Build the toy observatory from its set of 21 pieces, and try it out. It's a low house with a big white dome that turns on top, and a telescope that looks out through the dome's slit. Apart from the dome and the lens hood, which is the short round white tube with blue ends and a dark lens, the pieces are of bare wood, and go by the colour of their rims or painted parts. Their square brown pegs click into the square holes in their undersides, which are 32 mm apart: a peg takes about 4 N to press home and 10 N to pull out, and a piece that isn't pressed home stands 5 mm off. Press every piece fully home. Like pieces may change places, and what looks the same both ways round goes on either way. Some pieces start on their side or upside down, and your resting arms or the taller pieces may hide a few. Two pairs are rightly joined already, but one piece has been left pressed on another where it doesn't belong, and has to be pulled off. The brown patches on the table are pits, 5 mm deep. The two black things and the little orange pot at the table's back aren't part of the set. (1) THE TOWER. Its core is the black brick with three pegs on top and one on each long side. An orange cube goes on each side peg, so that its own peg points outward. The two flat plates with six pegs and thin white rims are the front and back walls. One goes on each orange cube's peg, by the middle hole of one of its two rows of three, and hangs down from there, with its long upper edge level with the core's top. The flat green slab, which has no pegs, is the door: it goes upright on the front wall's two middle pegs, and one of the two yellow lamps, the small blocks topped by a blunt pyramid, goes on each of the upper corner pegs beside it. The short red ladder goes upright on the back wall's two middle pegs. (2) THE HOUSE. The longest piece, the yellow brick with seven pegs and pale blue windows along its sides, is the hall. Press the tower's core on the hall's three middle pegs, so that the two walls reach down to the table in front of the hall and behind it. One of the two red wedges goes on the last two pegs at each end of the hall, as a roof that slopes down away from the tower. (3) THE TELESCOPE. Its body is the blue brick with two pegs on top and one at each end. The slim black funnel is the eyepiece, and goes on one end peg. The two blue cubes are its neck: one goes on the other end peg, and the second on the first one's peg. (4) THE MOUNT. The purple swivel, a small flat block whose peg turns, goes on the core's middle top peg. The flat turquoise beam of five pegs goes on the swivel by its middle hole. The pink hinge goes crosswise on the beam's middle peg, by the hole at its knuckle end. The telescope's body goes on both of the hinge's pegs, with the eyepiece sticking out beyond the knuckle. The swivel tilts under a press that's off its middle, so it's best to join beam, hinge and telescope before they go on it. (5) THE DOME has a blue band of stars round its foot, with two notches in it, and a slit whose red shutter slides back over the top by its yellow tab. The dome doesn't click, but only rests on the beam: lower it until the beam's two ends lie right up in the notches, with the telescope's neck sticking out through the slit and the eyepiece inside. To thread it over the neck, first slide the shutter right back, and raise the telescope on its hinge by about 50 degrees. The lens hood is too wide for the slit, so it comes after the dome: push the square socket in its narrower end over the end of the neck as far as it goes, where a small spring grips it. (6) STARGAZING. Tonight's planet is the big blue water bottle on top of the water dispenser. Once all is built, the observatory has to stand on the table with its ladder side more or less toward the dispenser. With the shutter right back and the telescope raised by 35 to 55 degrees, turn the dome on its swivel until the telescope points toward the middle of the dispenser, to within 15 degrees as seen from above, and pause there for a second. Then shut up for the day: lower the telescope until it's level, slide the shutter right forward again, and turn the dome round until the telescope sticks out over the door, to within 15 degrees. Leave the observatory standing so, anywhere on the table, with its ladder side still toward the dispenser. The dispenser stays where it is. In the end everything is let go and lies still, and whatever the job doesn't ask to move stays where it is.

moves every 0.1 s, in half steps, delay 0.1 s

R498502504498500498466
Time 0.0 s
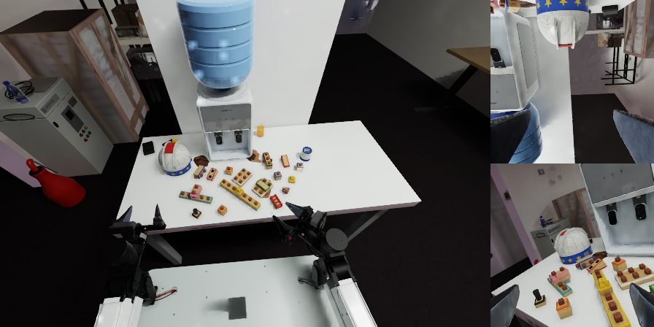C550 R532654332426493567561535571088 L411656332490504599401494490088

R495504506496500498466
R489506515495502493478
R484506521495502491495
R479504530493504485500
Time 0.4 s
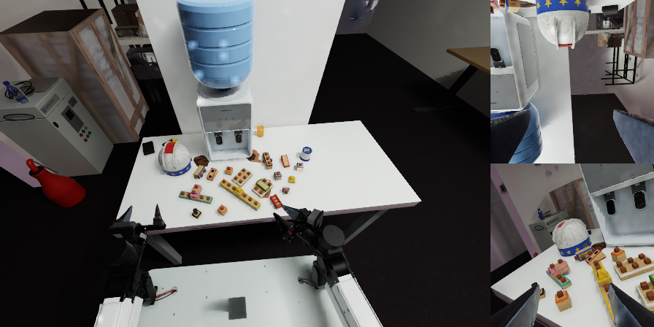C550 R530659334426501567562538569054 L411656332490504599401494490088

R475504536493504483500
R468508541492502479500
R466512543490502477500
R462514547490500473500
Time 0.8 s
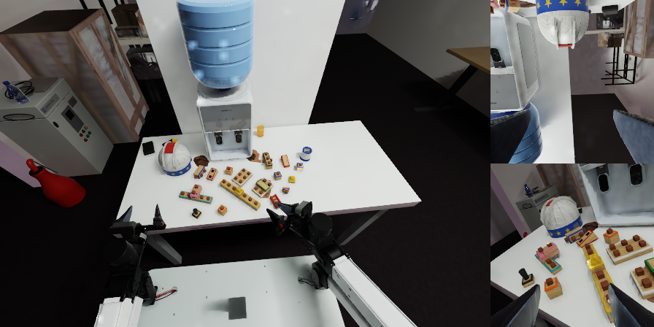C550 R524663341427518566567536565054 L411656332490504599401494490088

R459518553489498469500
R455524556487494465500
R453530558485492461500
R449538558484490454500
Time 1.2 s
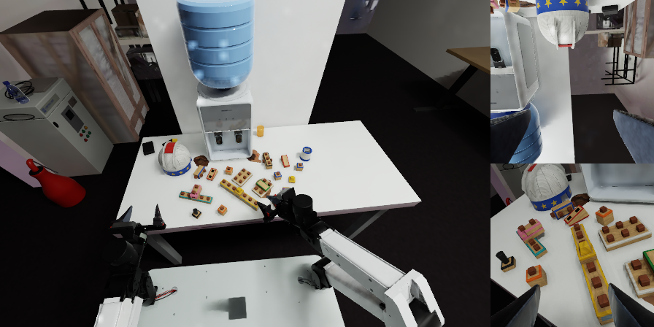C550 R515669351431541560572528563054 L411656332490504599401494490088

R449542558482486450500
R453546556483482446500
R457550552483480444500
R460550547483478446500
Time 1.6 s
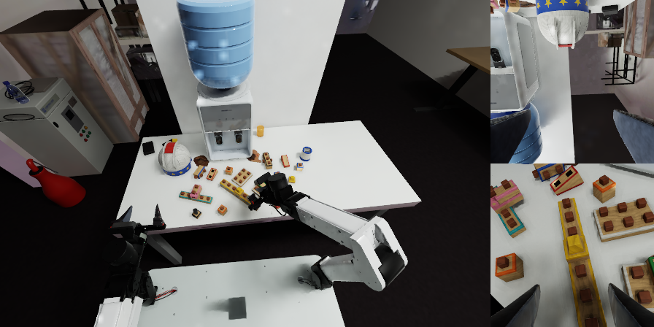C550 R505678363444568547572513568054 L411656332490504599401494490088

R460546543484476450500
R467546535488478457500
R469548529489480463500
R481528514494488481500
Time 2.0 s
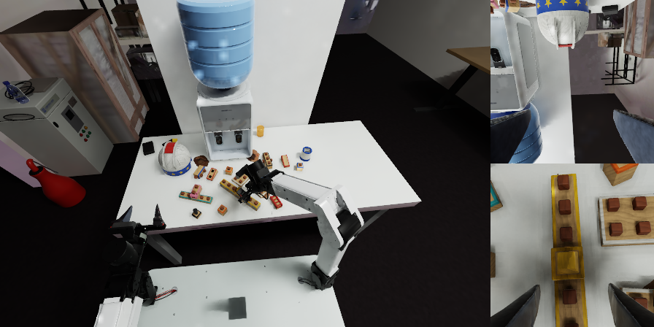C550 R496687371460586533564501577054 L411656332490504599401494490088

R490506505498494496500
R496490502
R494490503
R494490501
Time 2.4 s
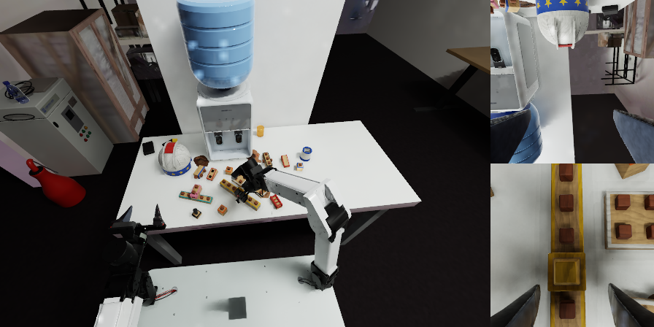C550 R495689371461587531562500578054 L411656332490504599401494490088

R494490501
R496490502
R496492502
R496492502
R494490501
R494490501
R496492502
R496492502
R496492502
R494490501
R494490501
R496492502
R498492502
R496492502
R496494502
R498494502
R498494502
R496494500
R496494500
R498494502
R498494502
R498494502
R488504499
R480516498502498504500
R480526502
R486530503
R490524505
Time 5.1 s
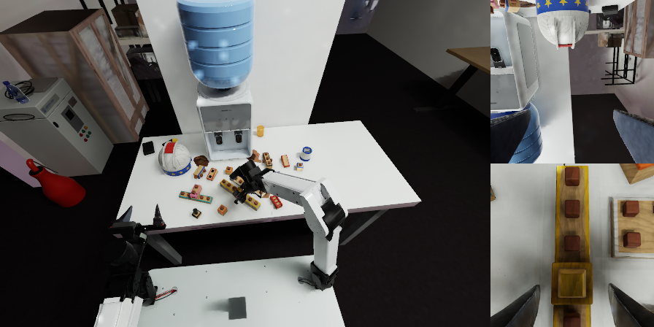C550 R493693372460586531561500579054 L411656332490504599401494490088

R490516503
R492514501
R492512501
R492514501
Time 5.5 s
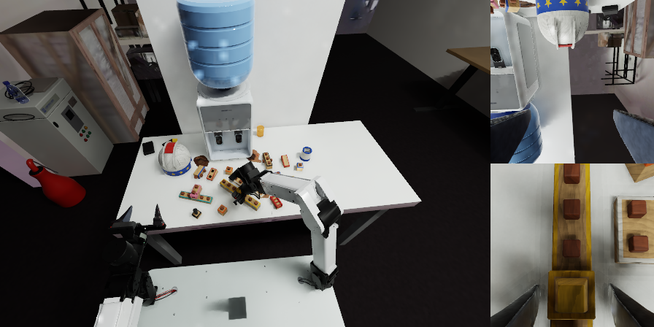C550 R492696373460586531561500579054 L411656332490504599401494490088

R492514499
R494512499
R496510502
R496506500
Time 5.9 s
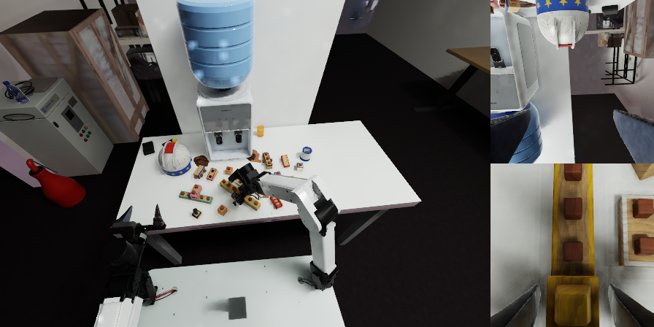C550 R491698373460586531561500579054 L411656332490504599401494490088

R496502500
R498500500498502500460
R498500500500502500460
R498500500500502500460
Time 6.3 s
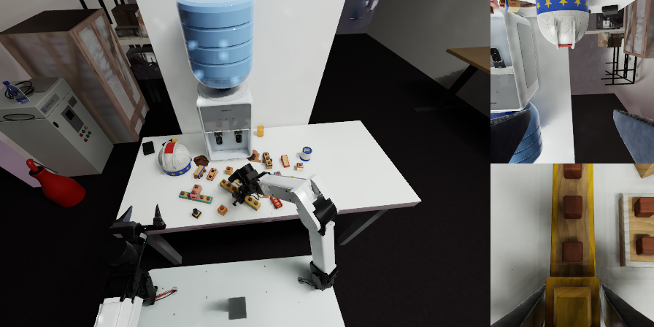C550 R491699373460586531561501579031 L411656332490504599401494490088

R498498500500500500470
R498498500500500500470
R498500500500500500470
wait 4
R498492500
R498486500
R500468498500498500490
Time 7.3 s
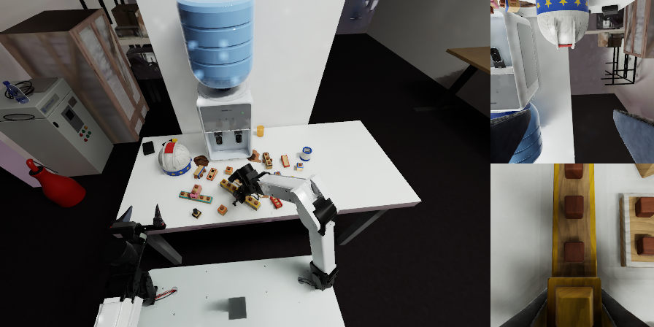C550 R491699373460586530561501579031 L411656332490504599401494490088

R500452498500494500490
R499432486500476502490
R496424476500460504490
R503452462500444504490
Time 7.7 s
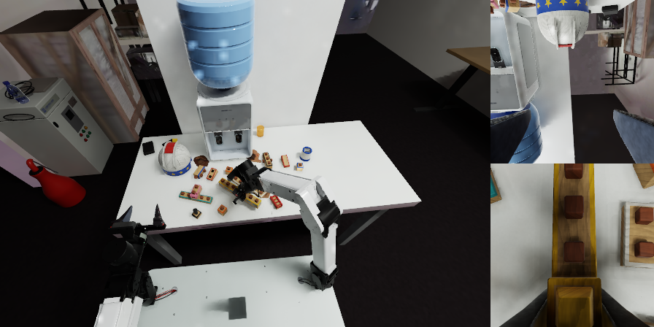C550 R490690370457587524552502585031 L411656332490504599401494490088

R510482459500438502490
R507518466504442504490
R500538476507450509490
R499532488506472505490
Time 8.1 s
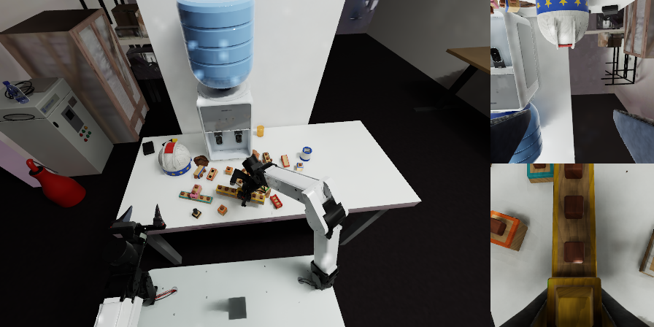C550 R491691365450586510521502598031 L411656332490504599401494490088

R502514496502490500490
R500496500
R500494500
R500494502
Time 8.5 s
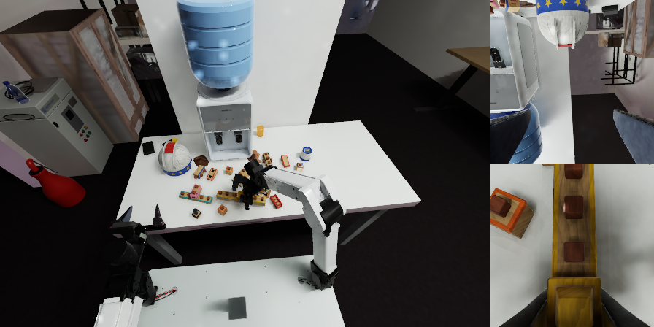C550 R491694364450586508517501599031 L411656332490504599401494490088

R500494502
R500494500
R500494500
R500494502
R500494502
R500494500
R500494500
R500494500
R500494500
R500494502
R500494500
R498494500
R498496502
R500496502
R500494502
R498494500
R498494500
R500496502
R500496502
R498494500
R498494500
R500494502
R498502502
R498510502
R498514502
R498514502
R498512502
R498514502
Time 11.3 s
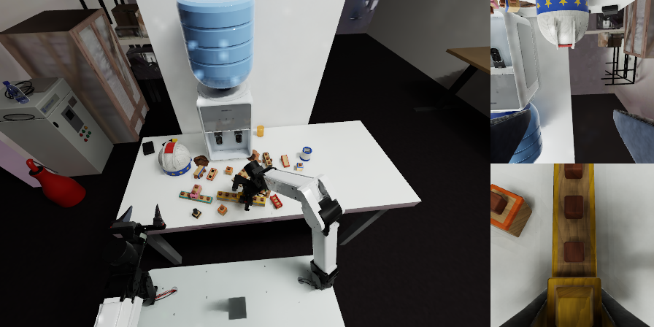C550 R491696364450586508517501599031 L411656332490504599401494490088

R500514500
R500510500
R500506500
R498504500
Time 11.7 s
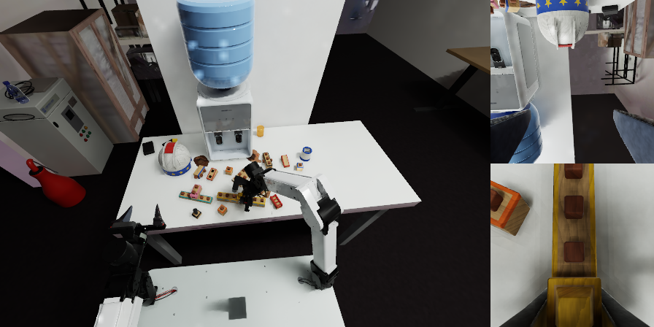C550 R491697364450586508517501599031 L411656332490504599401494490088

R500504500
R500502500500498500518
R500502500500498500518
R500502500498500500515
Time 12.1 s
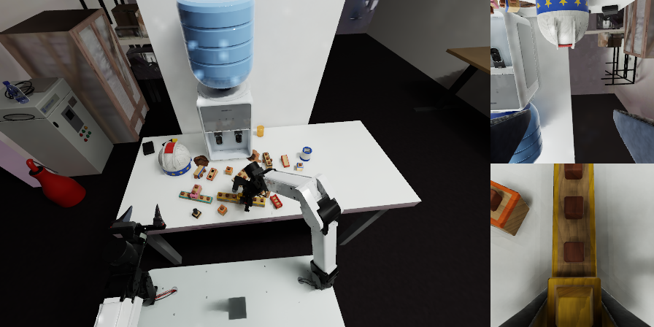C550 R491698364450586508516500599045 L411656332490504599401494490088

hold
hold
R500504498
R500504498
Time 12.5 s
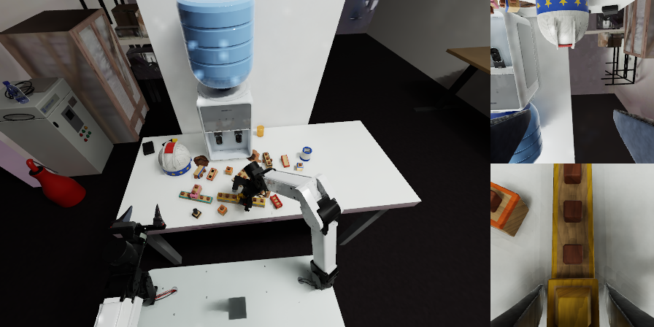C550 R491698365450586508516500599047 L411656332490504599401494490088

R500504498
hold
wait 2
R502494498 L508504505497504494466
R504488498 L515506507491506485466
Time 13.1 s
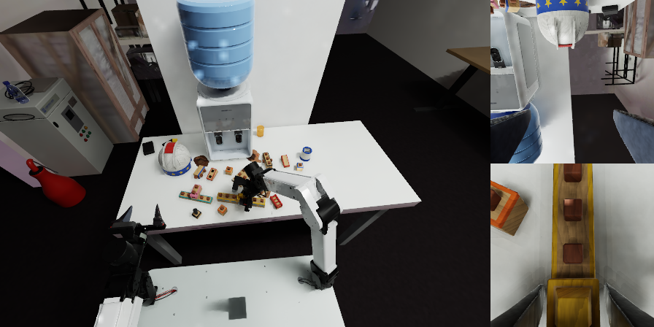C550 R491698364450586508516501599047 L411656332490505599401494490076

R511468491498498502507 L535510517483512470477
R515448485496496504507 L546512522478514458495
R517428489 L562524530467514445500
R519424492 L569526532458514436500
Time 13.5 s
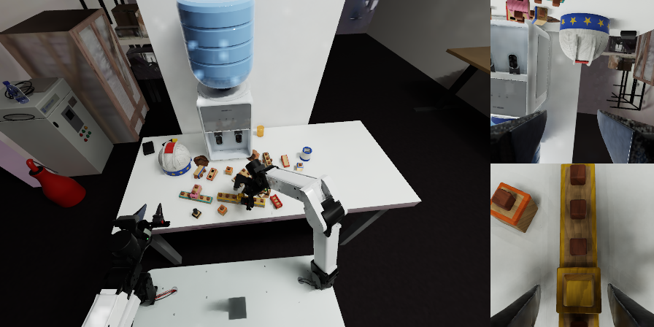C550 R493690363449586505516503599053 L420659336503522598401516499054

R515436491 L575528535452510431500
R511450491498500498500 L579530535448506431500
R506476501502502496500 L583532536442502433500
R503492506504502496500 L583532536440498434500
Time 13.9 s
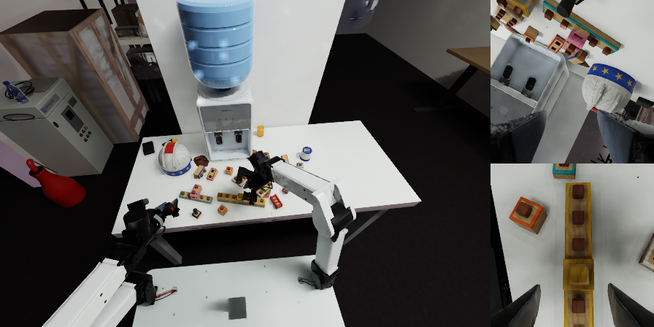C550 R495681363449586505516503599054 L434665343522548585415553492054

R501500508504502498500 L585532534433494438500
R499498506 L587534534429490441500
R500498504 L588534532424484449500
L586538530422480453500
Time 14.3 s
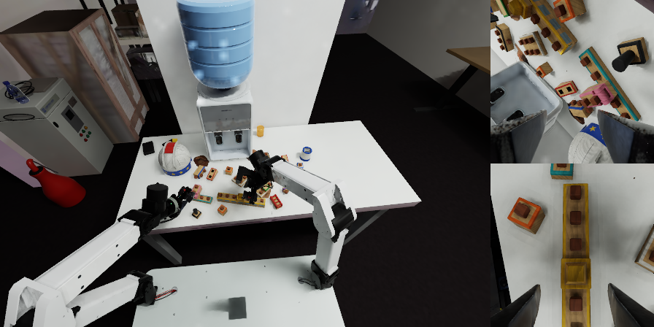C550 R495681364450586507516502599054 L449671352539570560439568461054

L584538528419476461500
L584538526417472466500
L583534517414470472500
L580534509412468478500
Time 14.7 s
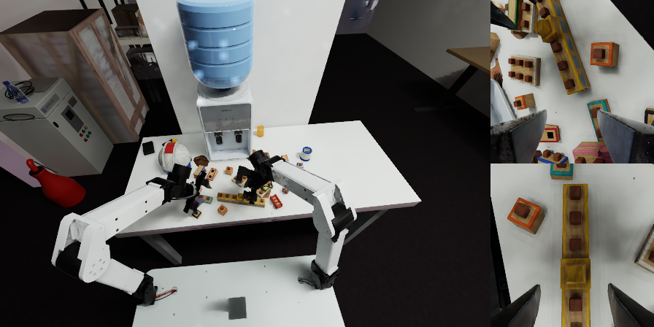C550 R495681364449586507516502599054 L465678360549582529461550422054

L572534506417470487500
L564532506422470493500
L554534501436474498500
L549538496446478501500
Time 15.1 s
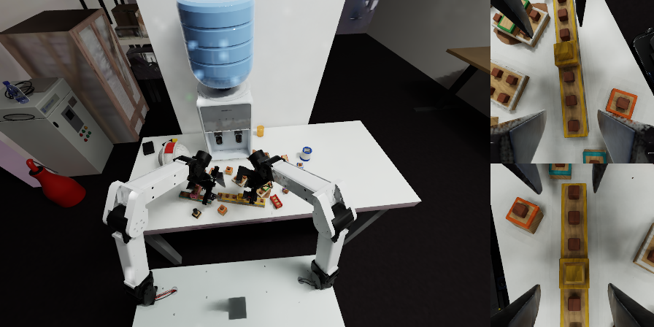C550 R495681364450586507516501599054 L477686365551586500479512403054

L527524494470486501500
L506508497488494501500
L496494498
L496494498
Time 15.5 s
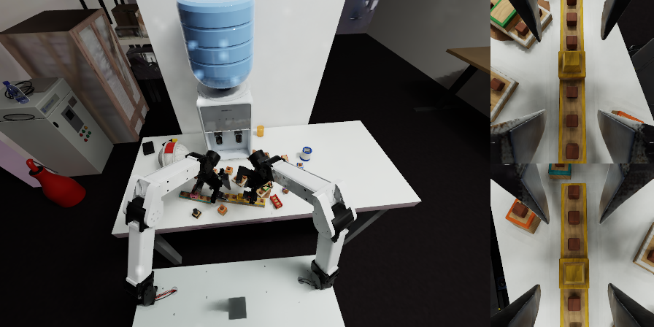C550 R495681364450586507516501599054 L481690365551586493484501401054

L497496494
L497496494
L497496494
L497496494
L499496494
L498496496
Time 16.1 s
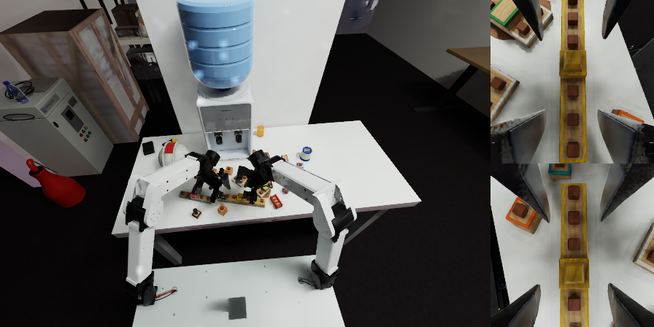C550 R495681364450586507516501599054 L480690365550586492485500401054

L500496498
L500496498
L500496498
hold
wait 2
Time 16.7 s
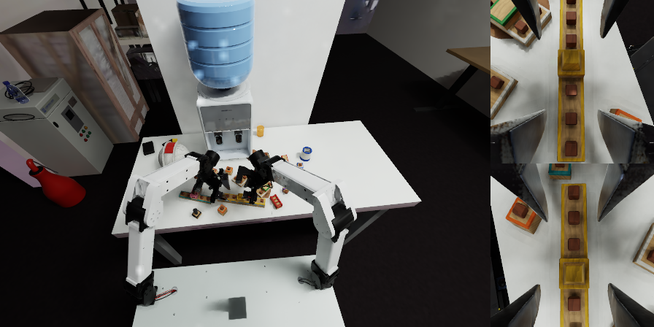C550 R495681364450586507516501599054 L480690365550586492485500401054

L506514499
L512530497
L518544498
L520550498
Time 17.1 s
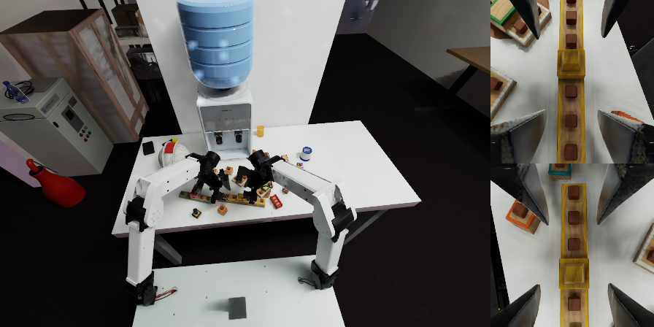C550 R495681364450586507516501599054 L481693364551586492485500401054

L516546497
L514538499
L510528499
L506522499
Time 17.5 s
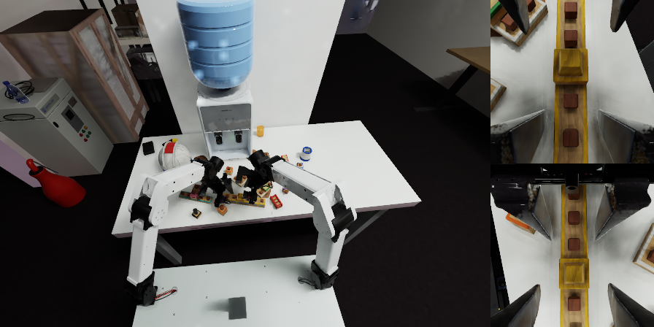C550 R495681364450586507516501599054 L484699364551586492485500401054

L502516498
L502512498
L502510498500500502460
L500510498500500502460
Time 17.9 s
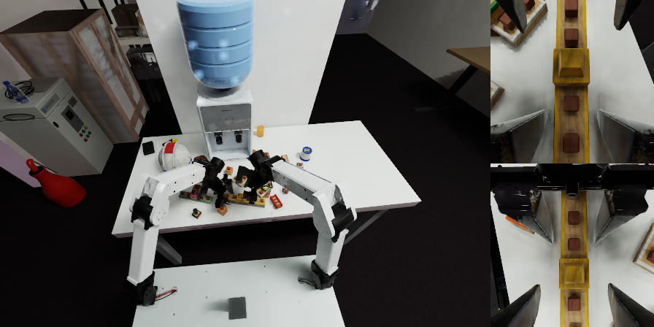C550 R495681364450586507516501599054 L484700364551586492485500401041

L500510498500500502460
L500510498500500502469
L500512498500500502469
L500510498500500502469
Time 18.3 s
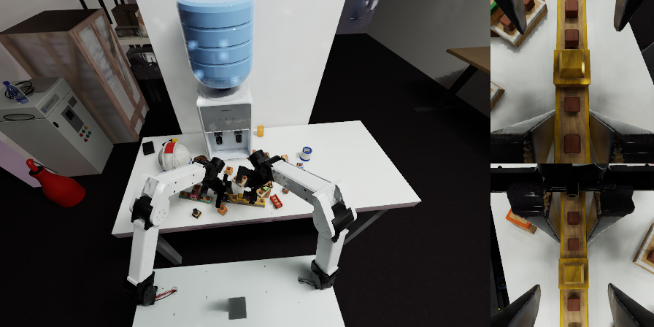C550 R495681364450586507516501599054 L484700364551586492485500401031

L492520497499500508490
L486528495497498512490
L480534494497498514490
L483534492497498514490
L479536492497498516490
L475540492496498518490
L473546490496498522490
L469550489496498524490
L465554489496498526490
L465552489496498526490
L465552489496498526490
L465552489496498526490
L465552489496498526490
L465552489496498526490
L465552489496498526490
L465552489496498526490
L465552489496498526490
L465552489496498526490
R494516499 L465552489496498526490
R490532499 L465552489496498526490
R486544501 L465552489496498526490
R484550503 L465552489496498526490
R490534503 L465552489496498524490
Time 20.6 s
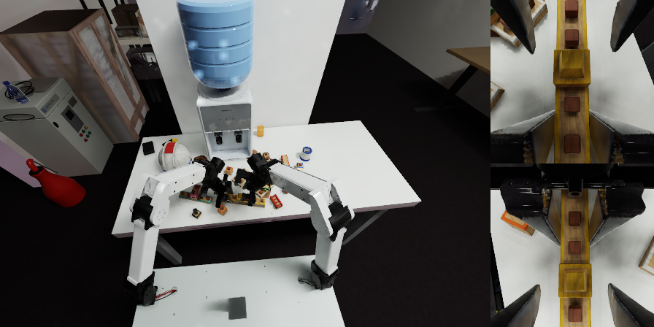C550 R493687364449586508516501599054 L484700364551586492485500401031

R492526503 L465552489496498524490
R492526503 L465552489496498526490
R494526499 L459560486495498530490
R496518498 L453566486495498532490
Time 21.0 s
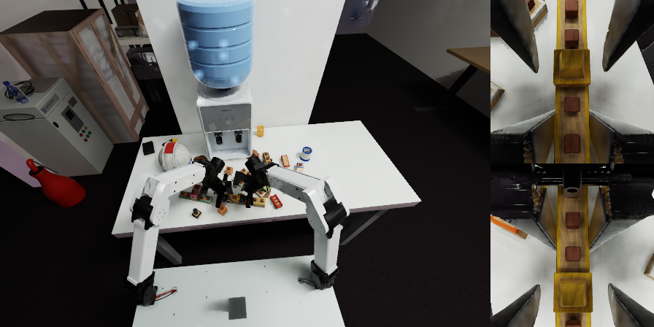C550 R492691364449586508516501599054 L484700364551586492485500401031

R498510502 L449570483495498536490
R500510500 L445572483495498538490
R500510500 L441576483492496539490
R500510500 L437580480492496541490
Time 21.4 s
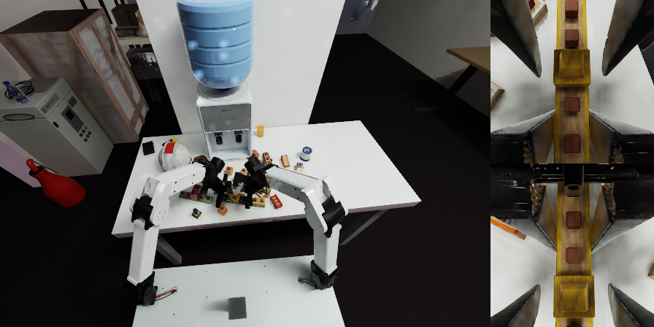C550 R491691364449586508516500599054 L484700364551586492485500401031

R500510498 L434584480494498544490
R500510498 L434584480494498544490
R500508498 L433584482494496544490
R500508500 L433584482494496544490
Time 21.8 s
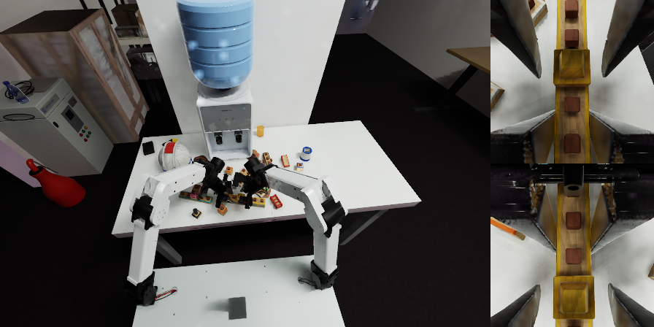C550 R491691364449586508516500599054 L484700364551586492485500401031

R502508500498500498460 L433582482494496544490
R502508500498500498460 L433582482494498544490
R500506498498500498460 L433584482494498544490
R502506500500500498471 L434584480492496543490
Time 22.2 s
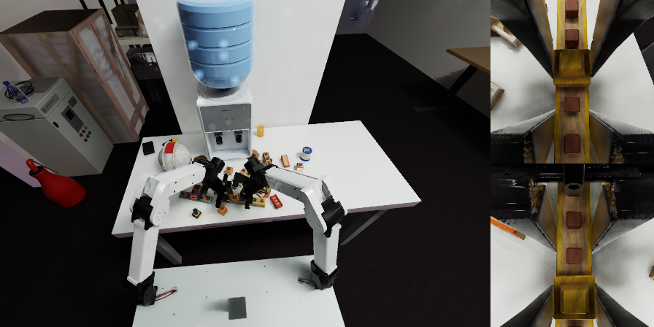C550 R491692364449586508516500599030 L484700364551586492485500401031

R502506500500500498471 L434582480492496543490
R500506500500500498471 L434582480494496544490
R502506500 L434584480494498544490
R502506500 L433584482494498544490
R502506500 L433582482492498543490
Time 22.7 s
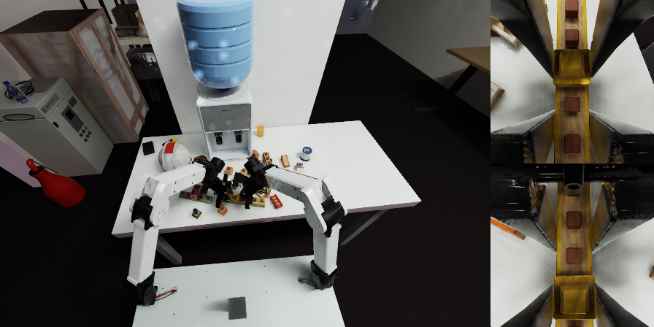C550 R491692364449586508516500599030 L484700364551586493485501401031

R502508500 L433582482492496543490
R502506500 L436584480494496544490
R500506500 L436584480494498544490
R502506500 L433582482494498544490
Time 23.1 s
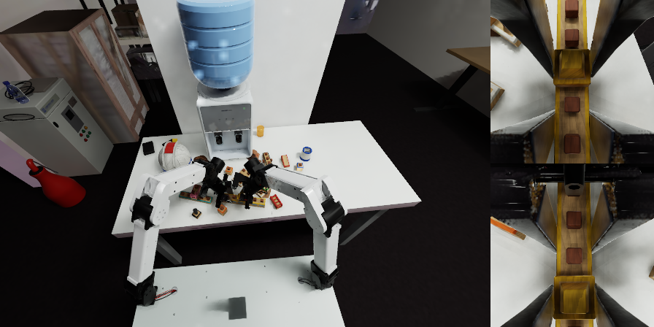C550 R491692364449586508516500599030 L484700364551586493485500401031

R500506500 L433582482494498544490
R500506500 L433582482494496544490
R502506500 L434584480492496543490
R494496503502500504490 L433584482494496544490
R487486507503498508490 L433582482494498544490
R481480508505498510490 L433582482494498544490
R477474510505496514490 L434584480494498544490
R473468512507496517490 L434584480494496544490
R471462511506496519490 L433582482492496543490
R469456513508494519490 L433582482492496543490
R467452513508494521490 L434582480494498544490
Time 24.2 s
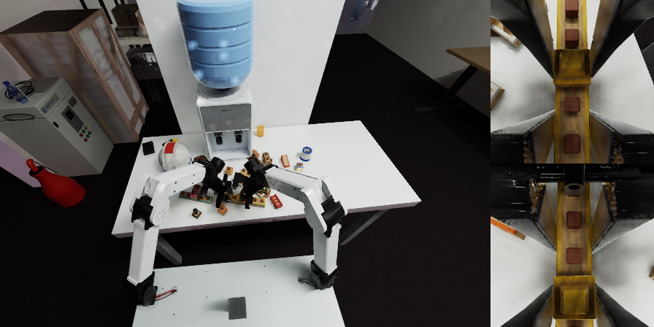C550 R491692364449586508516500599030 L484700364551586492485500401031

R465446513508494523490 L436582480494498544490
R463440515510494523490 L434584480494498544490
R460434517510492525490 L434584480492496543490
R458428516512492527490 L433582482494496544490
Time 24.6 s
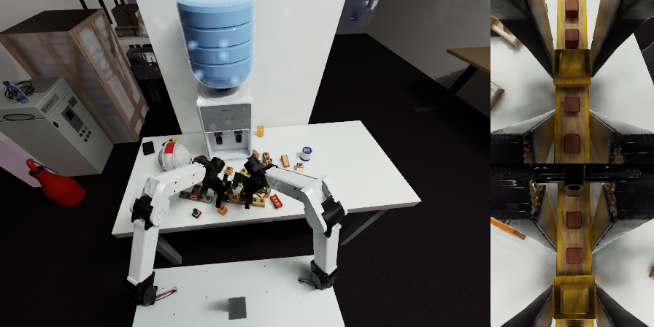C550 R491691364449586508516501599030 L484700364551586493485500401031

R456428516512492527490 L433582482494498544490
R467454511508494519490 L434582480492498543490
R492488497 L434582480492498543490
R496494496 L436582480492496543490
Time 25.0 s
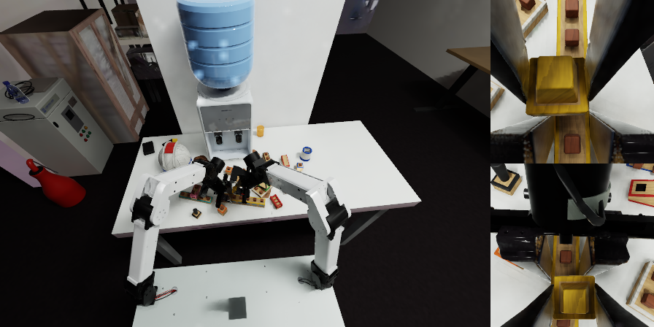C550 R486681367440579512514496599030 L484700364551586492485500401031

R496494498 L436582480494496544490
R496494498 L434582480494498544490
R496494498 L434582480494498544490
R496494498 L436582480494498544490
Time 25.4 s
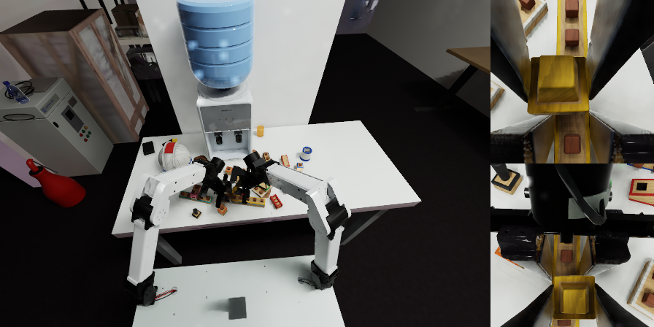C550 R486681367440579511514496599030 L484700364551586493485500401031

R496494498 L434582480494496544490
R496494498 L434582480494498544490
R496494500 L436582480492498543490
R498496500 L436582480492498543490
L434582480492496543490
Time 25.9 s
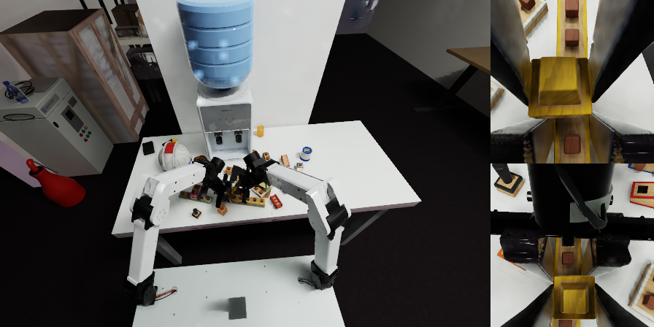C550 R485680367439578511513496599030 L484700364551586492485500401031

L434582480494496544490
L434582480494498544490
L436582480494498544490
L434582480492498543490
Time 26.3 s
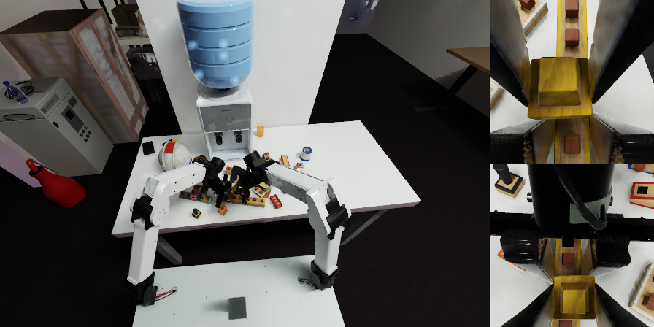C550 R485680367439578511513497599030 L484700364551586493485500401031

L447568485495498536490
L459554488496498528490
L471542491498498520490
L481530492499500514490
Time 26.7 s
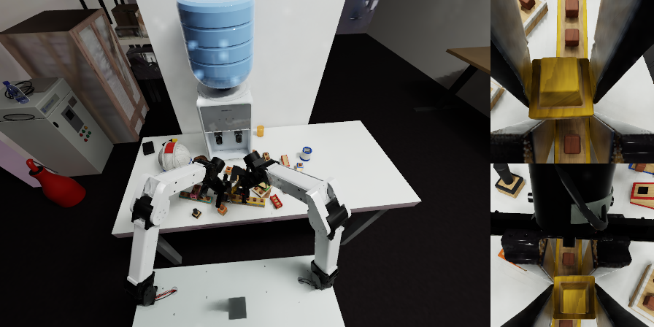C550 R485680367439578510513497599030 L484700364551586493485500401031

L492518497499500506490
L504506498500500498490
L502508498498500500523
L500510498500500502523
L500510498500500502520
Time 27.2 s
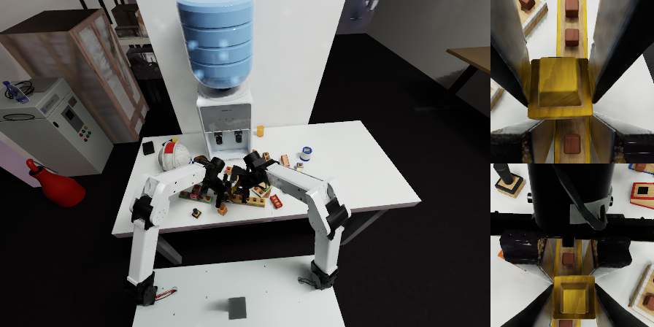C550 R485680367439578510513497599030 L484700364550586493485500401049

L500508498
L500508498
L500508498
L500506500
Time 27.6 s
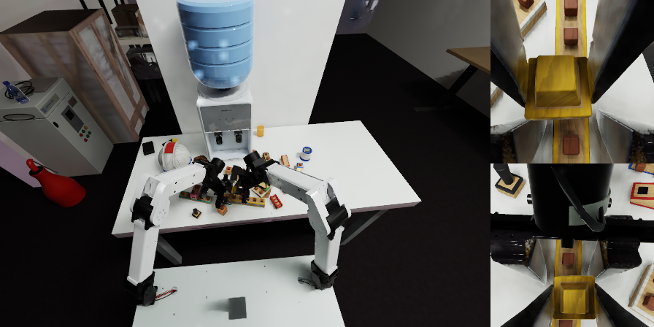C550 R485680367439578511513497599030 L484700364550586493485500401052

R500494500 L498498500
R502486502498504500490 L494490501
R511482507492518495490 L482468498504504500500
R523482510485534491490 L472448498508506501500
R542494520476560482490 L453428486524518500500
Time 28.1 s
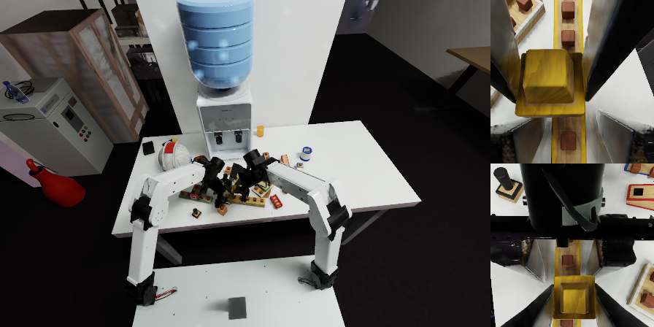C550 R486677367441580512521501598030 L483695364551586493483502401052

R556504525468578477490 L438426474534528501500
R566514530468594475490 L421428461552544505500
R569518532470602475490 L410432454565554510500
R573524533474606476490 L402438449575560517500
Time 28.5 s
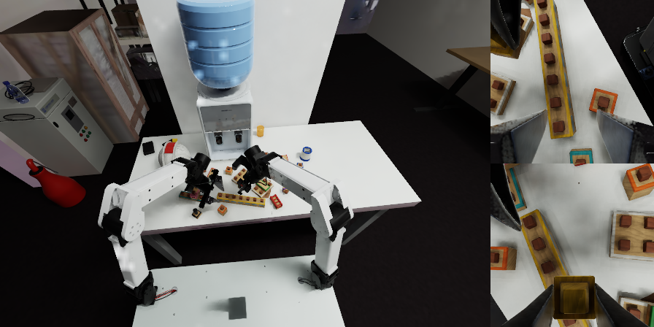C550 R498678373461589523567511573030 L469680356550586505462527412052

R575526533480608476490 L400442451578562521500
R578526531488610479490 L398448449578564531500
R579522533496612480490 L394452446577566539500
R586522532504614478490 L389460442574566551500
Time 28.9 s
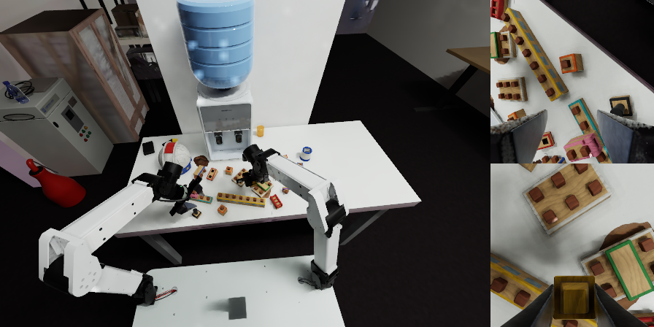C550 R512681377490595530599505516030 L451668344544585529429553453052

R590522528508616475490 L383470435567566560500
R588524528516610477490 L385478436560562568500
R582522529526602480490 L391482438556560571500
R564532530529582487490 L407488441548558569500
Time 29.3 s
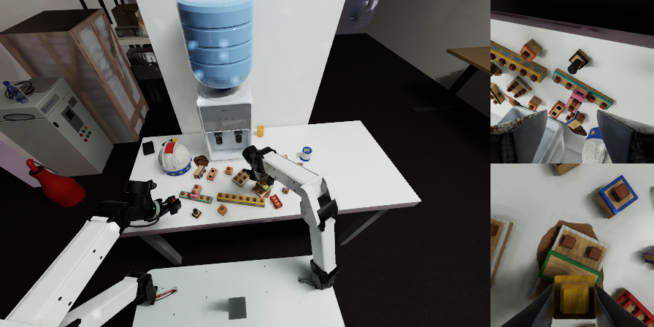C550 R527684380522592533588496452030 L431662330528582550405531502052

R549542531531566489490 L421494445542558568500
R528532521521536492490 L454498472526538545500
R515514509510514495490 L482496496512520523500
R510498505505504494490 L495498508503506506500
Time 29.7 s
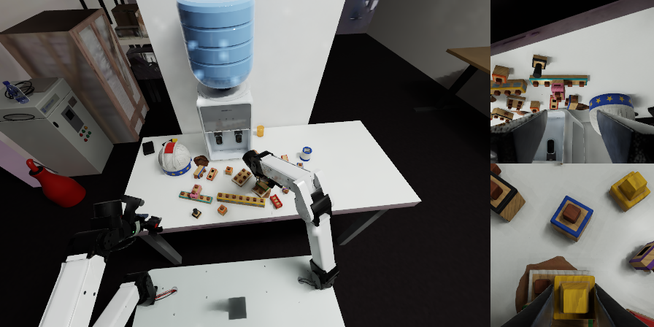C550 R532690382533588535572501431030 L421661322517578560404500527052

R510498503503502494490 L497498508
R510498501503502494490 L497498508
R510500501503502492490 L497498508
R510498501503502494490 L497496508
R510498501503502492490 L499496508
R510500501503502492490 L499498508
R510498501503502492490 L497496508
R510498501503502492490 L497496508
R512498501503500492490 L499496508
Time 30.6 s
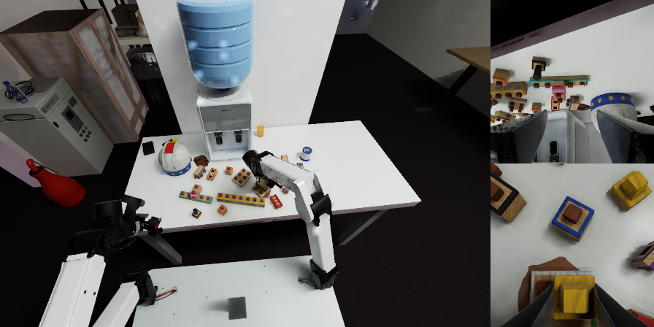C550 R531690382533588535572501430030 L421661322517578560404500528052

R512498501503500492490 L499498508
R510500503503500492490 L497496508
R510498501503502492490 L497496508
R512498501503502492490 L497496508
R512498501503502492490 L499496508
R512498501503500492490 L499496508
R512498501503500492490 L499496508
R512498501503502492490 L497496508
R510498501503502492490 L497496508
R510498501503502492490 L497496508
R512498501503500492490 L499496508
R510498503503500492490 L499496508
R510498503503500492490 L497496508
R512498501503502492490 L497496508
R512498501503502492490 L499496508
R516502503507504489490 L500498504
R520506506512504483490 L498500500500500500500
R518506506509504485490
R514506503505502488490
R508508501501500494490
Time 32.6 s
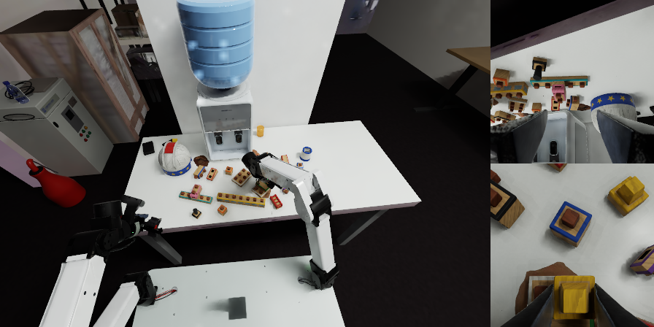C550 R532690383536585538571501430030 L421661322517578560404500528052

R502508498498500498490 L500500504
R504508498 L500498504
R506508499 L500498504
R508506501 L500498504
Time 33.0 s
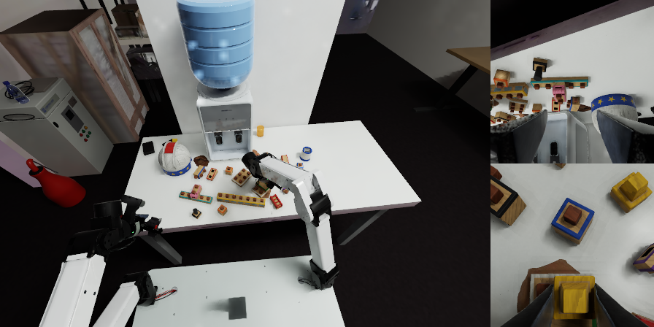C550 R532691383535586538571502430030 L421661322518579559404501528052

R508506499 L500498504
R508504501 L500498504
R508504501 L500496504
R508504501 L500498502
R508504499
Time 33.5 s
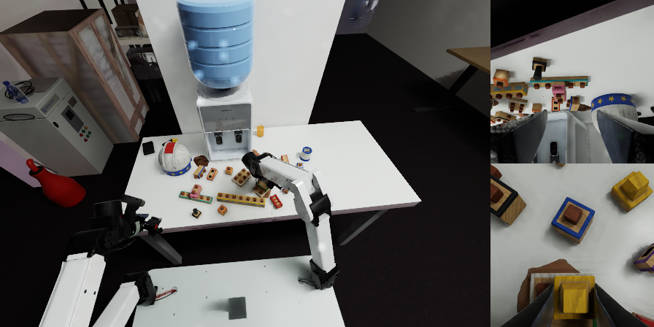C550 R532691383535586538571502430030 L421661322518578560404500528052

R508504501
R508504501
R508504499
R510504499501500494490
R510504499501500494490
R508504499
R508504499
R508502499
R508502501
R510502499
R510502499
R508502499
R508502501
R510502501
R508502499
R508502499
R508502501
R516498501503500490490
R524496504503500488490
R528492504505502486490
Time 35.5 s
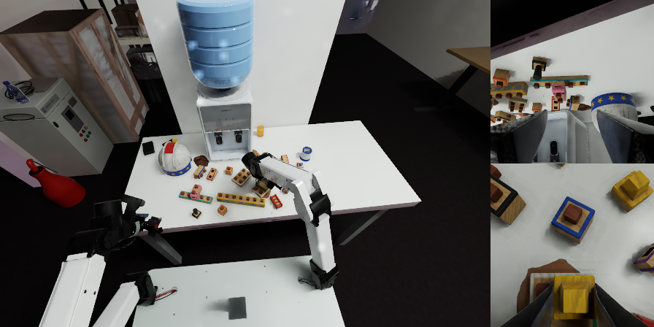C550 R532691383535586537572501430030 L421661322518578560404500528053

R526490504505502488490
R514496501503500492490
R504502498500500498490
R498506498500500500490
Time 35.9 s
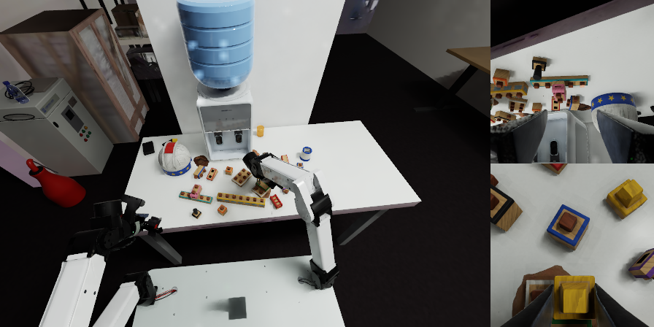C550 R533691383536585538571501430030 L421661322518578560404500528053

R498506496
R502504498
R506502499
R506502499
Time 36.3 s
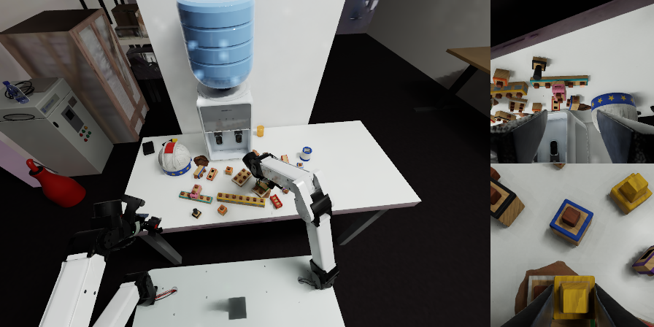C550 R532691383534586538572502430030 L421661322518578560404500528053

R506502499
R508502499
R506502499
R506502499
R506502499
R506502499
R506502499
R506502499
R508502499
R508502499
R506500501
R506498503
R506498503
R506498503
R506498503
R506498503
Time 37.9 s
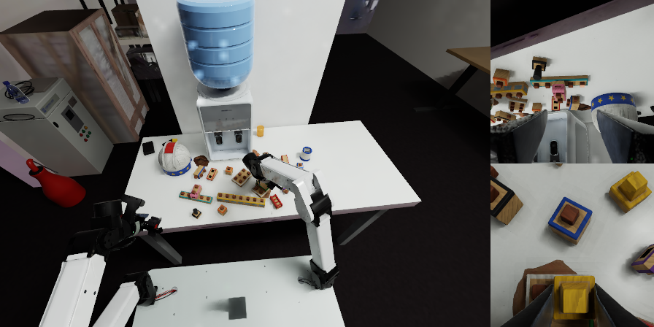C550 R533691382535586538572501430030 L421661322518578560404500528053

R506500501
hold
hold
hold
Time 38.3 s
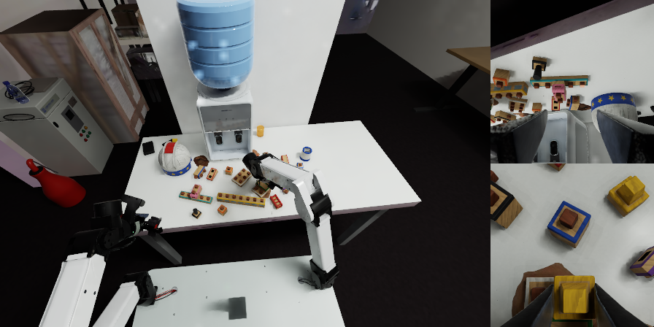C550 R533691382536585538571501430030 L421661322518578560404500528053

R500504498
R498508498
R496506500
R498504500
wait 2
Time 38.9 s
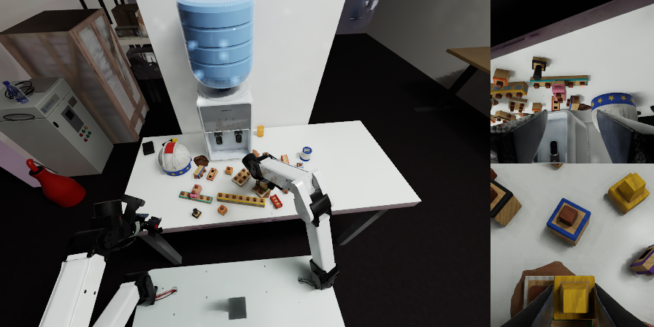C550 R533692382536585538571501430030 L421661322518578560404500528053

hold
R500504502
R500508502
R500508502
R500508500
R500508498498500502490
R498510496
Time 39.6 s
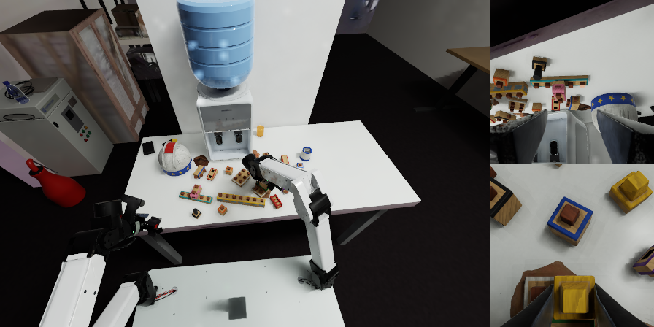C550 R533693383536585538571501430030 L421661322518578560404500528053

R499512494494500503490
R497514494494500503490
R495518490491500505490
R493522487490500505490
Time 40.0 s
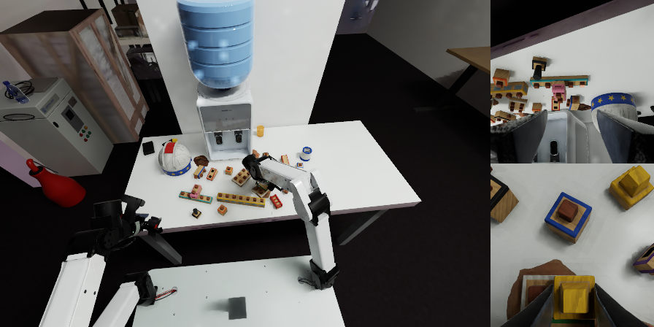C550 R533694382536586537571500430030 L421661322518578560404500528053

R491530483485500507490
R490540477481500508490
R490540473481498510490
R489540471481498510490
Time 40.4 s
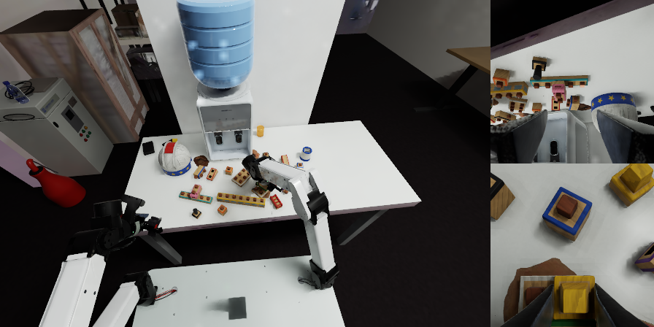C550 R532696382536586536571499429030 L421661322518578560404500528053

R486540473481498510490
R486540473481498510490
R492528481487498507490
R495518490493498505490
R496510498498500504490
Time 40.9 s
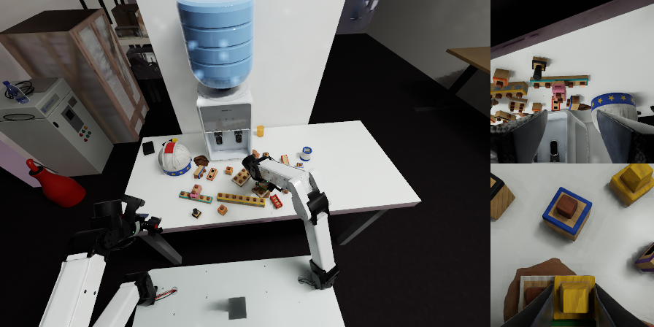C550 R532696382536586536571500430030 L421661322518578560404500528053

R500502504500500500490
hold
hold
R500504500
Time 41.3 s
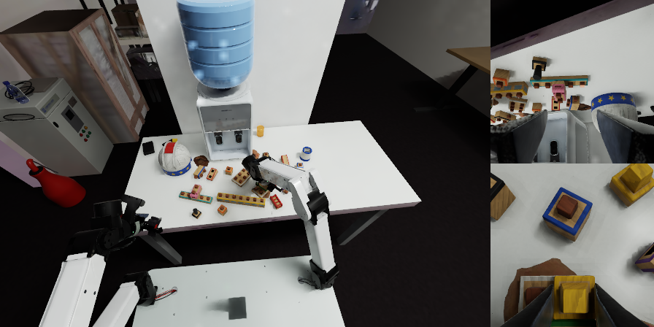C550 R532696382536586536571500430030 L421661322518578560404500528053

R500504502
R500504502
hold
hold
R498504500
R498504500
R498504500500500502514
R498504500500500502507
R498504500500500502506
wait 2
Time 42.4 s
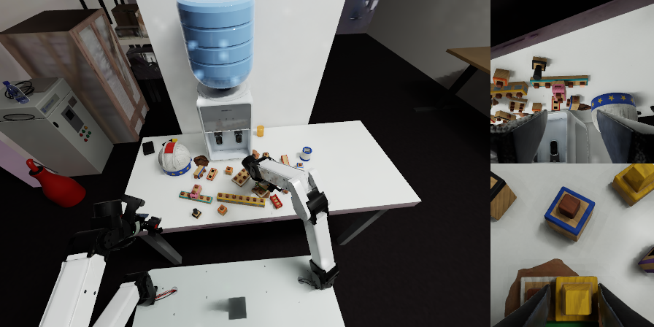C550 R532696382536586536571500430038 L421661322518578560404500528053

hold
R496490496
R494482495
R499462494500504504500
R500444496499510506500
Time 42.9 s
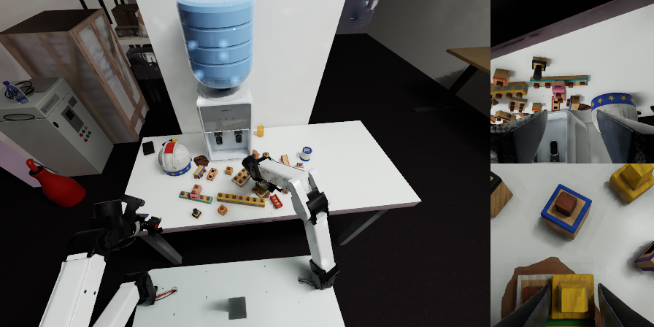C550 R532695381536587535571499429038 L421661322518578560404500528053

R522434502495526516516
R541434508490540525516
R578450509481564534510
R592464504474578540500
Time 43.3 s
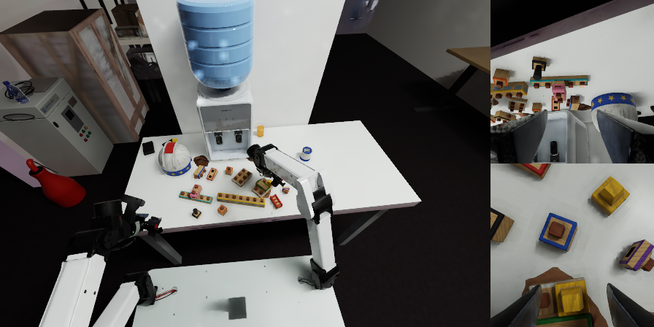C550 R539683383530593524552505415053 L421661322518578560404500528053

R594496506474582544500
R585516510476582544500
R568534522486572541500
R553548531493562537500
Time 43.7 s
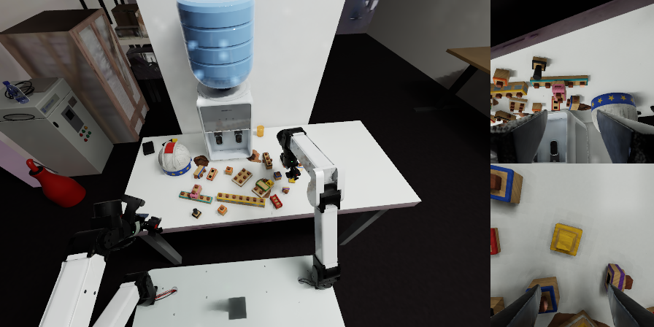C550 R556685385510600500502500400053 L421661322518578560404500528053

R524532522498534522500
R503510512501512510500
R488494503
R490494501
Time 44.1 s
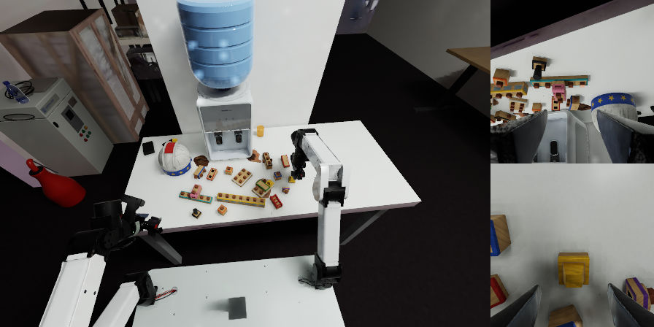C550 R559690388500600498487498401053 L421661322518578560404500528053

R496494500
R496494500
R496496500
R496496500
R496496500
R496496500
R496496500
R496494498
R496494500
R496496500
R496496498
R496496498
R496496498
R496496500
R496496498
R498496498
R498496500
R498496500
R498496500
R496496498
R498496498
R498496500
R498496500
R496512500
R496528500
R496536500
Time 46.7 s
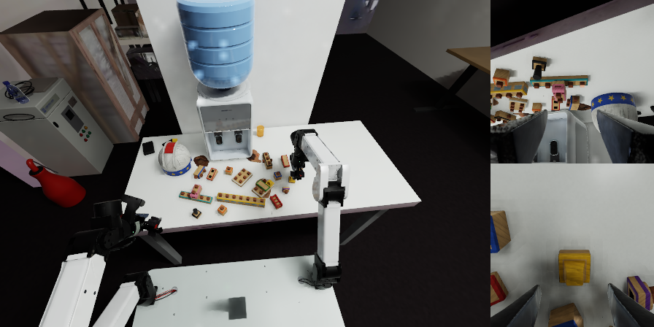C550 R559692388500600498487498401053 L421661322518578560404500528053

R496532502
R498528504
R498522502
R498518500
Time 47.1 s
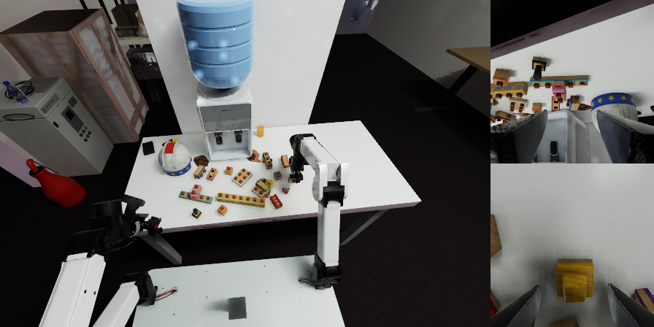C550 R559697388500600499487499401053 L421661322518578560404500528053

R498518500
R498518500
R498518500
R498516498
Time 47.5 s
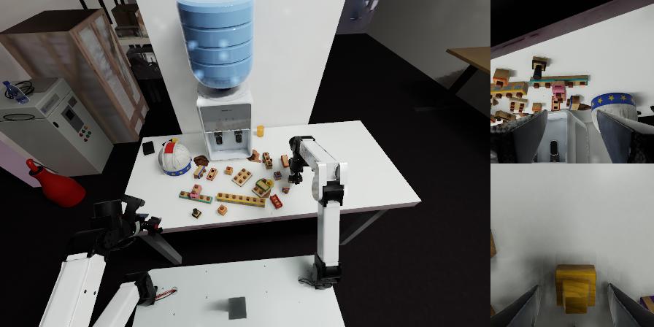C550 R559700388500600499487499401053 L421661322518578560404500528053

R498514498
R498510498
R498506500
R498504500498500500460
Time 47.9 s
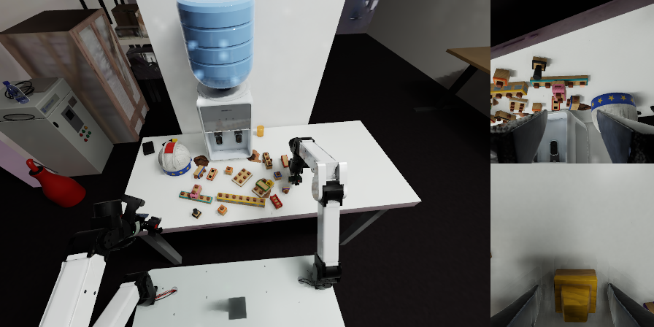C550 R559701388500600499487499401053 L421661322518578560404500528053

R498504498498500500460
R498502498498500500460
R498500498498500500471
R498500500500500500471
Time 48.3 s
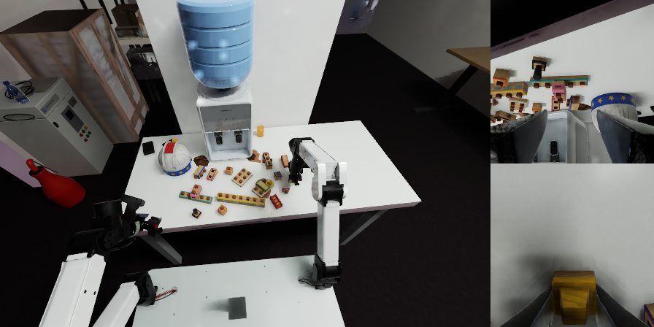C550 R559702388500600499487499401030 L421661322518578560404500528053

R498502500500500500471
hold
hold
hold
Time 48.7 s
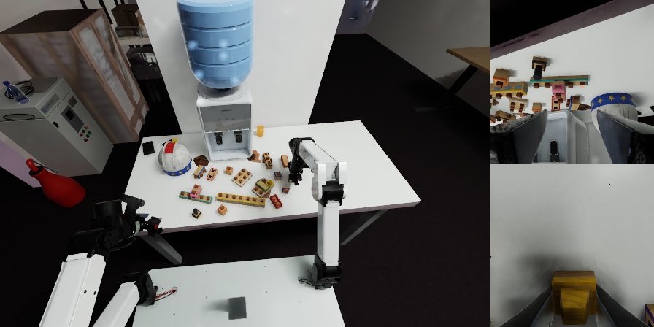C550 R559702388500600499487499401030 L421661322518578560404500528053

hold
R498492498
R498484498
R490458495498494500490
R484434495500490500490
R465412483500476500490
R450402471500464500490
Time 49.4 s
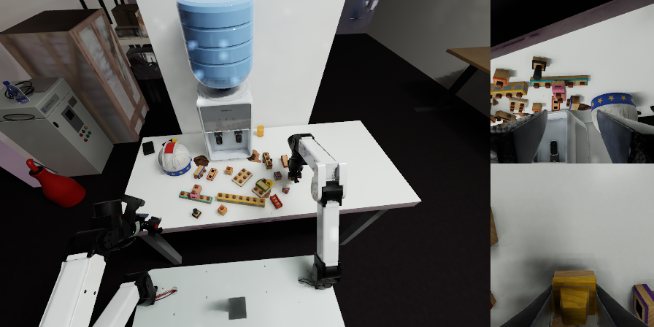C550 R556693387500600499492499400030 L421661322518578560404500528053

R426408455500448500490
R410420446500436500490
R397450437498426500490
R393474434498420500490
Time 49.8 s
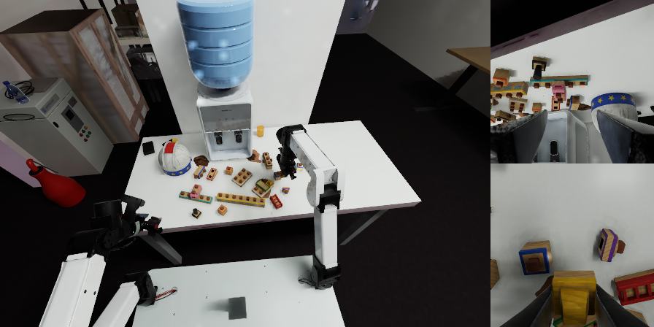C550 R540678379501600499529498404030 L421661322518578560404500528053

R401514439498426500490
R410542448498432502490
R433568466500450502490
R452580478502462502490
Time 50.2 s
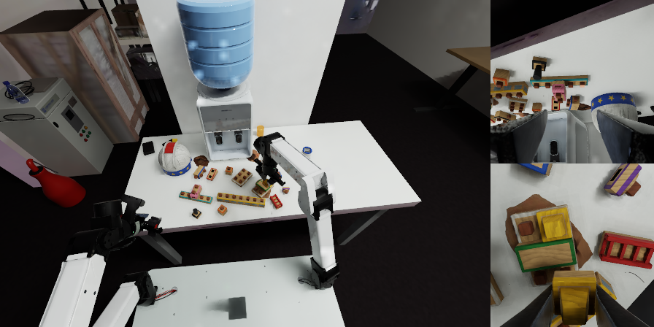C550 R524685370502600496566496425030 L421661322518578560404500528053

R474550496506482503490
R489516511508494503490
R497496514506500503490
R501496508
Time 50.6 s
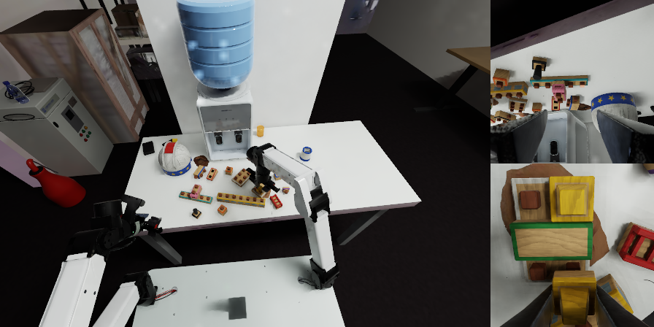C550 R520692369501600498572498430030 L421661322518578560404500528053

R502496504
R502496504
R502496504
R502496504
R502496504
R502496504
R502496504
R500496502
R500498502
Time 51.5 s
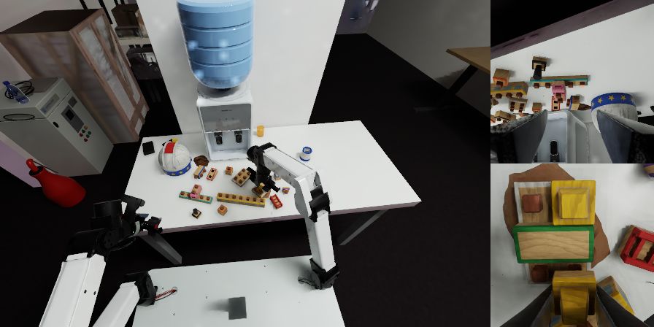C550 R521692370501600499571498430030 L421661322518578560404500528053

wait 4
R502504500
R504510498
R502514498
R502512498
R500506500
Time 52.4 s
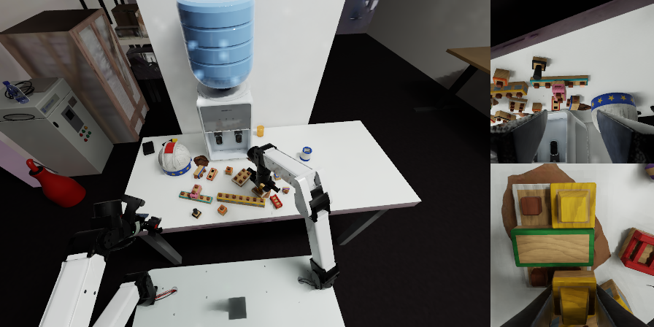C550 R521693370501600499571499430030 L421661322518578560404500528053

R502504498
R502504498
R502504498
hold
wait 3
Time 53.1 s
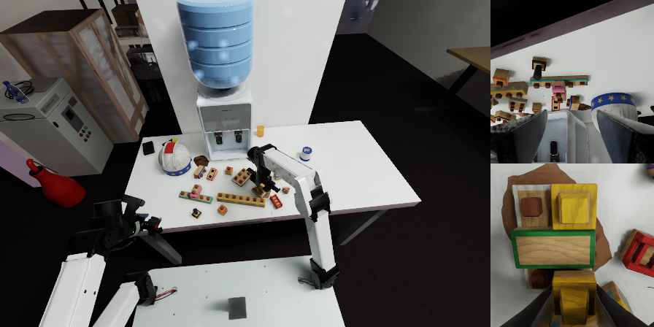C550 R521693370501600499571499430030 L421661322518578560404500528053

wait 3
R500504500
R498508500
R498510500
R500508500
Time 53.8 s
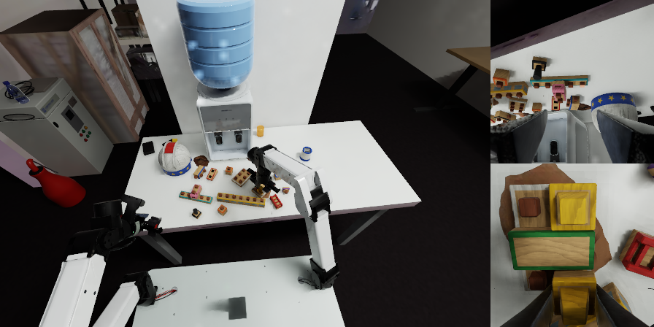C550 R521694370501600499571499430030 L421661322518578560404500528053

R500508500
R500508498
R500510498
R502510498498500498490
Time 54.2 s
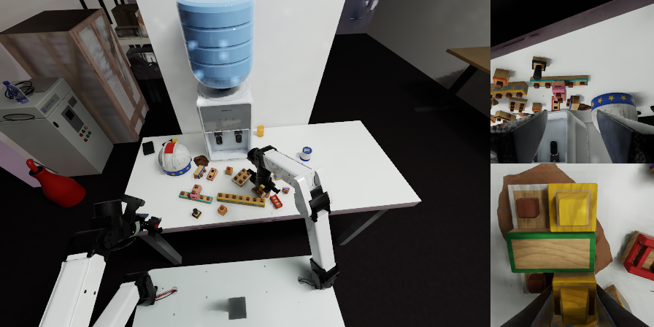C550 R521695370501600499571499430030 L421661322518578560404500528053

R502512496496498498490
R502516496
R505522494494498497490
R505524492494498497490
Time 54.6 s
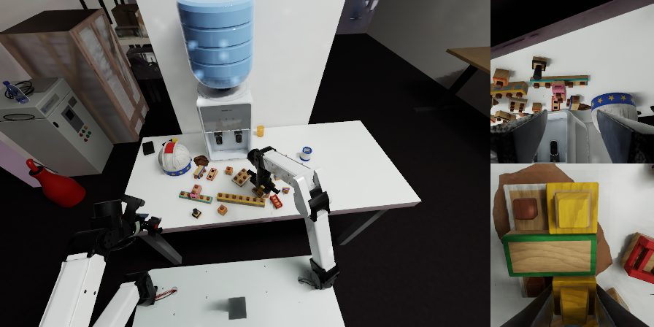C550 R521696370501600499572498431030 L421661322518578560404500528053

R505528492494500497490
R503528490494500495490
R503522490494500495490
R505522492494500495490
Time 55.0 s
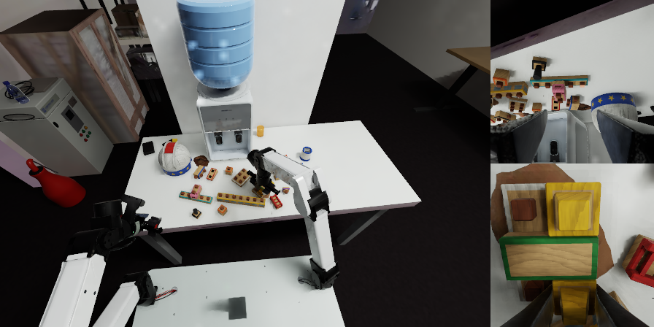C550 R521698370501600498573498431030 L421661322518578560404500528053

R504516496496500498490
R502510498498500498490
R500506500500500500490
R500500502
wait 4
R498502500500500500514
R498502500500500500510
R500502502500502500508
hold
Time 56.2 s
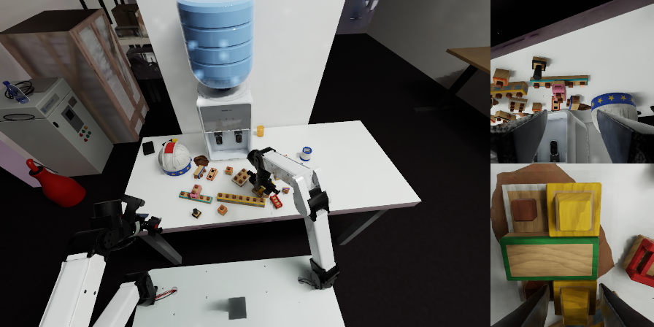C550 R521698370501600498573498431040 L421661322518578560404500528053

hold
hold
R500492500
R500484500
R501464508504494500500
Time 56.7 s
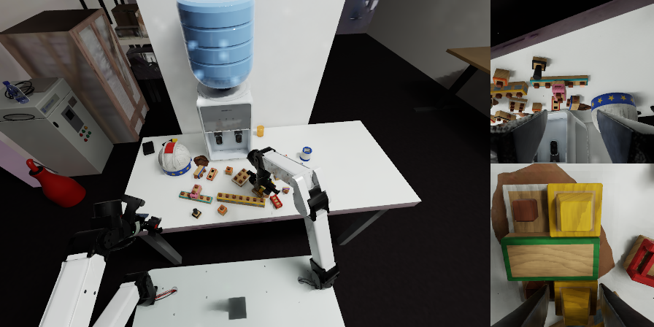C550 R521697370501600498573498431040 L421661322518578560404500528053

R505446514506488503500
R513434539516470505514
R521432560524456506514
R534446591538434499509
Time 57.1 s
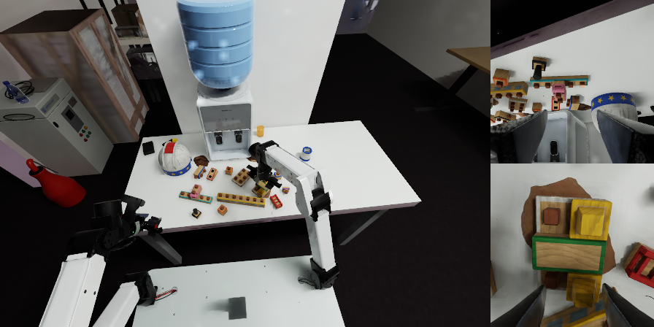C550 R523687377498600506582505442052 L421661322518578560404500528053

R544458612549420492500
R543484624554414485500
R537502626556416479500
R528528611550426476500
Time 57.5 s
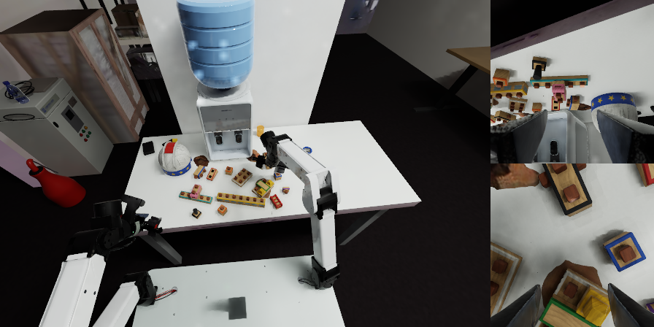C550 R532684400496594534599509489053 L421661322518578560404500528053

R521542602544436476500
R504526563527462486500
R489502529514482499500
R483488509506492505500
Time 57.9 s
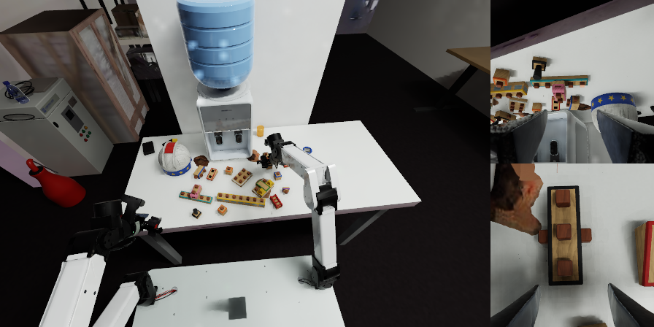C550 R534690412494588548599498516053 L421661322518578560404500528053

R486490505503496506500
R490490505504498504500
R490490505
R491490505
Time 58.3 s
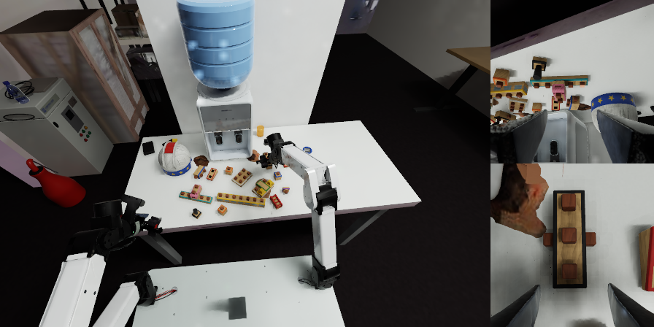C550 R533689412493588548599499517053 L421661322518578560404500528053

R491490505
R491490505
R491490505
R491490505
R492492503
R494494501
R496494502
R498496500
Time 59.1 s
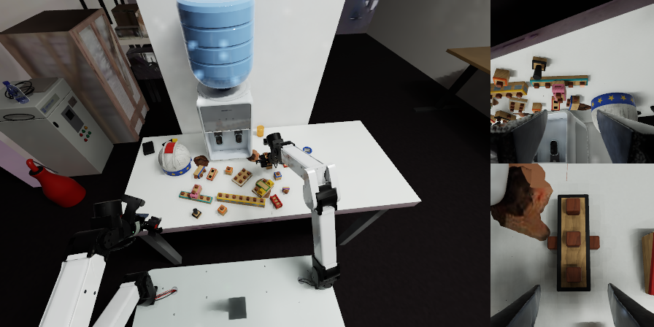C550 R532689413491587548599500517053 L421661322518578560404500528053

R498496500
R498496500
R500496500
R500496500
R500496500
R500496500
R500496500
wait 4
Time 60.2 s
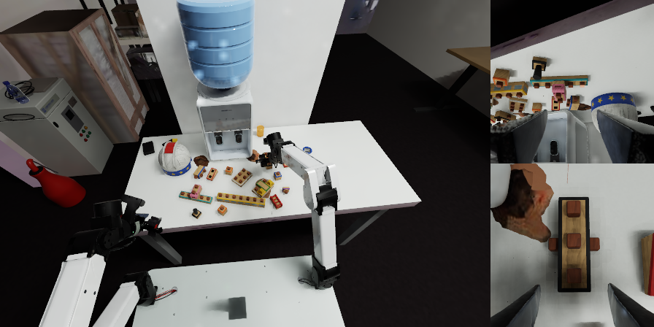C550 R532688413491587549598500517053 L421661322518578560404500528053

hold
R497516506
R497530512
R497542514
R497544512
R497534510
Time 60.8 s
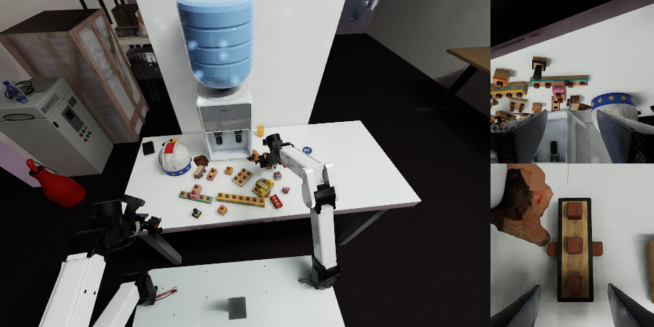C550 R532693415491586550598500517053 L421661322518578560404500528053

R499526508
R499522506
R499522506
R499524506
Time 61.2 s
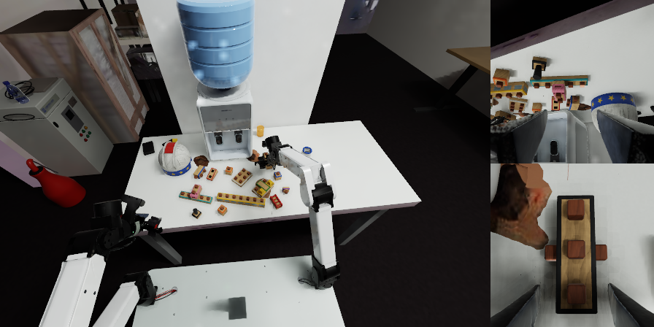C550 R531696416491586550598500517053 L421661322518578560404500528053

R499522506
R498520504
R498518504
R500512504
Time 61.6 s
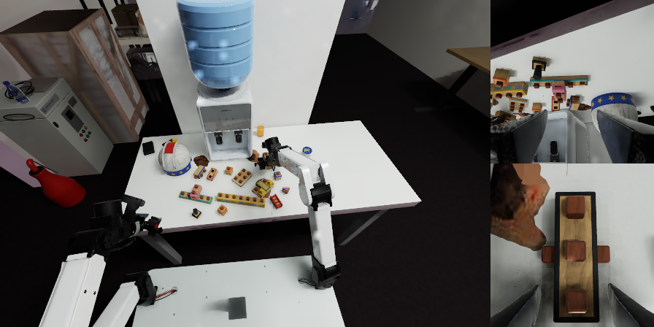C550 R531698417491586550598500517053 L421661322518578560404500528053

R500510502
R500508502500500500460
R500508502500500500460
R500508502498500500460
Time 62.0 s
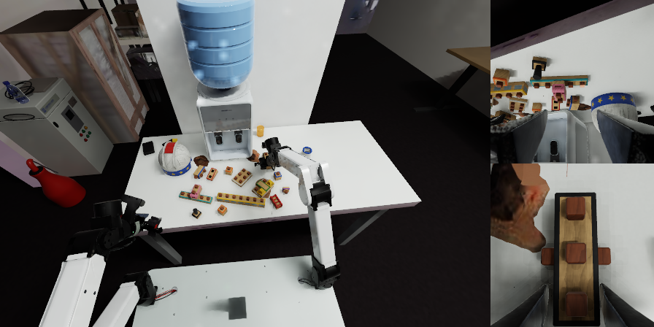C550 R531699417491586550598501517031 L421661322518578560404500528053

R500510500498500500470
R500510498498500500470
R502510498498500500470
R502510500
R500510498
R500510498
R500510498
R500510498
R500510498
R500510498
R500510498
R500510498
R500508498
R500508498
R500508498
R500508498
R500508498
R500508498
R500506498
R498498498 L507496507501496494492
R500490498 L515492513503492490492
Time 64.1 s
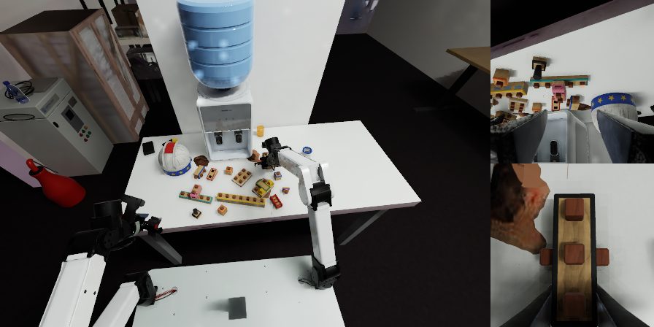C550 R531699417490586550598501517031 L421661323518578560404501528050

R497466490500496498490 L531482533504484474494
R496444480504492496490 L542474550505474462500
R490412457513482493490 L562462568503466444500
R481390446523474490490 L573452579502462434500
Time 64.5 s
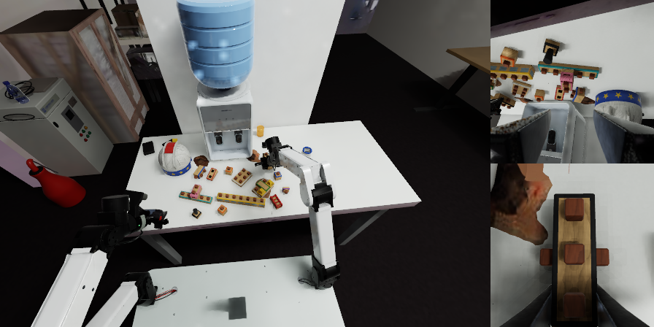C550 R531693413490586549598499522031 L429657330527573563404521517045

R470384431535464487490 L583448586497462423500
R469386423542458484490 L585448586493464419500
R463388420548452478490 L592436589490470415500
R459386424554450477490 L596428591488476411500
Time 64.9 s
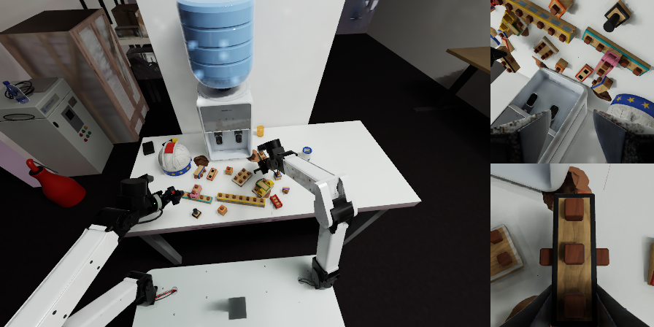C550 R524674397482576562588484545031 L444649346544560567422562496045

R450390427562448475490 L593434587484482414500
R444392431567448474490 L589446580479486420500
R429400439575448471490 L580464571479490438500
R419408445579450471490 L573476565482494450500
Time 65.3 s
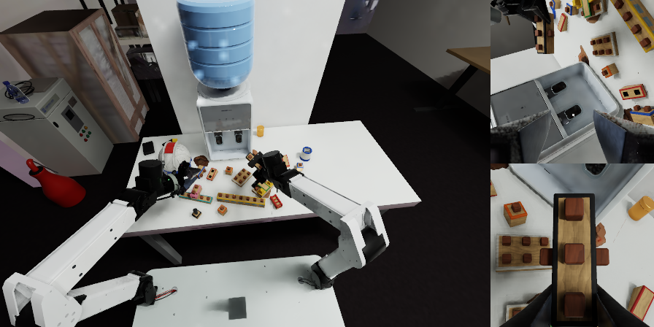C550 R511657382467554578563451560031 L460641362562543566460589479045

R407424460583458471490 L539492538488496475500
R402430471585464473490 L511502511493496491500
R407448484574474481490
R417464491564482486490
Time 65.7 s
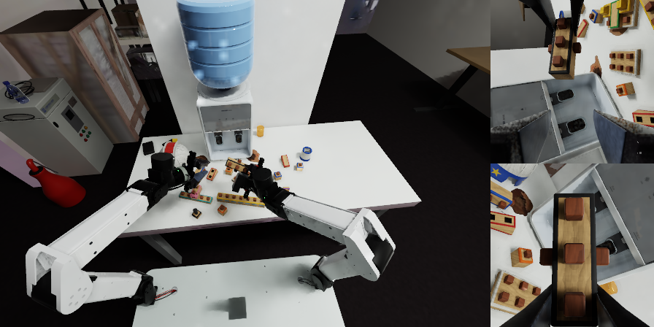C550 R492649373451523584535417544031 L465641367565541565470591472045

R440472499545492494490
R460474500532496501490
R482474502518498506490
R492480499507498507490
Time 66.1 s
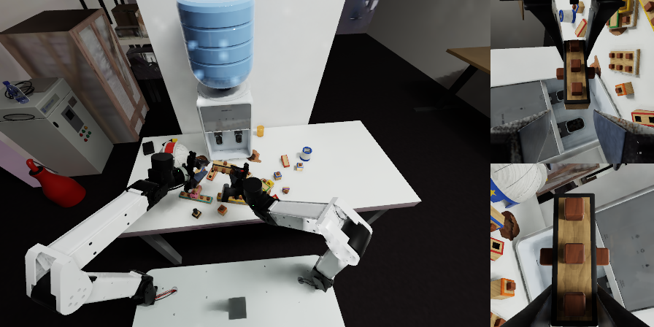C550 R482649372446510584529409529031 L464641367564541565470591472045

R496480498503498506490
R498482500
R500482500
R500482500
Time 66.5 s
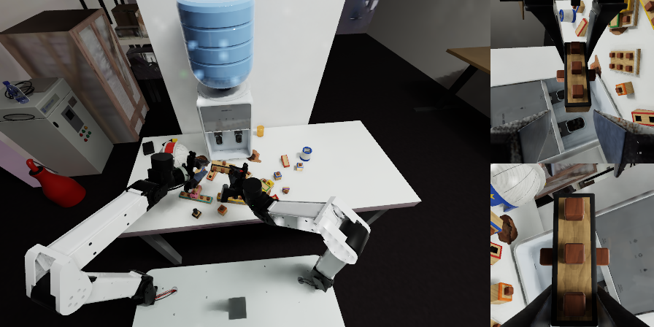C550 R482648371445509583529409529031 L464641367564541565470591472045

R500484500
R500482500
R502482500
R502482500
R502482500
R500482500
R500482500
R502482502
R502482502
R500482500
R500482500
R500482500
R500482500
R502482502504502504490
R502482502
R500482500
R500482500
R502482502
R500482500
R500482500
R500482500
R500492500502500502490 L505516509500500498500
R500498500500500500490 L511528513498498496500
R500500500 L511524513
L513512517
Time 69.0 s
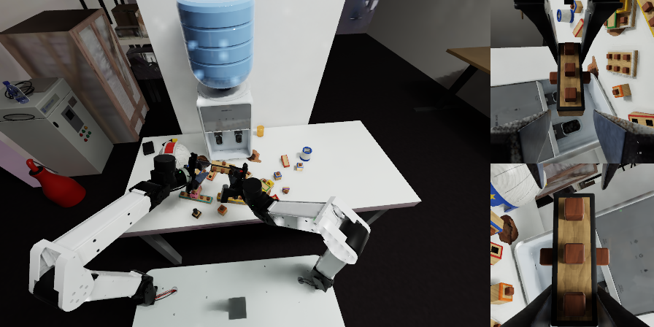C550 R482649371445510583528409529031 L466645368564541565471591470045

L514504519
R500494500 L514506519
R500494500 L511498517
R500494500 L509496515
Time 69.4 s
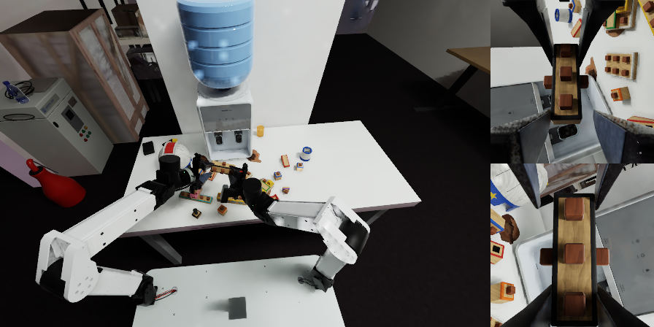C550 R482649371445510583528409530031 L468647370564541565471591470045

R500496500 L511498515
R500496500 L511500515
R500494500 L507498513
R500494500 L507496511
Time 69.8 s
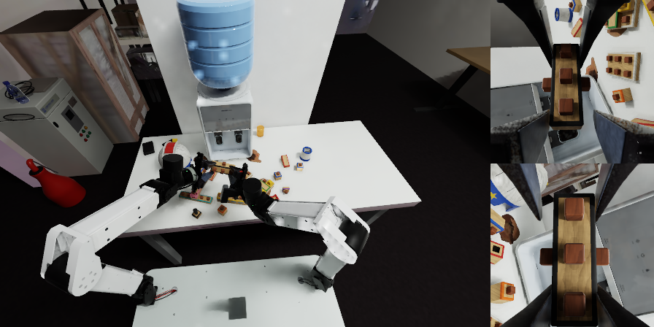C550 R482649371445510583528409530031 L469648372564541565471591470045

R500496500 L507496511
R500496500 L505496509
R500494500 L503494508
R500494500 L501494506502500498460
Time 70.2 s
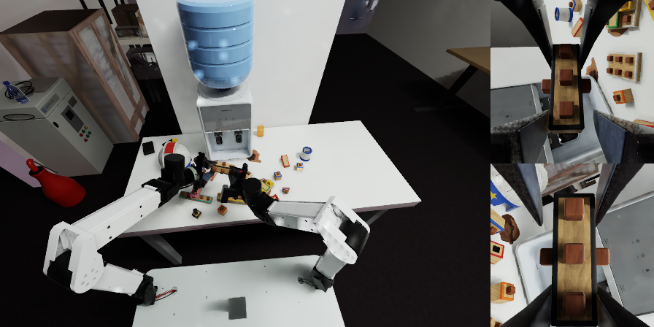C550 R482649371445510583528409530031 L470648372564541565471591470045

R500496500 L501494506502500498460
R502492500 L502498504502500500468
R502492502 L500498504502500500469
R502492502 L500498504502500500469
R500492500 L502498504
R500492500 L502498504
R502492500 L500498504
R502492502 L500498504
R500492500 L500498504
R502492500 L502498504
R502492502 L500498504
R500492502
R500492500
R500492500
R502492500
R500492500
R500492500
R500490500
R500492500
R500492500
R500490500
R500492500
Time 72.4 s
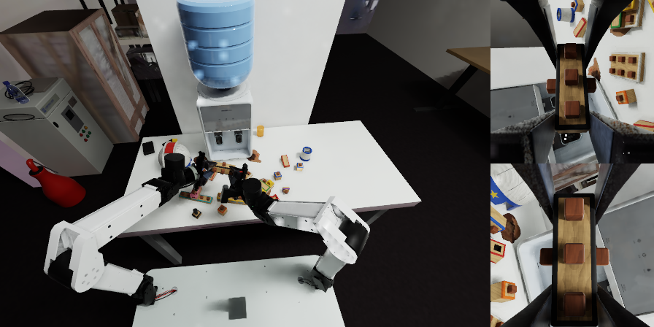C550 R482649371446510583528409530031 L470648373565540565472592472031

R500492500
R500492500
R500492500
R500492500
R500492500
R500492500
R500494500
R500492500
R500484502502500504518
R500476502503502506518
R505476492503502506515 L491502491496496500490
R511480485503502506500 L484504480494494501490
R529494472495502506500 L460512456488488505490
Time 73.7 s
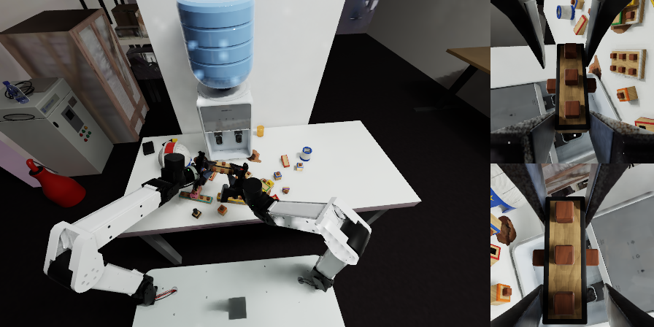C550 R482647370445508583529409528047 L469647372563540567471592472031

R545504466487504507500 L439520440483482509490
R571524466471512513507 L415532422477474512490
R593544472458518518506 L399544413471470515490
R608576478438524525500 L404540405471472511490
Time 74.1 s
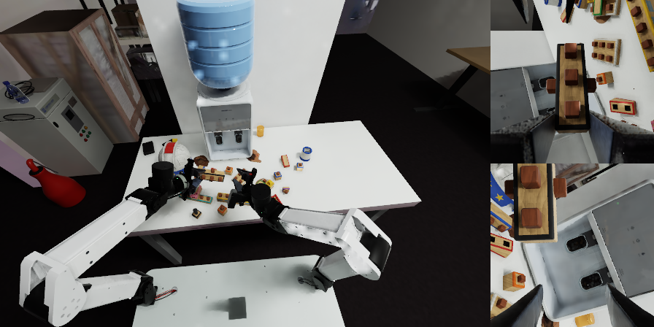C550 R494650363448516584537416539053 L455649360550550571469587461031

R614592480425530531500 L404538405471472509490
R621606475414538539500 L402540405471470511490
R623616469410544540500 L398538407471470511490
R617612468414550543500 L408538405469476507490
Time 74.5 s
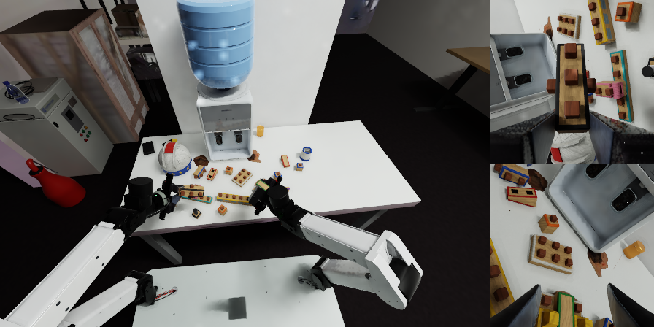C550 R518667362460546580564451560053 L436653344532562571472578445031

R607602467418554545500 L422540405470480503490
R585592473430550540500 L436536408472484501490
R568586478441544535500 L441532414474486500490
R533548491468524523500 L465528443478490500490
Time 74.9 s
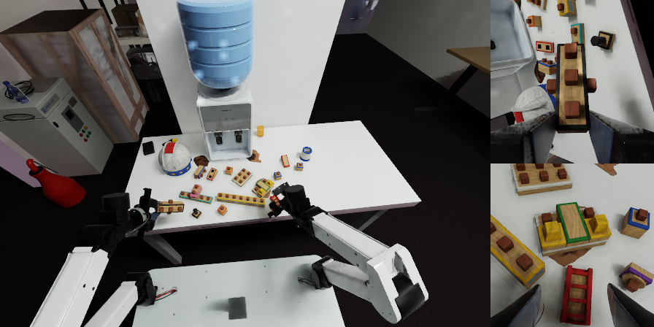C550 R537686359470569565588495547053 L420657329519572566479569431031

R506510501493508511500 L491524467484496499490
R494494503 L503514486490500497490
R496498502 L503510490492500497490
L505510492494500497490
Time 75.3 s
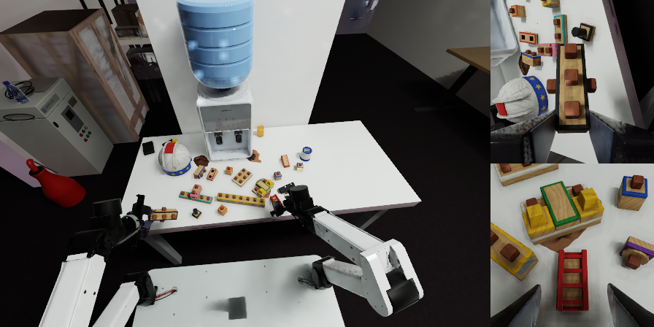C550 R539687359469570565590500543053 L418659326518575563479566428031

L505506492
L503506494
L503508494494498495490
L505508494494498495490
L505506492
L505506492
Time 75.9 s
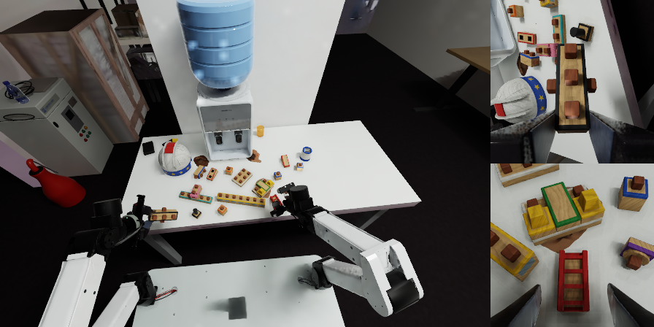C550 R538687359469570564590500543053 L418659326518575563479566427031

L505506492
L503506494
L503506494
L505506492
L505506492
L505506492
L505506492
L505508492
L505506492
L505508492
L503508492
L503508494
L505508492
L505506492
L505506492
L505508492
R495516508 L502504496498500498490
R491530513498502500500 L500500498500500500490
R493520513
R494512518
R496514520 L502502498
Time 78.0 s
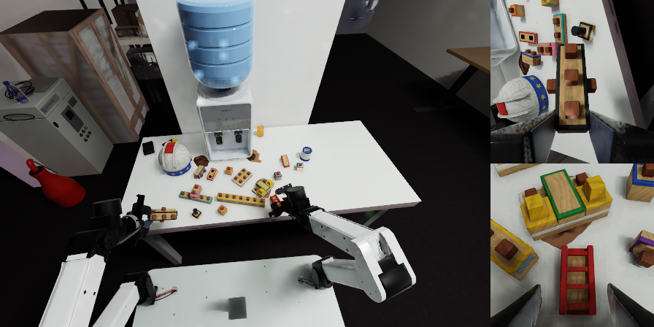C550 R537692360469571563590502543053 L418658326517575564478566428031

R496518518 L502502498
R497510514 L502504498
R497506514 L502504496
R497508514 L502504496
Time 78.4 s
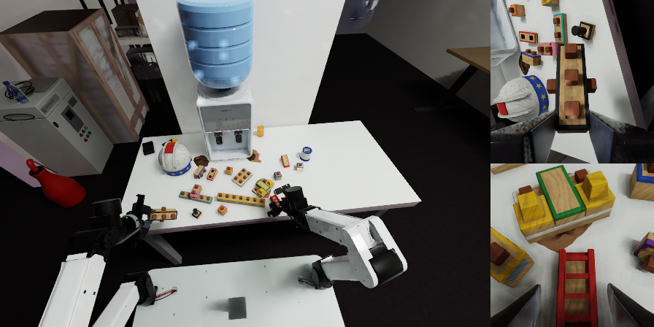C550 R536696362469571563590502543053 L418658326517575564478566428031

R499510512 L502504496
R497506512 L502504496
R499504512 L502504496
R499504510 L502504496
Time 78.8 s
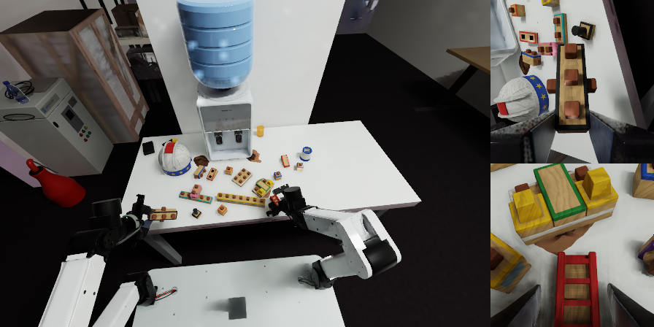C550 R535698363469571563590502543053 L418658326517575564478566428031

R499500508 L502504496
R501496508 L502504496
R501496506504500500460 L502504496
R501496506504500500460 L502504498
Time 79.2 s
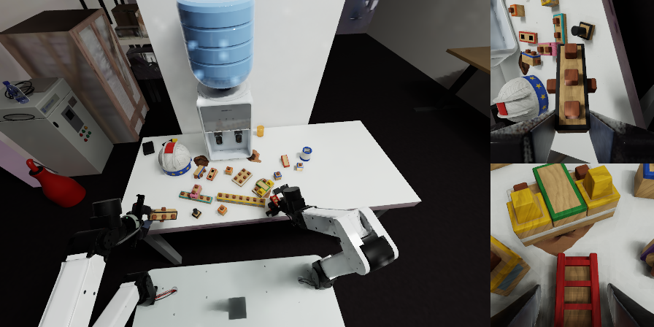C550 R535699364469571563590502543040 L418658326517575564479566428031

R501496506504502500460
R502498504502502500470
R502498504502502500470
R502498504502500500470
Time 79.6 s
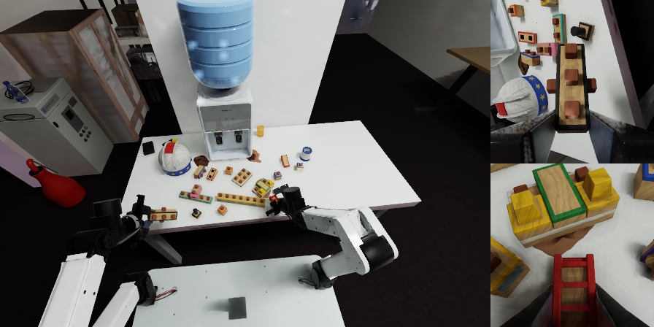C550 R535699364468570563590502543031 L418659326518575563479566428031

R502498504
R504498504
R502498502
hold
hold
R502498502
R502498502
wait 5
R502490502
R500482502
R496458500500498498490
R492438497500496498490
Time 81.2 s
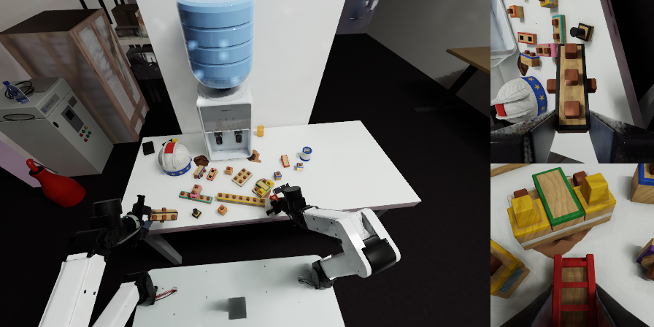C550 R535695364468570564590502543031 L418659326518575563479566428031

R478416498498486498490
R466410495496480498490
R443416513496470498490
R427430528496466498490
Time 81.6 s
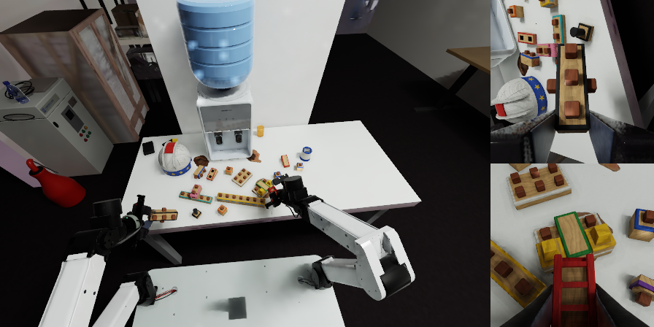C550 R529678366462570561585501552031 L418659326518575563479566428031

R413460554496466498490
R405482572496466500490
R404510584498470500490
R404520588502472500490
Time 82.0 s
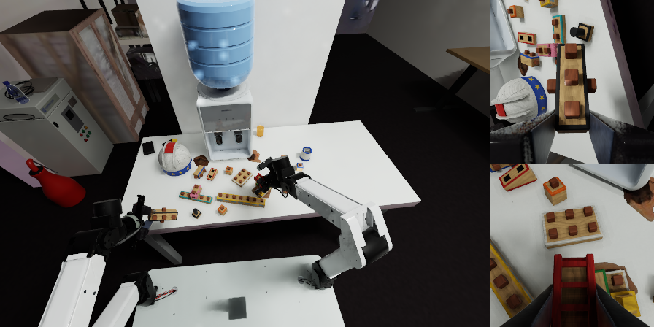C550 R512674380452571551574501567031 L418659326518575563479566428031

R410536584502476500490
R416542583504480502490
R434554566502484502490
R447562550502488502490
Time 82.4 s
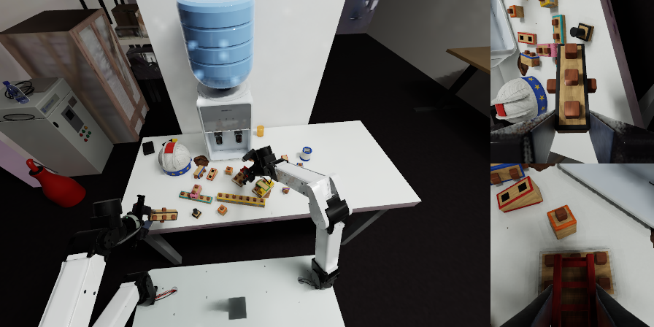C550 R497684396447572545565501576031 L418659326518575563479566428031

R470536525502494502490
R485508511
R491486505
R494486503
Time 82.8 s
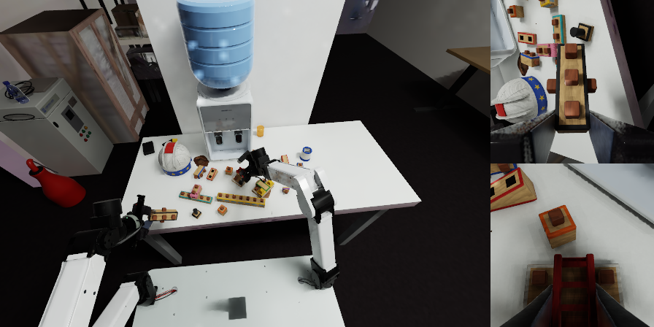C550 R494690399446572544564501577031 L418659326518575563479566428031

R494488501
R494490501
R494490501
R494490501
R494488501
R494490501
R494490501
R494490501
R494490501
R496492500
R496492500
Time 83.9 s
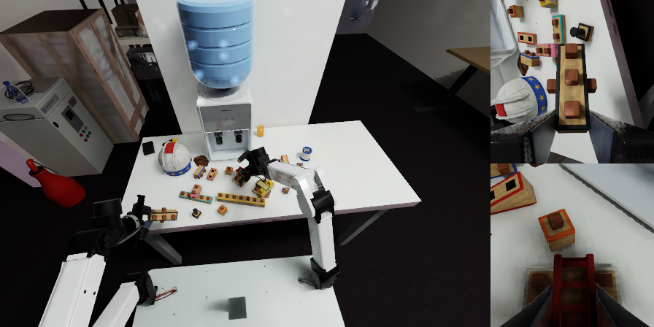C550 R494690399446571544564501577031 L418659326518575563479566428031

R496494500
R496494500
R496494500
R496494500
R498496500
hold
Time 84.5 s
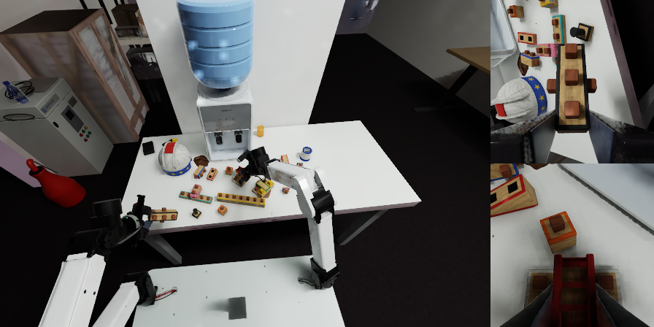C550 R494689399445571544564501577031 L418659326518575563479566428031

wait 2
R500502500
R500504500
R500508500
R500512500
R500514498
R502518496
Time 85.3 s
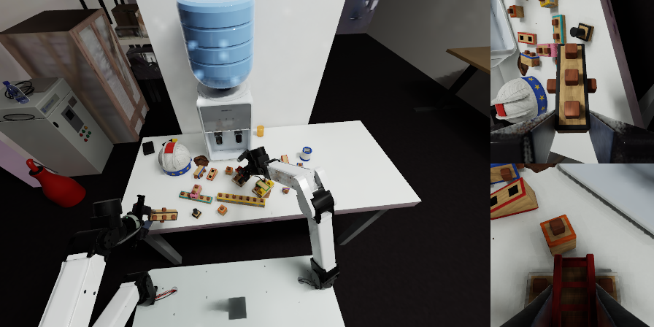C550 R493689400445570545563500577031 L418659326518575563479566428031

R502520496
R500520498
R502522496496502500490
R505524492494502497490
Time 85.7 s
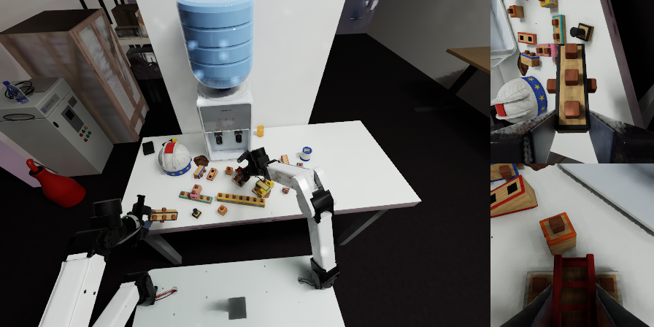C550 R494690400445570545563500577031 L418659326518575563479566428031

R507526491492502495490
R509530489492502495490
R516546483487502493490
R520556480485504489490
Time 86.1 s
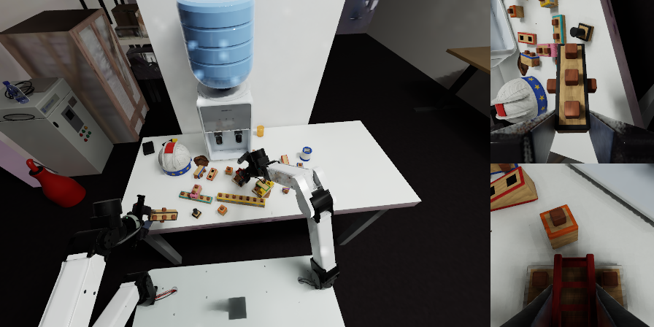C550 R494692399445571544563501577031 L418659326518575563479566428031

R529576468477506484490
R538592457472506479490
R542594454472506477490
R545600450470506477490
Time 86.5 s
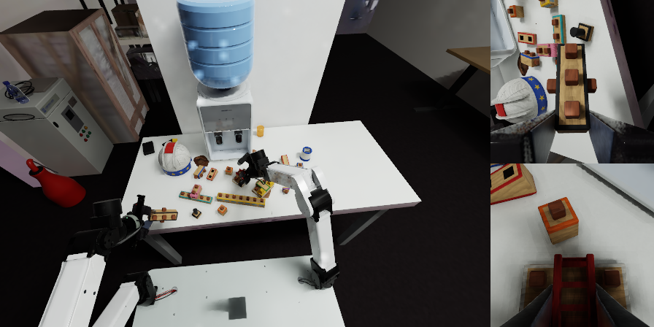C550 R494695398446572543564502577031 L418659326518575563479566428031

R544594452470508477490
R544592452470508477490
R529564468479506484490
R515538485489504491490
R507518495496502498490
R495498506504500504490
R497500506
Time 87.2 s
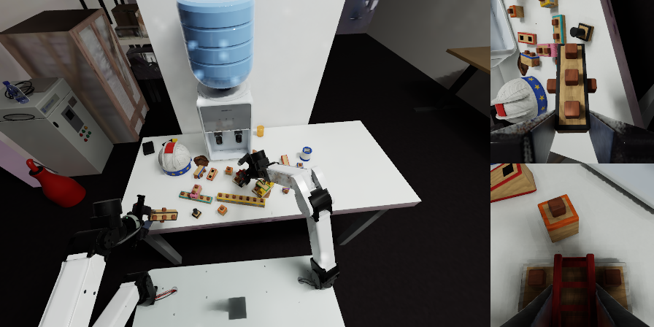C550 R494695398445572543563502577031 L418659326518575563479566428031

R500504504
R502508500
R502508498
R502508498
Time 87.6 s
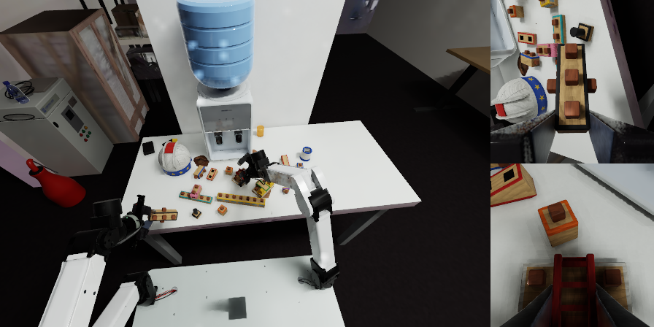C550 R494694399445571544563501577031 L418659326518575563479566428031

R502508498
R500506500
R500506500
R502506500
R502506500
R502506500
R500504500
R500506500
R502504500
R502504500
R502504500
R500506500
R500504500
R502504500
R502504500
R502504500
R502504500
R502504500
R500504500
R500504500
R500494500
R502486500
R496458504498498498490
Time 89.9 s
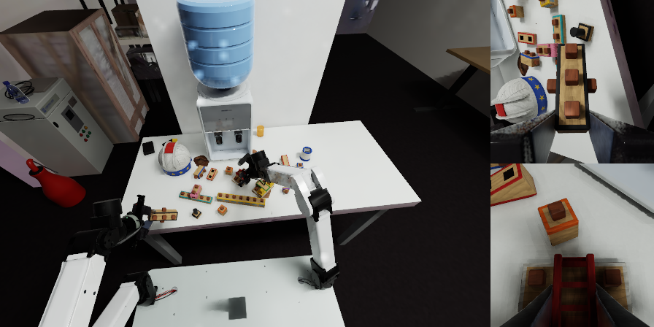C550 R494695399445571543563502577031 L418659326518575563479566428031

R489430507500496498490
R477400512502488500490
R467388509502482500490
R457396508500474498490
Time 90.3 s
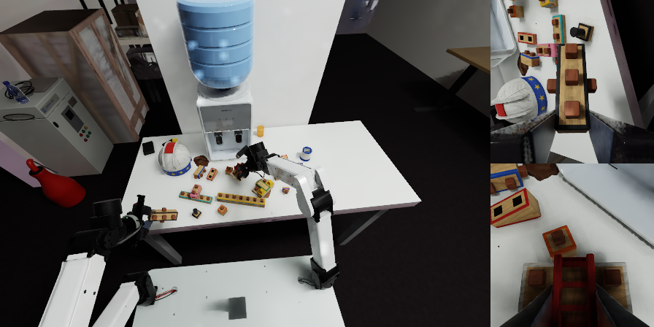C550 R490679402443571541560502580031 L418659326518575563479566428031

R453416506498470498490
R450462500494466495490
R448488495492464495490
R448520497494464495490
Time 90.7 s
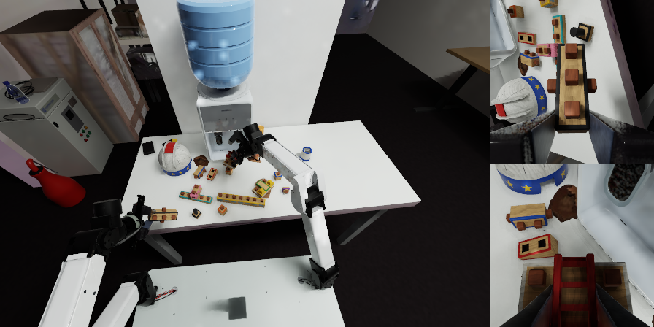C550 R480668406436571530544502590031 L418659326518575563479566428031

R450540500496468500490
R459562506500474502490
R465572509504480504490
R479540508506490503490
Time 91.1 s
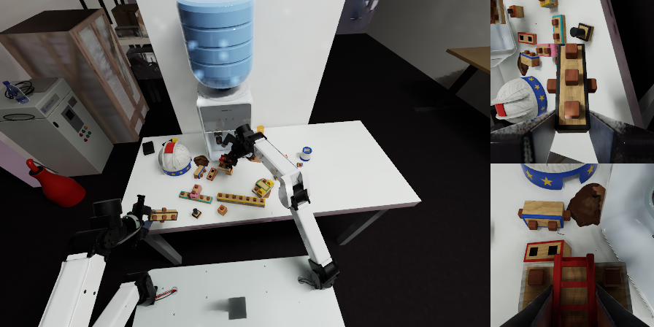C550 R472680407433572518530503595031 L418659326518575563479566428031

R489506507506496503490
R496486502
R498486500
R498488500
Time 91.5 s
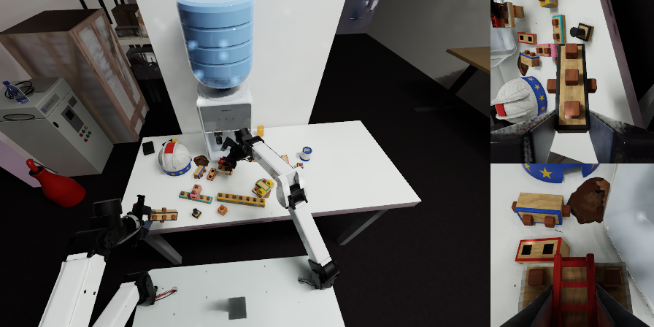C550 R471682408432571519529502596031 L418659326518575563479566428031

R498490500
R498488500
R498490500
R498490498
R498490498
R498490498
R498490498
R498490498
R498490498
R498492498
R498492498
R498492498
R498492498
R498492498
R498492498
R498492498
R500494498
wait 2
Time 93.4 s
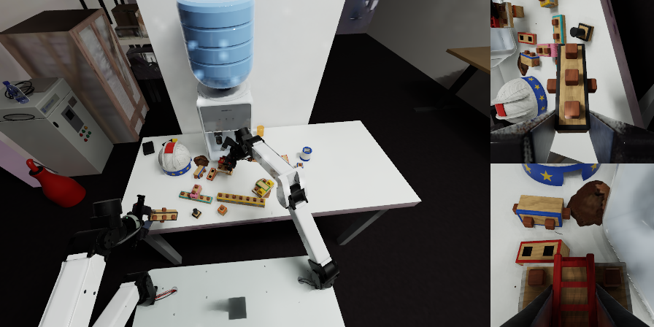C550 R471681408432571519528501596031 L418659326518575563479566428031

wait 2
R498504502498500500490
R498508502496500498490
R498512500
R500522496494500497490
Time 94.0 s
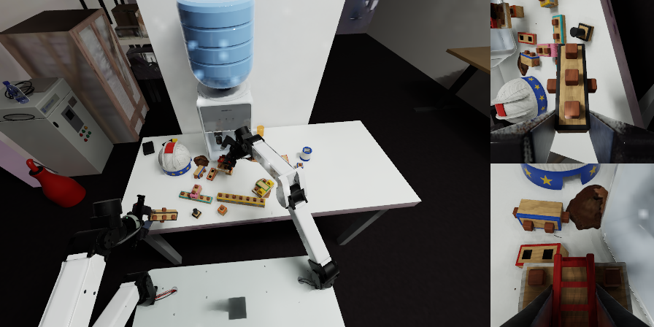C550 R471680409432571519528501596031 L418659326518575563479566428031

R500520498
R500518498
R500518498
R500514498
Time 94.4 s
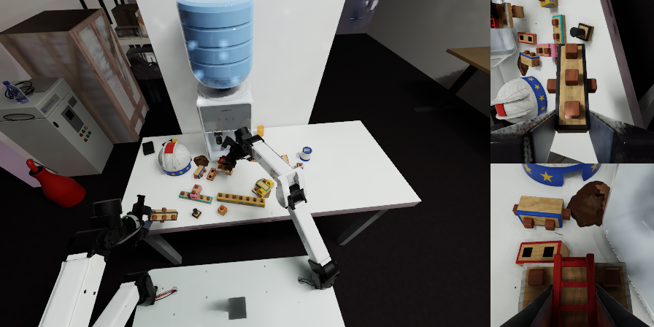C550 R471681408432571518528502596031 L418659326518575563479566428031

R500512498
R500512498
R500512500
R500512500
R500512498
R500512500
R500512500
R500510500
R500510500
R500510500
R500510498
R500506498
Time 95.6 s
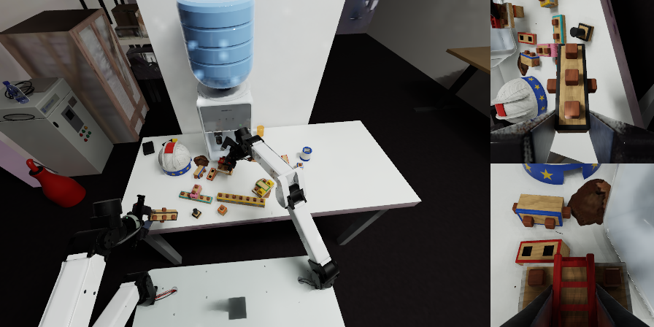C550 R471682408432572518528503596031 L418659326518575563479566428031

R500504500
R500504500
R500504500
R500504500
R500504500
R500504500
R500504500
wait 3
R502504498
R502506498
R502506498
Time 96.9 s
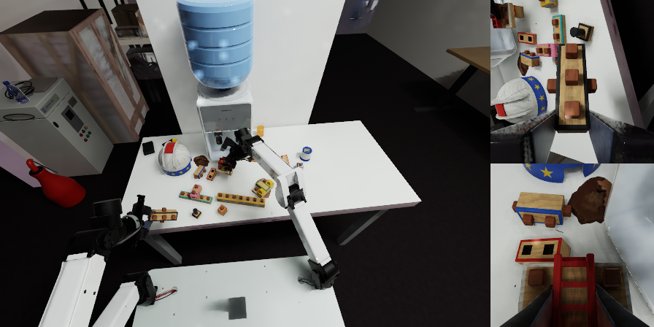C550 R471684408433572517528504596031 L418659326518575563479566428031

hold
R502494500
R502492502
R500490502
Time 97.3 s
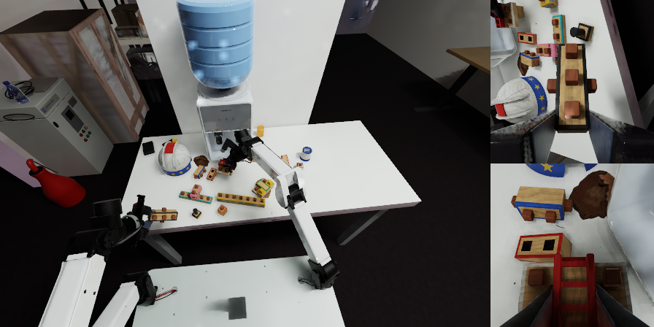C550 R471685408433572517528504596031 L418659326518575563479566428031

R500488502
R500488502
R500490500
R500490502
R500490502
R500490502
R502490502
R502490500
R500490500
R500490500
R500492502
R500492502
R500492502
R500490502
R500490502
R500492502
R502492502
R500492502
R500492500
R500492500
R502494500
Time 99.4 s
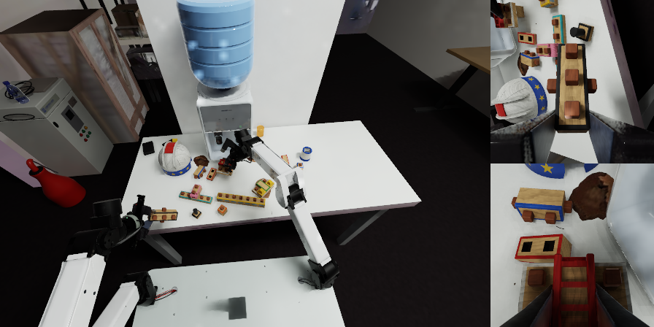C550 R471684408433572517528504596031 L418659326518575563479566428031

R502494500
R500492502
R500488502
R500490502
R502500500
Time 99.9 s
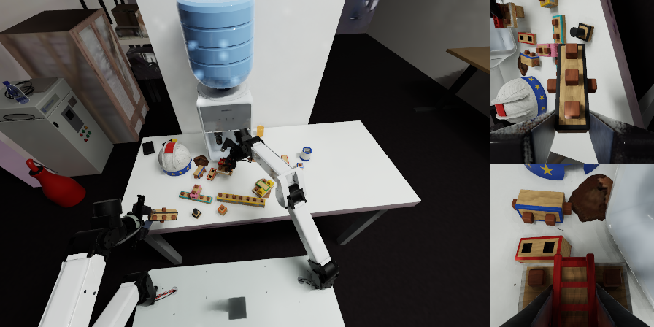C550 R471684408433572517528503596031 L418659326518575563479566428031

R504504500500500498490
R504508498498500498490
R506514499498502496490
R508518499497502494490
R510528497497502492490
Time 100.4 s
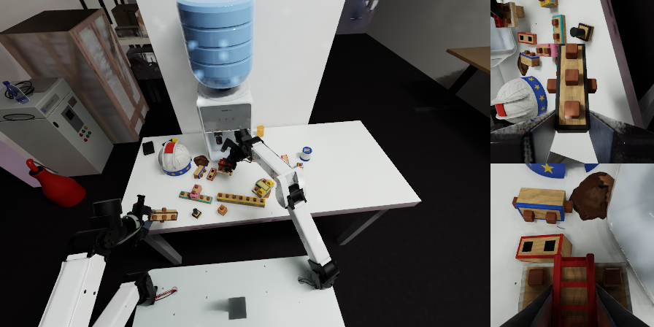C550 R471685407433573516528504596031 L418659326518575563479566428031

R514534497497504490490
R518546496495504488490
R523558492493506483490
R527562490492506481490
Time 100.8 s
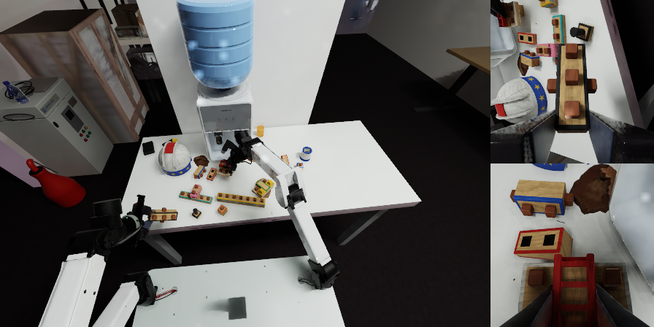C550 R471687407434573516528504596031 L418659326518575563479566428031

R529568489490508479490
R529566489490508479490
R529566489490508479490
R521546494493506483490
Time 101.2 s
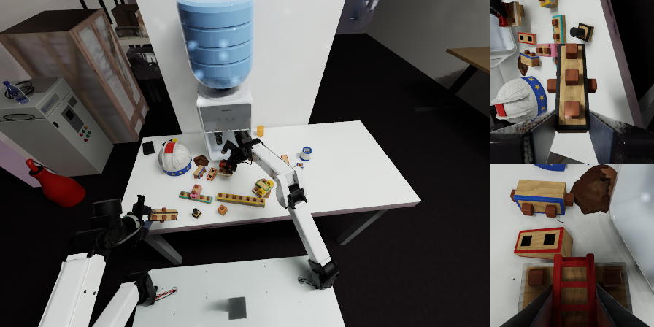C550 R471687407433573517528504596031 L418659326518575563479566428031

R510526501497504490490
R504510502500502496490
R497494506504500500490
R497496506
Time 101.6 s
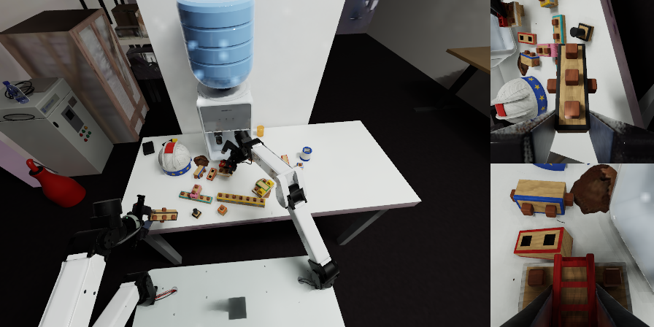C550 R471687407434573517528504596031 L418659326518575563479566428031

R499500506
R502502504
R502504502
R502504502
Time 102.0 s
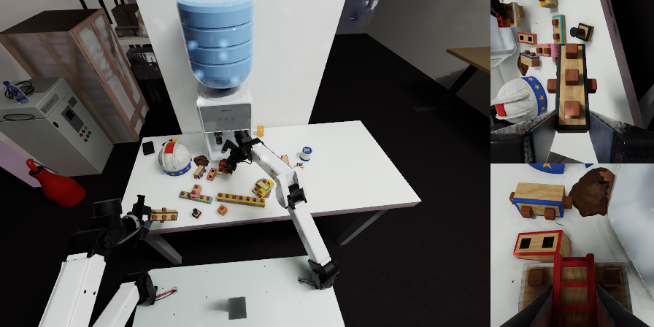C550 R471686408433573517528503596031 L418659326518575563479566428031

R502504502
R502504502
R502504502
R502504502
R502504502
R500504502
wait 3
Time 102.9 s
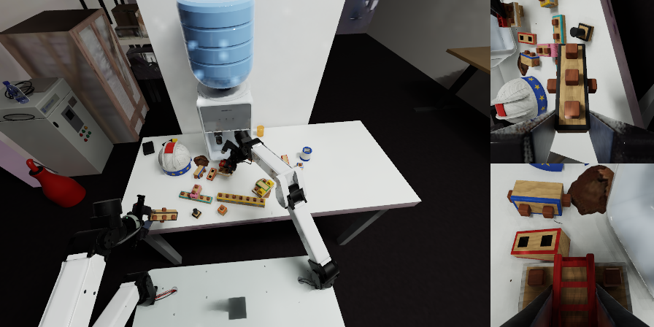C550 R471687408434573518528503596031 L418659326518575563479566428031

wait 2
R500490500 L505500507502502500490
R500482500 L511498513504504500490
R503462494496508500490 L527498535510510503490
R505444486492516499490 L540496552516514505490
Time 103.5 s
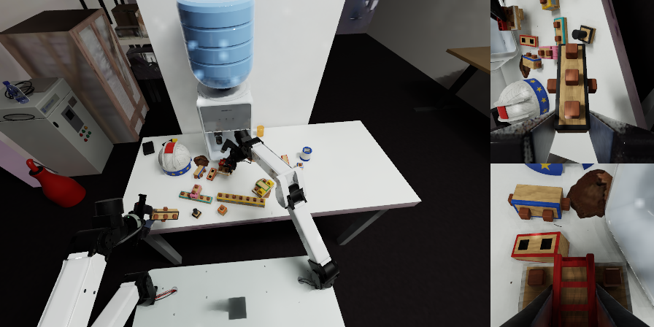C550 R471684408434573518529502596031 L421659328520574564476567430031

R509414469482538500490 L560494576522520504490
R512384459476554504490 L572490591528524502490
R515374445469572509490 L585488602532528501490
R522382436465586511490 L591484605536528501490
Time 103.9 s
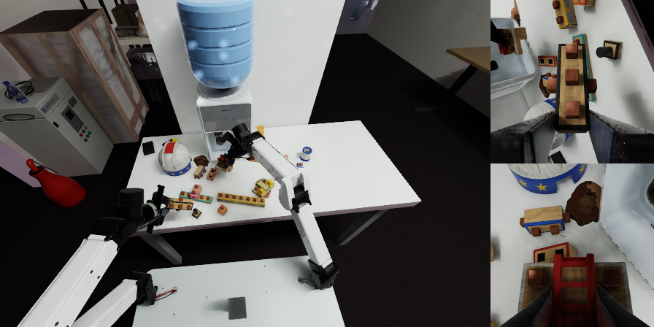C550 R474666402440575528555513583031 L435660343530567568464574443031

R534388433463596515490 L599474609540532498490
R540388431464602517490 L605466610545536496490
R538402437470596521490 L596466599543534496490
R529418444476588526490 L585468584539528495490
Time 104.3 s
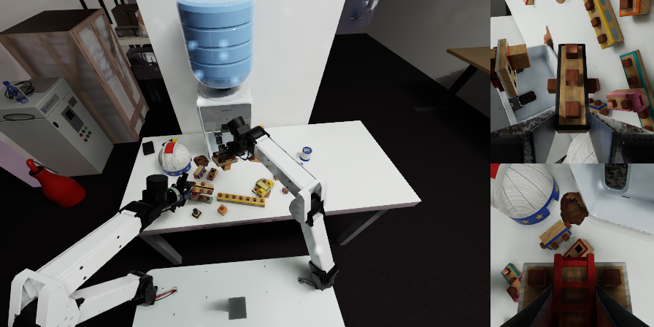C550 R480646388453577544587532536031 L453659361546552572457584468031

R510452461486566527490 L557476559526518496490
R496480476494548524490 L541478540520514498490
R491498491497526514490 L514488521510504499490
R492498499499510508490 L499498508504498502490
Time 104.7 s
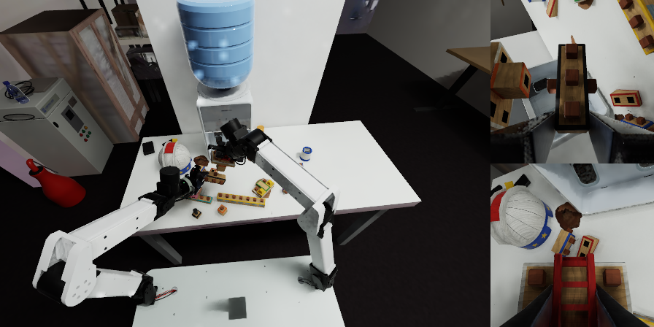C550 R480641380458574552589545507031 L461658369553543573456587480031

R500496504 L494498503
R504496504 L496498502
R504496502
R504496502 L498496502
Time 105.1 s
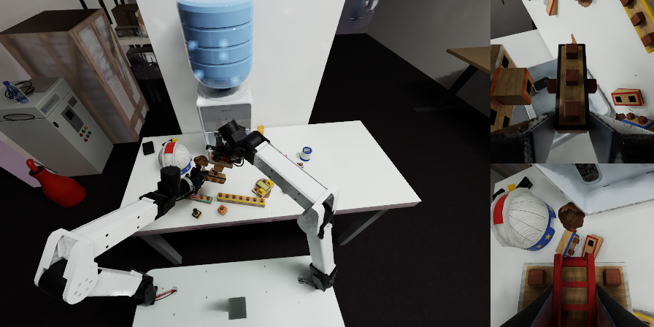C550 R479641380458574552588546507031 L461658370551544574455587479031

R504496502 L498496502
R506496503 L498496502
R504496502 L498496502
R504494502 L498496502
R504494502 L500496502
R504494502 L500496502
R504494502 L498496502
R504494502 L500496502
R504492502 L500496500
R504494502 L500496500
R506494503 L500496502
R506494503 L500496502
R504494502 L500496500
R504492502 L500496500
R504492502 L500496500
R504492502 L500496502
R504492502 L500496502
R504492502 L500496500
R504494502 L500496500
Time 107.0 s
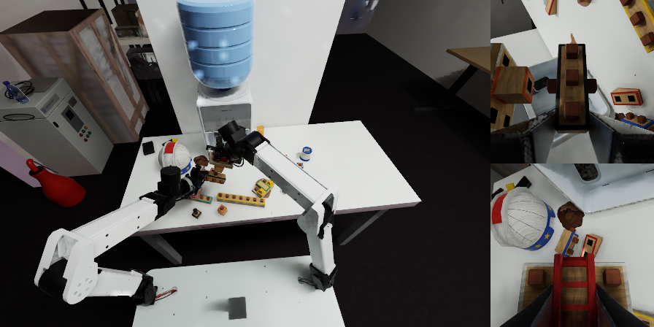C550 R479641380458574552588546506031 L460658370551544574455587479031

R504494502 L500496500
R502496502 L500496502
R502498502 L500496500
R502498502 L500496500
R500502502 L500496500
R498508502 L500496500
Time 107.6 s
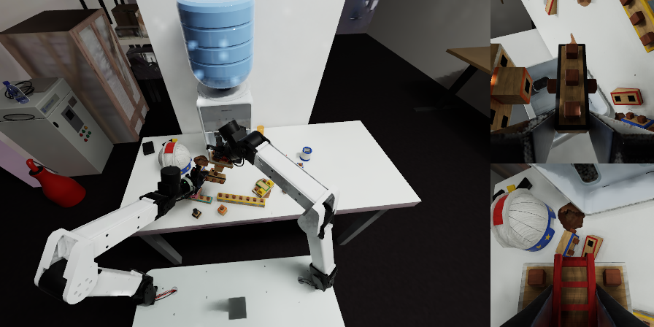C550 R480641381457574553588547506031 L460658370551544574455587479031

R496514500 L500496500
R496512502
R496510500
R494510499
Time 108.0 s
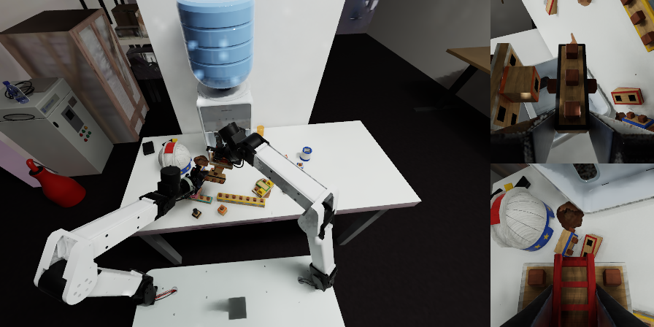C550 R479643381457574553588547506031 L460658370551544574455587480031

R498508500
hold
hold
hold
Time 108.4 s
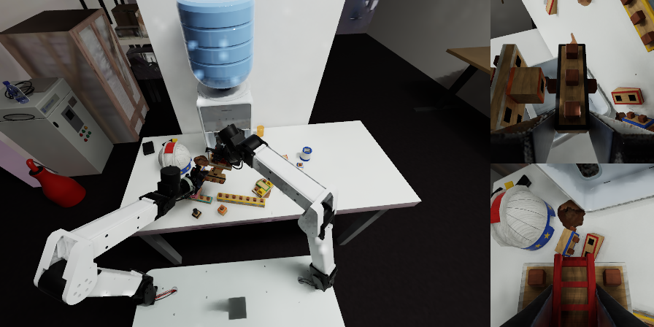C550 R478644380457574552588547506031 L460658370551544574455587480031

hold
hold
hold
hold
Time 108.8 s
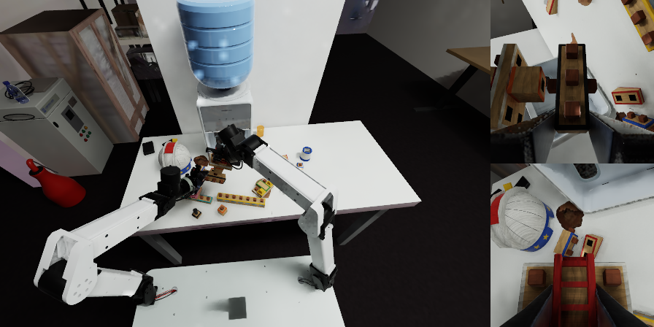C550 R479644381458573553588547506031 L460658370551543574455587480031

hold
hold
R496498496
R495498493
R496498496
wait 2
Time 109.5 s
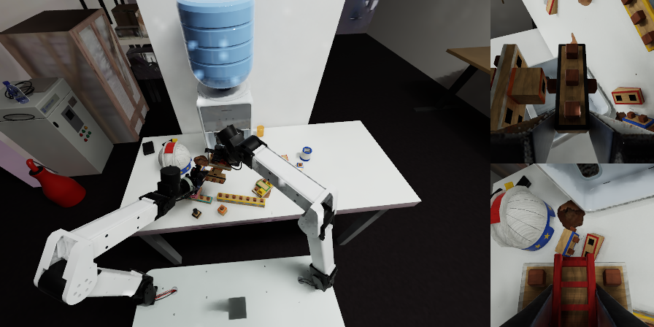C550 R478644380458573553588547506031 L460658370551543574455587480031

hold
R500500500
R500502500
R498504500
R498506498
R496510496498498500490 L502494502500502498490
R495510493496498498490 L504488502502502496490
R493512491 L508482503505504494490
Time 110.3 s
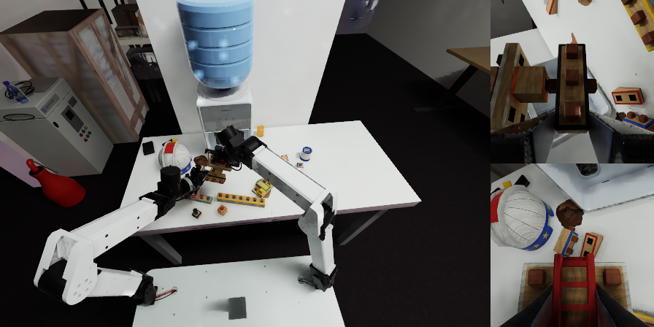C550 R478645380458574553588546505031 L461657370551543574455587480031

R491516487494496499490 L510476505507504495490
R489524485494494499490 L512470505509504493490
R490530481492494499490 L516462505511506491490
R486542473488492497490 L522446506517510487490
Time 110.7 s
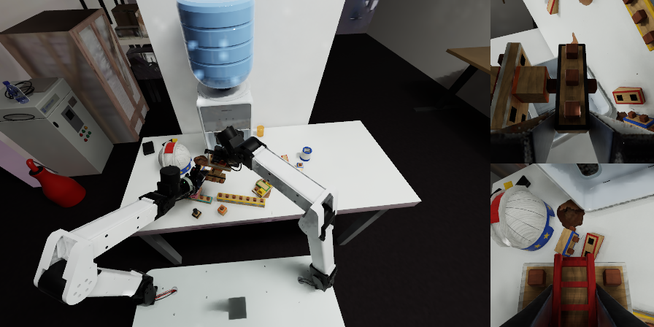C550 R478645380458573554588547506031 L460657370551543574455587480031

R481554464484488495490 L528430506522512484490
R479560460482488494490 L532422507526514482490
R480564456478486494490 L536412507528516480490
R480562456479486492490 L537412507528516480490
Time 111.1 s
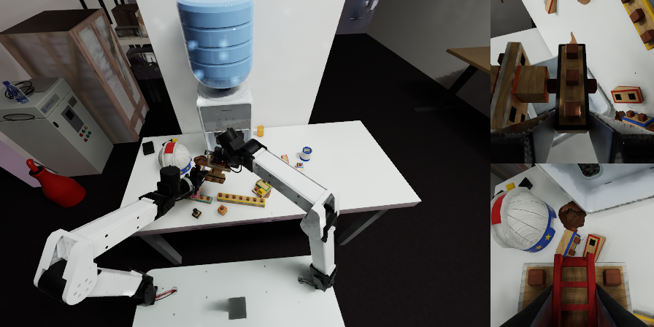C550 R477646379457572555588548506031 L460658370551544574455587480031

R482560456479486492490 L537410507528516480490
R485548465482488494490 L532430507524514484490
R486540473486490495490 L526444504517512487490
R488534477488492495490 L522452504515510489490
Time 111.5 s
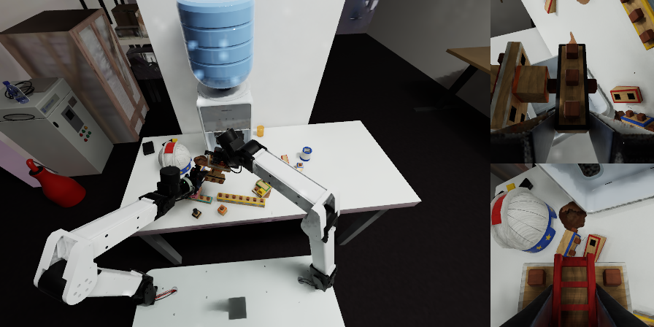C550 R477646379457571555587548506031 L460658370550544574455587480031

R488534479488492495490 L522456506513508489490
R490528481490494495490 L518464504511508491490
R491526485492494495490 L516470503509506493490
R491522487492496497490 L514474503509506493490
R493520489494496497490 L512480503507504495490
R493518491496496498490 L510484501504504496490
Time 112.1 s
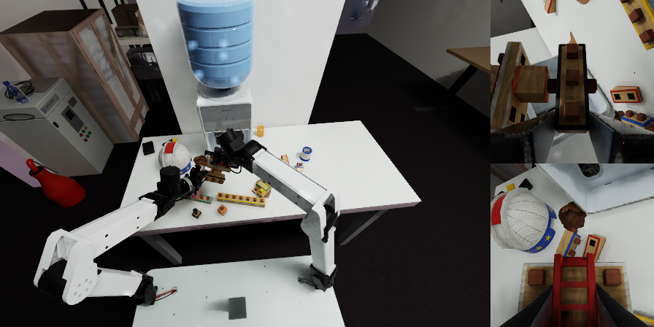C550 R477646379457571555588548506031 L460658370550544574455587480031

R494514495 L508490501502502496490
R494510495498498498490 L502494502
R494508497 L500496502
R494510497 L502496502
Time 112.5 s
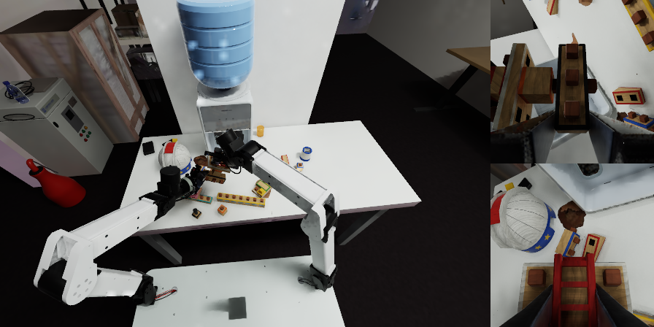C550 R477646379458572555588547506031 L460657370551543574455587481031

R494510497 L502496502
R494510497 L502496502
R494510497 L502496502
R494510497 L502496502
R496508496 L502496502
R496508496 L502494502
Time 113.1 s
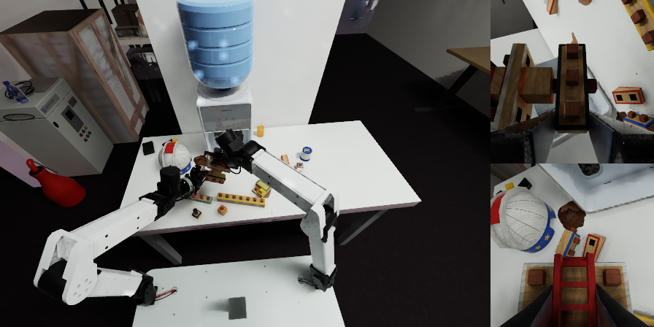C550 R477647379458572555588547506031 L460658370551543574455587480031

R496506496 L502494502
R496506496 L504494502
R498506496 L504494500
R498506496 L504494500
R498506496 L504494502
R498506496 L504494502
R498506496 L502494500
R498506496 L504494500
R498506496 L504494502
R498504498 L504494502
R498504498 L504494500
R498504498 L504494502
R498504496 L504492502
R498504496 L504492502
R498502496 L504492502
L504492500
R498502496 L504492500
R493520483490494499490 L514464505511506493490
R489538469482490496490 L525438508519510488490
R486552457476486494490 L534412507528514480490
R486548459478486494490 L531414509528512482490
R485542461480486496490 L527418508526512482490
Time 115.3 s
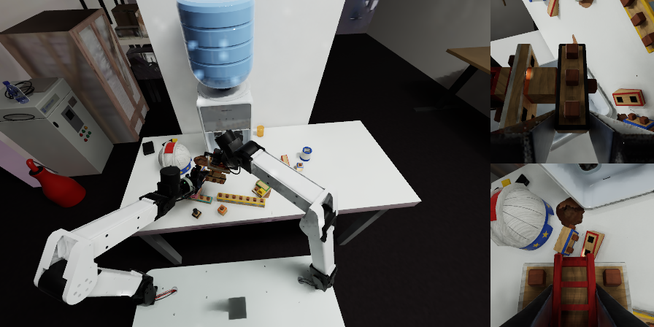C550 R477648379458573554588547505031 L461658369552543574455587481031

R485542461480486496490 L527418508526512484490
R485542461480486496490 L527418508526512484490
R485542461480486496490 L527420508526512484490
R485542461480486496490 L527420508526512482490
R485542461480486496490 L527420508526512482490
R485542461480486496490 L527418508526510482490
R488528473488490497490 L524442502515510485490
R491516485494494499490 L520464498507508489490
R491516485494494499490 L520466498507508489490
R493506491498496500490 L514480497503506492490
R496498498500498500490 L510490495501504494490
R498494502502500502490 L507498495496502498490
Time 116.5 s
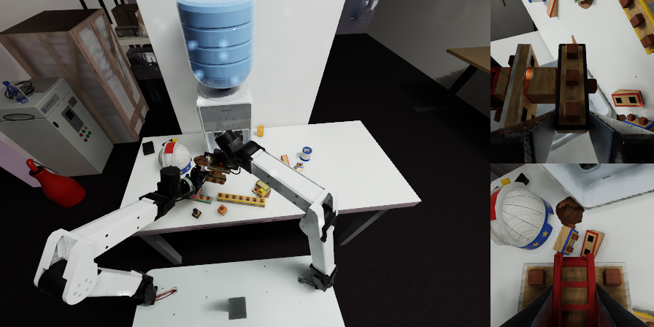C550 R477648379458573554588547505031 L461658369552543573455587480031

R500490504504502502490 L505506494494502499490
R499490506 L503506494
R499486508506502503490 L501512492494500499490
R501482510508502503490 L499516492492500501490
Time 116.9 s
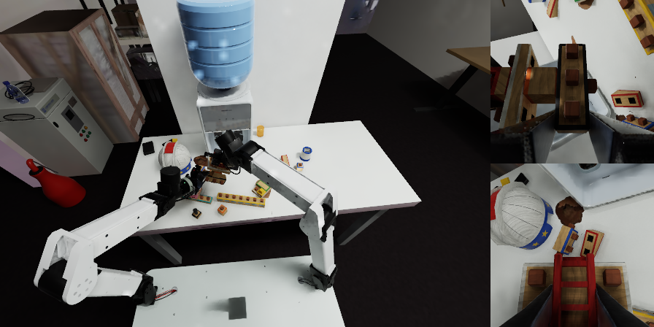C550 R477648379458573554588547505031 L461658369552544573456587480031

R501480512510504503490 L497522492490500503490
R501478512510504503490 L495522491490500503490
R503476514510504505490 L493528489490498505490
R504472518512504505490 L493532489487498507490
R504472518512504505490 L491532489487498507490
R505472516512504505490 L491530489487498507490
R505472516512504505490 L493530489488498505490
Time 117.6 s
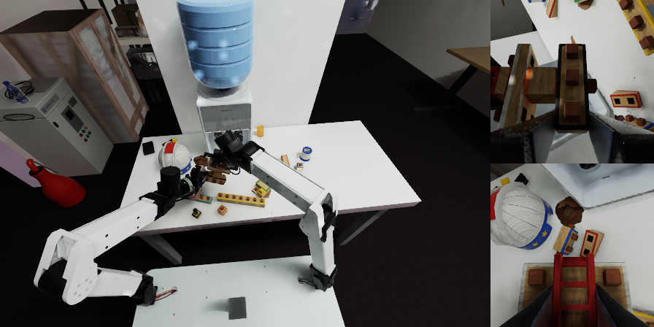C550 R477648379458573554588547505031 L461658369552544573456587479031

R504472518512504505490 L493530489488498505490
R504470518512506505490 L493528489490498505490
R505470516512504505490 L493528489490498505490
R504470518512506505490 L493528489490498505490
R504470518512506505490 L493528489490498505490
R506470519512506505490 L493528489490498505490
R506470519512506505490 L493528491490498505490
R506470519512506505490 L493526491490498505490
R504470518512506505490 L495524491490500505490
R504468518512506505490 L495524491491500505490
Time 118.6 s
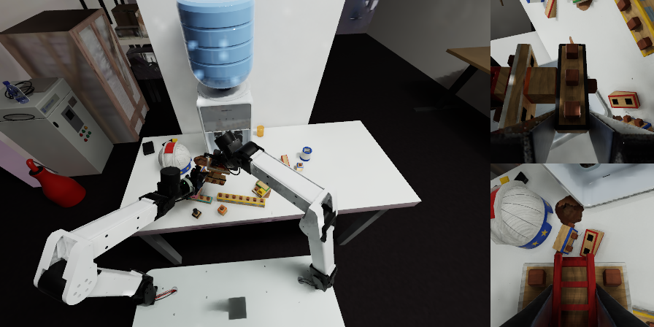C550 R476649378458573554588547505031 L461659369552545572456587478031

R505470516510504505490 L495524491491498505490
R505470516510504505490 L495524491491498505490
R503470516510504505490 L495524491491500505490
R503470516510504505490 L495524491491500505490
R503470516510504505490 L495524491491500505490
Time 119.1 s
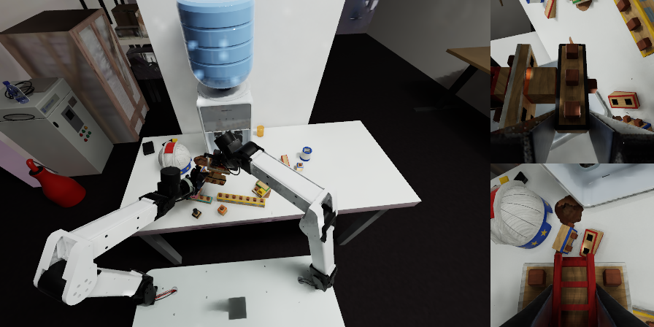C550 R477649378459573554589546505031 L461659369552545572456587478031

R503470516512504505490 L495524491491500505490
R503472516512504505490 L495524491491498505490
R502472518512504505490 L495524491491498505490
R502472518512504505490 L495524493491498505490
R503470516510504505490 L495526493491500505490
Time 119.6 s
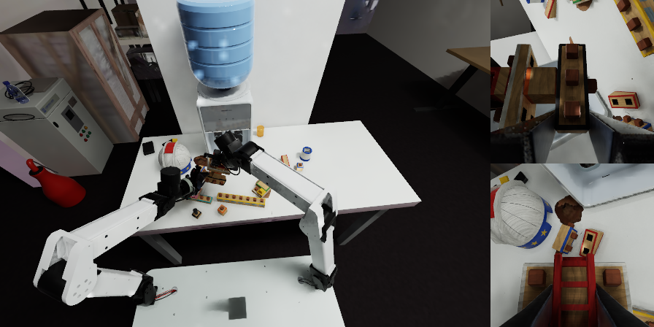C550 R477649378458573554589546505031 L461659369552545572456587478031

R502470518510504505490 L495524491491500505490
R503472516510504505490 L495524491491500505490
R503472516511504507490 L495526491490500505490
R502472518511504507490 L495526491490498505490
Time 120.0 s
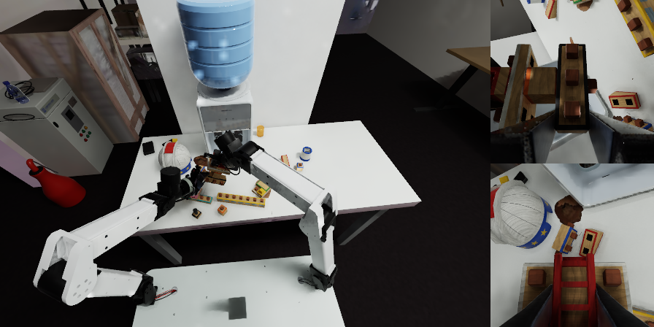C550 R477649378458573554589546505031 L461659369552545572456587478031

R502472518512504505490 L495526491491498505490
R505468516510506505490 L495522493491500505490
R505470516510506505490 L495522493492500503490
R505482512508504503490 L496512496496500502490
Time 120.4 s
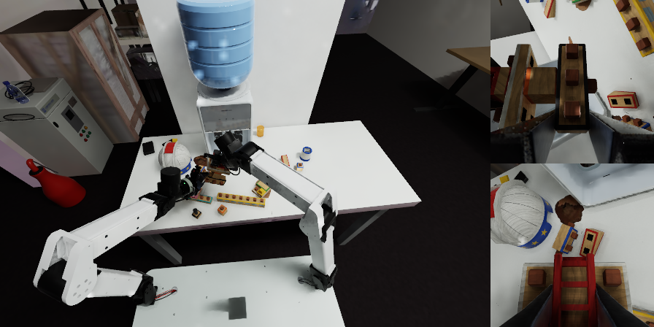C550 R477649378458573554588546505031 L461659369552545573456587478031

R505496507504502498490 L500500500498500500490
R505494507504502498514
R505492509504502500509
R507492509504502500508
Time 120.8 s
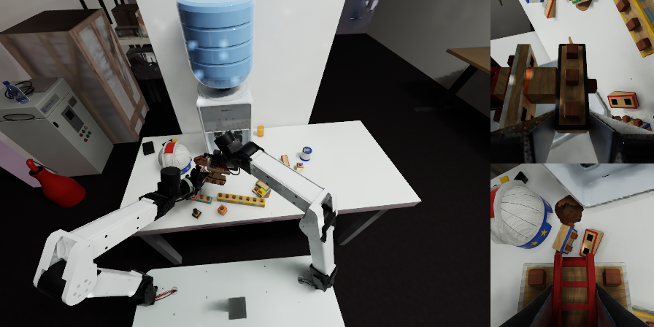C550 R477648379458573554588546505040 L460660368552547571455586475031

R506494505 L502492504
R506496503 L502490504
R506496503 L502490504
R510490499 L498496504
R515484493 L496504502
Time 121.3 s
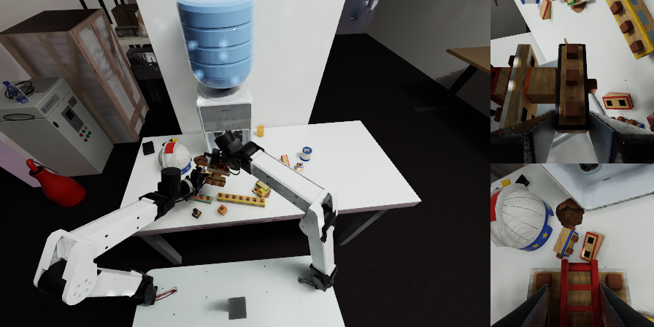C550 R477648379458572555588547506040 L460660368551548571455586475031

R527482486498504496500 L485512491502498498490
R538486479495508493500 L476516482498496500490
R562514485485520489540 L461506464494492501490
R577534493477528486540 L450498451490488501490
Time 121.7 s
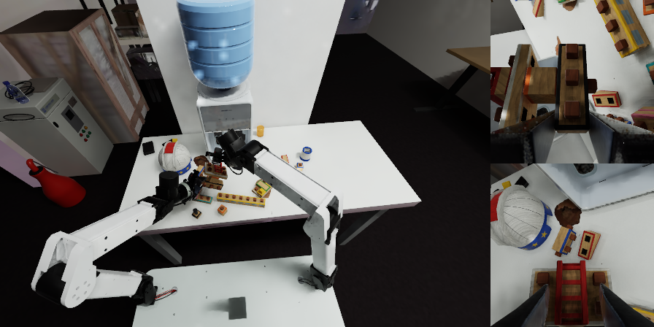C550 R481644376461574555589546502052 L456664365549550572455585472031

R594574502468540479533 L438498434484482503490
R606596509464548475514 L430498426478478504490
R609612512462552473505 L429496421476476504490
R611616512460554472500 L427498419474474502490
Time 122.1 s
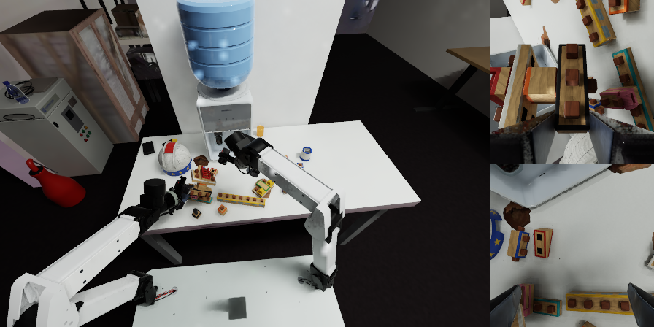C550 R498658377484587546590532471085 L443661352539558572458580458031

R618614505461556466500 L431496416472476498490
R627614495459556462500 L438492412472480494490
R607598492467546467500 L441490416474482496490
R585580496476536474500 L445492421478484498490
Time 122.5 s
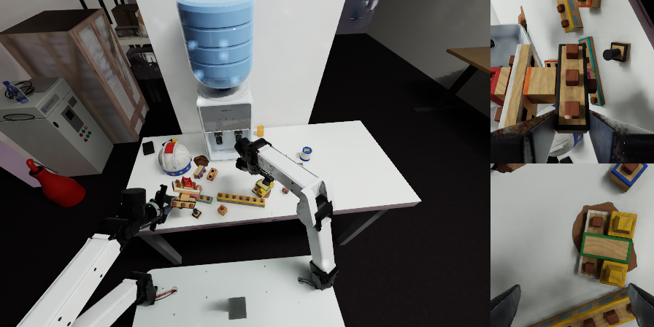C550 R518678377513596525578506438085 L430659337528568568467573440031

R552552503489522485500 L448496427478484498490
R530536507497514492500 L454496430480486498490
R509516507500506498500 L472502455486492499490
R502508504500500500500 L486510479490496503490
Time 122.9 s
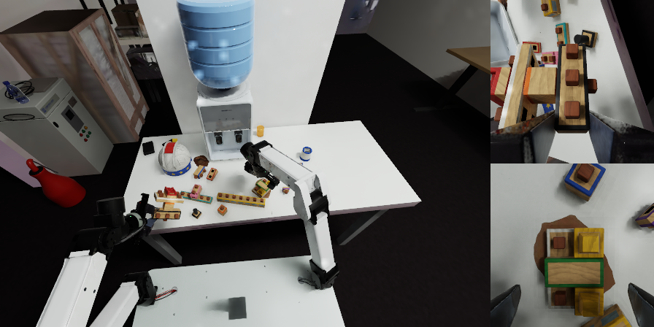C550 R523684378518596521572501431085 L420658326520575563476566429031

R504504498 L498506496
R507506495
R509506493
R509506493
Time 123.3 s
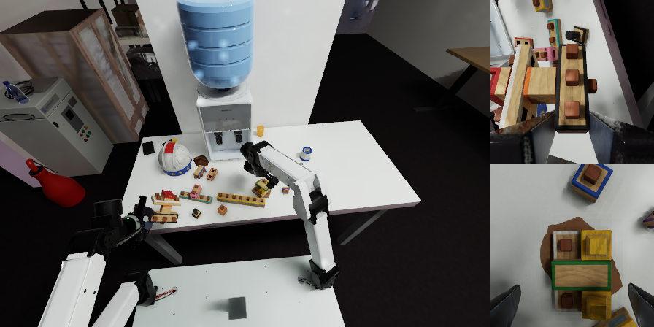C550 R522684379518596522572503431085 L419659325519577562475564428031

R509506491494500495500
R509506491494500495500
R509506491494500495500
R509504491
R509504493
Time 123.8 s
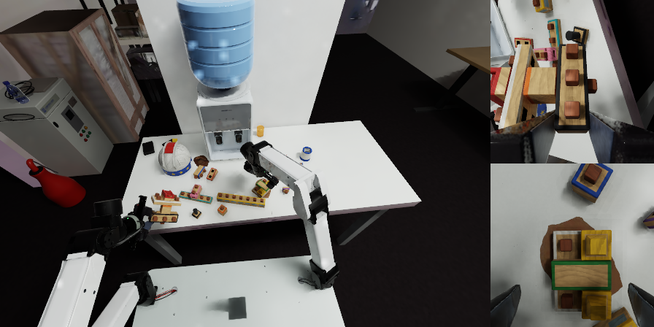C550 R523685379518596521572502431085 L419659325519577561475564428031

R507504495
R507504495
R507504495
R507504495
R507504495
R507504495
R507504495
R507502495
R506502497
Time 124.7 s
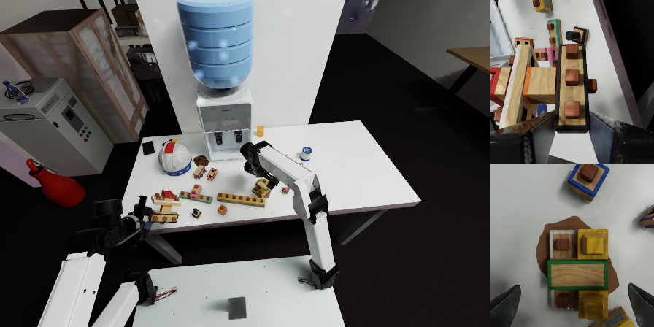C550 R523685378519596520572501431085 L419659325519577561475564428031

R504502500
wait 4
R502520498
R500538496498500502500
R500534498
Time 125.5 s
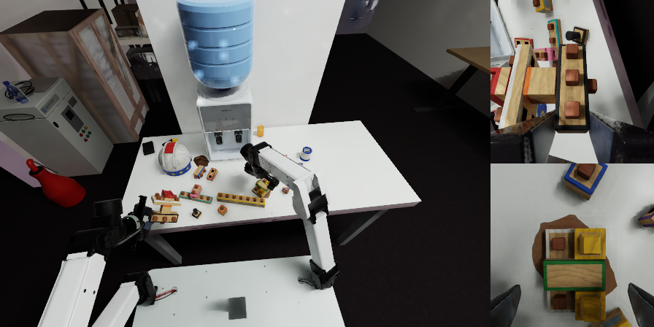C550 R524688377520596519572499431085 L419659325519577561475564428031

R498528504
R499526506
R500528504
R500522504
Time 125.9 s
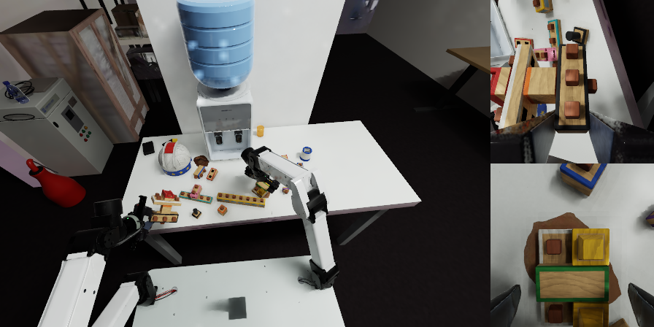C550 R524693378519596519572499431085 L419659325519577561475564428031

R498516504
R498516502
R500518502
R500516502
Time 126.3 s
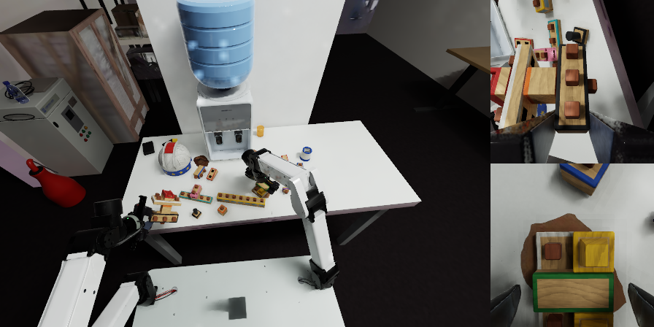C550 R524696378519596519573499431085 L419659325519577561475564428031

R500514502
R498512500
R498508500
R498506500
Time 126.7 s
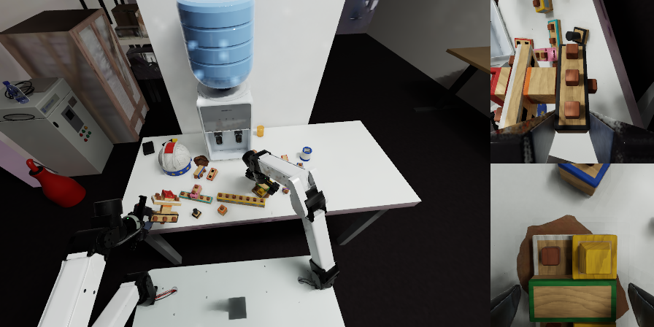C550 R524698379519596519572499431085 L419659325519577561475564428031

R498504500498500500460
R498502500498500500460
R498500500500500502460
R498500500500500502460
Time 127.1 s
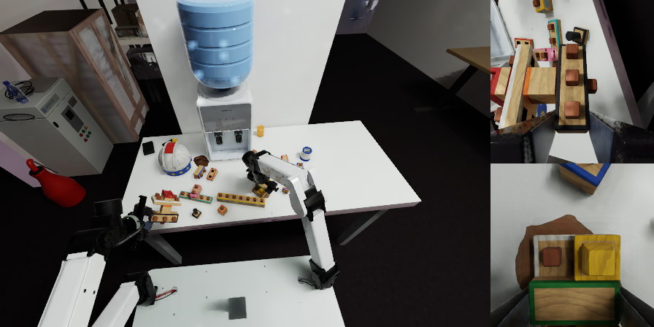C550 R524698379519596518572499431063 L419659325519577561475564428031

R498500500500500502460
R498498500500500502460
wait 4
R496490500
R496482498
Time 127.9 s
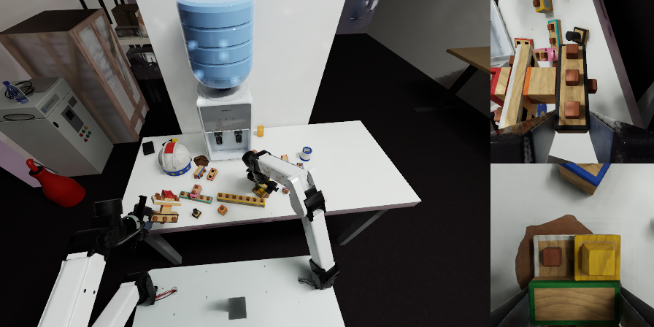C550 R524698378519596518572499431063 L419659325519577561475564428031

R488456495500492500490
R483434490500482500490
R460410476500462502490
R441402463498444502490
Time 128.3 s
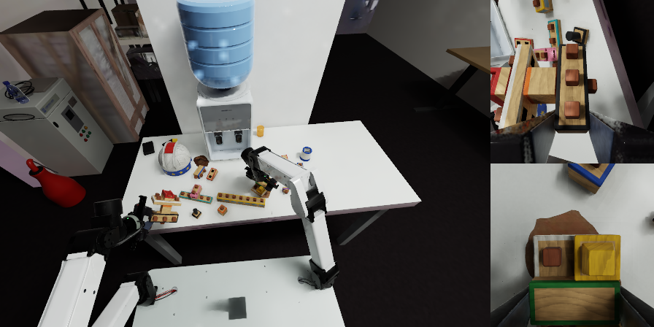C550 R521689377516597519579499439063 L419659325519577561475564428031

R421408445496422502490
R410418434494408501490
R404438429496400502490
R400452427498394502490
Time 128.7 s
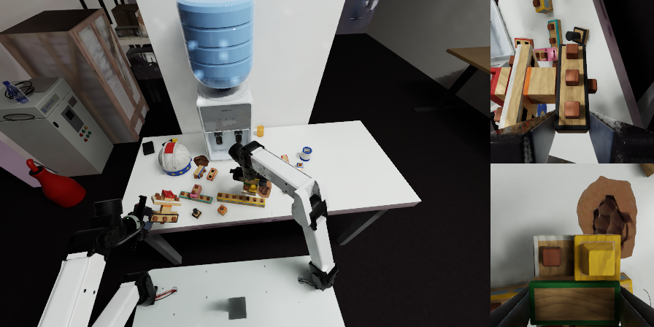C550 R504674368503598521599499488063 L419659325519577561475564428031

R394476424502390504490
R391492422501388506490
R394518430505396507490
R403538437507402507490
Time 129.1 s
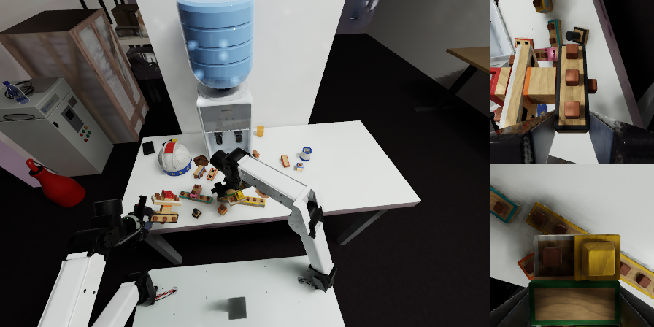C550 R483673355487598517585502553063 L419659325519577561475564428031

R424564453507422507490
R439576464507438507490
R465548489508468505490
R483514509508490503490
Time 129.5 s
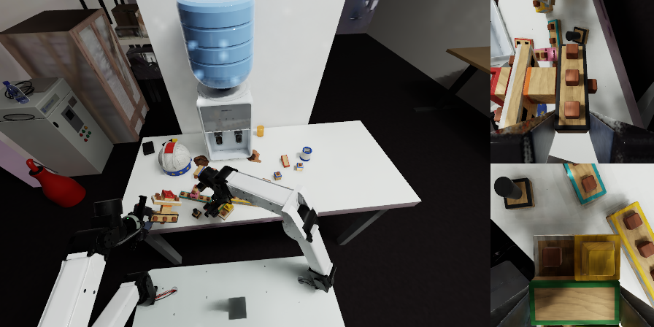C550 R471685347480597513558501582063 L419659325519577561475564428031

R493494511506500503490
R495494510
R495494506
R493494505
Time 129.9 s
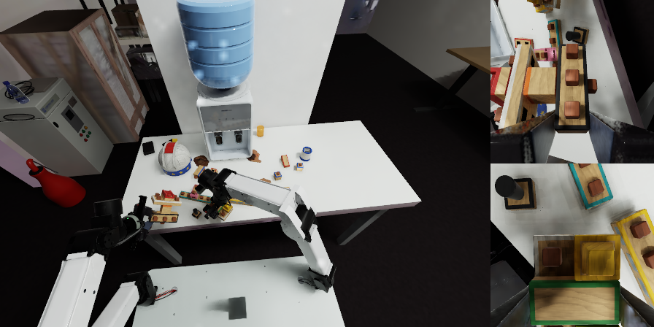C550 R471685348479597514557500582063 L419659325519577561475564428031

R495494506
R495496506
R496496504
R496496504
R496496504
R496496504
R497496506
R497496506
R496498504
R496496504
R496496504
R496498504
R496498504
R496496504
R496498504
R496498504
R496498504
R496498504
R496496504
R498498504
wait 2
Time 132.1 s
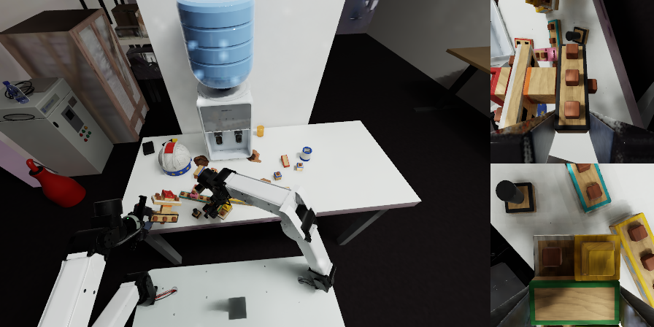C550 R470684349479597515557500582063 L419659325519577561475564428031

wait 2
R498506500
R498512498
R500514498
R502514498
R500508498
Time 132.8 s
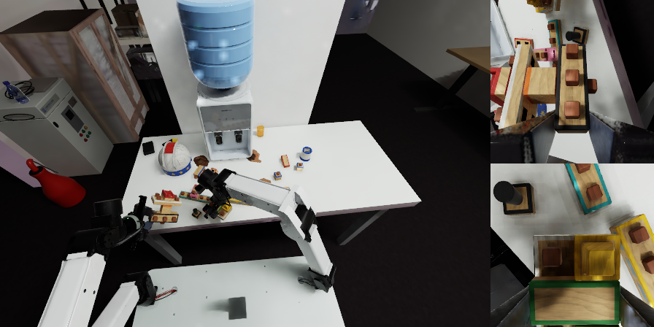C550 R470686349478596515557500582063 L419659325519577561475564428031

R500504500
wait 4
R500506498
R500508498
R500510498
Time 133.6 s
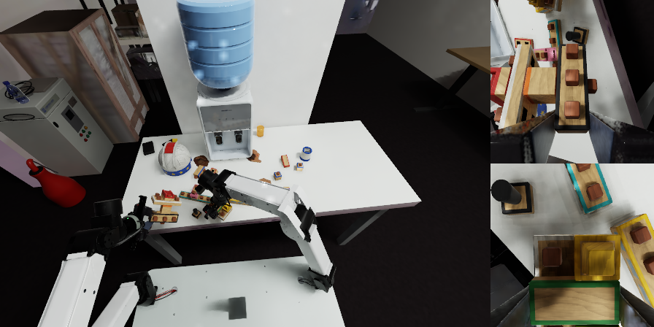C550 R470687349478596515557500582063 L419659325519577561475564428031

R500508498
R500508496
R503510494
R505512494498500498490
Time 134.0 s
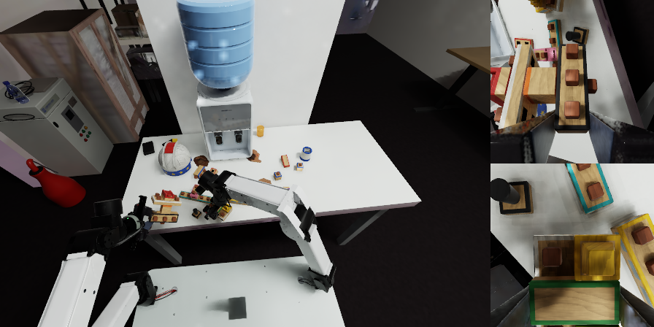C550 R470688349478596516557500582063 L419659325519577561475564428031

R507514491494500495490
R509520489492500495490
R511526487493502493490
R516536483491502493490
R520546480487502491490
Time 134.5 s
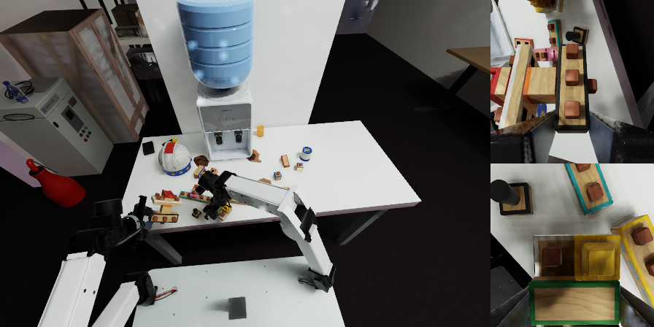C550 R470688349478596516558500582063 L419659325519577561475564428031

R522550478485500489490
R522554474485500487490
R523554472485500487490
R522552474485500487490
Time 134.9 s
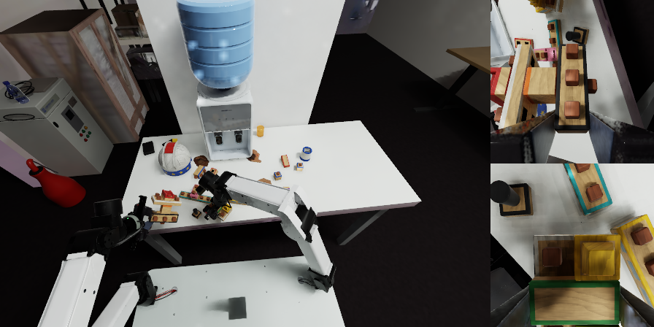C550 R470688349477596517558500581063 L419659325519577561475564428031

R518542482489500491490
R511534487491500493490
R507526493494500495490
R500520496496500498490
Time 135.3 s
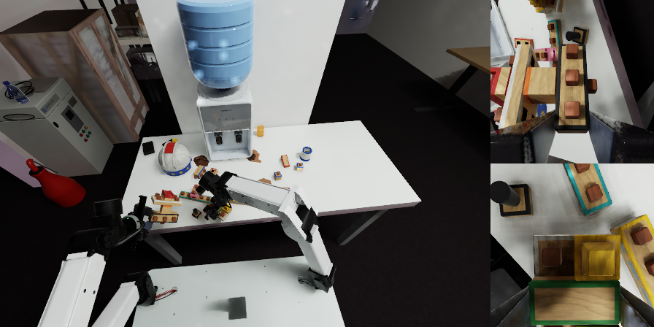C550 R470688349477596517558500581063 L419659325519577561475564428031

R500522496
R503522494
R505522492496500496490
R507522493496500496490
R507522495494500495490
R507522493494500495490
R507524493494500495490
R507524493494500495490
R507506493496498496490
R505490492496498496490
R505484492497498494490
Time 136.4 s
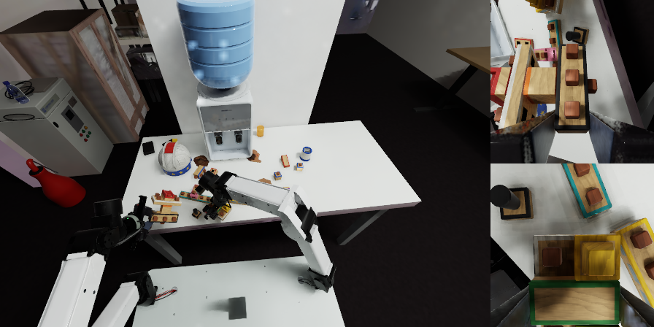C550 R470687349477596517558500581063 L419659325519577561475564428031

R505478494
R502486496
R502496496
R500496498
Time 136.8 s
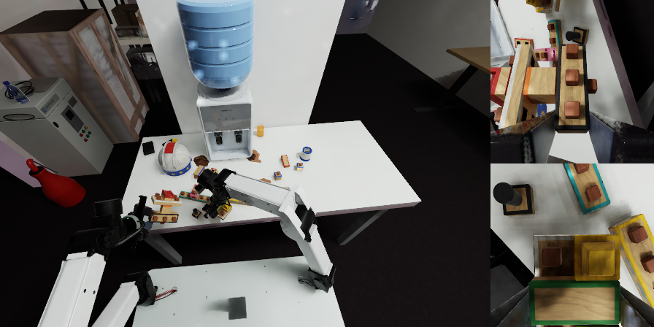C550 R470685349479597515558500581063 L419659325519577561475564428031

R500496498
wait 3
R500504496
R499508494
R499510494
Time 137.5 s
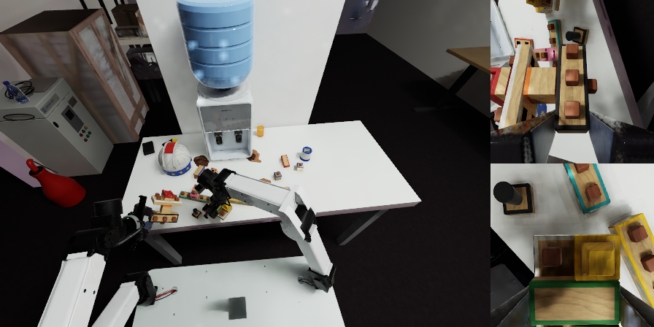C550 R470686349479597515558500582063 L419659325519577561475564428031

R498506496
hold
hold
hold
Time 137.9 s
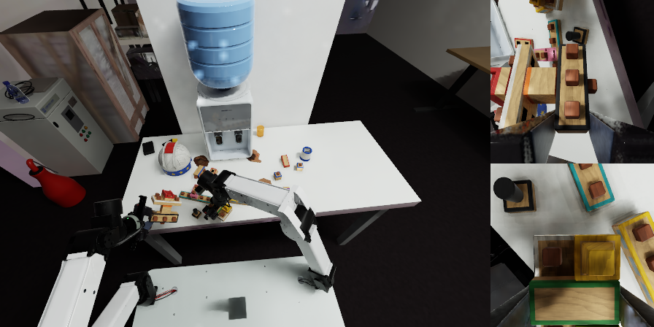C550 R470687348479597515558500582063 L419659325519577561475564428031

hold
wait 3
R500502500
R500504502
R500506502
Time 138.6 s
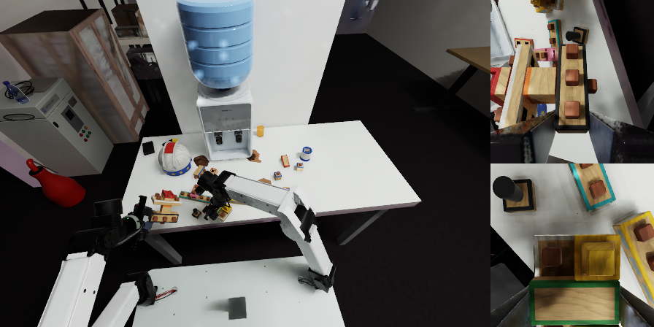C550 R470687348479597515557500582063 L419659325519577561475564428031

R500504502
R502506500
R502508498
R504510496496500500490
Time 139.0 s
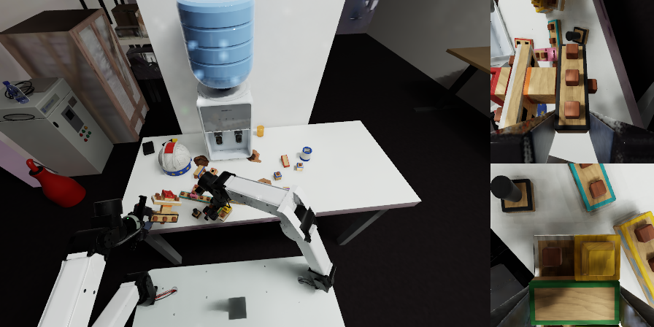C550 R470688348479597515558499582063 L419659325519577561475564428031

R504508496
R505510494496502498490
R507516493494502497490
R511524491492502495490
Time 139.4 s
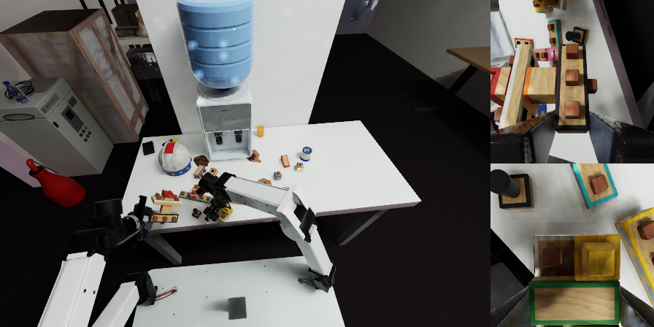C550 R471689348479597515558500582063 L419659325519577561475564428031

R515534487490502495490
R516536483489502493490
R518534482487502491490
R518534482487502491490
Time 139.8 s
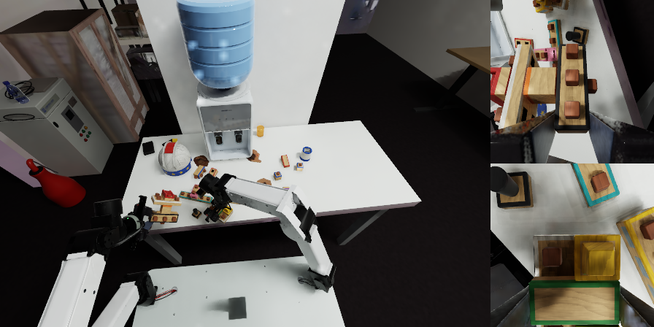C550 R471690348479597515558500582063 L419659325519577561475564428031

R516532481487502491490
R509522487490502495490
R505514494494500497490
R500506498498500500490
R496500502500500504490
R496500504
R496502502
hold
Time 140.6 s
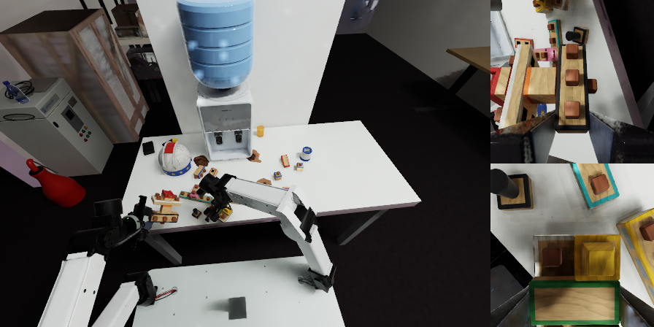C550 R470690348478596516558500582063 L419659325519577561475564428031

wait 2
R500494500
R500484500
R500464498504490504490 L504500504499496494490
R500446498511482509490 L507498509495492488490
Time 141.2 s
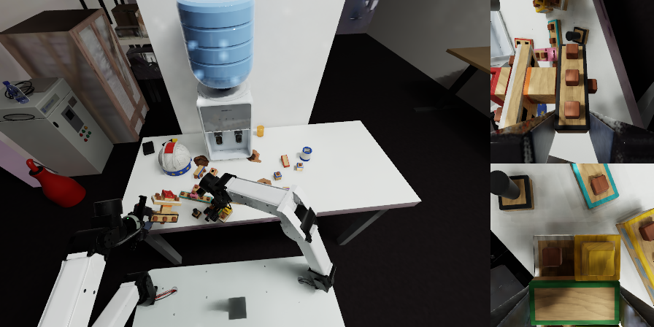C550 R470689348477596515557501582063 L419659325519577561475564427031

R501430494524462520490 L520494520490486473490
R499426494534448527490 L527490531487478463490
R497424492549432531490 L539490540480470454490
R495422493563426534490 L542490544475464448490
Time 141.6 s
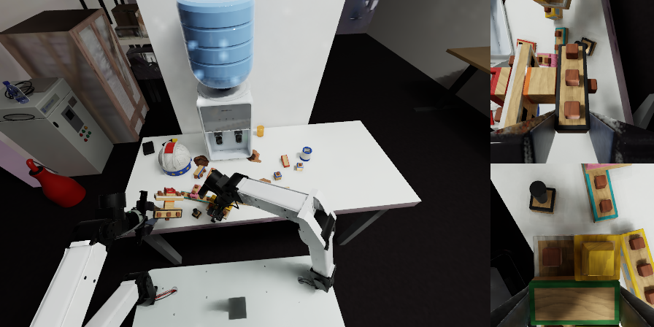C550 R471675346458588523532491594063 L423659330528578556496559419031

R495422491573426533490 L546488544471462445490
R491420493580428531490 L544488544469460445490
R487410493588432532490 L546488542465460447490
R485402489593434534490 L546488542462460448490
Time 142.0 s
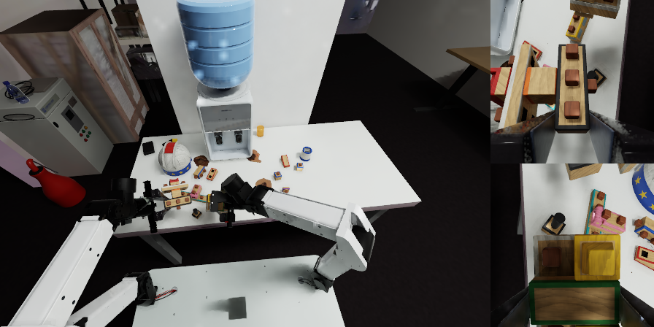C550 R471661341431565533496451587063 L431658339540578549533538413031

R483408490594444528490 L553482541459464446490
R484418495590454524490 L559478539455466444490
R475446510573470519490 L557480535450466447490
R466464521557478513490 L551486533448464453490
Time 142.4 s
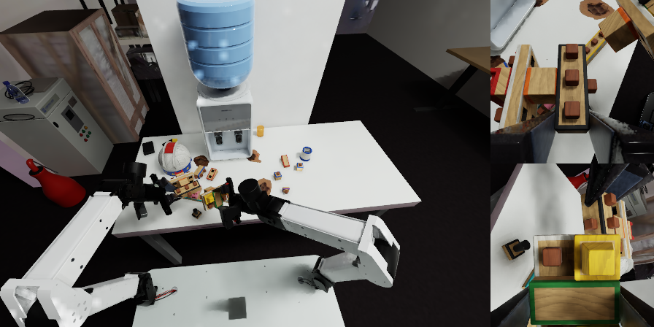C550 R469649338414536535484414548063 L440656347554574539558501418031

R476484520532492507490 L545490532445464459490
R493498513512500501490 L545492532443464461490
R499496508 L525500516462476477490
R499496506 L504508500480486494490
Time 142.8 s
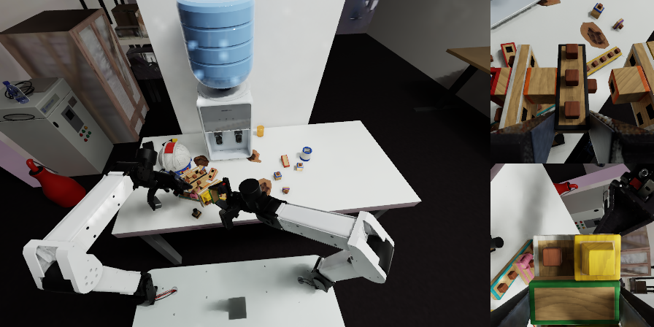C550 R467648340412530536484408537063 L446656354562572530570467437031

R498496504 L495506493492494501490
R498496504 L497504494
R497496506 L499502494
R499496506 L499502494
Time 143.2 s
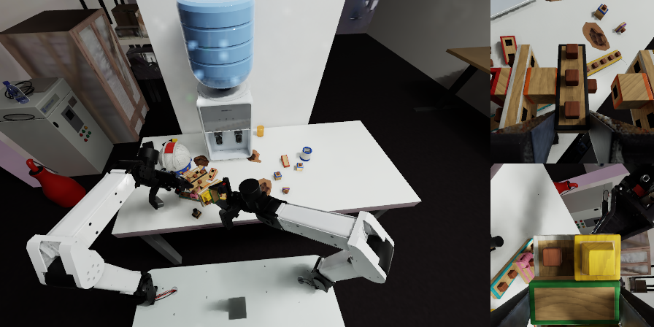C550 R467648340412530536484408537063 L446656354561573530571466439031

R498496504 L501502494
R498496504 L501502494
R498496504 L499502494
R498496504 L499502494
R498496504 L501502494
R499496506 L501502494
R499496506 L499502494
R498496504 L499502494
R498496504 L501502494
R498496504 L501502494
R498496502 L499502494
R498496502 L501502494
R498496504 L501502494
R498496504 L499502494
R498496504 L501502494
R498494504 L501502494
R498494504 L499502494
R498494502 L499502494
R498494502 L501502494
R498494502 L501502494
R498494502 L501502494
R493488513506502505490 L500500496
R490484521510504505490 L500500498500500500490
R488480525511504507490
R492478517509502507490
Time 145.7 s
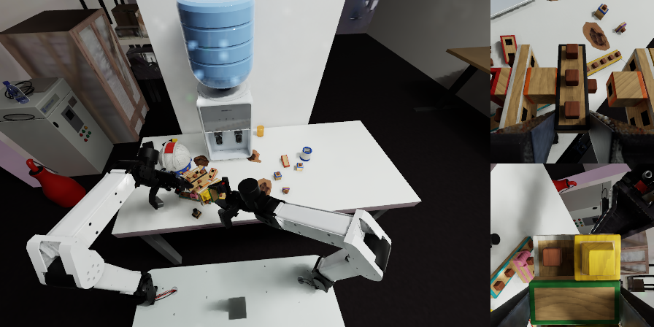C550 R466648342412529539485407534063 L446656354561573530571466439031

R491484513506500505490
R487490511
R490498505500500500490
R496504498498498500490
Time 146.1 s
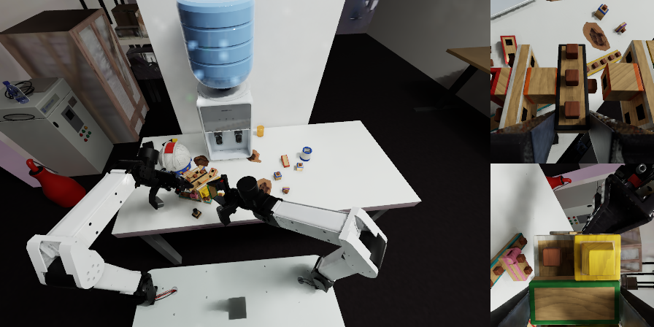C550 R464648344412528539485407533063 L446656354561573530571466439031

R500506496496498500490
R498504496
R498504496
hold
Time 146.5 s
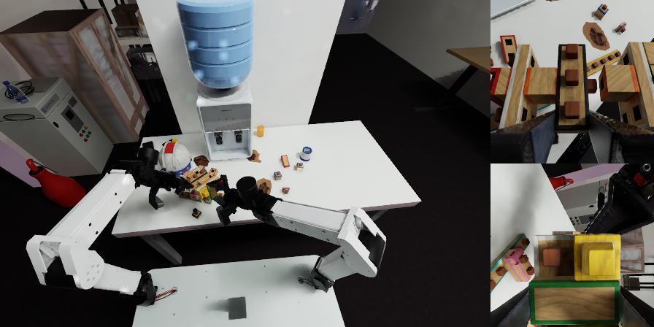C550 R465648344412528539485407534063 L446656354561573530571466439031

hold
hold
hold
hold
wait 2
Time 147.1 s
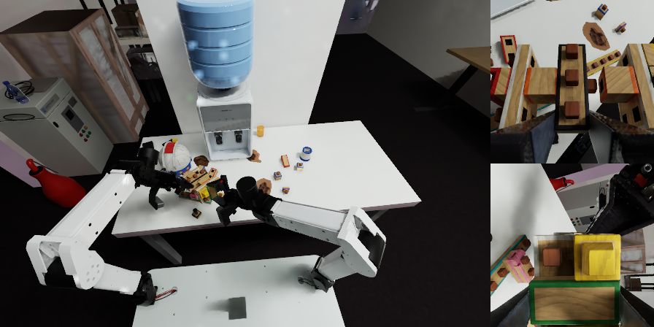C550 R464648344412529538485407534063 L446656354561573530571466439031

hold
R496500502
R494502503
R493502505
R493496505
R495492506 L504498498500502498490
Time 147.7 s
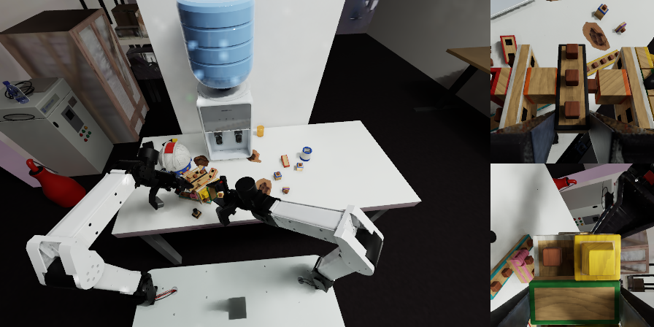C550 R464651344412530538484408535063 L446656354561573530572466439031

R495492506502502500490 L508496497499504494490
R495494506 L513492493499506492490
R497496508 L519490490497506490490
R499500510500504498490 L523486486497508486490
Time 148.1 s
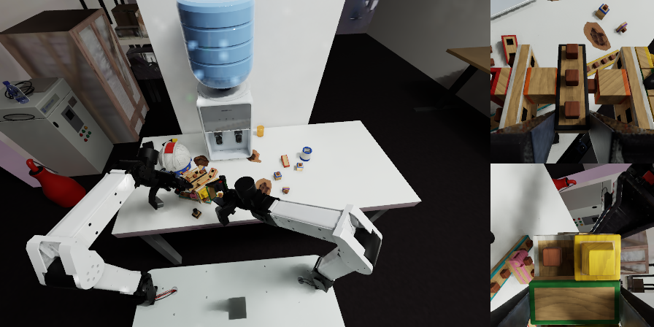C550 R463650344412530538484408535063 L445656354561573531572466439031

R497502512 L530484483497510484490
R497506516500506496490 L540478475496516478490
R496510520498506496490 L551470466495520471490
R496512520498506496490 L558464461493524467490
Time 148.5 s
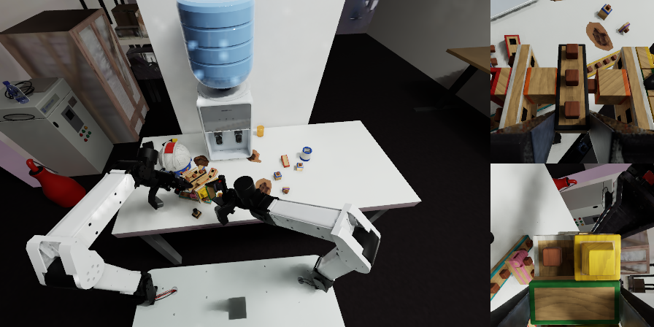C550 R462650345412530538483408535063 L444656354559574532573467440031

R498512520500508496490 L566462456491526463490
R501512516500508496490 L568460454493526463490
R503510516500508496490 L570460454493528461490
R501506512500506496490 L560468461493524467490
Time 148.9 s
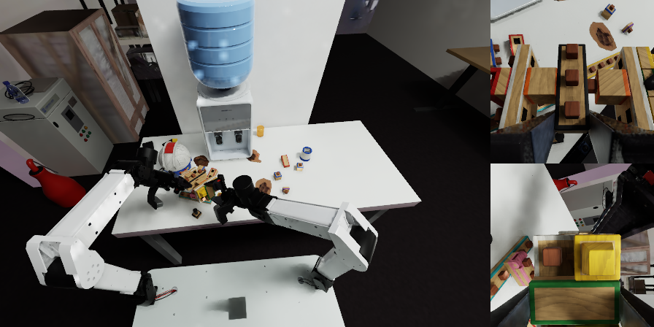C550 R462651346412531537483408536063 L444657355558574532574468441031

R501502510500506498490 L551472468494520473490
R499502510 L545476472496518478490
R499500510500504498490 L543478474496516478490
R501500510 L538482477496514482490
R499498508502504500490 L534484479495512484490
R499496506 L530486483497512486490
R499494506 L526488484497510488490
R499494506502502500490 L521490488497508490490
R499494506 L519492490497506492490
R500494504 L519492490497508492490
R500494504 L519492490497508492490
R499494506 L519492490499508492490
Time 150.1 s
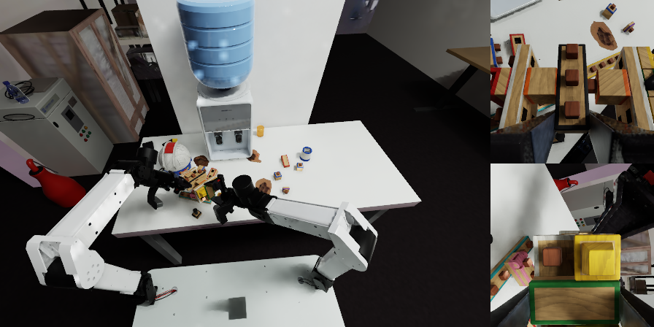C550 R462651346412531537483408536063 L443657355558575532574468441031

R499494506 L519492490499508490490
R499494506 L521492490499508490490
R499494506 L521492490499508492490
R499494506 L519492490499508492490
R500496504 L519492490499506490490
R500498504 L519492488497506490490
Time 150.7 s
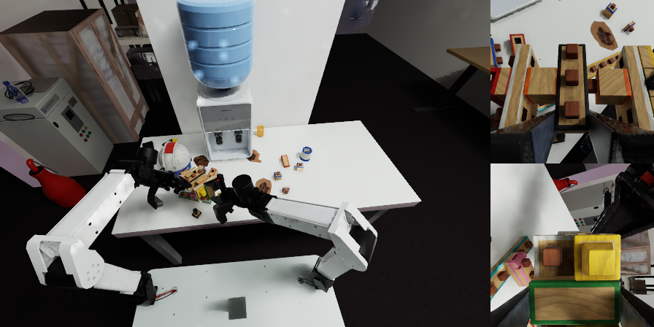C550 R461650346412530537483408536063 L444657355558575532574468441031

R502498504 L519492488497506490490
L519492488497508490490
L519492488497508490490
L519492488497508490490
L519492488497508490490
L519492488497508490490
L519492488497508490490
R506496497 L517492489497506492490
R513492493502502502490 L517492491499506492490
R515492489 L515492491499506492490
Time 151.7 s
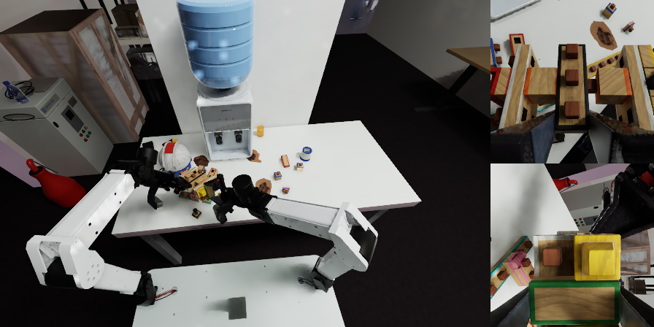C550 R462649345413530538484408535063 L446656354561573530572465439031

R515494487 L500500500
R511496491 L496502504
R511498491 L491504505
R513498489 L489506507501494506490
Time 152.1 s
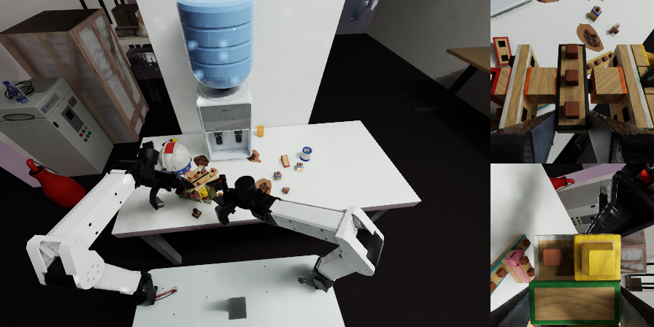C550 R464648344412529539484407534063 L447655353564571529569463438031

R513498487 L489506507499494506490
R509500491 L487506507501494506490
R505502492 L487506509501494506490
R503504492 L487506509501494506490
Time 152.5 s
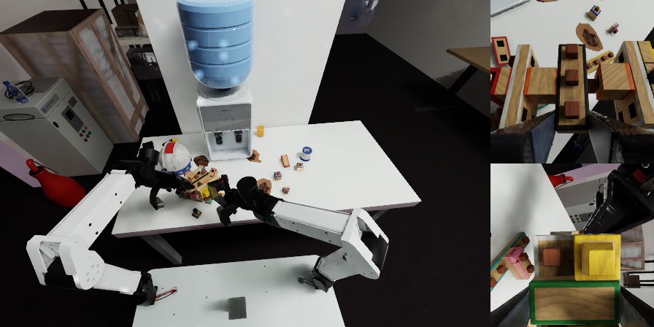C550 R465647344413529540485407534063 L447656353564571528569463438031

R501504492 L487504509501494506490
R501502494 L487504509501494506490
R501502494 L487506509501494506490
R501502494 L487504509501494506490
R499500494 L487504511501494506490
R499500494 L487506509501494506490
R499500494 L487506509501494506490
R501500494 L487504511501494506490
R499500494 L487504511501494506490
R498502496 L487504509501494506490
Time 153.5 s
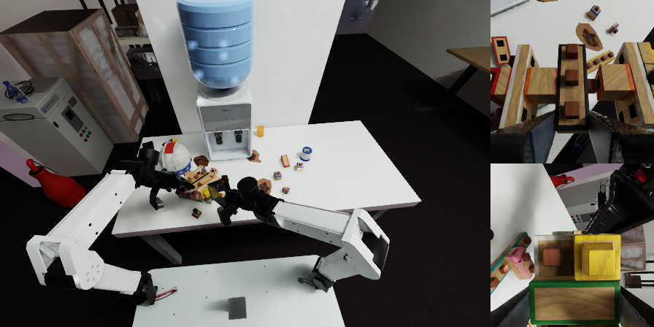C550 R466648343413529540485407534063 L447656353564571528569463438031

L487504509501494506490
L487506509501494506490
R498502496 L487506509501494506490
R498502496 L487504511501494506490
L487504511501494506490
L487504509501494506490
L487504509501494506490
L487506509501494506490
L487504511501494506490
L487504511501494506490
L487506509501494506490
L487506509501494506490
L487504509501494506490
L487506509501494506490
R500498500500500498490 L491504505502496504490
R498496498500502496490 L496502502500498502490
R498494498501502494490 L500498500500500500490
R500492500
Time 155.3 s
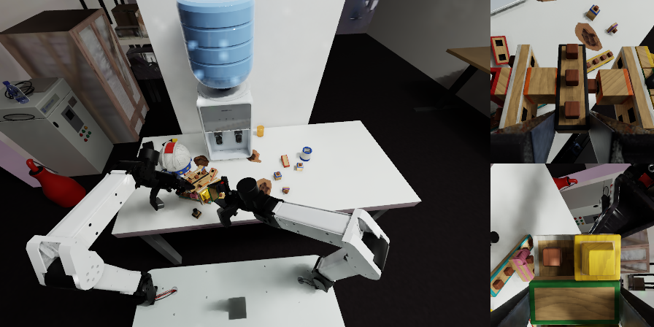C550 R465649342413532538482408536063 L448656352565571527568462438031

R502492504 L496500504
R501492506 L495500506
R501492506 L493500505
R501492506 L493500505
R501492506 L495500506
R501492506 L495500506
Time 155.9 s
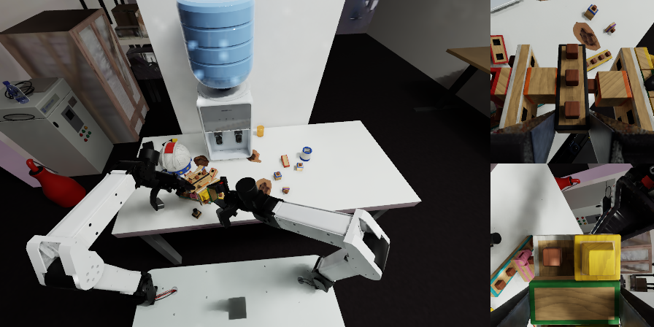C550 R465648341413532538481409536063 L448655352565571527568462438031

R501494506 L493500505
R502494504 L493500505
L493500505
L493500505
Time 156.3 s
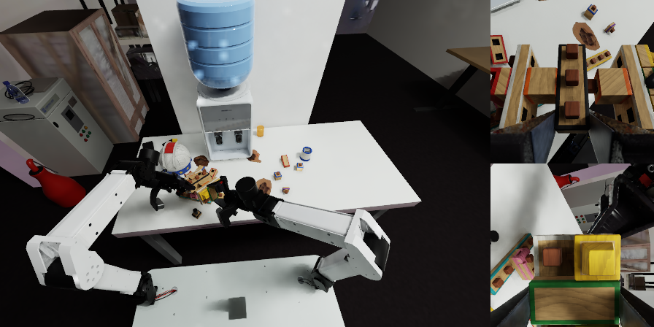C550 R465648342414532539482408535063 L448655352566571527568461437031

L493500507
L493500507
L493502507
L493502507
L493502505
L493502507
L493502507
L493502507
L493502507
L493502507
L493502505
L496502504
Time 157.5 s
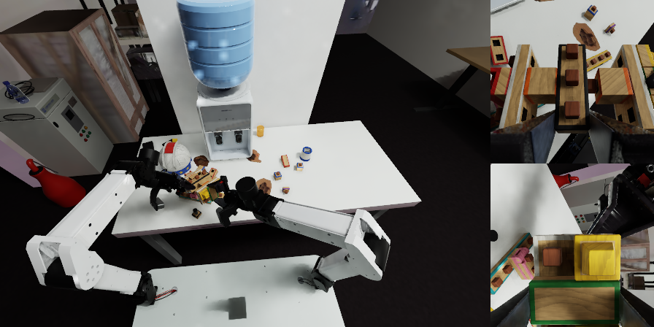C550 R465648342414532539482408535063 L448655352565571528568462437031

hold
hold
R498500500
R498502502
R498502504
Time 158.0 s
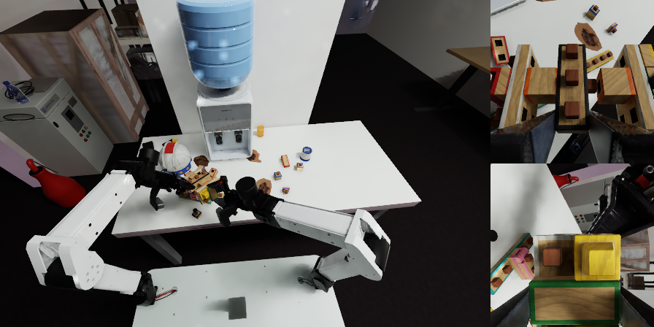C550 R465647342414532539482408535063 L448655352564571528569463437031

R496506504
R498508504 L502498498500502498490
R500510504498502498490 L507496495500502496490
R500510504 L513492491499504492490
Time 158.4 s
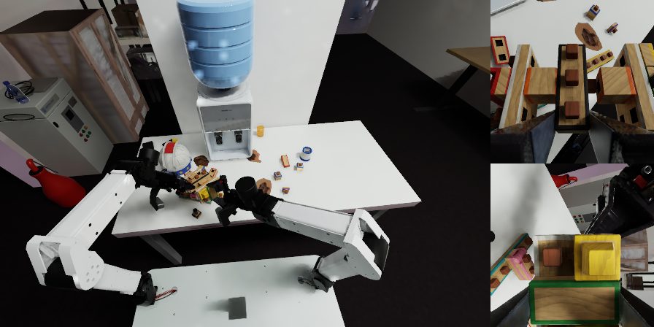C550 R465647342414531539482408534063 L448655352564571528569463437031

R498512504498504496490 L515490489499506490490
R497514506496504496490 L517490487497508488490
R497516510497504494490 L519490486497508488490
R497522512497506494490 L526484478495510484490
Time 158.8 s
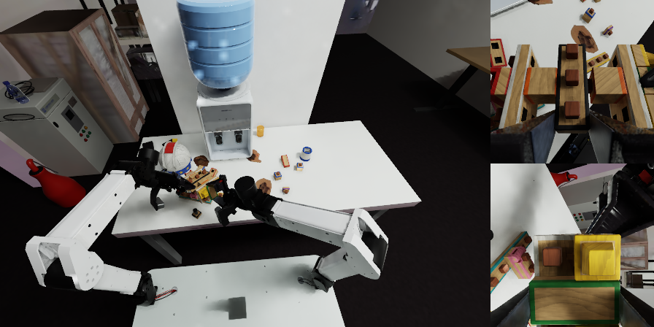C550 R464647343414532540482408535063 L448655352566569528567461437031

R499526514495508491490 L537478471494516477490
R501528516495508491490 L543474466494518475490
R501530514495508493490 L548470462493520471490
R503528512497508494490 L547470464493520471490
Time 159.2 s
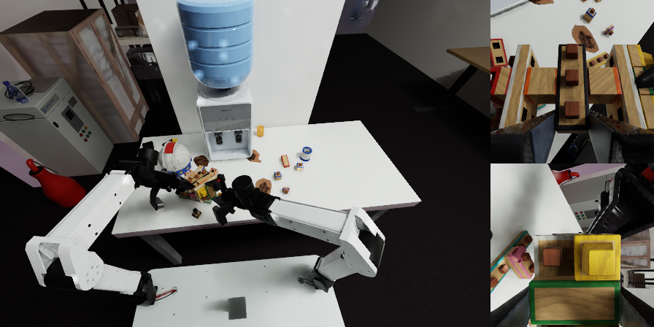C550 R463648344415533541482408535063 L448655352566570528568462437031

R505526512497506494490 L550468462493520471490
R505520509496504496490 L539476469494516475490
R503518506496504496490 L530482477494512481490
R502516504498502496490 L526486480495510486490
R502514504 L524488482495508486490
R502514504 L519490486495506490490
R500512502498502498490 L515494489497504492490
R500510500 L511496491497504494490
R500510500498500498490 L507500495498502498490
R500508500 L502502496498500500490
R500508500498500500490 L500504498
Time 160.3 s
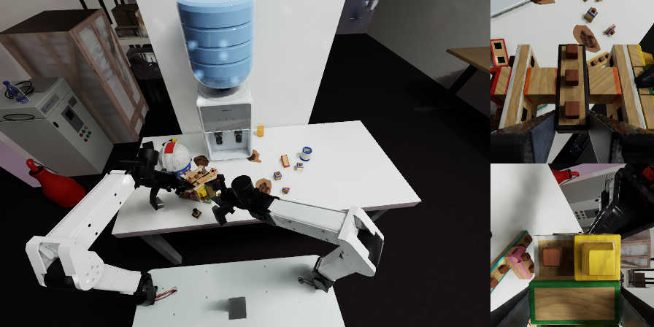C550 R463648344415533541482408535063 L448655352565570528568463437031

R500508500
R500508500
R500506500
R498506500
R498506500
R500506500
R500506500
R500506500
R500506500
R500506500
R500506500
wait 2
R500502500 L496502502500498502490
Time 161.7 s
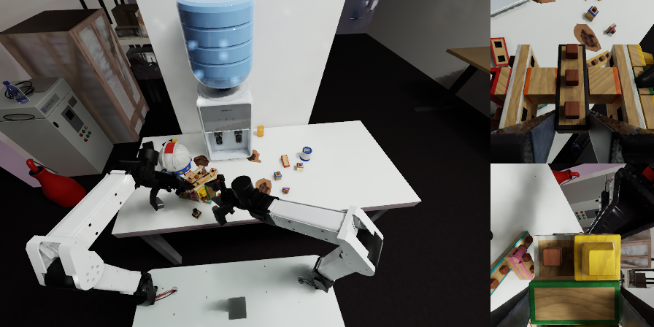C550 R463648344415533541482408536063 L448655352565570528568462437031

R500500498 L491504505500496504490
R500498498500498500490 L487506509501494508490
L487506509501494508490
R498498498 L483508511501492510490
R498496496 L479510514503492512490
R498496496 L481510512503492512490
R498496498 L481510512503492512490
R498496498 L481510512503492512490
R498494498 L481510512503492512490
R498494498 L481510512503492512490
R498494498 L481508512503492510490
R498494498 L481508512503492510490
R498494498 L481508512503492510490
R498494498 L481508512503492512490
R498494498 L481508514503492512490
R500494498 L483506513503494510490
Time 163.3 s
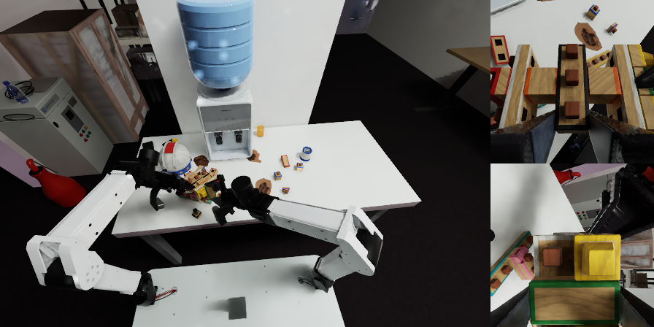C550 R463649344415533541481409536063 L448656352565571528568462438031

R498494498 L483506513503494510490
R498494498 L483506513503494510490
R500494498 L483506513503494510490
R500494498 L483506513503494510490
R500494498 L483506513503494510490
R500496498 L483506513503494510490
R500496498 L483508511503494510490
R498496498 L485508511503494508490
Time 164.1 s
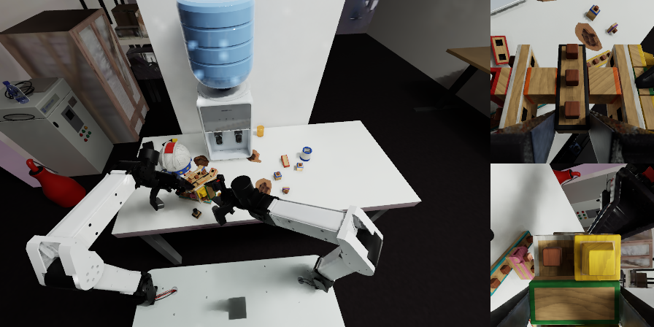C550 R463649344415533541481409536063 L448656352564571528569462438031

R498496498 L485508511503494508490
R500500500 L496502504502500502490
R502504502500500500490 L509494495500504496490
R502504500500500500518 L509494495
R502502500500500500518 L506496497
R502502500500500500515 L506496497
R502508500 L517488491501508490490
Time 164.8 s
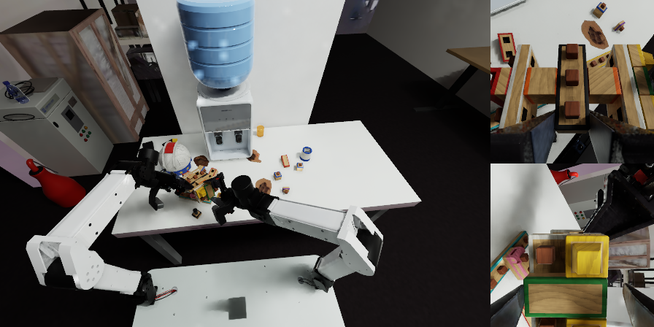C550 R463648344415532541482408535079 L446657353561573529571465439031

R502510500 L519488492501508490490
R502510500 L521486492501508490490
R502510500 L521486492501508490490
R510506497 L519488492501508490490
R517504493 L519488492501508490490
R535504489494500495500 L514490495501508490490
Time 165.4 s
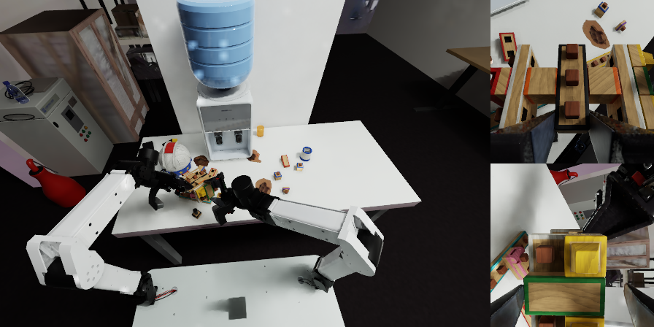C550 R463647344415532541482408535079 L446657353561574529571465439031

R547506488493500493500 L510492499501508490490
R568530498479502484471 L514496505503514488490
R582552505468502477471 L519500510507520489490
R595578517452506474482 L543510512511534489490
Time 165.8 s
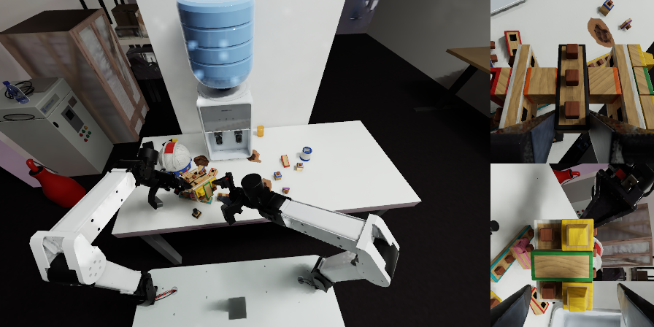C550 R474647345417538540479411542053 L443660355560575528571466439031

R599592521438508474500 L563514512517546489490
R600596523430510480500 L591518510523558490490
R597590521427510487500 L608520506525566488490
R595586517426512495500 L618522505527570486490
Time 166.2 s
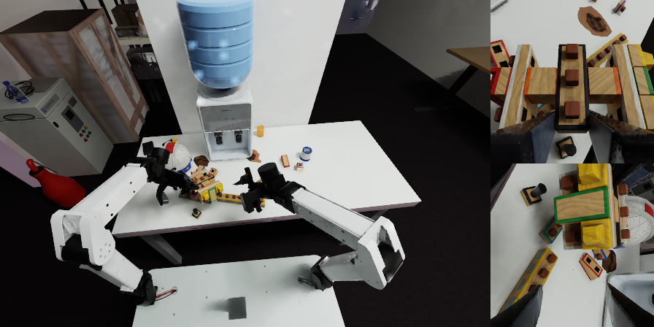C550 R492661353424559528475435572050 L453668360563576518553475419031

R591582514426514501500 L616524502525570486490
R585574512423518513500 L622512501530572479490
R582568507420520523500 L629502499531574471490
R572556504429520528500 L619506495527568472490
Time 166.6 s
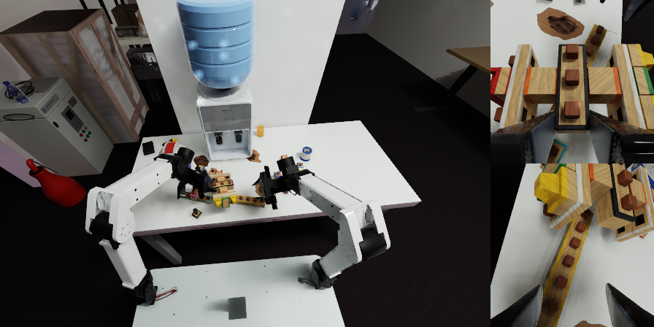C550 R510674360423563511489470595050 L472676364568573504517489402031

R566548506441518527500 L605516491524560476490
R544532502458514522500 L579526487516546479490
R528522497468510517500 L563528488510536481490
R513512493481504508500 L535518485503522488490
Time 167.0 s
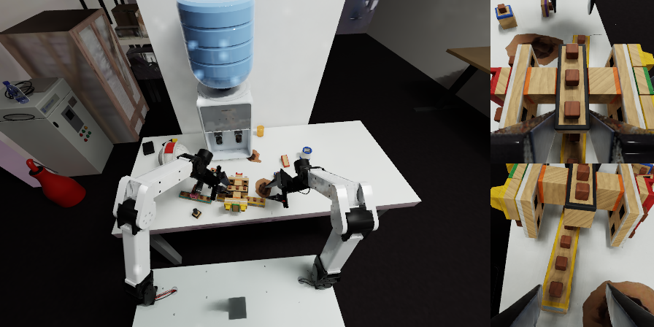C550 R521681365416554506503494600050 L485685366570571493490500400031

R507512491488502501500 L518504483499512494490
R501508488492500499500 L512490483497506492490
R501508488492500499500 L514484481495506490490
R501508486490500499500 L518482482495506488490
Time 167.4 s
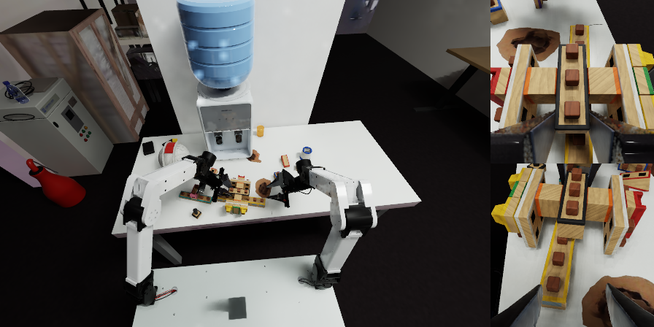C550 R521682366416554506504496600050 L485688366568573493488502401031

R501508486490500499500 L518482482495506488490
R501508486490500499500 L518482482495506488490
R501508486490500501500 L518482482495508488490
R501508486490500501500 L518482482495508488490
R501508486490500501500 L518482480495508488490
R501508486490500501500 L518482482495506488490
R501508486490500501500 L518482482495506488490
R499506488492500501500 L518482480495506488490
R499504492 L518482482495508488490
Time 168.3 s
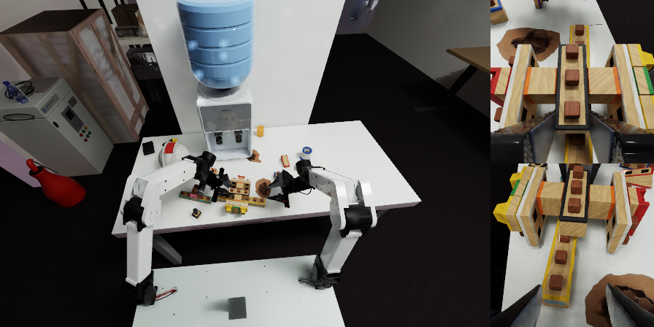C550 R522683365416555505504498600050 L485688366568573493488502401031

R499502494 L518482482495508490490
R499500494 L518480482495508490490
R500500496 L518482480495506488490
R500500496 L518482480495506488490
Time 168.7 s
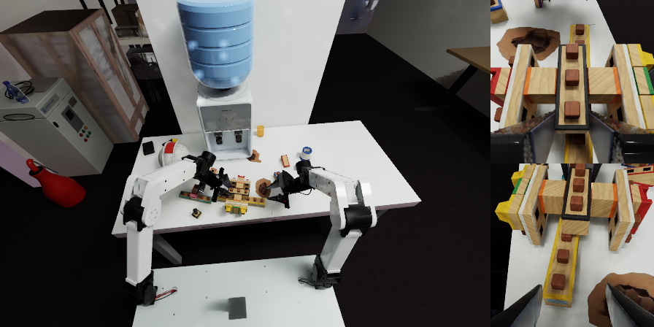C550 R522683364416555504504499600050 L484688366568573493488501401031

R498500496 L520482480495508488490
R498500496 L518482480497508490490
L518482480495508490490
L518482480495506490490
L518482480495506490490
L518482482495508488490
L518482480497508488490
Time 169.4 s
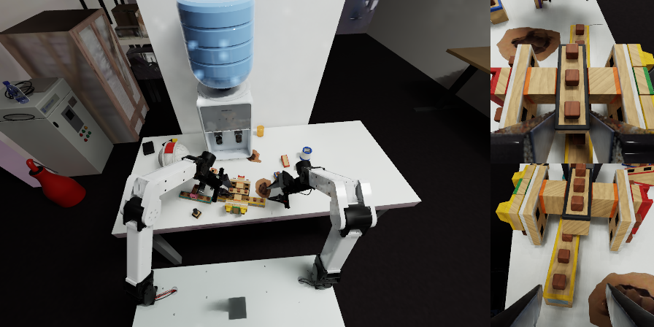C550 R522683364416554504504499600050 L484688366568573493488501401031

L518482480495508488490
L518482482495506488490
L533466469494510479490
L546450458493514467490
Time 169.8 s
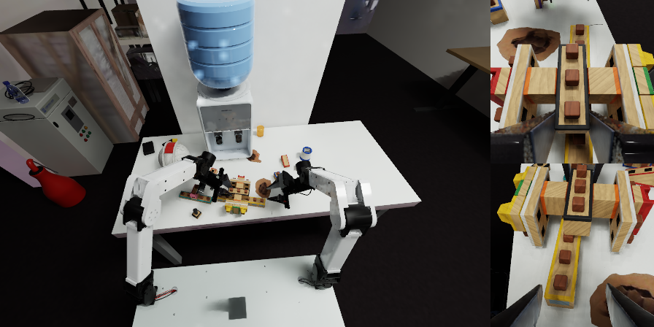C550 R521683364416554504504500600050 L485688366569572493488501401031

L540456461494514473490
L528464474496510480490
L515476485499506488490
L511482487499506492490
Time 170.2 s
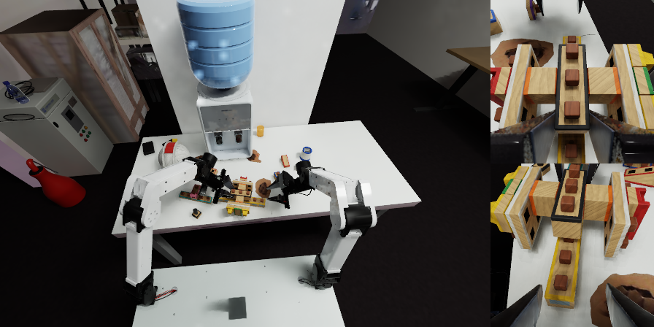C550 R521683364416554504504500600050 L487687364571569491486501401031

L511486489499504494490
L511484487497506492490
L515480485497506490490
L518478483497506488490
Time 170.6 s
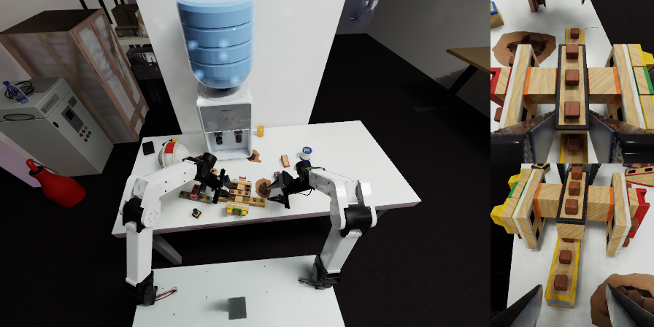C550 R521683364416554504504500600050 L486688365569572492487502401031

L520478482495506486490
L520478482495508486490
L520476482495508486490
L520476480495508486490
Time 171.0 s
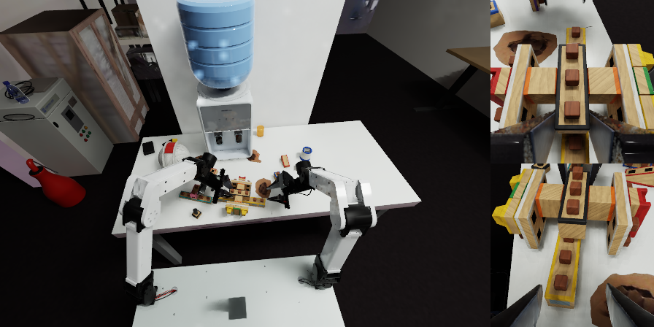C550 R521683364416554504504500600050 L486688365569572493487502401031

L520476480495508486490
L520476482495506486490
L520476482495506486490
L520478482495508486490
L520476480495508486490
L520476480495508486490
L520476480495508486490
L520476480495508486490
L520476480495506486490
L520476480495506486490
L520476480495508486490
L518476480495508488490
L518476480495508488490
L520476482495508488490
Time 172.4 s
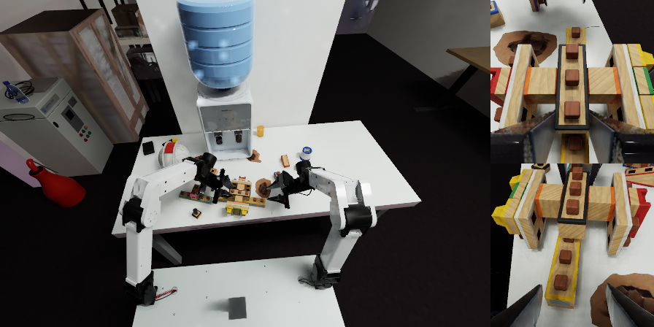C550 R521683364416554504504500600050 L486688365569572493487502401031

L520476482495506486490
L520478482495506486490
L520478482495508486490
L520476482495508486490
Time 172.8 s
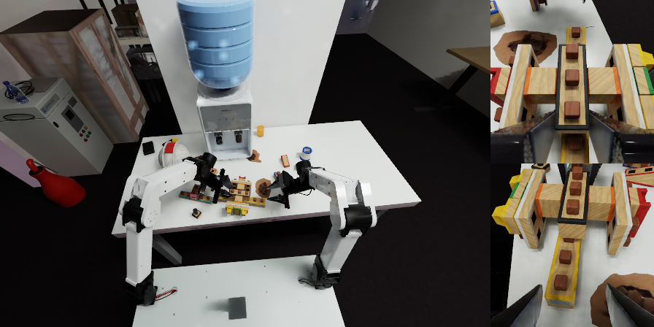C550 R521683364416554504504500600050 L486688365569572493487502401031

L520476480495508486490
L520478480495508486490
L520478480495508486490
L531464471492512475490
L544452462487516465490
L539458465489514469490
L526472474492510479490
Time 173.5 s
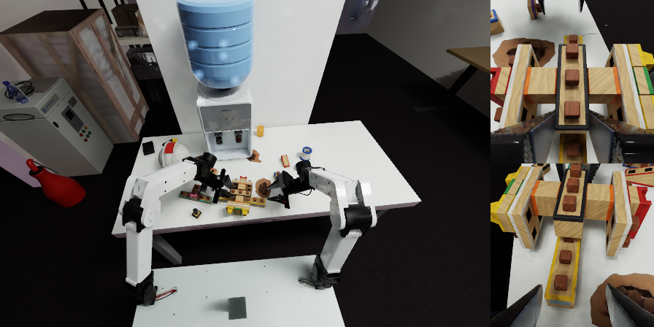C550 R521683364416554504504500600050 L488686363573567490485501401031

L516484483497506490490
L511488485497504492490
L509492487497504494490
L511486485497506492490
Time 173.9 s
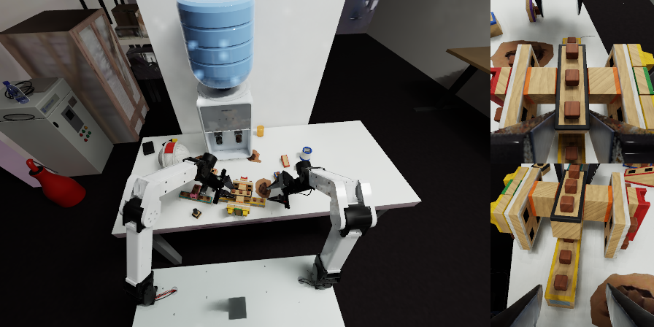C550 R521683364416554504504500600050 L487687364571569491486502401031

L516482483497506490490
L518480482495506488490
L518478482495506486490
L520478482495508486490
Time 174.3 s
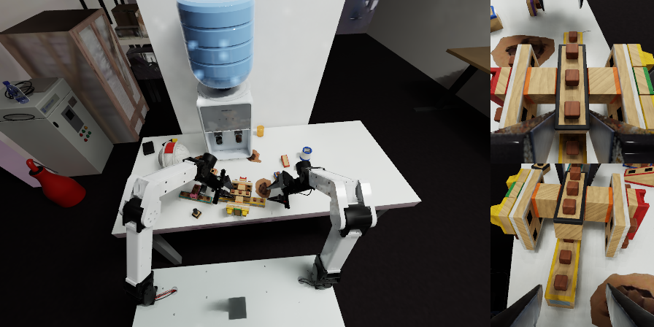C550 R521683364416554504504500600050 L487688364570570491486502401031

L520476482495508486490
L520476482495508486490
L520478482493506485490
L520478482493506485490
L520478482495508486490
L520478482495508486490
L520476482495508486490
L520476482495506486490
L518478482493506485490
L520478482495508486490
L520478480495508486490
L520478480495508486490
L520478480495508486490
L520478480495508486490
L520478480493508485490
L520478480493508485490
L520478480493506485490
L520476480495506486490
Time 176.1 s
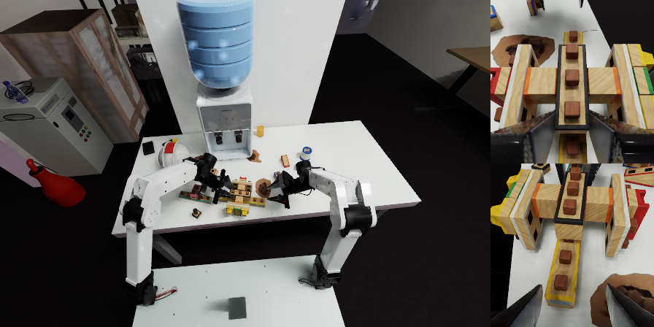C550 R521683364416554504504500600050 L487688364570570491486502401031

L520476482495508486490
L520476482495508486490
L520474482495508486490
L520476480495508486490
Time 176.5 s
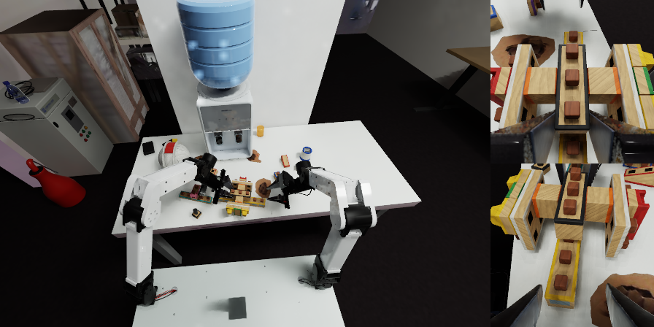C550 R521683364416554504504500600050 L487688364570570491486502401031

L520476480495508486490
L531466473492510479490
L539454463489512471490
L535460467490510475490
L526470474494508481490
L515478485497506490490
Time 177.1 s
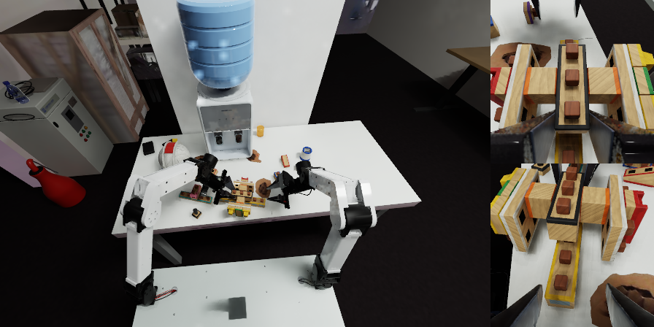C550 R521683364416554504504500600050 L488687362573568489485500401031

L511480489499504492490
L511482489499504494490
L513480485497506490490
L516478483497506488490
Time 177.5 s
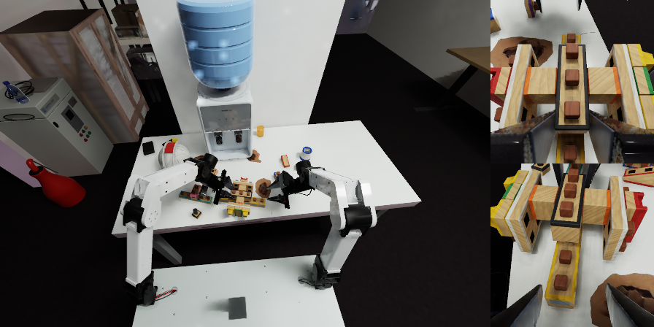C550 R521683364416554504504500600050 L487688363570570491486501401031

L518474482495506486490
L518474482495506486490
L518474482495508486490
L520474482495508486490
L520474482495508486490
L520474482495506486490
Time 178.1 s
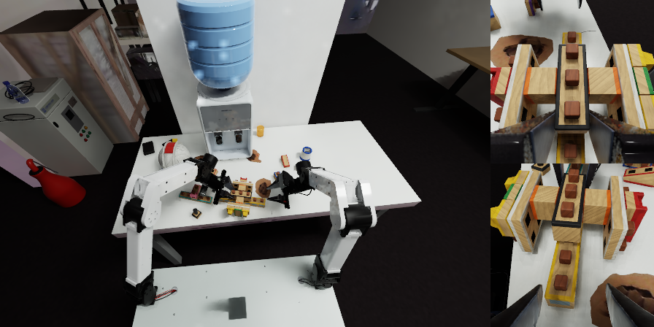C550 R521683364416554504504500600050 L487688364570570491486501401031

L520476482495506486490
L520476482497508486490
L520474482497508486490
L518476482495508486490
L518474482495508486490
L520474480495506486490
L520476480495506486490
L520476482495508486490
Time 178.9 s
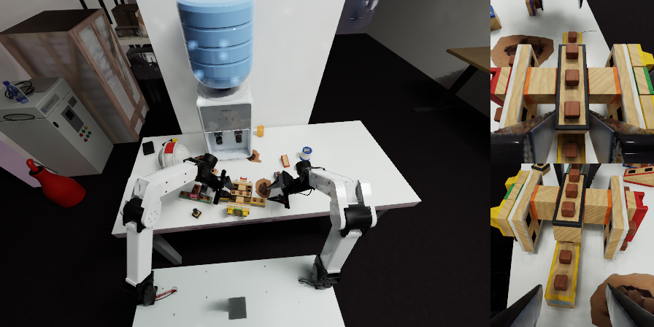C550 R521683364416554504504500600050 L487689364570570491486501401031

L520472482497508486490
L520472482497508486490
L520474482495508486490
L520474482495508486490
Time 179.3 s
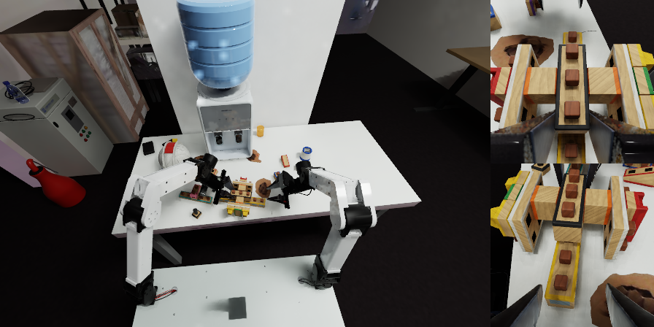C550 R521683364416554504504500600050 L487688364570570491486501401031

L520474480495508486490
L520476480495508486490
L520476480495508486490
L520476480495506486490
L520476480495506486490
L520474480495508486490
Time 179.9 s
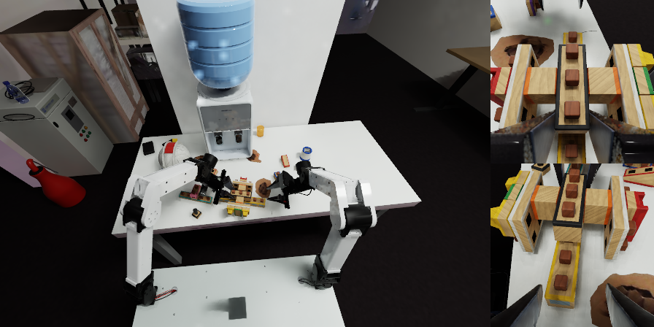C550 R521683364416554504504500600050 L487689364570570491486501401031

L520472482497508486490
L520472482497508486490
L520474482495508486490
L520474482495508486490
L520476482495508486490
L520480482495508486490
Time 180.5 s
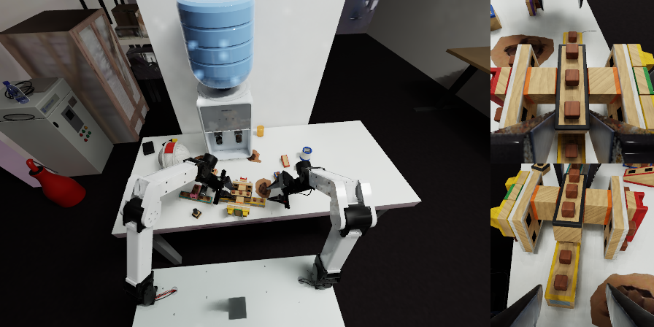C550 R521683364416554504504500600050 L487688364570570491486501401031

L518484482495506488490
L516488481495506490490
L512494481495506491490
L512496481495506493490
L508502481495506493490
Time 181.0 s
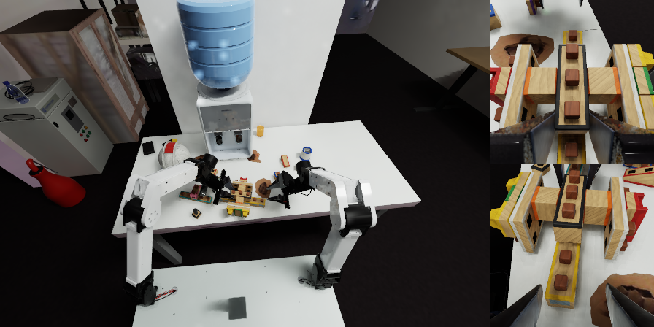C550 R521683364416554504504500600050 L487689364570571492487501401031

L506506480494506495490
L510500481493506493490
L510500481493506491490
L514492481493508487490
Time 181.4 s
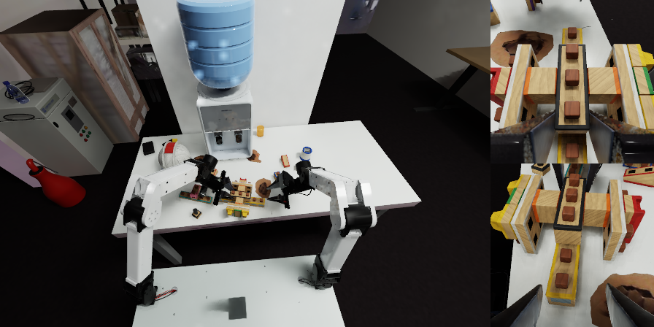C550 R521683364416554504504500600050 L487690364570571491487501401031

L518484482495508486490
L520480482495508484490
L522476482495508484490
L522476480495508484490
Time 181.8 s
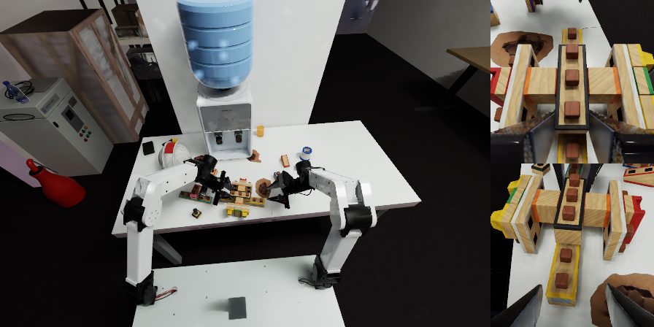C550 R521683364416554504504500600050 L487690364571570491486501401031

L522478480495508484490
L522478480495508484490
L522478480495508484490
L522478480495508486490
L522478480495508486490
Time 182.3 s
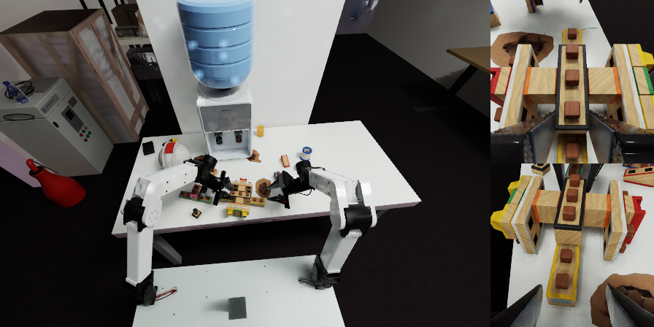C550 R521683364416554504504500600050 L487690364571570491486501401031

L520478480495508486490
L520478480495508486490
L522476480495508486490
L520478480495508486490
L522478480495508486490
L522478480495508486490
L520478480495508486490
L520476480495508486490
L522478480495508486490
L522478480495508486490
L520478480495508486490
L520478480495508486490
L522476480495508486490
L522476480495508486490
L520478480495508486490
L520478480495508486490
L522478480495508486490
L522478480495508486490
L520476480495508486490
L520476480495508486517
L520478480495508486517
L520478480495508486515
L518480482495508488500
L518480482495508488500
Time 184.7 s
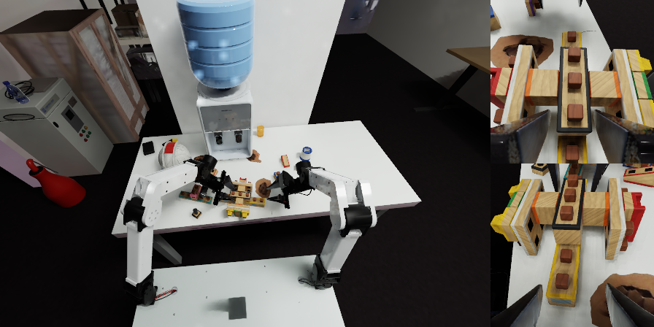C550 R521683364416554504504500600050 L487690364572569491486501401046

L516482479495508490500
L514486477495506490500
R504500500497506494500 L510478479495506490500
R510502503493512487500 L506470480495506490500
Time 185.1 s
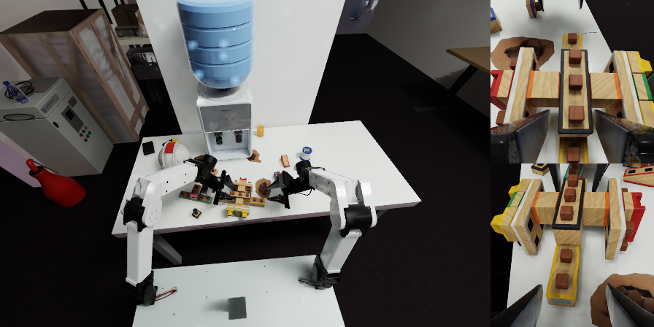C550 R522683364416554504505501600050 L487689364573568491486502401046

R523506508487528471500 L492452479501510490500
R531508509481540460500 L478442478507512491500
R543508512480562456500 L457436468527520492500
R551510517480578456500 L442440455545528496500
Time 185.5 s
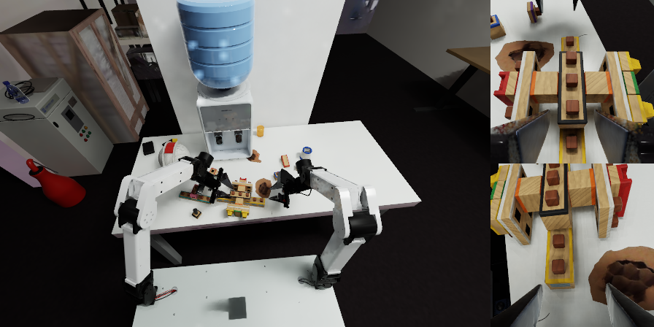C550 R527685365431571514527507596050 L482682363573569494482510402046

R554510521487590463500 L427450441566538504500
R556506525497596470500 L420460435581544511500
R556502527508600483500 L416464434589550518500
R553496533517602491500 L415466436590554524500
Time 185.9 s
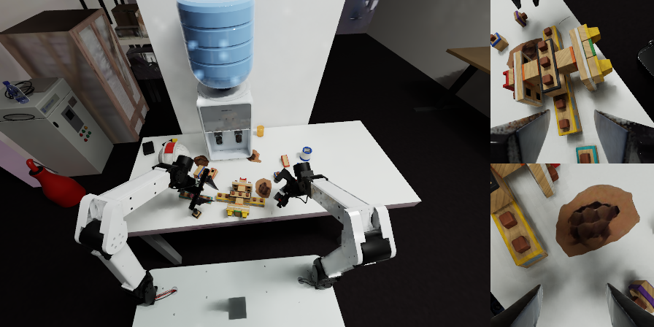C550 R538687366462583540574502567050 L465674353566574512460548422046

R551494533524600502500 L414468434587556534500
R549490533529598509500 L412468434585556542500
R543498532531584513500 L412470434578558549500
R539504534531572515500 L410474432571558557500
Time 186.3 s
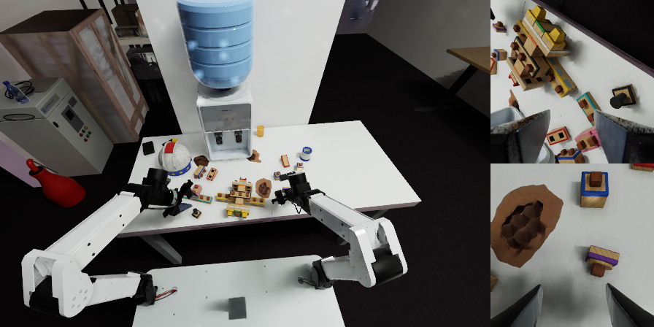C550 R547688368490577563598498518050 L446666342551578536428562469046

R526500526521544508500 L411484420561560564500
R515492517514522503500 L412490410550562567500
R507488513508508499500 L425492419538556564500
R507490509506504499500 L440492432533552559500
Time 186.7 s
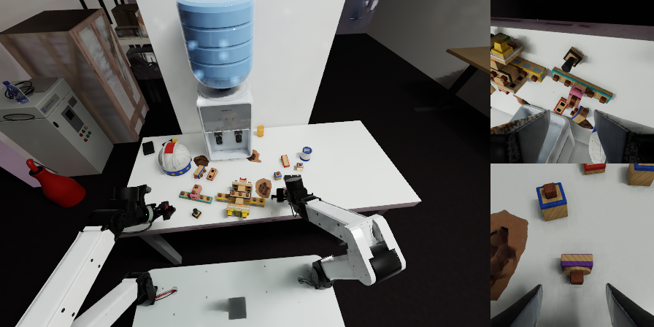C550 R550689370498572569600502501050 L428663327530580552405529511046

R507490509506504497500 L464496455522540544500
R505492509504504498500 L483498468513532529500
R505490509506504499500 L499496492511520513500
R507490509506504499500 L507490507512514503500
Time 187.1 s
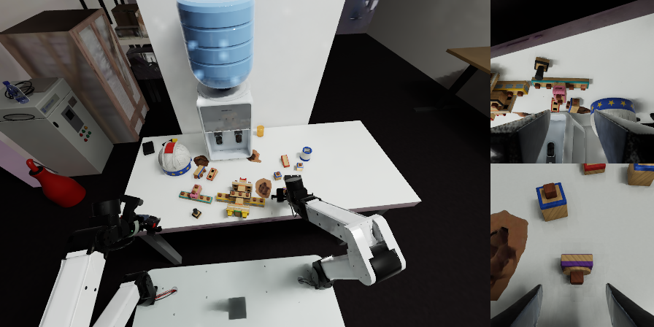C550 R550689370498572569600502501050 L420661322519579558404503527046

R507490509506504497500 L513492509508510497500
R505490509504504496500 L516496505504510496500
R505492509504504498500 L518500500501510494500
R507490509506504499500 L518500500501510494500
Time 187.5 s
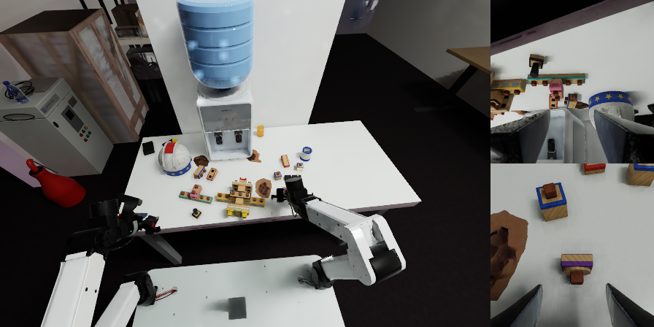C550 R550689370498572569600502501050 L419660323518578560404501527046

R507490509506504499500 L518500500501510494500
R505490509506504499500 L518498500503510494500
R505490509506504499500 L518498498503510494500
R505490509506504497500 L518498498501510494500
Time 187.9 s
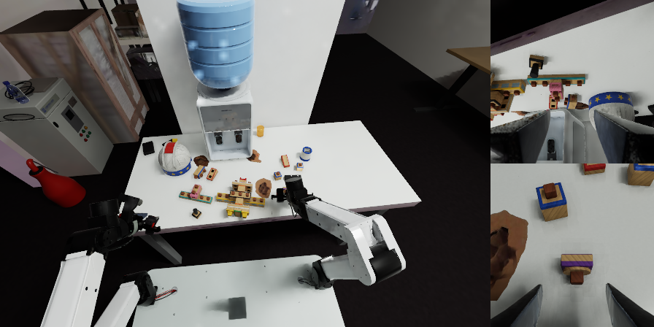C550 R550689370498572569600502501050 L419660323517578561404501527046

R505490509506504497500 L520500498501510494500
R507490509506504499500 L520500498501510494500
R505490509506504499500 L518500498501510494500
R505490509504504498500 L518500498501508494500
R505490509504504498500 L518500498501510494500
R505492509504504498500 L518500498501508494500
R505490509506504499500 L518500498501510494500
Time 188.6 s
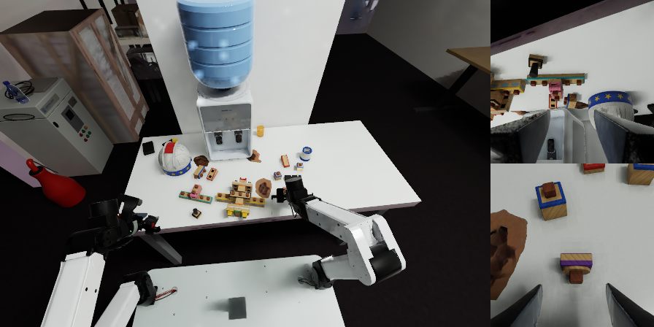C550 R550689369498572569600502501050 L419660323517578561404500527046

R505490509506504499500 L518500500501510494500
R505490509506504499500 L520500498501510494500
R505490509506504499500 L520500498501510494500
R505490509506504499500 L518500498501508494500
R505492507504504498500 L518500500501508494500
R504494504 L518500500501510494500
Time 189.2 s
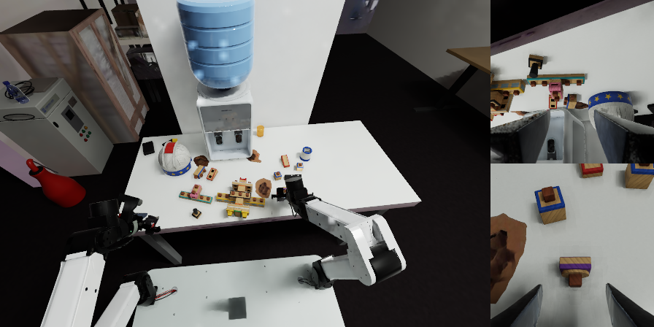C550 R551689370499571571600501500050 L419660323517578561404500527046

R502496502 L518500500501510494500
R502496502 L518498498501510494500
R502498502 L518498498503510494500
L520498498501510494500
L520500498501510492500
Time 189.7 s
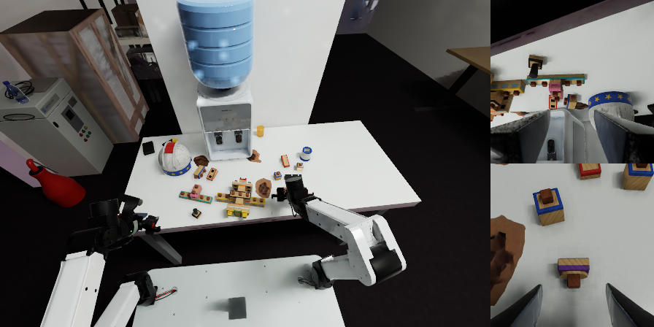C550 R551688370499571571600501499050 L419660323517578561404500527046

L518500498501508492500
L520498498501510492500
L520500498501510494500
L520500498501510494500
R499512512 L512500499501508494500
R498524522 L502498498499504494500
R496520518 L506498499499506492500
R497516516 L518498498501510492500
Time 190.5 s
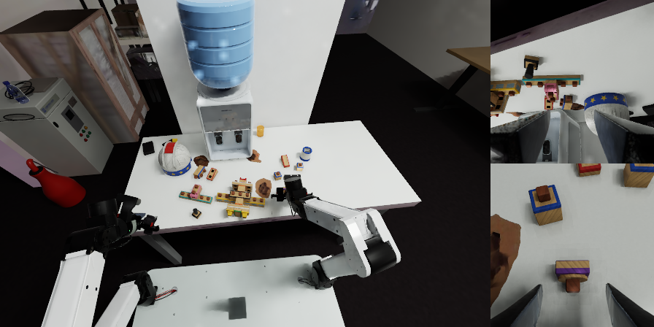C550 R551692372501571570600501498050 L417660323515578560403500524046

R497516516 L524500496501512492500
R497520516 L522500496501512492500
R495514512 L522500498501510492500
R495512510 L522500498501512492500
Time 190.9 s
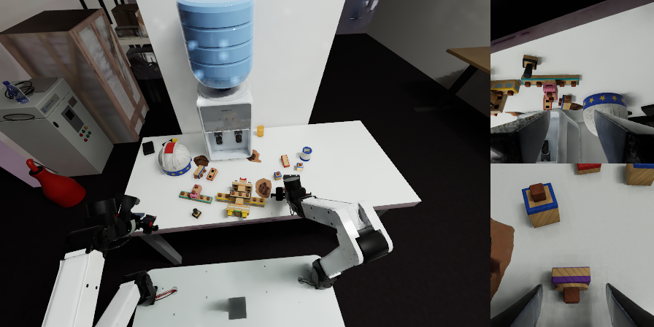C550 R551695375501571571600501497050 L417660323515578560403500524046

R495512510 L522500498501510492500
R495514510 L522500496501510492500
R495510510 L522500498501510492500
R493508507 L520500498501510492500
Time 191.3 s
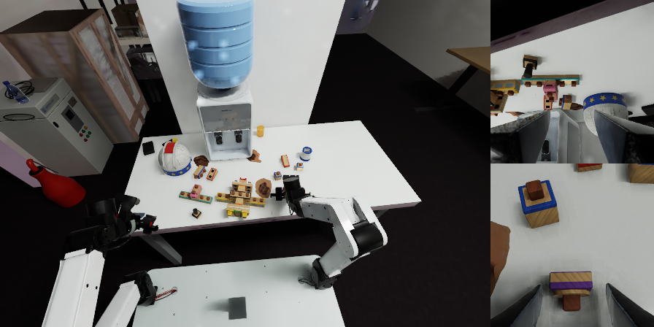C550 R551698376501570571600501498050 L417660323515578560403500524046

R493508505 L520500498501510494500
R496506504 L522500498501512492500
R496504502 L520500498501510492500
R496502502500496500460 L522500496501510492500
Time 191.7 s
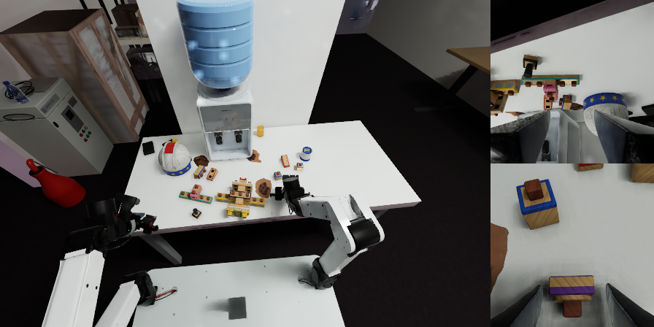C550 R551698377501570571600501498050 L417660323515578560403500525046

R496502500500496500460 L522500496501510492500
R496502500500496502463 L522500498501510492500
R496502500500496502471 L522502498499510494500
R496502498498496500471 L520500498501510494500
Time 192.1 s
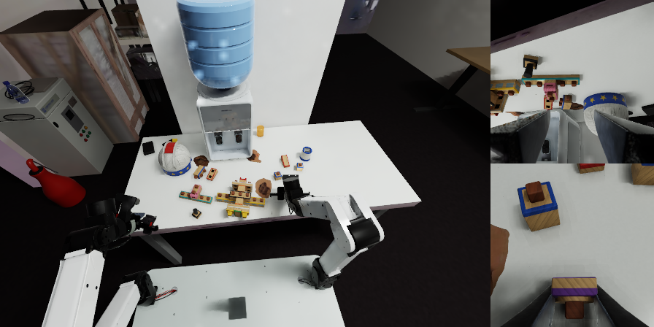C550 R551698378500570572600501498030 L417660323516578560403500525046

R496504498498498500471 L518500498501510494500
R496504496 L518500498501510492500
R496504498 L520500498501510492500
R496504498 L522500496501510492500
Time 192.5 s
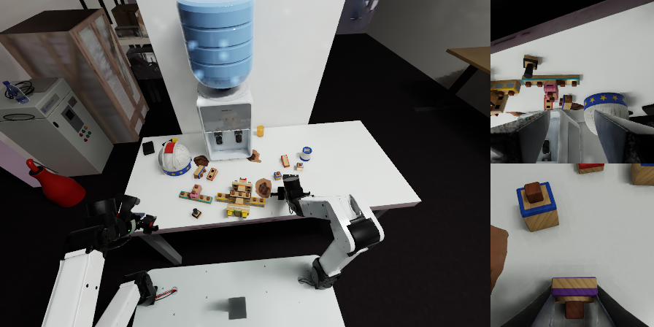C550 R551698377500570572600501498030 L417660323515578560403500525046

R498502498 L522500496501510492500
R498502498 L520500498501510492500
R496502498 L520500498501510492500
R496502498 L522500498501510492500
R498502498 L522500496501510492500
L522500498501510492500
R498502498 L522500498501510492500
L522500498501510492500
L520500498501510494500
L520502498501510494500
L520500498501510494500
L518500498501510494500
L518502498501510494500
L520500498501510492500
L520500498499510492500
L520500498501510492500
L520500496501510492500
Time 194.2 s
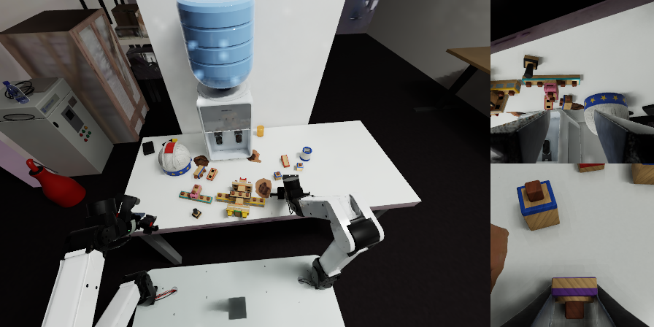C550 R551698377500570571600501498030 L417661323516578560403500525046

L522500496501510492500
L522500498501510492500
L522500498501510492500
L522500498501510492500
L520500498501510494500
R498492500 L512500497499508494500
R498484500 L502500498499504494500
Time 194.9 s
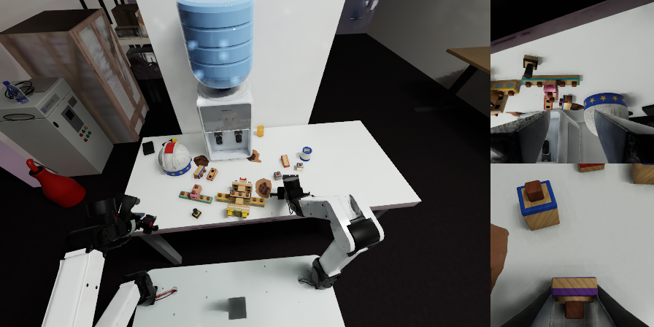C550 R551698377500571571600501499030 L417660323515578560403500524046

R492462499499502508490 L506498499501506492500
R488440503499506514490 L516498497501510492500
R470420497493516534490 L524498498501512492500
R457414488486524549490 L524498498501510492500
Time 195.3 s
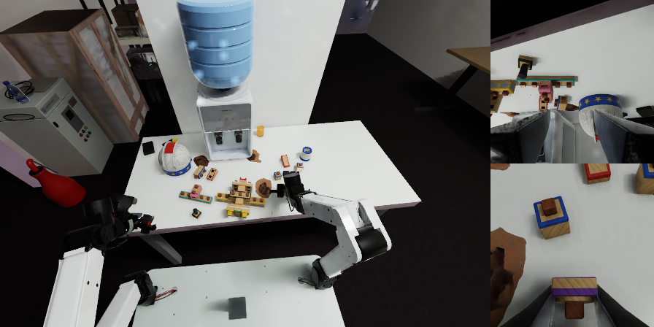C550 R547689377495572570599511497030 L414660323514579560402500522046

R439418481476532566490 L522498498501510492500
R430424476467538575490 L520498498501510492500
R424436471457544578490 L520498498501510492500
R424442471453546578490 L522498498501510492500
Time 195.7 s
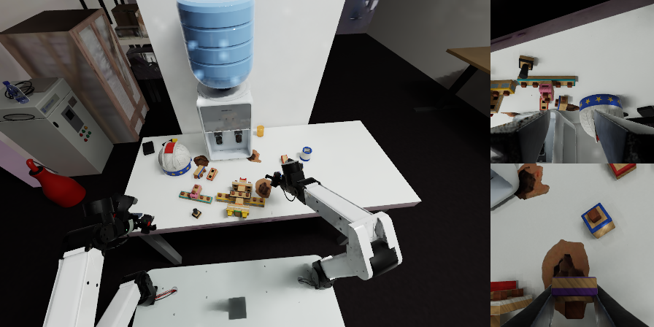C550 R534675373475576559583549472030 L415660323514579560403500522046

R424456473445548573490 L522498500501510492500
R424466475441548571490 L522498500501510492500
R424478477436548565490 L520498498501510492500
R424484477432548560490 L520498498503510492500
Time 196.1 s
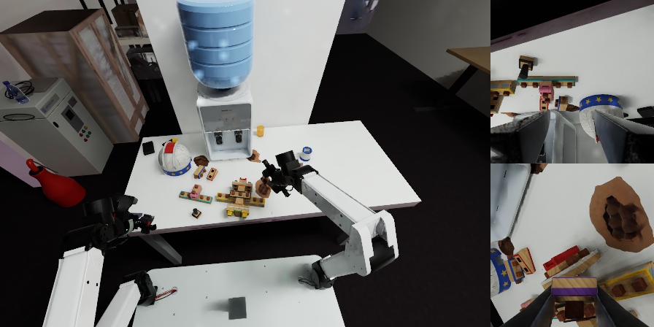C550 R519669367454578542544561434030 L415660323514579560403500522046

R420496475425548556490 L522498498503510492500
R418504469417546553490 L522498498501510492500
R422516477421544547490 L522500500501510492500
R425522489428540542490 L522500500501510492500
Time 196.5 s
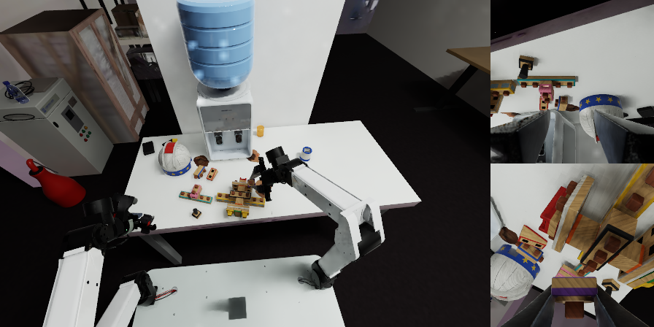C550 R502671359437576519506529404030 L415660323514579560403500522046

R440540495441534529490 L520498498501510492500
R454556494452526522490 L520498498503510492500
R480542498473516510490 L522498498503510492500
R498520504490510501490 L522500500501510492500
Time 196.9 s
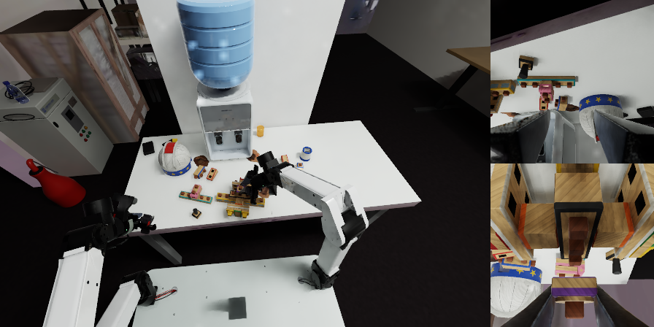C550 R493679356430571506488497401030 L415660323514579560402501522046

R503498508 L522500500501510492500
R503498508 L520500500501510492500
R503498508 L520498500501510492500
R503498508 L522498498503510492500
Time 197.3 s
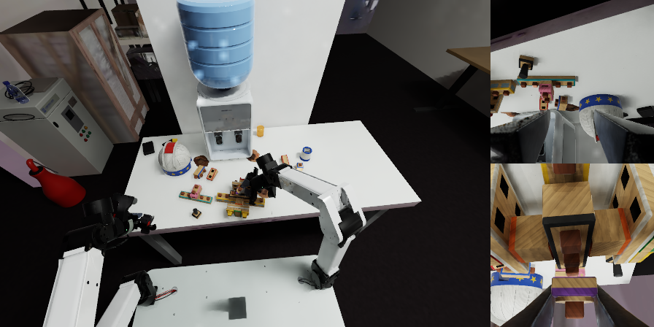C550 R493679357430571506487496401030 L415660323514579560402501522046

R503498508 L522498498503510492500
R503498506 L522500500501510492500
R503496506 L522500500501510492500
R502498504 L522500498501510492500
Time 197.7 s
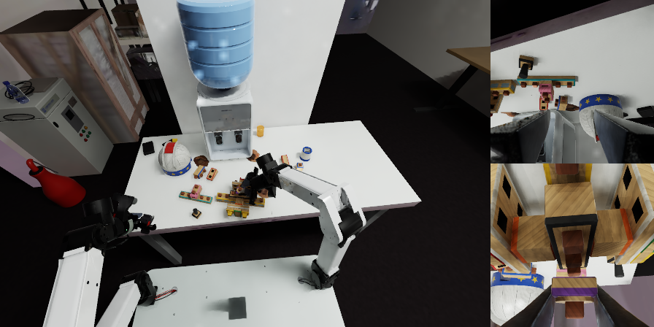C550 R493679357430571507486497401030 L415660323514579560402500522046

L520500498501510494500
R502496502 L520500498501510494500
R502496502 L520500498501510494500
L520500500501510492500
L518500500501510492500
L520498498503510492500
L522498498503510492500
L522500498501510492500
L522500500501510492500
L522500500501510492500
L520500498501510492500
L520498498501510494500
L522498498503510492500
L520500498501510492500
L520500500501510492500
L522500498501510492500
L522498498503510492500
R498506500 L516500499501508492500
R498510500 L510502499499506492500
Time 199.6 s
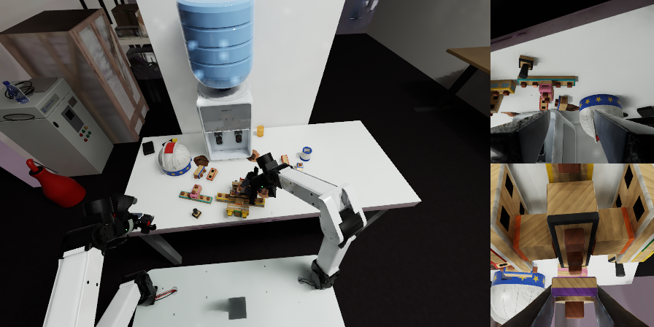C550 R493679357430571508486497401030 L414660323514579560402501522046

R498514498 L506500499499506492500
R500512498 L512498499501508492500
R500514498 L520498500501510492500
R500516498 L522498500501512492500
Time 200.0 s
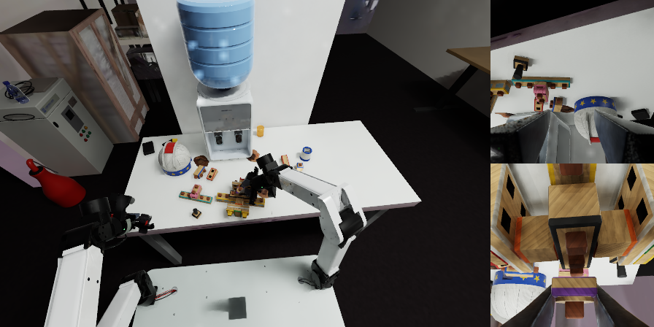C550 R493680358430571509485498401030 L412661323512580559402501519046

R500514498 L522498500501510492500
R500510498 L522498500503510492500
R500508498 L522498498503510492500
R500508498 L522498500501510492500
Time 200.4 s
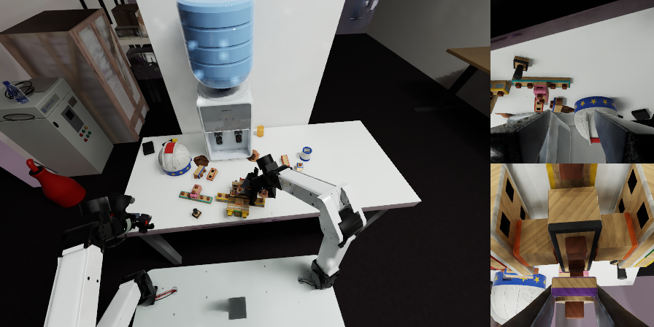C550 R493681357430571509485498401030 L412661323512580559402501520046

R500508498 L522500500501510492500
R500508500 L522498498501510492500
R500504500 L522498498503510492500
L520498498501510492500
L522500500501510492500
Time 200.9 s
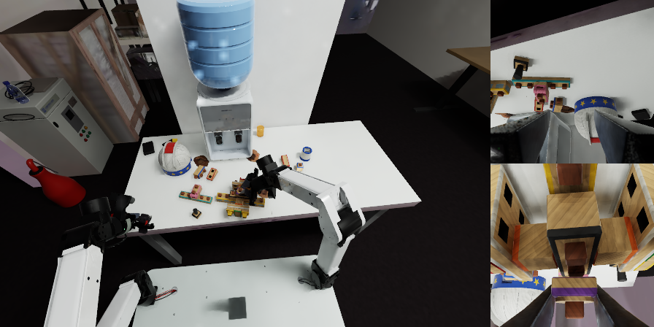C550 R493681357430571508485497401030 L412661323513580559402501520046

L522500500501510492500
L522498500503510492500
L520498500503510492500
L520500500501510492500
L522500500501510492500
L522498500503510492500
L522498500503510492500
L522500500503510492500
L522500500501510492500
L522500500501510492500
L522498500501510492500
L520498500503510492500
L520498500503510494500
L522498500503510492500
L522500500501510492500
L520500500501510492500
R498500498 L514500499501508492500
L510500499501506492500
L508500499501506492500
L514498499501508492500
L520496500501510492500
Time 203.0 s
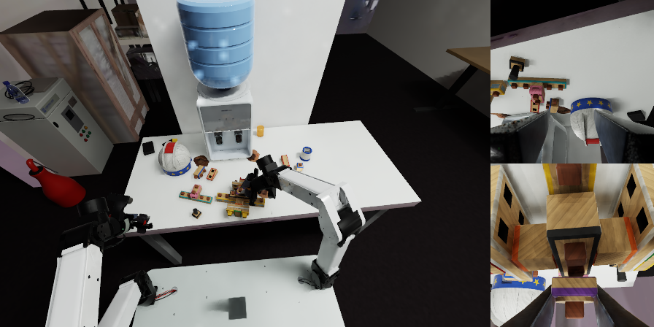C550 R493681357430571508486497401030 L410661323511580559401501517046

L522496500501512492500
L522498500501512492500
L522500500503510492500
L524498500503510492500
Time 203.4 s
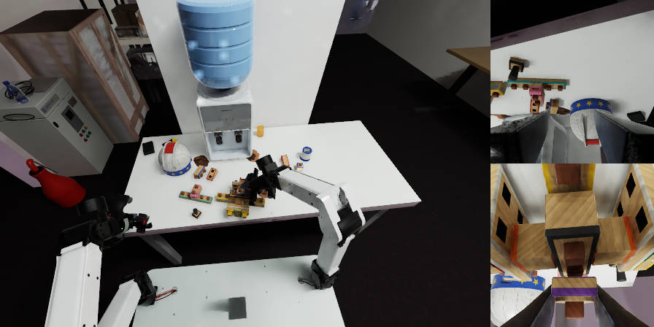C550 R493681357430571508486497401030 L410661323511581558402501518046

L522498500503510492500
L520500502503510492500
L522500502501510492500
L522500502501510492500
L522498500503510492500
L520498500503510492500
L520498500503510492500
L522498502503510492500
L522498502503510492500
L522498502503510492500
L522498502503510492500
L522498500503510492500
L522498500503510492500
L522500502501510492500
L522500502501510492500
L520498500503510492500
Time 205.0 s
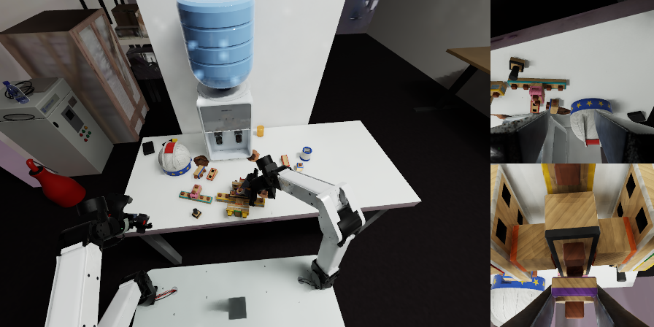C550 R493682357430571508486497401030 L410661323511581558402501518046

L520498500503508492500
L522498500503510492500
L522500502503510492500
R500502498 L512500501501508492500
R500504498 L504500500499504492500
R500506500 L508498499501506492500
R500506502 L518498500501510492500
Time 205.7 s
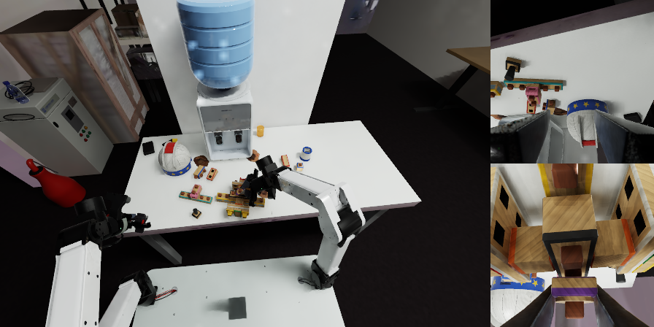C550 R493682357430571508486497401030 L408661323510581557401501515046

R502508500500500498490 L524498500503512492500
R504512498 L524498500503510492500
R506514499498500496490 L522498500503510492500
R506518497497502494490 L522500502501510492500
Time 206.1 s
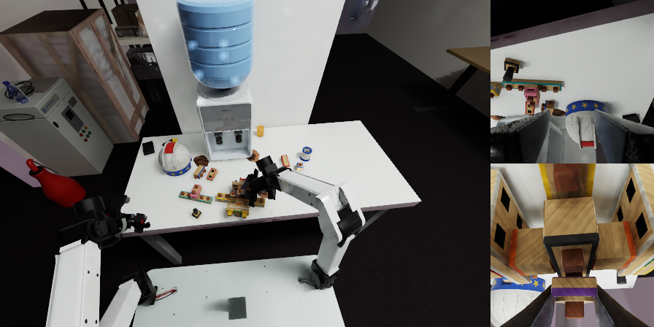C550 R493683357430571509485498401030 L408661323509581558401501515046

R510522497495502491490 L522500502501510492500
R512526497495502491490 L522498500503510492500
R512524495495502491490 L520498500503510492500
R509520495495500493490 L522498500503510492500
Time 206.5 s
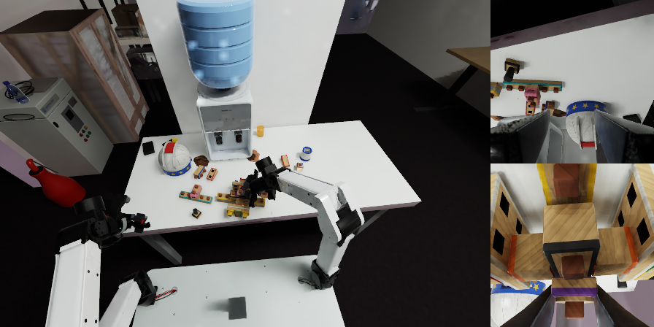C550 R493684357431572509485498401030 L408661323510581557401501515046

R506514497496500498490 L522498502503510492500
R502508498498498500490 L522498500503510492500
R500508498 L522498500503510492500
R498504498498498500490 L522498502503510492500
R498500500498498502490 L522500502501510492500
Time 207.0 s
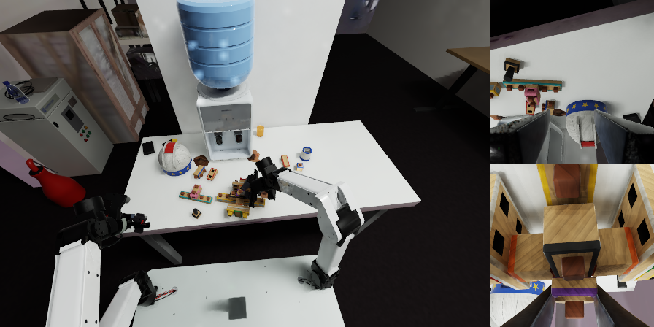C550 R493684357431572509485498401030 L408661323510581558401501515046

L522500502501510492500
L522498500503508492500
L522498500503508492500
L520498500503510492500
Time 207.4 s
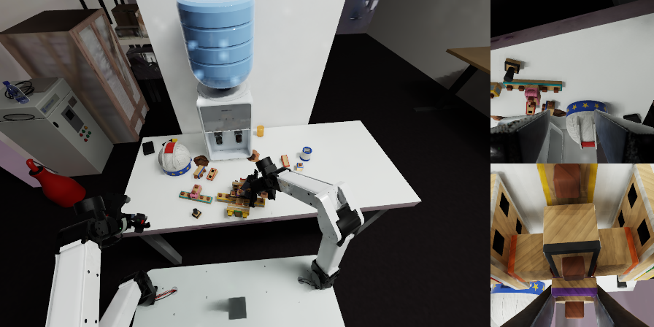C550 R493684357431572508485497401030 L408661323510581558401501516046

L520500502501510492500
L522500502501510492500
L522498500503510492500
L520498500503508492500
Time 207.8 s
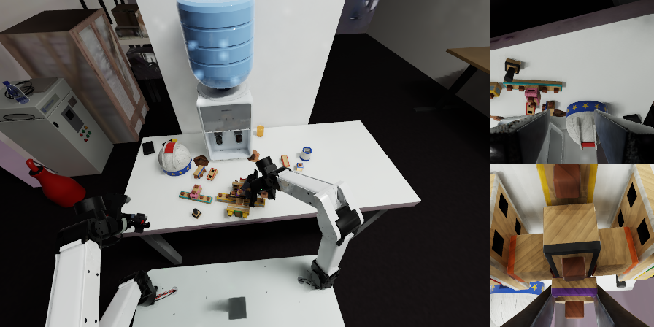C550 R493684357431572508486497401030 L408661323510581557401501516046

L520498500503508492500
L522500500501510492500
L522500502503510492500
L522500500503510492500
L520498500503510492500
L522500502501510492500
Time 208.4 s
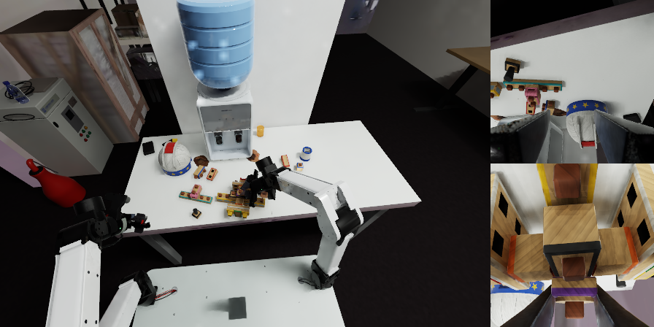C550 R493684357431572507486497401030 L408661323510581558401501516046

L522500502501510492500
L522498500503510492500
L520498500503508492500
L522498500503508492500
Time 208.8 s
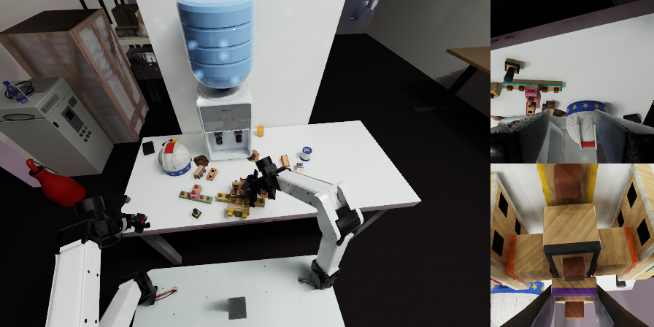C550 R493684357431572507486497401030 L408661323510581557401501516046

L522500502501510492500
L520500502501510492500
L520500500503508492500
L520498500503508492500
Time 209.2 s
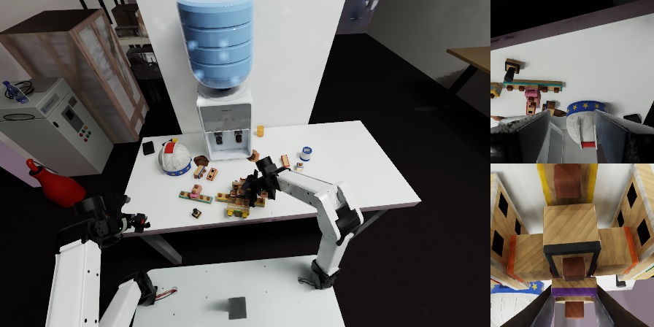C550 R493684357431572507486497401030 L408661323510581557401501516046

L520498500503510492500
L522500502501510492500
L522500502501510492500
L522498500503510492500
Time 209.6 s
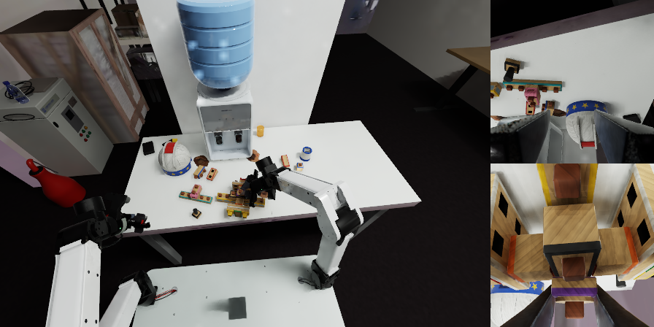C550 R493684357431572507486497401030 L408661323510581557401501516046

R514528495497504492490 L512498499501508492500
R529554493493508483490 L506500501501506494500
R533562491492510481490 L508500501501506494500
R546578484486512473490 L516500501501508492500
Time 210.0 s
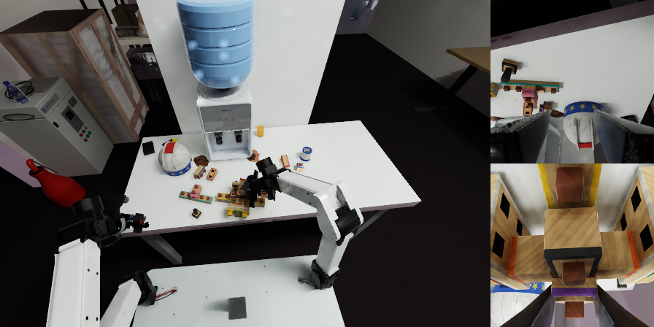C550 R493686357430571509486499401030 L406662323509582556401501514046

R560592479483514466490 L518498502501508492500
R566600476481516460490 L520498502503510492500
R575604471480516454490 L520498500503510492500
R573602472480516454490 L520498500503510492500
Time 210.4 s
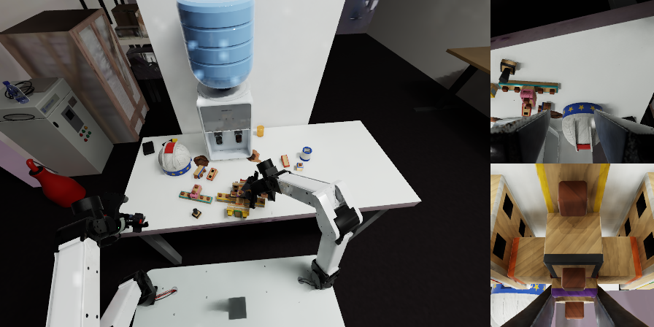C550 R493687357429570509485498401030 L406662323508582556401501513047

R573600474480516454490 L522498502503510492500
R573598474480516454490 L524498502503510492500
R573598474480516454490 L524498502503510492500
R558576481485514465490 L522498502503508492500
R543560486488510473490 L520498502503508492500
R535550491492508477490 L520498502503508492500
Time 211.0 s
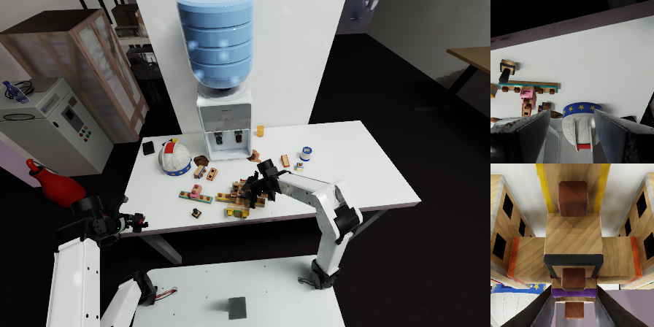C550 R493687358429569509486498401030 L406661323509582556401501514047

R533550489490508479490 L520500502503508492500
R527542492493508483490 L520500502503510492500
R523534494495506486490 L520500502503510492500
R519528494495504488490 L522500502503510492500
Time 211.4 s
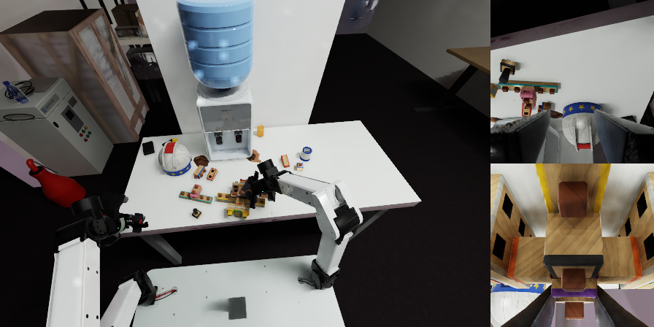C550 R493687358428569509486498401030 L406661323508582556401501514047

R516524495495504490490 L522498502503510492500
R512520495497504492490 L522498502503508492500
R510516497497502494490 L522500502503508492500
R506512499498502496490 L520500502503508492500
R504508498500502498490 L518500502501508492500
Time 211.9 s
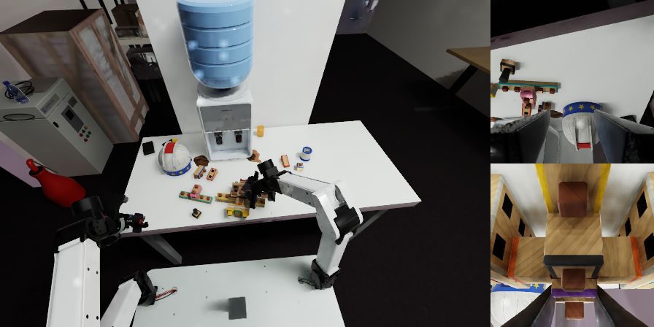C550 R493687358428569509486498401030 L406661323508582557401501514047

R504506500 L520500502501508492500
R504508498 L520500502503510492500
R506508499 L520498502503508492500
R506508499 L520498502503510492500
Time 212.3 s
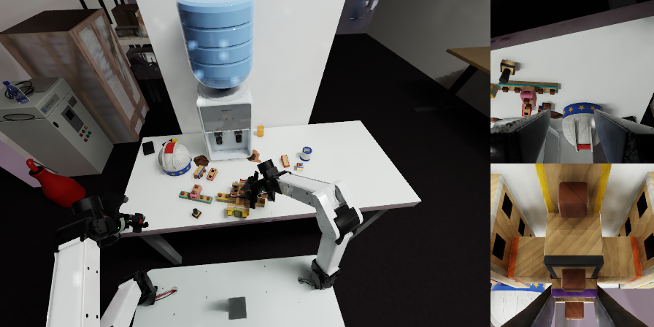C550 R493687358428568509486498401030 L406662323508582556401501514047

R506508499 L520498502503510492500
R504508498 L522498502503510492500
R506508501 L522498502503510492500
R506508499 L522498502503510492500
R506508499 L522498502503510492500
R506508501 L522498502503510492500
R506508499 L522498502503510492500
R506508499 L518498500503506494500
R506508499 L512500499
R506508499 L506500499
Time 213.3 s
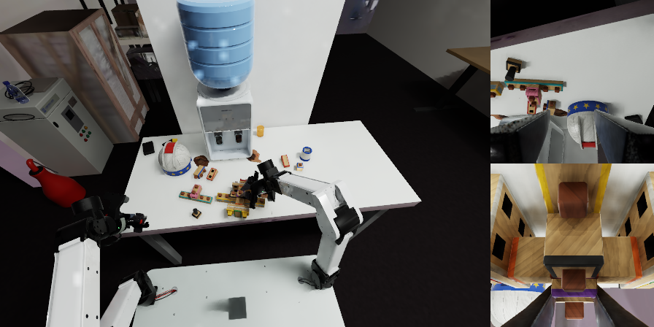C550 R493687357428568509486498401030 L408661323512581557401503517047

R506508499 L504502500
R506508499 L504502500
R506508499
R506508501
R506508499
R506508499498502496514
R504506500498502496508
R504506498498502496506
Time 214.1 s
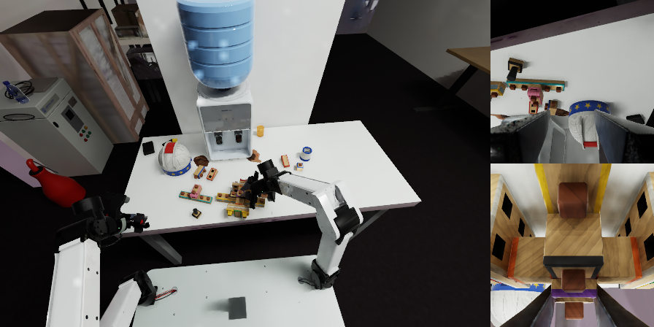C550 R493687357428569509486498401038 L408661323513581557402503517047

R506504501
R506504501
R506504501
R510498501
R516490501
R528470500502500496500
R536448503506498497500
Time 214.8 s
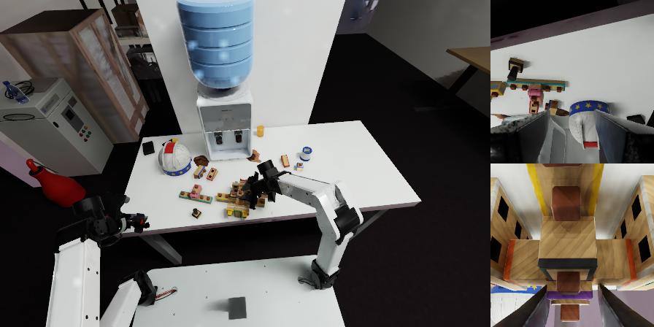C550 R495686356429570508486498401038 L408661323513581557402503517047

R547422512519490494516
R557408517531484489516
R572406528546474478510
R581408537559466469500
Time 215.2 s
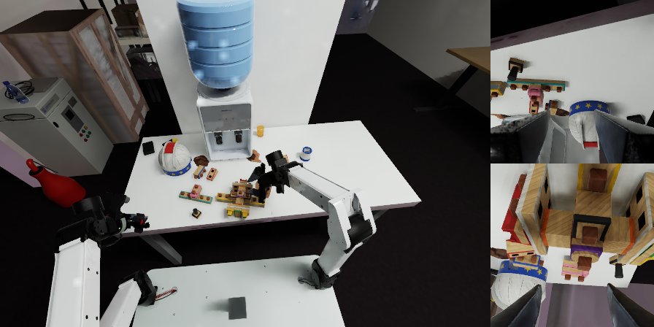C550 R505671361432572515495516401053 L408661323513581557402503517047

R588424548566456460500
R592436552570450454500
R589458560569446448500
R586476566565444444500
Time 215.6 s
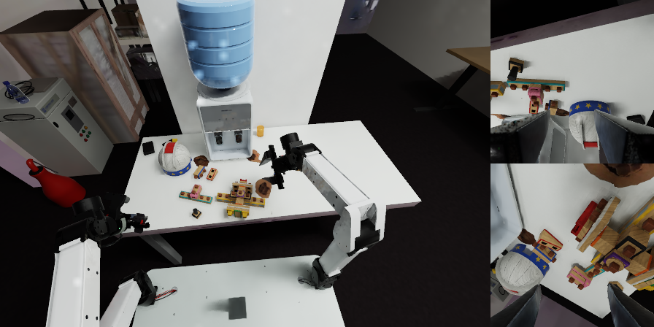C550 R522658373445578530530551419053 L408661323513581557402503517047

R584500576560440437500
R583512580556440435500
R581532586548438432500
R578542591544438432500
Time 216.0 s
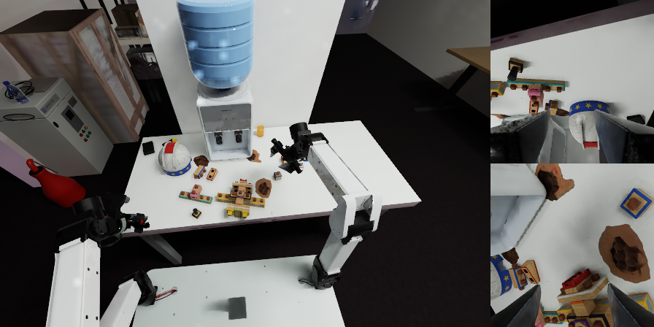C550 R537660389464584540574552457053 L408661323513581557402503517047

R574558595538440435500
R572564595536444437500
R566574592527450440500
R562578590523454444500
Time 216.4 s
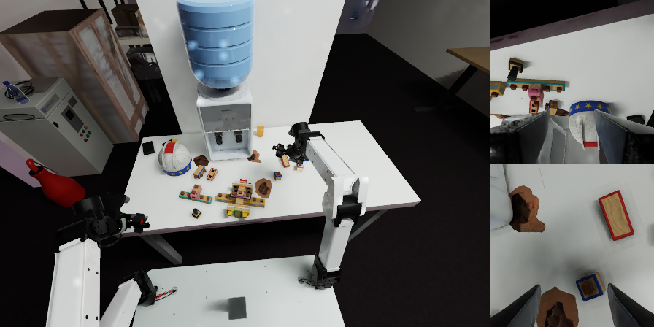C550 R549674406481587545597523495053 L408661323513581557402503517047

R550572575516464457500
R539562562513472467500
R524536542512484481500
R515520529509492489500
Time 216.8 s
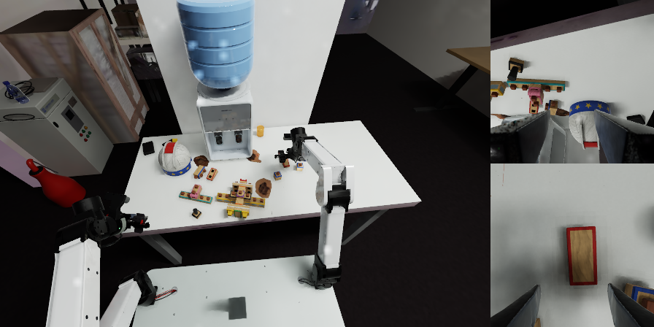C550 R555688417491588547599502515053 L408661323513581557402503517047

R507502517506498497500
R503496510
R503490506
R503490506
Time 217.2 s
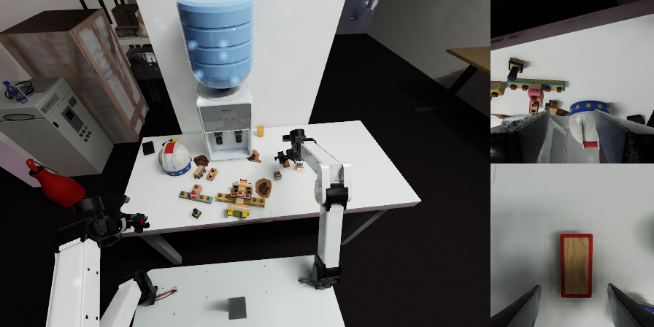C550 R555689418491587548599501517053 L408661323513581557402503517047

R503490506
R505490507
R505490507
R505490507
R505490507
R505490507
R505490507
R504492504
R502494502
R504496502
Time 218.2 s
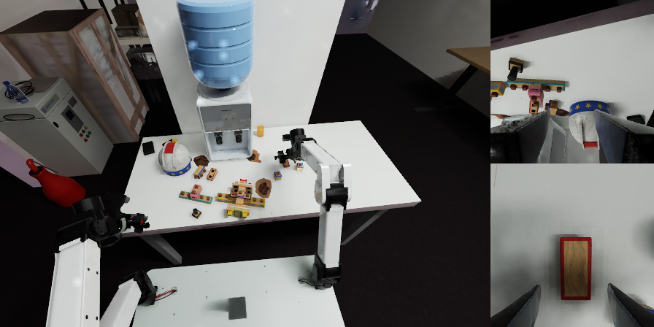C550 R555688419492587549599500517053 L408661323513581557402504517047

R504496502
R502496502
R502496502
R502496502
R502496502
R502496500
R502496500
hold
R501512506502500502500
R499528514
R497538514
R497542508
R497532508
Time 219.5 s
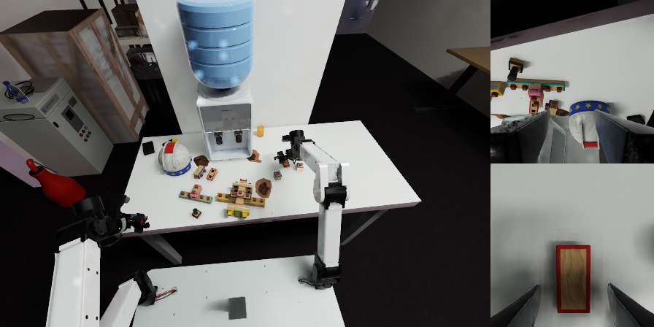C550 R555693421492586550599500517053 L408661323513581557402504517047

R497522506
R498520504
R498518504
R497518506
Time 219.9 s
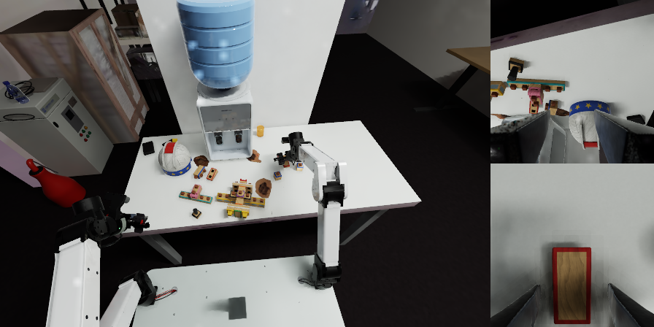C550 R555696422492586550599500516053 L408661323513581557402504517047

R498516504
R498514504
R496512504
R498510502
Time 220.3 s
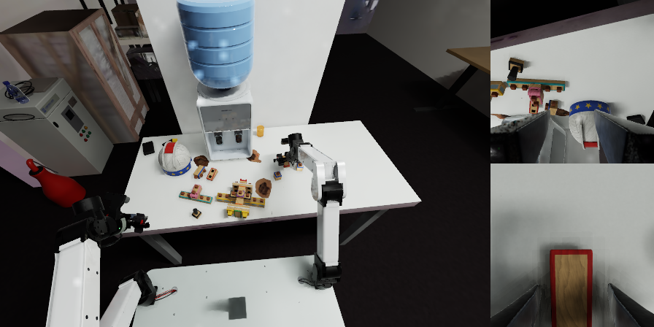C550 R555698423492586550599500516053 L408661323513581557402503517047

R498506500
R498502500500500502460
R498504500498500502460
R498504500498500502460
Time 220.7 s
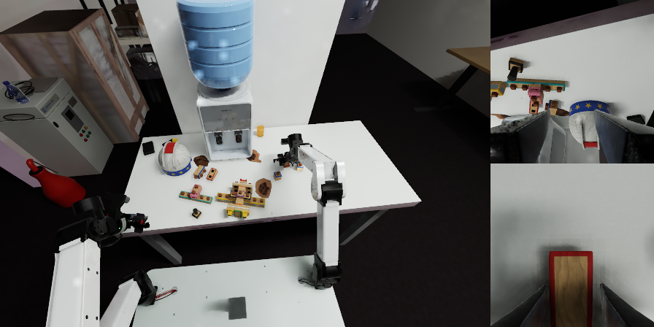C550 R555699423492586550599500517031 L408661323513581557402503517047

R498504498498500502470
R498504496498500502470
R498504496498500502470
R498504496
R498504496
R498504496
R498504498
R498504498
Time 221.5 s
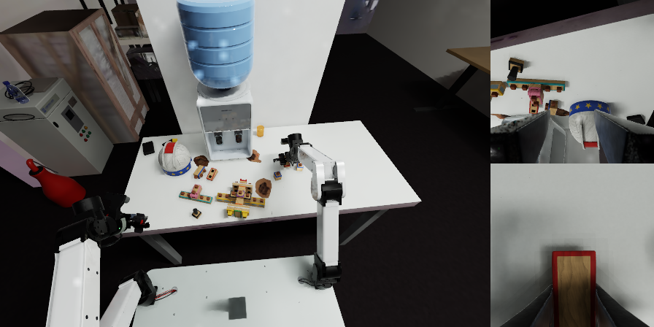C550 R555699423491586550599501516031 L408661323513581557402503517047

R498504498
R498504498
R498504498
R498504498
R498504498
R498504498
R498502498
hold
hold
R498502498
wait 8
R498494498
R498486498
R495462491500496498490
R491440485500490498490
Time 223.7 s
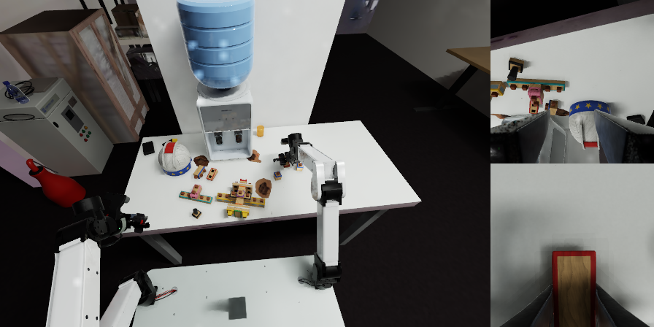C550 R554698422490587548599502517031 L408661323513581557402503517047

R479412468502478496490
R470394457504468496490
R456398432505454494490
R448414413501444494490
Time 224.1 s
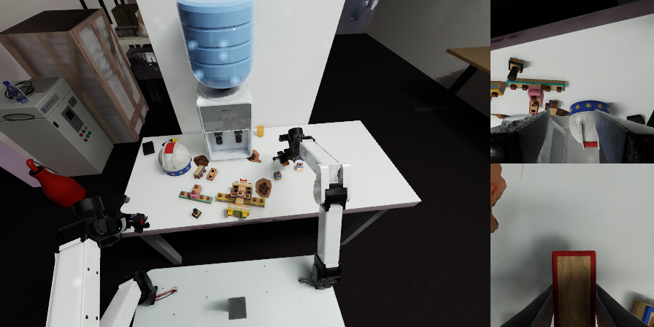C550 R548683413482588544594502534031 L408661323513581557402503517047

R443432401501438494490
R439442396502434496490
R437458392504432498490
R435468392506430501490
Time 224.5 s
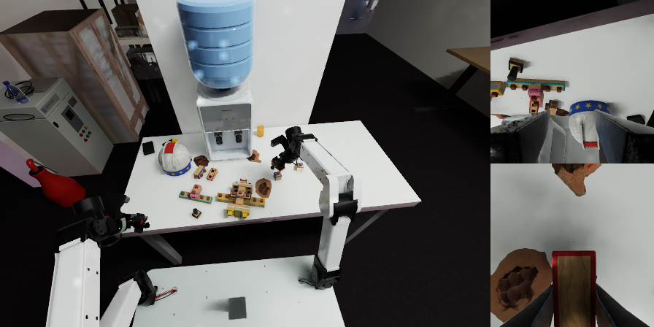C550 R534673394468589531573503568031 L408661323513581557402503517047

R430486387508428505490
R424496385507426509490
R429518395509432509490
R440534406511440509490
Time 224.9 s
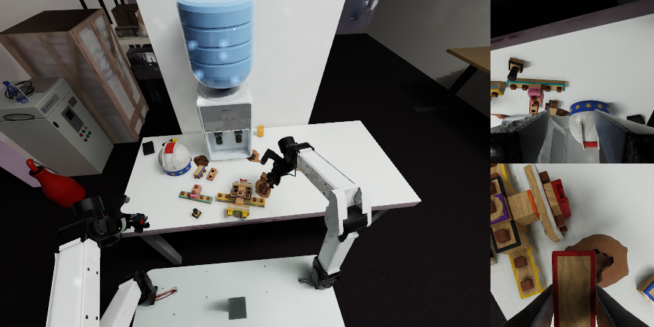C550 R519674371453587514537505593031 L408661323513581557402503517047

R458552434511456507490
R468558455511466509490
R485536489512484503490
R497512510512496499490
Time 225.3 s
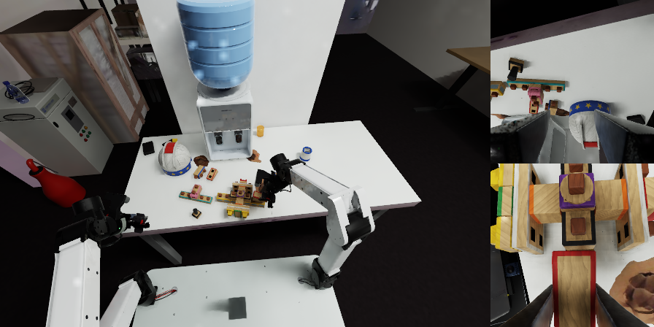C550 R513685359449586504516505599031 L408661323513581557402503517047

R502496518510500499490
R505498512508500499490
R505498510506500499490
R503498510
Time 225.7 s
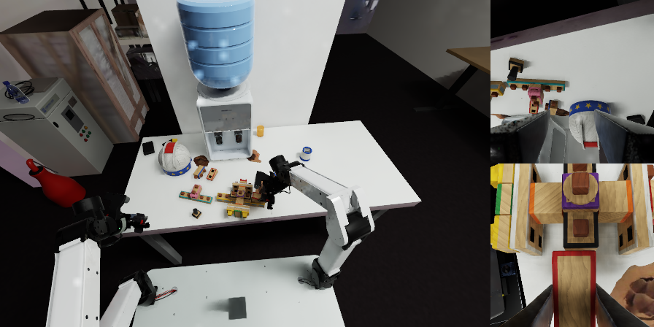C550 R512685360449586506516503599031 L408661323513581557402503517047

R503498510
R503498510
R503498510
R503498510
R503498508
R502498504
hold
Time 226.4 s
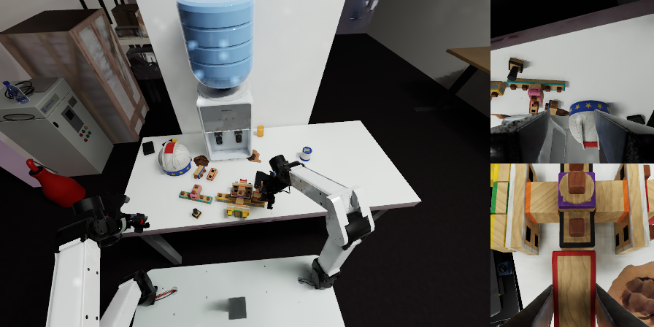C550 R513685361449586507516501599031 L408661323513581557402503517047

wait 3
R498502504
R494506503
R491508505
R494510501
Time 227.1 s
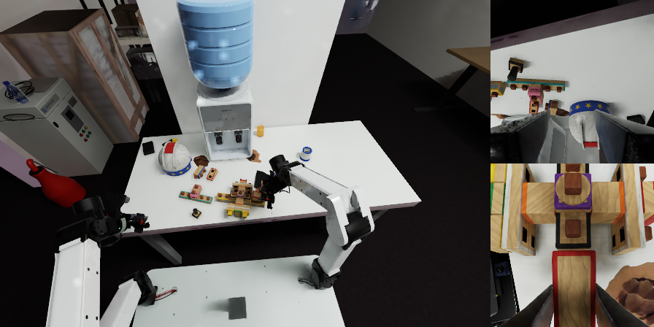C550 R512685362449586508515500599031 L408661323513581557402504517047

R498510500
R498508500
R498506500
R498504500
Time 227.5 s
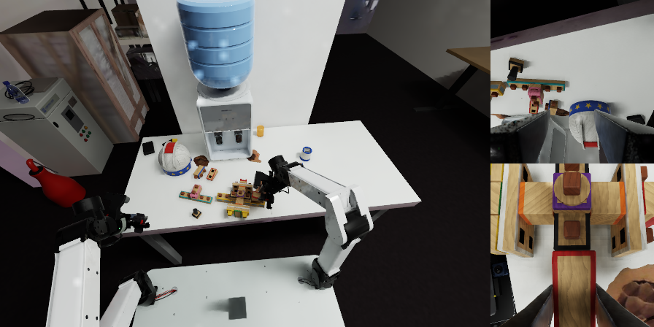C550 R512686362449586508515499599031 L408661323513581557402504517047

R500504498
R500504498
R498504498
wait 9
R500500498
hold
hold
hold
hold
R500502500
R500506500
R498508500
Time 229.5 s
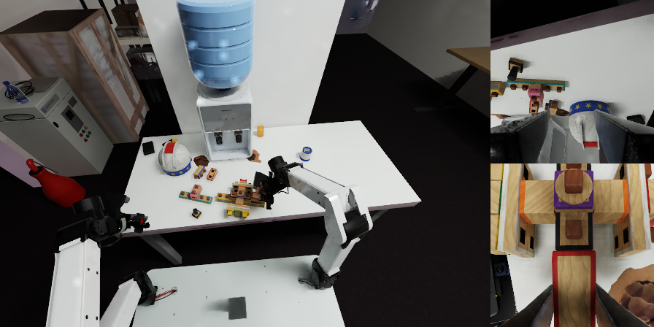C550 R512687361449586508515500599031 L408661323513581557402504517047

R498508500
R500508500
R504508498498500498490
R506510499498502496490
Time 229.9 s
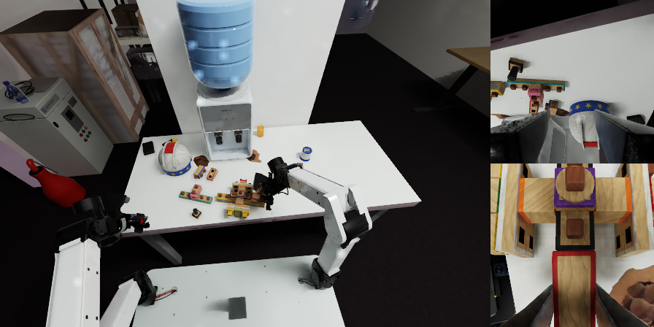C550 R511688361449586508515500599031 L408661323513581557402504517047

R508512497497502494490
R514522495495502490490
R521532490493504485490
R531542485490506481490
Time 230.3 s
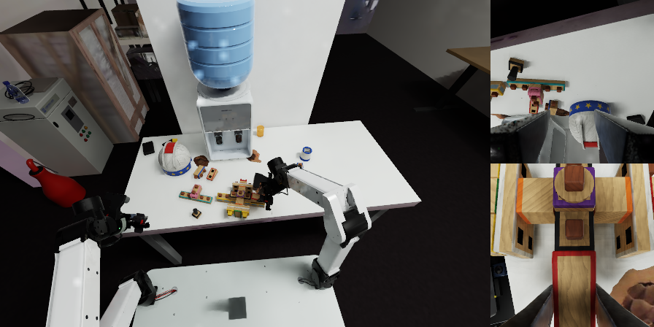C550 R512689361450586507516501599031 L408661323513581557402504517047

R536544481490506477490
R540550479488506475490
R544554480488506473490
R544546480488504475490
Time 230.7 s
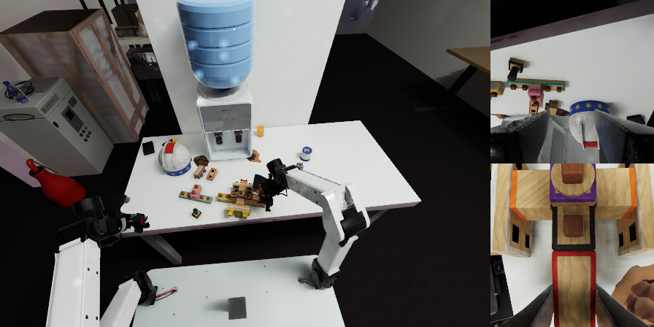C550 R512691361451587508517501599031 L408661323513581557402504517047

R542544480490504475490
R529532487494504481490
R517520493497502490490
R508508499498500496490
R500498502502500502490
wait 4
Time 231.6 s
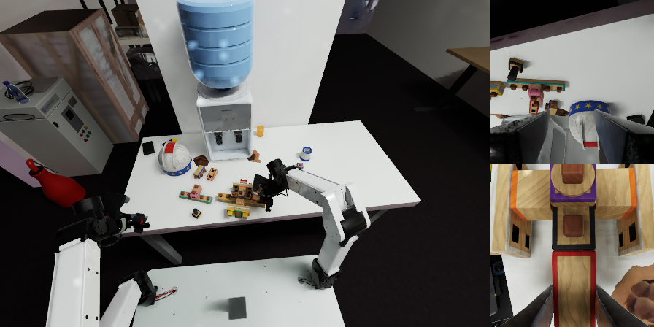C550 R512691361451587508517500599031 L408661323513581557402504517047

R500502500500500500518
R500502500500500500518
R500502500500500500515
hold
hold
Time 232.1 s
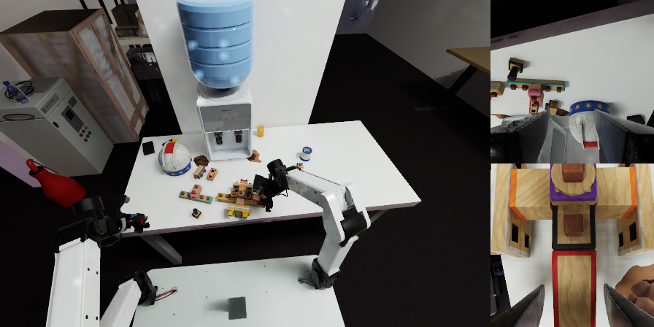C550 R512691361451587508517500599047 L408661323513581557402504517047

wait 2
R502492500 L503502506
R506484501 L507504513500502500500
R516464495498502502500 L515510529500502500500
R525448492499504506500 L522512542502502502500
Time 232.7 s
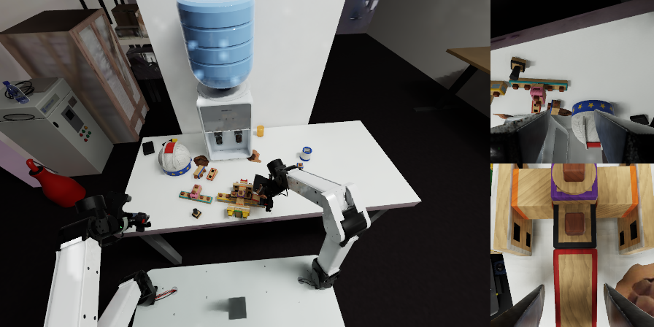C550 R513689361451587508518501598047 L411662325515581556402504520047

R540432481500510520500 L535516563504502502500
R551428470499514530500 L543520580506502503500
R562434457500520540500 L556522595508504501500
R565440452504524545500 L561522604512504501500
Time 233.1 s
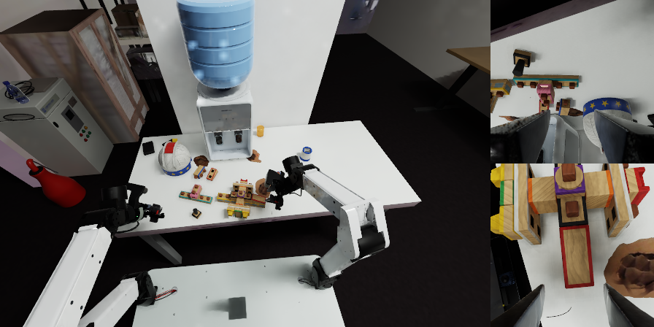C550 R524677357440578515529504596047 L420667338518581556403503526047

R561442451510524547500 L568522613514504501500
R556442459516524546500 L570520619514502501500
R546446456516520544500 L572518621516504499500
R540450451514518543500 L572518621516504497500
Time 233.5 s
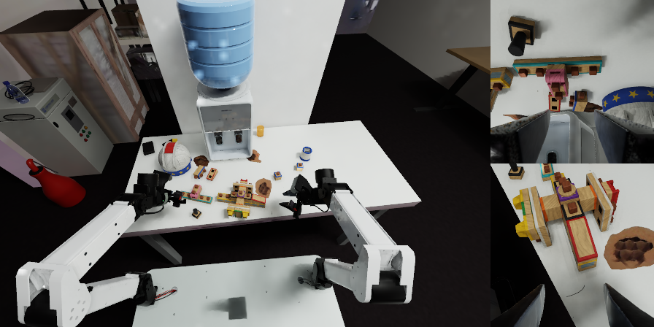C550 R538667349426558533545507589047 L434674358521578558405502531047

R538454455517516538500 L574518619516506495500
R537456463519516534500 L576518619516506495500
R535456469524518528500 L578518619517506493500
R535458471526518526500 L580518620517506491500
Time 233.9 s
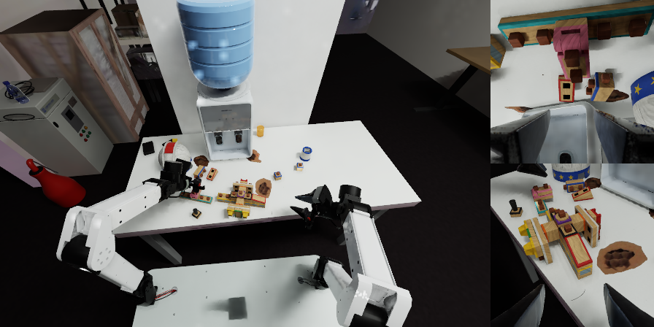C550 R547659342422538550556507583047 L449680379527574562407502537047

R523474486519510514500 L567518600515504491500
R510490499510502501500 L555518581513504493500
R502496504 L535512553509502495500
R500498504 L523506536506502497500
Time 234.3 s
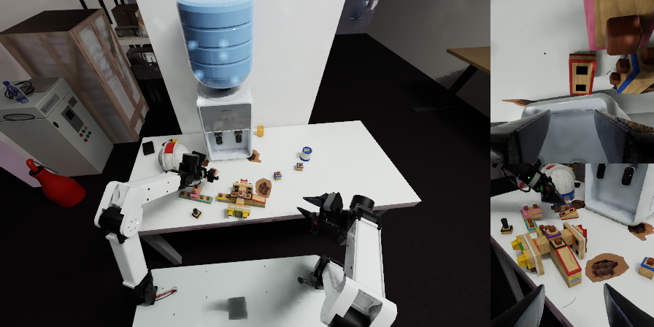C550 R551656340423530556560503580047 L460686394531569565409503540047

R500498502 L506500519
L497496508502500502500
L496494504
L496494504
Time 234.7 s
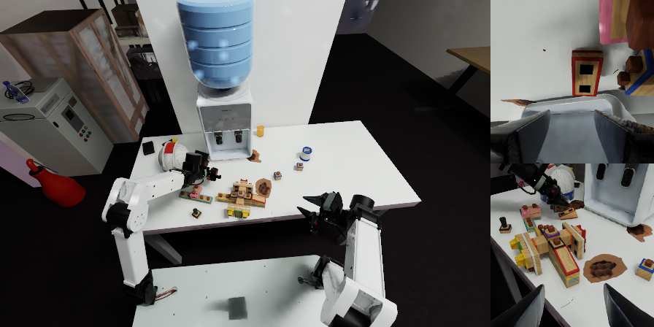C550 R551656340423530557560501580047 L461687396532569565409504541047

L496494504
L498494504
L496494504
L496494504
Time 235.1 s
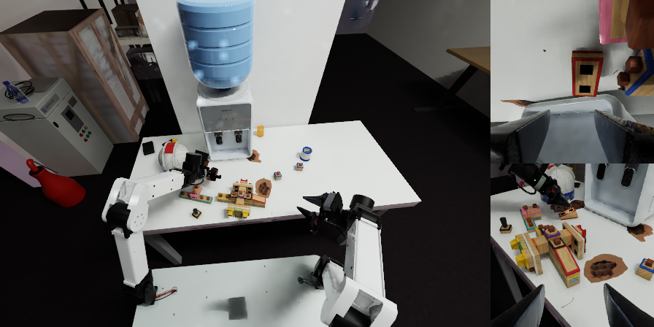C550 R551656340423530556560502580047 L461687396532569565409504541047

L496494504
L496494504
L496494504
L496494504
L498494504
L500494502
hold
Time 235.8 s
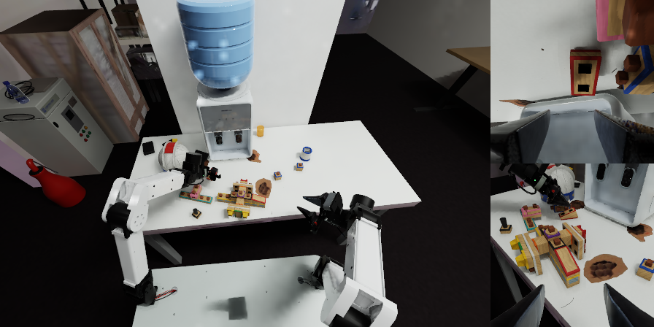C550 R551656340423530556560502580047 L460687396531569565409503541047

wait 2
L493516513502496502500
L486528523504494504500
L488528523504494504500
L496528520
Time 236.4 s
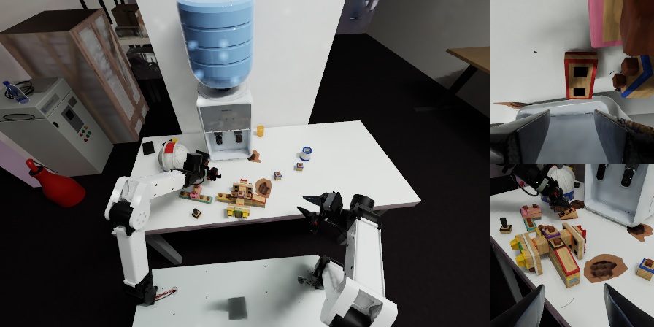C550 R551656340423530556560502580047 L459691398528569566408501538047

L504522520
L509524517
L507518511
L507512511
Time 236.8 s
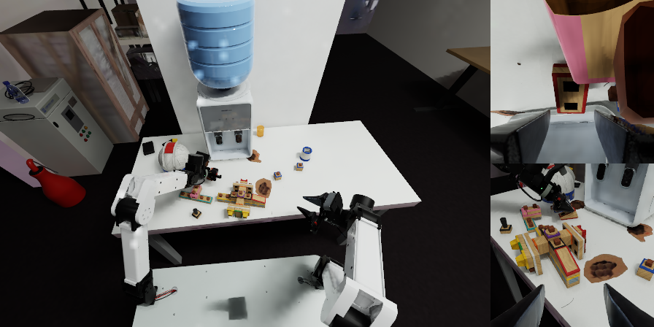C550 R551656340423530556560502580047 L459694401527569567407500537047

L507512511
L507516509
L507516507
L507514507
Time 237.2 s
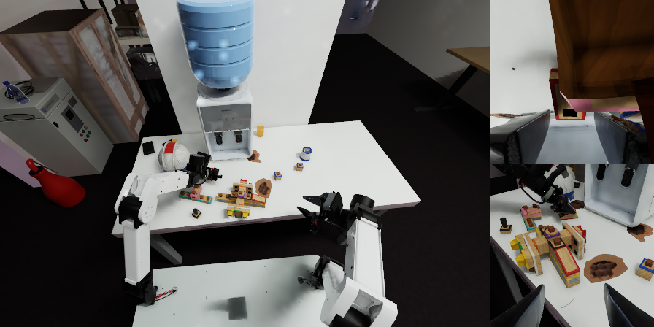C550 R551656340423530556560502580047 L459696403527569567407500537047

L507510509
L505508507
L504504502
L504504500500502500460
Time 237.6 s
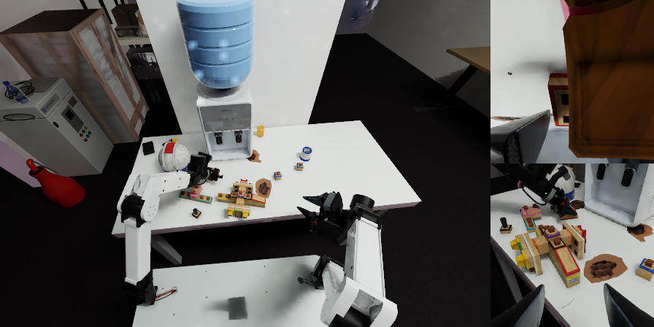C550 R551656340423530556560502580047 L460697404527569567407500537047

L504502500500502500460
L504504500500500500466
L504504500500500500470
L502504500500500500470
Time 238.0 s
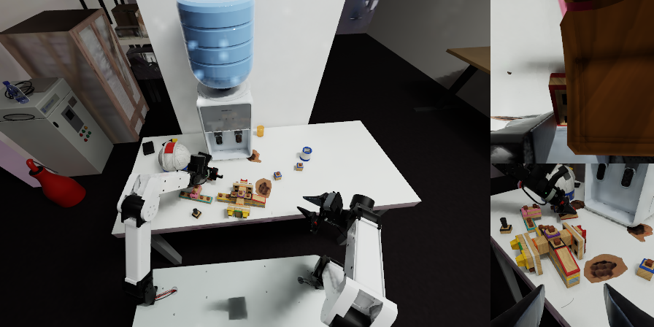C550 R551656340423530556560502580047 L460697404527569568407500538031

L504504500500500498470
L504504500
L504504500
L504504500
L504504500
L504504498
L502504498
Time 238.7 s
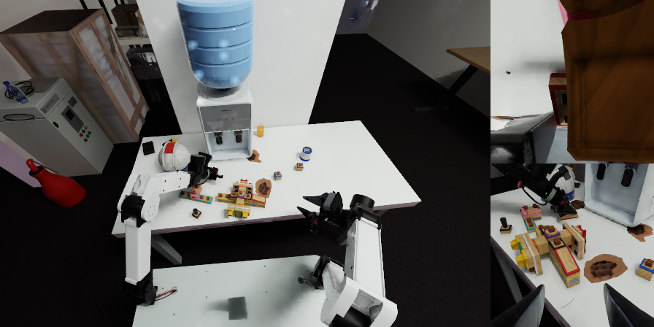C550 R551656340423530556560502580047 L460697404527568568407500538031

L502504498
L502504498
L502504498
L502504496
L502504498
L502504498
L502504498
L502504498
L502504498
L500504496
L500504498
L502504498
L502504496
L500504496
L500504496
L500504498
L500504498
L500502496
L500504496
R494498503504496498500 L500494498
R489498507509492495500 L500486498
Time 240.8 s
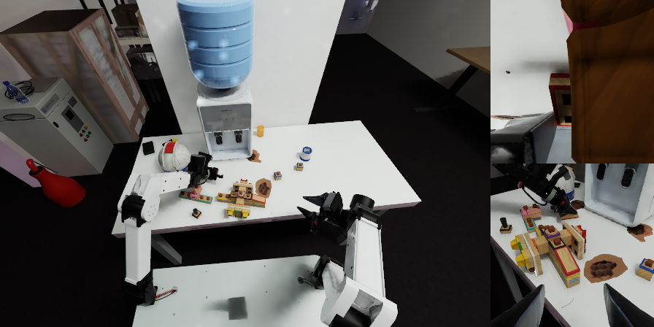C550 R550656340423530556559501581047 L460697404528568568407500538031

R476496518523484486500 L507464493499500490490
R466494525532478481500 L511440489502496480490
R451490536546468474500 L524412480504492458490
R440488543557462473500 L534402475505490440490
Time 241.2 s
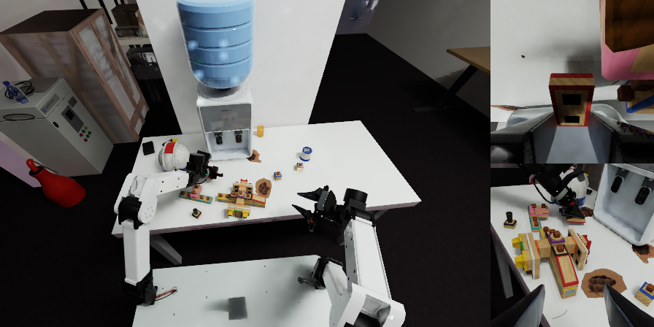C550 R543654344417528548544479587047 L462690402533565568407510536031

R431484550569458472500 L547398466503492418490
R427480554577456473500 L554394461500494406490
R425476556585454475500 L556396455495504399490
R423476555586454478500 L556394453491510399490
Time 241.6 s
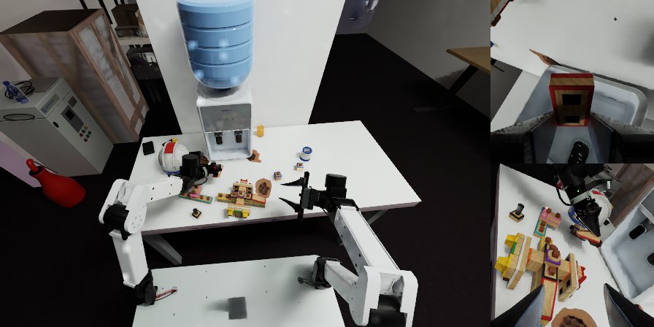C550 R527650351409524533512439578047 L470674394559541569424557531031

R417474551592450484500 L559396449485520402490
R416472547593446490500 L559396449480526404490
R416474543589450498500 L563400441474540411490
R416478541584454501500 L564410437471550417490
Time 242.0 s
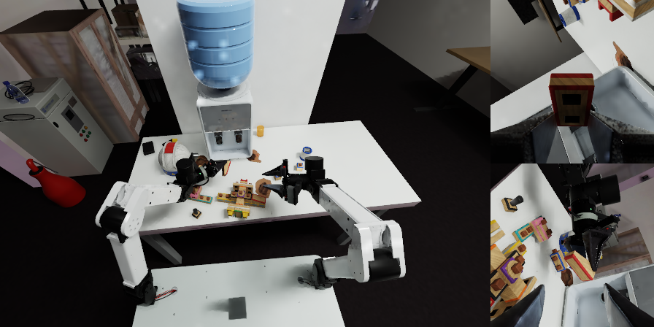C550 R511646358403519512487407535047 L481657386583506556474592528031

R418490539570466500500 L563432429462560432490
R421498535556478499500 L561442425459568442490
R452500520532490499500 L537462447473548467490
R485498513514500499500 L512484473487522489490
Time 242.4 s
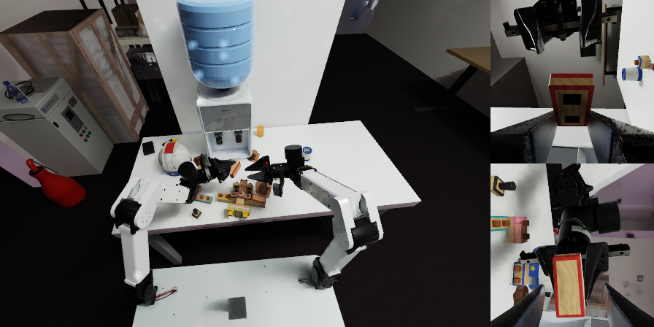C550 R497647361401516499484401499047 L491649374596483524516599506031

R503496508 L498492496
R503498506 L496492504
R501498506 L496492504
R501498506 L496492504
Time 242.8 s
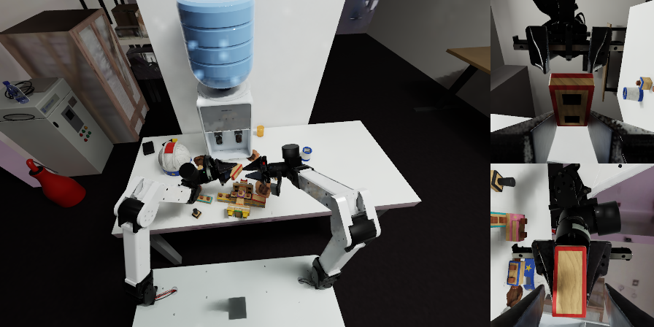C550 R497646362401516500484401498047 L491649374596483522517599504031

R503498506 L496492504
R503498506 L496492504
R501498506 L496492504
R501498506 L498494504
R503498506 L498494502
R503498506 L498496500
R501498506 L500496500
R502498504 L500496500
R501498506 L498496500
R503498506 L498496502
R503498506 L500496500
R501498506
R502498504 L498496500
R503498506
R503498506
R501498506
R502498504
R501498506
R503498506
R503498506
R501498506
R489502511498504500500
R478504516496504502500
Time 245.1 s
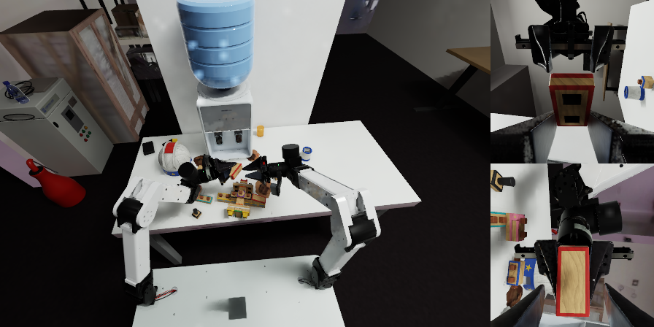C550 R497646362401516500484401499047 L491648374596483522517598505031

R471506515
R473502510
R477498508
R485498509
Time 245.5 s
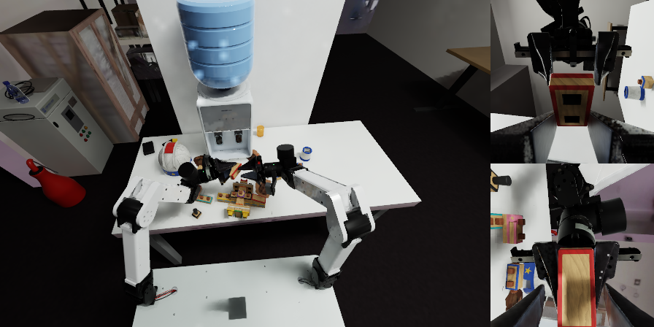C550 R491648363401516500484401500047 L491648374596483522517598505031

R487500509
R487500507
R485500507
R487498507
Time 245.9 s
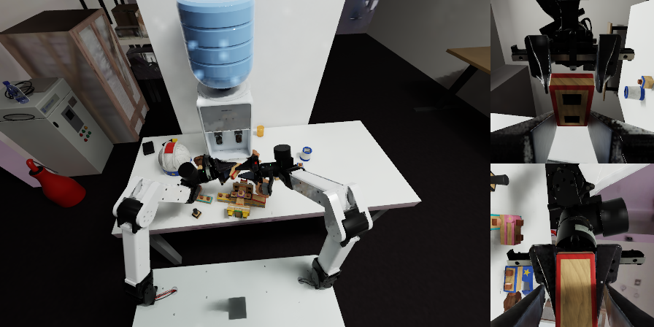C550 R489648363401516500484401501047 L491648374596483522517598505031

R489498507
R493498507
R497498508
R499498508502504500460
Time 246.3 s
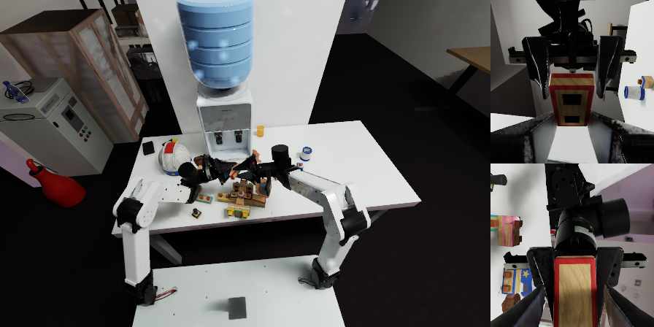C550 R487648363401516500484401501047 L491648374596483522517598505031

R499498508502504500460
R499498508502504500467
R499498506500504500470
R501498506500504500470
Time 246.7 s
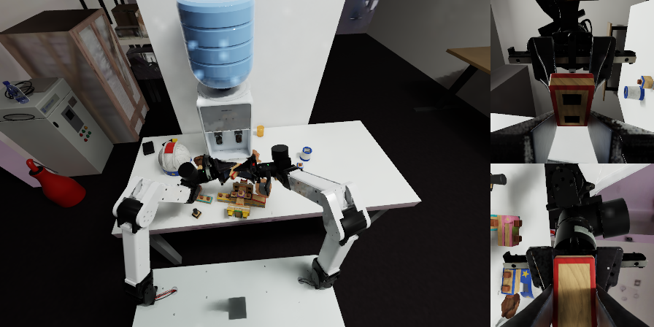C550 R487648363401515500485401500031 L491648374596483522517598505031

R501498506500504500470
R499498506
R499498506
R501498506
R501498506
R501498506
R501498506
R501498506
R499498506
R501498506
R501498506
R499498506
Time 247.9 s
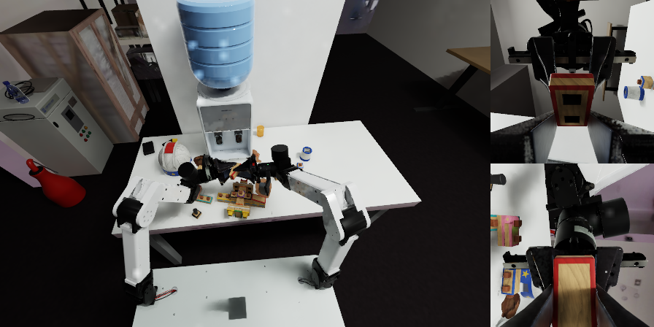C550 R487648364401515500485401501031 L491648374596483523517598505031

R500498504
R501498506
R501498506
R500498504
R500500504
R499498506
R502498504
R502498504
R502500504
R500500504
R500500504
R502500504
R501498506
R502500504
R500500504 L500500500500500500514
R500500504 L502500500500500500506
R500500504 L502500500500500500505
hold
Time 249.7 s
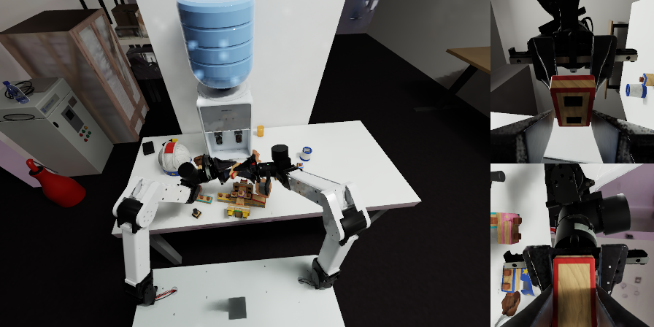C550 R487648364401516501484401501031 L491648374596482523517598507037

L500504498
L500504498
L500504498
R498500500492502495490 L492506495
R494500499483506492490 L484508495
R486504501459514484490 L465510487498500502500
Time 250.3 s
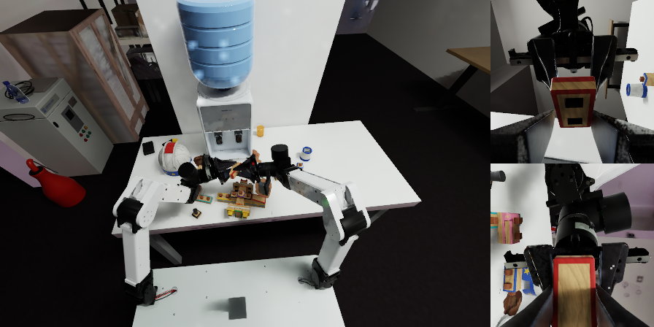C550 R487649365402518502483402505031 L490648374596482523517598506037

R480506500442522479490 L449510481502496502500
R476516498424532469490 L434506470509484507513
R476530496413540462490 L427504463515474513513
R475540492410546456490 L424504455522462524508
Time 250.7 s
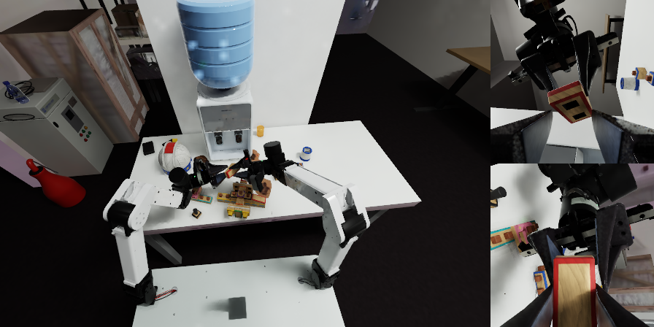C550 R481650367407536508472416547031 L479649368594485531512599512049

R475548490410550454490 L426514453523456532500
R477560490414554448490 L430522454521456540500
R479566488421558445490 L430526456518458544500
R481574486429562439490 L431528458514464547500
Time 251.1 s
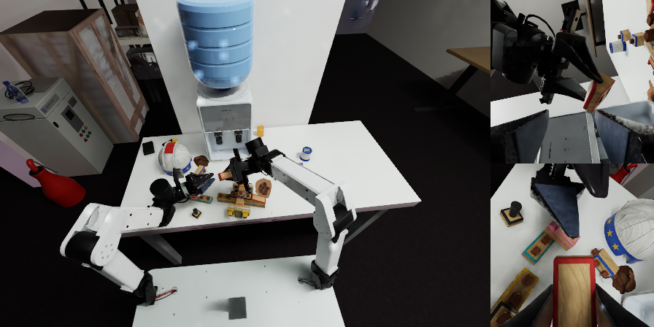C550 R474659368426566509475460588031 L466649358584497554485595527049

R485578485435566436490 L433532458510468549500
R489580483449562437490 L436534456505472553500
R493582483461558440490 L436538454503474556500
R497584484474544452490 L432538452499480560500
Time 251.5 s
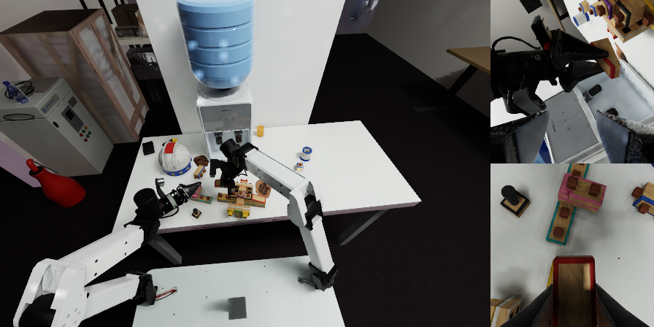C550 R470675369459591506503494600031 L454650349569515571451582530049

R501584486483534462490 L430542450494482564500
R505548492492518481490 L427542445490488569500
R502514498499508494490 L423540441487490575500
R500492500 L410542432480496585500
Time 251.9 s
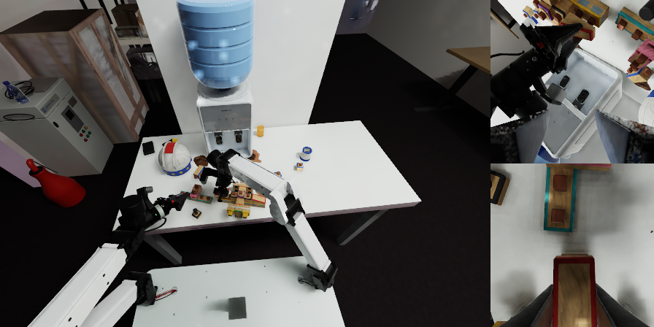C550 R470687367474597504516500599031 L441654340549540577419554523049

R502492500 L398544427474500592500
R502494498 L406542423470510584500
R502494498 L423538423467518573500
R502494498 L449528437469518551500
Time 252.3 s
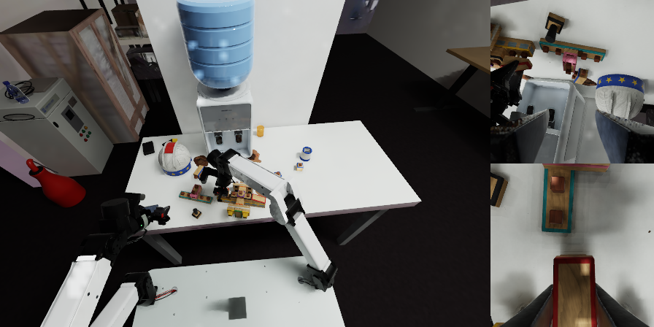C550 R469687367474597505516500599031 L424659328521568570403509521049

R502494498 L468522455475516534500
R502494498 L492516475485510511500
R502494498 L509508489494508497500
R502494498 L512504497497504494500
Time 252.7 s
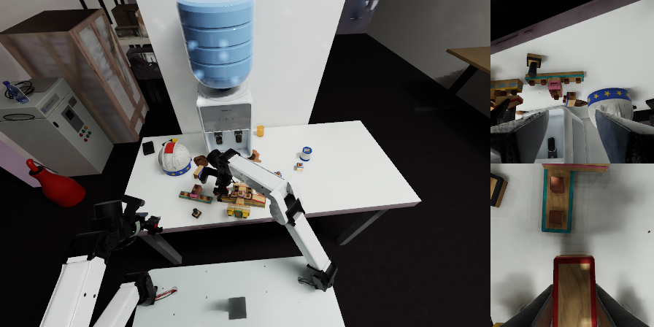C550 R469687367474597505516499599031 L420660323515576563404497527049

R502496498 L510504497497504494500
R502496498 L506506497497502494500
L506504497497502494500
L506506497494502495500
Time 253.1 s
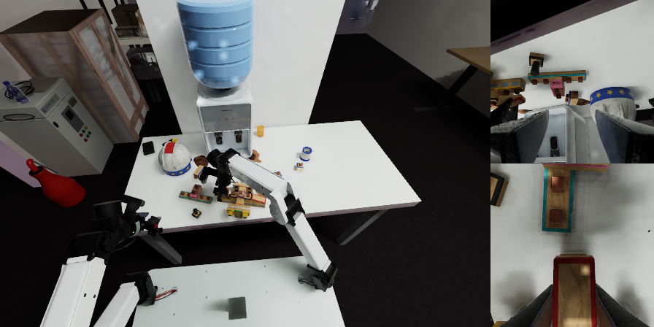C550 R470686367475597505516500599031 L421660323516576563404498528049

L508506497494502495500
L506506497496500496500
L504506496496500496500
L504506496496500496500
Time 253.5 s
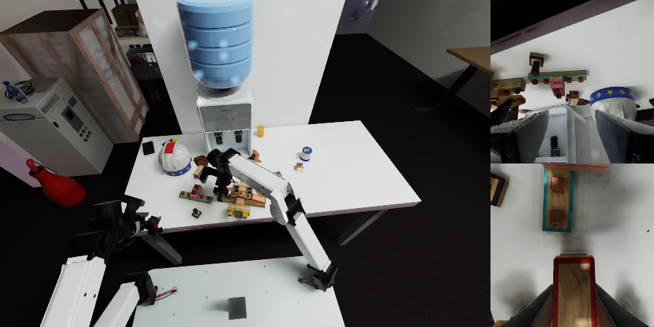C550 R470686367474597505516499599031 L421660323517576563404497528049

L506506497494500495500
L506506497494500495500
L504506496494500495500
L502506496
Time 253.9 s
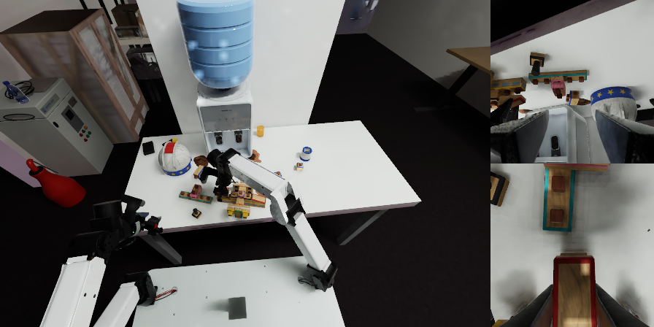C550 R470686367474597505516499599031 L421660323517576563404498529049

L504506496
L506506497496500496500
L506506497496500496500
L504506496496500496500
L504508496494500495500
L504508496494500495500
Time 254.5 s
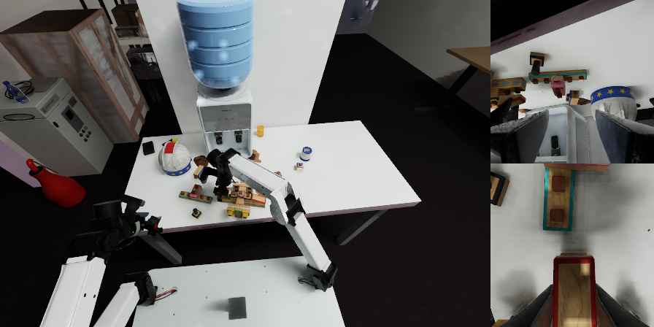C550 R470686367475597505516499599031 L421660323517576563404498529049

L504508496494500495500
L504506496494500495500
L504506496496500496500
L506506497496500496500
L504506496496500496500
L504508496494500495500
L504508496494500495500
R504504500496500502490 L504504496498500496500
R508508499494500501490 L504502498500500498500
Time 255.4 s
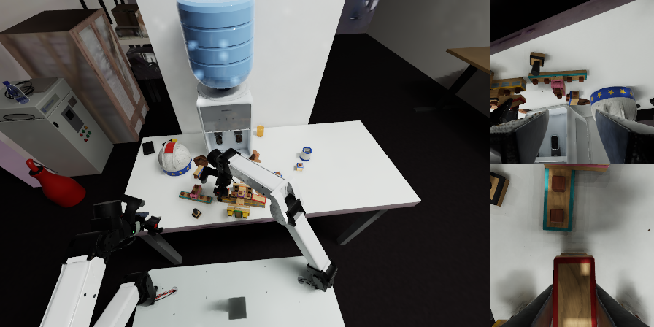C550 R470686367475597504516500599031 L421660323517576563404497529049

R508508499494500501490 L504502498
R502508498 L502506498
R498506498 L502508498
R498504498 L502508498
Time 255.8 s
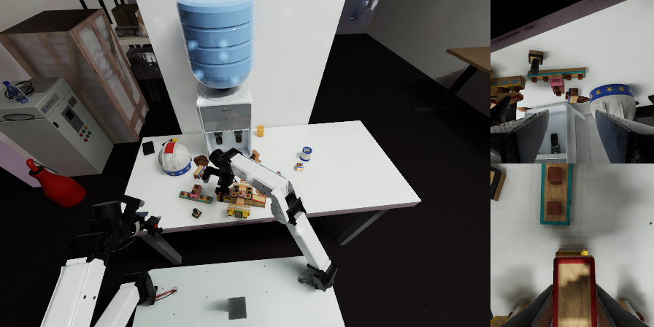C550 R471688367474597502517502598031 L421659323516575564404496528049

L504508498
L504506498
L502508498
L502508496
L504506496
L504508496
L504508498
L504508498
L504508498
L502508498
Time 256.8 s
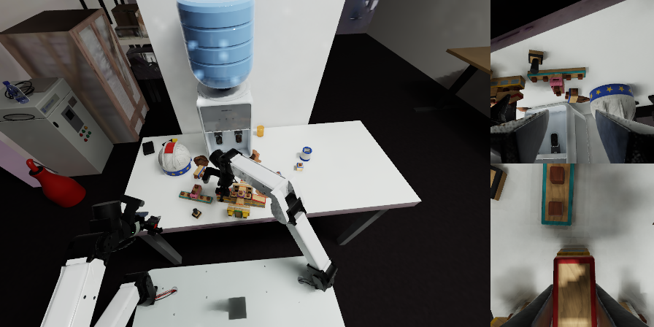C550 R471688367474597502517503599031 L421659323516575564404496528049

L502508498
L502506496
L504508496
L504508496
L504508496
L504508498
L504508496
L504508496
L504508496
L504508498
L504508498
L502508498
L502508496
L504508496
R500504500 L504504498498500498500
R500506500 L502502498500498498500
R500508500 L500504498
R500506500 L502506498
R500506498 L504508498
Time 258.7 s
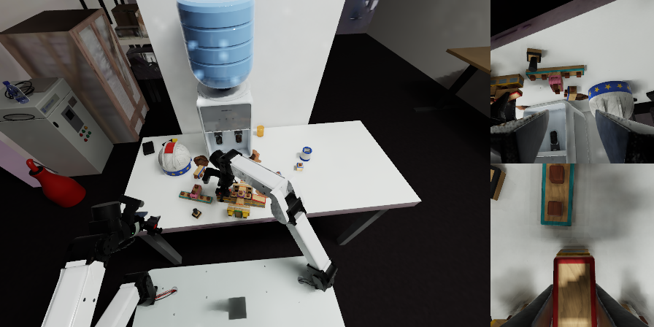C550 R471689367474597502517503599031 L420659323515574566404495528049

R502508498498502498490 L502508498
R504510498 L502508498
R504512498498502496490 L504508498
R508522497497502492490 L504506498
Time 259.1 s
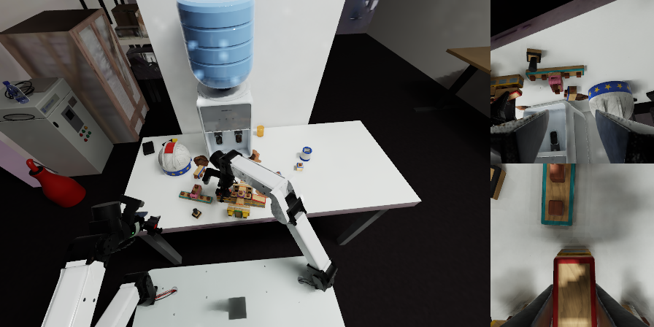C550 R471689367474597502517503599031 L420659323515574566404495528049

R514530495495502490490 L502506498
R519542492493502485490 L502508498
R525546490493504483490 L504508498
R527552488492504481490 L504506498
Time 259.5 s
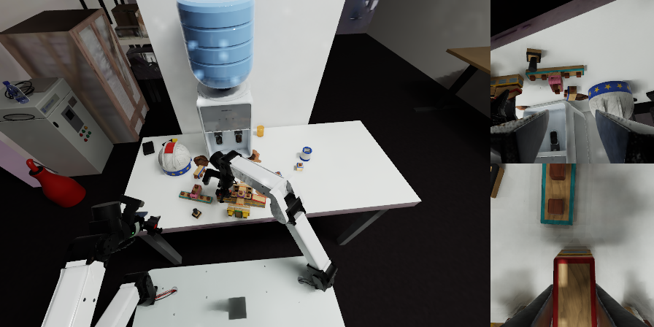C550 R471691367475597501517503598031 L420659323515574566404495528049

R529556487492504479490 L504506498
R529552487492504481490 L504508498
R529546487492504481490 L504508498
R521536490493504487490 L502506498
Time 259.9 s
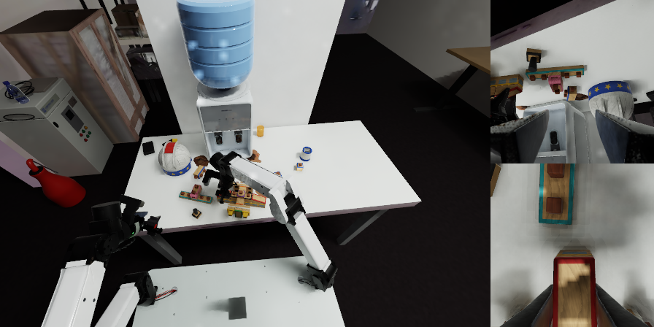C550 R471692367475597502517503599031 L420659323515574566404495528049

R517528493495502490490 L502508498
R512524495497502492490 L504508496
R513522493495502491490 L504506496
R510518495497502494490 L504508498
R508514497496502496490 L502508498
R504510498498502498490 L502508498
R500506498 L504508496
R498502500500502500490 L504508496
L504508498
L504508498
L502508498
L502508498
L502508498
L504508498
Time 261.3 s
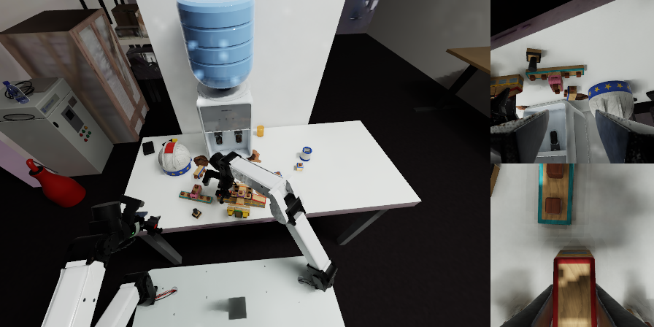C550 R471692367475597502517502598031 L420659323515574566404494528049

L504508498
L504506496
L504506498
L504508498
L502508498
L502506498
L504506498
L504508496
L504508496
L504506498
L504508498
L502508498
L502508498
L504508498
L504506498
L502506498
L502508498
L504506496
L504506496
R500500498500500500518 L504508496
R500500498500500500518 L504508498
R500500500500500500516 L504508498
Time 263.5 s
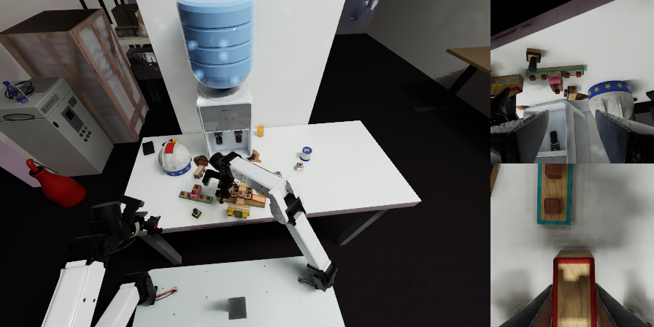C550 R472693366475597501519503598045 L420659323515574566404494528049

R500494504 L504508498
R500494504 L502506498
R500494504 L502506498
R500494504 L504506496
R502486504 L508510505494500495500
R502478504 L511514513492500495500
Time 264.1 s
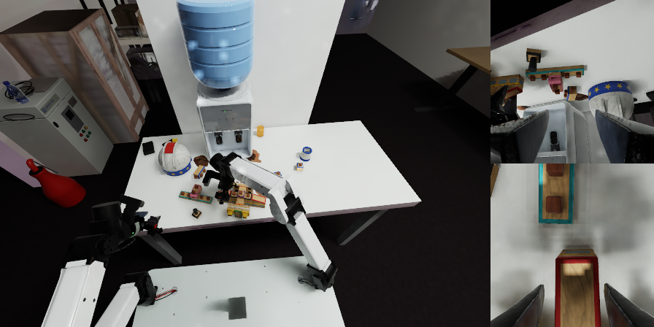C550 R472693366475597501519504598048 L421659324515574566404495528049

R512454501500498500500 L519522536490498495500
R520434500498498502500 L527528553488496495500
R543412490493496507500 L538536574484494495500
R562398481489496513500 L544540588484492495500
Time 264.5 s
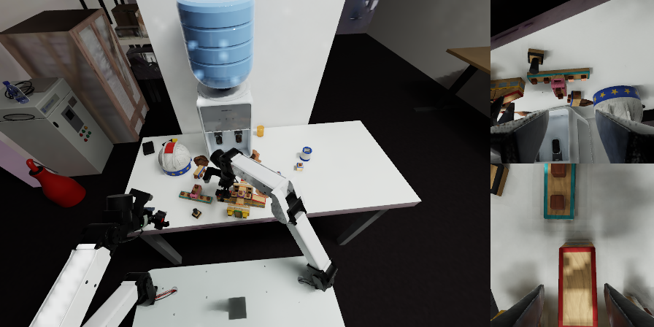C550 R475684366474597499519506598048 L425664332516579559404498529049

R585398469484496521500 L547540601486488497500
R600406461482496524500 L545538604488484499500
R608416457483498535500 L545542604490486501500
R608422455486500541500 L547548599488488501500
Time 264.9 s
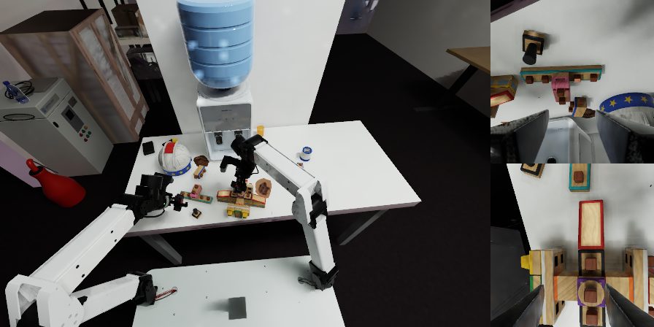C550 R493666360459591489518520596048 L434672352512584553403499524049

R606434455496502548500 L546556586490492501500
R604442455502504550500 L541560578490492499500
R598454459511508551500 L527542541492496497500
R592464462516512550500 L513520509494500495500
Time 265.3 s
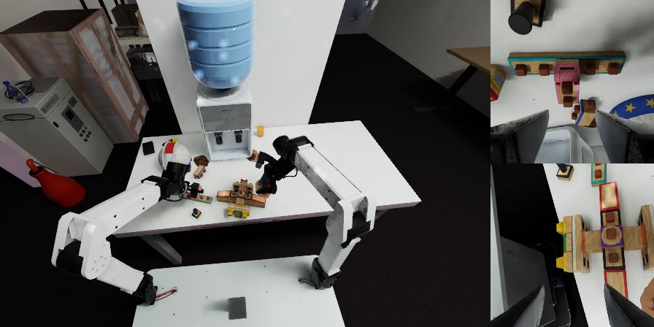C550 R515656352434574491518528594048 L442682366510587549402498522049

R583476465522514544500 L507504495
R577484469527514541500 L505504494
R571490468529516537500 L503504494
R565492468527516535500 L503504494
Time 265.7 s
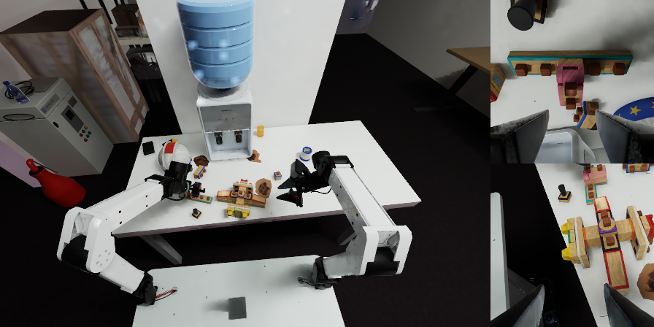C550 R532653346417555510525521595048 L442682366510587549403499522049

R561500471529518531500 L503504494
R558506475530520529500 L503504494
R556514481532522523500 L502504496
R554518483532524521500 L500504496
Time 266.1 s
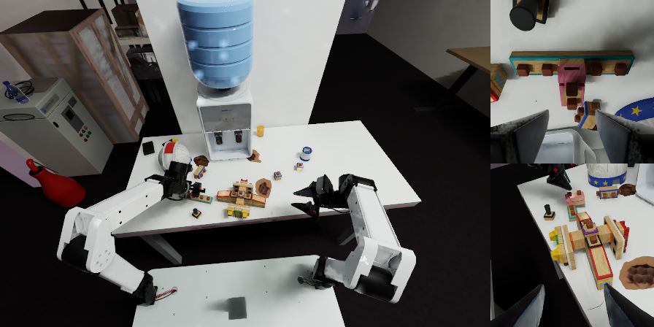C550 R546655342413538531537510592048 L442682366511587548403500523049

R533512491525512510500 L500504498
R512500499516502501500
R500494502508498499500
R498494500
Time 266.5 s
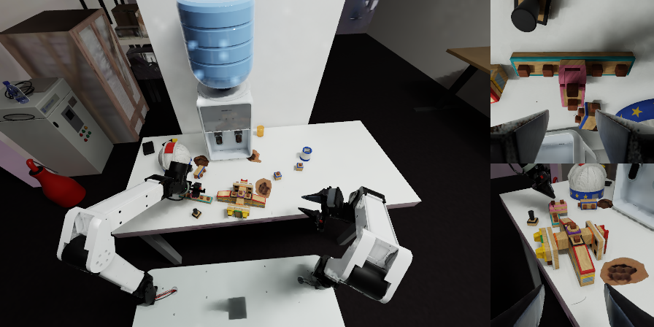C550 R550657340414531539542502591048 L442682366511587548403500523049

R498494500
R498496500
R498496500
R498496500
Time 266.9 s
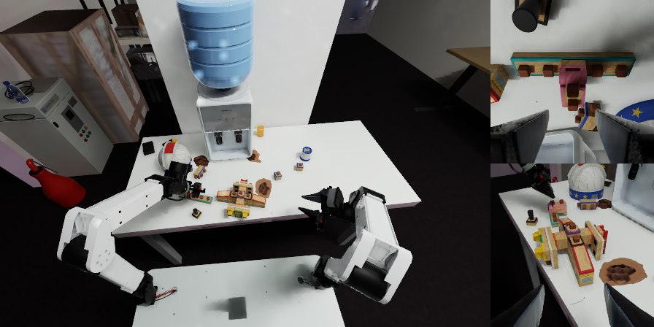C550 R550656340414531539542502591048 L442682366511587548403501522049

R498494500
R498494500
R498496500
R498496500
R498494500
R498496500
R498496500
R498496500
R498496500
R498494500
R498496500
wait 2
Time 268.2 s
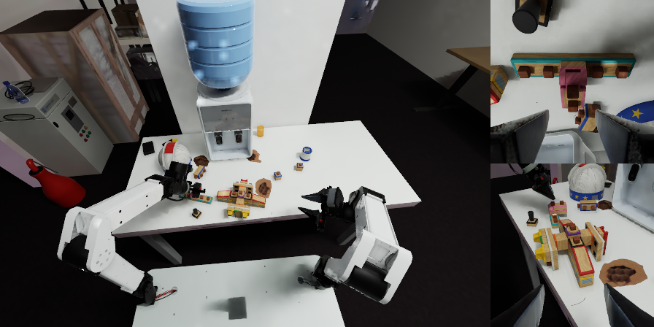C550 R550656340413531539542502591048 L442683366511587547403501522049

hold
L499516506
L501530512
L501524510
L501522510
L501522512
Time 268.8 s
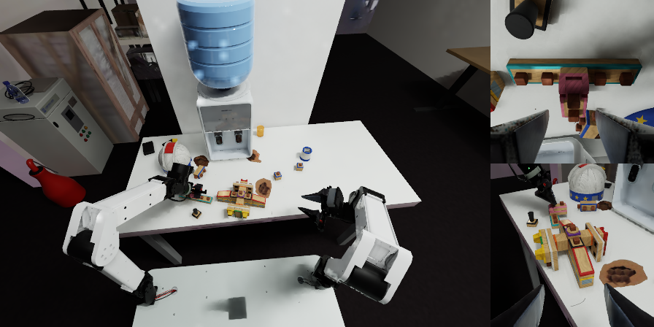C550 R550656340413531539542502591048 L443687367511588547403501522049

L503526510
L501518506
L501514506
L501514506
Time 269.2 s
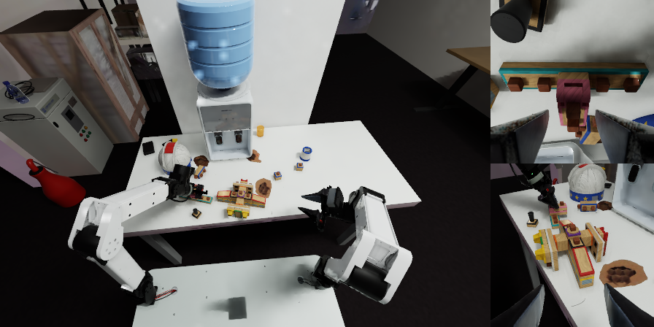C550 R550656340413531539542502591048 L443691368511588547402501522049

L501516508
L501514506
L501512506
L502510504
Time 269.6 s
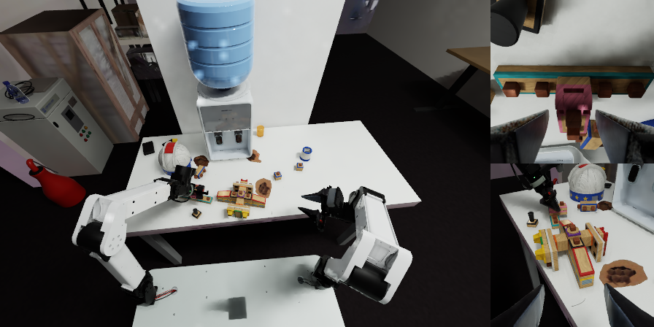C550 R550656340413531539542502591048 L444693370511588547402501522049

L500506502
hold
L500502500500500502460
L500502500500500502460
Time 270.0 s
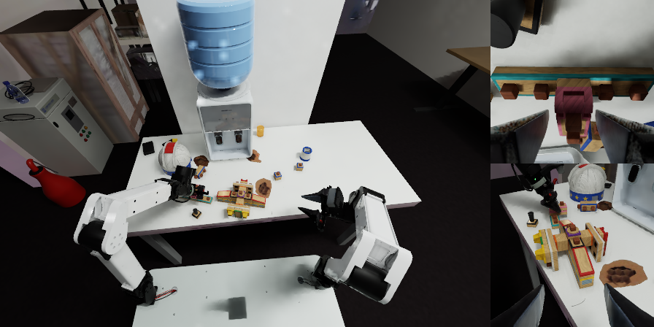C550 R550656340413531539542502591048 L444694370511588547402501522037

L498502502500500502463
L498500500500500502470
L498500500502502502470
L498502500500502502470
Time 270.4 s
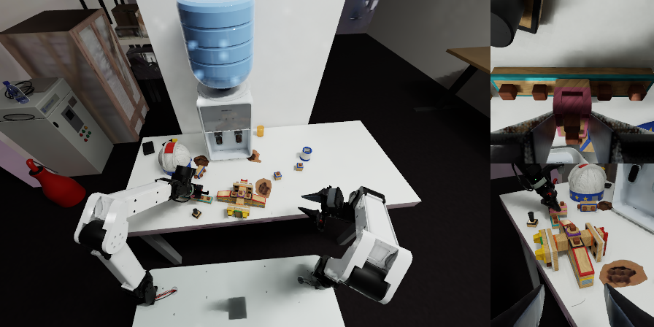C550 R550656340413531539542502591048 L443694370511588547402501522031

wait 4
L498492500
L498484500
L494472501500490500490
L492460503500482498490
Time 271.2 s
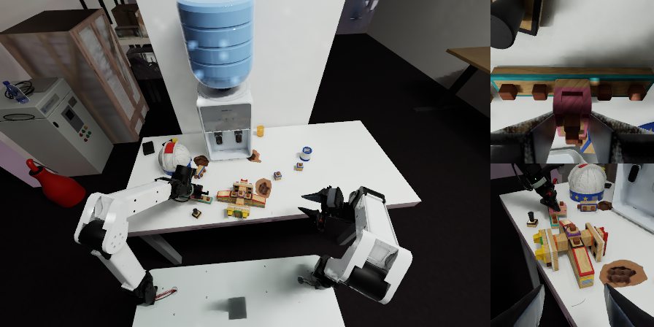C550 R550656340413531539542502591048 L443693369511589545402500522031

L474460504496458502490
L458466500491438505490
L450480500495420506490
L448492501500412504490
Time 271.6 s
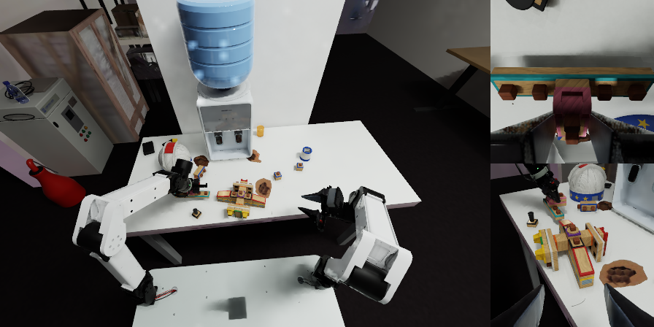C550 R550656340413531539542502591048 L437687371495590544400499490031

L453506504504418504490
L459512506510428505490
L479508506510458501490
L497500508508482497490
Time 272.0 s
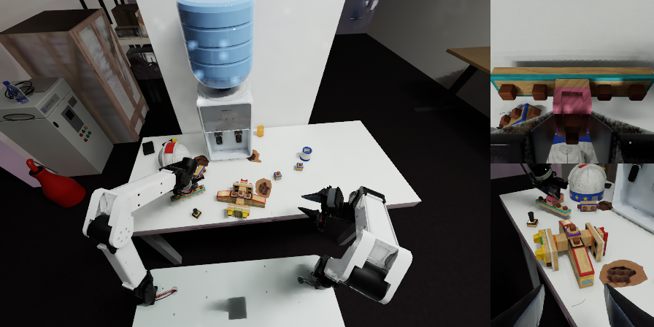C550 R550656340413531539542502591048 L431689373475589539413497451031

L503494508506494497490
L501494506
L502494504
L500494504
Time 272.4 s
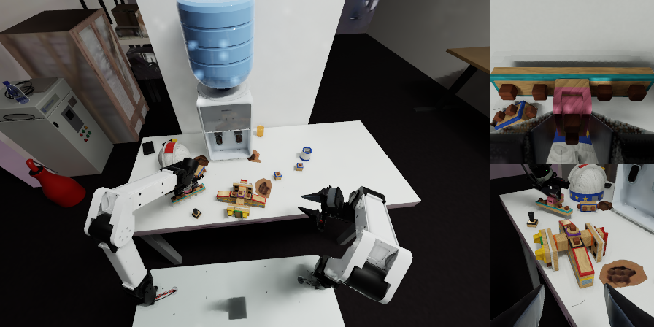C550 R550656340413531539542502591048 L431689373476589540414499449031

L500496504
L500496504
L500496504
L500496502
L500496502
L500496502
L500496502
L500496502
L500496502
L500496502
L498496502
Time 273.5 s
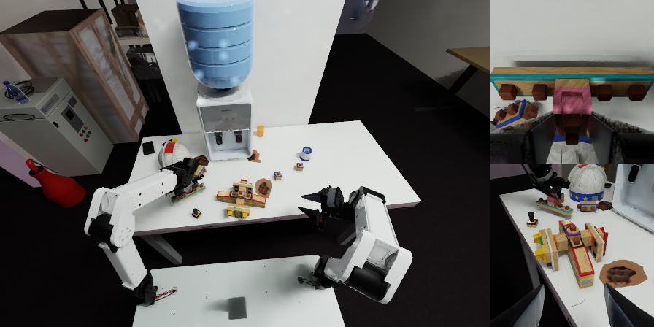C550 R550656340413531539542502591048 L432689373476588540414500449031

L498498502
L498498502
L498498502
L498498502
L498498502
L498498500
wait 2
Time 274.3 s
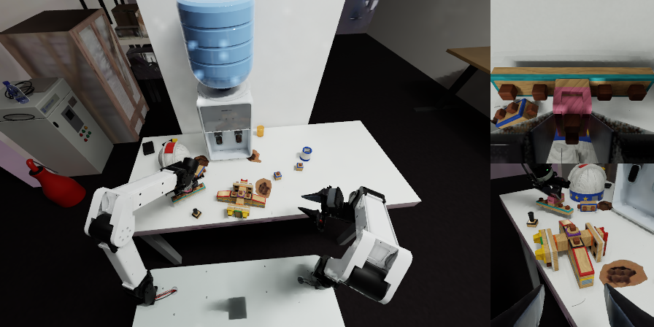C550 R550656340413531539542502591048 L431689374476588541414500449031

L498508500
L498514500
L498518500
L498518498
L498518498
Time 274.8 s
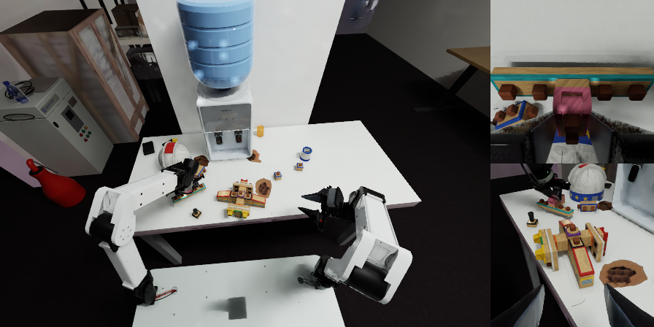C550 R550656340413531539542502591048 L432691374476588541414500449031

L498520498
L498516500
L496512500
L496510498
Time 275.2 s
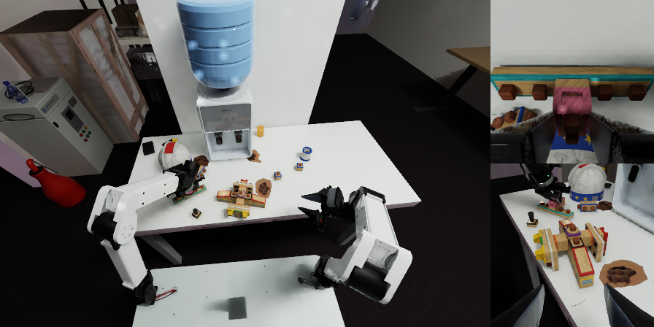C550 R550656340413531539542502591048 L432693374476588541414501449031

L498508498
L498506496
L496504498500500500517
L496504498500500500517
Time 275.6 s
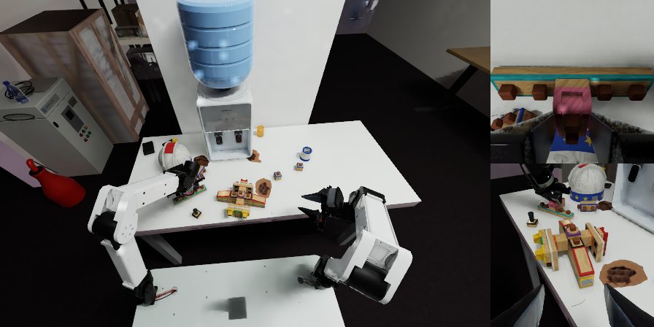C550 R550656340413531539542502591048 L432694374476588541414501449031

L498504498498500500515
L498502496
L498502496
L497504494
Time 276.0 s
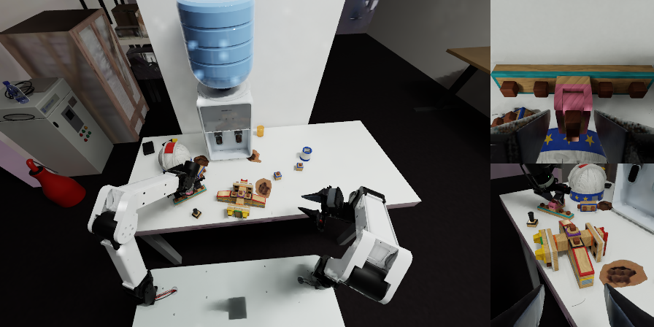C550 R550656340413531539542502591048 L432693374476588542414501449046

L498504496
L498504496
L499504494
L499506494
L497506494
L497504494
L499506494
L499506494
L499504494
L497506494
L497506494
L499506494
L499506494
L499506494
L499504494
L499504494
L497506494
L497506494
L497506494
L499504494
L499504494
L499506494
L497506494
L497506494
L499504494
L499504494
L499498492
L501490490
L505470490496504500500
L509454493496508500500
L513442509492526499507
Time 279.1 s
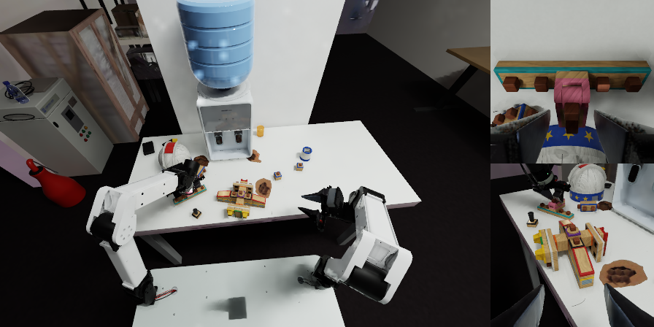C550 R550656340413531539542502591048 L432688374476588542414501449046

L518442524488544497507
L520454542484568497505
L517470552480584498500
L522494570490594501500
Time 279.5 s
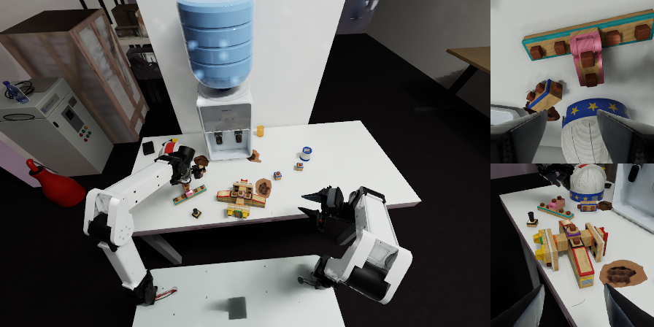C550 R550656340413531539542502591048 L436677383492590542402501481053

L527508581504596498500
L527528577512586499500
L526540571514574499500
L519530538510546499500
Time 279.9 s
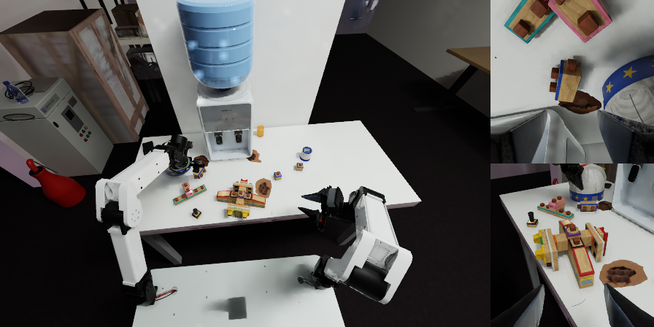C550 R550656340413531539542502591048 L438682397513589544404500530053

L515510511504522496500
L512496501502508496500
L508496499500504496500
L508496499
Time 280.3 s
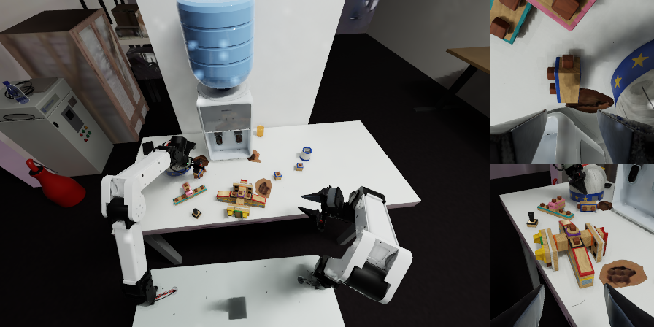C550 R550656340413531539542502591048 L438684398517588544407499537053

L508498499
L508496499
L508496499
L508498499
L508498499
L508496499
L508496499
L508496499
L508498499
L508496499
L506498499
L506498499
L506496501
L506498499
L506498499
L506498499
L506498499
L506500499
L506498499
L506498499
L506498499
L506498499
L512516503500506496500
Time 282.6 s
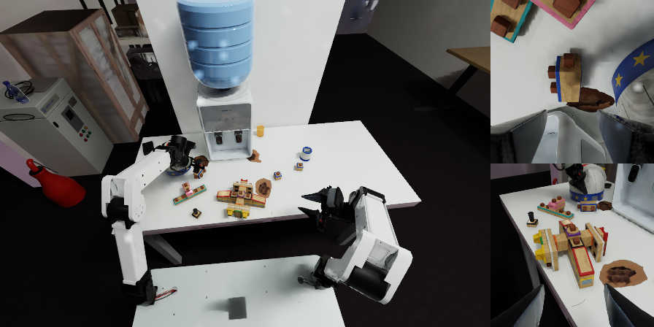C550 R550656340413531539542502591048 L439684398518588544407500537053

L515534507500506496500
L511534507
L510534505
L507528509
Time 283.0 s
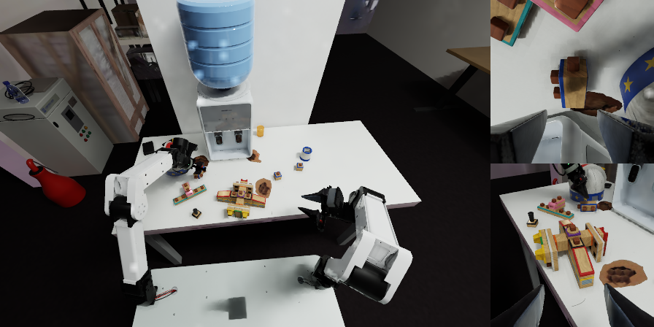C550 R550656340413531539542502591048 L441688400520587544408501539053

L505530509
L504524504
L504520504
L504520504
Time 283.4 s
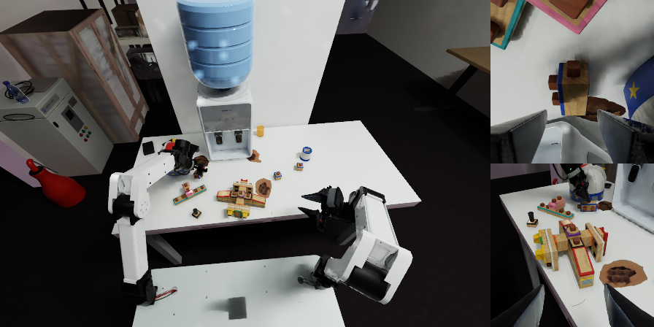C550 R550656340413531539542502591048 L441692401520587545408501540053

L504522502
L504518502
L504516502
L504516502
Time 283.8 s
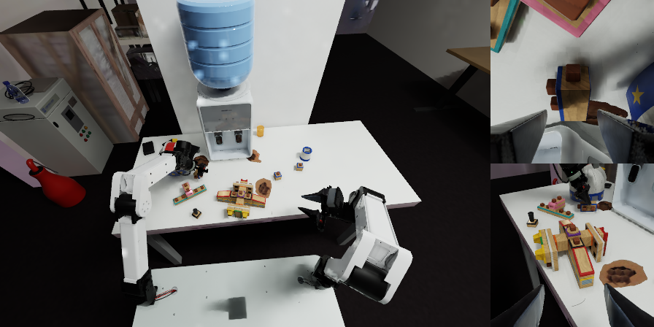C550 R550656340413531539542502591048 L442694402520587544408501540053

L502512500
L502508500
L502506500498500500460
L500506500498500500460
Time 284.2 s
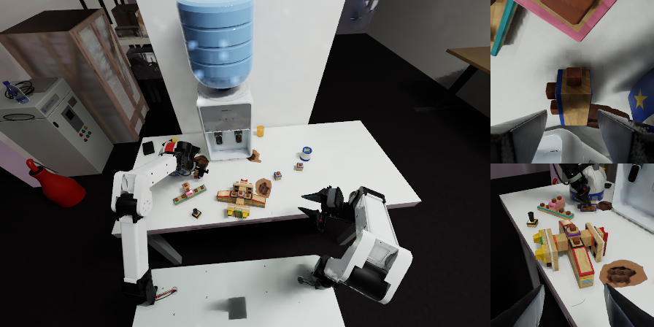C550 R550656340413531539542502591048 L442695402520587544408501540041

L500506498498500500460
L500506496498500500470
L500506496498500500470
L498506496498500500470
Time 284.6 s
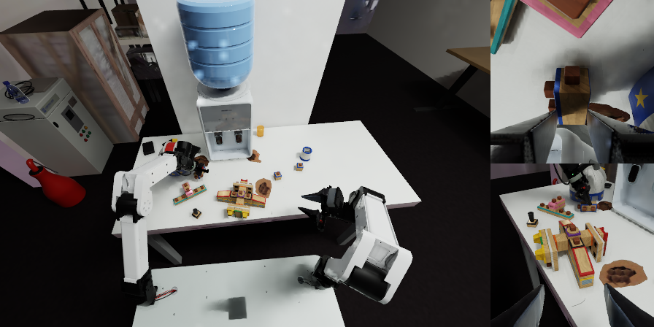C550 R550656340413531539542502591048 L442695402520587544408501540031

L500506496
L500506496
L500506498
L500506496
L500506496
L498506496
L500506496
L500506496
L500506498
L500506496
L498506496
L500506496
L500506496
L500506496
L500506496
L500506496
L500506498
L500506498
L500506498
L500506498
L500506498
L498506498
L500504498
L500504498
L500504498
R496500504498500500529 L500496498
R491500509496500502529 L500488498
R478502522490498501517 L513470491497496490490
R469502531486496503500 L525452486498492480490
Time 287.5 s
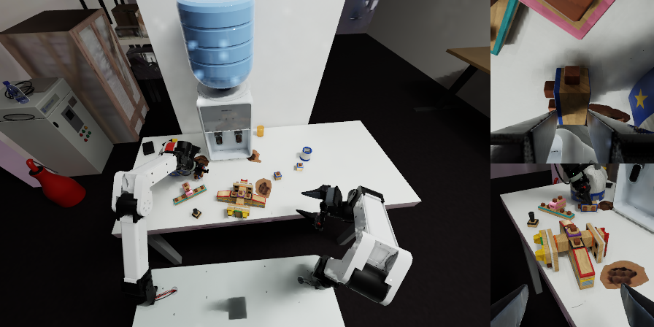C550 R548656342413531537540504591076 L442695401521588543408503540031

R456498548480498502500 L554434475494484459490
R445494557474498504500 L577424465489478443490
R435492571469500505500 L601430451474474427490
R429492578467502507500 L613432444467470419490
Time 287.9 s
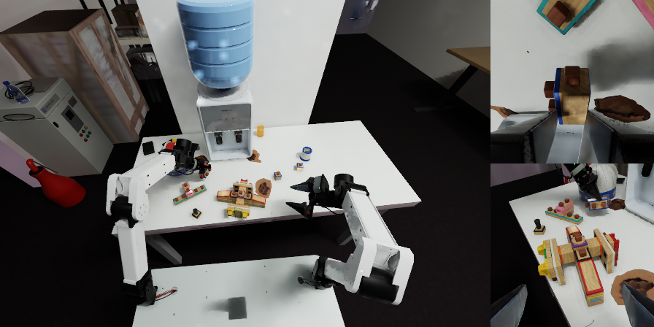C550 R537656350410533528535518592076 L454684395542582539410533527031

R422494587465504507500 L618432440455472416490
R415492595465504509500 L620428442449476417490
R413494593467504511500 L620424438441482420490
R410494584469502513500 L622420433433488424490
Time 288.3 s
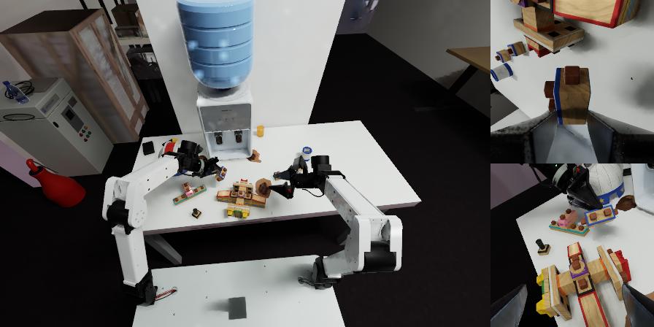C550 R520656366408533519532541585076 L475673385573564526435576495031

R414498569477502512500 L608426439433496436490
R415500557483502511500 L591434448439500446490
R449498534491502507500 L561450465455502464490
R482492517500500504500 L542466478468502475490
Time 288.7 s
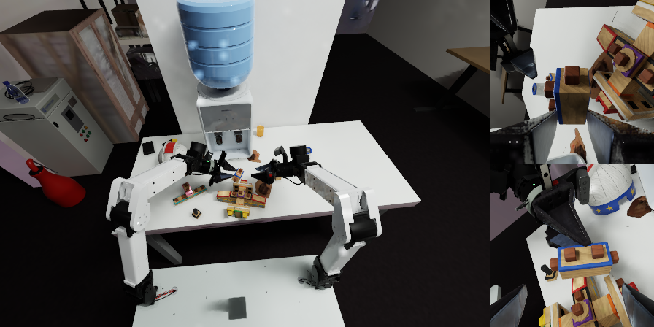C550 R505658374405529512527555579076 L492663375590543507463585463031

R501492508 L519482492485500489490
R501494506 L504490502496498496490
R502496504 L500494504
R500496504 L500494504
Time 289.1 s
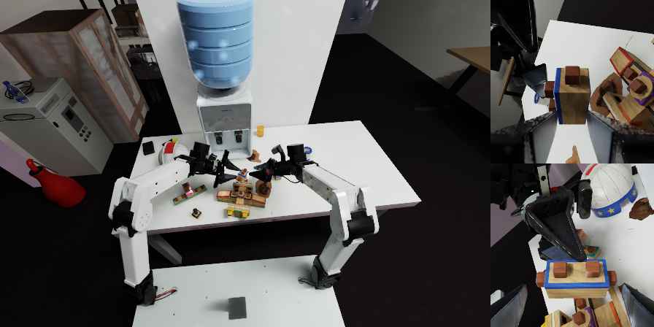C550 R506657375405529513528556578076 L494662374592540505466583456031

R500496504 L500494502
R502496504 L500494502
R502496504 L500494502
R500496504 L500494504
R500496504 L500494504
R501496506 L500494502
R501496506 L500494502
R500496504 L500494502
R500496504 L500494502
R501496506 L500494502
R501496506 L500494502
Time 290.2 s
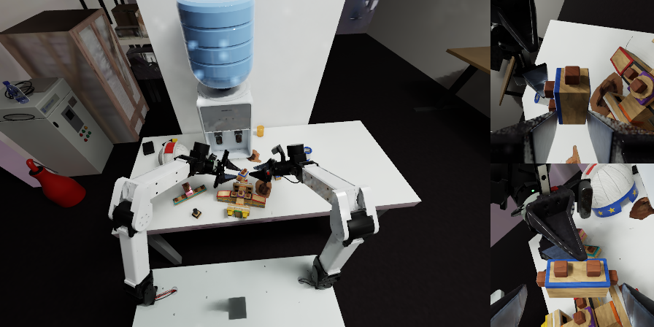C550 R505657375405529513528556578076 L494662375592539505467584457031

R500496504 L498496502
R500496504 L500496502
R501496506 L500496502
R501496506
R500496504 L500496500
R500496504 L500496500
R501496506
R501496506
R500496504
R500496504
R501496506
R501496506
R487502509
R473506512506500503500
R477504512506500503500
R481504512506504501500
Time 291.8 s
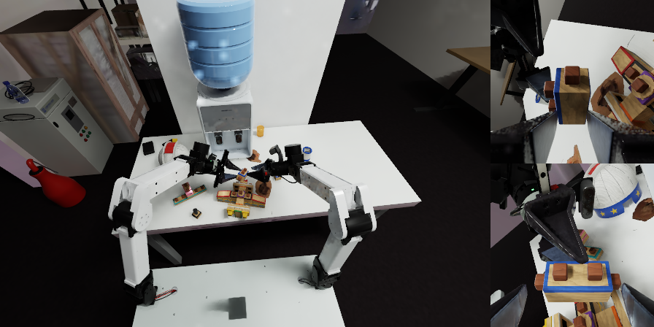C550 R502658375404527511525555579076 L494662375592539506467584457031

R481506512
R479506510
R485504511
R489504511
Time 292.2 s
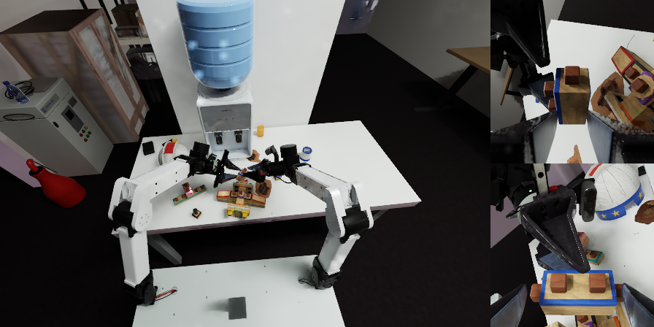C550 R499659376405527512526555579076 L494662375592539506467584457031

R487504511
R485502511
R487502511
R489500511
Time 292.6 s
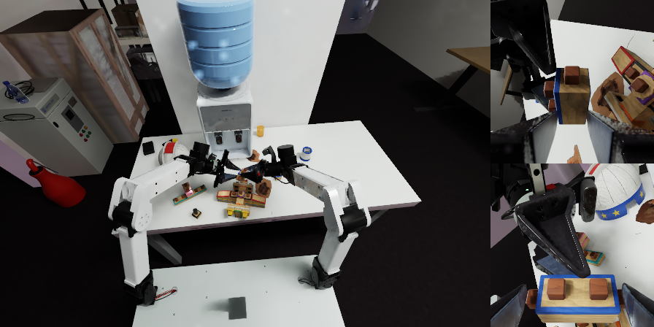C550 R496660376405528512526556579076 L494662375592539506467584457031

R493498511
R497496510
R499496510504502500460
R499496510506502501460
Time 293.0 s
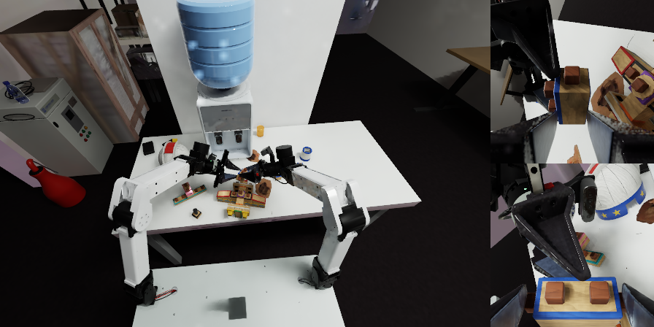C550 R496661376405528512527556579063 L494662375592539505467584457031

R499496508506502501460
R499496508504502500460
R499494508504502500460
R499496508
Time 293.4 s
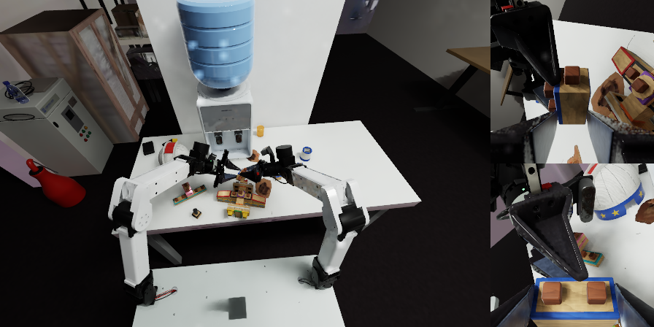C550 R496660377405528512526555579063 L494662375592539506467584457031

R499496508
R499496508
R499494508
R499496508
R499496508
R499494506
R499496506
R499496506
R499494508
R499496508
R499496506
R499496506
R499496506
R499496508
R499496506
R499496506
R499496506
R499494506
R499496506
R499496506
R499496506
R499496506
R499496506
R499496506
R499496506
R499496506
R500498504 L500502498498500500517
R500498504 L500502498498500500517
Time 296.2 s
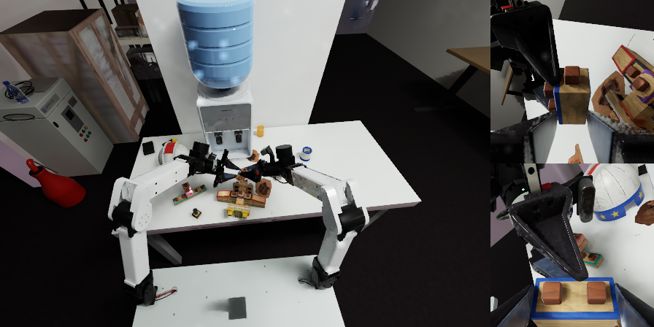C550 R496660377405528513527555579063 L494661375592539506467584458032

R500498504 L500502498498500500515
hold
L496502502
L496502502
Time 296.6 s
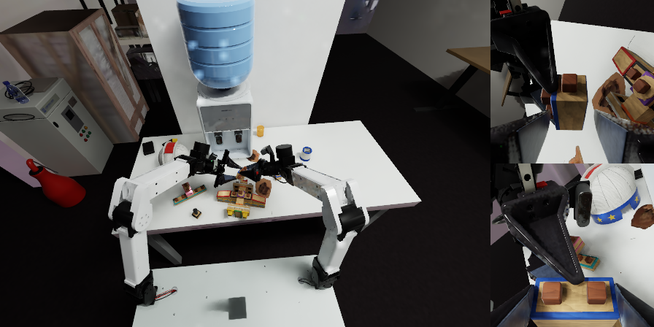C550 R496660378405528514528554580063 L495661375592539506467584458046

hold
L490498501
L482494500
R490504503502500498490 L464488493504500502500
R481512510505504494490 L449482489510500505500
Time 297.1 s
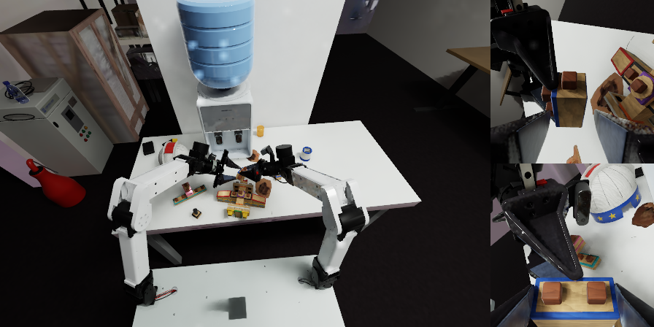C550 R495660378405528514527554580063 L492661374592540506467584457046

R457530528509510485490 L432482476521498510500
R442542543516518479490 L421486463531496515500
R425554556522522474490 L410494448546494528500
R416558563527526470490 L403502439557494537500
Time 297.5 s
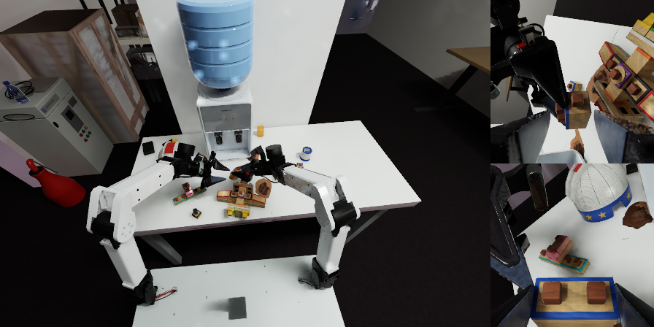C550 R485667383410537522538545581063 L477657367588545515461587470046

R411554574533530469490 L398508433562496546500
R409548580539530471490 L393512434562496552500
R413548579539530473490 L389514434557498557500
R419554571535530473490 L390514432555500561500
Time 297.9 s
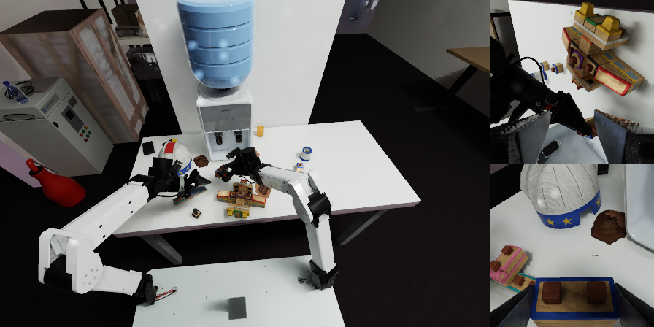C550 R466677395423546543557520580063 L459657352572559537437577501046

R433558556528526476490 L390514430546502566500
R444560547524522480490 L388516428542504568500
R473542528513514487490 L383524419530508573500
R499522512503508492490 L379532411519508578500
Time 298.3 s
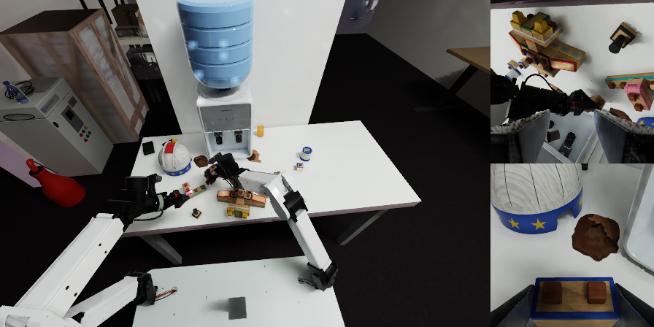C550 R454689401434550556566502575063 L439658337548569554413544520046

R507500507 L395528418512510571500
R507496509 L410522428508510563500
R505494507 L436516450504510547500
R505494507 L457512466501508534500
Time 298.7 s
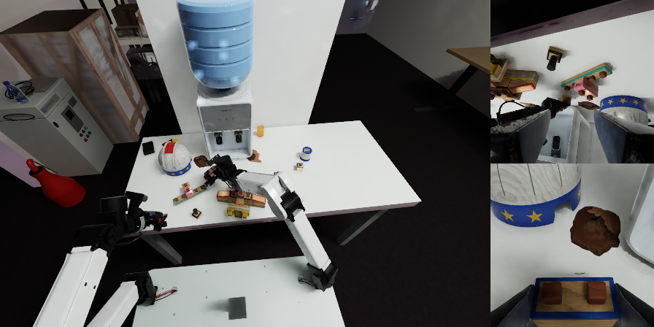C550 R455690401435551556566503575063 L424661323522577559404507527046

R505494507 L479502492503504516500
R505494509 L491494509505502507500
R505494509 L495496512
R505494507 L497496510
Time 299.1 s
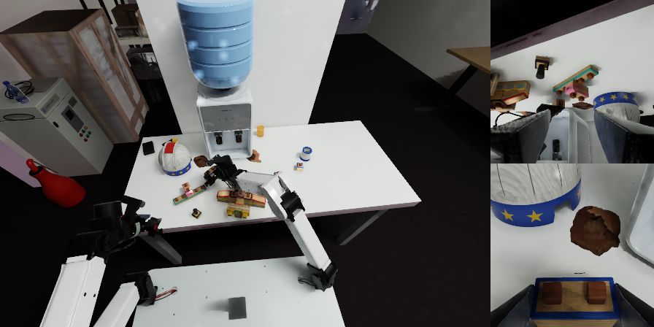C550 R455690401435551556566503575063 L422661322519577561404501529046

R505494507 L497500506
R505494509 L498500504
R505494509 L498500504
R505494509 L498500504
R505494507 L498500504
R505494507 L498500504
R503494506 L498500504
R503494506 L498500504
R503494506 L498500504
R503494506 L498498504
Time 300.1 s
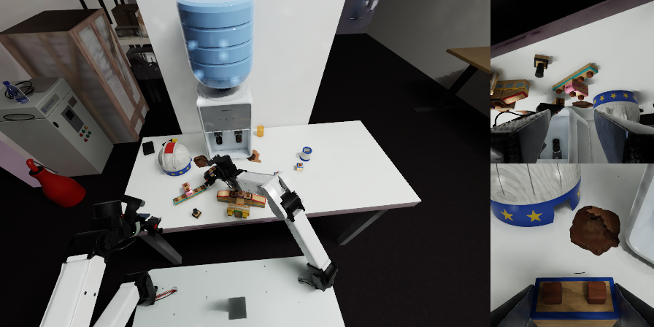C550 R455690401435551556566502575063 L421661323519577561404500529046

R503494506
R504494504
R502496502
R500496502
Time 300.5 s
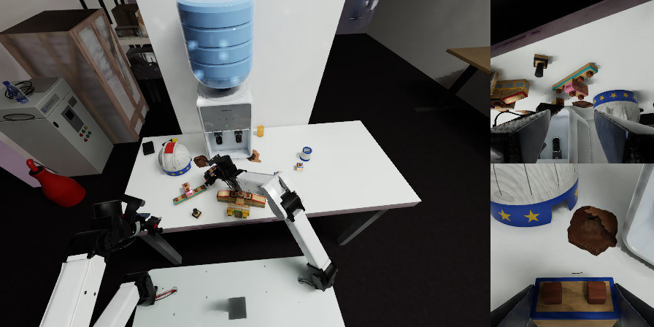C550 R455690401436551557567502574063 L421661323519577561404500529046

R500494502
R500494502
R500496502
R500496502
R500496500
R500496502
R500496502
R500496502
R500496500
R500504502
R498510502
R498516502
R500518502502500500490
R500518500
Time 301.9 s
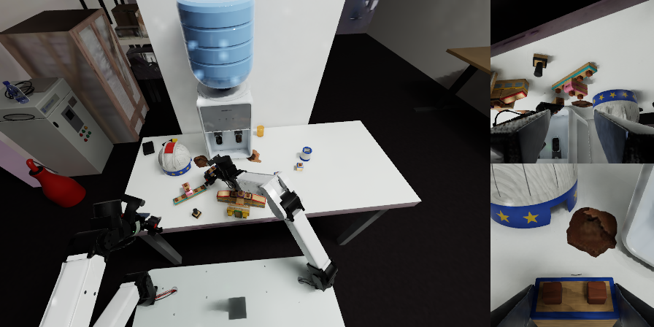C550 R455691402435550557567502574063 L421660323519577561404500529046

R500518500
R502520500
R502520498
R502516498
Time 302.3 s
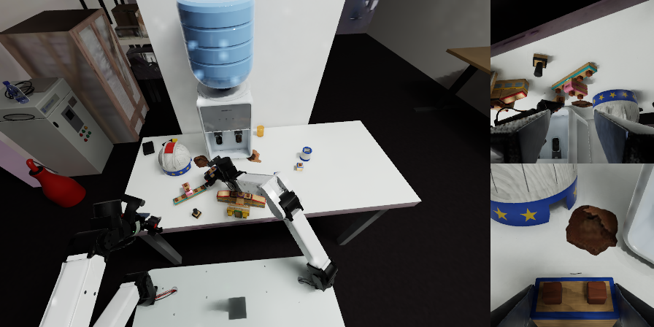C550 R455692402435550558567502574063 L421660323519577561404500529046

R502512498
R502512498
R502510500500500500514
R502510500500500500507
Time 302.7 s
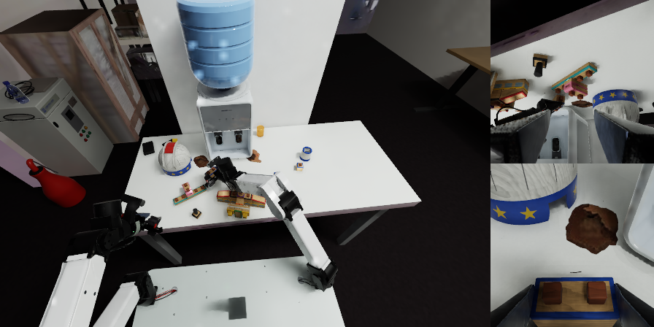C550 R455693402435549558567501574063 L421660323519577561404500529046

R502510498498500500505
R502512496
R502514496
R504514496
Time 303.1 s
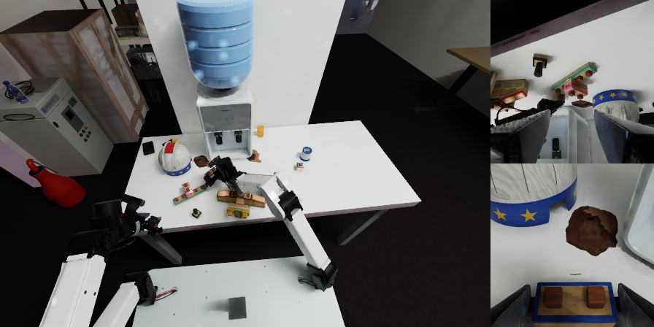C550 R455692402435549558567501574069 L421660323519577561404500529046

R502512496
R502512496
R502512496
R502512496
R502512496
R502512496
R502510498
R502506498
R502504498
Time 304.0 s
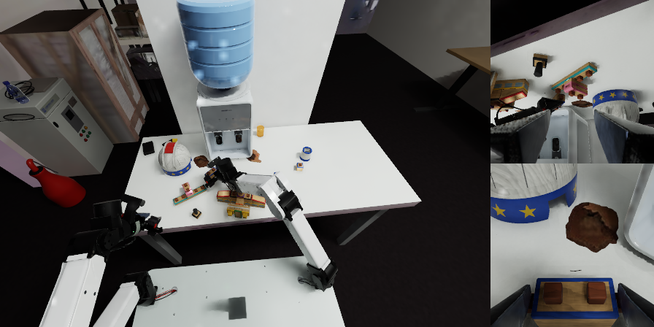C550 R455693402435549558567502574069 L421660323519577561404500529046

hold
hold
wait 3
R504492496
R507486493
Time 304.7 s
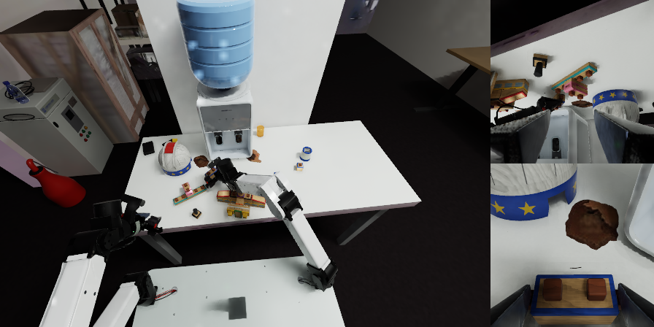C550 R455694402435550558567502574069 L421660323519577561404500529046

R523468490500502498500
R537452487498504498500
R567444494494512495485
R588446500491518491485
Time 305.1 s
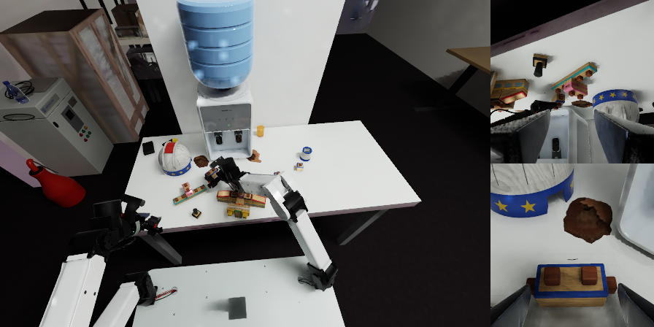C550 R462688399437552558569502572063 L421660323519577561404500529046

R616460508483526486491
R631470516477530484500
R641480517473534484500
R643486515473536484500
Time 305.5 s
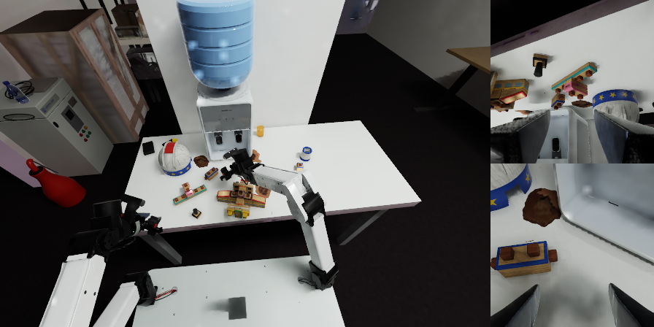C550 R485681402453564561581503559055 L421660323519577561404500529046

R644490511473534486500
R642492511471534485500
R639494512471534485500
R641492513471534487500
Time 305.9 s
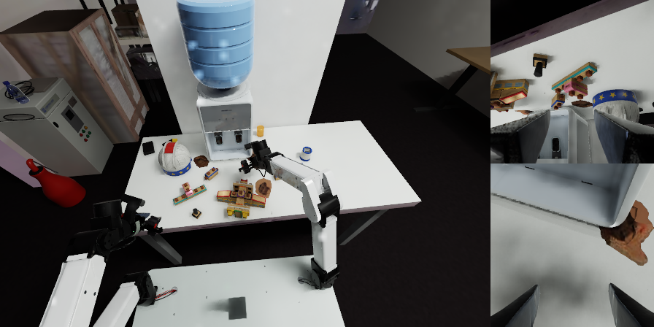C550 R512680405472577557592504540055 L421660323519577561404500529046

R642494511471534489500
R642496511471534489500
R643504513471536489500
R648516511469538487500
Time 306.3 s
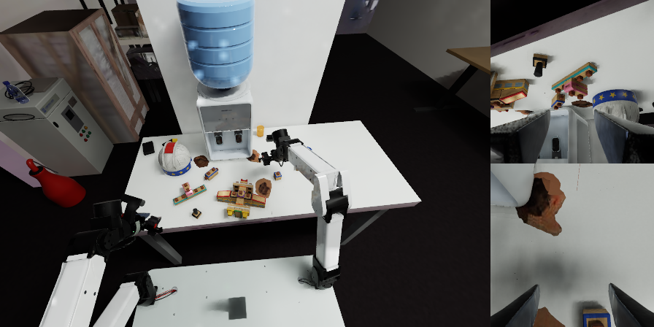C550 R540678409488587548598504518055 L421660323519577561404500529046

R642522507467536489500
R636522504469532491500
R616534500470526493500
R600544499474524496500
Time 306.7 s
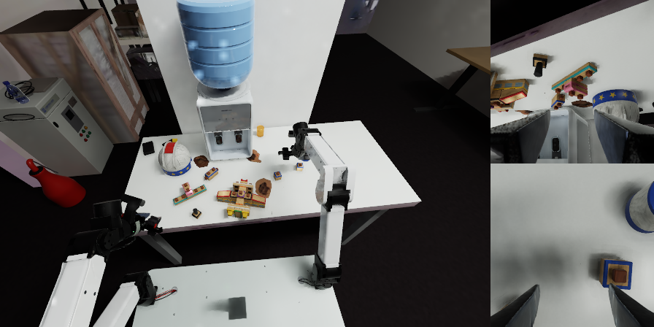C550 R566683412501594534600500495055 L421660323519577561404500529046

R551532494482512498500
R511512491490502501500
R491496493
R492496495
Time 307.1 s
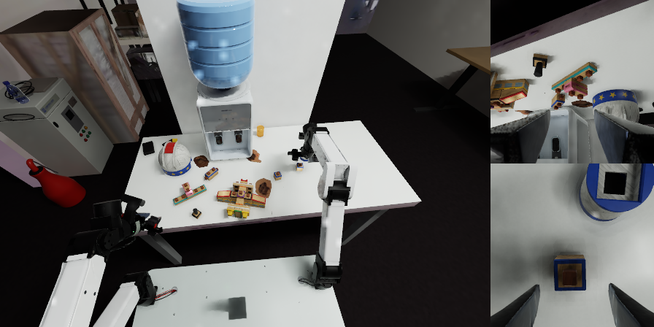C550 R573687411503596527600499490055 L421660323519577561404500529046

R497498494
R498498496
R498498496
R496498496
R498498496
R498498496
R498498496
R496498496
R498498496
R498500496
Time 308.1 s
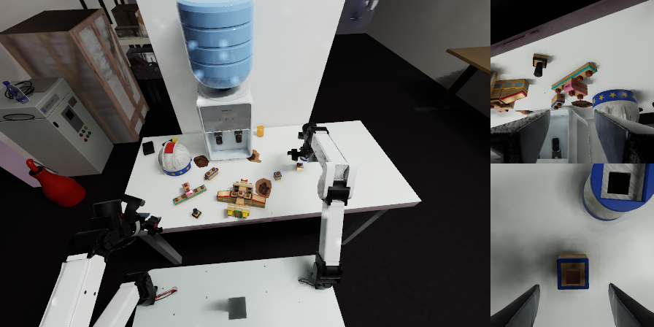C550 R573687411503596526600499490055 L421660323519577561404500529046

R498500496
hold
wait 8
R498514504
R499532506
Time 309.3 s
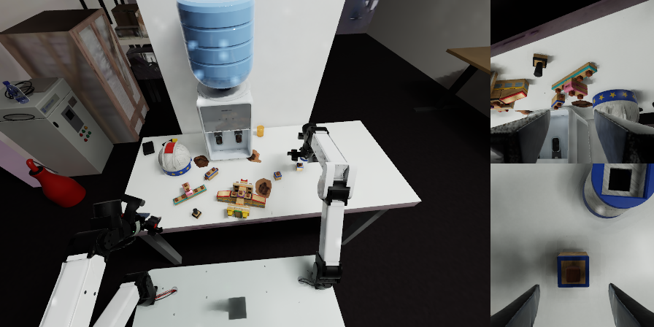C550 R573688411503597525600499491055 L421660323519577561404500529046

R499526508
R499530508
R499530508
R501532508
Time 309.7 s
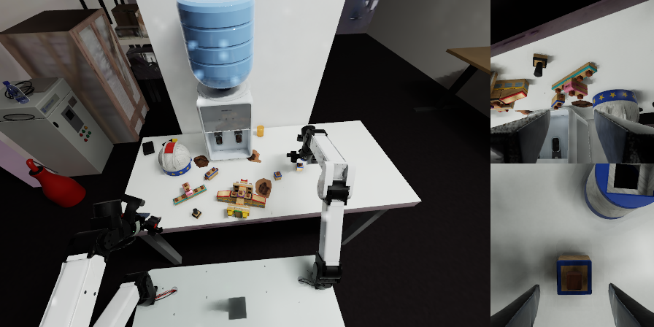C550 R572692411503597526600500491055 L421660323519577561404500529046

R501526508
R501522508
R501522506
R501524506
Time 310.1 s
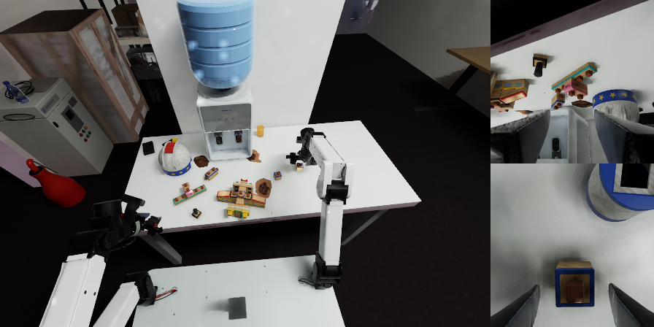C550 R572695412503597526600500491055 L421660323519577561404500529046

R501522506
R502518504
R502518504
R502514504
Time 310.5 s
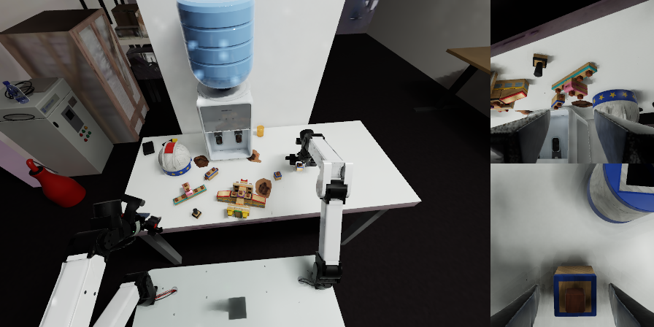C550 R572698413503597526600500491055 L421660323519577561404500529046

R502510502
R502508502500500500460
R502508502500500500460
R502506502502500500460
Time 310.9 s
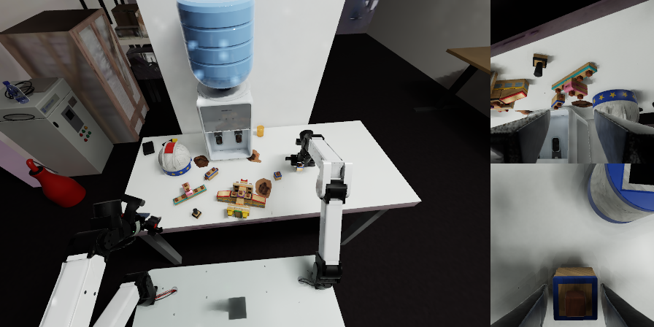C550 R572698413503597526600500491031 L421660323519577561404500529046

R502506502500500500471
R502504502500500500471
R502506502500500500471
R502506502
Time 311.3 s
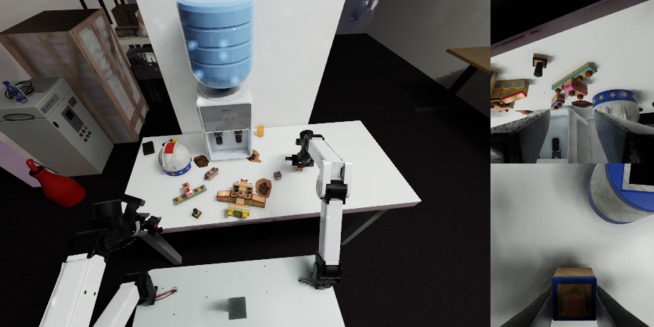C550 R572698413503596526600500491031 L421660323519577561404500529046

R502506502
R502504502
R502506502
R502506502
R502506502
R502506502
R502506502
R502504502
R502504502
R500504502
R500504502
R502504502
R502504502
R502504502
R502504502
R500504502
R500504502
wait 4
R500496502
R500488502
R492472497500496500490
R483456490500494500490
R458442476500486500490
R437430468502480500490
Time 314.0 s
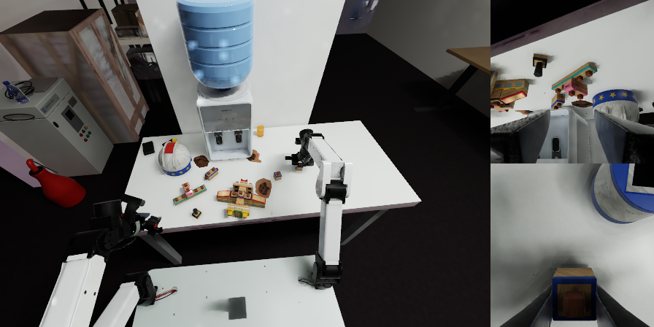C550 R570695412502597525600499494031 L421660323519577561404500529046

R409430458502470502490
R394440446500464502490
R399452445500464502490
R408458448500468502490
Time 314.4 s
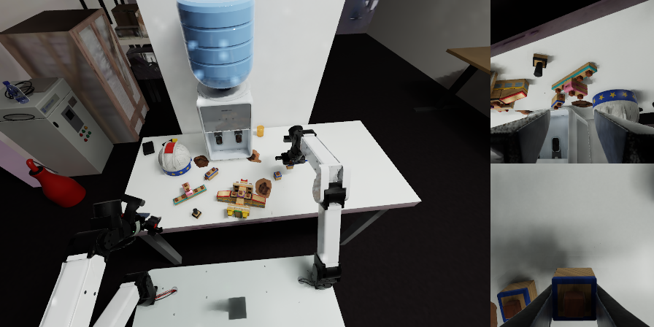C550 R551685405495596526599501515031 L421660323519577561404500529046

R433480466504476500490
R450496479506482501490
R479502486502492498490
R501496486498500496490
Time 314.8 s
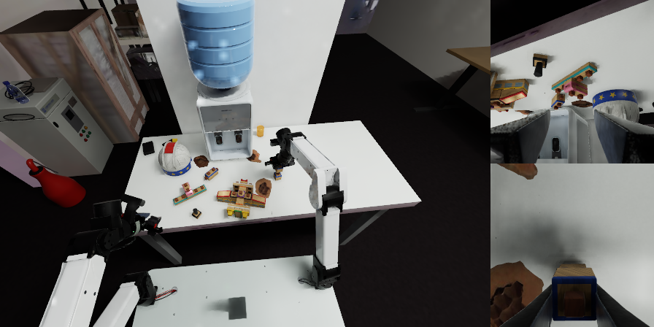C550 R540685400492596526596501527031 L421660323519577561404500529046

R507490489
R507488491
R507486493
R505486492
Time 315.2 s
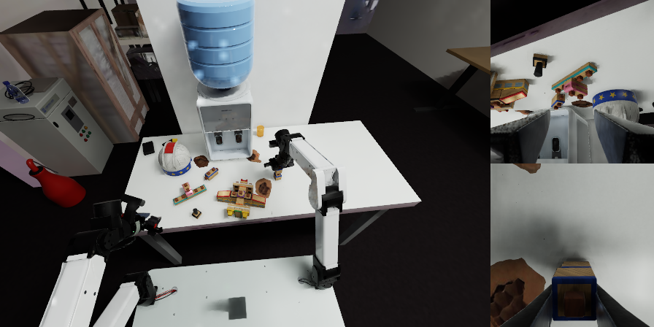C550 R541685400492596525596500527031 L421660323519577561404500529046

R505486494
R505488494
R507488495
R505488494
R504486496
R504486496
R504486496
R504486496
R504486496
R504488496
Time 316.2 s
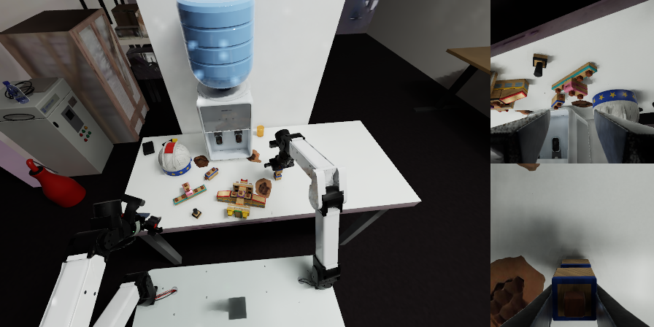C550 R541685399493597525596500527031 L421660323519577561404500529046

R502492500
hold
hold
hold
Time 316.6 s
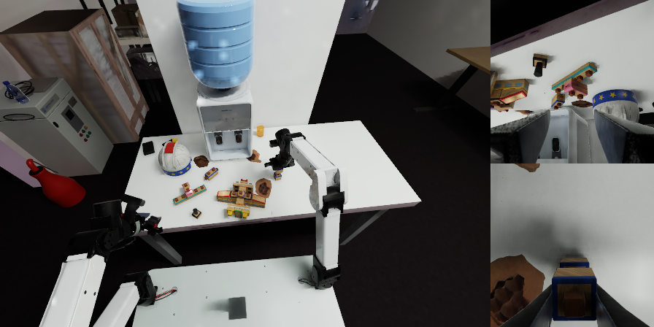C550 R541684399493596526596500527031 L421660323519577561404500529046

R502504498
R502510498
R500512498
R500510500
R500510500
R500506500
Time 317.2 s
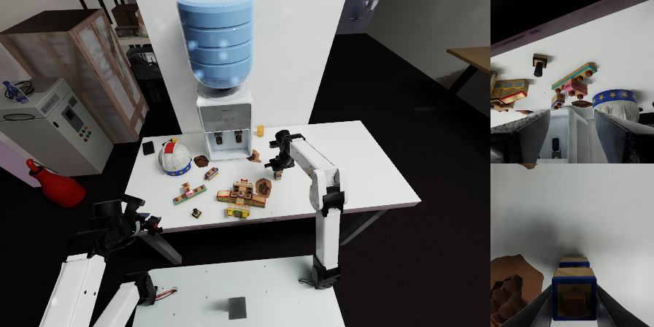C550 R541686399493596526596500527031 L421660323519577561404500529046

hold
hold
hold
R500506502
R502510500
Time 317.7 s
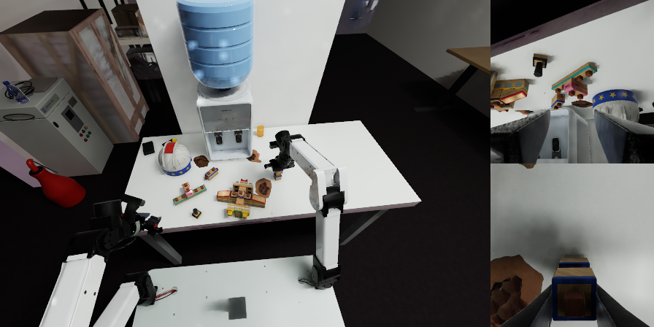C550 R541686399493596526596500527031 L421660323519577561404500529046

R500510500
R500510500
R500510500
R500512496498500500490
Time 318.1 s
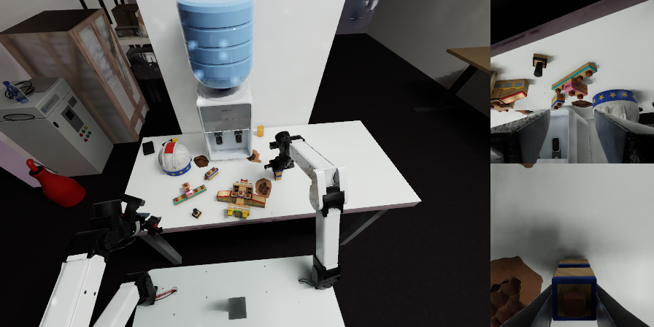C550 R541687399493596526596500527031 L421660323519577561404500529046

R501512494
R503512494496500500490
R503516492494500499490
R501520490492500499490
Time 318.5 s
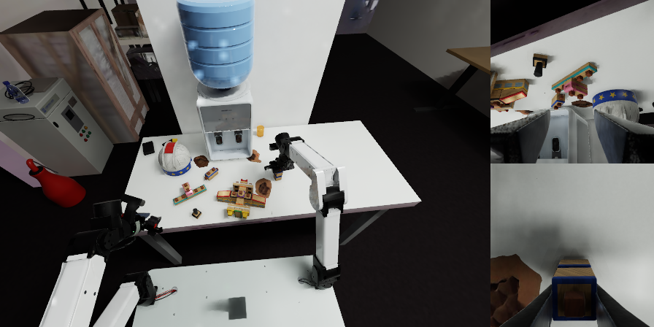C550 R541689398493597525596500527031 L421660323519577561404500529046

R501530486490500499490
R504536480488500499490
R504540478486500499490
R504542476484500497490
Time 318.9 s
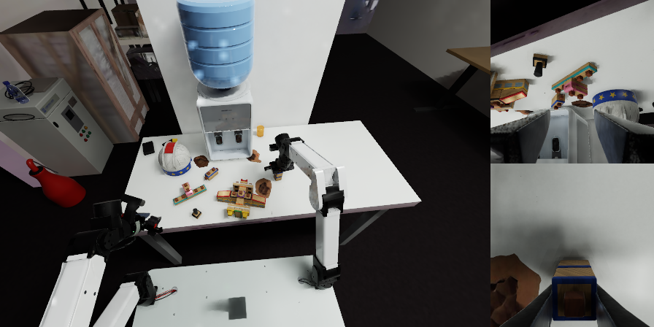C550 R542690398494597524596500527031 L421660323519577561404500529046

R504536476486500497490
R504534476486500497490
R503524486490500499490
R501516494496500500490
R498508500498500500490
R497500506502500502490
R497502506
R497504506
R498504502
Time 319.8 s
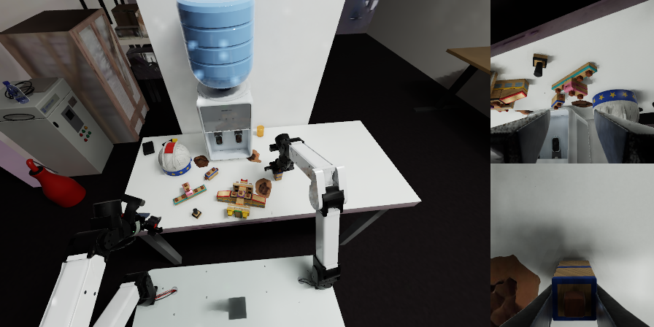C550 R542690398493597525596500526031 L421660323519577561404500529046

R498504502
R496504502
R496504500
R498504500
R498504502
R498504502
R498504500
R498504500
R498504502
R498504500
R498504500
R498504500
R496504502
R496504500
R498504500
R498504502
R498504502
R498504500
R498504500
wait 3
R498496500 L505504510500502500507
R498486500 L510506523498504500507
R501468488497502506490 L519512552498508502500
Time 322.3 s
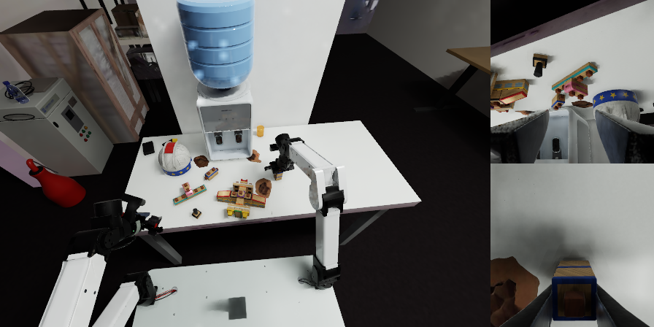C550 R542690399493597525597500526031 L422661325520578560405500531052

R504456476497506514490 L527516575498510502500
R509444447493510530490 L539522600498514504500
R515438425492516541490 L548526613498516504500
R517442399491520555490 L553526621498516504500
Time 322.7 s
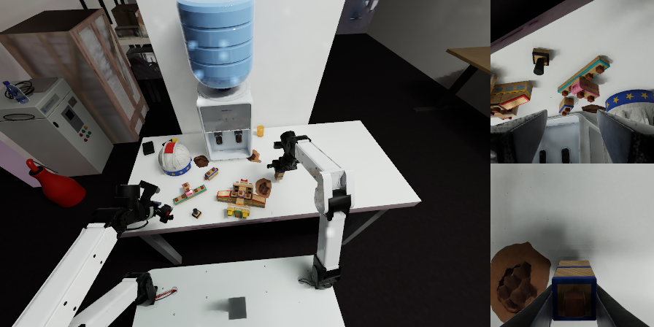C550 R544681390480595523597515520031 L429667341524581553409501541053

R514446389492524566490 L553526621498516504500
R510446386498524570490 L553528623498518504500
R510444390504524573490 L555530621498520504500
R505440394512522573490 L558534614493524505500
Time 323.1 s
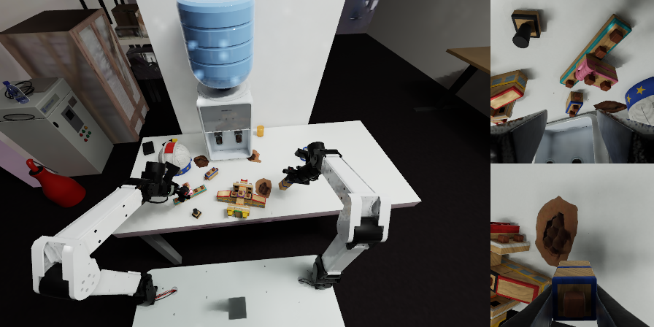C550 R549673368448581527584553503031 L439674364528584547413501550053

R503436398516522574490 L561538606490526505500
R501442400516518568490 L558540598490526503500
R503450400517514562490 L554538593490524503500
R502456410519514554490 L549540579492520503500
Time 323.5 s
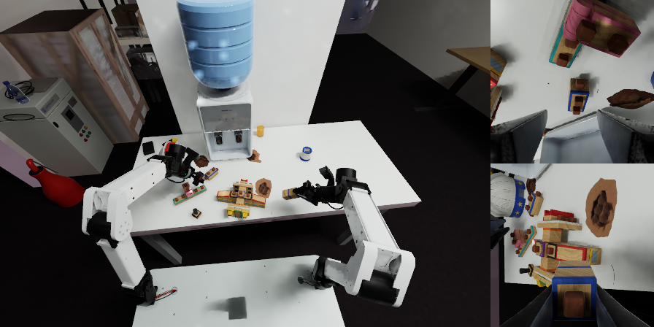C550 R551665348426551544556583498031 L449681385531587538422501562053

R501456420522514550490 L544546566494516503500
R500470456515508529490 L525528536498508502500
R499488486507502513490 L508504519504502498500
R498494500 L501488508
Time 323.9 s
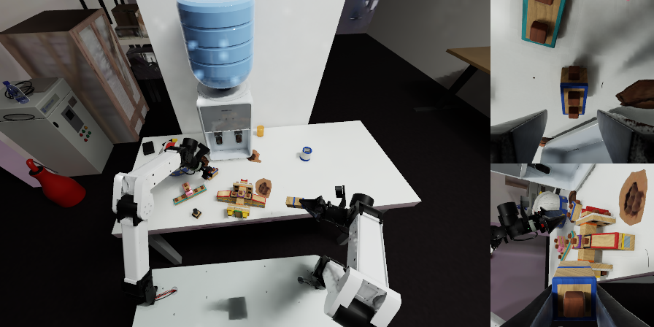C550 R552661339422533553540592501031 L454688394532588534425501566053

R498496500 L501488506
R496496500 L502490500
R496496500 L500492498
R496494500 L500492498
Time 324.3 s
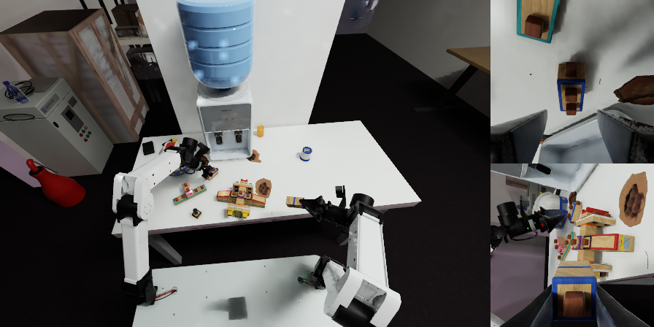C550 R552661339422533554540592501031 L454688395532588536425501566053

R496494498 L502492498
R496494498 L502492498
R496496498 L502492498
R496496500 L502492498
R496494500 L502492498
R496494498 L502494500
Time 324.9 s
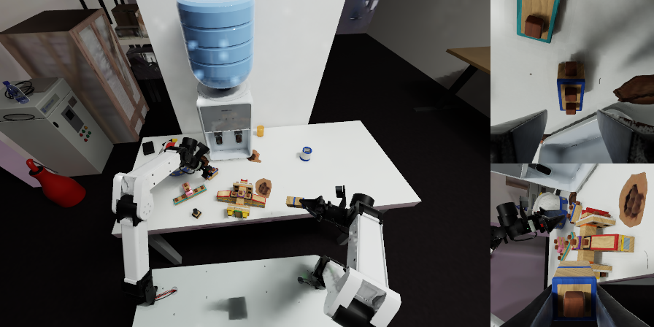C550 R552661339423533554540592501031 L454687395533587536425501566053

R496496498
R496496498
R496494498
R496494498
R496496498
R496494500
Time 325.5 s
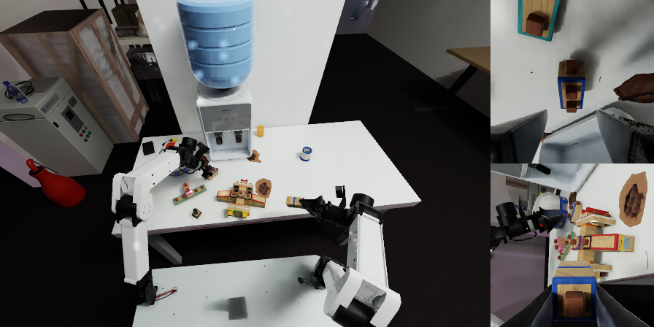C550 R552661339422533554540592501031 L454687395533587536425501566053

R496494500
R498494500
R496496500
R496494500
R496494500
R496494498
R496494498
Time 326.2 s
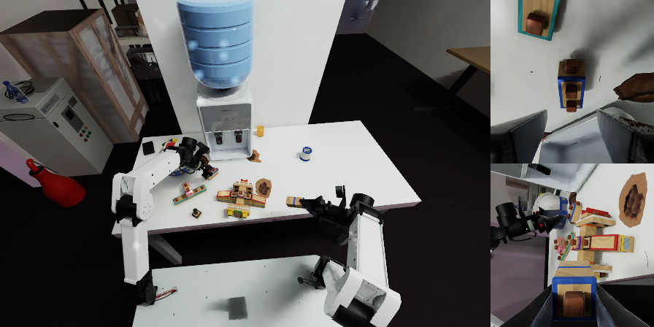C550 R552661339422533554540592501031 L454687395533587536425501566053

R496494498
R498498500500498502490 L504516504
R500500500500500500490 L507532509
L507530509
L509534507
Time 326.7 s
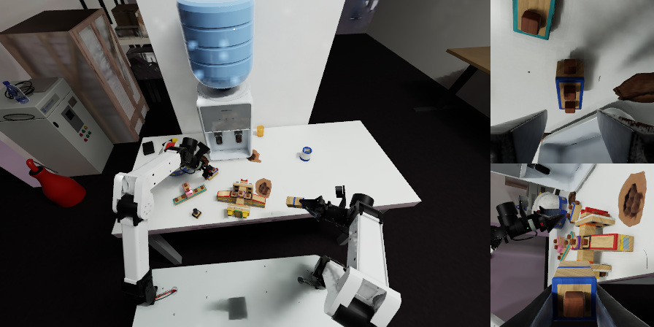C550 R552661339423534554540591501031 L455689396533587536425501567053

L509532507
L509534507
L506528505
L504524504
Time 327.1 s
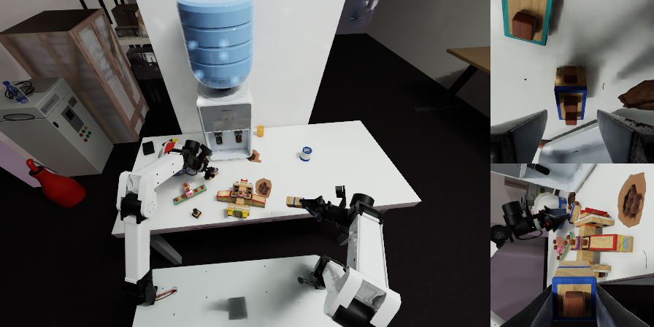C550 R552661339423534554541591501031 L456693397533587536426500567053

L504524504
L504526504
L506524505
L504520504
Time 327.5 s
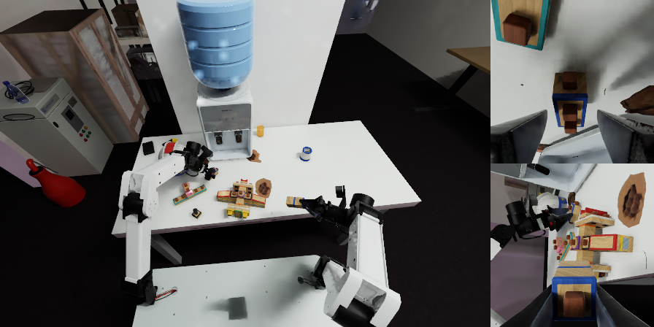C550 R552661339423534554540591501031 L457696398533587536426501567053

L504520502
L502514502
L502512502
L502512500498498502460
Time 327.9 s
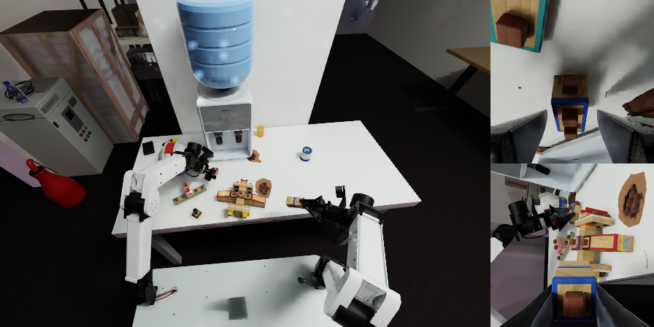C550 R552661339423533554540592501031 L457697398533587536426500567053

L500512500498498502460
L500510500498498502460
L498510500498498502470
L498510500498498502470
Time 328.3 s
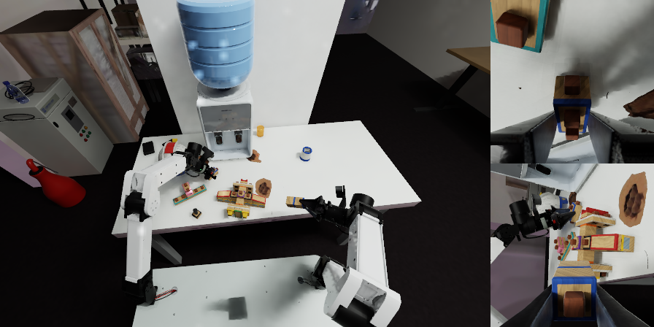C550 R552661339422533554540592501031 L457697398534587536426501567031

L498510500498498502470
L498510500
L498510500
L498510500
L498510500
L498508498
L498508498
L498508498
L498508498
L498508498
L498508498
L498508498
R498500502509496495490 L498498498
R494500501515492489490 L498490498
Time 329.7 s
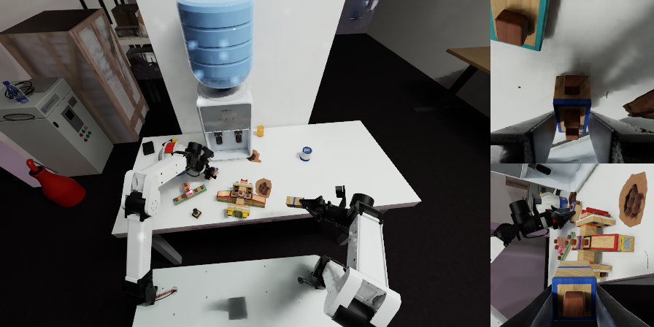C550 R552661339422533554541591502031 L457697399533587536426501567031

R486498505536480477490 L505472490502508502490
R479500508551472468490 L514454481502516502490
R473500512568464460490 L533430463508534501490
R471500511578460455490 L551412450514550499490
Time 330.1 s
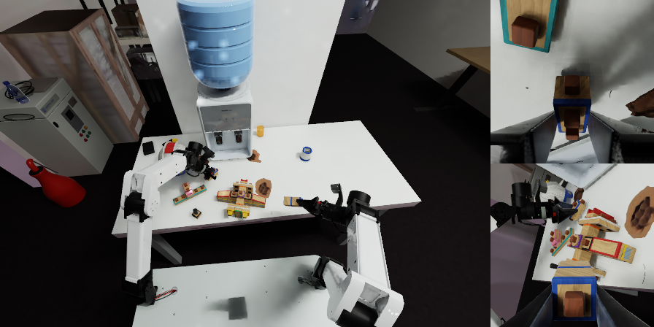C550 R548659341419532550552579533031 L459693395533588533430499572031

R469500513586458454490 L566408432520568496490
R469500513588458454490 L574416416520580496490
R471500515590460456490 L576420410524584496490
R471502515592460456490 L576420408527584494490
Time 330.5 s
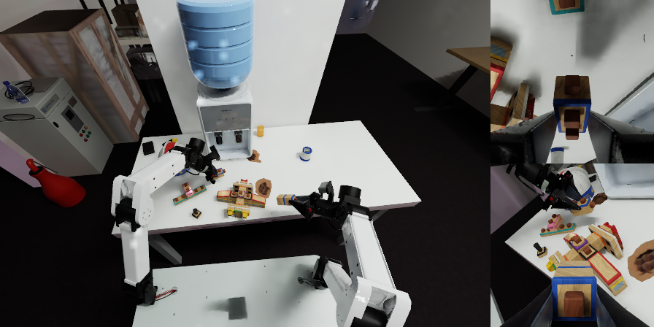C550 R541656343414528543551534579031 L470679381547585525467490594031

R471502515592460458490 L575418400527584490490
R471502515594462460490 L574418394525584488490
R470502517596462462490 L567424404523576488490
R470502517596462464490 L557432419523566486490
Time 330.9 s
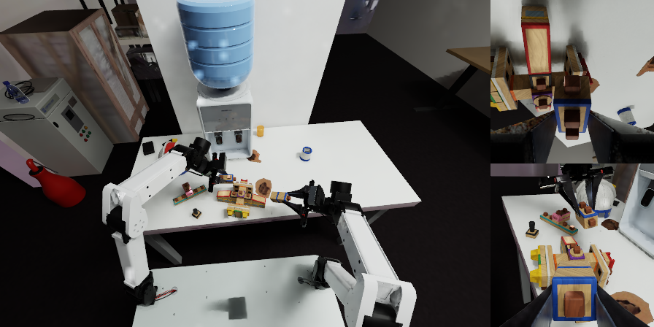C550 R533654344410525535528474592031 L482666364559580510514477596031

R470502517597464467490 L541446443519546488490
R470498517599464469490 L528456460515534487490
R470496519601464471490 L517470485511518491490
R470496519601464473490 L512478501509506491490
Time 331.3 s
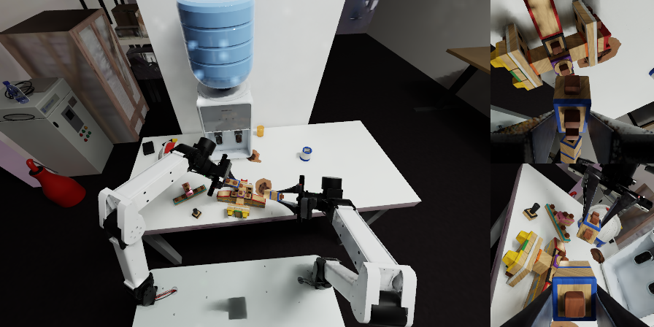C550 R526653344406524526499424564031 L487661357564577504533468589031

R467490515604462479490 L508482505505502492490
R463484511608460486490 L506484501503502492490
R463490515598464487490 L504486496503504494490
R462498525590472486490 L504486496503504494490
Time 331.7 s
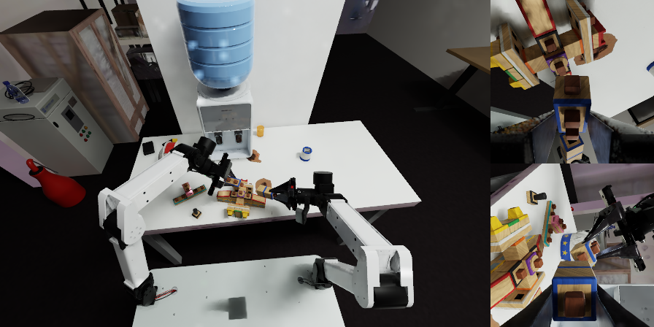C550 R519653344403520516481402506031 L488661358565576505533466588031

R455502528565484490490 L504486496503502494490
R449502530545492492490 L504486496501502494490
R468502523525498494490 L504484496501502494490
R491504515510504497490 L504484496503504494490
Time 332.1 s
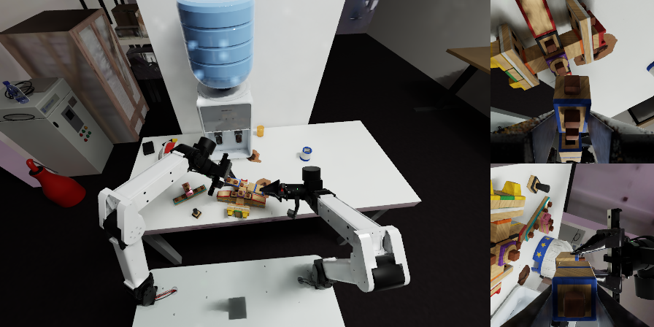C550 R511655346403520511478406475031 L488661358565576506533466588031

R501500510504506496490 L504484496503504494490
R503500508502506498490 L504484496503502494490
R503502508500506498490 L504484496501502494490
R501500508 L504484496501502494490
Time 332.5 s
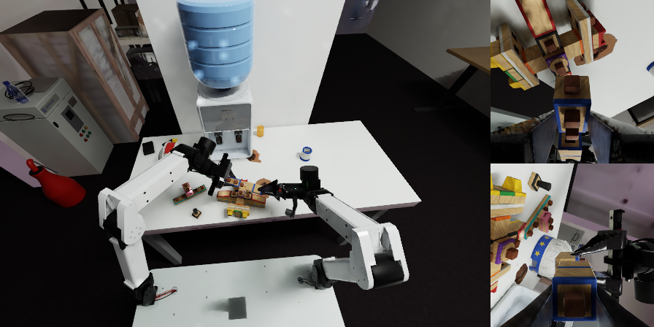C550 R511655346403520512478406473031 L488661358565576506533465588031

R501502506 L504484496501504494490
R501502506 L504484496501504494490
R501502508 L504486496501504494490
R503500508 L505488494
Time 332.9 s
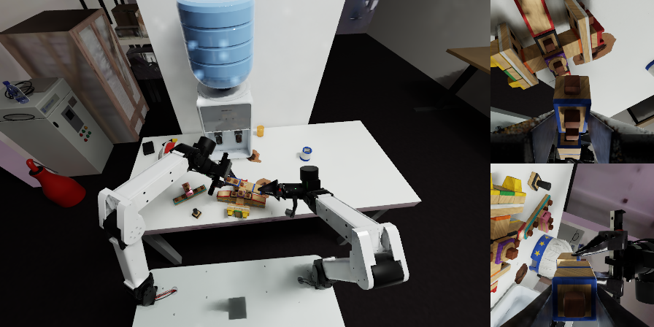C550 R511655346403520512478406473031 L488660358565576506533465588031

R503500508 L505488494
R501500506 L505488494
R501502506 L505488494
R501502508 L505488494
R501500508 L502490496
R501500508 L500492498
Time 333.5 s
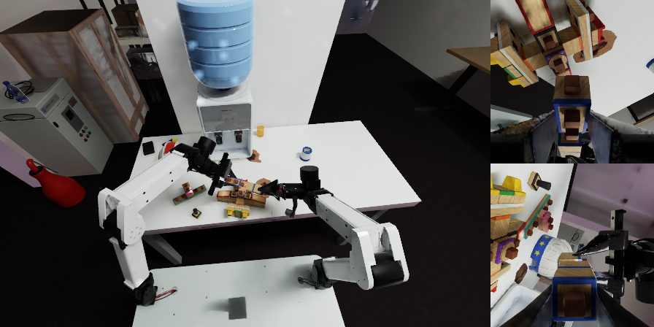C550 R511655346403520512478406473031 L488660358566575505533465588031

R503500508 L500494500
R503502508 L500492500
R501502508 L500494500
R501500506 L500494500
R501500506 L500494498
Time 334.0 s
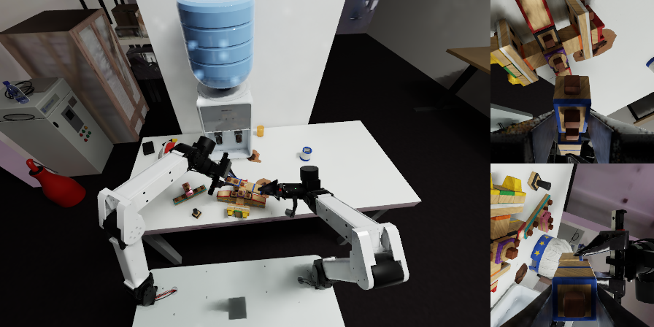C550 R511655346403520512478406473031 L488659358566575505533465588031

R501502508 L500496498
R501502508 L502494498
R503500508 L500494500
R503500508 L500496498
R501502506 L500494498
R501502506 L502494500
R497504512500506496490 L500494500
R493508515498508496490 L500494498
R490510519498510496490 L500496498
R490502519500510498490 L500496498
R490500517502508498490 L502496498
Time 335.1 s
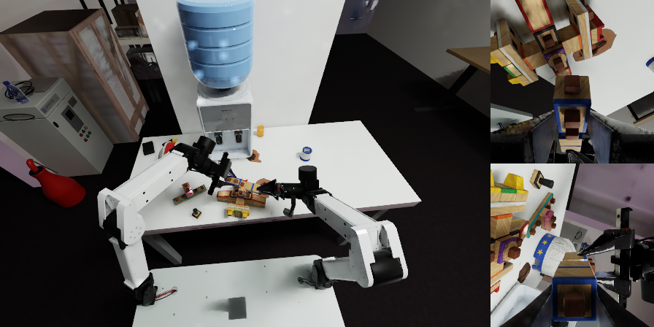C550 R509655348403521514476406475031 L488659358566575505533465588031

R493500509500504498490 L500496498
R498502504500502500490
hold
hold
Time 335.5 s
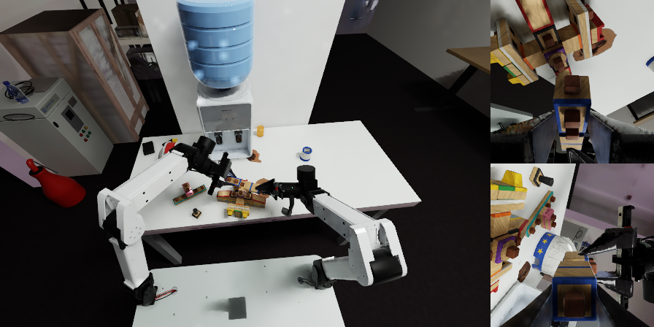C550 R509655348403521514476406474031 L488659358567574505533465588031

hold
hold
hold
hold
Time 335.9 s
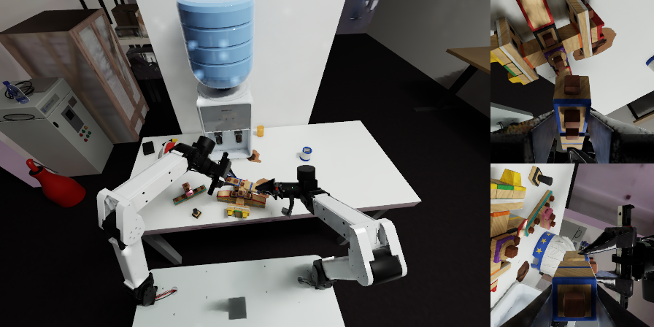C550 R509655348403520514477406474031 L488659358567574505533465587031

R500498502
R500496502
hold
hold
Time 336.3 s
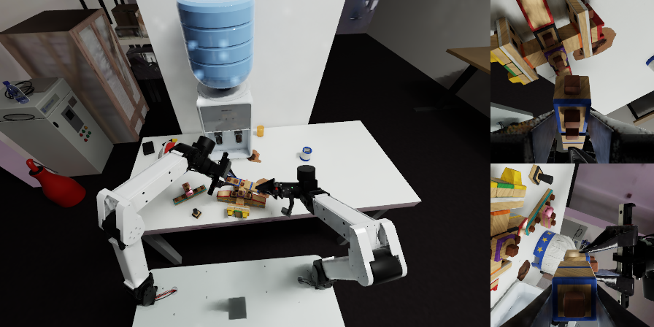C550 R509655348403521515476406475031 L488659358567574505533465587031

hold
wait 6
R498498498
R498496496
R498498496
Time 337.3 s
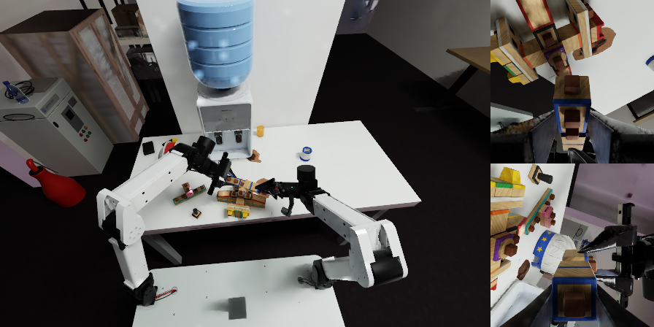C550 R508655348403521515476406474031 L488659358567574505533465587031

hold
hold
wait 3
R502506500
R502504500
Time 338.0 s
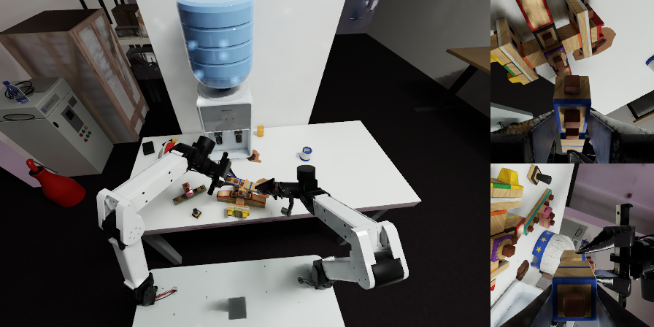C550 R508655348403521515476406475031 L488659358567574505533465587031

hold
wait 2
R498502502
R494502503
R493502505
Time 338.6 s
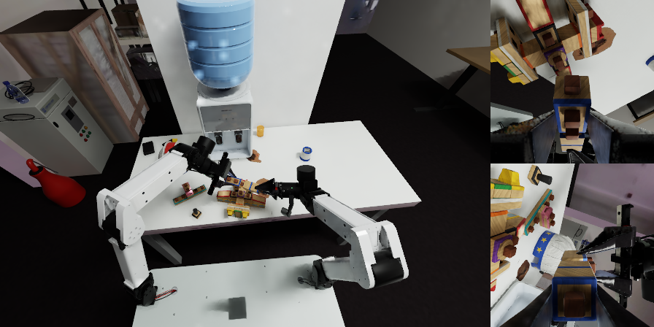C550 R508655348403521515476406474031 L488659358567574505533465587031

R494502503
R494500503 L504498498
R496498504 L509496495498502498490
R496500504 L511494493499504494490
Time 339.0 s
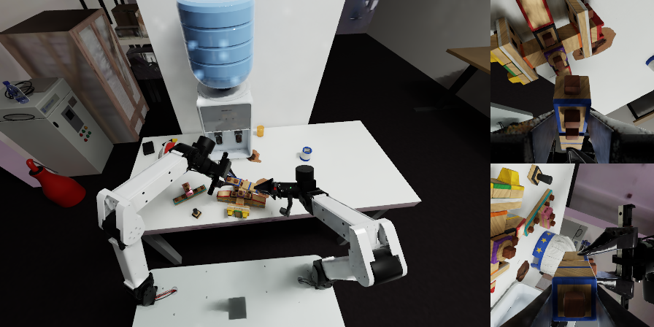C550 R507655348403521515476406474031 L488659358567574505533465587031

R495500506500502498490 L515490489499506492490
R493500507 L519486486497506490490
R493502507 L522484484497506490490
R491504509500502498490 L528480478495510486490
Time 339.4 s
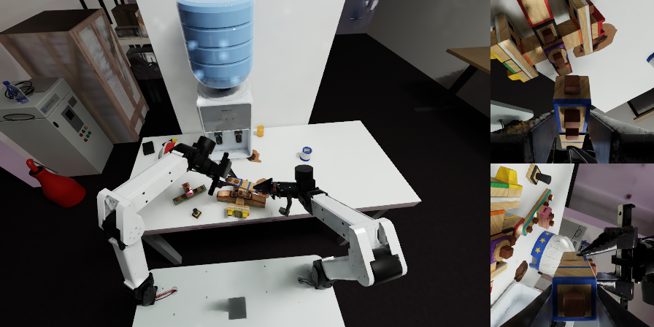C550 R506655348403521515476406474031 L489659357568573504534465587031

R487504513502502496490 L537472469494514481490
R487502513 L541468466494516477490
R489502513502504496490 L544466462492518475490
R491502511 L546466462492518475490
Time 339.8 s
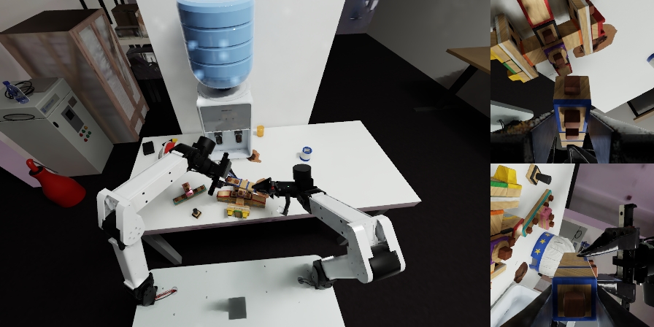C550 R505655349403521514476407474031 L489659357568573504533464587031

R493502509502504498490 L546466460492518475490
R495502508 L537472469494514481490
R495502508 L530478477495512486490
R495502506 L524484482495508490490
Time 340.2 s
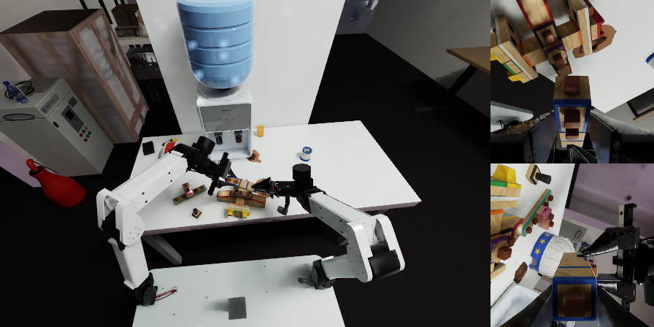C550 R505655349403521514476407474031 L489659357568573504533464587031

R495502506 L524486482497508490490
R497502506 L519488486497506492490
R498502504500502498490 L515492489497504494490
R498502504 L511494493498504496490
R498504504 L508496497500502498490
R500504504 L504500498500500500490
R500502504 L502502500500500502490
R500502502
R500504502
R500504504
R500504504
R500504502
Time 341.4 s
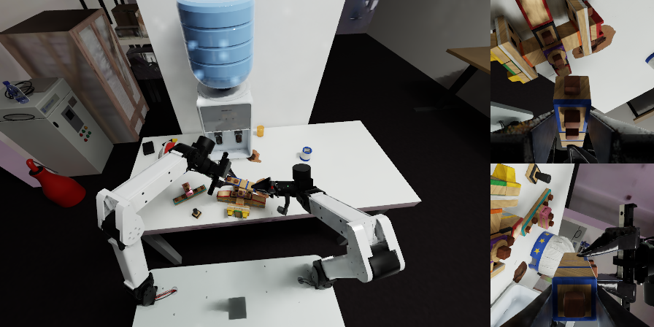C550 R505655349403521514476407473031 L488658357567574505534464587031

R500504502
R500504502
hold
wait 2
L496502504500498502490
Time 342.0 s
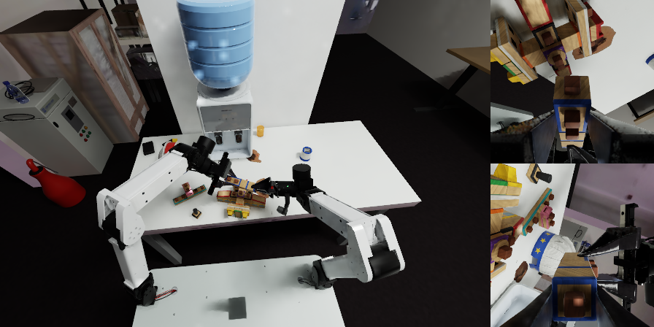C550 R505655349403521515476407474031 L488659358567574505534464587031

R500500500498500500490 L491504505502496504490
L489506509501494506490
L487506511501494506490
L483508513503494506490
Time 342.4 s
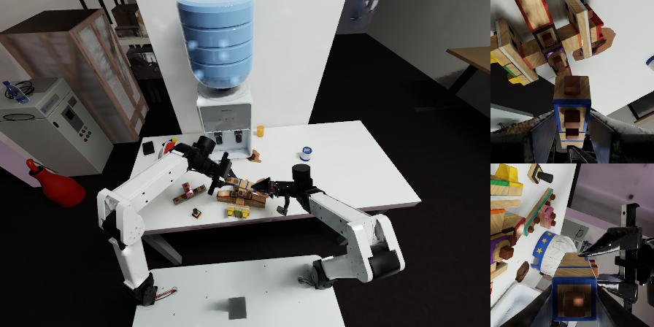C550 R505656349404522515475407474031 L488659358566575505534464587031

L481510514503492508490
L481510514503492508490
L481508514503492508490
L483508515503494506490
L483508515503494506490
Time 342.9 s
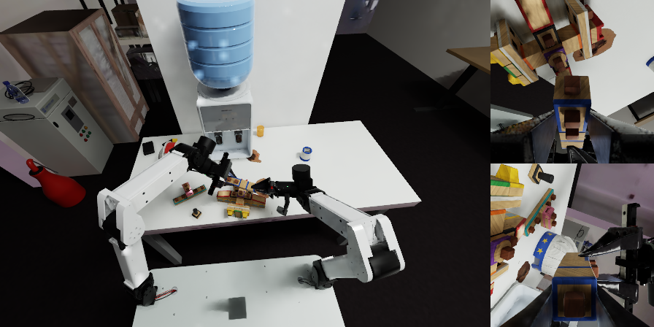C550 R505656349404522515475407475031 L488659358566575505534464587031

L483508513503494506490
L483508513503494506490
L483508513503494506490
L483508513503494508490
L483508513503494508490
L485508511503494506490
L485508511501494506490
L485506511501494506490
L485508511501494506490
L483508511501494508490
L483508511503494508490
L483508511503494508490
L485508511501494506490
L485508511501494506490
L485508511501494506490
L483508511503494508490
L483508511503494508490
L485508511501494506490
L485508511501494506490
L485508511501494506490
L483510511503494508490
L483510513503494508490
L485510511503494508490
L485508511501494506490
L485508511501494506490
L485508511501494506490
L485510511503494508490
R500500498 L479512514503492510490
L476514518503492512490
L472516520505490512490
L472516520505490512490
L474516520505490512490
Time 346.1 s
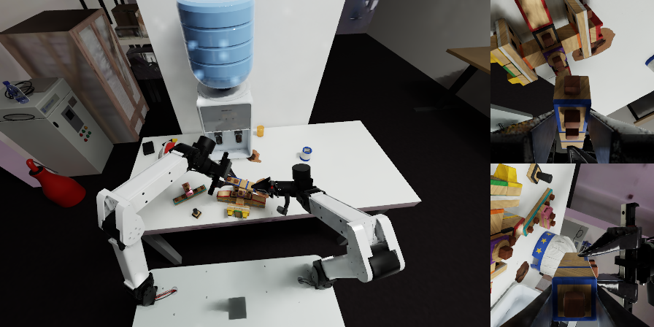C550 R505655349403522515475407474031 L488659358566575506533464587031

L474516520503490512490
L474516520503490512490
L474516520503490512490
L474516520503490512490
L474516520503490512490
L474514520505492512490
L474514520505492512490
L474516520505492512490
L474516520505492512490
L474516520505492512490
R500502502 L493506505502498504490
L511494493498504496490
R500502502500500500518 L509496495498504496490
R500502502500500500518 L507496495
R498502502500502500515 L506498497
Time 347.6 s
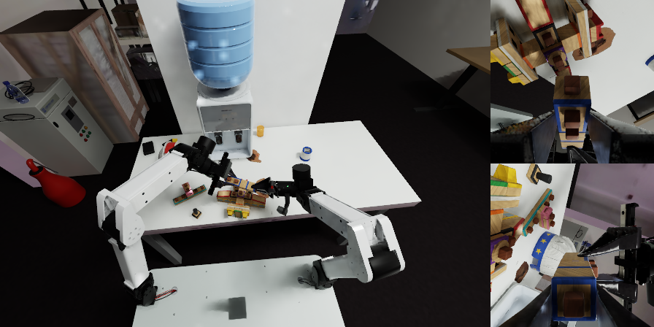C550 R505655349403521513477406474045 L488659358565575506533464587031

R499504508 L509494493499504494490
R501506508 L511492493499504494490
R501506508 L511492493499504494490
R499504508 L511492493499504494490
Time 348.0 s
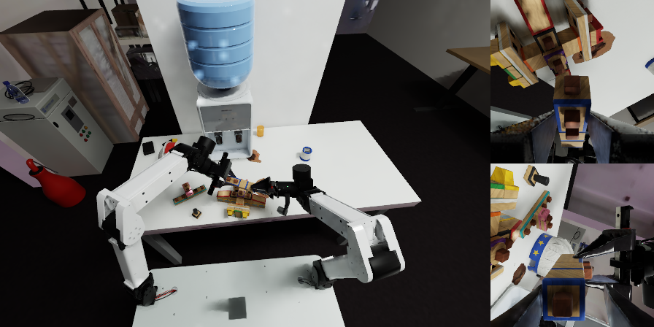C550 R505655348403520513477406474047 L488659358565576506533464587031

R507504507 L502494496499504494490
R515502507 L494494497499504494490
R526502502494504495500 L472496496500498496490
R530504499488504495500 L455498490502496498490
R514510497471510491507 L432494474508488501490
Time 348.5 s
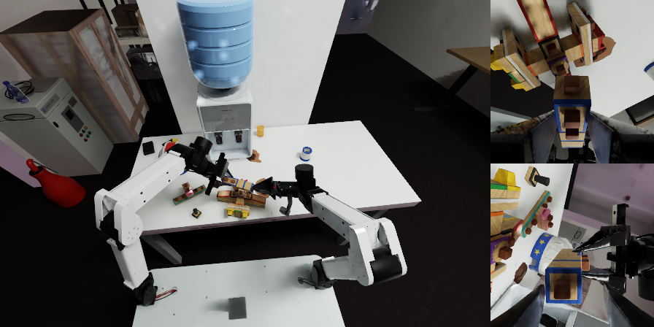C550 R508654348403521513476406476047 L482661358564576507530466589031

R494518497453514490507 L419488463514480501490
R462532499429524484500 L406488447518472506490
R440544501414532478500 L401490441518468506490
R424552501404542475500 L395494436517464508490
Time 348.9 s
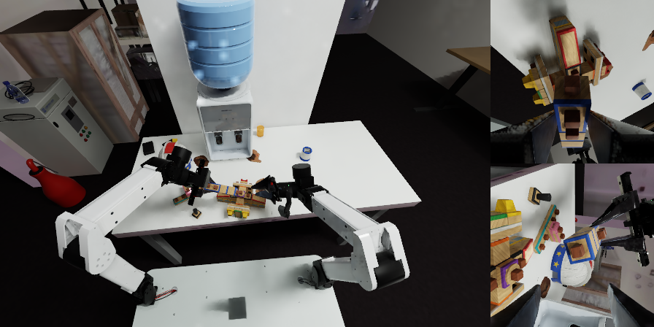C550 R502656346406532510470406513053 L463661348557579525517459590031

R421556503402550471500 L393498434515462507490
R417556505404558469500 L389498436515460509490
R417556505409562468500 L389500434515460511490
R415560502412570468500 L388506430511460515490
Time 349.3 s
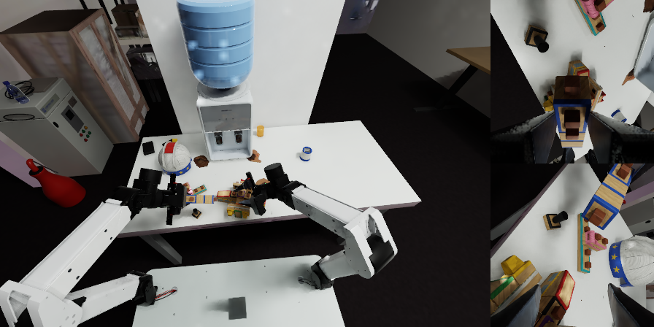C550 R484664346416553510468435569053 L441661336540579547496450586031

R414560500419574467500 L384514423507460517490
R414564500427586463500 L404514433505466514490
R418568501433592460500 L427510443505474512490
R416568500445596465500 L457506464503486506490
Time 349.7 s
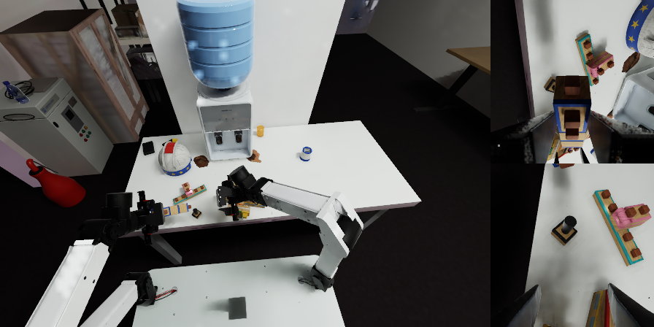C550 R465675346434574513497480598053 L422663323518579559480445581031

R416566500456598470500 L476504478502492504490
R423564503472588477500 L498498496504502498490
R433566504482580482500 L511492507507506495490
R463542511491550491500 L515492509507508493490
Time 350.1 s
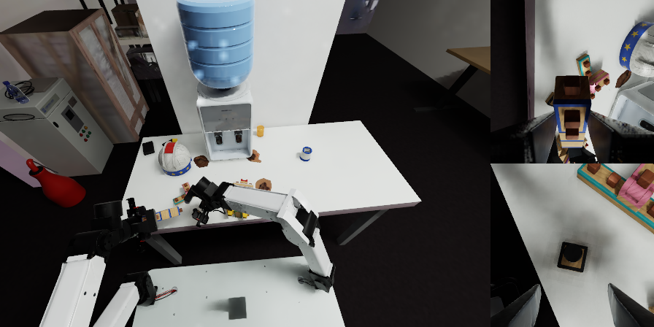C550 R449687344454586521543501590053 L418663321512578561477443579031

R489516515500524498500 L513492507505506494490
R502496518504510500500 L512496505503506494490
R503496516506506499500 L512496505502506496490
R503496514506504497500 L512494503504506496490
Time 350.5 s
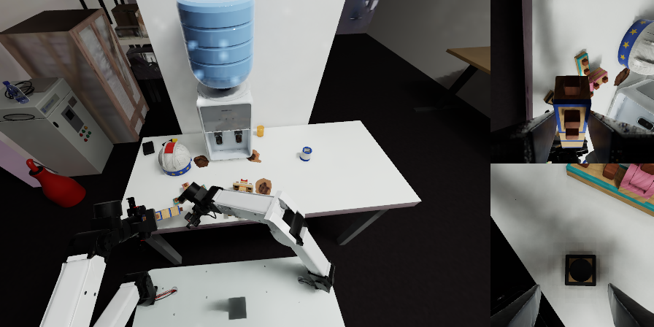C550 R447690344456587523551503586053 L418663321514578561477443578031

R503498512506504497500 L512494503504506496490
R505500512506504497500 L510496505502506496490
R505502512506504497500 L512496505502506496490
R505502512506504497500 L512496505502506496490
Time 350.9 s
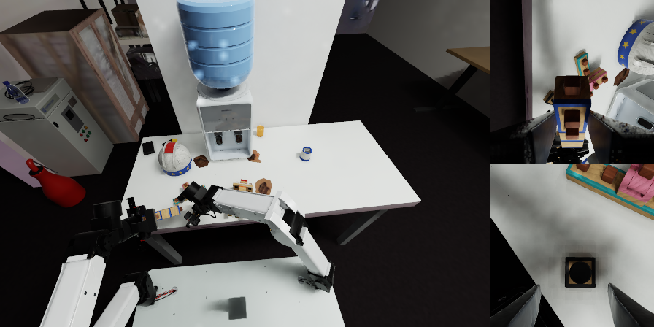C550 R447689345456587523551503586053 L418663321514578561477442578031

R505502512506504497500 L512494503504506496490
R505502512506504497500 L510494505504506496490
R505502512506504497500 L510496505502506496490
R505502510506504497500 L512496505502506496490
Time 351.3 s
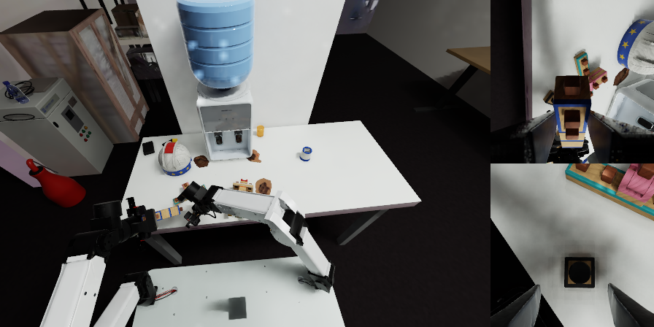C550 R447689345456587524551502586053 L418663321514578561477442578031

R503502506 L512494503502506496490
R502502504 L512494503504506496490
R502502504 L512494503504506496490
R502502504 L512496505502506496490
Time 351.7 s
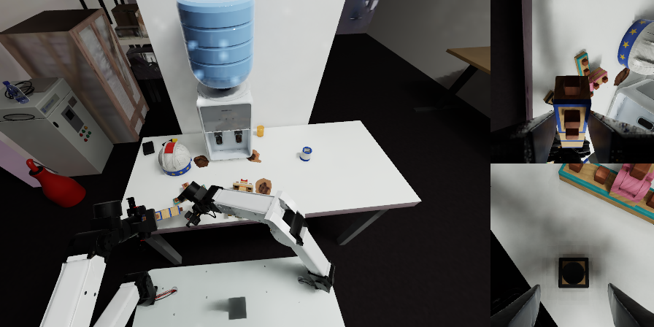C550 R447689346457587526552501585053 L418662321513578562477442578031

L512496505502504496490
L510496505502504496490
L508496505502504496490
L508496505502504496490
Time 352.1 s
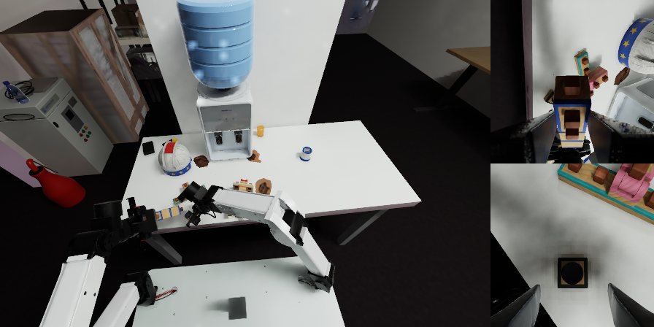C550 R448689346457587526552500585053 L419663321514578561477442578031

L510496505504506496490
L510494503504506496490
L512494503504506496490
L512496503502506496490
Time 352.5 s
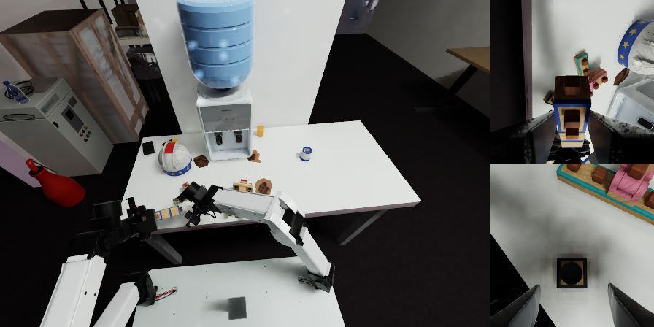C550 R448689346458587526552500585053 L418662321513577562477442578031

L512496505502506496490
L512496505502506496490
L510496503502506496490
L510496503502504496490
R494514501 L506496501502502498490
R488530503 L500500500500500500490
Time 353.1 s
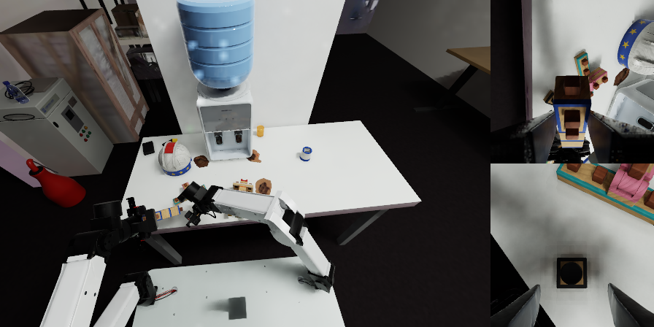C550 R447690346457587526552500585053 L418662321513577562477442578031

R486536505
R487530507 L506500501
R488520505 L508498501
R490512505 L508498501
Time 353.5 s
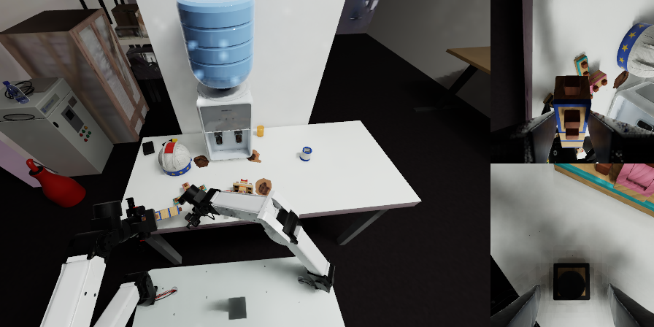C550 R446697347458587526553500585053 L417663321511578561476442578031

R492510503 L508498501
R492510503 L508498501
R492510503 L508498501
R494508503 L508498501
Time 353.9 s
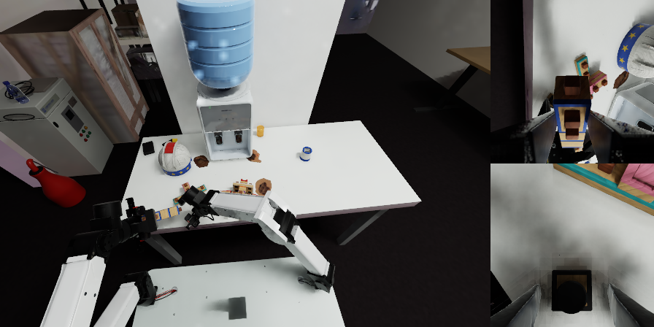C550 R445699348458587526553500585053 L417663321511578561476442578031

R494506503 L508498503
R494506503 L506498503
R496504502 L506498503
L508498501
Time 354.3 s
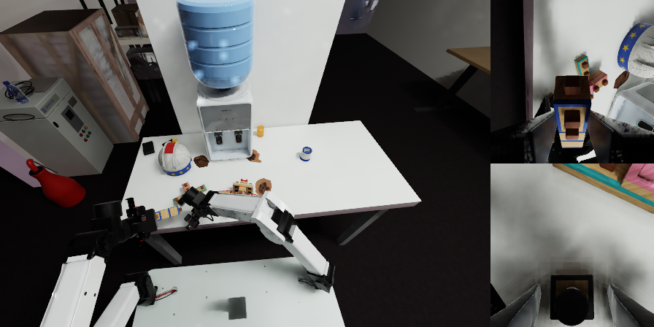C550 R444701348458587526553500585053 L418663321512578561476442578031

R498496500500500502460 L506498501
R498498500500500502460 L506498503
R500498500500500502460 L506498503
R500498498498500500471 L506498503
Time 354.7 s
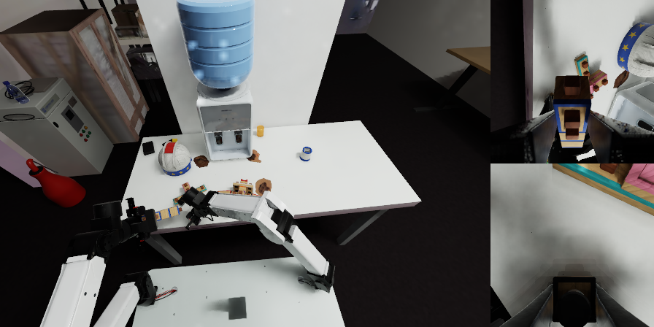C550 R444701348457586527553500585030 L418663321512578561476442578031

R500498498498500500471 L506498501
R500498498498500500471 L506498501
L506498501
L508498503
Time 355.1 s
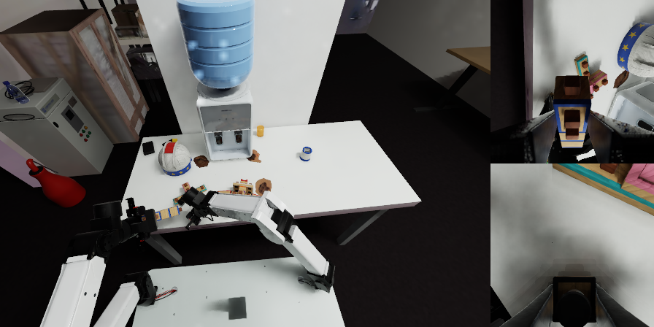C550 R444701348458587526553500585030 L418663321512578561476442578031

L506498503
L506498503
L506498501
L506498501
L506498503
L506498503
L506498503
L506498501
L506498501
L506498503
L506498503
L506498501
L506498501
L506498501
L506498503
L506498503
L506498501
L506498501
L506498501
L506498503
L506498503
L506498501
L506498501
L506498501
L506498503
L506498501
L506498501
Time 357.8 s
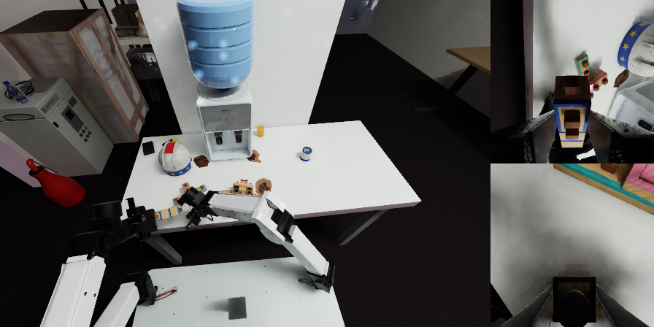C550 R444701348457587526553500585030 L418663321513578561476442578031

L504498502
L504498502
R500492500
R500486500
R506464497502500500490
R513444493504500498490
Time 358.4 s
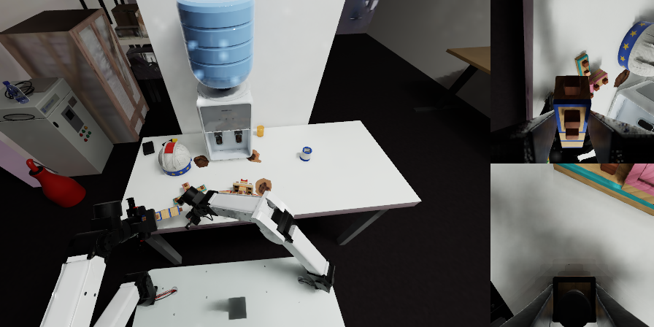C550 R444699348458587526553500585030 L418663321513578561476442578031

R529418487510502497490
R542408480515502493490
R557404471521504488490
R567406468526504484490
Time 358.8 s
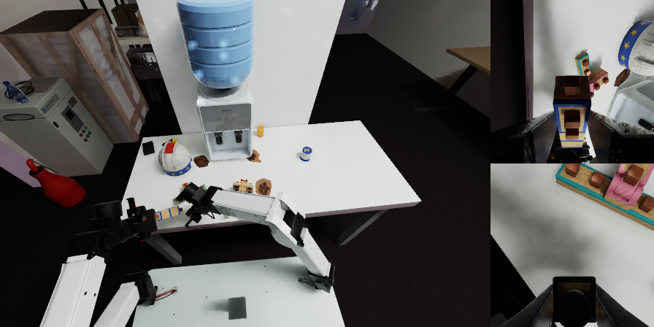C550 R450682344460586533553493584030 L418663321513578561477442578031

R573406466532506481490
R573404468536506479490
R573402474542508476490
R570402476548510474490
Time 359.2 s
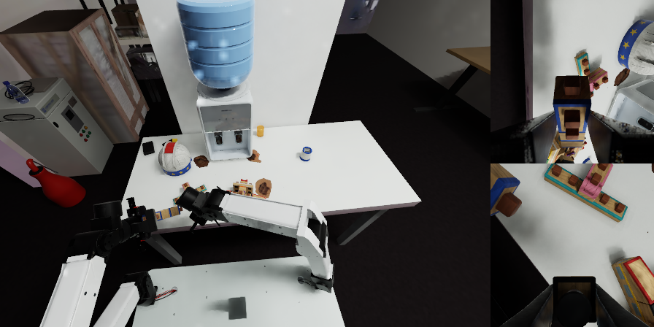C550 R461663337470581551553469579030 L418663321513578561477442578031

R561402487563510469490
R551400494573510468490
R523426508575510475490
R500450518570508480490
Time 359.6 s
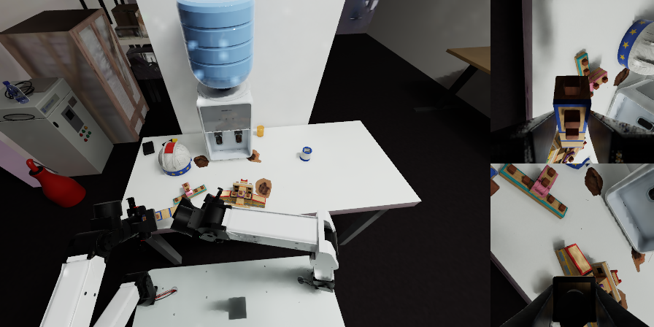C550 R468645333484558580547433558030 L418662321513578561477442578031

R497486536553508487490
R504510547537508491490
R505508533518506496490
R501502514508502499490
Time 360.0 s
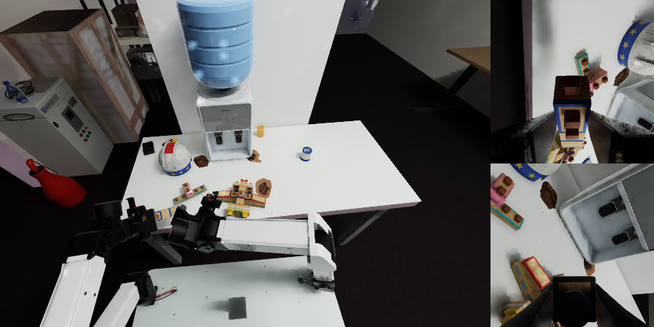C550 R468645339490539591544420540030 L418662321513578562477442578031

L500490500
L502482500500500498490
L510462503495494488490
L520448506490490477490
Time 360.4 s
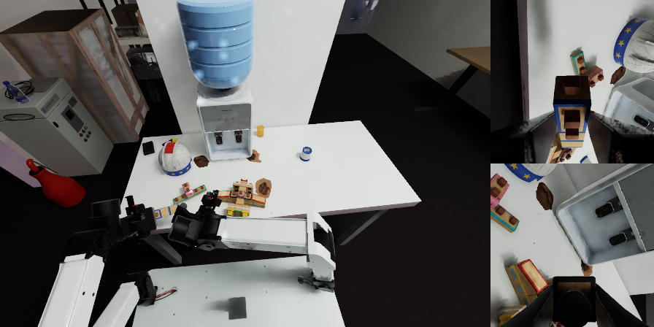C550 R467645339489539591544419539030 L419658322514577562475442578031

R502496500 L537434515484484458490
R502496500 L550432521475478444490
L564438526466472433490
L570444526458468428490
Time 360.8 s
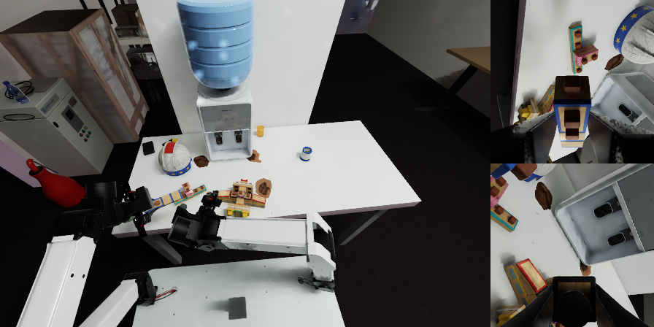C550 R468645339490538592544419539030 L427644328531577555452463579031

L572450527452468429490
L572456527448468431490
L572464525442468435490
L572468523437468438490
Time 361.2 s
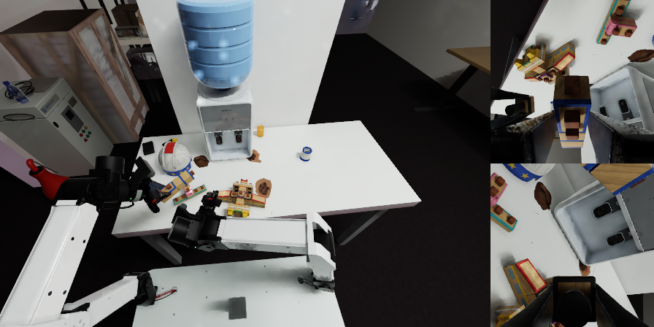C550 R468645339490538592544419538030 L440634335554573542431510572031

L572476521433470442490
L570480520431472446490
L570488520426474449490
L571492518424476453490
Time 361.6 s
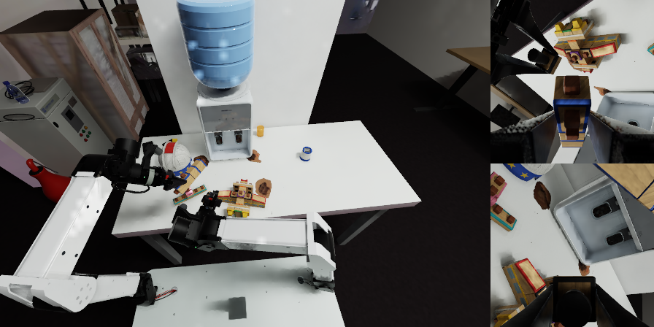C550 R468645339490538592544418538030 L453629342572565524432558545031

L571500516422476457490
L571504516419478461490
L569512518419480465490
L567520518418484469490
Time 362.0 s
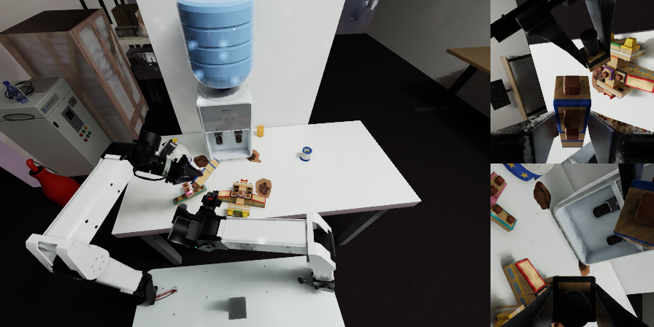C550 R468645339490538592544419538030 L466631348584554506446584500031

L559532511428488472490
L554538507438494474490
L536556503459496482490
L520572502475498488490
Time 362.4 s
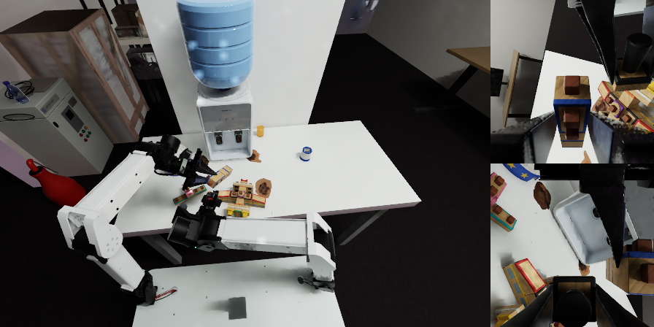C550 R468645339490538592544419538030 L475640351591541493459584465031

L506582501491498493490
L500582498500500496490
L496554498502500500490
L496524500500500504490
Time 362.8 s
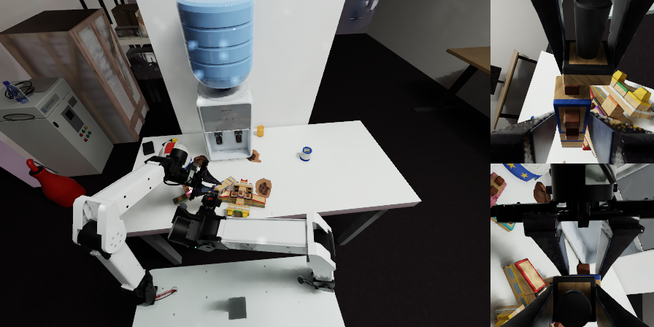C550 R468645339490538592544419538030 L476655351591540492460583461031

L496506500
L496504498
L496504496
L496504496
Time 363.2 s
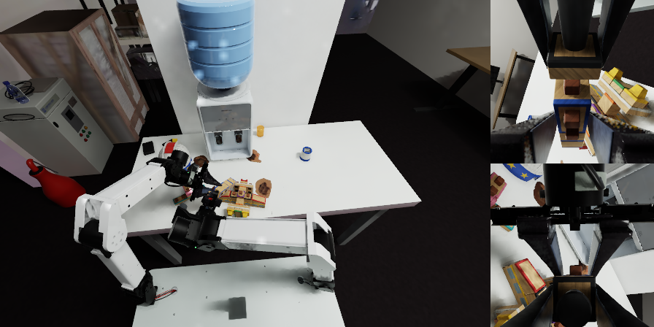C550 R468645339490538592544419538030 L476655351591540492460583462031

L496502496
L496502496
L496504496
L496504496
L496502496
L496504496
L496504496
L496502496
L496502496
L496504496
L494504495
L496502496
L496502496
L496502496
L496502496
L496502496
L496502496
L496504496
L496502498
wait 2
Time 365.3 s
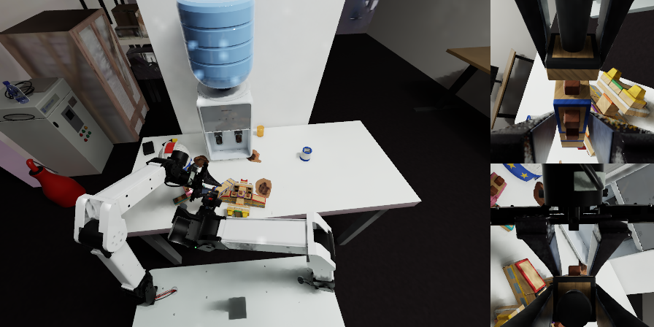C550 R468645339490538592544419538030 L476656351591541492459583461031

hold
hold
R504504504498500500490
R505508509496500498490
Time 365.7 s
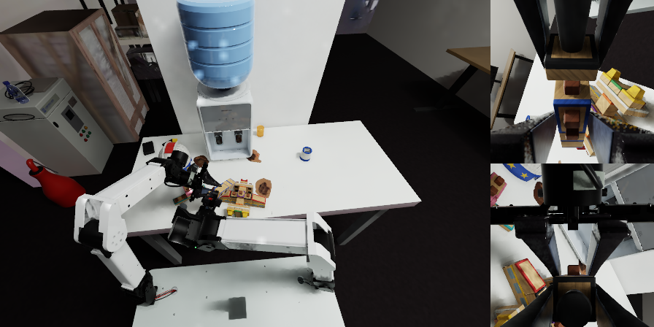C550 R468645339490538592544419538030 L476656351591541492459582461031

R505510510
R505512510
R503512508
R501508506
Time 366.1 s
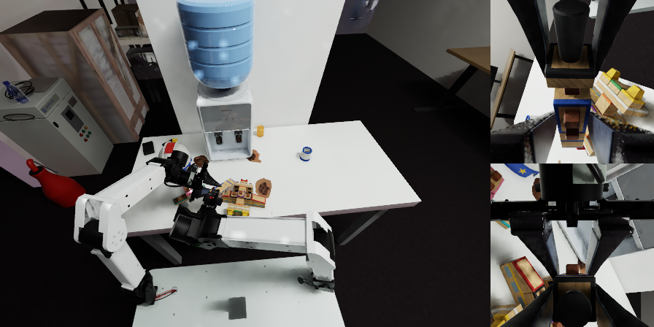C550 R469646340492538592543418538030 L476656351591541492459582461031

R500504502
hold
hold
hold
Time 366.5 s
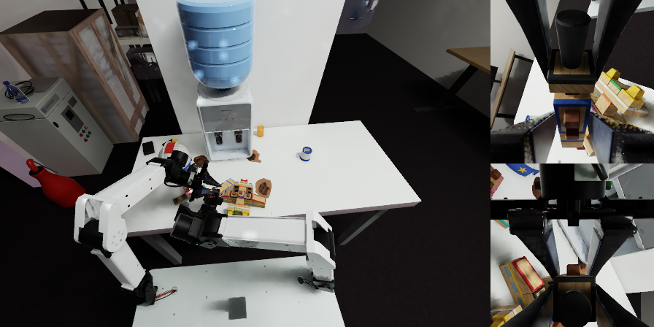C550 R469647341492538592543418538030 L476656351591541492459582461031

R502504500
R502504502
R502504504
R502504504
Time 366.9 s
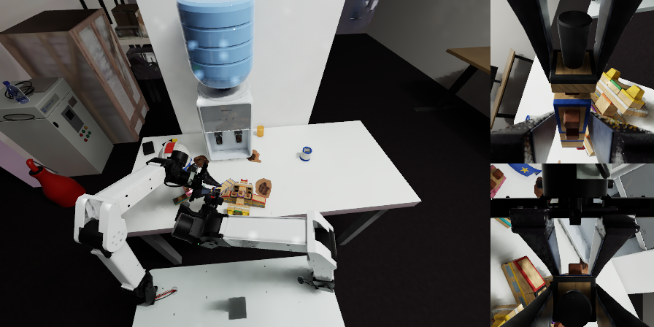C550 R469647341491539592543418539031 L476656351591541492459582461031

R502504504498498498490 L502498498
R504504504 L502496496
R506504505 L503494494498500498490
R508506505498500498490 L503490492496500496490
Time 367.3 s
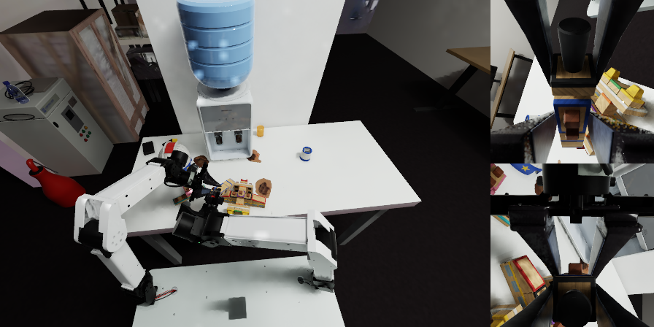C550 R469648342490539591542418539031 L476656351591542492459582461031

R509510509 L503488490495502493490
R513512511497500494490 L505486490495502491490
R517514514497500492490 L507480487493504487490
R522520518497502490490 L508474481491504485490
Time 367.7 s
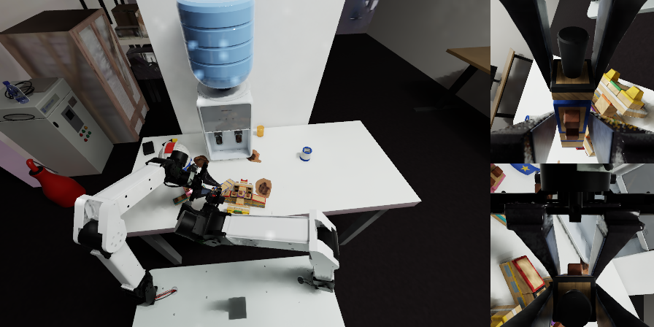C550 R470648343489540591542419540031 L476656350591541492459582460031

R526520520499504488490 L508470479489506483490
R528522523499506486490 L510468477488506481490
R528520521499506486490 L510466477490506481490
R528520521497506486490 L510468477490506481490
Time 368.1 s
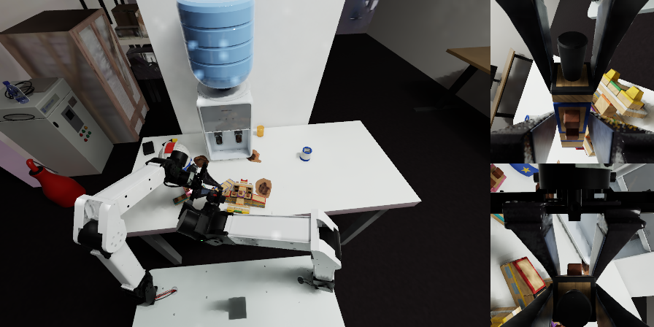C550 R470649343489540591543419540031 L476656350591541492459582460031

R521516514497504488490 L508476483491504485490
R515514509497504490490 L505480486493504489490
R513512509499502492490 L505484490495504491490
R513510509499502492490 L505486490497504492490
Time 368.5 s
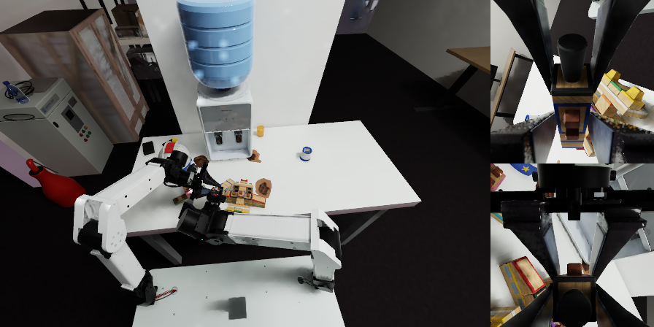C550 R470648344489540591543420541031 L476655350591541492459582460031

R510510505499502494490 L505492494499502494490
R506508503499500494490 L502496496500502496490
R502506500498500496490 L502500500502500498490
R502504500 L500502502
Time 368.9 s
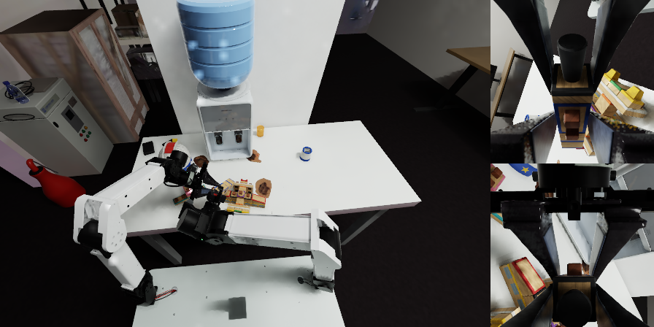C550 R470649344489540591543420541031 L476656351591541492459582460031

R502506500
R502504500
R502504500
R502504500
R502504500
R502504500
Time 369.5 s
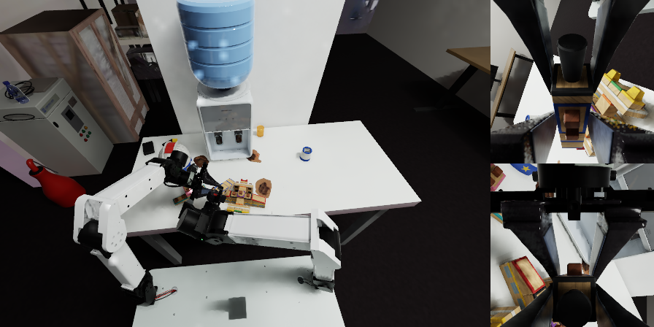C550 R470649344489540591543419541031 L476656351591541492460582460031

R502504500
R500504500
hold
hold
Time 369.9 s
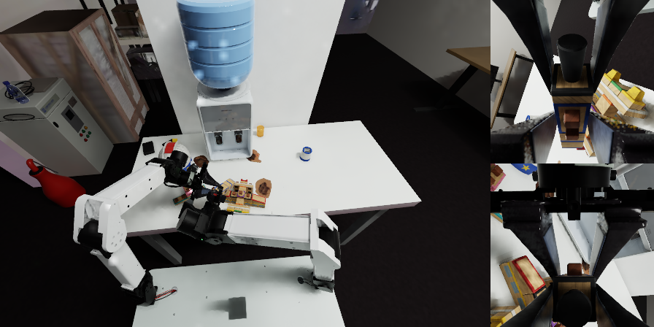C550 R470649344489540591543419541031 L476656351591540492460582460031

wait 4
R498500498498498502490 L500504504502498504490
R496500496 L497508508503498506490
R494498495498496504490 L495512512505498507490
R493498493498496504490 L495514512505496509490
R492498495 L495512512505496509490
R494496495 L495512512505496509490
R494496495 L495512510505496509490
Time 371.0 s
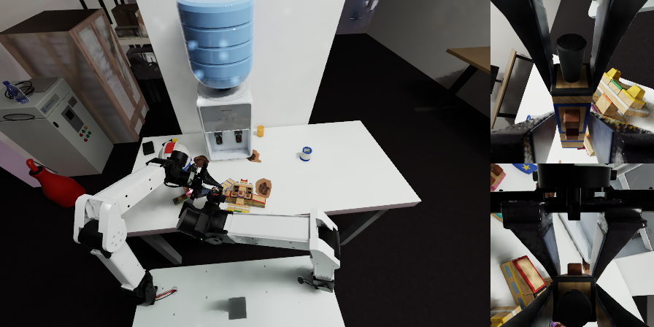C550 R470649344489541591543420541030 L476656351591541492460583461031

R494496495 L495510510505498509490
R494496495 L495510510503496508490
R494496495 L495510510503496508490
R494496495 L495510510503496508490
R494496495 L495510510503496508490
R493496493 L495510510503496508490
R494496495 L495510510503496508490
R494496495 L495510510503496508490
R494496495 L495508508503498506490
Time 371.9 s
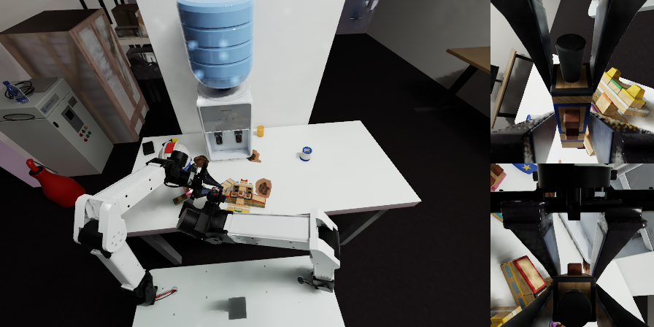C550 R470649344489541591543420542030 L476656351591541492459583461031

R495494493 L495508508503498506490
R495494493 L497508508503498506490
R495496493 L497508506503498506490
R495496493 L497506508503498506490
R495496493 L495508508503498506490
R495496493 L495508508503498506490
R495496493 L497508506504498504490
R495496493 L497508506504498504490
R495496493 L497506506504498504490
R494496495 L497508508504498504490
R494498495 L497508508504498504490
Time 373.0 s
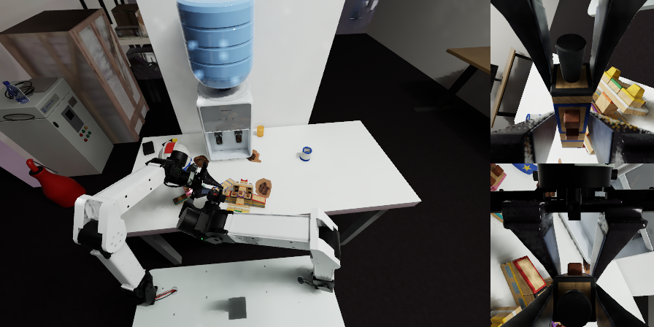C550 R470649344489541591543420542030 L476656351591541493459583461031

R494498495 L497508508504498504490
R500500500500498500490 L500502500500500502490
R504504502500500498490 L503496494498502498490
R504504502500500498518 L502496496
R504502502500500498518 L500496496
R504502502500502498516 L500496496
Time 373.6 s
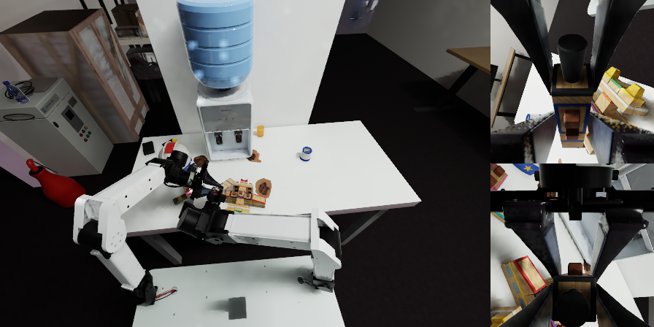C550 R469649343486542590540420544045 L475657352589544494457582463031

R509500511502506500500 L505488490491502491490
R511500515504508500500 L505486488491502491490
R511500515504508502500 L505486488491502491490
R511500515504508502500 L507486489491502491490
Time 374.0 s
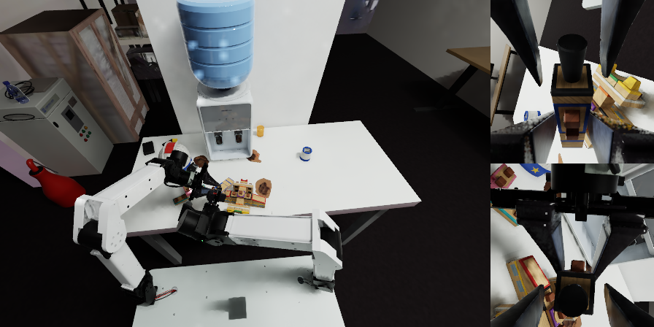C550 R469649342486542589540420544048 L475657352589545495456582464031

R511496507504508500500 L509490495491502491490
R512492499504508500500 L510494501491502491490
R511494489499510508500 L501506514493498505490
R507494487497510516500 L490516523496494518490
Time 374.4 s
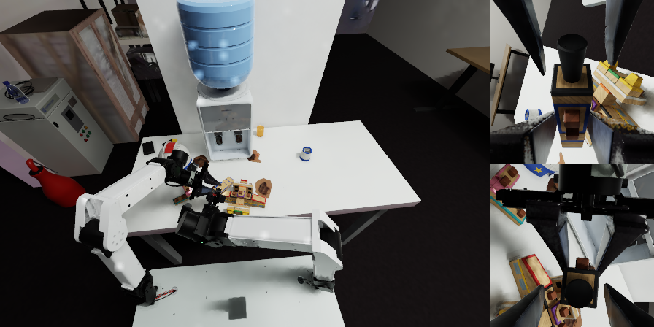C550 R469649340485543589539420546048 L475659355588547496455582465031

R494518501487510535500 L461524529502486540490
R478542516477510550500 L437532531507480557490
R456572538466506569500 L413534530512474573490
R441586555462502583500 L399530529515472582490
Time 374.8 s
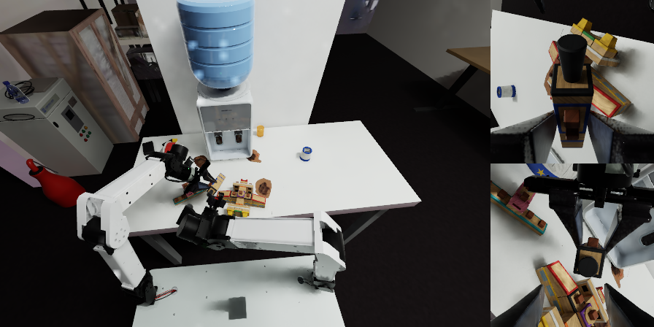C550 R465657339474551582557440555048 L464665363564576511431564466031

R436584563466498587500 L389524532520468586490
R438574563472496584500 L387524534524464587490
R446566559481492577500 L393526533525464583490
R453560556485490573500 L399532533523466576490
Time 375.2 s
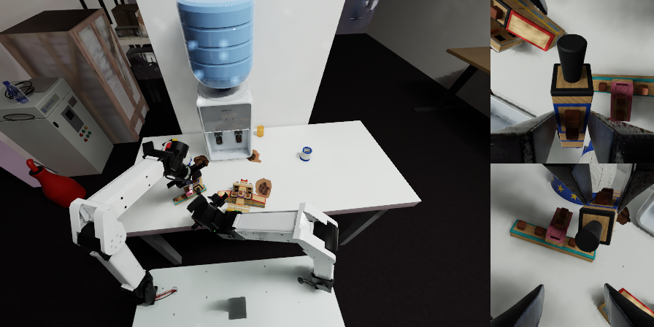C550 R456674349445547570572484567048 L443670371508593535412524459031

R476530542494496548500 L420540523519472560490
R495504530500504522500 L436550516514476547490
R504488520501510508500 L470536503504486522490
R509498517500510504500 L494518495497496506490
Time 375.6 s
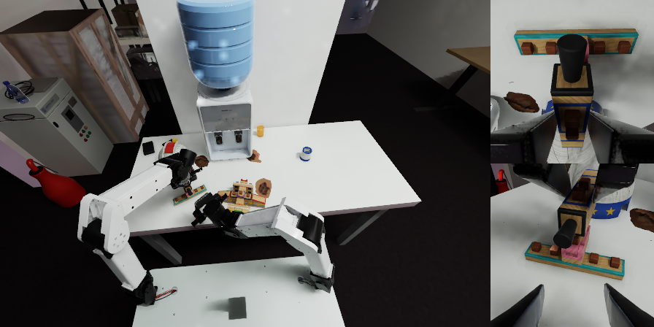C550 R452678352435537566571499571048 L431678375473586544414498449031

R510502519500510502500 L507506491
R512502521498510502500 L507506491496498496490
R512502521498510504500 L505506490496498496490
R512502521500510504500 L505506490496498496490
R512502519500510504500 L505508490496498496490
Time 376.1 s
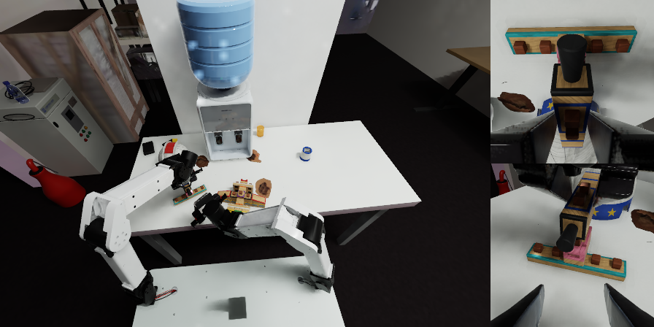C550 R452678352435537566571499571048 L431678375473585544414499449031

R512502519500510502500 L505508490496498496490
R514504519498510502500 L505506490496498496490
R514506521498510502500 L505506490496498496490
R514506521498510502500 L505506490494498495490
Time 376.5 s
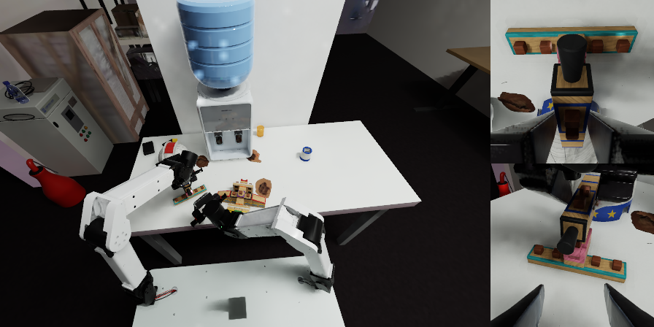C550 R452678352434537566571499571048 L431678376473585544414499449031

R512504519498510502500 L505506490494498495490
R512504519498510502500 L505506488494498495490
R514506519498510502500 L505508488494498495490
R514504521500510502500 L505506488494498495490
R512504521500510502500 L505506488494498495490
R512502519500510502500 L503508488494498495490
R512504521498510502500 L505508488494498495490
R512504521498510502500 L505506488496498496490
R514504519500510502500 L505506488494498495490
R512502519500510502500 L505506490494498495490
R512502521500510502500 L505506490496498496490
R512504521500510502500 L505506490496498496490
R512504521498510502500 L505506490494498495490
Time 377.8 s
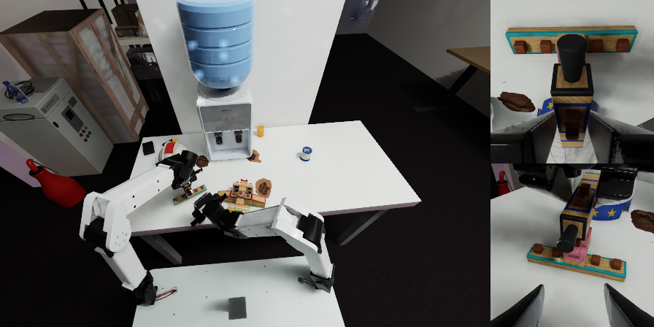C550 R452678352435537566571499571048 L431678375473585544414499449031

R512502519498510502500 L505506490494498495490
R512504519500510502500 L505506488494498495490
R512502521500510504500 L503508488494498495490
R512502521500510504500 L503508488494498495490
R512502521500510502500 L505508488494498495490
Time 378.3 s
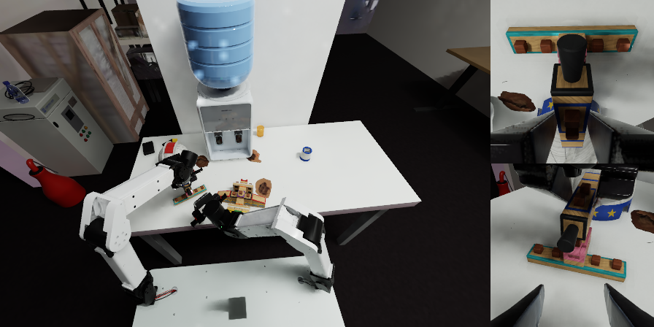C550 R452678352434537566571499571048 L431678376473585544414499449031

R514504519498510502500 L505508488494498495490
R514506519498510502500 L505508488494498495490
R509504513500506500500 L508512481491498493490
R505502507500502500500 L510516473489498491490
R502502502 L512516473489500489490
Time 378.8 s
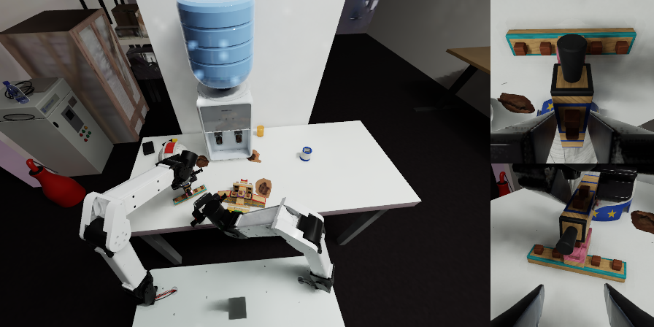C550 R451678352434537565570499571048 L431679374474587542414499449031

R505502507 L510510479493500491490
R509502511 L509506493497498494490
R513502517498506500500 L510508501501498494490
R513502517498506502500 L510508503501498494490
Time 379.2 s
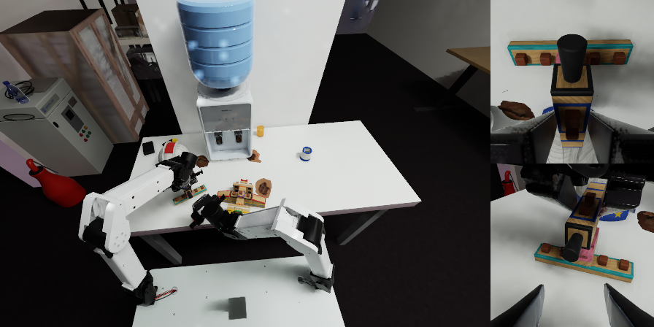C550 R450677350433537564569499573048 L432680373476588541414500449031

R511502517500506502500 L504504502502498498490
R510502519500508502500 L496502500
R510502519500508502500 L496502498
R512502519500508502500 L498502496
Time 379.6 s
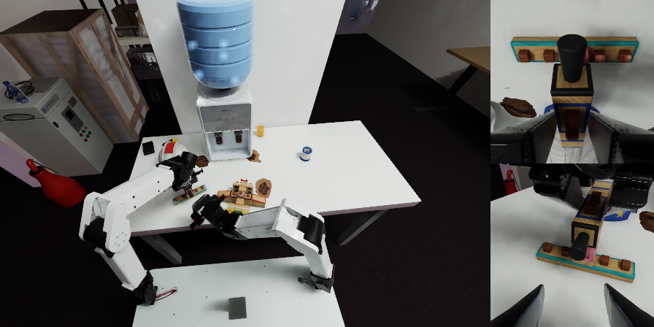C550 R450677350432537563568498573048 L432679374476587543414501449031

R512502519500508502500 L500502496
R512502519498508502500 L500502496
R512502519498508502500 L500502496
R510502519498508502500 L500502496
R510502519500508502500 L500502496
R510502519500510502500 L501504494
R510502519500510502500 L502502496
R512502521500510502500 L502502496
R512502521498510502500 L502502496
R512502521498510504500
R512502521500510502500
R512500521500508502500
R512500521500510502500
R510500521500510504500
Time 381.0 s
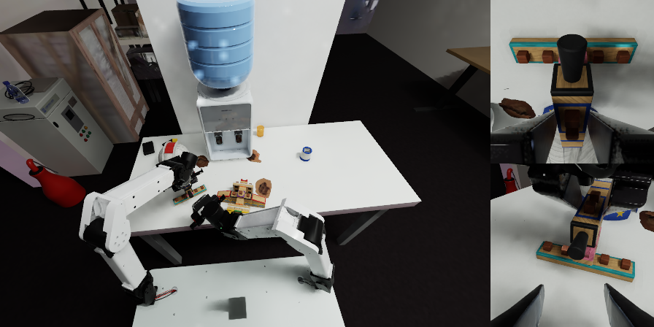C550 R450678350432538563568498573048 L432680374476587542414501449031

R510500521500510504500
R512500521500510504500
R512502521500510502500
R512502521498510502500
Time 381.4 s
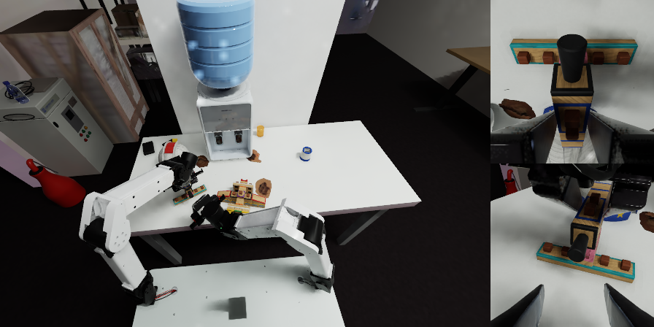C550 R450677350432537563568498573048 L432680374476588542414501449031

R512502521498510502500
R512504521498510502500
R512502521500508502500
R512500521500508502500
R510500519500508504500
R507500513500506502500 L498502502
R505500509500504500500 L498504502
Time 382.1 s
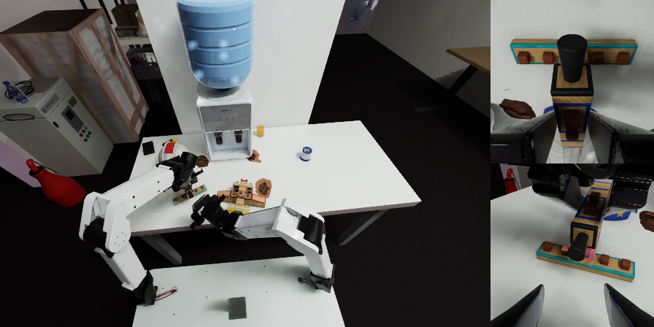C550 R450677350432538563568498574048 L432680374476588542414501449031

R506502505500502498500 L500506504
R506502505 L500506504
R507502511 L500508502
R509504517498506502500 L500508502
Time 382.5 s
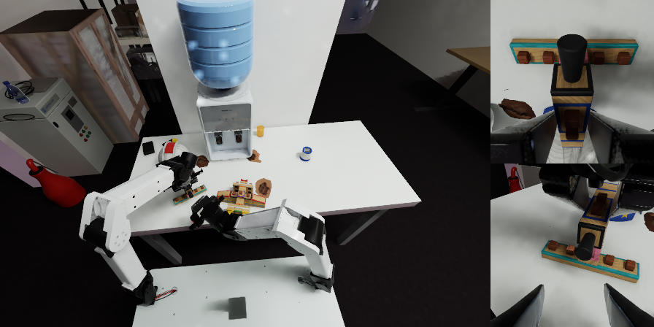C550 R449677348431538562566497575048 L432680374476588542414501448031

R511504517498506502500 L502506502
R511502517498506502500 L502504502
R510502519498508502500 L500504502
R512502519500508502500 L500504502
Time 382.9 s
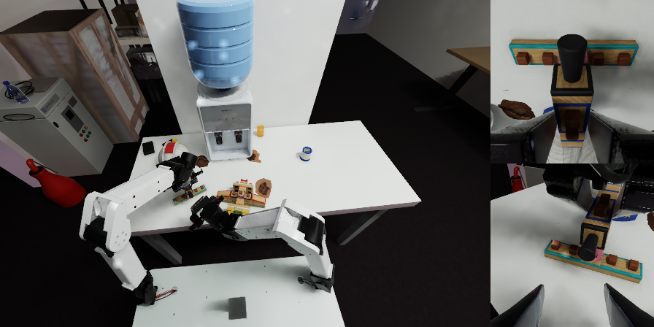C550 R449677348431538561565497576048 L432681374476588542414501448031

R512504519500508502500 L500504502
R512502519500508502500 L502504502
R510502519498508502500 L502504502
R510502519498508502500 L500504502
R510502519498508502500
R510502519500508502500
R510502519500508502500
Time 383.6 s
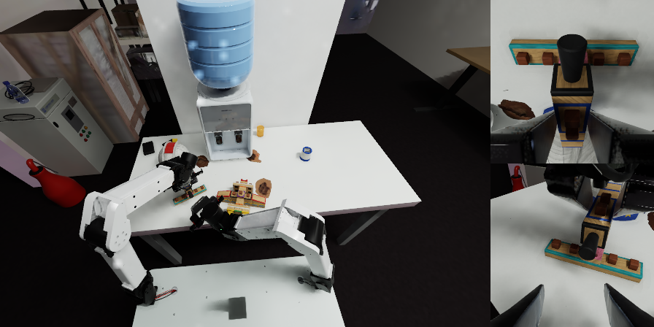C550 R449678348431538561565497576048 L432681374476588542414501448031

R509500515500508502500
R509500515500508502500
R509502515500508502500
R509500515500508502500
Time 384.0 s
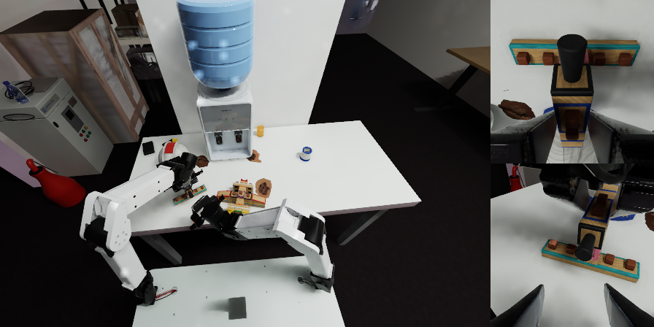C550 R450677348431538562566497575048 L432681374476588542414501448031

R509500515500508502500
R509502515500506502500
R507502515500506502500
R507500513500506502500
R507502511500506502500
R507502513500506502500
R507502513500506502500
R507502513500506502500
R507502513500506502500
R509502513500506502500
R505502507500504500500 L500502500
R502502500500500500500 L500504500
L500506500
R504502504 L500506500
R507502509 L502506498
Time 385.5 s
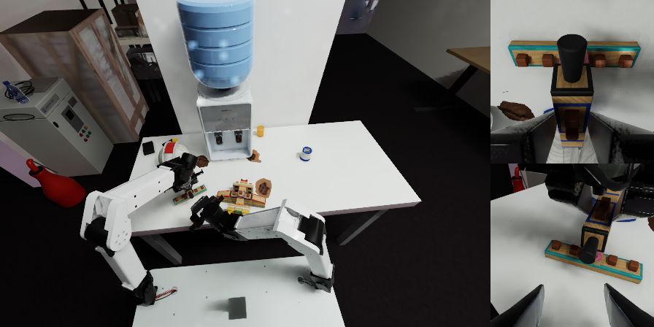C550 R449677348430538561564497576048 L432682374476588542414501448031

R507502509 L502508496498500502490
R507502509 L503510494
R507504509 L501512490494502501490
R507504509 L505520484490502499490
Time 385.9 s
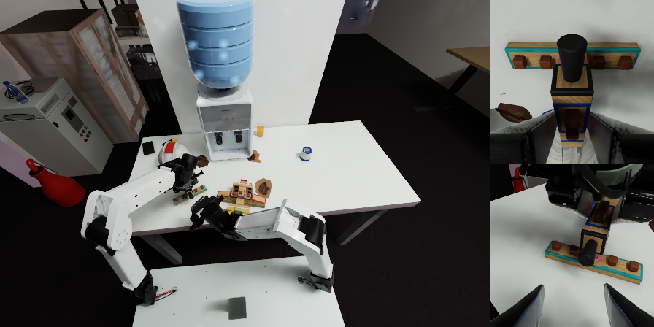C550 R449677347430538561564497576048 L432683374475588541414500448031

R505502509 L508528479488504497490
R505502509 L509540471482504496490
R505502509 L512552459476506496490
R505502509 L512556453474506494490
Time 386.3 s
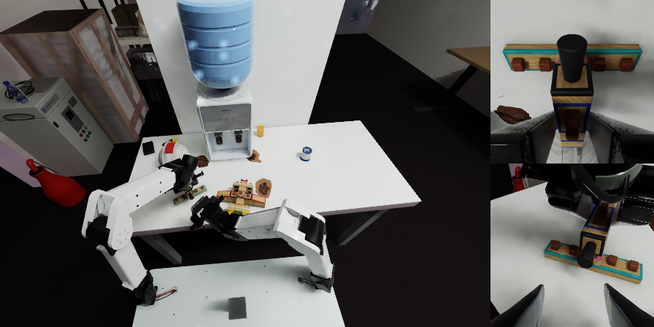C550 R449677347430538560564497576048 L432685374475588541414500448031

R503502508 L515558449472506494490
R500500500500500500500 L500500500500500500490
L500500500500500500490
L502506496
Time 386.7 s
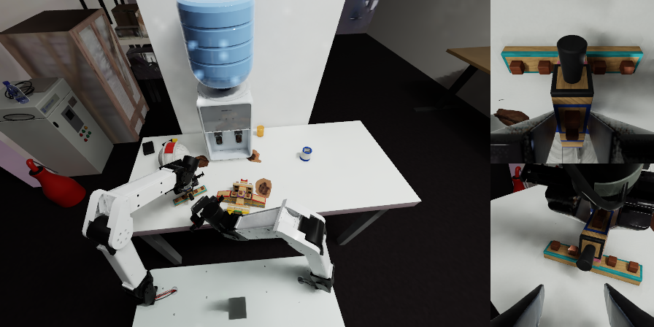C550 R449677347430538560564497577048 L432685373475588541414500449031

R502500504 L504506496
R515498509501498492500 L502500496
R527496514501494484500 L502494496
R560494525501486468500 L506476497
R584496532500480456500 L508458497498502500490
R613496536495470447500 L520436498500508500490
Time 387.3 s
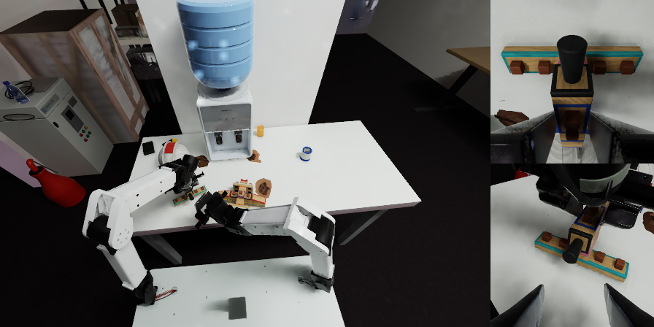C550 R458674352432548555557487581048 L433683373476589539414499449031

R628498533489462445500 L531422495502512500490
R632494528484458454500 L549414492502518500490
R629492522481458464500 L561416489500522500490
R619494517478460478500 L572422486500526500490
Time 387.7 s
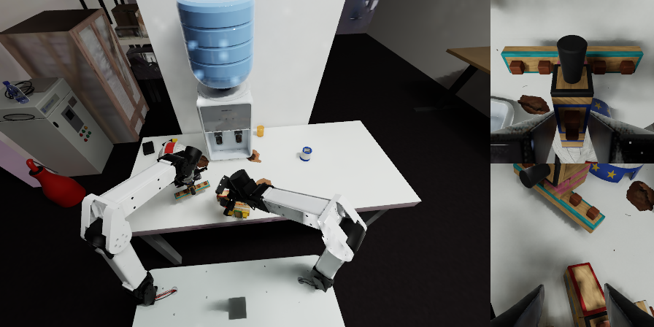C550 R481672360439570537534481592048 L441669373480588542409500458031

R613490514477460490500 L575426487500528500490
R607488514478464502500 L580434485500530500490
R601486513481468510500 L584440485500530502490
R597488515484472521500 L588452484500532502490
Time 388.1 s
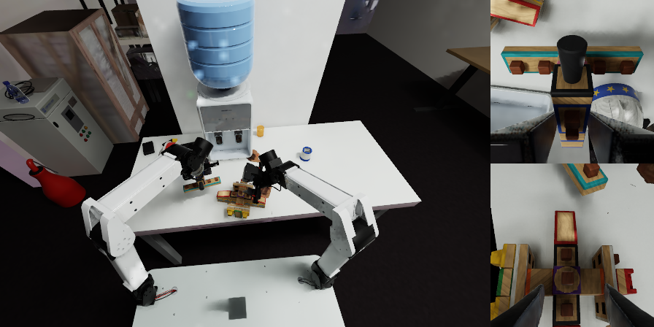C550 R502668365434573516516492598048 L457656371489588546403501475031

R597488515486474527500 L592458484500534502490
R585484514489482531500 L596468486500534502490
R575482511493488532500 L598476487500536502490
R548484504498492528500 L604488483502538500490
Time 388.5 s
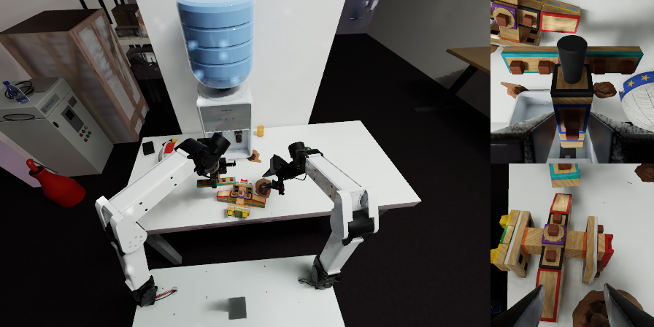C550 R519665370422562506507499600048 L475650369499588548400500497031

R532488501498494522500 L608496484502540496490
R510492497497496514500 L598514487502536496490
R501496494495498508500 L585526492504530498490
R497498494493500505500 L559538493504520498490
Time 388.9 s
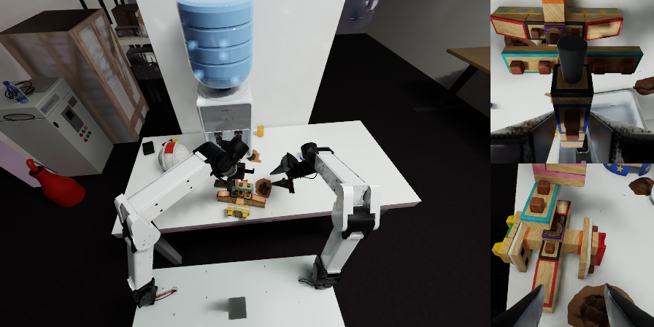C550 R524664370417556505505498600048 L493653365510588547402501519031

R496498496494500503500 L543546496504514498490
R496498496494500503500 L518528502504506498490
R496500496494500503500 L505502507506500499490
R496500496496500504500 L501490506
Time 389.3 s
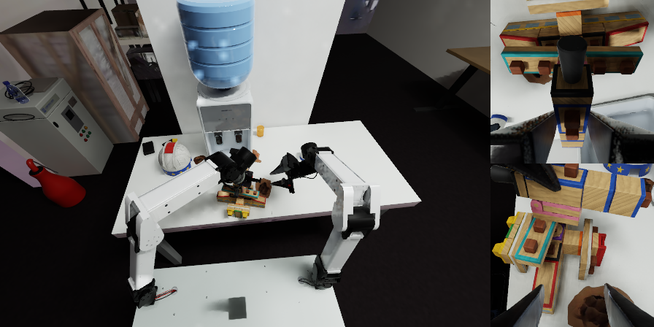C550 R524664370417556505505498600048 L497661364512588546403500525031

R496500496496500504500 L499488506
R496500496496500504500 L500488504
R497500494494500503500 L500488504
R497500494494500503500 L500488504
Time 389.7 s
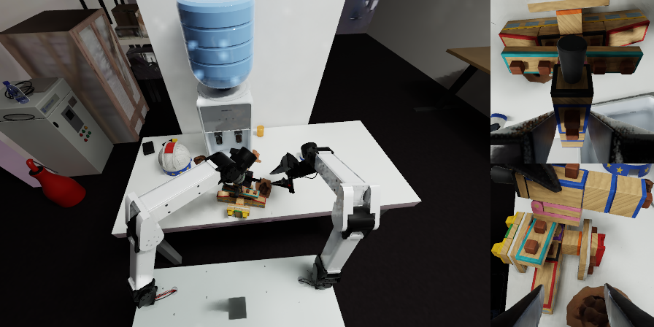C550 R524664371417556505505498600048 L497661365512588547403500525031

R497500494494500503500 L500488504
R497500494494500503500 L500490504
R497500494494500503500 L500488504
R499500494496500504500 L500490502
L500490502
L500490502
L500490502
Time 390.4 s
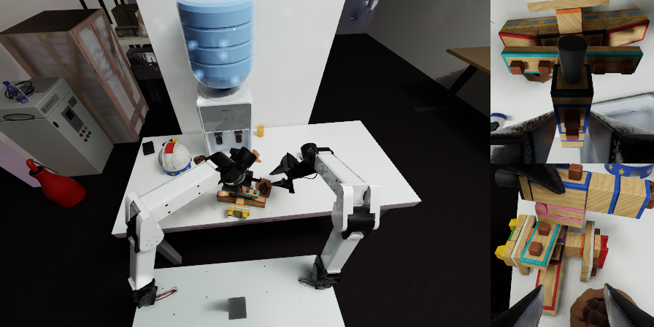C550 R523664370416555505505499600048 L497661365512587547403500525031

L500490502
L500490502
L500490502
L500492502
L502492500
L502496500
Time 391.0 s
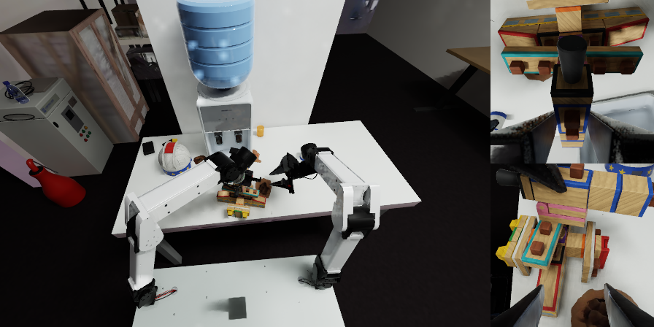C550 R523664370416554504505500600048 L497660365512587548403500524031

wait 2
L502500500502498500490
L504504500502494500490
L502504500
L502508500
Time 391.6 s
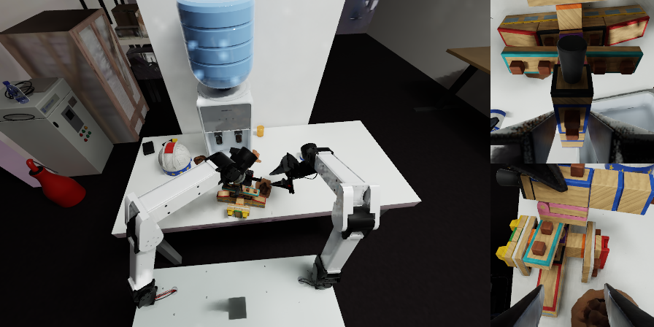C550 R523664370416554504505500600048 L497660365511586549403500523031

L500508502
L500508500
L500506500
L500506500
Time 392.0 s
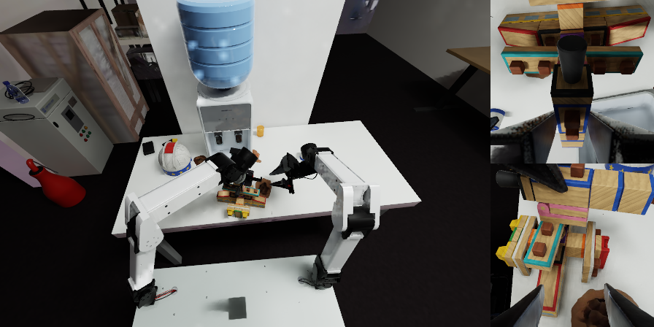C550 R523664370416554504505500600048 L497660365511586549403500522031

L500506500
L500506500
L500506500
L500506500
L500506500
L500506500
L500504500
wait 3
L500506500
L500508502
L500510502
L500510502
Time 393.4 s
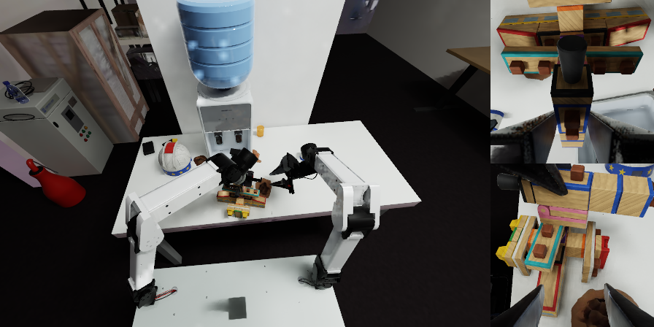C550 R523664370416554504505500600048 L498661365511586549403500522031

L498508500
L498506500
L498506500
L498508496
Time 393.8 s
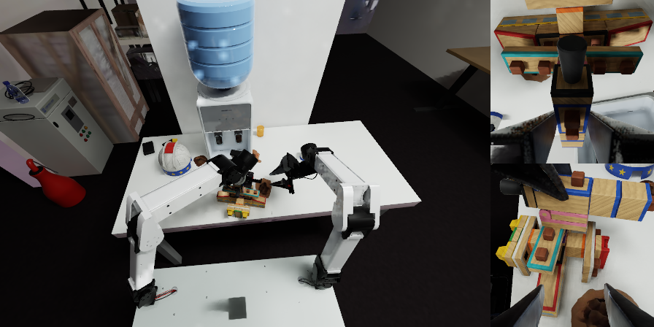C550 R523664370416554504505500600048 L497663365510586549402499522031

L499508494496502500490
L497508492
L495518488492504503490
L495524486490504503490
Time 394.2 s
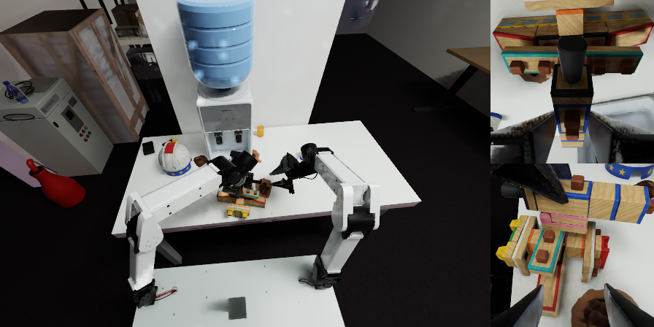C550 R523664370416554504505500600048 L497664365511586550402500522031

L494536479485504507490
L490548475483504509490
L489552471481506508490
L487554469481506510490
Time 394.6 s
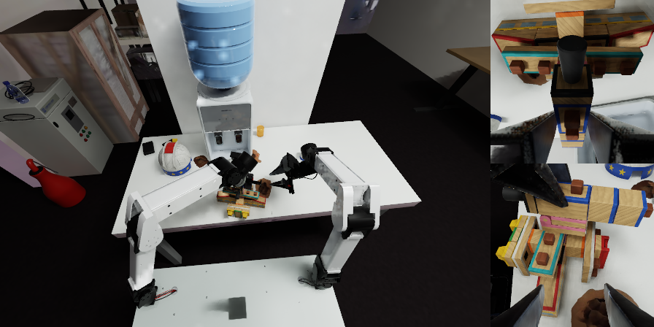C550 R523664370416554504505500600048 L497665365511586550402500522031

L487552469479506510490
L487550471479506510490
L492536479485504507490
L495522486491504505490
L497512492496502504490
L500502500500500500490
hold
L500504498
L500506498
L500506498
L500506498
L500506498
L500506498
L500504498
L500504498
L500504498
L500504498
L500504498
L500504498
L500504498
L500504498
L500502498502502500490
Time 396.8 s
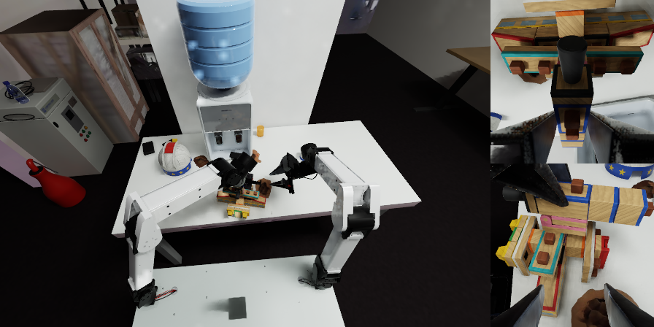C550 R523664370416554504505500600048 L497665365511586550402500522031

L500502496506502499490
L501500494512502497490
L501498494518502496490
L501498492522502496490
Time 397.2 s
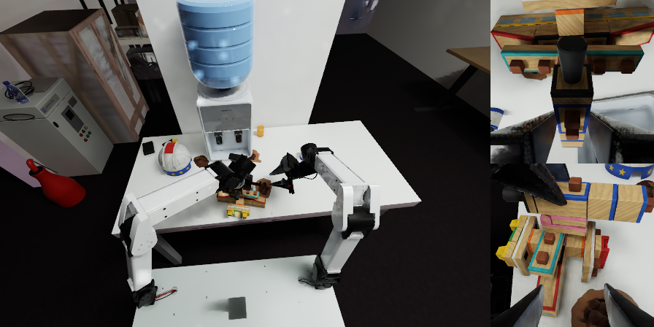C550 R523664370416554504505500600048 L497664365514581557403501523031

L499498492527502494490
L501498492527502494490
L499498492527502494490
L499498492527502494490
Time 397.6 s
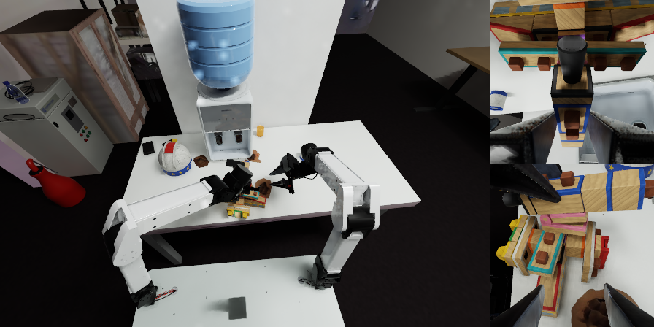C550 R523664370416554504505500600048 L497663363517569570403500524031

L499498492527502494490
L499500492527502494490
L499500492527502494490
L499500492527502494490
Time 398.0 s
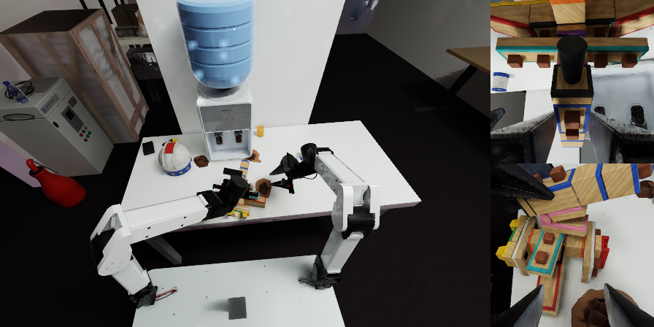C550 R523664370416554504505500600048 L496662361521554582403500525031

L499500492527504494490
L499500492527504494490
L501500492527504494490
L501500492527502494490
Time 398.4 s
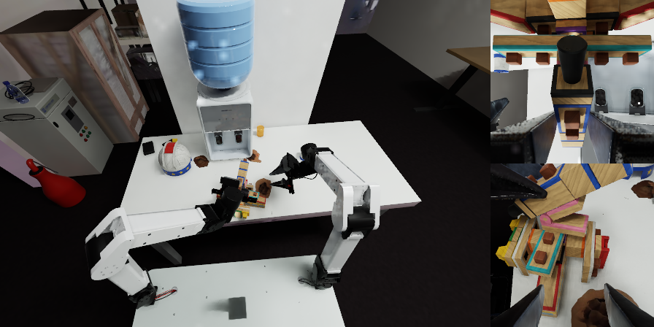C550 R523664370416554504505500600048 L496662359524537590404500526031

L499500492529502495490
L499500492527502494490
L499500494524502496490
L500502496518502498490
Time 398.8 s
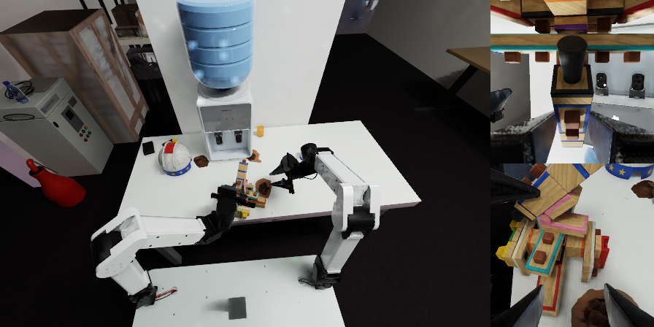C550 R523664370416554504505500600048 L495662358527520594404499528031

L500502498512500497490
L500502498506500499490
hold
hold
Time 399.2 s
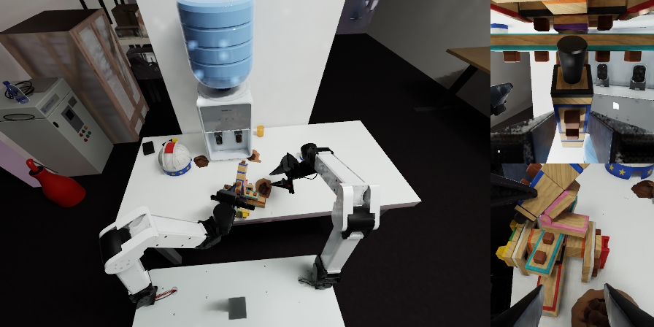C550 R523664370416554504505500600048 L495662357528514595404499528031

hold
hold
L502502502500500502517
L502502502500500502517
L499500494498500502515
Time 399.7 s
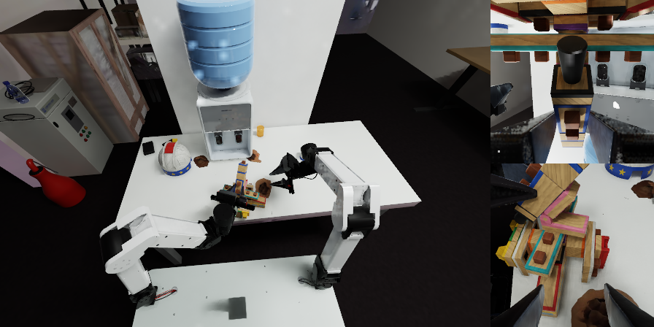C550 R523664370416554504505500600048 L495663357527515595404498528044

L497490484
L484478473
L477470462
L453458470498496502531
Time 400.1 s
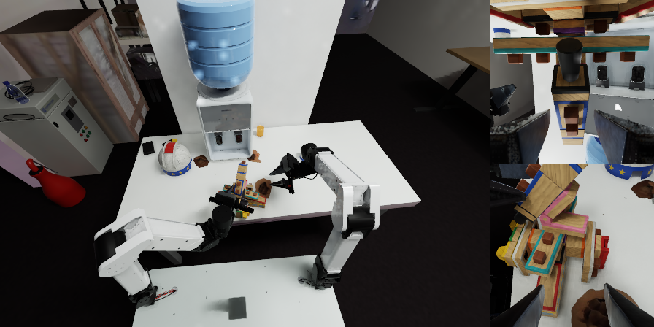C550 R523664370416554504505500600048 L493661353528516595404498529046

L436452478495494506531
L410448500491492511519
L392454514487490515500
L387462528480492518500
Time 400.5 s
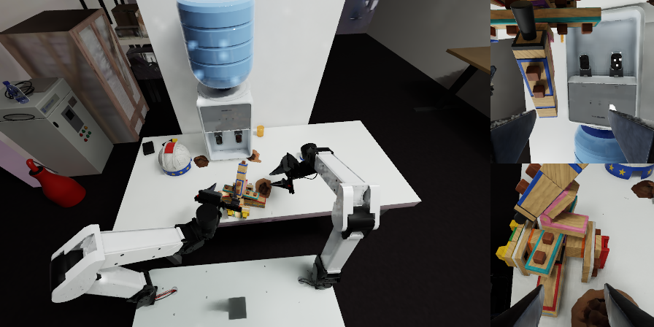C550 R523664370416554504505500600048 L477650352521520596403495523077

L391466532478494518500
L396472539474494516500
L402478541475494514500
L409486550473494512500
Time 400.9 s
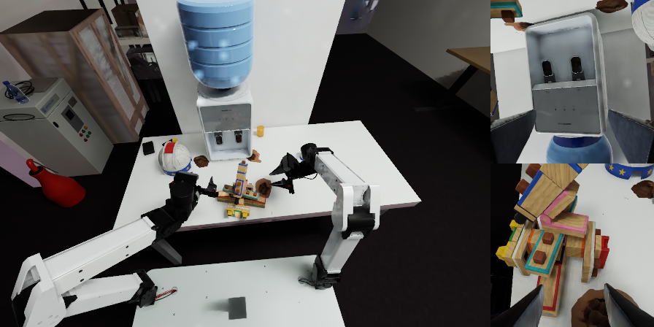C550 R523664370416554504505500600048 L456644360512536593402489517077

L410488558473492510500
L414496569471492505500
L415504577472492501500
L416512583472492498500
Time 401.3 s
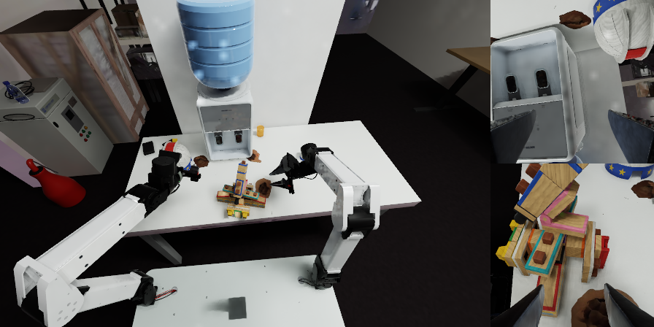C550 R523664370416554504505500600048 L438643374503552585401488511077

L418516589474492496500
L421520593476492494500
L423524594479492492500
L432536590477496490500
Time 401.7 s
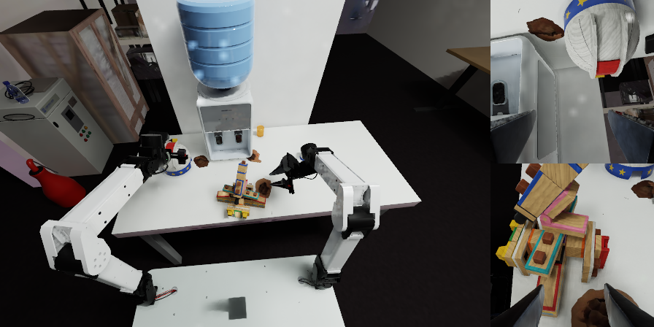C550 R523664370416554504505500600048 L421648393499565576400493504077

L438546587477498488500
L453546572483498488500
L462542561487494489500
L478524542495496491500
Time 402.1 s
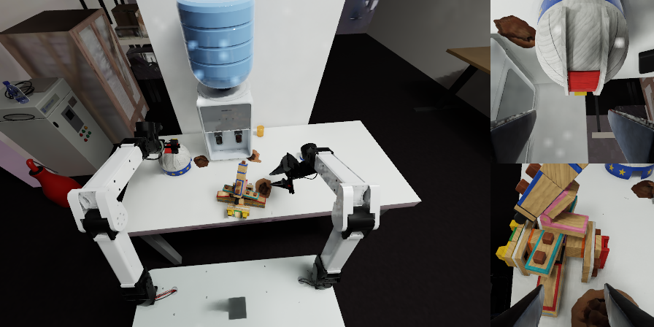C550 R523664370416554504505500600048 L410658408500574567400500500077

L492514525499498494500
L497496514504500498500
L497482512508500503500
L499480510508500503500
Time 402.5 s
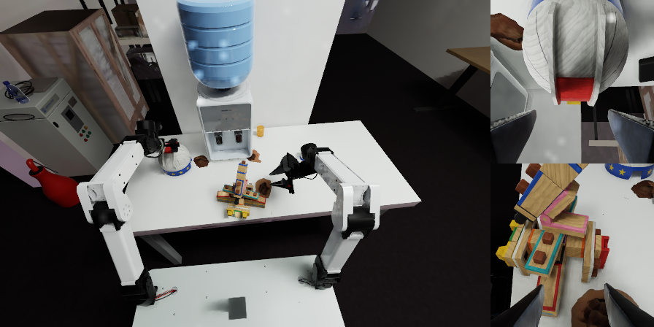C550 R523664370416554504505500600048 L408661412501575567400502499077

L497482508506500503500
L497484506
L500486504
L500488502
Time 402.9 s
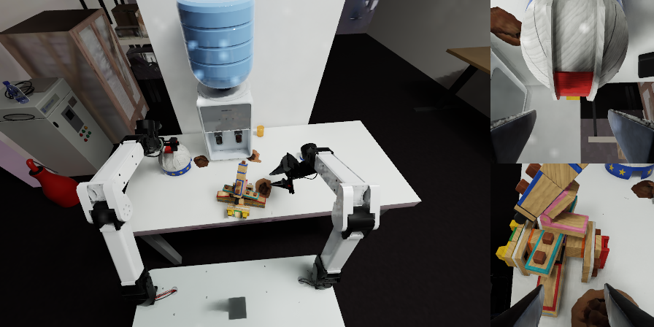C550 R523664370416554504505500600048 L408660412500574567400501499077

L500488504
L500490504
L500488502
L500490502
L500488502
L500488502
L500488502
L500488502
L500490502
L500490502
L500490502
L500490502
L500492502
L500492502
L500492502
L500492502
L500492502
L500494500
L500494500
L500494500
L499502510
L500510518504500502500
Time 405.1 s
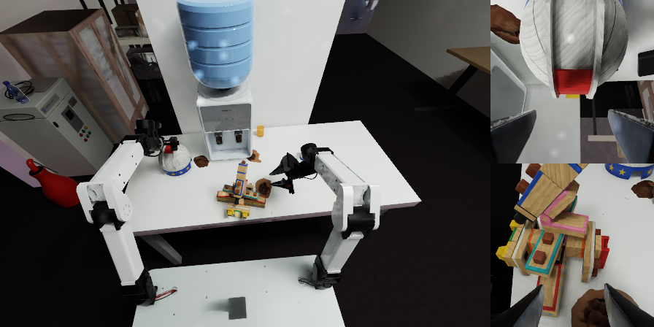C550 R523664370416554504505500600048 L408659413500573568400501499077

L500520522
L500526518
L501526514
L501518512
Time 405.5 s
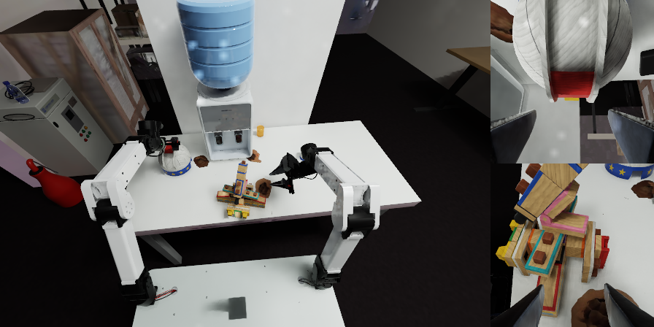C550 R523664370416554504505500600048 L407663416499572569400500499077

L501516510
L501514508
L501512510
L501510510
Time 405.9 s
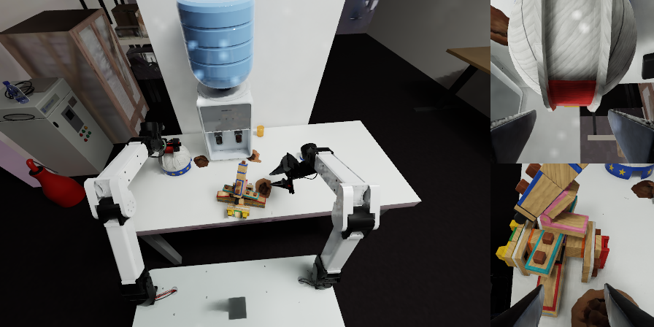C550 R523664370416554504505500600048 L407666418499572569400500499077

L503510508
L501508508
L501504506
L502502504
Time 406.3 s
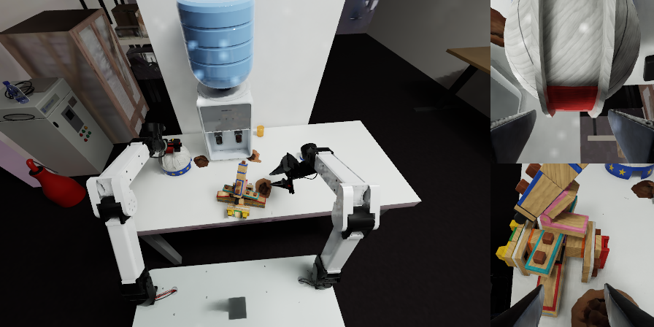C550 R523664370416554504505500600048 L407668419499573569400500499077

L502498502502502500460
L502498502502502500460
L502500500500502500460
L502500500500500500460
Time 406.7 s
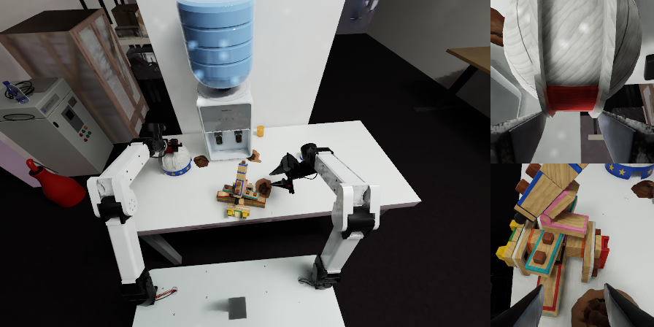C550 R523664370416554504505500600048 L407668419499572569400500499055

L502500500500500500460
L502500500500500500460
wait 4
L502494500
L502486500
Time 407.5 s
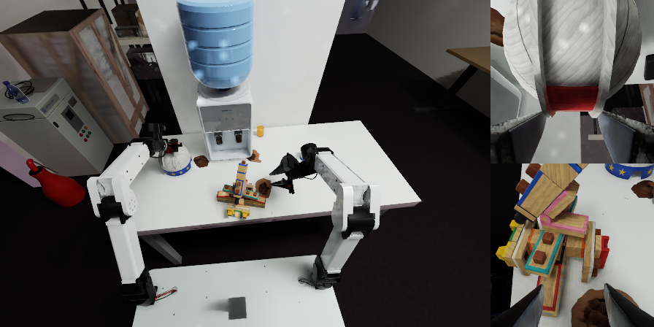C550 R523664370416554504505500600048 L408668419499572569400500499055

L503474492498496498490
L501464484496492496490
L505458462493476493490
L509454443489462491490
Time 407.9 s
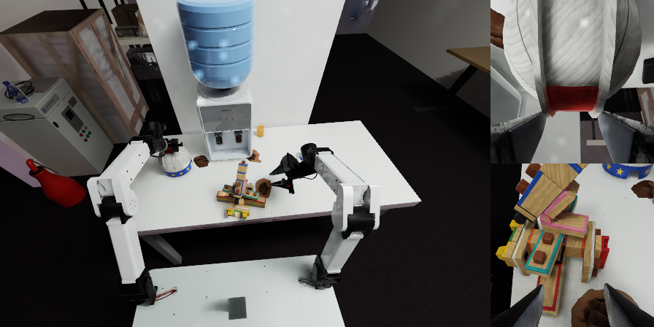C550 R523664370416554504505500600048 L408666416496576565400500494055

L515462417489446491490
L517480399489436493490
L509490382490428499490
L499488377495424508490
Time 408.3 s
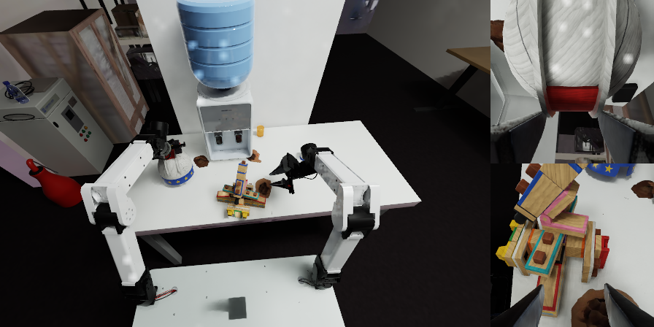C550 R523664370416554504505500600048 L413663399478582553408501461055

L497484381505428512490
L498486389513432515490
L500494416521444514490
L498500436527454512490
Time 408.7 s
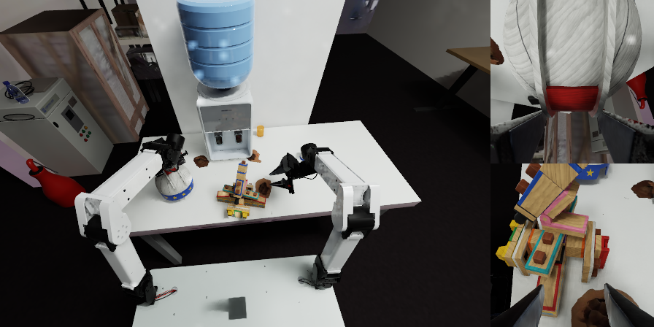C550 R523664370416554504505500600048 L416662380453577543429496430055

L493502465519472508490
L493498487508488503490
L490492499504496502490
L490490497
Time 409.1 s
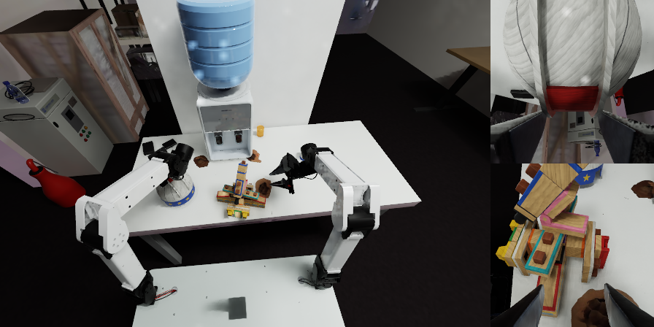C550 R523664370416554504505500600048 L417664375448574543436499423055

L490490497
L490490497
L488490497
L488490497
L490490497
L490490497
L488490497
L488490497
L488490497
L490490497
L490490497
L490492497
L490494497
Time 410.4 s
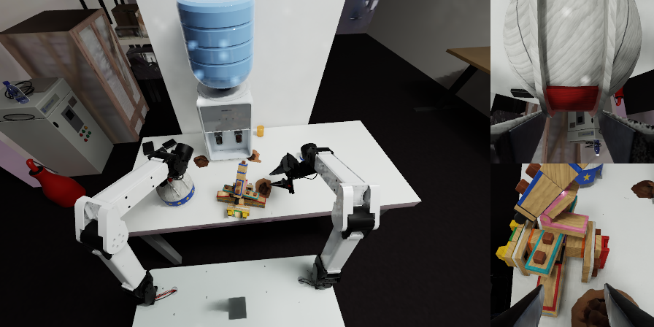C550 R523664370416554504505500600048 L417663375448574543436499423055

L490494499
L492494499
L492492499
L492492499
L492492499
L492494497
L490494499
L490492499
L492492499
L492492497
L488498499504496504490
L484504499503494506490
L482504498503494508490
L484504499503494508490
L486508499503496506490
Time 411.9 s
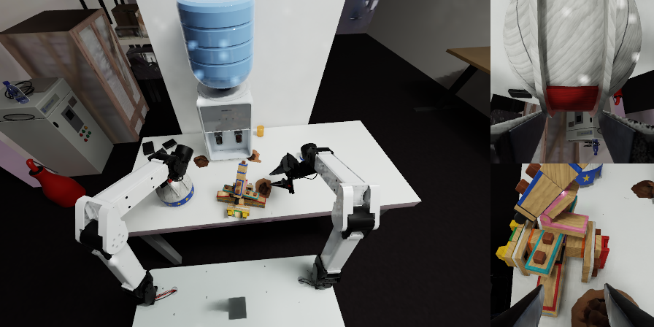C550 R523664370416554504505500600048 L416665375447573543437499423055

L490506499504496504490
L490502501504496504490
L490500501
L490498499
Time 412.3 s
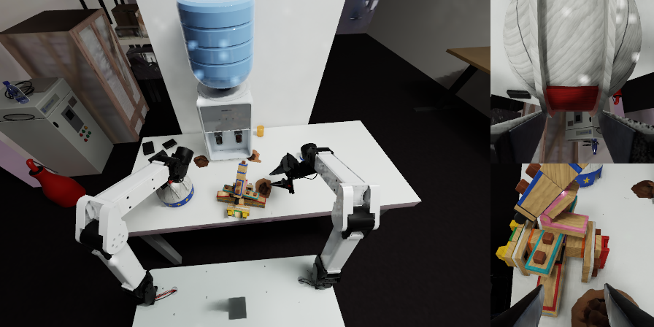C550 R523664370416554504505500600048 L416667375447573543437500422055

L490496499
L490494499502496504518
L490494499502498504518
L490494499502498504516
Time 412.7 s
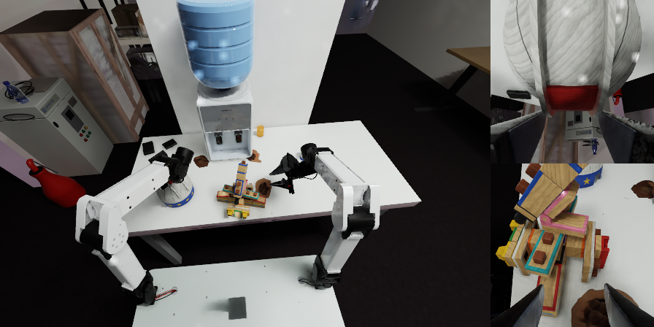C550 R523664370416554504505500600048 L415667375446572544437500422069

L494498497
L494502495
L494502495
L494502495
L494502495
L494502495
L496502498
hold
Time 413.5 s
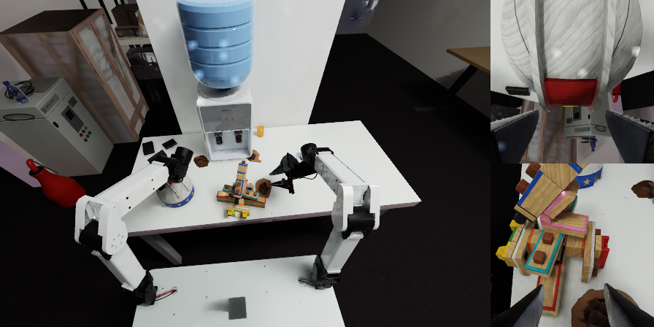C550 R523664370416554504505500600048 L414666375445571544438500422071

L496500498
L496502498
L496502498
L496500498
L496502498
L496502498
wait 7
L504494496
L507486493
L512466497502498496500
L520448502507496489500
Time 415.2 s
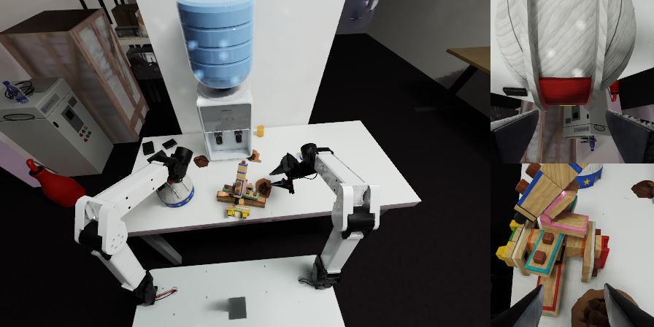C550 R523664370416554504505500600048 L415664374445571543438499422071

L518440520513492469460
L515444533516488451460
L501460554514484431460
L490478567511484417460
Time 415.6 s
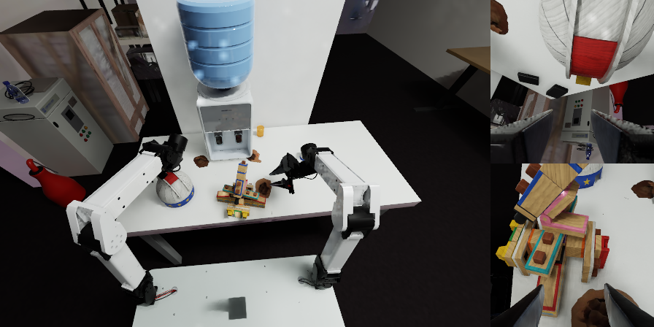C550 R523664370416554504505500600048 L416652381460578548446522419028

L476506562500486408472
L473520552492488405489
L467538531484486404500
L463546515481486402500
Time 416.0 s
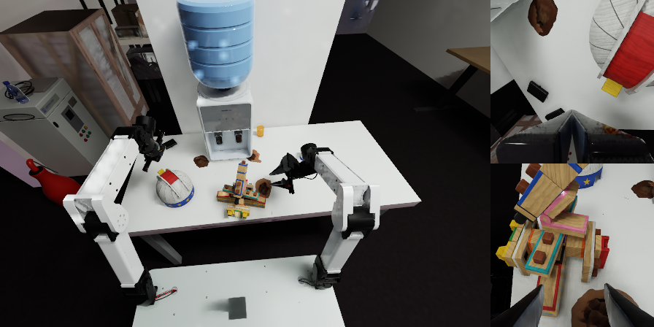C550 R523664370416554504505500600048 L406654392502590543476543413000

L457554492473480401500
L454556476467476399500
L457558466467472401500
L461554466471470403500
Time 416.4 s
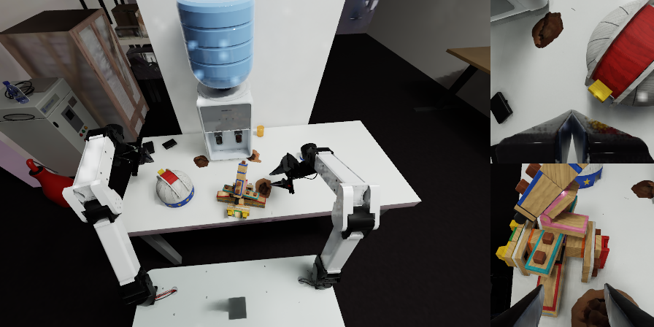C550 R523664370416554504505500600048 L392667389547582531515528405000

L478550474475472417500
L494548479478476428500
L508520497492486455500
L511496509504494478500
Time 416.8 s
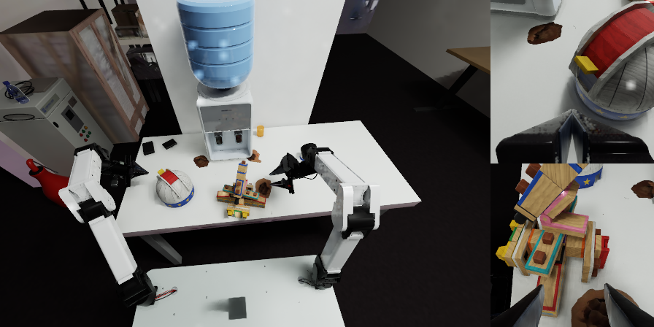C550 R523664370416554504505500600048 L386679384572563530536503407000

L511482513511498491500
L511482511509500493500
L509482507505500492500
L509482507503498492500
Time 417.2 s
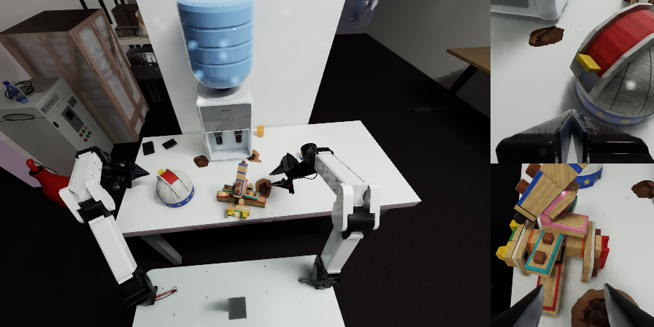C550 R523664370416554504505500600048 L386678385572562532537506407000

L510488503503498490500
L510490503503498490500
L510488505503500492500
L509484507503500492500
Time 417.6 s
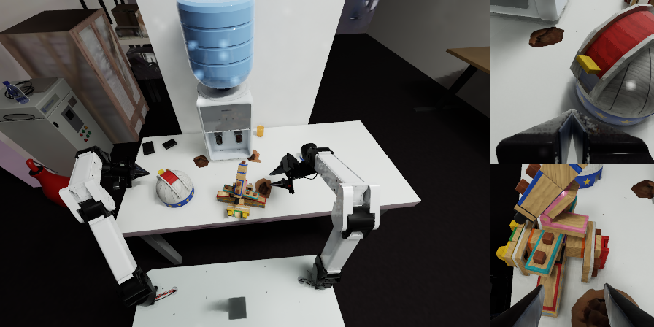C550 R523664370416554504505500600048 L386678385572561532537506407000

L510486505503498492500
L510492503501498492500
L510492503503498492500
L510488505503500492500
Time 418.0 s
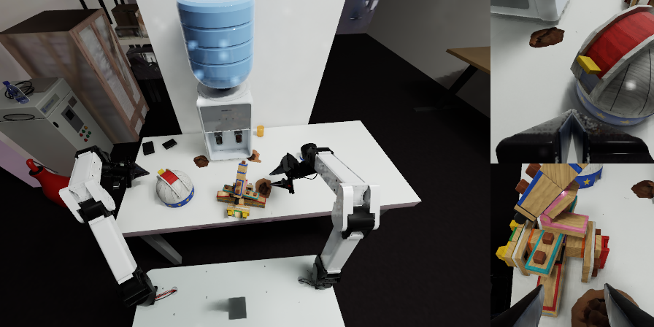C550 R523664370416554504505500600048 L386678385572561532537506407000

L510486505503500492500
L510486505503498492500
L510492503501498492500
L510490505503498492500
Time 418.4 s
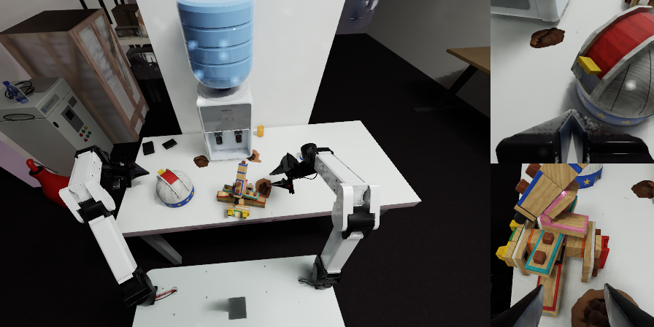C550 R523664370416554504505500600048 L386678385572561532537506407000

L510486505503500492500
L510486505503500492500
L510486503503498492500
L510492503501498492500
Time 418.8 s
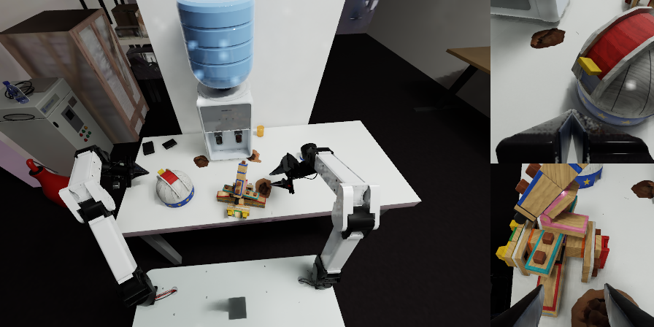C550 R523664370416554504505500600048 L386678385572561532537506407000

L510490505503498492500
L510486505505500492500
L510486505503500492500
L510484505503498492500
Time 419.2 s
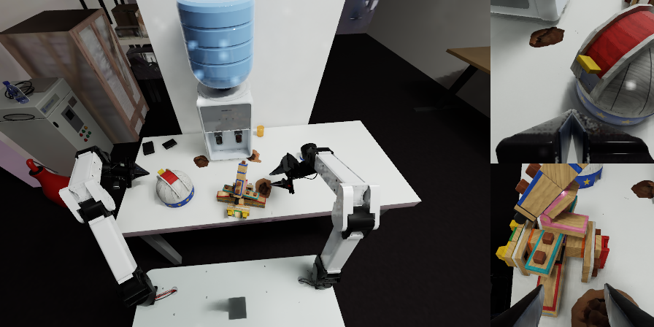C550 R523664370416554504505500600048 L386678385572561532537506407000

L510488505503498492500
L510490505503498492500
L510486505503500492500
L510486505503500492500
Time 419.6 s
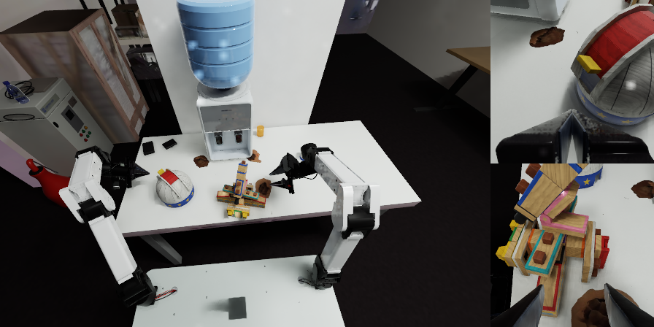C550 R523664370416554504505500600048 L386678385572562532537506407000

L510486503503498492500
L510490503501498492500
L510488505503498492500
L533476509512500499500
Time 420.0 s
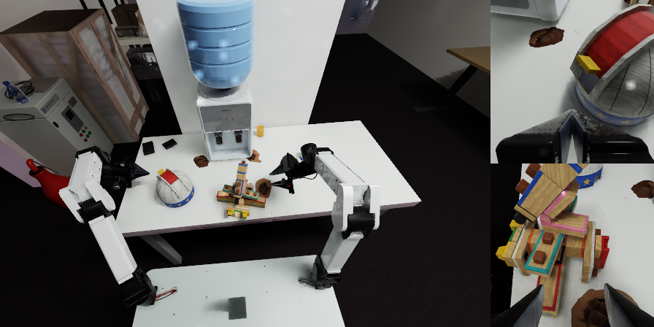C550 R523664370416554504505500600048 L386678385572561532537506407000

L559466511522500504500
L561474519520500504500
L542492526514498499500
L526510520505498494500
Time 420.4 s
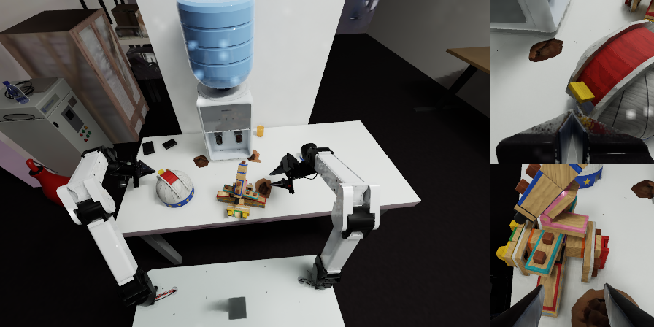C550 R523664370416554504505500600048 L396676387569562537535516408000

L521508514501498492500
L517500512503498494500
L517500508501500492500
L514490503501500494500
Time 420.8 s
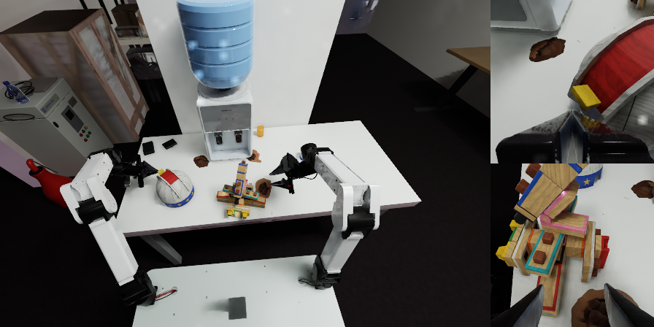C550 R523664370416554504505500600048 L397679388569562537536515408000

L514482499503500494500
L516478495501500494500
L516472495503500494500
L523466492501500494500
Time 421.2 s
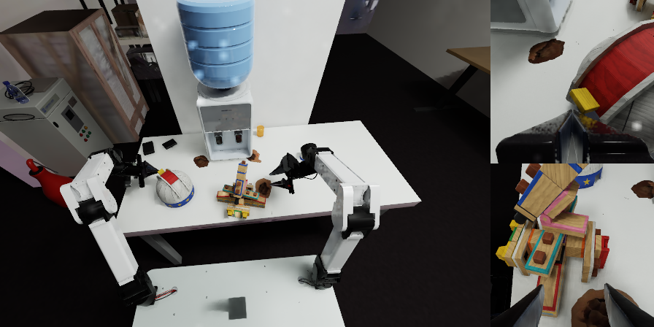C550 R523664370416554504505500600048 L398677388569562538536516408000

L527460486501500494500
L534456481501500494500
L538456479501500492500
L538460477501498492500
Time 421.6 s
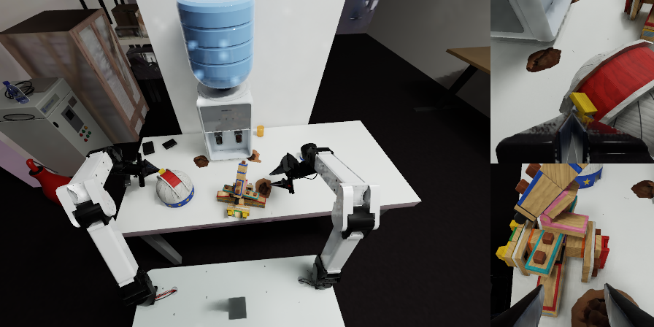C550 R523664370416554504505500600048 L403671384569562537536516408000

L538464477501498494500
L540468477501500494500
L540472479503500494500
L540478477503500494500
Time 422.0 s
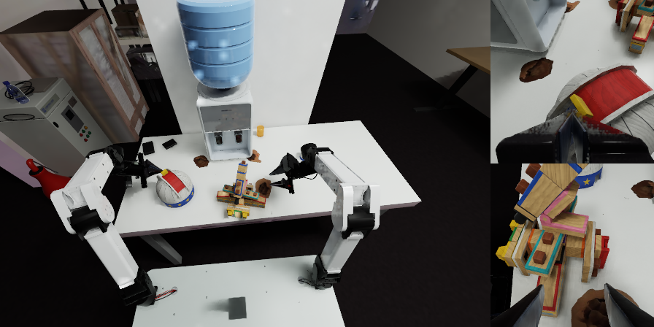C550 R523664370416554504505500600048 L409667379569562537536515408000

L540480477503500494500
L540484479
L538486479
L538492479
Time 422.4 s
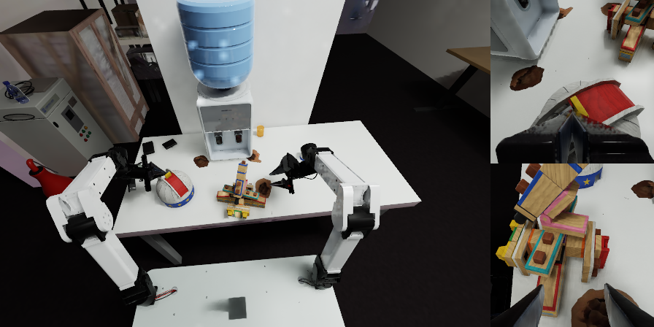C550 R523664370416554504505500600048 L415666375569562538536516408000

L538494477
L536496481
L531498485
L525498490
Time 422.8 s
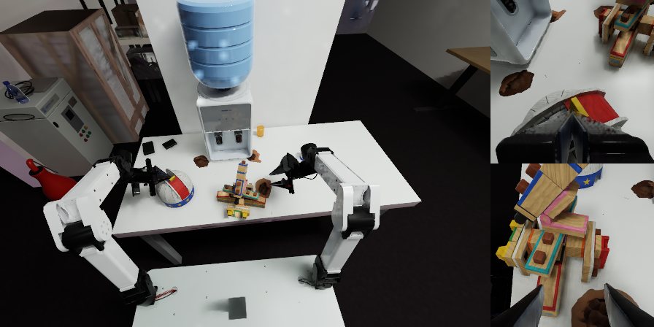C550 R523664370416554504505500600048 L420666370569561538536516408000

L521498492
L514494497
L510492499
L508492501
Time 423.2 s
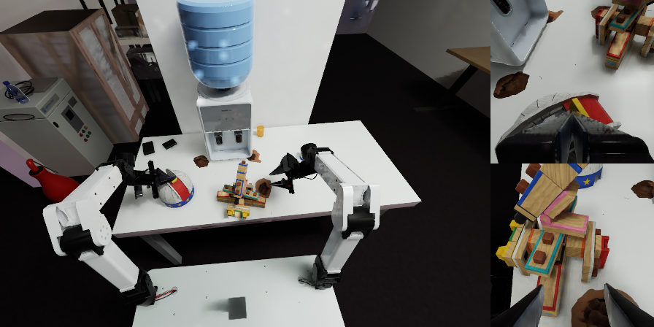C550 R523664370416554504505500600048 L422667369569561538536516408000

L506492501
L502490504
L497488508
L497486510
L495488510499500494500
L492482501499502494500
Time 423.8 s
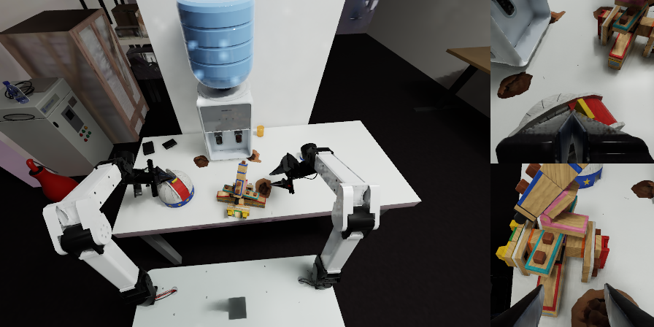C550 R523664370416554504505500600048 L421666371569562539537516408000

L487478493501502494500
L478468482501502494500
L474458478501502492500
L485464485501502492500
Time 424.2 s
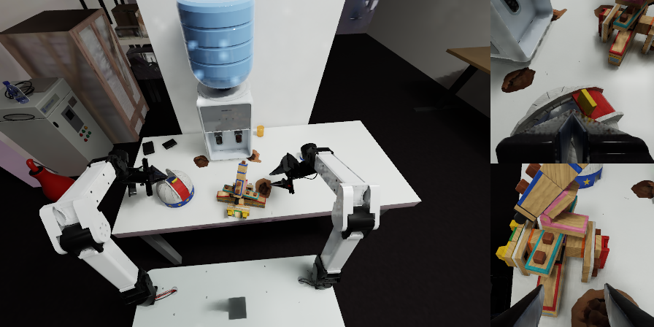C550 R523664370416554504505500600048 L415662369568563538537515409000

L503478492503504492500
L510486499503504492500
L512488501503502492500
L512488501503502492500
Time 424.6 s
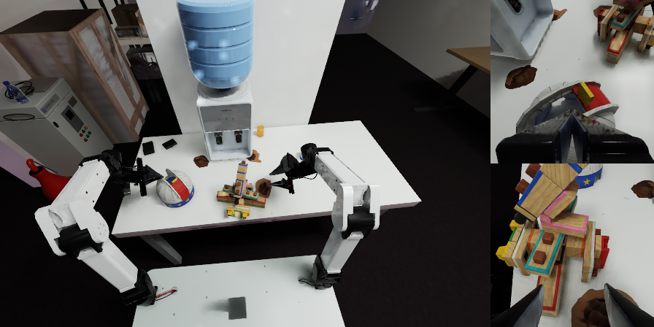C550 R523664370416554504505500600048 L414661368568563538537515408000

L512488501503502492500
L510488501503502492500
L510488501503502492500
L510488501503502492500
L510488501503502492500
L510488501503502492500
L510488501503502492500
L508490501501500492500
L506494501
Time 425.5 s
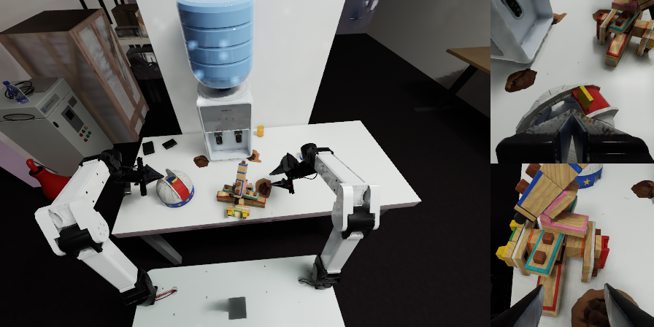C550 R523664370416554504505500600048 L415660368570560538537515408000

L504498500
hold
hold
L498496500500502502500
L494492497500502504500
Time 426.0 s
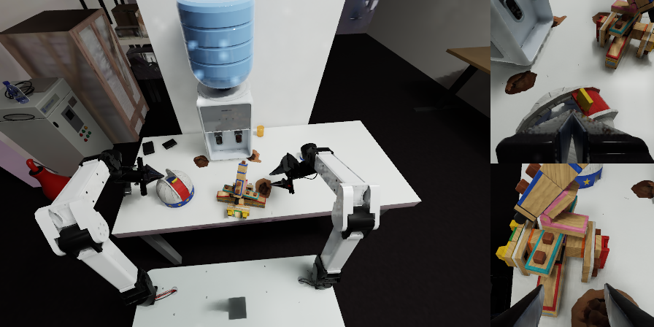C550 R523664370416554504505500600048 L415659368570560538537515408000

L494492495498508522540
L495500491495514538540
L501506492493524560540
L503512490491530576540
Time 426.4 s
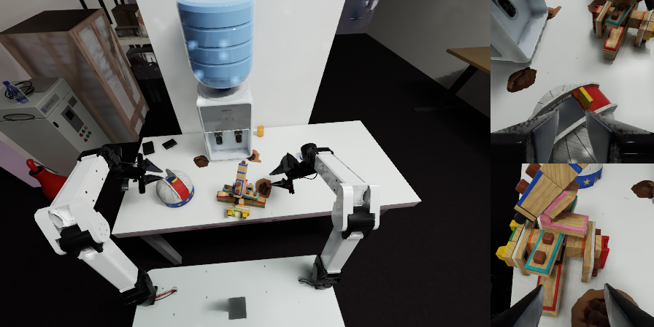C550 R523664370416554504505500600048 L415656367560573532525521405042

L503514492494534588535
L501516494496534592521
L496514498502532595507
L494510499506530595500
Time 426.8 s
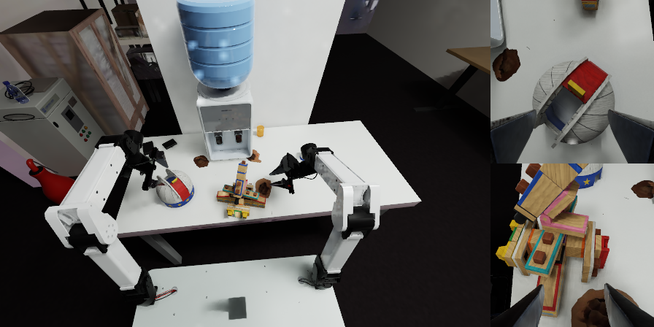C550 R523664370416554504505500600048 L419658367519596521489523403076

L491504505514528596500
L491498509518528596500
L492492517525526599500
L492484523533524599500
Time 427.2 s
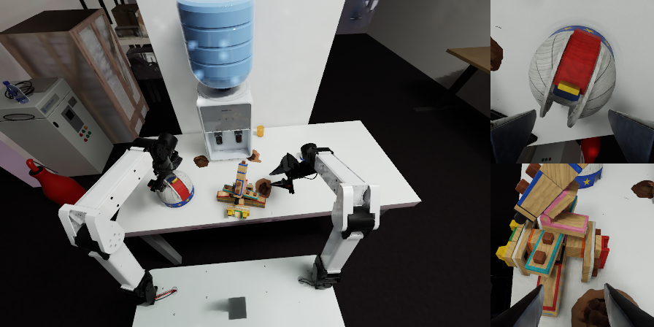C550 R523664370416554504505500600048 L422660367470591530457515411077

L496480524538522596500
L496476522540518590500
L492482517537510576500
L489484515534504565500
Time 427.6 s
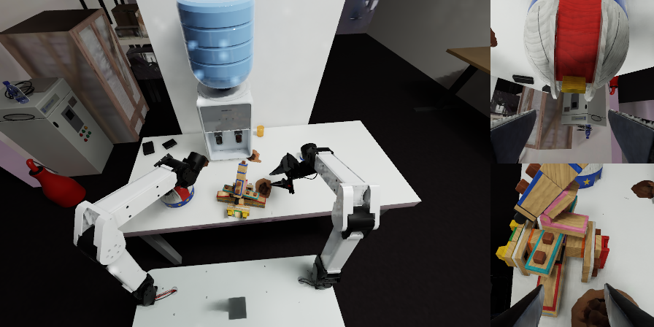C550 R523664370416554504505500600048 L425660369437557553438503422077

L487486509521500538500
L490488505510498519500
L492490501503496508500
L492492499503496506500
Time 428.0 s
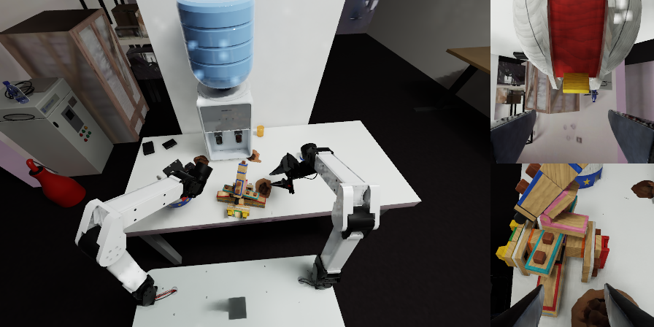C550 R523664370416554504505500600048 L424660370431544557436500423077

L492492499503496506500
L492492499503496506500
L492492499503496506500
L492492499503496506500
L492492499503496506500
L492492499503496506500
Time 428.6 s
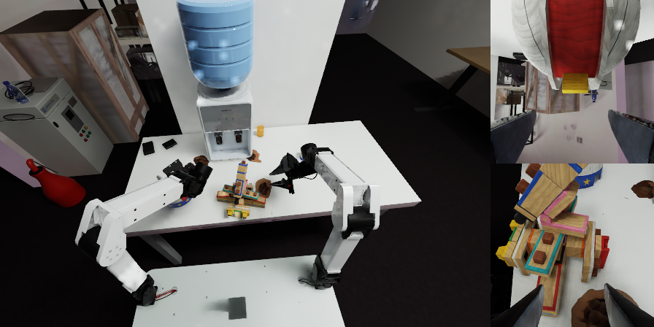C550 R523664370416554504505500600048 L424660370430543557436499423077

L494494499504498504500
L494494499504498504500
L496494502504498504500
L496492502504498504500
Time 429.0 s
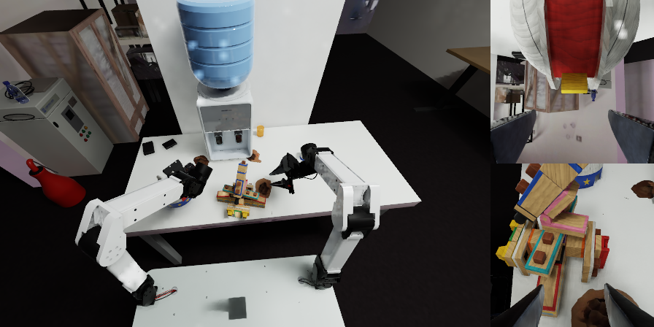C550 R523664370416554504505500600048 L424660370430543557436500423077

L494492499
L494492499
L494492499
L494492499
L494492499
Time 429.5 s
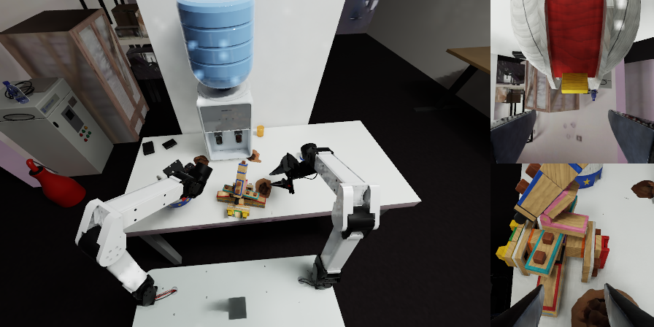C550 R523664370416554504505500600048 L423660370430542557436499423077

L496494500
L496494500
L496494500
L496494500
L496494500
L498496500
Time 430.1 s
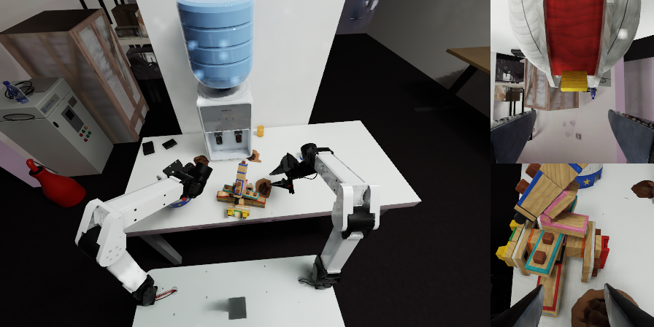C550 R523664370416554504505500600048 L423659370429541557437499423077

hold
hold
hold
L489512507
L480522516
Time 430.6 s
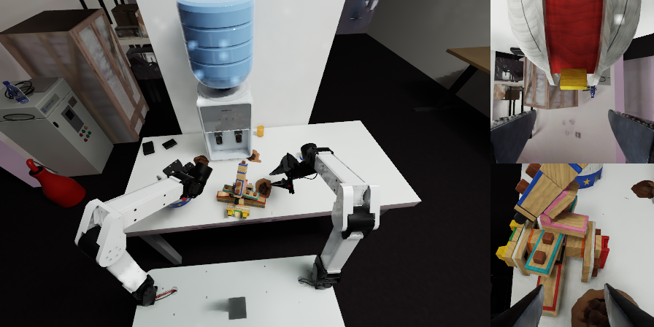C550 R523664370416554504505500600048 L423660370429541558437499423077

L485518515
L491520515
L493524513
L493528515
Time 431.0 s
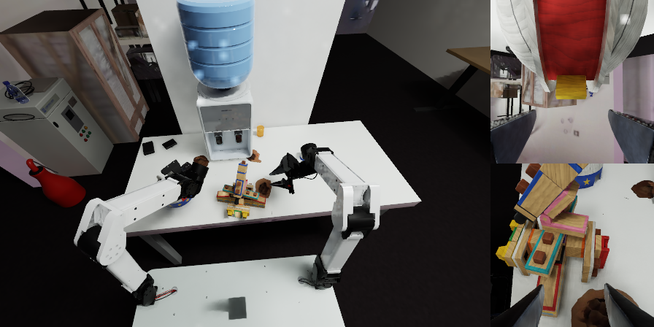C550 R523664370416554504505500600048 L419662372428540557437500422077

L493520513
L497518512
L497518510
L497520510
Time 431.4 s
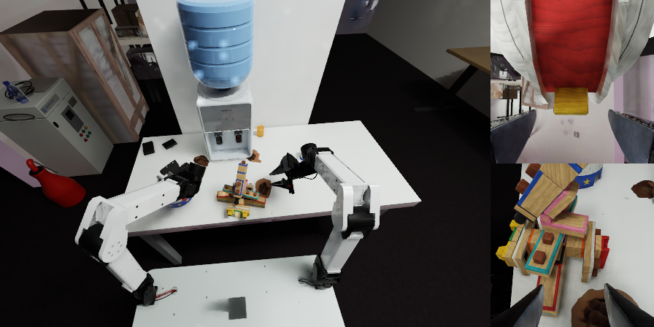C550 R523664370416554504505500600048 L417664374428540557438500422077

L497518510
L499516510
L499516510
L501512506
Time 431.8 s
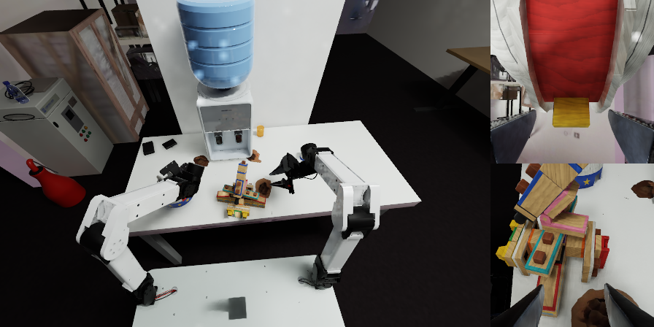C550 R523664370416554504505500600048 L416666375428540557438500422077

L504510504
L504508504498502498460
L504508504498502498460
L504508502498502498460
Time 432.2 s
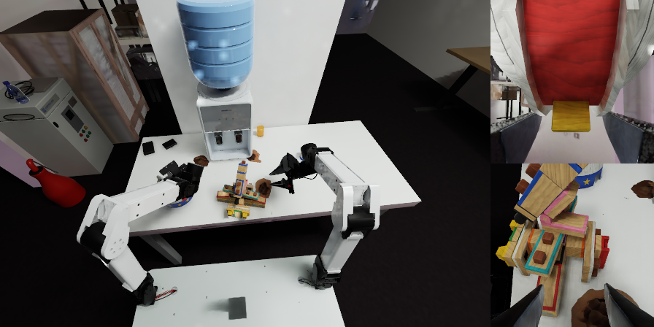C550 R523664370416554504505500600048 L416666375428540557438499422055

L504508502498502498460
L504508502498502498460
L504508502498502498460
L506508503
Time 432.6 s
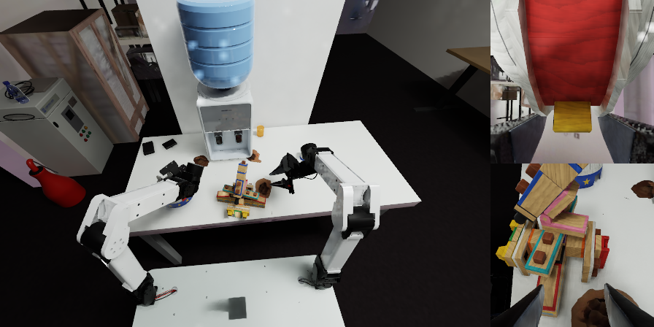C550 R523664370416554504505500600048 L416666375428540557438499422055

L506508503
L504508502
L504508502
L504508502
L504508502
L504508502
L504508502
L502508502
L502506502
L504506502
R502492498 L504500502
R505486494 L504494502
R513464487 L506476501
R520446480500498498500 L508458499498504498490
R522438474 L520430498500508498490
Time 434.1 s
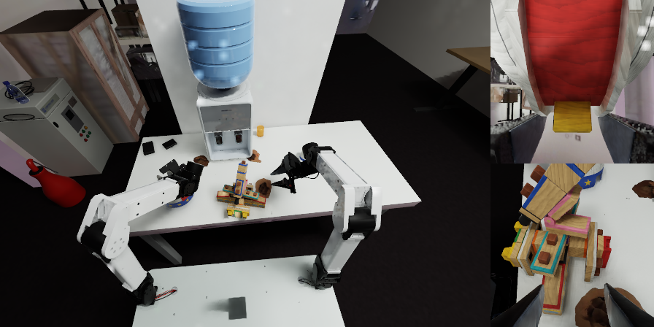C550 R526659368416555504505501600048 L416665375430543557436497423055

R521444472 L526406496504510500490
R516458477 L541394496504514500490
R512470483 L547398490502518500490
R505486492 L555400489500522498490
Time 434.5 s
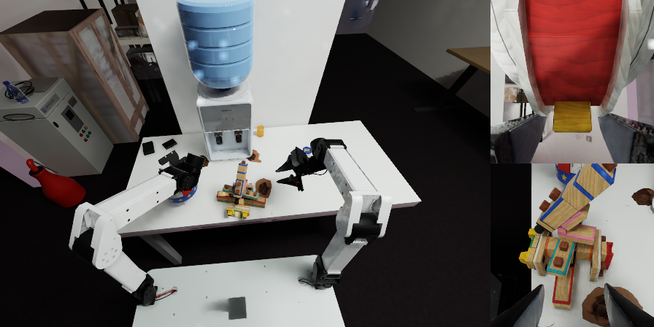C550 R529651364417555503505501600048 L425650375437545564429499430055

R500496500 L557400489500524498490
L559400489500524500490
L561404487500526500490
L564406486502526500490
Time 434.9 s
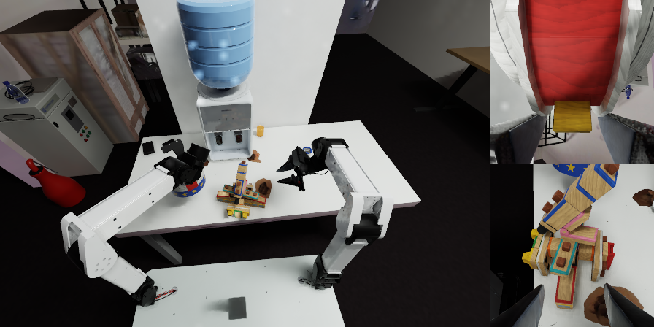C550 R529650364417555503505501600048 L437634374450547572418499443055

L566408486502528500490
L568408486504530500490
L569414488504532500490
L573420490502532500490
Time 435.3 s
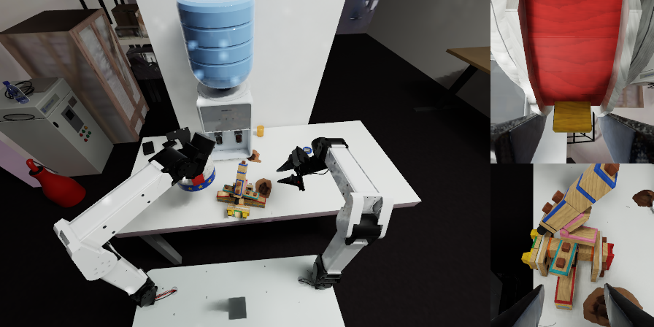C550 R529650364417555503505501600048 L452619372466548581408501461055

L577422491504534500490
L579426489504536500490
L581426487506536501490
L585432488508538501490
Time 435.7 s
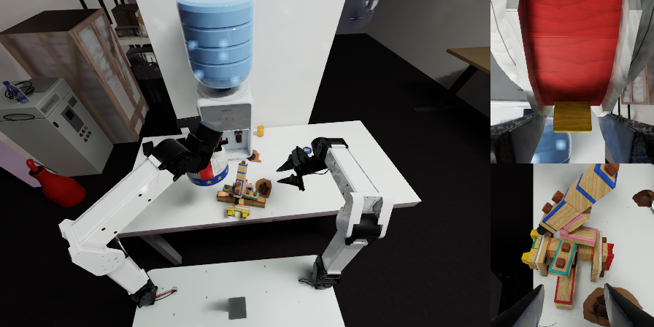C550 R529650364417555503505501600048 L468607370486548587401502484055

L588436486508540501490
L597436489512544499490
L603432489516546495490
L593450490516540495490
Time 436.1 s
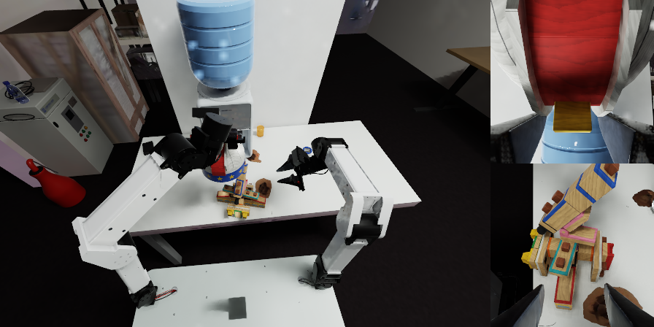C550 R529650364417555503505501600048 L486599367511545589401501512055

L581468491516534497490
L553484493514524497490
L533492493512516495490
L509490495509506495490
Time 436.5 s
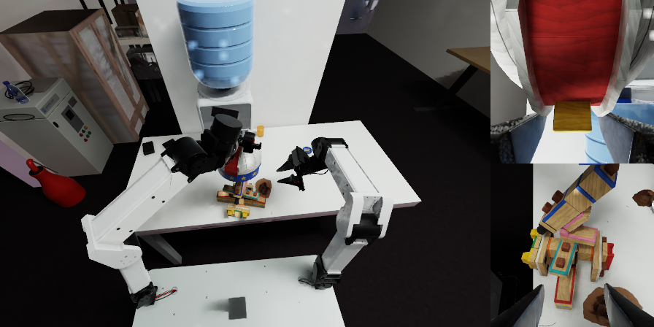C550 R529650364417555503505501600048 L498602366525544586404498529055

L494478497507498495490
L492472499507496493490
L492472499507496493490
L492474499507498493490
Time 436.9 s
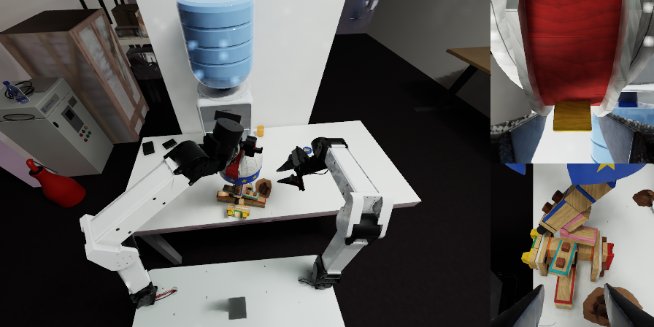C550 R529650364417555503505501600048 L498602365526543586405497530055

L494474499507498493490
L494472499507498493490
L494468499507498493490
L494468499507498493490
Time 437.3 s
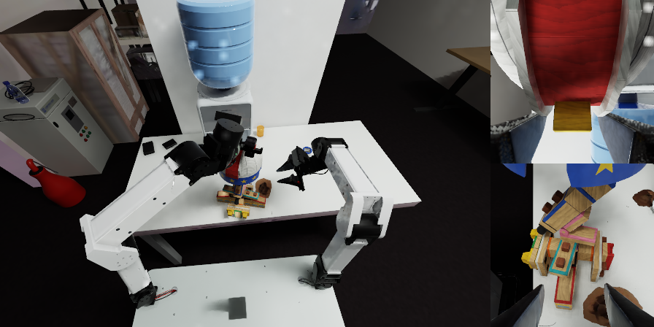C550 R529650364417555503505501600048 L498602365526544586405497530055

L494472499507498493490
L494478499507498495490
L496478502507498495490
L496472502507498493490
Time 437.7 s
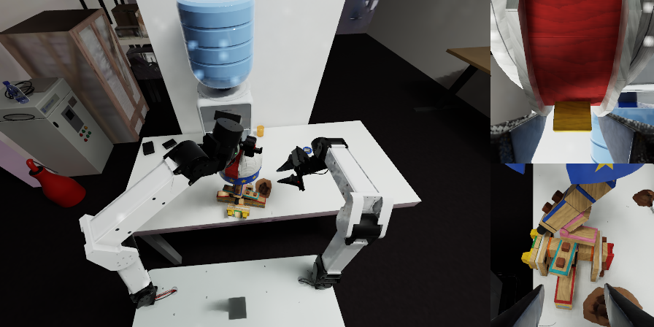C550 R529650364417555503505501600048 L498602365526544586405497530055

L494470499507498491490
L494472499507498493490
L496474500507498493490
L496474500507498493490
L496474500507498493490
L496474500507498493490
L496474500507498493490
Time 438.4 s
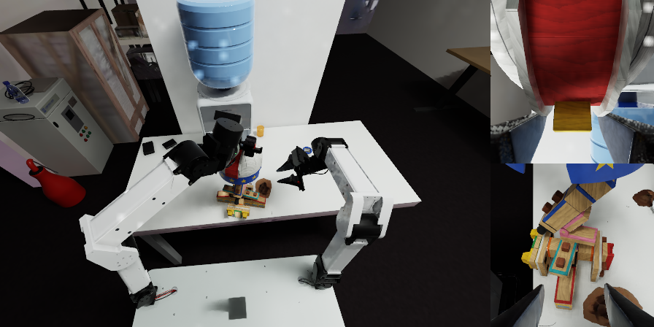C550 R529650364417555503505501600048 L498602365526543586405497530055

L494476499507498495490
L494480499507498495490
L496488500
L500494500
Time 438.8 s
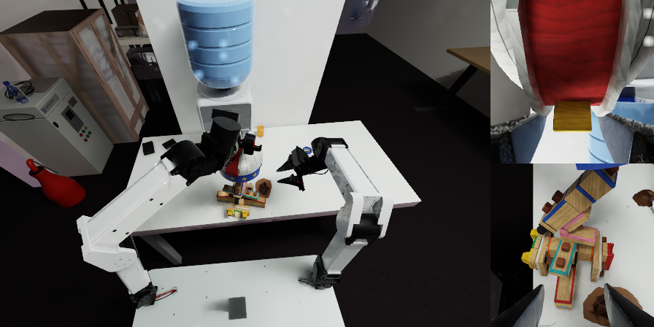C550 R529650364417555503505501600048 L497599365526540588404499529055

L500496500
L500496500
L500496500
L498504500
L498512502500498498490
L500522502
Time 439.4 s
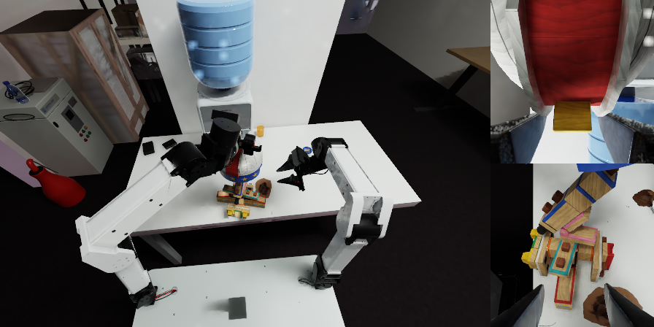C550 R529650364417555503505501600048 L497601365526541588404499529055

L500528502
L500542502
L500552502
L500558502
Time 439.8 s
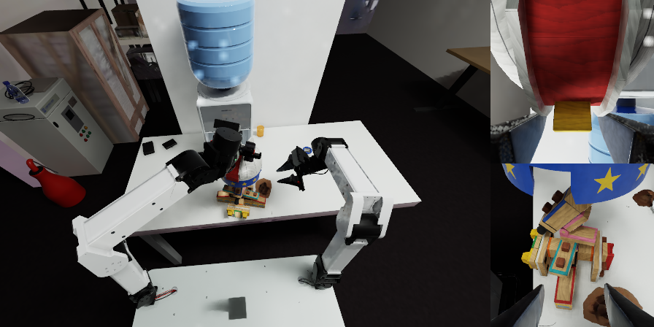C550 R529650364417555503505501600048 L498610365526541587404498529055

L500558504503498494490
L498554500505498494490
L498550498505500494490
L498528500
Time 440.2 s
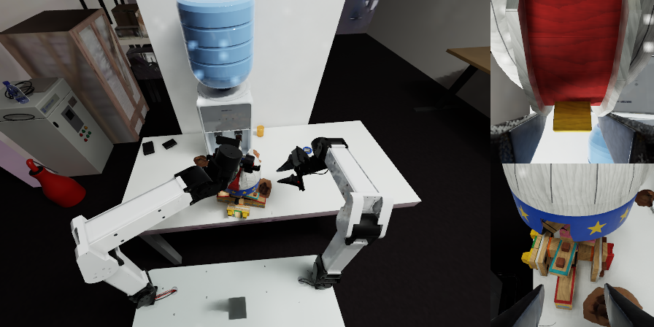C550 R529650364417555503505501600048 L497623364526541587404499529055

L500520498
L498520496
L499524494
L500520496
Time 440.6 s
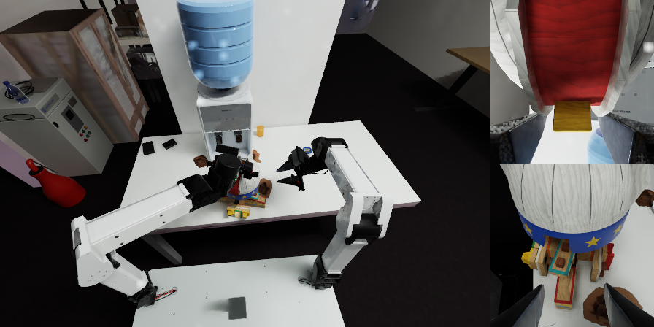C550 R529650364417555503505501600048 L497629363526540588404499529055

L500510496
L500508498
L500508498
L500510498
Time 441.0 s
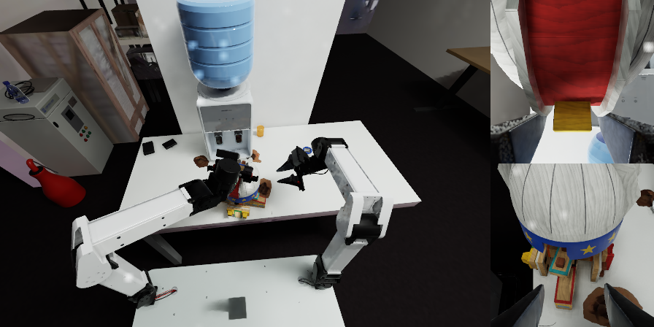C550 R529650364417555503505501600048 L497632363526540588404500529055

L498508498
L500504498
L500502500
hold
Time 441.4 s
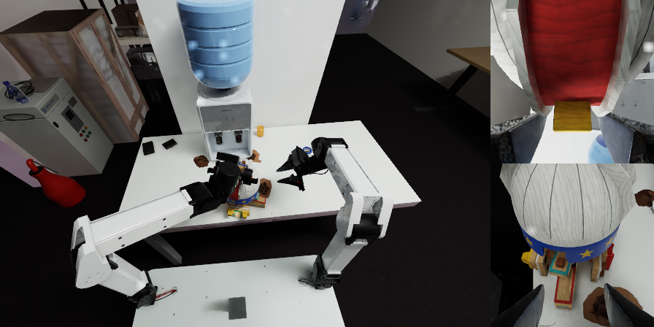C550 R529650364417555503505501600048 L497634362526540588404500529055

hold
L500496500
hold
hold
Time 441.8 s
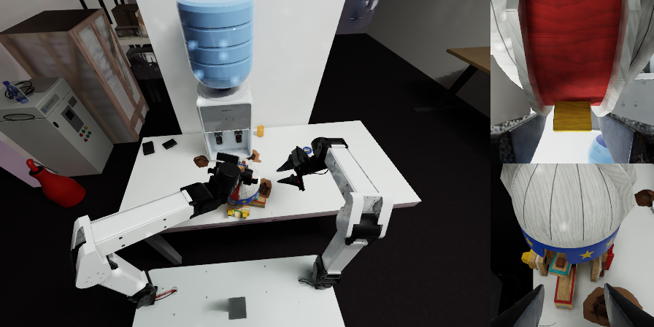C550 R529650364417555503505501600048 L497634362526539588404500529055

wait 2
L500502500
L500510500
L500516500
L500516500
L500510500
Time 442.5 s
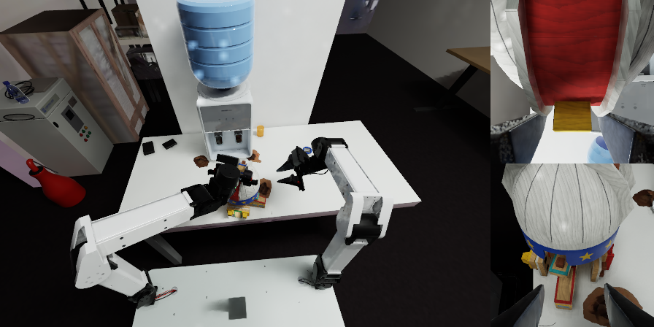C550 R529650364417555503505501600048 L496637362526540588404500529055

L502510502
L502514502
L500512502
L500514502
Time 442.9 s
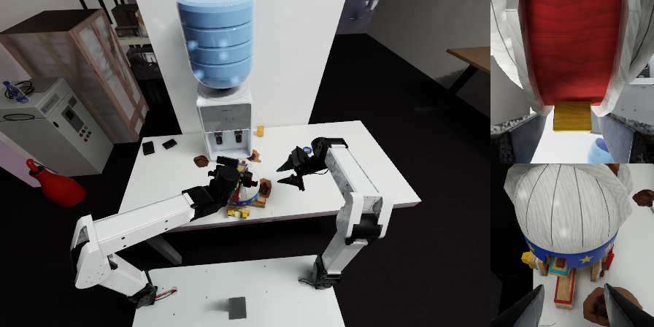C550 R529650364417555503505501600048 L496638362527539588404500529055

L502516502
L502516502
L502518502
L502520502
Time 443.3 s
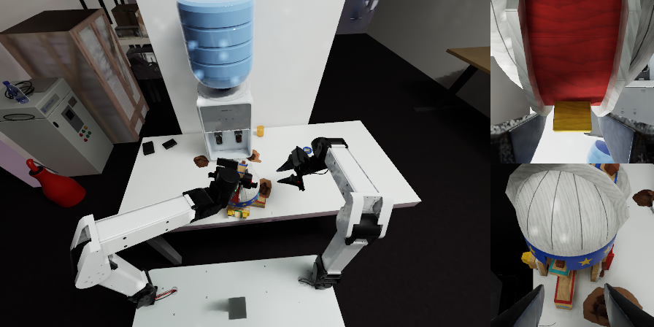C550 R529650364417555503505501600048 L496640362527539588404500529055

L502518502
L502518504
L502518504
L502518502
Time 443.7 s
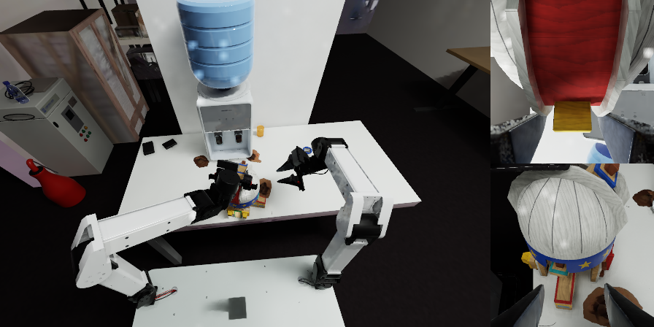C550 R529650364417555503505501600048 L496642362527539588404501529055

L502520502
L502520504
L502518504
L502518502
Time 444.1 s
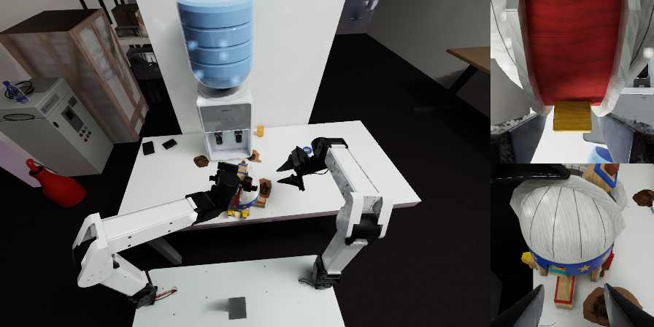C550 R529650364417555503505501600048 L497645362527539588404500529055

L502520502
L500518502
L500516502
L502518502
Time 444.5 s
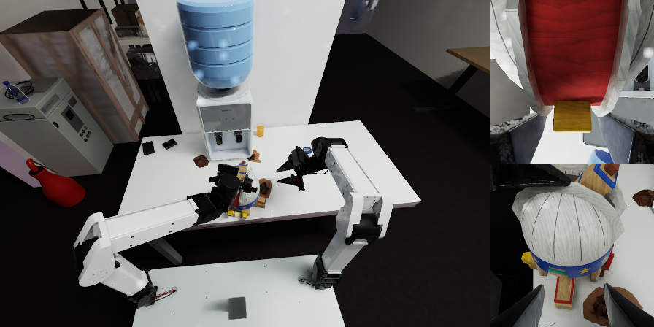C550 R529650364417555503505501600048 L496647362527539588404501529055

L502518502
L502520502
L502516502
L502516502
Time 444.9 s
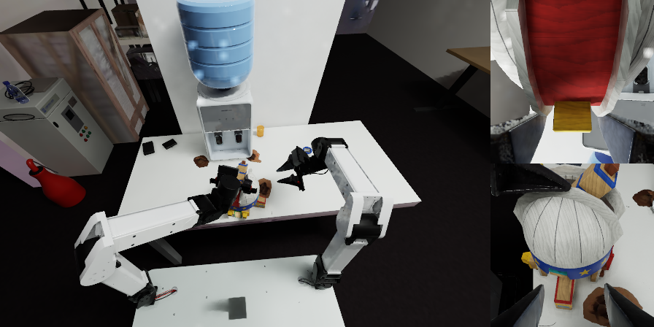C550 R529650364417555503505501600048 L496649362526539588404501528055

L502514502
L502514502
L502512502
L502510502
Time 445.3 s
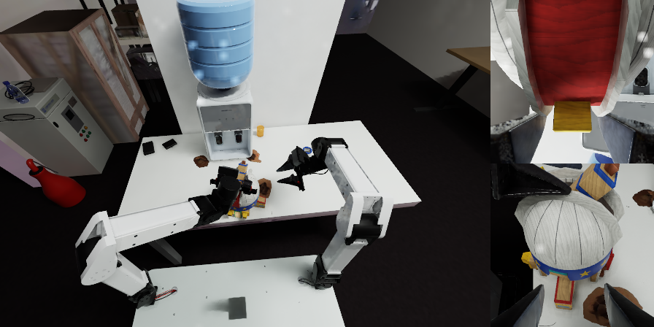C550 R529650364417555503505501600048 L496649362526538589404501528055

L502510502
L502512502
L502510502
L502510502
L502512502
L502510502
L502510502
L502510502
L502512502
L502510502
L500500500500500500490
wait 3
L500500502500500500518
L500500500500500500518
L500502500500500500516
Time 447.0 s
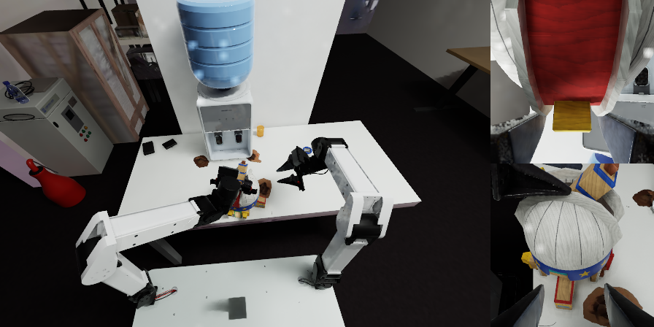C550 R529650364417555503505501600048 L497648362527537589404501528069

L498508498
L498508498
L498510498
L498510498
R509506511502508498527 L497506490
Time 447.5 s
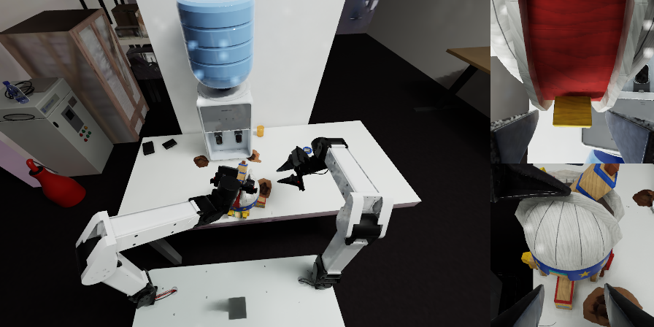C550 R529650364417555503505501600048 L497648363527536589404502528071

R518514522503514494527 L494504481
R538530546507528489516 L483494464493500505500
R556542565509540485500 L474490452491502509500
R574550589515556485500 L447482445486500517500
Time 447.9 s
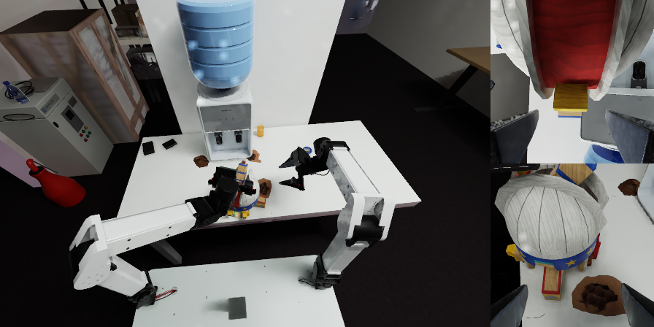C550 R535655371421559517518497598074 L494644358527536589404502528071

R583554602517566487500 L425480441482500522500
R585550606523572494500 L397484441475500528500
R583544604526572500500 L381490441471500530500
R577534599529568509500 L369508442467500529500
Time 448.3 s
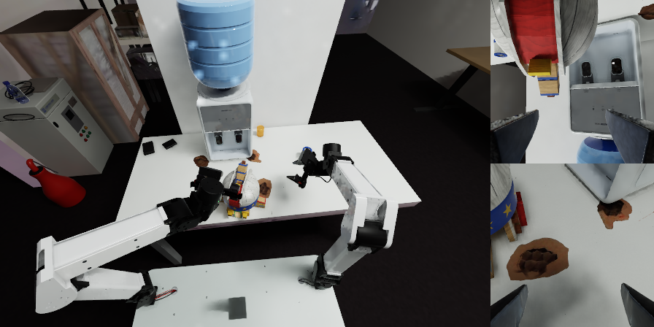C550 R551667388439560552556485582074 L477636348521547586404495527071

R576526595531566515500 L367524438463502527500
R572526591532562521500 L371542436462504523500
R571524585534558523500 L377550437464506519500
R577516583540558528500 L391562440467506513500
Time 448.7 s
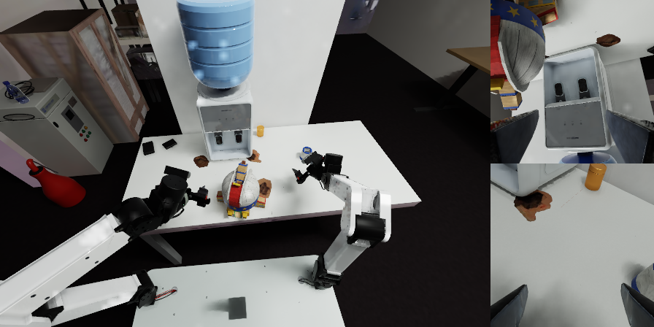C550 R565676402460544580583482552074 L452637339515562577404491526071

R581510584544558530500 L405564443469506509500
R577504579547552534500 L424564449474506504500
R574500575549548536500 L434562454476506502500
R558500569547538536500 L446566453476508500500
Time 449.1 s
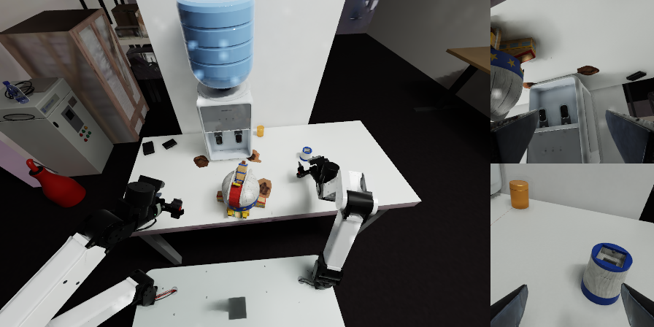C550 R579683415482519597598491520074 L435645331513571569404493525071

R548502565545530534500 L452570450474510500500
R523498536528514521500 L462566454478510498500
R505492510513504507500 L467562463482510496500
R498482502508500501500 L470554475489508493500
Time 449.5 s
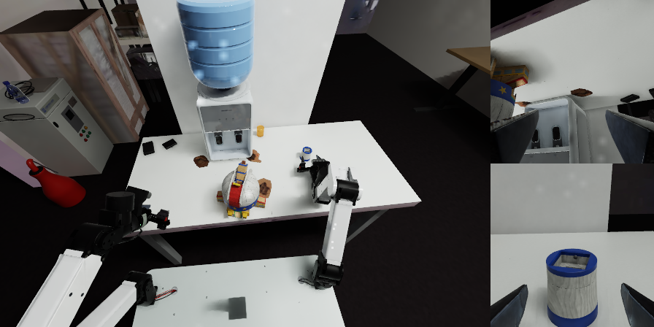C550 R585687422492502600600503508074 L425655325514576564404496526071

R498486500 L473550484495508491500
R500486500 L489532489497508494500
R500488500 L503514494496506496500
R500488500 L509508495496506498500
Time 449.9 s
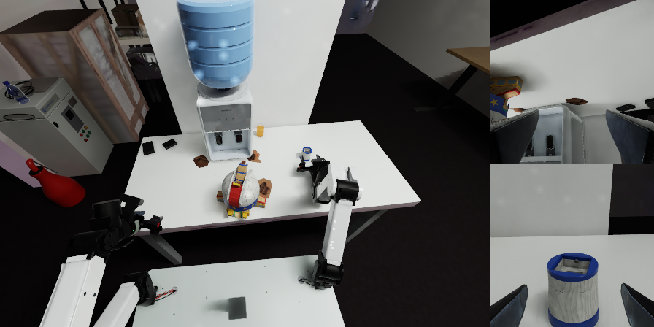C550 R585686422492502600600503508074 L420659324516576564404498526071

R500488500 L509510493494504497500
R500488500 L509510493494504497500
R500488500 L509512493492504495500
R502490500 L507512493492502495500
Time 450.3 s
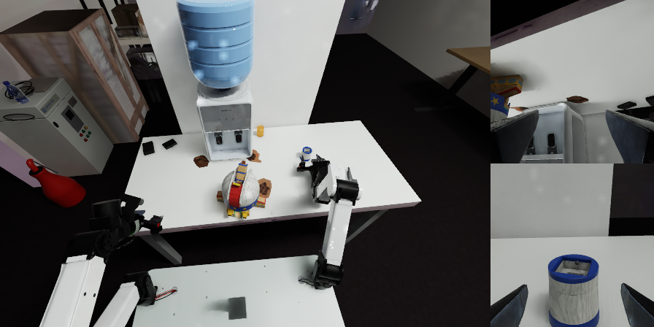C550 R584686422492501600600503508074 L420659324516575564404497527071

R502494500 L509512491492504495500
L509510491494504495500
L509510491494504495500
L509512491492504495500
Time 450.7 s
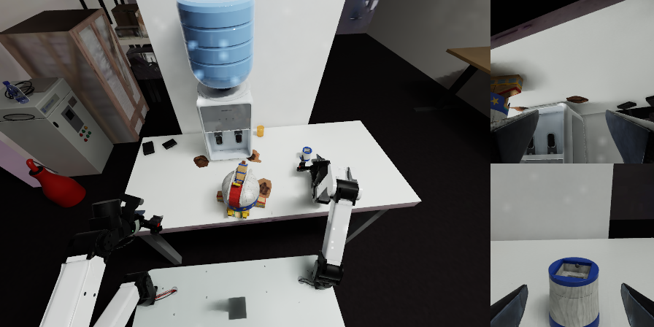C550 R584685422492500600600503508074 L420659324516575564404497526071

L511512493492504495500
L511512491492504497500
L509510491492504497500
L507512493492502497500
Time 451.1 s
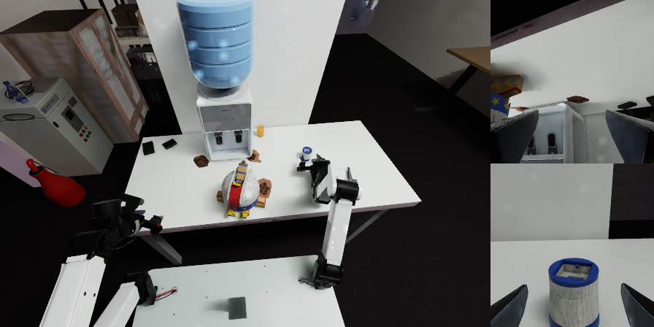C550 R584685422492500600600503508074 L420659324516575564404497527071

L507512493492502497500
L505510490494502497500
L505510490494502495500
L507510493492502495500
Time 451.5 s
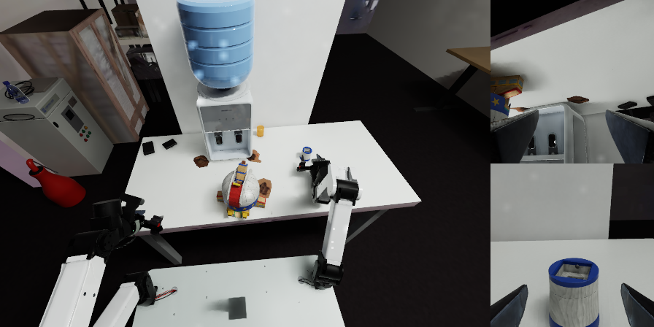C550 R584685422492500600600503508074 L420659324515575564404497527071

L509512493492504495500
L509512491492504495500
L511510491494504495500
L511510491494504495500
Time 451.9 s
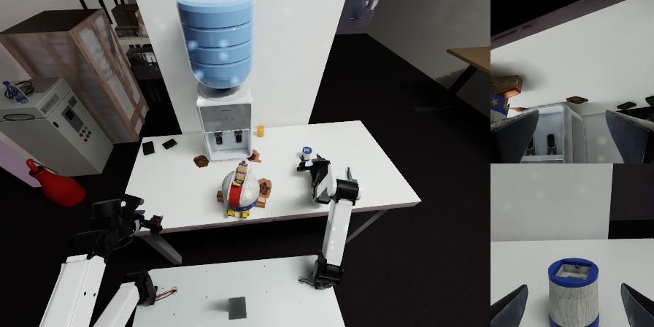C550 R585685422492500600600503508074 L420659324515575564404497527071

L509512491492504495500
L509512491492504495500
L511512491492504495500
L511512491492504495500
L509512491492504495500
R499508514 L505508494496502498500
R497514530 L502504498500500500500
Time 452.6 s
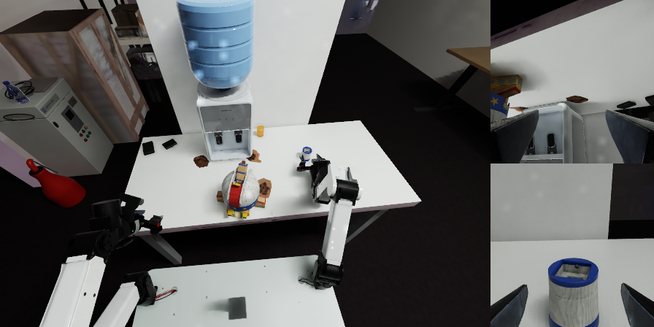C550 R585684423492499600600502508074 L420659324515575564404497527071

R496518524 L504504498
R492528519494498501500 L505510494
R494524522 L505512492492500495500
R494526524 L505514492492502495500
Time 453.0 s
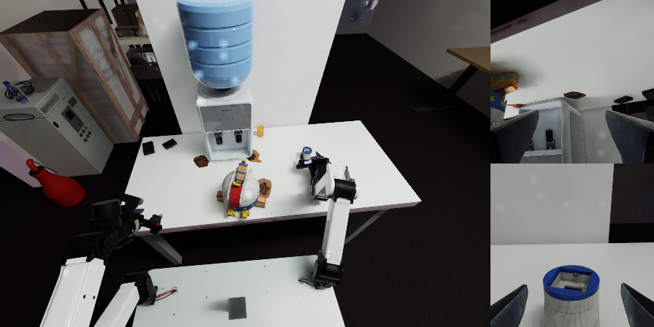C550 R585686428492498600600502508074 L419658325513573567404494526071

R495524516 L507514493492502495500
R495522512 L509512493492504495500
R497518512 L509512491492504495500
R495520514 L511512491492504495500
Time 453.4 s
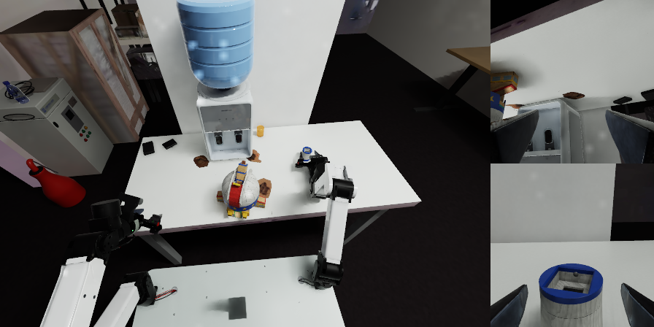C550 R584688431492498600600502508074 L419658325513574566403495525071

R495518514 L511512491492504495500
R495520512 L509512491492502495500
R497518510 L509512491492502495500
R495516506 L509512491492502497500
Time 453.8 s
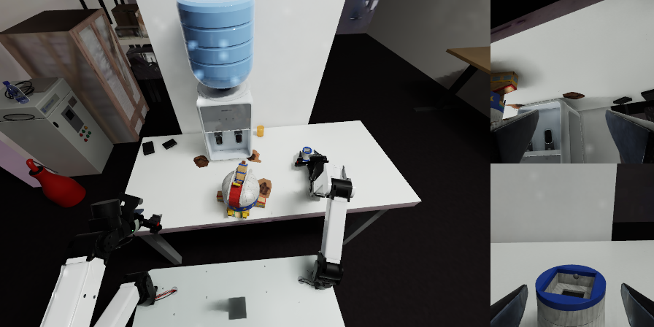C550 R584689433492498600600502508074 L419658325513573567403495525071

R496514502 L507512491492502497500
R496512500496500500460 L505512492492502497500
R498514500496500500460 L505512492492502495500
R496514500496500500460 L507512491492504495500
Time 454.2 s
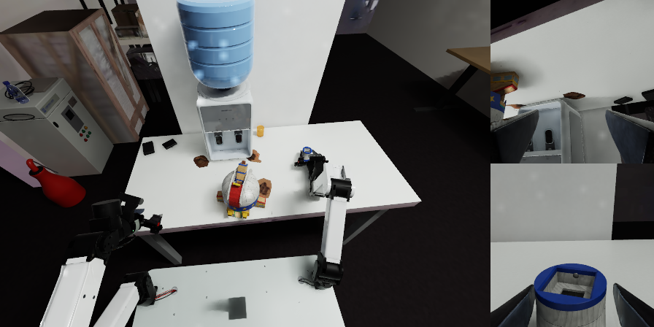C550 R584689433492499600600503508050 L419658325513574566403495525071

R496512500498500500460 L509512491494504495500
R496512500498500500460 L511512491492504495500
R496512500498498500460 L511512491492504495500
R496512500 L509512493492504495500
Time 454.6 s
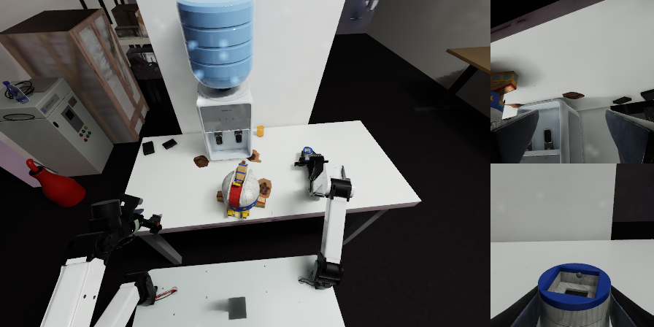C550 R584689433492499600600502508050 L419658325513574567403495525071

R496512500 L509512493492504497500
R496512500 L509512491492504497500
R498512500 L507510491494502495500
R498512498 L507510491494502497500
R498510498 L509512493492504497500
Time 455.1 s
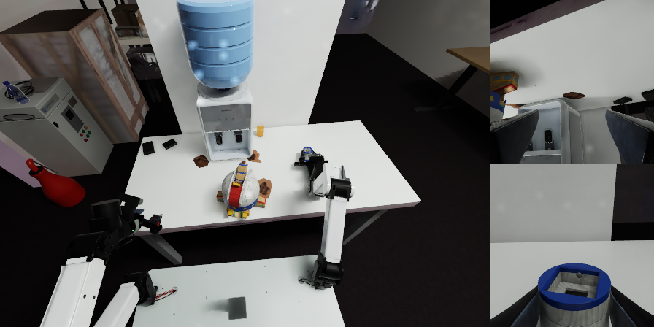C550 R584689433492498600600502508050 L419658325513573567403495525071

R498512498 L507514493492502497500
R498512498 L507512493492502497500
R498512498 L507512493492502497500
R498512498 L505512492492502495500
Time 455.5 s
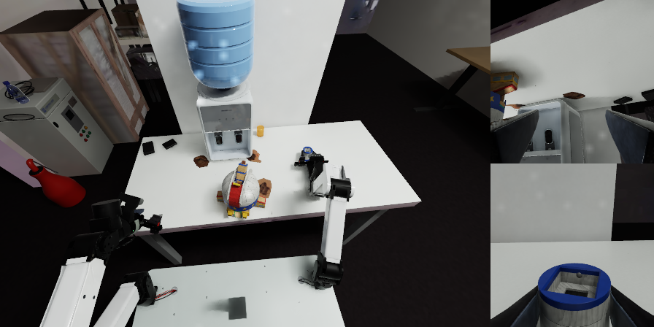C550 R584689433492498600600502508050 L419658325513574566403495525071

R498510498 L505512492492502495500
R498512500 L509510491494504495500
R498510500 L511510491494504495500
R498510498 L509510491492504495500
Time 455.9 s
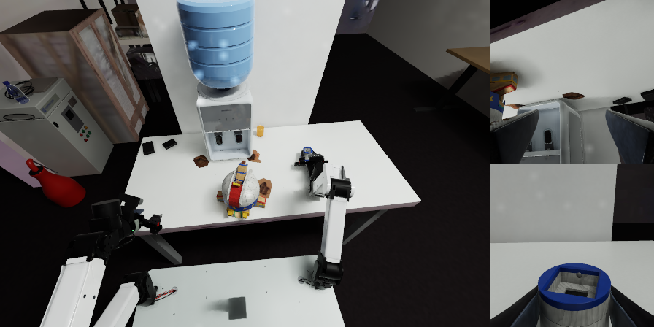C550 R584689433492498600600502508050 L419658325513573567403495525071

R498510498 L509512493492504495500
R498510500 L511512493492504495500
R498510500 L511512491492504495500
R498510498 L509512491492504495500
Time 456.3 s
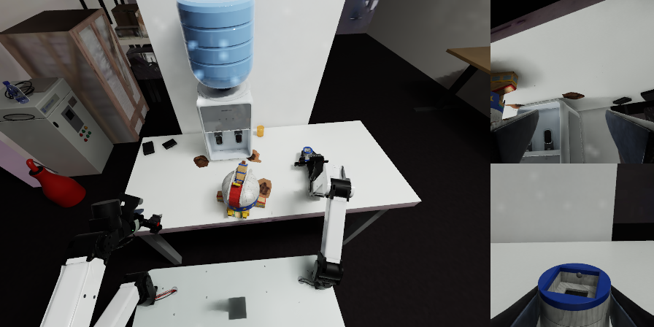C550 R584689433492498600600502508050 L419658325513573567403495525071

R498510498 L509512491492504497500
R498510500 L509512491492504495500
R498510500 L507512491492502495500
R498512498 L509512491492504495500
R498510498 L509512491492504495500
R498510500 L509512491492504495500
R498510500 L511512491492504495500
R498502498 L507508495496502498500
R498494498 L500504498500498500500
R487474493495496490490 L500506498
R475454488496492480490 L503510494
R448432477500482458490 L505512492492502497500
R429422468501472440490 L507514493492502495500
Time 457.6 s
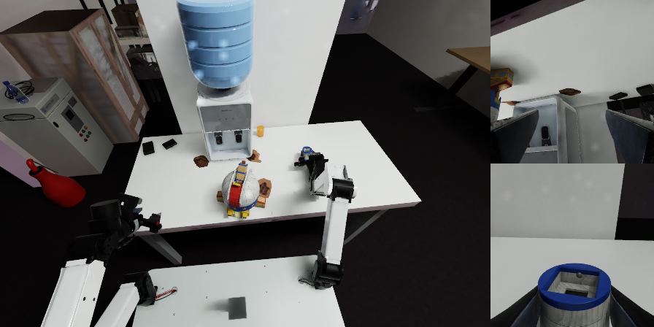C550 R580684431488503599599492513050 L418657326511571569403493523071

R408426456505462422490 L507514493492502495500
R398432447510456411490 L507512493492504495500
R393436442516452407490 L509512493492504495500
R393436440522448410490 L511512493492504495500
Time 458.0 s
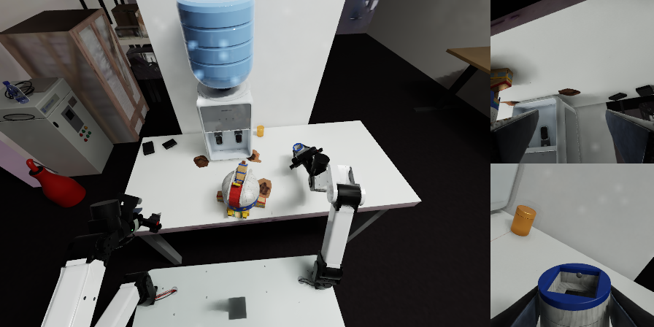C550 R560670422465512593576446535050 L418657326511572569403493522071

R395438438528446412490 L509512491494504497500
R395440438532444414490 L509512493494504497500
R395442436537442419490 L507512493492502497500
R393440436541440423490 L507514493492502497500
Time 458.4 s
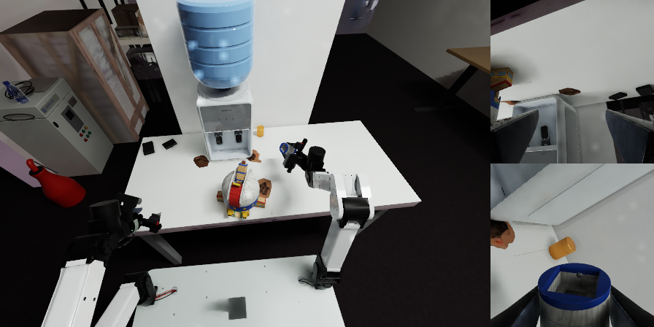C550 R539658411442521579524412540050 L418657326511571569403493523071

R395434436548438430490 L507514493492502497500
R395434436552436434490 L507512493492502497500
R394432432558432439490 L507512493492502495500
R392430428561430443490 L505512492492502495500
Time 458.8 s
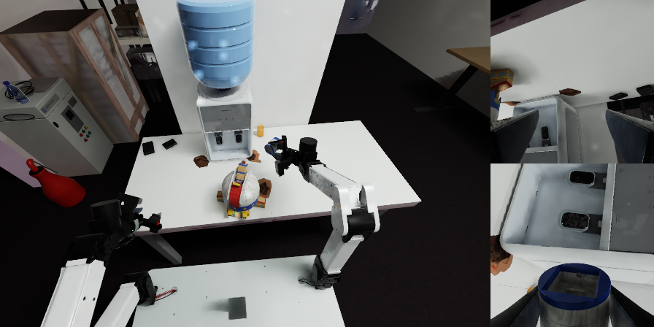C550 R518648398424528559474404511050 L418657326511572569403493523071

R394434428563430451490 L507512493492502495500
R400442429564432458490 L509512491492504495500
R414456430557440467490 L509512491492504495500
R426466431552448477490 L509512491494504495500
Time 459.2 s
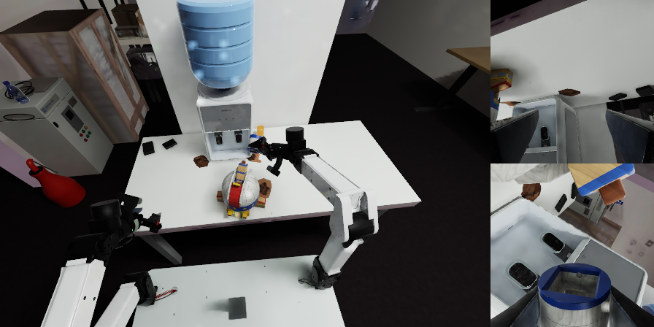C550 R499638384412532535455420461050 L418657326511572569403493523071

R459484460531470487490 L509512491492504495500
R485492485514490495490 L511512493492504495500
R500494500 L511514493492504497500
R502494500 L509512493492504497500
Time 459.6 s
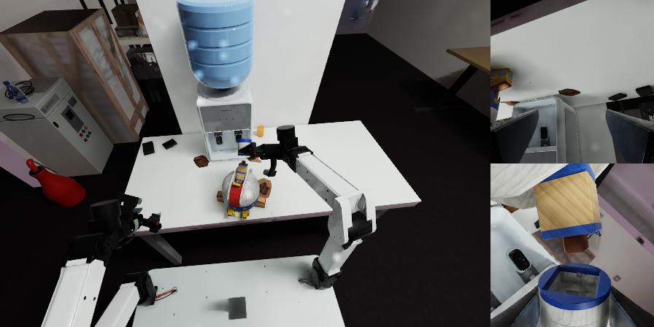C550 R494638379410533528457428446050 L418657326511572569403493523071

R502492500 L507512493492502497500
R502492500 L507512493492502497500
R500490500 L505510492494502497500
R500490500 L505510492494502495500
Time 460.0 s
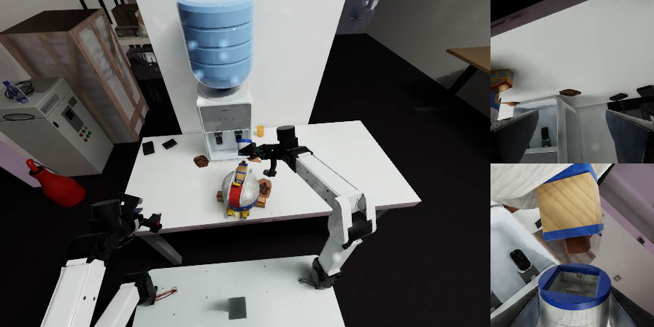C550 R494638379410533528457428446050 L418657326511572569403493523071

R502492500 L507510493494502495500
R502492500 L509512493492504495500
R500490500 L509512493492504497500
R500490500 L509512493492504495500
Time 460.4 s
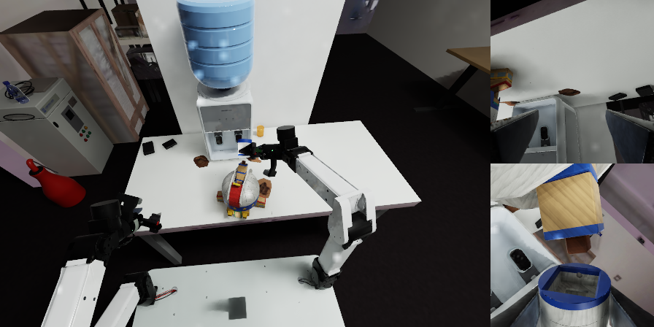C550 R494638379410533528457428446050 L418657326511572569403493523071

R500492500 L509510491494504495500
R502490500 L509510491494504495500
R502490500 L509512493492504495500
R500492500 L509514493492504497500
R500492500 L511512493492504495500
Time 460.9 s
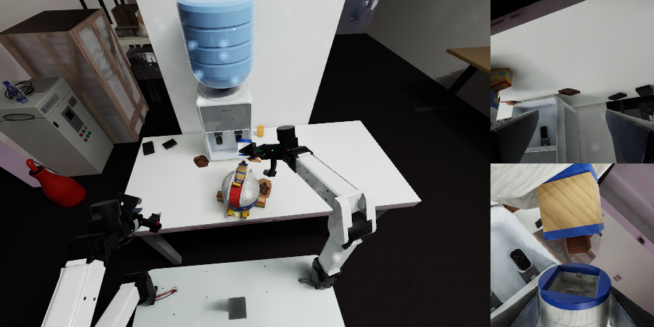C550 R494638379410533528457428446050 L418657326511572569403493522071

R502490500 L509512493492504497500
R502490500 L509512493492504497500
R500492500 L507512493494502497500
R500492500 L507510493494502497500
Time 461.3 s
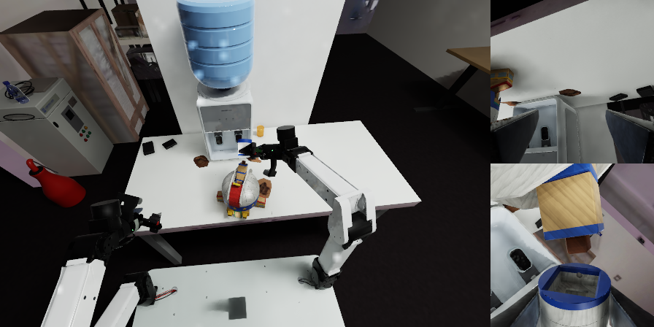C550 R494638379410533528457428446050 L418657326511572569403493523071

R502492500 L507512493492502497500
R502490500 L507512493492502497500
R500490500 L505512490492502497500
R500492500 L505512490492502495500
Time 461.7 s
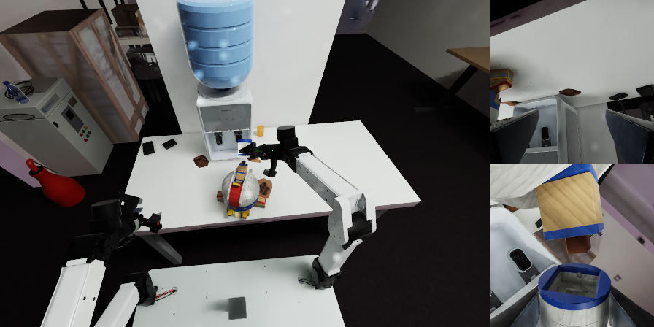C550 R494638379410533528457428446050 L418657326511572569403493523071

R500492500 L507512491492502495500
R502492500 L509512491492504495500
R502490500 L509512491492504495500
R502492500 L509512491492504495500
R499498494506502501490 L507508495496502498500
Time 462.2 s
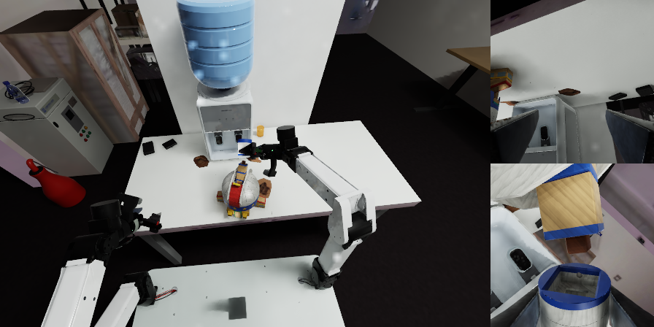C550 R494638379410533528457428446050 L418657326511572569403493522071

R497502490508502501490 L504506496498500498500
R497500492510504501490 L500506498498498500500
R495496491508502501490 L502510496
R497498492 L505512494494500497500
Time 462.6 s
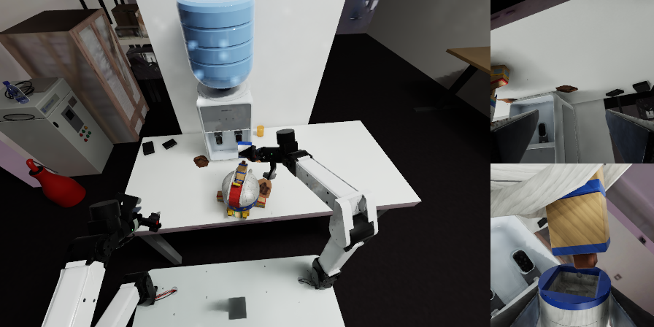C550 R494641378411533530455430445050 L417656327509570571403491521071

R499496492 L505514492494502497500
R499496492500500502490 L505514492494502497500
R499494492498498502490 L507514493492504497500
R499494494 L507512495492504497500
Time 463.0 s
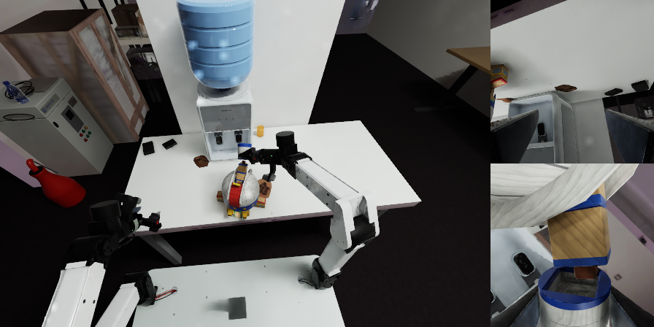C550 R494642377411533530455429445050 L417656327508569571403491521071

R499494494 L509514495492504495500
R499492494 L509512493494502495500
R497492494 L509510493494502495500
R499492494 L507512493492504497500
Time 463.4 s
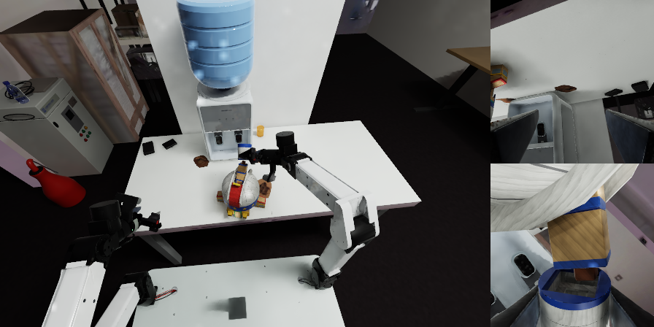C550 R494642377411533530455429445050 L417656327508569572403491520071

R499492494 L507514493492502497500
R499492494 L509512493492504497500
R499492494 L507512493492502497500
R499492494 L505512492492502497500
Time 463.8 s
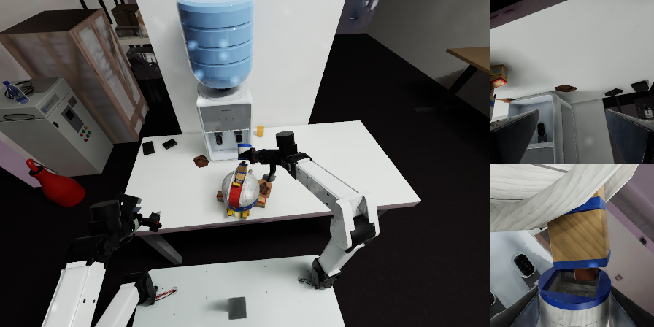C550 R494642376411533530455429445050 L417656327508570571403491521071

R498492496 L505512492492502497500
R498496498 L507512493492502497500
L507512493492504497500
L505512492494502497500
L507512493494504495500
L509512493492504495500
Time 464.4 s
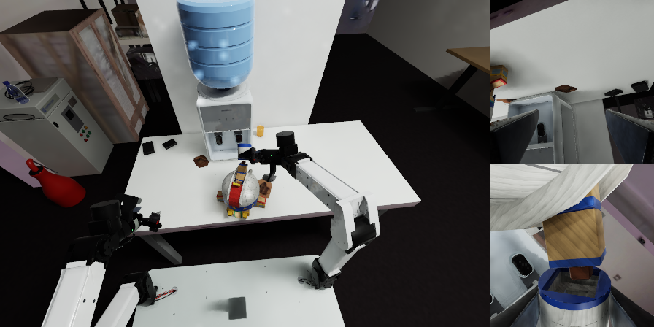C550 R494641376410533529456429445050 L417656327508569572402491520071

L509512493492504495500
L509512493492504497500
L509512493492504497500
L509512493492504497500
L507512493492502497500
L507510493494502497500
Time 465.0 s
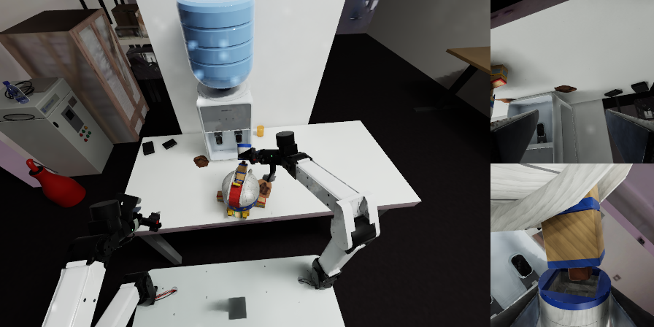C550 R494641376410533529456429445050 L417656327508570571403491520071

L507510493494502497500
L507512493494502497500
L505512492492502497500
L505512492492502497500
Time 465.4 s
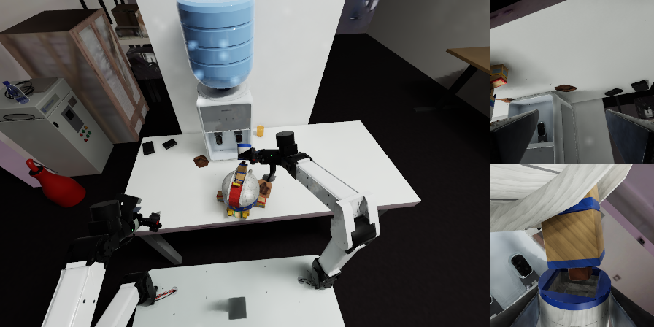C550 R494641376410533529456429445050 L417656327508570571403490520071

L507514493492502497500
L507512493492504497500
L505512492492502495500
R498504496 L505508494496502498500
R497508492 L504502496500500498500
R497512492500502498490 L504504498
R499514494501504494490 L504510496
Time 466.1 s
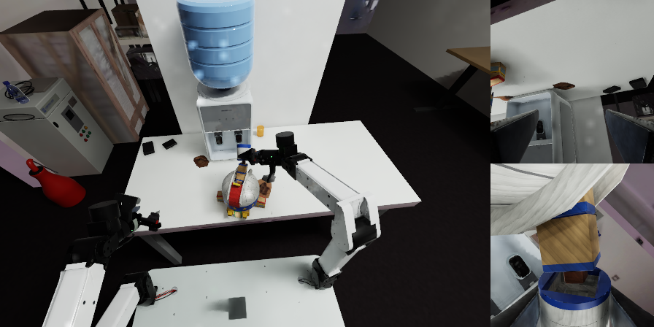C550 R493642374410533529457429445050 L417655327507567574402489519071

R502510498501506494490 L507514495494502497500
R504508498 L507514495492502497500
R506508499 L505514494492502497500
R506508497 L505514492492502497500
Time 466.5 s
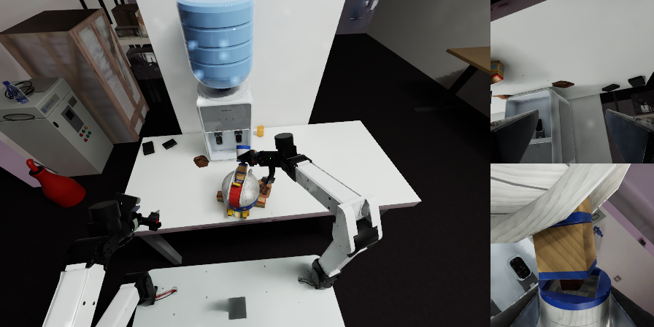C550 R493641373411534530455430445050 L417655327507567573402489519071

R508506497 L507512493494502497500
R508506497 L507512493494502497500
R506508499 L505514492492502497500
R506510499 L505514494492502497500
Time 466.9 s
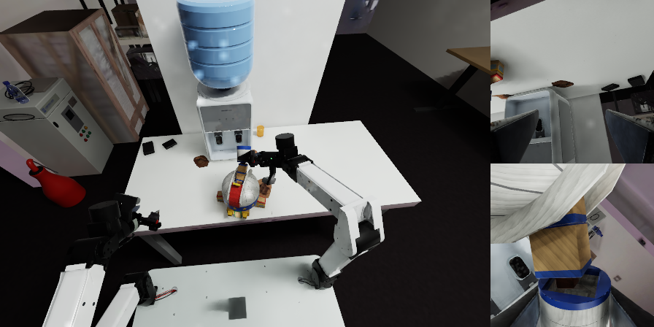C550 R493641372411534530455430445050 L417655327507567574402489519071

R506512501504504500490 L507514495492502497500
R504512498508506501490 L507514493492502497500
R504514498512510503490 L507514493492502497500
R502516498512510503490 L507514493492502497500
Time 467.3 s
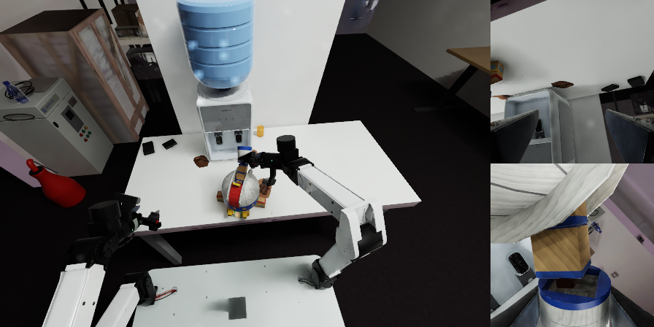C550 R494641372411530534455432442050 L417655327506567574402489519071

R500516498508508503490 L505514494492502497500
R500518498504506502490 L505514494492502497500
R500518498502504500490 L507512493494502497500
R500518498 L507512493494502497500
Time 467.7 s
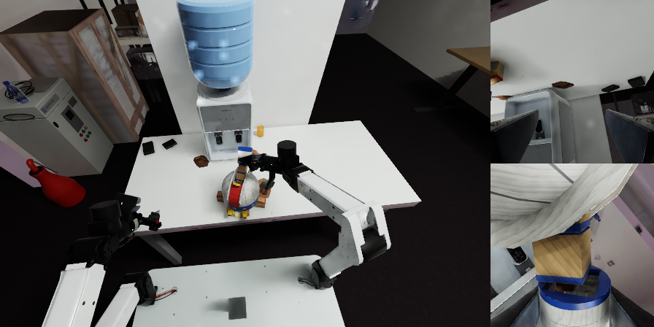C550 R494641372411525539455435439050 L417655327506567574402489519071

R500520498 L505514494492502497500
R500518498 L505514494492502495500
R500518498 L507514493492502495500
R500518498 L509512493494504495500
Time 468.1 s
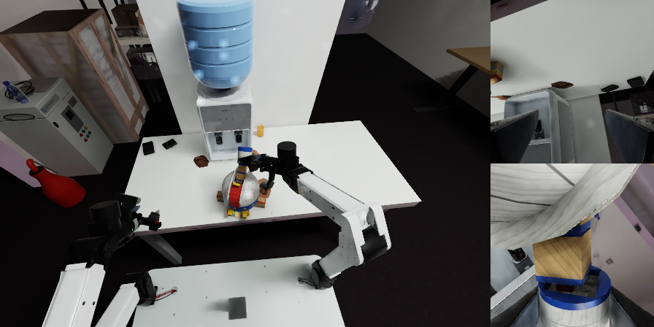C550 R494641372411524540455435439050 L417655327506567574402489518071

R500520498 L509514493492504497500
R502520498 L509514493492504497500
R502518498 L507514495492504497500
R500518498 L507514495492502497500
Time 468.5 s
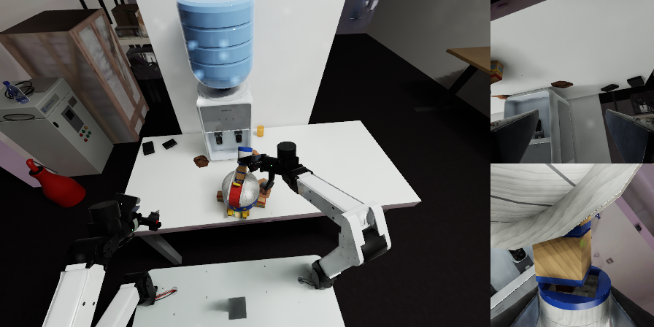C550 R494641372412524540454436438050 L417655327506567574402489518071

R500518498 L509514493492504497500
R500518498 L507512493494502497500
R502518498 L507512493494502497500
R502518498 L505514494492502497500
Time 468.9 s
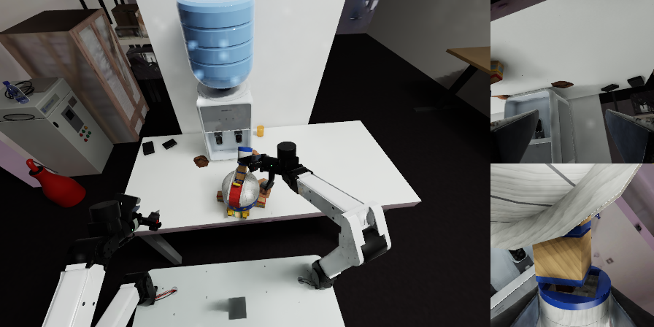C550 R494641372412524540454436439050 L417655327506567574402489519071

R500516498 L505514494492502497500
R500516498 L507514495492502497500
R500516498 L507514493494504497500
R500516498 L505512492494502497500
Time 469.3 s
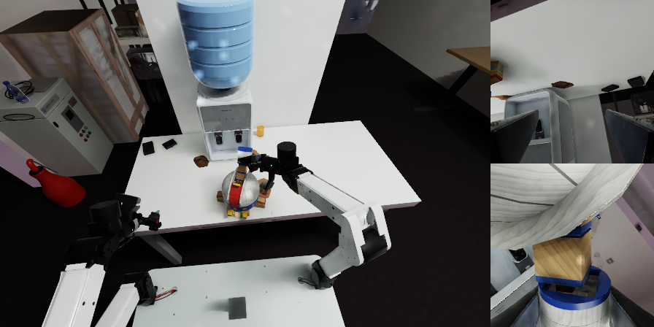C550 R494641372412524540454436439050 L417655327506567574402489519071

R500516498 L507514495492504495500
R500514498 L509514495492504495500
R500514496 L509512495492504495500
R500514496 L509510493494504497500
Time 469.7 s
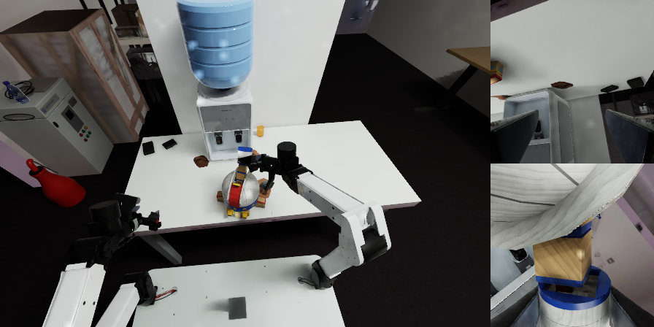C550 R494641372412525540454436439050 L417655327506568574402489518071

R500514498 L509512493494504497500
R500514496 L509512493494504497500
R500514496 L507512495492502497500
R500514496 L507512495492502497500
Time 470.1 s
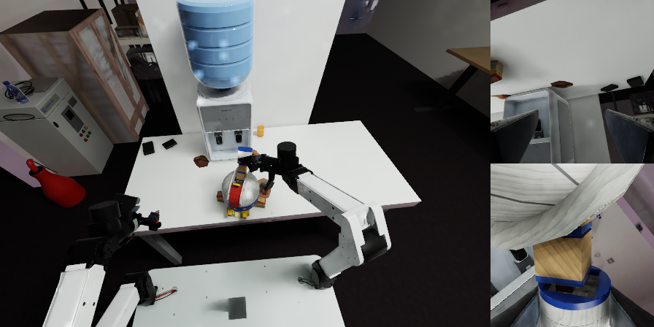C550 R494641372412525540454436439050 L417655327506567574402489518071

R500514496 L507514495492502497500
R500514496 L507512493494502497500
R500510502492498497490 L504508496496500498500
R499504506488496495490 L500504498500498500500
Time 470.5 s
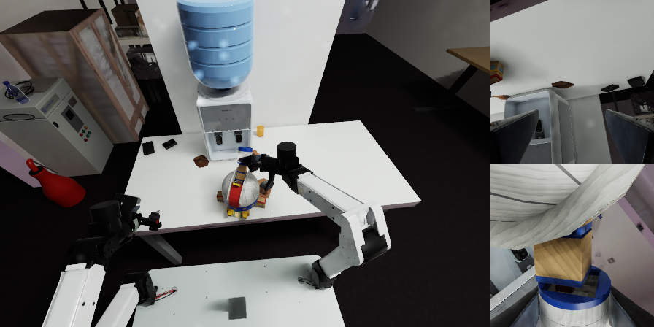C550 R494642372412525541453436439050 L417655327506567574402489518071

R499500510483492492490 L500508498
R497496512481488492490 L502510496
R497492514486488497490 L507514495492502497500
R497490516492490501490 L507514495492502495500
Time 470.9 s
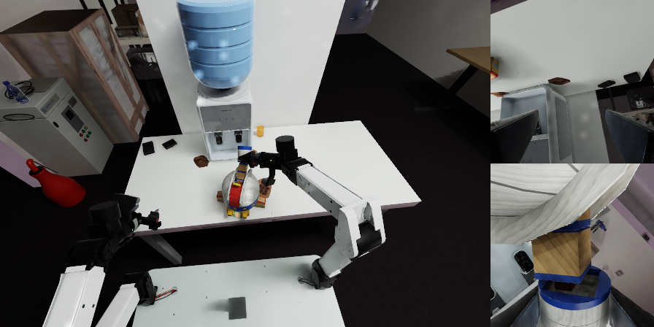C550 R494642374412534532453430446050 L416654328504565576402487517071

R499488512500494504490 L505514494492502495500
R499486508504496504490 L507514493492502497500
R498488502506498505490 L509514493492504497500
R498494500506498505490 L507514493492502497500
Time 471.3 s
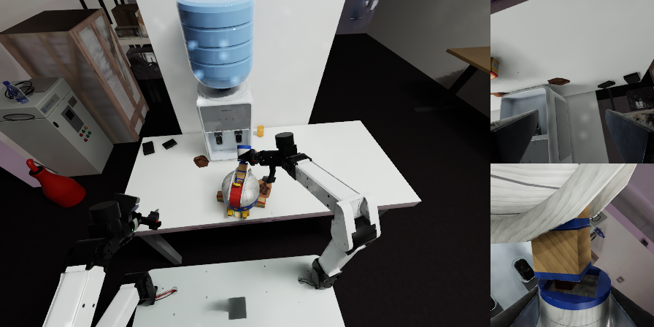C550 R494642375411534529455428447050 L416654328504565576402487517071

R496496498507496507490 L507514493492502497500
R497496494505492510490 L505512494492502497500
R499494490501492508490 L505514494492502497500
R499494490499494506490 L507514493494504497500
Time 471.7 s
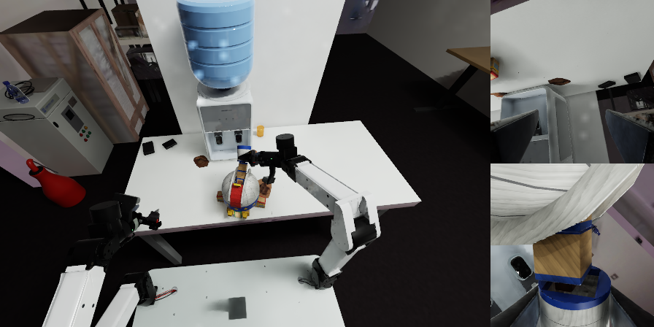C550 R494643375409530529458429444050 L416654328504566575402487517071

R501494488500496504490 L507512493494504497500
R501492488 L507512493492504495500
R501492486 L509514495492504495500
R503490486 L509514495492504495500
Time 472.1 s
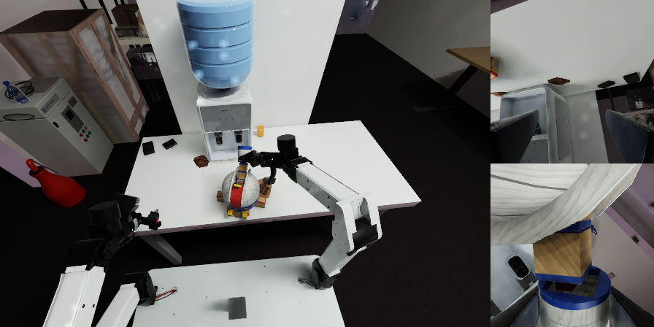C550 R494642374409530529459429443050 L416654328504565576402488516071

R503492486 L509512493494504497500
R501494490 L509512493492504497500
R499496490504498504490 L509512495492504497500
R499496490507500507490 L507514495492502497500
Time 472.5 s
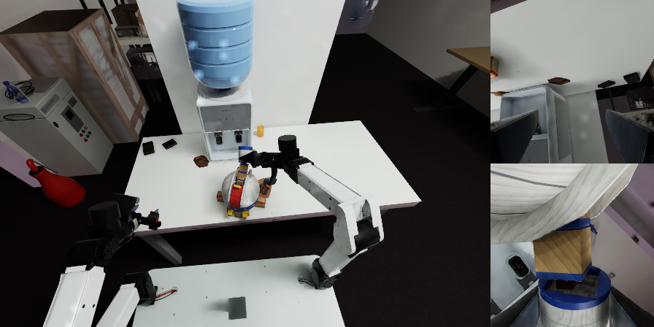C550 R495642373409529530459429443050 L416654328504565576402488516071

R497498490511502507490 L507512493494502497500
R495500490513504507490 L505512492494502497500
R495502490509502507490 L505514494492502497500
R495502490506500505490 L507516495492504497500
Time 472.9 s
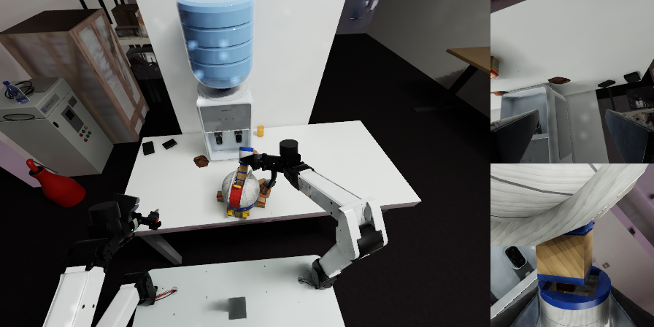C550 R495642372409523536459433438050 L416654328504565576402488516071

R493504489 L507514495492504497500
R493504489502498502490 L509514493492504497500
R493504489 L509514493492504497500
R493504489 L507514493492504497500
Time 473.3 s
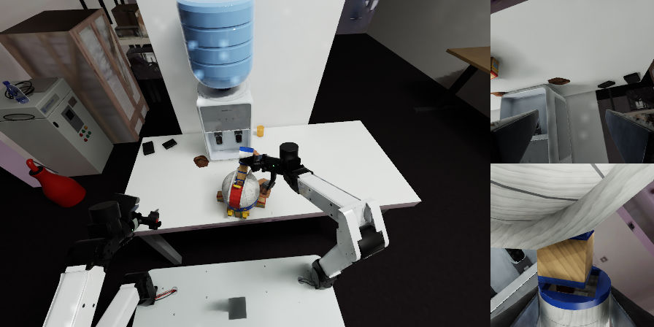C550 R495642372410521538459435437050 L416654328504565576402488516071

R493502489496496502490 L507514493492502497500
R495504490496496502490 L509514493492504497500
R495504490496496500490 L507514493492502497500
R495504490496494500490 L507514493492502497500
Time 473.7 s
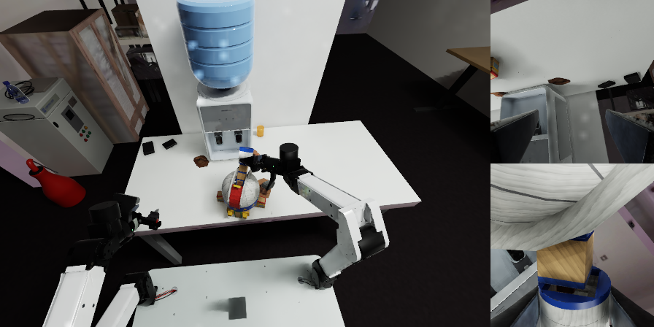C550 R495642372410520538459434437050 L416654328504565576402488516071

R495504490496494500490 L507514495492502497500
R495504490496494500490 L505512494494502497500
R495504490496494500490 L505514492492502497500
R495504490496494500490 L507514493492504497500
R495504491498494500490 L507514495492504497500
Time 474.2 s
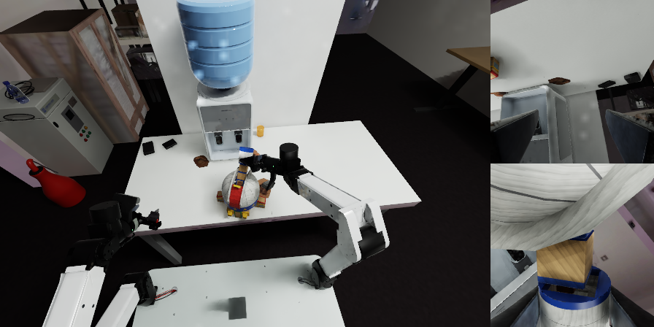C550 R495642372410521538458434437050 L416654328504565576402487516071

R495504490498494500490 L507514493492504497500
R495504490498494500490 L509512493494504497500
R495504490498494500490 L509512493494504495500
R495504490498494500490 L507514495492504495500
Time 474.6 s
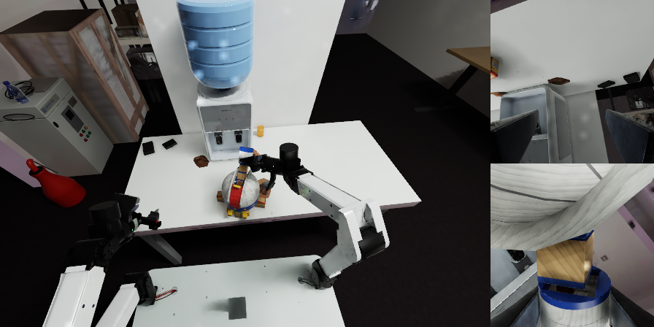C550 R495642372410521538458434437050 L416654328504565576402487516071

R495504491498494502490 L509516495492504497500
R495504491496494502490 L509514495492504497500
R495502491496494502490 L507514493492502497500
R495504490496494500490 L507514493492502497500
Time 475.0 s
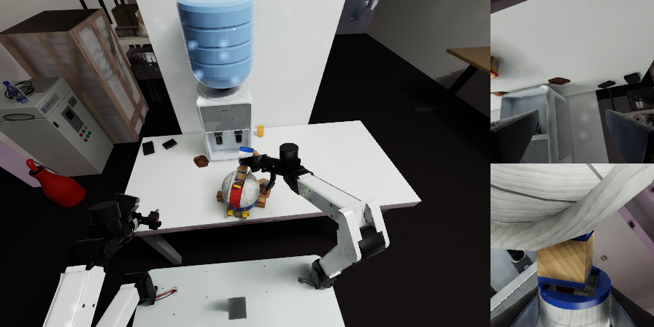C550 R495642372410520538458434437050 L416654328505565576402488516071

R495504490496494500490 L507514493492502497500
R495504491496494500490 L505514494492502497500
R495504491496494502490 L505514494492502497500
R495504490 L507514493492504497500
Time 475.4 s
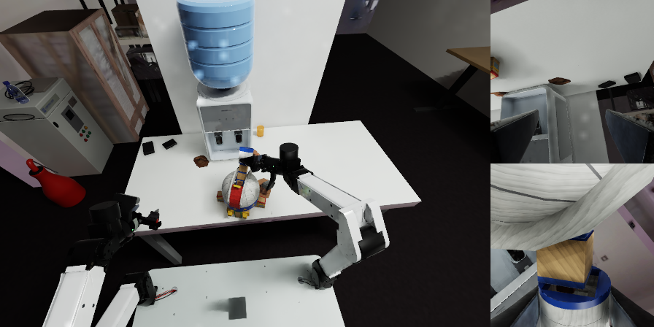C550 R495642372410521538458434437050 L416654328505565576402488517071

R495502490 L507512493494504497500
R495502491 L507512493494504497500
R494500497492492499490 L504508496496502498500
R494496503488490497490 L502506498500500500500
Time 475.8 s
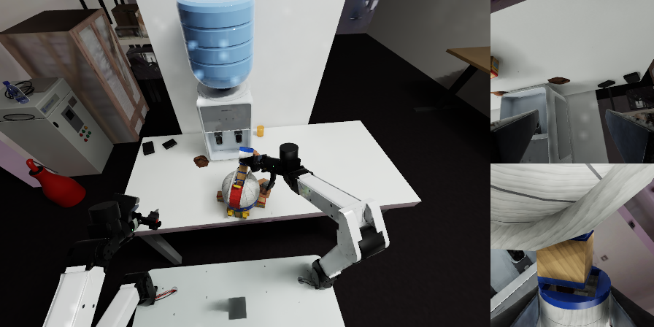C550 R495642372410521537459434438050 L416654328504565576402488516071

R493494507484488495490 L502506498
R495492512482488494490 L502510496
R499490516487494493490 L505514494492502497500
R498488520493498491490 L505514494492502497500
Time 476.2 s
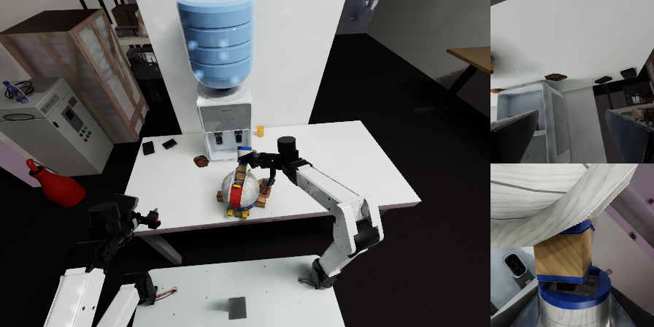C550 R494642374409529528459428444050 L416653328503563578402486515071

R501486516501502494490 L507514495492502497500
R501486512506504497490 L507514495492502497500
R501490506508504499490 L505514494492502497500
R500494502508504501490 L505514494492502497500
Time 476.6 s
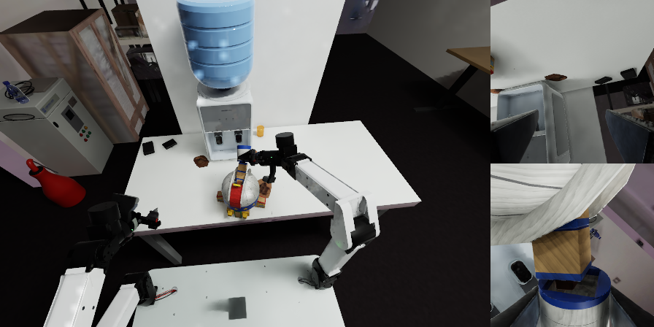C550 R493642375410533527457428446050 L416653328503563578402486515071

R500498502507510491490 L507512495492502497500
R498502502504518482490 L507512495492502497500
R502502500501514484490 L505512494494502497500
R506502499501508492490 L507514493494502497500
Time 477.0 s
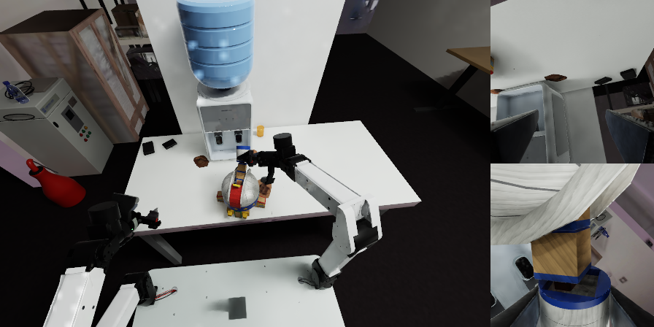C550 R492642374414538534449432447050 L415653328502563578402486514071

R508500499 L507514493494502497500
R508500499 L505514494492502497500
R508498497 L505514494492502497500
R510498495 L507514495492502497500
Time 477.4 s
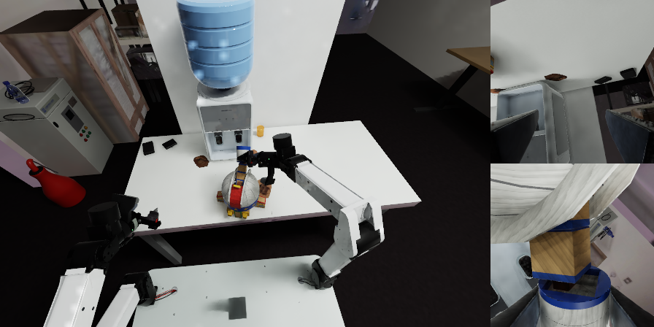C550 R493642373414539535448433447050 L416653328502563578402486514071

R508498497 L507512495492504497500
R506500499 L505512494492502497500
R506502499504504500490 L507514495492504497500
R504504498508506503490 L509514495492504497500
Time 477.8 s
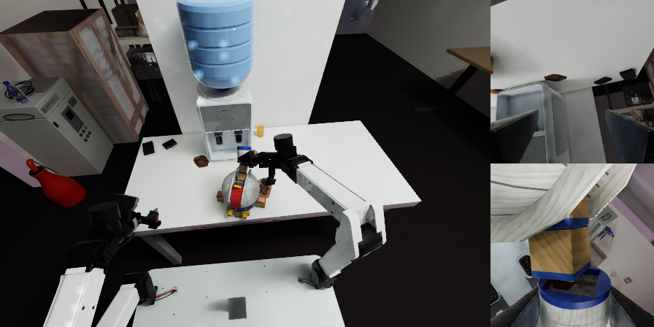C550 R494641372415538536448433447050 L415653328502563578402486514071

R504506498512508505490 L509512495494504497500
R500506498512510505490 L507512493494504497500
R500506496510508503490 L507512495494502497500
R500508498506506503490 L509514495492504495500
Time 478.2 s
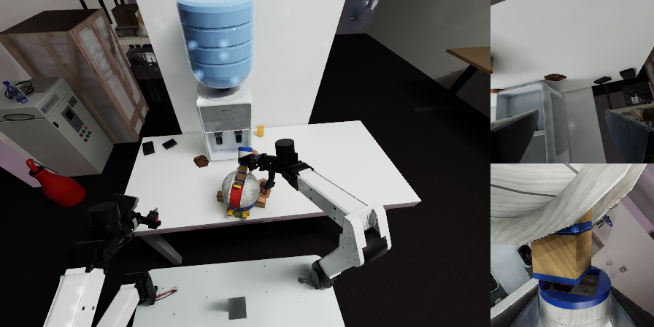C550 R494642372415532543448437443050 L415653328502563578402486514071

R500510498 L507514495492502497500
R498510498500504502490 L509514495492504497500
R498510496 L507514495492502497500
R498508496 L505514494492502497500
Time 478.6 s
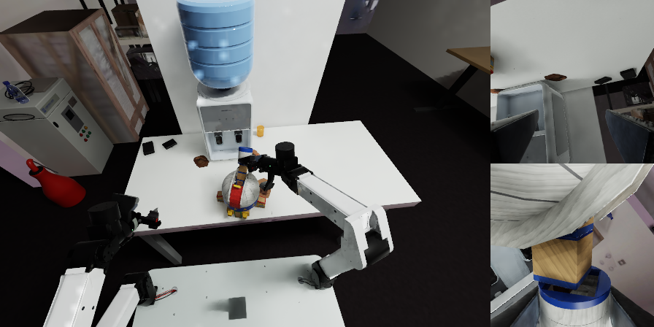C550 R494642372416529546447438442050 L416653328502563578402486514071

R500510498 L505514494492502497500
R500510498 L507514495492502497500
R500510498 L507512495494504497500
R500508498 L505512494494502497500
R500510498 L507512495494504497500
R500510498 L507514495492504497500
R500508498 L509514495492504497500
R500510498 L509514495492504497500
R500510498 L507512495494504497500
R500508498 L507512495494504497500
R500508498 L509512495492504497500
R500510498 L509514495492504497500
R500510498 L507514495492502497500
R500508498 L507512493494502497500
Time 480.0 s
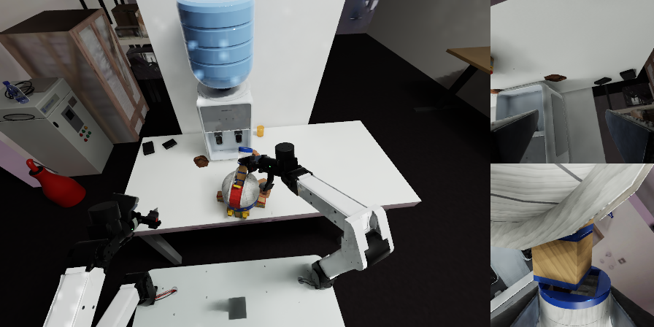C550 R494642372416529546447438442050 L415653328502563577402486514071

R500508496 L507512493494502497500
R500510498 L505514494492502497500
R500510498 L505516494492502497500
R500508498 L507514495492504497500
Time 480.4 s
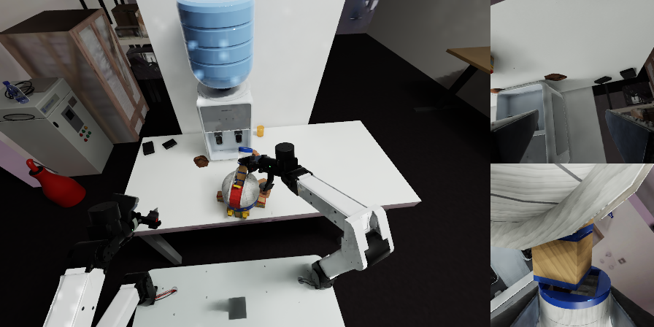C550 R494642372416529546447438442050 L416653328502563578402486514071

R500508498 L507514495492504497500
R500510498 L507514495492504497500
R500510498 L507514493492504497500
R500508498 L509512493494504495500
R500508498 L509512493494504495500
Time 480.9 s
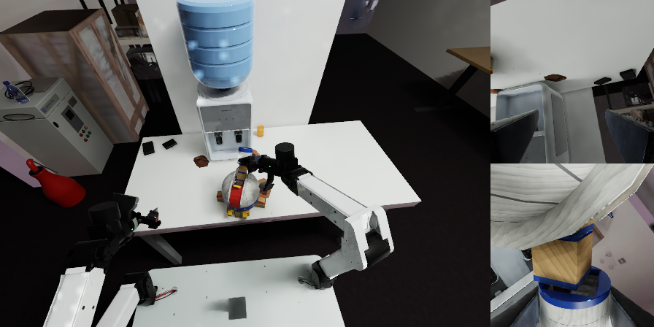C550 R494642372416529546447438442050 L415653328502563578402486514071

R500510498 L509514495492504497500
R500506504490498495490 L504510496496502500500
R499500510486494495490 L500504498500498500500
R499498516488490499490 L500506498
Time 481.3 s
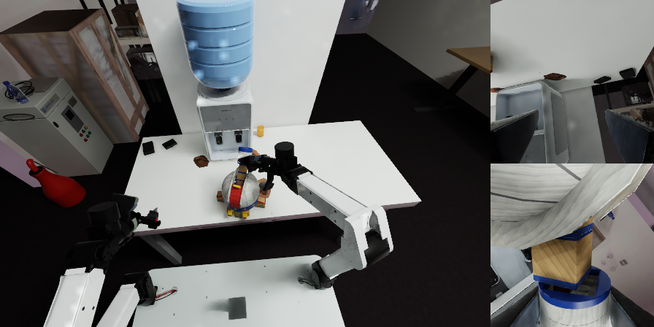C550 R494642373416532544447436444050 L415652329501561579402485513071

R499494516493488505490 L502512496
R499492512497490506490 L505514494492502497500
R499486512498490504490 L505514494492502497500
R501482514498492504490 L505514494492502497500
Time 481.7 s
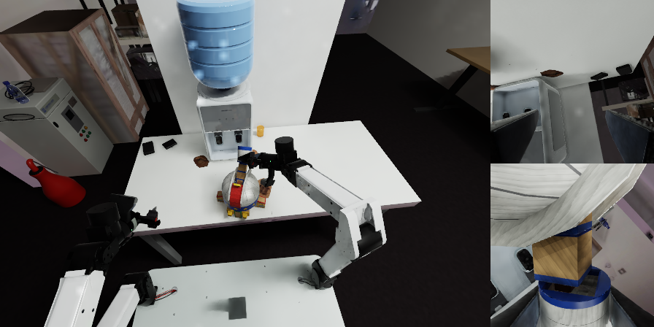C550 R493642374413533535452432445050 L415652329500560580402485512071

R502480518498492504490 L507514495492502497500
R504476520498492504490 L507514495492504497500
R504476518502494504490 L505514494492502497500
R505476516508498503490 L507514495492504497500
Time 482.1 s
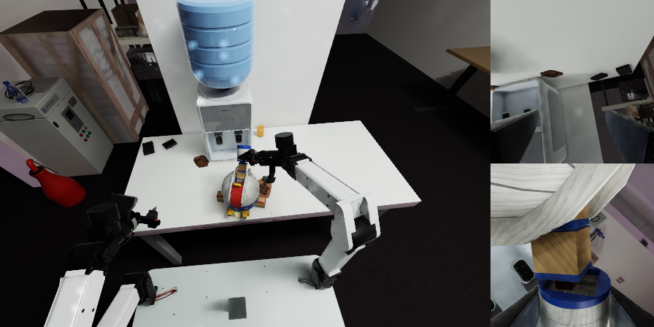C550 R493642375410535527456427448050 L415652329500561580402485512071

R505476516512502503490 L509514495492504497500
R505476516512504503490 L509512495492504497500
R505476516512504503490 L507512495494504497500
R505476516512504503490 L507514495494502497500
R505476516512504503490 L509514495492504497500
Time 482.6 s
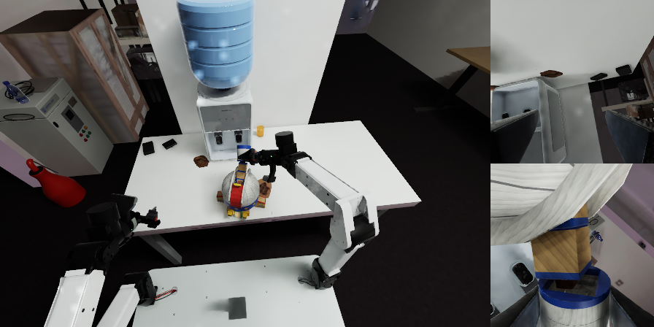C550 R493642375410535526456427447050 L415651329500560580402485512071

R505476516512504503490 L507514495492502497500
R505476516512504503490 L507514495492502497500
R503478514510504503490 L505514494492502497500
R503482512508502501490 L505514494492502497500
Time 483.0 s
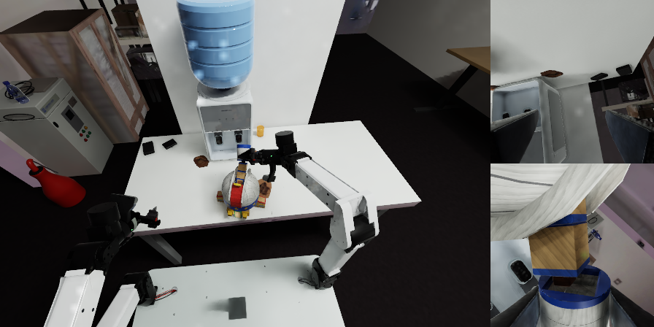C550 R493641375410533527457428446050 L415652329500561580402485512071

R503490508 L507514495492504497500
R503494506 L507514495494504497500
R502498504 L507514495494504497500
R502498504 L507512495492504497500
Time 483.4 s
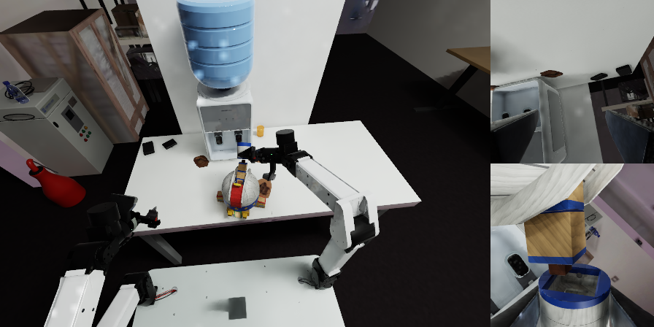C550 R493640376410533528457428445050 L415652329500560580402485512071

R501496506 L509514495492504497500
R503496506 L509514495492504497500
R503498506 L507514495492504497500
R502498504 L507514495492502497500
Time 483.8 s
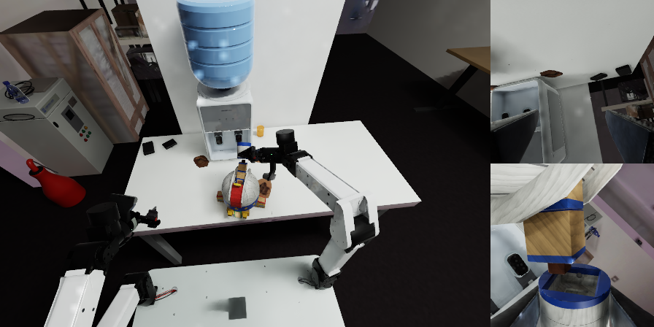C550 R493640376410533528457428445050 L415652329500561579402485512071

R502498504 L509514495492504497500
R501498506 L507512495494502497500
R503498506 L507512495494504497500
R503498506 L505514494494502497500
R501498506 L507514495492504497500
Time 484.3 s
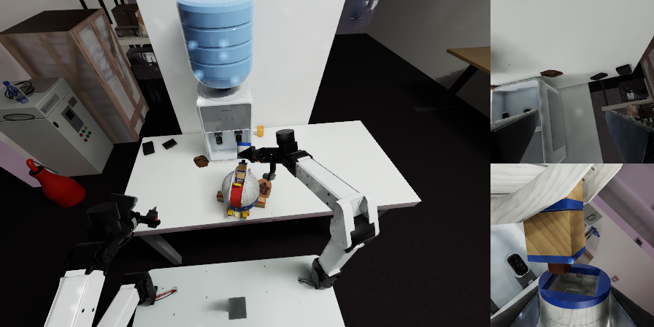C550 R493640376410533528457428445050 L415651329500560580402485512071

R502498504 L507514495492504497500
R504498504 L507514495492504497500
R503500506 L509514495492504497500
R501500506 L509514495492504497500
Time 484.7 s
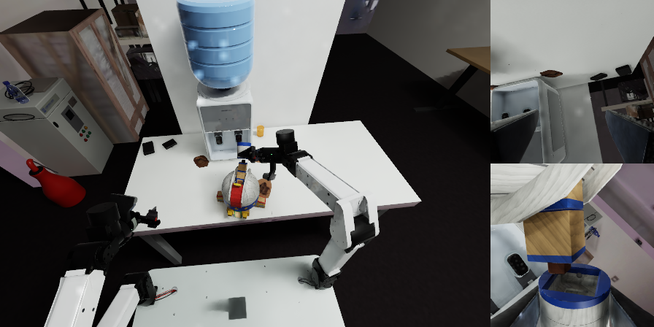C550 R493640376410533528457429445050 L415652329500561580402485511071

R501504508498500502490 L507512495494502497500
R501508512496496502490 L504510496
R499508514494494503490 L502508496496500500500
R499508514492492503490 L502508496498500500500
R499508512492492503490 L500506498
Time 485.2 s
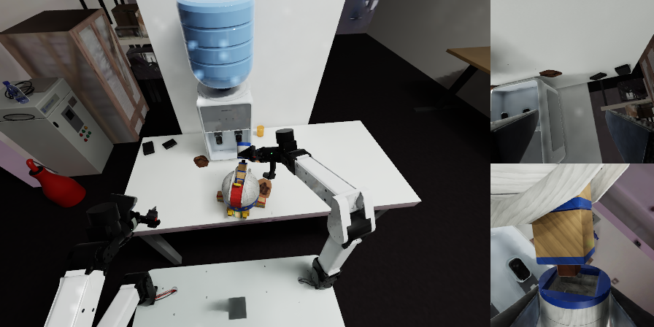C550 R493641378408532523460425447050 L414651329499559581402484511071

R499506508494494501490 L502510498
R500502504 L504512496494502497500
L506512497494502497500
L506512497494502497500
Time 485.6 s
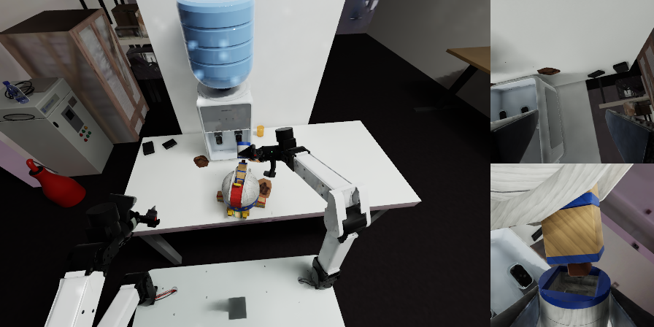C550 R493642379408532520462423448050 L414651329499559581402484510071

L504512496494502497500
L504514496494502497500
L506514497494502497500
L506514497494504497500
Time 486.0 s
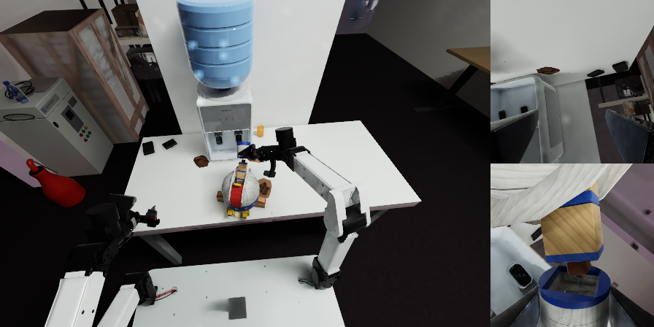C550 R493642379408532520462424448050 L414650329498558581402484510071

L504514496494502497500
L507514495494504497500
L507514495492504497500
L508514497492504497500
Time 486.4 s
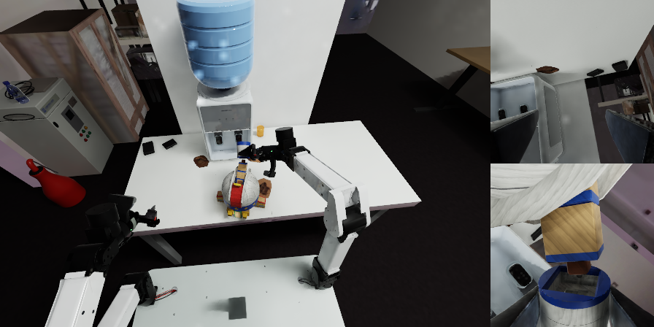C550 R493642379408532520462424448050 L414650329498558581402484509071

L508516497492504497500
L507514495494504497500
L507514495494502497500
L509514495492504497500
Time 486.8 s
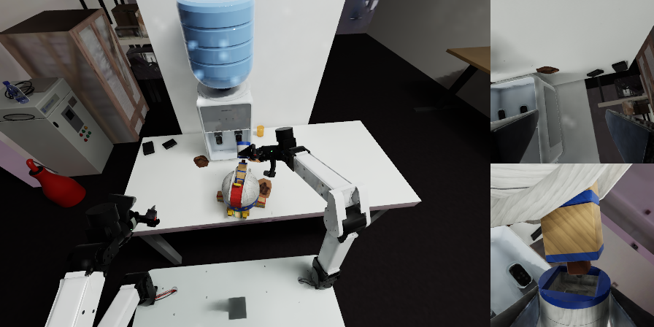C550 R493642379408532520462424448050 L414650329498558581402484509071

L506514497492502497500
L506514497492502497500
L505514494494502497500
L505512494494502497500
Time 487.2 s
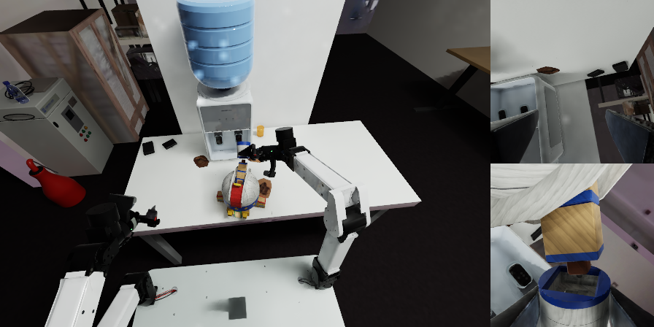C550 R493642379408532520462424448050 L414651329498558581402484509071

L506512497494504497500
L506514497492504497500
L506514497492504497500
L506514497492504497500
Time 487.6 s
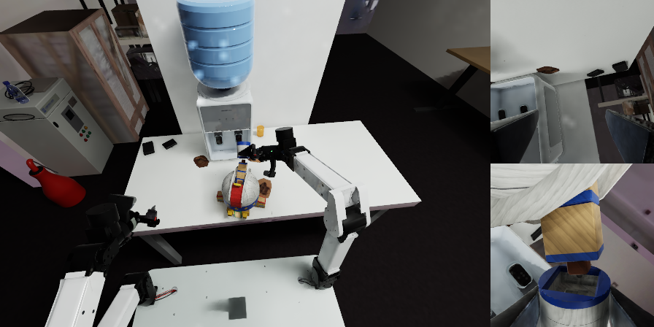C550 R493642379408532520462424448050 L414651329498558581402484509071

L509512495494504497500
L509512495494504497500
L507512495494504497500
L506514497492504497500
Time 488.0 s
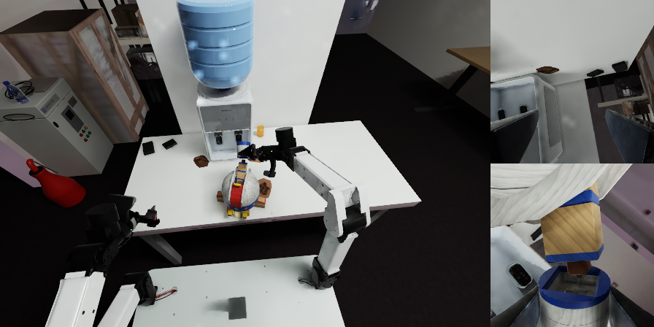C550 R493642379408532520462424448050 L414650329498558581402484509071

L508514497492504497500
R498504496 L504508496496502498500
R497508492 L500504498500498500500
R497510490 L502504498
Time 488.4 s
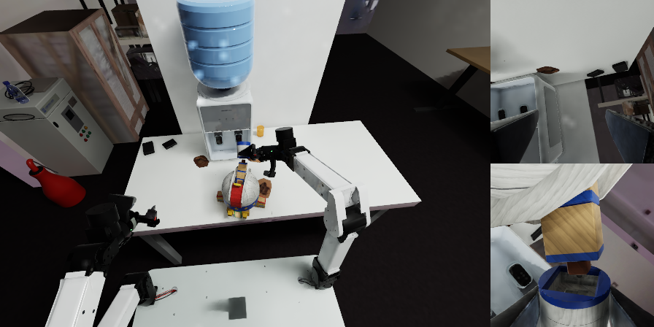C550 R493643379408532520462424448050 L413650329498557582402484508071

R497508488 L502510498
R497504490502502498490 L504514496494502497500
R499504494500506496490 L504514496494502497500
R501502494500506496490 L506516497494504497500
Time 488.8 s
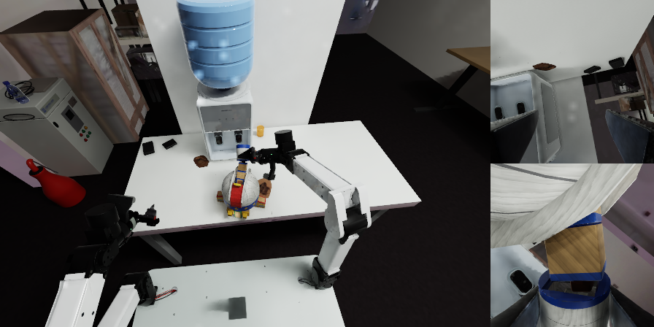C550 R493645377408533520461424448050 L413649330496556583402483507071

R502500496 L506516497492504497500
R505498494 L506514497492504497500
R505498494 L506514497492504497500
R507498495 L509512495494504497500
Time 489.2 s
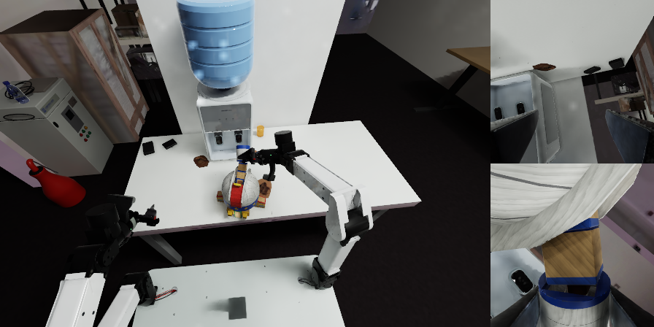C550 R493644376408534521461424448050 L413650330496556583402483507071

R507498495 L509512495494504497500
R506500497 L507514495494504497500
R504500496 L506514497492502497500
R502502496504504500490 L508514497492504497500
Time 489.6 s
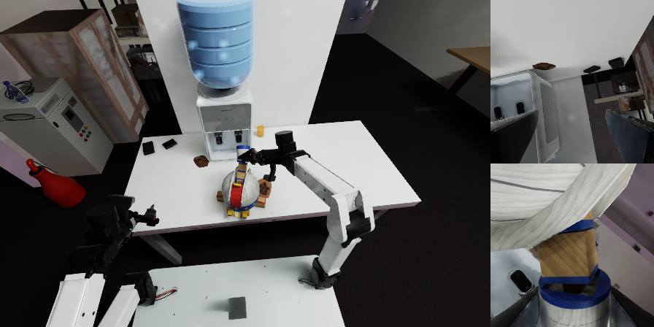C550 R493644375408534521460424448050 L413649329496556583402483507071

R504502496510508503490 L506514497492502497500
R502500496514510505490 L505514494494502497500
R500498498516512505490 L505514494494502497500
R498498498512510505490 L506514497492504497500
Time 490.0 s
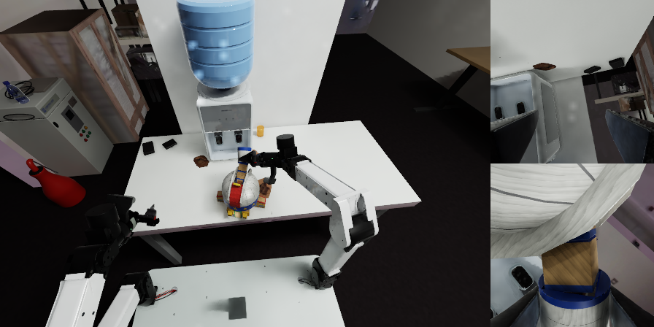C550 R494645374408530527460427445050 L413649329496556583402483507071

R498498500510508505490 L506514497492504497500
R498500500506506503490 L506514497492504497500
R498502498504504502490 L507512495494504497500
L509512495494504497500
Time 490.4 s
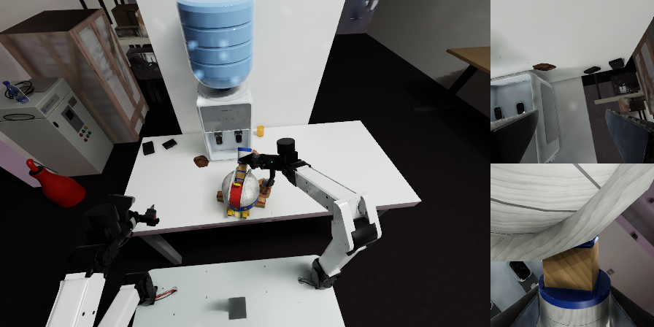C550 R494645374409527530460428443050 L413650330496556583402483507071

L509512495494504497500
L506514497492504497500
L506514497492504499500
L508514497492504497500
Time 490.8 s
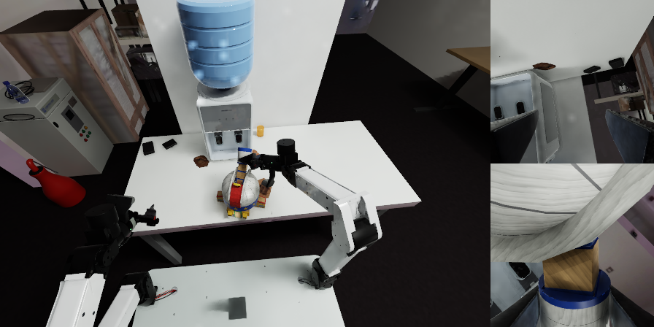C550 R493645374409526531460429443050 L413650330497556583402484507071

L507514495494502497500
L507514495494502497500
L504514496492502499500
L504514496492502499500
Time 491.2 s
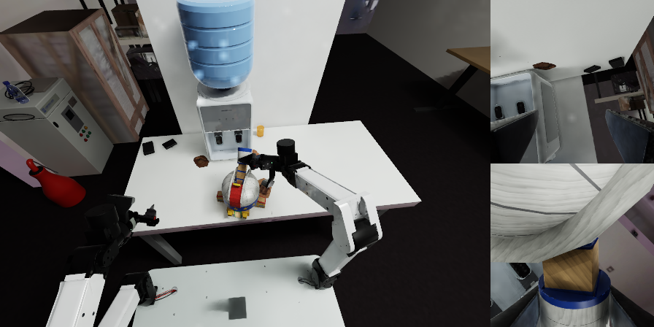C550 R493645374409526532460429443050 L413649329496556583402483507071

L504514496492502497500
L505514494494504497500
L507512495494504497500
L508512497494504497500
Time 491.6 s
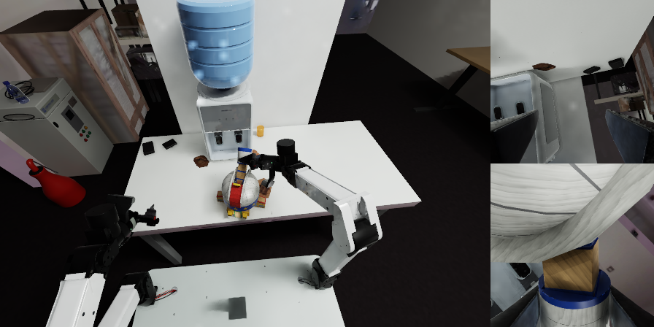C550 R493645374409526532460429443050 L413649329496556583402483507071

L508514497492504497500
L506514497492504497500
L506514497492504499500
L509514495494504497500
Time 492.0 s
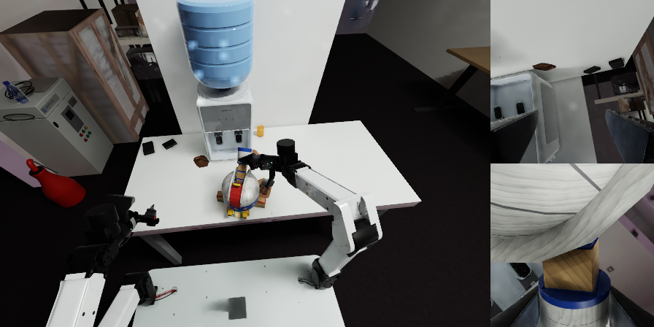C550 R493645374409526532460429443050 L413650330497556583402484507071

L507514495494502497500
L506514497492502497500
L504516496492502499500
L504514496492502499500
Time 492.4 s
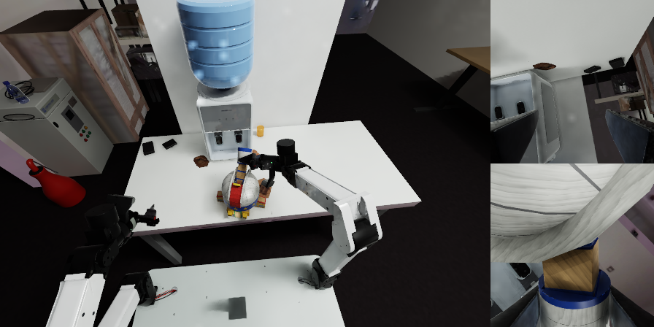C550 R493645374409526532460429443050 L413650330497556583402483507071

L504512496494502497500
L505514494494502497500
L506512497494504497500
L506514497492504497500
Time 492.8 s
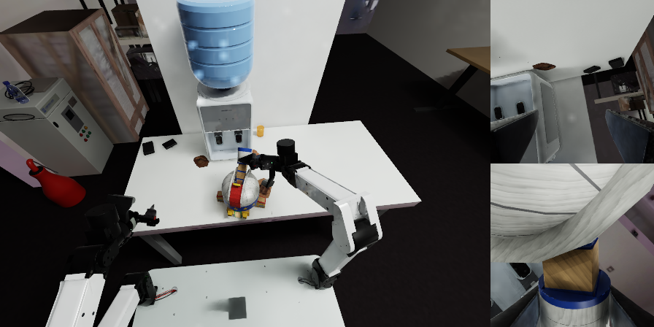C550 R493645374409526532460429443050 L413649329496556583402483507071

R498504498506504501490 L504510496496502498500
R496506496510506503490 L500502498500498500500
R497510494510506505490 L502504498
R499508494510504505490 L502510498
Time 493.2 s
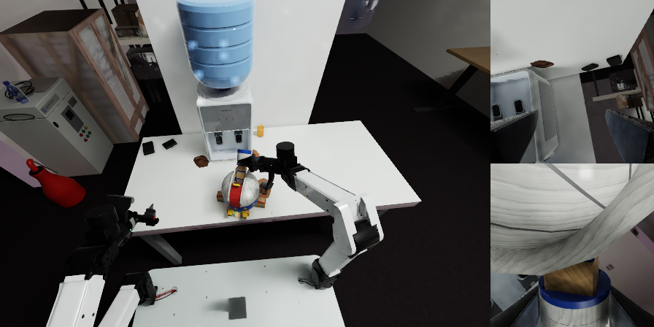C550 R493647373409524535459430441050 L412648330494553584402482505071

R497506492506502503490 L504516496494502497500
R495510488500498502490 L504516496494502497500
R495514486496496500490 L506514497494504497500
R495518486494494499490 L506514497494504497500
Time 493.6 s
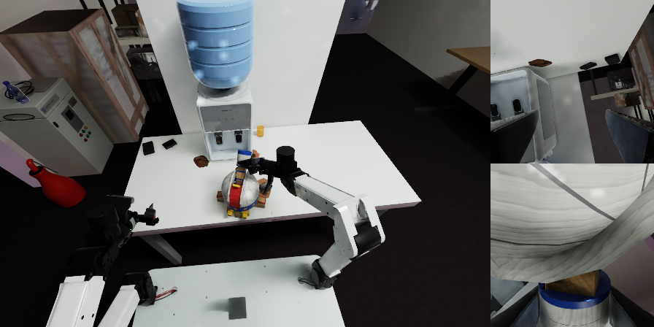C550 R493647372410521537459432440050 L412648330494553584402482505071

R493518487492494497490 L506514497494504497500
R493518487492494497490 L506514497494504497500
R497514492494496497490 L506516497492504497500
R498510496496498498490 L508516497492504497500
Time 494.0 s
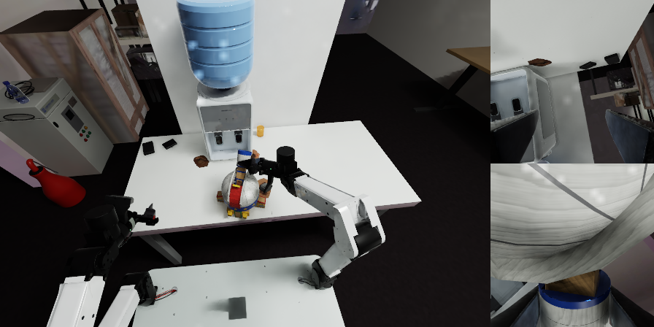C550 R493647372410521537459432440050 L412648330494553585402482504071

R500506500498500500490 L508516497492504497500
R500502502500500500490 L506514497492504497500
R502498504502500500490 L506514497492504497500
L508514497494504497500
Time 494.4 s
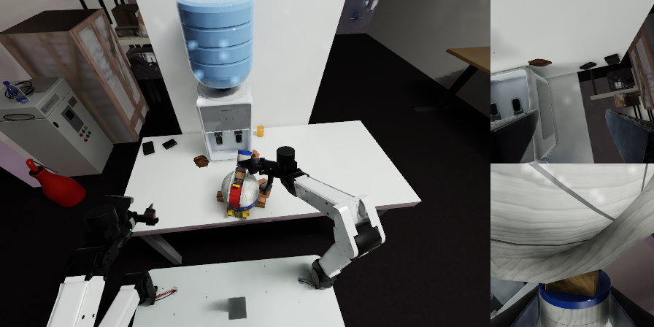C550 R493647372410521538459431440050 L412648330494553584402482504071

L508514497494504497500
L506514497494504497500
L506514497492502499500
L508514497492504497500
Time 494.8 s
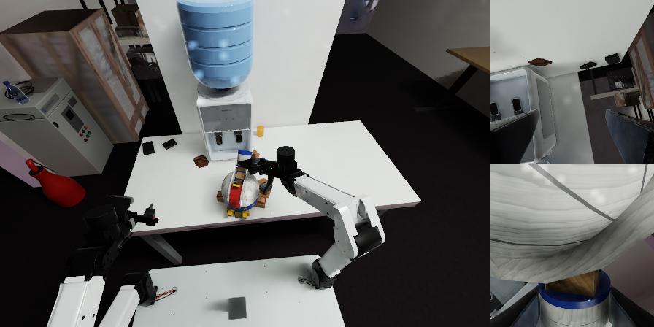C550 R493647372410521538459431440050 L412648330494553585402482504071

L504516496492502497500
L504514496494502497500
L506514497494504497500
L506514497492504497500
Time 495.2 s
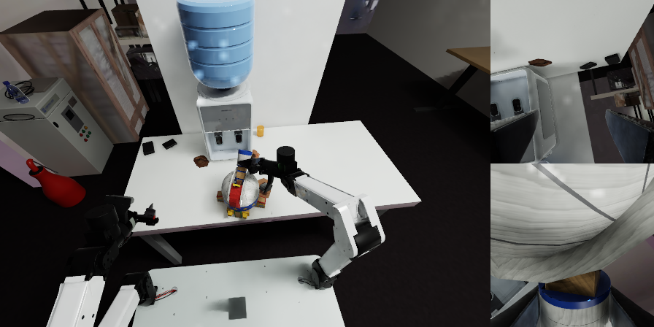C550 R493647373410521538459431440050 L412648330494553585402482504071

L508514497492504497500
L508514497492504497500
L506514497494504497500
L506514497494502497500
L508514497494504497500
L504514496492502499500
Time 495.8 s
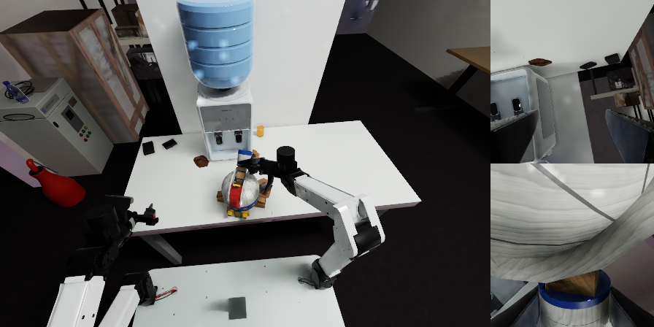C550 R493647373410521538459431440050 L412648330494553585402482504071

L504516496492502499500
L504516496492502499500
L504514496492504497500
L506514497492504497500
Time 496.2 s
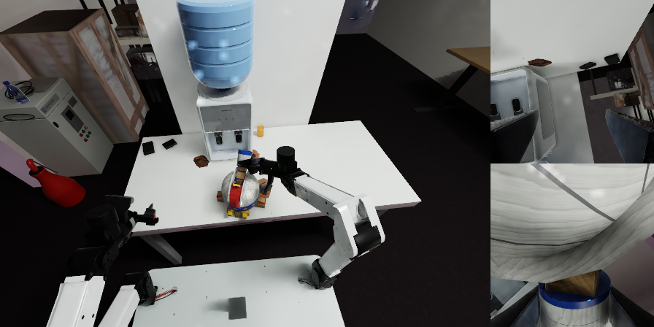C550 R493647373410521538459431440050 L412648330494553584402482504071

L508514497494504497500
L509514495494504497500
L506514497494502499500
L504516496492502499500
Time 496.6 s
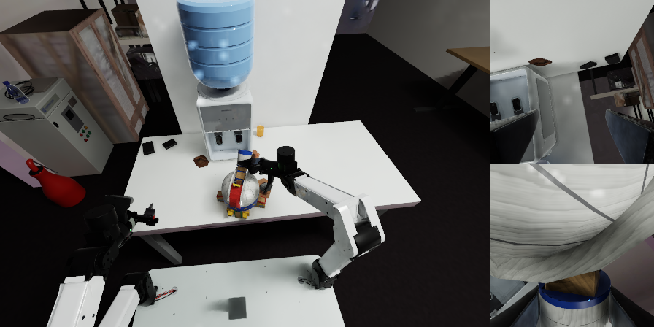C550 R493647372410521538459431440050 L412648330494553585402482504071

L504516496492502497500
L504516496492504497500
L506514497492504497500
L508514497492504497500
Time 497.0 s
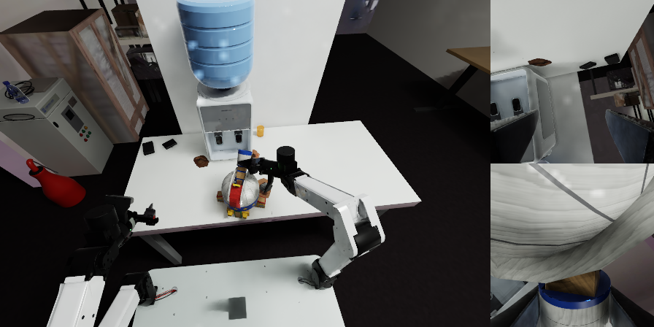C550 R493647372410521538459431440050 L412648330494553585402483504071

L508514497492504497500
L506514497494502499500
L504514496494504499500
L504514496494502497500
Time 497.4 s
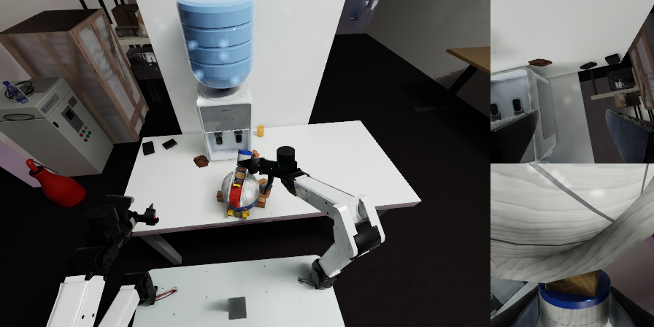C550 R493647372410521538459431440050 L412648330494553585402482505071

L506514497492504497500
L506514497492504497500
L506516497492504497500
L508514497494504497500
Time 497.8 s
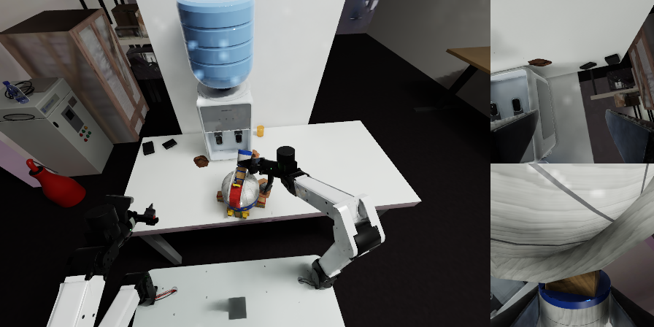C550 R493647372410521538459431440050 L412648330494553585402483504071

L508514497494504497500
R496504498498496500490 L504508496496502500500
R493508493496490500490 L500504498500498500500
R490508495496482500490 L500506498
R488508495496478498490 L502510498
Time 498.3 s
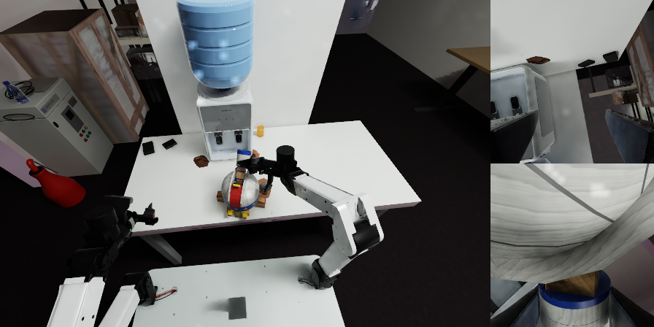C550 R492647372408520533463432437050 L412647330492550586402481502071

R486508495494474497490 L504516496492502497500
R486508495494472497490 L504516496492502497500
R488508495496472500490 L504516496492504497500
R488508495496472500490 L506516497492504497500
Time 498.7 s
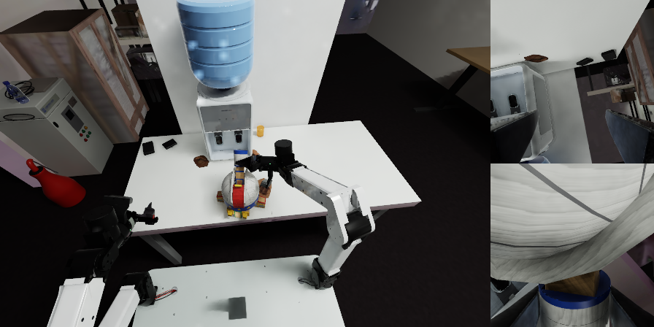C550 R490647372403521516474431433050 L411647330492550586402482502071

R488508495496474498490 L508516497492504497500
R490508495496478498490 L508516497492504497500
R492508495496484498490 L504514496492502499500
R496508498496488498490 L504516496492502499500
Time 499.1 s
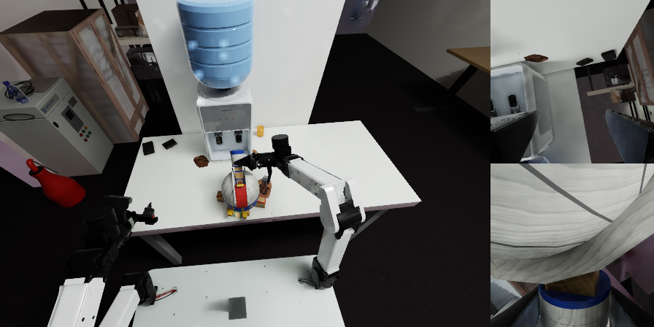C550 R488647371402520501485430430050 L411647330492550586402482502071

R498504502498494498490 L504516496492502499500
R502502504500500498490 L506514497494504497500
R502502504500502498520 L506514497494504497500
R502502504500504498520 L506514497492504497500
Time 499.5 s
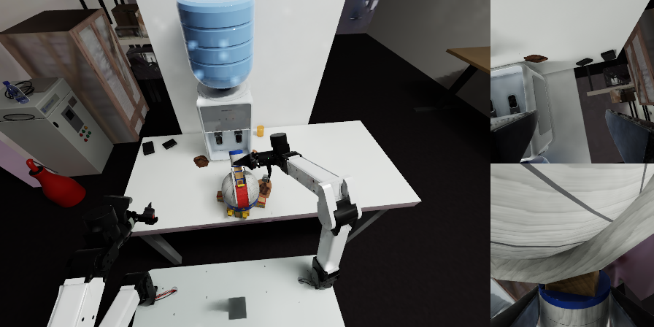C550 R488647371402520498487430429051 L412647330492550586402482502071

R502502504500504498517 L506516497492504499500
R502502504 L506516497492504499500
R504502504 L506516497492504497500
R504502504 L506516497492502497500
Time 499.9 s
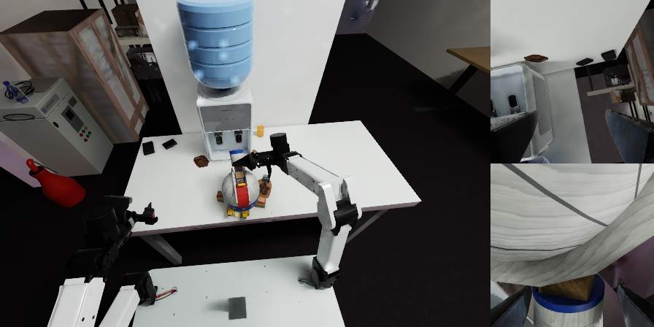C550 R488647371402521497487430429068 L411647330492550586402482502071

R501502506 L508514497494504497500
R501502506 L506514497492502499500
R503502506 L504516496492504499500
R503502506 L504516496492502497500
R502502504 L506514497494504497500
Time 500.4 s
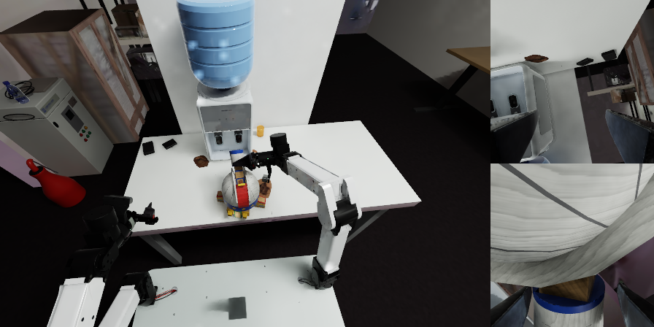C550 R488647371402521497487430429068 L411647330492551586402482502071

R502502504 L506514497494504497500
R503502506 L506516497492504497500
R503502506 L508516497492504497500
R503502506 L508516497492504497500
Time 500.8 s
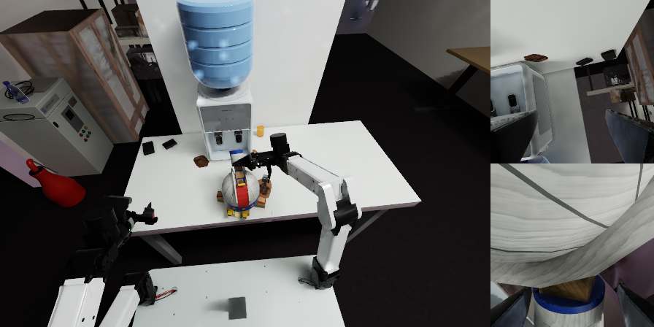C550 R488647371402521498487431429068 L411647330492550586402482502071

R501500506 L506516497492504499500
R502500504 L506516497492504499500
R502500504 L506516497492504499500
R502500504 L506516497492502497500
R502500504 L506516497492502497500
R502500504 L504516496492502499500
R502500504 L504516496492502499500
L504516496492502497500
L504516496492502497500
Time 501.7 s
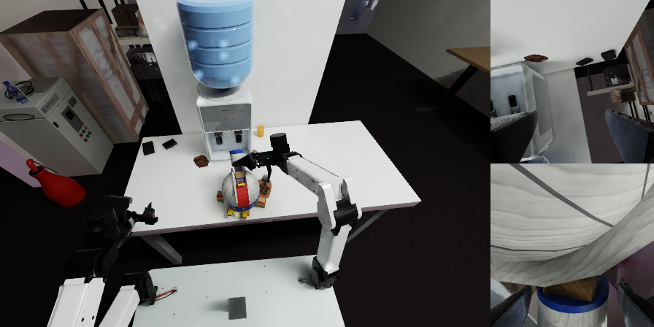C550 R488647372402521499486431429068 L412647330492550586402481502071

L506516497492504497500
L506516497492504497500
L506516497492504497500
L506516497492504497500
L508516497492504497500
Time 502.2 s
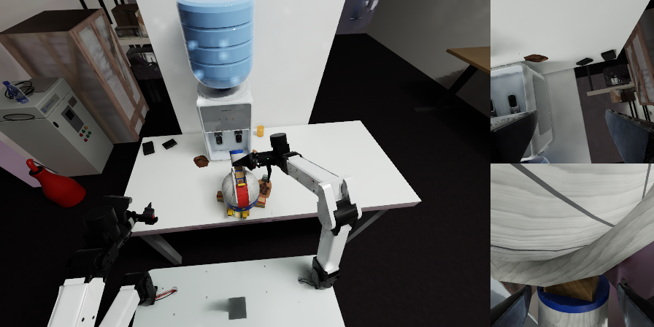C550 R488647372402521499485431430068 L411647330492550586402482502071

L508516497492504499500
L506516497492504499500
L504516496492502499500
L504516496492502497500
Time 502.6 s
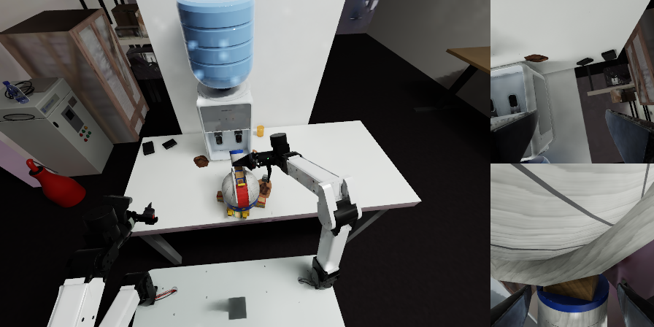C550 R488647372402521499485431429068 L412647330492550586402482502071

L504516496492502497500
L506516497492504497500
L506514497492504497500
L506516497492504499500
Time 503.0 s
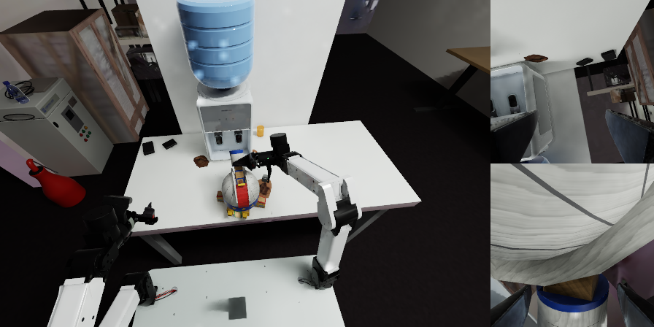C550 R488647372402521499485431429068 L411647330492551586402482502071

L508516497494504499500
L506514497494504497500
L504514496492502497500
L506514497492504497500
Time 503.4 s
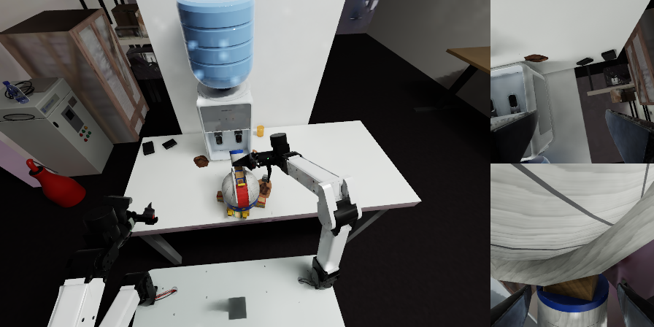C550 R488647372402521499485431429068 L411647330492550586402482502071

L506514497492504499500
L508514497492504499500
L506514497492504497500
L504514496492502497500
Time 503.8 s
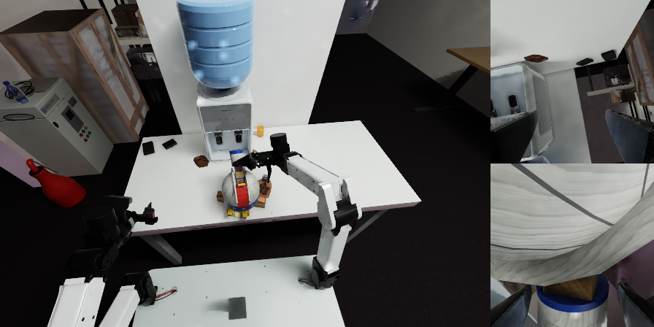C550 R488647372402521499485431429068 L412647330492551586402482502071

R500500498500500500494 L506514497494504497500
R500500500500500500494 L506514497494504499500
R500500500500500500488 L508514497494504499500
R500502500500500500488 L508516497492504497500
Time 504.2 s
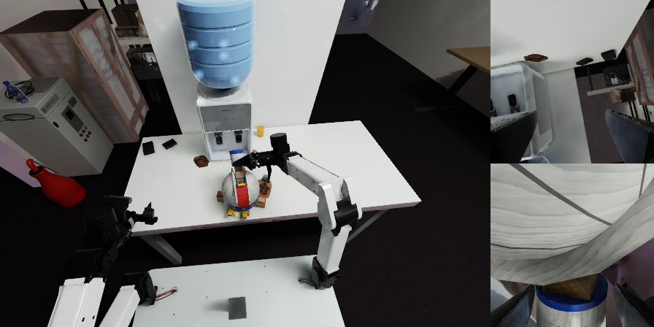C550 R488647372402521499486431429060 L411646330492550586402482502071

R500502500500500500488 L504516496492502497500
R500500500500498500488 L504516496492502499500
R500500498500498500488 L506516497492504499500
R500500498500498500494 L504516496492502499500
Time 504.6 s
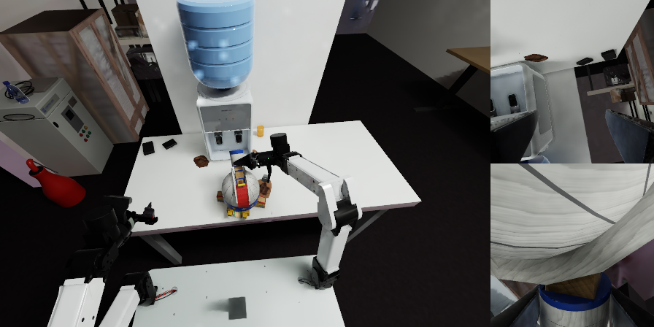C550 R488647372402522499485431430050 L411646330492550586402482502071

R500500498500498502494 L506516497492504497500
R500504498494502499494 L504516496492502497500
R500508498490504499504 L508516497492504497500
R504510502486510499500 L506516497492504499500
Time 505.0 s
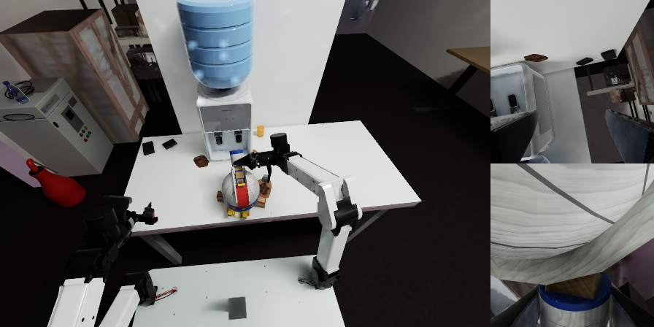C550 R488647372402522501484430431050 L411646330492550586402482502071

R507512507484514499500 L506516497492504499500
R511516511480520498500 L506516497492504499500
R513518513478524498500 L506516497492502497500
R513520513478526500500 L504516496492502497500
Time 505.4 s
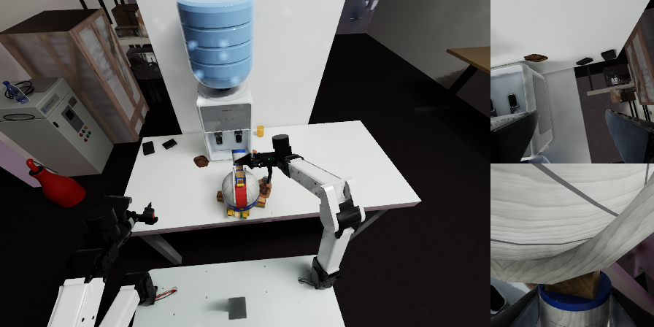C550 R490648375403523511475424439050 L412646330492550586402482502071

R515520511478526500500 L504516496492502499500
R515520509478524502500 L506516497492504497500
R515520509476524502500 L504516496492502497500
R517522508476524502500 L506516497492504497500
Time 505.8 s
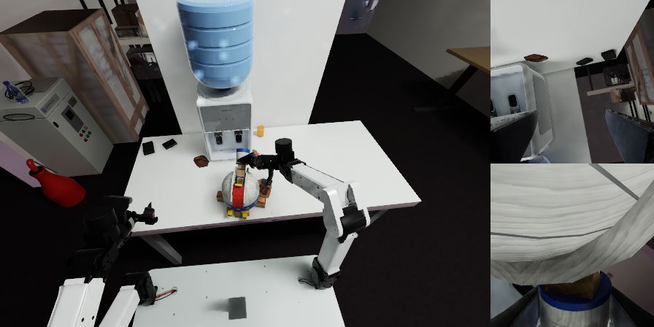C550 R493650378406524524467418453050 L412646330492550586402482502071

R518522506478524502500 L506516497492504499500
R518522504478524504500 L506516497492504499500
R518522504477524506500 L506516497492504497500
R518522500479524506500 L506516497492504497500
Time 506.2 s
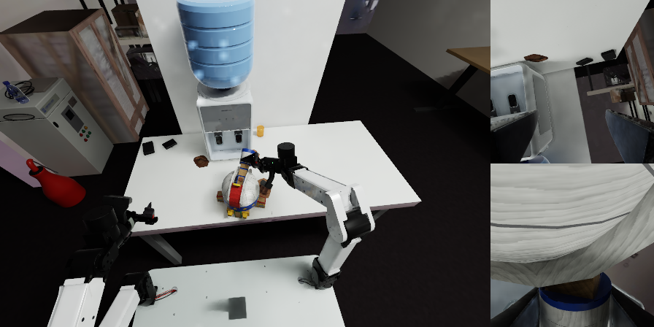C550 R496653380411526537462413469050 L411646330492550586402482502071

R518522498479522506500 L508516497492504497500
R518522498479522508500 L508516497492504497500
R518522496479522508500 L506516497492504499500
R517522493479524510500 L506516497492502499500
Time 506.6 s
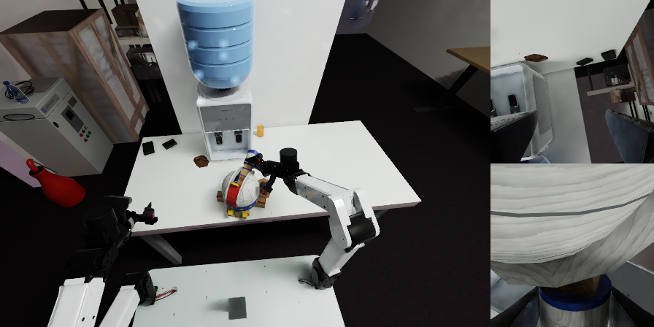C550 R501655381417527549462409485050 L411647330492550586402482502071

R517522491481524510500 L506516497492502499500
R515520491483522511500 L504516496492502497500
R515520489483522511500 L504516496492502497500
R515520487483522513500 L506516497492504497500
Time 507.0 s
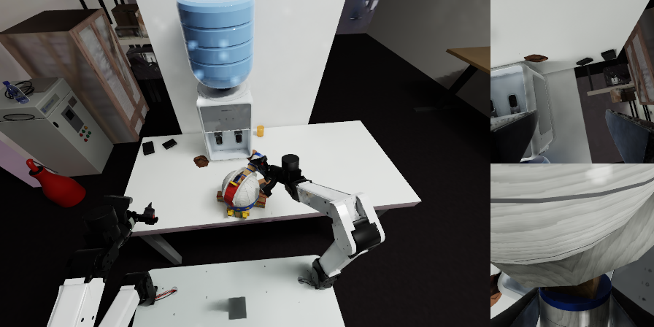C550 R505658381425528560466406500050 L412647330492550586402481502071

R515520485483522513500 L506516497492504497500
R513520485485522515500 L506516497492504497500
R511520485485522515500 L506516497492504497500
R503512488491512511500 L506516497492504497500
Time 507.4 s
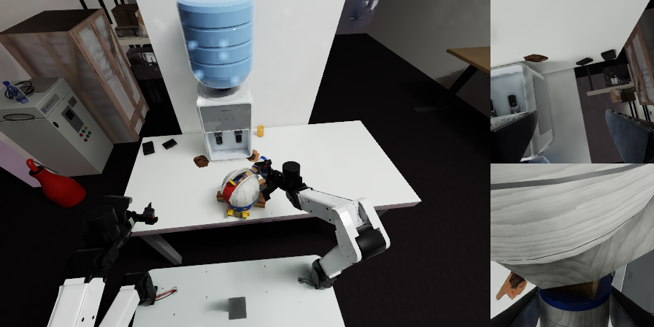C550 R509661380434528570474404514050 L411647330492550586402482502071

R501510488493510509500 L508516497492504497500
R499508486493508509500 L508516497492504497500
R499508488493508507500 L506516497492504499500
R497508490493506507500 L506516497492504499500
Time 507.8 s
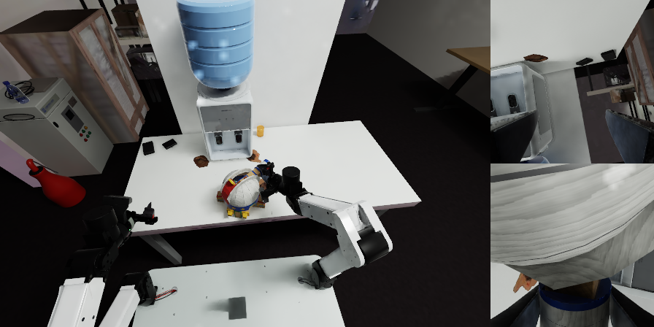C550 R512663379439528574479404520050 L411647330492550586402482502071

R497508488495506508500 L506516497492504499500
R501504494497504506500 L506516497492502497500
R502502500500504502500 L506516497492502497500
L504516496492502499500
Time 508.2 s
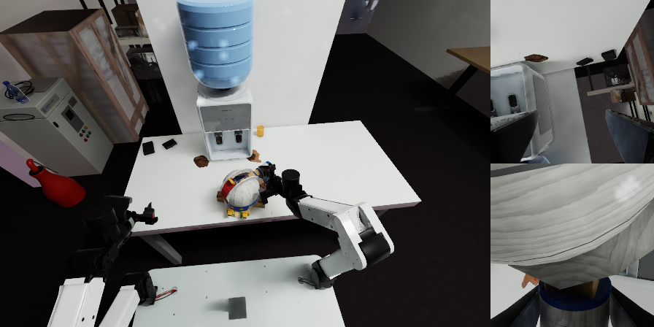C550 R513663379442528576483404522050 L412647330492550586402482502071

R498500502500502502519 L504516496492502499500
R498500500500500502519 L504516496492502497500
R498500500500500500513 L504516496492502497500
L506516497492504497500
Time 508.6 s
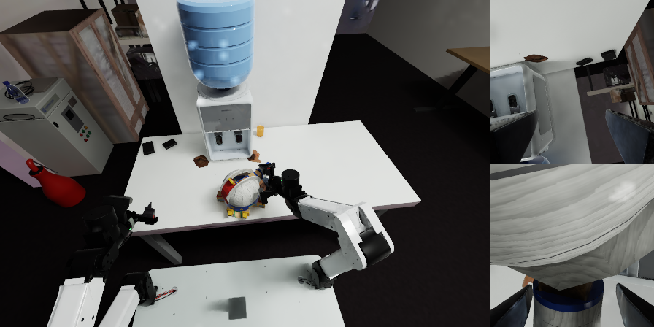C550 R513663379442528576483404523068 L412647330492550586402481502071

L506516497492504497500
L506516497492504497500
L506516497492504497500
L508516497492504497500
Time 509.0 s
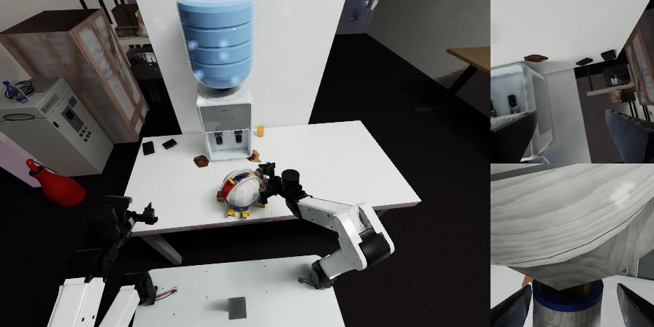C550 R512663379442528576483404522068 L411647330492550586402482502071

L508516497492504497500
L506516497492504499500
L506516497492504499500
L506516497492504499500
L506516497492502497500
L506514497492502497500
L504516496492502499500
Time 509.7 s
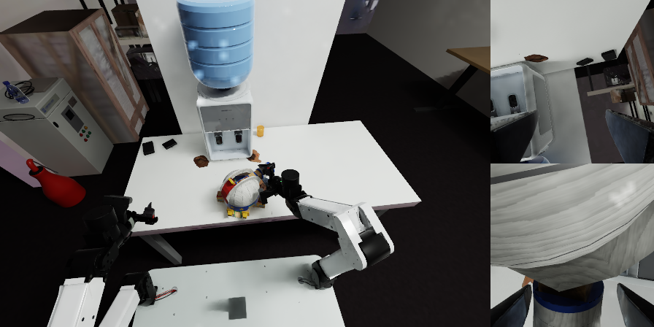C550 R512663379442528576483404522068 L412647330492551586402482502071

L504516496494502499500
L504514496494502497500
L504514496492502497500
L506514497492504497500
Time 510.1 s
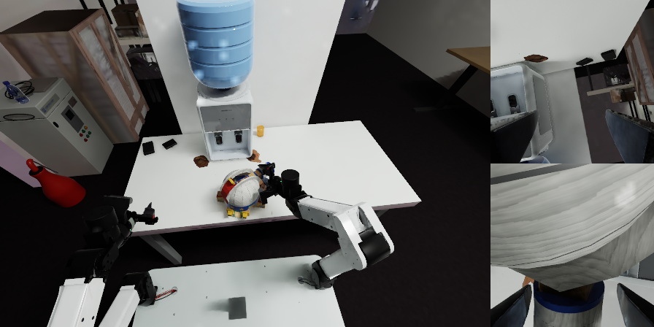C550 R512663379442528576483404523068 L412647330492550586402481502071

L506514497492504497500
L506514497492504497500
L506514497492504497500
L506514497494504497500
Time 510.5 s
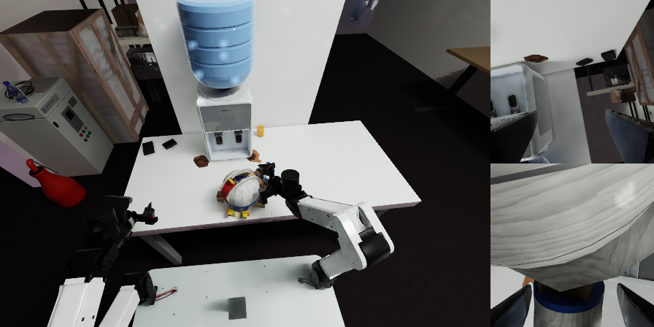C550 R512664379442528576483404523068 L411647330492551586402482502071

L508514497494504497500
L508514497492504499500
L506516497492504499500
L504516496492502499500
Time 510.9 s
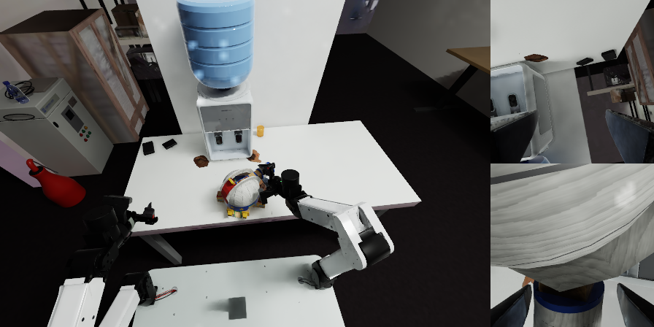C550 R512663379442528576483404522068 L412647330492550586402482502071

L506516497492502497500
L504516496492502497500
L504514496492502497500
L506516497492504497500
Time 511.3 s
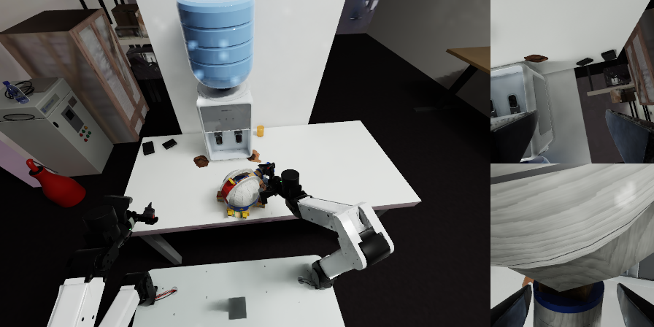C550 R512663379442528576483404522068 L411647330492551586402482502071

L506516497494504497500
R505496494 L504510496496502500500
R509494489 L500504498500498500500
R518488474 L500506498
R526486460 L502510498
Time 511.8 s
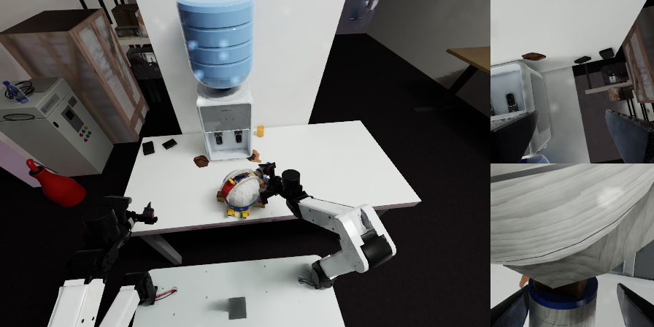C550 R513662377442528577483404522068 L411645330490548587402481500071

R523470448490500501460 L504516498492502497500
R517458439486498503460 L504516498492502497500
R506444430473498506460 L506516499492504497500
R494436427467500507460 L506514499494504497500
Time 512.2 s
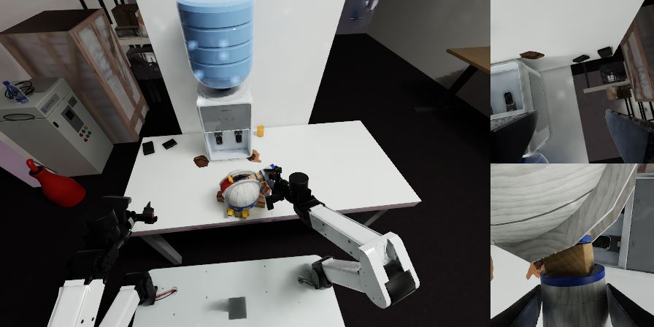C550 R518656367444535575482406530050 L411646330490548587402481499071

R475418421459498512460 L506514499494504497500
R461404420456500518460 L506514499494504497500
R450398429454504518490 L506514497494504497500
R441398439454508518490 L508514497494504497500
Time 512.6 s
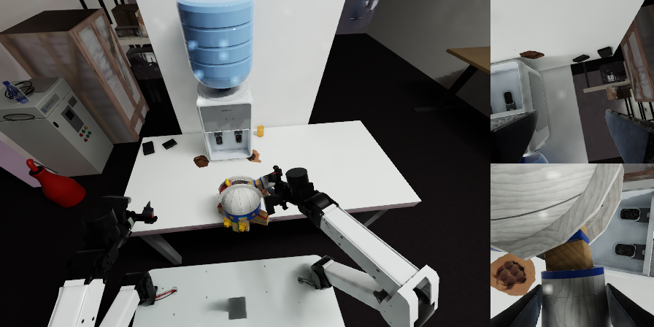C550 R514647352446558561478421557051 L411645330490548587402481499071

R425416459455514512490 L508516499492504499500
R414436472455516508490 L506516499492504499500
R402466493462522503490 L504516498492502499500
R401486511470526499490 L504514496494502497500
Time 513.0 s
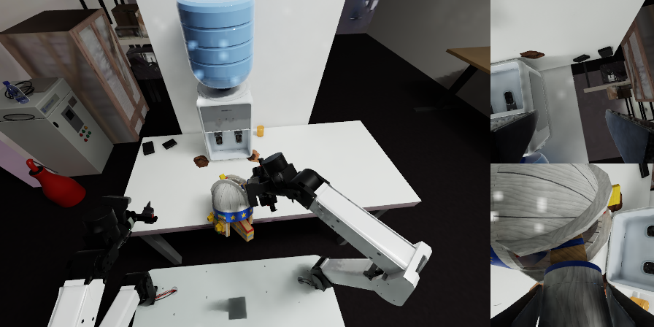C550 R500639347453576544480442579051 L411645330490548587402481500071

R408508520480522498490 L504514496494502497500
R416526519484516499490 L506516497492504497500
R438526515490510503490 L506516499492504497500
R457526514496506504490 L506516499492504497500
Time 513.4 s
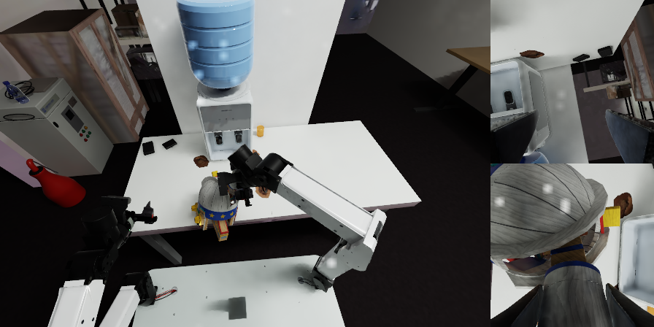C550 R484640350458580542486448585050 L411645330490548587402481499071

R482526502492502501490 L506516499492504499500
R497528492488500499490 L508516497492504499500
R503526488488500497490 L506514497494504499500
R501526488488498497490 L504514496494502499500
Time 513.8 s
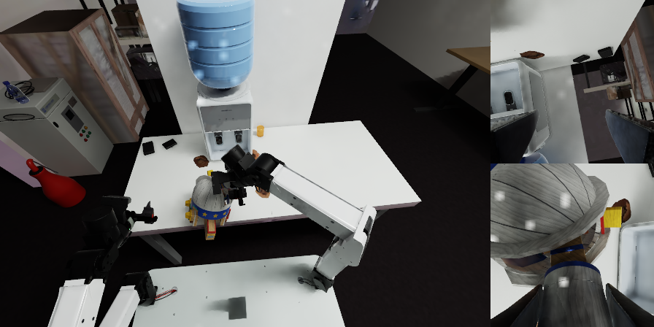C550 R482640351457580543487448584050 L411645330490548587402481500071

R501526488488498497490 L506516497492502497500
R501526488488498497490 L504516498492502497500
R501526488488500497490 L504516498492502497500
R501526486488500497490 L506516497492504497500
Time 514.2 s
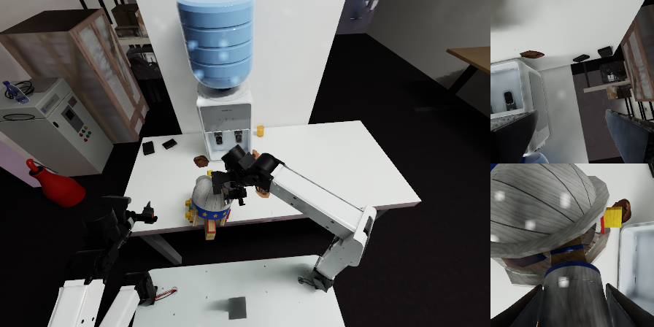C550 R482640351457580543487448584050 L411645330490548587402481499071

R501526488488500497490 L506514497494504497500
R501526488488500497490 L506514497494504499500
R501526488488500497490 L506516499492504499500
R503526488488500497490 L506516499492504499500
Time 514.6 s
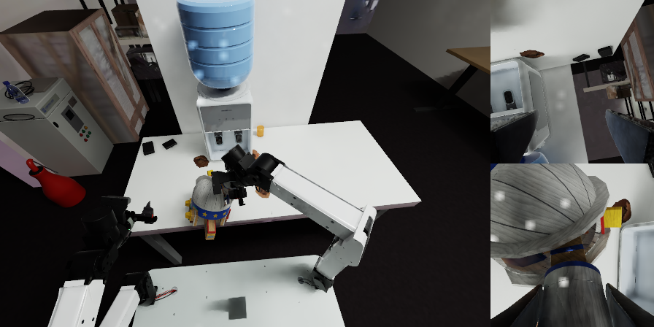C550 R482640351457580543487448584050 L411645330490548587402481499071

R503526488488500497490 L506516499492502497500
R501526488488500497490 L506514497494502497500
R501526488488500497490 L504514496494502499500
R503526488488500497490 L504514496492502499500
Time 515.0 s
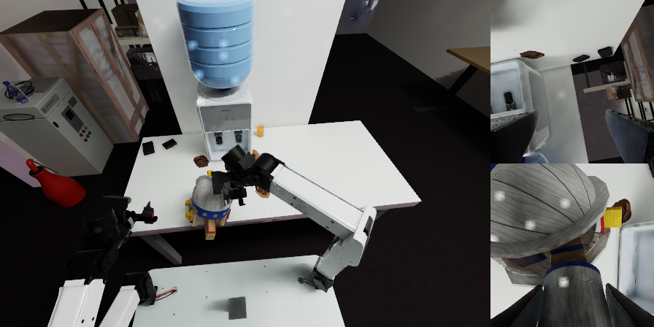C550 R482640351457580543487448584050 L411645330490548587402481499071

R503526488488500497490 L504516498492502497500
R501526488488500497490 L504516498492502497500
R501526488488500497490 L506514497494504497500
R501526488488500497490 L506516497494504497500
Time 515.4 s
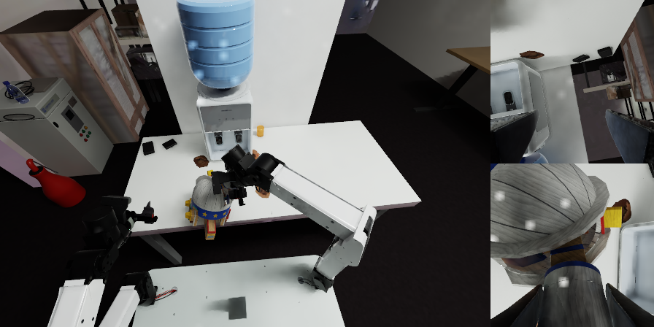C550 R482640351457580543487448584050 L411645330490548587402481499071

R503526488488500497490 L506516497492504497500
R503526488488500497490 L506516499492504499500
R501526488488500497490 L508516499492504499500
R501526488488500497490 L506514499492504497500
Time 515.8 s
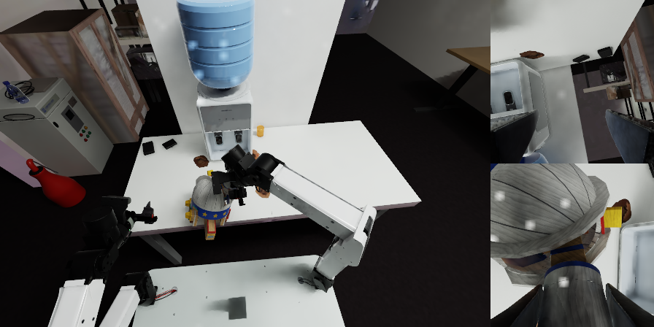C550 R482640351457580543487448584050 L411646330490548587402481499071

R503526488488500497490 L504514496494502497500
R503526488488500497490 L506514497494504497500
R501526488488500497490 L506514497494504499500
R501526488488500497490 L508516499492504499500
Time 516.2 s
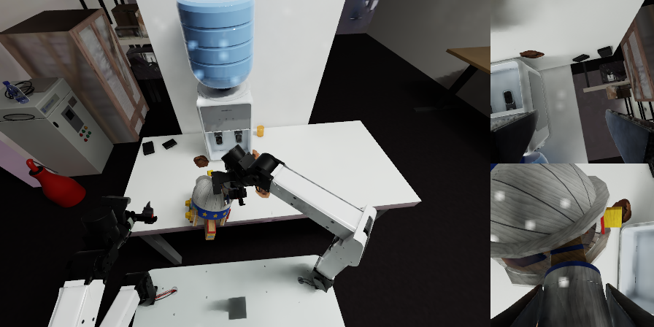C550 R482640351457580543487448584050 L411645330490548587402481499071

R503526488488500497490 L508516499492504499500
R503518490488500497490 L502510498496500498500
R501512488488500497490 L498502496500498498500
R503496488488500497490 L498504498
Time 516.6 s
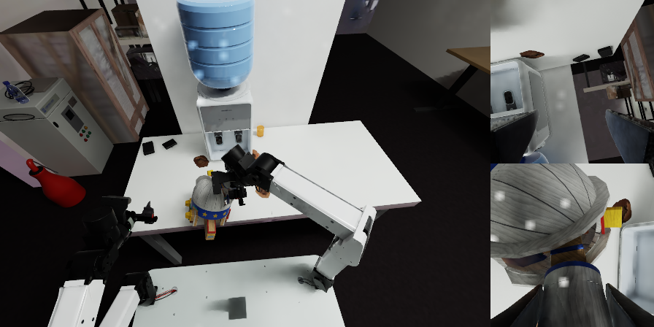C550 R482640351458580542487449585050 L411644330490546588402481499071

R505482486488500499490 L502510498
R523478486486504505514 L502516498
R543476490485508511511 L504516498494502499500
R571488488480514520509 L504516498494502499500
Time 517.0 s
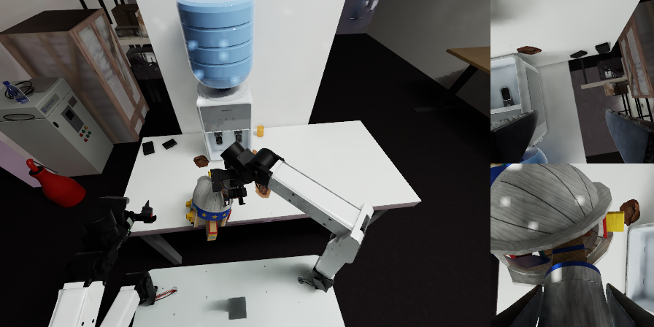C550 R484637350456582537489454588060 L410644330489545588402481497071

R588510482476516526500 L504514498494502499500
R594530478473518530500 L504514498494502497500
R590532476475518536500 L504514498494502497500
R584530477479516538500 L506516499494502497500
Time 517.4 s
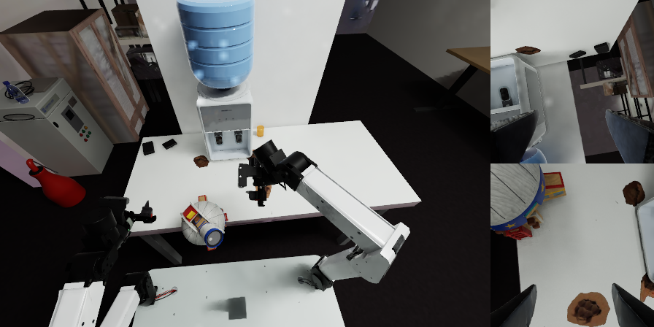C550 R504641348447578532508467594060 L410644330488545588402481497071

R578526479482516539500 L506516499494502497500
R568520480490510539500 L504516498492502497500
R558516479494506540500 L504514498492502497500
R554514481497504536500 L506514499492504497500
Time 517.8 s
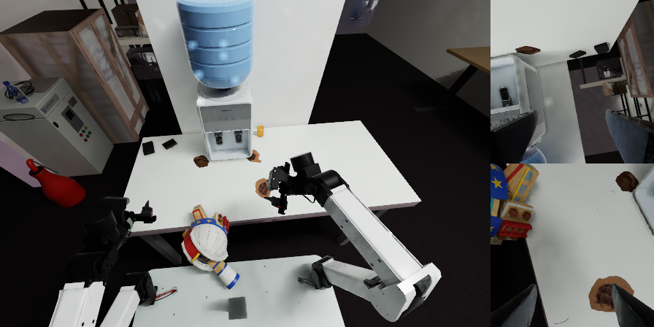C550 R520646346433566534525477594060 L410644330488545588402481497071

R554516483497506532500 L506514499494504497500
R552516483499506530500 L506514497494504499500
R548516482501506528500 L506514497494504499500
R527512484498504518500 L506514499492502499500
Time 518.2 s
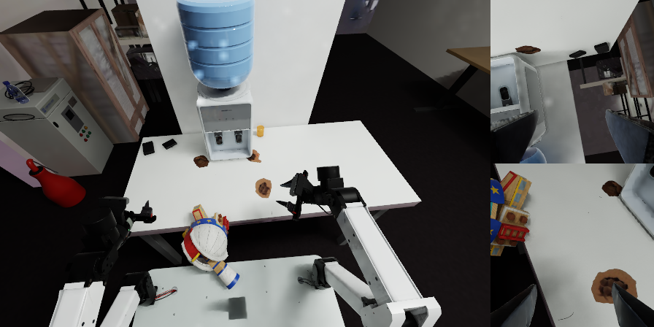C550 R532649344426553540536482591060 L410644330488545589402481497071

R509510489495500506500 L506516499492502497500
R499506492 L504516498492502497500
R497506492494498501500 L504514498494502497500
R499502492 L506514499494504497500
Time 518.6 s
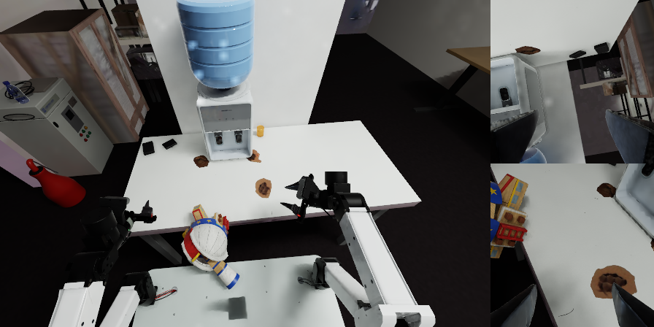C550 R533650344425552540537483591060 L410644330488545588402481497071

R499502492 L506514499494504497500
R499502494 L508514499492504497500
R499502494 L508514499492504499500
R499502494 L506516497492504499500
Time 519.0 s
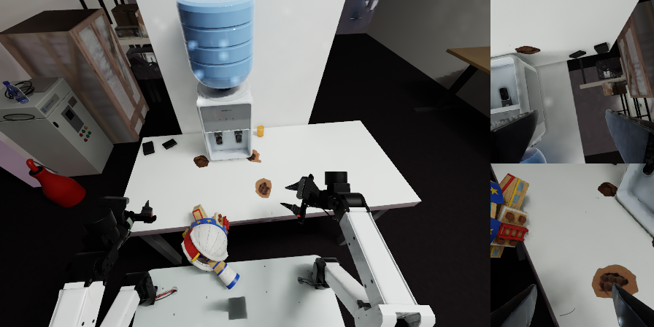C550 R533650343425553540537484591060 L410644330488545588402481497071

R499502494 L504514496494502499500
R497500494 L504514496494502497500
R497500494 L504516496492502497500
R498500496 L504516498492502497500
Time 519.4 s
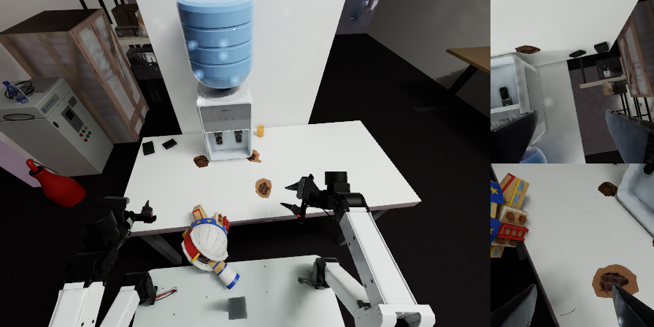C550 R533650343425553540537484591060 L410644330488545588402481497071

R498500496 L506516499492504497500
R498500496 L506516499492504497500
R499500494 L506516499492504497500
R499500494 L506516497492504499500
R496500496 L508516497494504499500
R496498496 L506514497494504499500
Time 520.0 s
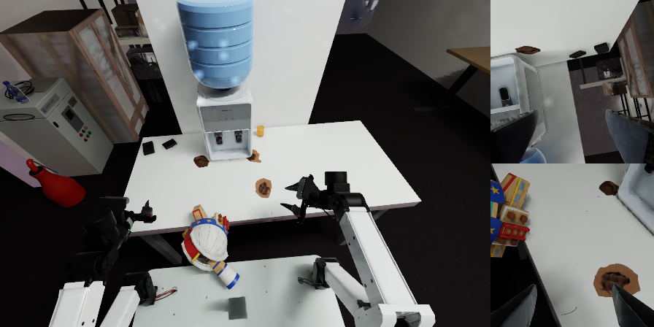C550 R533650343425553539537485592060 L410644330488545589402481497071

R498498498 L504516498492502499500
L506516499492502497500
R498498496 L504516498492502497500
R496498496 L504514498492502497500
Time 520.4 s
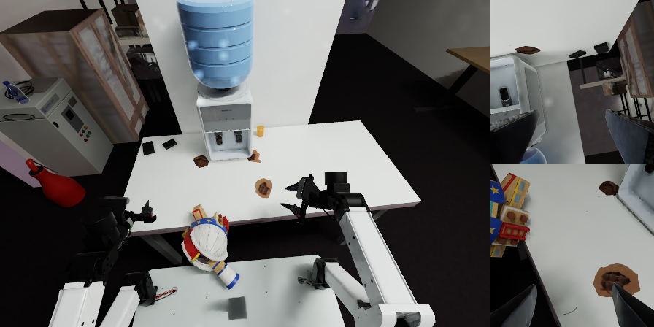C550 R533650343425553539537485592060 L410644330488545588402481497071

R496498496 L506514499494504499500
L506514497494504497500
L506514497494504497500
L506516499492504497500
L508516499492504499500
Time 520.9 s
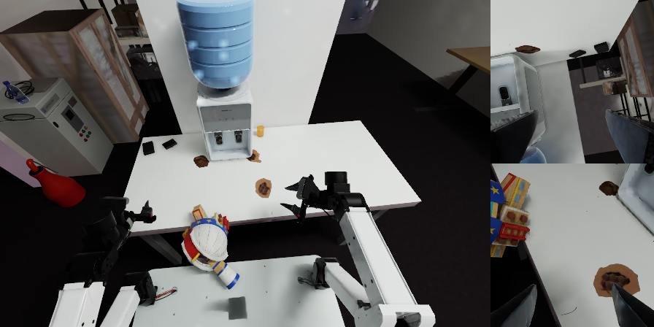C550 R533650343425553539537484592060 L410644330488545589402481497071

L508516499492504499500
L504516498492502499500
L504516498492502499500
L504516496492502499500
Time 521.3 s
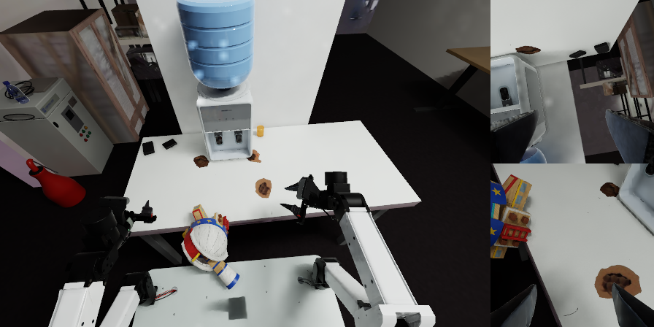C550 R533650343424553539537485592060 L410644330488545588402481497071

L504514496494502497500
L504514496494502497500
L506516499492504497500
L506516499492504497500
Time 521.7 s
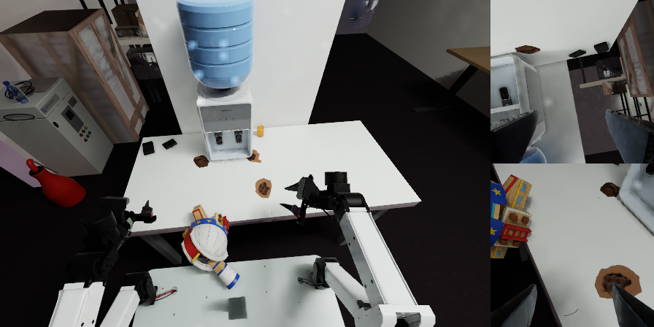C550 R533650343424552539537485592060 L410644330488545589402481497071

L506516499492504497500
L506516499492504499500
L506516499492504499500
L512518497492504495490
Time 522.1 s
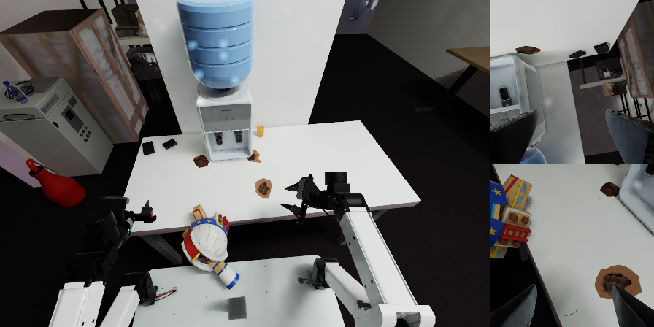C550 R533650343424552539537485592060 L410644330488545588402481497071

L516520497491504491490
L528528499485502483494
L536536499480500476500
L546542500475498470500
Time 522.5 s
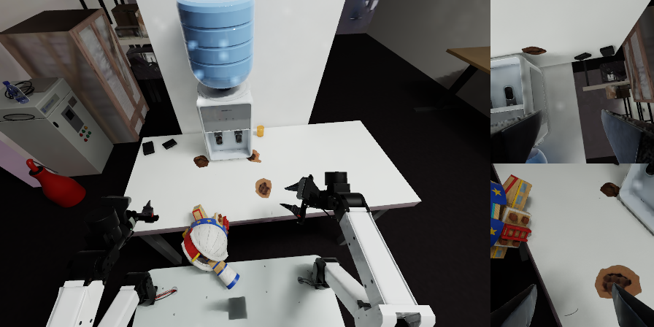C550 R533650343424552539537485592060 L414646330493549587401489499062

L550546498473496467500
L556550497469494465500
L559550495467492467500
L563550496467490469500
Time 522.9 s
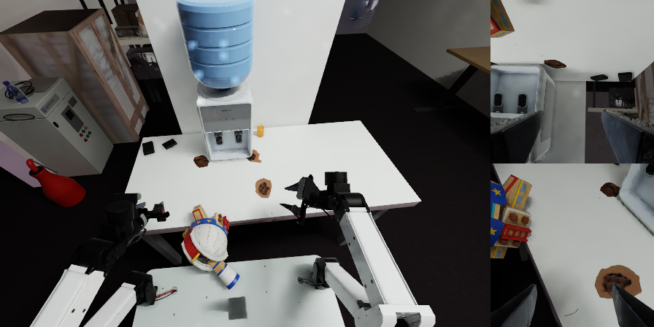C550 R533650343424552539537485592060 L425652332504561579400509498062

L565552496464488471500
L565562488458484474500
L566570480452480480500
L570566486457478484500
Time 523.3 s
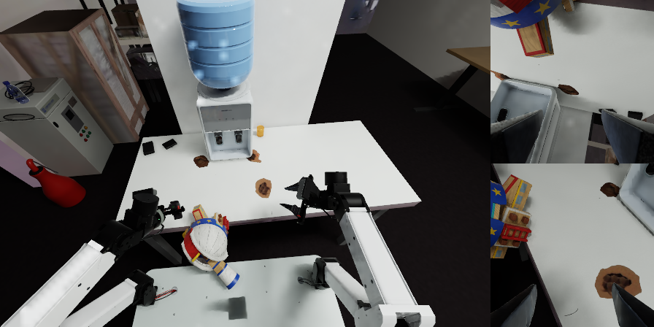C550 R533650343424552539537485592060 L438661332510576564404523487062

L570556500467478485500
L560554507477480490500
L547556510481484492500
L526536506488490497500
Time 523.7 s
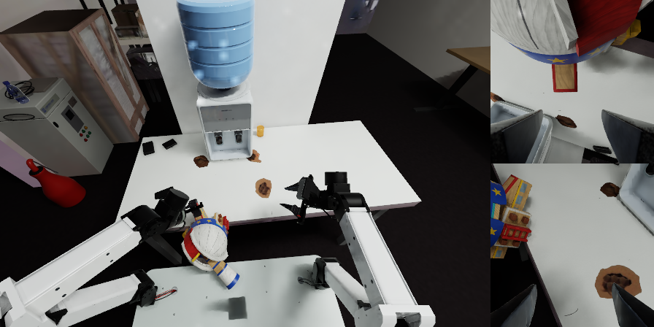C550 R533650343424552539537485592060 L450670334509584553408527472062

L510514503496496498500
L500504498
L497508494
L495512491493502505500
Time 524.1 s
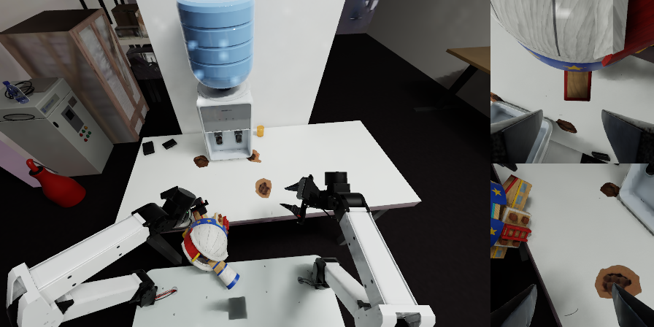C550 R533650343424552539537485592060 L452671336511584554409530471062

L495512490493502505500
L495512490493500505500
L493512489494500503500
L493512489493500505500
L495512490491502505500
L495512490491502505500
L493512489492502503500
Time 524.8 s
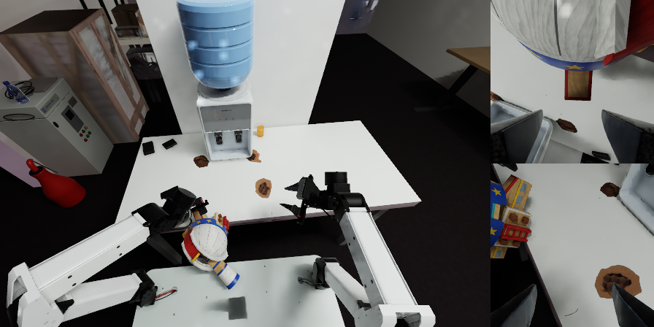C550 R533650343424552539537485592060 L452670336511583554409530471062

L493514487492502503500
L495514488492502503500
L495514486491502505500
L495514486493502505500
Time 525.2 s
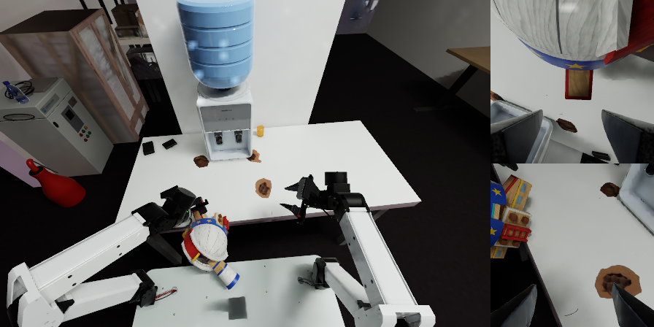C550 R533650343424552539537485592060 L452670336511583554409530471062

L495514488493502505500
L493514487491500505500
L493512489491500505500
L493512489493500505500
L493514487493502505500
L493514487493502505500
L493514487491502505500
L495512490492500503500
L495512488492500503500
L495512488491502505500
L495514488491502505500
L491530489489502507500
L489546491485504509500
L492554497485504509500
L498548504490504505500
L500534500494504503500
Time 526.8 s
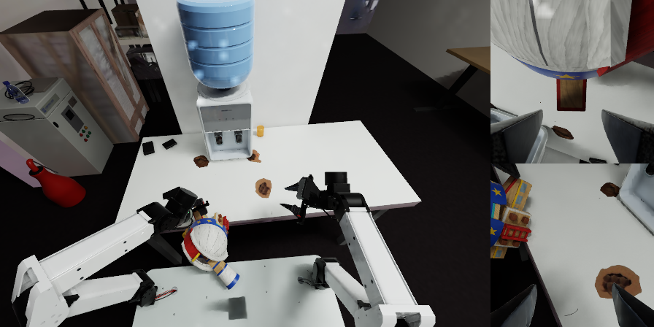C550 R533650343424552539537485592060 L451677338509586551409527470062

L498530500494504503500
L498532500492504503500
L498532500492502503500
L498530496492502503500
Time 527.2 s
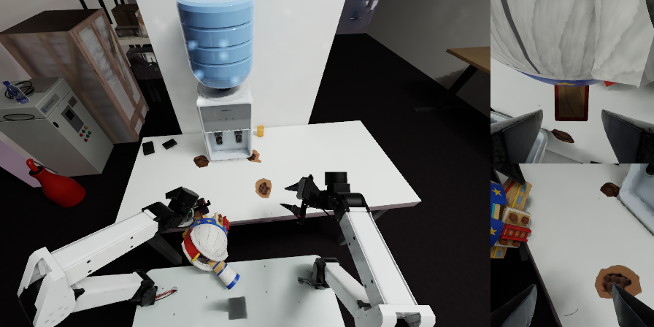C550 R533650343424552539537485592060 L452680340509585551409528470062

L498528496494502503500
L496528496491504505500
L497522492491504505500
L497522492492502503500
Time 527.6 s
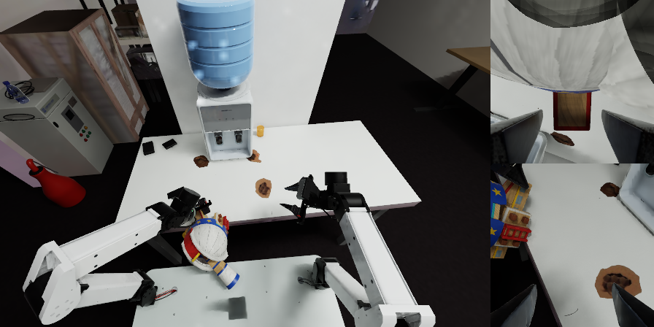C550 R533650343424552539537485592060 L452682341509586551408527470062

L497522494494502503500
L497522492492502503500
L495518488492504503500
L495514486492504503500
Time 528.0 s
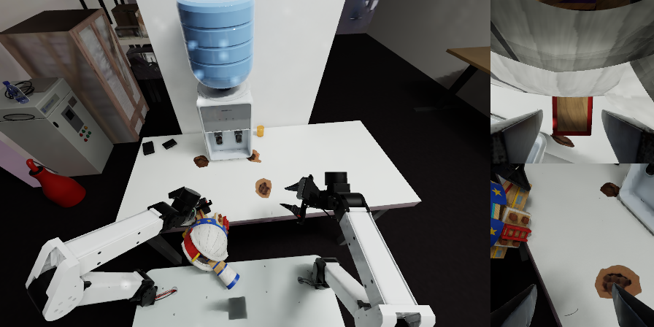C550 R533650343424552539537485592060 L452683342509585551409527470062

L497514486492502503500
L497514486492502503500
L495514486492502503500
L495514486492502503500
L495514486492502503500
L495514486492502503500
L495514486492502503500
L495514486492502503500
L495514486492502503500
L495512488494502503500
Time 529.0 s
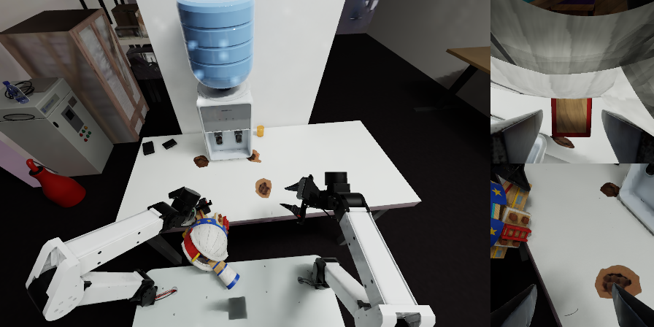C550 R533650343424552539537485592060 L452684342509586550408527471062

L497508492
L498504496
L498504496
L498504496
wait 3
L504496504498500502489
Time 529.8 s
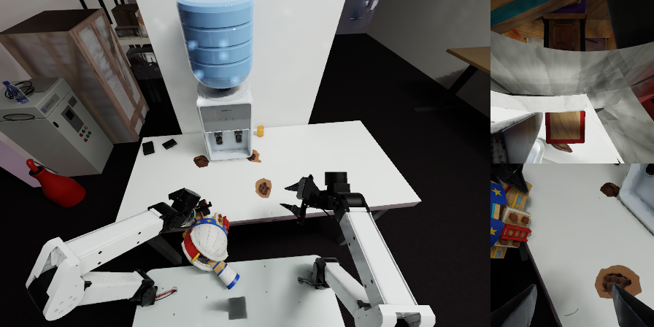C550 R533650343424552539537485592060 L451685341508587549408525471062

L505490510498500500489
L505490510500500500494
L504494504
hold
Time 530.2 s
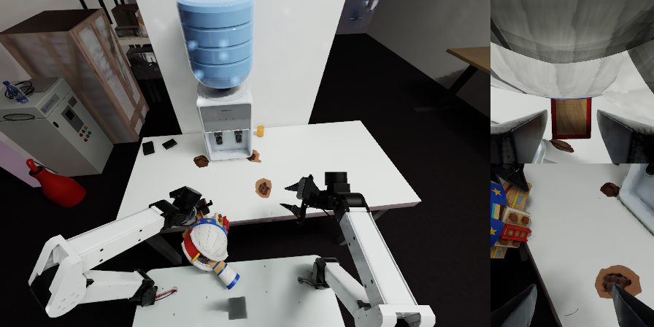C550 R533650343424552539537485592060 L452684342508587548408525471052

hold
L500498504
L500496504
L502498502
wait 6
L498498502502498500460
L498498502500498500460
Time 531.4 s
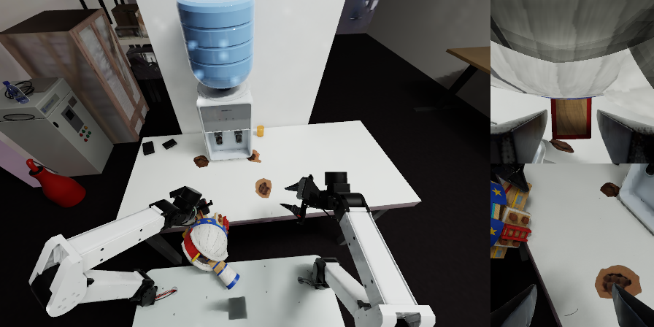C550 R533650343424552539537485592060 L452684342508587548408524471040

L500498502500500500460
L500500500500500500469
L500500500500500500469
L500498500500500500469
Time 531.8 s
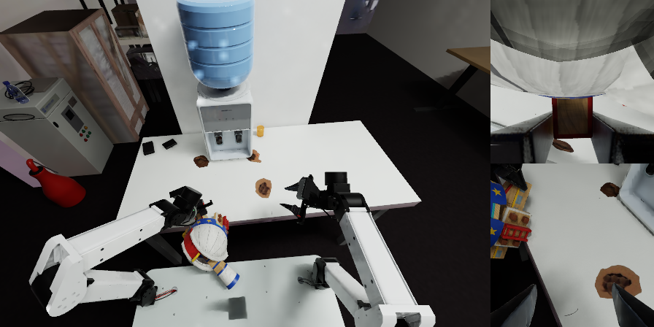C550 R533650343424552539537485592060 L452684342508587548408524471031

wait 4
L497494510506498501490
L496488518510496501490
L496482528514494501490
L493474536518492502490
L492472543520490502490
L489468551520488502490
L489472553516488499490
L487474553512488499490
L487478555508490499490
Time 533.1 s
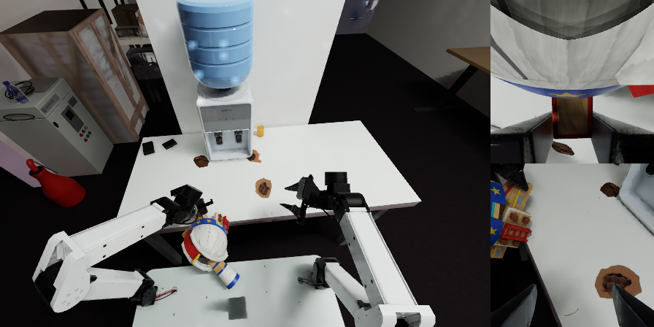C550 R533650343424552539537485592060 L452684343508589544407523470031

L487482555504490500490
L487486555502492500490
L487490555500492500490
L487492555498492500490
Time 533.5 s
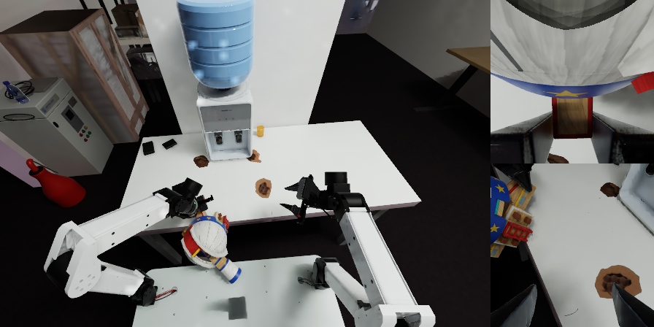C550 R533650343424552539537485592060 L452686345509594533408521468031

L487496553498492502490
L488498549498492502490
L488498547498494502490
L488496545504494500490
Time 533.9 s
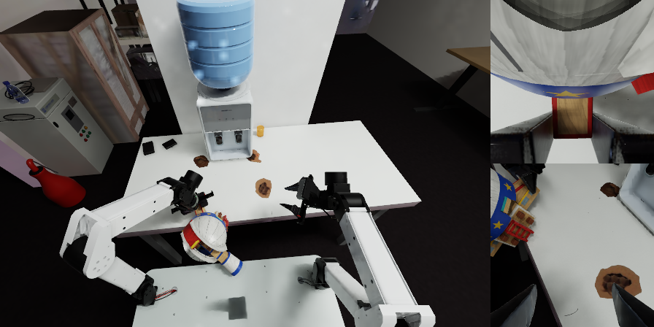C550 R533650343424552539537485592060 L452687347511597520408517465031

L488500543502494502490
L488502541500494502490
L488504539500494502490
L489502537502494502490
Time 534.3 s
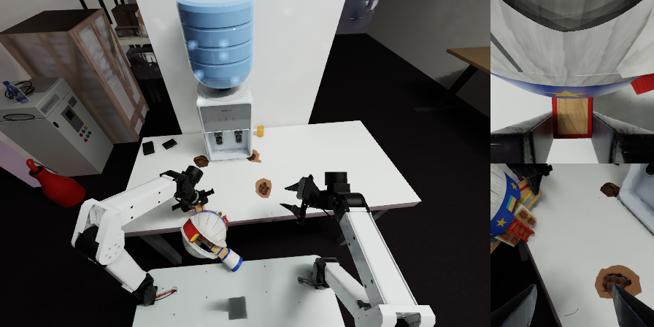C550 R533650343424552539537485592060 L452689349512599511408515464031

L489500535508494503490
L489498533512494503490
L489496533514494503490
L489496533514494503490
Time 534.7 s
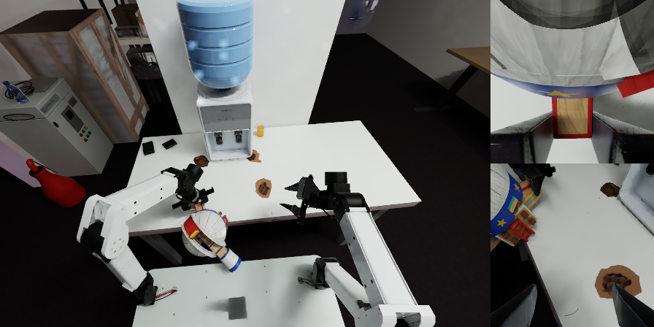C550 R533650343424552539537485592060 L452689349512599508408514464031

L489496533514494503490
L489496533514494503490
L489496533514494503490
L489496533514494503490
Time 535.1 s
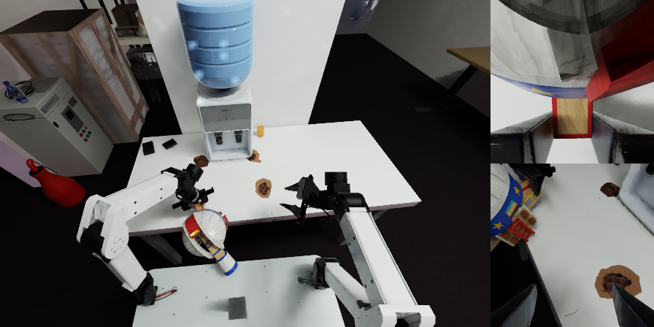C550 R533650343424552539537485592060 L452689349512599508408514464031

L489496533514494503490
L489496533514494503490
L489500533510494503490
L489502535504494502490
L489508535498496502490
L489510533494496501490
L491514531492496501490
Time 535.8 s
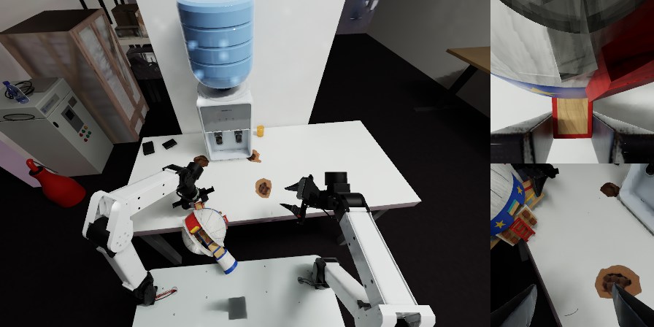C550 R533650343424552539537485592060 L452691350513599500408512462031

L491516529490496501490
L492516527488496501490
L492518523486498501490
L492518521486498499490
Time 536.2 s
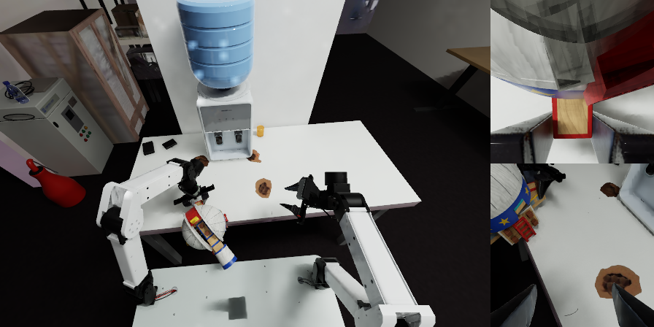C550 R533650343424552539537485592060 L452693351514598487408508461031

L492520519486498499490
L493520515484498501490
L493518513484498501490
L493518511486498501490
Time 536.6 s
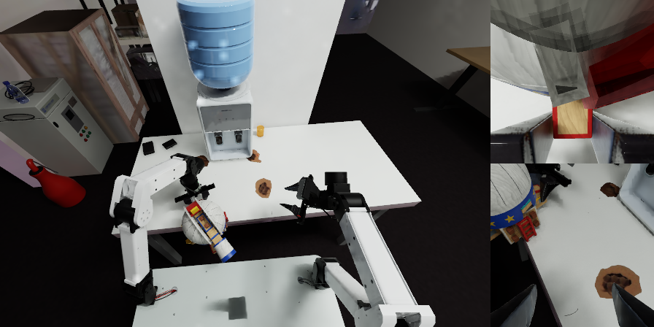C550 R533650343424552539537485592060 L451696352516595473408504460031

L493518509484498499490
L493520507484498501490
L495520506486498501490
L495518506488500501490
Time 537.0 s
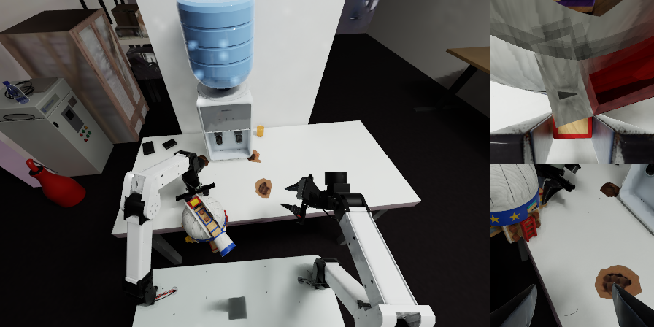C550 R533650343424552539537485592060 L451698353518591463409501459031

L493518505488500501490
L494514503492500501490
L494510503
L496508504
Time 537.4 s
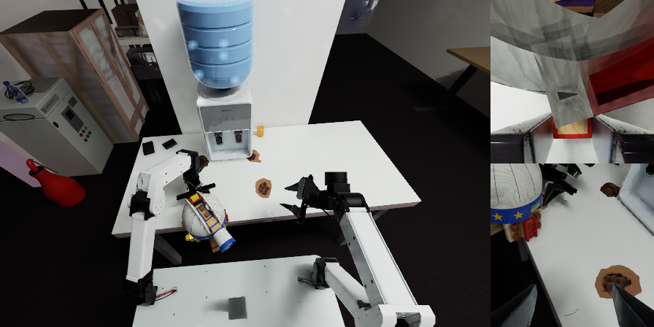C550 R533650343424552539537485592060 L451699353518588457409499459031

L496508504
L496508504
L494508503
L494508503
L496508502
L496508502
L494508503
L494508503
L496508504
L496508504
L494508503
L496508504
L496508504
L496508504
L494508503
L494508503
L496508504
L496508504
L491510507504500504490
L487512513505502507490
L487512515507502507490
L482514518509502509490
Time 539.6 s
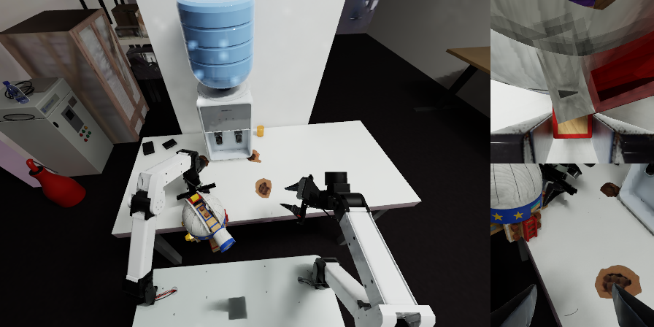C550 R533650343424552539537485592060 L451699353518588457409499459031

L476514522509502509490
L472516526511500511490
L471516528511500511490
L467516529513500513490
L463516533513498513490
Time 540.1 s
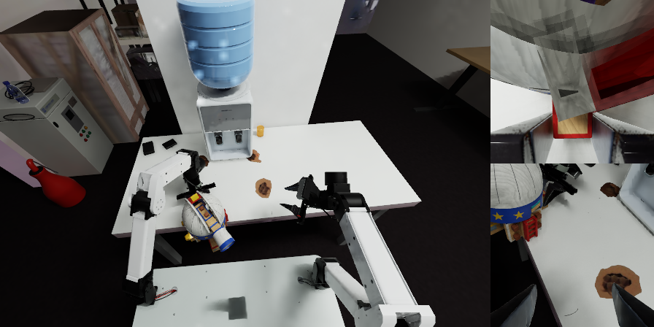C550 R533650343424552539537485592060 L451699354519588457409499459031

L461518535513498515490
L461518533513498515490
L459518530513498515490
L457518532511496515490
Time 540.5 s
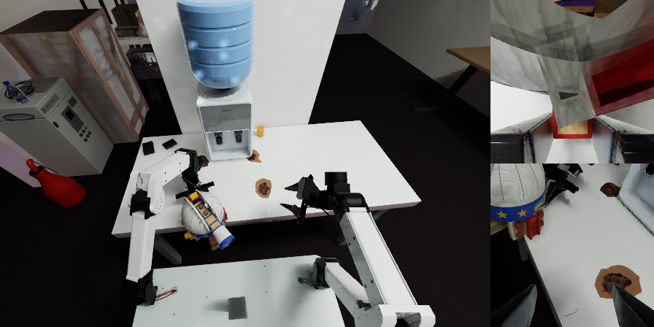C550 R533650343424552539537485592060 L450699355519589458409499458031

L453518534511494515490
L455518532511494515490
L457516528511494515490
L457516528509494515490
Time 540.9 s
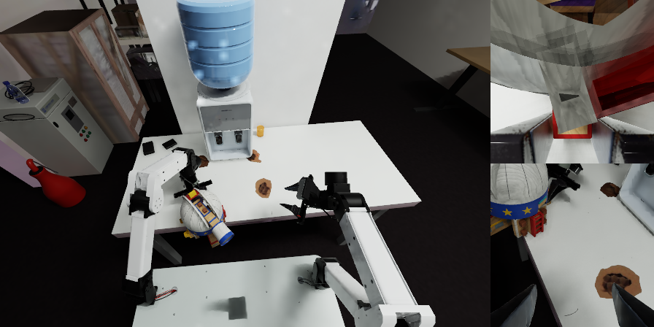C550 R533650343424552539537485592060 L447699357520589459411499455031

L455516530509492515490
L455516528509492515490
L455516526509492515490
L456516524507492515490
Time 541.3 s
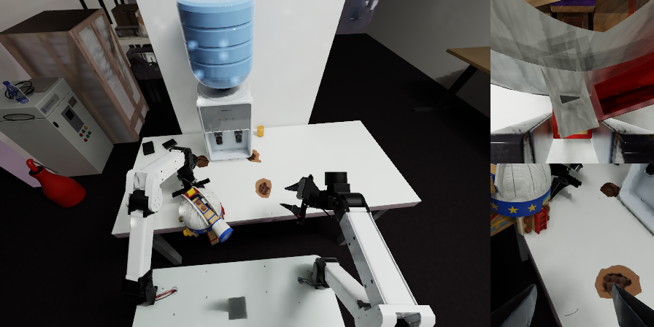C550 R533650343424552539537485592060 L445699359522589460413499451031

L454514526507490515490
L454514524507490515490
L456514520507492515490
L458514520505492514490
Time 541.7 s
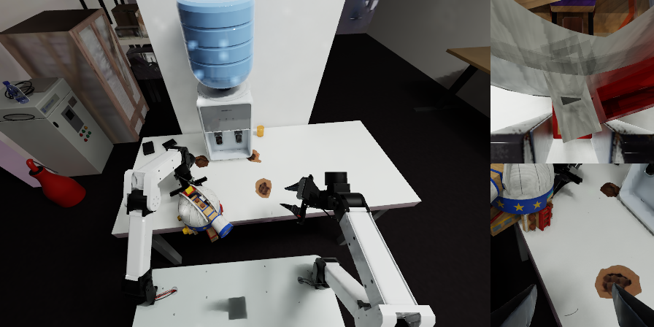C550 R533650343424552539537485592060 L442699361523589461415499447031

L456514520505490514490
L454514520505488514490
L454514518505488514490
L458514516505490514490
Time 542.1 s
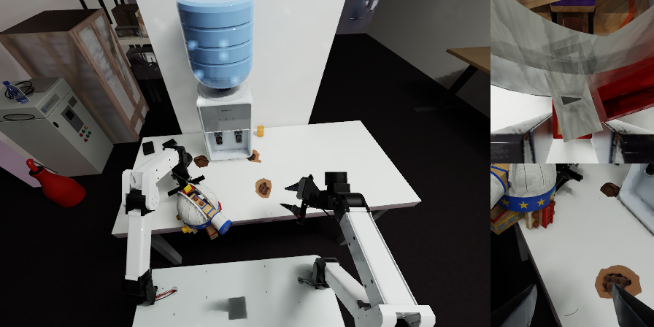C550 R533650343424552539537485592060 L440699362525589463418499443031

L458512516505490514490
L456512516505490514490
L454512518503488514490
L454512518503488514490
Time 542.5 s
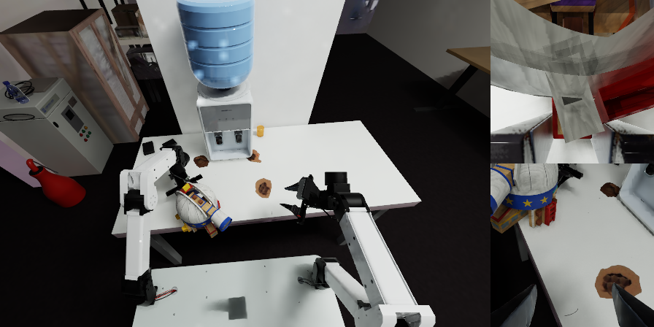C550 R533650343424552539537485592060 L437699364527589464420499440031

L459512514503490514490
L459512512503490514490
L457512512503488512490
L455512512503486512490
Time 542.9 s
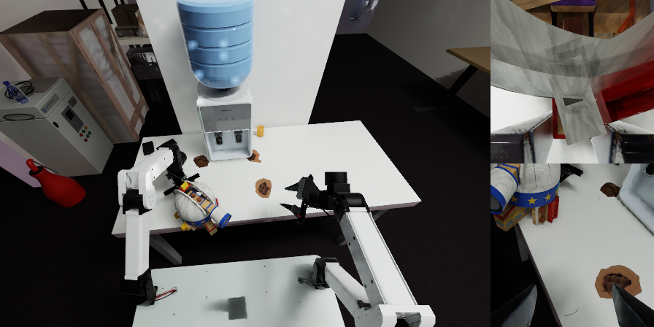C550 R533650343424552539537485592060 L435699365528589465423499436031

L455510512503486514490
L457510510503488514490
L455510510503488514490
L453510512503488514490
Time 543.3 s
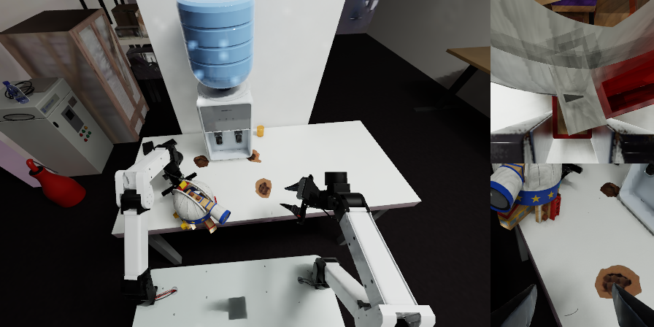C550 R533650343424552539537485592060 L432699365531589466426499432031

L451510512503488514490
L451510510503488516490
L457510508501488514490
L455510508501488514490
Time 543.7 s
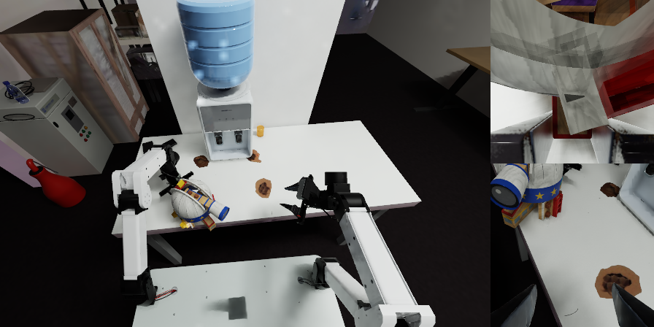C550 R533650343424552539537485592060 L429699366532589467430499429031

L453510508501486514490
L453510508501486514490
L455510506501488514490
L457510506501488514490
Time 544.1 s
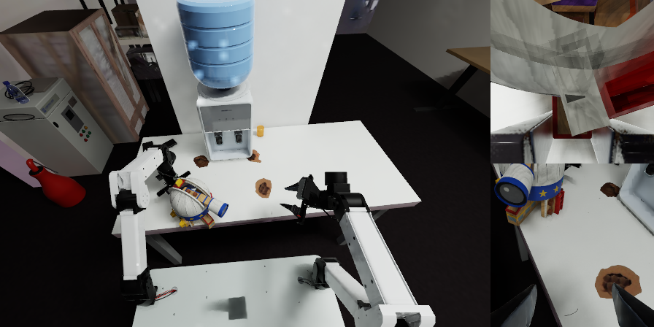C550 R533650343424552539537485592060 L426699367534589469434499425031

L455510504501488514490
L453510504501486514490
L451510504501486516490
L451510504501486516490
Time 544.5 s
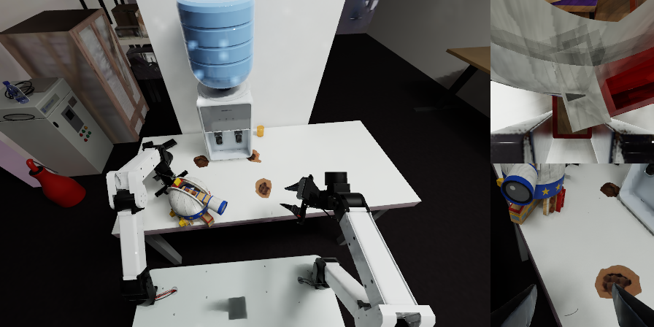C550 R533650343424552539537485592060 L424699367535589471438499422031

L453510504501486516490
L451510504501486516490
L451510504499486514490
L450510502499486514490
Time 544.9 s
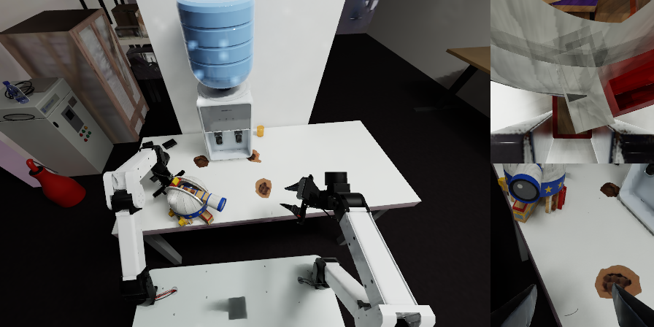C550 R533650343424552539537485592060 L421700368537589473442499419031

L452508502499486514490
L456510500499488514490
L456510498499486514490
L454510498499486514490
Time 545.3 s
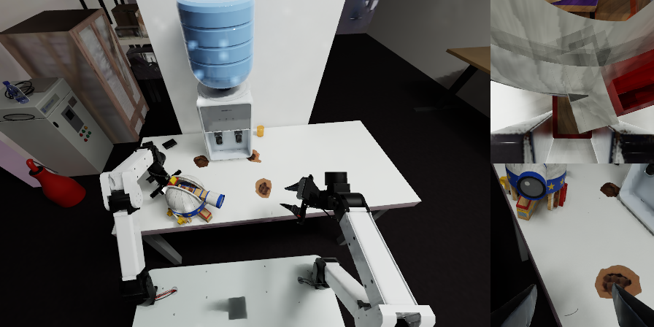C550 R533650343424552539537485592060 L418700368538589475446499416031

L452510498499484516490
L452508498499486516490
L456508498499488516490
L454510496499488514490
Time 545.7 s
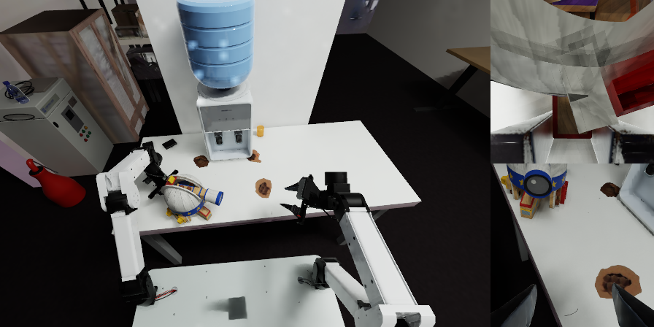C550 R533650343424552539537485592060 L416700368539589477451499413031

L454510496499488514490
L452510496497486514490
L454508496497488516490
L456508494497486514490
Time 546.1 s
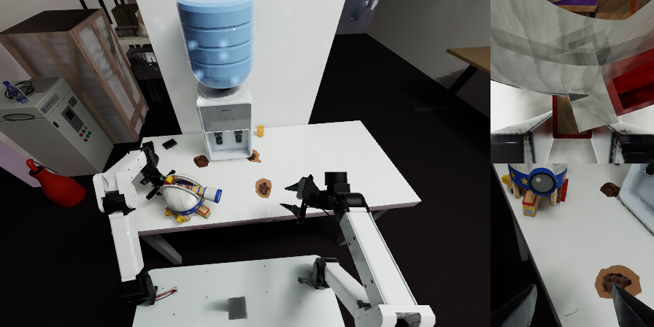C550 R533650343424552539537485592060 L413700368540589479455499411031

L458508494497484512490
L466506495497486510490
L474506496497490508490
L480506496497494508490
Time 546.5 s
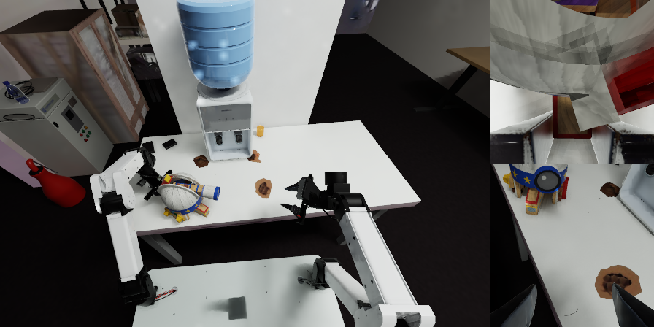C550 R533650343424552539537485592060 L411700368541589480459499409031

L480506496497494508490
L480506496497494508490
L480506496497494508490
L480506496497494508490
L480506496497494508490
L480506496497494508490
L480506496497494508490
L490502497500496504490
L500498500500500500490
L500498498500500500517
L500498498498500500517
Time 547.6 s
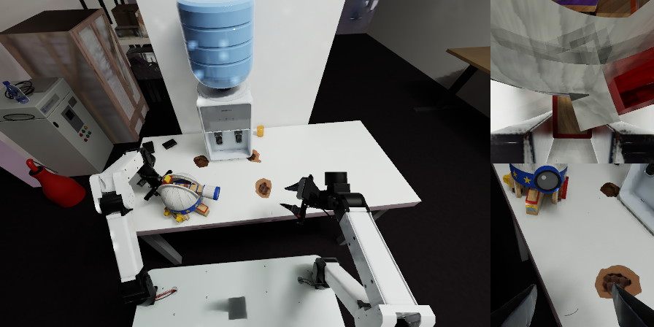C550 R533650343424552539537485592060 L411700368541589481459499409032

L500498498498500500515
L507496495
L509494493
L509494493
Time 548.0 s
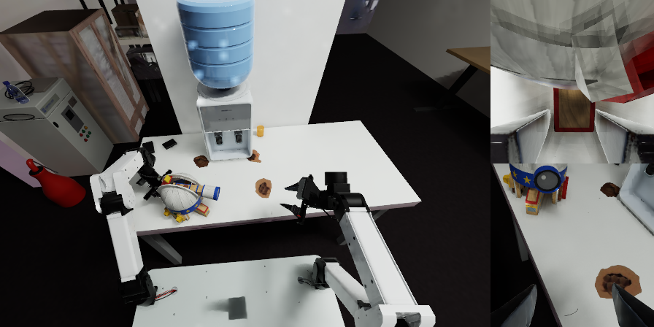C550 R533650343424552539537485592060 L410700369539590481458499409047

L509494491
R496502500492504501520 L503490492496498496500
R490502501486508501520 L498486496496498496500
R480504502468520499512 L486474501496498496500
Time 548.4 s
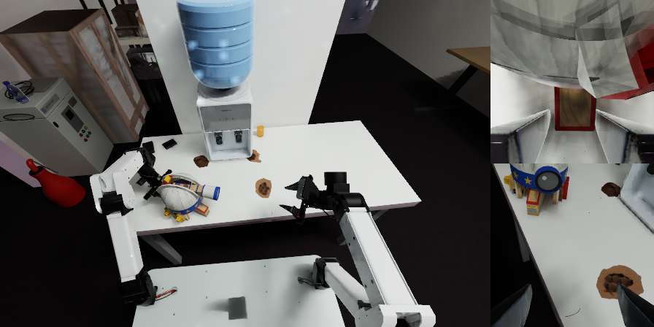C550 R532650342424554538538489592078 L409700369539590482459499409047

R472504503456528498500 L478468504496500496500
R462506503442542495500 L475466514502504498500
R458508500434552494500 L476466522510512501500
R454508502434564492500 L484466545527524508500
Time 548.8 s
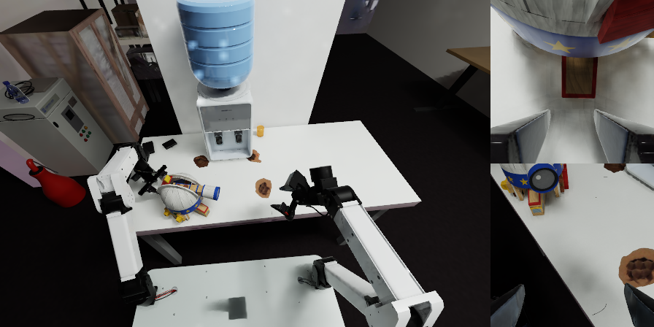C550 R525652342433567532554515583079 L402695374536592485458502409047

R454510502435570488500 L492464562541534516500
R451510504441578487500 L505446583558546525500
R449510504445584485500 L514420596571554532500
R444508503453594484500 L520392588577556537500
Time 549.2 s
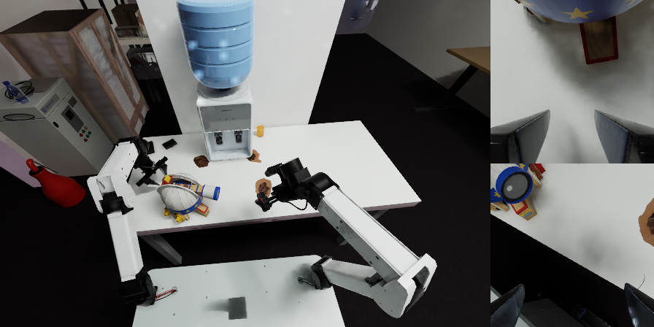C550 R515655342452583528584534543079 L401687388520598509435520426047

R442508503461600482500 L521380576575556537500
R439508505475606484500 L523366552569552538500
R439508505485612485500 L527358537567550540500
R435508506503614492500 L531354509561546540500
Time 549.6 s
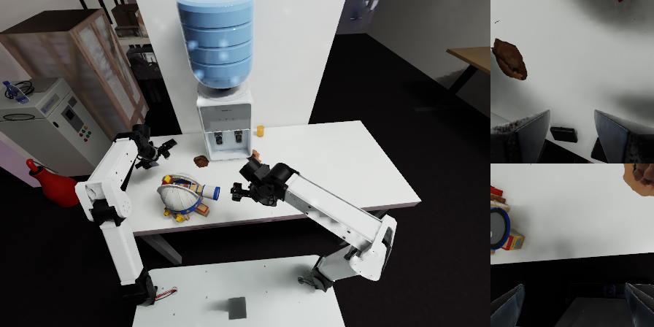C550 R502657340479593531595527483079 L406664397505589545411525462047

R437506506516614495500 L531354491559544539500
R437502508532608507500 L527362462553542539500
R437500510543604514500 L527370442549540538500
R439498509554596527500 L526396416541536538500
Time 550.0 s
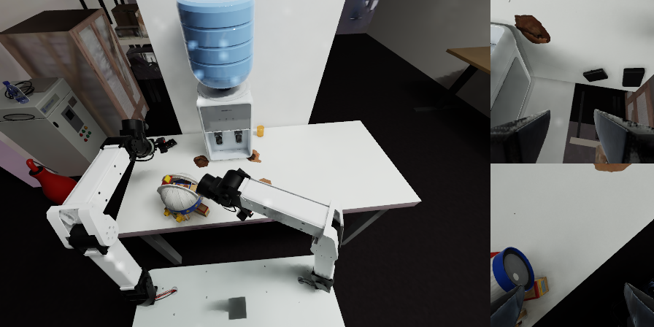C550 R487659337503587548566535433079 L410640390500570571401510491047

R441500509561588534500 L525416400535534537500
R435496512564574550500 L522454386525532532500
R428492518567564562500 L521478379518530528500
R439494527561548562500 L521514377506528521500
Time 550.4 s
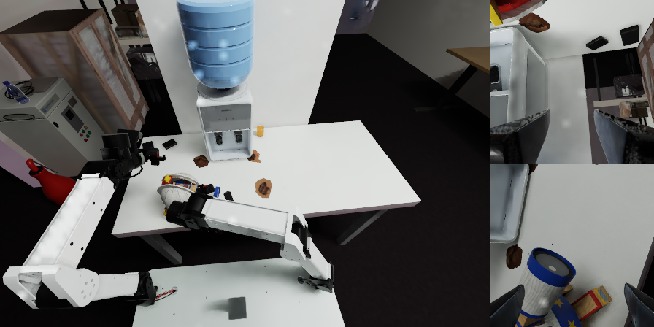C550 R472663336511568572519570431079 L413631368500558581401489508047

R455500534554536553500 L523536380501526514500
R481494528536520529500 L522564384489522507500
R500484520521510510500 L524578388484520503500
R509480509510502499500 L526594388474520496500
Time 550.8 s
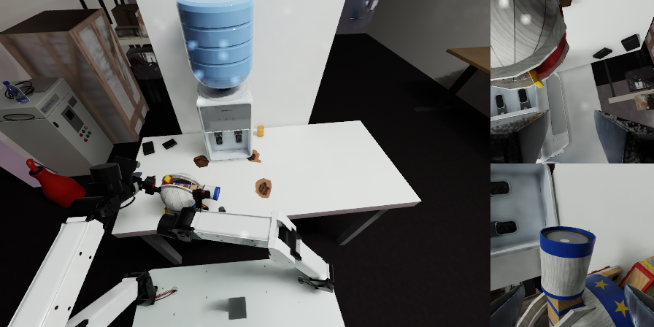C550 R465665339508554584492584446079 L416641346505561579404483520047

R509484507508502497500 L530604386467518489500
R507484507508502497500 L531596400465512483500
R507484507508502497500 L530582414468506479500
R507484507508502499500 L525554440476504482500
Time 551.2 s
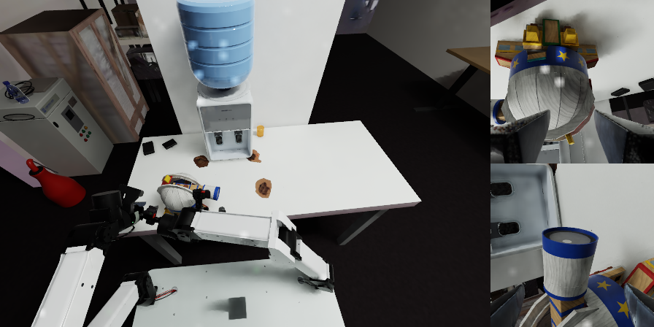C550 R465665339508554584492584447079 L419658327513575565404493527047

R507486507508502497500 L522536456483504484500
R507486507508502497500 L516512483495504491500
R507486507508502497500 L510500501502504496500
R507486507508502499500 L507494507504504496500
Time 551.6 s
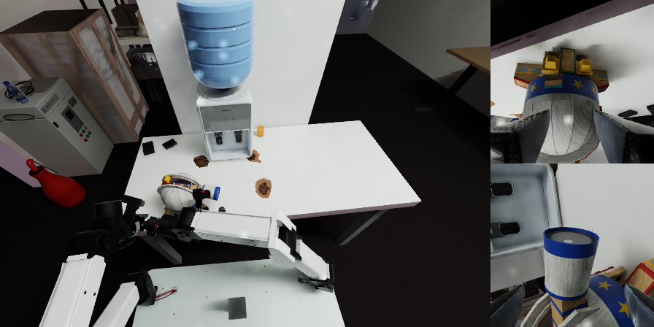C550 R465665339508554584492584447079 L420661323515578560404498527047

R507486507508502497500 L508496505504504496500
R506490505 L510498501502504496500
R506490505 L510498501502504496500
R504490504 L510498501
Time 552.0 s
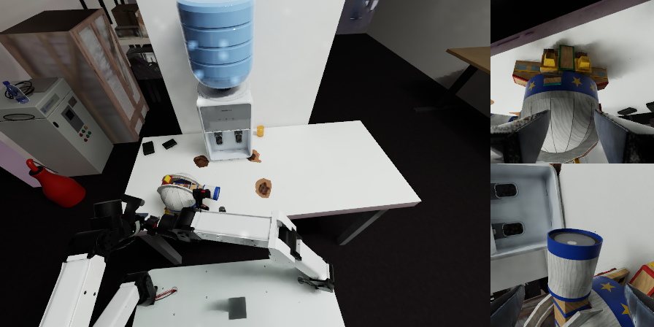C550 R465664340509553585492585448079 L420661323515578561404498526047

R504490504 L508500501
R504492504 L508500501
R504492504 L508498501
R504492504 L508498501
R504492504 L508500501
R504492504 L510500501500504496500
R504494504 L510498501500504496500
R506494505 L508498499
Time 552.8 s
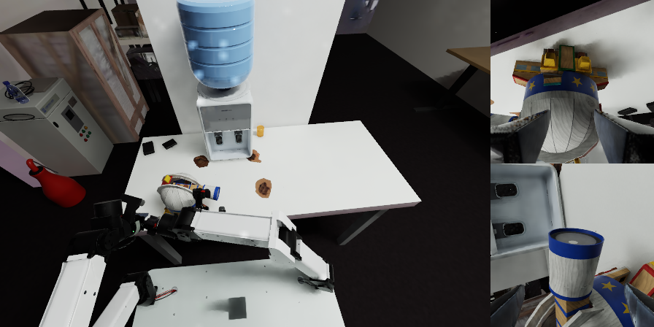C550 R465664340509552585492585448079 L420661323515578561404498527047

R506494505 L508498499
R504494504 L510498499
R504492504 L510498501
R504492504 L508498501
R504492504 L508498501
R504492504 L508498499
R504492504 L508498501
R504494502 L508498501
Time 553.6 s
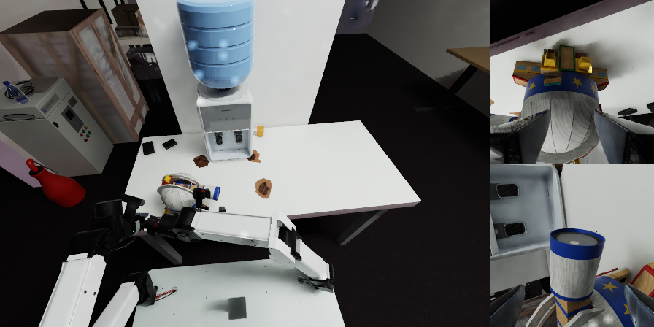C550 R466663340509551585492586449079 L420661323515578561404498527047

L508498501
L508498501
L508498501
L508498501
L506498499
L504498498
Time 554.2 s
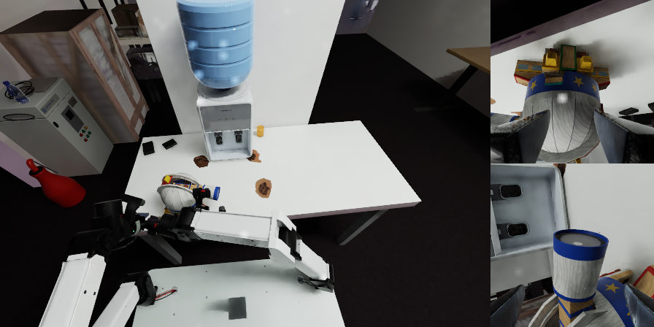C550 R466663340509551586493586450079 L420661323516577561404499527047

hold
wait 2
R503514514499508512500 L500502500500500500500
R505526529500516522500 L496504500498498502500
R505528539500514520500 L496504500
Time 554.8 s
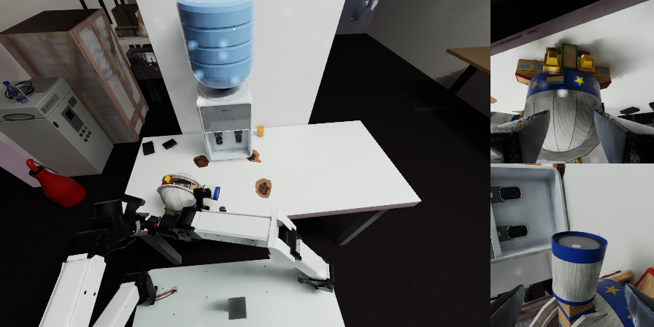C550 R467665342511551586486586451079 L421661323517577561404499527047

R501524534499506512500 L496504500
R498520522 L496502500
R494516518 L496502500
R495512516
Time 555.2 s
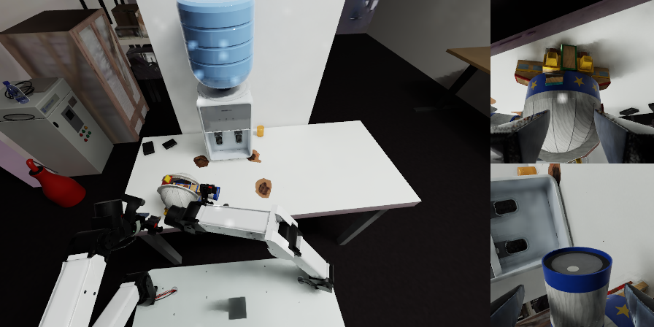C550 R468669348512550586481586452079 L420661323516578561404499527047

R495510514
R497508512
R495508510
R497510510
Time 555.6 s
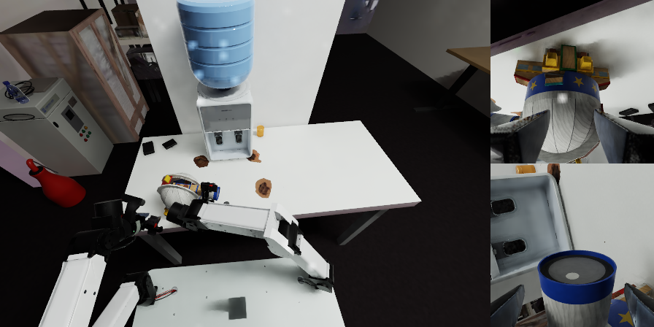C550 R468670351512550586481586452079 L420661323516578561404499527047

R495508510
R495506508
R496504504
R494504499
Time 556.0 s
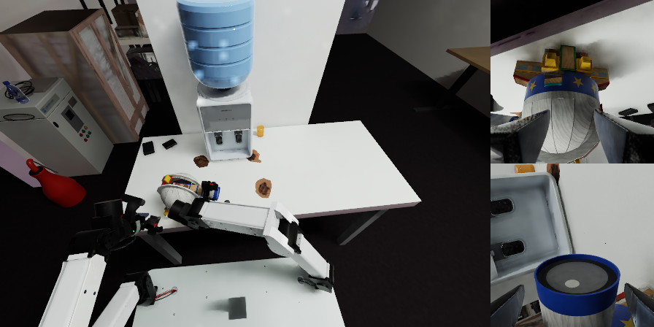C550 R468672353512550586481586452079 L420661323516578561404499527047

R494502499
R494500497496498502460
R494502497496498502460
R494500497498498502460
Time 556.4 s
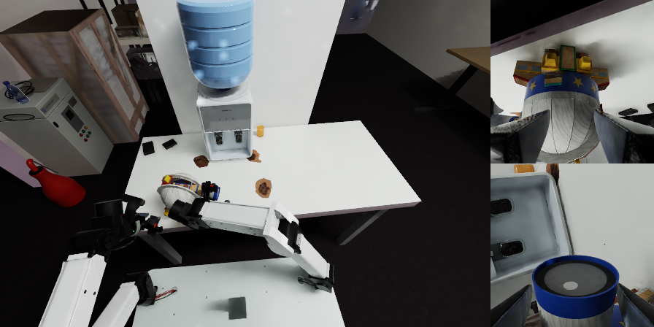C550 R468672353512551585482586452054 L420661323516578561404499527047

R494502497498498502460
R494502499498498502460
R496502500498498502460
R494502499
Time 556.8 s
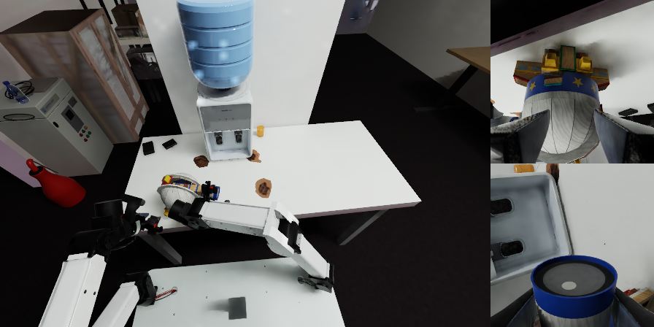C550 R468672353512550586482586452054 L420661323516578561404499527047

R494502497
R494502497
R494502499
R494502499
R494502499
R494502499
R494502497
R494502497
R494502499
R494502499
R494502499
R494502497
R494502497
R494502499
R494500499
R496502500
R494502499
R494502497
R494502497
R494500499
R494502499
R494502499
R494500497
R494500497
R496500502498496498490
R498498504501492494490
R494498503501488492490
R490498501499488492490
R490494505499484492490
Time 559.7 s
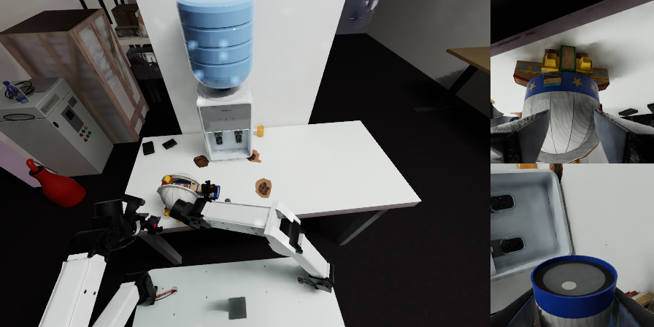C550 R468671354511549586487587452054 L420661323516578561404499527047

R489492509499480492490
R486486517497476490490
R484482523497474488490
R482476526499470488490
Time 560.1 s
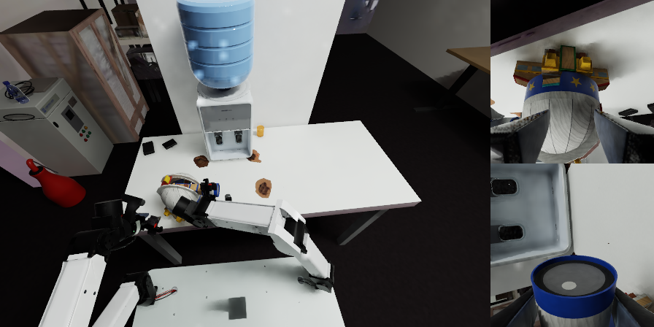C550 R468670357505549587501587450054 L420661323516578561404499527047

R477472528499466486490
R473470530501464486490
R471470530501464486490
R469470527503464486490
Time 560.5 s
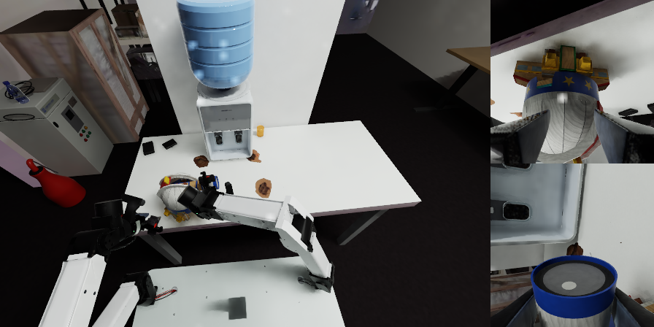C550 R467666363495550587520586452054 L420661323516578561404499527047

R468468525505464486490
R466468523507464487490
R464470523507462487490
R460470519507462487490
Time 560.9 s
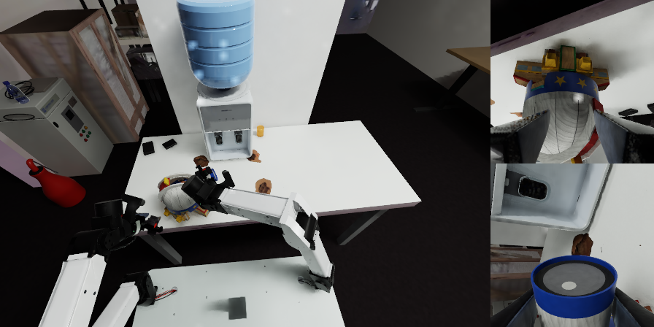C550 R464662369484548586537584460054 L420661323516578561404499527047

R458470516507462485490
R457470514509460485490
R455472514509460487490
R453474512511462489490
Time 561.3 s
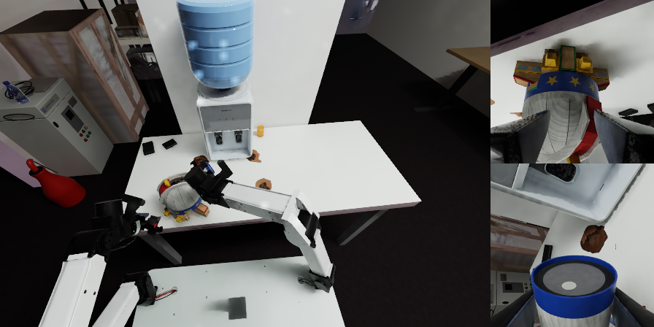C550 R460658374473547584553580472054 L420661323516578561404499527047

R453474508511462489490
R451474506513460489490
R449476504513460489490
R448476499513460489490
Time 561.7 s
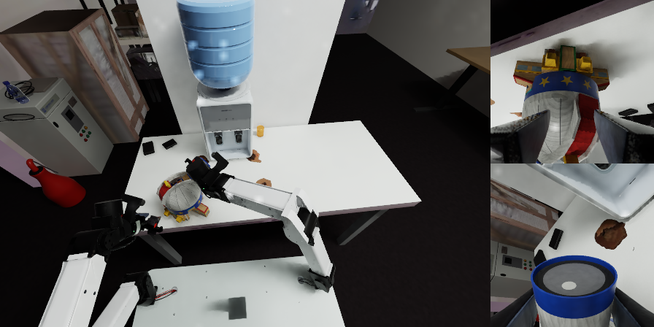C550 R455654378461545581564576488054 L420661323516578561404499527047

R448478497513460489490
R450480494515460489490
R449480489515460489490
R449480487517458489490
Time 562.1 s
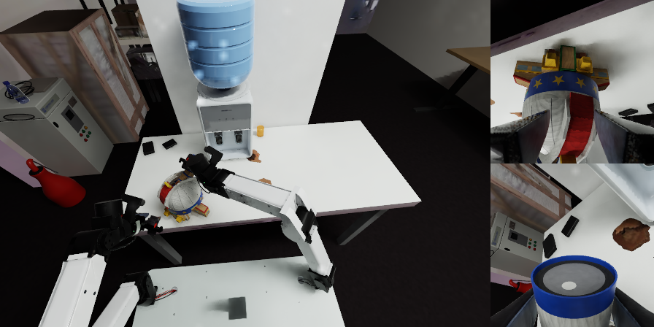C550 R449650380451542576570571506054 L420661323516578561404499527047

R451484486517458491490
R453486482515460493490
R458488480513464493490
R464492479510470495490
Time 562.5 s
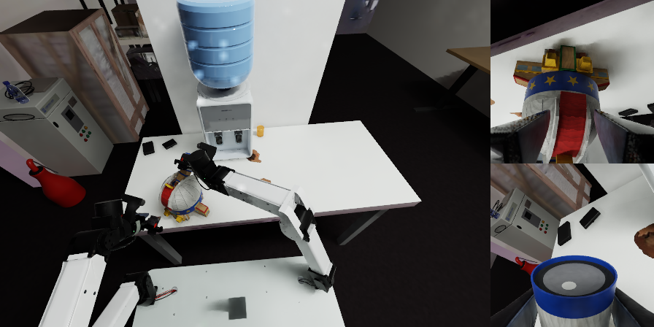C550 R444647380440538570571566525054 L420661323516578561404499527047

R468494479508474497490
R472504477502478498490
R474512476498480498490
R474516472496482498490
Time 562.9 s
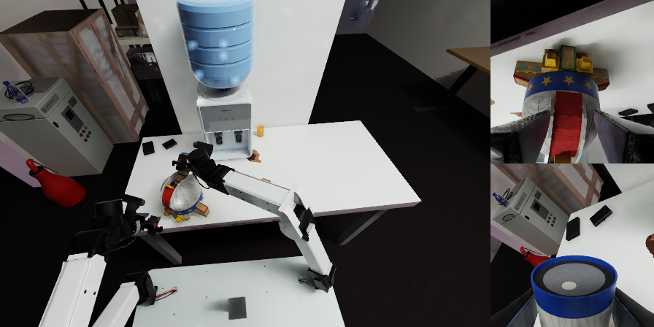C550 R442646380436537568570564532054 L420661323516578561404499527047

R475520470494482495490
R475520470494482497490
R477520470494482497490
R480510478498486500490
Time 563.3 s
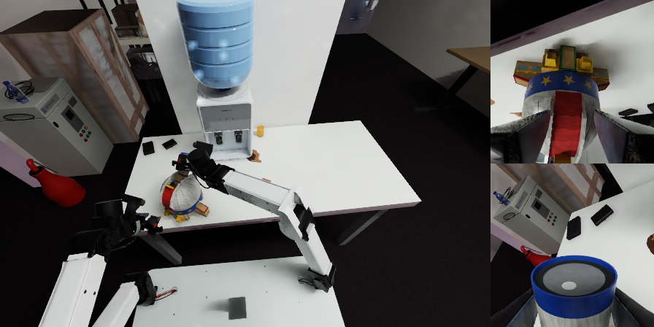C550 R441646380436537567570563532054 L420661323516578561404499527047

R483500486500488502490
R485496489502490502490
R489492493502492502490
R489494493502492502490
R489494493502492502490
R489494493502492502490
R489494493502492502490
R489494493502492502490
R489494493502494502490
R491496493
R492496495
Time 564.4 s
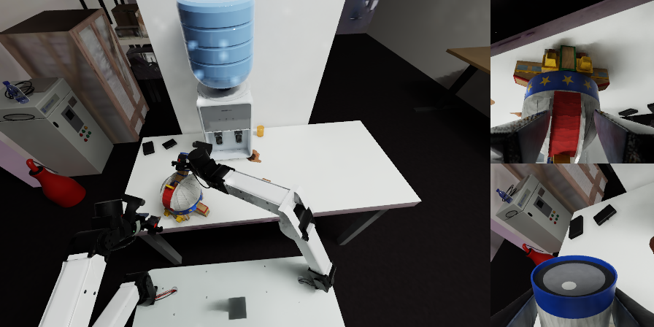C550 R441645379435536566570563534054 L420661323516578561404499527047

R492496495
R492496495
R493496493
R492496495
R492496495
R492496495
R492496495
R492496495
R495496493
R495498493
R496498496
R496498496
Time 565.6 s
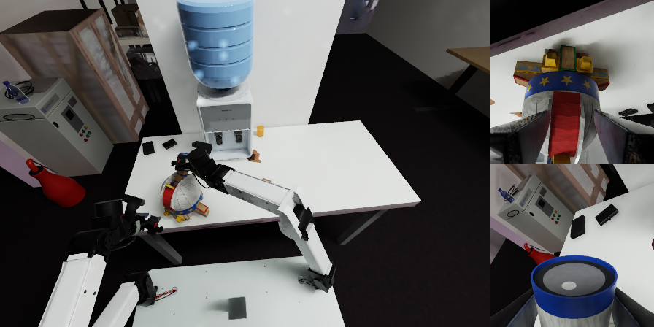C550 R440645379434536566569563535054 L420661323516578561404499527047

R496498496
R496498496
R498498496
R498498496
R496498496
R496498496
R496498496
R496498496500500502520
R498498496500500502520
R498498498500500502517
R505498507
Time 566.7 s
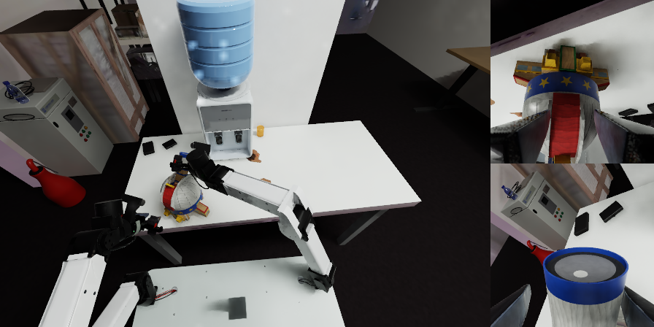C550 R439645377432536564568564537072 L420661323516578561404499527047

R509500511
R509500511
R507500511
R507500509
R509500511
R509500511
R509500511
R507500509
R509500511
R507500509
R507500507
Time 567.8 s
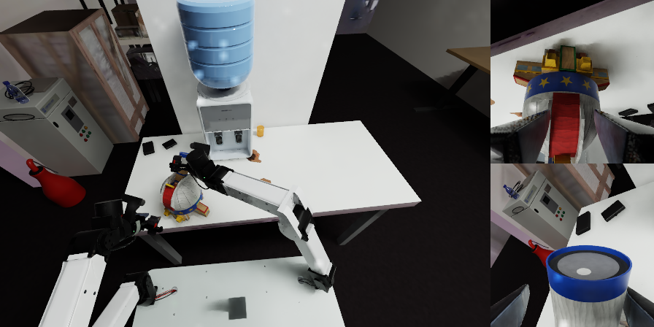C550 R438645377432535564568564537072 L420661323516578561404499527047

R507498507
R507500507
R507498507
R507498507
R507498509
R507498509
R505498507
R505498507
R507498509
R507498509
R507498507
R507498507
R505498507
R507498507
R507498509
R507498509
R507498507
R507498507
R507498507
R507498507
R507498507
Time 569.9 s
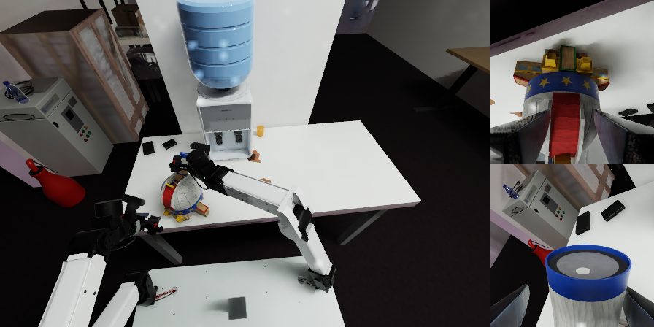C550 R438645377432535564568564537072 L420661323516578561404499527047

R507498509
R507498509
R505498507
R505498507
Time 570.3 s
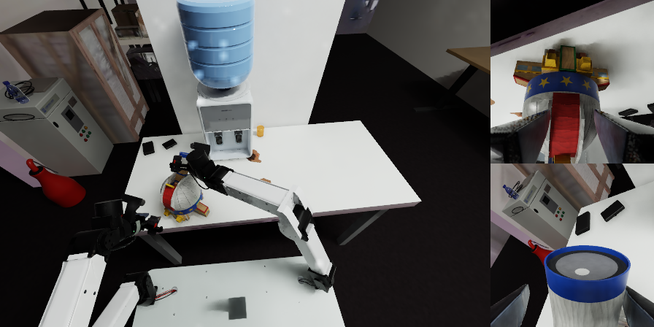C550 R439645378432535564568564537072 L420661323516578561404499527047

R505498507
R505498507
R506498505
R504498504
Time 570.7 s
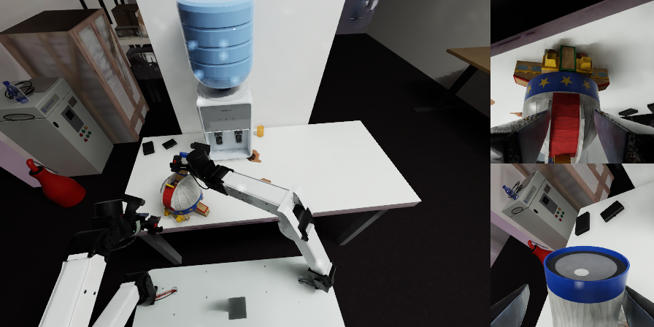C550 R439645378432535565568564536072 L420661323516578561404499527047

R504498502
R502498502
L502490504498504498460
L503480510496506496460
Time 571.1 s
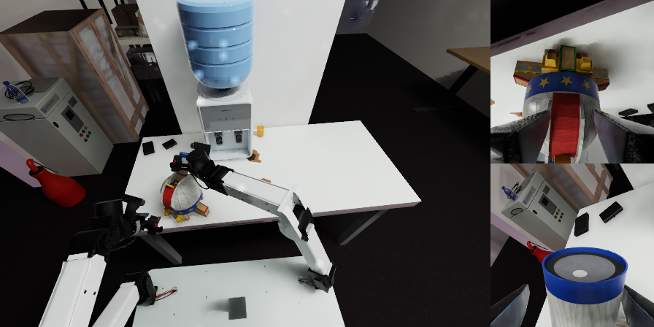C550 R439645378433535565568564536072 L420661323516578560404499527035

L510456525495516490466
L513442533491522483485
L524430546489532471500
L532428551485538461500
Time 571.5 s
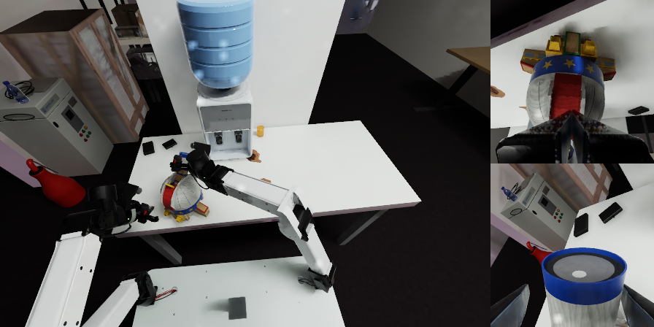C550 R439645378433535565568563536072 L421651330529580553407510536000

L533434563490538451500
L530442569495536447500
L531464577504530450500
L535478581510524455500
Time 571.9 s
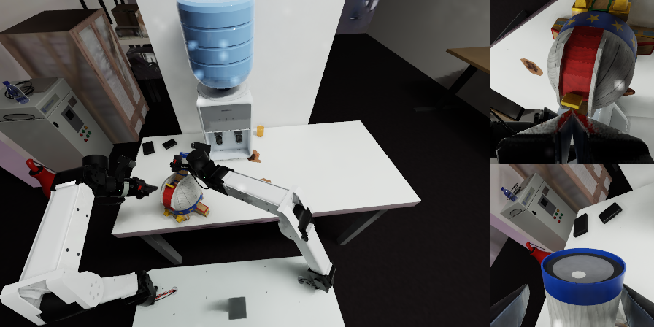C550 R439645378433535565568563536072 L425641345561568540424538553000

L522490550506512474500
L506494519503504490500
L502492498
L502494496
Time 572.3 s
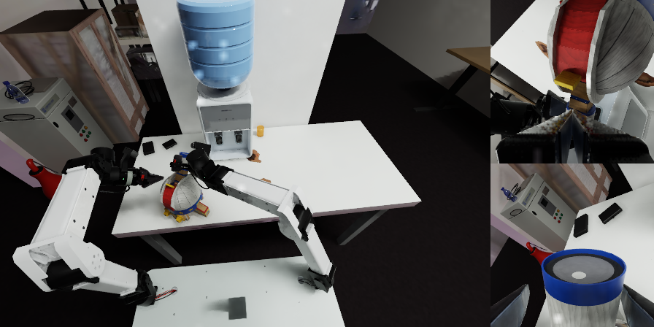C550 R439645378433535565568564536072 L426641351569561538430544556000

L504494496
L504494496
L504494496
L504494496
L504494496
L504494496
L504494496
L504494498
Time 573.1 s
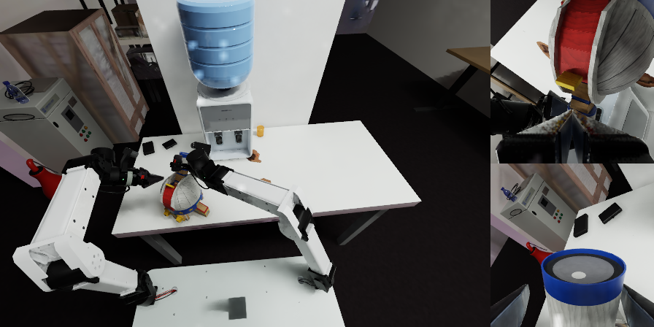C550 R439645378433535565568563536072 L426641351570561538430545556000

L502496500
hold
hold
hold
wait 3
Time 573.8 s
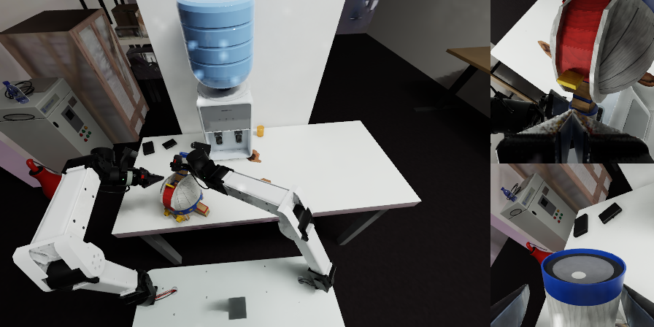C550 R439645378433535565568563536072 L427641351570560538431545557000

hold
L510506501502490500500
L520514504504482498500
L523520512504484500500
L518524524502490502500
L514524523500494502500
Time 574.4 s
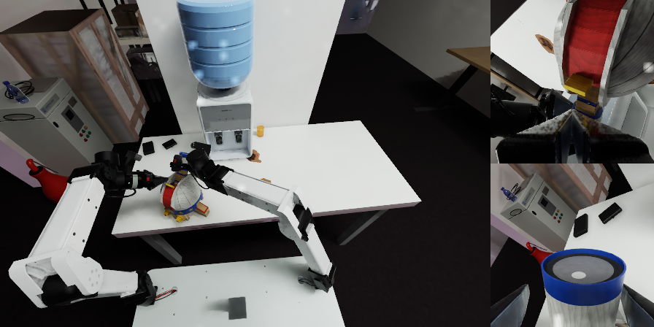C550 R439645378433535565568563536072 L431643352568558544428544553000

L510522519
L505518514
L501514510
L496514502
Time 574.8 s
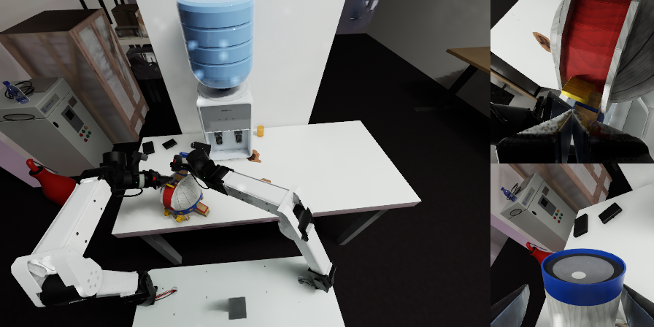C550 R439645378433535565568563536072 L434645354568558545428544553000

L492516495
L492512495
L494506499
L494506499
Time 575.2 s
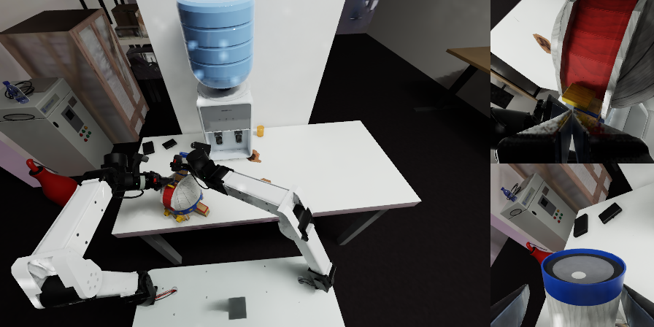C550 R439645378433535565568563536072 L434646353568558544428545552000

L494508497
L492508497
L492508497
L494508495
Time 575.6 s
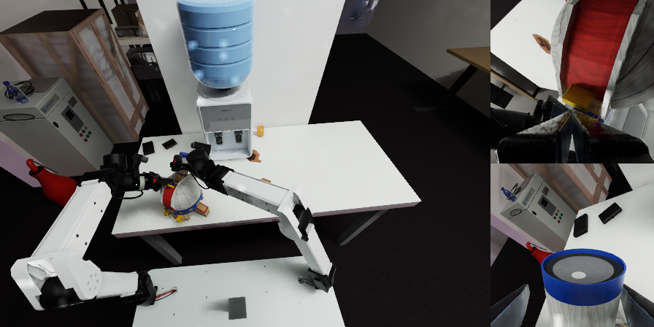C550 R439645378433535565568563536072 L433646352568558545427545552000

L495508493
L495506493
L494506495
L496506496
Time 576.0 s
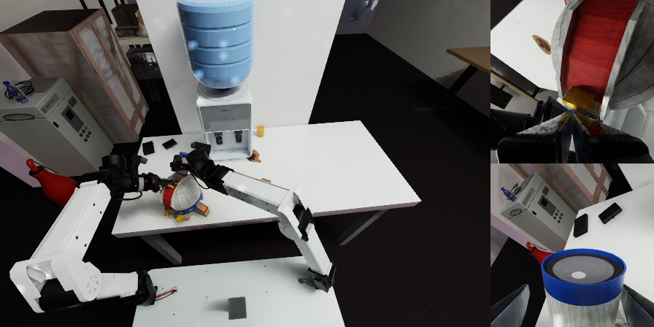C550 R439645378433535565568563536072 L433646351568558545427544552000

L496508498
L496508498
L496506500
L498506500
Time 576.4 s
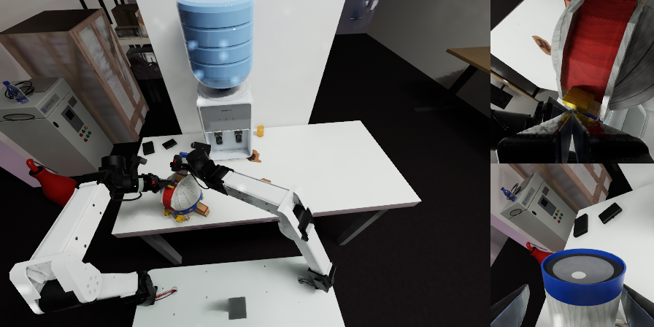C550 R439645378433535565568563536072 L433646351568558545427544552000

L498506500
L498506504
L499504508
L501502512
L501500516
L491494507
L482490498
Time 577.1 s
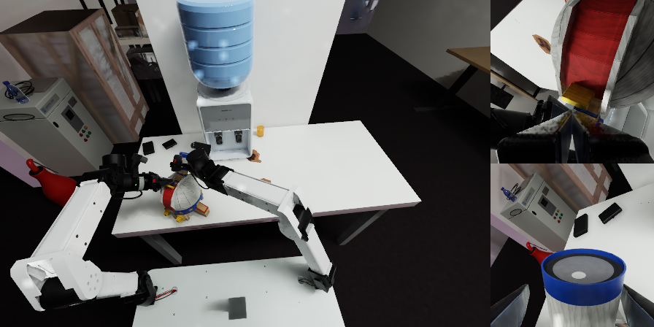C550 R439645378433535565568563536072 L433645352568558545428544553000

L469480483
L462474477
L476482482
L493496489
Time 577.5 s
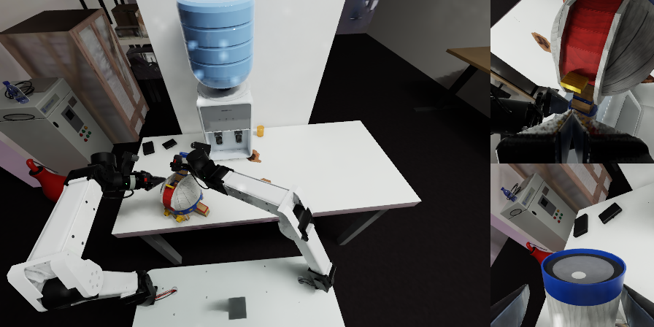C550 R439645378433535565568563536072 L427641349567559546426544551000

L500504496
hold
hold
hold
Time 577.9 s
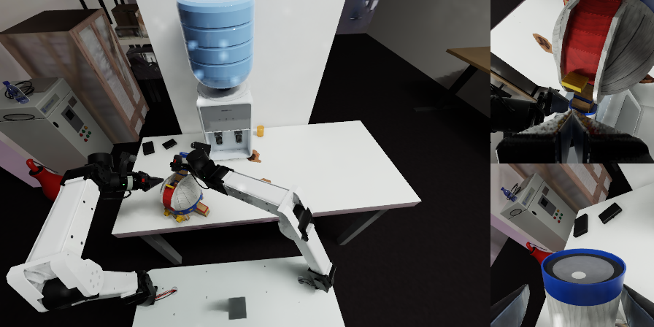C550 R439645378433535565568563536072 L427641349567559545426544552000

hold
hold
hold
hold
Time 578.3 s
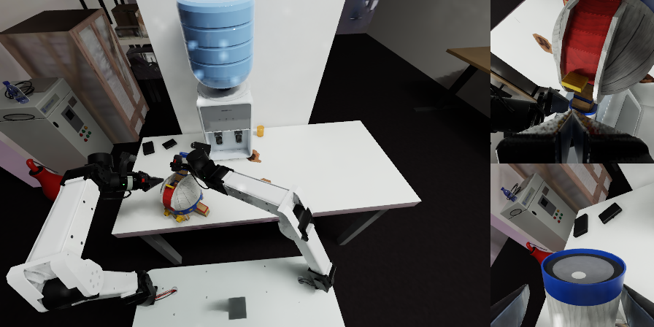C550 R439645378433535565568563536072 L427641349567559545426544552000

hold
hold
hold
hold
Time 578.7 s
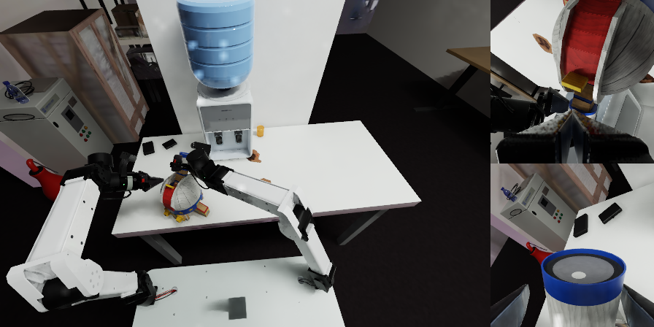C550 R439645378433535565568563536072 L427641349567559545427544552000

hold
hold
hold
hold
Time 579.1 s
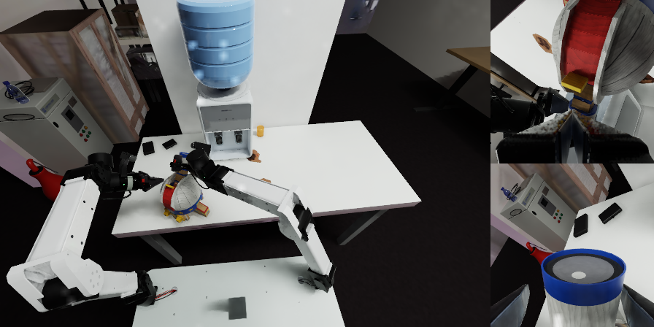C550 R439645378433535565568563536072 L427641349567559545427544552000

R501504508500500500494
R502506518500500500494
R503506516
R499508508
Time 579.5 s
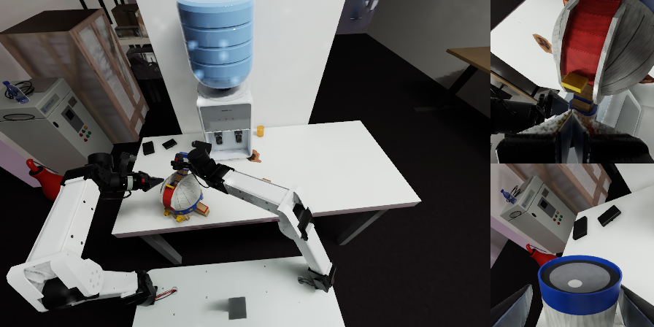C550 R440645381434535566569564535067 L427641349567559545427544552000

R496508500500498500494
R492506495500498500494
R494506495500498500488
R494508497498498500488
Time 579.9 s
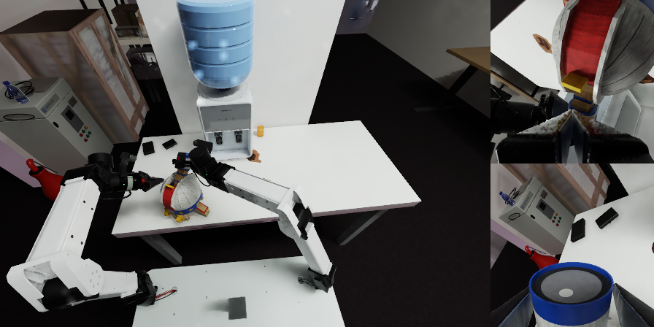C550 R441645381434535566569564535058 L427641349567559545427544552000

R496508498498498500488
R496508498498498498488
R496508498500498498494
R496508498500498500494
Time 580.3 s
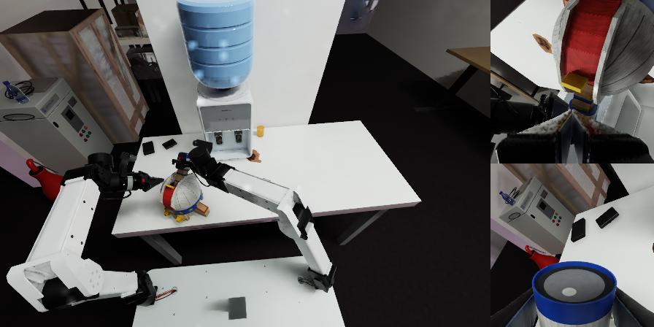C550 R440645381434535566569564535054 L427641349567559545427544552000

R496518496494498499494
R495528491488498499504
R502534496482502502500
R508538503478504504500
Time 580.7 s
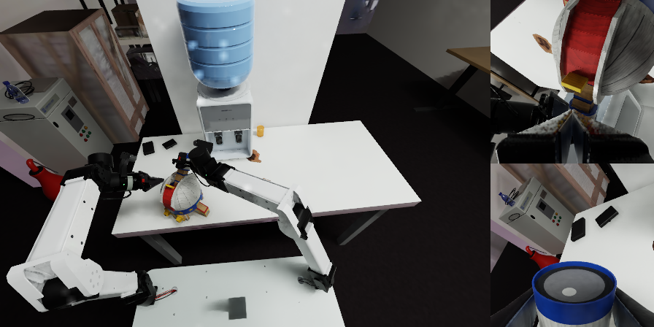C550 R441645381434536566568567531055 L427641349567559545427544552000

R515544507473508508500
R520548506471512509500
R522550504471512511500
R518546500471512511500
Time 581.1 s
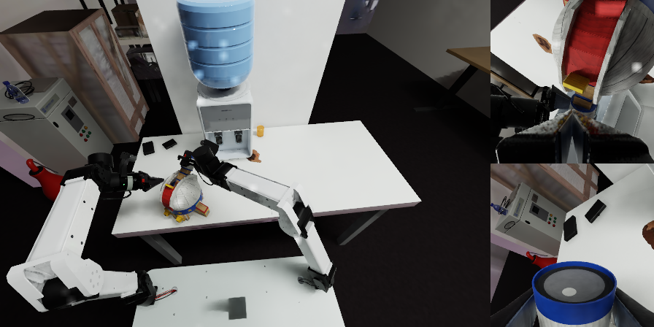C550 R445651384437540567564575515055 L427641349567559545427544552000

R518546498471510513500
R519546494471510513500
R519544492471510515500
R517542489473510516500
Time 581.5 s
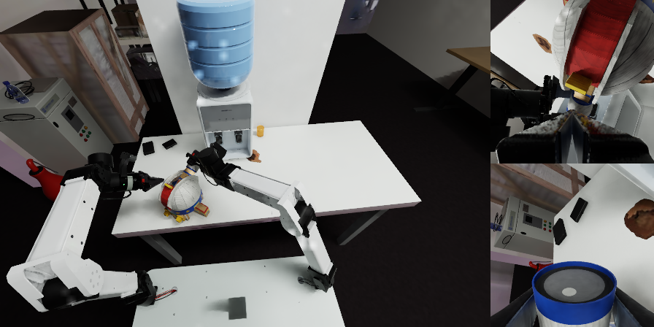C550 R450658385440544567557582496055 L427641349567559545427544552000

R515542487474510518500
R513540485474510518500
R512540483474510520500
R510538481476508520500
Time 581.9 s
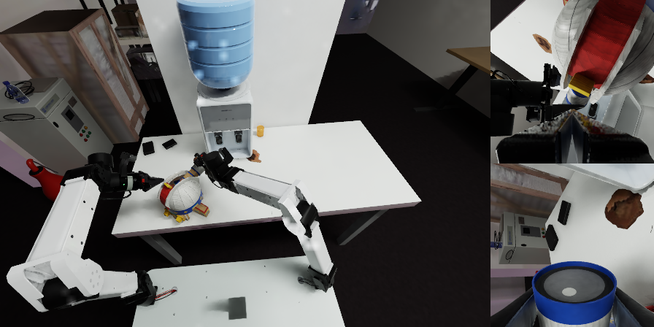C550 R454665385442547567546586479055 L427641349567559545427544552000

R504526482485504515500
R500520482487502513500
R498520482487502513500
R497518484489500511500
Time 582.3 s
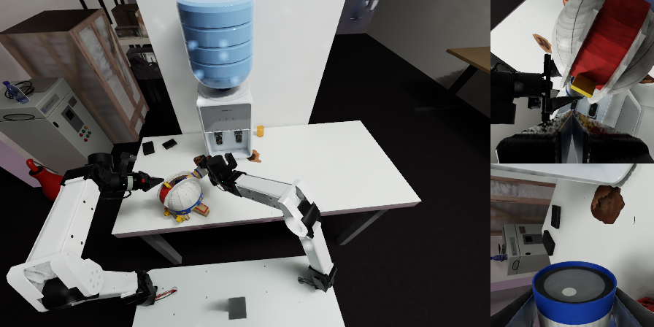C550 R457669384443548567537588469055 L427641349567559545427544552000

R495514484491500509500
R496512482491498509500
R499510488493500505500
R501508494
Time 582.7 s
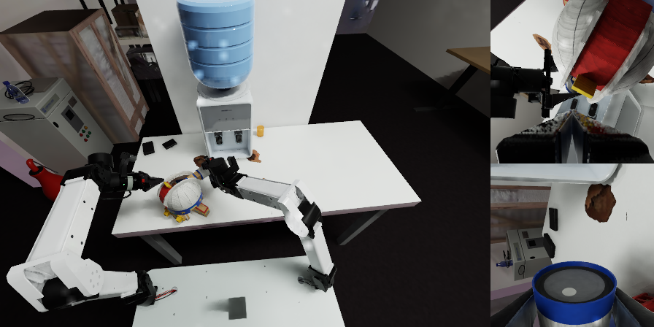C550 R458671383443547567531588464055 L427641349567559545427544552000

R504508498498500500500
R502508496498500500522
R502506496500500500522
R502506496500500498515
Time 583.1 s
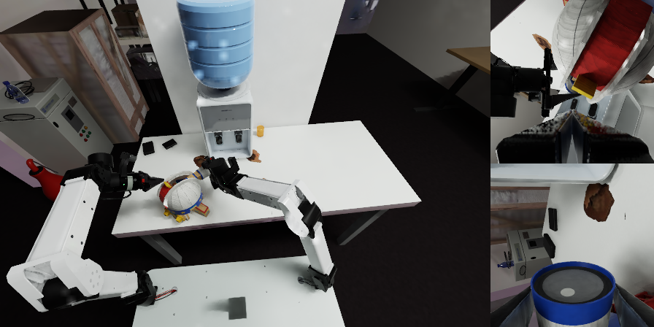C550 R458672383443548567531588463074 L427641349567559545426544552000

hold
hold
hold
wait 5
R505494494 L496498498498498502500
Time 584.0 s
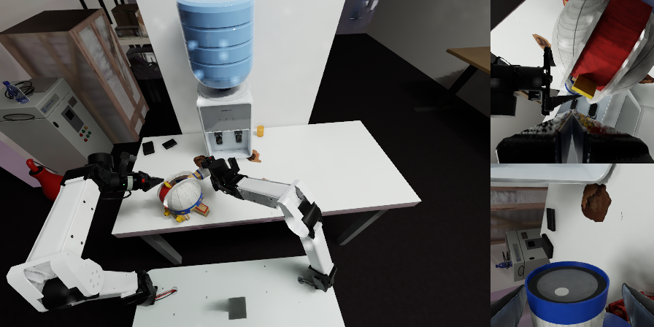C550 R458672382443548567531588464076 L427641349567559545426544552000

R509490489 L492494495494498501500
R520480476 L489490493480488498500
R529476466 L485488491468480497500
R546476458501492486500 L485494491446464497500
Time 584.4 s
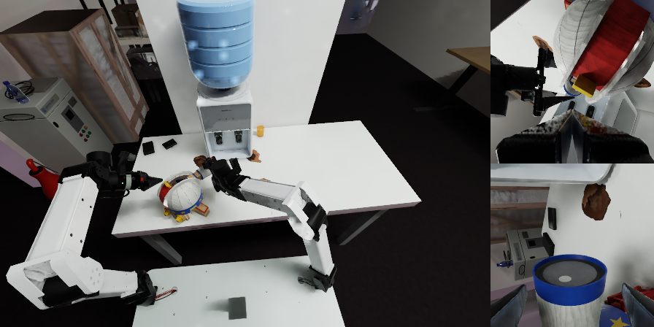C550 R462668378443548567532588464076 L425639348565563543424548544000

R558480455504486472500 L487498489432452498500
R576492455508468451500 L489506487423438503500
R586502457510456437500 L487510483419428507500
R604510457508440428500 L485510485425422511500
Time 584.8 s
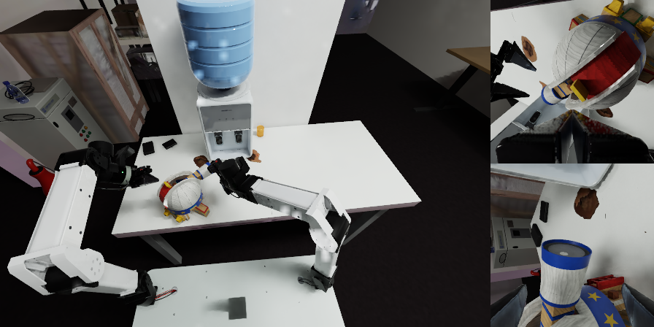C550 R475663371446558561557579476076 L423639348550581531416554494000

R611516450507428424500 L485508487432420516500
R620516442508418436500 L489508489446424517500
R622512439507412448500 L491514491456426520500
R620508436509410467500 L496508496475454512500
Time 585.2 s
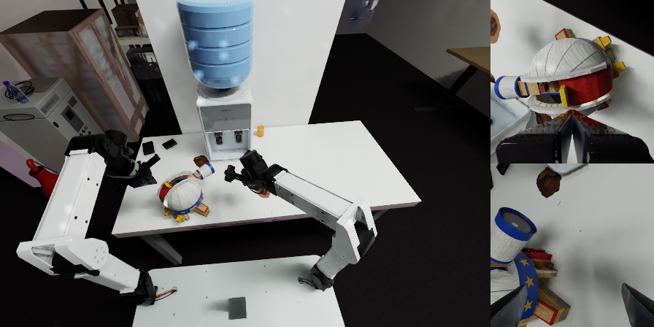C550 R497661364449575541585551513076 L422641348529594517426534441000

R614510436510412481500 L500500502492478501500
R604508437514420497500 L500496502500492498500
R594502442517428510500
R581498447524440518500
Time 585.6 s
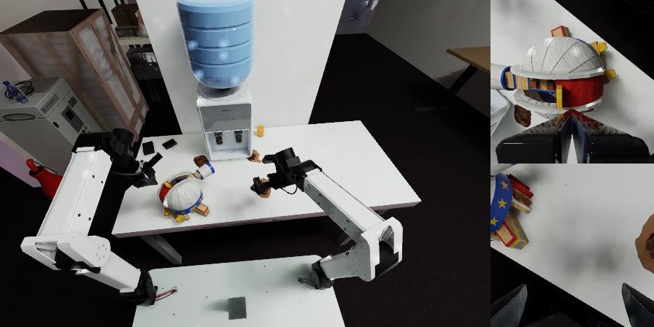C550 R518661356439576523572542555076 L422642348527595516431530434000

R573496450528448525500
R566496456534458527500
R562494459536466529500
R554488459539474532500
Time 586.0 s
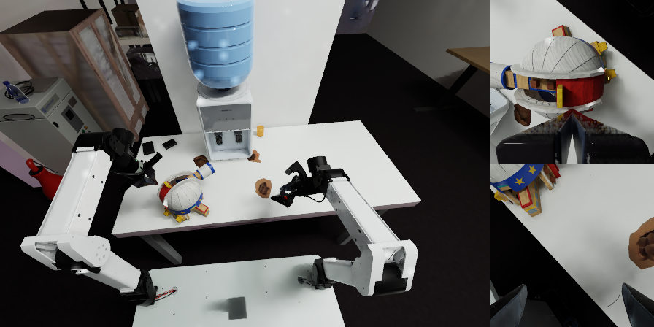C550 R532660349425563521552535578076 L422642348527595516432530434000

R548480458543478536500
R545482464545486532500
R547486470546492528500
R548484476548500524500
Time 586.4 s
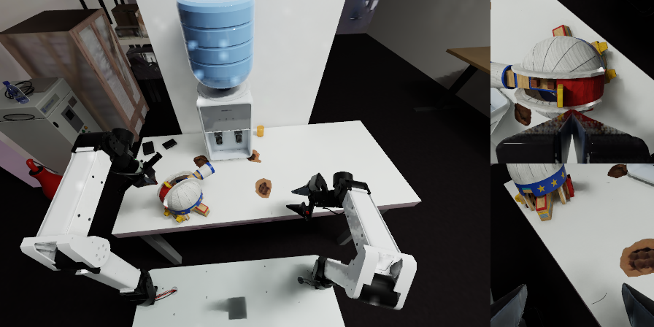C550 R543658343415544530541518589076 L422642348527595516432531434000

R550480480550506523500
R529486487531504513500
R507494493512500505500
R498496498
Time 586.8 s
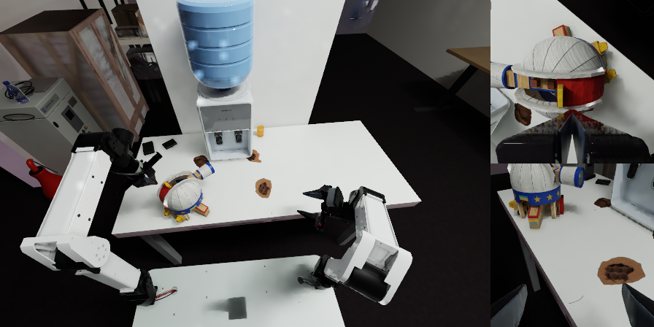C550 R550656341414532540542500591076 L422642348527595516432531434000

R498496500497502506500
R496498498495502508500
R498498498495502508500
R498496500495502508500
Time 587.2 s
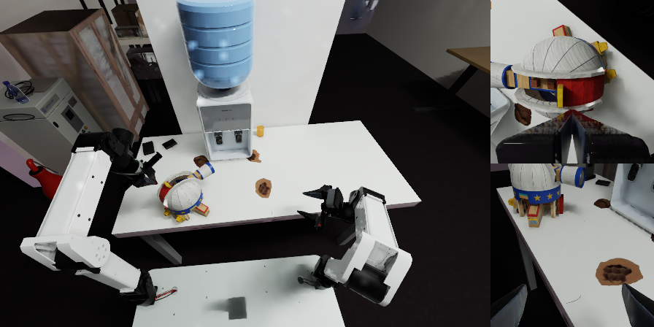C550 R550657340414532540542498591076 L422642348527595516432531434000

R498496500493502507500
R498496500493502507500
R498496500493502507500
R498496500495502508500
R498496500495502508500
R498494500493502507500
R498494500493502509500
R498496500493502509500
R498494500493502507500
R498494500495502508500
R498494500495502508500
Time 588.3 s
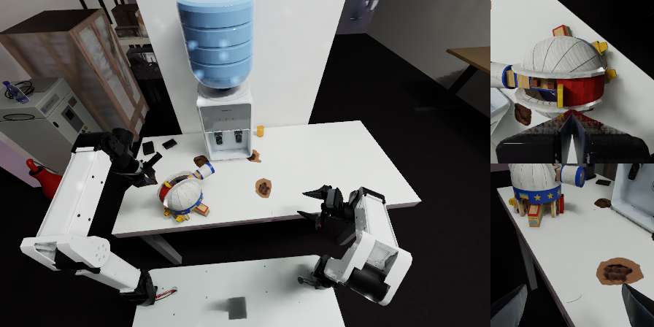C550 R550657340414533540541498591076 L422642348527595516432531434000

R498494500495502508500
R498494500495502508500
R498494500495502508500
R498494500493502507500
R498494500493502507500
R498494500495502508500
R498494500495502508500
R498494500495502508500
R498494500495502508500
R498498500498502504500 L504514502
R500502500500500500500 L508528503500496500500
L510536505
R498500500495502506500 L509536509
R496496500495502508500 L507532509
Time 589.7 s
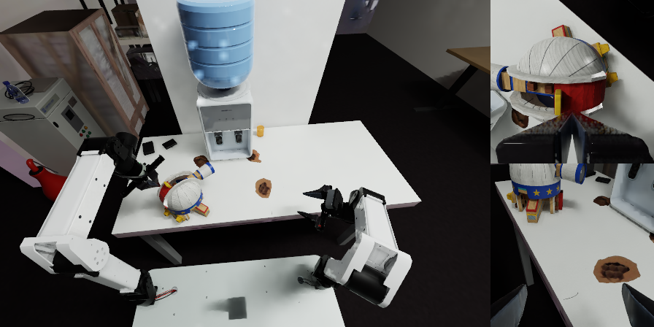C550 R551657341415534540541494591076 L423647348527595517433531432000

R496496500493502507500 L505528507
R496496498493502507500 L504518504
R496496498493502507500 L500512504
R496496498493502507500 L501506506
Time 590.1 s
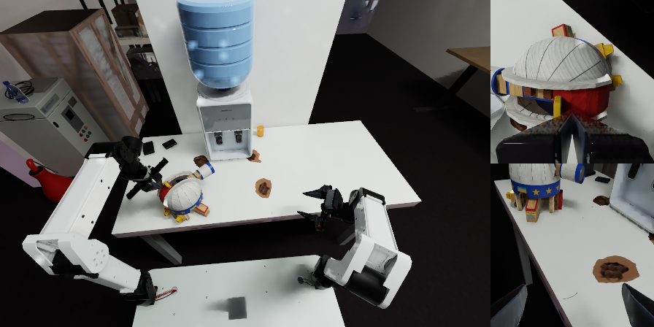C550 R551657341415534541541493591076 L424651349527595517433532432000

R498496500493502507500 L505500509
R498496500493502507500 L509498511
R496496500493500507500 L509498511
R496496500493502507500 L513498513
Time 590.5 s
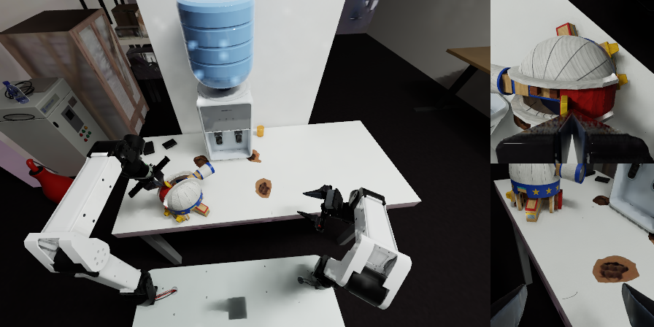C550 R551657341415535540541494591076 L426650351527595518433532433000

R498496500493502507500 L518494518
R498496498495502508500 L524496522
R498496498493502509500 L526498524
R496496498493502509500 L528502527
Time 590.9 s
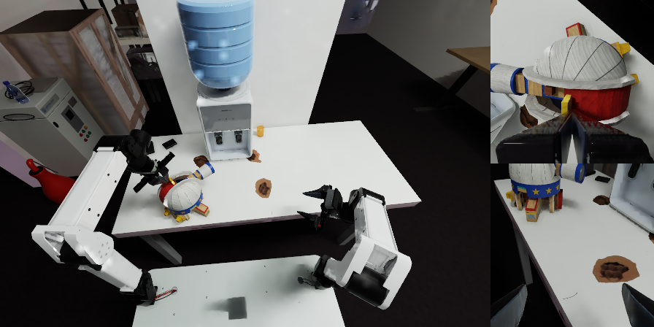C550 R550657341415535540541494591076 L431648356527595518433532433000

R496496500493502509500 L528504527
R498496500495502508500 L526508526
R498496500495502508500 L526510526
R498496500495502508500 L526514526496500502500
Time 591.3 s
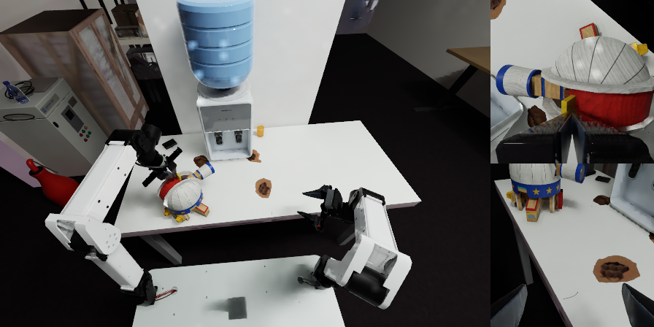C550 R550657341415535540541494591076 L436648361527595517433532433000

R498496500493502507500 L526516526
R498496498493502509500 L524520524
R498496498495502510500 L524520526
R496496498495502508500 L522524526
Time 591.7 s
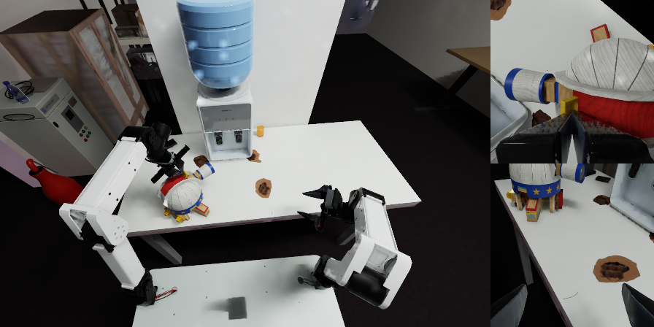C550 R550657340415535540541494591076 L441651365527595516433531433000

R496494500493502507500 L522526526
R498494500493502507500 L518528524
R498496500493502509500 L516528522
R498496500493502509500 L511522515
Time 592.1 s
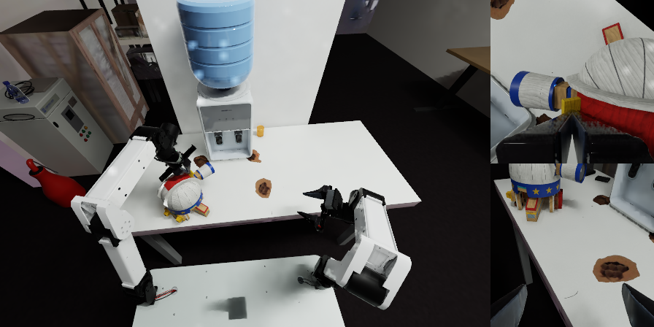C550 R551657340415535540541494591076 L445655370527595516433531433000

R498494500495502508500 L507520511
R496494500495502508500 L501516506
R496494500495502508500 L500512504
R498494500495502510500 L498510502
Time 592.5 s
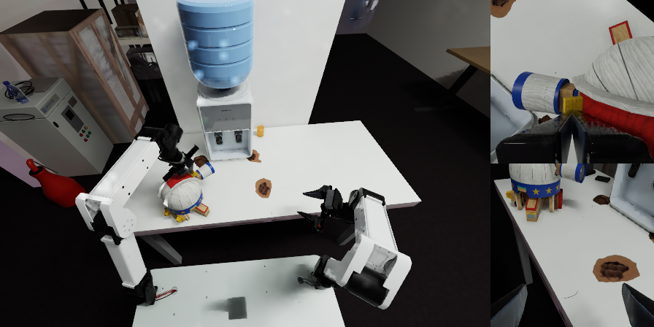C550 R551657341416535541541493591076 L446656371527595517433531433000

R496496500493500509500 L498508500
R496494500493502509500 L498506500
R498494500495502508500 L496506498
R498494500495502508500 L494500495
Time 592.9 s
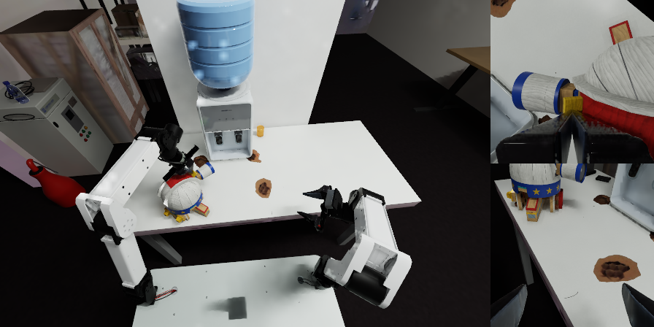C550 R551658341415535540541494591076 L446657371527595517433531433000

R498494500495502508500 L491496493
R498494500493502509500 L489484491
R498494500493502509500 L489476491
R498494500495502510500 L491482493
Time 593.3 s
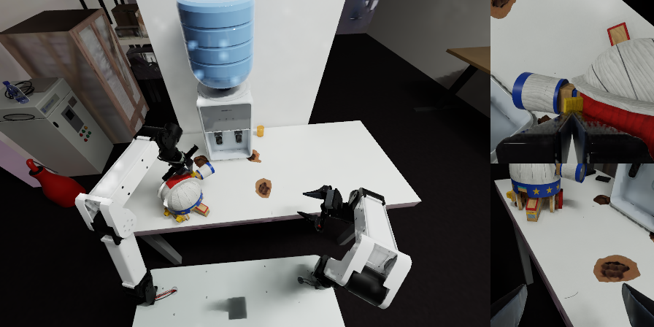C550 R550658340415535540541495591076 L446654370527595516433531432000

R498494500495502508500 L491486493
R496492500495502508500 L491484493
R496492500495502508500 L491484493
R498494500495502508500 L491488493
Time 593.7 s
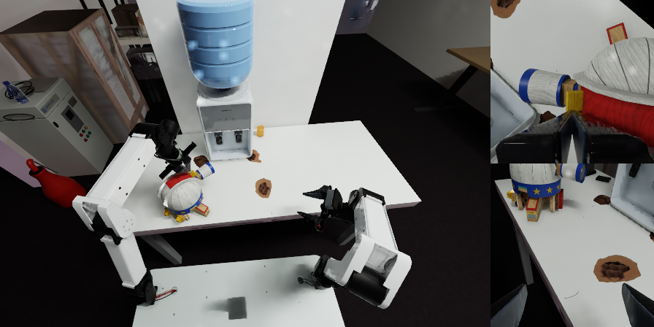C550 R550657340415535540541494591076 L445650369527595517434531432000

R498494500493502509500 L493490493
R498494500493502509500 L493490493
R498494500493502509500 L493494493
R498494500495502508500 L494498495
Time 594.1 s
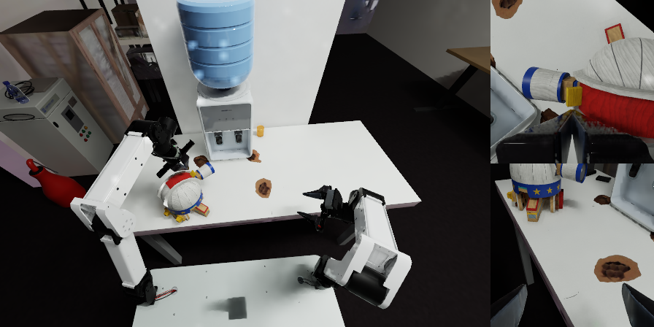C550 R550658340415535540541495591076 L444647369527595517434531432000

R498494500495502508500 L496504498
R498494500495502508500 L498506498
R498494500495502508500 L498506500
R498494500495502508500 L498506500
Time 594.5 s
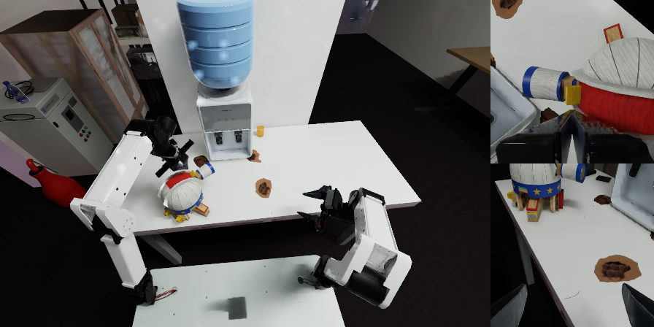C550 R550658340415535540541495591076 L444647369527595517434531432000

R498494502495502508500 L498506498
R498494502495502508500 L496506498
R498494502497502506500 L496506498
R498492502499502506500 L498506498
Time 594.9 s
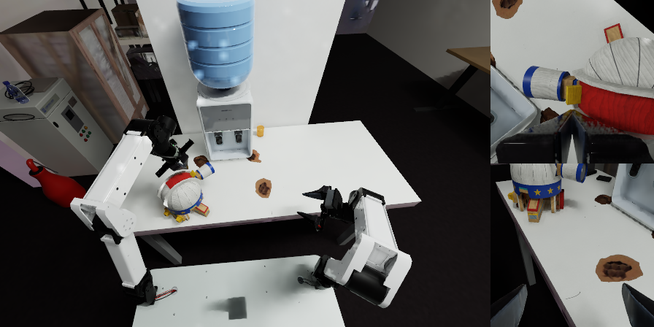C550 R550658340415535540541496591076 L444647369527595517434531432000

R498492502 L498506498
R498494502 L496506498
R500494502 L496506498
R500494502 L498506498
R498494502 L498506498
R498494502 L498506498
R498494502 L496506498
R498494502 L496506498
R498494502 L498506498
R498494502 L498506500
R498494502 L498506500
R500494502 L498506500
R498494502 L498504500
R498494502 L498504498
R498494502 L496502500
R498494502 L496502500
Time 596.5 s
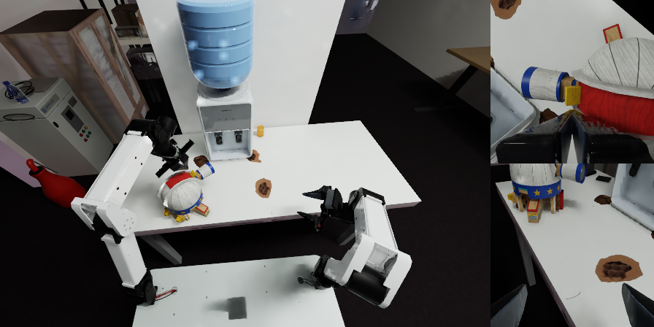C550 R550658340415534540541496591076 L444647369527595516433531432000

R498494502
R500498502500500502500 L498512500500502500500
R500502500500500500500 L498520500500504500500
L502528504
L507526507
L509522507
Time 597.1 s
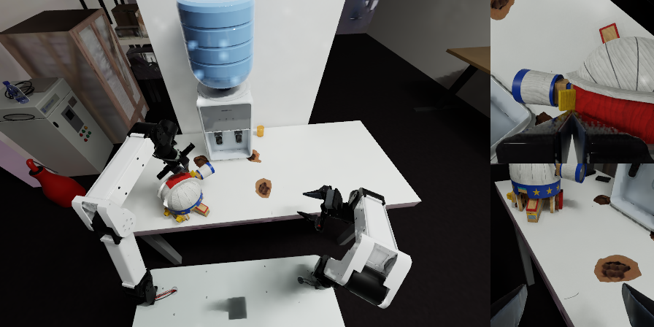C550 R551658340415534540541495591076 L443653369527595514432529432000

L507518507
L509512507
L509508509
L507506509
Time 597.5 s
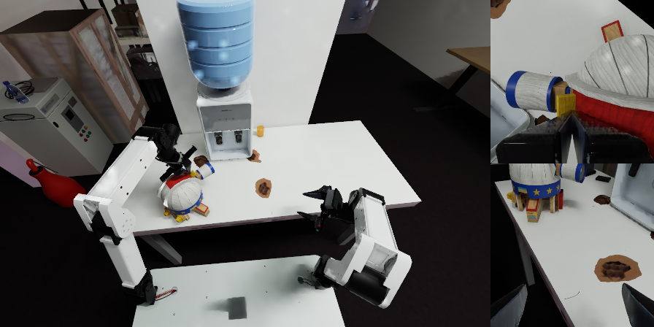C550 R550658340415534540541495591076 L445656370527595515432530433000

L505508507
L507512507
L509514507
L507514507
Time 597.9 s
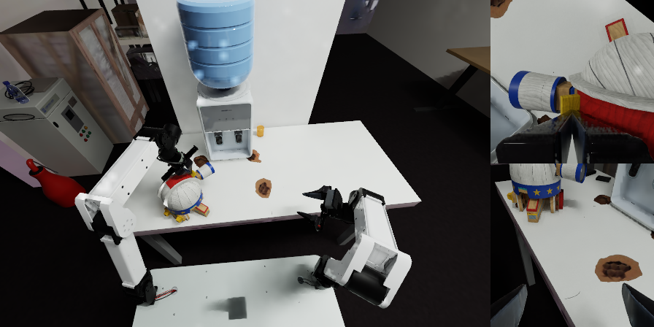C550 R550658340415534540541496591076 L445657371527595516432531434000

L506512505
L504508502
L504508502
L504508502
L504508502
L500502500
L496496496
L495492493
L493488493
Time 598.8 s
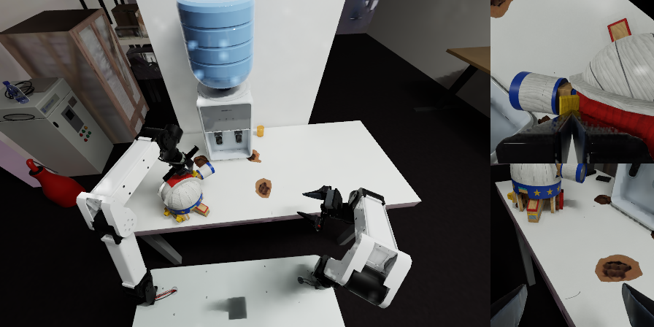C550 R550658340415534540541496591076 L446658371527595516432531433000

L491476491
L491468491
L495476493
L493480491
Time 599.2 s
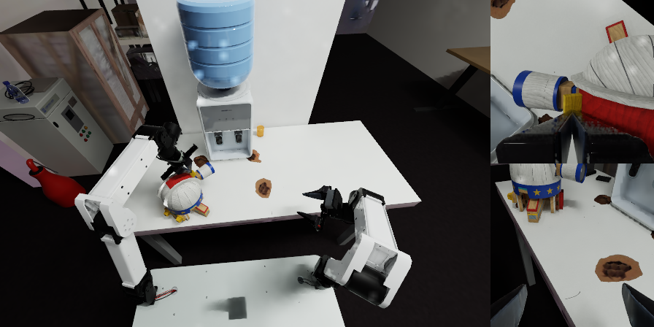C550 R550658340415534540541496591076 L445654370527595516432531433000

L493478493
L493478493
L495480493
L495484491
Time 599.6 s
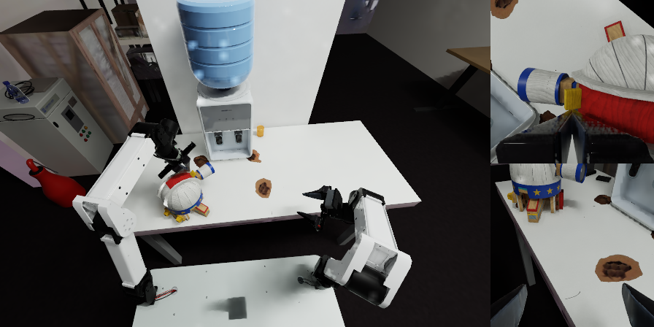C550 R550658340415534540541496591076 L444650369527595516432531433000

L495484493
L495484493
L496490496
L498496496
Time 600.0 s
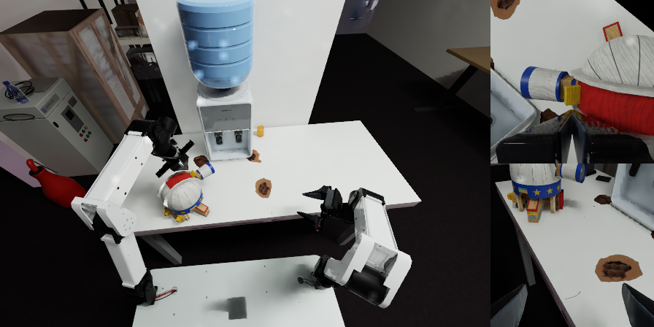C550 R550658340415534540541496591076 L443648369527595516432531433000

hold
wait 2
L498494498500504500500
L498488500502506502500
L499488506507522509500
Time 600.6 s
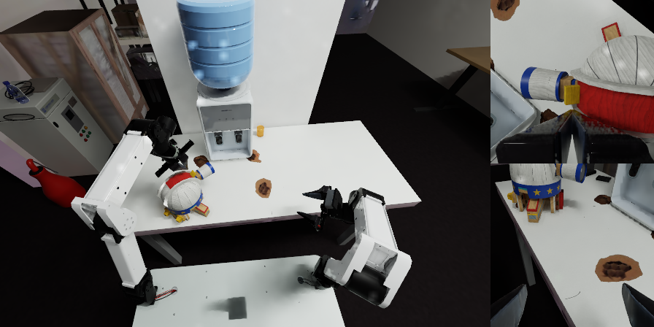C550 R550658340415534540541496591076 L443647369527595516431531434000

L501490510511536513500
L504500518516562522500
L508508523522580528500
L509516529523594534500
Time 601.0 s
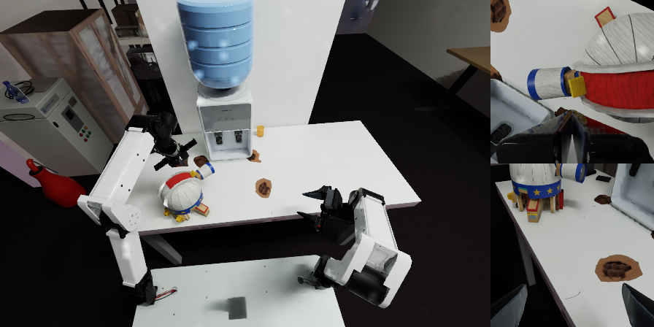C550 R550658340415534540541496591076 L445646372523596517411528463000

L509518533525598536500
L507520533525602538500
L507518533525604538500
L510514545527604541500
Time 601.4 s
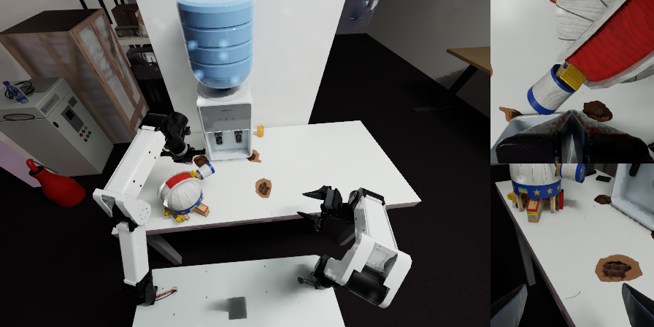C550 R550658340415534540541496591076 L447650376514597518404509526000

L511514551526606543500
L512518547523600540500
L509520539517594540500
L505524529513574531500
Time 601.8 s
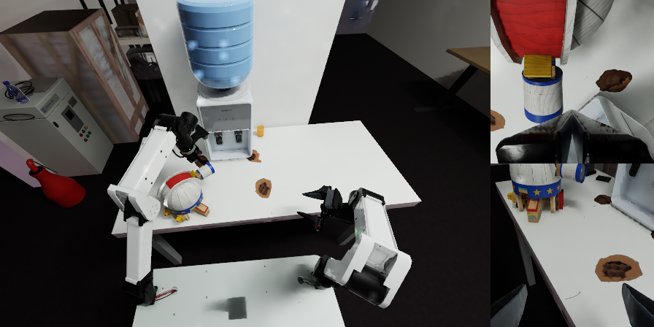C550 R550658340415534540541496591076 L449655383505597524438484576000

L506528523510560527500
L503518510505532514500
L500504500502512504500
L498500496
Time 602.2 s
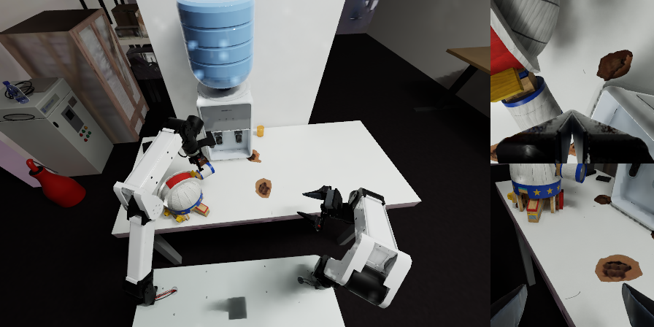C550 R550658340415534540541496591076 L450660384501597524461478589000

L500494500
L500490500
L500490500
L500490500
L500490502
L500490502
L500490500
L502490500
L502490502
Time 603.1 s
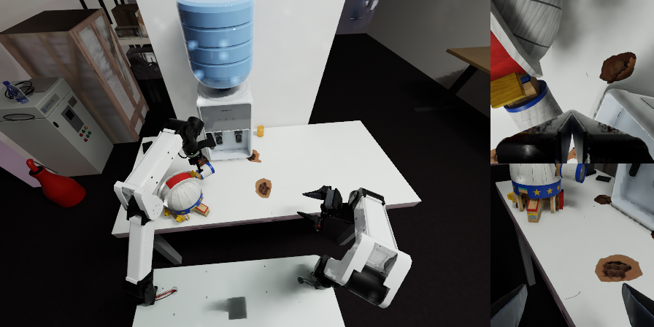C550 R550658340415534540541496591076 L449661384500597524461478589000

L502490502
L502490502
L502490500
L500490500
L502490500
L502490500
L500490500
L500490500
L502490502
L502490500
L502492500
L500494500
L500494500
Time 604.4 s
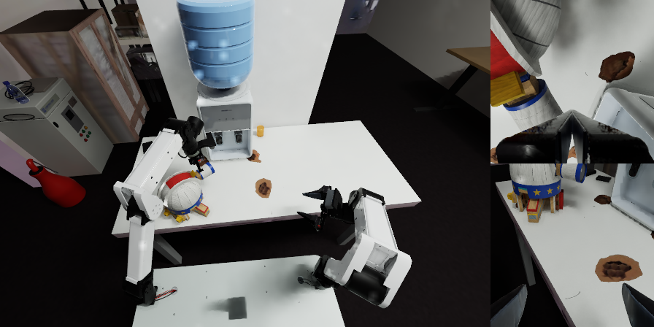C550 R550658340415534540541496591076 L449661384501597524460478589000

L500492500
L500492500
L502492500
L502492500
L502500504
L503508508504502498500
L503518512
L503522514
L503518512
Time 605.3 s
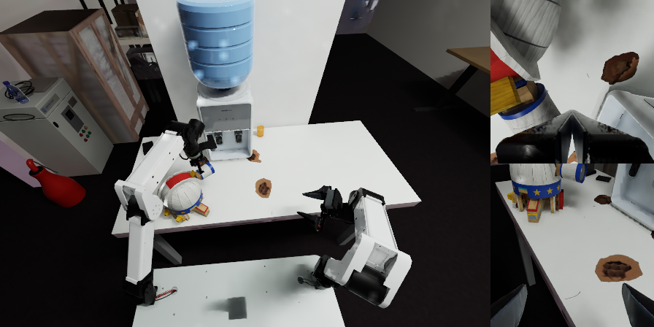C550 R550658340415534540541496591076 L450666385501597524461478590000

L503512512
L501504510504500496500
L501498508
L506496499
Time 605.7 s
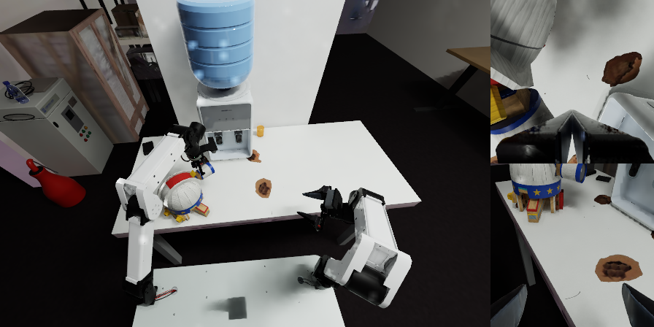C550 R550658340415534540541496591076 L450669386501597524461478590000

L510494495
L519492490
L523488490
L532488481
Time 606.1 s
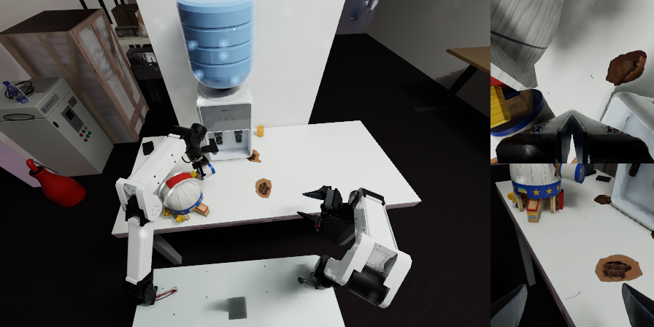C550 R550658340415534540541496591076 L452669384502597524463479590000

L536490475
L545490464
L546490458
L542490452
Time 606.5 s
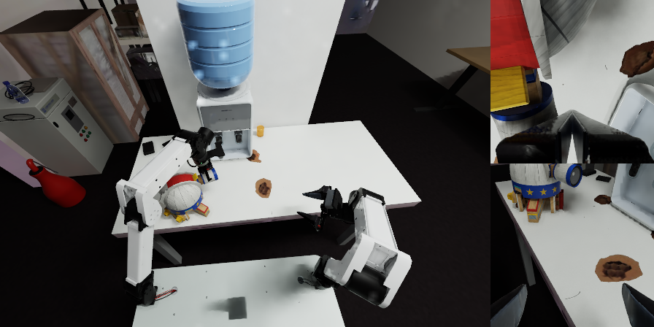C550 R550658340415534540541496591076 L460669377502597523463479591000

L539490449504496498500
L533490445504496498500
L527490440504496498500
L520490437504496498500
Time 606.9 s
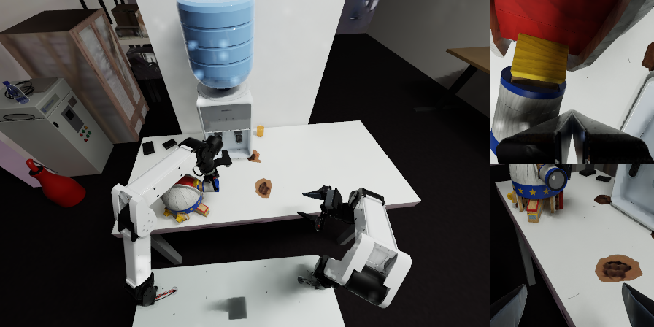C550 R550658340415534540541496591076 L466669366501597523463479591000

L516492437504496498500
L508492436504496498500
L504494434504496498500
L494492435504496498500
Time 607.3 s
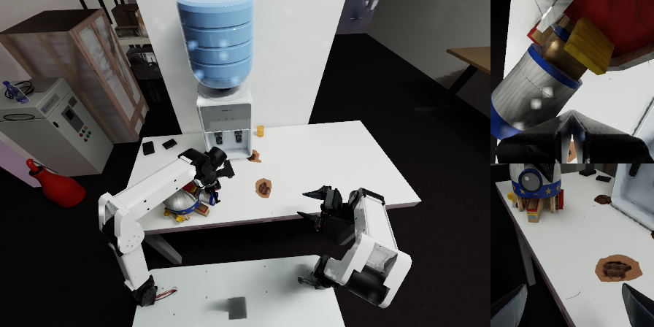C550 R550658340415534540541496591076 L468669352501597524463478590000

L490494435504496498500
L479494438
L475496438
L467496441
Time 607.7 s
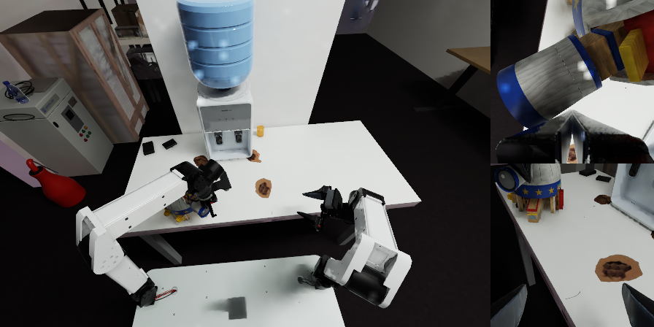C550 R550658340415534540541496591076 L465668339502597524462478590000

L463496442
L454496448
L450498451
L444498457
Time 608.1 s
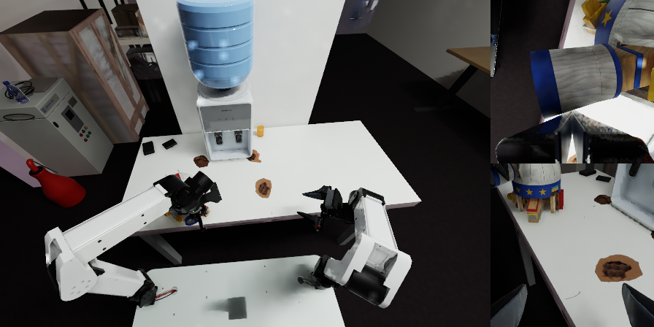C550 R550658340415534540541496591076 L457668328503597525462477590000

L437500460
L433500468
L432500470
L430500478
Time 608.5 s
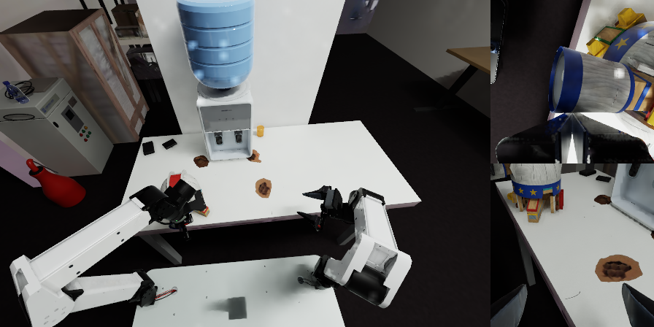C550 R550658340415534540541496591076 L445668322502596526460477589000

L431502484
L455502492
L462502495
L464500499
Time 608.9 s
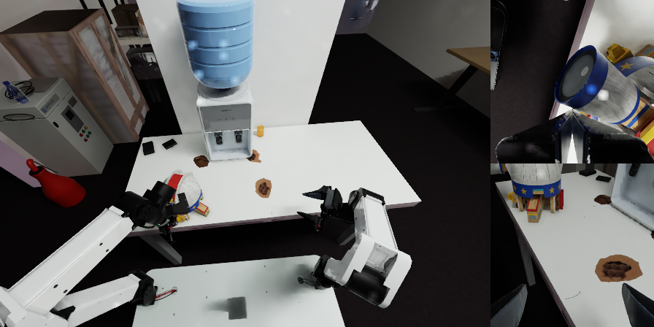C550 R550658340415534540541496591076 L435668320502597526460477589000

L466500499
L474502500
L476502500502504500500
L484500501
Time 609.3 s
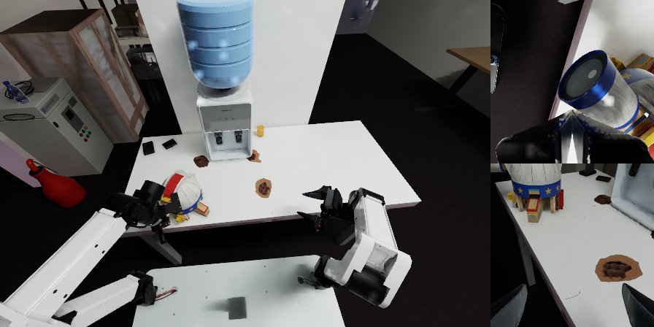C550 R550658340415534540541496591076 L428668320502596526460477589000

L494500501
hold
L508500499
L512500497
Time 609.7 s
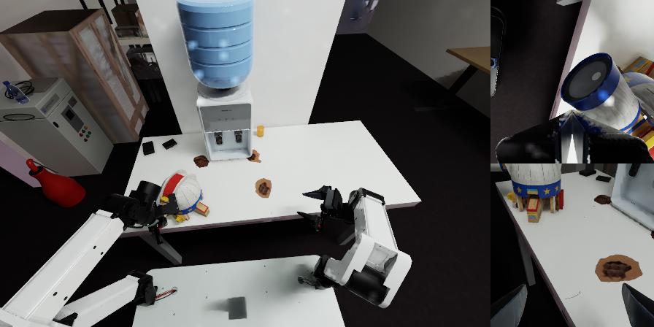C550 R550658340415534540541496591076 L428668320502596526462476589000

L510500499
L502490496
L499478494
L496480496
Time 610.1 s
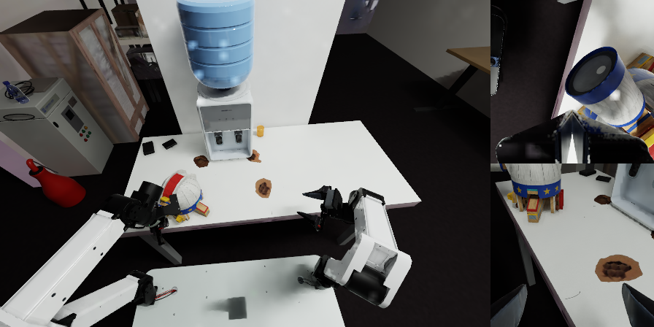C550 R550658340415534540541496591076 L429666319503596527462476590000

L498490498
hold
hold
hold
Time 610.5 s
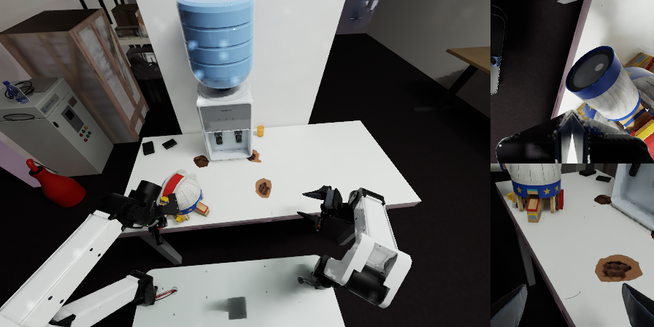C550 R550658340415534540541496591076 L429665319503596527462476589000

hold
hold
L499478494
L497456488
L497466490
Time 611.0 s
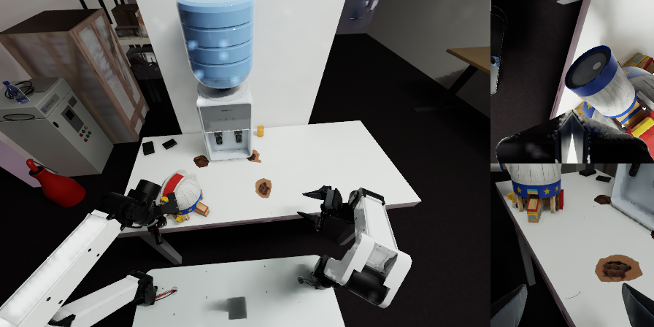C550 R550658340415534540541496591076 L429661318503596528462475589000

L497488492
L498502496
hold
hold
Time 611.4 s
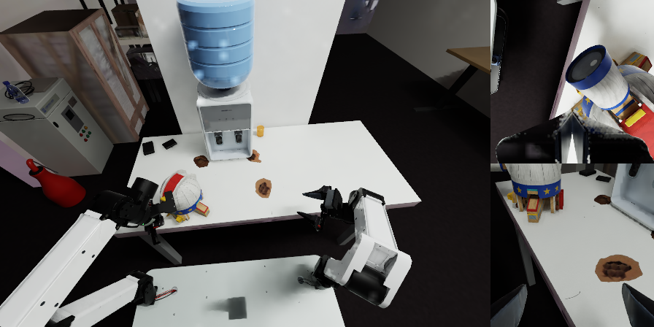C550 R550658340415534540541496591076 L429659317502596527462476589000

hold
L500494500
L500486500
L498468500498498500500
L494458497498496500500
L478454496498486500540
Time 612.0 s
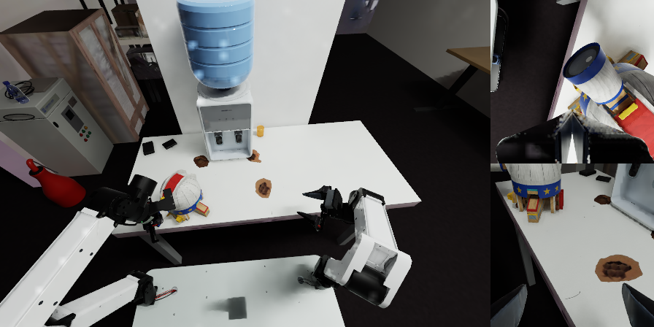C550 R550658340415534540541496591076 L429654318502596527461476589000

L464456495498478500540
L442462495498466502540
L428470494496456504521
L422476493496452502508
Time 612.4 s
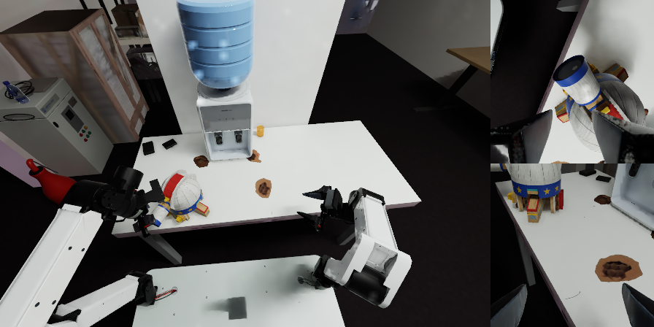C550 R550658340415534540541496591076 L419646318496596527444476579048

L422478493498452500500
L424476491498454500500
L426476491500454500500
L460486496500474498500
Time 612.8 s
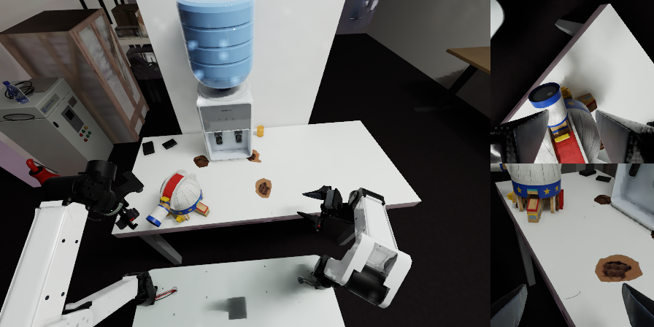C550 R550658340415534540541496591076 L405641317487596524422476558049

L490496501500494498500
L504500502
L504500500
hold
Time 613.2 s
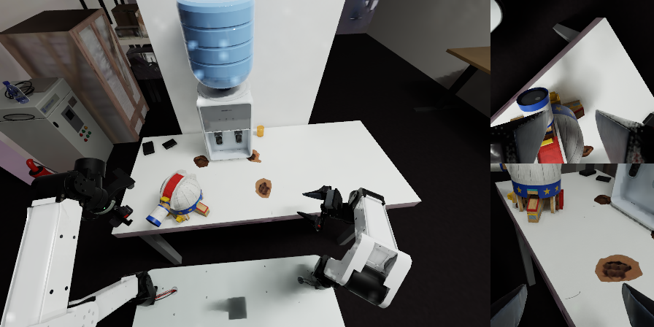C550 R550658340415534540541496591076 L403640317487596523420476554049

hold
hold
hold
hold
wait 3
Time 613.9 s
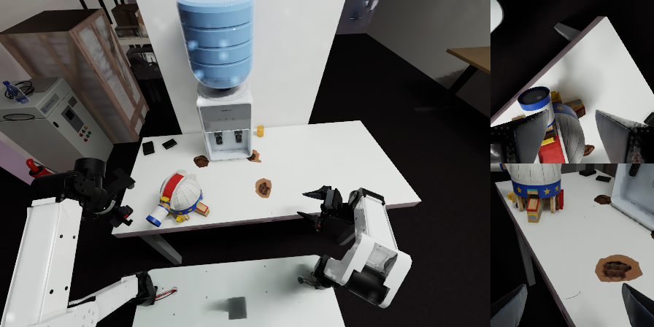C550 R550658340415534540541496591076 L403641317488596523420476555049

hold
hold
hold
hold
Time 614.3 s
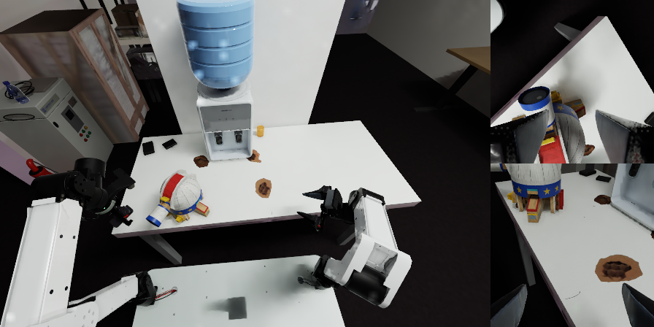C550 R550658340415534540541496591076 L403640317488596523420476555049

hold
hold
hold
hold
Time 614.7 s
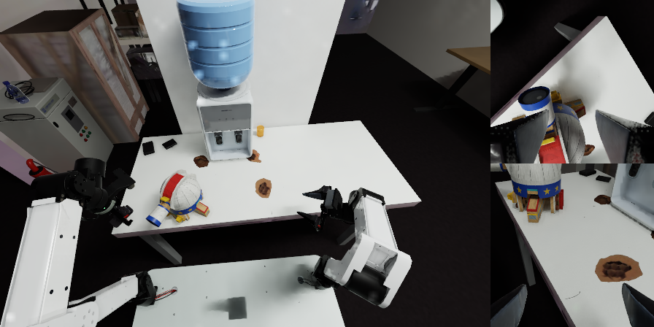C550 R550658340415534540541496591076 L403640317488596523420476555049

hold
hold
hold
hold
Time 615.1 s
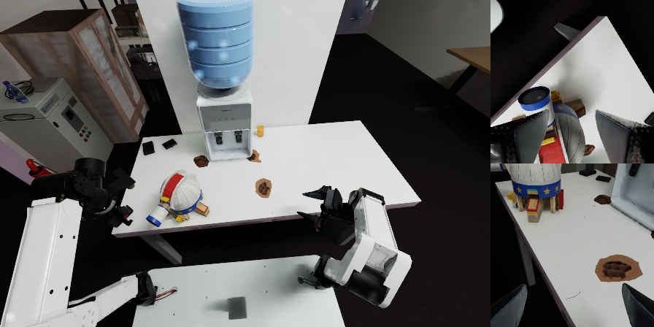C550 R550658340415534540541496591076 L403640317488596523420476555049

done
